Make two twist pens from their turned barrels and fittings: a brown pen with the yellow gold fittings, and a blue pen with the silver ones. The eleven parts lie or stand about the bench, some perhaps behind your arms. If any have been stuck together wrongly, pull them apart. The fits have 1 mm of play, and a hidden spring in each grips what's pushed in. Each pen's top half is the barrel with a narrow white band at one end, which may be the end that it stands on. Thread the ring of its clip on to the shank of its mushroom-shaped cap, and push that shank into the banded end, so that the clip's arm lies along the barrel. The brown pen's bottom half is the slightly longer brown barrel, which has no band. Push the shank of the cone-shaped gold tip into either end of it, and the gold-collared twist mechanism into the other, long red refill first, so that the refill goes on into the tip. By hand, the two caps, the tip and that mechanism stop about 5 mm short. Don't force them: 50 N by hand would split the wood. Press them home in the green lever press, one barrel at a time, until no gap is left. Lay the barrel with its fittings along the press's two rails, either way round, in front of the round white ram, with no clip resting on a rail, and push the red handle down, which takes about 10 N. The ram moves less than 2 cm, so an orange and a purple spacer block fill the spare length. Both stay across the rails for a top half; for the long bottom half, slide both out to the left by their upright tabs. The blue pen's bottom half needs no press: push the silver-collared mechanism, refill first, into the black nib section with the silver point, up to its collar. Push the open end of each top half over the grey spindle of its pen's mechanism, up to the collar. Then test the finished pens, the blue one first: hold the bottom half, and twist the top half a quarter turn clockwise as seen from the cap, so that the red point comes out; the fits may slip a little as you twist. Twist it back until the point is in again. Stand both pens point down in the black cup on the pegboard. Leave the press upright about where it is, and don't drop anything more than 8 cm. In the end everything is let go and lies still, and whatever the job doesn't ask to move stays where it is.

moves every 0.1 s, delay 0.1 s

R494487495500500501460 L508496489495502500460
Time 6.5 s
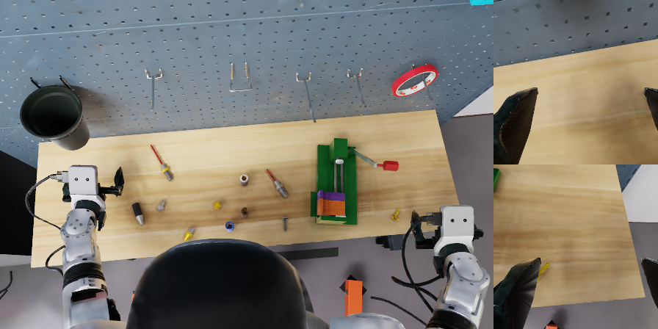C574 R597687278514564576598478500082e563638212 L420695303493553585599515498082e441648229

R487475490500500501460 L516491477490504500460
R482466490501500502462 L521485473488506500462
R480462493502500503481 L523482476488506500481
R479462492501500503493 L522483475488506500493
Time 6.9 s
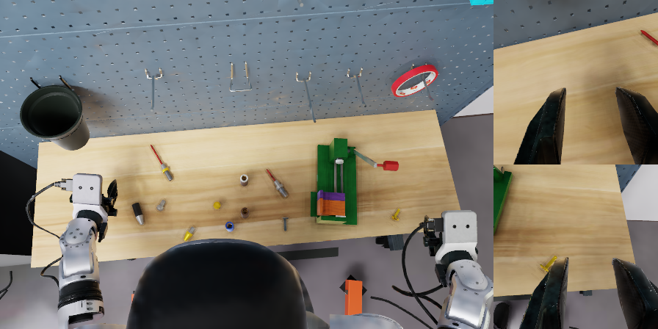C574 R593679274514565574597478501034e562634205 L425693294497563578599515492034e440648220

R479463491501500503500 L522485474488506500500
R474468491501500504500 L522489476487506500500
R470471490501500504500 L522492478487506500500
R468474491501500504500 L521495479486506499500
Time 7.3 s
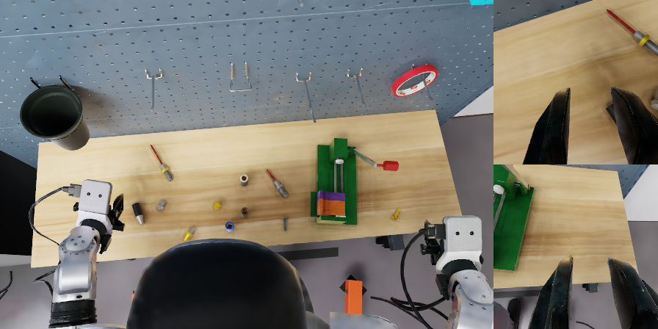C574 R586668270512566574598481502031e560629198 L432688286502574568597513482031e438645214

R464481492500500504500 L520499482486506500500
R460487493500500504500 L520502484485506500500
R459492492499499504500 L519504487486505500500
R458496493499499504500 L518507490486505500500
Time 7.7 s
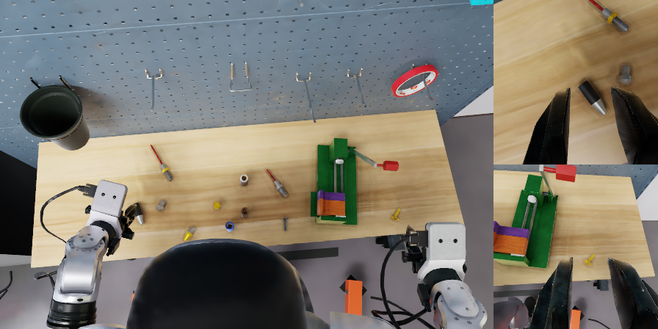C574 R574661267510566574599484501031e556627192 L440688281507583555596509473031e436644215

R456501494498499505500 L518511493485505500500
R456504495498499505500e515466493 L517512494485506501500
R455507495498499506500 L516515493484505501500
R452508498500500508500 L516517493484505501500
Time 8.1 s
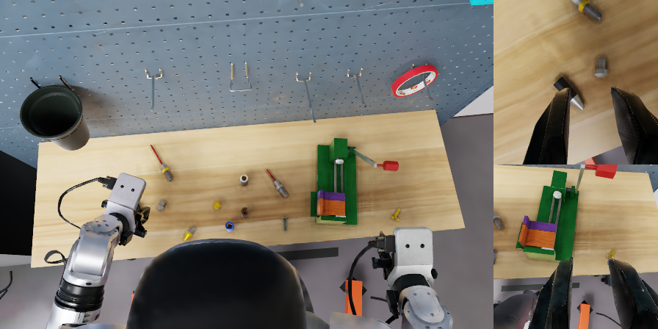C574 R561662264508569572599484504031e557622191 L447690280511591541593505464031e436645223

R454509499501503510500 L516516494484505500500
R456513498500503509500 L510512493489503500500
R459518497499504508500e507530520 L504507494494501500500
R461521495497503507500 L501503496
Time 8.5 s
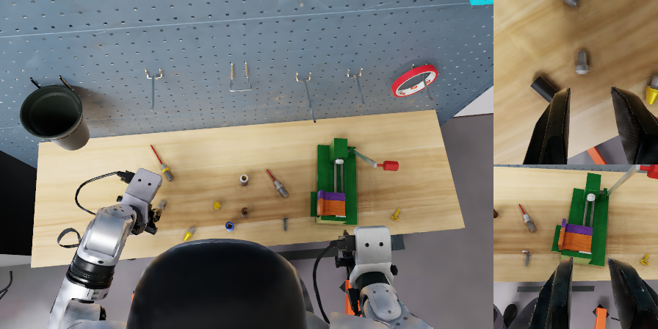C574 R546665266503568574599490505031e570613200 L451694279512596527591500459031e437646230

R465528494495501505500 L501501498
R468533495494499503500
R470534497495498502500
R473536499496498502500
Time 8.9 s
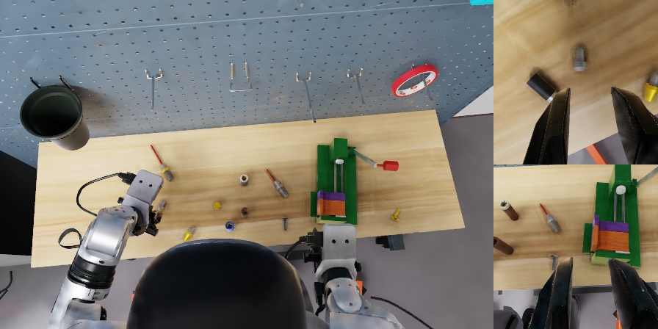C574 R535673267500568573600496503031e566628204 L451694278512596525591499459031e437646230

R476537501497498502500
R479535502497498501500
R484524500
R486520499
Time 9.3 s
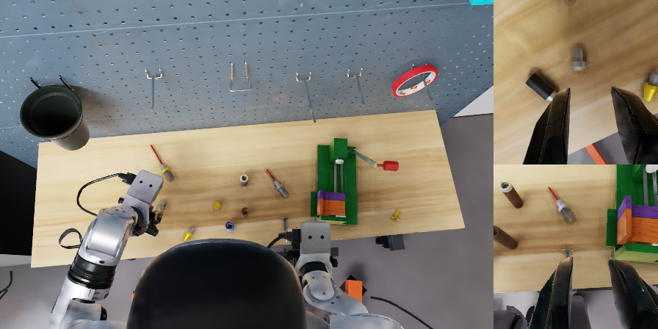C574 R529685269500571571600497503031e559638207 L452694278512596525591499459031e437646230

R486517500499499502500 Le495497502
R485517501499499503500 Le495496502
R487514501
R488511500
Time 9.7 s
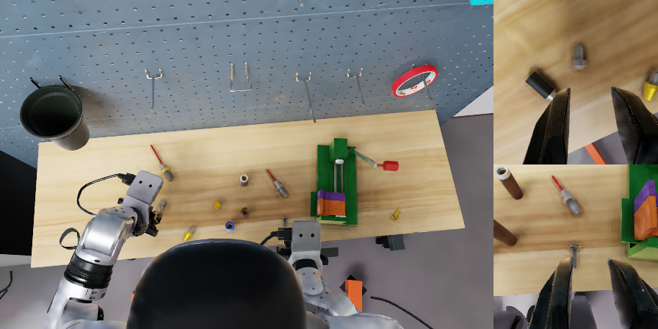C574 R526691270500572570600497503031e556641208 L452694278513596525591499459031e436645230

R489508500
R489507500
R489507500
R488507500
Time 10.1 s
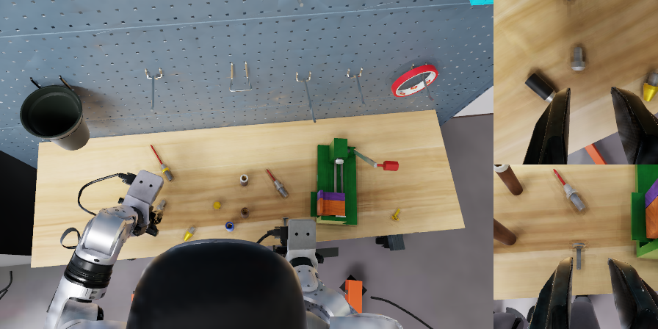C574 R525694270500572569600498503031e554643209 L452694278513596525591499459031e436645230

R489506500
R490503499500498502500
R491501499500498502500
R491499499500498503500
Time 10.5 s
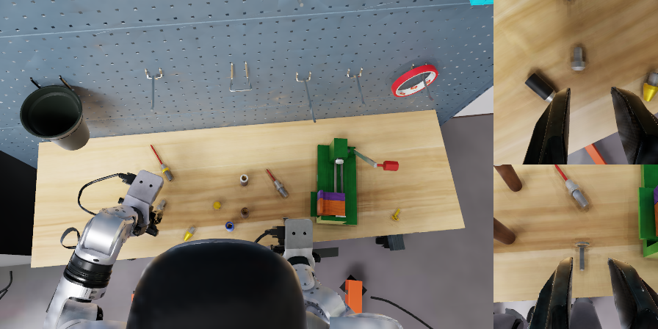C574 R524696271500572569600497503031e553644210 L452694278513596525591499459031e436645230

R492499499
R492499498
R493499498
R493499498
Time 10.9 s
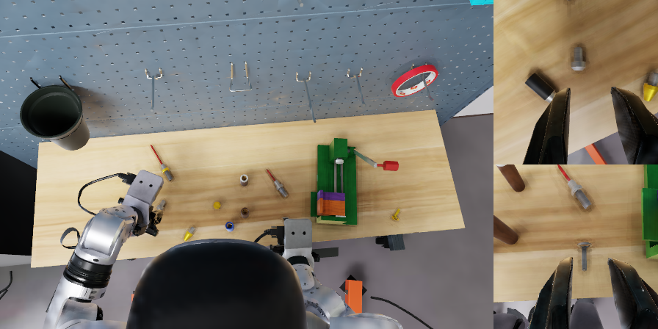C574 R523696271499572569600498504031e553644210 L452694278513596525591499459031e436645230

R495499499
R497499500
R498499500
hold
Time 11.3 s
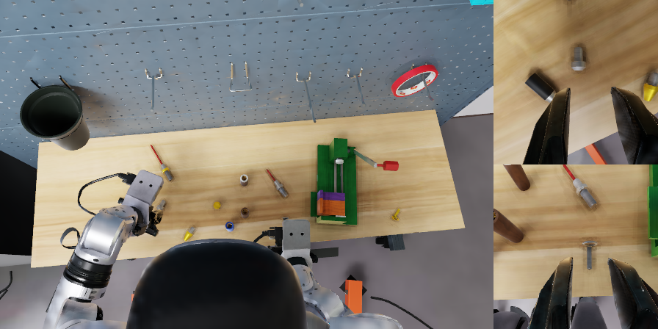C574 R522696271497572569600500504031e552644210 L452694278513596525591499459031e436645230

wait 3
R501509506500501500500 L498511504
R502515510500502500500 L497519507501499499500
R504519511500503499500 L497522507
R506517509 L498519506502499500500
R506514508 L501516505
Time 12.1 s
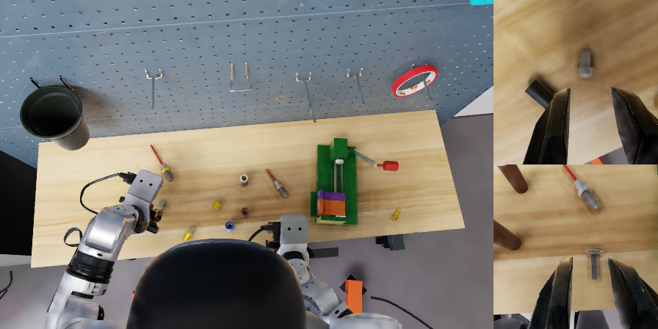C574 R521700274498572570600501503031e550646213 L451700280513596526592498460031e436645231

R504511508 L501514504
R504509506 L501511504
R504508506 L502510503
R504507506 L502509502
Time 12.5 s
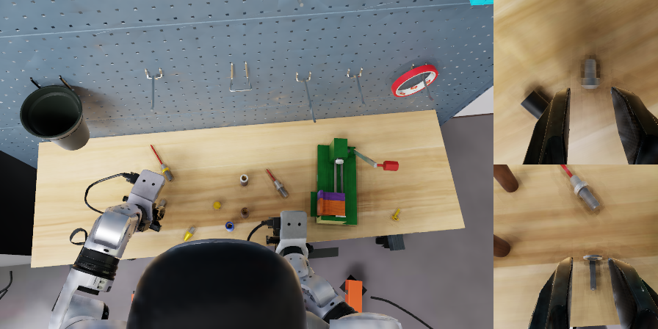C574 R522704276498572569600501502031e549648215 L450704282513595527592499460031e437646232

R503507507 L502509502
R503507506 L502508502
R503505505 L503506501
R503503503 L502504500
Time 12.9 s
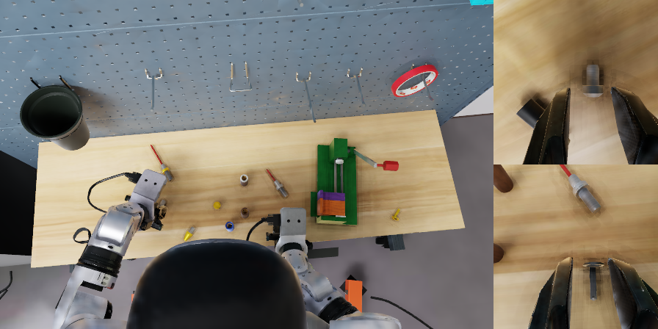C574 R522706278498572569600501502031e548649217 L451707282513595527592499461031e438646233

R503501502 L502502500
R502500502
R502500502 L502500500
R503500502 L502500500
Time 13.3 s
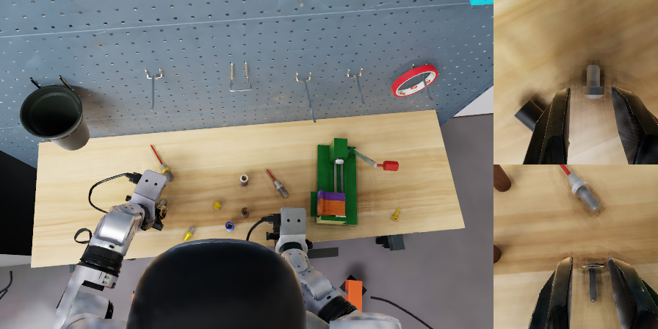C574 R522706278498572569600500502031e548649217 L451708282513595527592499460031e439646233

R502500502
R501500501
hold
hold
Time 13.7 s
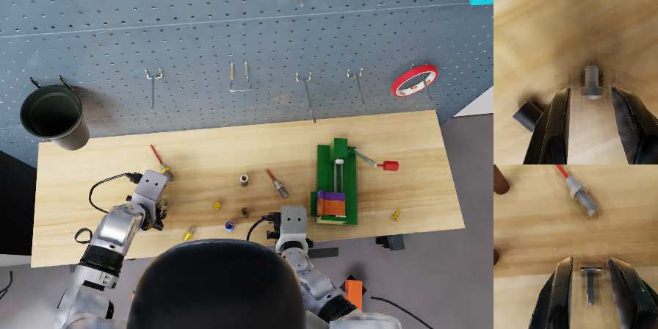C574 R522706278499572570600500502031e548649217 L451708282513595527592499460031e439647233

hold
R501501500500501500480 L501500500500499500477
R501501500500500500480 L501500500500499500477
R500500500500500500489 L500499501500499500488
R499500500500500500495 L499499501500500500493
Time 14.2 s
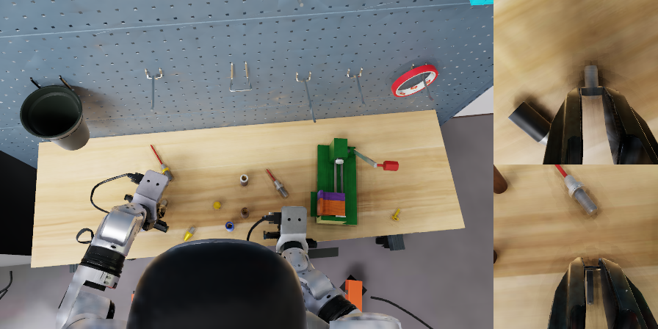C574 R523707278499572570600500501016e548649217 L452708282513595527592498460015e439647233

R499500500500500500495 L499500501500500500493
R499500500500500500495 L499500500500500500493
R500500500500500500505
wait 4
R500484497499499500500 L500485498
R501469495 L500470497501501500490
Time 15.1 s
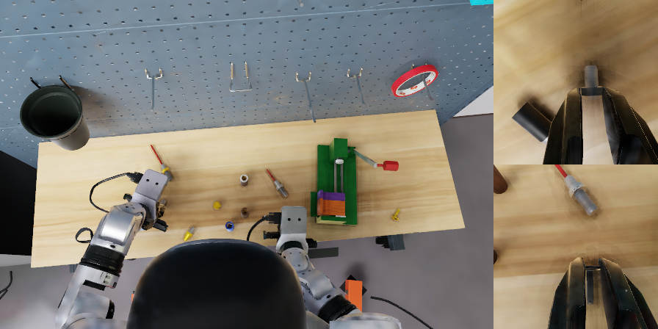C574 R523706278499572570600499502016e549648217 L451707282513595527592499460015e439646233

R502459495497492503500 L505467496507506500490
R506458497494487504500 L510473495511511500490
R504470498494489504500 L509483497510510500490
R502473498493487505500 L511486500512511500490
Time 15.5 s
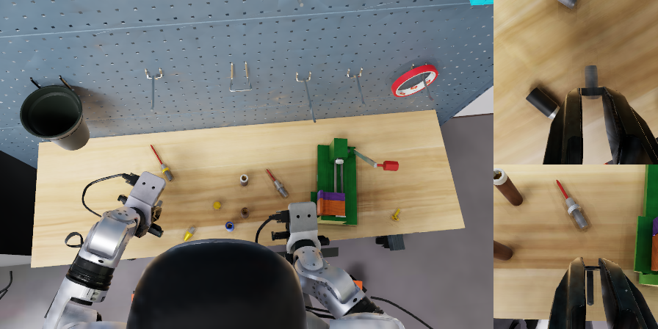C574 R525694277493574567599499512016e557644216 L452698280514594532589503454015e435644228

R506472499492485505500 L512490498513513501490
R511467500492481505500 L512490497516516502490
R507466499491481507500 L514489498517517501490
R504468500491481507500 L515488498517517501490
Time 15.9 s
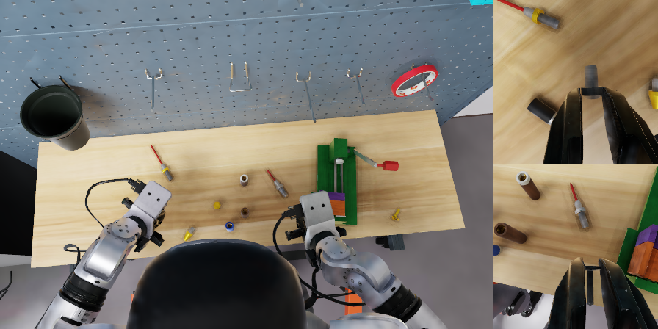C574 R528684277478579556595505531016e567636221 L455695279519588543581511442015e432642222

R501469500491481507500 L515488498517516501490
R496473499491480506500 L515488497517516501490
R493476498491481505500 L515488496517517501490
R487482497490481505500 L515488495517517501490
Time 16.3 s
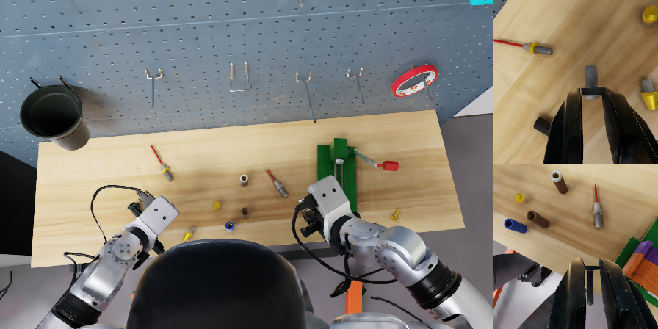C574 R528674277460583540584514553016e574626229 L459692278527579555568525431015e429638216

R485487496489482504500 L515488495517517501490
R478494494489481504500 L514490494516516501490
R474498492489482503500 L513491493516516501490
R468503492489482503500 L513492492515516501490
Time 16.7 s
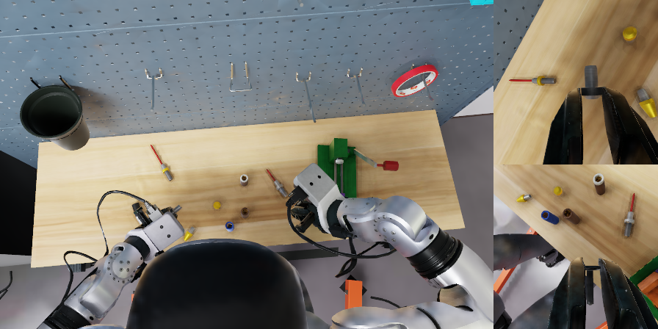C574 R521670276448583520567525570016e573625240 L463688277537567564553541426015e427635213

R466506493490483502500 L512492492514515501490
R477506495493489501500 L509495493510511501490
R479507497494490500500 L508495492509510501490
R473507498494488501500 L509495492510511501490
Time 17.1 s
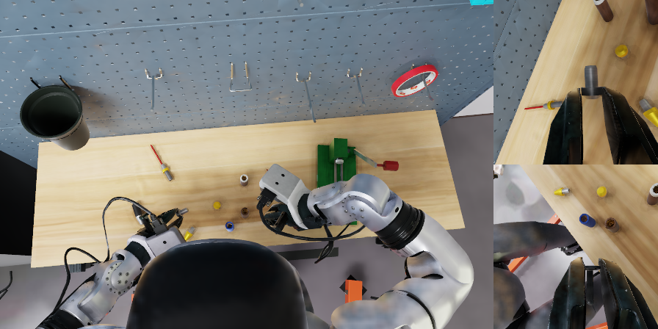C574 R509671273443582500551535579016e566630251 L466685276547557567540554426015e426633213

R472505501495489502500 L508496492509510501490
R475507500494489501500 L508497492509510501490
R471506500494488501500e475496526 L508495493510511501490
R472504501495489501500e476494524 L508496493509510501490
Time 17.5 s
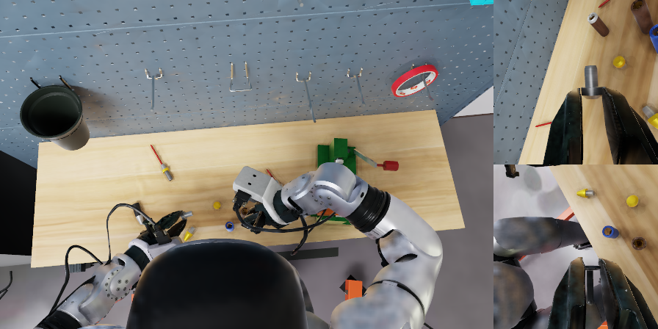C574 R498673271442580484536542583016e558632258 L469682275554550568530564429015e426633213

R477505502496493501500 L508496493508510500490
R480504503497496502500 L507496493508509500490
R480502506498497502500 L506497493507508500490
R484500507 L505498493506507501490
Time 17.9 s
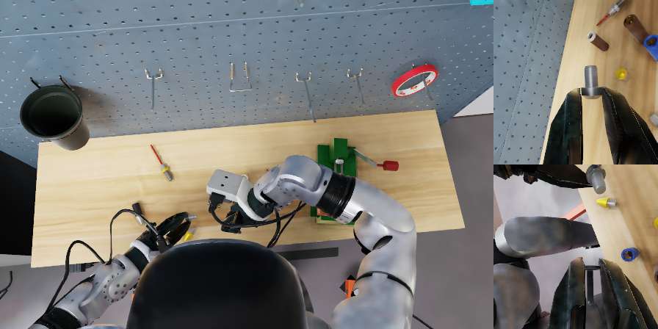C574 R489676269444578473526547584016e549631265 L472680273562542566521572434015e425632215

R489499507500500501500 L504499495503505501490
R494497507 L505499495503504500490
R496495508 L507498496502503500490
R497494507 L508498495502503500490
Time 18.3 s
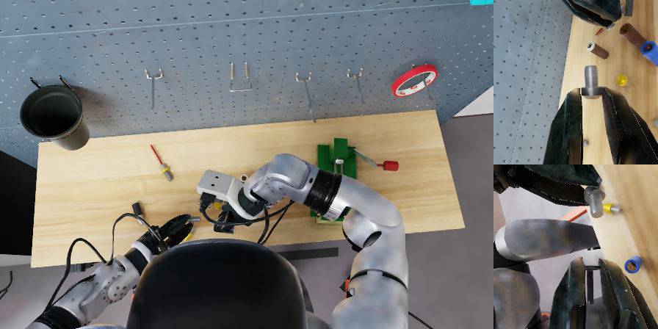C574 R486677269445578471524548584016e546632266 L473679273566539564516576437015e425632215

R497494507 L509497496503503500490
R497494507 L509497496503503499490
R497494507 L509497496503502499490
R498495506 L507498497
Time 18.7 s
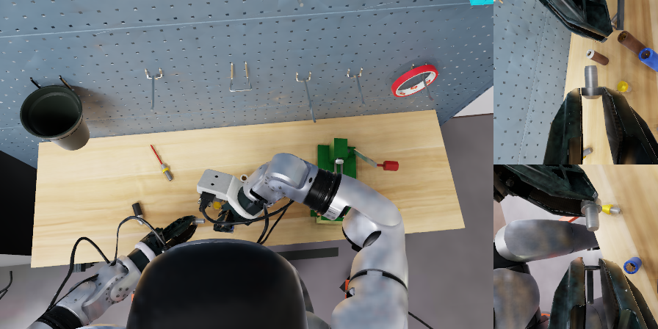C574 R486677270445578471524548584016e545631266 L475679272568538563513578439015e425633215

R498496504 L505498497
R499498502 L502500497
L502500498
L501501498
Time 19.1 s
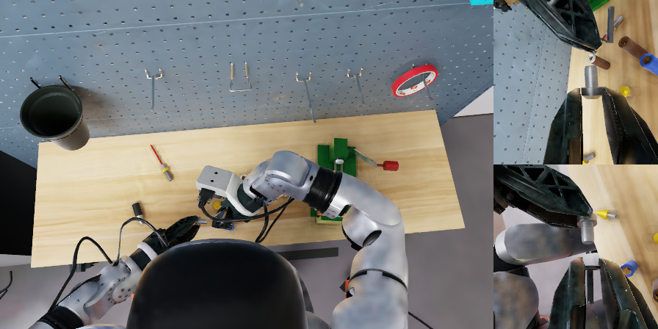C574 R485676271444578473525548584016e545631267 L476678272569537563512579440015e425633215

L501501497
L501500498
hold
hold
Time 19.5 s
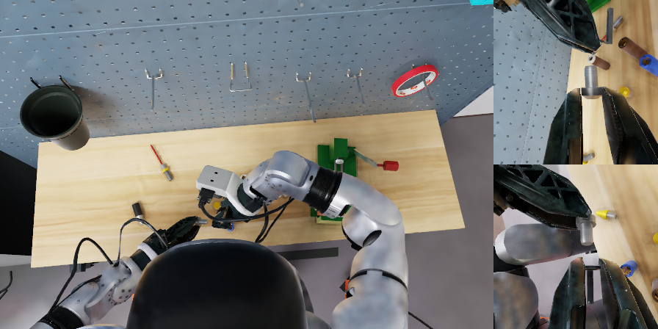C574 R485676271444578473525547585016e545631267 L477678271569536563513579440015e425633215

hold
hold
R497500499499498500500
R495501498499495501500
R493503498499494501500
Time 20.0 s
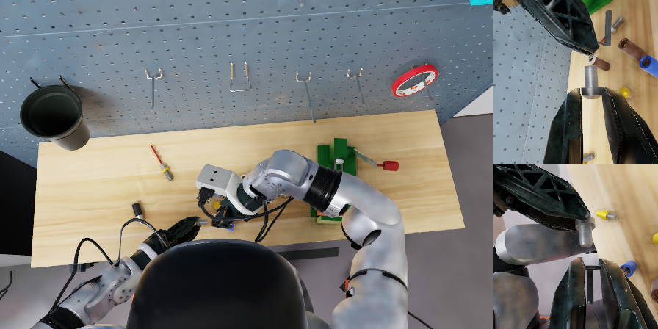C574 R485676271444577472524548584016e545631267 L477678271569536563513579440015e425633215

R496504498500496500500
R499503499
R500502499
hold
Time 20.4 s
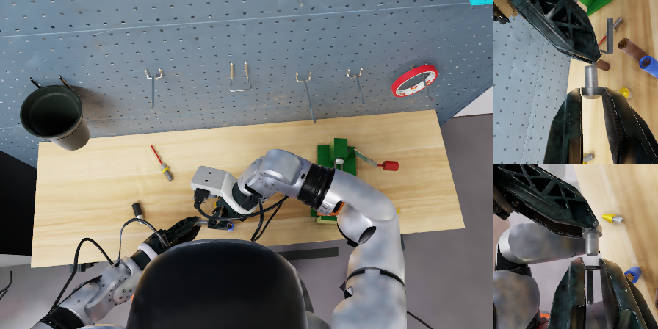C574 R483676271444577469520549585016e543630268 L477678271569536563513579440015e425633215

hold
hold
hold
hold
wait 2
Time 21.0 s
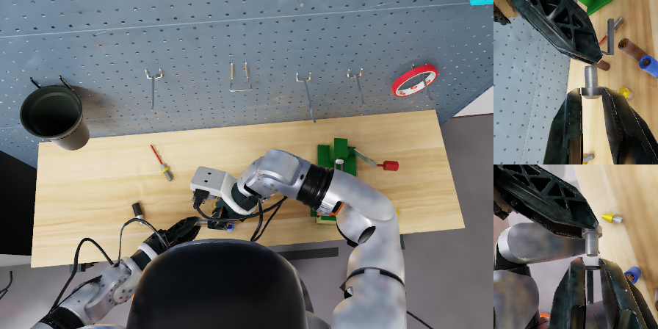C574 R483676270444577469520549585016e543630268 L477678271569536563513579440015e425633215

R500502500
R499503500500501499500
R497502501
R496502501
R496501501
R496501502
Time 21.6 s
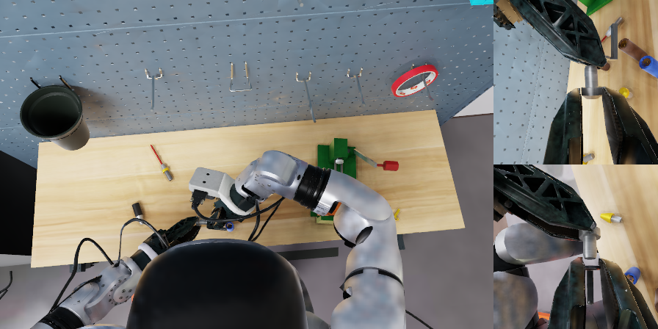C574 R482677270445578469521548585016e542631268 L477678271569536563513579440015e425633215

R495500502
R495500502
R493500503
R492501503
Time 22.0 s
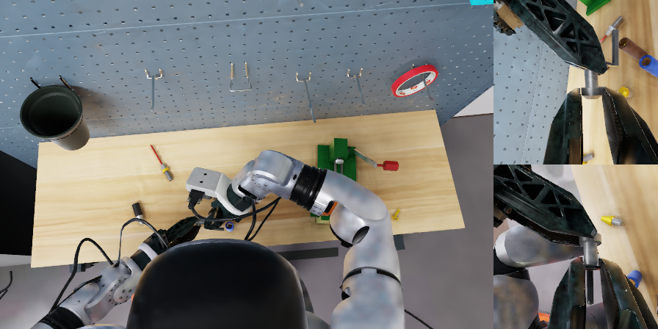C574 R481678270445578469521549585016e540631268 L477678271568537563513579440015e425633215

R493500503
R500500500500500500500 L502499499
R500500500 L503498499
L503498499
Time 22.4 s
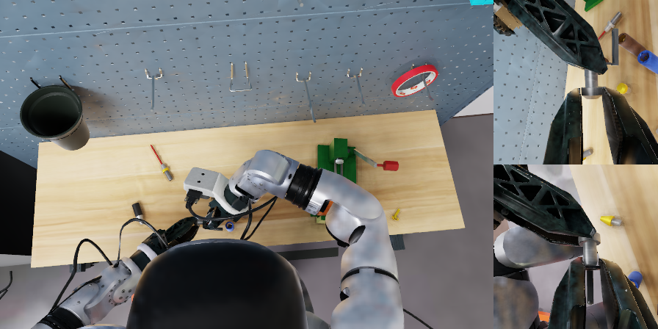C574 R481679271447578468522549584016e539631268 L476679271567538563513579440015e425633215

R498499501 L502498499
R498499501 L502498500
R503496501 L501498500
R507493501501500502500
R510490501501500503500
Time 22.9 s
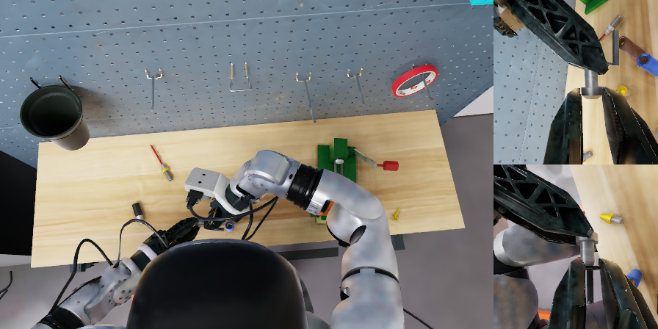C574 R482679270447579468522549585016e540631268 L477678271569536563513579440015e425633215

R512490501501500503500 L498502501
R506494502 L496505501
R498497501 L495506500499499503490
R495499499 L496504501
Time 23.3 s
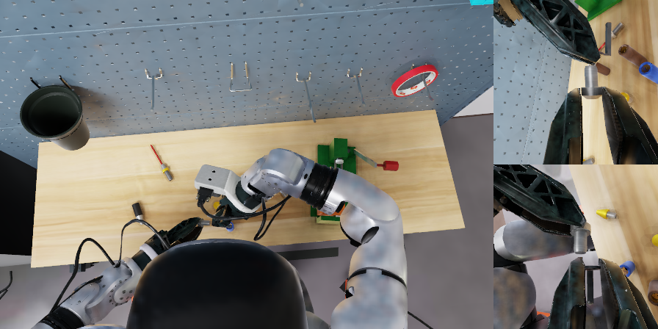C574 R485676271445578470521548585016e544630268 L478677271570535562514579440015e425633215

R498499501 L497502501
R500499502 L498501500
hold
hold
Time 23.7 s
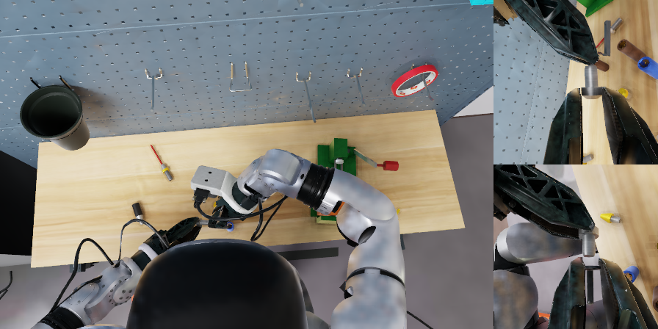C574 R483676271444577469520548585016e543630268 L477678271569536563513579440015e425633215

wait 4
L501499502
L502498503
L503498502
L505496501
L506496501
L507496501
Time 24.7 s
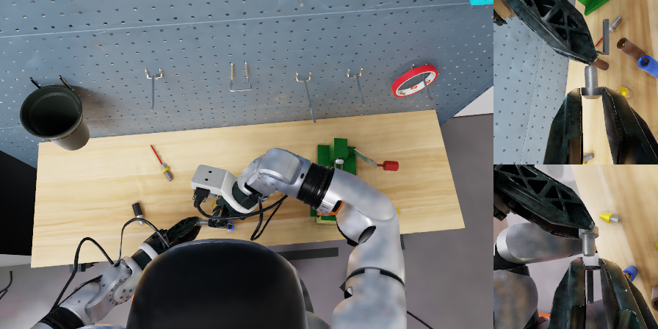C574 R483676271445577469520548585016e543630268 L477678271568537563512579440015e425633215

L508497500
L508498499
L509498498
L510498497
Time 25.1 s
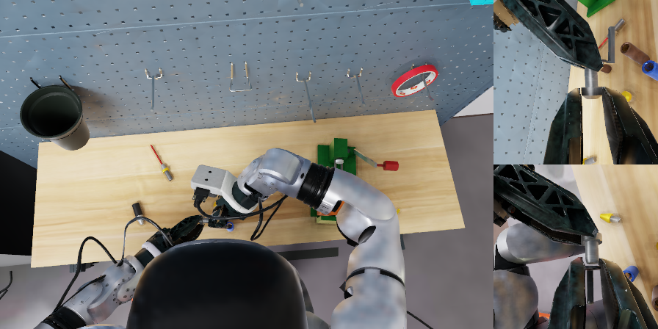C574 R483676271444577469520548585016e543630268 L479677272568537563513579440015e426634215

L509497498
L508497498
L507497498
L507497497
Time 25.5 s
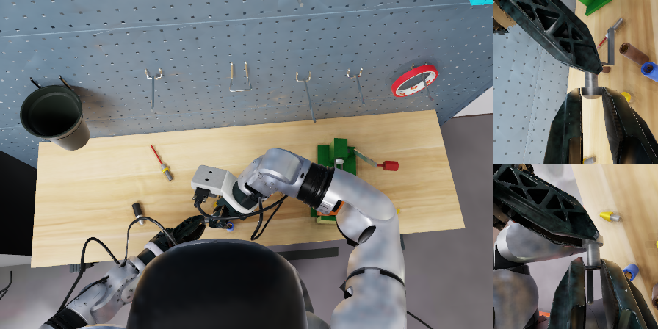C574 R484676271445578469521549585016e543630268 L480677272567538564512579440015e426634214

L507497497500502498490
L507497497500502498490
L500500500500500500490
L500500500
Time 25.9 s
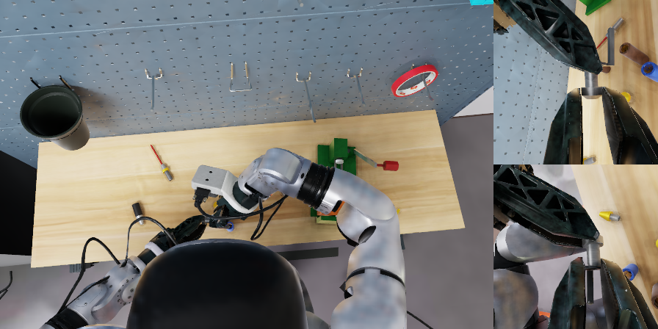C574 R484676271445578469521548585016e543630268 L480677272567538564512579440015e426634214

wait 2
L495501499
L491503499
L490503499
R502501499 L488504501
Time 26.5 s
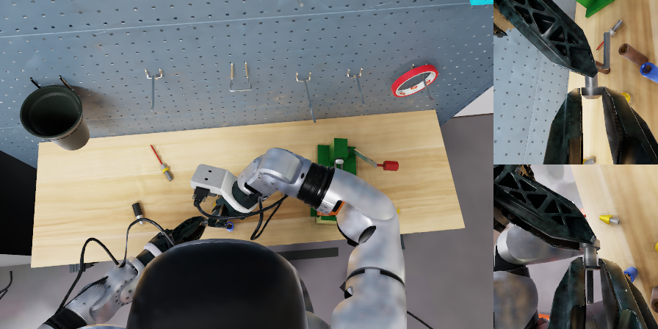C574 R483676271444577469520548585016e543630268 L479677271568537563512579440015e426634214

R503502499 L486506502499499501490
R503502500 L485506502
R503501500 L486505503
R502501500 L492503504
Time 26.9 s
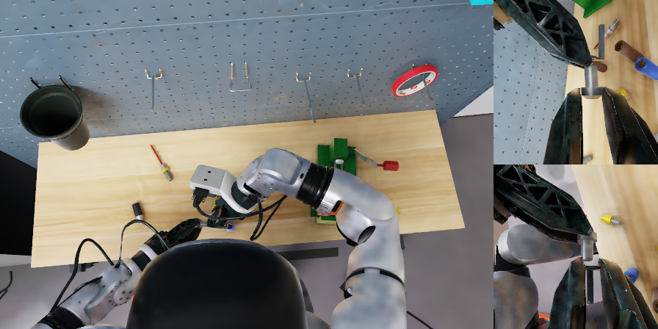C574 R483676271444577469520548585016e543630268 L477678270570537562512579440015e425633215

L497501504
L497501504
L497501504
L496502503
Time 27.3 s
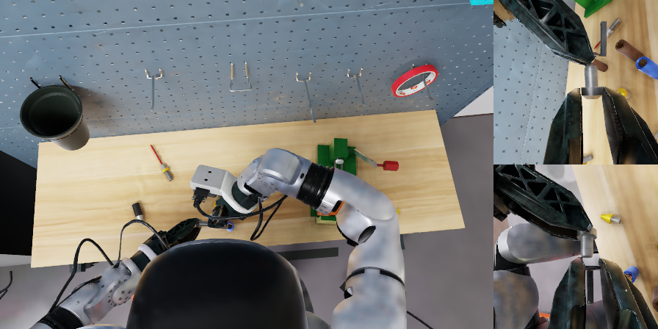C574 R483676271444577469520549585016e543630268 L477678271569537562512579440015e425633215

L495502503
L495502503
L495503503
L495503502
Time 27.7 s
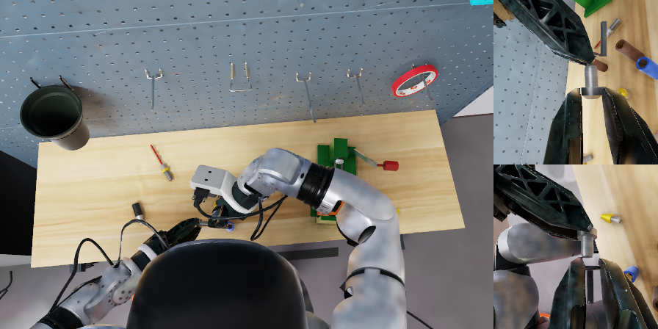C574 R483676271444577469520549585016e543630268 L477678271569537562512579440015e425633215

L496502502
L498500502
L498500501
hold
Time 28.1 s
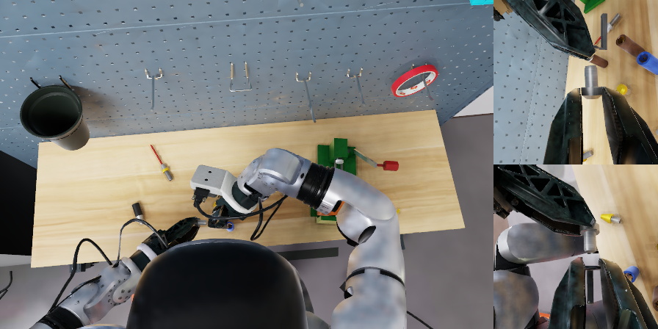C574 R483676271444577469520549585016e543630268 L476679271568538563512579440015e425633215

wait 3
R499502499
R497505498500500501500
R496506497
R496504498
R497501499
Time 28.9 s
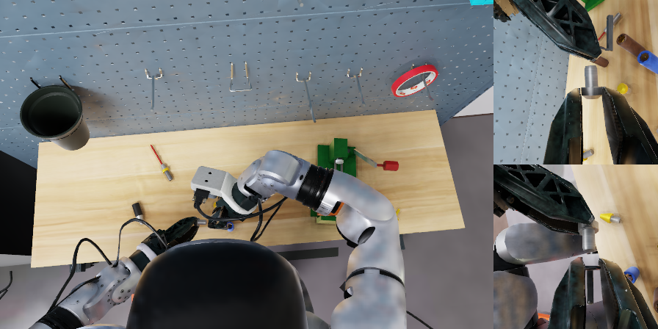C574 R483677271444577469520549585016e543630268 L476678271568538563512579440015e425633215

R498501499
R498500499
R498500499
hold
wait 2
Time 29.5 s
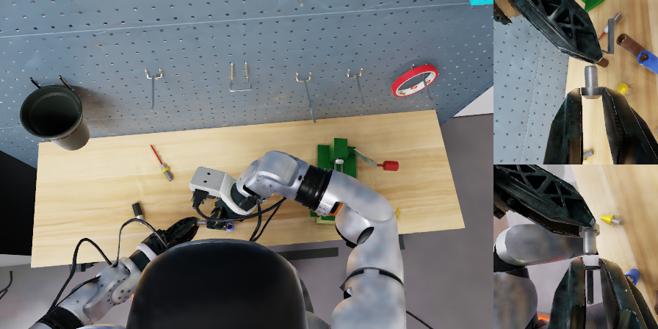C574 R482677271444577469520549585016e542631268 L476678271568538563512579440015e425633215

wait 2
R499500499500499500500
R497499498
R496500499
R495500500500499500500
R496500502
R496500502
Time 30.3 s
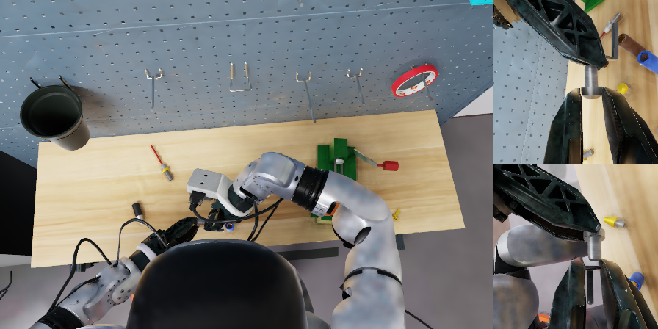C574 R481678270444576468519549585016e541631268 L476678271568538563512579440015e425633215

R495500502
R495500502
R494501503
R493502504
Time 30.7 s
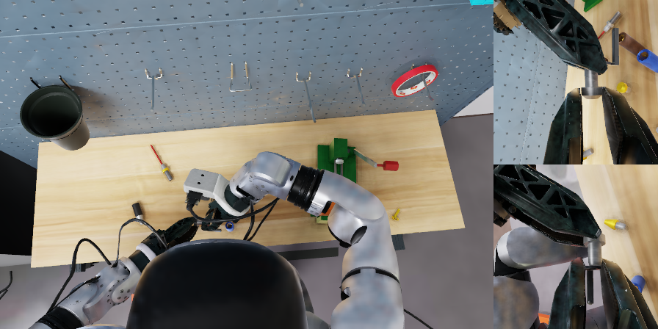C574 R480678270444577468519550585016e540631268 L475679271567538563512579440015e425633215

R493501504 L502499500
R495500503 L503498500
R500500500500500500500 L504497499
R500500500 L504497499
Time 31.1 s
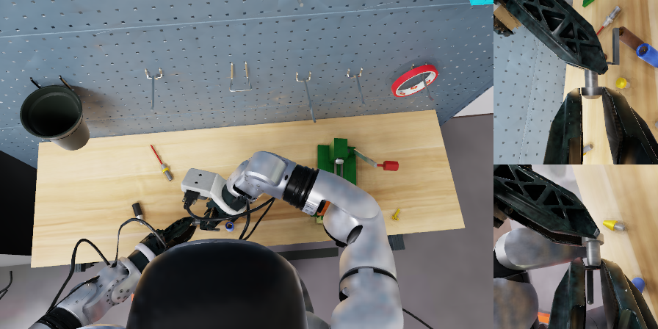C574 R479679270445577467520550584016e538631269 L475679271566539564511579440015e425632215

L504497499
L504498499
L503498500
R498499501 L503498500
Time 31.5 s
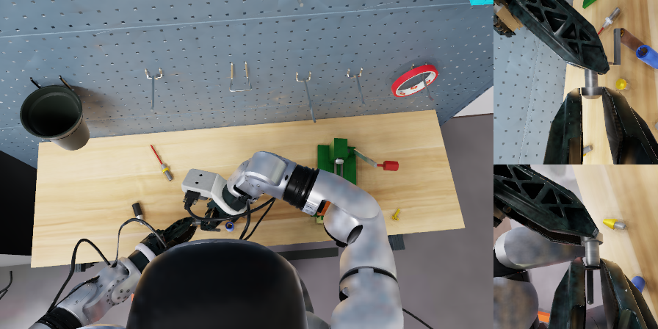C574 R479680270446577467520550584016e539631269 L475679271567539563511579440015e425632215

R498499501 L502498500
R504497501 L502498500
R508496502501501501500 L502498500
R507495500
R505494500 L498502501
R506495501501501501500 L496503501
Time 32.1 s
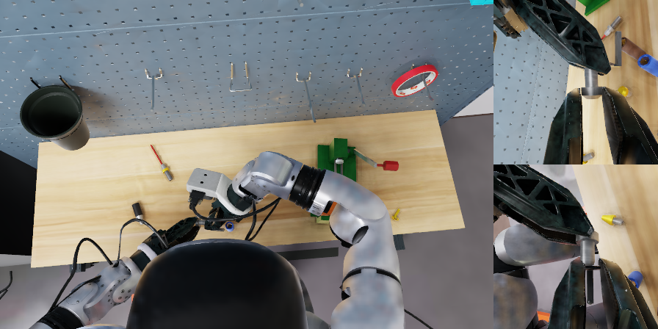C574 R482679270445577468520550585016e541631268 L477678271569537563512579440015e425633215

R508495501 L496504501
R509496501 L495505500
R503498500 L495505500
R497499498 L496504500
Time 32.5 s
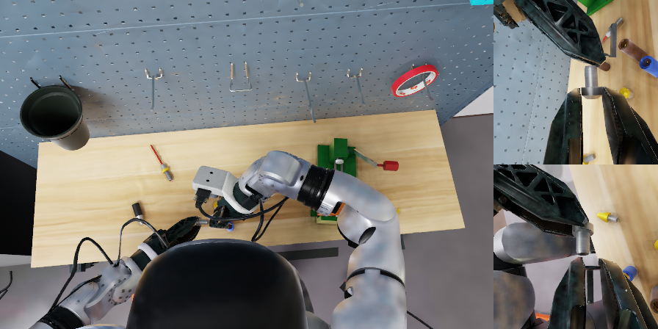C574 R484678271444577470520548585016e543630268 L477678271569536563513579440015e425633215

R497499498 L497503500
L498502500
hold
hold
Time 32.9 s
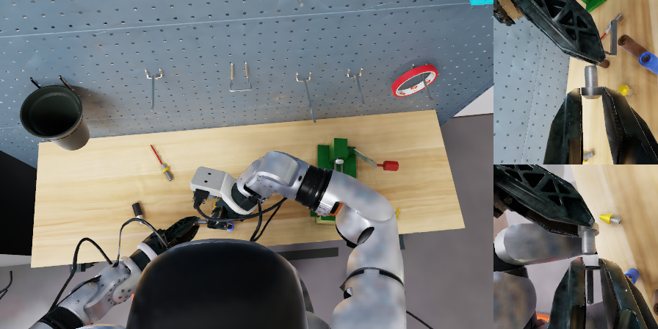C574 R483678271444577469520549585016e543631268 L476678272568537563512579440015e425633215

hold
hold
hold
hold
hold
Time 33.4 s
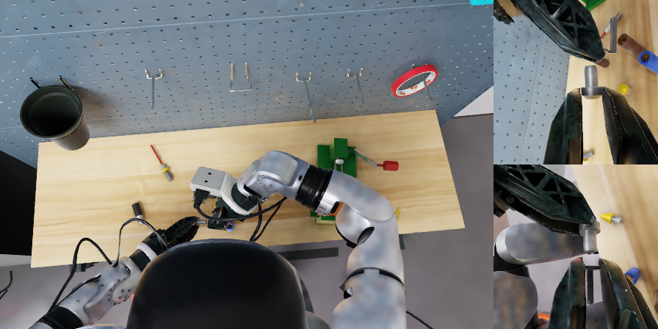C574 R483678271444577469520549585016e543631268 L476678271568538563512579440015e425633215

hold
L502499500
L503499499501501500490
L505498499
L507497499
L508496500
L508496499
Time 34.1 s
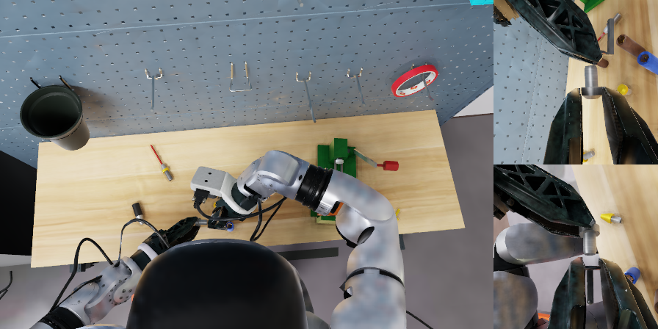C574 R483677271444577469520549585016e543630268 L477678271568538563511579440015e425633215

L508497499
L508497499
L509498500
L511498500
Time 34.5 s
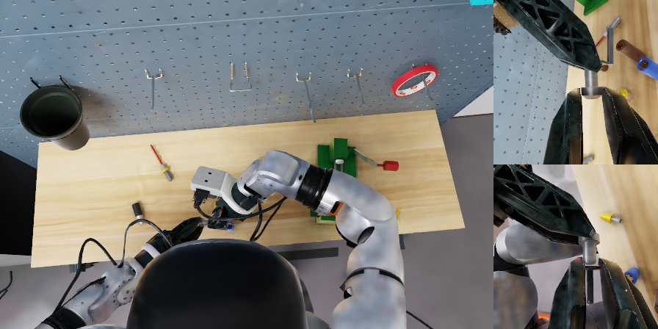C574 R483677271444577469520549585016e543630268 L478678271568538563511579440015e426634214

L509498500
L508497499
L505496500
L504497501
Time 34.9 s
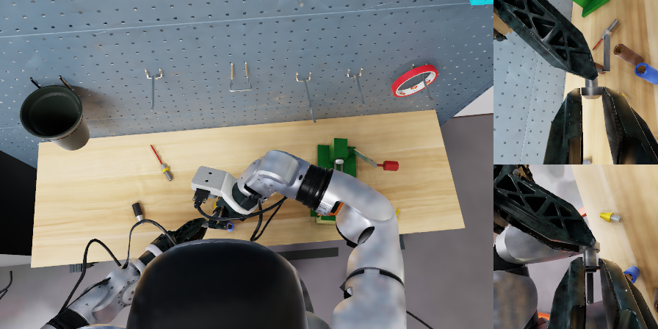C574 R483678271444577469520549585016e543630268 L480679271568538563511579440015e427634214

L504497501
L503497501
L503497500
L502498501
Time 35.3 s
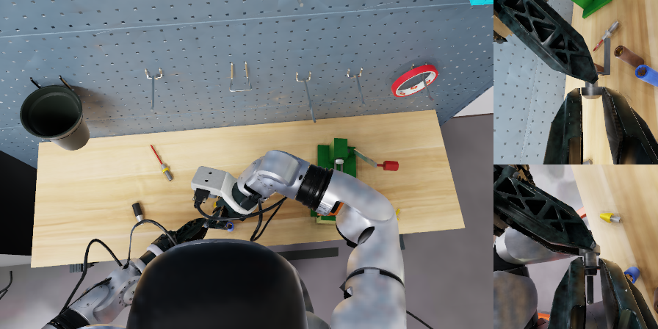C574 R483677271444577469520549585016e543630268 L481678271568538563511579440015e427635214

L502498501
hold
hold
hold
R500500500501500500514
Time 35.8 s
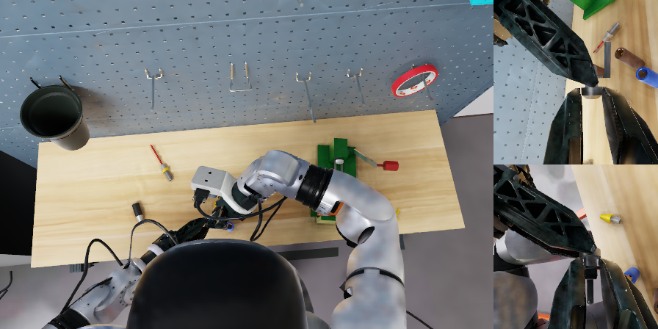C574 R483677271444577469520549585016e543630268 L481678271568538563512579440015e427635214

R500500500501500500512
R500500499500500500507
hold
hold
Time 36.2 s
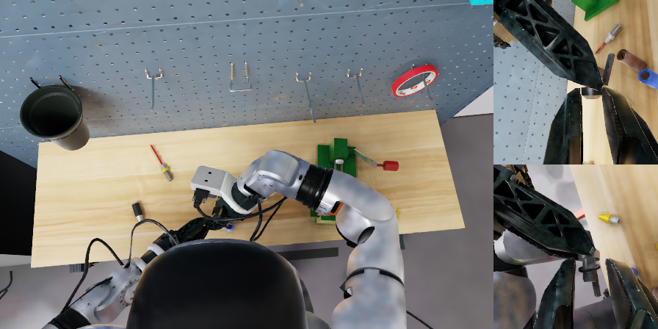C574 R483677271444577469520548585027e543630268 L481678271568537563512579440015e427635214

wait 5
R508492503
R517484505
R519481503506504503500
R514481500512507507500
R509490497516510509500
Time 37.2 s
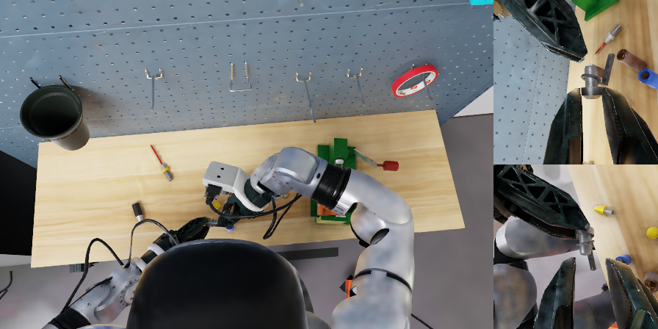C574 R489674272442577474523546586027e549629266 L481678271568537563512579440015e427635214

R505498498517510509500
R503505499518511510500
R504509502520511509500
R505513502521511509500
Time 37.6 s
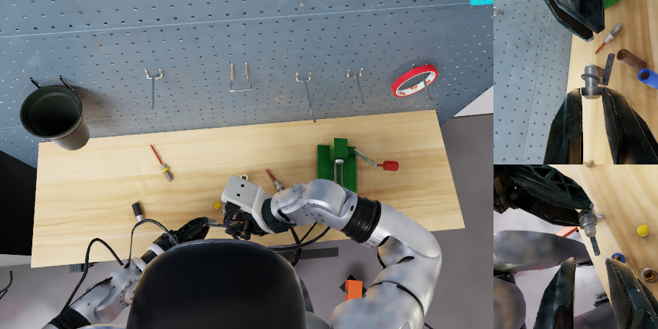C574 R492675269433574495531534589027e559634254 L481678271568537563512579440015e427635214

R504514502521511509500
R505517500520511509500
R505518500520510509500
R507523499520510508500
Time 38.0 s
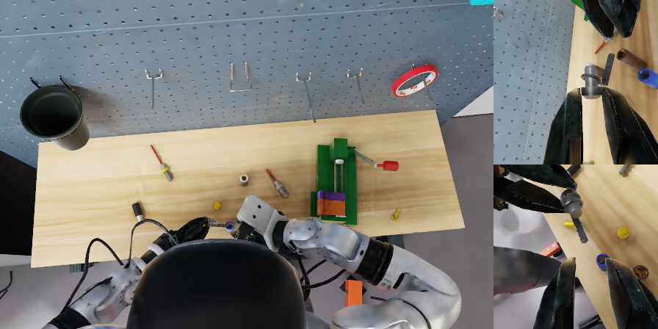C574 R495681269427564521543520588027e564637240 L481678271568537563512579440015e427635214

R507525498519509507500
R503517497514505505500
R502515496510503503500
R502515494507502502500
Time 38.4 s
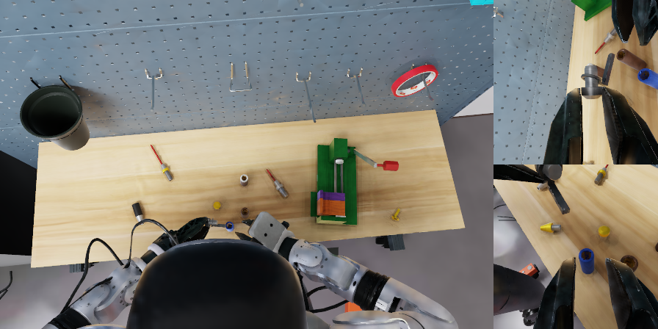C574 R497688270426553542552507585027e563641230 L481678271568537563512579440015e427635214

R502517492505502502500
R502515491504501501500
R500513491503500501500
R500512490503500501500
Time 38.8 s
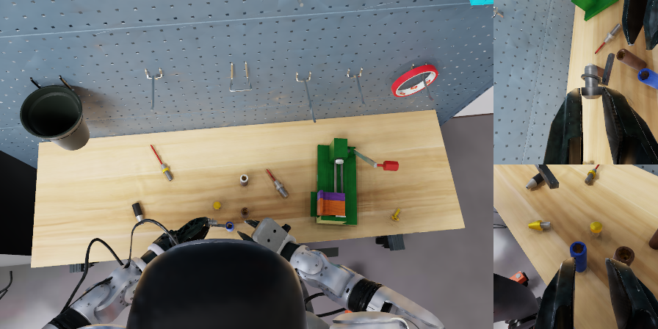C574 R498693271427547549556503583027e561643228 L481678271568537563512579440015e427635214

R499511490
R500511489502499501500
R499510489502499501500
R499508489
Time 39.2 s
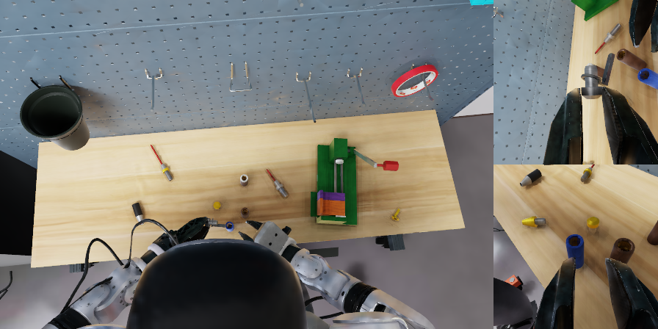C574 R499696271427544552558500581027e558645227 L481678271568537563512579440015e427635214

R498505490
R497503490
R496503490
R496503490
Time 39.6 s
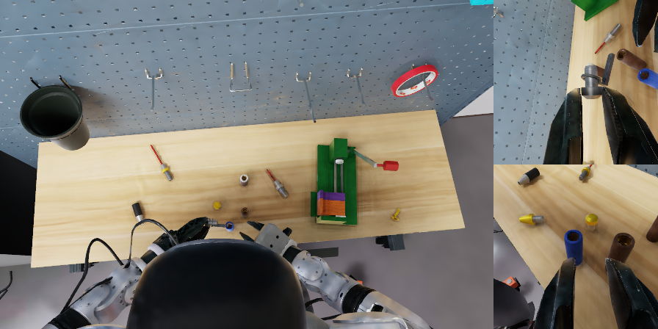C574 R499697271427543553559500581027e557645227 L481678271568537563512579440015e427635214

R496503490
R497502491
R498501494
R499500497
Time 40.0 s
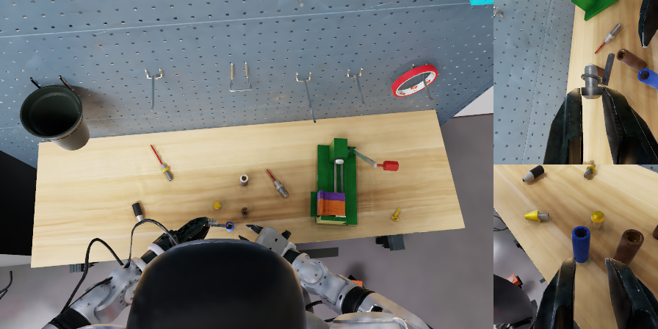C574 R499697269427544552558500582027e557645226 L481678271568537563512579440015e427635214

hold
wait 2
R493506503500500500507
R488512506500500500507
R489516508
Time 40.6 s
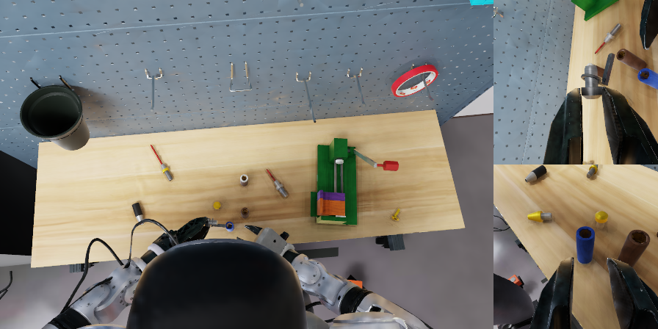C574 R497698269426543552557500582031e556646226 L481678271568537563512579440015e427635214

R492514507
R494511506
R494508505
R495506504
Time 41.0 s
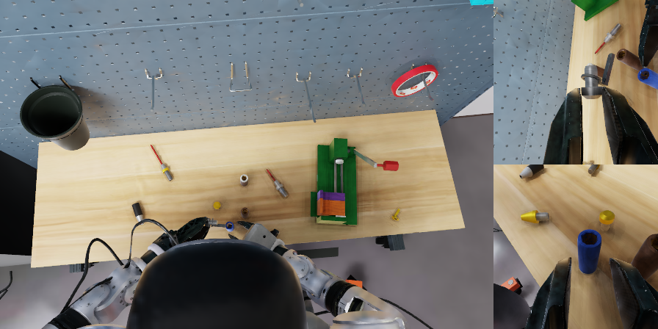C574 R493702271426544552558500582033e550649229 L481678271568537563512579440015e427635214

R495505505
R494504505
R494504506
R495505505
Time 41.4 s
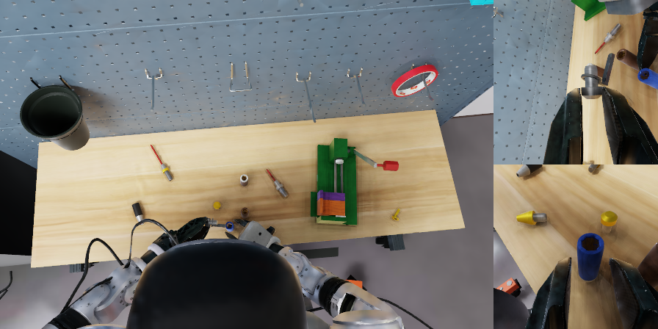C574 R491704272427544552558500582033e548650230 L481678271568537563512579440015e427635214

R497503504
R499502502
hold
hold
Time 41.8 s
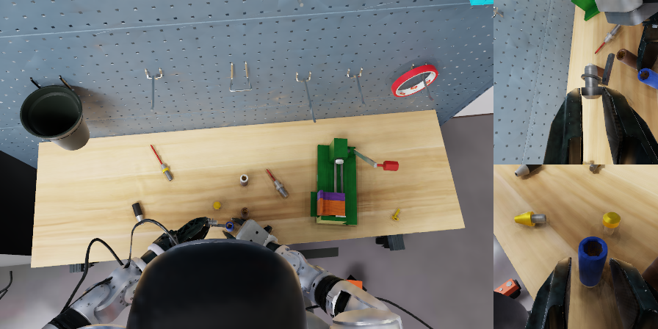C574 R490705273427544552558500582033e546650231 L481678271568537563512579440015e427635214

R500500502
R500500502
hold
hold
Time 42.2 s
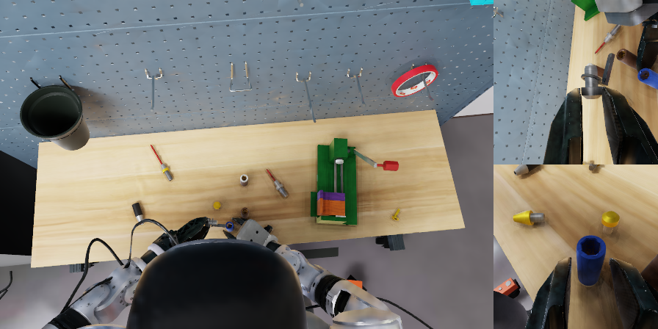C574 R490705273427544552557500582033e546650231 L481678271568537563512579440015e427635214

hold
R499499501500500500475
R500499501500500500475
R500499500500500500486
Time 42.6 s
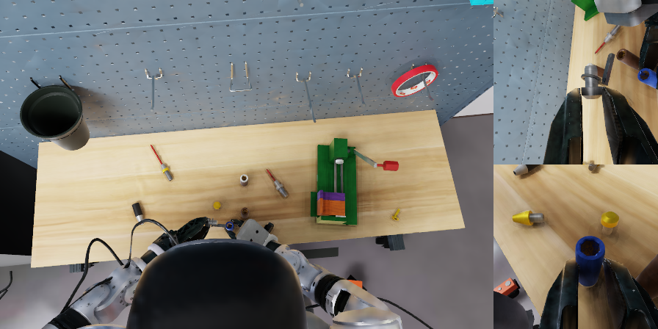C574 R490705273427544551557500582020e546650232 L481678271568537563512579440015e427635214

R500500500500500500491
R500500500500500500491
R500500500500500500491
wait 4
R503486497501499499490 L505500501497507501490
R506471495502498499490 L510500502494513501490
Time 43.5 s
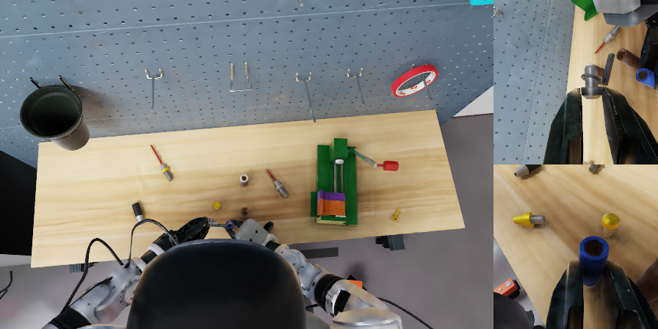C574 R490704273426544551557500582018e547650231 L481678271569538562511579440015e427635215

R503471494 L510500502494512500490
R499474491504491499490 L511501500492513500490
R503479489508486496490 L513501501491516501490
R506480486511482494490 L515500503491519501490
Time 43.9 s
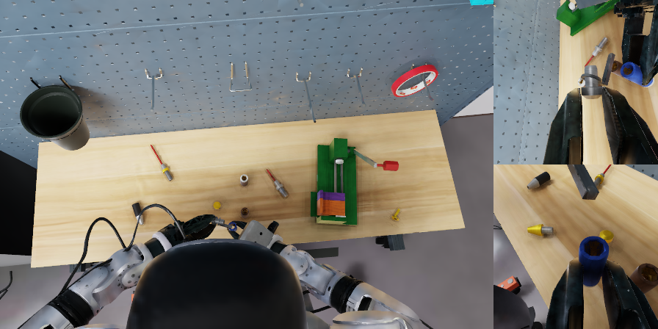C574 R493696271425544548552495585018e556646230 L485678272577542547499575434015e426635221

R503480486512481494490 L515501502490519500490
R503482486512481494490 L515501501490519500490
R504483486512481494490 L516500501489519500490
R505483486512481494490 L515500502489519501490
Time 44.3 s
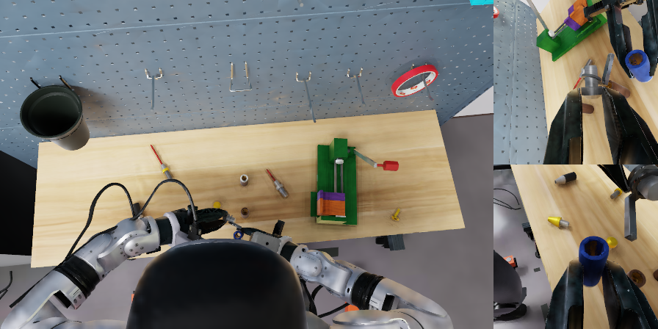C574 R495690266419545536530479593018e563641232 L491678274585547523481568429015e428637233

R505483486513481494490 L515500503490519501490
R505483486513481494490 L514499503490519501490
R505483487513481494490 L513499504490519501490
R506483488512481494490 L513499505490519501490
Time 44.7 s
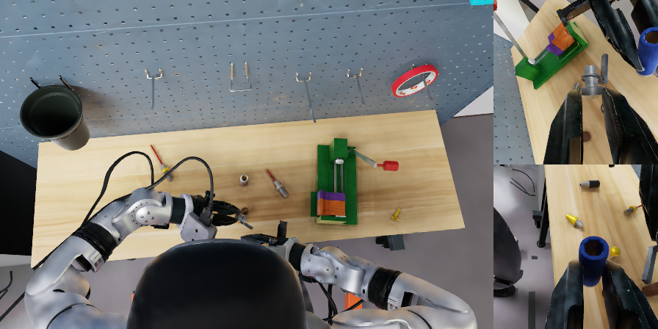C574 R498685262416548524506464593018e568635234 L497678274586550495462559429015e434638245

R505483488512481494490 L513499505490518500490
R506485489512481494490e509486501 L513496501492515500490
R506486490513481494490e507487501 L513494497493513501490
R507487494513481493490 L508494499497507501490
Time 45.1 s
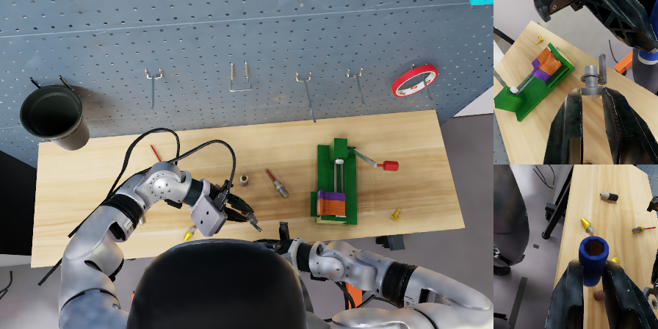C574 R501680258416552511482452586018e572630236 L502678274582549470445551433015e444639256

R507488494513481493490 L505494502
R506489496513482494490 L501495505
R507490496513482493490 L502495505
R507491498513481493490 L502495505
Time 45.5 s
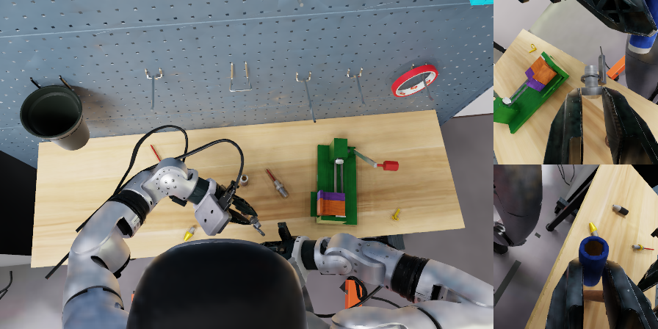C574 R503676255419558501459442571018e574625238 L503678273580549465442549435015e447639257

R508492499513481493490 L502495505
R508494500513481493490 L502496505
R509495501512482493490 L501497503
R508495503512482493490 L500499502
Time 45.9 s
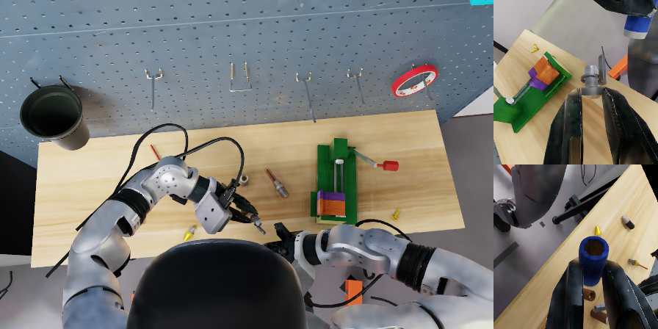C574 R505674255425565492440438550018e574622241 L504677274580548465442549435015e447638258

R509496504513482493490
R509497505513481493490
R509498505513481492490
R509498506513482492490
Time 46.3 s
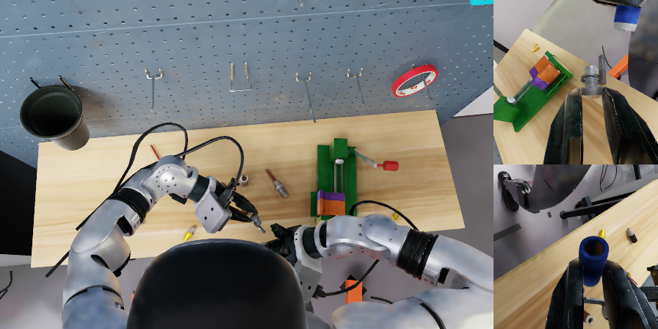C574 R508673255433573485426437525018e574620244 L504677274580548466442549435015e447638258

R509499507513482492490
R507498506512482493490
R507498507512482493490
R508498506512482493490
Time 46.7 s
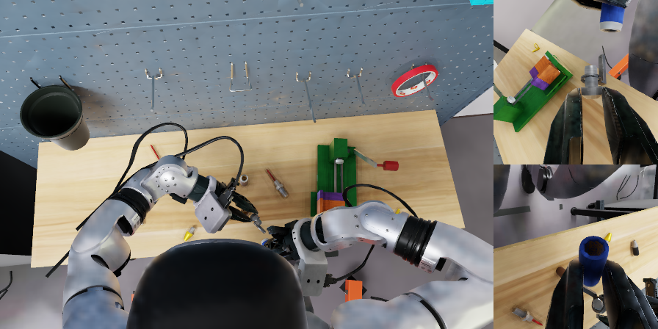C574 R510673257444581483418443498018e573618248 L504677274580548466442549435015e447638258

R509498507513482493490
R505500508510486494490
R501501509507491496490
R500502511505494497490
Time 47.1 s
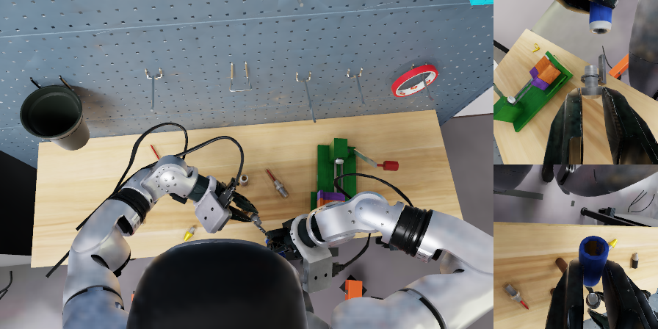C574 R512672258453587483417450474018e571618251 L504677274581548466443549435015e447638258

R501502513505495497490
R501501510504497498490
R501500507
R501499506
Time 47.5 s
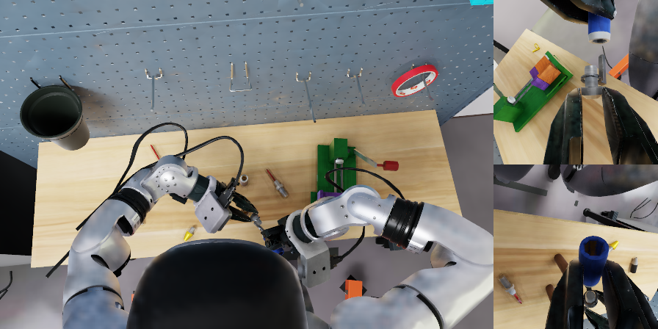C574 R512673260457589483418454467018e570619254 L504677274581548466443550435015e447638258

R501499506
R500499506
R500499506
R500498505
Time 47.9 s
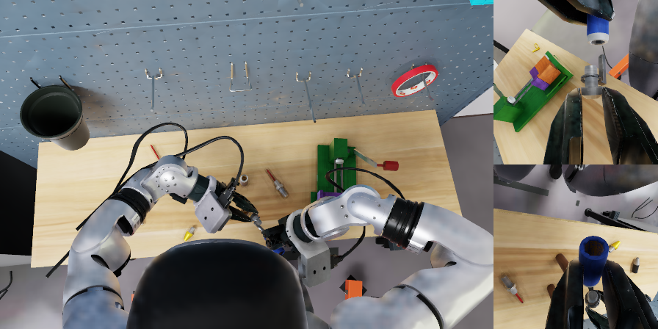C574 R512673261457589484418454467018e570619254 L504677274581548466443550435015e447638258

R500498504
R500499502
hold
hold
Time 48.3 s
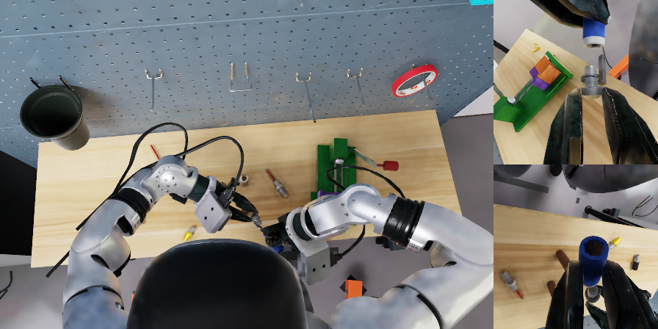C574 R512673262457589485418454466018e569619254 L504677274581548466443550435015e447638258

hold
R498499502500499501490
R496499505
R495498506500498502490
R496499503
R497499500
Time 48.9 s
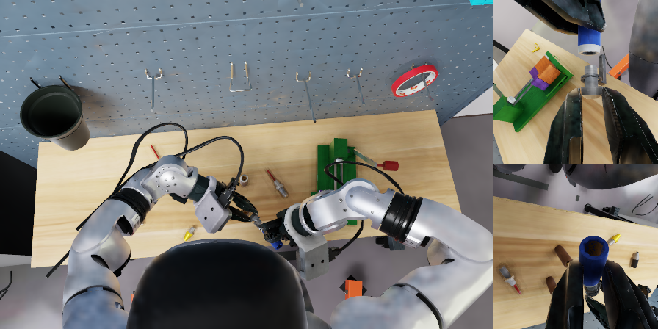C574 R511673264456589485418454465018e569619255 L504677274581548466443550435015e447638258

R498499499
R498499499
R498499499
R498499499
R498499499
hold
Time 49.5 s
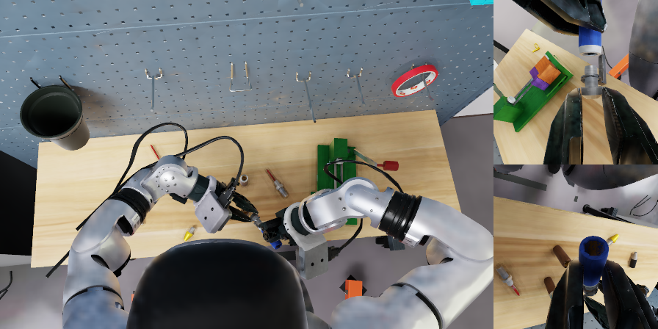C574 R511673264456588485419453465018e568619255 L504677274581548466443550435015e447638258

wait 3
R499501501
R498501501500499500490
R497502503
R498503504
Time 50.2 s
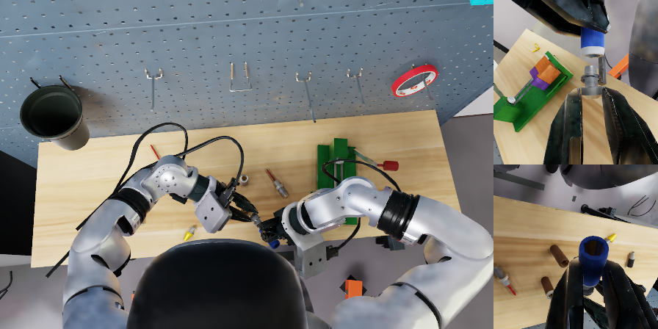C574 R510672264455588484420453464018e568619256 L504677274581548466443550435015e447638258

R499503504
R500503504
R499503504
R498504504
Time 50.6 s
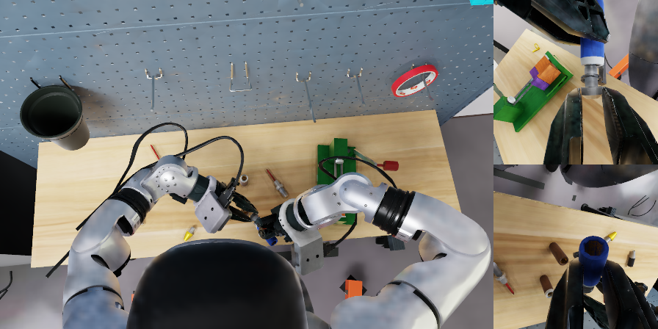C574 R509673265456588484420453464018e567620257 L504677274580548466442549435015e447638258

R497504506
R497504508
R497504508 L502498499
R498502510502502499490 L503497499
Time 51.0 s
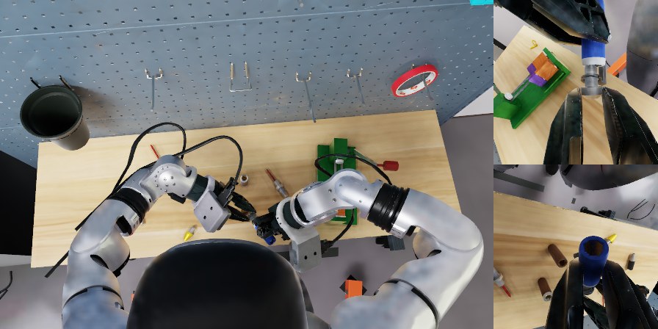C574 R508674266456588482420452463018e565621258 L503677274580550466442548434015e447638258

R498501512503503499490 L504497498
R498500513504504500490 L504497498500502497490
R497499514504505501490 L504496498500502497490
R497498516505505501490 L504496497500502497490
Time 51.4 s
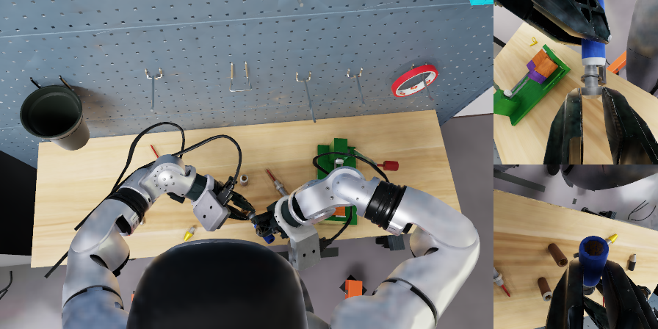C574 R508674266457588482420453463018e565621259 L502678275580550467442548434015e447638258

R497498517505505501490 L504496496500502497490
R497498516505505501490 L504496496500502498490
R497498515505505501490 L505497495500502498490
R497498514505504500490 L505497495500502498490
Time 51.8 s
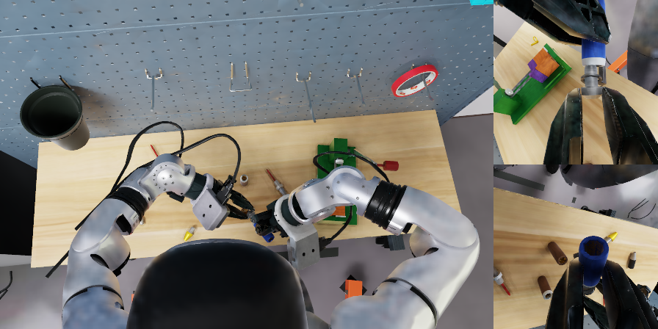C574 R507674267456588482420453463018e564621259 L502678275580550467443548433015e447638258

R498498514505504500490 L505497495500503497490
R498499514504504500490 L505497494500503497490
R498499513504504501490 L505497493500503497490
R497498513504504501490 L505497493500503497490
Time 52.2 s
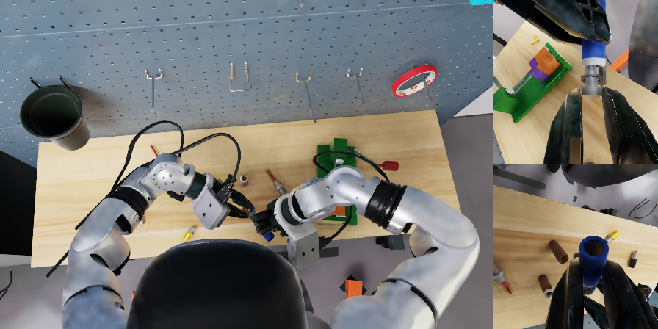C574 R508674267457588483420453463018e564621259 L502678276580550468443548433015e447638258

R497498513504504501490 L505497493500503497490
R498498513504504501490 L505497493500503497490
R498498513504504501490 L505497493500503497490
R501497507504503501490 L505497493500503497490
R504496501503503500490 L505497493500503497490
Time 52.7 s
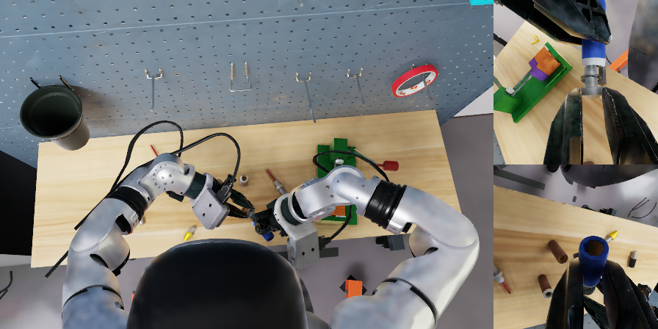C574 R507674267456588483420453463018e565621259 L502677276580550468443548433015e447638258

R506496496502502500490 L505498493500503498490
R506497494 L503500494
R505498495 L501501496
R504499495500501500490 L499502499
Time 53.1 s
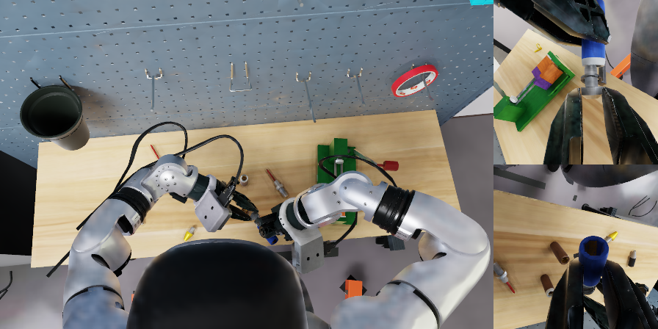C574 R509673265456588484419453464018e567620257 L504676274581548466443550435015e447638258

R504499494 L498502501
R505499493 L497503502
R504499494499500500490 L497503502
R501501499 L497502502
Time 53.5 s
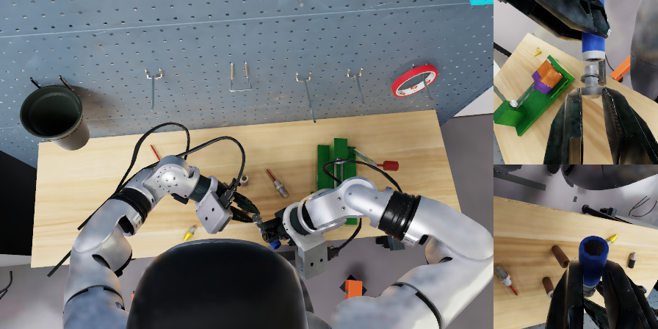C574 R511672263456588484419453464018e568619256 L505676273581547465443551436015e447638258

R498503503 L497502502
R498503504 L498501501
R500502502
R502502500
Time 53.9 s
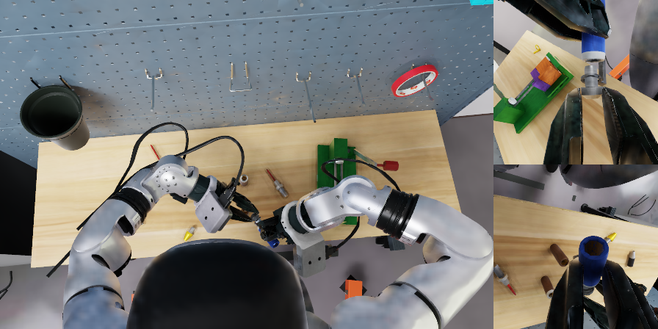C574 R510673264455588484419453465018e568620256 L504676274581548465443550435015e447638258

hold
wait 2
R501501502499500498490
R500500503499501497490
R498500503
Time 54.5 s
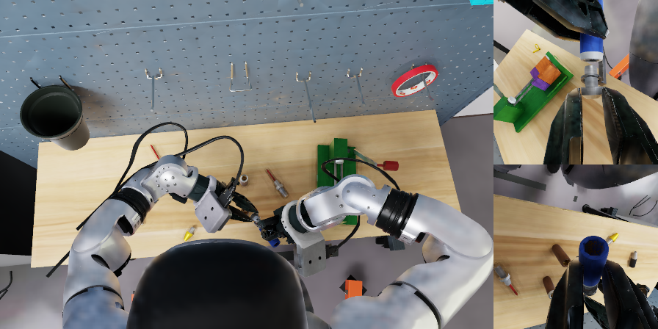C574 R510673265456589484419454465018e567620256 L504676274581548466443550435015e447638258

R497501503
R497502504
R497502505
R496503506
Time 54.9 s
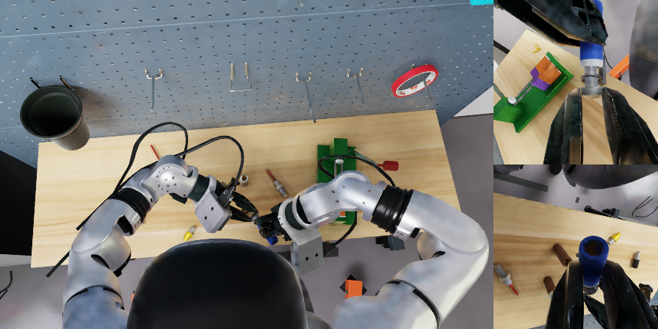C574 R509673266458589483418455466018e566620258 L504676274581548466443550435015e447638258

R496503506
R497503506
R498502508501501500490 L502498500
R498501510503502500490 L503498499
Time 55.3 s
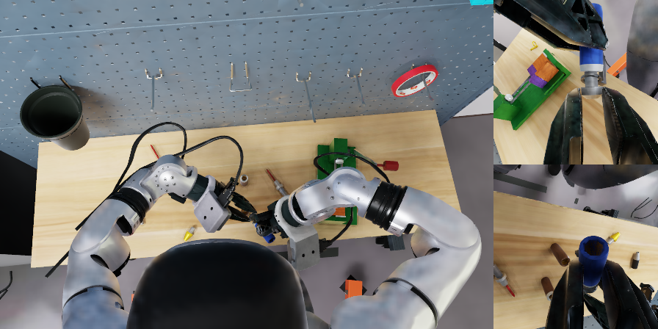C574 R508674266458589482418454465018e565621259 L503677274580550466442548435015e447638258

R498500510503503500490 L503497499
R498499512504503500490 L503498499
R497498514505504501490 L503498499
R498498514505503501490
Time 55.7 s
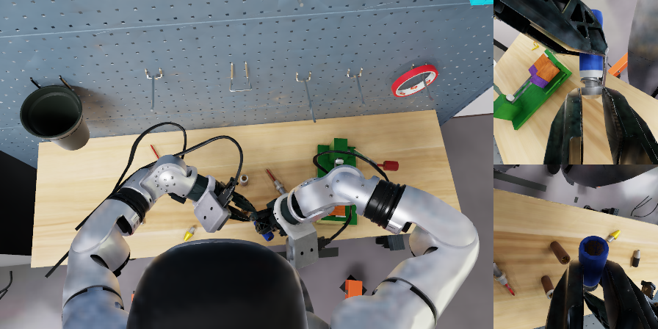C574 R508674267457589482418454466018e564621260 L503677274580549466442549435015e447638258

R498498513505503500490
R498498512504504500490
R498498512504504501490
R498498512504504501490 L501499499
R498498512504504501490 L501499499
R498498512504504501490 L501499498
R498498511504504500490 L501499498
R498498511504504500490 L501499498
R499499508503503500490
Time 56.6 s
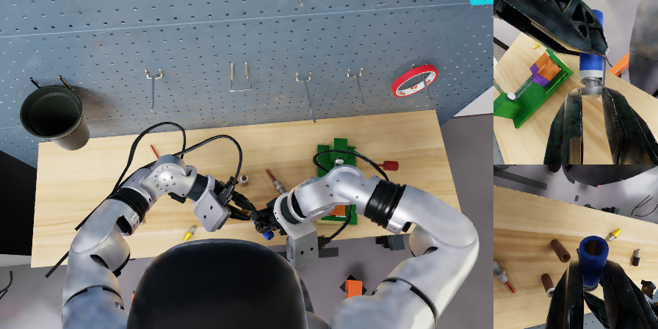C574 R508674268457589483418454465018e564621260 L503677275581549467443549434015e447638258

R499500505502501500490 L500500499
R500501503501500500490 L500500500500500500490
R500501502
R500501503 L500499500500500500514
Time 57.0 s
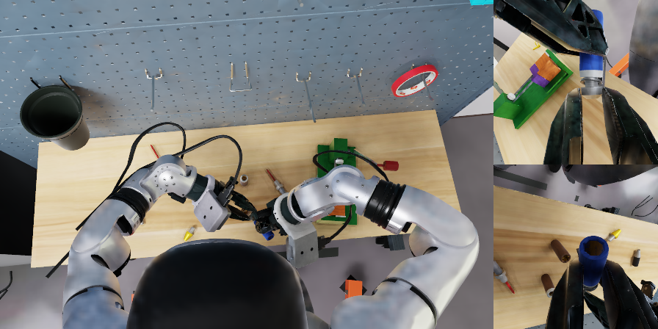C574 R508674268457589483418454465018e564621260 L503677274581549467443549434015e447638258

R500500503 L500499500500500500514
R500500503 L500500500500500500510
L496503502
L496503502
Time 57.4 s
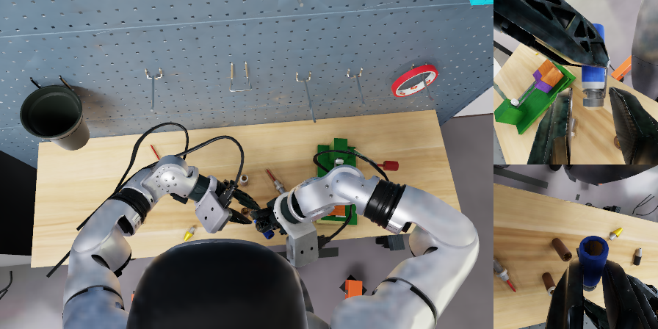C574 R508675268458589484418455465018e564621260 L504676274581547466443551435028e447638258

L497503502
L498502501
L498502501
hold
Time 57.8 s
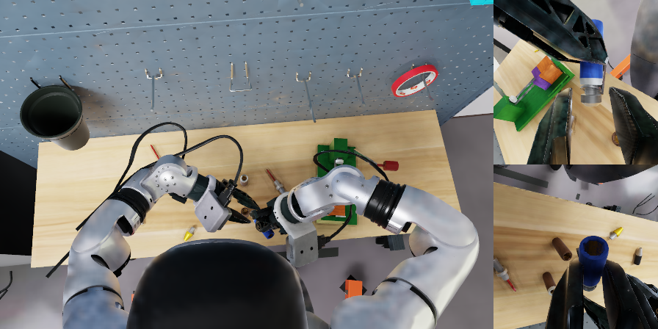C574 R508675268458589485418455465018e564621260 L504676274581548466443550434028e447638258

hold
hold
hold
R510498512503507498490 L491493504499497500500
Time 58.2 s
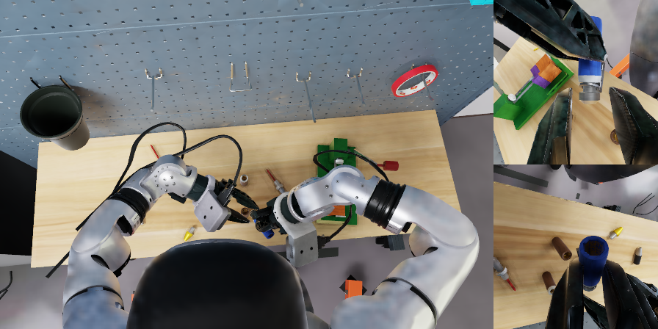C574 R508675268457589485418455465018e565621259 L503677274581548466443549434028e446638258

R519497524506514496490 L482485509498494500500
R515497520505512497490 L488485507498495499500
R516499519505512497490 L500488503496491498500
R521502522507514497490 L506491501494485499500
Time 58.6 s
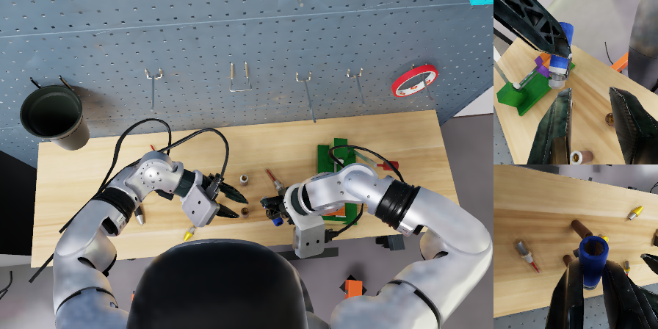C574 R513674275460591496412460473018e567619257 L499674277582549470446548430028e442636256

R520502520506512497490 L505492502495486499500
R521505520508511496490 L507492502496487499500
R526508522508512495490 L507492503495485499500
R529509522508512494490 L504494502495486500500
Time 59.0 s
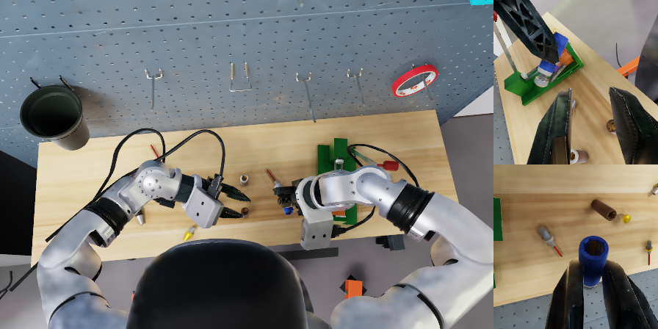C574 R520675281464593508408465483018e570617255 L500672277586547481459543420028e437636252

R530510521509511495490 L503494502495486500500
R533513520509511494490 L502494503495485500500
R536515520510511493490 L501495502495485500500
R536516520510509492490 L500495502495485499500
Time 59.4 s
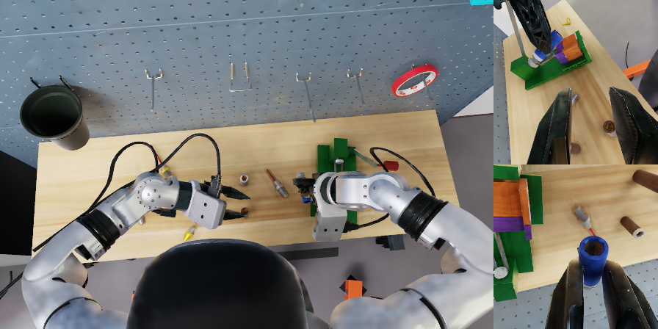C574 R530679288471593521404472493018e572617251 L500671277588548494473537411028e432635248

R538518518510508492490 L498497502495485499500
R539520516510508491490 L497497502495485500500
R540523513509507491490 L496498502495485500500
R539524512509506491490 L495499501494485500500
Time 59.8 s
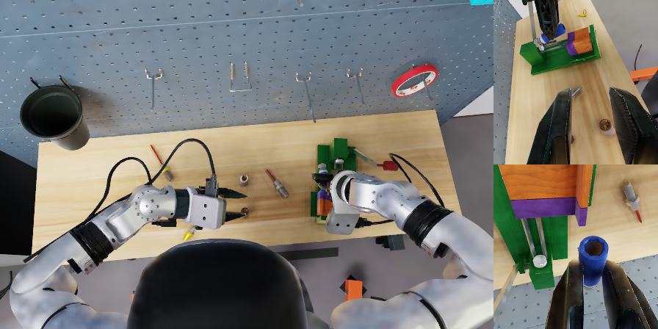C574 R542686293482592534402481500018e572619248 L499670278587548507490532406028e429634244

R537524511509505491490 L494499501494485500500
R526516507506503493490 L491500501494482500500
R515507503503501496490 L489501501493480500500
R507503500 L487503500492478500500
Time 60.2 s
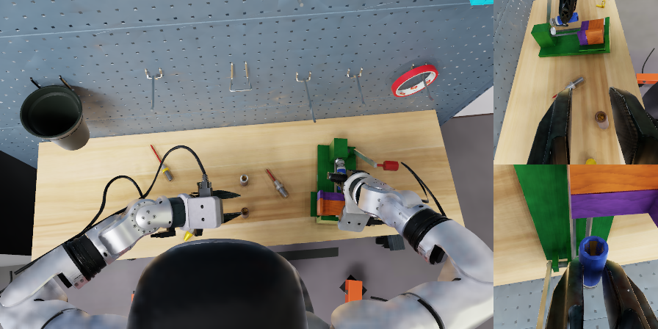C574 R552692297491590543401488503018e572622247 L496671278584550520509524403028e427634240

R504503499 L486503501493478500500
R505503499 L485504500492478501500
R504502498 L485504501492478501500
R503502498 L484504500492478501500
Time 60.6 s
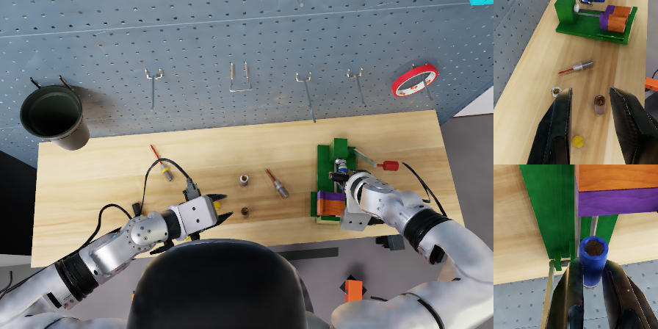C574 R553692297491590544401489503018e572622247 L491673278576553537535515407028e425633234

R502501499 L483505499492479501500
L483505499492479501500
L484506499492478501500
L484506498492478501500
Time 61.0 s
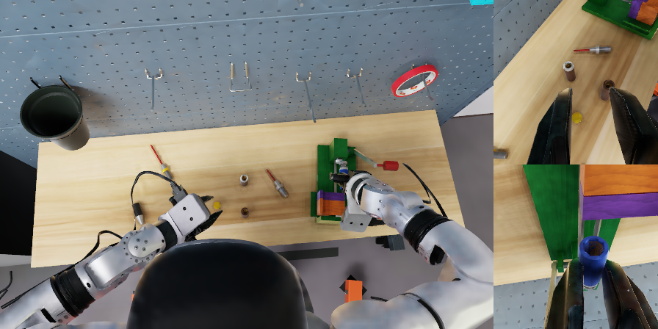C574 R553693297492590543401489503018e572622247 L485675279563559551558508419028e424633229

L485505497492479500500
L484506497492479500500
L484506497492479500500
L483507497492478501500
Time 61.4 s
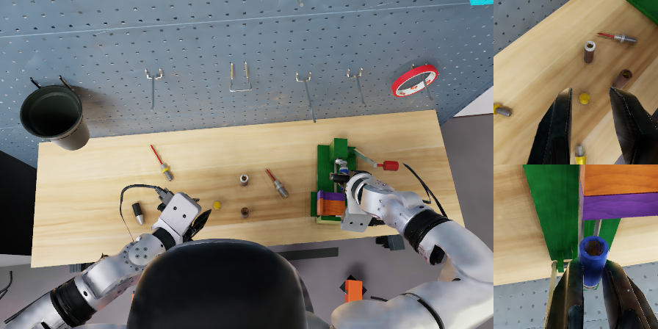C574 R553693297492590543401489503018e572622247 L479677279548564560578502437028e425635224

L482507496491479501500
L481508496491479501500
L480509495491479501500
L479510495491479501500
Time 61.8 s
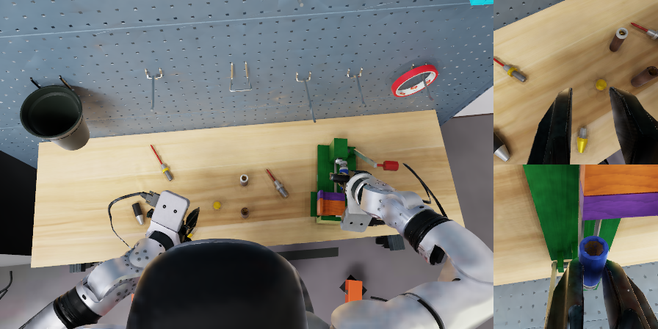C574 R553693297492590543401489503018e572622247 L473680279530570564592498460028e427637221

L477512494491479501500
L474514494491478501500
L472516493491478501500
L470517494491478501500
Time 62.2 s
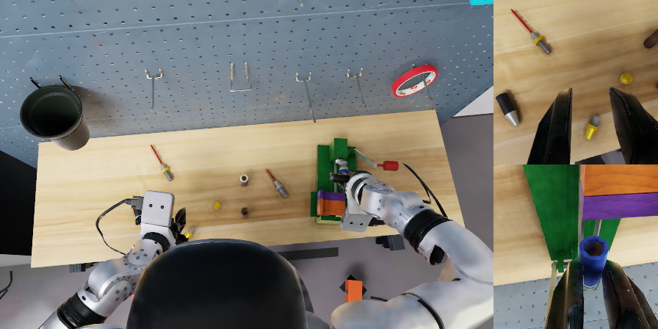C574 R553693297492590543401489503018e572622247 L465683278512577563599496486028e430640217

L468519493491478501500
L467519493491480501500
L469518493492482501500
L474515494493485500500
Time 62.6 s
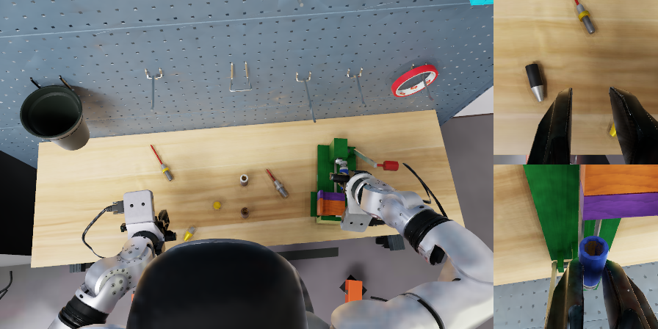C574 R553693297492590543401489503018e572622247 L454689277496582557599497511028e432641215

L484510494496491500500
L487509494496493500500
L489508494496493500500
L488509494496493500500
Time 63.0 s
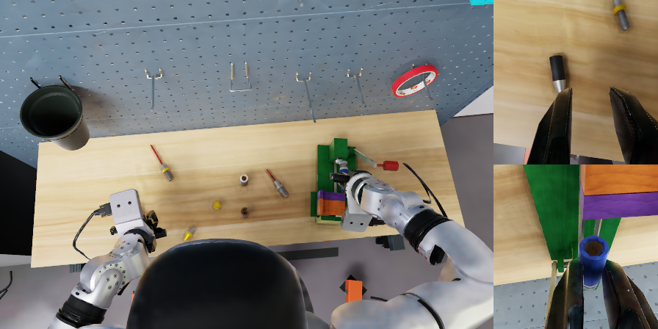C574 R553693297492590543401489503018e572622247 L448692276489585552597498524028e433642215

L490507495497494501500
L491506496498495501500
L493505496498496500500
L492505497498496500500
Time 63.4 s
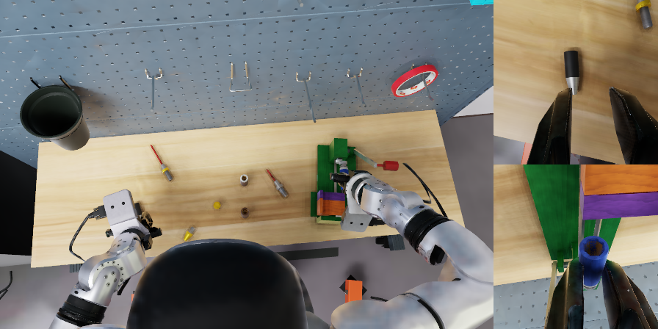C574 R553693297492590543401489503018e572622247 L444694276485586548595499531028e434642215

L493505496498496500500
L495504497498497500500
L498503497
L500502497
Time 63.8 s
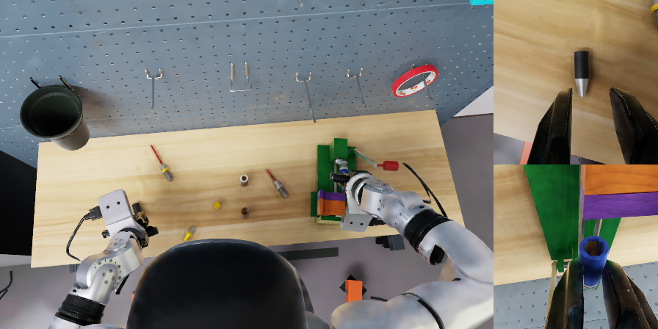C574 R553693297492590543401489503018e572622247 L442696276484587547594499535028e434642215

L500502496
L500501496
L500501496
L500501496
L501501498
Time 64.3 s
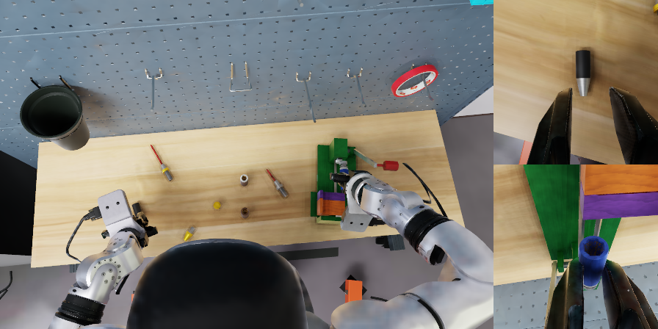C574 R553693297492590543401489503018e572622247 L442696275483587546594499535028e434642215

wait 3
R499502499
R498503498499502500490
R497504498
R496506497
R496508497
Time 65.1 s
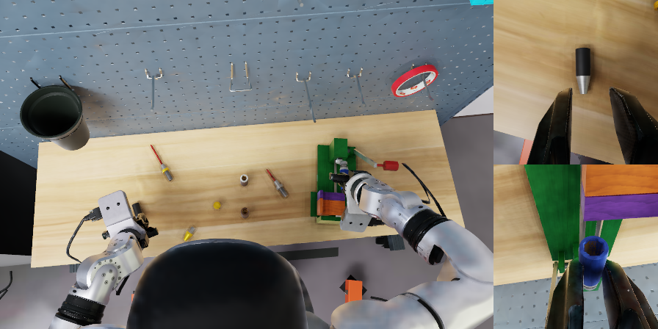C574 R553693297493590543401490504018e572622247 L442696275484587546594499535028e434642215

R498510497
R499509498
R499508499
R499509498
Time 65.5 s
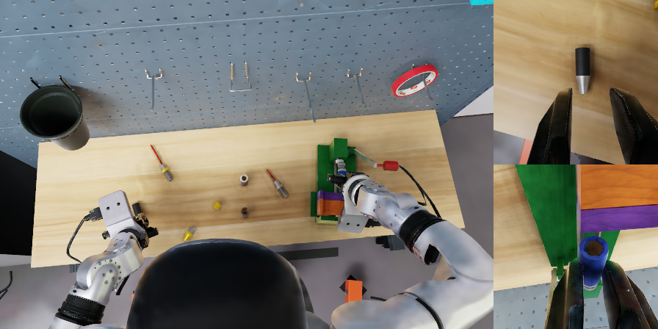C574 R553695296493590543401490505018e571624247 L442696275484587546594499535028e434642215

R499509498
R499509498
R499510498
R499509498
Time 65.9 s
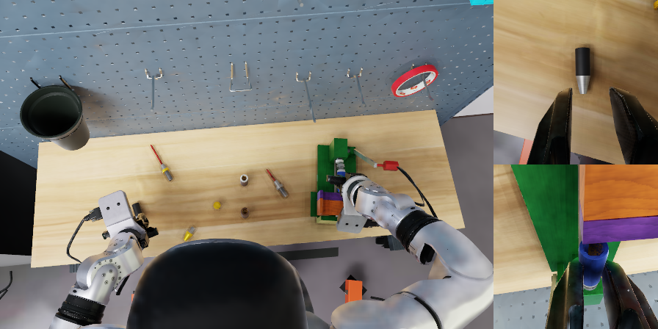C574 R553698297493590543401490505018e570625248 L442696275484587546594499535028e434642215

R499506497
R499504497
R498503497
R498503497
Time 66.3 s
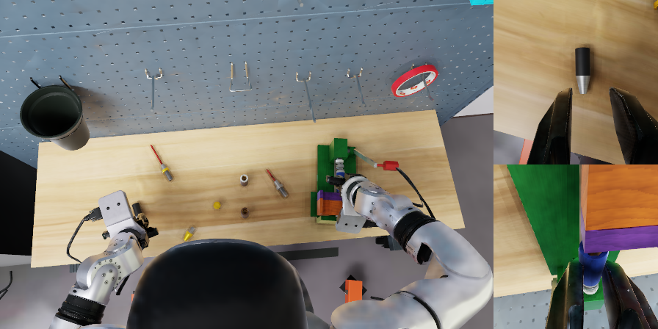C574 R553699297493590543401490505018e570626248 L442696275484587546594499535028e434642215

R498503497
R499502498
R499502498
R500501498
R500501499
R500500500
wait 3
R499500500500500500514
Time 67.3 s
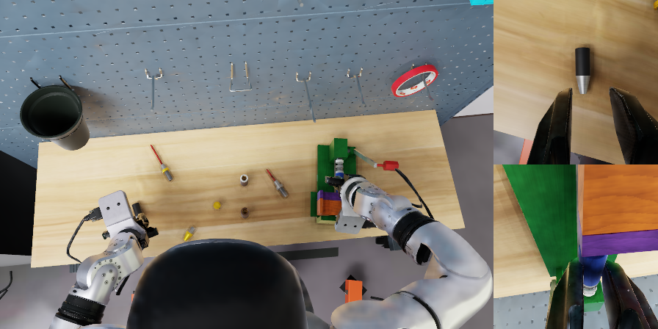C574 R552699296493590543401489505018e570626248 L442696275484587546594499535028e434642215

R499500500500500500512
R499499501500500500508
R500499501
hold
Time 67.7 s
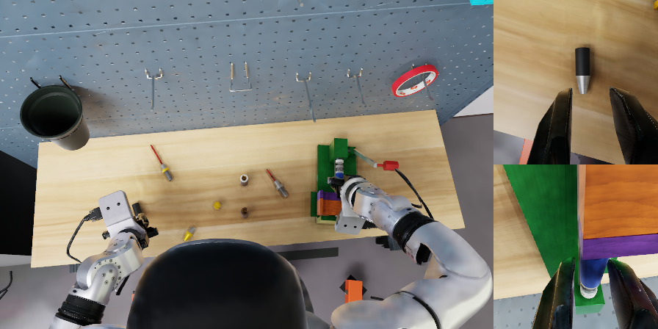C574 R552700296493590542401490505028e570626248 L442696275484587546594499535028e434642215

R499499502
R500487500
R500475499
R496466497502503505507
R492465495502506510507
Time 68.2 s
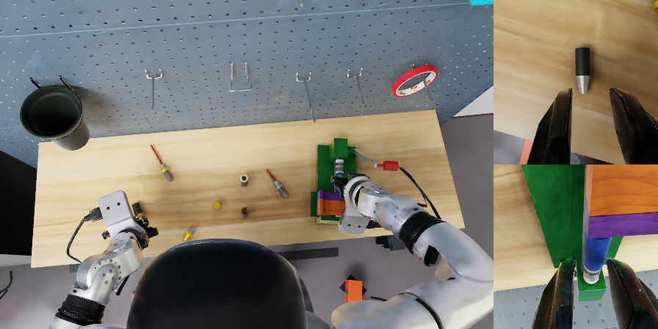C574 R553694296494590543401491505029e572623246 L442696275484587546594499535028e434642215

R490469495503511515505
R489472497504513518500
R489474498504515519500
R490474499505515519500
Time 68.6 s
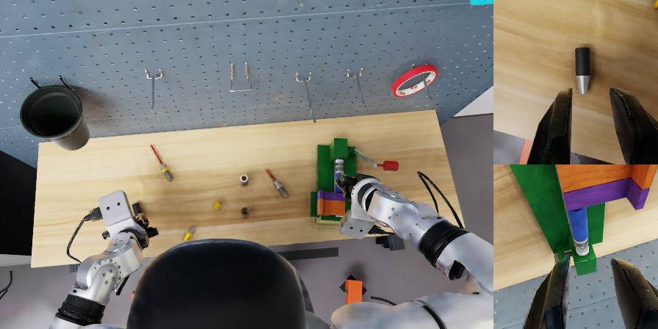C574 R552685293486587547405476517035e576616242 L442696275484587546594499535028e434642215

R491475499505515520500
R493475499505515519500
R496477500505516519500
R498478500505516519500
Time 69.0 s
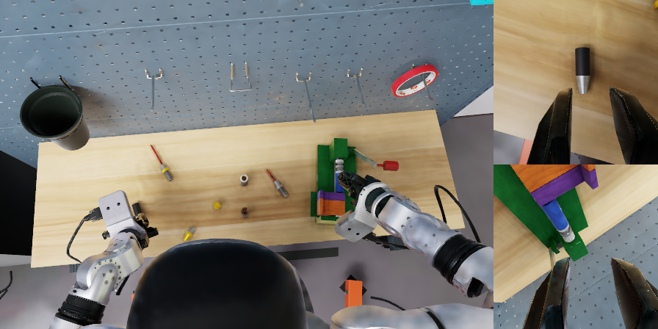C574 R550677292477581554417455532035e577610237 L442696275484587546594499535028e434642215

R503481500505516519500
R506482500505515519500
R509485500505515519500
R512487500505516519500
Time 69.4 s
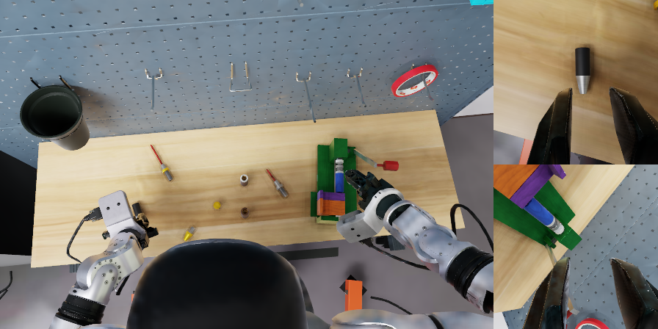C574 R551671291471572563436436543035e578605234 L442696275484587546594499535028e434642215

R517490500505516518500
R522492500504516518500
R525494499504516518500
R526495499504516518500
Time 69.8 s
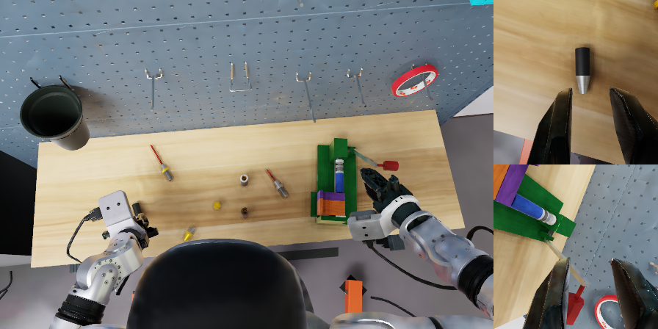C574 R557668291468561572460422549035e578602233 L442696275484587546594499535028e434642215

R527497499503515516500
R524498498503513514500
R520500497502511512500
R514500497501507508500
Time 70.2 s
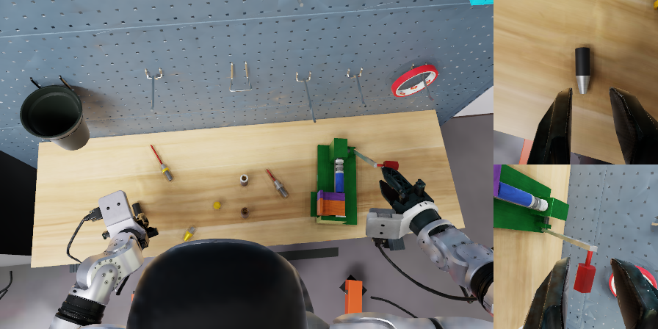C574 R564666291469552580484415549035e578603232 L442696275484587546594499535028e434642215

R512500498500506506500
R511501497500506506500
R512502497500507506500
R512501497500506506500
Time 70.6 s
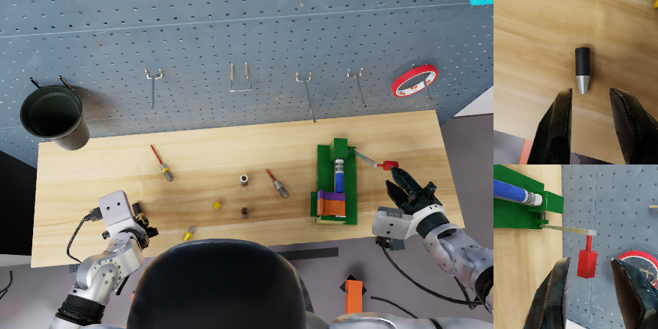C574 R568666291471548582494413549035e578604232 L442696275484587546594499535028e434642215

R512501497500506505500
R512501497501506506500
R509501497500505504500
R507501498500503502500
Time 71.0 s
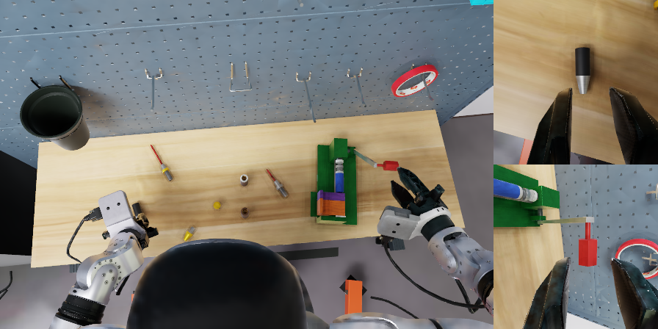C574 R570666291472545585503412548035e578606231 L442696275484587546594499535028e434642215

R505501498
R505501498
R503501498
R503501498
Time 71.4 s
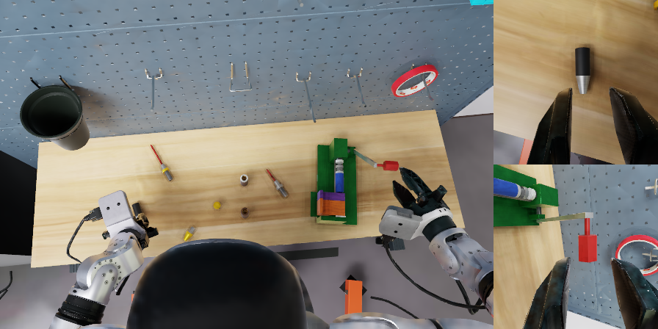C574 R571666291472545585504412548035e578606231 L442696275484587546594499535028e434642215

R503501498
R502501498
hold
hold
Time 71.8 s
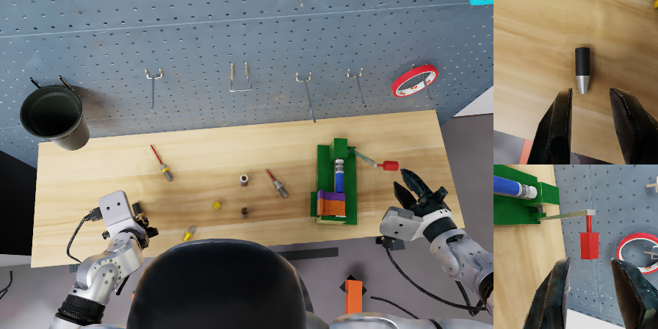C574 R572666291473545585505412548035e578607231 L442696275484587546594499535028e434642215

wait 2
R497504511
R494509521
R493511526
R495511523
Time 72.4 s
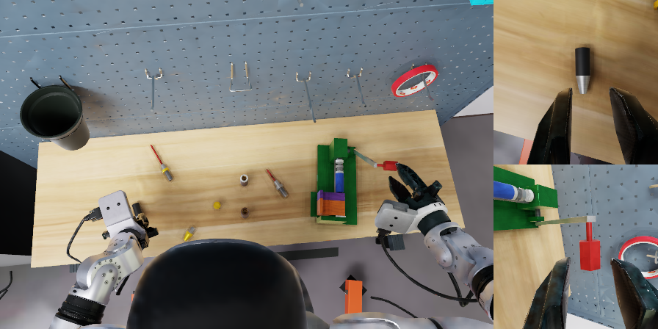C574 R570668295473545585506412548035e578610232 L442696275484587546594499535028e434642215

R498507513499499498480
R500502506500499498480
R500500502500499498489
R499499502
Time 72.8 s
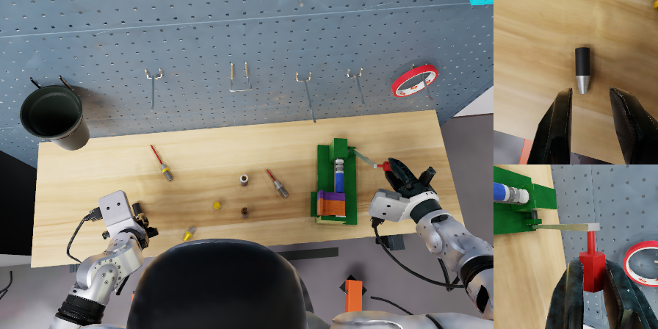C574 R569671299474546585506413549018e578614233 L442696275484587546594499535028e434642215

R499499502
R499499502
R498506492
R497513481
R497520474
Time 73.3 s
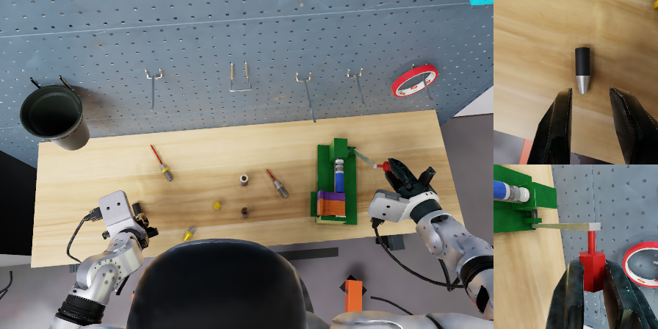C574 R569671298474545585504412548017e578614233 L442696275484587546594499535028e434642215

R496524472
R496524474497499500500
R495523477496499500500
R496520481496499500500
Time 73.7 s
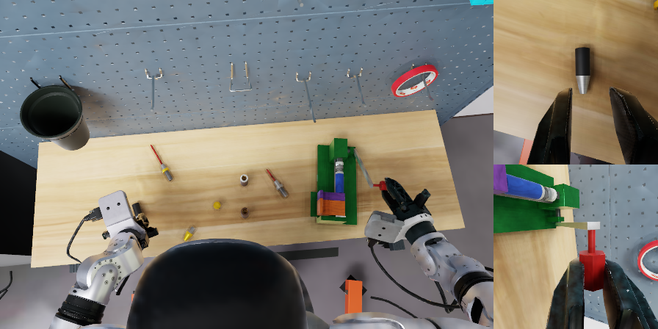C574 R569678290474545585504412548017e577617230 L442696275484587546594499535028e434642215

R496513487497499501500
R496514486495499501500
R496516484495499501500
R496516484495499501500
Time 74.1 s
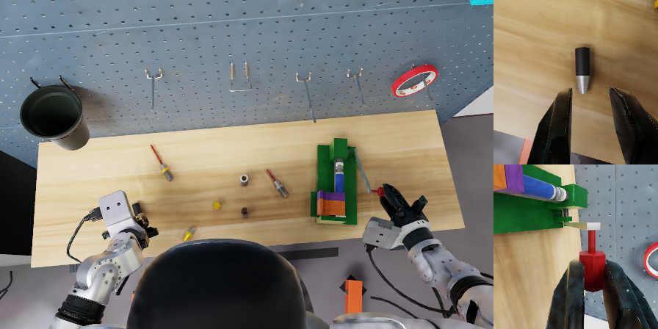C574 R569679288474544586504411546017e577619229 L442696275484587546594499535028e434642215

R495517484494499501500
R495519482493499501500
R495520480492499500500
R495522479491499500500
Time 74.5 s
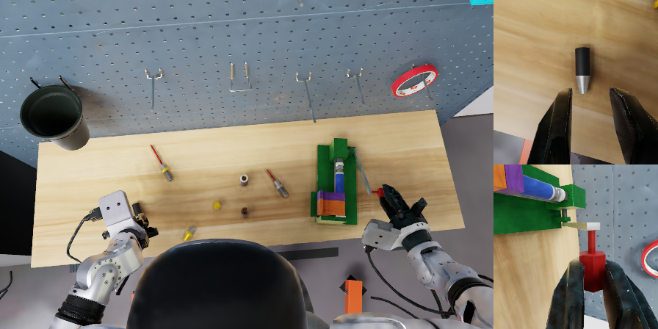C574 R568680288474541587505410544017e576620229 L442696275484587546594499535028e434642215

R495522479490498500500
R495521480490498501500
R495519481491499501500
R495518482491499500500
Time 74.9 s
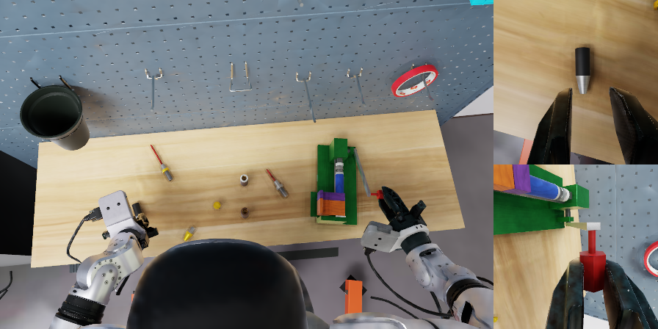C574 R568681287474542587504410544018e576621229 L442696275484587546594499535028e434642215

R495517483491499500500
R495517482491499501500
R495517482491499501500
R495517483491499500500
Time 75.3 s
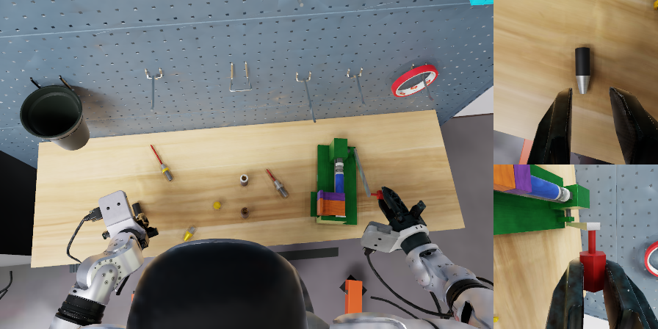C574 R568681287474542587504410544018e576621229 L442696275484587546594499535028e434642215

R495517483491499500500
R495523478490498500500
R494528474489498501500
R493532470488498501500
R493532470488498500500
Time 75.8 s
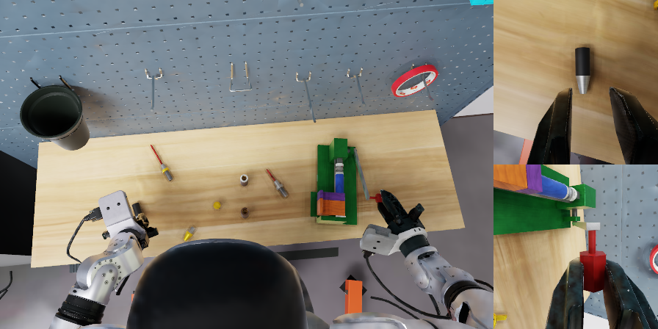C574 R568684285474543587504411546018e576622228 L442696275484587546594499535028e434642215

R493530469488498500500
R493528469489497500500
R492526469489497501500
R492524470488497501500
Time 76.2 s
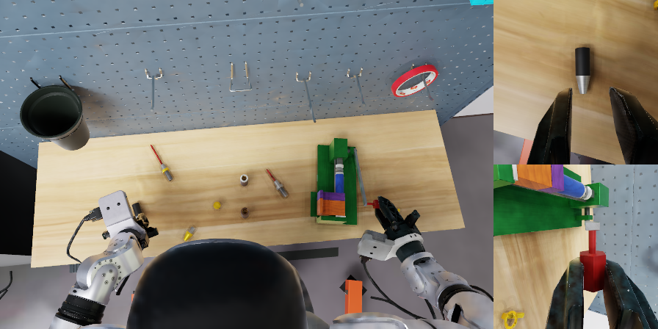C574 R568687283475544586504411546018e575625228 L442696275484587546594499535028e434642215

R492524470488497501500
R492526469487497501500
R492528467487497501500
R491530466486497501500
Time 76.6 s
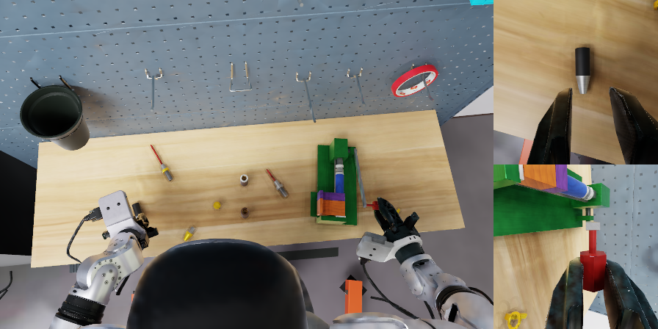C574 R568688283475543587504411545018e574626228 L442696275484587546594499535028e434642215

R491531465485496500500
R491529466484496500500
R491529466484496500500
R491528467484497500500
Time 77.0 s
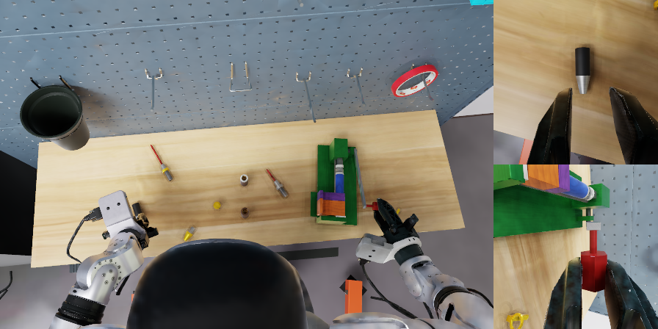C574 R568689282475541588504410543019e574627228 L442696275484587546594499535028e434642215

R491528467484497500500
R491528466484497500507
R491528467484497501500
R491528467484497501500
R491528467484497500500
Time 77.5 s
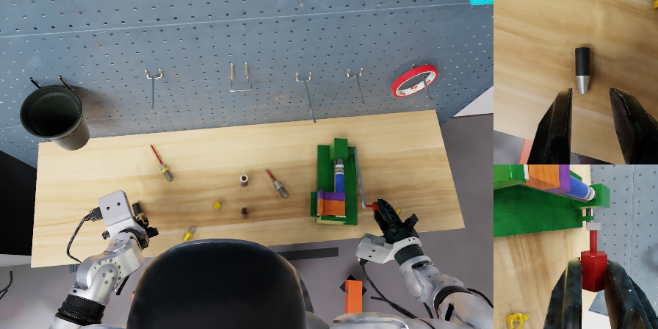C574 R568689282475541588504410543019e574627228 L442696275484587546594499535028e434642215

R493517478488497500500
R495507489492498500500
R496497499496499501500
R498490508501501502500
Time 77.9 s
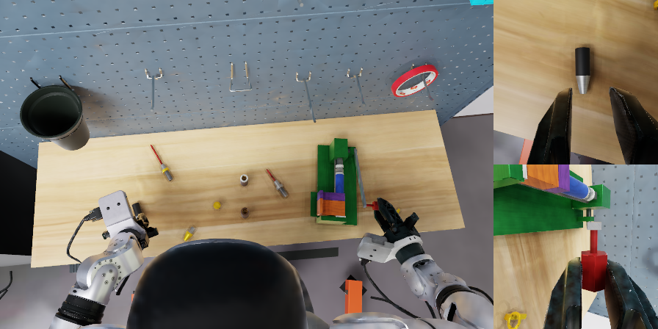C574 R568688283474543586502411545019e574626228 L442696275484587546594499535028e434642215

R498480514
R499472518500501502500
R500468523
R500471525498501502500
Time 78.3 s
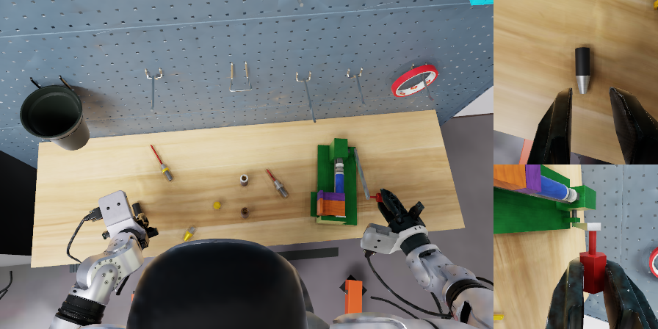C574 R568681287473544586502411546018e576620229 L442696275484587546594499535028e434642215

R500474529497501502500
R501475532498501502500
R500486520498501502517
R499495507499501502517
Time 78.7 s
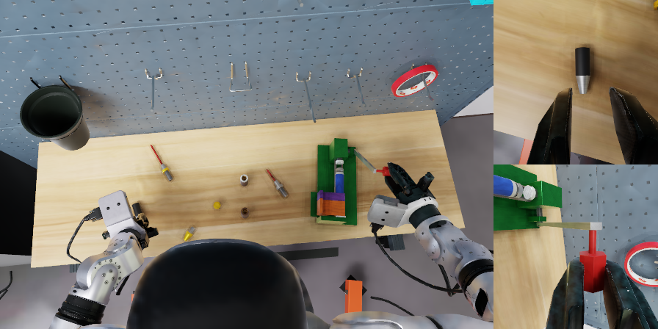C574 R569672298474545585502412548021e578614232 L442696275484587546594499535028e434642215

R499499501499501502510
R499498501
R499498501
R499497501
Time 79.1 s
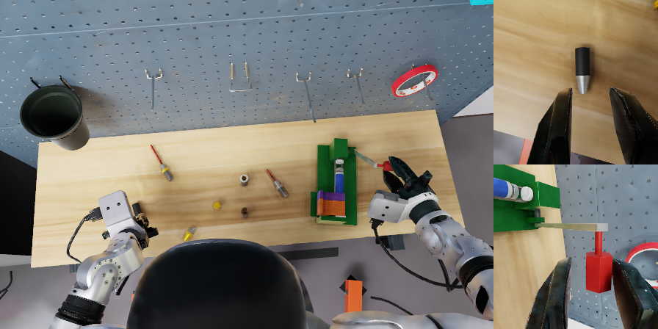C574 R569671298474547585503413549033e578614233 L442696275484587546594499535028e434642215

R502495495
R503493490
R503493488
R499495493
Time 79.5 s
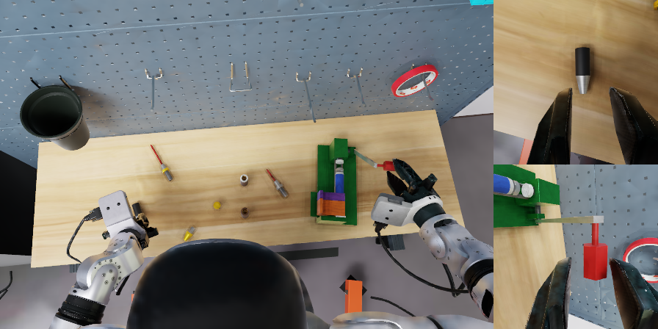C574 R570670296475547585503413549033e578612232 L442696275484587546594499535028e434642215

R499496494
R500496494
R501496492
R501496492
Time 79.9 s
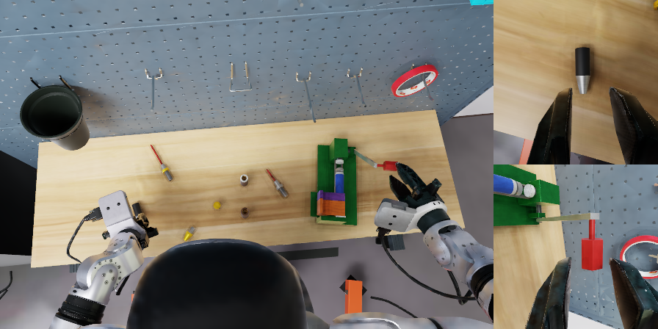C574 R571668294474546585504413549033e578609231 L442696275484587546594499535028e434642215

R501496492
R501497493
R500499495
R499501497
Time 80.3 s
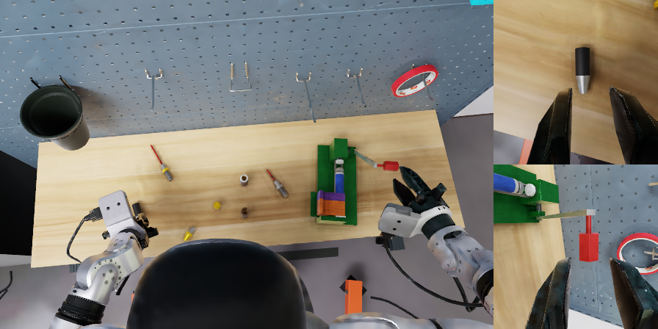C574 R572667292474546585504412548033e578607231 L442696275484587546594499535028e434642215

R499501498
R500502498
R500502498
R500502498
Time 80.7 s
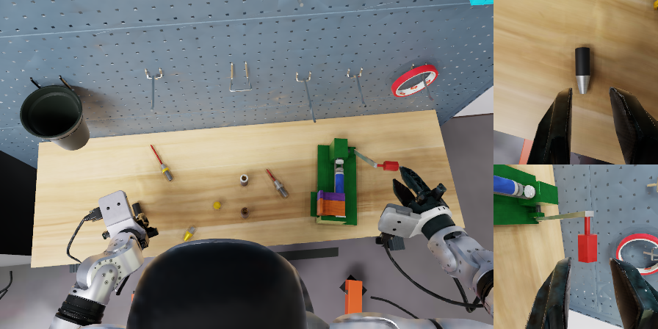C574 R571666292474545585504412548033e578607231 L442696275484587546594499535028e434642215

R500502498
hold
hold
hold
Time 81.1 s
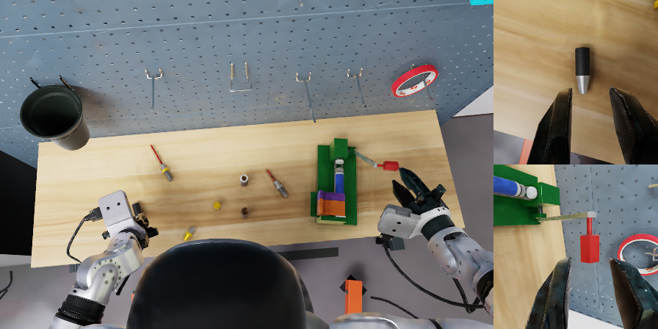C574 R571667291474546585504413548033e578606231 L442696275484587546594499535028e434642215

hold
R486498499497503502490
R471495498494505504490
R460493498492507505494
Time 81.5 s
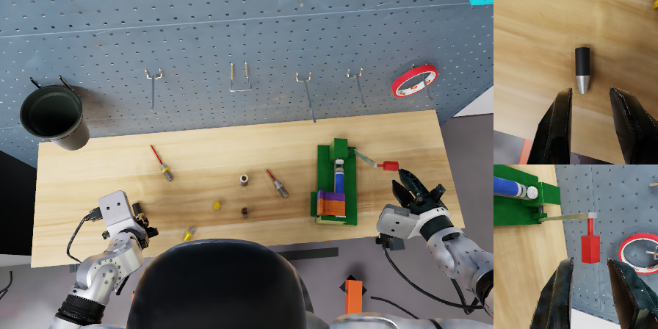C574 R569667291475547584506414550027e578605231 L442696275484587546594499535028e434642215

R458494499491508506500
R457497497489509507500
R462497498490508506500
R462500498488509507500
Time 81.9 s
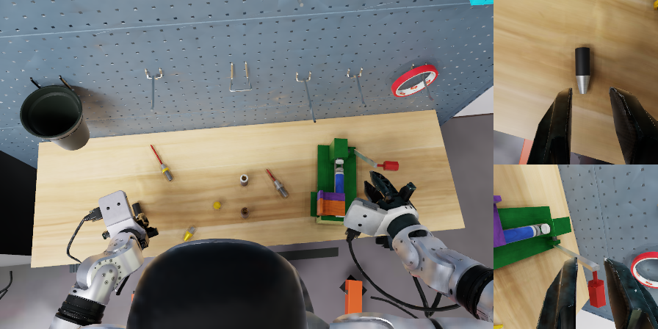C574 R556665290480555581518421559024e578602232 L442696275484587546594499535028e434642215

R461505498486511508500
R461508497485512509500
R465511496484512508500
R469513495483512507500
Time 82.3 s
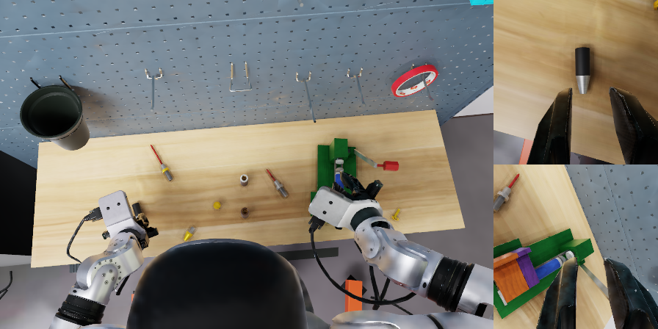C574 R542667290484565574535434566024e577612235 L442696275484587546594499535028e434642215

R472514495483512507500
R475515495483512506500
R477515497484512507500
R480516499485512506500
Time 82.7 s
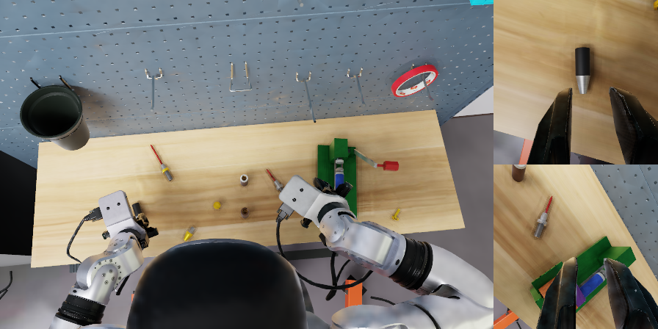C574 R530673288485578561552454572024e570629241 L442696275484587546594499535028e434642215

R482516500485512507500
R484517501485512507500
R486519502486513507500
R490523503486513508500e491502511
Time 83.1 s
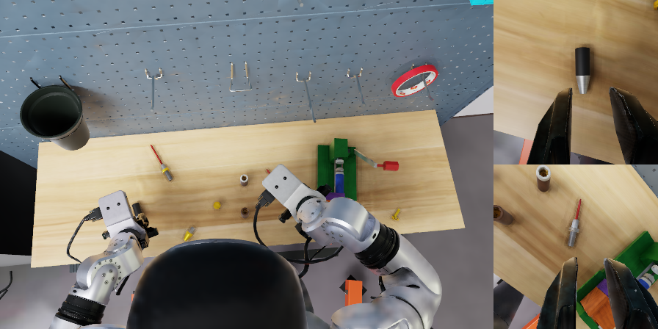C574 R522680287486588546567474570024e560639245 L442696275484587546594499535028e434642215

R495523504487511508500e499495512
R496517503491508507500
R495514502494505506500
R497511504497504505500
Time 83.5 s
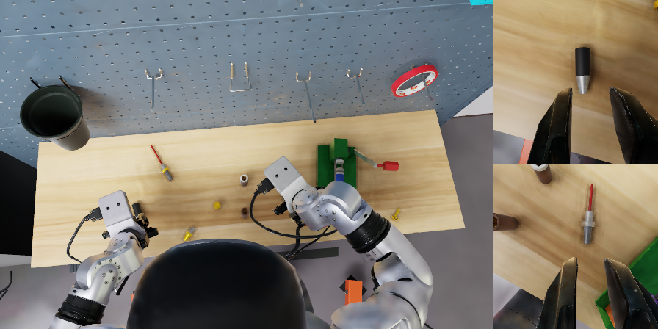C574 R522688287485593534578490562024e558640248 L442696275484587546594499535028e434642215

R499510505498503504500
R501507507499502503500e502495505
R501505506499501502500e502495505
R500504506500501502500
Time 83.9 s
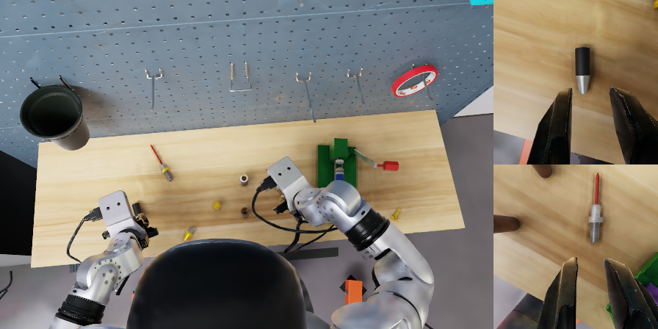C574 R523693287483594529581497559024e558640248 L442696275484587546594499535028e434642215

R497504505500501503500
R498504506500501502500
R500502506500501501500
R498499506
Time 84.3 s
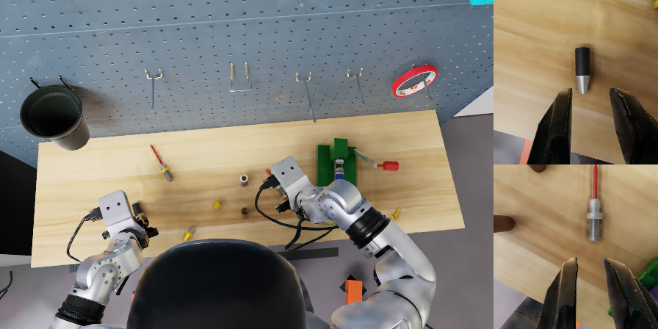C574 R524696287482595526583501556024e559639248 L442696275484587546594499535028e434642215

R495496506
R495495507503499501500
R495495507503498501500
R495495507503498501500
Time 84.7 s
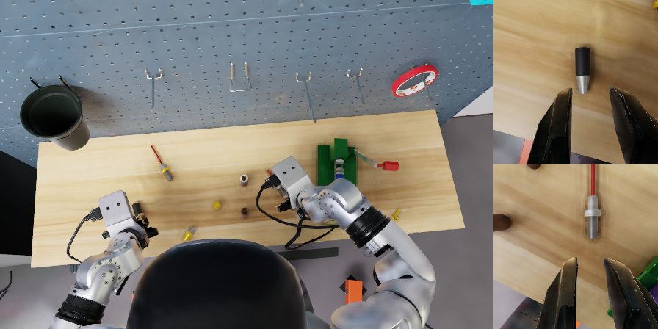C574 R524696287482595525583501555024e559639249 L442696275484587546594499535028e434642215

R496496505
R498498502
R497498501
R498499501
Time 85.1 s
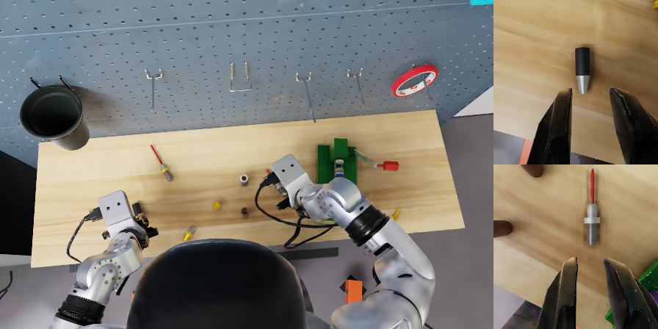C574 R523695288481595527583501556024e558639249 L442696275484587546594499535028e434642215

hold
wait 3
R499510504500501500500 L497509504
R499518507 L495517507
R501521508499503499500 L493520508500499501500
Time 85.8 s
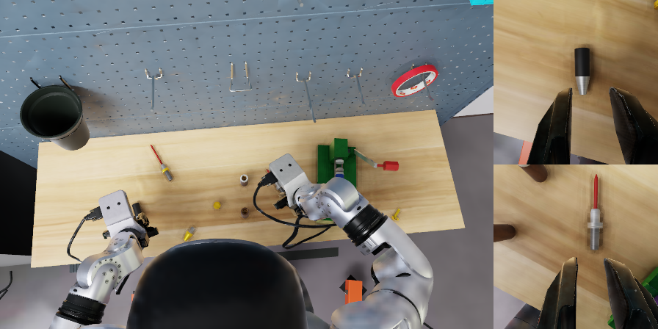C574 R522697289480594527582501557024e557639250 L442697276484588546594499535028e434643216

R503519506499502498500 L493518506
R502516505 L495514506
R502514504 L496512505
R502511503 L497509504
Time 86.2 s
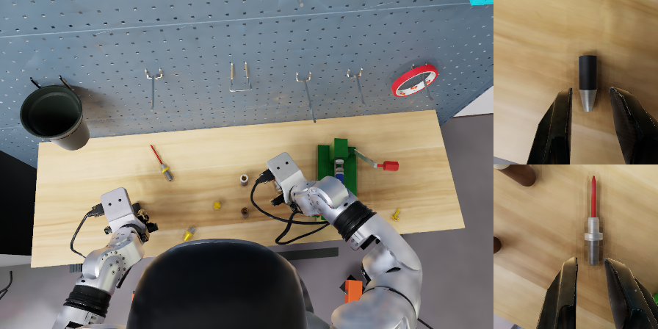C574 R521703291481594527583501555024e554640252 L440703278483588545593499536028e436645219

R502510502 L497508504
R502509502 L498507505
R501509502 L498508505
R501509503 L498508505
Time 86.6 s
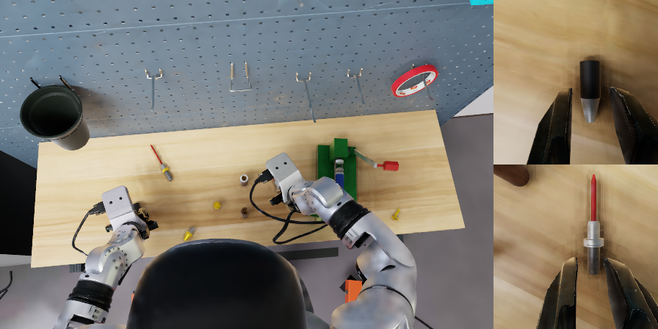C574 R521706292481594527583501555024e553641252 L439706279483588545593499536028e437645221

R501506502 L498506503
R502504501 L499503502
R502502500
R502501500
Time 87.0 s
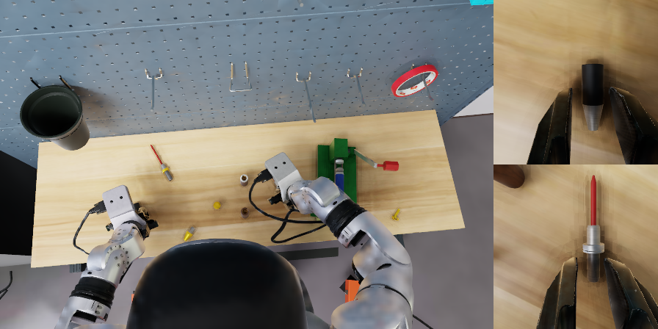C574 R521707293481594527583501555024e551641253 L439708280483588545593500536028e437646222

hold
hold
hold
hold
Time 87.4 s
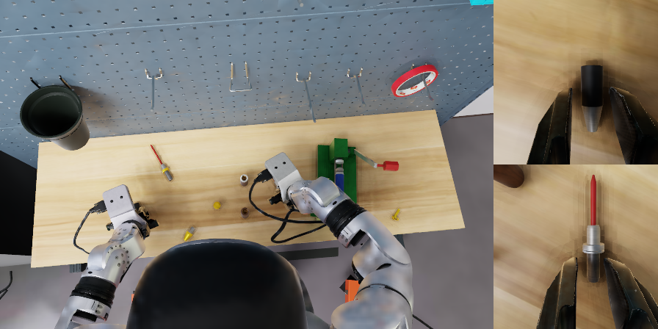C574 R521708293482595527583501555024e551641253 L439708280483588545593500536028e437646222

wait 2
R501500500500501500476 L500500500500499500480
R500500500500501500476 L500500500500499500480
R500500500500501500489 L500500500500499500490
R500500499500500500492 L499499500500500500492
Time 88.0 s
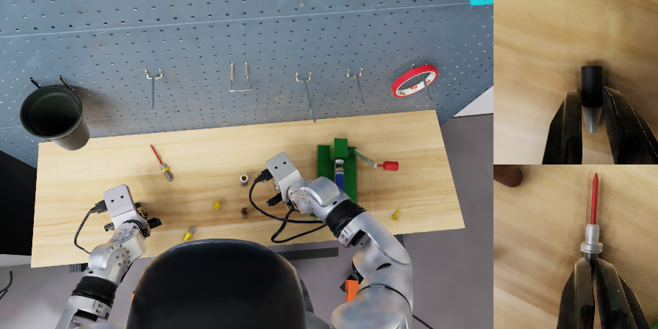C574 R521708293482595527584500555009e551641253 L439708280483588545593499536016e437646222

R500500499500500500492 L499499500500500500492
R499500499500500501492 L499499500500500500492
hold
hold
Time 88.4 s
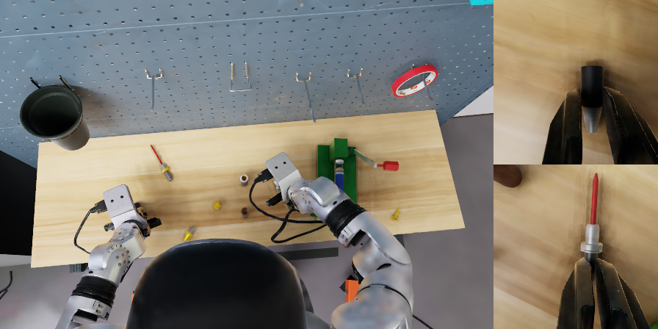C574 R521708293482595527584500555009e551641253 L439708280483587545593499536016e437646222

hold
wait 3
R502485499 L502484497500501499490
R503470498500499500492 L504468495499502498490
R507461496500493500492 L512466495498507494490
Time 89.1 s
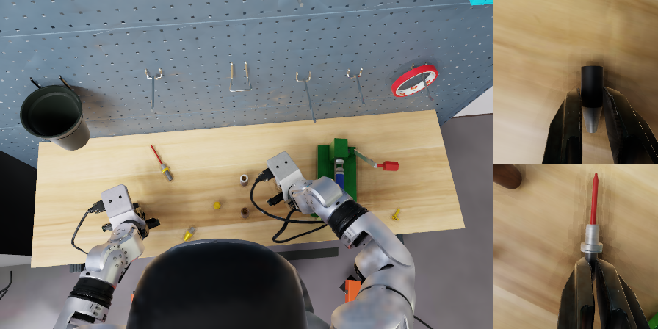C574 R522705293482594528584499555009e553640253 L438705279483588545593500535016e436645221

R510461496501488501492 L519473497497512490490
R510470496501488501492 L517483496497512491490
R508472498502485502492 L519487495496513489490
R509472498503481502492 L522488494495515488490
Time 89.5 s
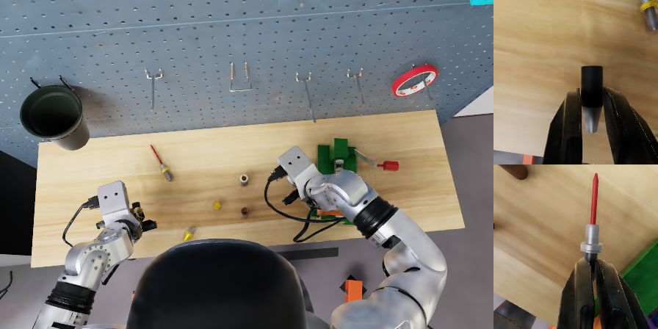C574 R527693292480594527577498564009e562634252 L443696278496590544597493524016e431641220

R510473499504478501492 L524487493495518486490
R503477499504477501492 L526486494495518485490
R498481499505477501492 L525486494495518486490
R497484498505477500492 L525486494495518486490
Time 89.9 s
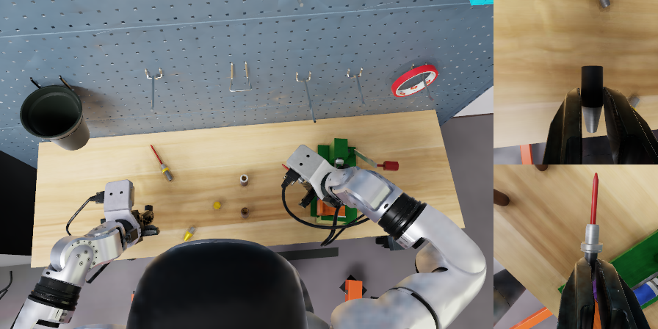C574 R531684292472593525559496581009e568624252 L450691276518591537598480504016e427637222

R495485498505477500492 L524486493494519486490
R495485499505478500492 L524486492494519486490
R495486499505478500492 L522487491493518486490
R494487499506478500492 L522488490493517486490
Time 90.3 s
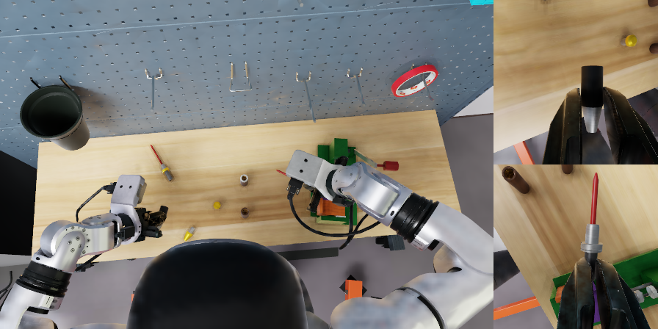C574 R530679290465591521535492593009e571618252 L458686274540588525592464482016e424634227

R492488499506478500492 L521488491493517487490
R492489499506478500492 L520488491493518487490
R491489500506478500492 L519488492494518487490
R491490500506478499492 L518488492494518488490
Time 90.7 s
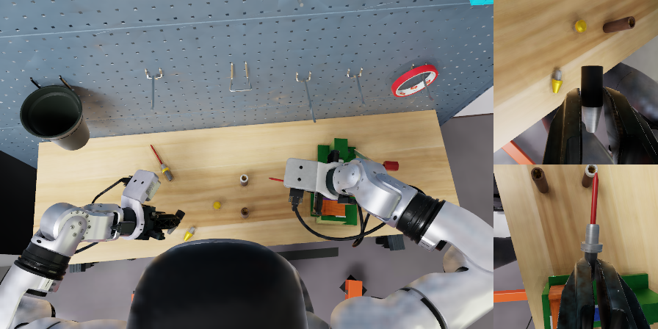C574 R526675289459590516509486599009e572615252 L467681272558581509578447466016e424631234

R488491500506478499492 L518488492494518488490
R488493499506478499492 L518488492493518488490
R483496498506478500492 L518488492493517488490
R480498499505478500492 L518488492493517488490
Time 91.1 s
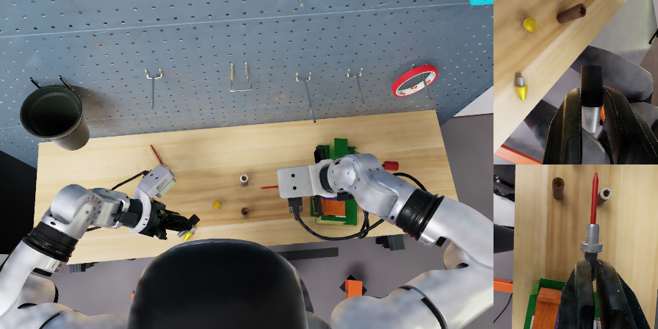C574 R522672288455589509482481597009e571614254 L474676269570571489559434453016e425630241

R476502500505481499492 L520491496495514490490
R476505500505484499492 L518494501496510492490
R479506500504488499492e488514510 L516495503497507494490
R488504503503493499492 L510497504498504497490
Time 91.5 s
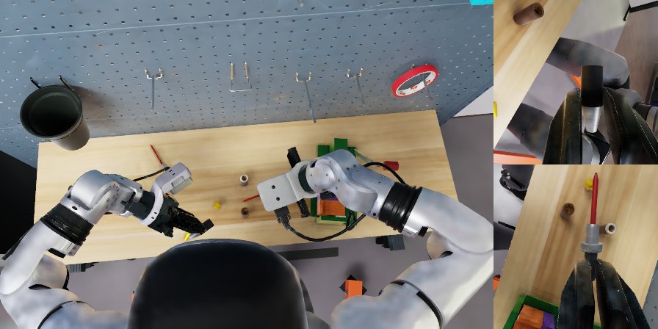C574 R512673285453588502460477589009e567617258 L480673268574561472543425449016e428630248

R490502504503496499492 L505498504
R491501503503497499492 L502498504
R490501502503497499492 L501498504
R492500501502498499492 L502497504
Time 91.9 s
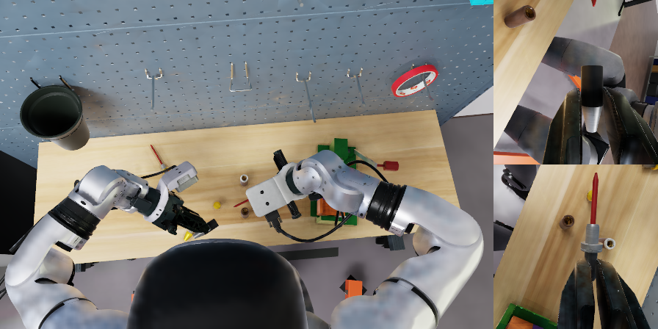C574 R508674285453588500454475585009e565620260 L482672268574560469540424449016e429630250

R492500501502498500492 L502497504
R492500501 L502497504
R492500502502498500492 L501498504
R492499502502498499492 L501498503
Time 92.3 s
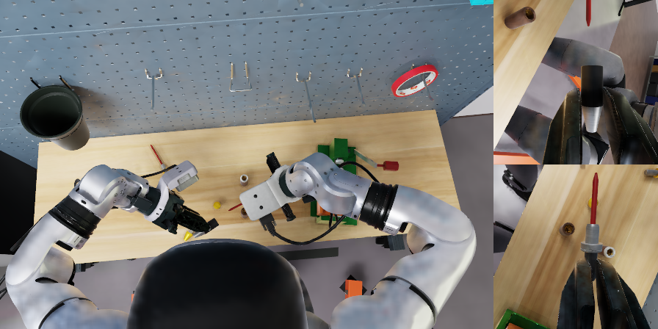C574 R505675283453588499451475584009e563621261 L482672268574560469540424449016e430630250

R495499503 L501498502
R499499504
R500499504
R499498504
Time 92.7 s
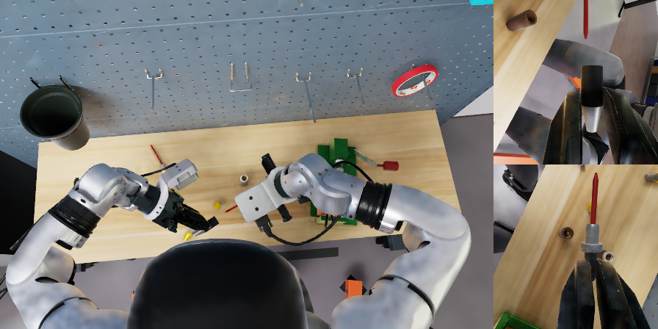C574 R504675283454589499450475583009e562622262 L482672269574560470540424449016e430630250

R499498504
R499498504
R500499504
R500499503
R500500502
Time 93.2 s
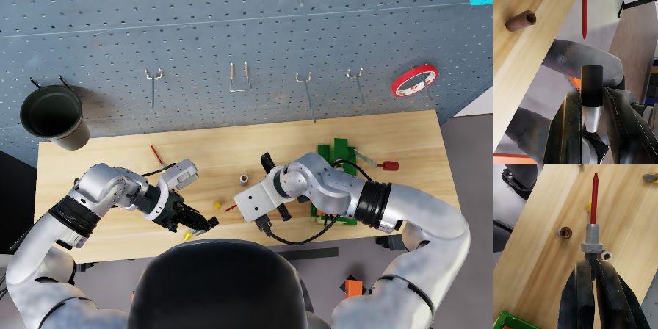C574 R504675284454589499450474582009e562621262 L482672269574559470540424449016e430630250

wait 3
R498499499501499500492
R496498497501498500492
R495497495501497500492
R494497493500496500492
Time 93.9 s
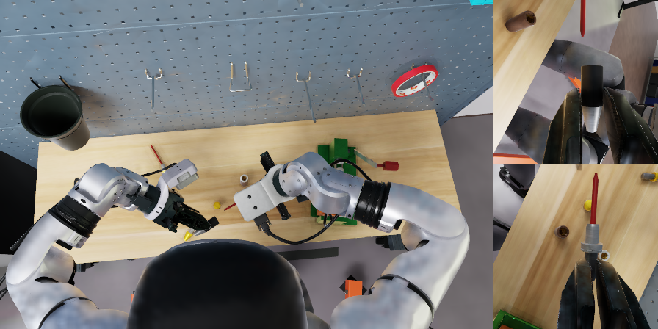C574 R503674284454589501449473582009e562621262 L482672269575559470540424449016e430630250

R494498492500496499492
R495498493500496499492
R495499493
R494500493
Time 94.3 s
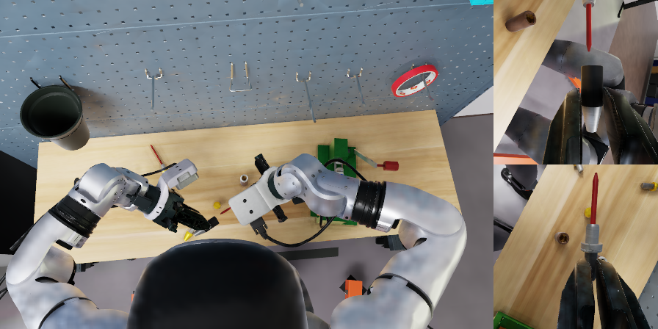C574 R501673282454589500446473580009e561621263 L482672269575559470540424449016e430630250

R494500493
R494500493
R494500493
R494500494
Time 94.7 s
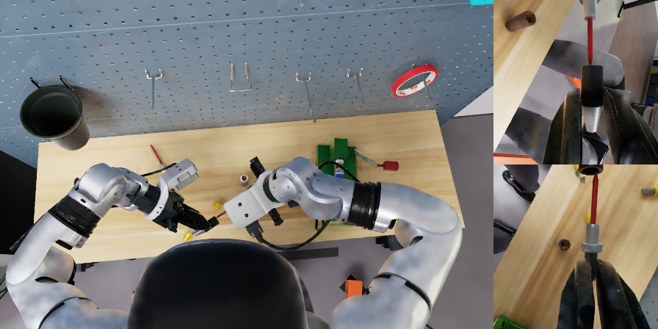C574 R499673281454589499446473580009e560622264 L482672269575559470540424449016e430630250

R494500494
R494500494
R494500494
R494500494
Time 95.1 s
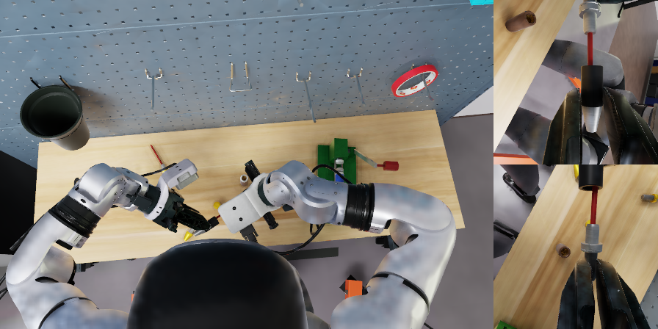C574 R497673279454589499446473580009e558623264 L482672269575559470540424449016e430630250

R494500494
R494500494
R494500494
R493500494
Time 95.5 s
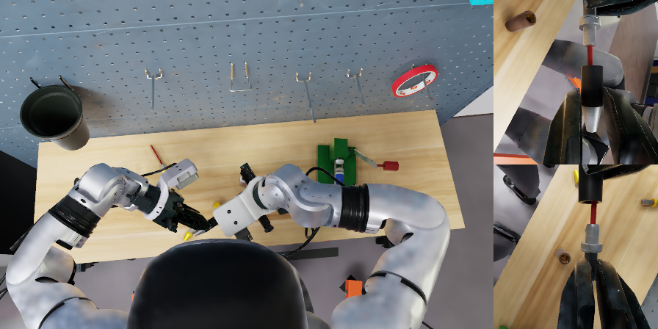C574 R495673278455589499446473580009e557624265 L482672269575559470540424449016e430630250

R494500494
R496500496
R498500498
R499500498
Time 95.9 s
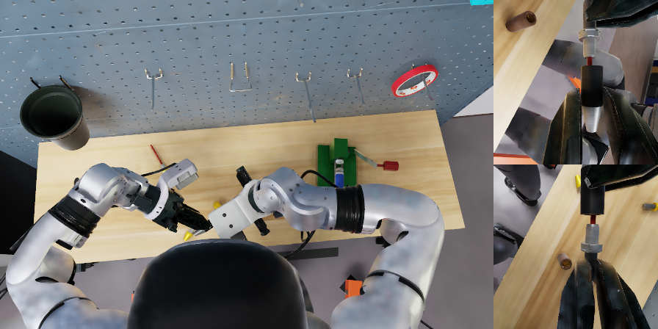C574 R494673277455589499446474580009e555624266 L482672269575559470540424449016e430630250

R499500498
R499499498
R499500499
hold
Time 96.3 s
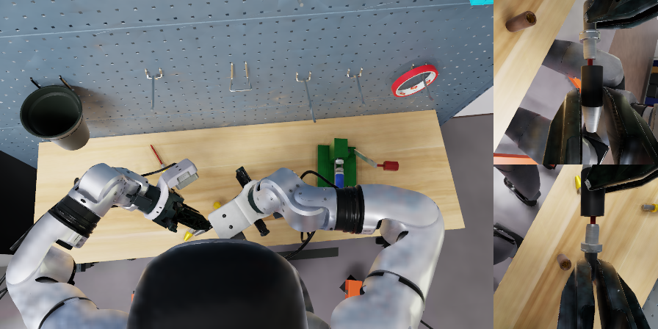C574 R494673277455589499445473579009e555624266 L482672269575559470540424449016e430630250

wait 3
R499499499500499500492
R499498498500498500492
R497498497
R496499496
R495499496
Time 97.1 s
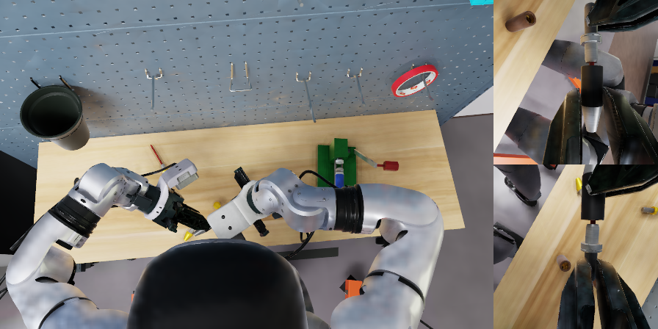C574 R493672276455589498444473578009e555624266 L482672269575559470540424449016e430630250

R495499496
R494499495
R493499495
R494499495
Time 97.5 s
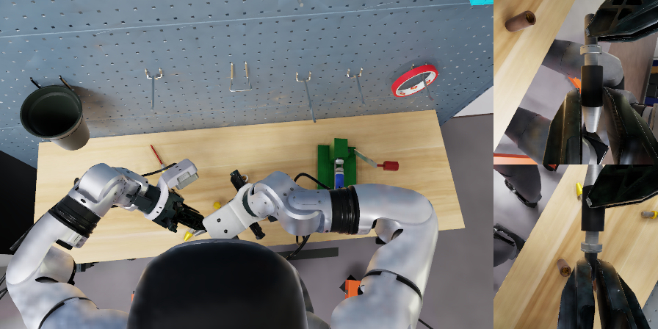C574 R491672275455589498444473578009e554625267 L482672269575559470540424449016e430630250

R493499494
R492498492499497502492
R491498492499497502492
R491497490498496503492
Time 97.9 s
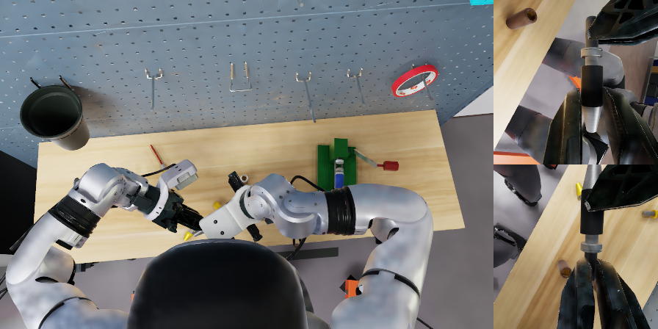C574 R491672274456590499445474579009e552625267 L482672268574560469541424450016e430630250

R490497489498495503492
R492497490498496503492
R491497488498495503492
R489496486497495504492
R488496486497494504492
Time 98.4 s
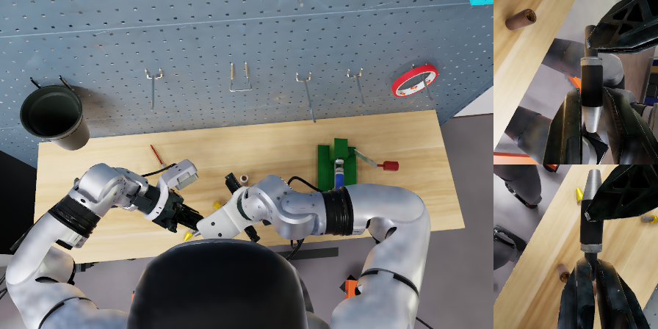C574 R489672274455589498444473578009e552626267 L482672268574560469540424450016e430630250

R487495484497493505492
R486495483497493505492
R485495482497493505492 L502500501
R486495483497493505492 L502500502
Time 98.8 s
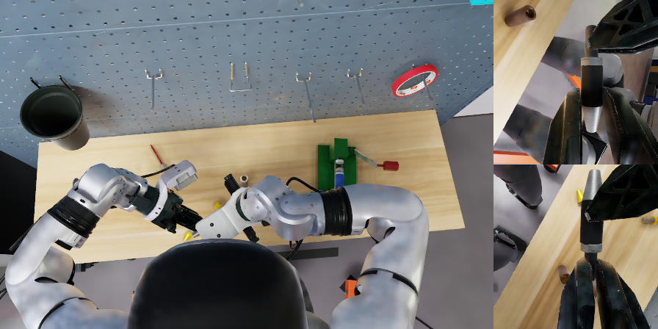C574 R489672273455590498444474579009e551626267 L481672268574560469541423451016e430630250

R487494484497492505492 L503499502
R487494484498492506492 L503499503
R487494484498493506492 L503499503
R487494485498493506492 L503499503
R487494485497493505492 L503499503503500499490
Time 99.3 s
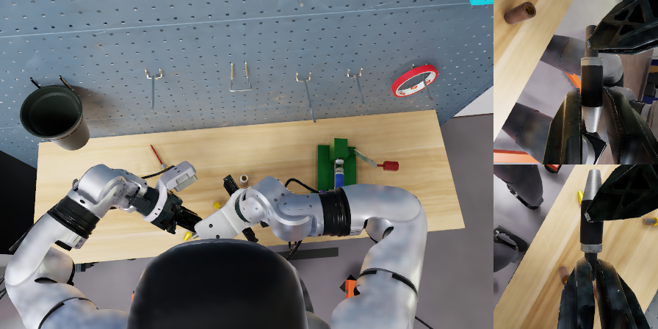C574 R489672273456590498444474579009e551626267 L481672267574560468541423451016e429630250

R487494485497493505492 L503499503503500499490
R487494485497493505492 L503499504503500499490
R487494486498493506492 L503499504503500499490
R487493486498493506492 L503499504
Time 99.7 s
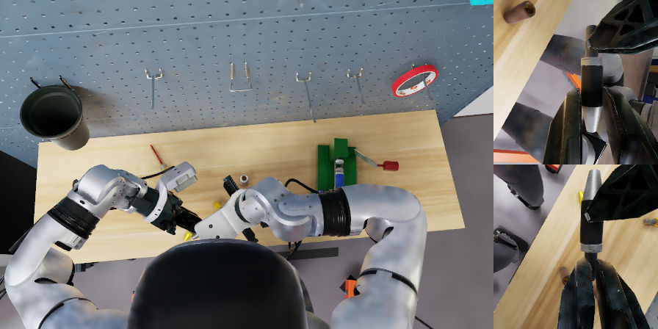C574 R489672272456590497444474579009e551626267 L481672267574560468541423451016e429630250

R489495488498494505492 L502499503
R491496490498495504492 L502499503502500499490
R493497492499496503492 L502499502
R495498494499497502492 L501499502500500499490
R497499496499498501492 L501500501
R497499497
R497499496499498501514
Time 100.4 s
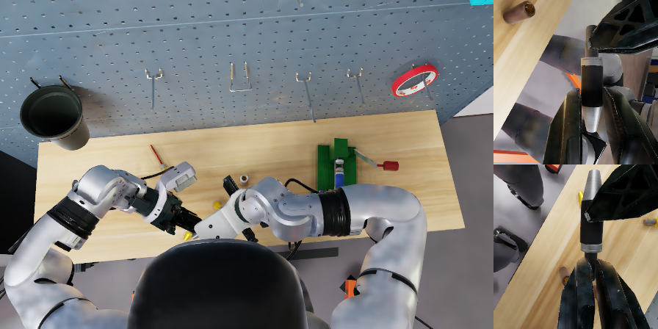C574 R489672272456590497443474578009e551626268 L481672267574559468541423451016e429630250

R497499496499498501514
R497499496499498501511
R499500497 L498501499
R500500497 L498501499
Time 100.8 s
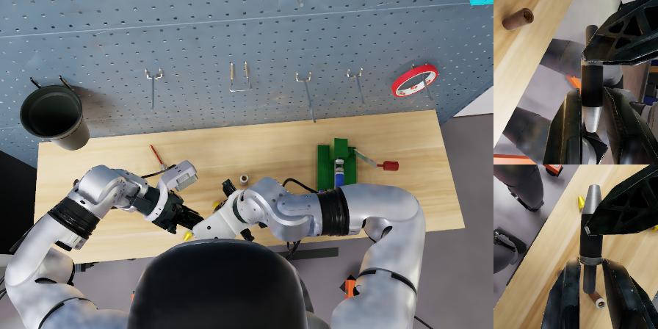C574 R487672272455589496442474577021e550626268 L482672268575558469539423449016e429630250

R500500498 L498501499
L498501499
hold
hold
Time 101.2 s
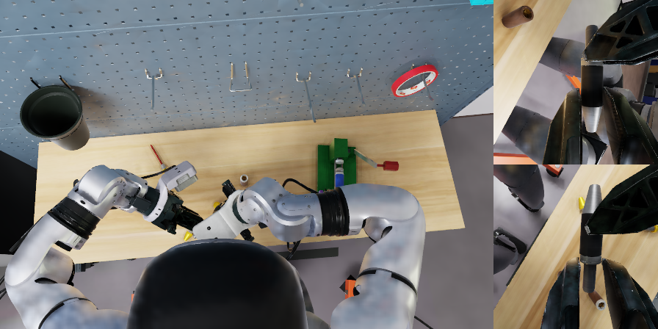C574 R487672271455589496442474577021e550626268 L482672268575559469539423450016e429630250

hold
hold
R508488503501500500508
R516476507502499499508
R521475517504496497505
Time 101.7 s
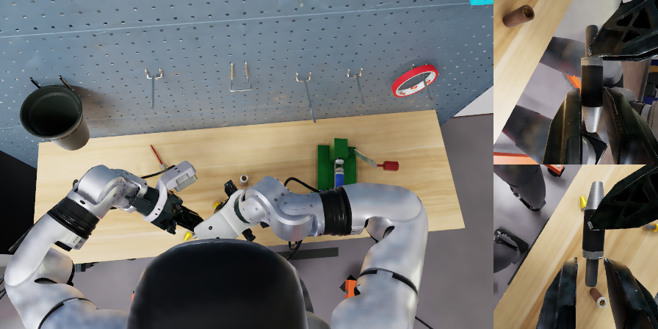C574 R489670272455589496441474577026e551625268 L482672268575559469540423450016e429630250

R521481525506493495500
R522487529506492495500
R527493529508492493500
R531497527510491492500
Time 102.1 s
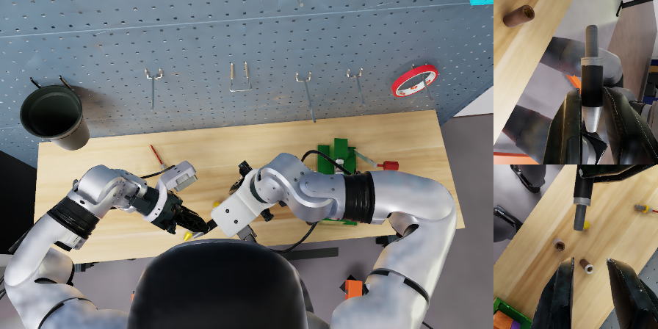C574 R497663280461592498434473570029e557616268 L482672268575559469540423450016e429630250

R528499523510492493500
R531503520510491492500
R534506519511490491500
R530506516510491492500
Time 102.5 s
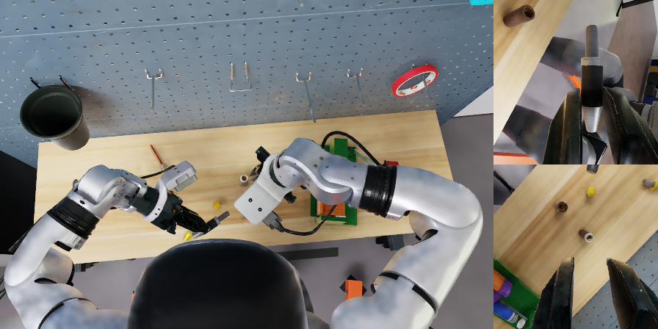C574 R507663287468595504424472559029e562612266 L482672268575559469540423450016e429630250

R531507515511491492500
R535509515512490491500
R531509513510492492500
R532511510509491492500
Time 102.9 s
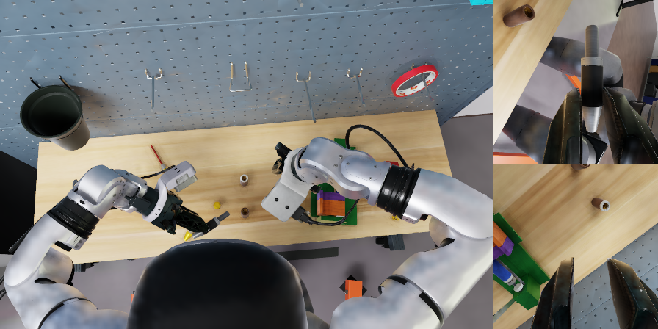C574 R518666292476596514415473546029e566609262 L482672268575559469540423450016e429630250

R536513510510491491500
R533511509509493492500
R533513507510492491500
R536516506510491491500
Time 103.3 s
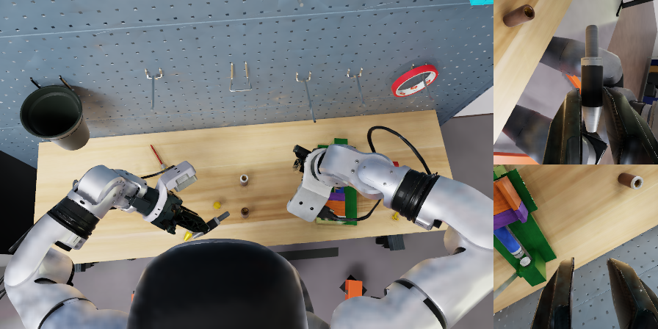C574 R528669294482596522409476533029e569608258 L482672268575559469540423450016e429630250

R534515505509492491500
R533517501509492491500e509504485
R534519497510492491500e509505483
R535518497511492492500
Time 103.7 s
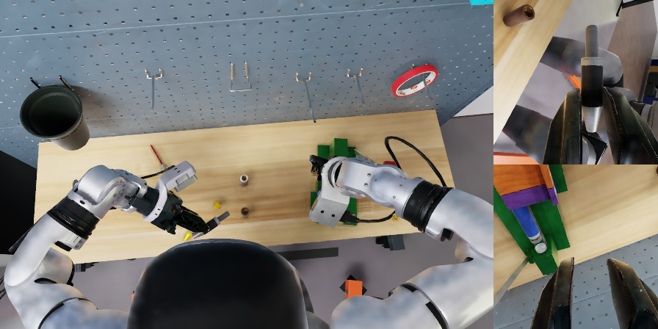C574 R538676294488595529404482521029e571608255 L482672268575559469540423450016e429630250

R522509503508495495500
R518510498505496495500
R518512496504498495500
R519513493504498495500
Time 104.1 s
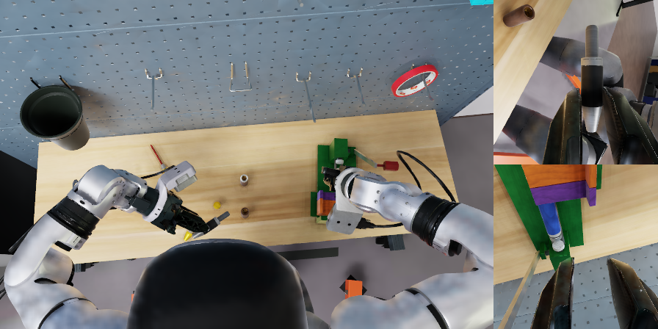C574 R545680293490593536402485512029e573609251 L482672268575559469540423450016e429630250

R518511495504499496500
R516508496504499496500
R514507497503499497500
R514506497503499496500
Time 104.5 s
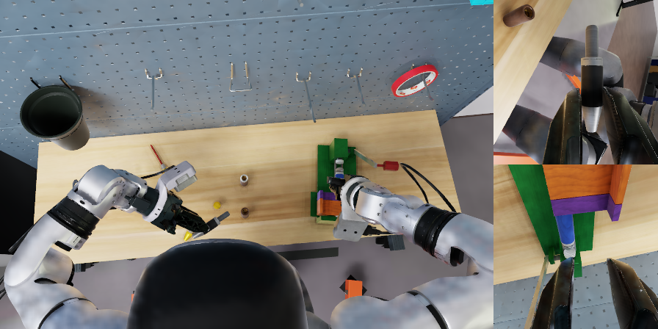C574 R548684291491592539401487509029e574610249 L482672268575559469540423450016e429630250

R514507496502500497500
R514507496502500496500
R514506497502500497500
R512504498501500497500
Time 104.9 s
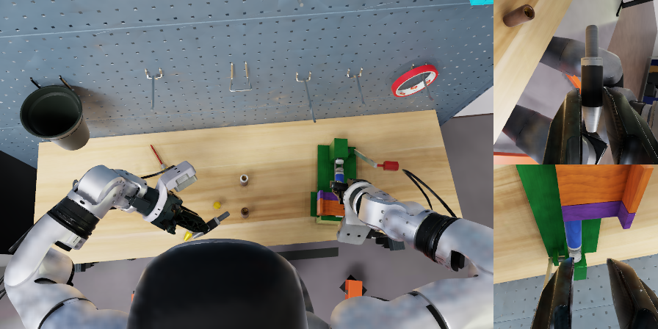C574 R550685290492591541401488507029e574611248 L482672268575559469540423450016e429630250

R510503498
R510502498
R509501498
R509501498
R508502498
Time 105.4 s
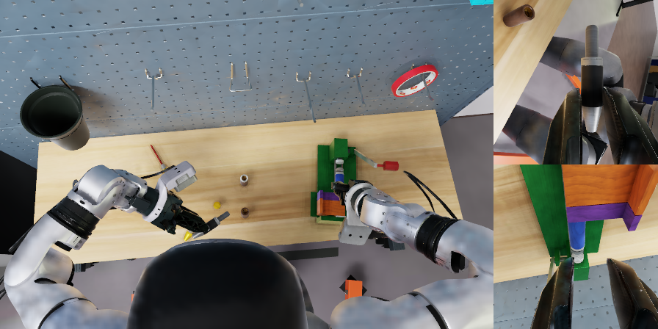C574 R551686290492590542401489506029e574611248 L482672268575559469540423450016e429630250

R506502499
R504501499
hold
hold
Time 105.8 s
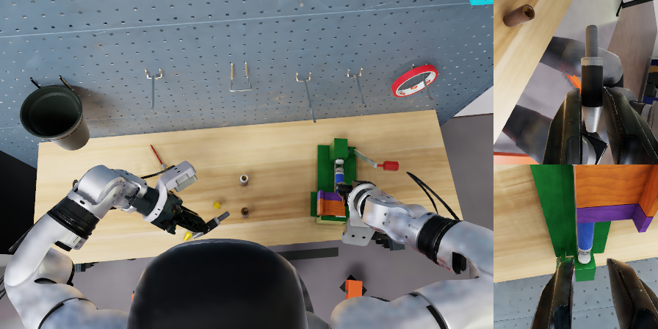C574 R552686290494591542401490507029e575611247 L482672268575559469540423450016e429630250

hold
hold
R499509501
R499517502
R500519503500499500500
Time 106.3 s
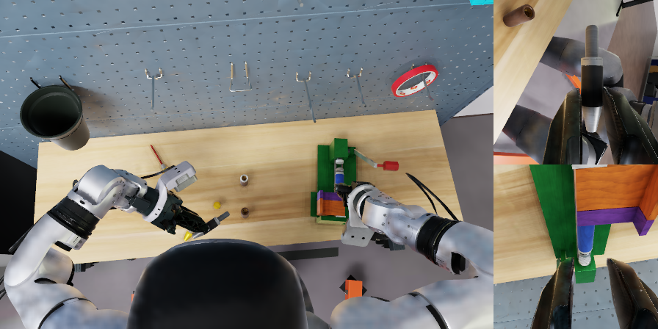C574 R552688289494591542401490507029e574612248 L482672268575559469540423450016e429630250

R502516505
R501513505
R500511504
R500508503
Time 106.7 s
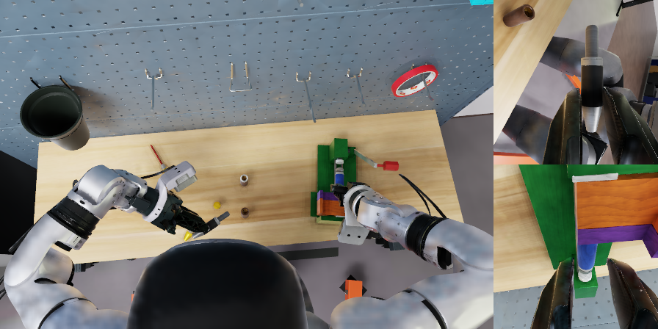C574 R552693291494591542401490506029e573616249 L482672268575559469540423450016e429630250

R500507503
R500508503
R499508504
R499507504
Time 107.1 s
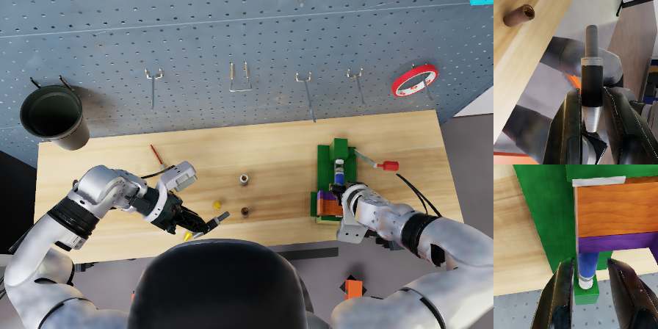C574 R552696291494591542401490506029e572618250 L482672268575559469540423450016e429630250

R500505503
R500502501
hold
hold
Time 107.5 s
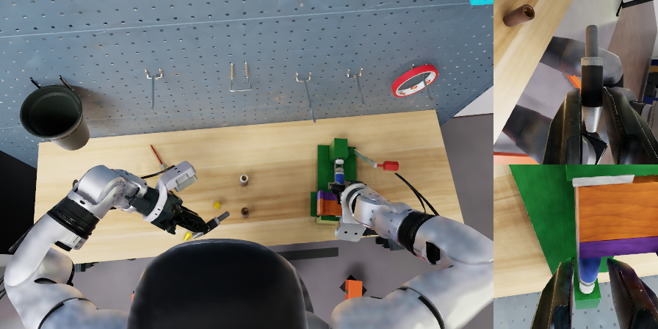C574 R552697292494591542401490506029e571620251 L482672268574559469540423450016e429630250

hold
R499502502
R499503504
R500503506
R500502507
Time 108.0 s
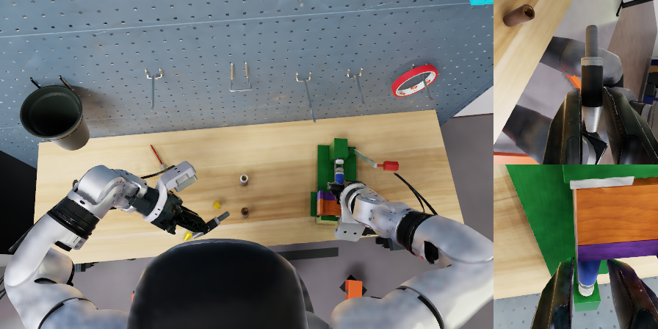C574 R552698293494591542401490506029e570620251 L482672268574559469540423450016e429630250

R499501506
R499500503
R499500502
R498499502
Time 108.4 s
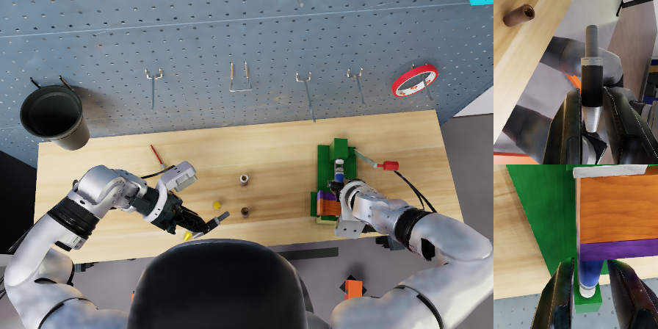C574 R552699294494591542401491506029e570621252 L482672268574559469540423450016e429630250

R499499502500500500479
R498499502500500500479
R499500501500500500489
R499500501500500500491
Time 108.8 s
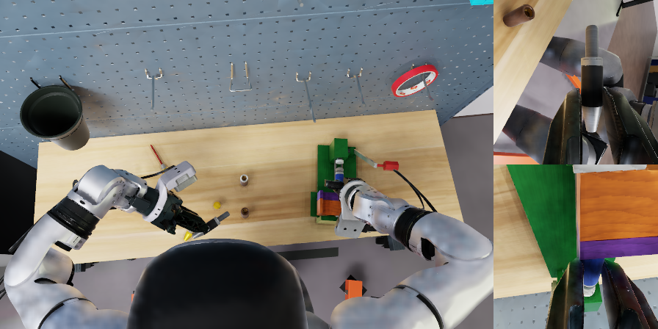C574 R552699294494591542401491505017e570621252 L482672268574559469540423450016e429630250

R499500501501500501491
R499500501500500501491
hold
hold
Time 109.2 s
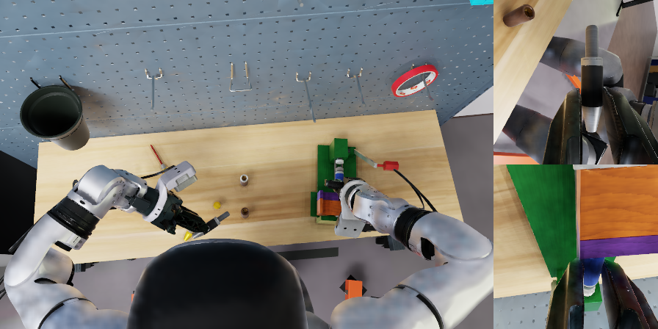C574 R552699294494591542401491505017e570621252 L482672268574559469540423450016e429630249

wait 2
R498486502 L511490498499496494490
R497472503500500501490 L523480495498492487490
R486467499501499509490 L530472495497489481490
R476471494500498517490 L531470498498487479490
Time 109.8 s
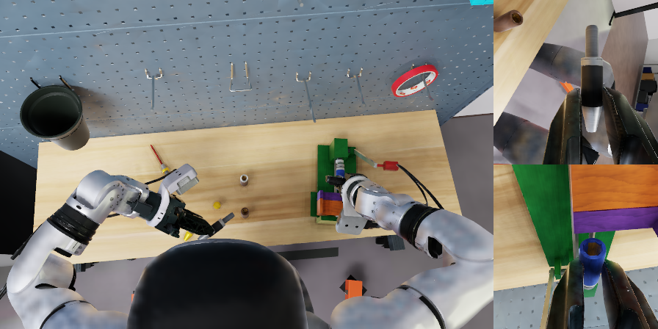C574 R551693295492590542401489505017e571617252 L486669266581552472537419454016e429633247

R468476492500498522490 L527474502498486481490
R467478491500498523490 L525476504498485481490
R467478491500498523490 L520480507497483483490
R468478491500498522490 L517483508497482484490
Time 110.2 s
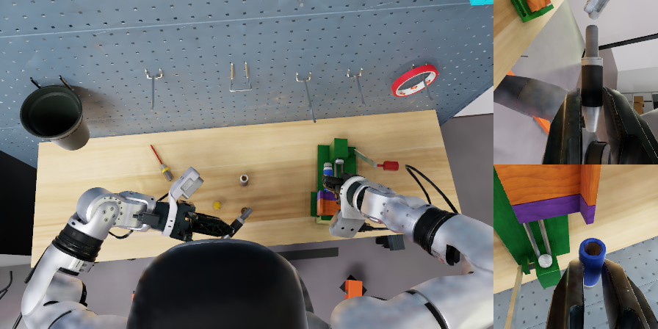C574 R541684293470586542406465503017e574612249 L495662266593533486526411463016e431639239

R468479493500498522490 L512488510496481486490
R468480494500498523490 L509491511496481486490
R469482497500499523490 L505495511495481488490
R470483498500499522490 L502498512495481489490
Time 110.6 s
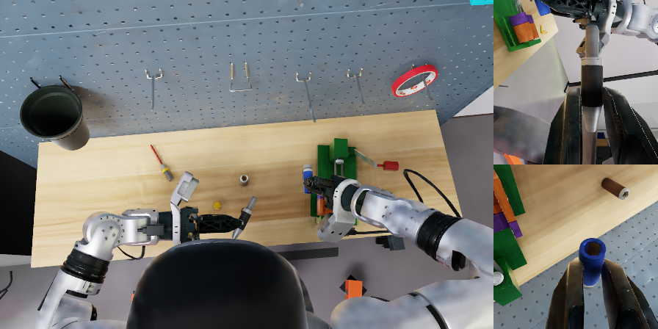C574 R530678290446574540419441500017e574612248 L498660269598518508519405474016e434644230

R468485501501499522490 L499503512495480490490
R469487504501499522490 L496507512494479490490
R470490508500499522490 L492513512493479492490
R471491510500499522490 L490517511493480493490
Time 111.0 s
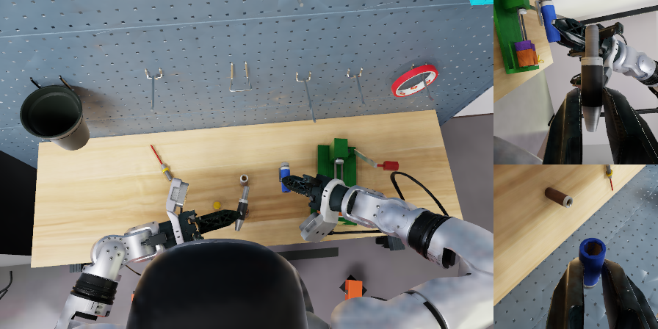C574 R518673291427556539438421499017e573615249 L497662273595508531514402485016e438646222

R471494512500499522490 L488521510492480494490
R472494516501499522490e484527509 L487523509492480494490
R473496518500499521490 L492515506495487496490
R476497518501500520490 L497507502498494498490
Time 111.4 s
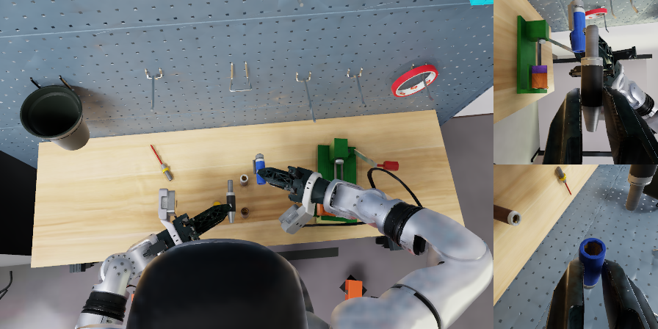C574 R506671294413534537463407498017e568624253 L493669277585506553509400497016e442648216

R486498514501500513490 L501501498
R489498513501500510490 L503500497
R489497511501500510490 L504500496
R486498510501499511490 L504500496
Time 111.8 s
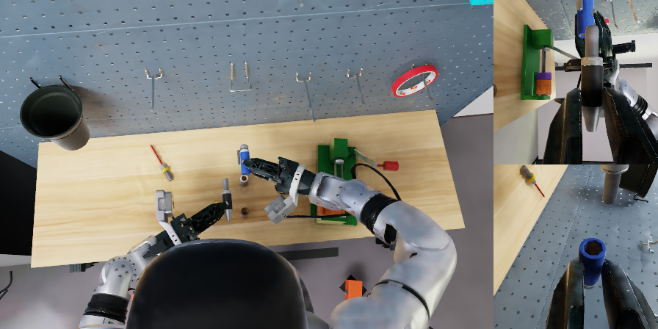C574 R498671299408517536481402498017e560631257 L492670278583506556509400498016e443648215

R491499509501500508490 L503500497
R495500506501500505490 L503499498
R496500502500500504490 L502500499
R494499500501499505490
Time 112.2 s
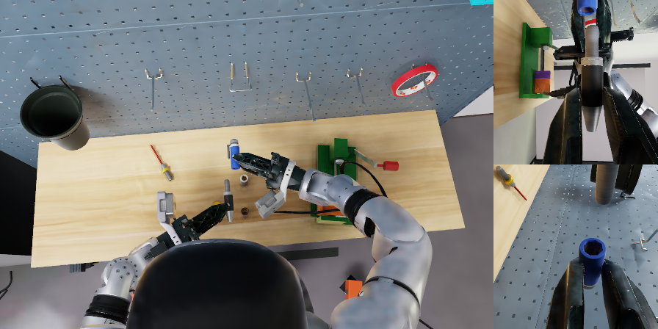C574 R495670301407508536491400497017e554634259 L492670277583506555508400498016e443648215

R492499499501499506490
R492499498501499506490
R493499498501499505490
R496500498500499503490
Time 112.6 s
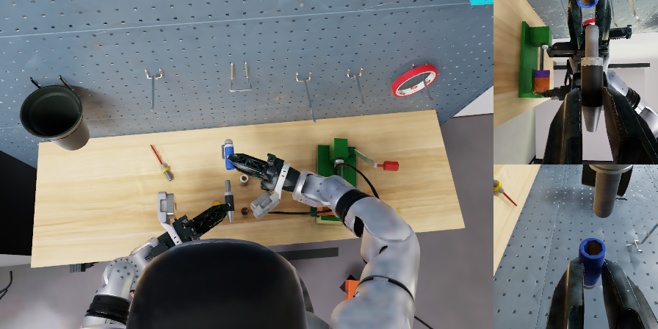C574 R492670301407500536498400497017e551636259 L492670277583506555508400498016e444648215

R498501499
hold
hold
R499499499
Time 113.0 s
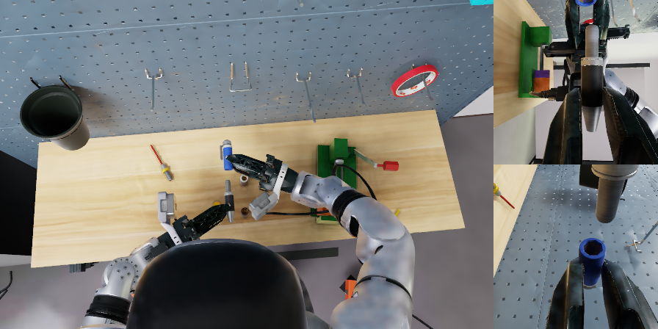C574 R491670301407499536500400497017e550637260 L493670277583506555508400498016e444648215

R499499499
R498499499
R499499499
hold
R498496495
R497494492501500500490
R498495491
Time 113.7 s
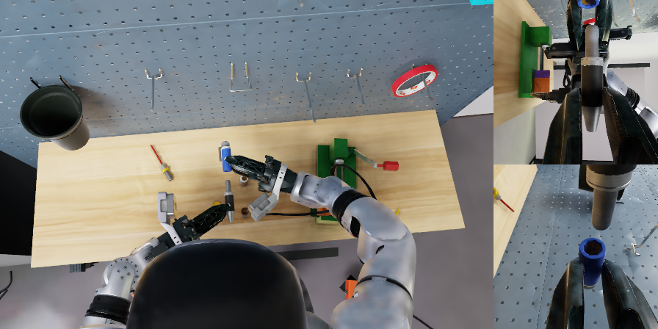C574 R490670299406499534500400497017e551637259 L493670277583506555508400498016e444648215

R499497492
R501500493
R501500496
R501501499
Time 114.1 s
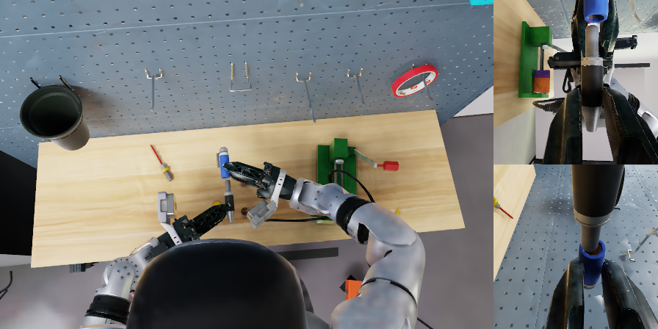C574 R490669296406498534501400497017e553636257 L493670277583506555508400498016e444648215

R502501500
R503501500
R502501501
R502501501
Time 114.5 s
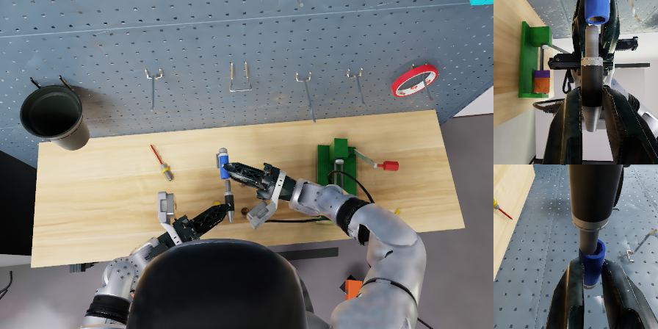C574 R490668296406498534501400497017e554637257 L493670277583506555508400498016e444648215

hold
hold
hold
hold
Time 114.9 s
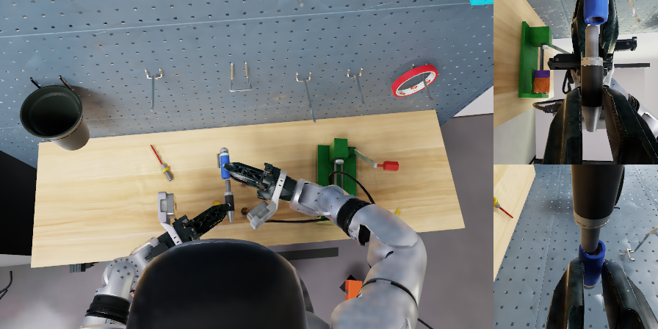C574 R490669296406498535501400497017e554637257 L493670277583506555508400498016e444648215

L499499500
L499497501501498500490
L499497503
L498498505
L498499506
L498499507
L498500508
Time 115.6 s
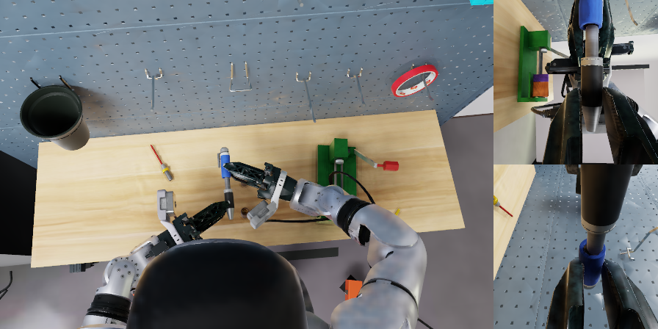C574 R490669296406498535500400496017e554637257 L492669279582505556508400497016e444649215

L498499508
L499499507
L499499507
L498499509
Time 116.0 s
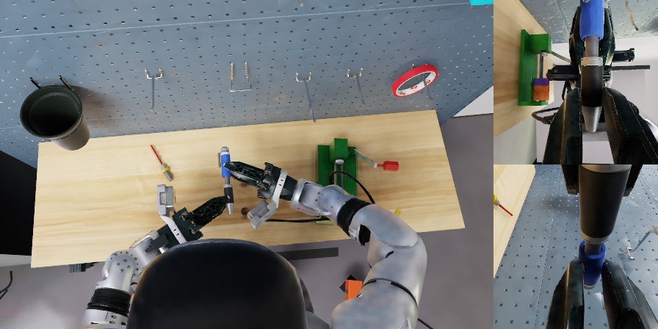C574 R490669297406498535500400496017e554637257 L492670281582506556509400497016e444649218

L498499508
R499501498 L497498509
R498500497 L496497511
R498500497 L495496512501497500490
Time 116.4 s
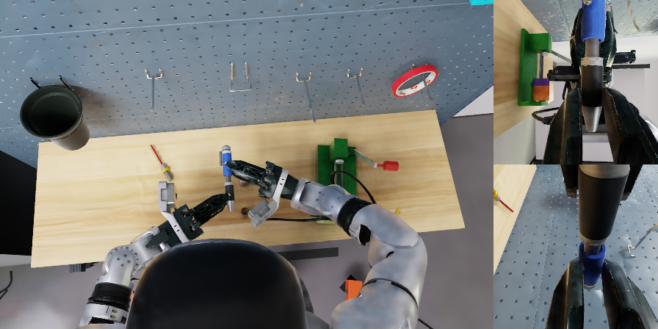C574 R491669297407499536499400495017e554636257 L493670282583506555508400498016e444649219

R498500497 L494495513502496500490
R498500498 L494494512503496499490
L494494512503496499490
L493493512503496499490
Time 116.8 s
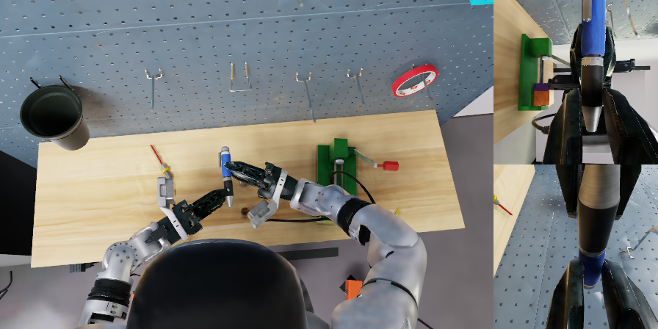C574 R490669297406498535501400496017e554637257 L492670284583506556508400498016e444650221

L493493514504495500490
L492492514504495500490
L493492514504495500490
R500501498 L493493512504495500490
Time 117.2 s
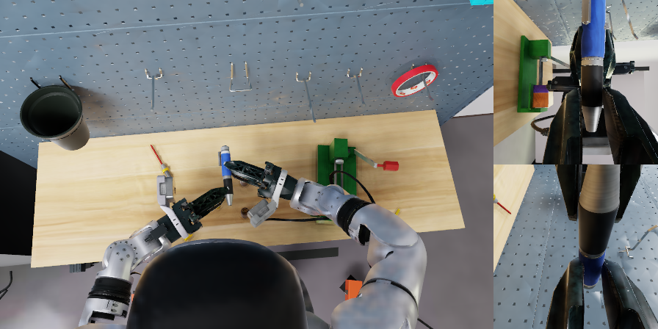C574 R490668297407498536500400495017e554637257 L492669285583505556508400498016e444650221

R500501498 L493493512504495499490
R500502498 L493493512504496499490
R500502498 L493493511503496500490
R500502497 L493493511503496500490
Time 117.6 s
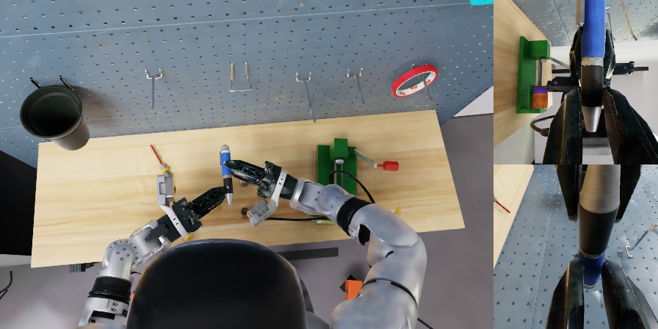C574 R490668297407498536500400495017e554636257 L492669285583505556507400498016e444650222

R500502497 L493493511504496500490
R500502497 L493493511504495500490
R500502497 L493493511504495500490
R500501498500500495490 L495495508502497500490
R499500498501500491490 L497497505501498500490
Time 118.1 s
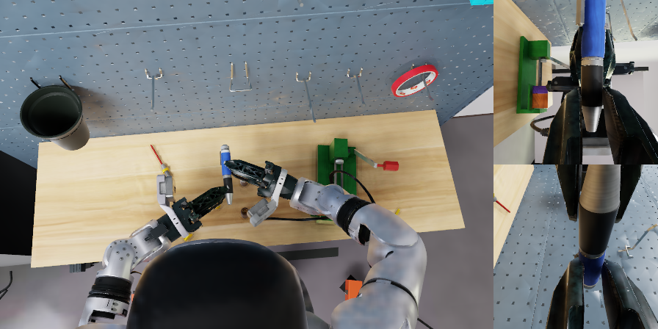C574 R490668297407498536500400495017e554636257 L492669285583505556508400498016e444650222

R499499498501500489490 L498498503501499499490
R499499499501500493490 L498497503
R498498499501500490490 L498497503501499503490
R499498500501500485490 L498497503500499506490
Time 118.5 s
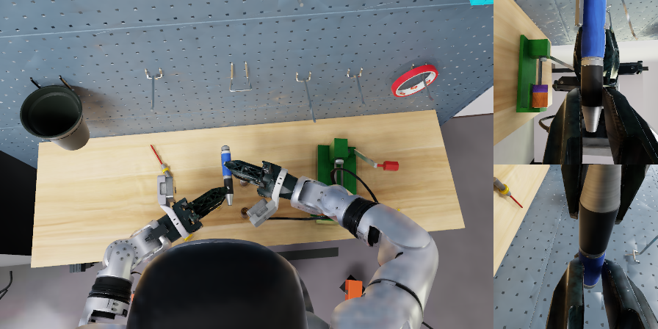C574 R491669297407509537488401494017e557634257 L492670285583506556508400498016e444650221

R498497499502500481490 L498496503501499508490
R497496500502501481490 L497495504501498509490
R497496501503501480490 L497495504501498510490
R498495501503500480490 L497495505501498510490
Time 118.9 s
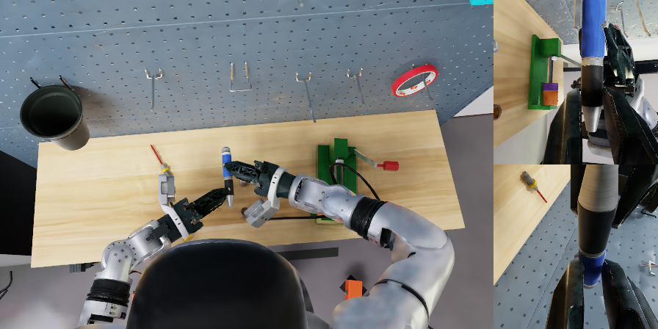C574 R491670297412531537465407494017e561630257 L492670284582515555518402500016e444649220

R498495501503500480490 L497495505501498510490
R498496500503501480490 L498495504501498510490
R498496500503501480490 L497496504501498510490
R499496500503500480490 L497495504501498510490
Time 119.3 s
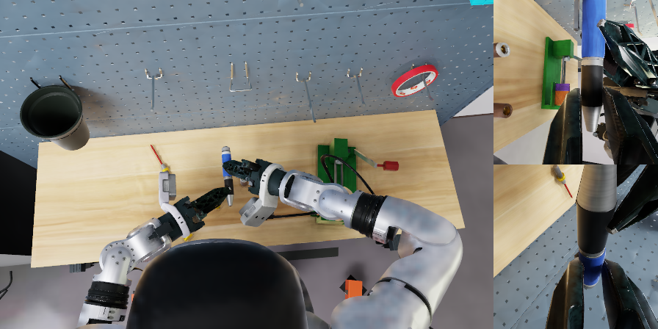C574 R491669297424552539441419492017e561627259 L492670285579526555531405500016e444649220

R498496500503500480490 L497496504501498510490
R498496500503500480490 L497496504500498510490
R498497500503501480490 L497497504500498510490
R498497500502501480490 L497497504500498511490
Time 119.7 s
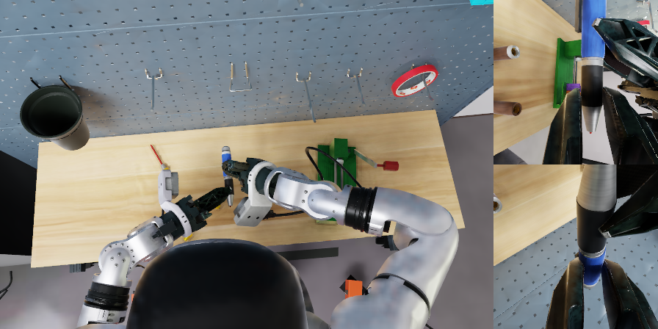C574 R491669297440569541422437491017e559624263 L492670285576535555542409501016e444649219

R499497501502501480490 L497497504501497511490
R499496501502501480490e482500512 L497496505501497511490
R500497501503501480490e480500511 L497497505501497511490
R499496502503501480490 L496497505500497511490
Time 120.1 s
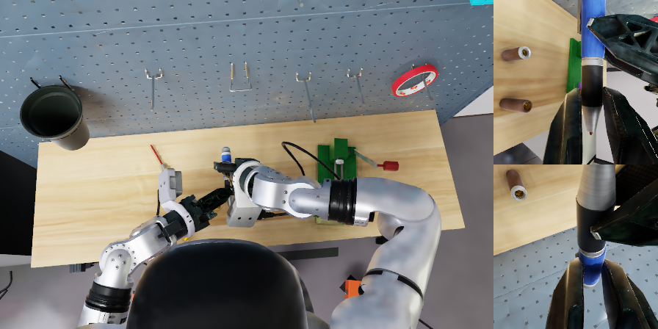C574 R491669296460581542409460491017e553623268 L492670284570545555553415502016e444649220

R499496502502500488490 L496497506501497507490
R499497501501501495490 L496498505501498503490e506503502
R498498501 L497498505e505502501
R499497502 L496498505
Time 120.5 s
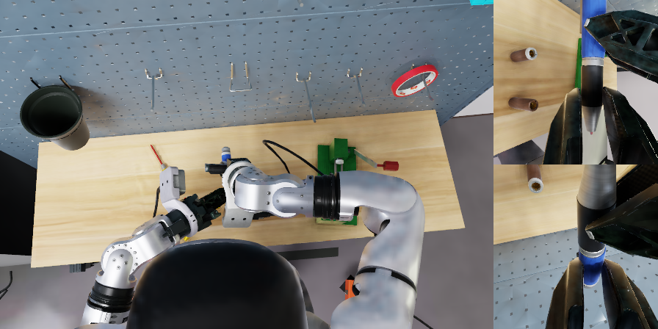C574 R491669296472585544404474490017e548623270 L492669284567550555559419502016e445650220

R498497502 L496497505
R498497502 L496497506
R498497502 L496498505
R498498501 L496498504
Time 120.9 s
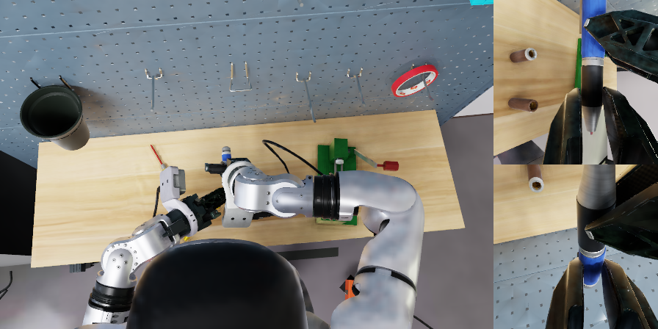C574 R491669297473585544404474491017e549623270 L492669284567550555559419502016e446650220

R499498501 L496498504
R499498501 L497498504
R499498500499499509490 L497499504501498497490
R499498500499499516490 L497499504501498494490
R497499499498498522490 L497499503501499491490
R497499499499498522490 L497499503501499491490
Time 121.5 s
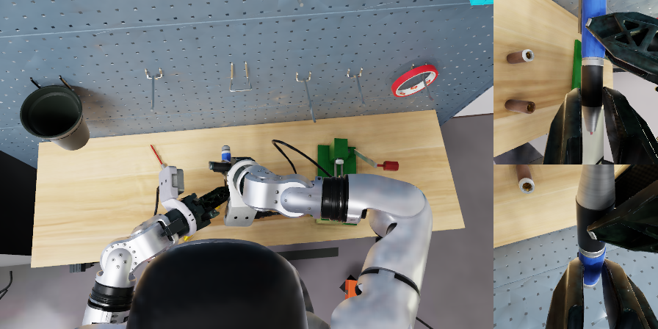C574 R491669297462582544408462491018e552623268 L492669285569547555555417502016e445650220

R498498499499498522490 L497499503502499490490
R498498499499498522490 L498499503502499490490
R498498498498498522490 L498499503501499490490
R498499499498498522490 L498499503501499490490
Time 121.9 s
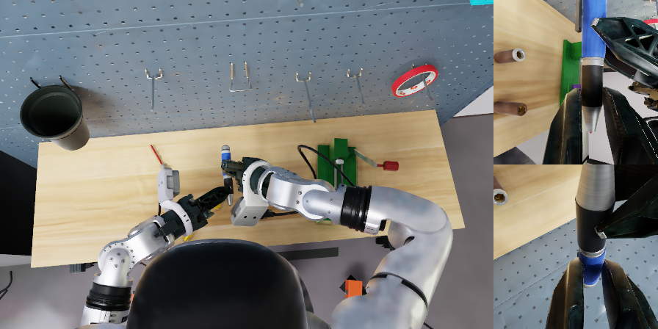C574 R491668297442569542421439491018e559625263 L492669285574538555545411501016e445650219

R498499499498498523490 L498499502501499490490
R499500498498498523490 L498499502501499490490
R499500498497498523490 L498499502501499490490
R500499498497498522490 L499499502501499490490
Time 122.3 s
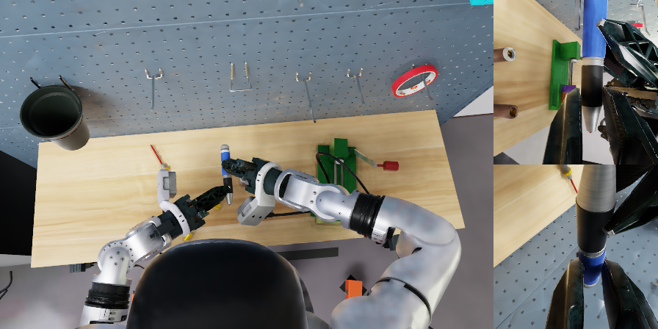C574 R491668297424551540441420490018e561627259 L492669285578529556535406500016e445650219

R500500498497498522490 L499499502501499490490
R500500499497499522490 L499499502501499490490
R501501499497499522490 L499499502501500490490
R501500499497499523490 L500499502502500490490
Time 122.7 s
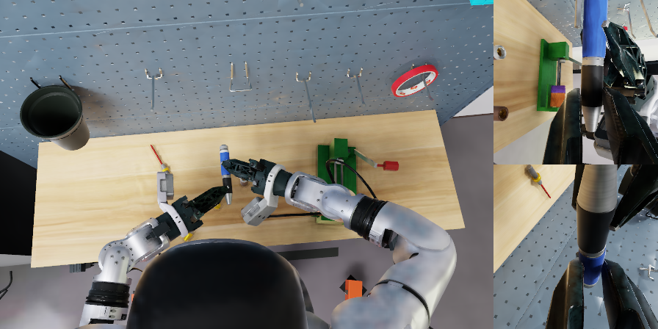C574 R490668297413531538464407491018e561631256 L491669285580519556524403499016e445650220

R502501498497499523490 L500499501501500490490
R502501498497498522490 L500499501501500490490
R502501498497498522490 L501499501501500489490
R503502498497498522490 L501500501501500490490
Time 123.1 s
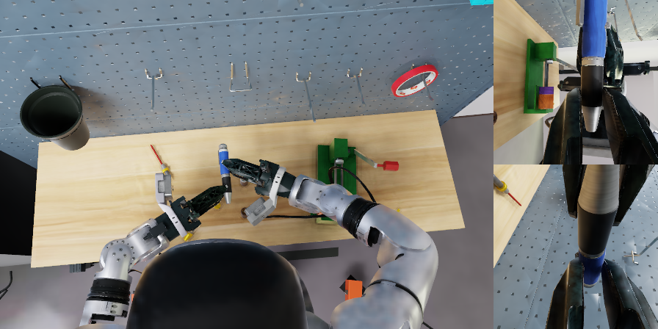C574 R490668298407506537491401493018e556635256 L491669286582509556512401498016e445650221

R504503498498499514490 L501500501500500493490
R503503498499499505490 L501500501500500497490
R502501497
R501502497
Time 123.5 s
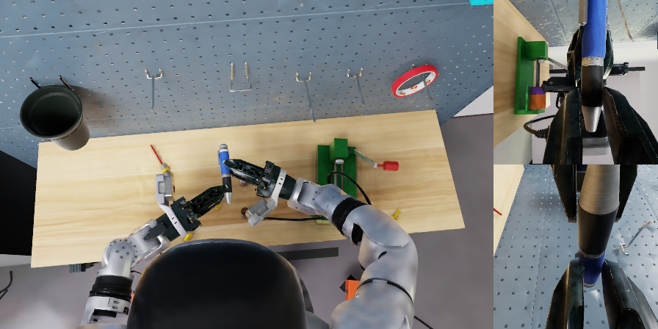C574 R490668298407492536507400495018e551638257 L491669286583503556506400497016e445650222

R501502497
R501502497
R501501497
R500501497
R500500498 L500499500
R499500499500500500490 L499500500
L499500500500500500514
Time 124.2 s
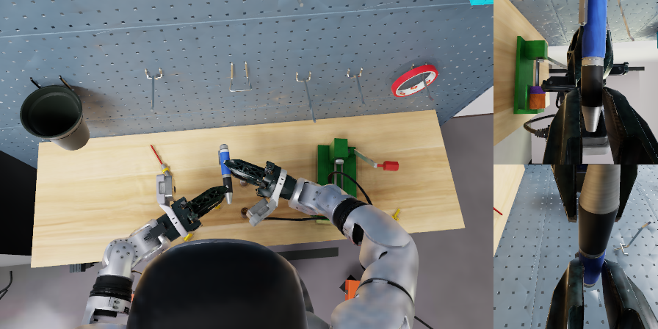C574 R490668298407492536506400494018e551638257 L492669285583503556505400497016e445650222

L499500500500500500514
L500500499500500500510
R502500504 L501501496
R501499504 L501501496
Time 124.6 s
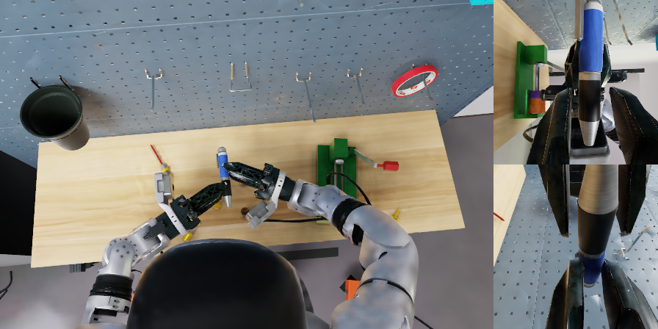C574 R489668296406492534507400495018e551638257 L491669287582502558506400496028e445650222

R501499503 L501501496
R501499503 L501501497
R501499502 L501500498
hold
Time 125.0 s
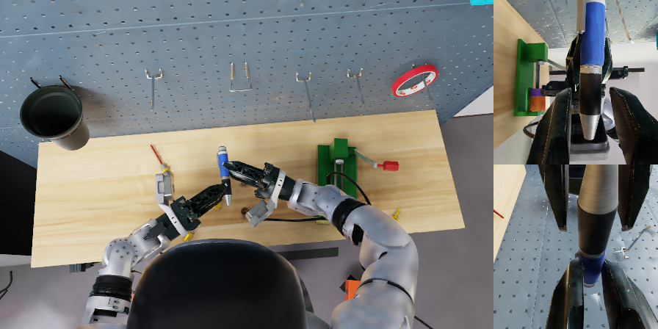C574 R490668297407492535506400495018e551638257 L491669286582503557505400497028e445650222

hold
hold
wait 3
L489500492
L477500485
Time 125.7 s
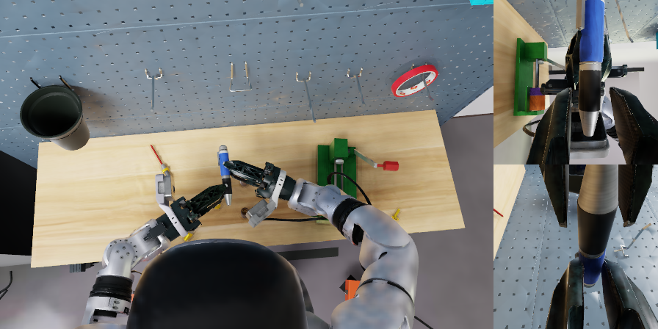C574 R490668297407492536506400495018e551638257 L491669285582503557505400497028e444650222

L475496484504505503500
L480492487509510505500
L489492491513513509500
L495493494514514510500
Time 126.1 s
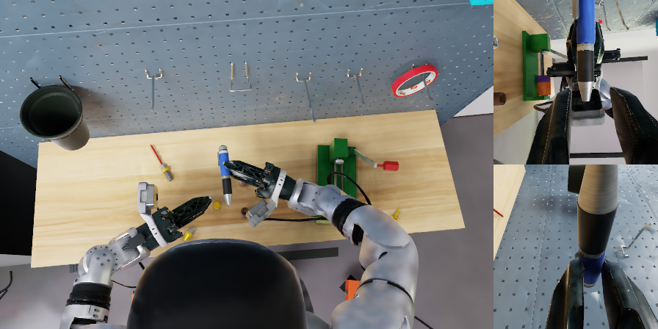C574 R490668297407492536506400495018e551638257 L483668280586504550509401491028e438646220

L499493496514515510500
L498494496514515511500
L498495496514515511500
L498495496515515511500
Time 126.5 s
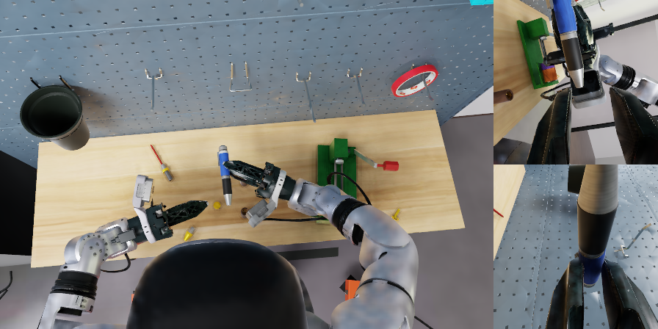C574 R490668297407492536506400495018e551638257 L482666277594508534518405473028e433643224

L498495497515515512500
L497495498515515512500
R499488489503493497490 L497495498514514511500
R498478479506487494490 L497496498514513510500
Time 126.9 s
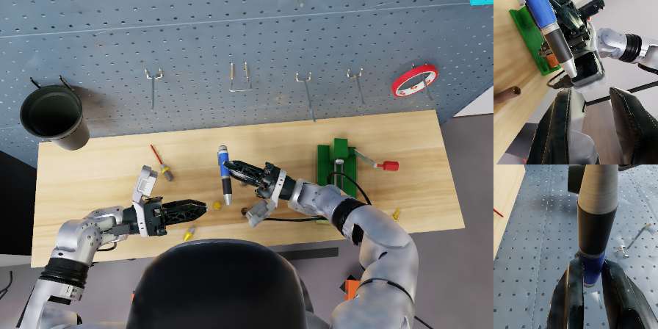C574 R490668297407493535506400495018e552638257 L482664276597516518523414454028e430640229

R495477478506487494490 L497497500510509507500
R492476475506486494490 L497497501511509508500
R494474473507485492490 L496497501512511509500
R497477477507487494490 L496497501511509508500
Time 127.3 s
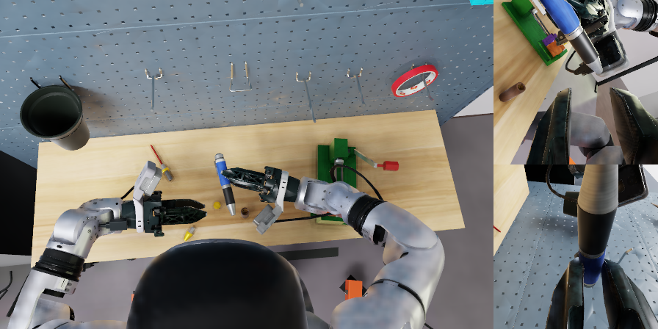C574 R490660290402498521499401489018e559632257 L482663274597524506523423441028e428637232

R495476475507485494490 L496498501511510508500
R496475472508483492490 L496498500513511509500
R497476471509480490490 L495498501516514511500
R495482470509479490490 L496499500516514511500
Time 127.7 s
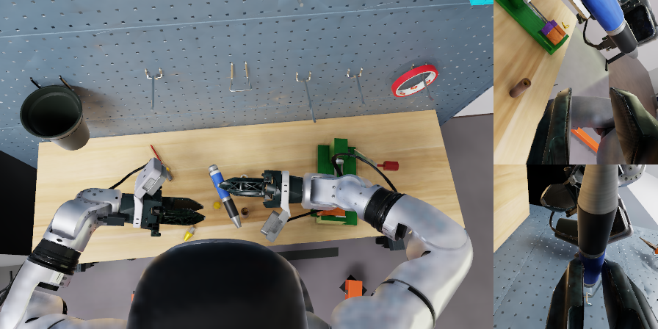C574 R489652282400506503493402480018e564624258 L481662273594533496520433429028e426634235

R496493474509480489490 L496500501516515512500
R498500476509481489490 L495501500516515512500
R499510480509481488490 L495501501516515512500
R498517482509480488490 L495502501516514511500
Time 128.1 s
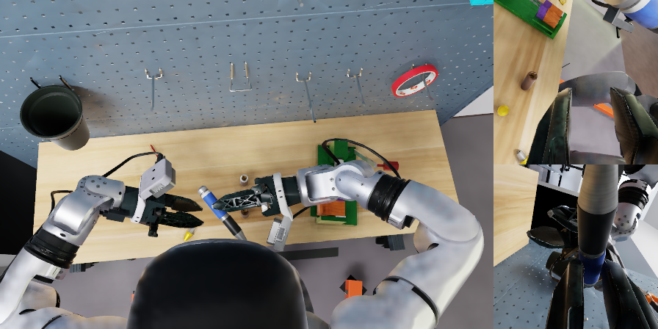C574 R487648273404519480489406467018e564619261 L480662271587546485513448415028e425631238

R498528487509481488490 L495502501517514511500
R500535492509482488490 L495503501517515511500
R501539495509483489490 L495503502516515511500
R502538498509484490490 L495503503515513510500
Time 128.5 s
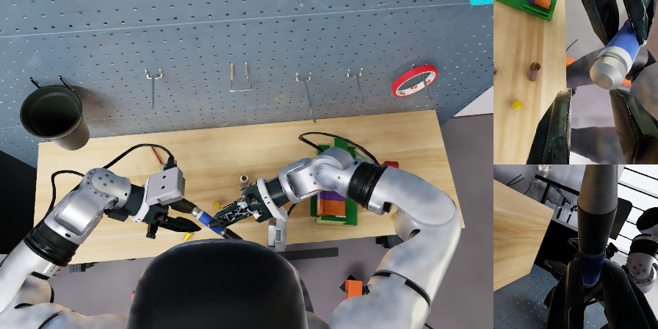C574 R486657267414533460487411455018e557620266 L479664269577559478501464407028e424629240

R503531500508489491490 L495502504512509508500
R503525501507491492490 L496501505511507507500
R502521501506492494490 L496500506510506506500
R501518501505492495490 L496500506509505505500
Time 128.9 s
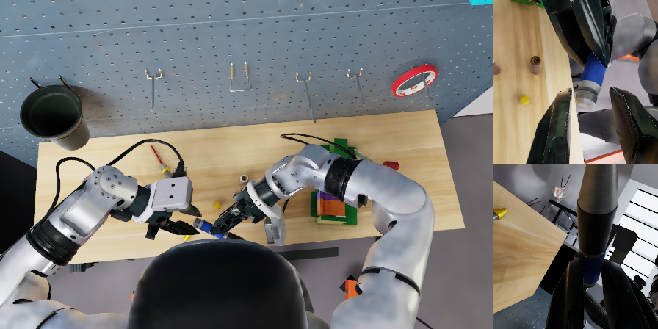C574 R485667266425543450487416447018e551622270 L479665268569568476491474404028e424627242

R502516502505494495490 L496500507508504504500
R502513503505496496490 L497499507507504504500
R501511502504496497490 L497499507507503503500
R501508503503497498490 L497498507506502503500
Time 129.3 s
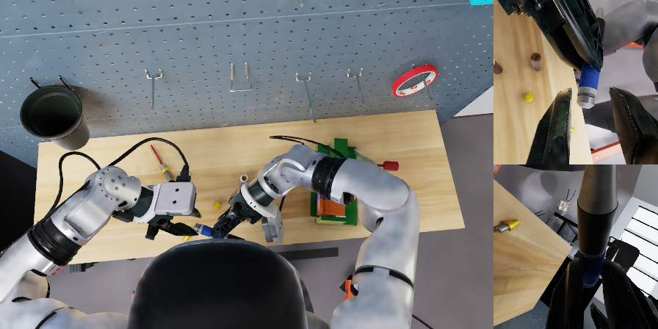C574 R485672265431548446487418444018e547623271 L479665268565572475486479403028e424626243

R501505504503498499490 L496500506509506506500
R501502504 L495502506513510509500
R500501504 L494503505516513511500
R500500503 L494503504517515511500
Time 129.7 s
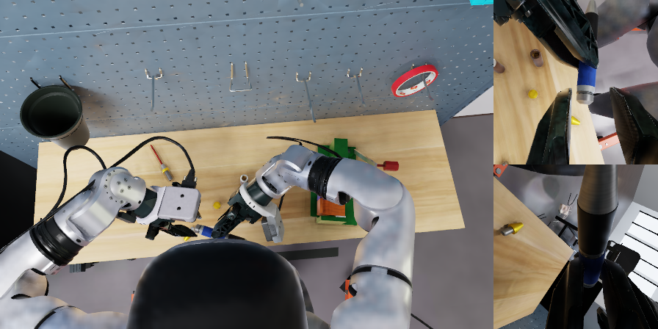C574 R485673265432549445488419443018e545623271 L478666267557578476478486403028e424625244

R501501503 L496501505513510508500
R501500502 L497500507508504504500
R501500502 L497498508504500501500
L497498509504499501500
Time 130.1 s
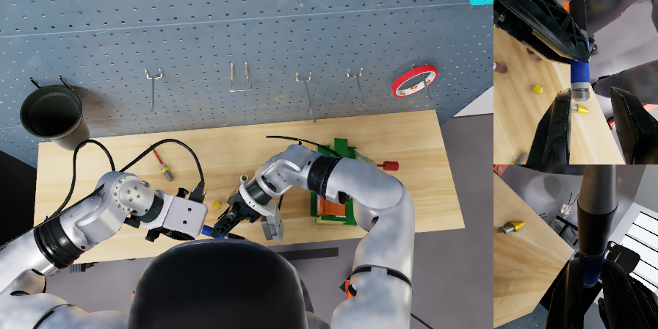C574 R485673265432550446488420441018e545623271 L477667266549584477467494406028e423624245

L497498509503499501500
L497498509503498501500
L498498508503498501500
L499498505
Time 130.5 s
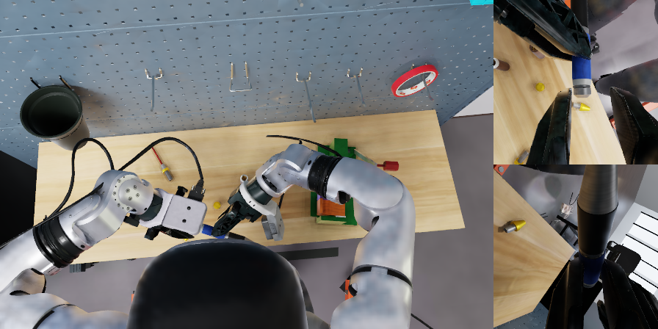C574 R486673266432550446488420441018e545623271 L477667267548585479468495406028e423624245

L499499504
hold
hold
hold
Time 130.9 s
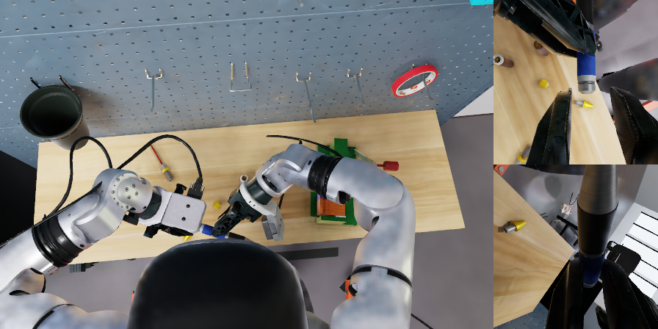C574 R486673266432550446488420441018e545623271 L477667268548586480468496405028e424624245

hold
L503507499
L505512499500499501500
L505512498
L504512496
L504510496
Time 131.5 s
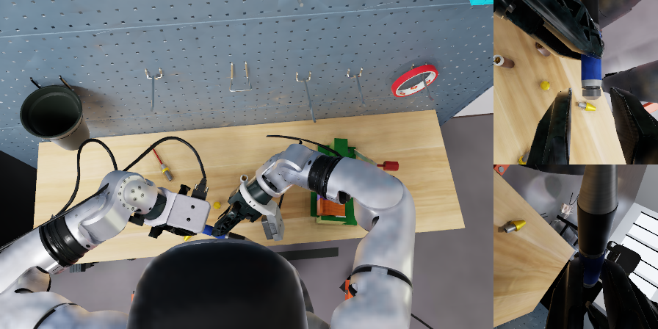C574 R486673266432550446488420441018e545623271 L478669269548586482469497405028e424625246

L505510496
L503508496
L503508496
L503508496
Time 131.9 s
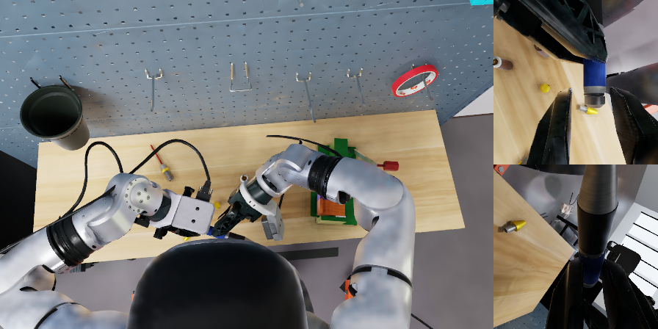C574 R486673266432550446488420441018e545623271 L479672269547586482469497405028e425627246

L504509495
L503507495
L502505496
L501503496
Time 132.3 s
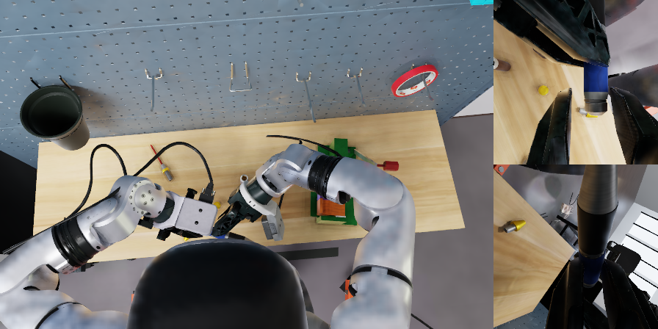C574 R486673266432550446488420441018e545623271 L480674268547586482470497405028e426628246

L501502496
L502502496
L502502496
L501501497
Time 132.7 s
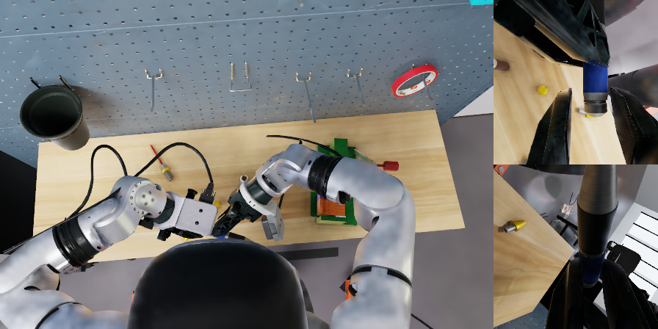C574 R486673266432550446488420441018e545623271 L480674268547586482470496405028e426628246

L500501498
hold
hold
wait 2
L501500500500499500480
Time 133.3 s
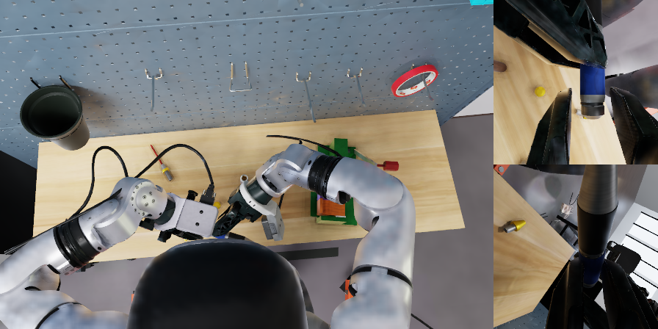C574 R486673266432550446488420441018e545623271 L480675267547586481470496405028e426628246

L501500500500499500480
L500500500500499500489
L500500500500500500492
L500500500500500500492
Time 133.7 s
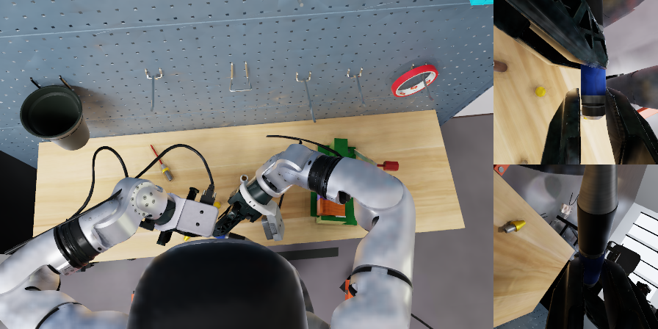C574 R486673266433550446488420441018e545623271 L480675267547586482470496405017e426628246

L500500500500500500492
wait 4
R500500500500500500514
R500500500500500500513
R500500500500500500509
hold
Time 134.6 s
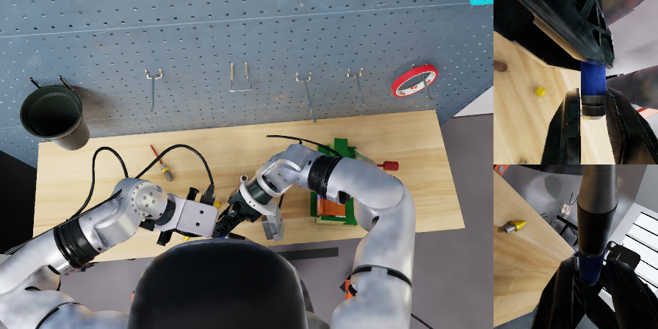C574 R486673266433550446488420441029e545623271 L480675267547586482470496405017e426628246

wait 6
R506496505500501499500 L488491502502501502490
R513491511 L476482504503501503490
R518488513499501499500 L468475505504502504490
R520489513498504497500 L470473505504503503490
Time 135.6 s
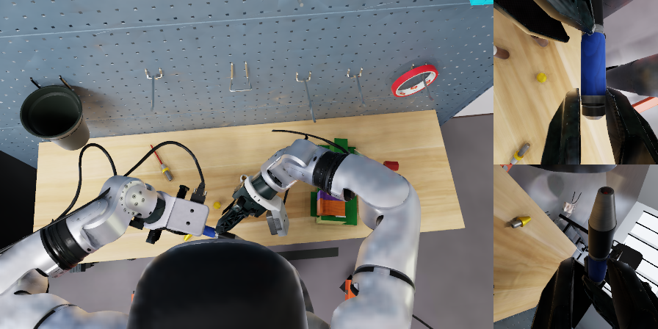C574 R488671269432551447487421441029e547621272 L474671268544589484470497405017e423624244

R523493516498508493500 L470473506504503503490
R525493517498511491500 L470473506504503503490
R522492515498512492500 L469474507504503504490
R521493513498512492500 L468474508505502504490
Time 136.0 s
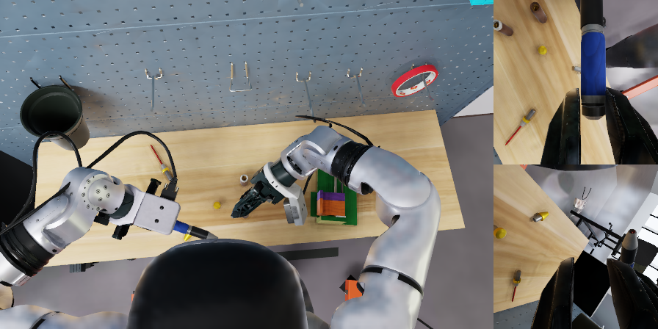C574 R497668275431556454475422443029e551616271 L463663270538591487467500406017e419614240

R520494512498512493500 L468473508505502504490
R521497511497512492500 L467473509505502504490
R522499509498512492500 L468472511506502504490
R522500508498512492500 L467473511506502505490
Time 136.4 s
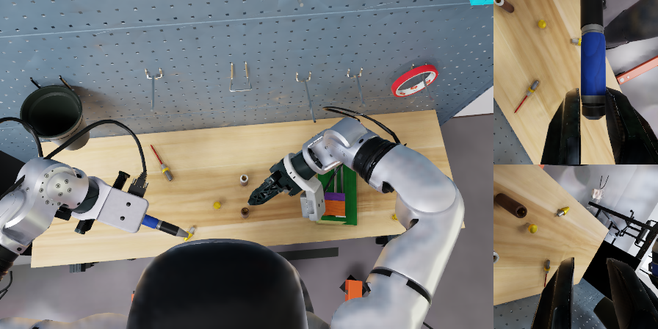C574 R505667280431563464459425448029e556612269 L451654272532594490463503407017e417603236

R523501507498512492500 L467472513507502506490
R522502505497512492500 L467472515508503507490
R522502505498512492500 L467472516508503508490
R523503503498513492500 L467471517509503509490
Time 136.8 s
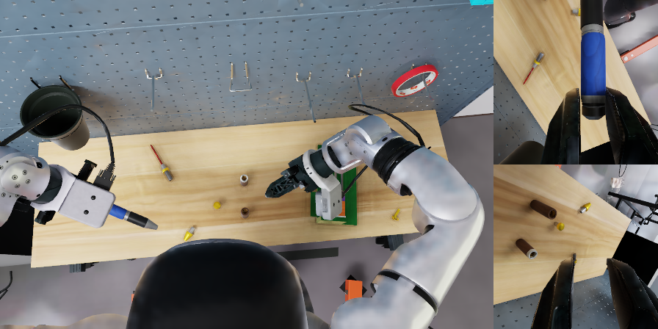C574 R513667283434570473444430456029e561610267 L440646275524597495458506409017e418597234

R523505502498513492500 L465471519511503511490
R523506501497512492500 L465472519511503511490
R524507501497513492500 L466472520511503512490
R526508500497514491500 L466472521511503513490
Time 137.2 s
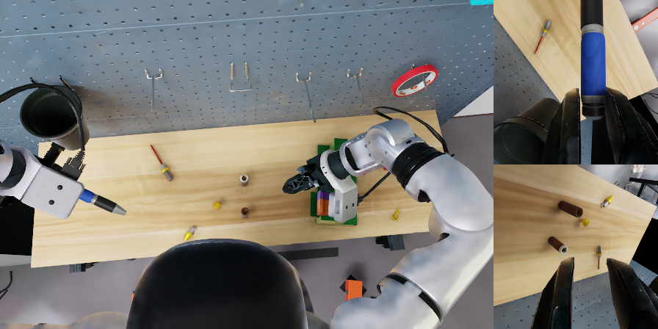C574 R521668285438576482431436466029e564608264 L430636282513599506451512413017e418596235

R525508499497513492500 L468479515508501513490
R524508498497513492500 L465488510504500513490
R527509498497514491500 L463488511504500513490
R524508498497512492500 L468487511505501511490
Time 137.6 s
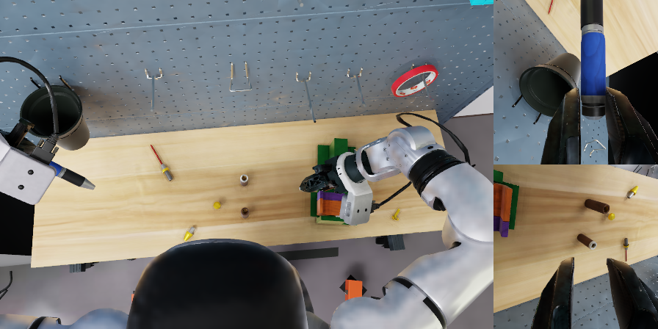C574 R530671286444582491420444479029e567607260 L421625290499597522444518419017e419594238

R524508499497513492500 L468490510504501512490
R528510499498514491500 L468485514507502513490
R526509499498513492500 L474482515508502511490
R528510499498514491500 L474481517510502511490
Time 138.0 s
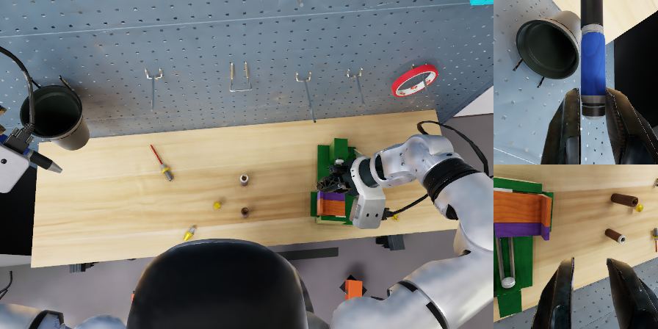C574 R539673286452588497413452491029e570606257 L412620295485594530437514424017e421593243

R533511499497517489500 L474477521513504513490
R527509499498514492500 L480483516510503510490
R528510498498514491500 L483486515509502511490
R533513497498516489500 L486487520511504513490
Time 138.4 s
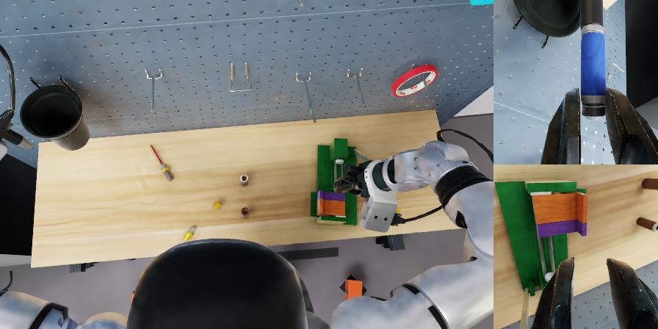C574 R547675287461592503408461506029e571605255 L405614302474587543431514429017e423592247

R540516495497520487500 L498490527514505516490
R542517493497520487500 L507497528514505517490
R539516492498518488500 L522503529514506515490
R536516491498517489500 L529504529515506513490
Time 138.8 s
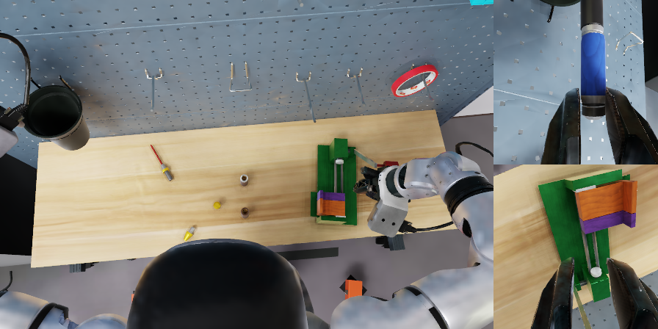C574 R559680286475597507407474525029e572606253 L405614311463575555424509436017e422593247

R532515491498515490500 L528505525514504510490
R534518487498515489500 L516499516510502506490e500500499
R534519484498515489500 L505494507506499502490e500496499
R532519483498514490500 L497495501503498500490
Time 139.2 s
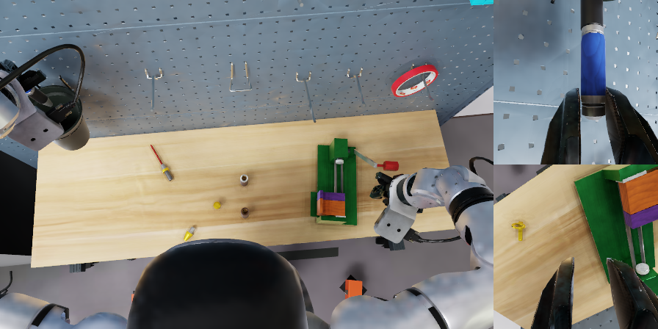C574 R569686283487599509410485540029e573607251 L415616318460563566418508443017e422595247

R528515485499512492500 L494499499
R524513487499509493500 L496496500
R519512487498507494500 L497496500
R518510488498506495500e502508494 L497496500
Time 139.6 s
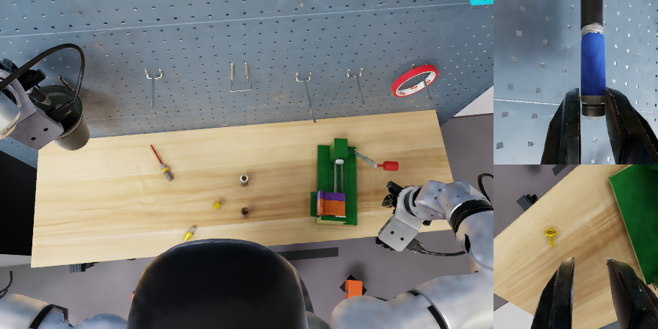C574 R576690280496599510414492551029e574609249 L414617318459563566419507442017e422594246

R515509489498506496500e502508494 L498496500
R513506492499505496500 L499497500
R512505494499503495500
R513506491498503495500
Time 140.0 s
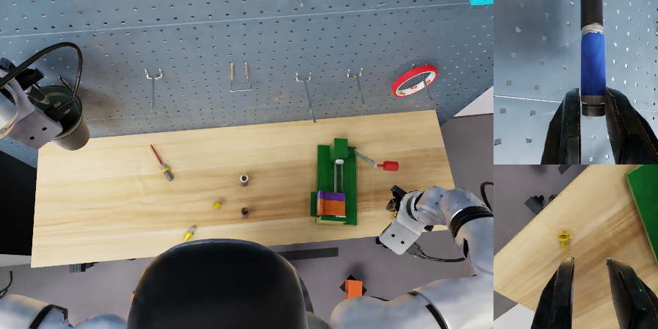C574 R579693278499600510417494556029e574612248 L414616318459562566419508442017e422594246

R513507490498503496500
R512506490498503497500
R510504491498502497500
R508503491498501498500
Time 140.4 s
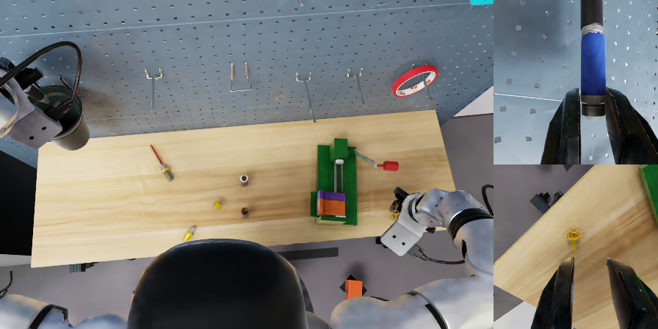C574 R581694277502600510419496558029e574612248 L414616318459562567419509442017e422594246

R506503491497501498500
R506503491497501498500
R506503491497501498500
R505502493
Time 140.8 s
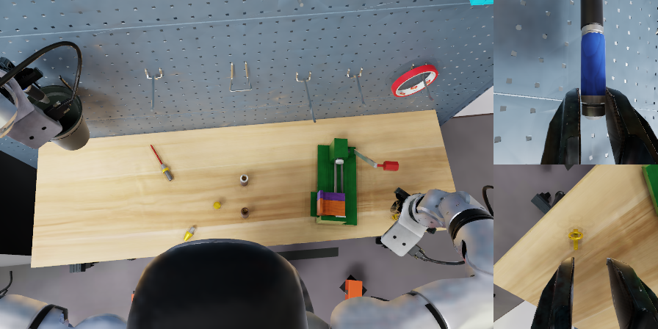C574 R581694277503600509419497558029e574613248 L414616318459562567419509442017e422594246

R504501496
R502500498
hold
hold
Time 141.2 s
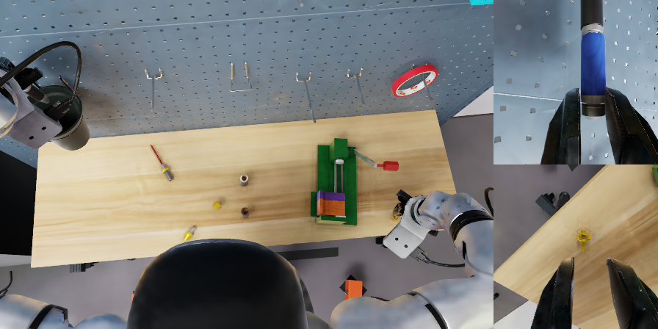C574 R583695276504600508419499559029e574613248 L414616318459562567419509442017e422594246

hold
L501513501
L503525501
L505536501
L506538501
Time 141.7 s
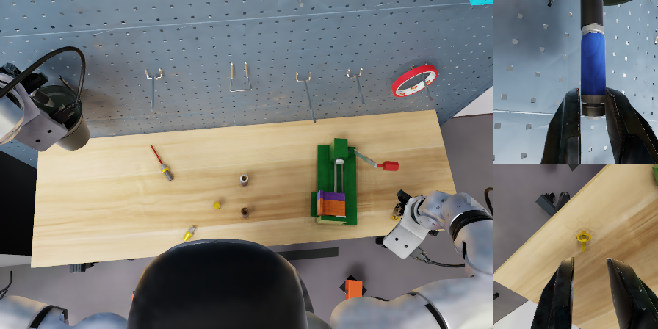C574 R583695276504600508419499559029e574613248 L414621318459563566420510441017e421596245

L505536501
L504532501
L504524502
L504520502
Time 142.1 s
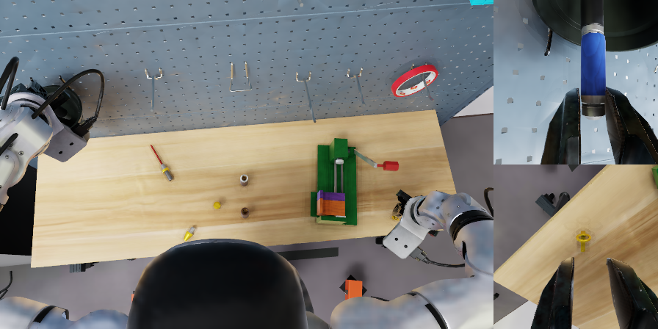C574 R582695276504600508419499559029e574613248 L415633318458563566420510440017e421599245

L504518501
L503517500
L503514500
L503512500
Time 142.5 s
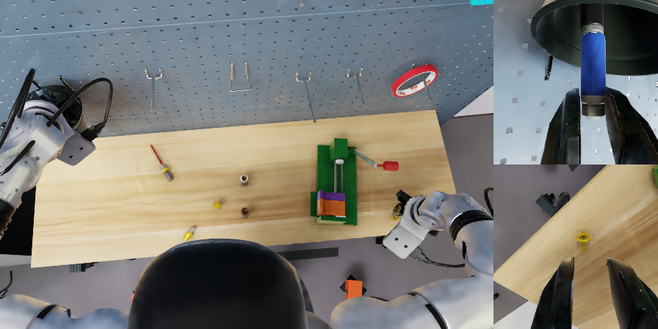C574 R582695276504600508419499559029e574613248 L416639318458563566420510440017e421601246

L503511500
L503511500
L502511500
L502511500
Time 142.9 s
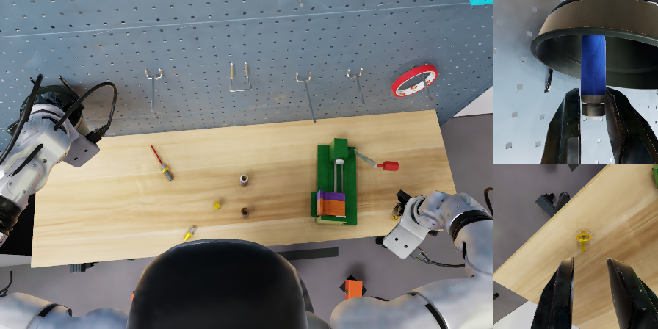C574 R582695276504600508419499559029e574613247 L416642318458562566420510440017e421602247

L502508500
L502505500
L502504499499501501514
L502504499499502501512
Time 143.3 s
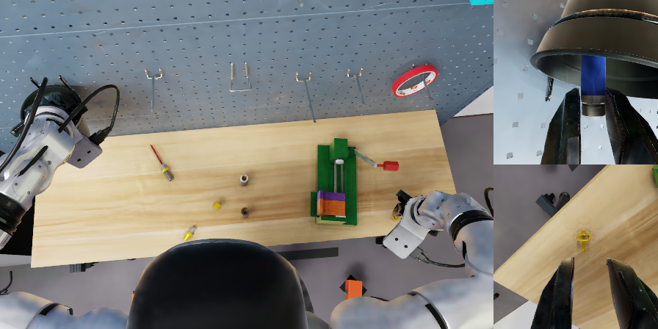C574 R582695276504600508419499559029e574613247 L417643319459562566420510441018e421603247

L502504499499502501508
L501503499
L501502499
L501502499
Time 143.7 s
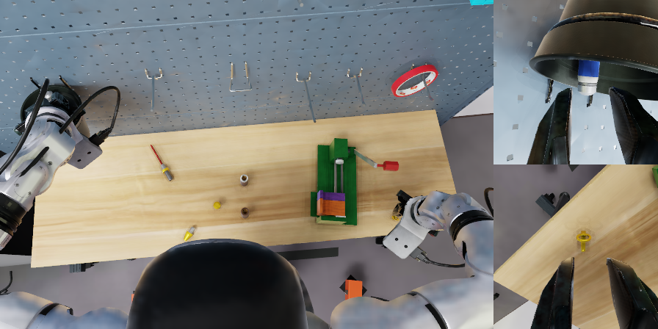C574 R582695276504600508419499559029e574613247 L417644319459562567420510441028e421603247

hold
hold
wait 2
L503489496
L505479491
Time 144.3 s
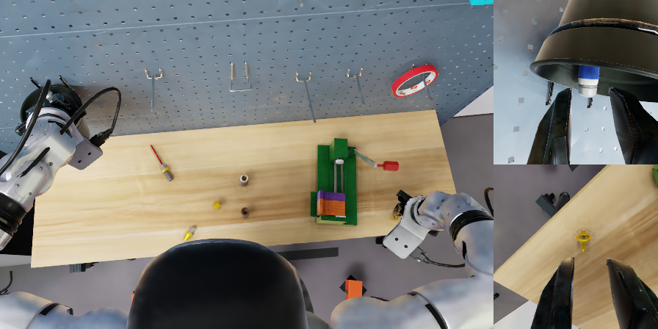C574 R582695276504600508419499559029e574613247 L417644318459562566419509442028e421602247

L510469487
L513467486
L523473484496503498500
L531480482493506497500
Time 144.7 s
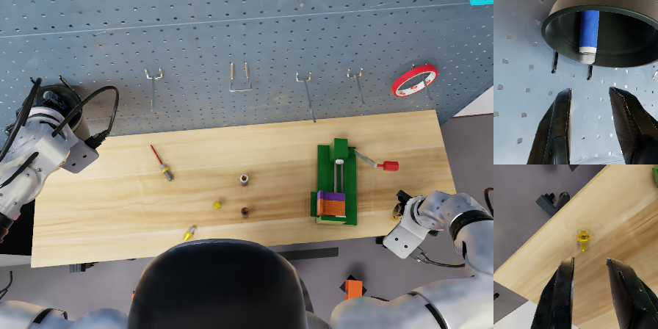C574 R582695276504600508419499559029e574613247 L420634314458562566419508442028e420599243

L534485482492507497500
L534497481492506497500
L535507481491506497500
L536514481491507497500
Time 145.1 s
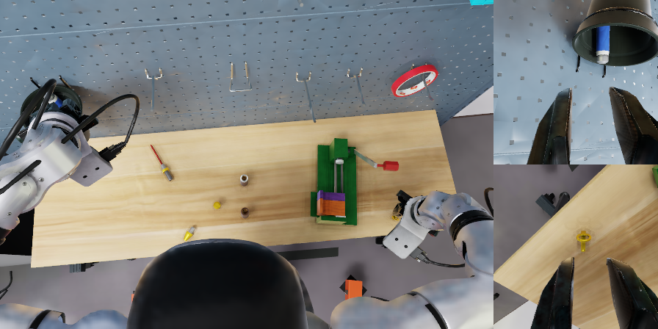C574 R582695276504600508419499559029e574613247 L431630308465569563415505448028e420596243

L524509488495505498500
L522512489495504498500
L524519488494504498500
L530525484492505497500
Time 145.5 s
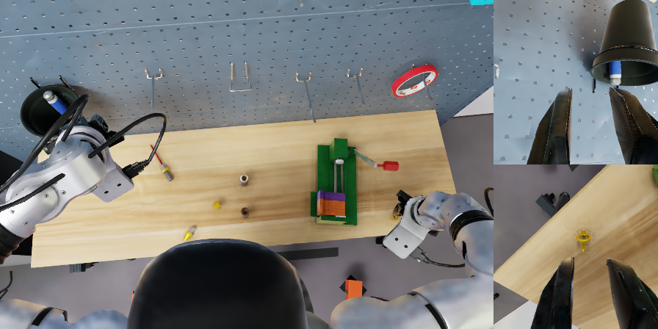C574 R582695276504600508419499559029e574613247 L441634303471574560411503454028e421597245

L519517488494503498500
L518517489495503499500
L521522487494503499500
L528528485493505498500
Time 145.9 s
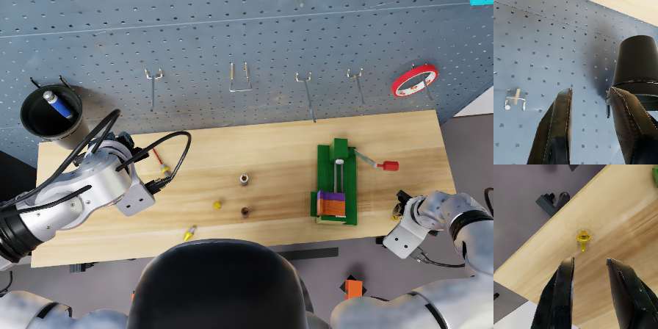C574 R582695276504600508419499559029e574613247 L449642299476580556409502458028e422600248

L517518490495503499500
L516518490495503499500
L520522488494503499500
L527528484493505499500
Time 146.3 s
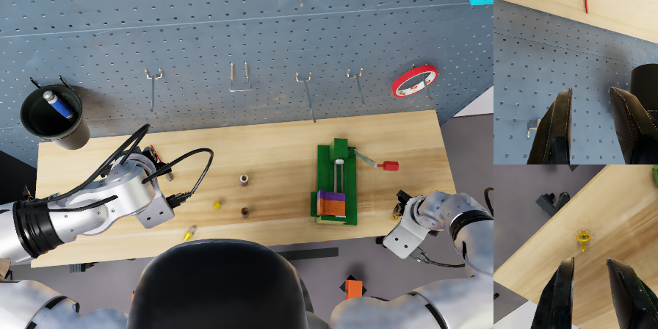C574 R582695276504600508419499559029e574613247 L457649295481584551407501463028e424605253

L516518490496503500500
L515519490496503500500e510506512
L518524488495503500500e513508514
L524531485493505499500
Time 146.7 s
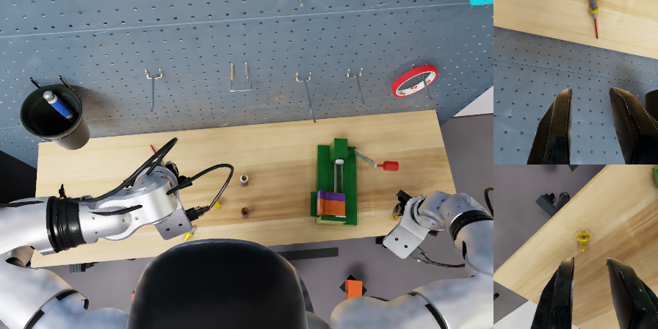C574 R582695276504600508419499559029e574613247 L465657291484587547405500468028e428610258

L514522490495502499500
L512522492496502500500
L515527491496503500500
L521534488495504499500
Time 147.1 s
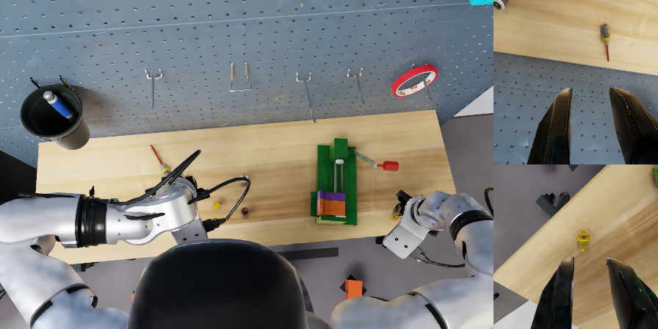C574 R582695276504600508419499559029e574613247 L471665287488590542404500473028e432615262

L511522493497502500500e513507508
L510523494497502500500e513506507
L511529492496502500500
L514536489495502500500
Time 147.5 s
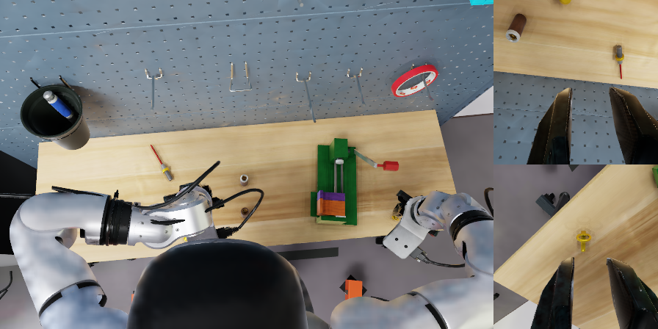C574 R582695276504600508419499559029e574613247 L477674285491592539403500477028e438620264

L508526493497502501500
L506521496498502500500
L507519495
L508519494498502500500
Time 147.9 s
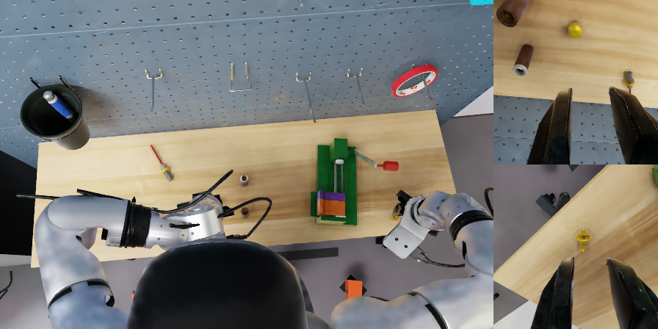C574 R582695276504600508419499559029e574613247 L481684282492593535402500478028e442626265

L506515495
L504512497498502501500
L504510496
L504510495
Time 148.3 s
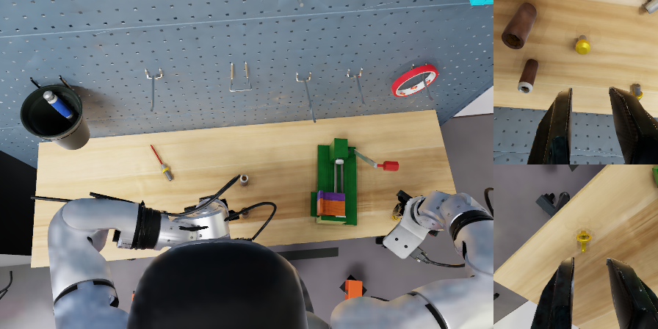C574 R582695276504600508419499559029e574613247 L483689282493594534402500480028e445629264

L503510494
L503510495498501500500
L503509496
L503506496
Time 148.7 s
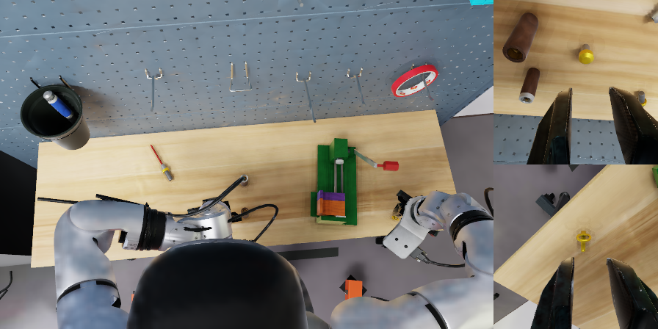C574 R582695276504600508419499559029e574613247 L484692281493594533402500480028e446630264

L502503496
L501502496
L501502496
L501502496
L501501496
L501501496
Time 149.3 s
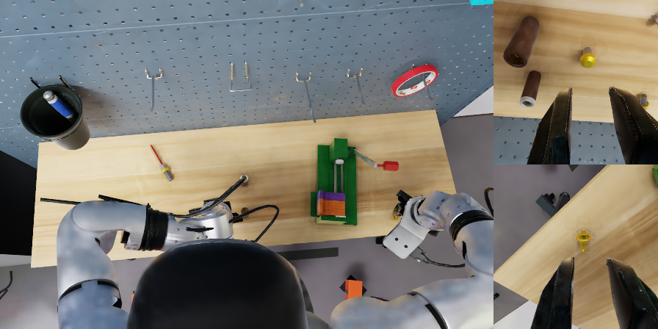C574 R582695276504600508419499559029e574613247 L485692281493594533402500481028e447631264

L501501497
L501500498
hold
hold
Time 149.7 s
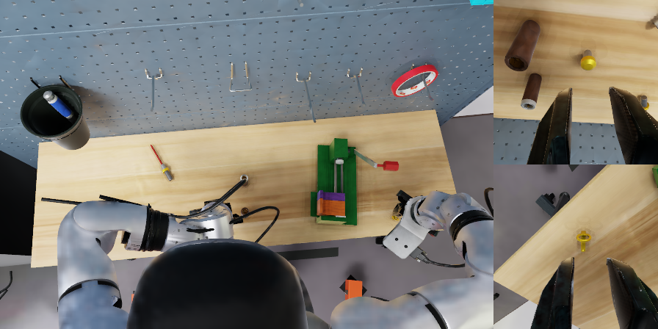C574 R582695276504600508419499559029e574613248 L485693280493594533402500481028e447631264

hold
hold
R501512500 L498510503
R502520500 L497519506
R505522501 L496522507
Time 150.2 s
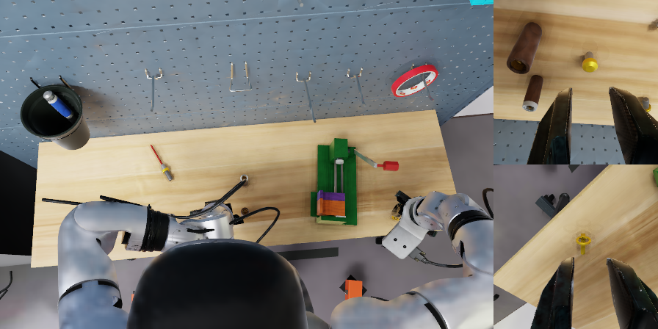C574 R582697275504600507419498559029e574614248 L485694280494594533402500482028e447631264

R507518501 L496519507
R507515500 L496516506
R505512499 L496514506
R505509499 L497511505
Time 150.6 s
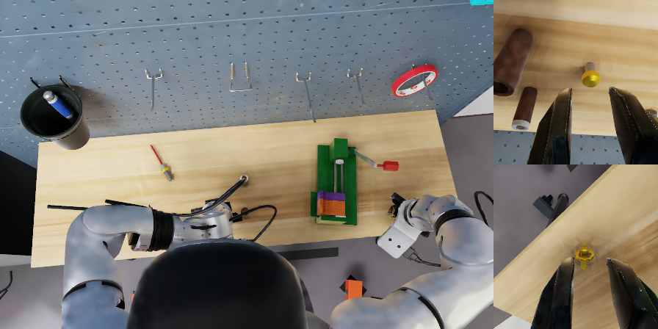C574 R583703276504600508420498560029e571621250 L484701282494594533402500482028e449634263

R503509499 L497509504
R503509499 L498509503
R503509499 L497509503
R504508499 L498509503
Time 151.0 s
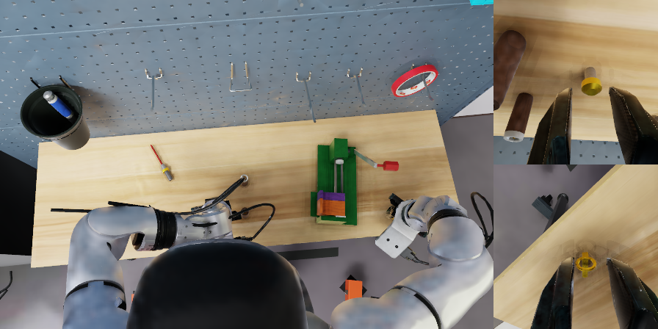C574 R583707276504600509420498560029e569624251 L484704283494594533402500482028e450635262

R504506499 L498506503
R503503498 L498504502
R503501498 L498502501
R501500498 L498501500
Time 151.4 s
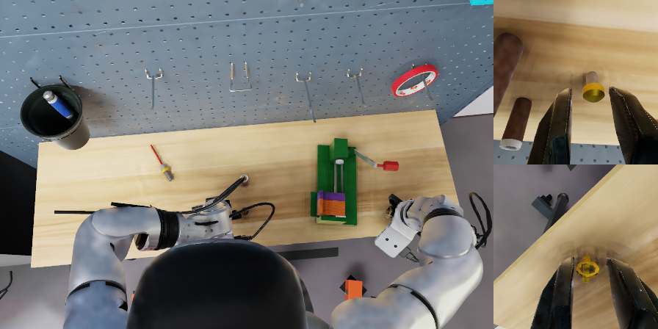C574 R583708276504600509420498560029e567627252 L484705284494594533402500482028e451636262

R501500498 L498501500
hold
hold
hold
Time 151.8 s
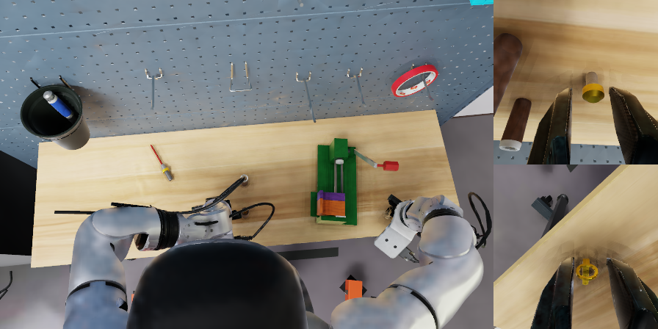C574 R583708276504600508420498559029e567627252 L484706284494594533402500482028e451636262

hold
hold
hold
R500500500500501500481 L499500500500500500480
R500500500500501500481 L500500500500500500480
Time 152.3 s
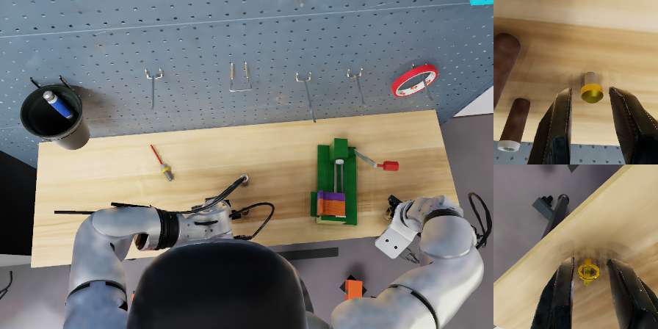C574 R583708276504600508419499559025e567627252 L484706284494594533402500482023e451636262

R500500500500501500489 L500500500500500500489
R500500501500500501495 L500500500500500500493
R500500501500500500495 L500500500500500500493
R501500501500500500495 L500500500500500500493
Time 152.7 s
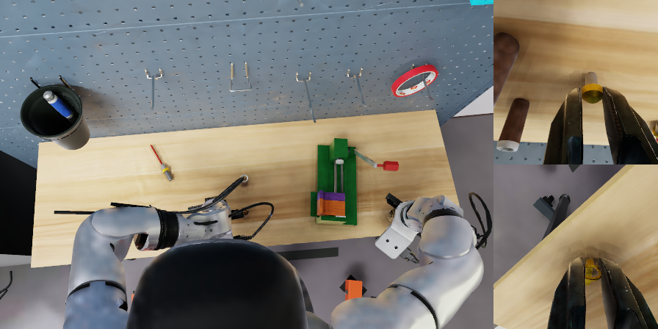C574 R584708276505600508420499559016e567627252 L484706284493594533402500482015e451636262

R498501501500500500505
hold
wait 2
R497484501501500501500 L501484499499499498490
R496469501 L501467498498498497490
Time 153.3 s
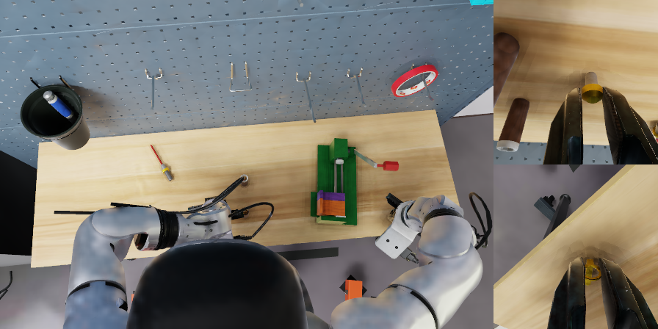C574 R584708276505600507420500560016e568625252 L483705284493594533402499481015e450635262

R477469507504498505500 L505468498497495492490
R461478514507496508500 L510478499496493488490
R460484515508496508500 L508487501496492488490
R461485517509497508500 L507491502495491487490
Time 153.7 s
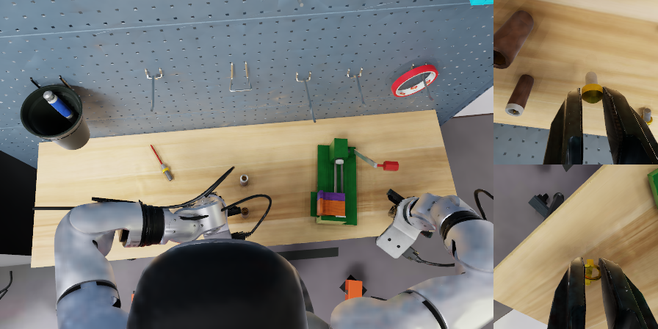C574 R579698277501599511418495557016e573616248 L483697284498596529403506475015e445631263

R460486519510497508500 L507493501495491487490
R458487520511497508500 L506494501495491487490
R459487520511497508500 L507494502495491486490
R459486520511497508500 L507494503495491486490
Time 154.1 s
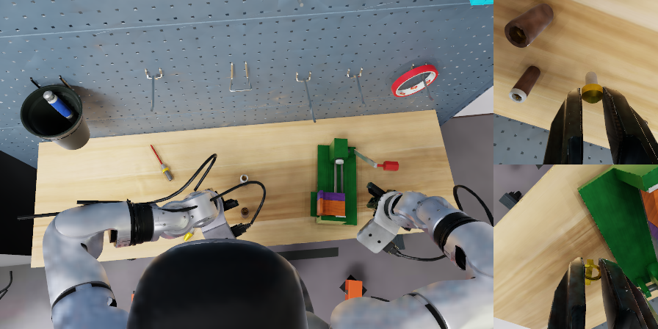C574 R566694282493598521417483552016e574613247 L484695284509597523409517463015e442630261

R460486519510497508500 L507494503495491486490
R460485519510497508500 L505494504496491487490
R458485520511497508500 L504494504496490487490
R456486520511496508500 L505494505495490487490
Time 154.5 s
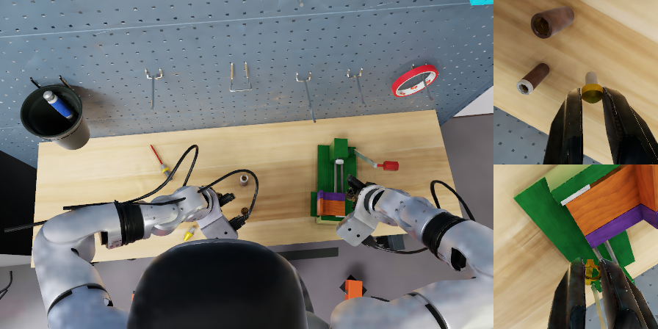C574 R553691287484594530417471547016e574613247 L485694284521596519417528452015e439630259

R457485520511496508500 L505494505495490487490
R458484520512496508500 L505494505495490487490
R458483520512496508500e495513503 L504494505496490488490
R458483521512496508500 L504493505496490487490
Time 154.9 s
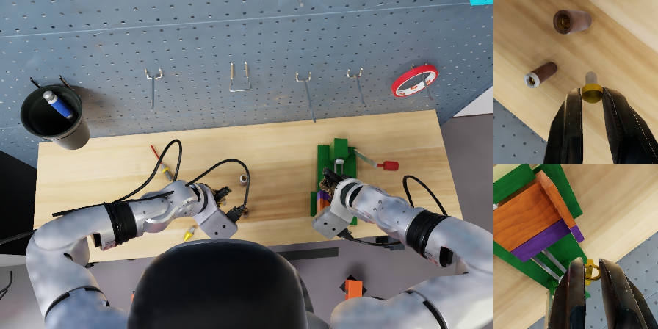C574 R540687292475588539418459540016e573616249 L486694284533593515428535441015e436630257

R458483520511496508500 L504493505496490487490
R459482521512496508500 L504493505495490487490
R459481521512496508500 L504493506495490487490
R459481521512496508500 L504493506496490487490
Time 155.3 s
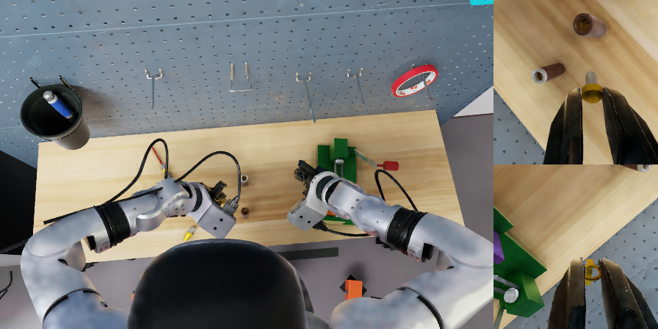C574 R526684297466581547421448532016e570621252 L487692285544589514440541431015e435631255

R459481520512496508500 L503493506496490487490
R460481520512496507500 L504493506496490487490
R462481521512497507500 L503493506495490487490
R462480521512497508500 L503493506496490487490
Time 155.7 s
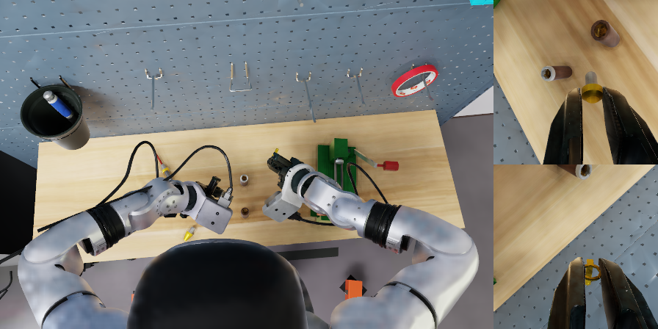C574 R512680303456572553424439521016e565626256 L488691286555582515455544422015e433632253

R462484515511497507500 L503492506495488485490
R461486509511497507500 L503491507494487483490
R474488505508498505500 L504491508493486482490
R488490505506499503500 L504490508493485481490
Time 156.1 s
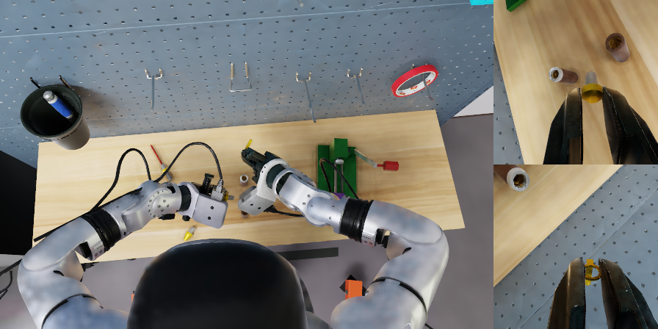C574 R499677306449564558428432512016e559631259 L489690286566573517474543414015e433633251

R496491504503500502500 L505490507493485481490
R496492503503500502500 L505489508493485481490
R495492503502500502500 L505489508493485481490
R495492503502499502500 L504489508493485480490
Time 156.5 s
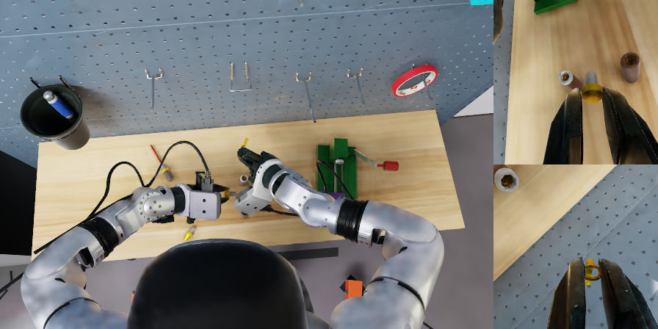C574 R498677306449562560428431511016e558631259 L491689287576561523498538407015e433636247

R495493501 L504490508494485481490
R495494501e500503497 L503490509494485481490
R497496501e500503497 L503490508493485481490
L502490508493485481490
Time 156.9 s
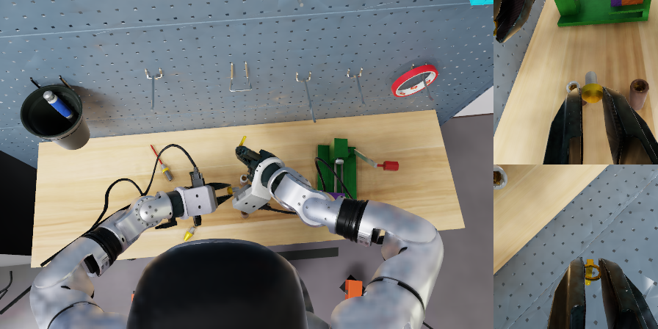C574 R497675307448560560429430509016e558632259 L492687289583546532522527406015e435640244

L502490508493485481490
L501490508493485481490
L501491507493485481490
L501491507493485482490
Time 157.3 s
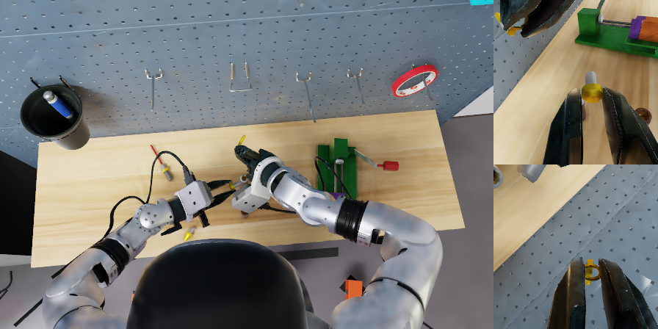C574 R497675307447560560430430509016e558632259 L493684290585531544543511410015e437644240

L501492506493485482490
L501492506493485482490
L500492506493485481490
L500492506493486481490
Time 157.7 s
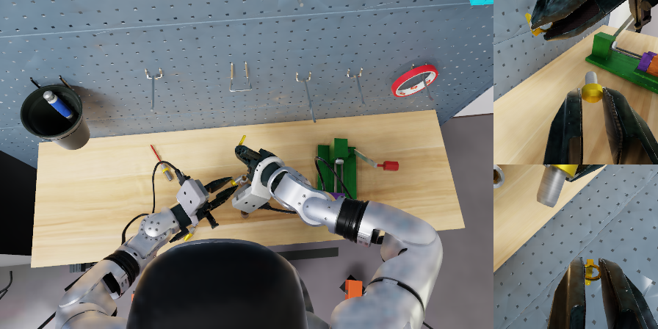C574 R497675307448560560429430509016e558632258 L494682292581517557558492419015e441647237

L500493505493486482490
L501493505493486482490
L501493504492486482490
L501493504492486482490
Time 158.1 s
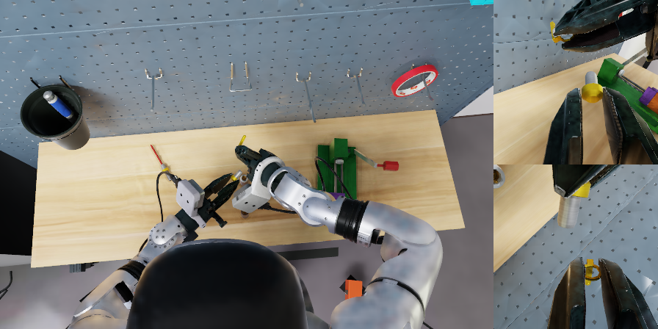C574 R497675307448560560429430509016e558632258 L495680294572506569567472432015e446650233

L501494505494489486490e513506490
L504493506497493490490e512504494
L505494506498496494490
L506495505498498495490
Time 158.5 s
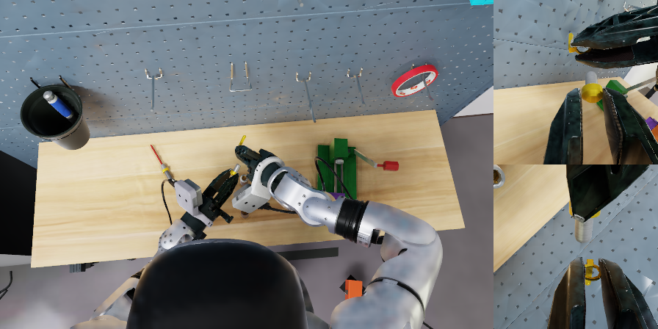C574 R497675307448560560429430509016e558632258 L495679296562501578571457444015e450652230

L507495504498498494490
L506495503499499496490
L504496501
L504498499
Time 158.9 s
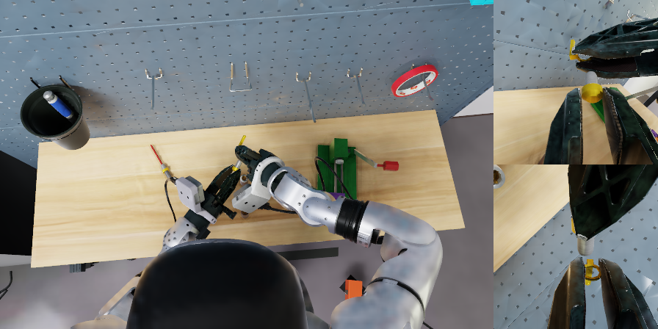C574 R497675307448560560429430509016e558632258 L496678298560500580570453447015e452652231

L504497499
L504497499
L504497499
L504498499
L503499499
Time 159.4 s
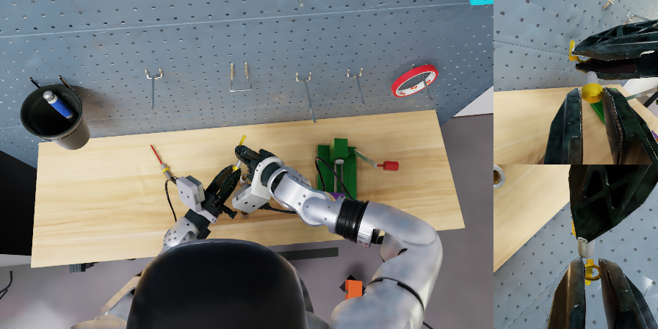C574 R497675307448560560429430509016e558632258 L496678298560500580570452447015e452652231

L502499499
hold
hold
hold
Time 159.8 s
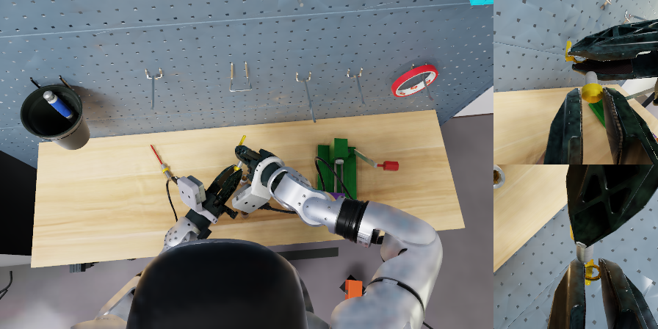C574 R497675307448560560429430509016e558632258 L497677298561499580570452446015e451652231

hold
L496501503502505501490
L493502505503510503490
L491503505503509503490
L492503506502507503490
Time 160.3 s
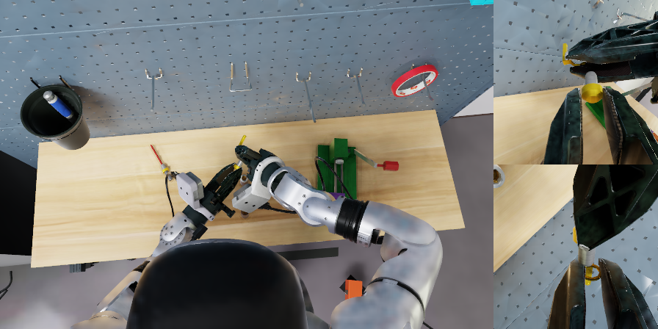C574 R497675307448560560429430509016e558632258 L496677298567498574566455440015e451652233

L494502507502506502490
L495501507501505502490
L496501506
L499499506
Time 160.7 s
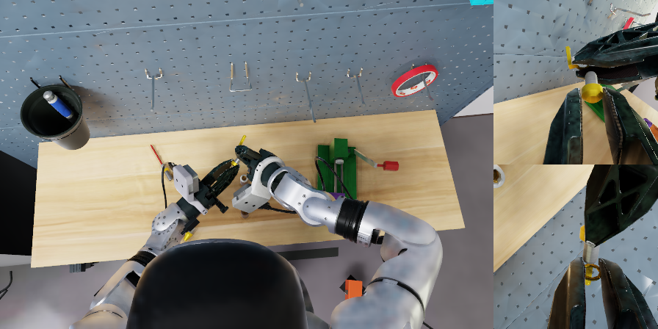C574 R497675307448560560429430509016e558632258 L495677300573497569562458433015e450651237

L500499507
L499499505
L498500504
L498500502
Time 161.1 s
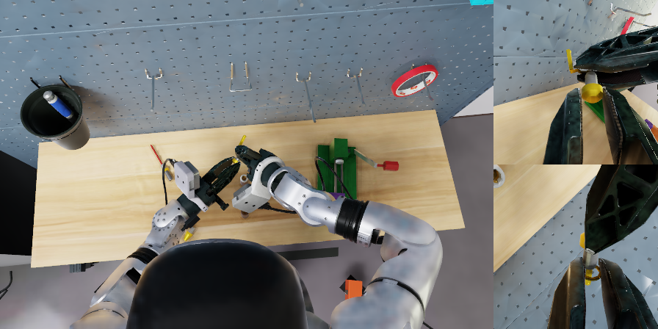C574 R497675307448560560429430509016e558632258 L496677301573498568561458433015e450650238

L498500502
L498500502
L498500502
L498500502
L499499502
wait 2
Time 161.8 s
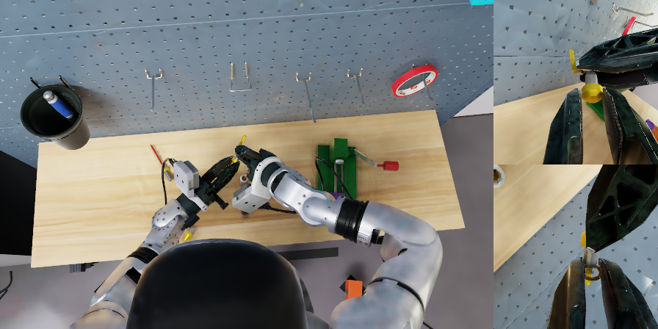C574 R497675307448560560429430509016e558632258 L495677302573498569562458434015e450650238

hold
L499500502501501500490
L499500503502503500490
L499501503502503500490
L499501502502502500490
L500500502
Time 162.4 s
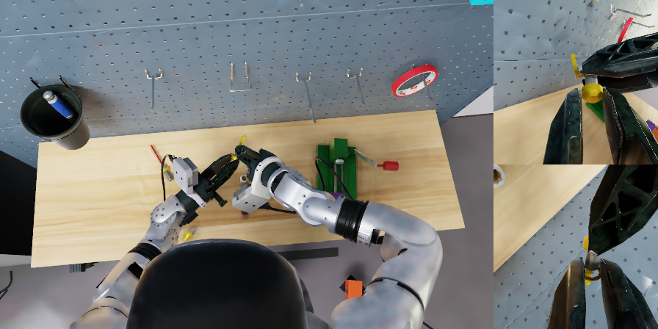C574 R497675307448560560429430509016e558632258 L495677303574497567560459431015e451650240

L501499503
L503498503
L504497504
L505496505
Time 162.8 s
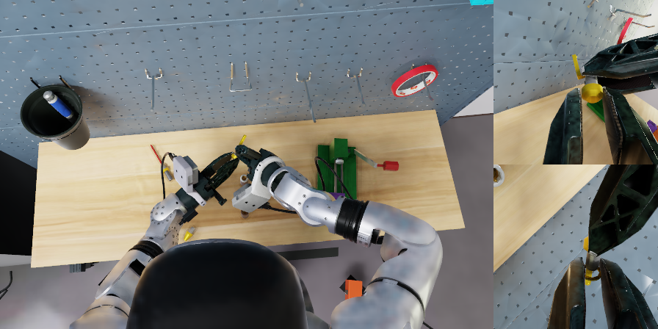C574 R497675307448560561430430509016e558632258 L495676304575496566560460431015e452650241

L507495506
R499500498 L500500500
R498501497 L500500500
R498501497
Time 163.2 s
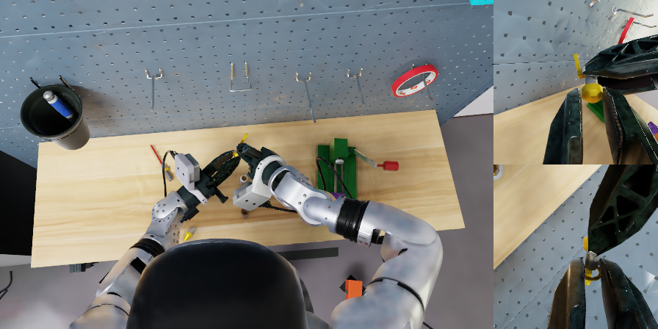C574 R498675308449560561430430510016e558632258 L496676304575497566560460431015e452650242

R499500498
L501498501
L501498502
L501498502
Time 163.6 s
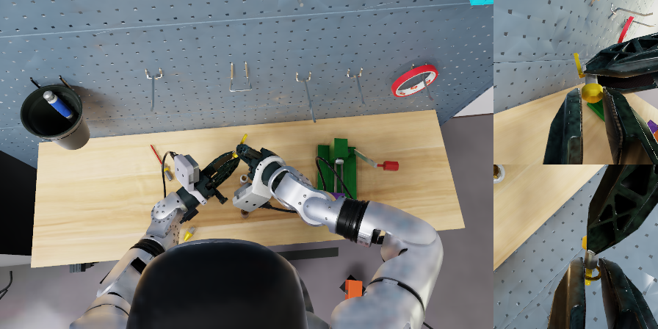C574 R498675308449560561429430510016e558632258 L496677304575497566560460431015e453650242

L500498501
L500498501
L501498501
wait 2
L500498500
L501498499
L502497498
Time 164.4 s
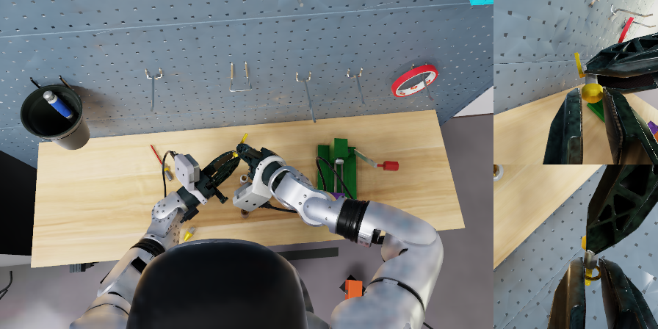C574 R498674308449560562430430510016e558632258 L496677304575497566560460431015e453650242

R499502499 L502498497
R500502499 L503498499
R500502499 L504498500
R500502499 L505497501
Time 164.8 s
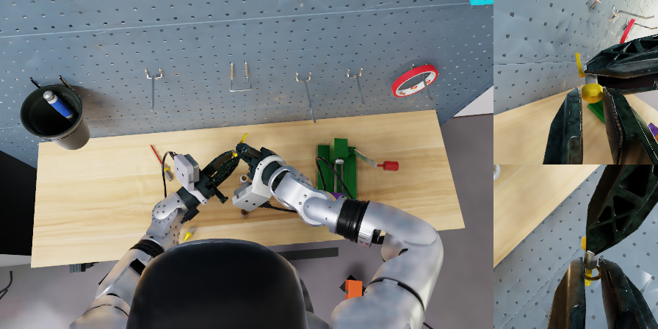C574 R497674308448559562430429509016e558632258 L496676304574497567560459432015e452650241

R500502499 L505497502
R500502499 L507495504
R500502499 L507495505
R500503498 L506495504
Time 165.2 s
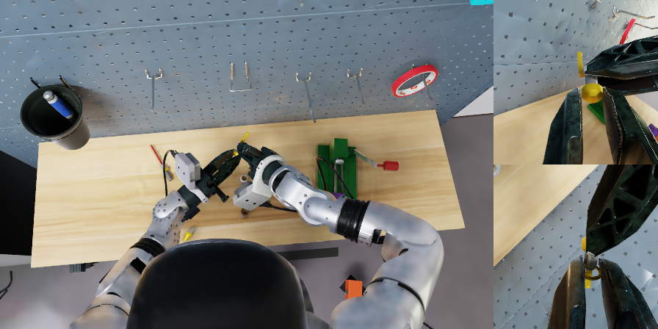C574 R498674308449559562430429510016e558632258 L496676305574497567560459432015e452650242

R499503497 L505496502
R499503497 L504497501
R500503498 L504498500
R500503499 L503497500
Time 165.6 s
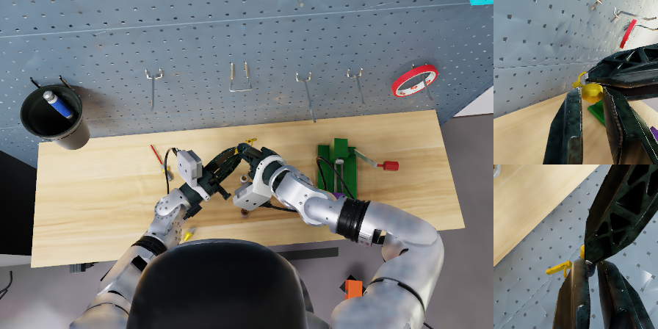C574 R498674308448559562430429509012e558632258 L497676306574497567560459432015e453650242

R500503499 L503497500
R500502499 L503497500
R500502499 L502497500
R500503498 L502497500
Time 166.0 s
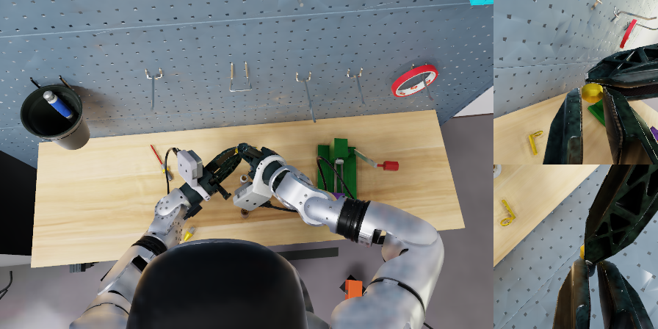C574 R498674308448559562430429509012e558632258 L497676306574497567560459432015e453650242

R500502498 L502497500
R500502499 L502497500
R500503498 L502497500
R500503498 L502498499
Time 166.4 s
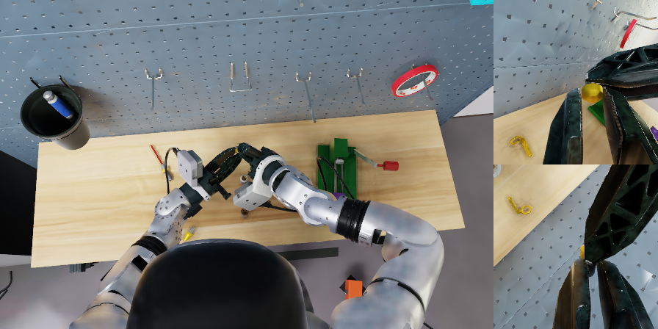C574 R498674308448559562430429509012e558632258 L497676306574497567561459432015e453650242

R500502499 L500498498
R500503498 L499499496
R500503498499500500514 L499499496
R500503499499500499512 L500499497
R500502499499500499506 L501500497
L501501497
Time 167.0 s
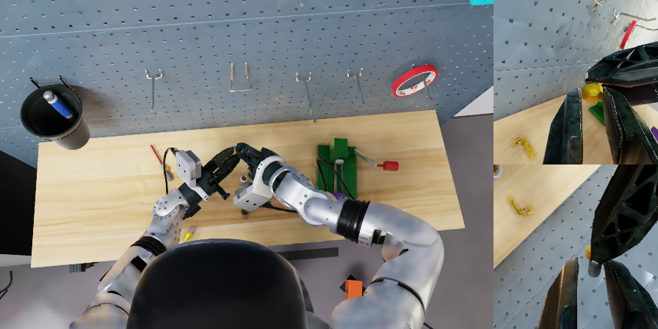C574 R498674308448560562430429509023e558632258 L497675306574497567561460432015e452650242

L502501497
L501501497
R504500504 L500503498
R504500504 L500502498
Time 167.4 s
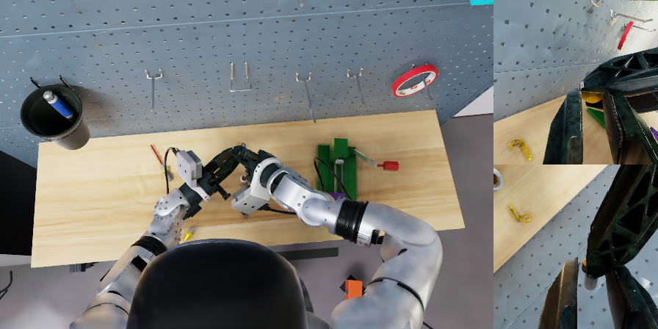C574 R496675306447560560430429509023e558632258 L497675306574496567560460431015e453650242

R503500504 L499502498
R503499503 L500502498
R503499503
R502499502
R502499502
R502499502
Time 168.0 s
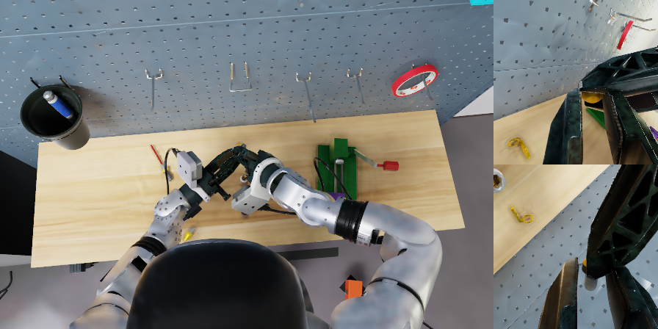C574 R497675306447561559429430509023e558632258 L497675305574496567560460431015e453650242

R501499502
R501499502
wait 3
L492506492498500501490
L485511484
L476510478
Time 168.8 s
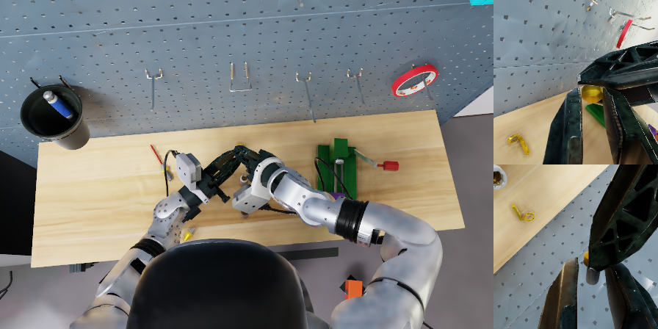C574 R497675307448561560429430509023e558632258 L496676303575497566560459431015e452650241

L470505478
L476500486
L475494489
L472492489
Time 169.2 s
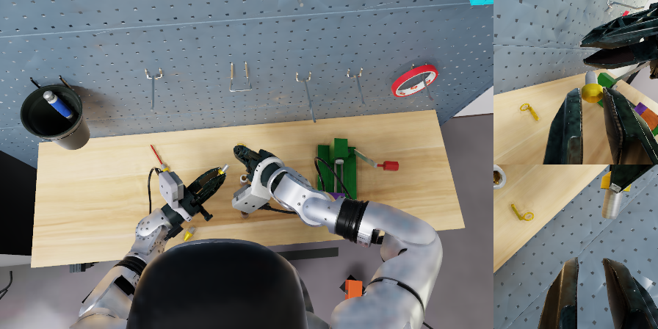C574 R497675307448561560429430509023e558632258 L488678296575498566559459431015e446650234

L469492488
L481493494
L484494495
L483496495
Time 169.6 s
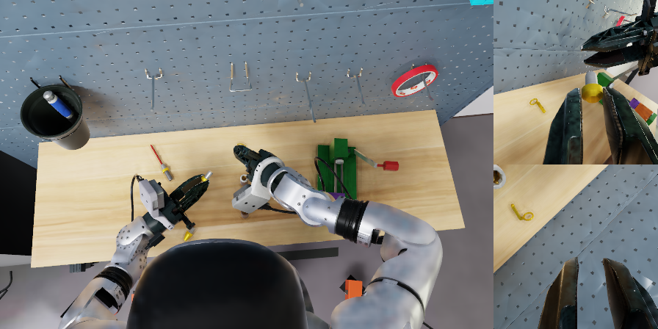C574 R497675307448561560429430509023e558632258 L480676292575497566559460430015e440648230

L481497494
L484497496
L486498497
L487499497
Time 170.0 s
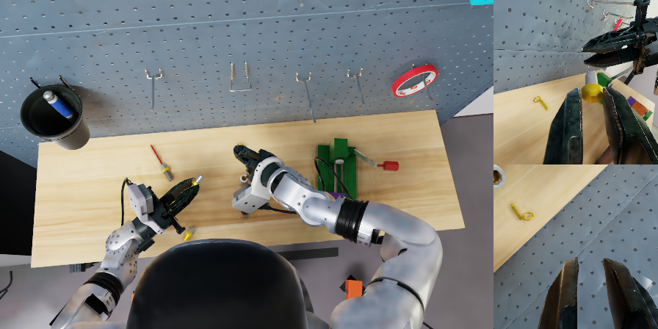C574 R497675307448561560429430509023e558632258 L476675289576496565559459430015e438646228

L487499497
L487499498
L487499498
L489500499
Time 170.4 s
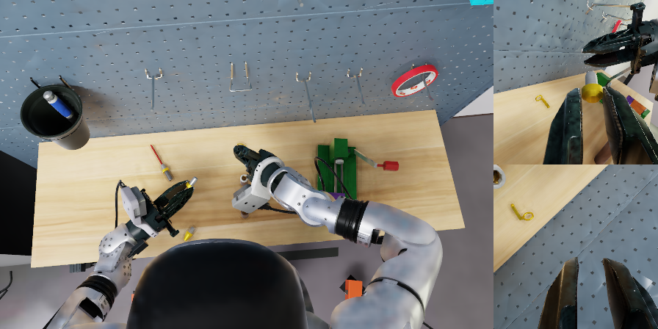C574 R497675307448561560429430509023e558632258 L473674288576496565559459430015e436645227

L492500500
L494501500
L494501500
L494502501
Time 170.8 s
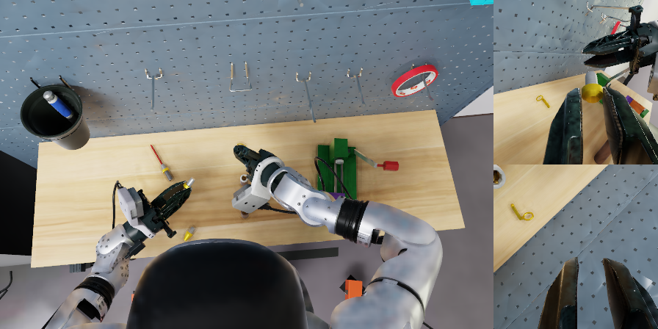C574 R497675307448561560429430509023e558632258 L473673288576496565558459430015e436645226

L494502501
L495502501
L497502500
L498501500
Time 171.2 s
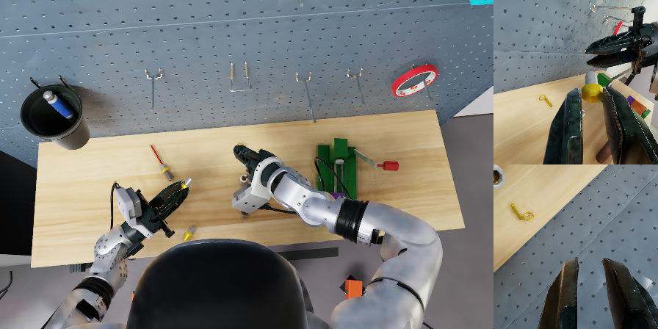C574 R497675307448561560429430509023e558632258 L471674288575496566559459431015e435645226

hold
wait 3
R515498501497504503492
R530497503494508506492
R536496502491509509500
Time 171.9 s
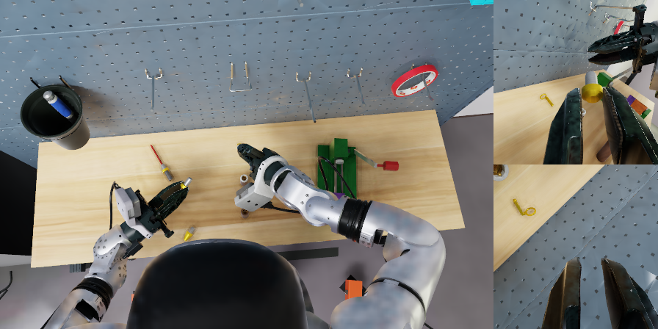C574 R501675308449561561430430512018e559631257 L471674288575497566559459431015e435645226

R533496500489510512500
R534496501488513513500
R521498500491509510500
R516499501491510510500
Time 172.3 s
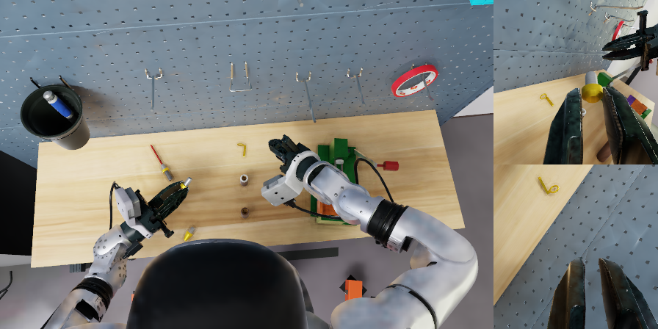C574 R514673309451562561441425530016e566627253 L471674288575497566560459431015e435645226

R517502501490512511500
R521504501488516513500
R518505502488517513500
R514505502487517513500
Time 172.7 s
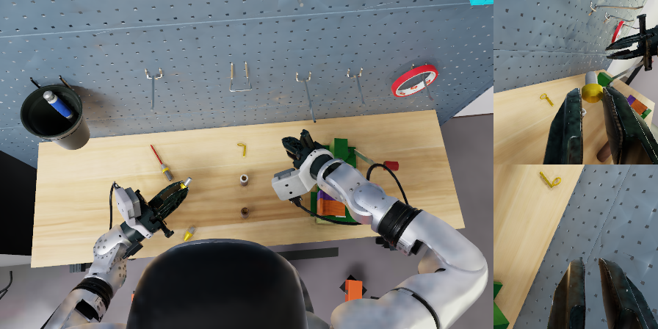C574 R520674310452563561457422546016e568626251 L471674288575497566560459431015e435645226

R513506502487517513500
R511507501487517513500
R509508501487518513500
R507509501487518513500
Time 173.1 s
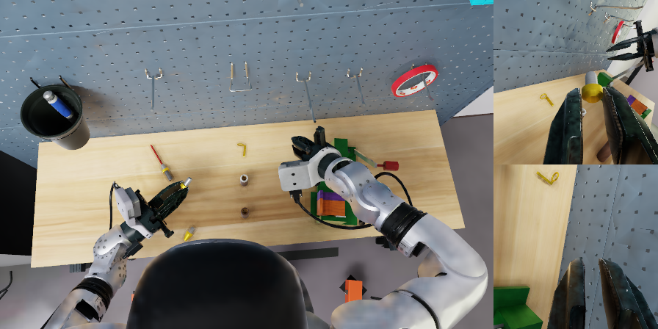C574 R524675311455565561479426564016e568627249 L471674288575497566560459431015e435645226

R507509501487518513500
R507509501488518513500
R506509500488518513500
R505510500488518513500
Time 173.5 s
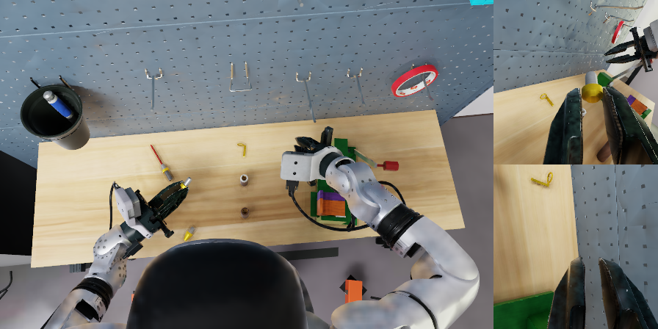C574 R526678312458567561505434575016e567629249 L471674288575497566560459431015e435645226

R504510500487518513500
R504510500488518513500
R504510499488518513500
R503510499488518513500
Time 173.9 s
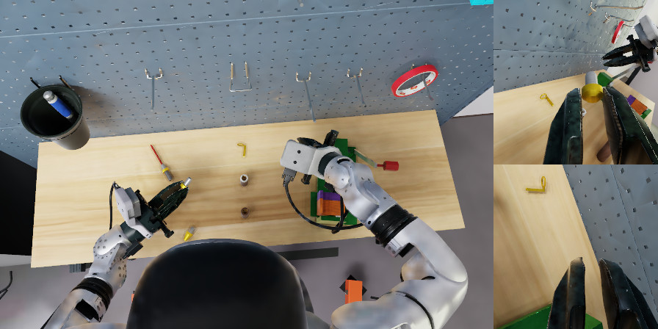C574 R527680312460569561530447579016e565633248 L471674288575497566560459431015e435645226

R502510499488518513500
R501511499488518513500e489514496
R501511499489518512500e488514496
R501510499489519512500
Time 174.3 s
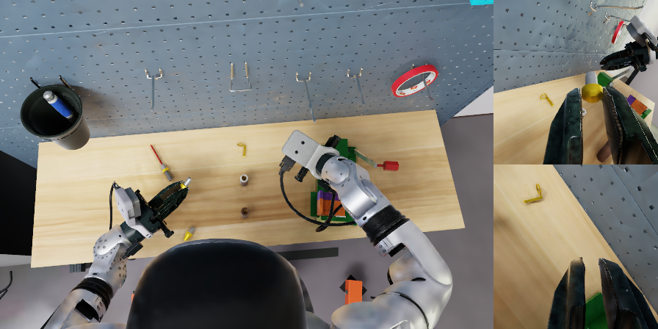C574 R527683313462571560554464576016e562636248 L471674288575497566560459431015e435645226

R501510499489519512500
R498512498489518512500
R497512498489518512500
R495513497489518512500
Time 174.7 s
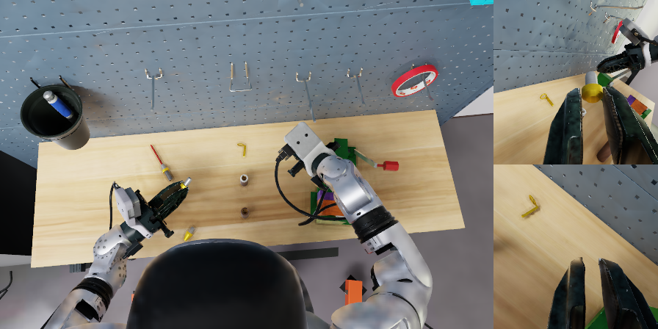C574 R526686313465573559574482565016e557640248 L471674288575497566560459431015e435645226

R494513497489518513500
R491513496489518513500
R489514496489518512500
R484514496489518512500
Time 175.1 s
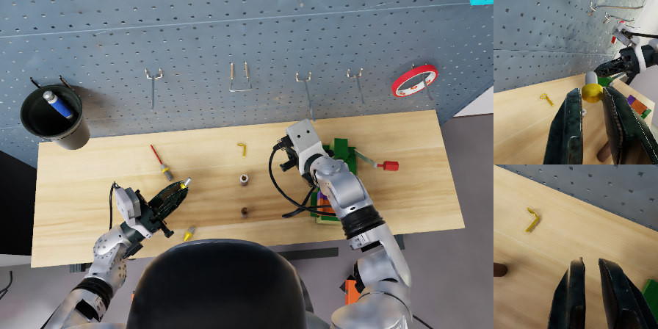C574 R523690313468575558588501548016e552644248 L471674288575497566560459431015e435645226

R482515496490518512500
R473515497491517512500
R468516497492516511500
R473513497494511508500
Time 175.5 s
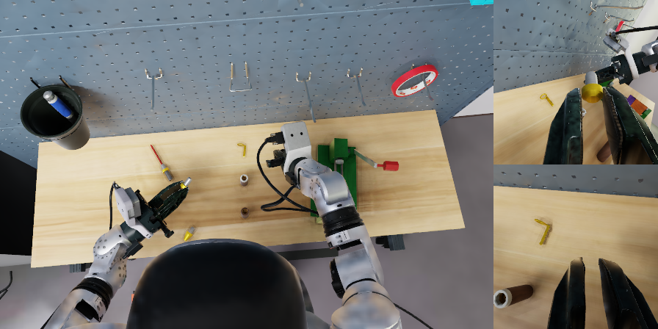C574 R516695312471577556595518525016e543647248 L471674288575497566560459431015e435645226

R477509498496508505500
R479507498498506504500
R476506497498504504500
R479505498499503504500
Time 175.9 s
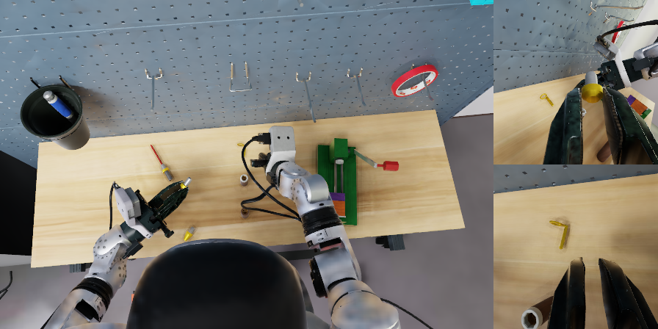C574 R509699312473579555596525512016e536648248 L471674288575497566560459431015e435645226

R482503498499502503500
R483502498499501503500
R484501499500501502500
R485501499500501502500
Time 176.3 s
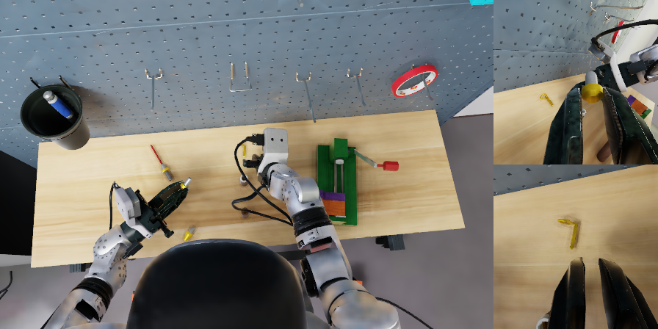C574 R506701311474579555596527507016e532648248 L471674288575497566560459431015e435645226

R484501499500500503500
R485501499500500502500
R487500499
R489499499
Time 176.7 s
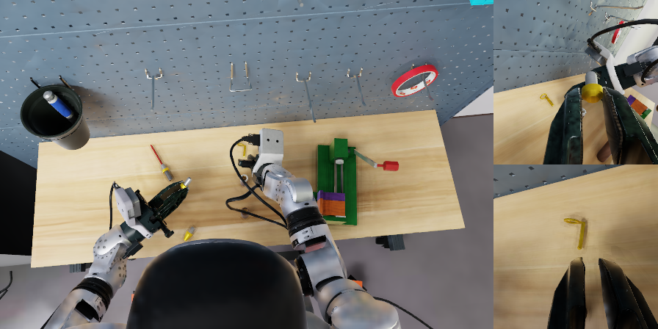C574 R504702311474579555596529503016e530648249 L471674288575497566560459431015e435645226

R491498499
R491498499
R491497499501497501500
R491497499501497501500
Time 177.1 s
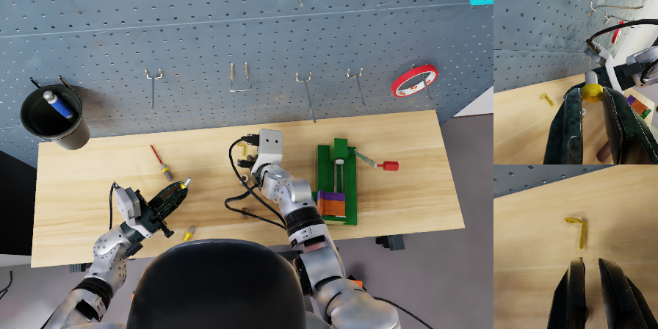C574 R503702311474579555596529503016e530648249 L471674288575497566560459431015e435645226

R492498499
R495498500
R497498500
R498498500
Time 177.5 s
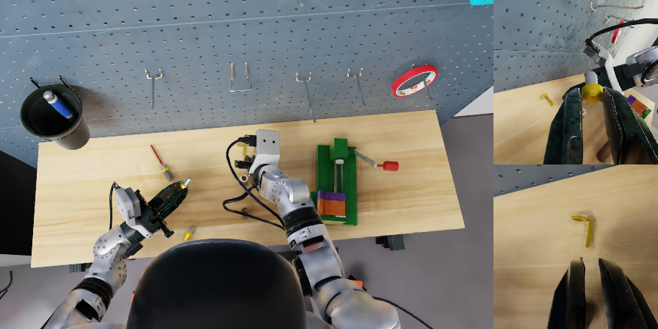C574 R502702311473579555595530505016e530648249 L471674288575497566560459431015e435645226

hold
hold
R500502499
R500502499
R500502499
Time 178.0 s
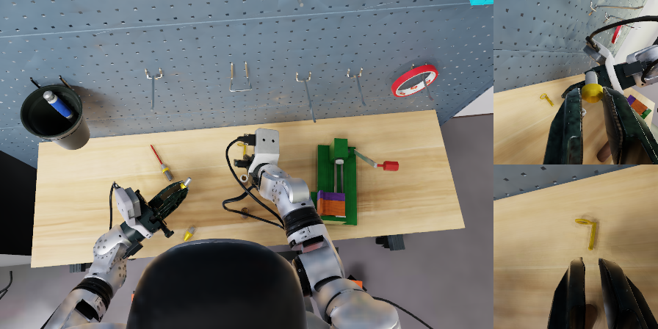C574 R501701311472579555595530505016e530648249 L471674288575497566560459431015e435645226

hold
hold
hold
hold
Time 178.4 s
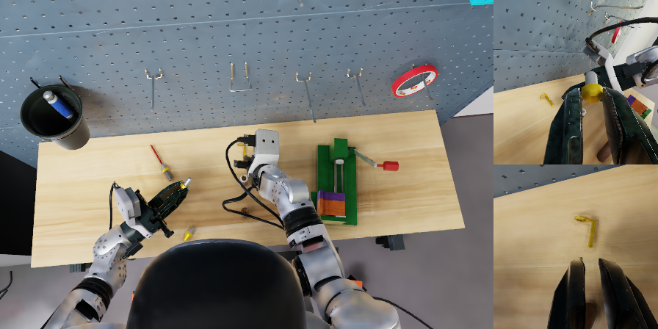C574 R501702311472579555595530505016e530648249 L471674288575497566560459431015e435645226

hold
R500502502
R499504503501501501500
R498507504
R499507504
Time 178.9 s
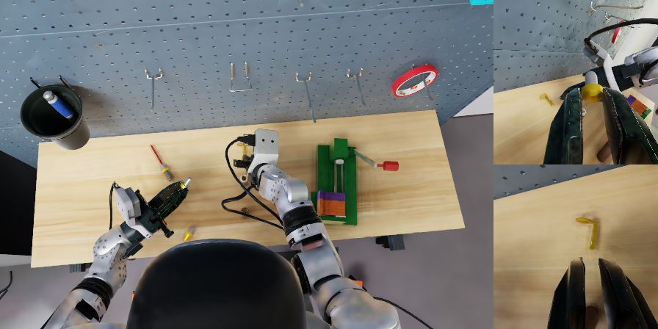C574 R501702312471578555595531505016e529648250 L471674288575497566560459431015e435645226

R500507504502501499500
R500508503
R499508504
R500507504501501500500
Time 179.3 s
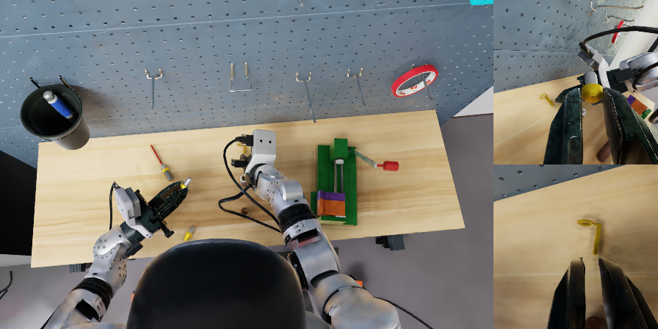C574 R499705313471577557595532504016e528647252 L471674288575497566560459431015e435645226

R501507503
R501507502
R501507502
R501507502
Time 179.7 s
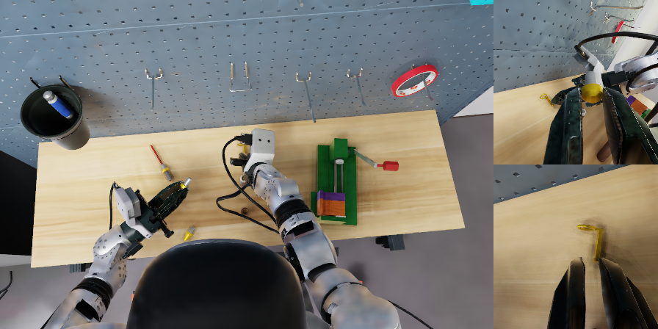C574 R499706314471576558594533504016e526644255 L471674288575497566560459431015e435645226

R501507502
R501507501
R503507499
R504506497
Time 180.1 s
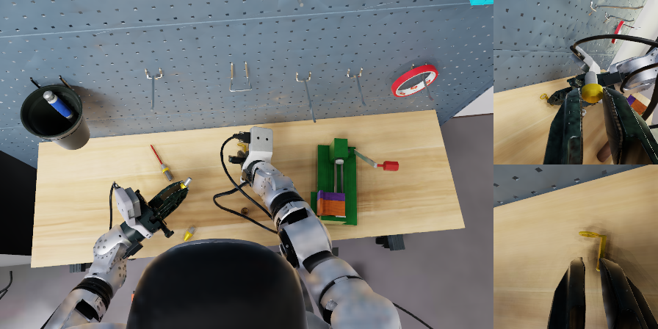C574 R498708316471576558594533504016e524641260 L471674288575497566560459431015e435645226

R503504498
hold
hold
hold
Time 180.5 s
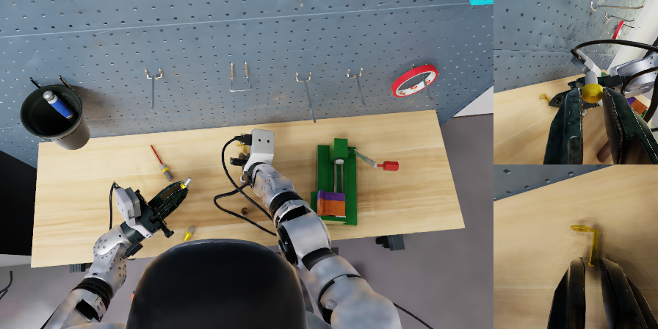C574 R499709315472577558595532503016e523640261 L471674288575497566560459431015e435645226

hold
R501500500500500500493
R501501500500500500493
R501501499
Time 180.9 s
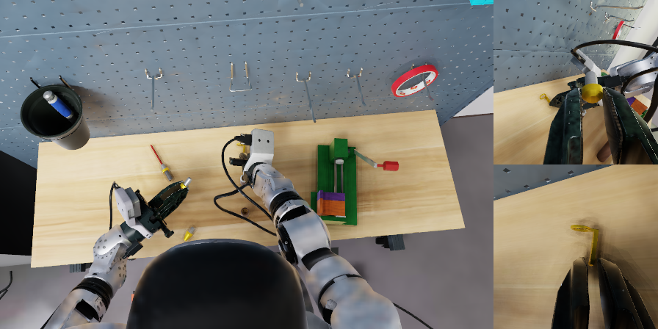C574 R499709315472577558595532503011e523639261 L471674288575497566560459431015e435645226

R501502499
R501502499
R501502499
R501502498500500500490
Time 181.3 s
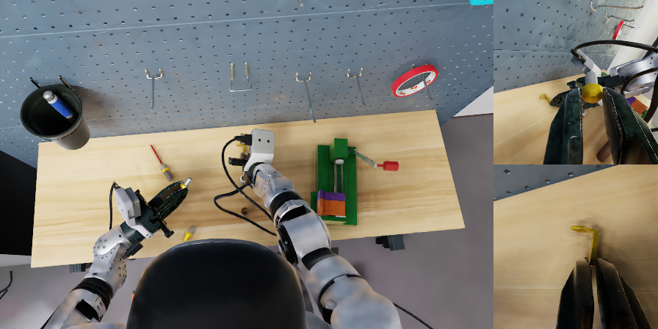C574 R499709315472576558595532504009e523639261 L471674288575497566560459431015e435645226

R501502499500500500490
hold
hold
hold
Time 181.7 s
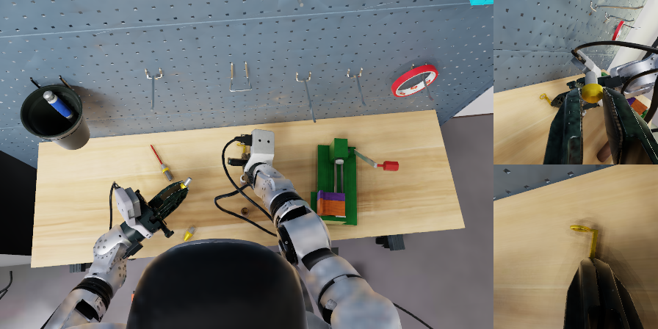C574 R499709315472576558595532504004e523640261 L471674288575497566560459431015e435645226

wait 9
R502498501
R503497504
R501497504
R501497504
R501497503
R501497503
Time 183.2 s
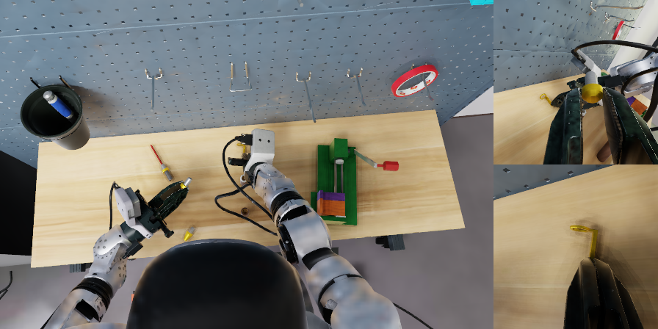C574 R499709315471577557595532504004e523639261 L471674288575497566560459431015e435645226

R501497504
R500497503
R499497503
R499498502
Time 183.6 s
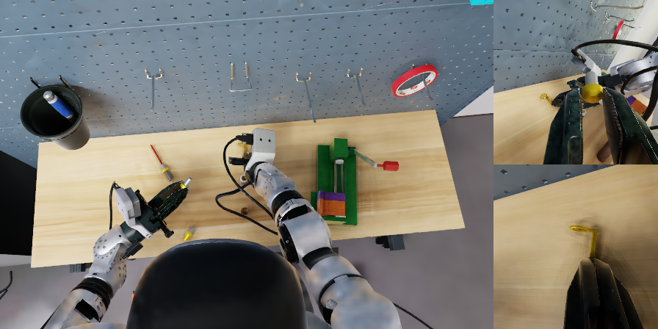C574 R500709315472577557595532504004e524639261 L471674288575497566560459431015e435645226

R499498502
R499498502
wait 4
R500500500e500500500
R502500501500501500497e502502498
R505500501499501501497e505505495
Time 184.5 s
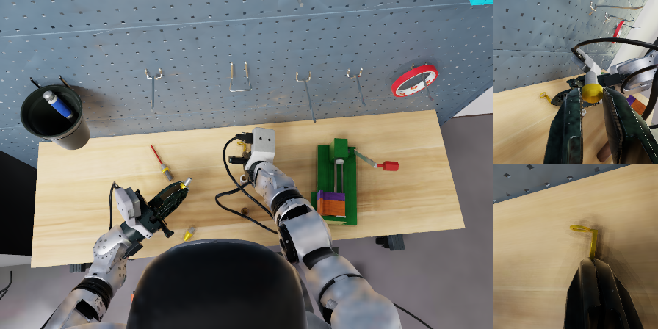C574 R499708316471576558594533503004e524640261 L471674288575497566560459431015e435645226

R509500501499501501497e508509492
R512502497498502501497e511512488
R513499497e514513485
R510496496500501502497e515513484
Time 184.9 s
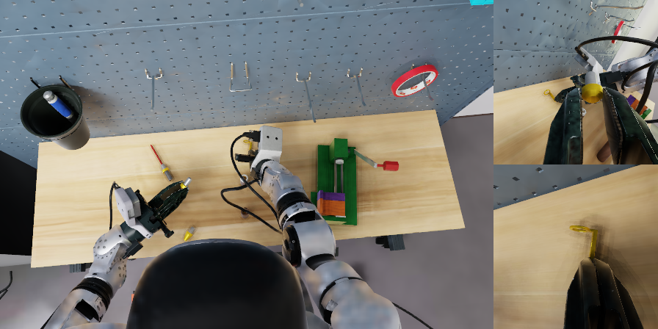C574 R504708316473576558594533501004e526642258 L471674288575497566560459431015e435645226

R510494494e514513483
R510492492e513512481
R512490492e513511481
R512490490500498500497e512509481
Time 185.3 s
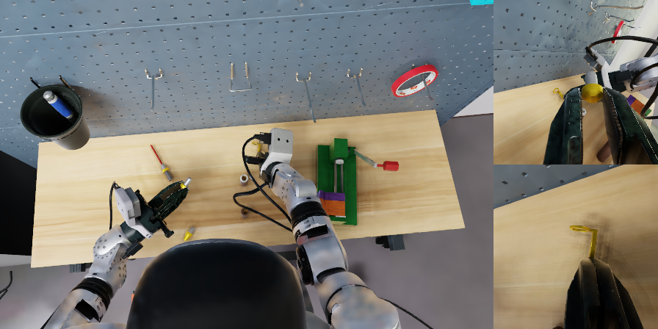C574 R509706315472576559594535500004e531647252 L471674288575497566560459431015e435645226

R512490488e511508482
R511491488500498499497e510507483
R509491489500498498497e509505485
R507493490e507504488
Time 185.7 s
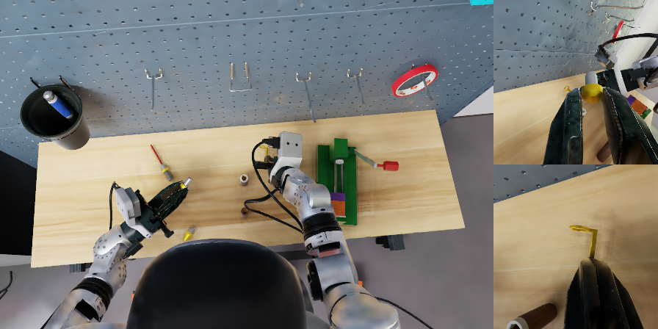C574 R513703311471576559594534503004e535649246 L471674288575497566560459431015e435645226

R504496492e504503491
R502500494e502501495
R502502496
R502503496
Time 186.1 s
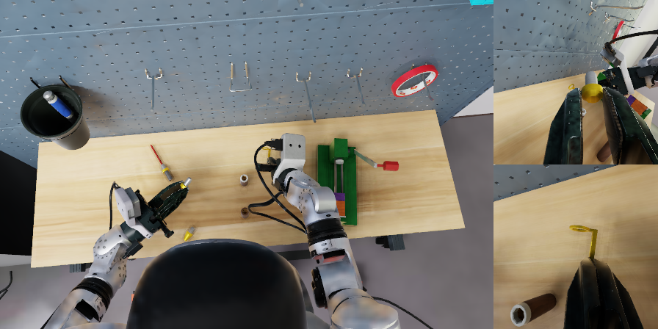C574 R514701310471575559594533504003e537650244 L471674288575497566560459431015e435645226

R502503497
R503503497
R502502498
R502501498
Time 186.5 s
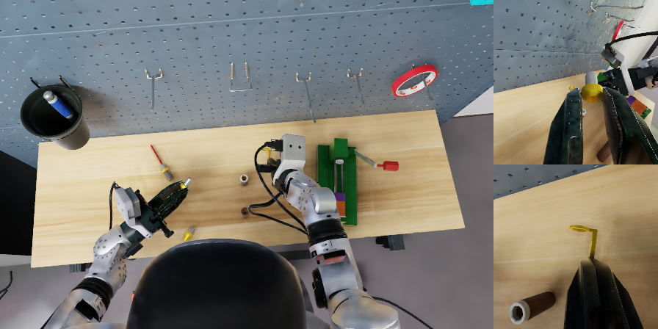C574 R514701309471576558594533504003e537650244 L471674288575497566560459431015e435645226

hold
hold
hold
hold
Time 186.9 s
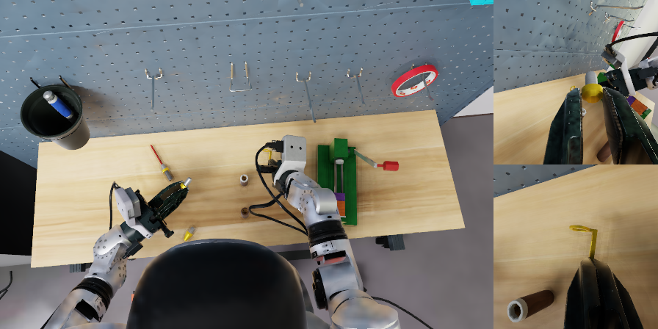C574 R514701309471576558594533503003e537650243 L471674288575497566560459431015e435645226

R500502498
R500504496
R500505495
R500505495
R500506494
R500507494
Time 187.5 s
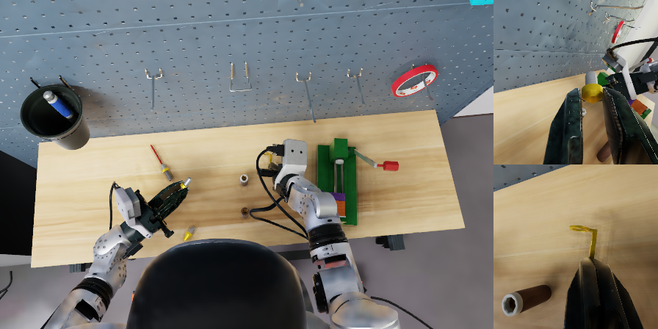C574 R514703307471576558594534503003e537651242 L471674288575497566560459431015e435645226

R500505496
R500506495
R500507494
R500508493
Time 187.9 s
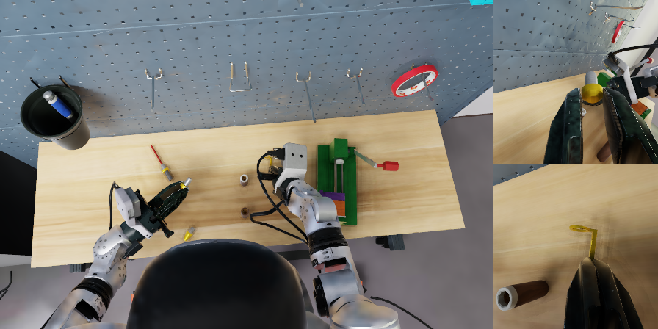C574 R515704305471576558594534503003e537651240 L471674288575497566560459431015e435645226

R500508493
R500508493
R499506495
R499506497
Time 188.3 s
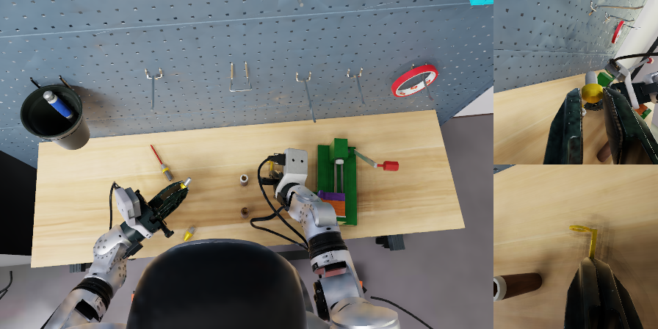C574 R515706303471576559594534503003e538651239 L471674288575497566560459431015e435645226

R499507498
R499509498
R498508499
R498505500
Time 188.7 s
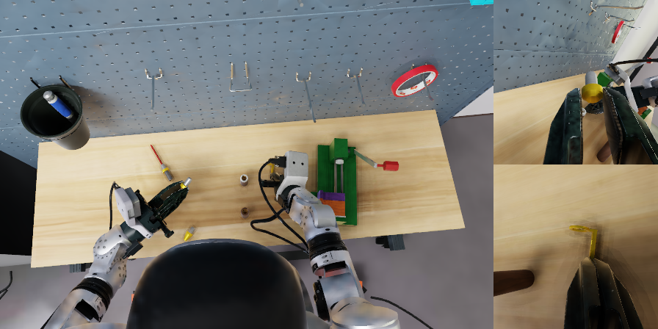C574 R516708303472576558594533502003e537651239 L471674288575497566560459431015e435645226

R498503499
R500500500500500500497
hold
hold
hold
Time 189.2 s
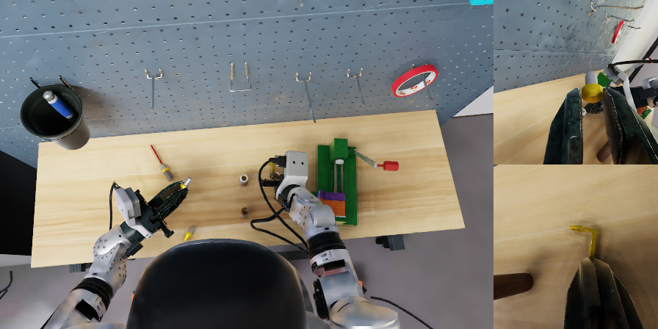C574 R516709303472575559594534502003e537651240 L471674288575497566560459431015e435645226

R498500500500500500514
R499500500500500500510
R500500500500500500506
hold
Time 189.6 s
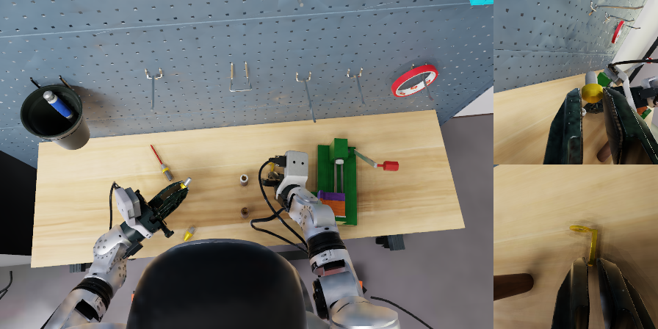C574 R516709303472575559594534502013e537651240 L471674288575497566560459431015e435645226

hold
R500501500
R500501500
R500501499
R500500500
hold
R500499503503503499500
R501498505507506499500
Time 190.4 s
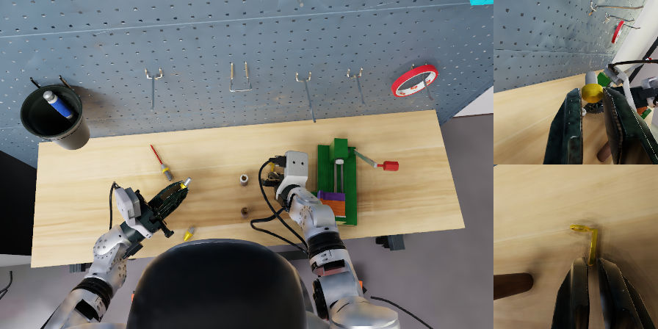C574 R516709304472575559594534502013e537651239 L471674288575497566560459431015e435645226

R502499506506505499500
R504501505503503499500
R502503503
R502502502
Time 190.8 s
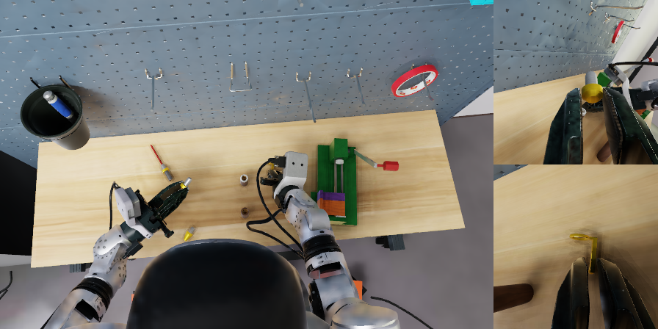C574 R516709305475572565594533499013e536652239 L471674288575497566560459431015e435645226

hold
hold
hold
hold
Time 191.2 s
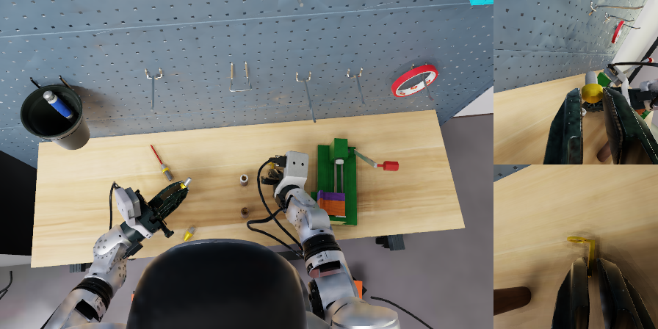C574 R516709306475572565594533499013e536651239 L471674288575497566560459431015e435645226

R500501500499500499487
R500501500500500500487
hold
hold
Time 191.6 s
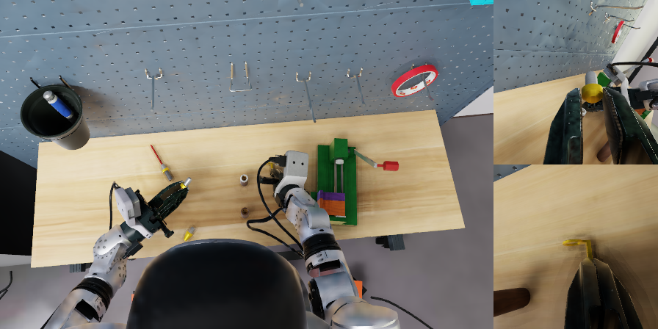C574 R516709306476572565594533499003e536651239 L471674288575497566560459431015e435645226

hold
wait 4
R500488497499499502498 L515496498501504502490
R500476495499497505498 L529493496503508503490
R498470496500497507498 L535491494504510503490
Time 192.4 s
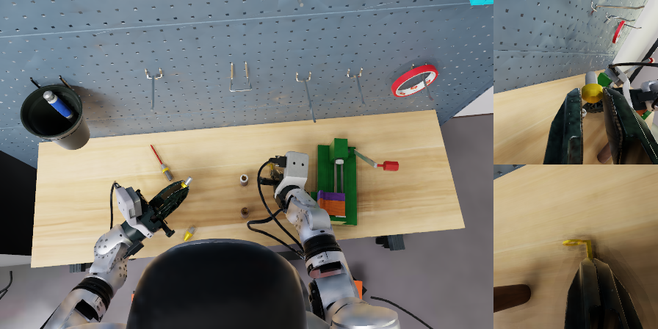C574 R516708304474573564594534500003e536651238 L473673288576497565559460430015e435645226

R496471499501492505498 L538491494505511503490
R494476497500486501498 L542491493506513504490
R495483496500486499498 L536493493505512504490
R491485495500484499498 L529500490506513504490
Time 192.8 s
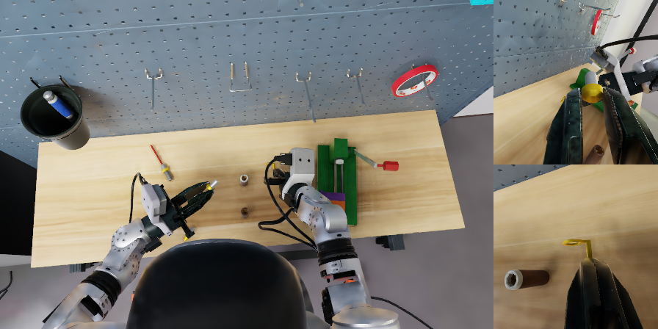C574 R517700303467573560593535509003e541651236 L485671286584498555551467421015e436645228

R491485496501481498498 L525506489507515505490
R492484496502479496498 L513517487508518506490
R491485494501478495498 L501526484508518507490
R491486494501478495498 L498527487507515506490
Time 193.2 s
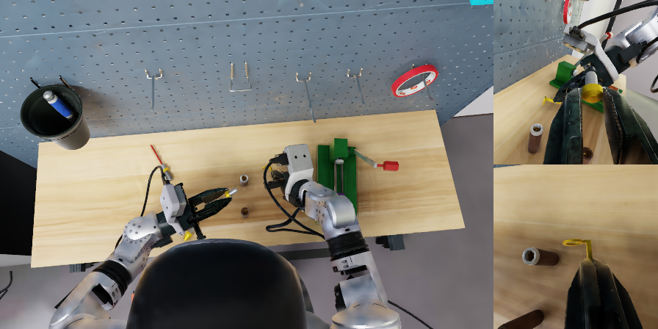C574 R515696301457574551590531530003e546649239 L492673283592499538537476410015e439647233

R492487493501478495498 L501522490506513505490
R493487493501478495498 L502512495504508503490
R494487493501478494498 L500506497501503502490
R494486494501478494498
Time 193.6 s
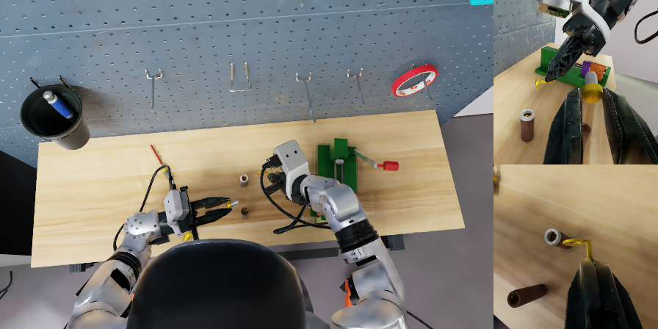C574 R512692298450577539581525553003e551646244 L492680280597502526526483405015e445649238

R494487494501478494498
R495487494501478495498
R495488493501478495498
R495487494501478494498
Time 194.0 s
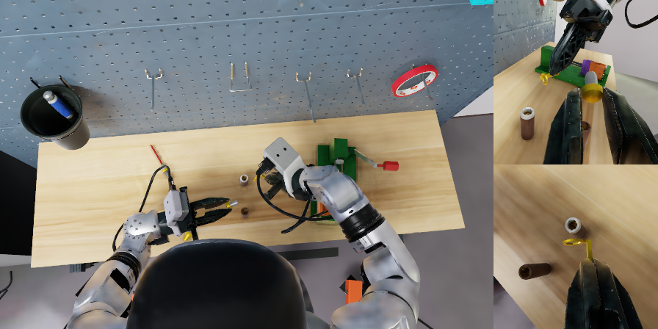C574 R511688295447581525565519574003e555641250 L492680279597502526526483405015e445649238

R495487494501478494498
R496487494501479494498
R497488495501479494498
R497487496502479494498
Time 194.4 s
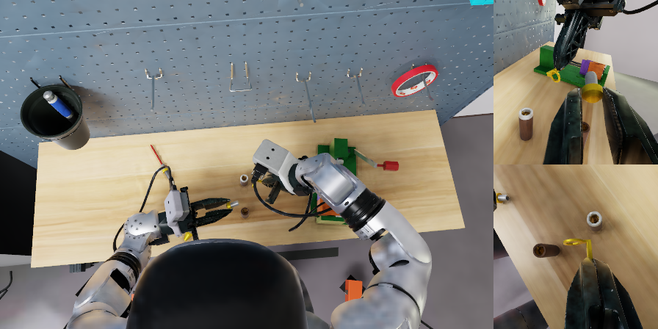C574 R509685292449585511544515589003e557635256 L493680279597502525525483405015e445649238

R497486496502479495498
R496486495502479495498
R496486496502478495498
R496486497502478494498
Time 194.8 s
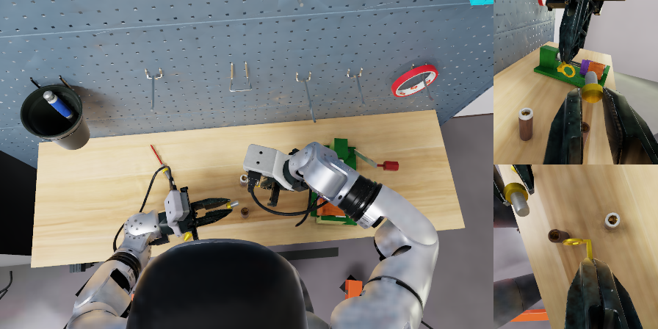C574 R508681290454589498520512597003e556630261 L493680279597502525525483405015e445649238

R497486497502479494498
R497487497501479494498
R497487497501480495498
R498490500502487497498
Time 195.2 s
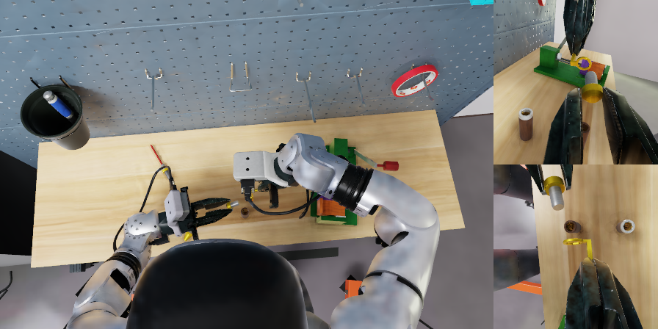C574 R507677287463592487494512599003e554625266 L493680279597502525525483405015e445649238

R496494501502492499498
R493494502502494500498
R490493503502494500498
R490494503502494500498
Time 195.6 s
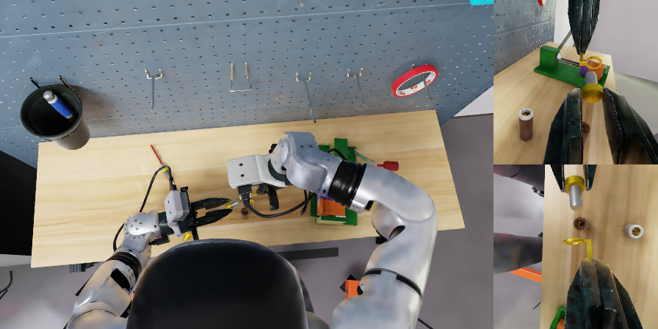C574 R506677285469593482482513598003e553623268 L493680279597502525525483405015e445649238

R492495504502495500498
R495495505502498500498
R496494506
R497494507
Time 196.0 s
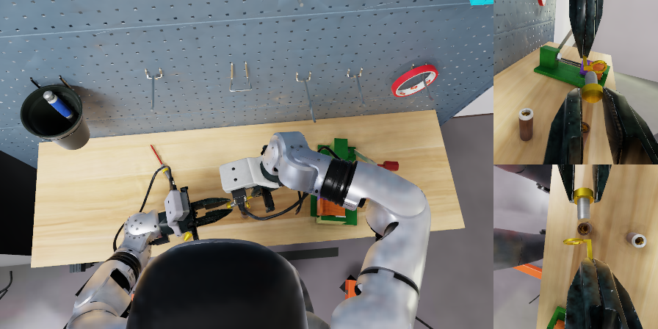C574 R504677284471594480476513596003e551622269 L493680279597502525525483405015e445649238

R498494507503501502498
R498494507503501502498
R497494507503501502498
R498495506
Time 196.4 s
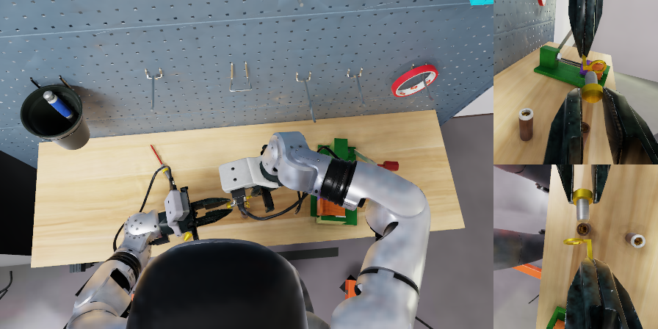C574 R504676284471594481476512596003e551622270 L493680279597502525525483405015e445649238

R499496505
R500497503
hold
hold
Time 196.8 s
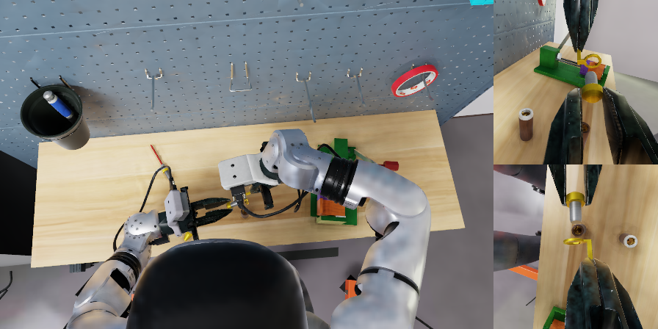C574 R503675286470594482477511597003e551622270 L493680279597502525525483405015e445649238

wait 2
L502500500501504503490
L504499501502508505490
L506499500502507504490
L507499500500504502490
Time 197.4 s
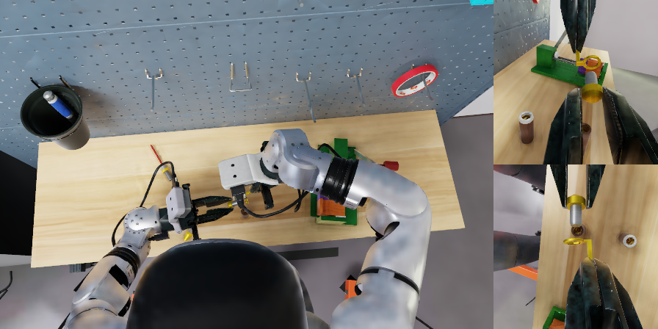C574 R503675286470594483477510597003e551622270 L494680280598505520521486403015e445648239

L506499500
L504498501
hold
hold
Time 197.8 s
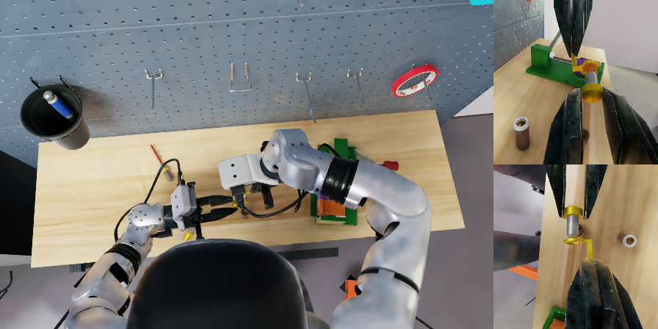C574 R503675286470594483477510597003e551622270 L495679280598506518518486403015e444648240

hold
hold
L500499501500499502490
L501498501500499503490
L504498500
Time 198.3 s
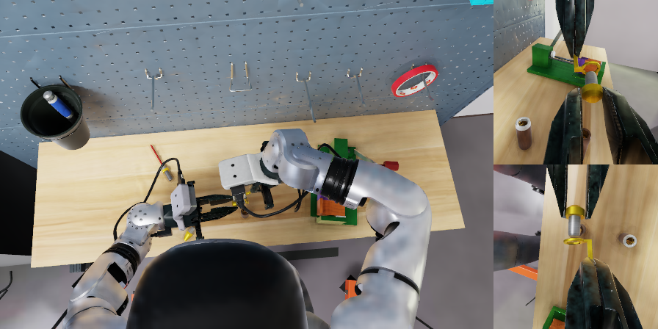C574 R503675286470594483477510597003e551622270 L495679280598507518519486403015e444647240

L505499499
L505499500
L506499501
L506498501
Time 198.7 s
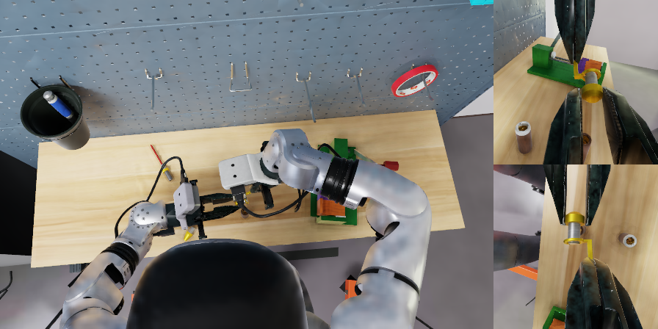C574 R503675286470594483477510597003e551622270 L497678281598508518519487403015e442647240

L507498502
L507498501
L504499501
L502499500
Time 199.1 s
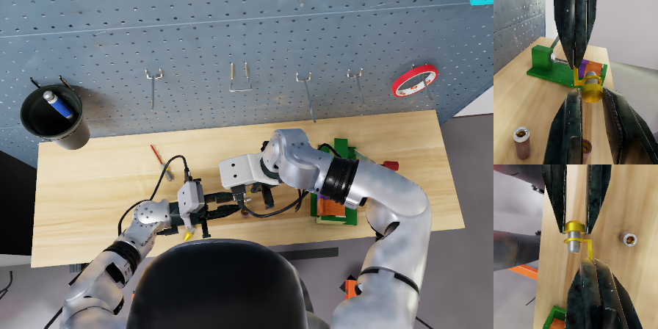C574 R503675286470594483477511597003e551622270 L499678281598509518519486403015e443647240

hold
hold
hold
R499500500500500500514
R499500500500500500509
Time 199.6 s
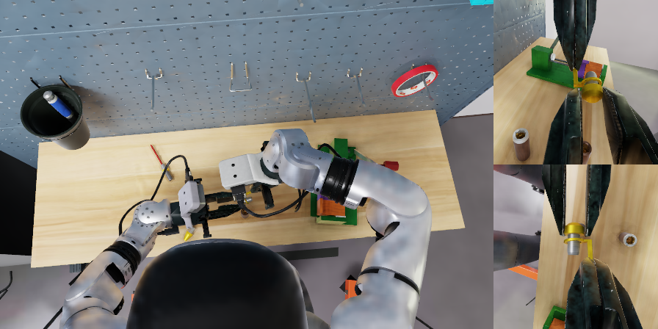C574 R503675286470594483477511597004e551622270 L499678281598509518519486403015e443647240

R499501500500500500505
hold
hold
hold
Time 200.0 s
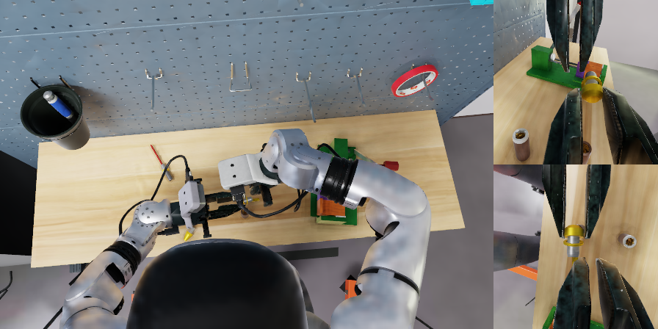C574 R503675286470594483477510597012e551622270 L499678281598509518519486403015e442647240

hold
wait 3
R507490500 L494500487
R513479501500501501500 L488500474
R511476490501507507522 L484499465
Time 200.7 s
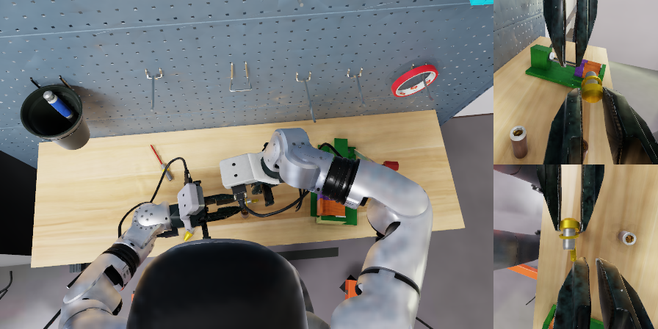C574 R505674286470594483478510597012e552622269 L498678278598509519520485403015e441647238

R505480478503512512522 L484498464
R500485469504515514513 L491497477
R498485470505515514500 L497498490
R498488475505516514500 L500499498
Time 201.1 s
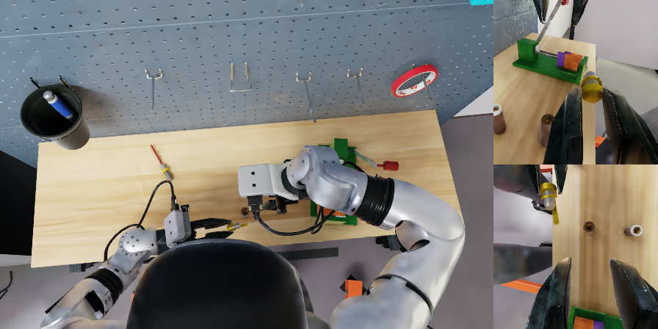C574 R508669279457590491492506599033e562623261 L493678268598508519520486403015e436645230

R499492479506516514500 L498501498
R499498487506516514500 L498501498
R499503494507516514500 L498501498
R497512505507516514500 L499501498
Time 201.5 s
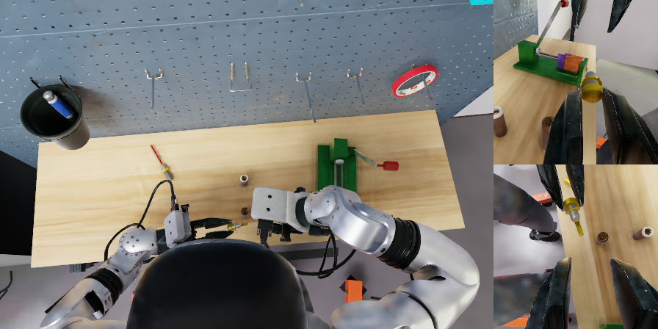C574 R508668272443582506512502599033e568629247 L493677268598508519520487403015e436645230

R497518512507515514500
R498525522507515513500
R498530524506514512500
R498525519504510508500
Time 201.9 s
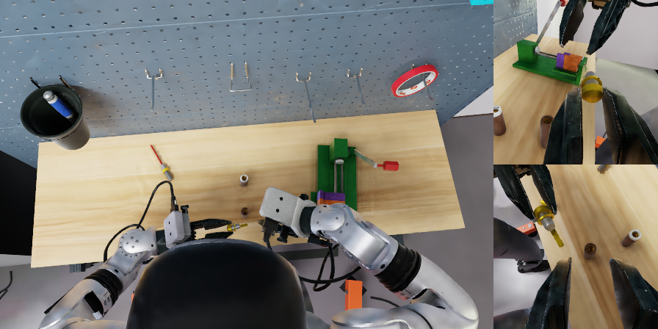C574 R507675277432570524532499595033e568635236 L493677268598508518520486403015e436645230

R499528516503509507500
R499529517502509508500
R499531517502509508500
R501523510501506505500
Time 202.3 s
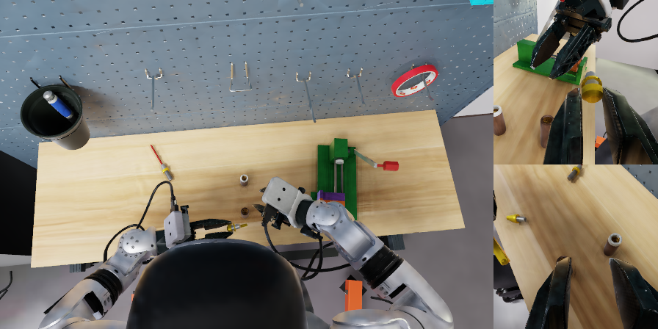C574 R506684285430561536545499589033e563641234 L493677268598508519520486403015e435645230

R500518508501504504500
R498516508501504504500
R497516507501504504500
R499514505501503503500
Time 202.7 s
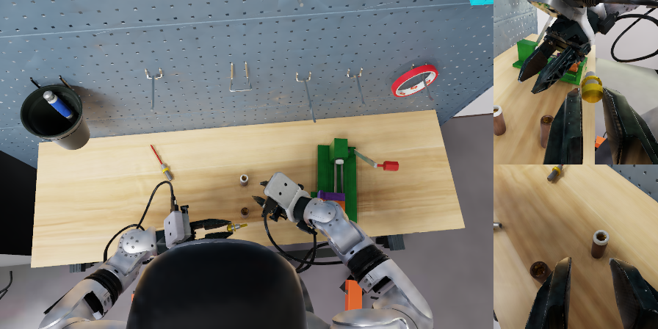C574 R506691290429556543552500585033e558645235 L493677268598508519520486403015e435645230

R499511503501502502500
R498509502500501502500
R498507502500501502500
R498507502500501502500
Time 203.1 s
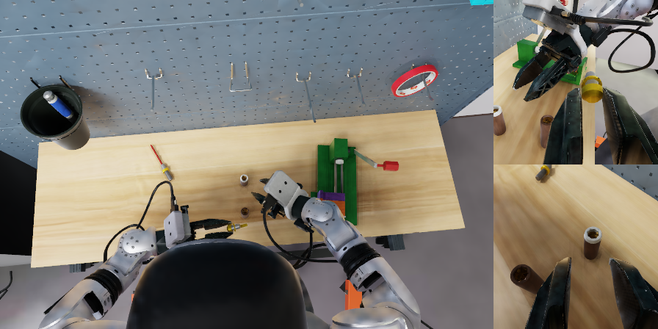C574 R506695293430554547556500583033e554646236 L493677268598508519520486403015e435645230

R498507501500501503500
R498507500500501502500
R498504499
R497502497
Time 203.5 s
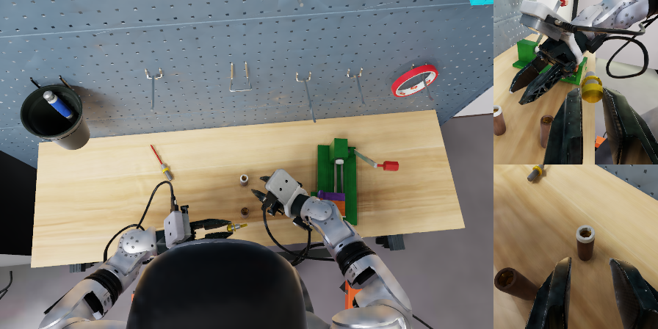C574 R506697294430552549558501582033e552647237 L493677268598508519520486403015e435645230

R497500497
R497500496
R497500496
R497500496
R497500496
R497500497
R499500498
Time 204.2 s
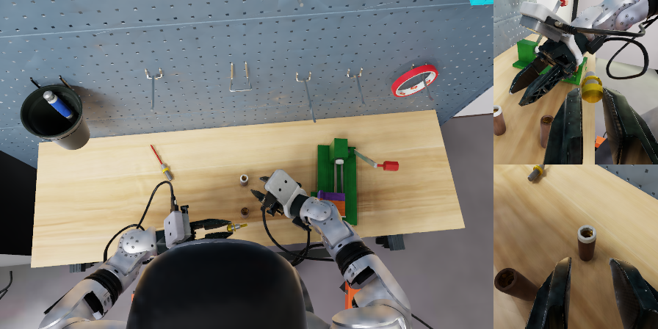C574 R506697294430552549558501582033e552647237 L493677268598508519520486403015e435645230

hold
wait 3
R494507504
R489513508
R490517509
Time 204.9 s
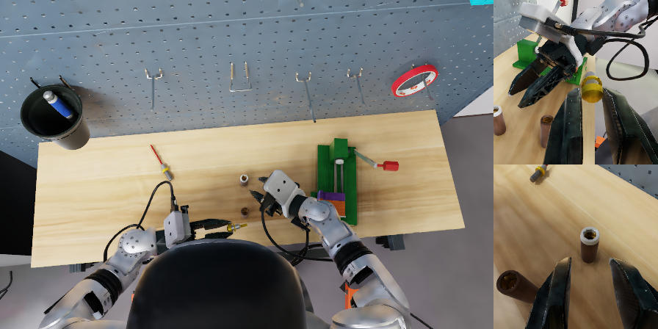C574 R504698295429551549557501582033e551648238 L493677268598508519520486403015e435645230

R493515507
R494512505
R493509504
R495507503
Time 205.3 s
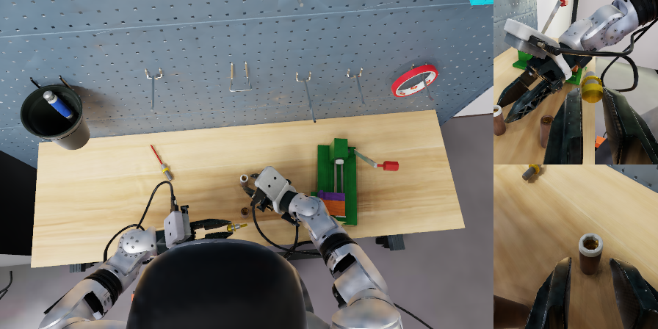C574 R501702297430551549558501582033e545649243 L493677268598508519520486403015e435645230

R495506503
R494506504
R493506504
R494505504
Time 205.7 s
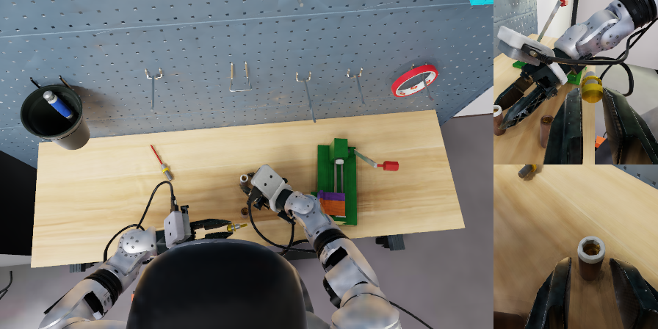C574 R499704298430552549558501582033e541649246 L493677268598508519520486403015e435645230

R497504502
R499502501
hold
R497499501
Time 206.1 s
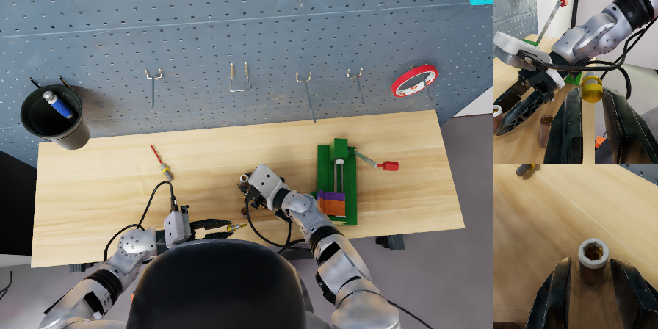C574 R498705299430552549558501582033e539648248 L493677268598508519520486403015e435645230

R498500501
R498500501
hold
hold
hold
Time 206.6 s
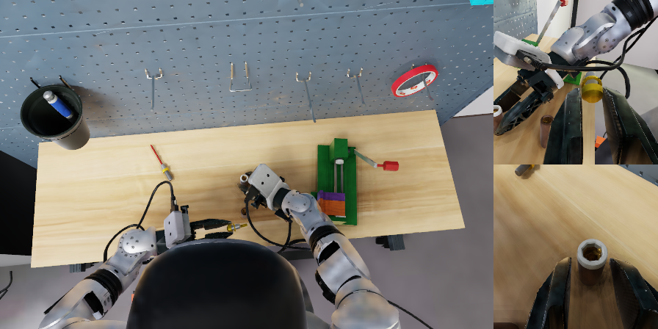C574 R498705299430552549558501582033e539648248 L493677268598508519520486403015e435645230

hold
hold
R500500500500500500475
R500500500500500500475
R500500500500500500486
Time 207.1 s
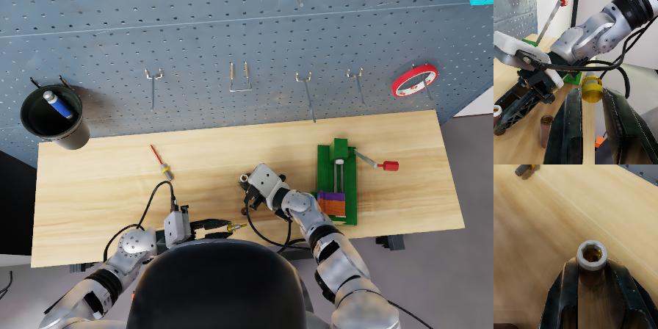C574 R498705299430552549557501582020e539648248 L493677268598508519520486403015e435645230

R500500500500500500491
R500500500500500500491
R500500500500500500491
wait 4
R503485499501500499490 L500500504496498498490
R507471498502499499490 L500499508493496495490
R503469498 L500499508493496495490
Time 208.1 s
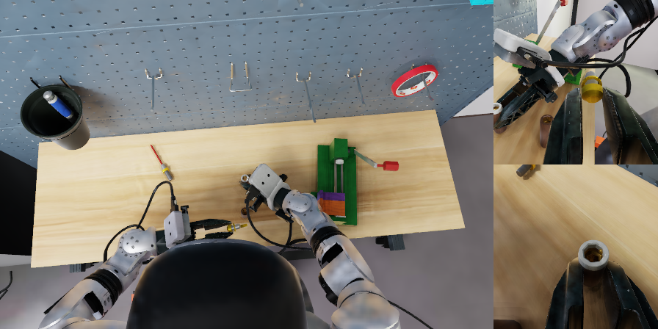C574 R499703299430553548557500582018e541648246 L493677268598508519520484403015e436645230

R505468503506497496490 L500499510493496495490
R515468506510496490490 L500499512492496494490
R514476505509496491490 L500499510494496495490
R512478505510495490490 L499499510493496494490
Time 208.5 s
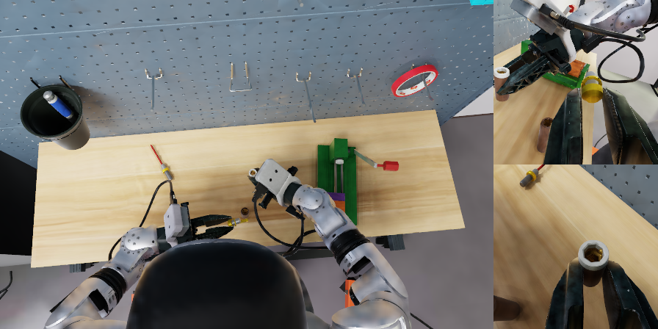C574 R504693300432554550553489584018e552646242 L493677271597503522523475406015e437646231

R518478507512495487490 L500499512492495493490
R525472509515494484490 L500499514490494492490
R524471509515494484490 L499499514489494492490
R523471509515494484490 L499499514489494491490
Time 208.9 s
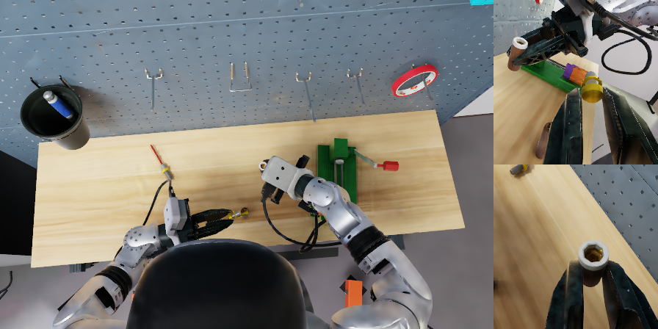C574 R510685302437557553543469585018e559642241 L493677274596498528525464410015e439647231

R523471511516494484490 L500498514490494491490
R522472512516494484490 L500498515490494491490
R520472513517494484490 L500498514490495491490
R517474513517494483490 L500499514489495491490
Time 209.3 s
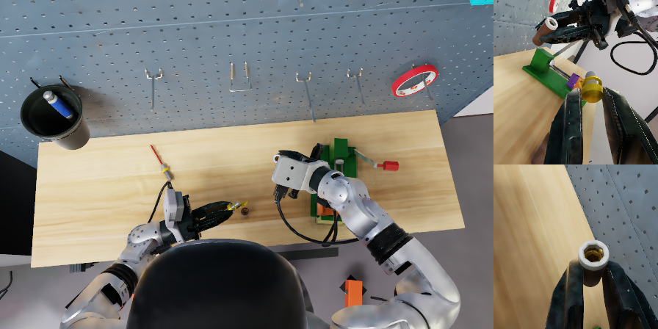C574 R517676305444559558527448581018e565636242 L493677278594492534526451417015e442648232

R514476513517494483490 L500499514489495492490
R510479512517494483490 L500498514490494492490
R507482511517494483490 L501498514490494491490
R504485511518494483490 L500498514490494491490
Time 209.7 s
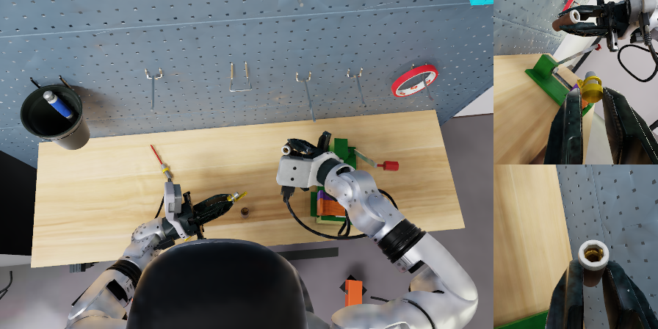C574 R521670309450558564508430571018e568632243 L493676282590488541526439426015e444649234

R502487511518494482490 L500498514490495491490
R498489510517494482490 L500498514490495491490
R495490510517494482490 L501498514490495491490
R491494510518494482490 L501498514489495491490
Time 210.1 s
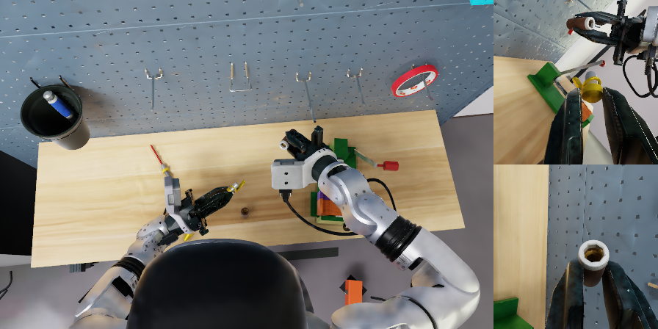C574 R520667311455555570487418556018e568631245 L493676286586485549524428435015e446650235

R487496509518494483490 L501498514489494491490
R485498509518494482490 L501498514490494491490
R485499509518495482490 L501497514490495490490
R484501509518495482490 L501498514490495491490
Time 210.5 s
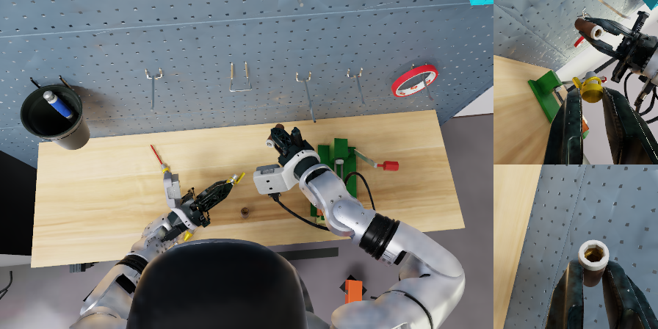C574 R513667313457549576465414537018e564633249 L493676290581483556520418446015e447650235

R484501509518495482490 L501498514490495491490
R485501509517496483490 L501498513491495491490
R488500509515497485490 L501497512492496492490
R491499508513498487490 L501498510493496493490
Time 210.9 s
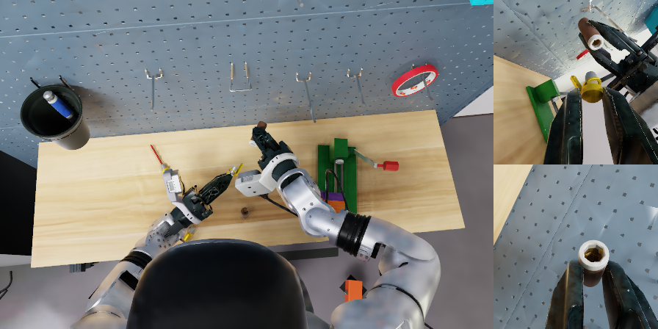C574 R505668314460543581447417518018e558637253 L493676294576482563515411457015e449650236

R495499505510498491490 L503497510495498495490
R496498502508499494490 L505495509497499496490
R497498501506500496490 L504496509
R496497501506500496490 L504496508499499498490
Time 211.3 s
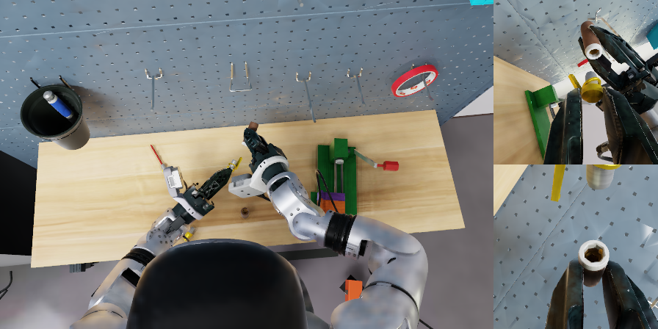C574 R501670315461540583437422508018e554638254 L493676297573483566512408463015e450650237

R497497501506500496490 L504496508
R496497501506500496490 L504496507499499498490
R499496502505500498490 L504496506
R501495504504501499490 L503497504
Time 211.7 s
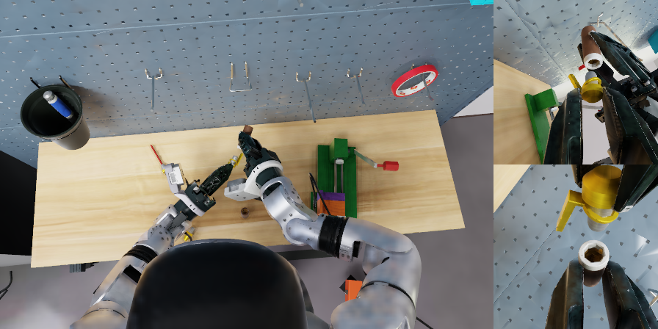C574 R499671313461539584434425504018e553639255 L494675299572483567512407464015e450650238

R503494504503501500490 L503496503
R503494504503502500490 L503497502
R502494504 L503497502
R502494504 L503497502
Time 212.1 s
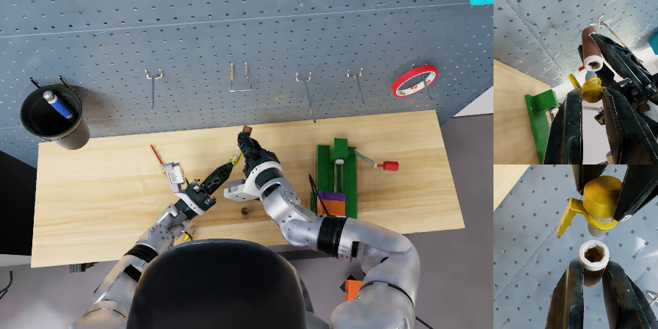C574 R499671313462538584433426503018e552640255 L494675300572483567512407464015e451650239

R502495503 L502497501
R501496503 L501498500
R501498502
hold
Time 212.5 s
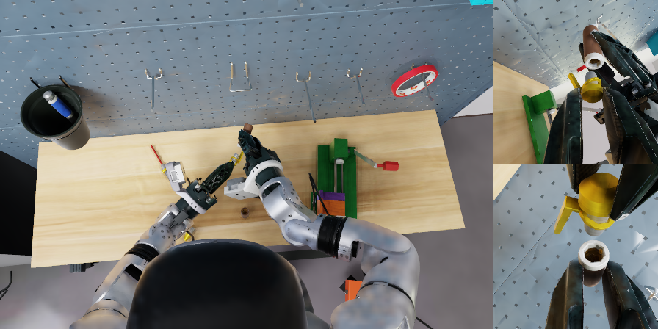C574 R499670314462536585433425503018e552640255 L494675300572483567511407464015e451650239

hold
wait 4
L502499501498499500490
L504497501497497500490
L504495503498498500490
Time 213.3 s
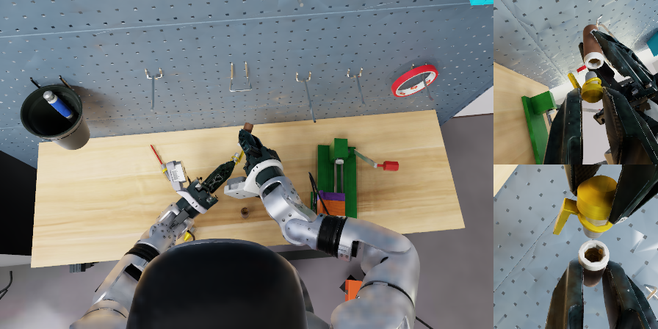C574 R499670314462536585434425502018e552640255 L495674300571483568511407465015e451650239

L503496506
L501498505
L500499503
hold
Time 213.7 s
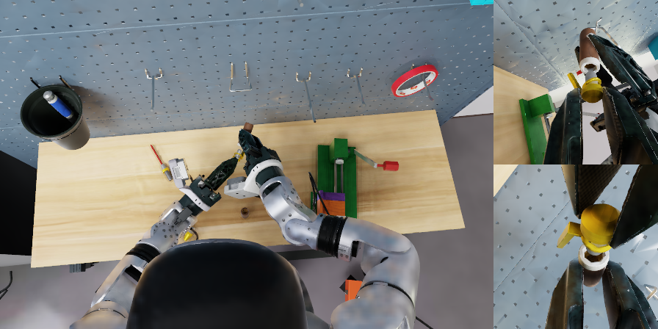C574 R499670314462536585434425502018e552640255 L496673301571484569512407466015e451650238

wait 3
L501500502500499499490
L502499504
L502499505500498499490
L501498505
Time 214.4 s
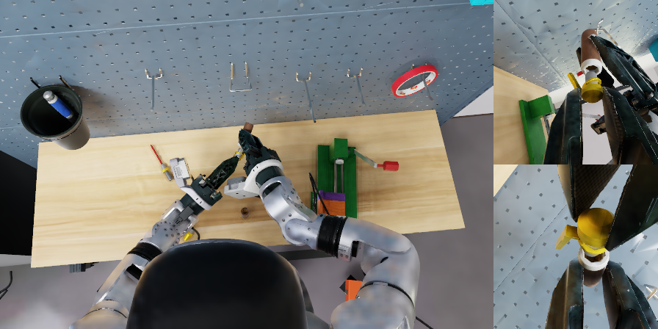C574 R499670314462536585434425502018e552639255 L497673302570484569511406467016e451650239

L501499506
L502498507500498500490
L503498507
L503497508
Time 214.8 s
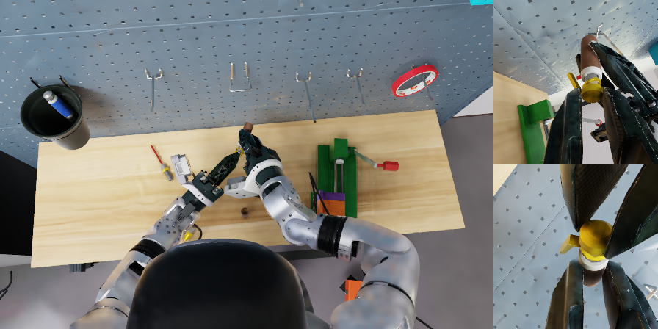C574 R500669315463536586433425502018e552639255 L497672304569483570511406467016e452650240

R499501499 L502497507
R497502497 L501496507501499500490
R496502496 L500493507502499499490
R496502496 L500492508503498499490
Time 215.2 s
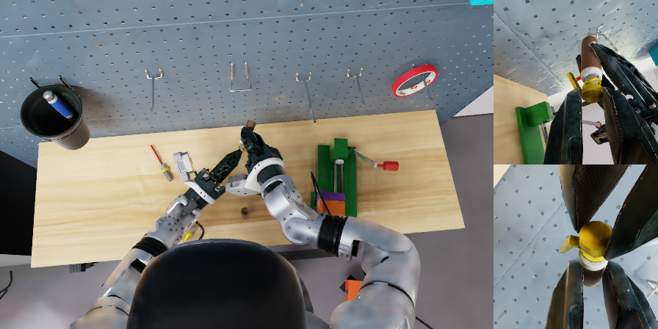C574 R501669315464535586433425503018e552639255 L498672305569483570511406467016e453650241

R497502497 L500490508503498499490
R498502498 L500489508504498499490
R498502498 L500488509504498498490
R499502498 L499489508504498499490
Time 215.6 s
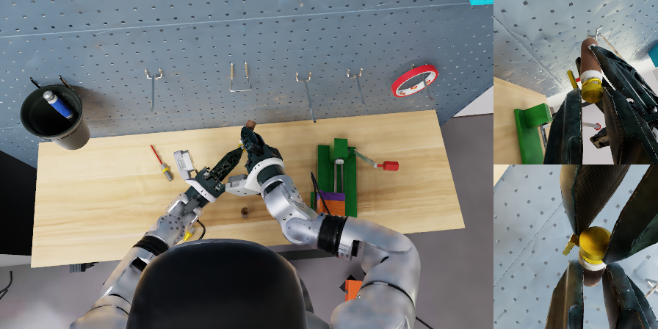C574 R501668315464535587434425502018e552639255 L499671306569483570510406467016e453650241

R499503497 L499490507504498499490
R498504497 L499490507504498499490
R498504497 L499490507504498499490
R499504497 L499491507504498499490
R499504497 L499491507504498499490
R499504497 L499491507503498499490
R499504497 L499491507503499499490
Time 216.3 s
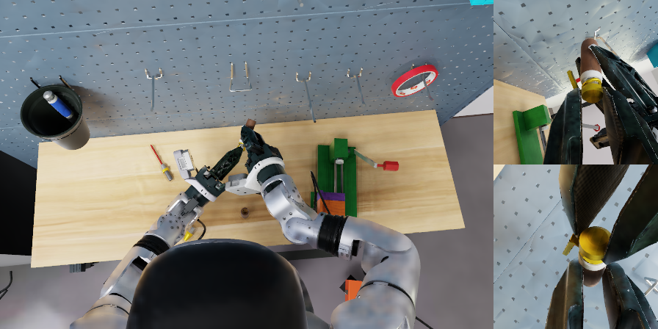C574 R501668316464534587434425502018e552639255 L499671306569482570510407466016e454650242

R499504497 L499491507503499499490
R498503497 L500493505
R498502498 L499496503502499499490
R498502499 L499498502501498500490
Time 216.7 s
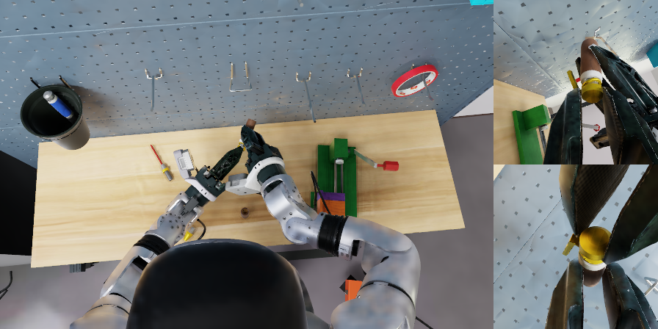C574 R501668316464534587434425502018e552639255 L499671306569482570510406466016e454650242

L500498502
L500498502501499500514
L500498502501499500514
L500498502501499500510
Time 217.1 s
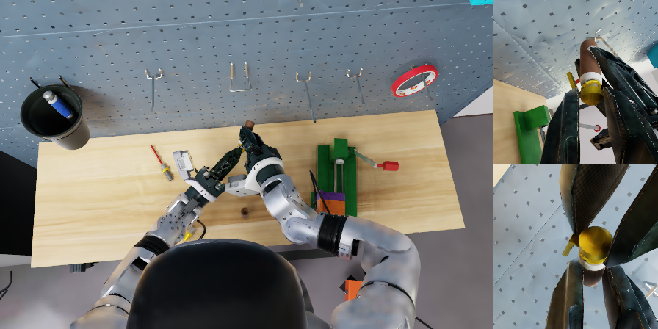C574 R500669315463536586433426502018e552639255 L498671306568482571510407466022e454650241

R502497502 L501498501
R502498502 L501498501
R502498502 L501498501
R502499502 L502498501
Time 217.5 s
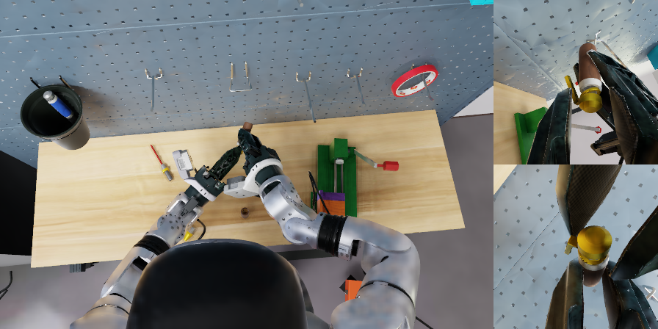C574 R499669315462536585433426502018e552639255 L498671307567482572511407466028e454650241

R502499502 L501498500
R501499501
hold
hold
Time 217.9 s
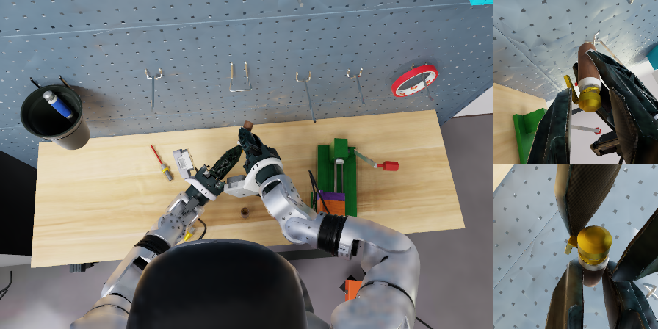C574 R499669315463536585434425502018e552639255 L498670307567481572511407465028e454650241

hold
R513502491498499495490 L497501491499502502500
R525503482495498490490 L493501483498502505500
R525502479494497490490 L492502481498503506500
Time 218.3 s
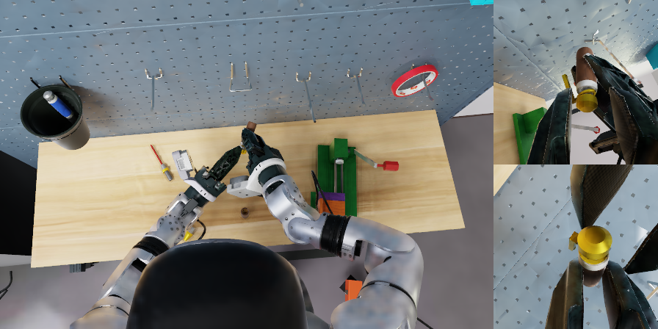C574 R503669314464539585431428504018e554638254 L497670305568482571511407466028e452650240

R522501477493496490490 L503497485498504509500
R525502476492496489490 L512495488497505514500
R525503478493497489490 L514494489496505514500
R525505478492497489490 L512496488496506515500
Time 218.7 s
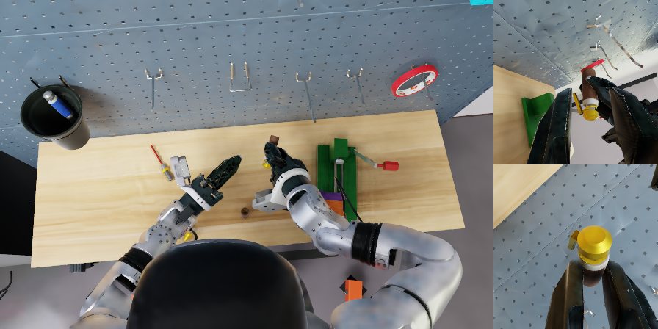C574 R513670307468551580421439507018e564631252 L498669300572493569521408468028e446650235

R528508478491496488490 L509499487495506517500
R526507482492497489490 L506501489496505515500
R526513485491497490490 L503503488496505515500
R530517486490497488490 L499506487495505517500
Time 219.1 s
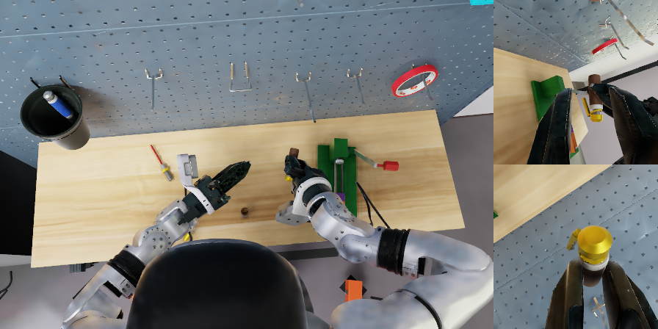C574 R523672301473561574413451508018e570624249 L501668297577509564535411470028e441648234

R528515490492498489490 L498506488496504515500
R528519494492498489490 L497507488496505515500
R532522498492498487490 L495509487495505516500
R532521499492499488490 L494508489496504515500
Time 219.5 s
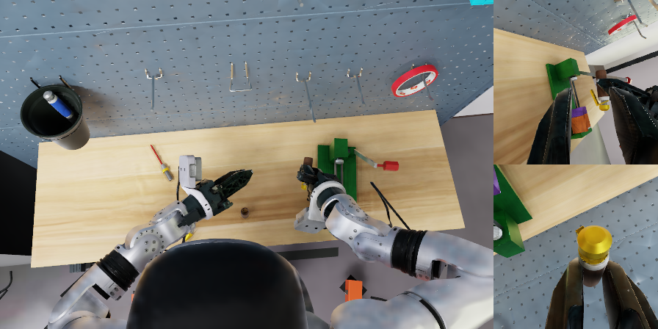C574 R532677298478571567407464508018e573620247 L501669293577526558549418472028e437645234

R532523501492499488490 L494506489496504514500
R534526503491499487490 L492507489495504515500
R534525503492500487490 L492507490496504514500
R533526503491500487490 L492507489496504514500
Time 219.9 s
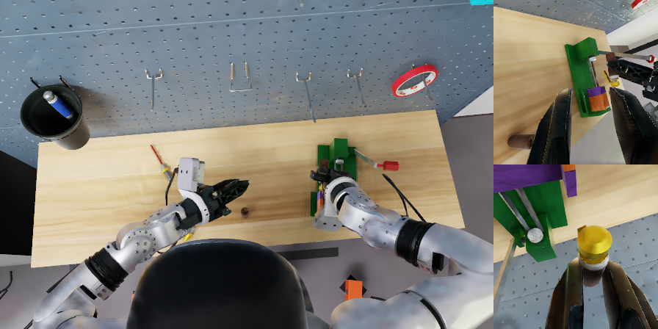C574 R541685299487579560403478508018e572619249 L499672289574542552561426472028e434642235

R535528503491499487490 L490509489496505516500
R534526504492499487490 L490508490496504515500
R526516501495501491490 L488510487495505517500
R516506500498501495490 L485512485494505520500
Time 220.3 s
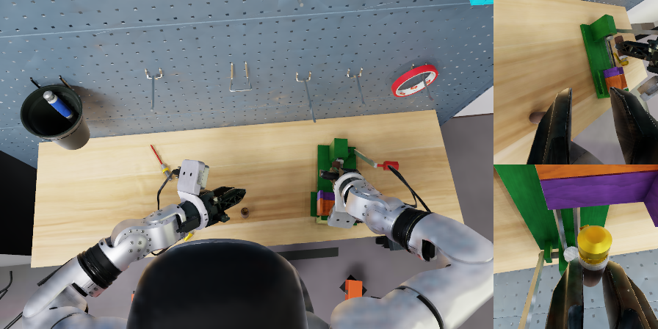C574 R550693300497585552401492507018e570621252 L497674285569557545572437471028e431640237

R509501501 L483514483494506522500e497495505
R508500501 L482514483493506522500e499497505
R508500501 L479515484494506523500
R507500501 L478515484494507523500
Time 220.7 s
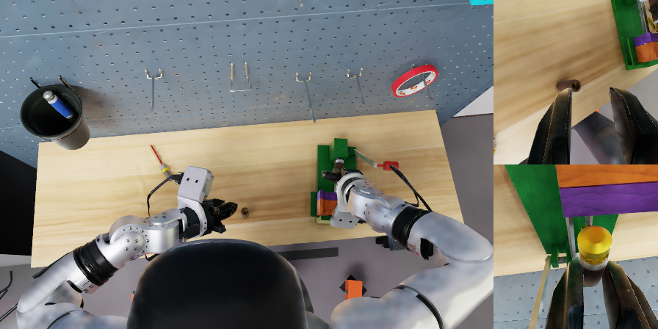C574 R551694300498586551400493507018e570621252 L492678279555576535583454468028e430638239

R506499501 L474518482494507523500
R504499501 L471521481493507523500
R503499501 L467523482494506522500
R502500501 L467523484494505520500
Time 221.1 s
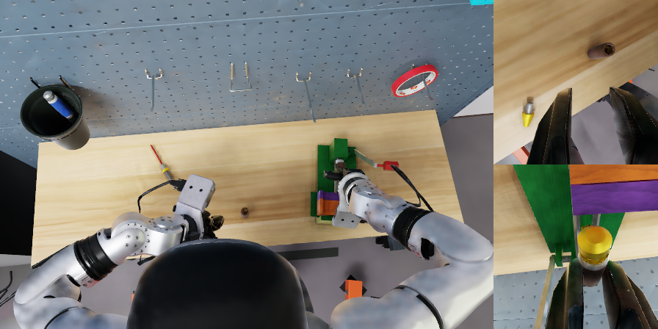C574 R552694300499586551400494507018e570621252 L484684273536590525589475462028e430637242

L469521488495503516500
L472517492497502513500e499502493
L475514495498501511500e499503492
L478513496499501510500
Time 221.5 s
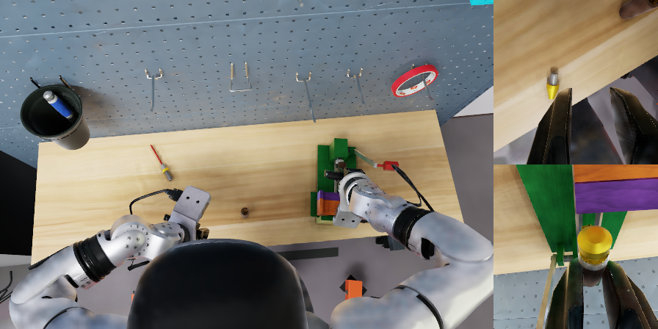C574 R553694300499586551400495507018e570621252 L476690267523596518589487457028e429636241

L481510499500500508500
L484509498499500507500
L485508496498500506500
L485508497498500506500
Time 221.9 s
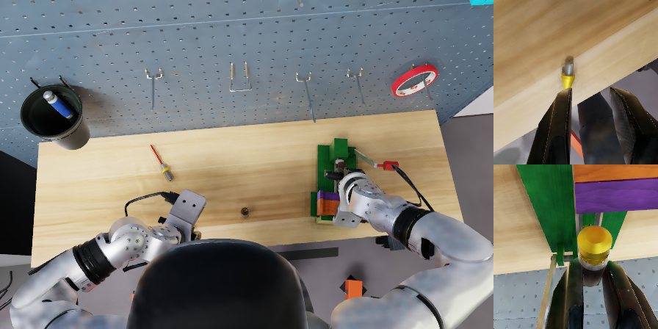C574 R553694300499586551400495507018e570621252 L472693266516597517589493455028e429637240

L486507498499499505500
L486507497499499505500
L487507497499499505500
L489505498499499504500
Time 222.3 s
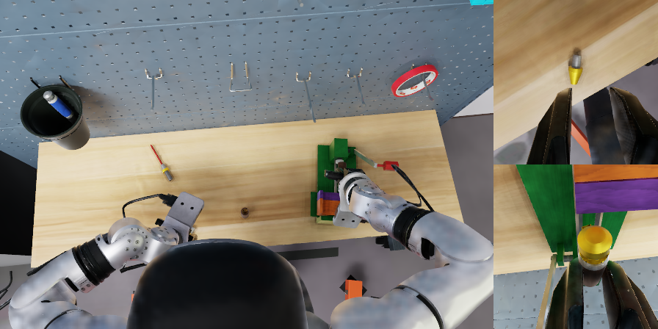C574 R553694300499586551400495507018e570621252 L470694265513598516589496454028e429636239

L491504499499499503500
L493503500
L493503500
L493502500
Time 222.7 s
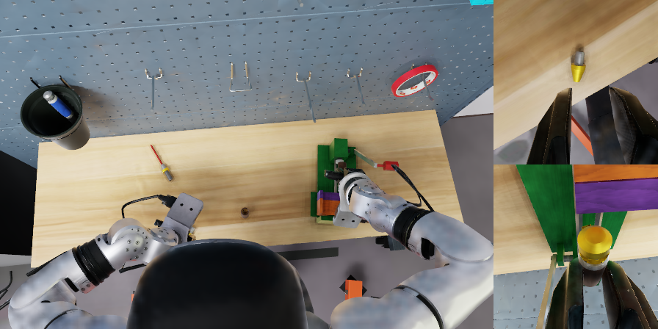C574 R553694300499586551400495507018e570621252 L469695265512598515589497454028e429636239

L494502501
L495501501
L496501500
L498500500
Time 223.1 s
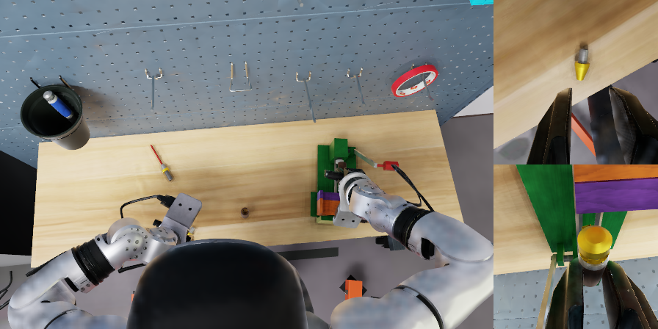C574 R553694300499586551400495507018e570621252 L468695265510598515589498455028e429636239

hold
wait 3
R499502500501501506490
R498505501503502511490
R499507500502502509490
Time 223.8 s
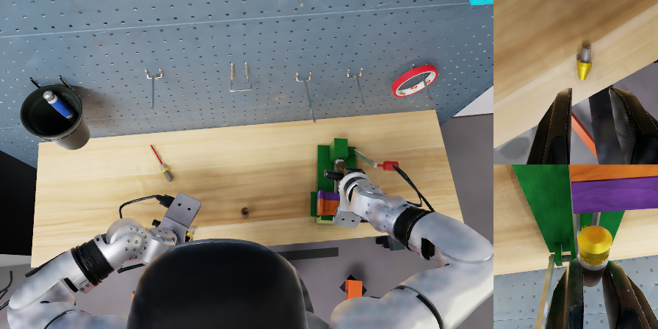C574 R552695300496585552401491507018e570621252 L468695265510598515589498455028e429636239

R501508501501502505490
R501507501
R502508499
R503508498
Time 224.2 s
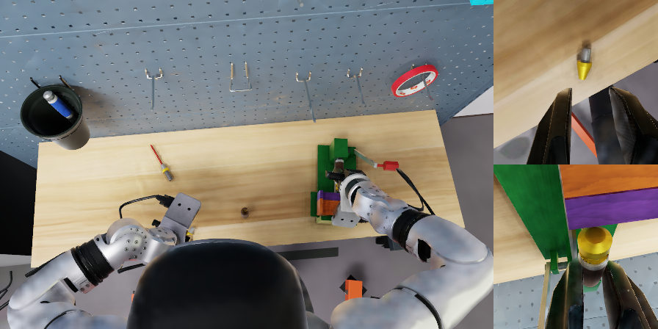C574 R552697301491584554401485507018e569623251 L467695265510598515589498455028e429636239

R503507498
R503507497
R503507497
R502506497
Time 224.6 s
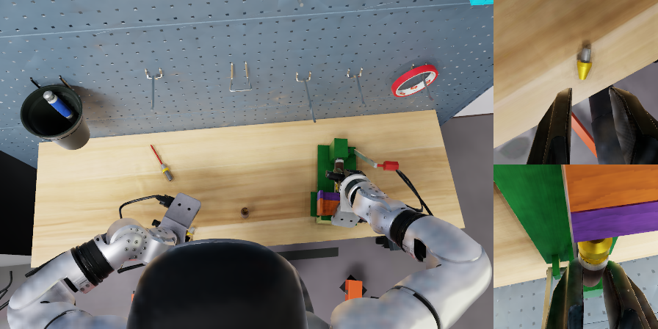C574 R552699301491583554401485508018e568625251 L467695265510598515589498455028e429636239

R500500500500500500490
hold
R499500499
R500499499
R500498498
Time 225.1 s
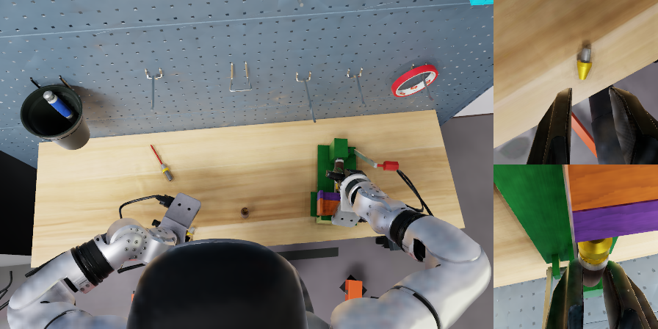C574 R552699302491583555402484508018e568625251 L467695265510598515589498455028e429636239

R500498498
R501499499
hold
hold
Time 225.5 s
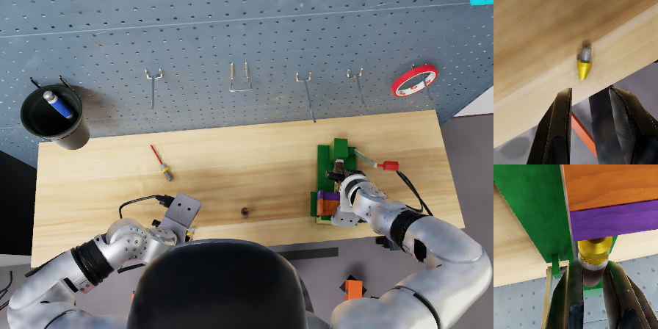C574 R552698301491583555401485508018e569625251 L467695265510598515589498455028e429636239

R502500498498501498490
R503501497496501495490
R501502497496501495490
R501503497497500497490
R500505497
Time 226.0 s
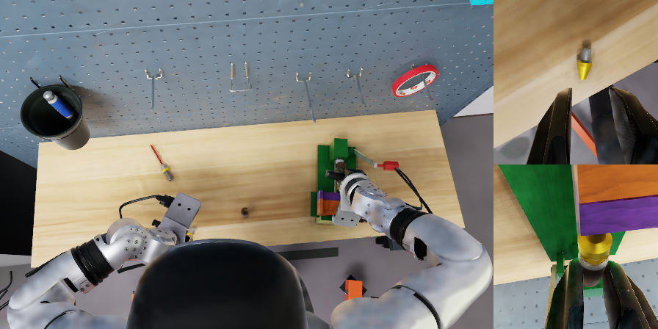C574 R553698301496585553401490509018e568624252 L467695265510598515589498455028e429636239

R498505498
R498503499
R499502499
R499502499
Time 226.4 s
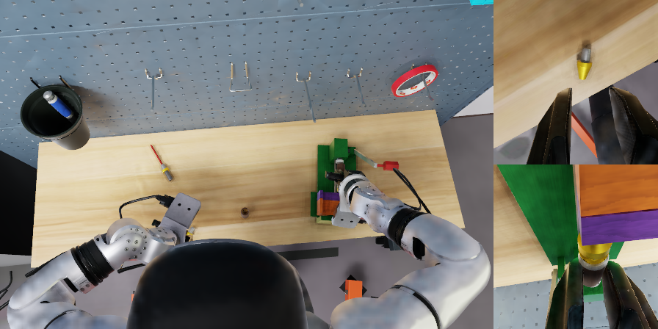C574 R553699301496586552401490509018e568625252 L467695265510598515589498455028e429636239

R499502499
R499502499
hold
hold
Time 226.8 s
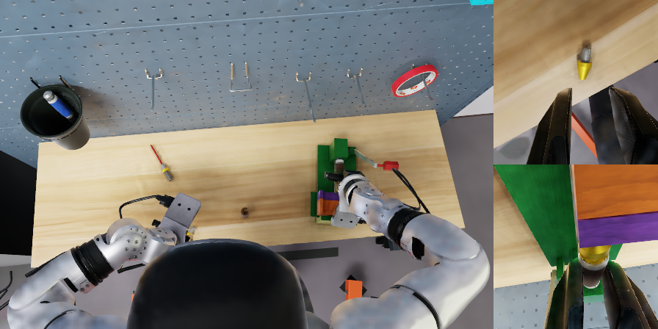C574 R553699300496586552401490509018e568625252 L467695265510598515589498455028e429636239

hold
R500501499500500500514
R500501499500500500512
R500500500500500500508
hold
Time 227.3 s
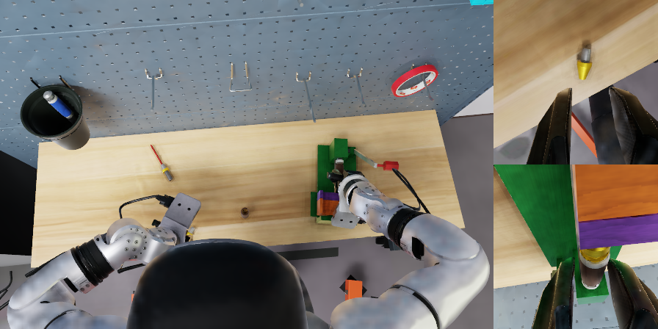C574 R553700300496586551401490509028e568624252 L467695265510598515589498455028e429636239

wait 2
R500489498
R500478497
R492467496501503502507
R485462496501506505507
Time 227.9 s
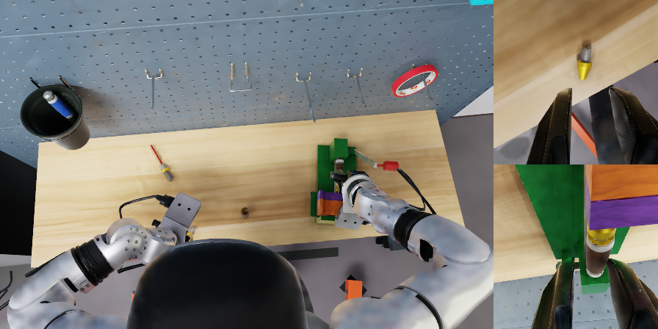C574 R554695299498586552401492509030e570622251 L467695265510598515589498455028e429636239

R475461494503512509500
R470461495504516510500
R472466495505519512500
R480470495505520512500
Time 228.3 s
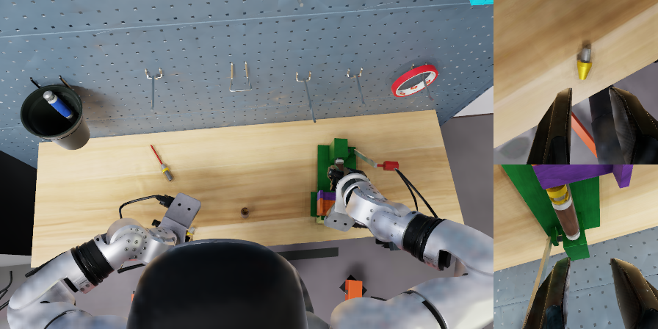C574 R547683298499584555404484523034e573616248 L467695265510598515589498455028e429636239

R489474496506521511500
R493476497506520511500
R498478497506520511500
R500479497506520511500
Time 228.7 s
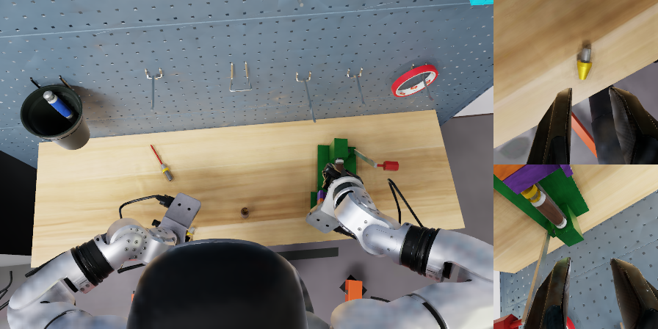C574 R544675296504580559415471544034e574616246 L467695265510598515589498455028e429636239

R502481497506520511500
R503482497506520511500
R504483497506520511500
R504484498506519511500
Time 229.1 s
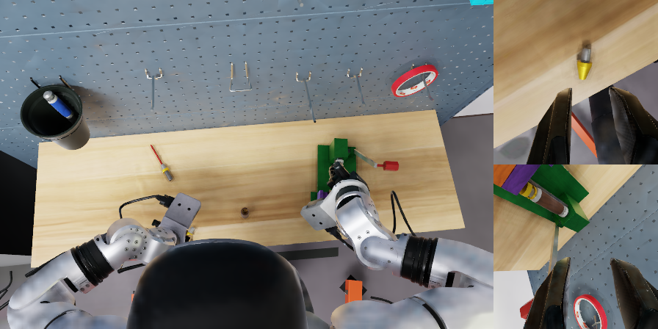C574 R546669294510578562432459561034e575617244 L467695265510598515589498455028e429636239

R505485498506519511500
R506485498507519510500
R508486498507519511500
R509486498507519511500
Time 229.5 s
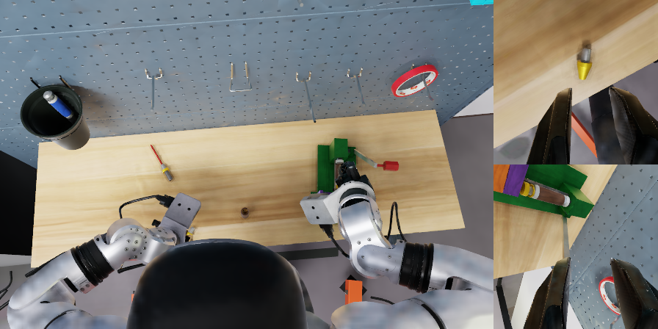C574 R549665293516576563454449573034e574619243 L467695265510598515589498455028e429636239

R513488498506519511500
R515491498506519511500
R521496498506519510500
R523498499506517509500
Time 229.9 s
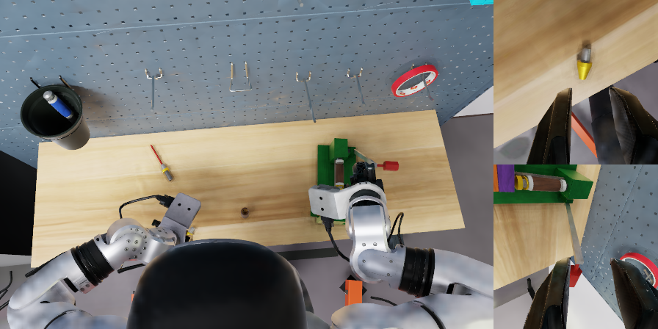C574 R554663292523574564478440577034e575620241 L467695265510598515589498455028e429636239

R518499500504513507500e501507482
R516499502504509506500e501507483
R514498505505507504500
R513497505504505503500
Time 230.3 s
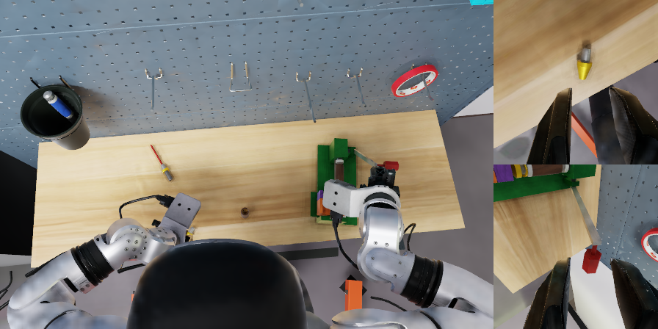C574 R561664291527574562496437577034e575622235 L467695265510598515589498455028e429636239

R509499504503504503500
R508500501502503503500
R507500501502503502500
R507500501502503502500
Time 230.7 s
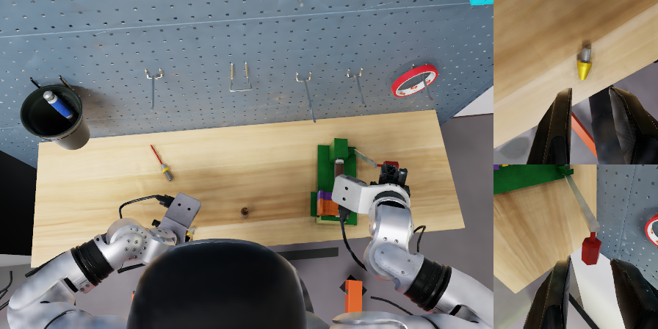C574 R565664291529573562502435576034e575623232 L467695265510598515589498455028e429636239

R506500502502503502500
R505500501501503502500
R502499501
hold
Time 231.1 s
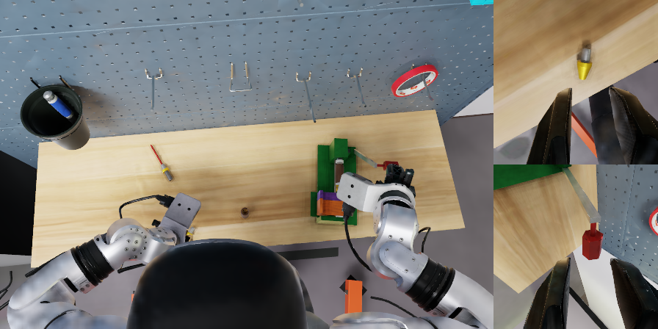C574 R568665292530573562506434575034e575623231 L467695265510598515589498455028e429636239

hold
hold
R503507508
R506516516
R508519519
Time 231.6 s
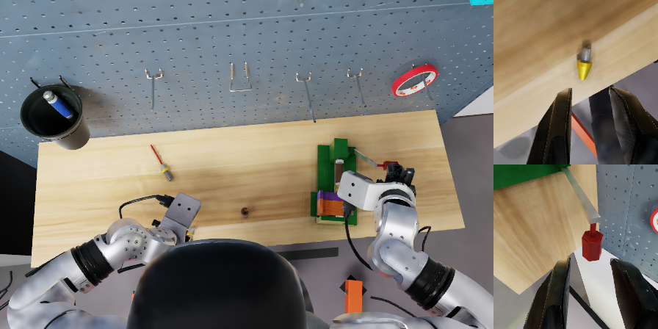C574 R568666293530573562507434574035e575624231 L467695265510598515589498455028e429636239

R509518517
R505512509500499500481
R502505504500499500481
R500500502500499500489
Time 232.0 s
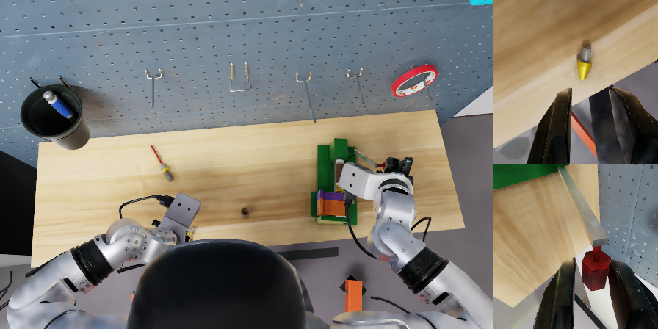C574 R571672298530573562507433574023e573628233 L467695265510598515589498455028e429636239

hold
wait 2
R499507490503500500507
R498514480505500500500
R496519474508500500500
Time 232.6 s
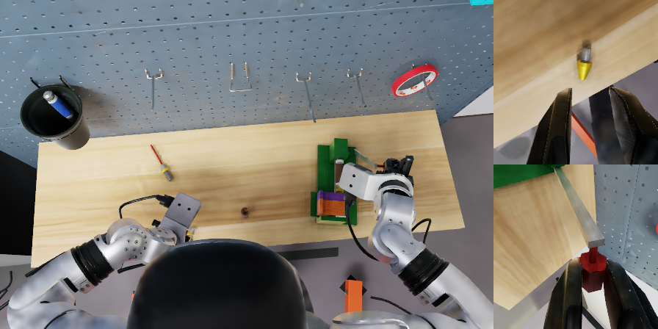C574 R571673297530571564507432573019e573628231 L467695265510598515589498455028e429636239

R496519475510500499500
R496514482509500499500
R497514485505500499500
R497514486
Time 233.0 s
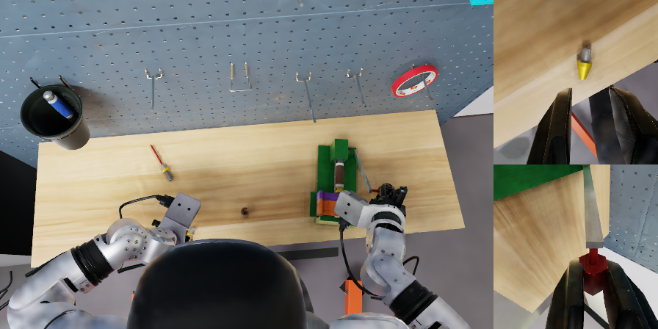C574 R570680288531565570508425566017e570632221 L467695265510598515589498455028e429636239

R498513488
R497513488498499501500
R497516485497500502500
R497517483497501502500
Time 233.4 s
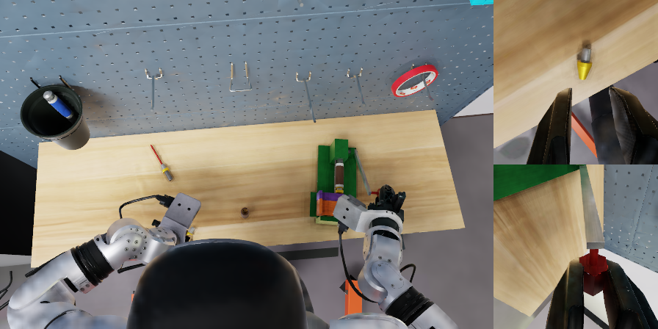C574 R570681288531560574506421561017e569634219 L467695265510598515589498455028e429636239

R497518482495501502500
R496519481494501502500
R496521480493501503500
R496522478492501503500
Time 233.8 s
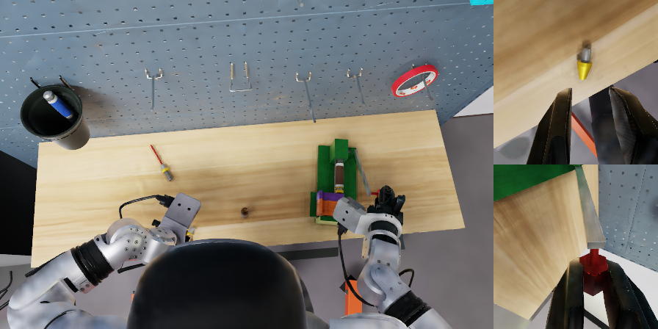C574 R570681287531556577506418557017e568634218 L467695265510598515589498455028e429636239

R496522478491501503500
R497521479491502503500
R496520480491502504500
R496520480491502504500
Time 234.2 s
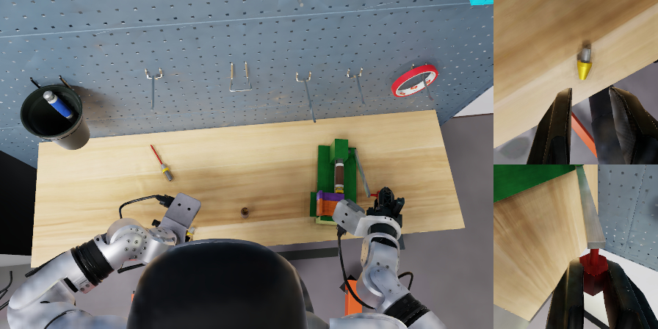C574 R570682287531555578505417556017e567635217 L467695265510598515589498455028e429636239

R496519480490501503500
R497519480490502503500
R496519481490501503500
R496519481490501503500
R496519481490501504500
R496525476490502504500
R496531472490502504500
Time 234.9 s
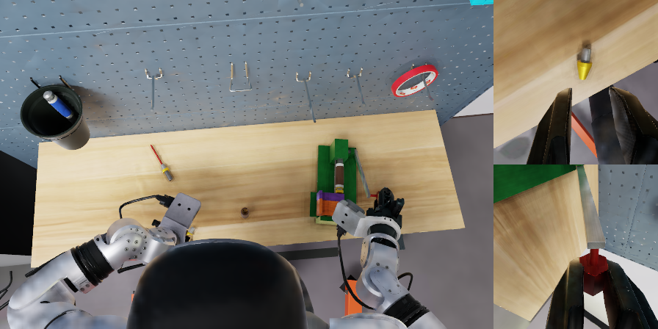C574 R570682287531555578505417556017e567635217 L467695265510598515589498455028e429636239

R496535468489503504500
R495537467489503505500
R495534466490503505500
R494532466490503505500
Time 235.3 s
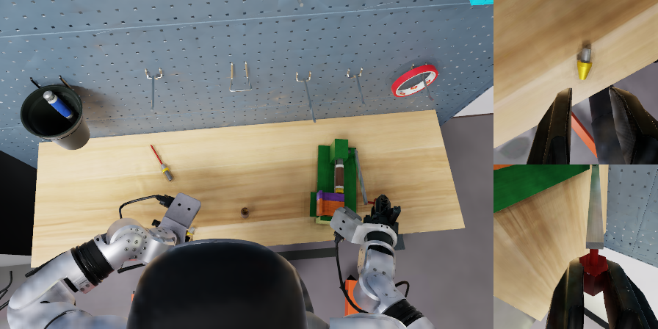C574 R570687284531555578506417556017e565636215 L467695265510598515589498455028e429636239

R494530466490503504500
R495528468489503504500
R495528469489502504500
R495529468488502505500
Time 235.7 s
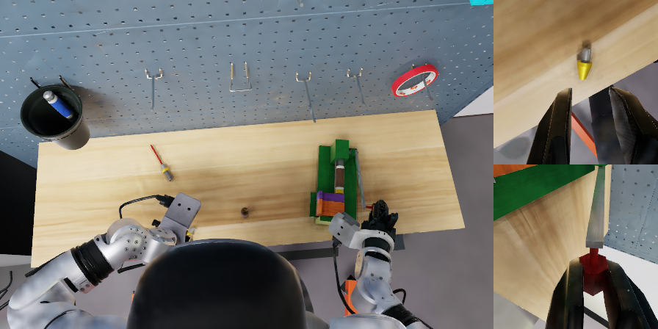C574 R569689282532553579507416553018e564637214 L467695265510598515589498455028e429636239

R495531467488503505500
R494532465487504505500
R495533464486504505500
R495532465485503505500
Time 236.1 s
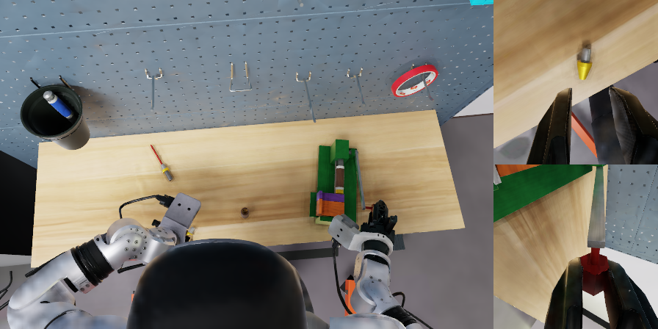C574 R569689282532549581506414550019e563638213 L467695265510598515589498455028e429636239

R495532465484503506500
R494532465484504506500
R494531465484504506500
R495531465484504506500
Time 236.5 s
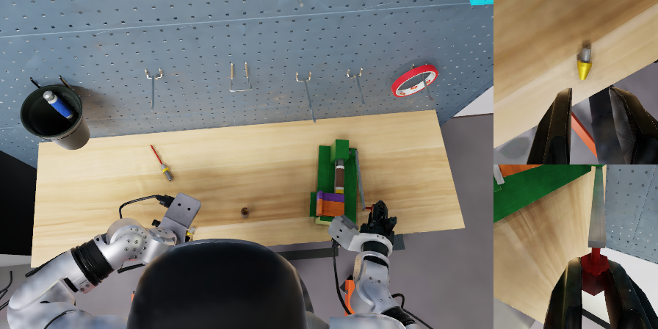C574 R569690282532548582505413549019e563638213 L467695265510598515589498455028e429636239

R495531465483503506500
R495531465483503506500
R495531465483504506500
R496520477487503504500
R497509488491501503500
R498499498494500501500
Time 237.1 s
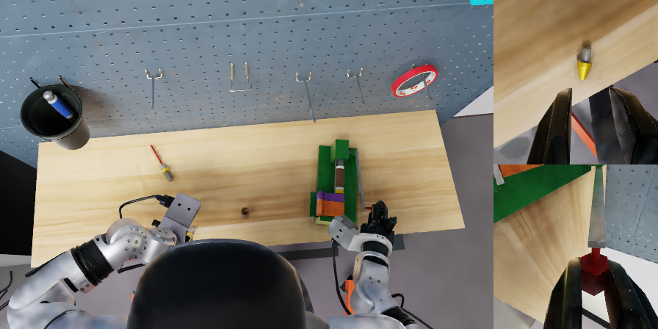C574 R569690282532549581506413550019e563638213 L467695265510598515589498455028e429636239

R499489509499499499500
R500480514494499500500
R500471518490499501500
R500464524488499501500
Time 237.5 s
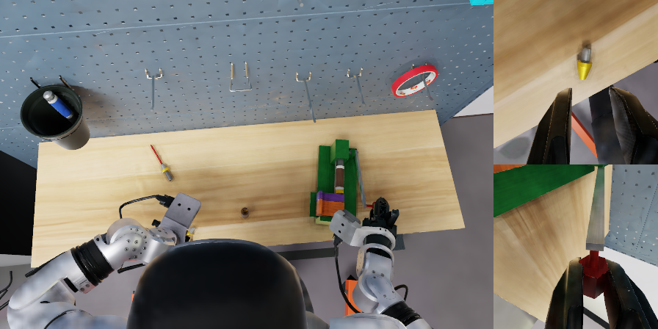C574 R570687284531556577506418557018e566636216 L467695265510598515589498455028e429636239

R500464527488500501500
R500471528486500501500
R500476528485500502500
R499487516490500502516
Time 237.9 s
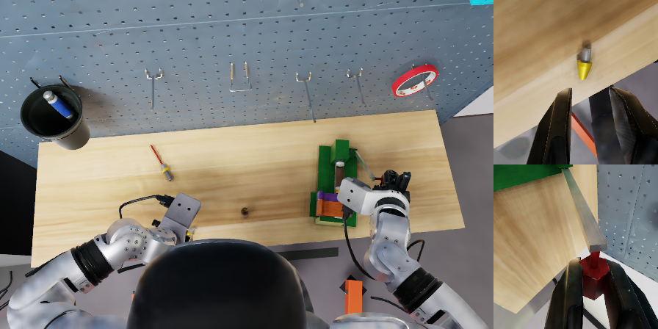C574 R571674295530567568506428569018e572630227 L467695265510598515589498455028e429636239

R499499503494501502516
R500501499498500500509
hold
hold
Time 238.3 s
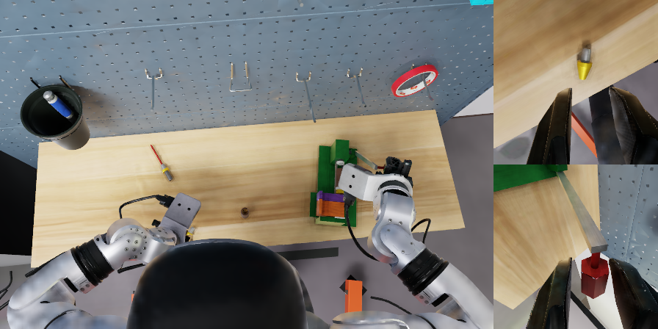C574 R570672298529573562507433574032e573628232 L467695265510598515589498455028e429636239

R500498501
R498492496
R495486490
R492482486
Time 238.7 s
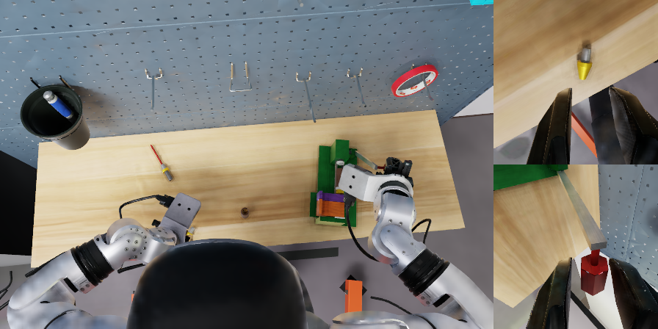C574 R570671296529573562507434575032e573627232 L467695265510598515589498455028e429636239

R492480486
R494485491
R497492496
R499497500
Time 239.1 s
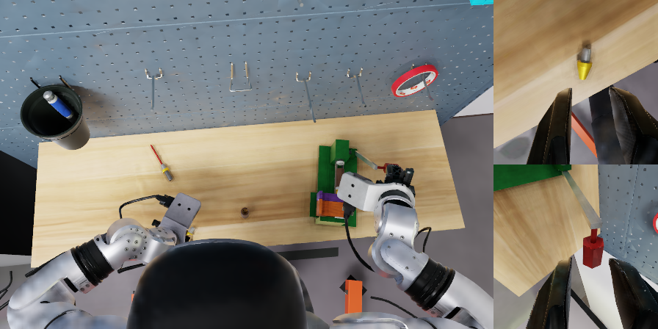C574 R568666292529573562507434575032e575624230 L467695265510598515589498455028e429636239

hold
hold
hold
hold
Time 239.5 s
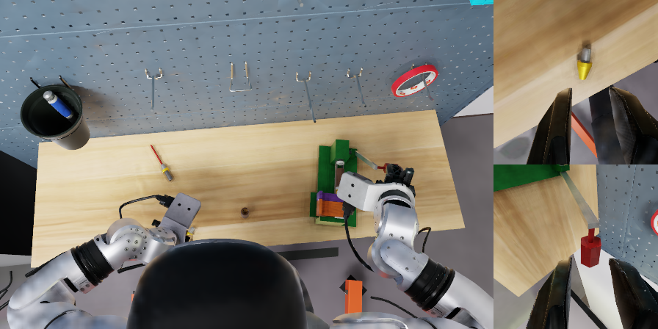C574 R568666292529572562507433574032e575624230 L467695265510598515589498455028e429636239

hold
hold
R486495499498494497500
R471491499496488494500
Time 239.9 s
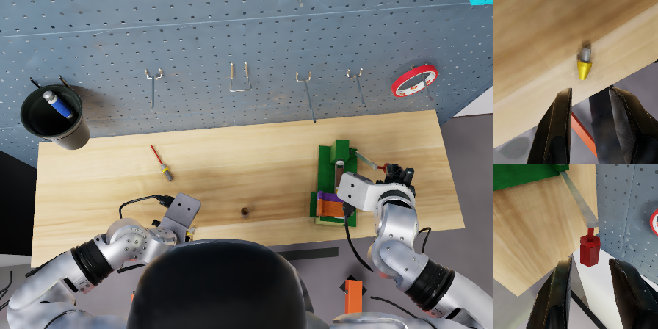C574 R567666292529572563506433574032e575624231 L467695265510598515589498455028e429636239

R471491498496488494500
R472497495495487492500
R472499494493484491500
R472500497493480489500
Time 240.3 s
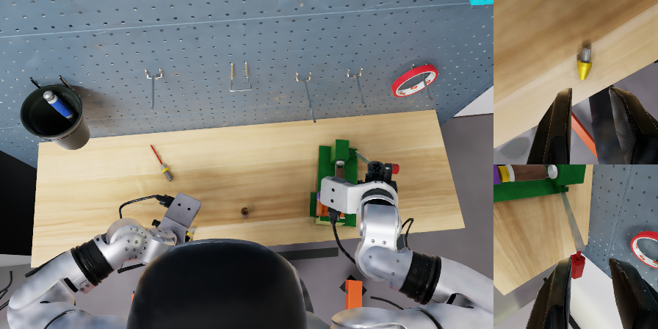C574 R557662293525572564489436576032e575622237 L467695265510598515589498455028e429636239

R477505495492480488500e498500507
R481508496492479488500e499500503
R484508499493479488500
R487510500492479488500
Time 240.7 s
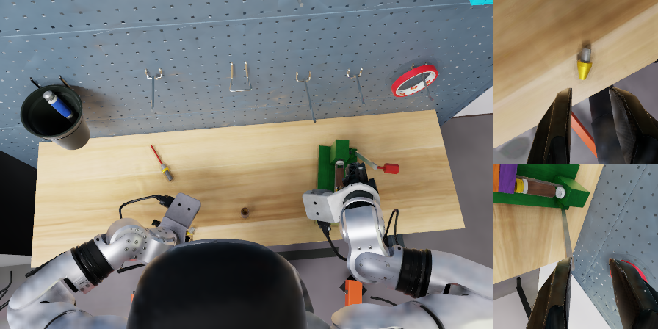C574 R549663292519574564463445575032e574621241 L467695265510598515589498455028e429636239

R489511500493479488500
R490513499492479489500
R491515498491480489500
R492516499491480489500
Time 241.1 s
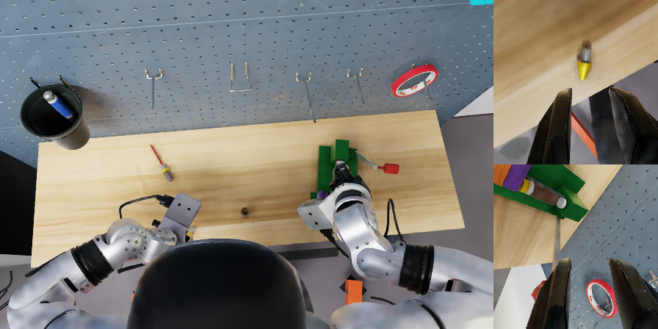C574 R546665292514576563438457565032e574619243 L467695265510598515589498455028e429636239

R493517499491480489500
R496518498491480488500
R498518498491480488500
R501520498491480489500
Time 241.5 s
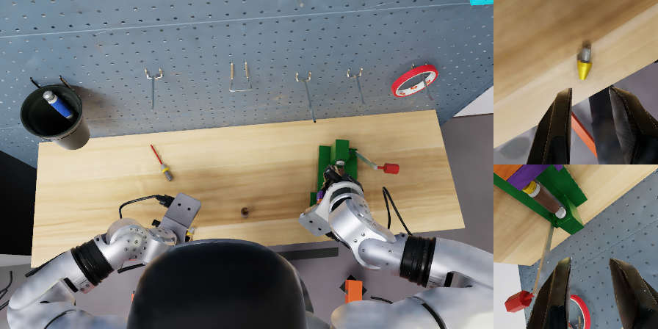C574 R543669293509580560418471550032e574617245 L467695265510598515589498455028e429636239

R503522499491480489500
R510526499491480489500
R514527499492482489500
R513522499493487492500
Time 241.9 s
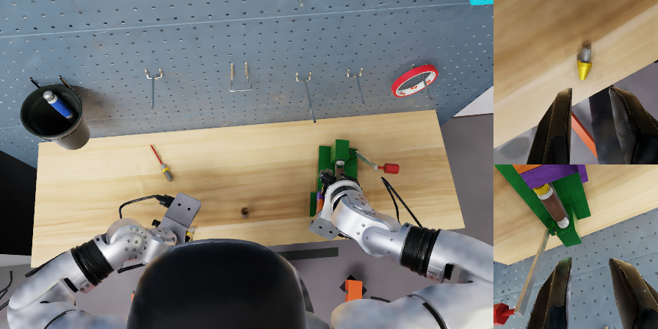C574 R544676293506583555406486530032e574616246 L467695265510598515589498455028e429636239

R512517501495491494500
R510514501496493496500
R509513501497494496500
R508511501498495497500
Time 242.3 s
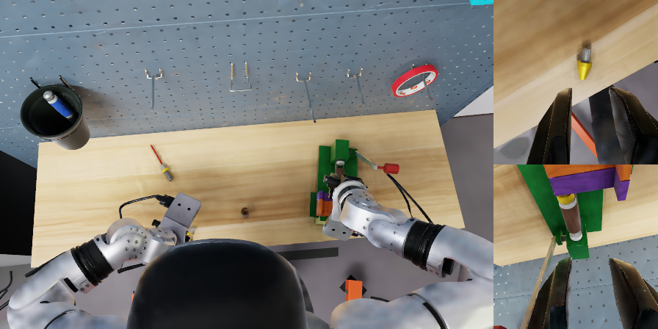C574 R548682293506586551402495520032e574616247 L467695265510598515589498455028e429636239

R507509501498495498500
R507508502498496498500
R506508501498496498500
R506508502499497498500
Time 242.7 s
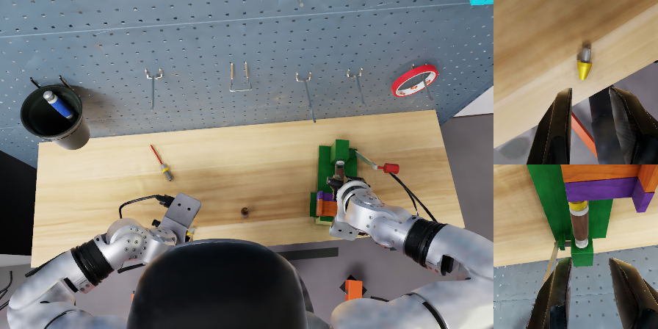C574 R551685293505586550401497514032e574616247 L467695265510598515589498455028e429636239

R505507501499497498500
R504504501
R502502501
hold
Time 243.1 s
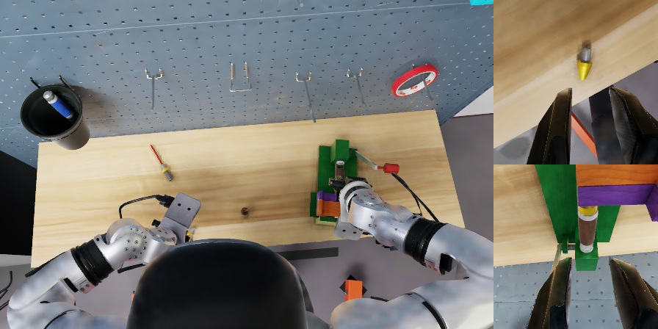C574 R552687293505587550401499511032e574617247 L467695265510598515589498455028e429636239

hold
hold
hold
hold
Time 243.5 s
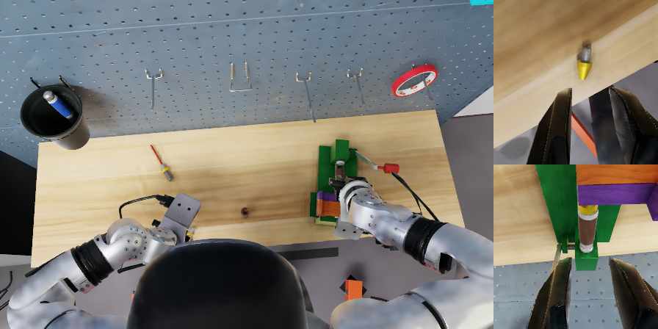C574 R552687294505587550401500510032e574617247 L467695265510598515589498455028e429636239

hold
hold
R500510503 L499511503501505500500
R500518506 L500519505501508500500
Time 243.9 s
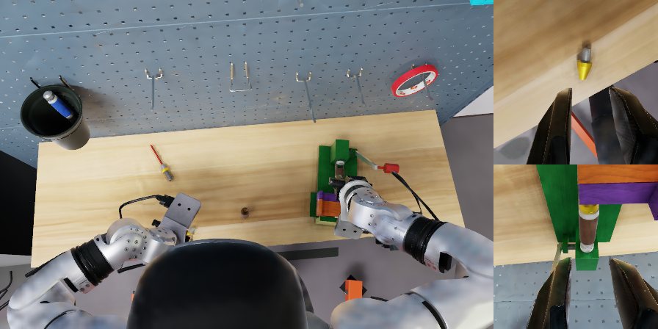C574 R552687294505587550401500510032e573617248 L468696265510598515589498455028e429636239

R503520507 L498522506501509502500
R506516507 L499519504501507501500
R506513506 L499516503501505501500
R504511505 L500514504501503501500
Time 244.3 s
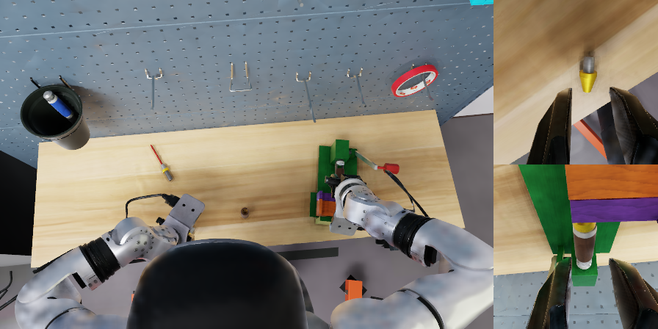C574 R552694296504587549401499511032e571622250 L467702266511598515585499447028e431638241

R504508504 L501510504
R504507504 L501509503
R503506504 L501508503
R502507504 L501509503
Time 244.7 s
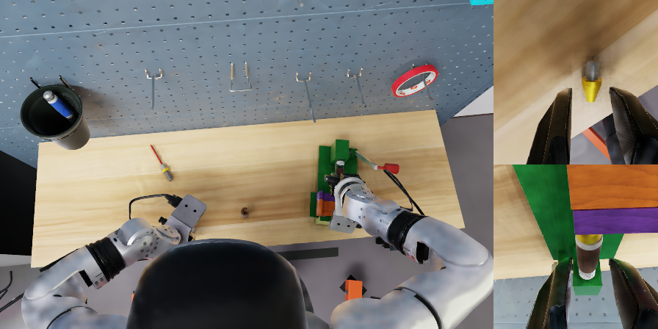C574 R552697298505587549401499511032e569624251 L467706267510598515584499445028e432639241

R502506505 L501509503
R502504504 L501506503
R503501502 L501503502
R502500501
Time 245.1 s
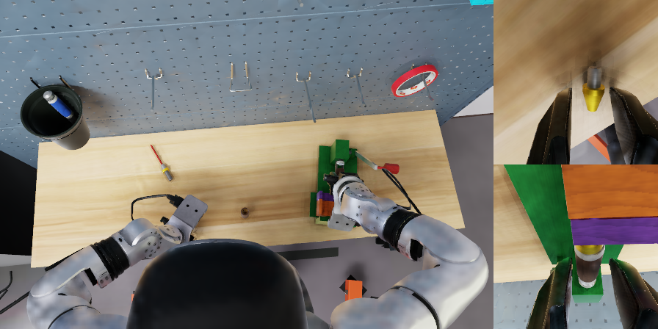C574 R552699299505587549401499511032e568626251 L467709267510598515584500446028e433640241

L502500501
hold
hold
hold
hold
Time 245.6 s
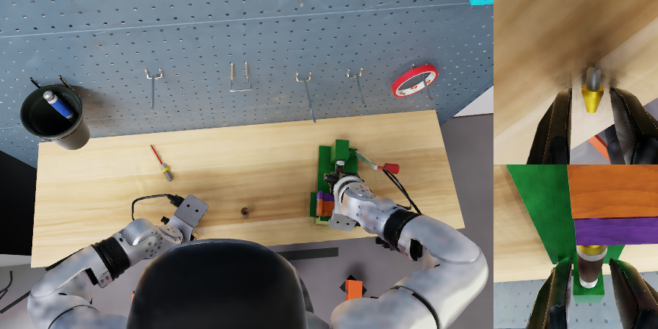C574 R553699299505587549401499511032e568626251 L468709267510598515584499445028e434640242

hold
L501501502
L502502503
L501501502
hold
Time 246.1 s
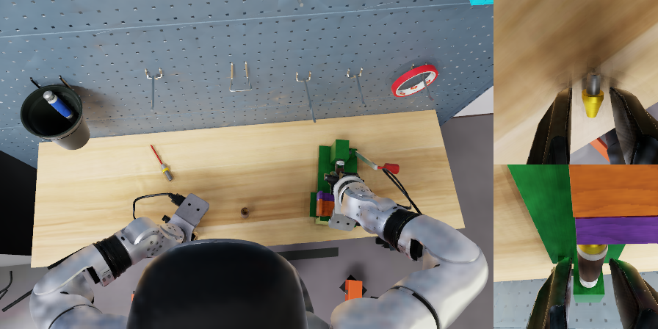C574 R553699299505587549401500511032e568626251 L468709268510598515584500445028e434640242

hold
hold
R500500500500500500476 L499500500499500500479
R500500500500500500476 L499500500500500499479
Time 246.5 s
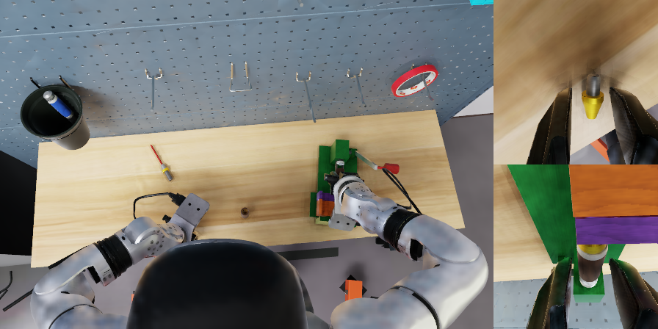C574 R553699299505587549401500511027e568626251 L468709268510598515584500445023e434640242

R500500500500500500486 L499500499500500500490
R500500500500500500491 L499500499500500500492
R500500500500500500491 L500500499500501500492
R500500500500500500491 L501500499499501500492
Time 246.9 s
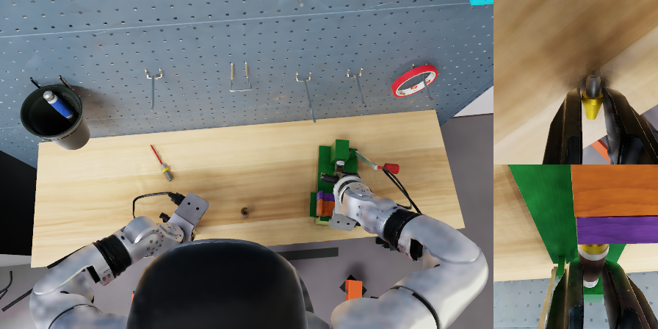C574 R553699299505587549401500511018e568626251 L468709269511598515584499445016e434640242

hold
hold
hold
hold
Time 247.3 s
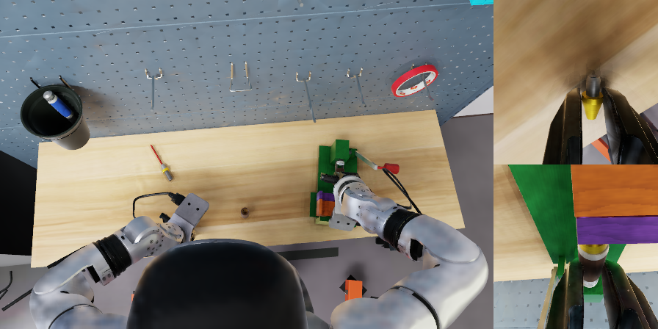C574 R553699299505587549401500511018e568625251 L468709268510598515583500445016e434640242

R499486502 L500489500
R498471504 L500477499
R486465500499498501490 L499472500503500497490
R475467494499497502490 L498475502506501494490
R469471491499496502490 L497479502508502494490
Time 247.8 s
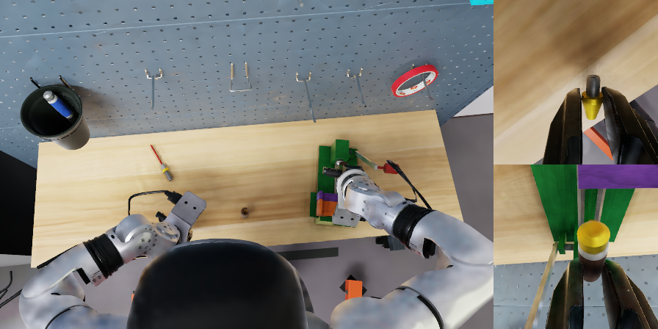C574 R551690300506586550400501509018e570620252 L467703268511598516583500444016e431637242

R465475490499496502490 L499483505509503492490
R462480489499495502490 L498487506510503492490
R461483488499495502490 L496489507511503493490
R458489487500494502490 L497490507511503493490
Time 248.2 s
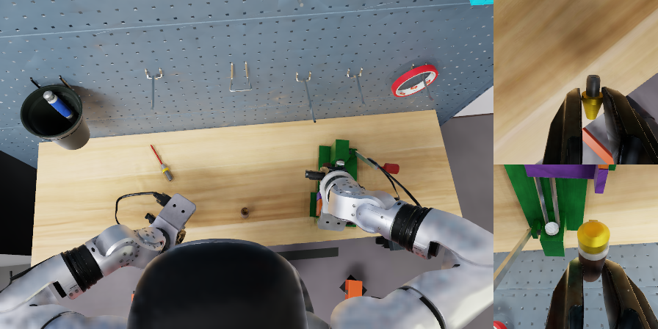C574 R540682297502587550400501503018e571618253 L465698268519595525581499442016e425632237

R457494488500494501490 L497490508511503493490
R457497488501494501490 L496491508511503492490
R460499489501494500490 L495491508511503493490
R461502489501494500490 L495490508511503493490
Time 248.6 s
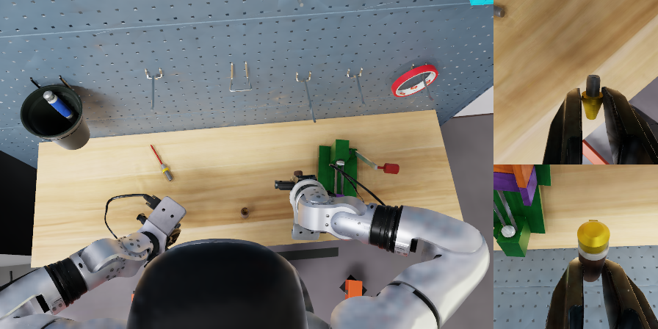C574 R525680292497587549400500495018e566623256 L463695270527590534579499439016e422628233

R461503489501494500490 L495490508511503493490
R475502493501496500490 L495493506508501496490
R478504494501497500490 L495494506508501496490
R472506493501496500490 L493493506509502495490
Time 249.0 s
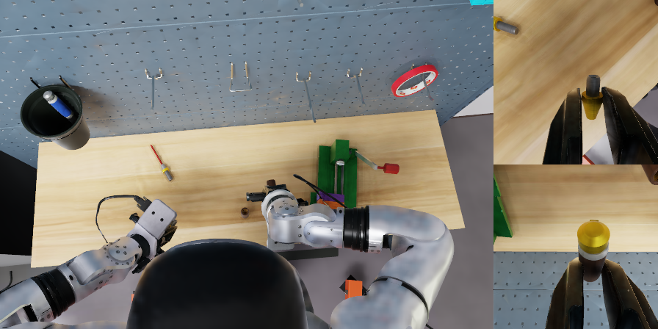C574 R513681288494587549401500488018e559629260 L462693271535584542578500437016e420625230

R460508489500494501490 L491492506510503495490
R477505494 L493494506508502497490
R478508494501497499490 L494494506508502496490
R474512493501497500490 L492494505509502495490
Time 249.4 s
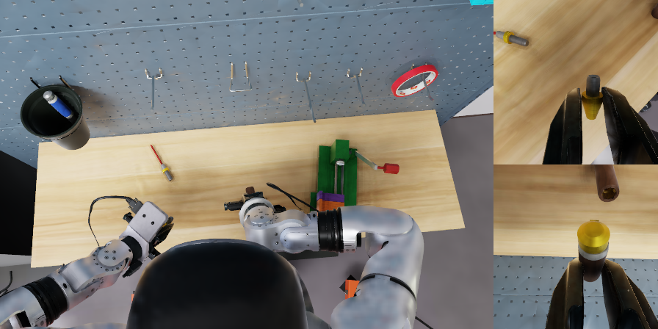C574 R503684285491587548402500482018e551634261 L460691273540577549576501435016e419624228

R464516490501495501490 L490492505510503495490
R468521490500496500490 L490491506510503495490
R470526490500496500490 L490491506510503495490
R474526492500496500490 L491492505510502495490
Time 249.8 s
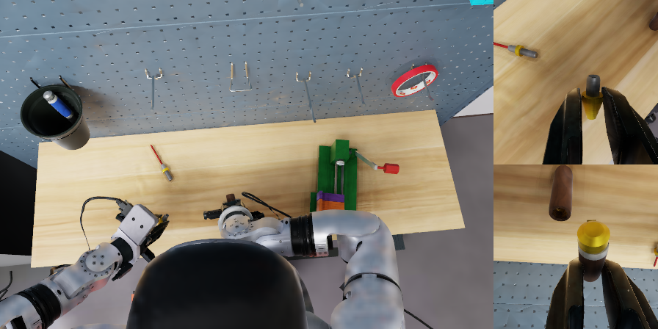C574 R492690282488587549403500477018e541639261 L458689274547569555574503433016e419623226

R483519495 L493494503507502497490
R486516495 L495495502506501497490
R488516494500498500490 L494496502505501497490
R486515494 L493497501505501498490
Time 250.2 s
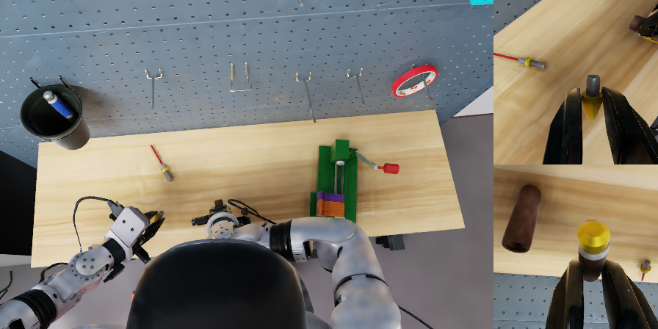C574 R485697281487586549403500474018e534642259 L456687275552562559573505432016e419623224

R489513495 L494497501504501498490
R490511495499499501490 L495498500504501499490
R491509495 L496498501503500499490
R492507494499498501490 L496499500502500499490
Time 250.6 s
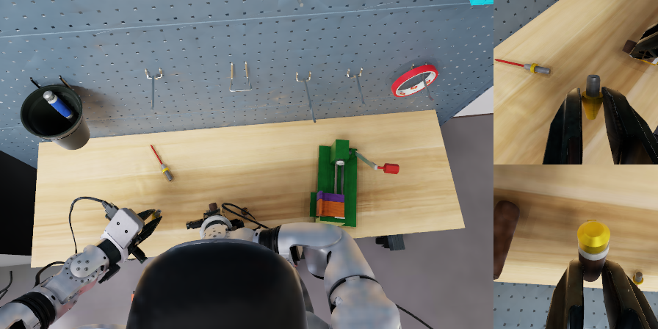C574 R483702280487586549404501473018e530643257 L455686276554557562572506431016e420624224

R491506494 L496499500502500499490
R491506494 L495499500
R491506494 L495499500502500499490
R493504494 L496500499
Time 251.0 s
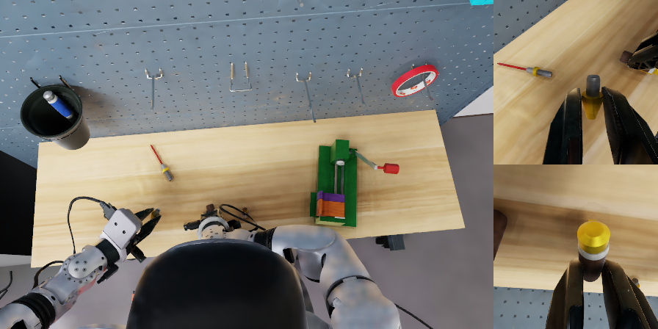C574 R481704280486587548404501471018e528644256 L455685276555555563572506431016e420625223

R494502495 L496500499
R495500494 L497500499
R494499494 L497500499
R494499494 L497500499
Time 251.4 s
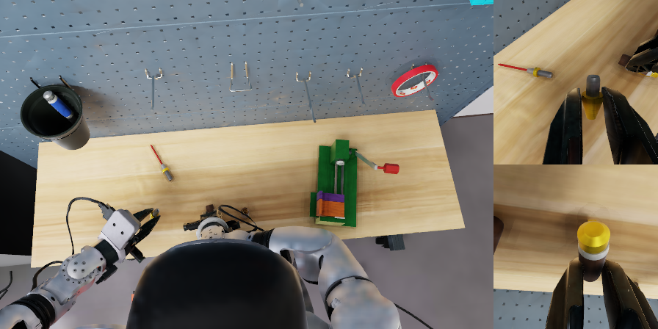C574 R481705280487587548404501472018e527644255 L454685276556554563572506431016e420625223

R494499494 L498500499
R495499495
R497499497
R498499498
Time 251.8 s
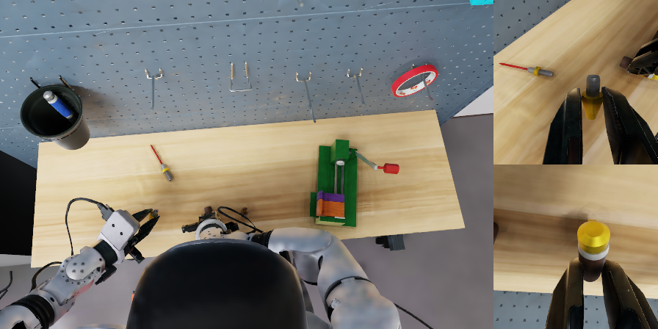C574 R480705279485587548404500471018e526644255 L454685276556554563572507431016e420625223

hold
hold
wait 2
R501503500501499500490
R501506500
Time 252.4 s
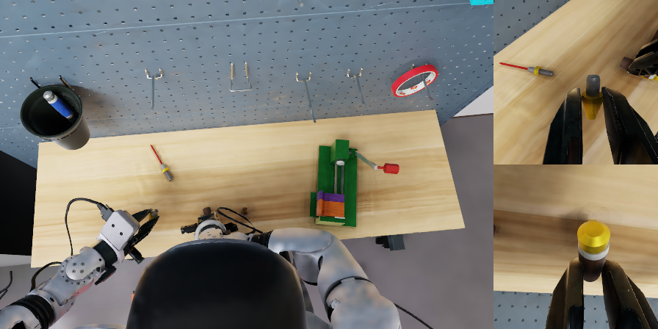C574 R479705278485587547404499470018e526644255 L454685276556554563572507431016e420625223

R502507501
R504506503
R507505503
R506504503
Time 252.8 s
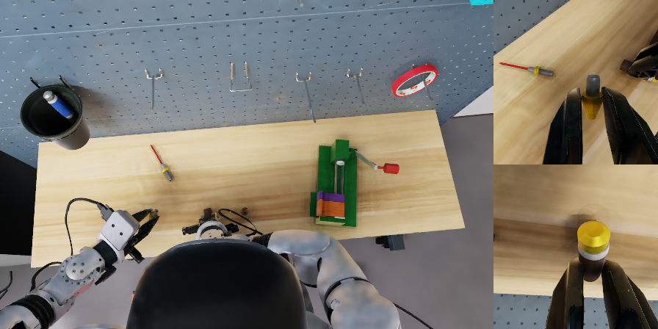C574 R480707278484586548405499470018e526645254 L454685276556554563572507431016e420625223

R508504503
R509504503
R509504503
R507506502
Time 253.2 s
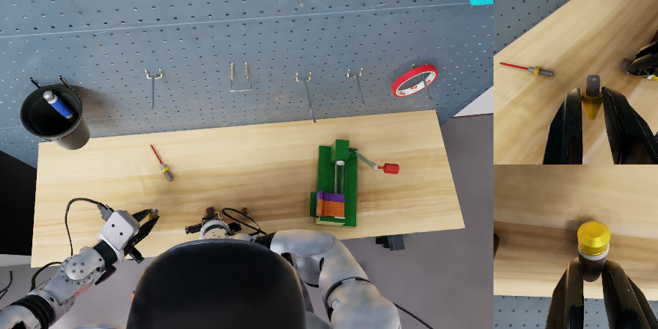C574 R481707279483586548405498470018e527645254 L454685276556554563572507431016e420625223

R500500500500500500490
R500500500
hold
hold
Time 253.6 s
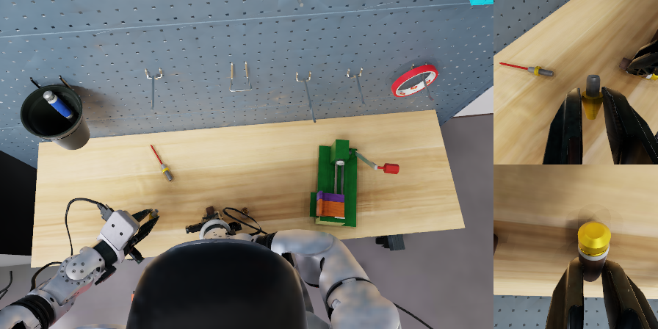C574 R481707279483586548405498469018e527645254 L454685276556554563572507431016e420625223

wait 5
R503502500
R505503501
R507504501500500498490
R510506501
R510505501499501497490
R509505501
R509505501
R508504502
R509505502
R509505502
R509504502
R508504502
R508504502
R506503501500501498490
R503501500500500499490
R501500500500500500490
hold
R501501499499499500514
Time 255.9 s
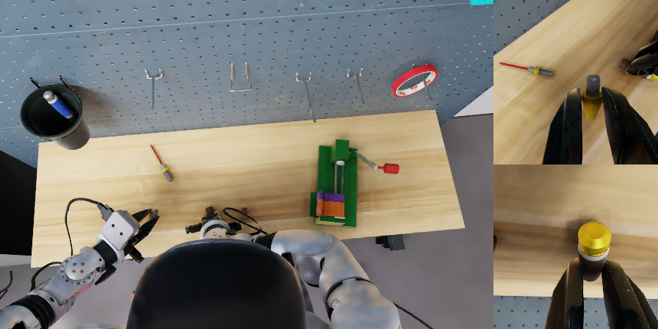C574 R480707279482586548405498469018e528645254 L454685276556554563572507431016e420625223

R502501499499499500514
R502501500500500500510
R502500501
hold
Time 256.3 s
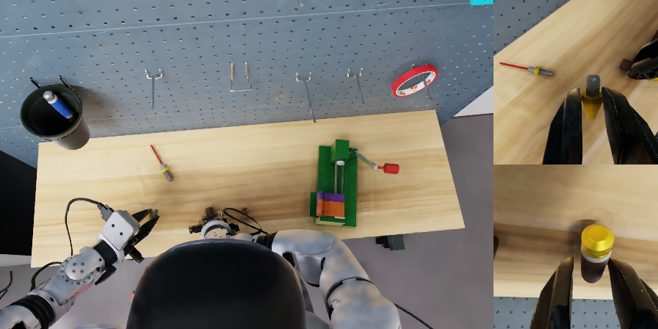C574 R481708279482586548405498468030e528645254 L454685276556554563572507431016e420625223

hold
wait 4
R500489499
R501478499
R503464504
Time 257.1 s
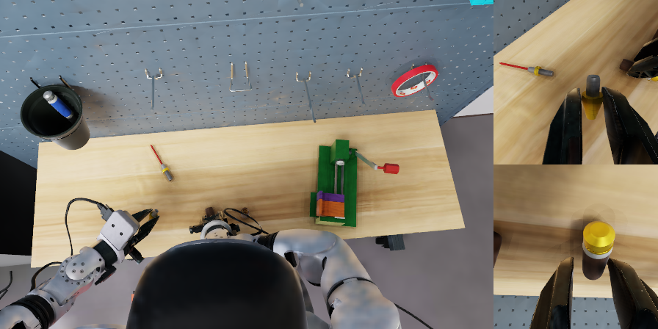C574 R481706279482586548405498469030e529644255 L454685276556554563572507431016e420625223

R504457508
R515456510499502501493
R524458508499504501493
R531468505500506501495
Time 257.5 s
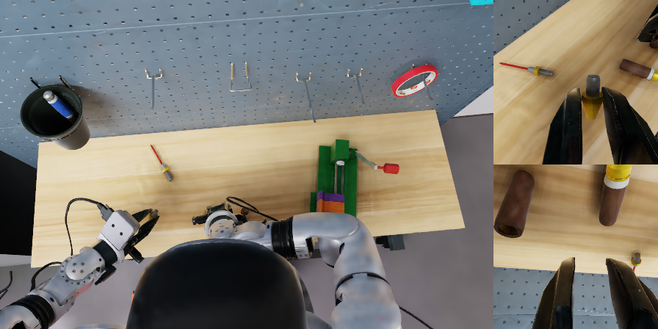C574 R486692282484586549405499470026e537640261 L454685276556554563572507431016e420625223

R531476502501507502500
R530483502501507502500
R531486502502508502500
R533487503502508502500
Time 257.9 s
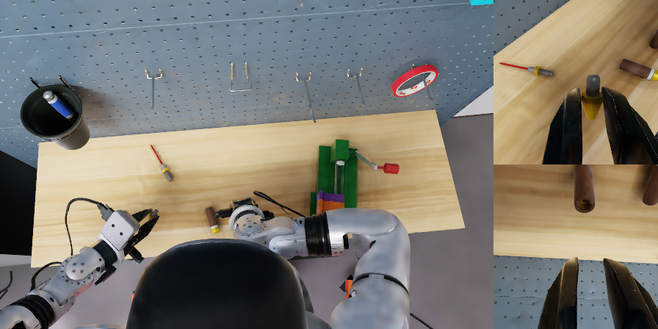C574 R499685283489586550402500479023e549636261 L454685276556554563572507431016e420625223

R533488504503508501500
R533491505503508501500
R534494504503508501500
R534496505504508501500
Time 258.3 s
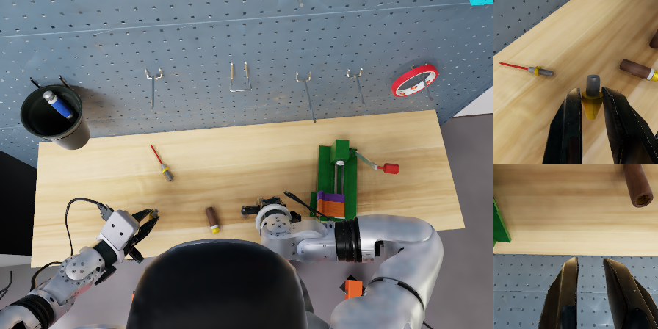C574 R513683283495585552401501489023e559632257 L454685276556554563572507431016e420625223

R534498505504508502500
R533501505504507502500
R533502505503507501500
R520500505503504501500
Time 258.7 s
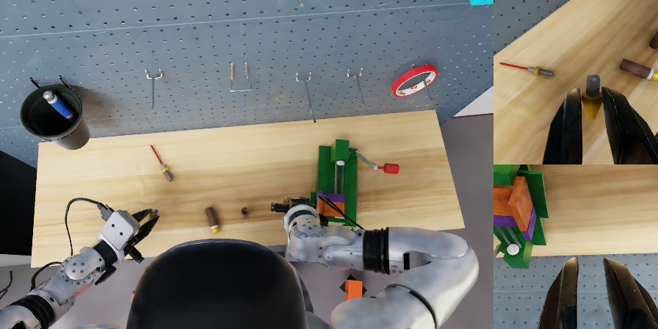C574 R526684284500584554400500499023e567627252 L454685276556554563572507431016e420625223

R518501506503504500500
R518502505503504500500
R521502505503505499500
R518501505502504499500
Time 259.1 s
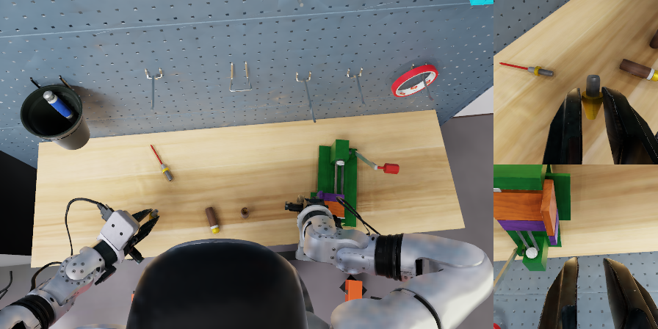C574 R532685284502584555400499504023e570625249 L454685276556554563572507431016e420625223

R515501505502503499500
R514501504502503499500
R513501503501503499500
R513501504502503499500
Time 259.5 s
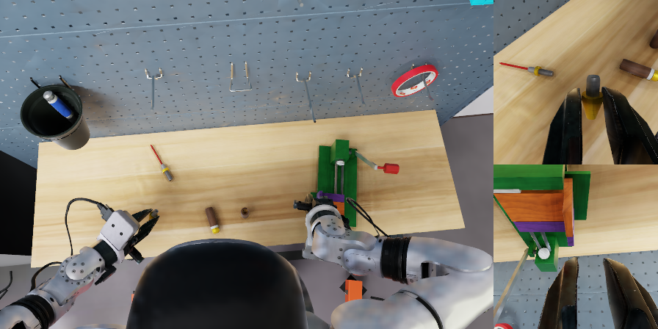C574 R536686285503583556400499507023e571624248 L454685276556554563572507431016e420625223

R513501504501503499500
R512501503501503499500
R509500503
R506500502
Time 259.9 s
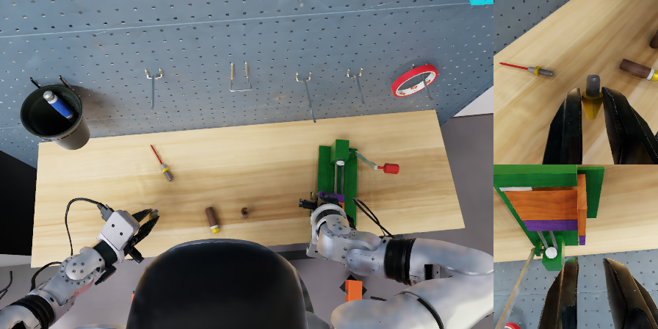C574 R539686285504583556400499509023e572623247 L454685276556554563572507431016e420625223

R506500502
R506500502
R505500502
R504499501
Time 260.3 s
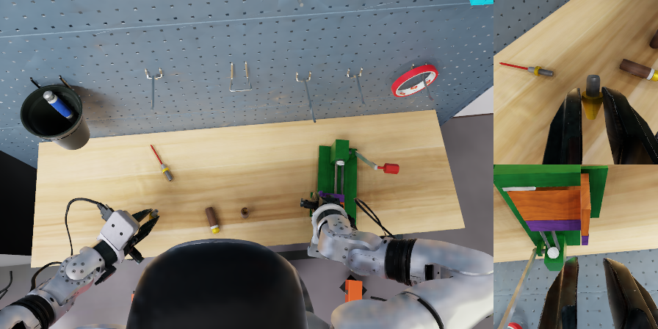C574 R539686286505582557400499510023e572623247 L454685276556554563572507431016e420625223

R503500501
R501500500
hold
hold
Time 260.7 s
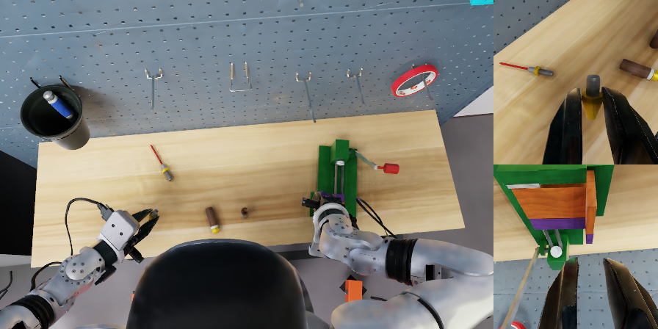C574 R540686286506582557401500510023e572623247 L454685276556554563572507431016e420625223

hold
R500508501
R500516502500501500500
R500521502
R500520502
R494513503
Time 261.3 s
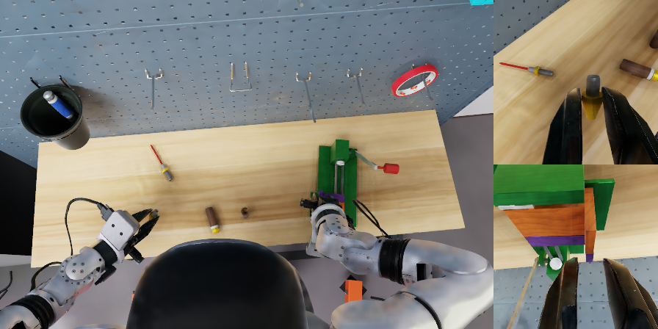C574 R540691286506583556401499512023e570626247 L454685276556554563572507431016e420625223

R487506503
R483502502
R482500504
R479499504
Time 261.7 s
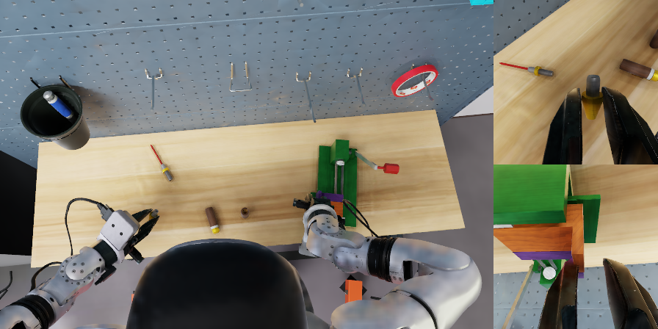C574 R537694286508583556401500514023e567630248 L454685276556554563572507431016e420625223

R481499503
R485499503
R489499503
R489499503
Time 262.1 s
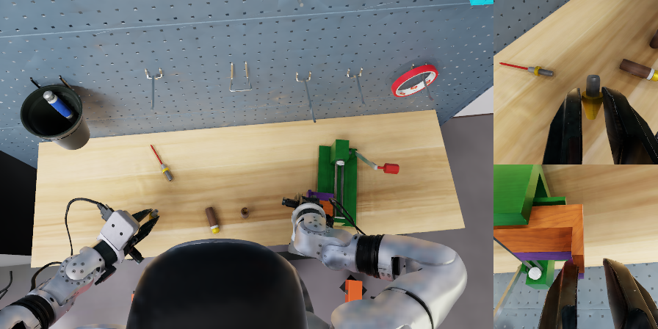C574 R532694287508583556401500514023e564633250 L454685276556554563572507431016e420625223

R488499503
R487498503
R487498503
R488498502
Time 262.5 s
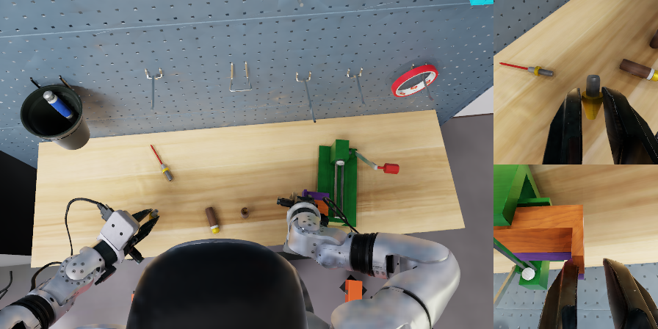C574 R530694287508583555401501514023e563634250 L454685276556554563572507431016e420625223

R490498502
R493498502
R494498502
R494498502
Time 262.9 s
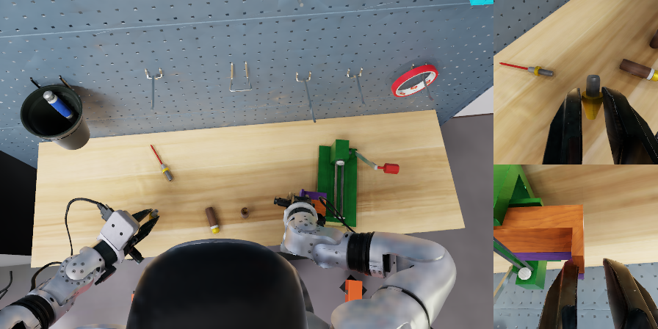C574 R528694287508583555401501514023e562634251 L454685276556554563572507431016e420625223

R495499502
R496499502
R497499502
R499499501
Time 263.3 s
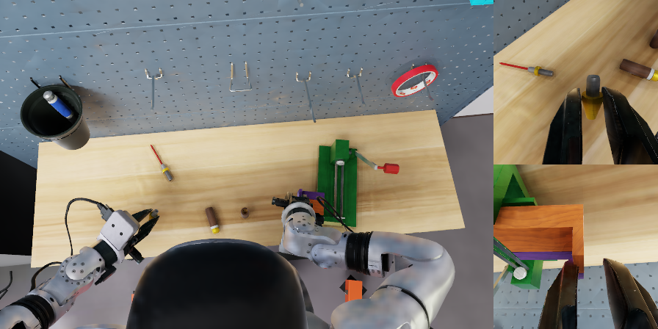C574 R527694287507583556401501512023e562634251 L454685276556554563572507431016e420625223

R499499501
R499499501
R499499501
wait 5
R503489500
R507478498
R504472495498503503510
R502475490495506505509
R500487488492511509506
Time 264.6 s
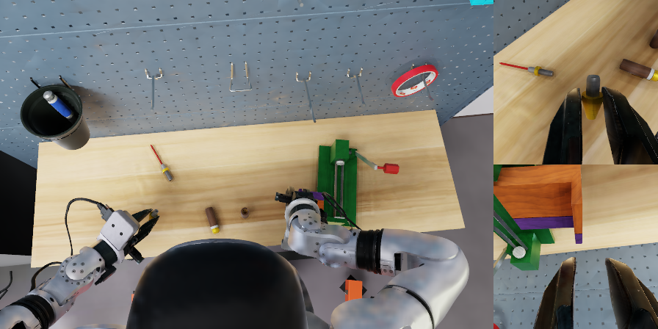C574 R527686289503581559401496511029e565630251 L454685276556554563572507431016e420625223

R499496490491514513500
R499502490490517515500
R500504490489517515500
R500504490489517515500
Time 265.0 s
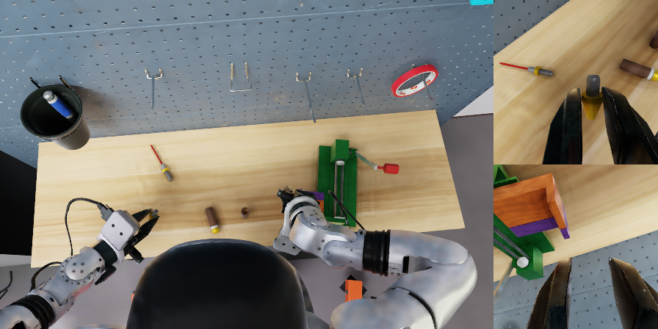C574 R524683287497585552405481526032e566629250 L454685276556554563572507431016e420625223

R500504490490516515500
R499504489490516515500
R498504490490516515500
R498504490489516515500
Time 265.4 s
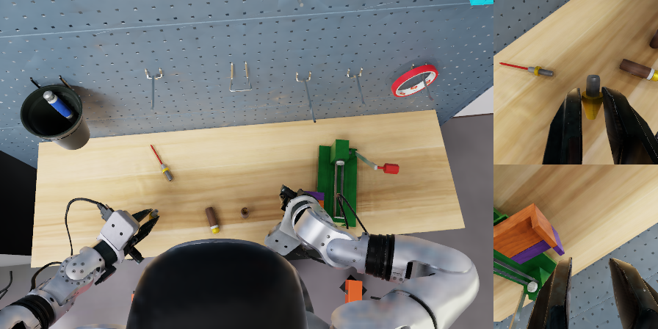C574 R522682285488588546417465544032e567630248 L454685276556554563572507431016e420625223

R498504490489516515500
R497504489489516516500
R496505489489516516500
R495505489489515516500
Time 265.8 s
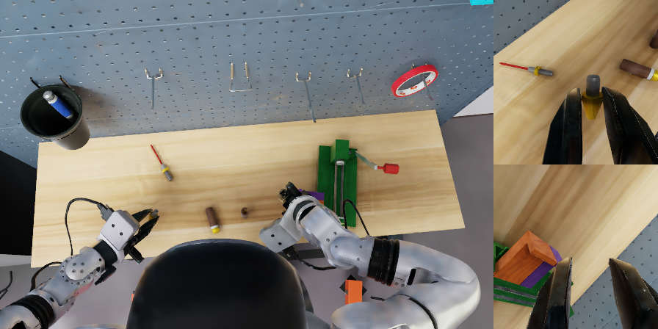C574 R520683284478588542435455561032e568631245 L454685276556554563572507431016e420625223

R495505490489515516500
R495506489489515516500
R494507489489515517500
R494508489489515517500
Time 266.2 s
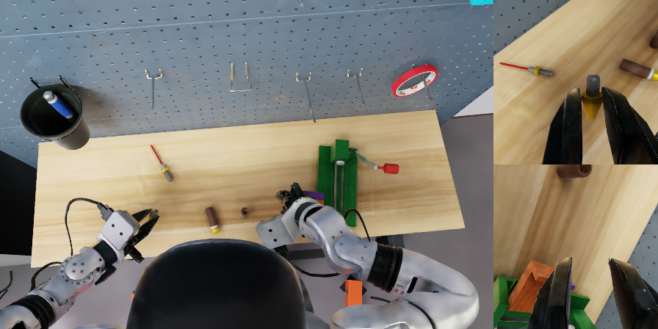C574 R517683282467586539457449574032e568633241 L454685276556554563572507431016e420625223

R495509490489515516500
R495509490489514516500
R495510489489514516500
R494510489489514517500
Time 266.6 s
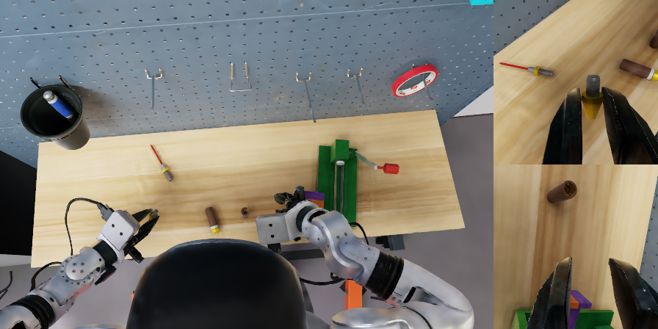C574 R515685281457581539482449584032e567636236 L454685276556554563572507431016e420625223

R494511489489514517500
R493511489489514517500
R493512488489514517500
R493512488489513518500
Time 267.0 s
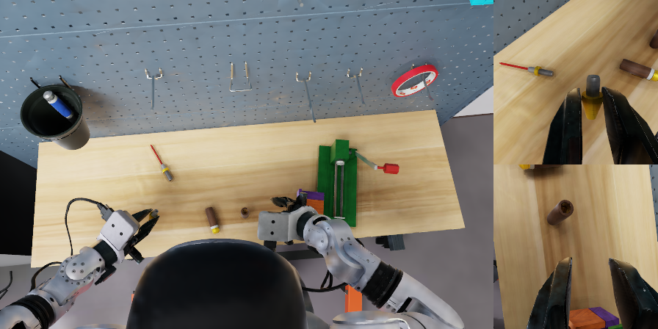C574 R513687280449575542507455589032e565639230 L454685276556554563572507431016e420625223

R493512488490513518500
R492512488490513518500
R492512488489513519500
R492512488489513519500
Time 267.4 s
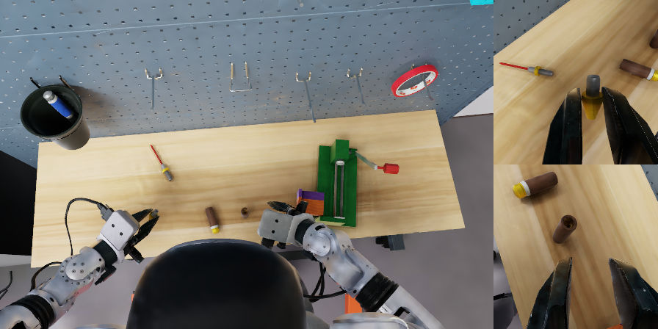C574 R510690279442567545530466589032e562642225 L454685276556554563572507431016e420625223

R492512488489514519500
R492510488490513518500
R493510488491511516500
R494508489492509513500
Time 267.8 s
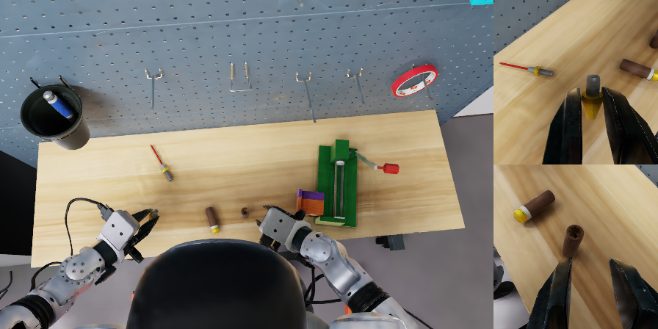C574 R508693278437559551550481584032e558644221 L454685276556554563572507431016e420625223

R494508488492508513500
R494508488492508514500
R494508488492509514500
R495506489494506510500
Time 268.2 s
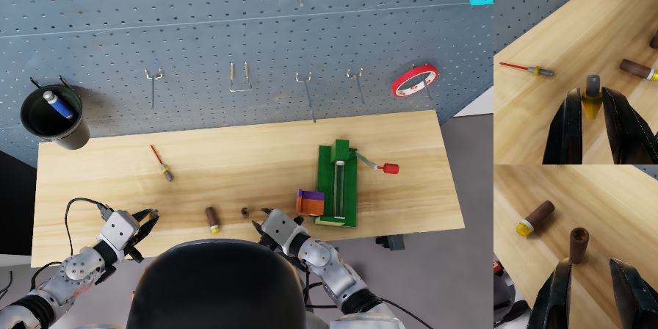C574 R506695277436553555561493579032e555646219 L454685276556554563572507431016e420625223

R497504489495502506500
R498503490496500503500
R497502490496499503500
R497502490497499503500
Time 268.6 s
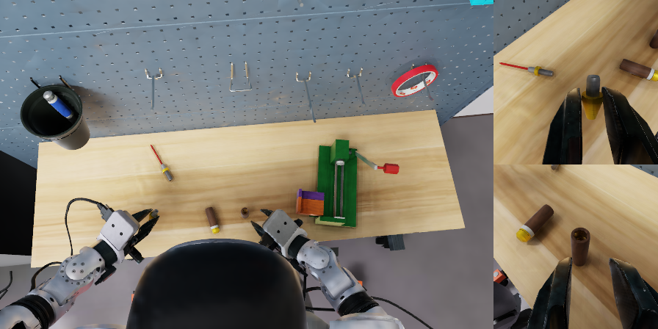C574 R506696277436551557564497576032e553646218 L454685276556554563572507431016e420625223

R497502489496499503500
R497502492497499502500
R498502494
R499501497
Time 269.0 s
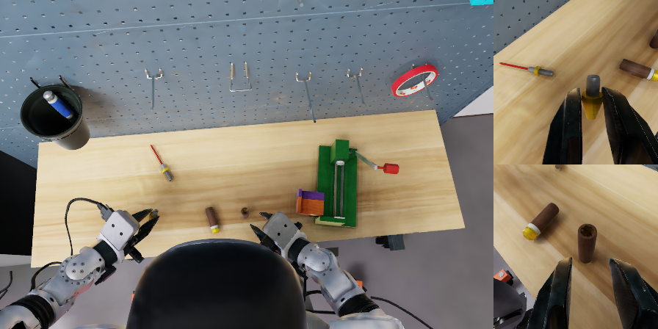C574 R505696275435551555564500576032e553646217 L454685276556554563572507431016e420625223

hold
hold
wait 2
R495507505
R491512509
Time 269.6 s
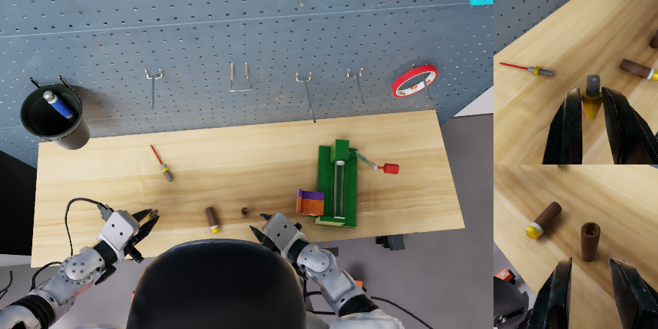C574 R505697274434552555564500577032e553647218 L454685276556554563572507431016e420625223

R490515511
R490512509
R492511507
R492508506
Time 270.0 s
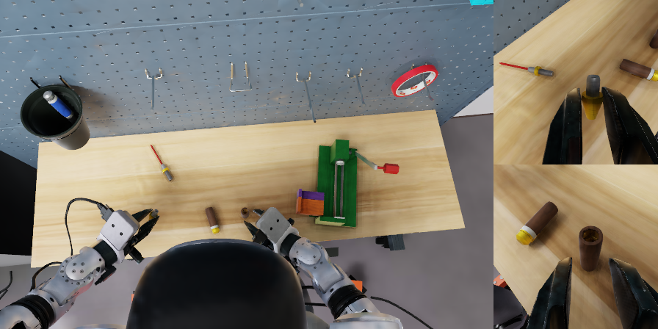C574 R502701278434552555565502576032e549649222 L454685276556554563572507431016e420625223

R494506505
R494504505
R493503506
R493503506
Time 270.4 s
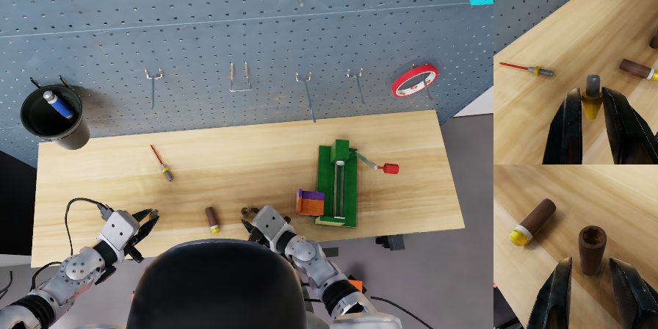C574 R500703279434552554564502576032e547650224 L454685276556554563572507431016e420625223

R493504506
R495502504
R496501503
R497499502
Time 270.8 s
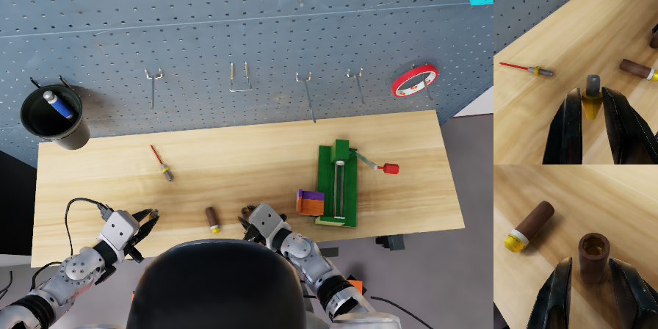C574 R499705280434552554564502576032e546651226 L454685276556554563572507431016e420625223

R498499502
R497498502
R497498502
R498498502
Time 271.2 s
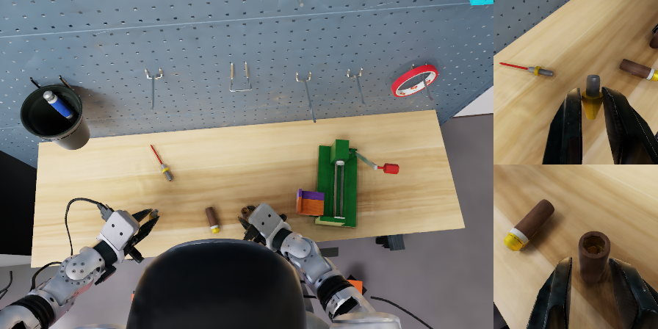C574 R499705280434553554564501577032e545651226 L454685276556554563572507431016e420625223

R498499501
R499499501
hold
hold
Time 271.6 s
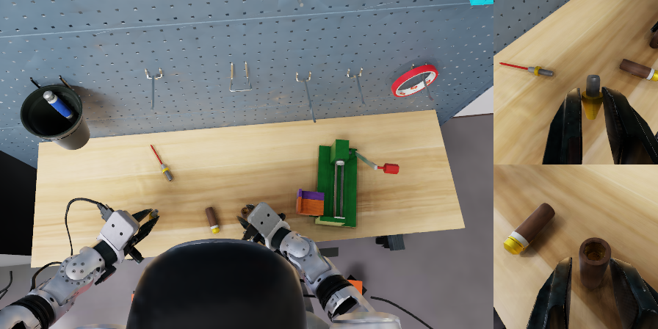C574 R498704281434552554564501577032e545651226 L454685276556554563572507431016e420625223

hold
R500500500500500500476
R500500500500500500476
R500500500500500500486
R500500500500500500491
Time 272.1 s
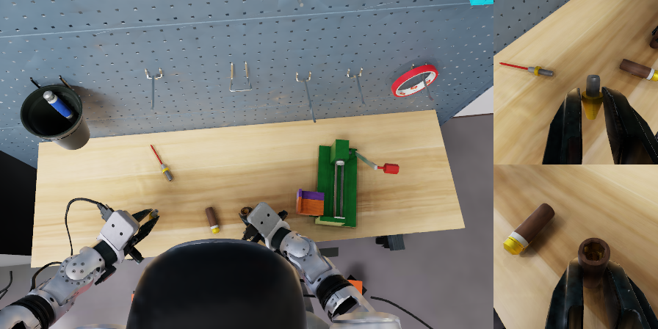C574 R498704281434552554564501577018e545651226 L454685276556554563572507431016e420625223

R500500500500500500491
R500500500500500500491
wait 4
R502487499 L514497506502502496490
R504474497 L528493511503504491490
R502475498 L525494509503504492490
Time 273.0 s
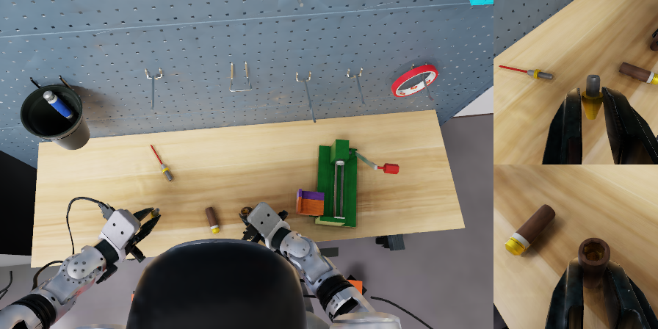C574 R498703280434552554564500577018e546651226 L456685277558551564572506431016e420626223

R497475511497502504490 L525498507502504492490
R493475522494502507490 L529500509503504490490
R494478520493502507490 L525501509503503491490
R490477519492501508490 L522506508503503492490
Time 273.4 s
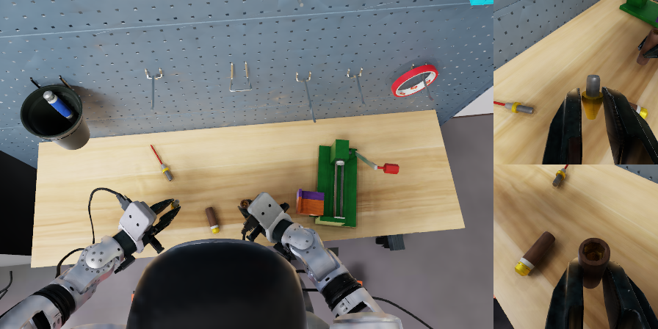C574 R498694284433552553564505577018e549650225 L466684281566542563569500428016e424632225

R485474519490499510490 L524511508503504492490
R485475519491499509490 L523511508503504493490
R485477512492498509490 L518513507503503495490
R487479507493497508490 L516512505502503495490
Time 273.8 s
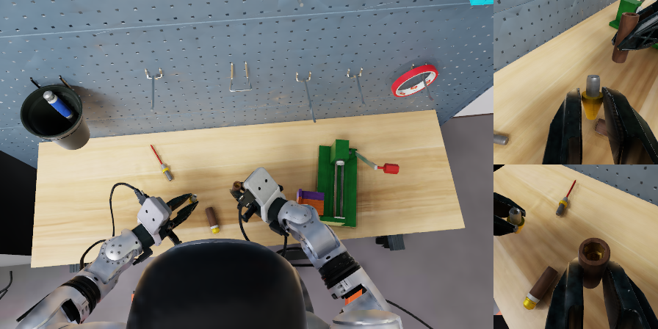C574 R493686291428551547562517576018e547650232 L474687284571533562566496425016e430640228

R488479505494497508490 L514511505502502495490
R489481505495497507490 L511509504502502497490
R490484504496498506490 L510507503502502497490
R493487503498499505490 L507504503
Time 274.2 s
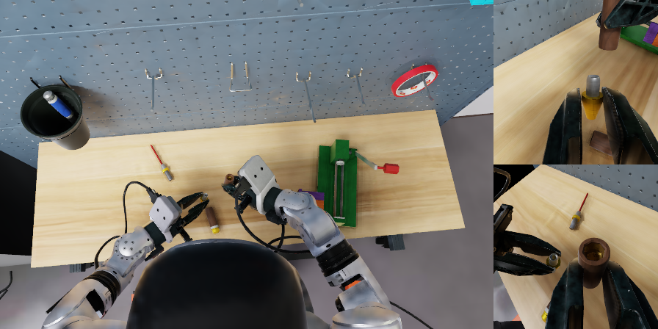C574 R489681292423549541558527577018e546650236 L479691285575528560564494423016e437646231

R493490501498499505490 L506501504
R492491501498498505490 L506497505501500498490
R491491501498497505490 L509495505501501497490
R492493501497498505490 L510496505501501497490
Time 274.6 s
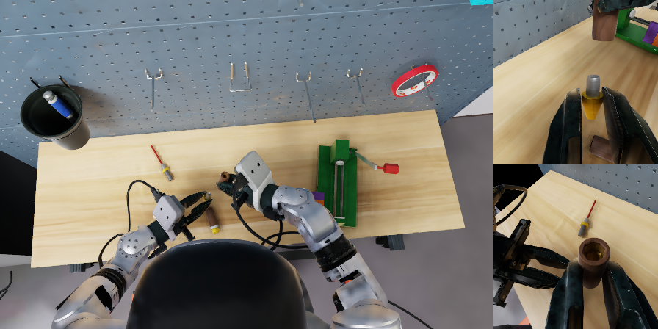C574 R487678292420547538555531578018e545650238 L481692286576526560563494423016e439647232

R492493500497498505490 L510496506501501497490
R493494501498499504490 L508497504
R496495501 L505497503
R498496502 L504497502
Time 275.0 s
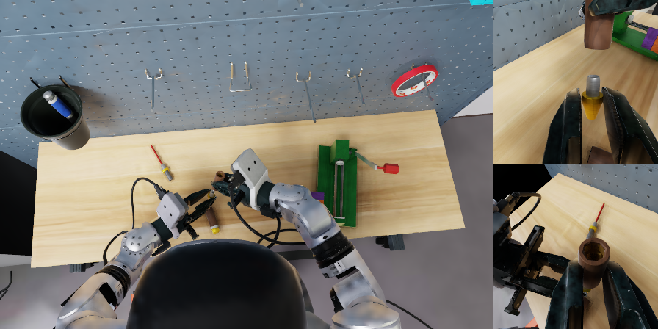C574 R485677292418545535552534578018e544650239 L482691287576525560563493422016e441647233

R499496502 L504497502
R499496502 L504497502
R499496502 L504498502
R499497501 L503499501
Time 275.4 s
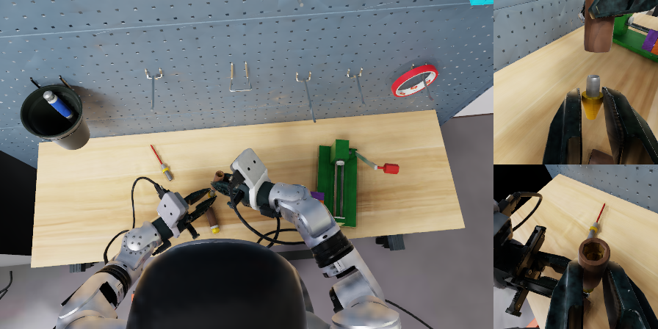C574 R484677292418545535552535578018e544650239 L483691288577524560563493422016e441648233

R499498501
hold
hold
hold
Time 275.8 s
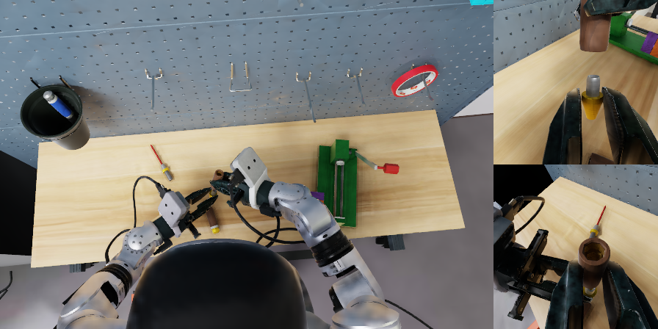C574 R484676293417544535552535578018e544650240 L483691288577524559562493422016e441647234

hold
L500496501500500502490
L499493501500501505490
L502491501500502504490
L505492499
L504495499
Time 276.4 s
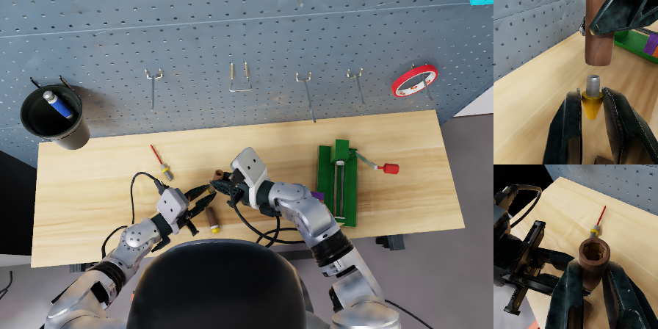C574 R484676293417544535552536578018e544650240 L483688289576526559562495422016e437645234

L501498499
hold
L499501499
L499501499
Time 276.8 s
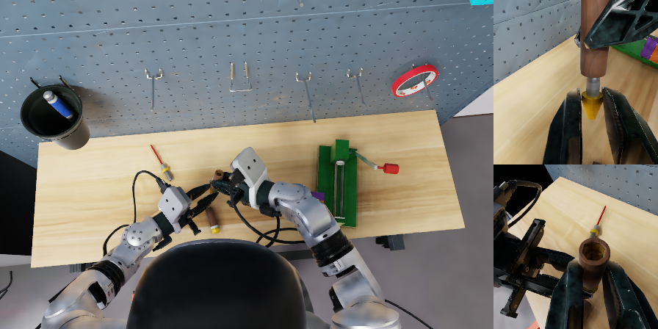C574 R484676293417544535552536578018e544650240 L484687289577526559562495421016e437645234

L499501499
hold
hold
hold
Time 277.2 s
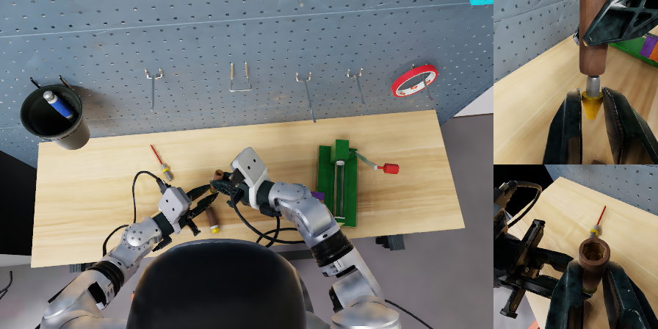C574 R484676293417544535552536578018e544650240 L484687289577527558562495421016e436645233

hold
L499499501
L499498501
L500496502
L501495502
L502494502
L502494502
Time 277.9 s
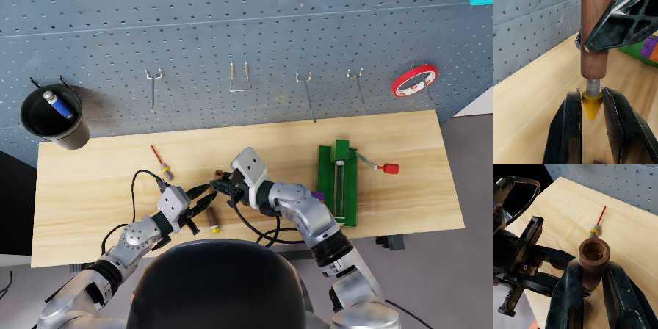C574 R484676293417544535552536578018e544650240 L484686289577527558561496421016e435644233

L502493502
L503492502
L503493502
L504491503501500498490
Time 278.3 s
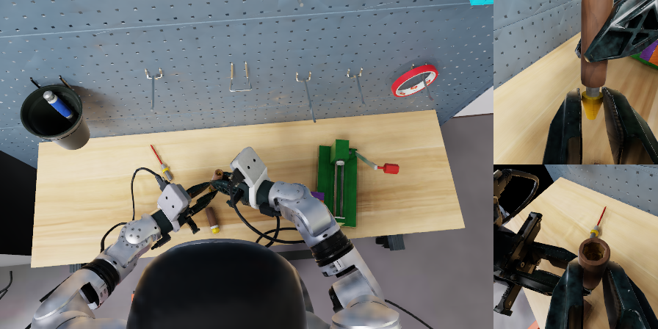C574 R484676293417543535552535578018e544650240 L484685289576528558562496421016e434643233

L505490504502500497490
L505489504503500496490
R501501499 L506487506504500495490
R501501499 L507485507505500495490
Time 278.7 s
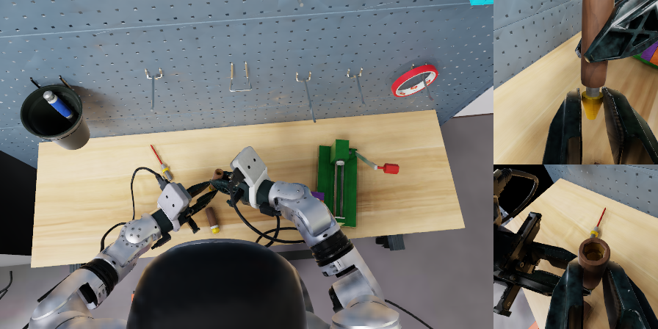C574 R484676293417543536552535578018e544650240 L484684290576529559562496422016e433643233

L507484507505500495490
R500502498 L508482508506500494490
R500502498 L509480509506501494490
R500502498 L509480509506501494490
R500502498 L509479509507501493490
R500502498 L509479510507501493490
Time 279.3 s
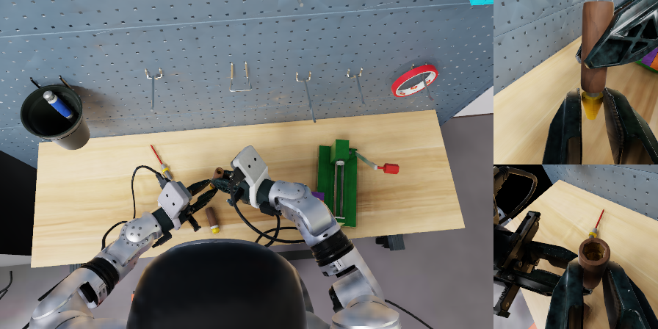C574 R484676293417543536552535578018e544650240 L484683291576527559562496422016e434643234

R500502498 L509478510507501493490
R500502498 L509479509507501494490
R500502497 L509479508507501494490
R500502497 L509479508507501494490
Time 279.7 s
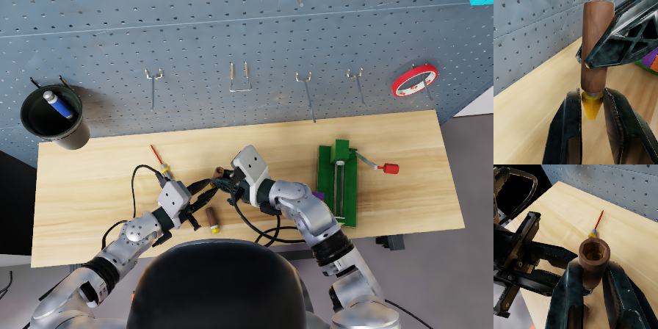C574 R484675294417542537552535578018e544650240 L484683291576527559562496422016e434643234

R500502497 L509479508507501494490
R499503497 L509480508507501494490
R499503497 L509480508507501494490
R499504496 L508482506506501494490
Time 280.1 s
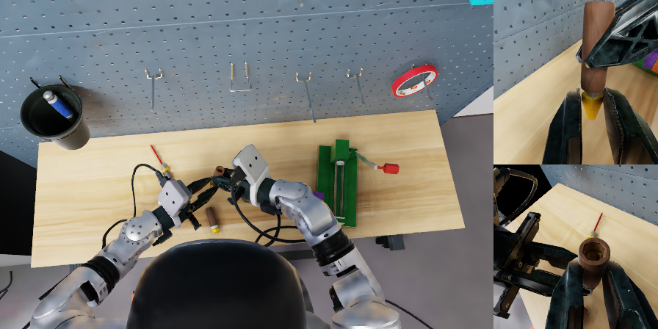C574 R485674294417541538553534578018e544650240 L485682292576526560563496422016e434643234

R499505495497498499490 L507485505505501495490
R500506494497498499490 L507486504505501495490
R500507494497499499490 L507486504505501496490
R500507494496499499490 L507487503504502496490
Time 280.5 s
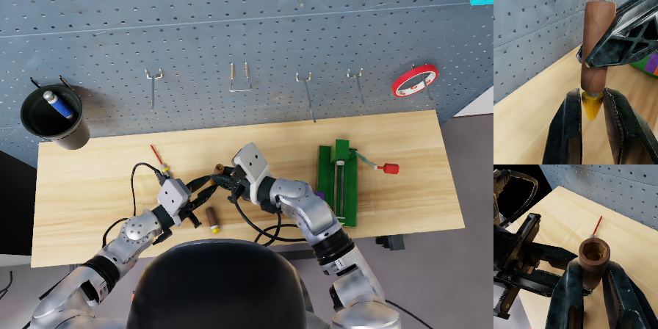C574 R484674295417541538552533579018e544650240 L485681292576525560563496422016e434643234

R499508494496499499490 L507487503504502496490
R499508493496499499490 L507487503504502496490
R499507495497499499490 L506490502503501497490
R499505496 L505492501502501498490
R499504497498500499490 L503495501
R500503498 L502498500500501499490
R500503498499500499490 L501500499
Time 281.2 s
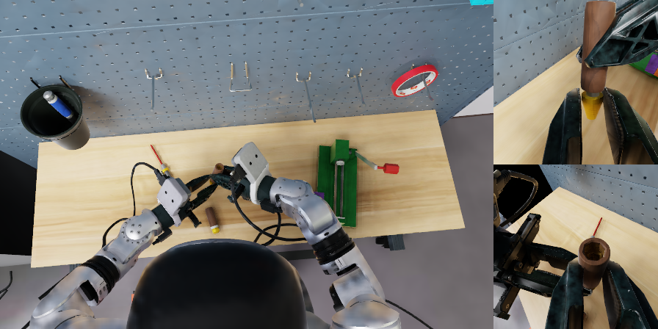C574 R484673295417540538552533579018e544650240 L484681292576524561563497423016e434643234

R500502498 L502499499500500500514
R500502499 L501499500500500500514
R500502499 L501501500500500500510
R500498503 L497509498497499502500
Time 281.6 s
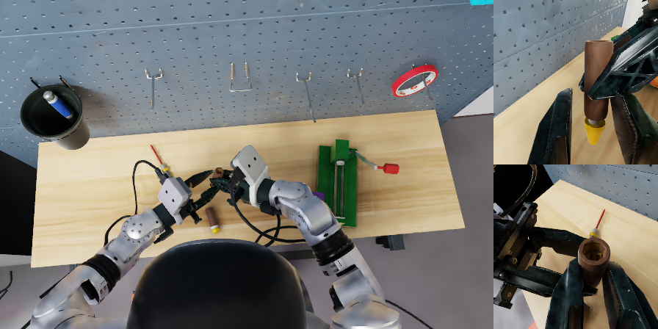C574 R484675293417543536552535578018e544650240 L486678293577520561562498422028e434643235

R500498503 L496509498497499502500
R500498502 L496509498497499503500
R500498502 L496509498497499503500
R500498502 L497508498497500502500
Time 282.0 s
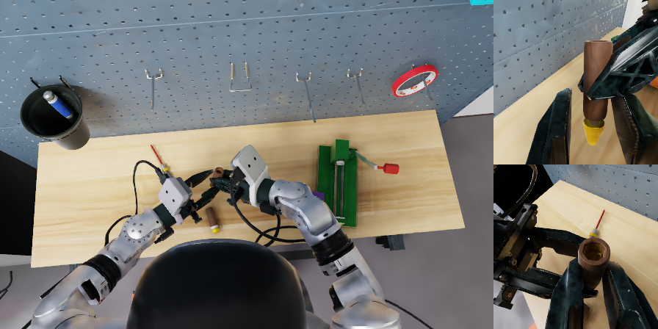C574 R484675294417543536552535578018e544650240 L486678293577520561563497422028e434643235

R500498502 L497506498
L498504498
L499502499
hold
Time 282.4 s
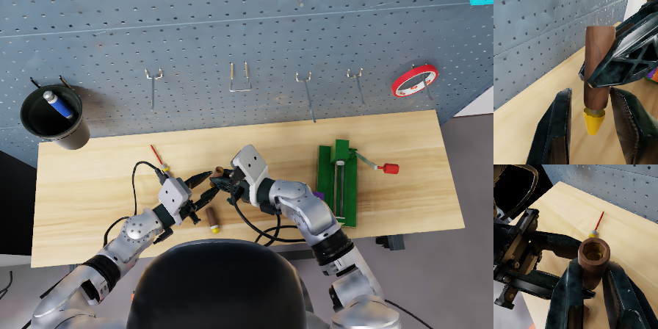C574 R484675294417542536552534578018e544650240 L485680293576523560563497422028e434642234

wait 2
L488497493498497501495
L475494486497495501495
L472492491494489501500
L476491502492484500500
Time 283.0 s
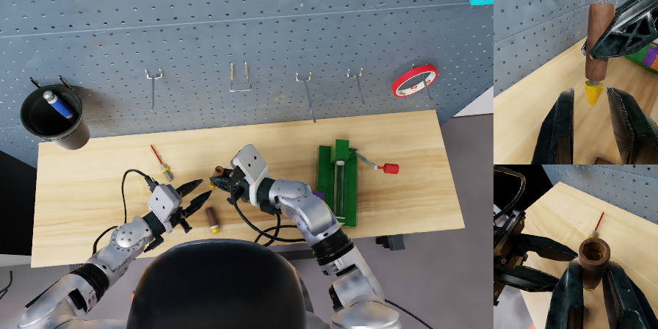C574 R484675294417542537552534578018e544650240 L479681289573528562566495425024e430640231

R501502501507498496490 L478493507490481500500
R503503501513496492490 L477495507488480501500
R503504501518494489490 L478496506488480501500
R505505501519493488490 L478497506488480501500
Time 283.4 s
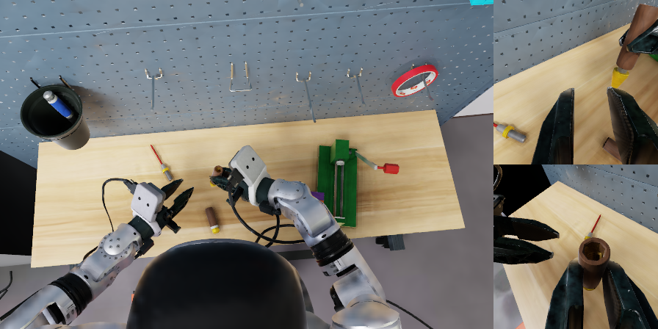C574 R484675295418543538551524583018e545649240 L470679290557538573581488443024e425634228

R504503501519493488490 L479498506488480501500
R505504501519493488490 L479499506488480502500
R505505502519494488490 L482501505488481502500
R505504502520494488490 L484503505488481502500
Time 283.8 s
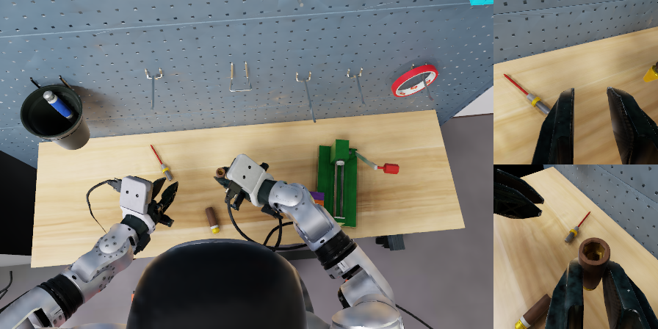C574 R486676295421545541545498589018e548649240 L462679291537551578593483467024e423631227

R506505503519494487490 L487506506488481503500
R506505502519494487490 L489506507488480503500
R506505503519494488490 L492508506488480502500
R506505503520493488490 L493510506488481502500
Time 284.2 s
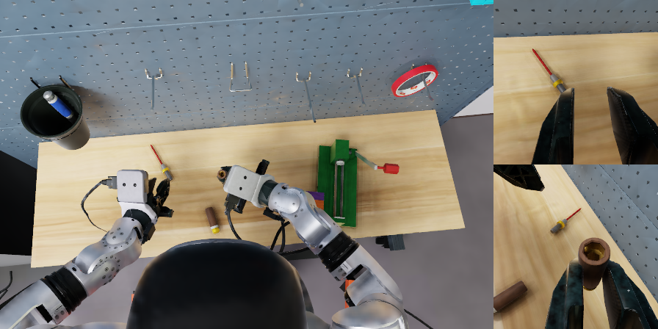C574 R488677296424546546536471589018e550648241 L457682293516564575598483493024e424632229

R506505503520493487490 L496511506488481503500
R506504502520494487490 L496514507488480503500
R506504502519494488490 L498516506488480503500
R507505503519494488490 L498517506487480504500
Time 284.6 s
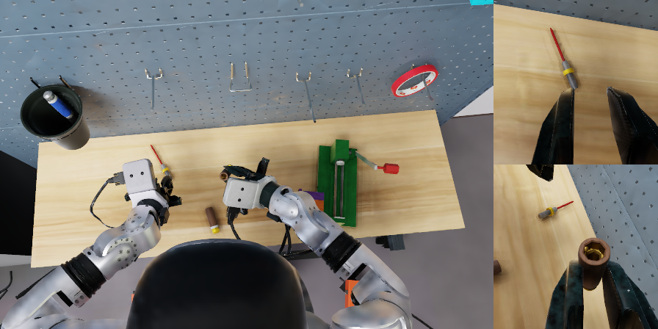C574 R489679297426545551523447581018e552647241 L457687295499575566597486518024e429637234

R507505503519494487490 L499517506487480504500
R507505503520494487490 L499518506487480504500e529517517
R507504503519494488490 L499518505488481504500e530515516
R506504502517495489490 L497515506490482504500
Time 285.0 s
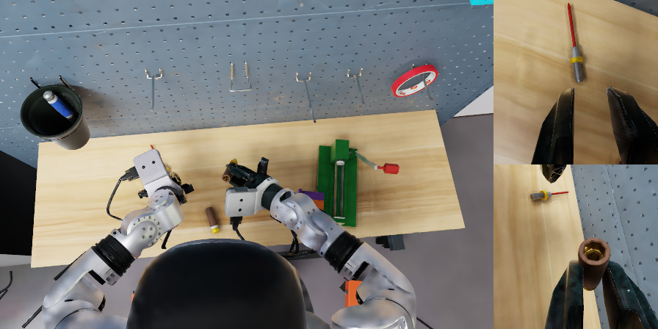C574 R491680298428542555509427568018e553646242 L459693296482584551591494542024e437644240

R506504502513496491490 L495510506492486504500
R506504503514496491490 L497505504496492503500
R508504504517496489490 L498500503499497501500
R508505504519495488490 L500497503
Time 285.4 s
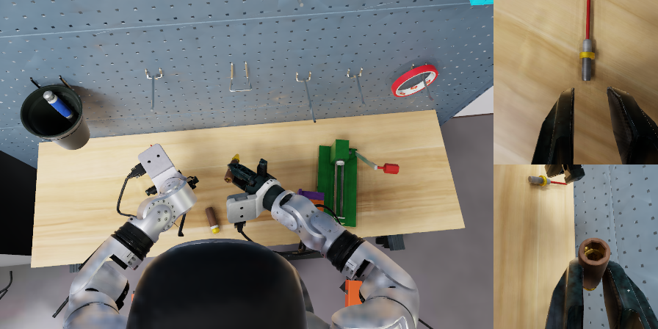C574 R492681299429540558497416554018e554645243 L458697297473588540584502554024e444646244

R508505503520494487490 L501497504
R509505504520495487490 L501496504
R509505503519495487490 L501496504
R509505504520495487490 L501497504
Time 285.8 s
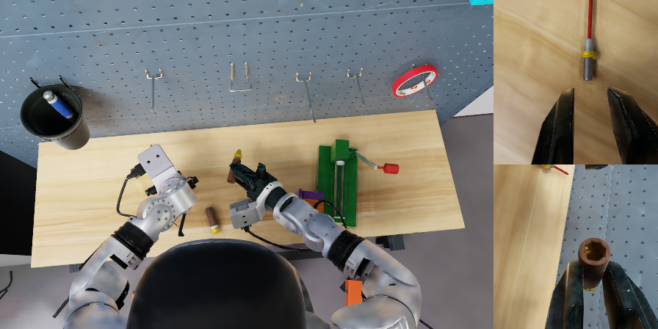C574 R493682299429535561481407532018e554644244 L458697297473588539584502555024e444646244

R510505505520495487490 L501497503
R508504504513497491490 L501498502
R506502503507499495490
R505500502503500498490
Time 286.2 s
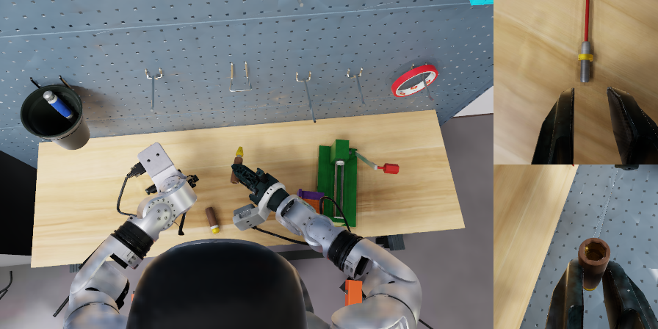C574 R494683300429532563469406513018e554644245 L458697298473588540584501555024e444646244

R505500503
R505501503
R505501502
R504500502
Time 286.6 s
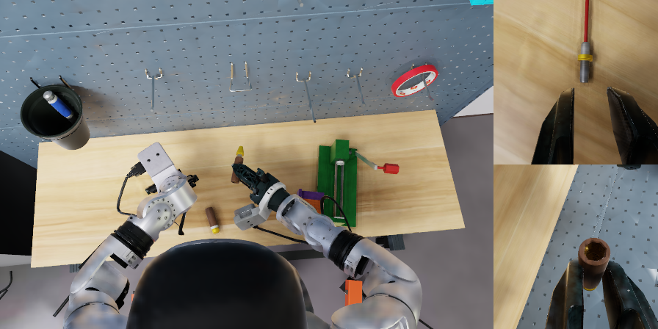C574 R494683300429532563468406512018e554644245 L458697298473588540584501555024e444646244

R502500501
hold
hold
hold
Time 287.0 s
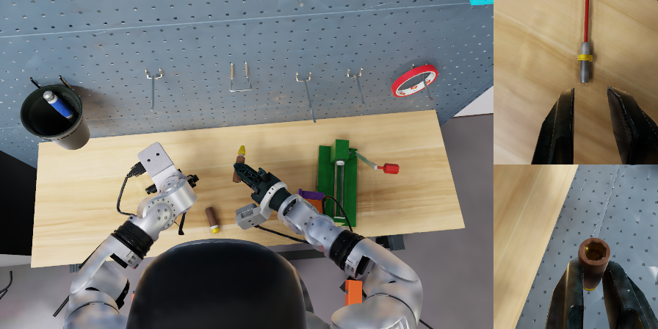C574 R495683300430532563468406511018e554644245 L458697298473588540584501555024e444646244

hold
L497511502
L494519504500501500500
L492522505
L493520504499501501500
L494517503
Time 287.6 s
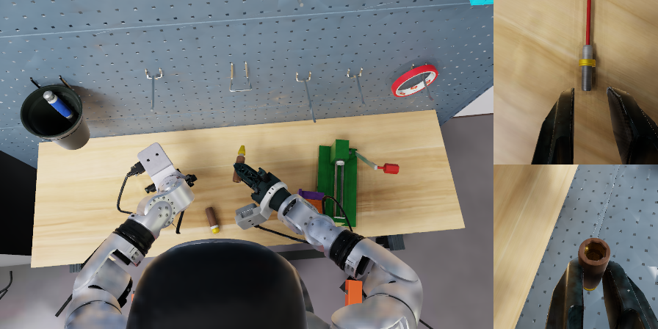C574 R495683300430532564468406511018e554644245 L457702300474588541584500554024e445646245

L494514502
L496512502
L497510502
L497509502
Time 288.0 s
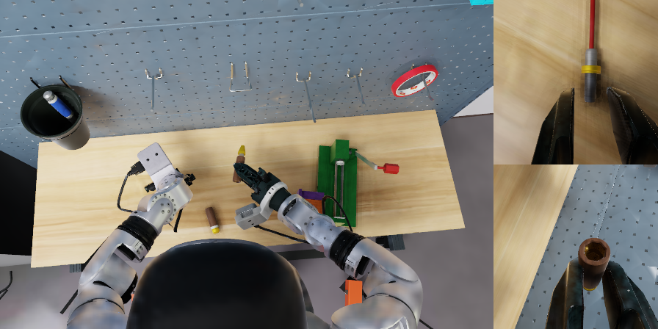C574 R495683300430532564468406511018e554644245 L456706301474588540584500554024e447646247

L496509502
L497509502
L497507501
L498505500
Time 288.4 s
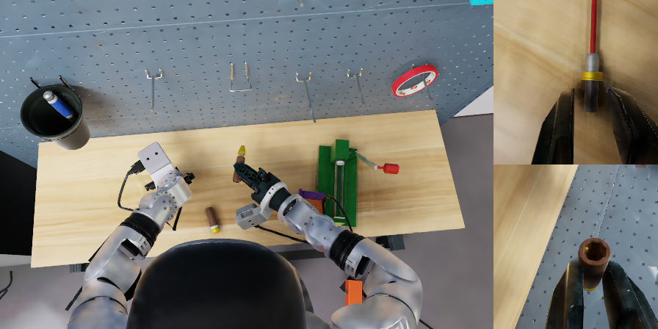C574 R495683300430532564468406511018e554644245 L455708302474588540584500554024e449646249

L499503499
L500502499
hold
hold
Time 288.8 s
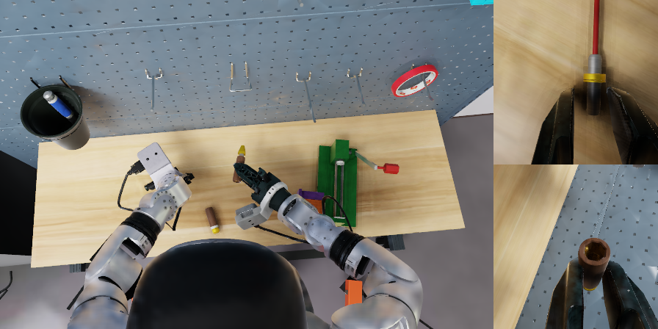C574 R495683300430532564468406511018e554644245 L455709302474588540584501554024e449646249

hold
hold
hold
hold
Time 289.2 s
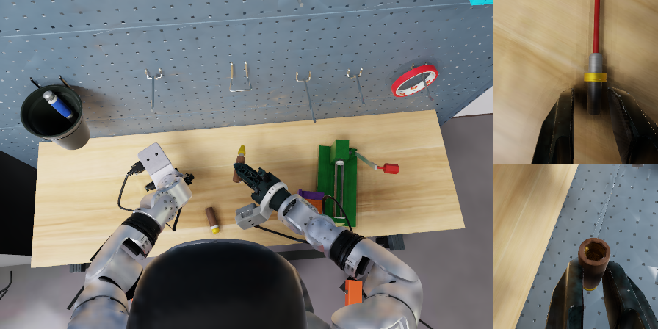C574 R495683300430532564468406511018e554644245 L454709302473588540584501554024e450646249

L500501500
L501502501
hold
hold
hold
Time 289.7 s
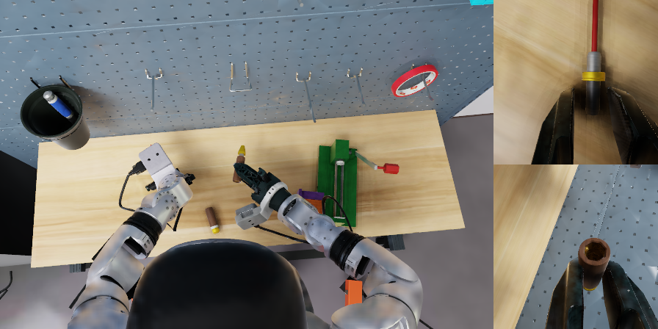C574 R495683300430532564468406511018e554644245 L455710302473588540584501554024e450646249

hold
L500500500500501500476
L500500500500501500476
L500500500500501500489
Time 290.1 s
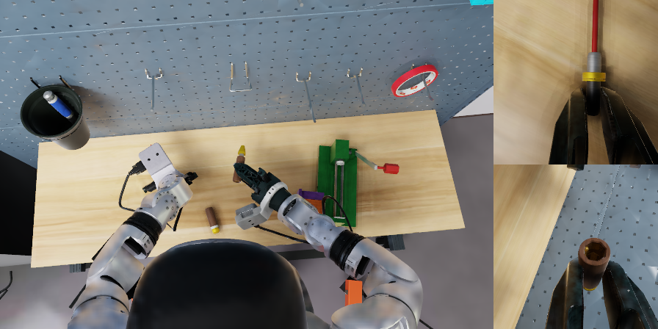C574 R495683300430532564468406511018e554644245 L455710302473588540585501553010e450646249

L500500500500500500492
L500500500500500500492
L499500500500500500492
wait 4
R497502507502497501490 L502485497
R494503514504493503490 L505470495500501499492
R496505512503493502490 L508472496
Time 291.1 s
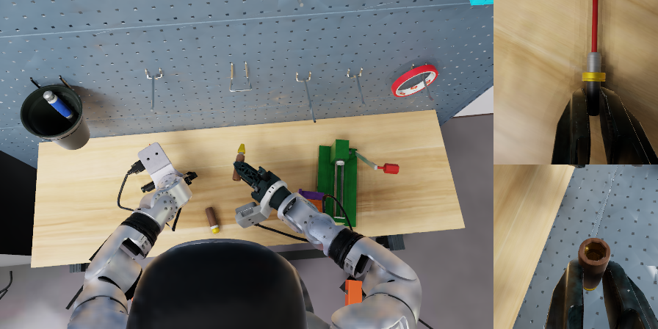C574 R494683302428529563469405508018e553644246 L454707302472587540585502553009e448646248

R498507510502493502490 L520477491499506496492
R497507510503493502490 L526481484498510495492
R495506513504492502490 L530479480498512495492
R499506507502495501490 L533481478498513494492
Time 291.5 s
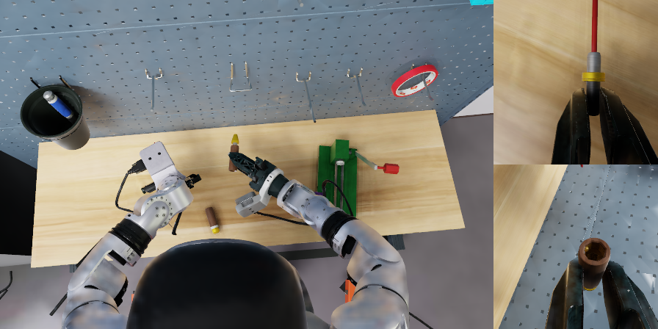C574 R492683307422523558473404500018e548643252 L460699298478588542589500546009e443645245

R503506503 L535483476498514494492
R503503500 L534485474498514494492
L524490483499509496492
L523491481499509495492
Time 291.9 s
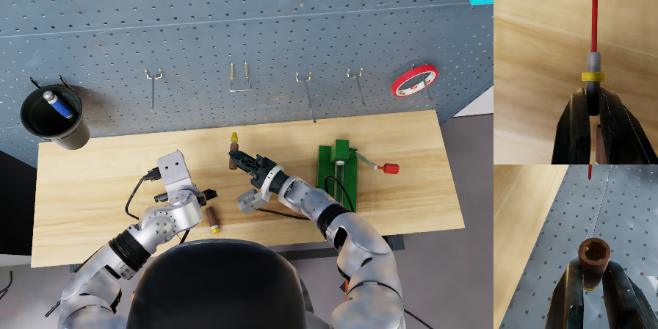C574 R492685308420521556473404499018e545643255 L471693291491590543595495531009e441646241

L525490477500511495492
L532488472500513493492
L522491481500509495492
L520493481501508496492
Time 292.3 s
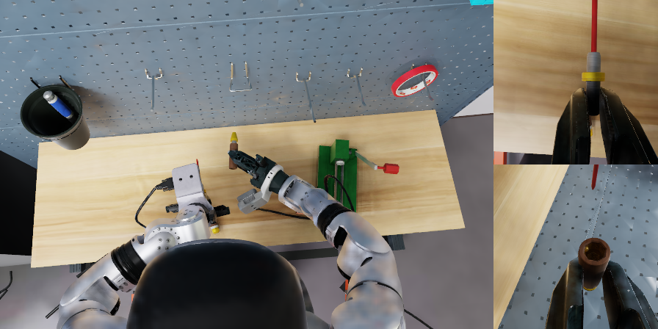C574 R492685308420522556473404499018e545643255 L479689284501590544598490518009e441647238

L520494480501508496492e504506486
L520494479502508495492
L518493483502507495492
L514494487502506496492
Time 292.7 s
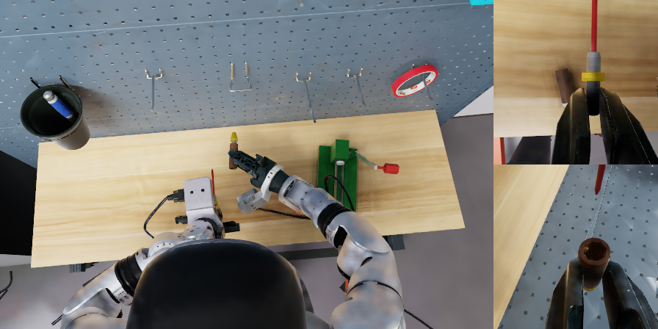C574 R492685308420522556473404498018e545643255 L485687278509589544598485509009e442648235

L512496488501505497492
L511499490501504497492
L511501491502504497492
L511502492502504497492
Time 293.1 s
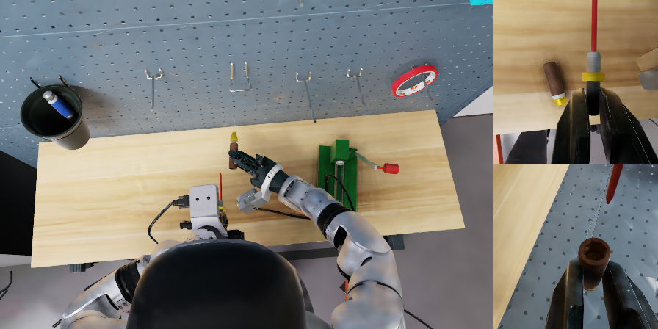C574 R492685308420522556473404498018e545643255 L488686275514588546598483503009e442648233

L511501493502504497492
L511501494502503496492
L509501494501503496492
L507501495500501497492
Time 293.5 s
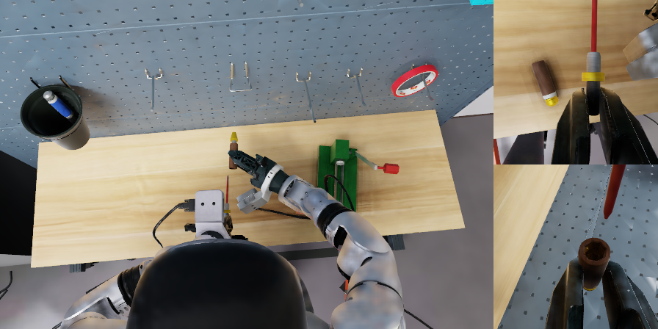C574 R492685308420522556473404498018e545643255 L491687274518586548598481497009e442648232

L505501496
L502501496
L502501496
L502501496
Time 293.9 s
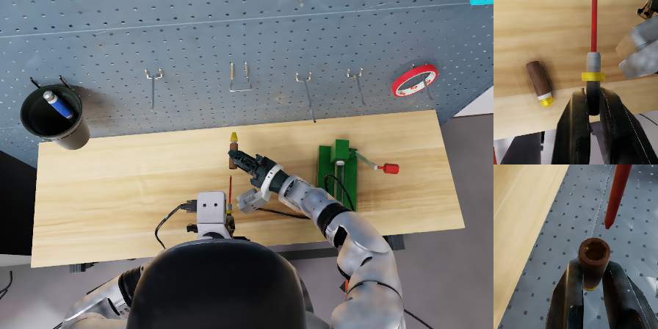C574 R492685308420522556473404498018e545643255 L492687273520585549598479496009e442649232

L502501496
L501501497
hold
hold
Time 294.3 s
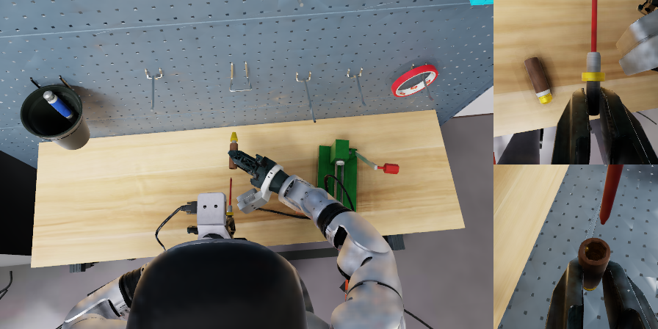C574 R492685308420522556473404498018e545643255 L492687273520585548598479497009e442649231

hold
L502499500499500492492
L503499501499500485492
L504498503499500479492
L504497504499499478492
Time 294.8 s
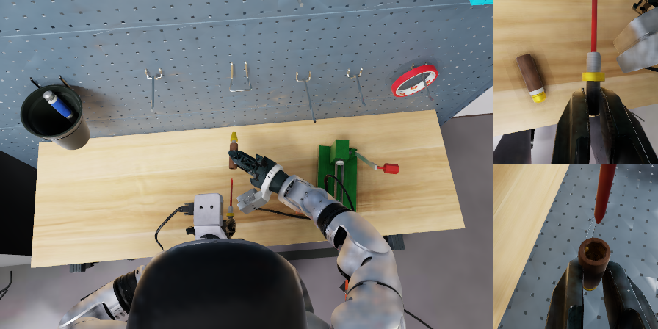C574 R492685308420522556473404498018e545643255 L493687272529583547595468497009e440648229

L504497505498499478492
L503499505498499478492
L501499507499499484492
L499500509499499491492
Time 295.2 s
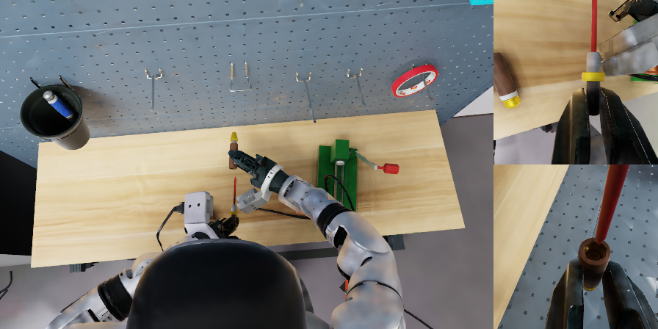C574 R492685308420522556473404498018e545643255 L495686273550573546583445498009e436645227

L499500508499499496492
L498500509
L498500509
L499500508
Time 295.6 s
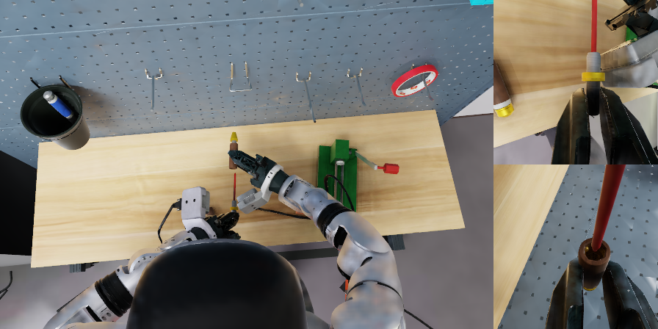C574 R492685308420522556473404498018e545643255 L495686276554571546580440499009e436645228

L499500508
L499500509
L499500509500500499492
L499500509
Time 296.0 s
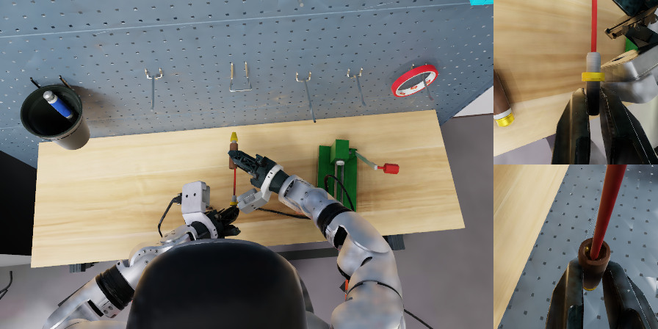C574 R492685308420522556473404498018e545643255 L495686278554571546580440499009e436645230

L499499509
L499499509
L499499509
L499499510
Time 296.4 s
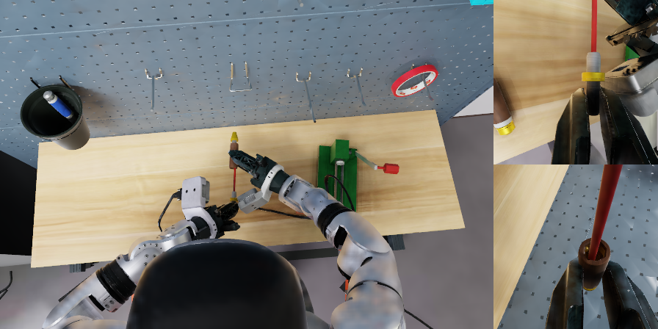C574 R492685308420522556473404498018e545643255 L495687280554571546580440499009e437645231

L499498510
L500498509
L500498510
L500499509
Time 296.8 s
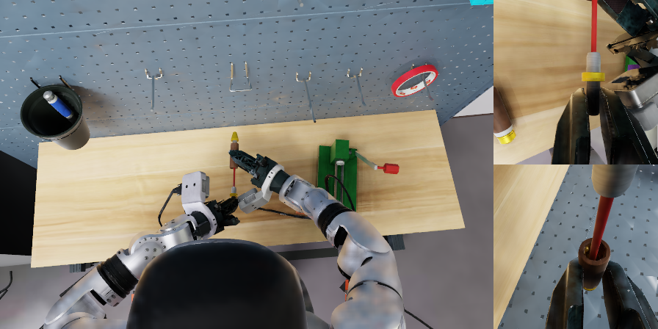C574 R492685308420522556473404498018e545643255 L495686283554571546580440499009e437645233

L500499509
L500498510
L500498509
L500498506e504502501
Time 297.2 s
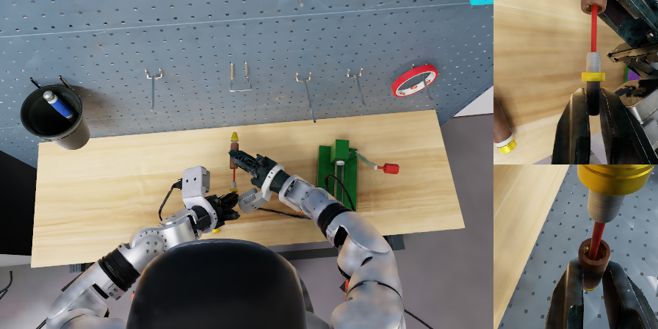C574 R492685308420522556473404498018e545643255 L495687285554571546580440499009e438645235

L500498504e503502499
L499498504
L499499503
L500499502
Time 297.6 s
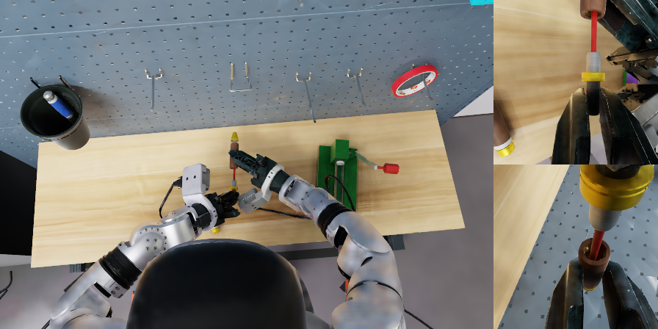C574 R492685308420522556473404498018e545643255 L495686286554571546580440499009e438646235

L500499502
L500499502
L500499502
hold
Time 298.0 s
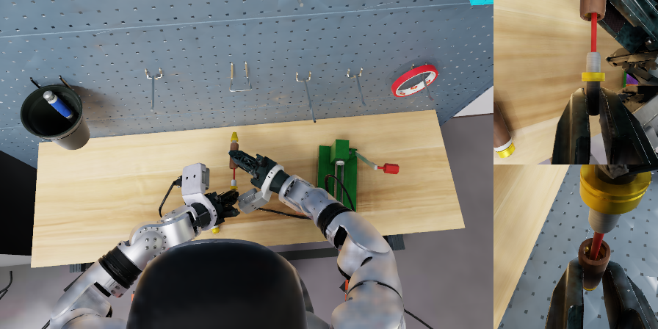C574 R492685308420522556473404498018e545643255 L495686286554571546580439499009e438646235

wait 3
L499500502
L499501503501501500492
L499501505
L499501506
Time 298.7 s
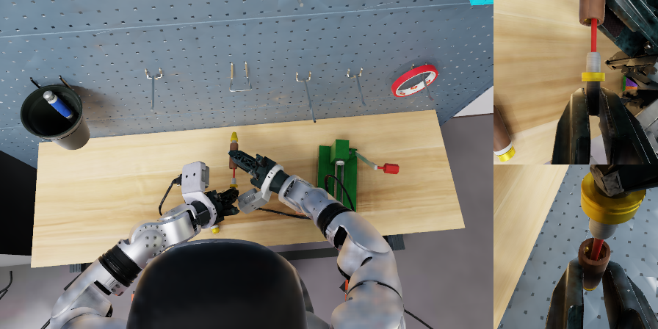C574 R492685308420522556473404498018e545643255 L495686287555570546579439499009e439646236

L499501507
L499501507
L499501507
L499500507
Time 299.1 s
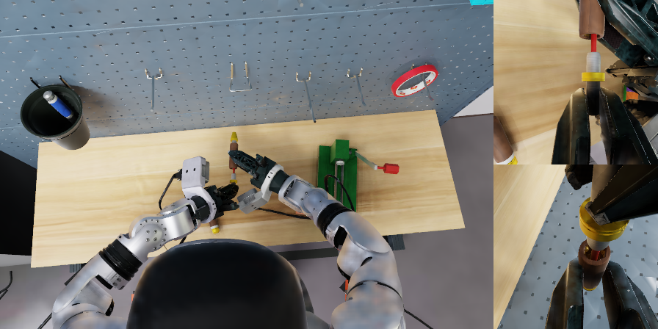C574 R492685308420522556473404498018e545643255 L495686290555570546580440497009e439645238

L499500505
hold
hold
hold
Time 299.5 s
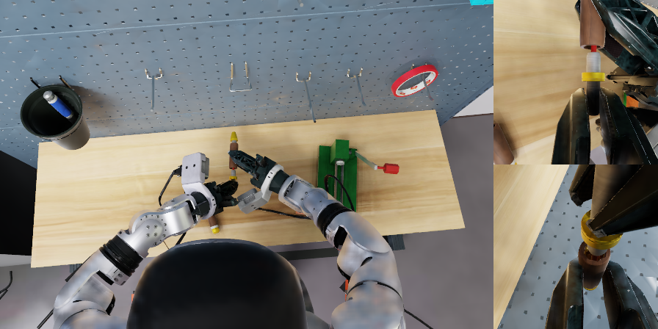C574 R492685308420522556473404498018e545643255 L495686291555570546580440497009e439645239

hold
L500501501501500500492
L500502502
L500502504
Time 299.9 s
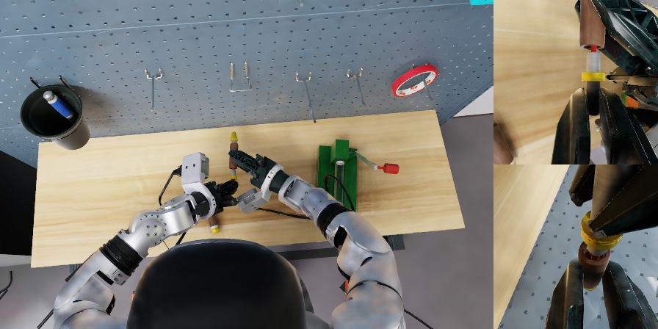C574 R492685308420522556473404498018e545643255 L495686291555570546579439497009e439645239

L500502504
L500501505
L500501506
L500501507500499500492
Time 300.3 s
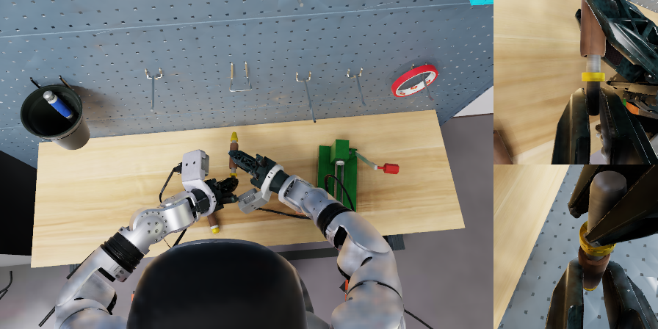C574 R492685308420522556472404498018e545643255 L495687293555569546579439497009e440645240

L499500509
R498499499 L498500509
R497499499 L497498509502498501492
R498499498 L495496511503497501492
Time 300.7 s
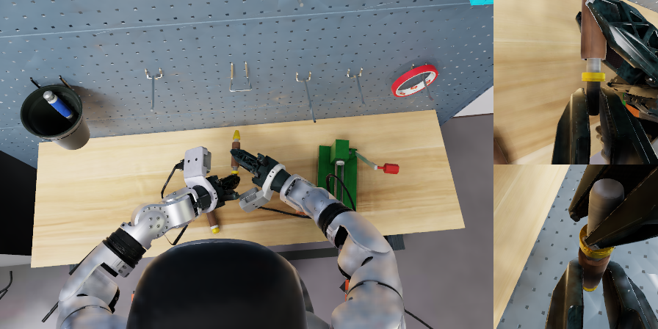C574 R493685309421523557471404498018e545642255 L496687294556569546579439496009e441645242

R498499498 L495496511503497501492
R497500497 L494494512504496500492
R498500498 L494493513504496500492
L494493513504496500492
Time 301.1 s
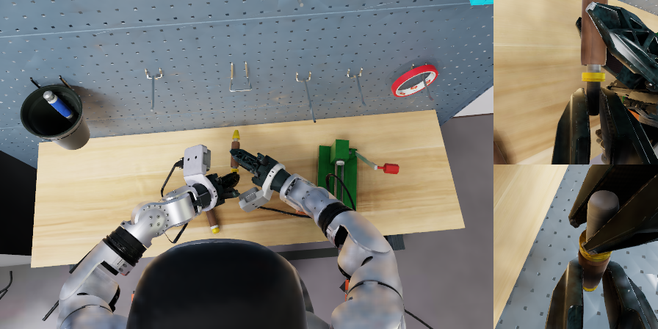C574 R493685309420522556472404498018e545642255 L495687295556569546579439496009e441645242

R499501498 L494492514505496501492e503502500
R499502498 L493491516505495501492e503502500
R499502497 L492491517506495501492
R499503496 L492492515505495500492
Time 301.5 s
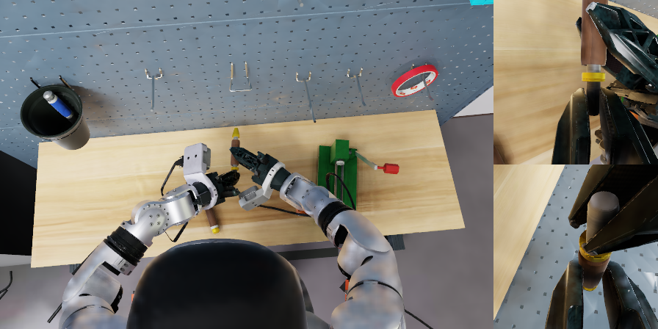C574 R493684310421521557472404497018e545642255 L495686296555569547579439496009e442646242

R499504495 L493493514505495500492
R499505495497499499490 L493493514504495500492
R499505495497499499490 L493494513504495501492
R499505494497499500490 L493494513504495500492
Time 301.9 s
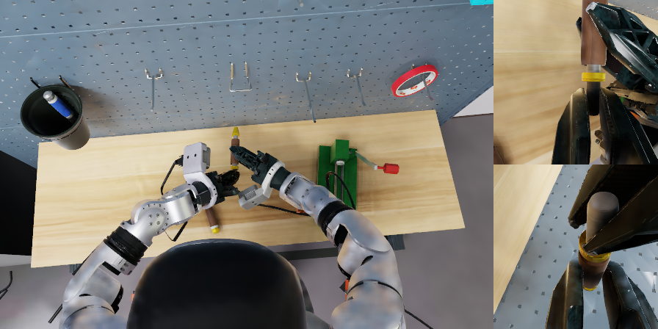C574 R493684310421521557472404497018e545642256 L495686296556568548579439496009e442646242

R499504494 L493493513504496500492
R499504494 L493493513504496500492
R499504494 L493493513504496500492
R499504495 L494495511503496500492
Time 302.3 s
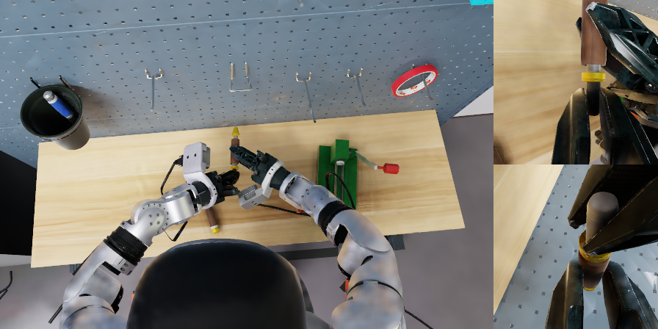C574 R493684310421521557472404497018e545642256 L495686296556568548579439496009e442646242

R499503496499499500490 L496496508503497500492
R500502497 L497497506502498500492
R500501499 L497499504501499500492
R500501499 L498500502
L498500502500499501514
L498499503501499501511
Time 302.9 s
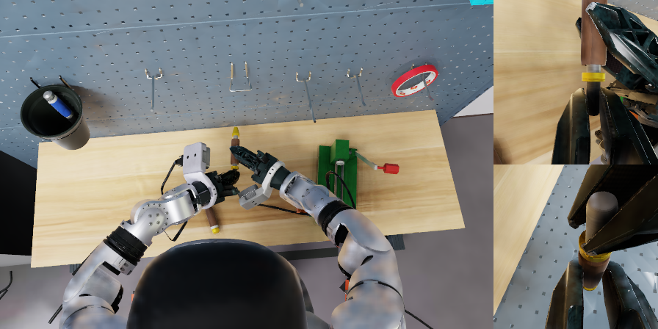C574 R493684310420521557472404497018e545642256 L495686296556568548578438496010e442646242

L498499503501499501508
R505501505501503498490
R504501504501502498490
R504501503
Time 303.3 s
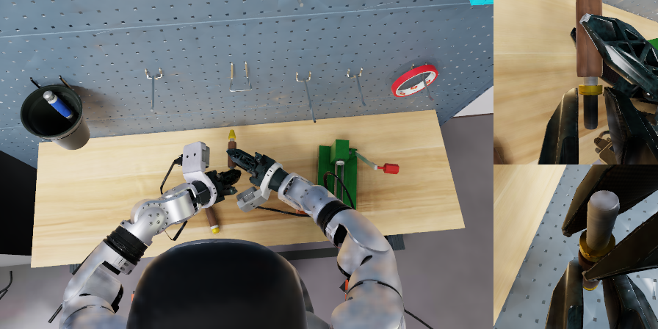C574 R491684309419521555473404498018e545642256 L495686297555568548579439496019e442646242

R503500502
R502500502
R502500501
hold
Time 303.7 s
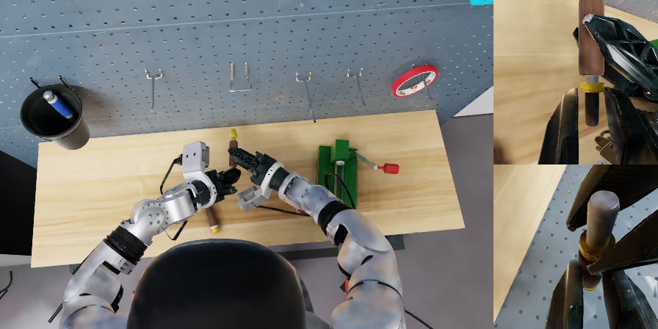C574 R492684309420522555472404498018e545642256 L495685297555568549579439496019e442646242

hold
hold
hold
L491491493499499501512
L483481487499499502512
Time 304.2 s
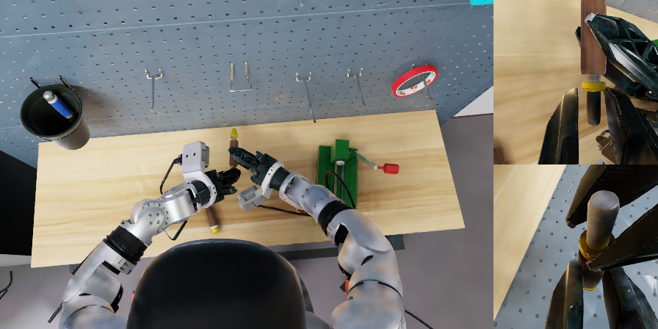C574 R492684309420522556472404498018e545642256 L494685297554568549579439496022e441645242

L483480487497496507506
L488484493495493511500
R512498492500501493490 L491493493494491514500
R524496483499502486490 L491498492494490515500e514509497
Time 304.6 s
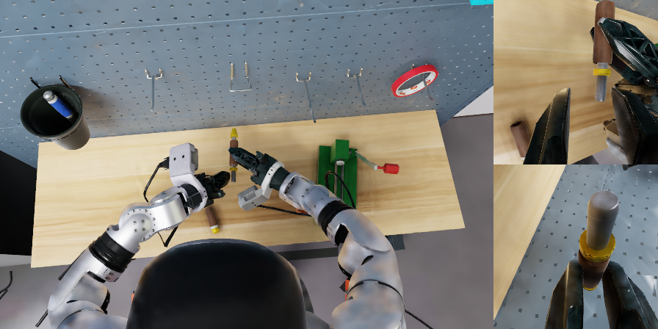C574 R493684309420523556471404498018e547642255 L488680294543576549586449503030e438644239

R518492484501501488490 L494500493495493510500e513510496
R511488482501500489490 L493508485495493511500
R520490482501501485490 L488516478495492515500
R520492485501501487490 L494513479496494511500
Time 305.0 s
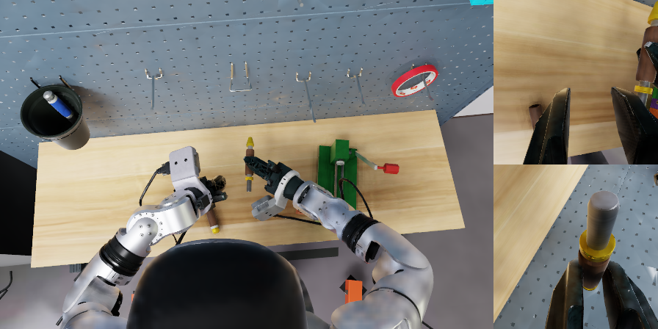C574 R503683303427538558455411501018e558639249 L485681290526584547592463515030e442647238

R514491486501500489490 L495515477497494510500
R517493486501501488490 L496520471497494510500
R522494485501501486490 L497522468496494511500
R520495487501501486490 L497521468497495511500
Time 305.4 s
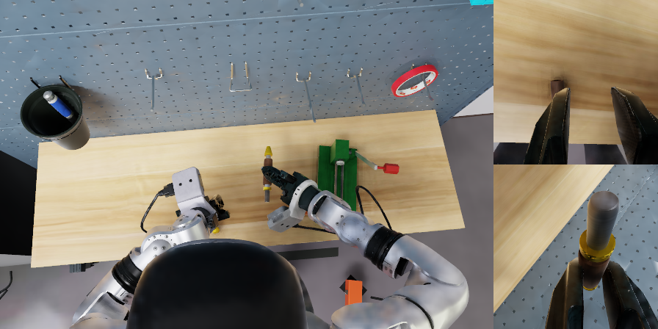C574 R511682298436550558440420502018e566633244 L483687281511589544594477524030e445650231

R522497488501501486490 L497522467497495511500
R523498489501501486490 L497523466497495510500
R527500490500501483490 L499515479498497507500
R531502490500502480490 L501508489499499503500
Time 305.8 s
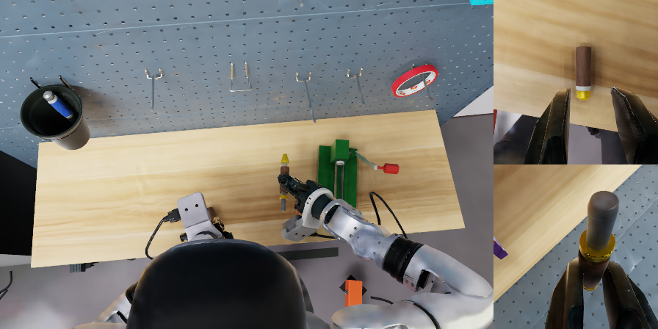C574 R520681293446560559427432503018e571628241 L482694271497591542594489531030e448651224

R534506492500502478490 L502503494e506501492
R535509493500502478490 L503503494e506501492
R536512497500502478490 L502502495
R538515500500502477490 L502501496
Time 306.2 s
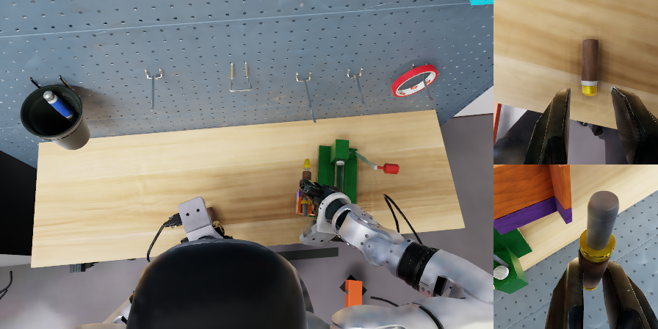C574 R531683291465572560412452506018e574623239 L481695270495591541594491532030e449652222

R536516502499502478490 L502502495
R534515504500502480490 L502501496
R528513502500502483490 L502500498
R519509501500501489490
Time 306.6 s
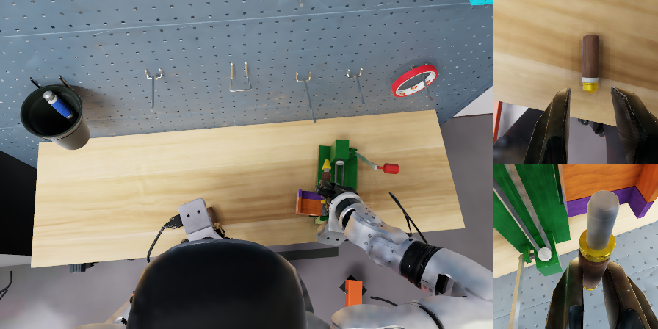C574 R542687292484578561404474509018e574623240 L482696269495591541594491532030e449652221

R515507501500500491490
R515506502500500491490
R515507502500500491490 Le506501496
R513506501500500492490 Le506501495
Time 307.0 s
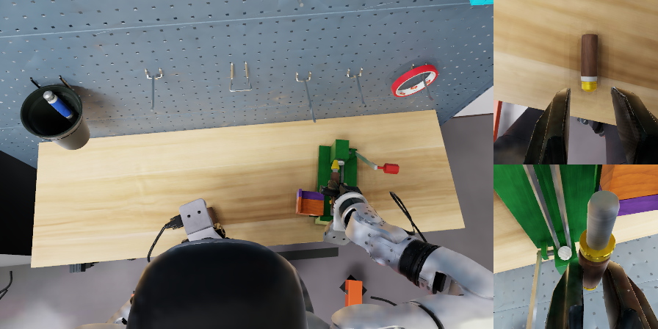C574 R547690293493579561402483510018e574623241 L482696269495591541595491531030e450652221

R512505501500500493490
R511505501500500493490 L498500502
R511505501500500493490
R511505501500500493490
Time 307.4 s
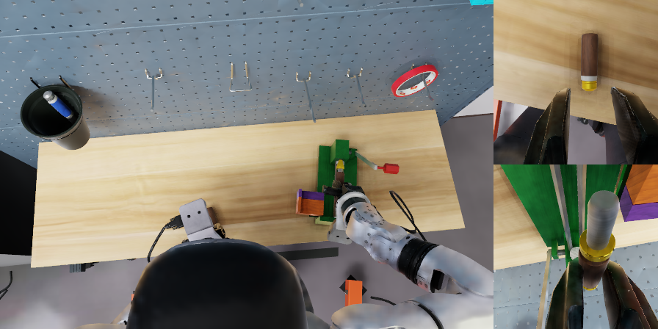C574 R550691293498580560401490510018e573624241 L482696269495591541594491532030e451652220

R509503500500500495490
R506502500500500497490
R504501500
R504501500
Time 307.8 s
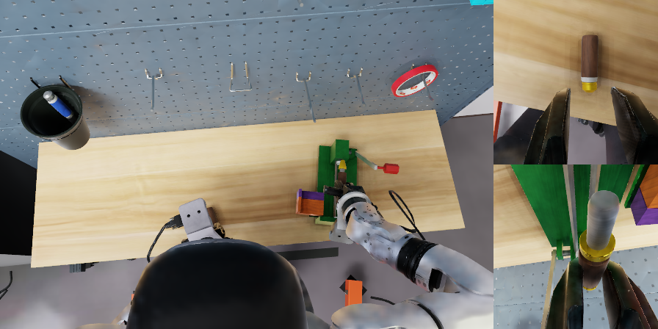C574 R551692293501580560401493511018e573624241 L482695269495591541594491531030e451652220

R504501500
R504501500
R503501500
R502501499
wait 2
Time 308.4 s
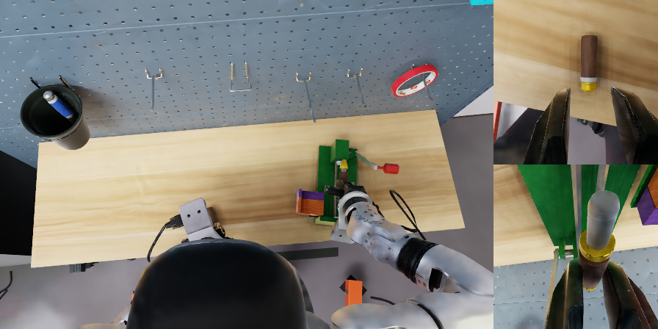C574 R552692294501579561401494510018e573624241 L482695269495591541594491531030e451652220

hold
R501503499
R501506500
R501508500
R500508500
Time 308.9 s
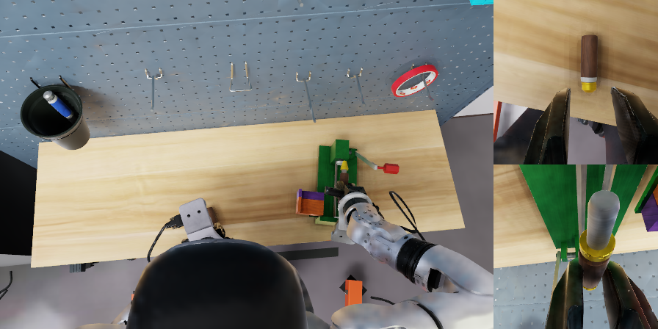C574 R553693293502580560401495511018e573625241 L482696269495591541594491531030e451652220

R501508500
R501507500
R501506498
R500506496
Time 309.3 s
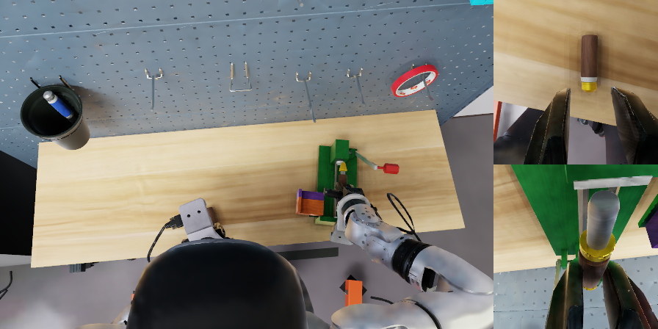C574 R553696293502580560401495511018e572627241 L482696269495591541594491531030e451652220

R499505496499501501490
R499505496497501501490
R499507496494500501490
R499508497493500501490
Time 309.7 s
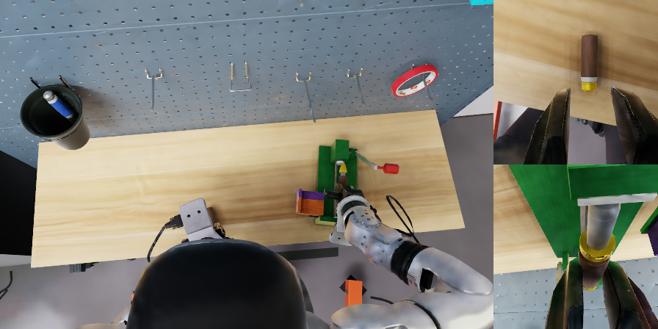C574 R553697293503580560401495511018e571628241 L482696269495591541594491531030e451652220

R499509497492500501490
R499509497492501502490
R499507497494501501490
R499504497497501501490
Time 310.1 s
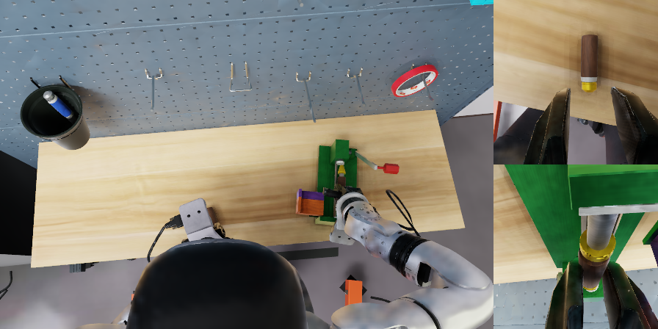C574 R553699293502584555401495511018e571628243 L482696269495591541594491531030e451652220

R500500500500500500490
R500500500
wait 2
R501501499499500500514
R500501499499500500512
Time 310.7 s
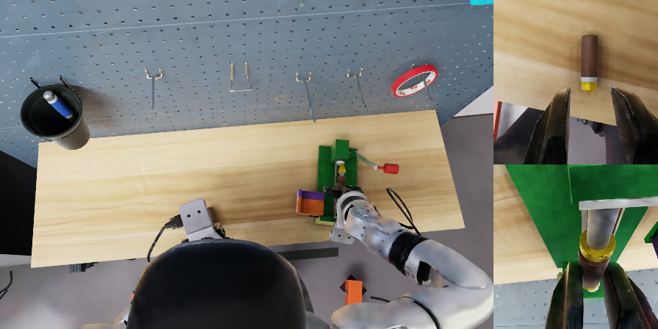C574 R553699293502584554401495511019e571628243 L482696269495591541594491531030e451652220

R500501499499500500508
hold
hold
hold
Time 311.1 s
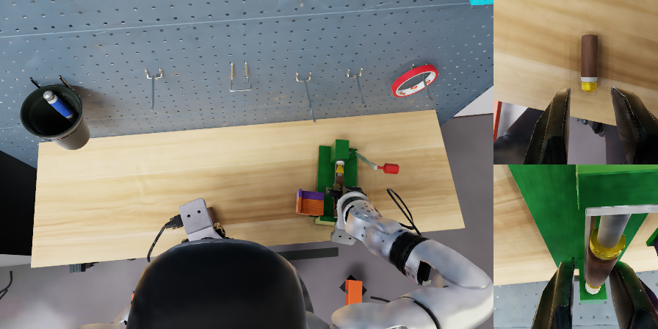C574 R553700293502584554401496511028e571627243 L482696269495591541594491531030e451652220

R499488499
R499477497
R492466496501503503507
R486462496502506505507
R477462496504511510500
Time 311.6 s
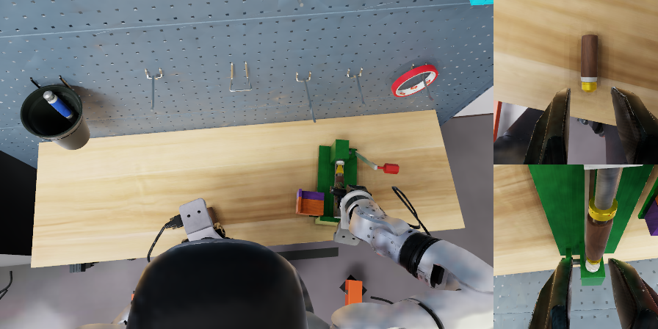C574 R553692292503584554401495513033e573623242 L482696269495591541594491531030e451652220

R473463496505515512500
R477467497506518514500
R484470498506519514500
R493474499506519513500
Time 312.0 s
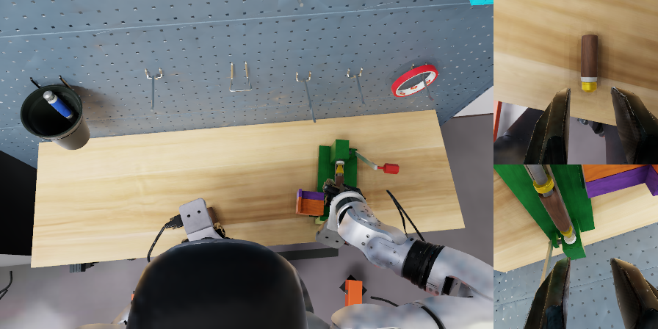C574 R545680290502582557406482529035e575620240 L482696269495591541594491531030e451652220

R496476500506518513500
R500478500506518513500
R501480500506519513500
R504481500506519513500
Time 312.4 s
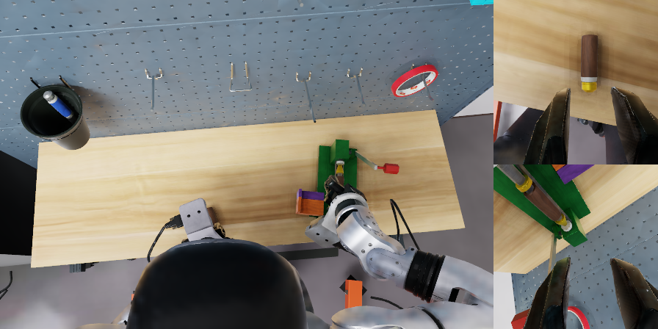C574 R544673289503579561419467548035e576619237 L482696269495591541594491531030e451652220

R505483500506519513500
R506484500506518513500
R507484501507518513500
R507485500507518513500
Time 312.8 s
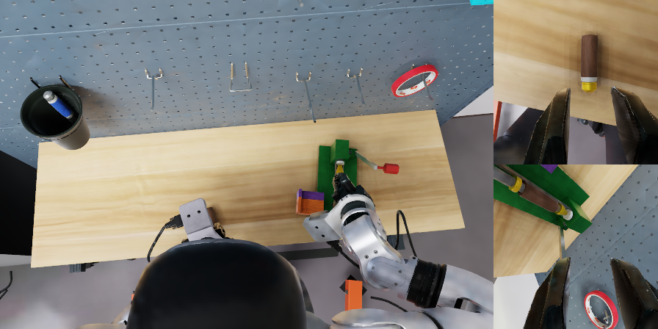C574 R547668289507576565437453562035e576619235 L482696269495591541594491531030e451652220

R509485500507518513500
R510486501507518514500
R512487501507518514500e499505486
R515489501506519513500e499506485
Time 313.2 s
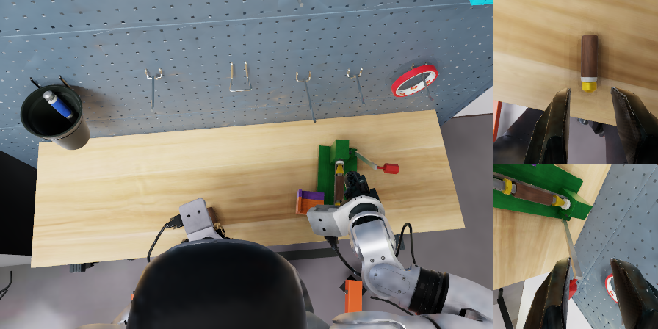C574 R550665288510573567460441570035e576620231 L482696269495591541594491531030e451652220

R517490502507518513500
R523493504508518512500
R526497502507516512500
R522498503505512508500
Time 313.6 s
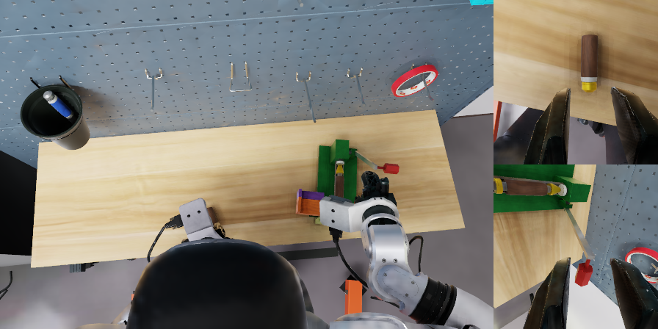C574 R557664288514571569486432572035e576621226 L482696269495591541594491531030e451652220

R518498504504509506500
R515499505504507504500
R515501502503506504500
R513501501502504503500
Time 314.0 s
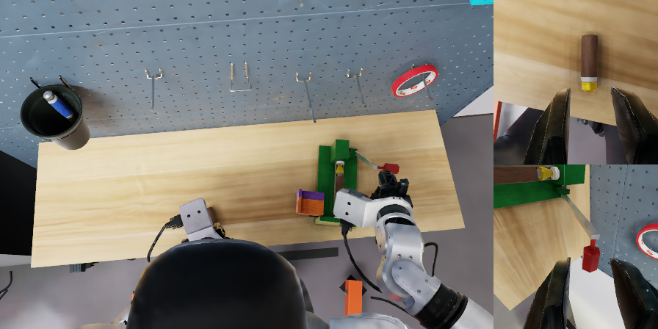C574 R563664289517570570500429571035e576622222 L482696269495591541594491531030e451652220

R511500501502504503500
R509500502502503502500
R509500501502504502500
R510501500502503502500
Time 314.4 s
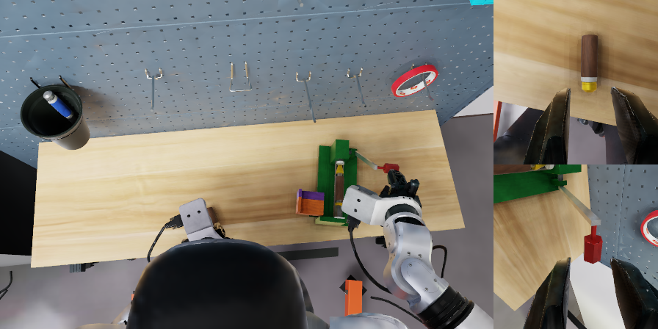C574 R567665289518569570506428569035e575622220 L482696269495591541594491531030e451652220

R508500500501503501500
R505500500
R503499500e498504497
R502499500
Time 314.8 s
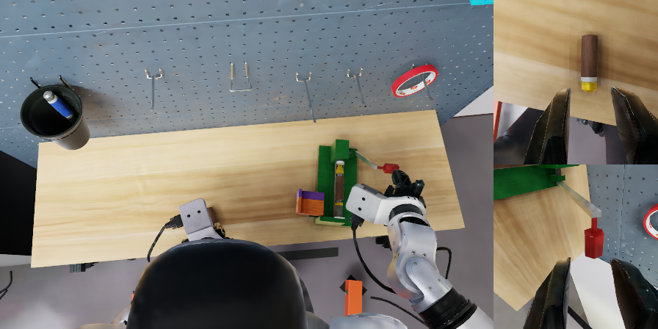C574 R569665289518569570509428569035e575623219 L482696269495591541594491531030e451652220

R502497501
R503497501
R502497500
R501498500
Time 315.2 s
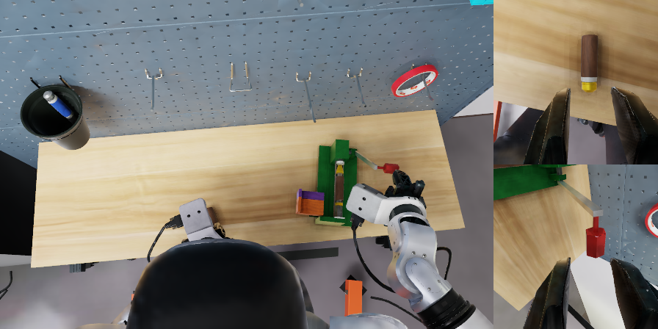C574 R569665289519569570510428568035e574623218 L482696269495591541594491531030e451652220

hold
hold
hold
hold
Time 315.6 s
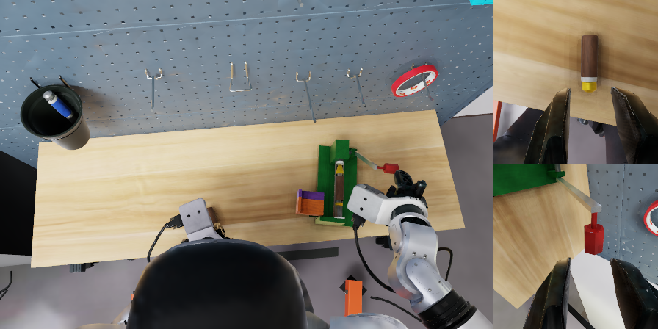C574 R569665289519568570509427568035e574624219 L482696269495591541594491531030e451652220

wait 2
R501507510
R501514521
R504521522
R507524516
R506517507498501500481
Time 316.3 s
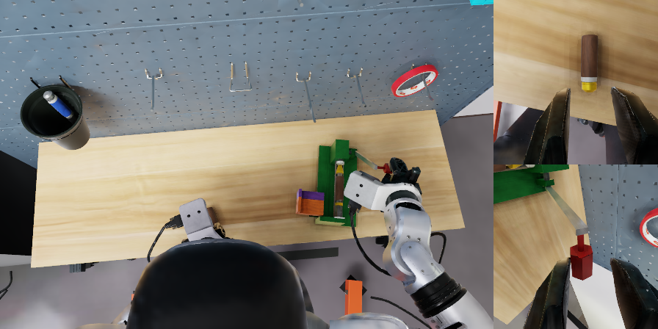C574 R569668296518567572509426567035e574627223 L482696269495591541594491531030e451652220

R503509502499500500481
R501504499499500500489
hold
hold
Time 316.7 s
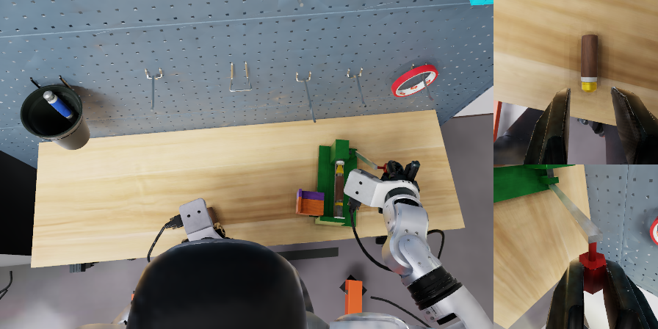C574 R570671297519568571509427568017e573629225 L482696269495591541594491531030e451652220

hold
R500507492501501500500
R498513483503501500500
R497518476503501500500
R496520475503500501500
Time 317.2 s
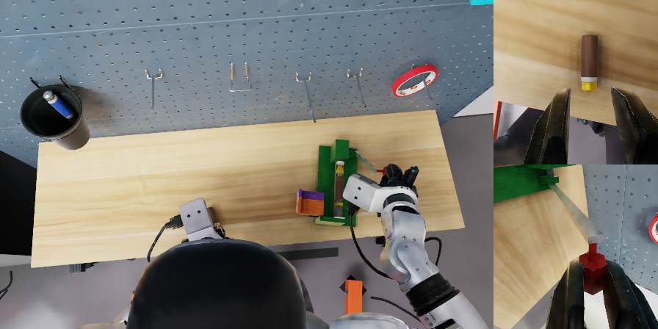C574 R570673295519565574508424564017e572629222 L482696269495591541594491531030e451652220

R497515483
R498514485
R499515485498501500500
R498517484497501501500
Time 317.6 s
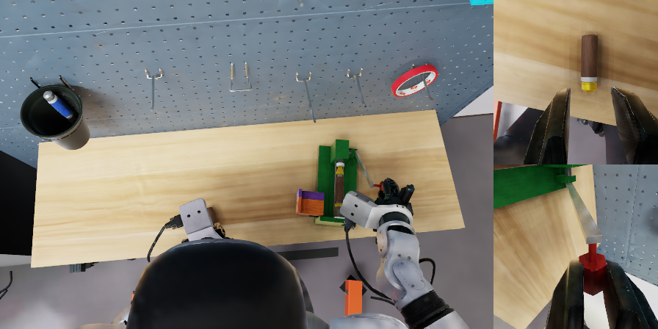C574 R569677290519562576509422562017e570630217 L482696269495591541594491531030e451652220

R499513488497501501500
R499513488496501501500
R499514486496501501500
R499515485496501501500
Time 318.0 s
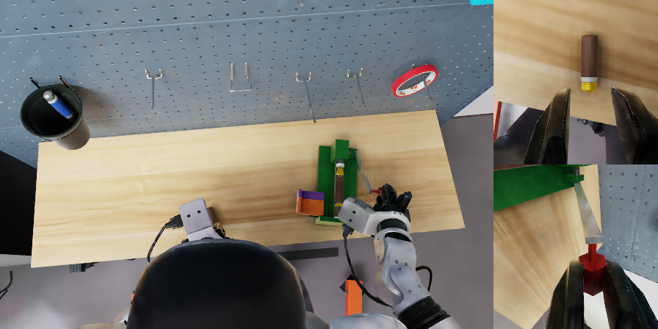C574 R569679288520561577509421561017e569631215 L482696269495591541594491531030e451652220

R498515486496501501500
R498516484495501501500
R498517482494501502500
R498518482494501502500
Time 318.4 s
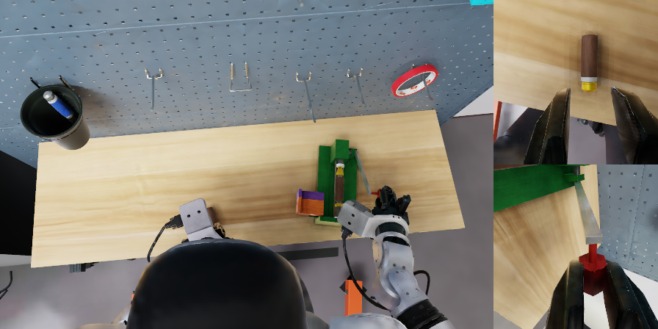C574 R569680287520559578508419558017e569632214 L482696269495591541594491531030e451652220

R498517483493502502500
R499516484492502502500
R498516484492502502500
R498516484492501503500
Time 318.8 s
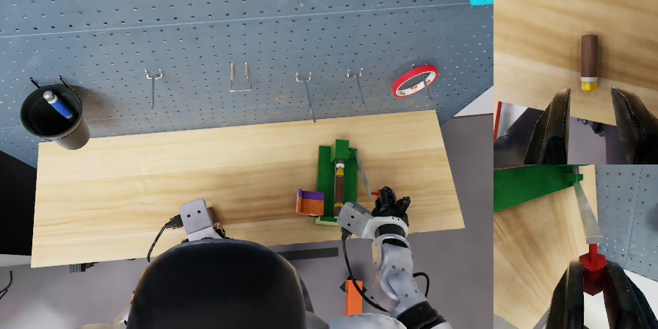C574 R569680287520557579508418557017e568632214 L482696269495591541594491531030e451652220

R498516484492501503500
R498515484492501503500
R498515484492502503500
R498516484492502503500
R499516484491502502500
R498522479491502503500
R497529474492502503500
R496533469493502503500
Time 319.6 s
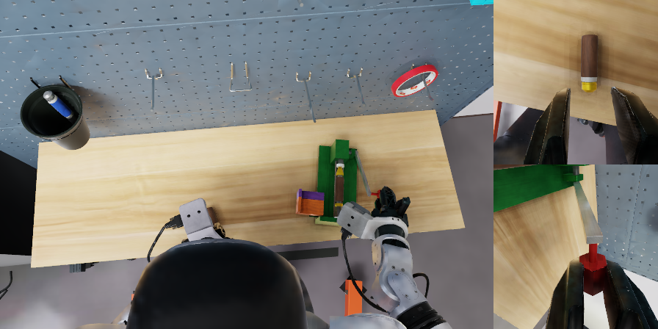C574 R569680287520556580508417556017e568632213 L482696269495591541594491531030e451652220

R497537465491502503500
R496537465491502503500
R496538465492502502500
R496540464492502502500
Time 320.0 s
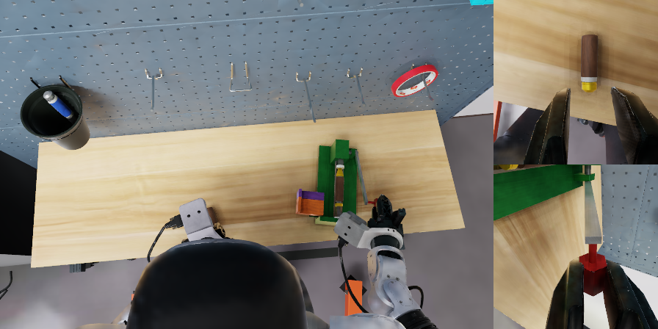C574 R569686283520553582508415553017e566634211 L482696269495591541594491531030e451652220

R496541464492502502500
R495535467490502503500
R496536468489502503500
R495537468489502503500
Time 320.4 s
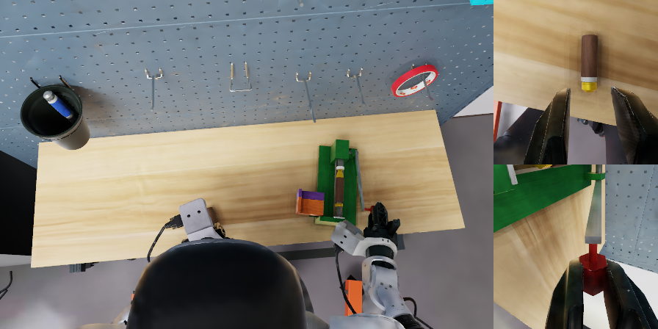C574 R568690281521548585507412548018e563637211 L482696269495591541594491531030e451652220

R495538467489502503500
R495533469488501503500
R495531470488501503500
R495532471488501503500
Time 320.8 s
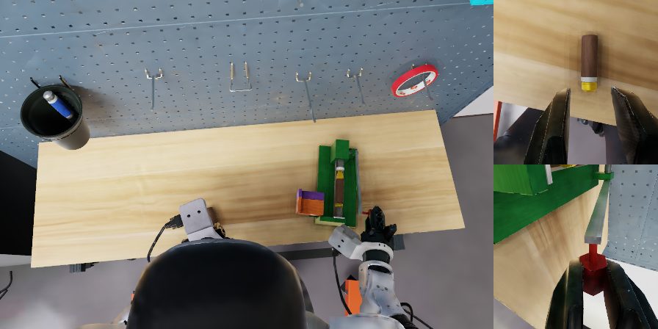C574 R568694280521546586507411545018e561639211 L482696269495591541594491531030e451652220

R495533470489502503500
R495533471489502503500
R495532471489502502500
R495530471488501502500
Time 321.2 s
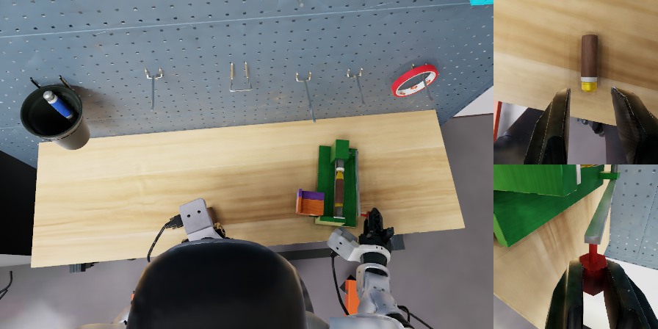C574 R568697279522543587507410543018e560641212 L482696269495591541594491531030e451652220

R495528472487501503500
R495527472486501504500
R495527472486502504500
R496527472485502504500
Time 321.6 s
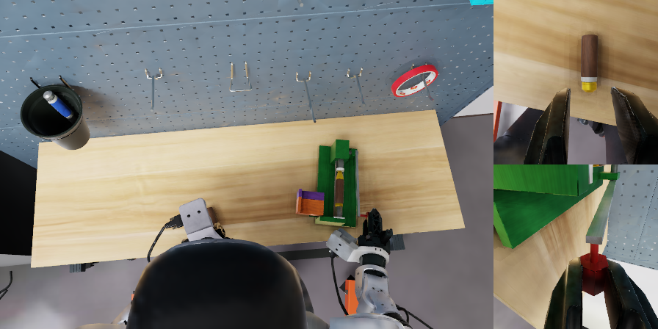C574 R568698279522541589506409541019e559641213 L482696269495591541594491531030e451652220

R496526472485502503500
R495526472485502504500
R495526472485502504500
R495526472485502504500
R495529472485502504500
R495532472485502504500
R495535471485502504500
R495534471485502504507
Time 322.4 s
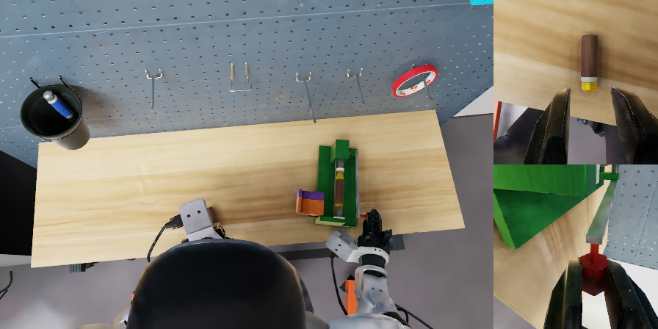C574 R568698279522540589506409540019e558642213 L482696269495591541594491531030e451652220

R496532471484502504500
R495530471484502504500
R495530471483502504500
R495530471483502504500
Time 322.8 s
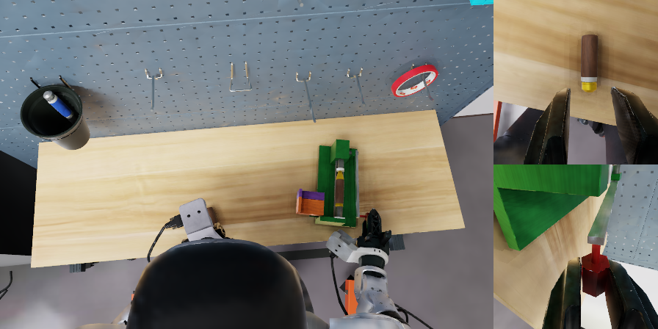C574 R568699279521539590505408539020e558642214 L482696269495591541594491531030e451652220

R495530471483502504500
R495530472483502504500
R495529471483502504500
R495529471483502504500
R496516480486502504500
R497503489488501503500
R497491497491500502500
R498482504496500501500
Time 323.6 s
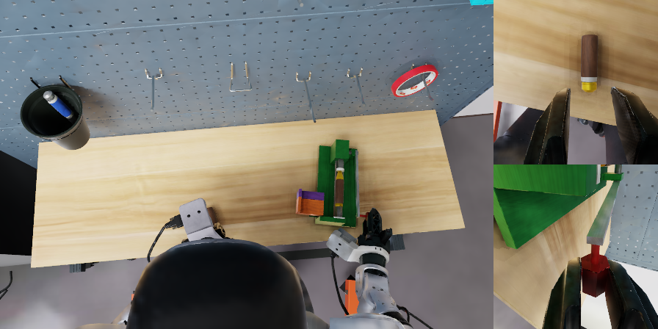C574 R568698279521544588506410543019e560641213 L482696269495591541594491531030e451652220

R498475508495500501500
R499467511493500501500
R499462517492500502500
R500462520491500502500
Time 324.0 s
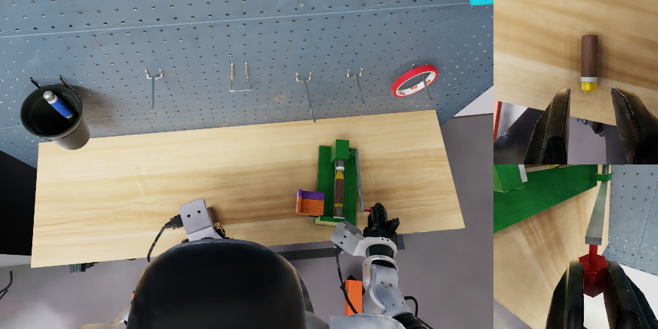C574 R569690282520552583506415552017e564636212 L482696269495591541594491531030e451652220

R501465523490501503500
R502467526489501503500
R502473528488502503500
R503477528488502503500
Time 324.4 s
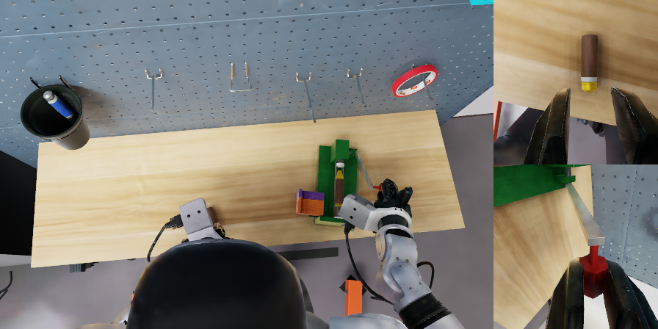C574 R570676292519561577506421561017e570631217 L482696269495591541594491531030e451652220

R502487516492502503516
R501497504495501502517
R501502497498501501510
hold
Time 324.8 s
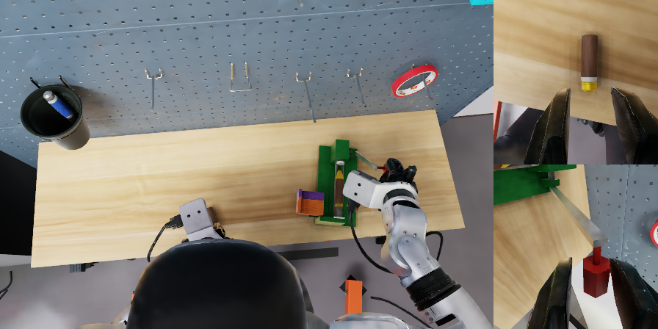C574 R570672297518568571509427567032e573629224 L482696269495591541594491531030e451652220

hold
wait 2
R499494493
R497487488
R494483485
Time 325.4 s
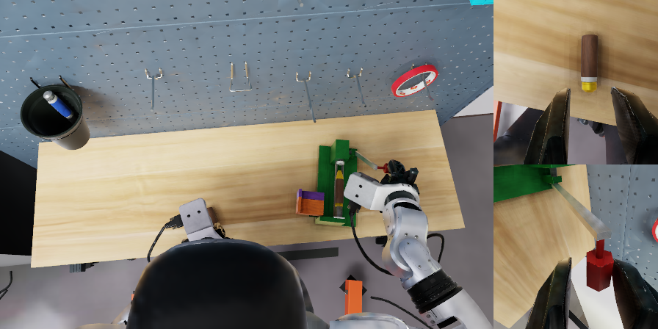C574 R570671295519568571509427568033e573628223 L482696269495591541594491531031e451652220

R493481485
R495486491
R497491498
R498497502
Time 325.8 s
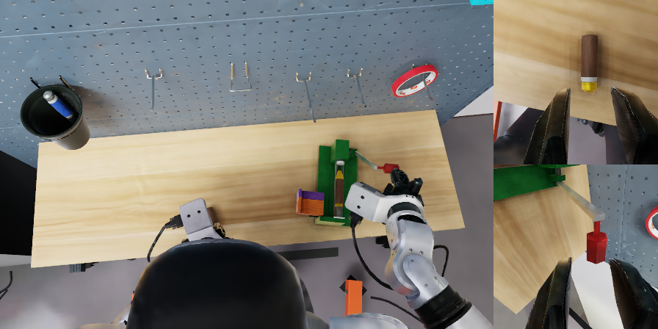C574 R569667291519568571509427568033e574625219 L482696269495591541594491531031e451652220

hold
hold
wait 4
R491499499497493496500
R483499497495486493500
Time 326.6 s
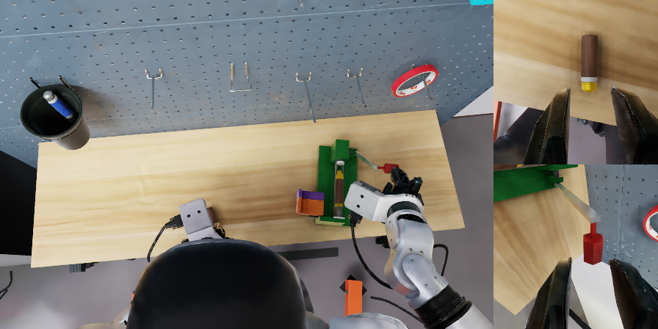C574 R568666291518568571508427568033e574624220 L482696269495591541594491531031e451652220

R478500496493481490500
R476501496493479490500
R475502496493479490500
R475502495492479491500
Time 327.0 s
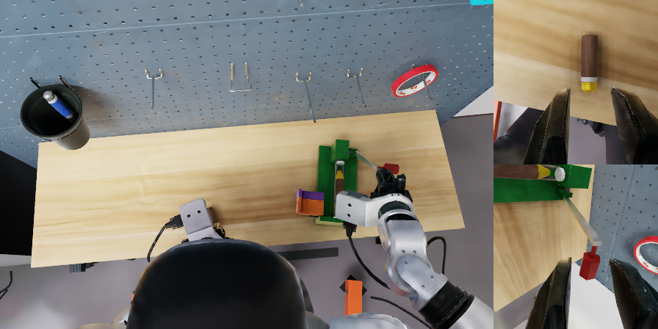C574 R561666290511571569485433572033e576620223 L482696269495591541594491531031e451652220

R477503495492479490500
R478505494492479490500
R481507494492479490500
R484509494492480490500
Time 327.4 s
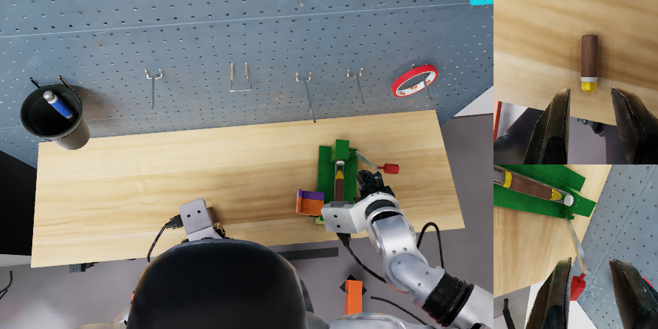C574 R553666289503576565459442570033e577616227 L482696269495591541594491531031e451652220

R488511494491480490500
R492513495491480489500
R496516494491479489500
R498517494491479489500
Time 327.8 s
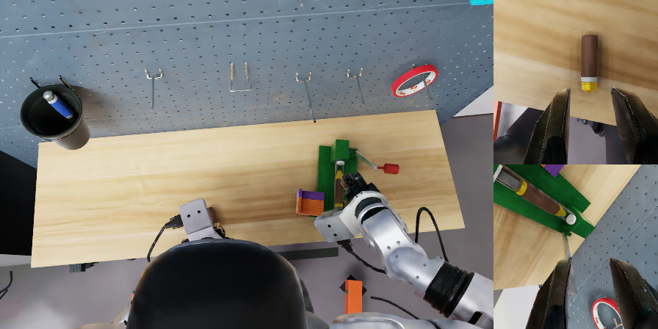C574 R548668288496581558436453561033e578615231 L482696269495591541594491531031e451652220

R502519495491480489500
R504520496492480489500
R508523495492480489500
R509524494491480489500
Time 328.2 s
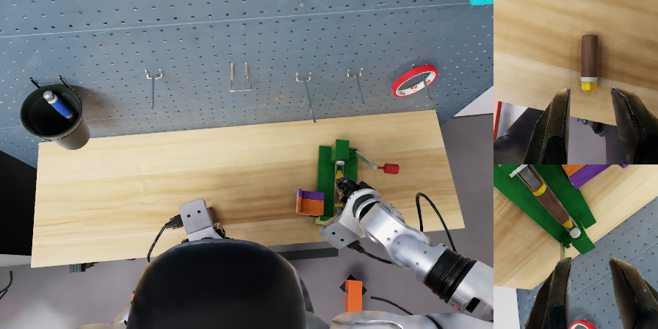C574 R548674287493586550417467546033e578614234 L482696269495591541594491531031e451652220

R509523495491482490500
R509520495492484491500
R509517495493487492500
R506511496496492495500
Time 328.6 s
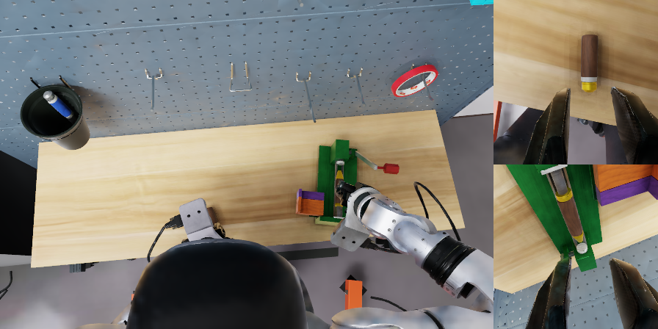C574 R550680287493591542406480528033e577615237 L482696269495591541594491531031e451652220

R505509497496494496500
R505509498497494497500
R505510499496493496500
R506510499496493496500
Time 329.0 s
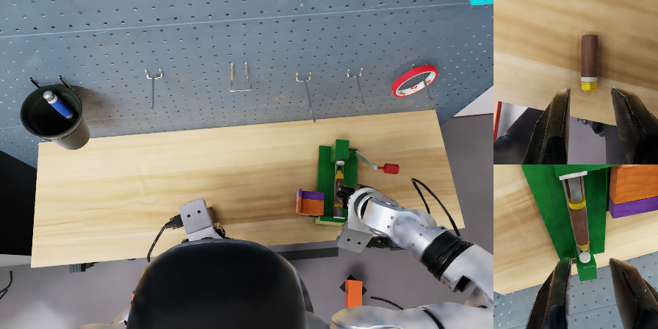C574 R551683286494592538403486519033e576616238 L482696269495591541594491531031e451652220

R505510499496493496500
R505507498497495497500
R504504498498498498500
R503502499
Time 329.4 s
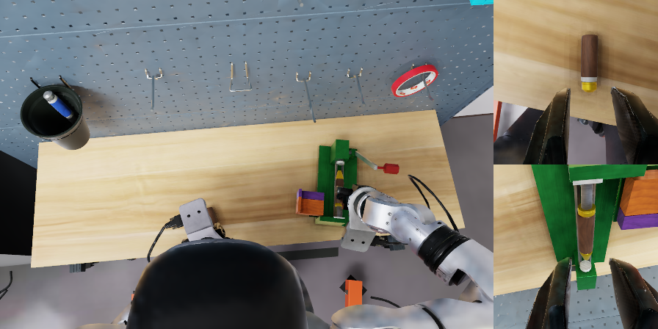C574 R552686286495594535401490512033e576618240 L482696269495591541594491531031e451652220

R503501500
R502501500
R502500501
hold
hold
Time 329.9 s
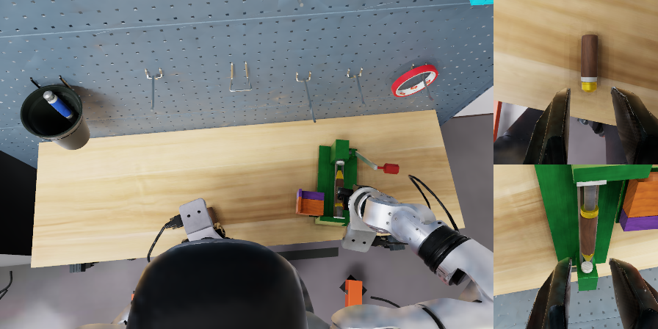C574 R553686286495594534401491511033e576618240 L482696269495591541594491531031e451652220

hold
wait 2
R498511503 L500510505497501499500
R498519505 L500518509494501499500
R500521506 L500521510493500498500
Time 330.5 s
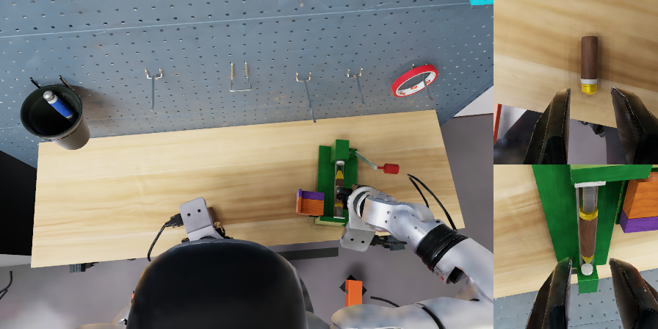C574 R552688286494594534401490512033e575619241 L482697270495592540595491531031e451652221

R504517505 L500519507495500498500
R503514504 L499516505497500499500
R503512504 L499513505
R503509504 L500510506499500500500
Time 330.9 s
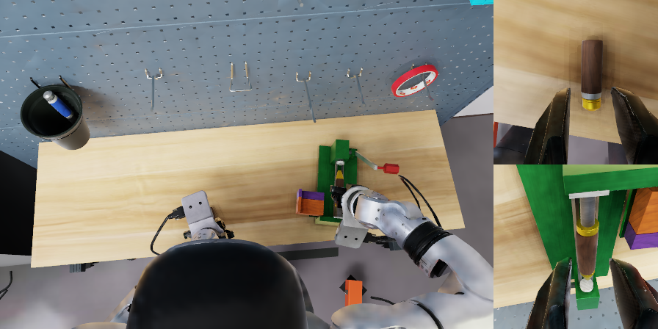C574 R551694288495594534401490513033e573624242 L482704272497594534595492531031e452652225

R502508503 L499508506
R502507503 L499508506
R501507503 L499508505
R501507504 L499507506
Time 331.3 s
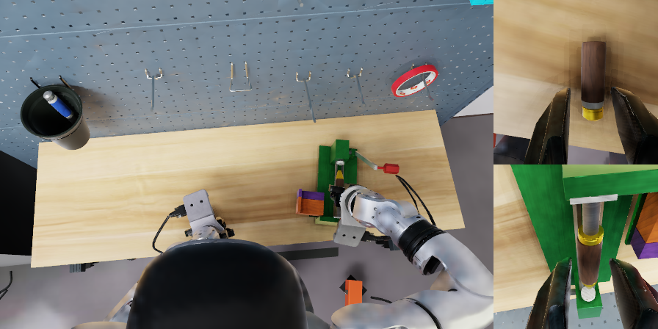C574 R552697289495594534401490513033e571626243 L482707273498594533595492531031e453653227

R501506503 L499505505
R502503502 L500502504
L500500503
L500499503
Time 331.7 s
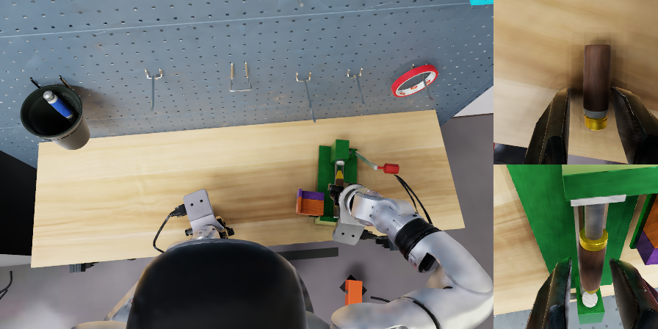C574 R552699290495594534401490513033e571628244 L482709274497594533595492531031e453653228

L500499504
L500499504
L500499502
hold
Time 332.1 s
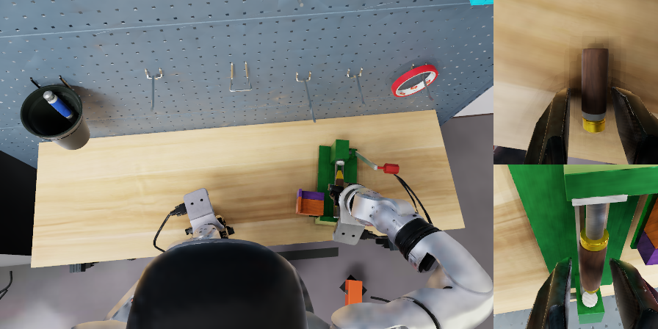C574 R552699290496594534401491512033e571628244 L482709274497594533595492531031e453653228

hold
R499501500
R499502501
hold
hold
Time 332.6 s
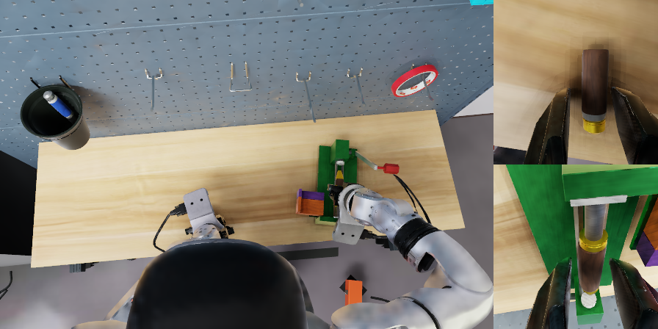C574 R552699290495594534401491512033e570628244 L482709274497594533595492531031e453653228

hold
hold
R500500500500500500475 L500500500500500499478
R500500500500500500475 L500500500500500499478
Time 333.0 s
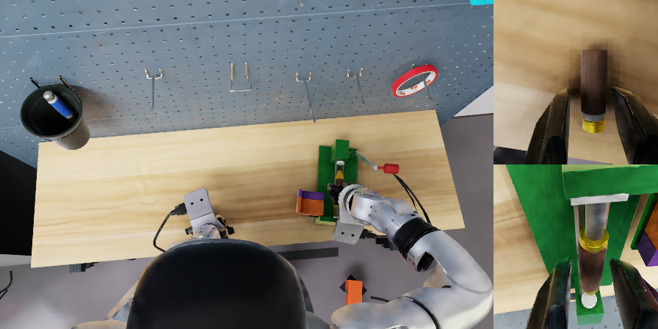C574 R552699290496594534401491512027e570628244 L482709275497594534595492531026e453653228

R500500500500500500487 L500500500500500500488
R500500500500500500491 L499500500499500500492
R500500500500500500491 L499501500499500500492
R500500500500500500491 L500501500499500500492
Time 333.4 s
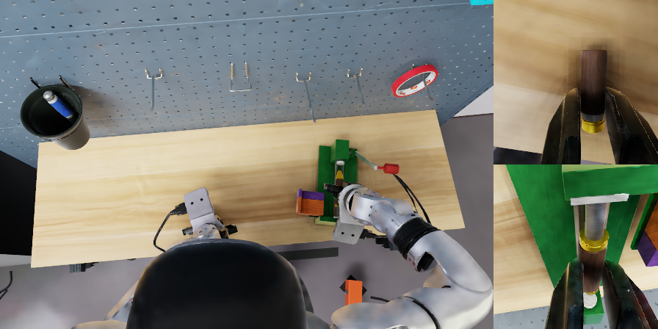C574 R552699290496594534401491512018e570628244 L482708275498594534595491531017e453653228

L499500500
hold
hold
hold
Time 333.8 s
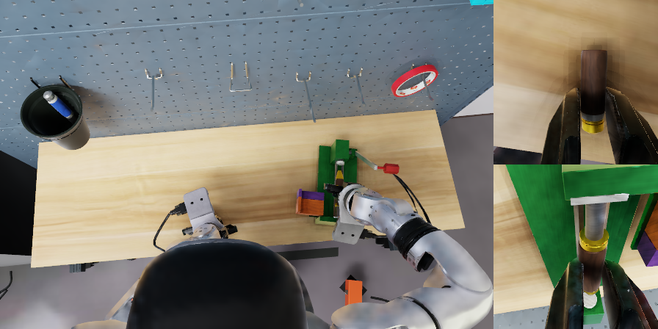C574 R552699290496594534401491512018e570628244 L482708275498594533595491531017e453653228

hold
R499486502501499501490 L500486499
R499473504 L501471498501500499490
R486467506502499510490 L504466497503503491490
R474471506504498518490 L506471496504506485490
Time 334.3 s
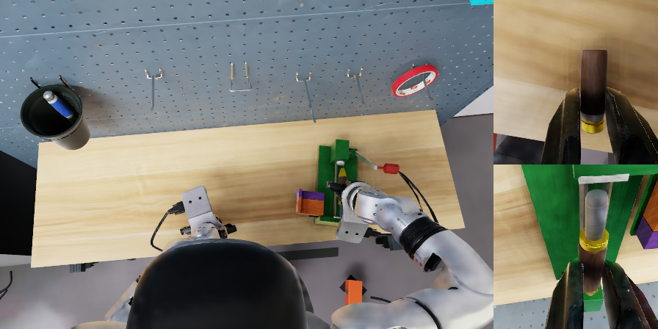C574 R552694291495594535401491511018e572625244 L481703274499594534595490531017e452652227

R468475506505498522490 L507479497504507481490
R468478505505498523490 L510484498505508479490
R468478507506498523490 L509487498505507479490
R470478507506498523490 L508488497505507480490
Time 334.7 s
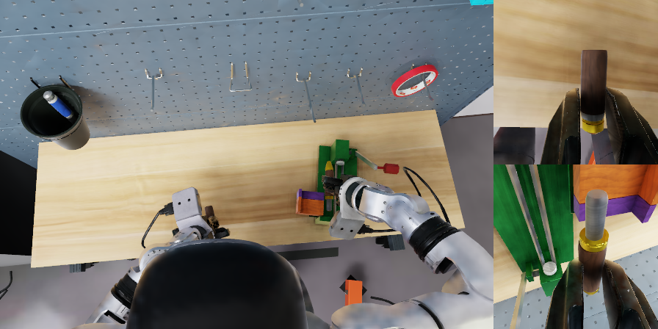C574 R542687292472588538406467506018e574622242 L483696273520590538593470522017e444650223

R470478507506498522490 L509488498505507479490
R471479507506499522490 L508488498505507480490
R470480507506499523490 L507488498505507480490
R469480507506498524490 L505489497505507480490
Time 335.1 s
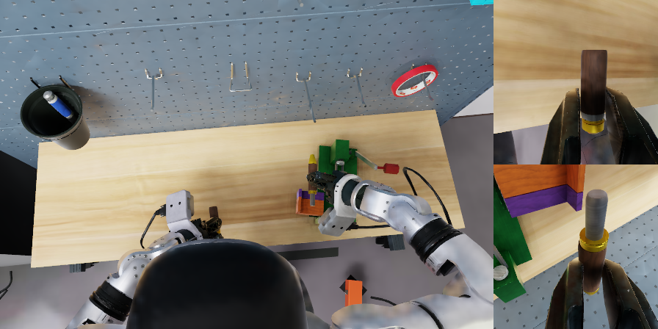C574 R532680294449575542417444500018e574623242 L485692273544580540585448511017e438646221

R471482508505499523490 L504490497504507480490
R473484508505499522490 L503491497504507481490
R472485507505499523490 L503491497504506481490
R473485508506499522490 L502491497504506481490
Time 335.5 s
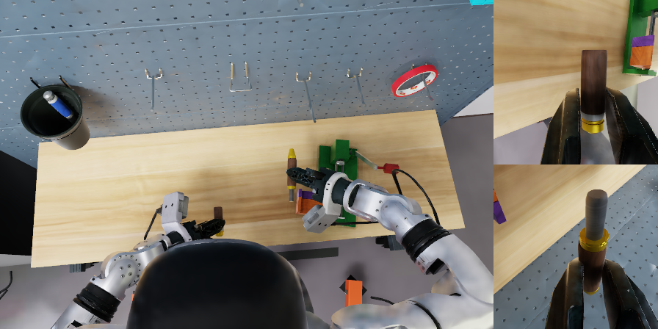C574 R521675295430556544436424495018e572627242 L488688272566564539570428500017e434644220

R473487508507498522490 L501491497504506481490
R474488508507498521490 L500491497504507482490
R475491507506498521490 L501491497505507482490
R475492507506498521490 L501492497504507482490
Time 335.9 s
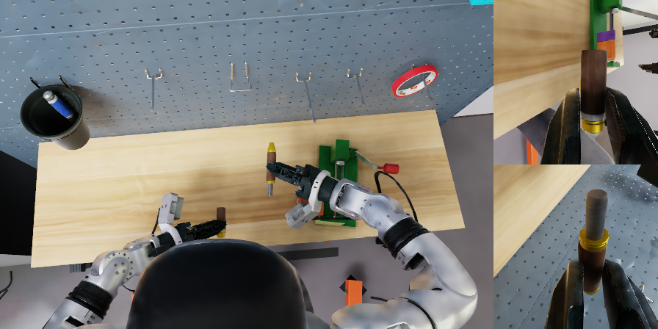C574 R510671297416532545459410488018e567633244 L489685271582544536550414490017e433643221

R475493506506498521490 L501492497504507482490
R476494506506498520490 L501492497504506482490
R486496504504499513490 L500495497503504488490
R488497504503499511490 L499496497502503490490
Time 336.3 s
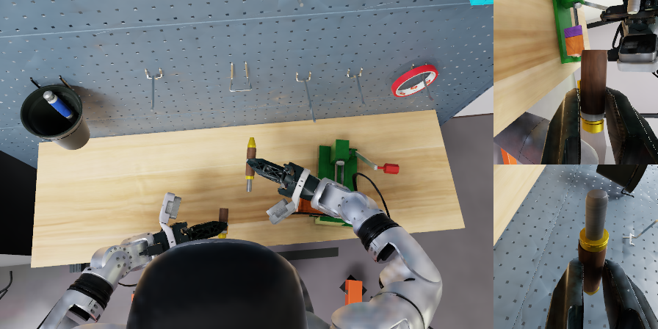C574 R501669299410508543483403481018e559639247 L490681270592523530529406482017e434643225

R487495503503499512490 L500495498503503490490
R484495503503499513490 L500495499503503490490
R490497502502500509490 L499497499502502493490
R493498500502500506490 L499498502501502495490
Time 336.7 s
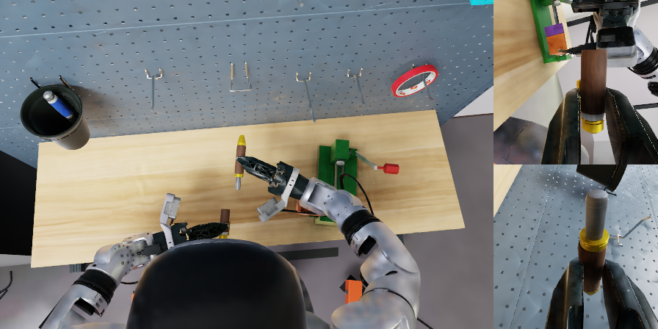C574 R496668300409494542496403478018e553642250 L491679269596511527517404478017e435644227

R493498498502499506490 L499498504501501495490
R492498496502499506490 L499497505501501495490
R492498496502499506490 L499498504501501496490
R492497496502499506490 L500497505501501496490
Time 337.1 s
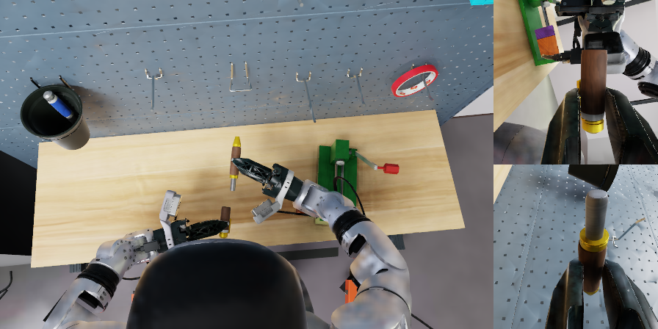C574 R494668299410488542502403477018e550643251 L491678270597505525511403476017e436645229

R493498496502499505490 L500498504501501496490
R495498498502500503490 L499499503
R497497499 L498501501
R497497499 L498500501
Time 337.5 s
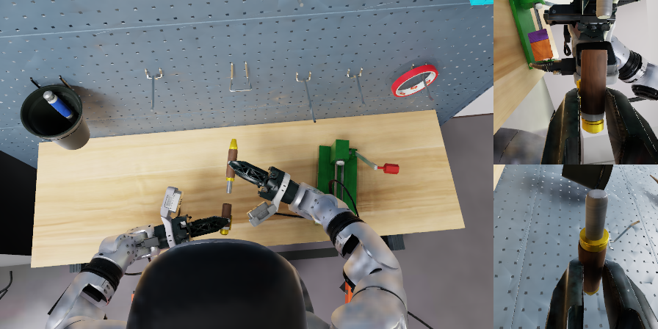C574 R492669298410484541506403475018e548644251 L492677271597501523506403475017e437646231

R497497499 L498500501
R498498499 L498500501
R498498499 L498500501
R498498499
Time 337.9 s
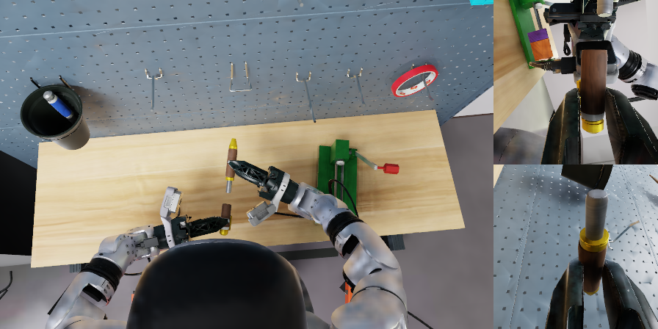C574 R492669298410483541506403475018e548644251 L492677271597500523506403475017e437646231

R498498499
R499498500
hold
hold
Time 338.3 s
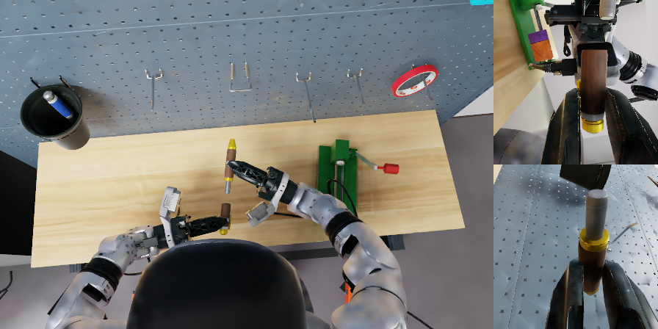C574 R492668298410482541507404474018e548644251 L491677272597500523506403475017e437645231

hold
L501495502499499501490
L501490503
L502489505
L503492507
L502496508
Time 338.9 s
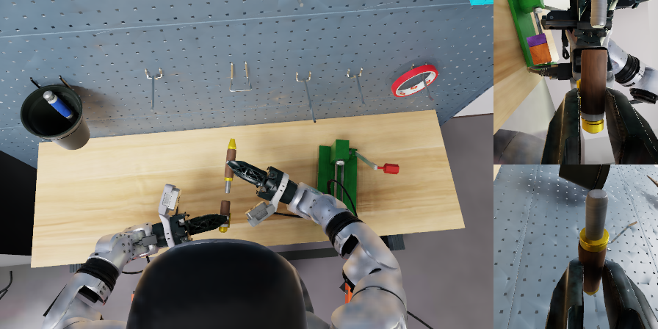C574 R492668298410482541507404474018e548644251 L491675273597502524508403476017e436645231

L501497506
L501498503
L502498501
L502498502
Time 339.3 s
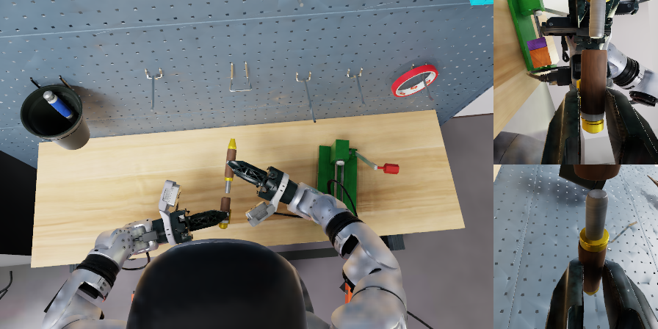C574 R492668298410482541507404474018e548644251 L491675274597502524508403476017e436645232

L502498501
L502498501
L501498501
hold
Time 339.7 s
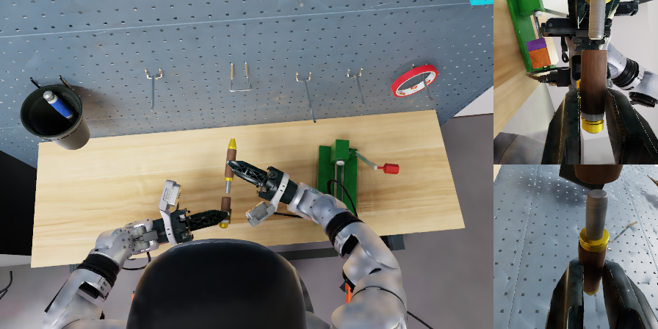C574 R492668298410482541507404474018e548644251 L492675274597502524508403476017e436645232

L501498502
L501497503
L501498504
L501498504
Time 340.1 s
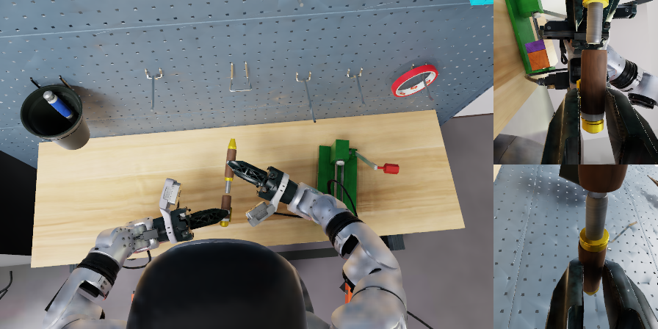C574 R492668298410482541507404474018e548644251 L492674275597501524507403476017e436645233

L501499505
L500500505
L500500507
L500499508
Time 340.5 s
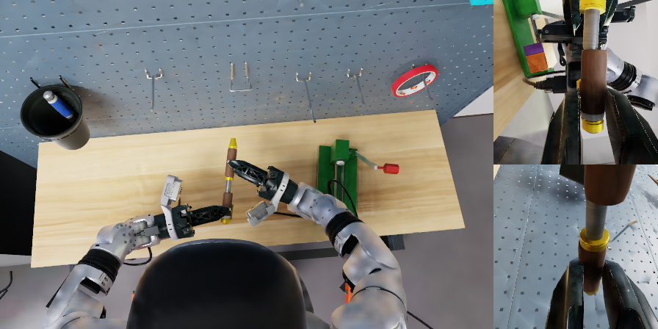C574 R492668298411482542507404474018e548644251 L493673276597501524507403476017e436645234

L500498510
R498501497 L500497511
R498501497 L500497511
R498501496 L500496512
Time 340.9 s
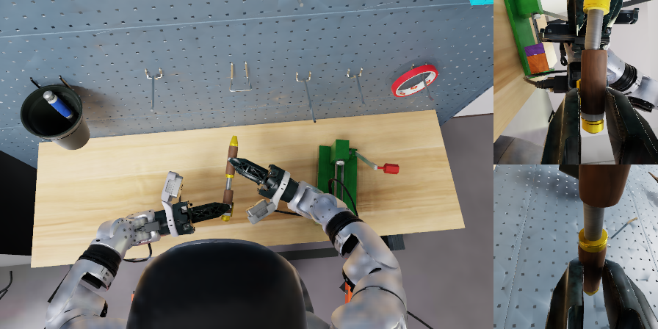C574 R492668299411482543506404473018e548644251 L493674278597502522507403478017e437645236

R498501495 L500495514502498499490
L500497510
R499501498 L500495511502498499490
R499501498 L500494510503498499490
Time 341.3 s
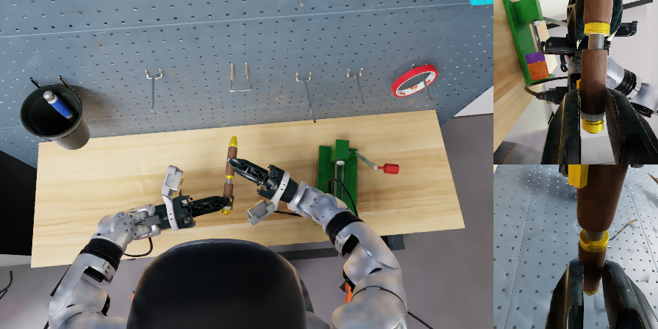C574 R492668299411482542507404473018e548644251 L493673281597501523507403477017e438645238

L500494509503498499490
L499493511503498499490
L499492512504497498490
L499492511503497498490
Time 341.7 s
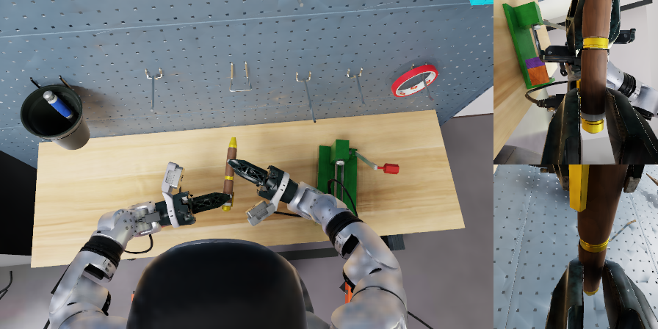C574 R492667298411482541508404474018e548644251 L493672282597501524507403476017e438644239

L499491513504497498490
L499489515505497498490
L499489515505496498490
R499502498 L498490513505496498490
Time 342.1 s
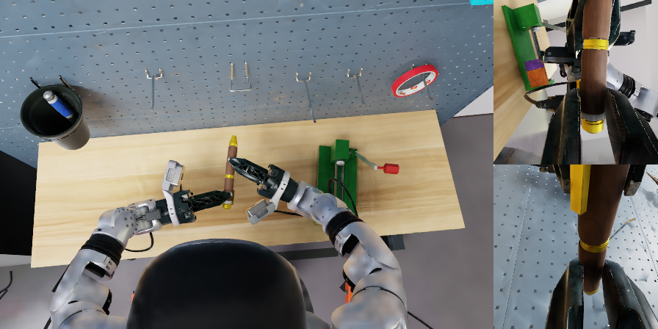C574 R492667299411481542507404473018e548644251 L493672283597501524507403476017e438644239

R499502498 L498490513505496498490
R499502497 L498490512505497498490
R499503497 L498490512505497498490
R499502497 L498490512505497498490
R499502497 L498490512505497498490
R499502497 L498491512505497498490
R499503497 L498491512505497498490
R499502497499500497490 L499493509504497500490
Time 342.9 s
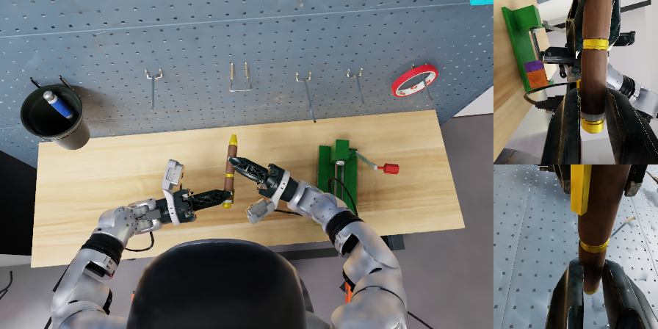C574 R492667300411481542507404472018e548644251 L493672283597501524506403477017e438645239

R500501498499500495490 L499495507503497503490
R500499498499501494490 L500495504502497504490
R499499498499501495490 L500496503501498504490
R499499498499503491490 L499496504502496510490
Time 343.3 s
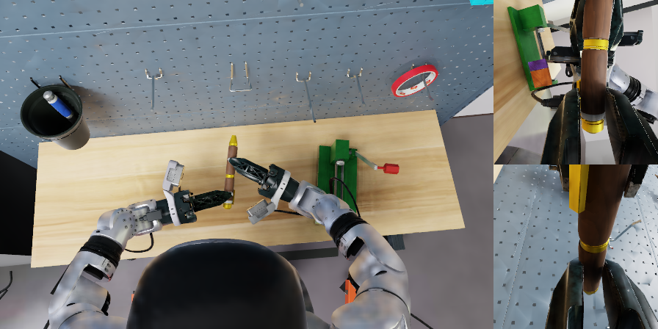C574 R492667299411487543501404473018e551644249 L493672283597505525511403477017e437644238

R499498499498503487490 L499496506504495516490
R499496500498504486490 L499494506505494519490
R499496501498504486490 L499493508506493520490
R499496501499505486490 L499494507506493520490
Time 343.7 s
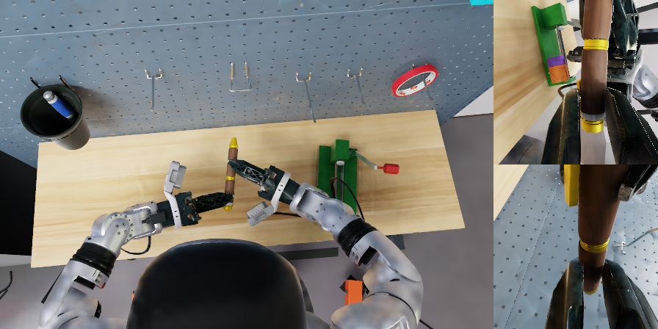C574 R492669299412504547483404476018e555643246 L493673282593524529531408477017e435643234

R499496501499504485490 L499494507506493520490
R500496501499504485490 L499494507505493521490
R500496500498504485490 L498494506505493521490
R500496499498505485490 L498494506505493520490
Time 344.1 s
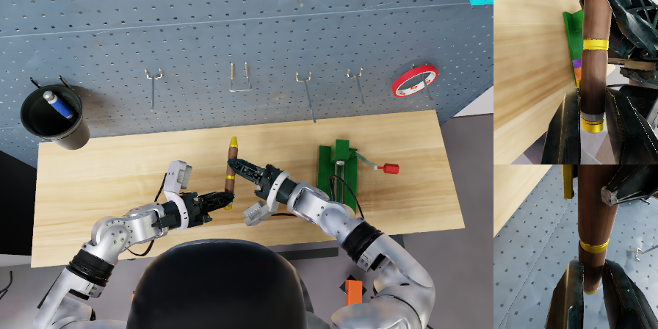C574 R493668299417522551464409480018e559641244 L493673283581546536556420476017e433643232

R499497499498504485490 L498494506505493520490
R500497500499504484490 L498495506505493520490
R500498500499504484490 L499495506505493521490
R501498499499504484490 L499496506505492521490
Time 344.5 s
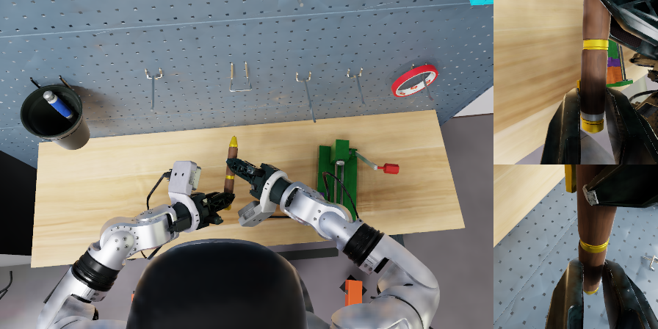C574 R493668299426539555446417486018e559640245 L493673283564564541576439478017e435644232

R500498499498504484490 L498496506505492521490
R500498499499502489490 L498496505504494513490
R500498499500500495490 L498495506503496506490e507504503
R499499498 L499496505502498501490
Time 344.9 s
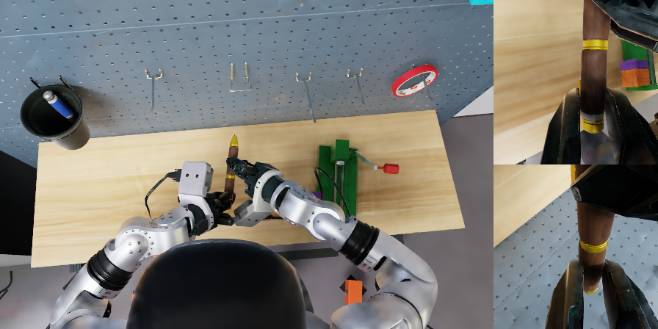C574 R493668299436551557433427490018e559640246 L493673283547575546588457480017e438646235

L498496506
L498496506
L499496506502498499490
L499496505
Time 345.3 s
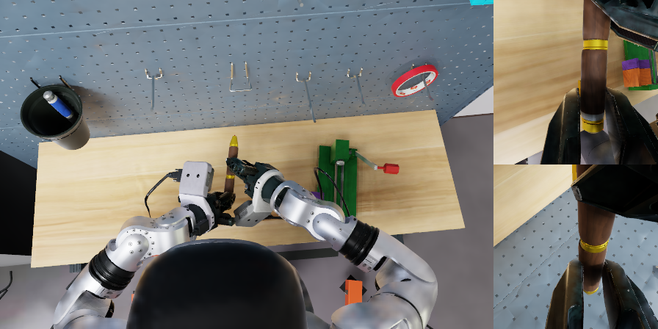C574 R493668299436551557432427489018e559640246 L493673283546575547589458480017e439646235

L499497505
L499497504
R499499499500498506490 L500497504501500492490
R499499499501496512490 L500497504500502484490
R499500498501495516490 L500497504499504479490
R500500498501495517490 L501497504499505478490
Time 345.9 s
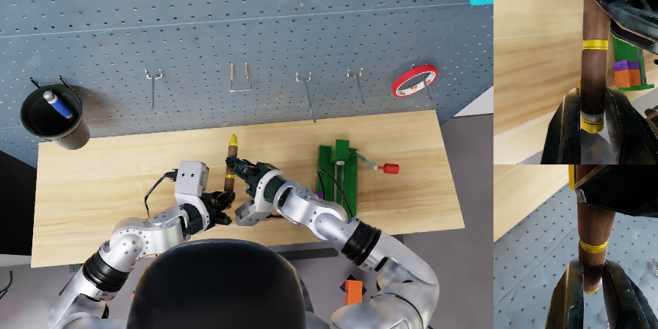C574 R493667299431545557439422486018e559640246 L493672283556570545583448479017e437645233

R500500499501495518490 L501497504499504478490
R500501498501495518490 L500497503499504478490
R499501498501495518490 L499498503498504478490
R500501499501496517490 L499497504499504478490
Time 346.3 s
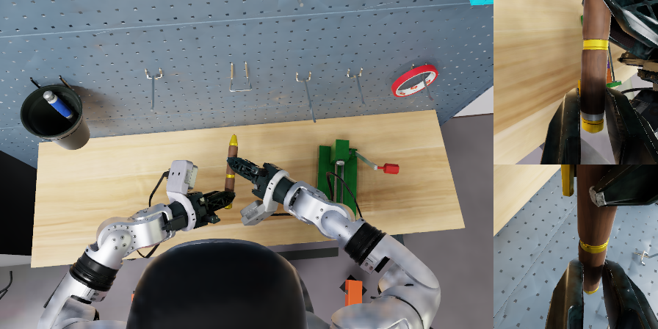C574 R493667299420527553457412480018e559640244 L493672283575554539565428476017e434644231

R501501499501495517490 L500497504499504478490
R501500499501495518490 L500497504499505478490
R500501498501495517490 L500497503499505478490
R500501498500495517490 L500498503498505478490
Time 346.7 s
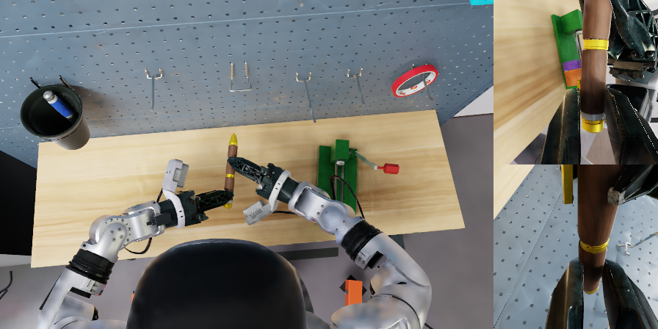C574 R493667300413508550477406476018e557642245 L493672283589533533542413475017e434644232

R500501498501495517490 L500498502498504478490
R501502498501495517490 L499498503498504478490
R501502497501494517490 L499498502498504478490
R501503498501494516490 L499499502498505479490
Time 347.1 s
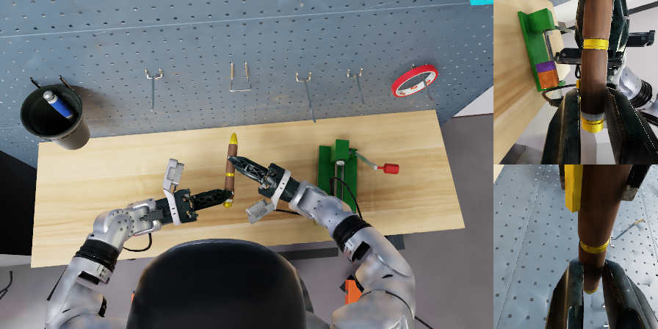C574 R492666300412487545499404472018e552644248 L493671284596509527515404476017e437644237

R502504497500496510490 L499500501499503487490
R502506496499498503490 L499501501499501494490
R500503495
R500503497 L499499503
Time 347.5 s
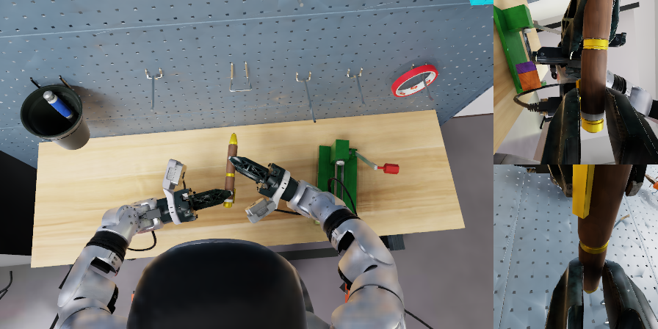C574 R493666300412477542512405472018e546644252 L494671283597494523500403477017e440645241

R500502498 L499499503
R500502498 L499499503
R500502498 L499499503
R500502498 L499499503
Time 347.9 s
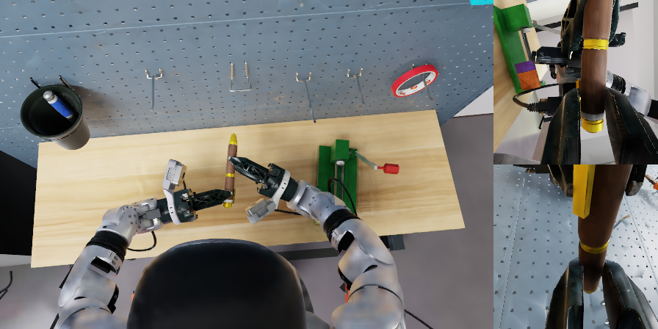C574 R492666300412477541512405472018e546644252 L493671283597494523499403477017e440645241

R500501498 L500499502
R500499498 L500498501499499499490
R500499498500499500514 L500498501
R500499498500499501514 L500498502
R500500499500500501510
R503499505502503500500 L501500498
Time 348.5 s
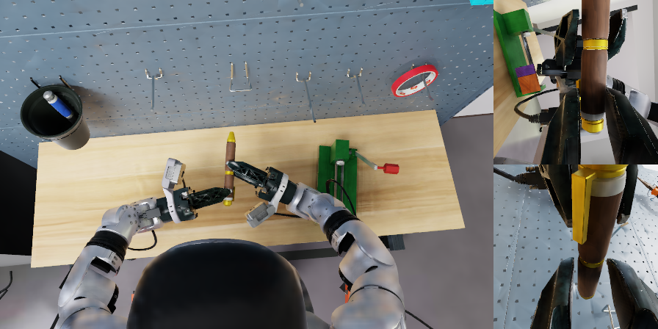C574 R491667297411477538514404474030e547644252 L493671284597493524499403476017e440645241

R504500505502503499500 L501501498
R504500505501502499500 L501501498
R503499505
R502499504
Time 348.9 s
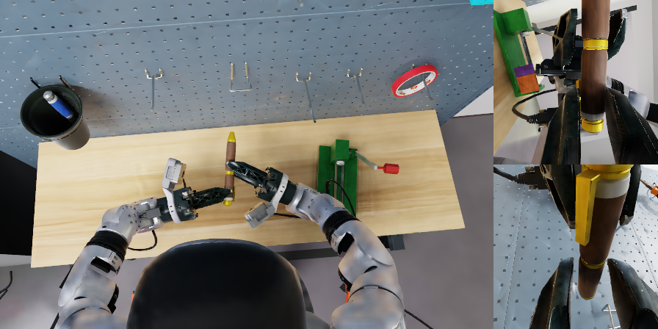C574 R491667297411477539513404474030e546644251 L493670284597493524499403477017e440645241

R502498503
R501499502
hold
hold
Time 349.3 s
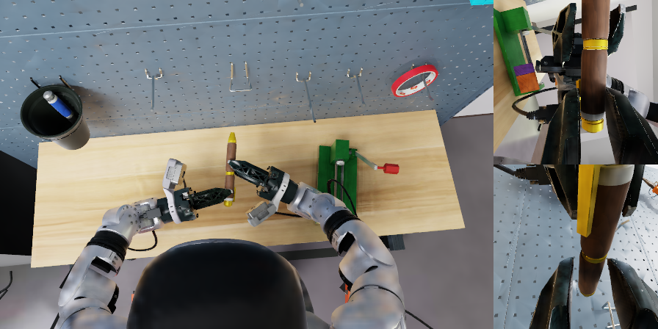C574 R492667298411477540513404473030e547644251 L494671284597493524499403478017e440645241

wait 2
R512503495
R523506489
R532502483499501501500
R534497479498501502500
R526490481499500504500
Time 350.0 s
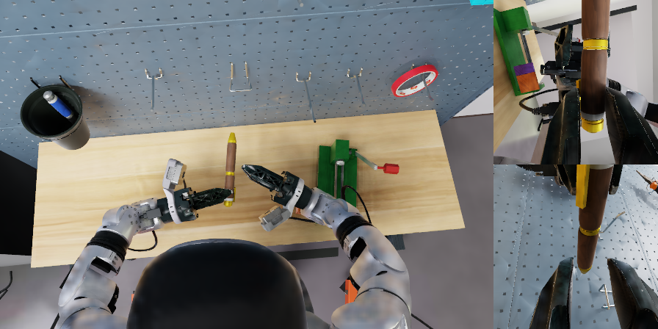C574 R501668295412478542512404473030e552643248 L494671284597493524499403478017e440645240

R524477478501499502500 L486487497507497503490
R527469472502498499500 L473475495513494507490
R518474478 L469465495518493509490
R502483491501498502500 L473460499520493507490
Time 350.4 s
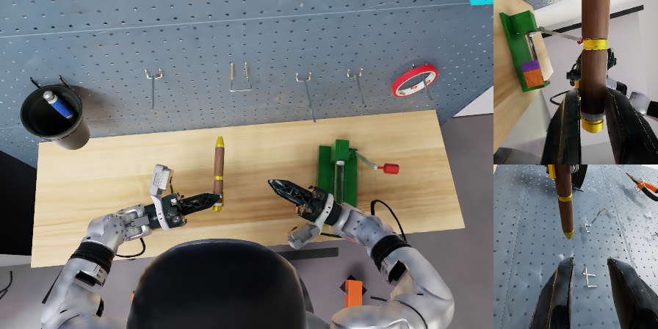C574 R512662287411479541511404473030e563639240 L487668281596498528506404472017e435643235

R498495499 L480468501516494505490
L478469502517494507490
R502501499 L474469501519493509490
R502501499 L480477501514495508490
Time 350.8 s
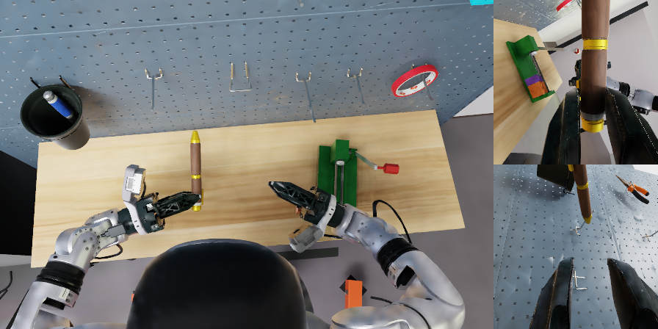C574 R511659286411477540513405472030e566637239 L479658280594501535517412456017e427637227

L482476504515495508490
L478476504517495511490
L474475503519494515490
L476474506520494516490
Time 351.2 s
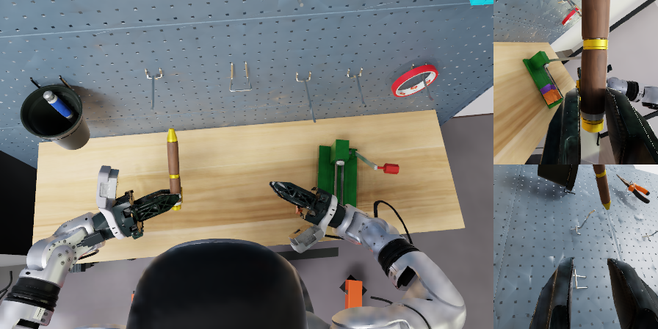C574 R512659286411477540512405472030e566637238 L471651279591506541529422445017e423631221

L478476507520495517490
L479477508520495518490
L480479508520495519490
L480481508519496519490
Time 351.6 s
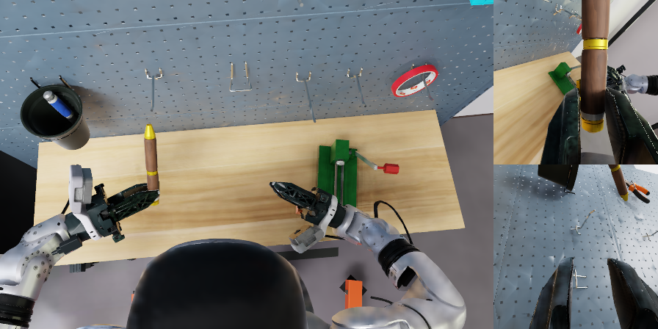C574 R512659286411477540512405473030e566637238 L464645280587514548546441434017e420624216

L481481509519496519490
L481482510519496520490
L482482509519496520490
L481483509519496520490
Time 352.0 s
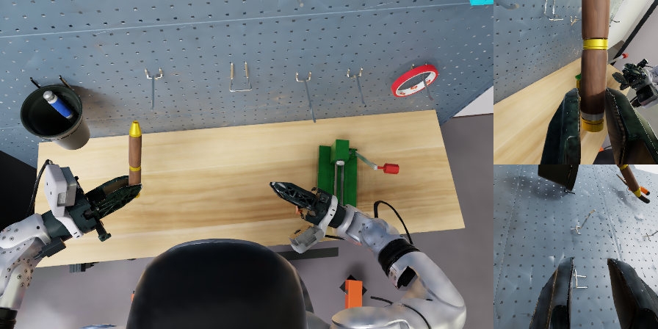C574 R512659286411477540512405473030e566637238 L457640282581521555559465427017e419620213

L481483509518495520490
L481483509518495520490
L481483509518495520490
L481483509518495520490
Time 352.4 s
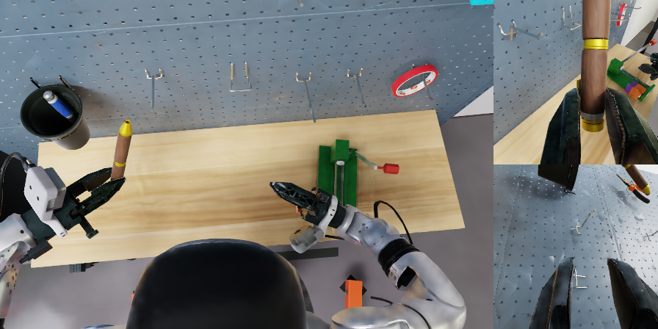C574 R512659286411477540512405473030e566637238 L452636284573527563567492426017e419618211

L480483509518495521490
L480483508518495521490
L480482508517496521490
L481483508517496521490
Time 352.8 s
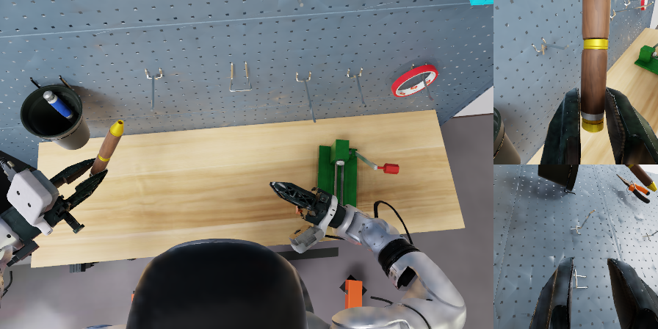C574 R512659286411477540512405473030e566637238 L446631287564530571568521430017e420617209

L481483508516496522490
L480483509515496522490
L480484509514497523490
L480484509514497523490
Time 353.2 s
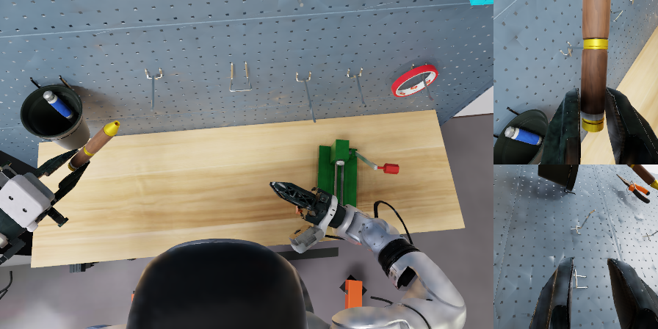C574 R512659286411477540512405473030e566637238 L441627289555532577562547437017e420617209

L479484509513497524490
L480483509512498524490
L481483510511498525490
L481483510510499525490
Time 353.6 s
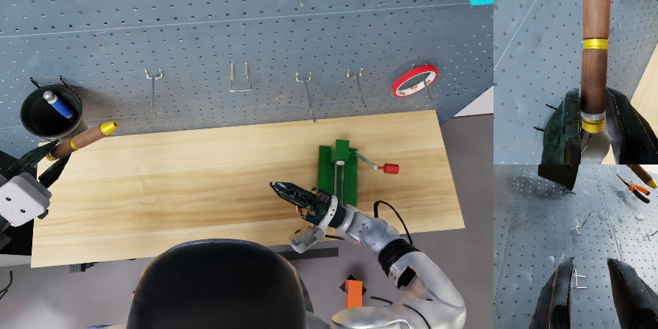C574 R512659286411477540512405473030e566637238 L435623291545535582548568444017e419615210

L481484509509499525490
L481484509508499525490
L482484509507499525490
L482484510506499525490
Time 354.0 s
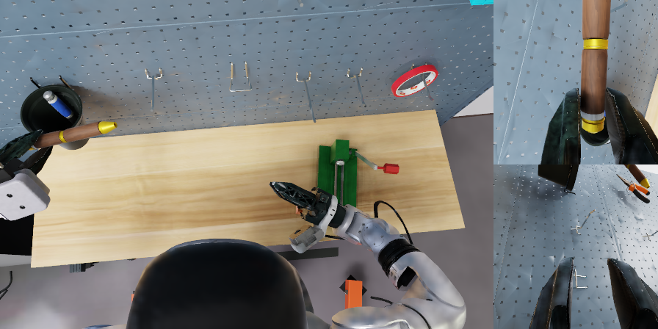C574 R512659286411477540512405473030e566637238 L430620294536541584526582449017e418612212

L482484510506499525490
L482484509506498525490
L482484509506499525490
L482483509506499526490
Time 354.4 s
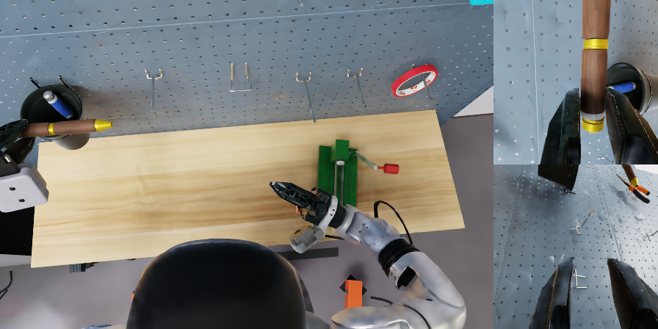C574 R512659286411477540512405473030e566637238 L426617296524546585501588452017e417609215

L482484510505499526490
L482483510506499525490
L483483510506499525490
L482483509506499525490
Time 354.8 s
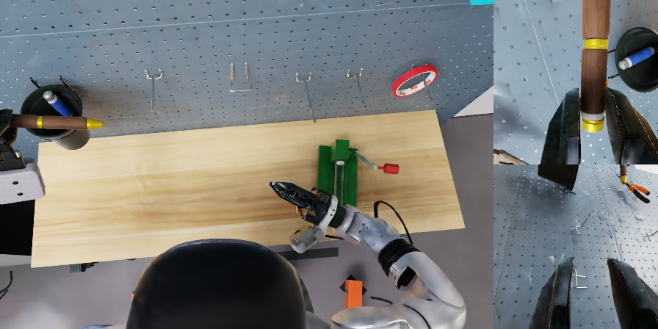C574 R512659286411477540512405473030e566637238 L421614299511549586475585454017e417606217

L484482510506499525490
L484482510506499525490
L485483511505500525490
L485484511505500525490
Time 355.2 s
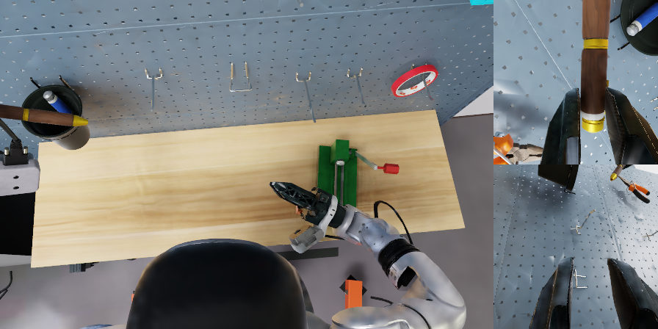C574 R512659286411477540512405473030e566637238 L417611302499549587451576457017e417603220

L487485512504500525490
L488486512504500525490
L491489514503500525490
L492493514501499525490
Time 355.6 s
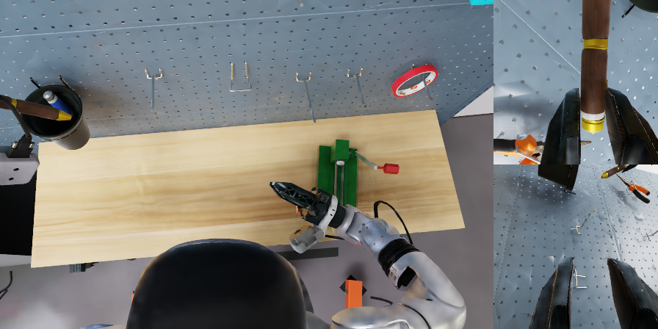C574 R512659286411477540512405473030e566637238 L414609305487545588431560459017e417600223

L495496516500499524490
L498497518500500524490
L501499519499500523490
L502500517499499520490
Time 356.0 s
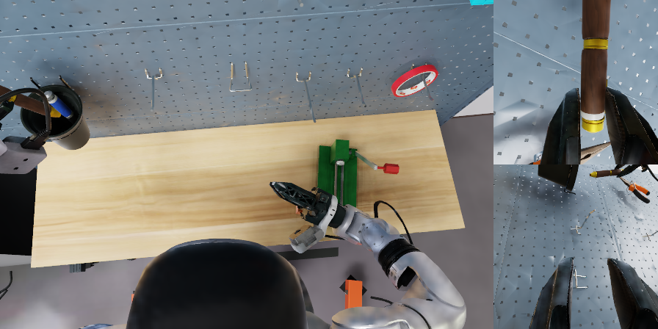C574 R512659286411477540512405473030e566637238 L413610310476544586417536458017e418596227

L501499515500499516490
L499495510501499510490
L499493509502499508490
L498493509502499508490
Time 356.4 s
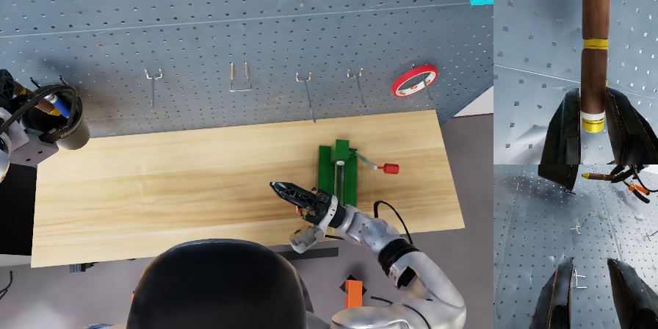C574 R512659286411477540512405473030e566637238 L415613314469544584412520457017e419593232

L499494510502499509490
L498493509502499509490
L499493509502499509490
L499493510502499509490
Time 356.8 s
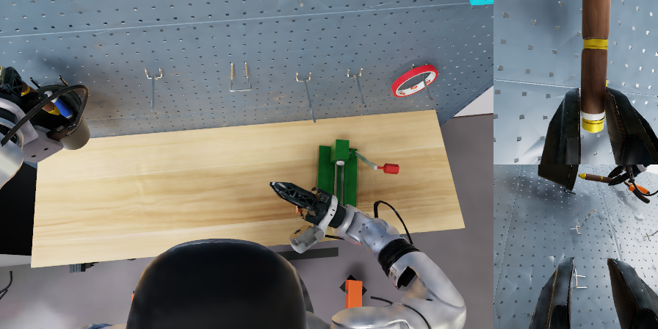C574 R512659286411477540512405473030e566637238 L416615316466544583410512457017e420591235

L498492508503499506490
L496490506504499503490
L496488504504499502490
L496488504504499502490
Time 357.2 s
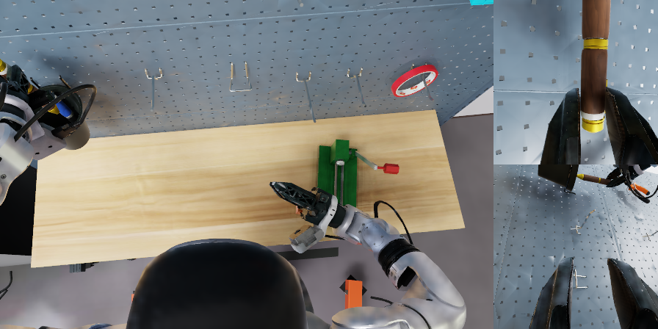C574 R512659286411477540512405473030e566637238 L417616317464543583410507457017e421590237

L497489504504500502490
L498489504504500502490
L499490504503500502490
L500493503
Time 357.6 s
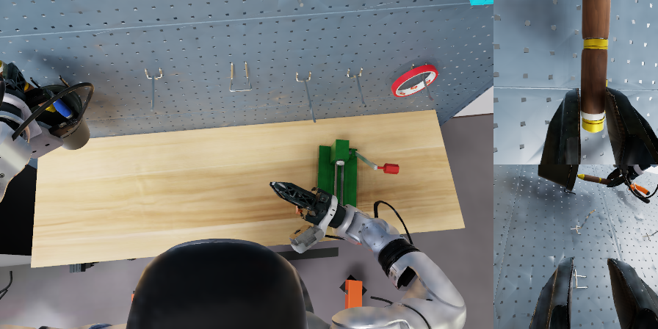C574 R512659286411477540512405473030e566637238 L416615318462541583410506456017e422590237

L500495501
L500497500
hold
hold
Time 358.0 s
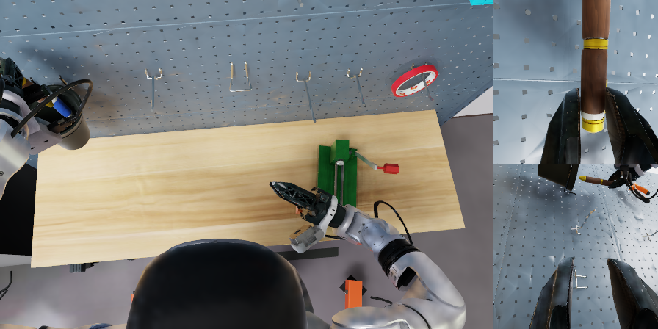C574 R512659286411477540512405473030e566637238 L416613319462540584410506457017e422590237

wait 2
L501513500
L503525499
L503536499
L505538500
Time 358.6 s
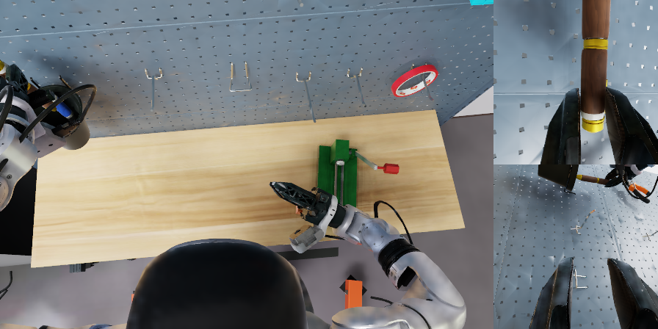C574 R512659286411477540512405473030e566637238 L416618318461540583411506456017e422590238

L504537500
L503533499
L501524499
L501519499
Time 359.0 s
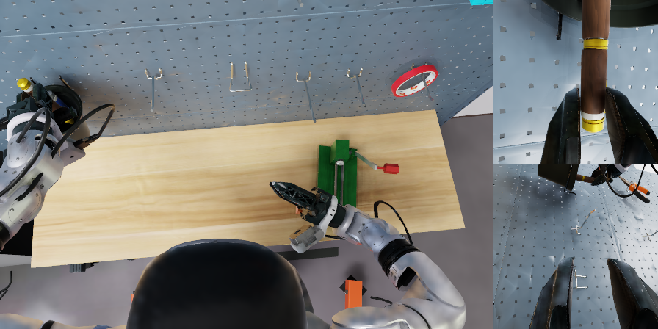C574 R512659286411477540512405473030e566637238 L417630318462540583410505456017e423591242

L500517499
L500517498
L498515498e499509503
L497512498e498509501
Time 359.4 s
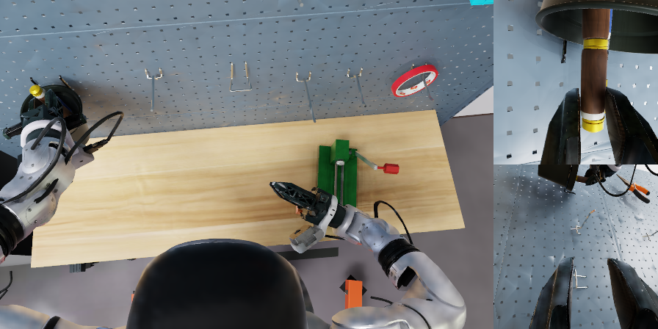C574 R512659286411477540512405473030e566637238 L418636318463540584410505457017e424592245

L499506501
L500502503
L499506500
L497508499
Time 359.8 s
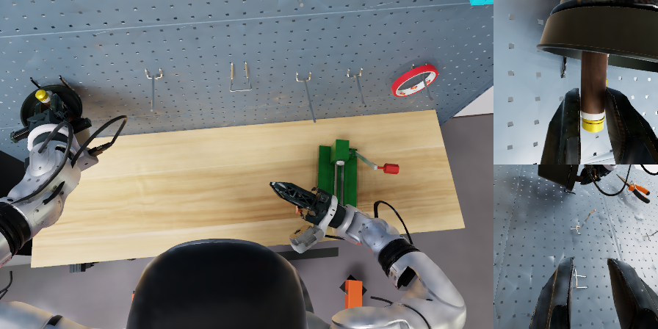C574 R512659286411477540512405473030e566637238 L419639318462540584410506457017e424595246

L498506499
L498504499
L498503498500500499514
L497504498500500499512
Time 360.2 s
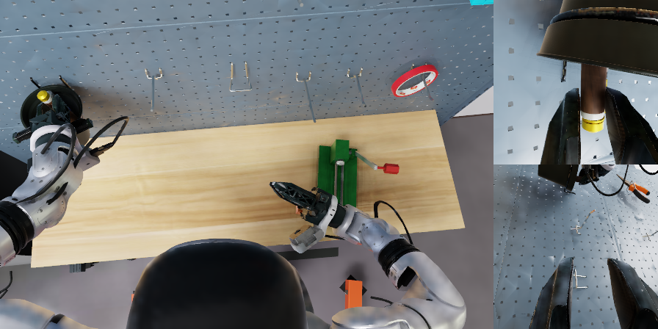C574 R512659286411477540512405473030e566637238 L419640318462539584410506457019e425595247

L497504497499499500508
L496505496
L497504497
L498503498
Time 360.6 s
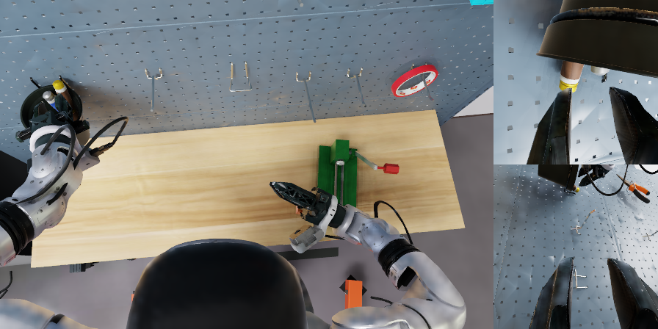C574 R512659286411477540512405473030e566637238 L418640318462539584410506457028e425595247

L499502499
L499502499
hold
hold
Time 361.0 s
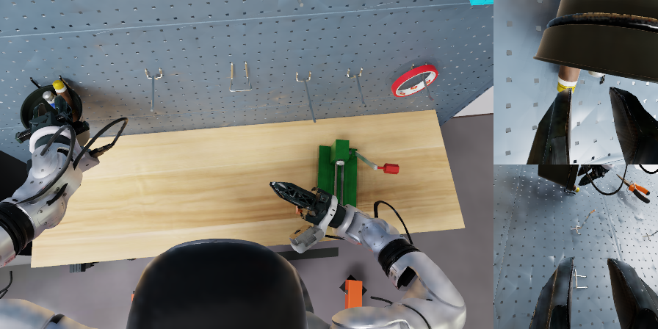C574 R512659286411477540512405473030e566637238 L418641318462539584410506457028e424595246

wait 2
L502490496
L504479493
L508472490
L511473489
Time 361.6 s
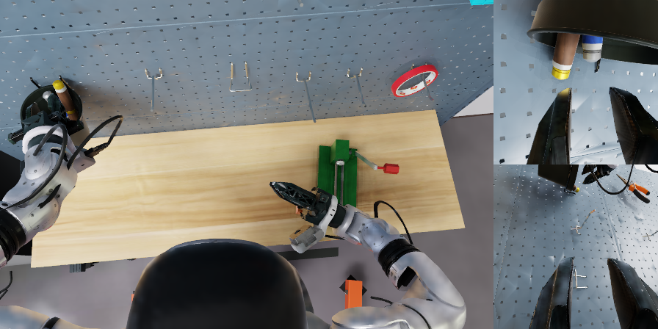C574 R512659286411477540512405473030e566637238 L417636316460539583411507455028e423594243

L511478483
L511483480500503501500
L510487481500503501500
L511490485500503501500
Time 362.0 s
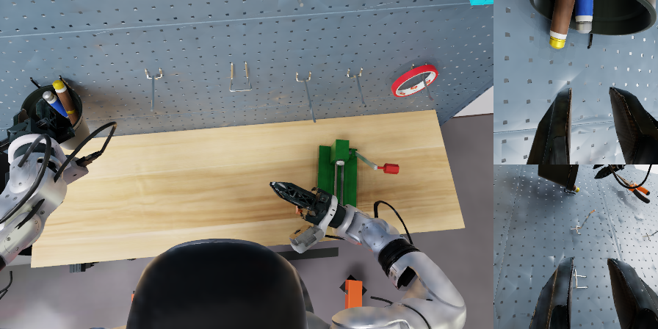C574 R512659286411477540512405473030e566637238 L418629309460540583412507454028e420594234

L509492488500503501500
L508494490501503501500
L507494492501503501500
L507494493501503501500
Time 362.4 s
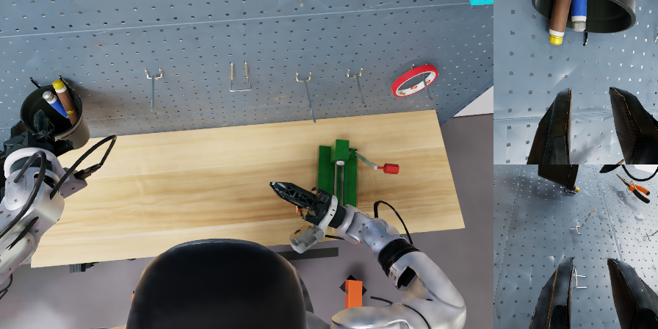C574 R512659286411477540512405473030e566637238 L419628304461541582411507454028e418595228

L506494494
L506495494
L505495494
L505495497
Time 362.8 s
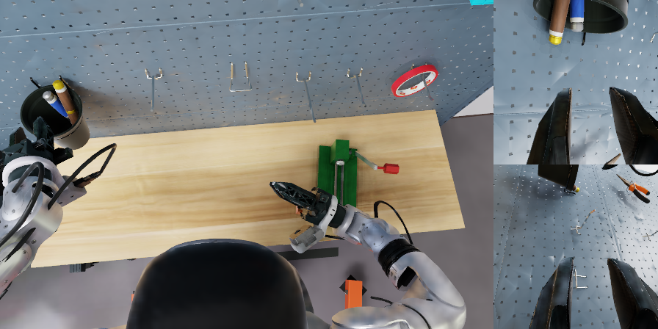C574 R512659286411477540512405473030e566637238 L420627301461541583411507455028e417596225

L505495499
L505496501
L504496501
L504497502
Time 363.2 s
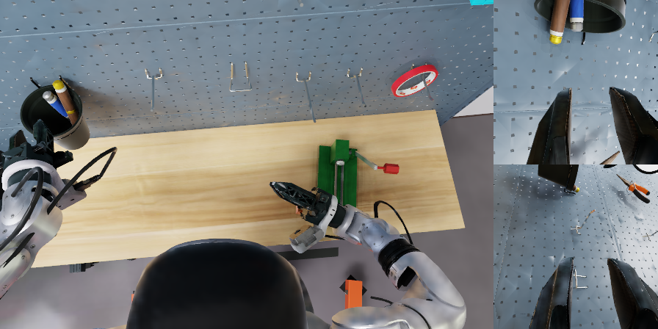C574 R512659286411477540512405473030e566637238 L420627301462541583411507455028e417597224

L504497502
L503497501
L502498501
hold
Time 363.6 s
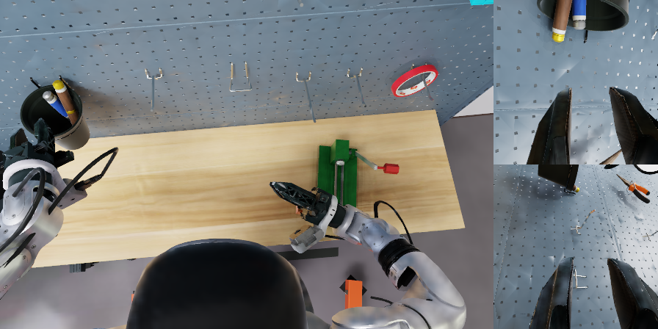C574 R512659286411477540512405473030e566637238 L421626301462540584410506456028e417596224

hold
hold
hold
hold
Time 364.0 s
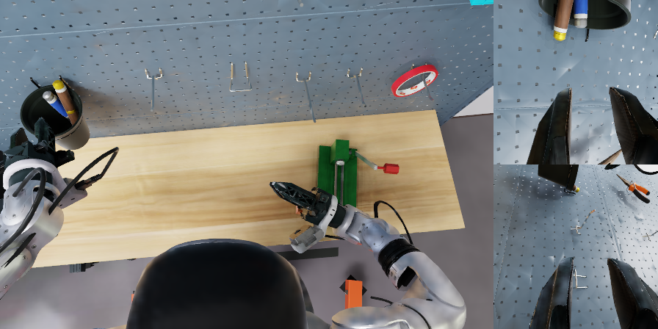C574 R512659286411477540512405473030e566637238 L421626301462540584410506457028e417596224

hold
hold
hold
hold
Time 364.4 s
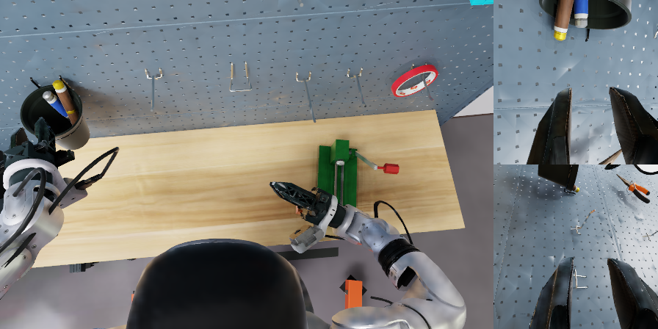C574 R512659286411477540512405473030e566637238 L421626301463540584410506457028e417596224

hold
hold
hold
hold
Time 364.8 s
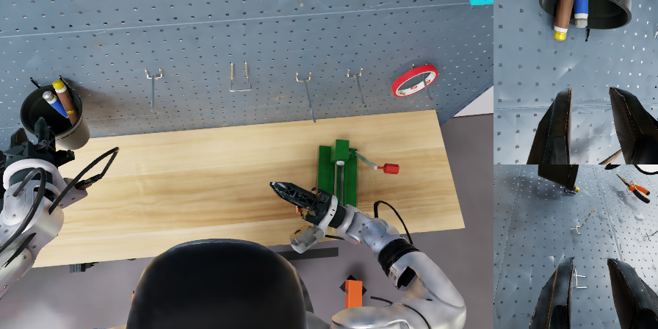C574 R512659286411477540512405473030e566637238 L421626301463540584410506457028e417596224

done
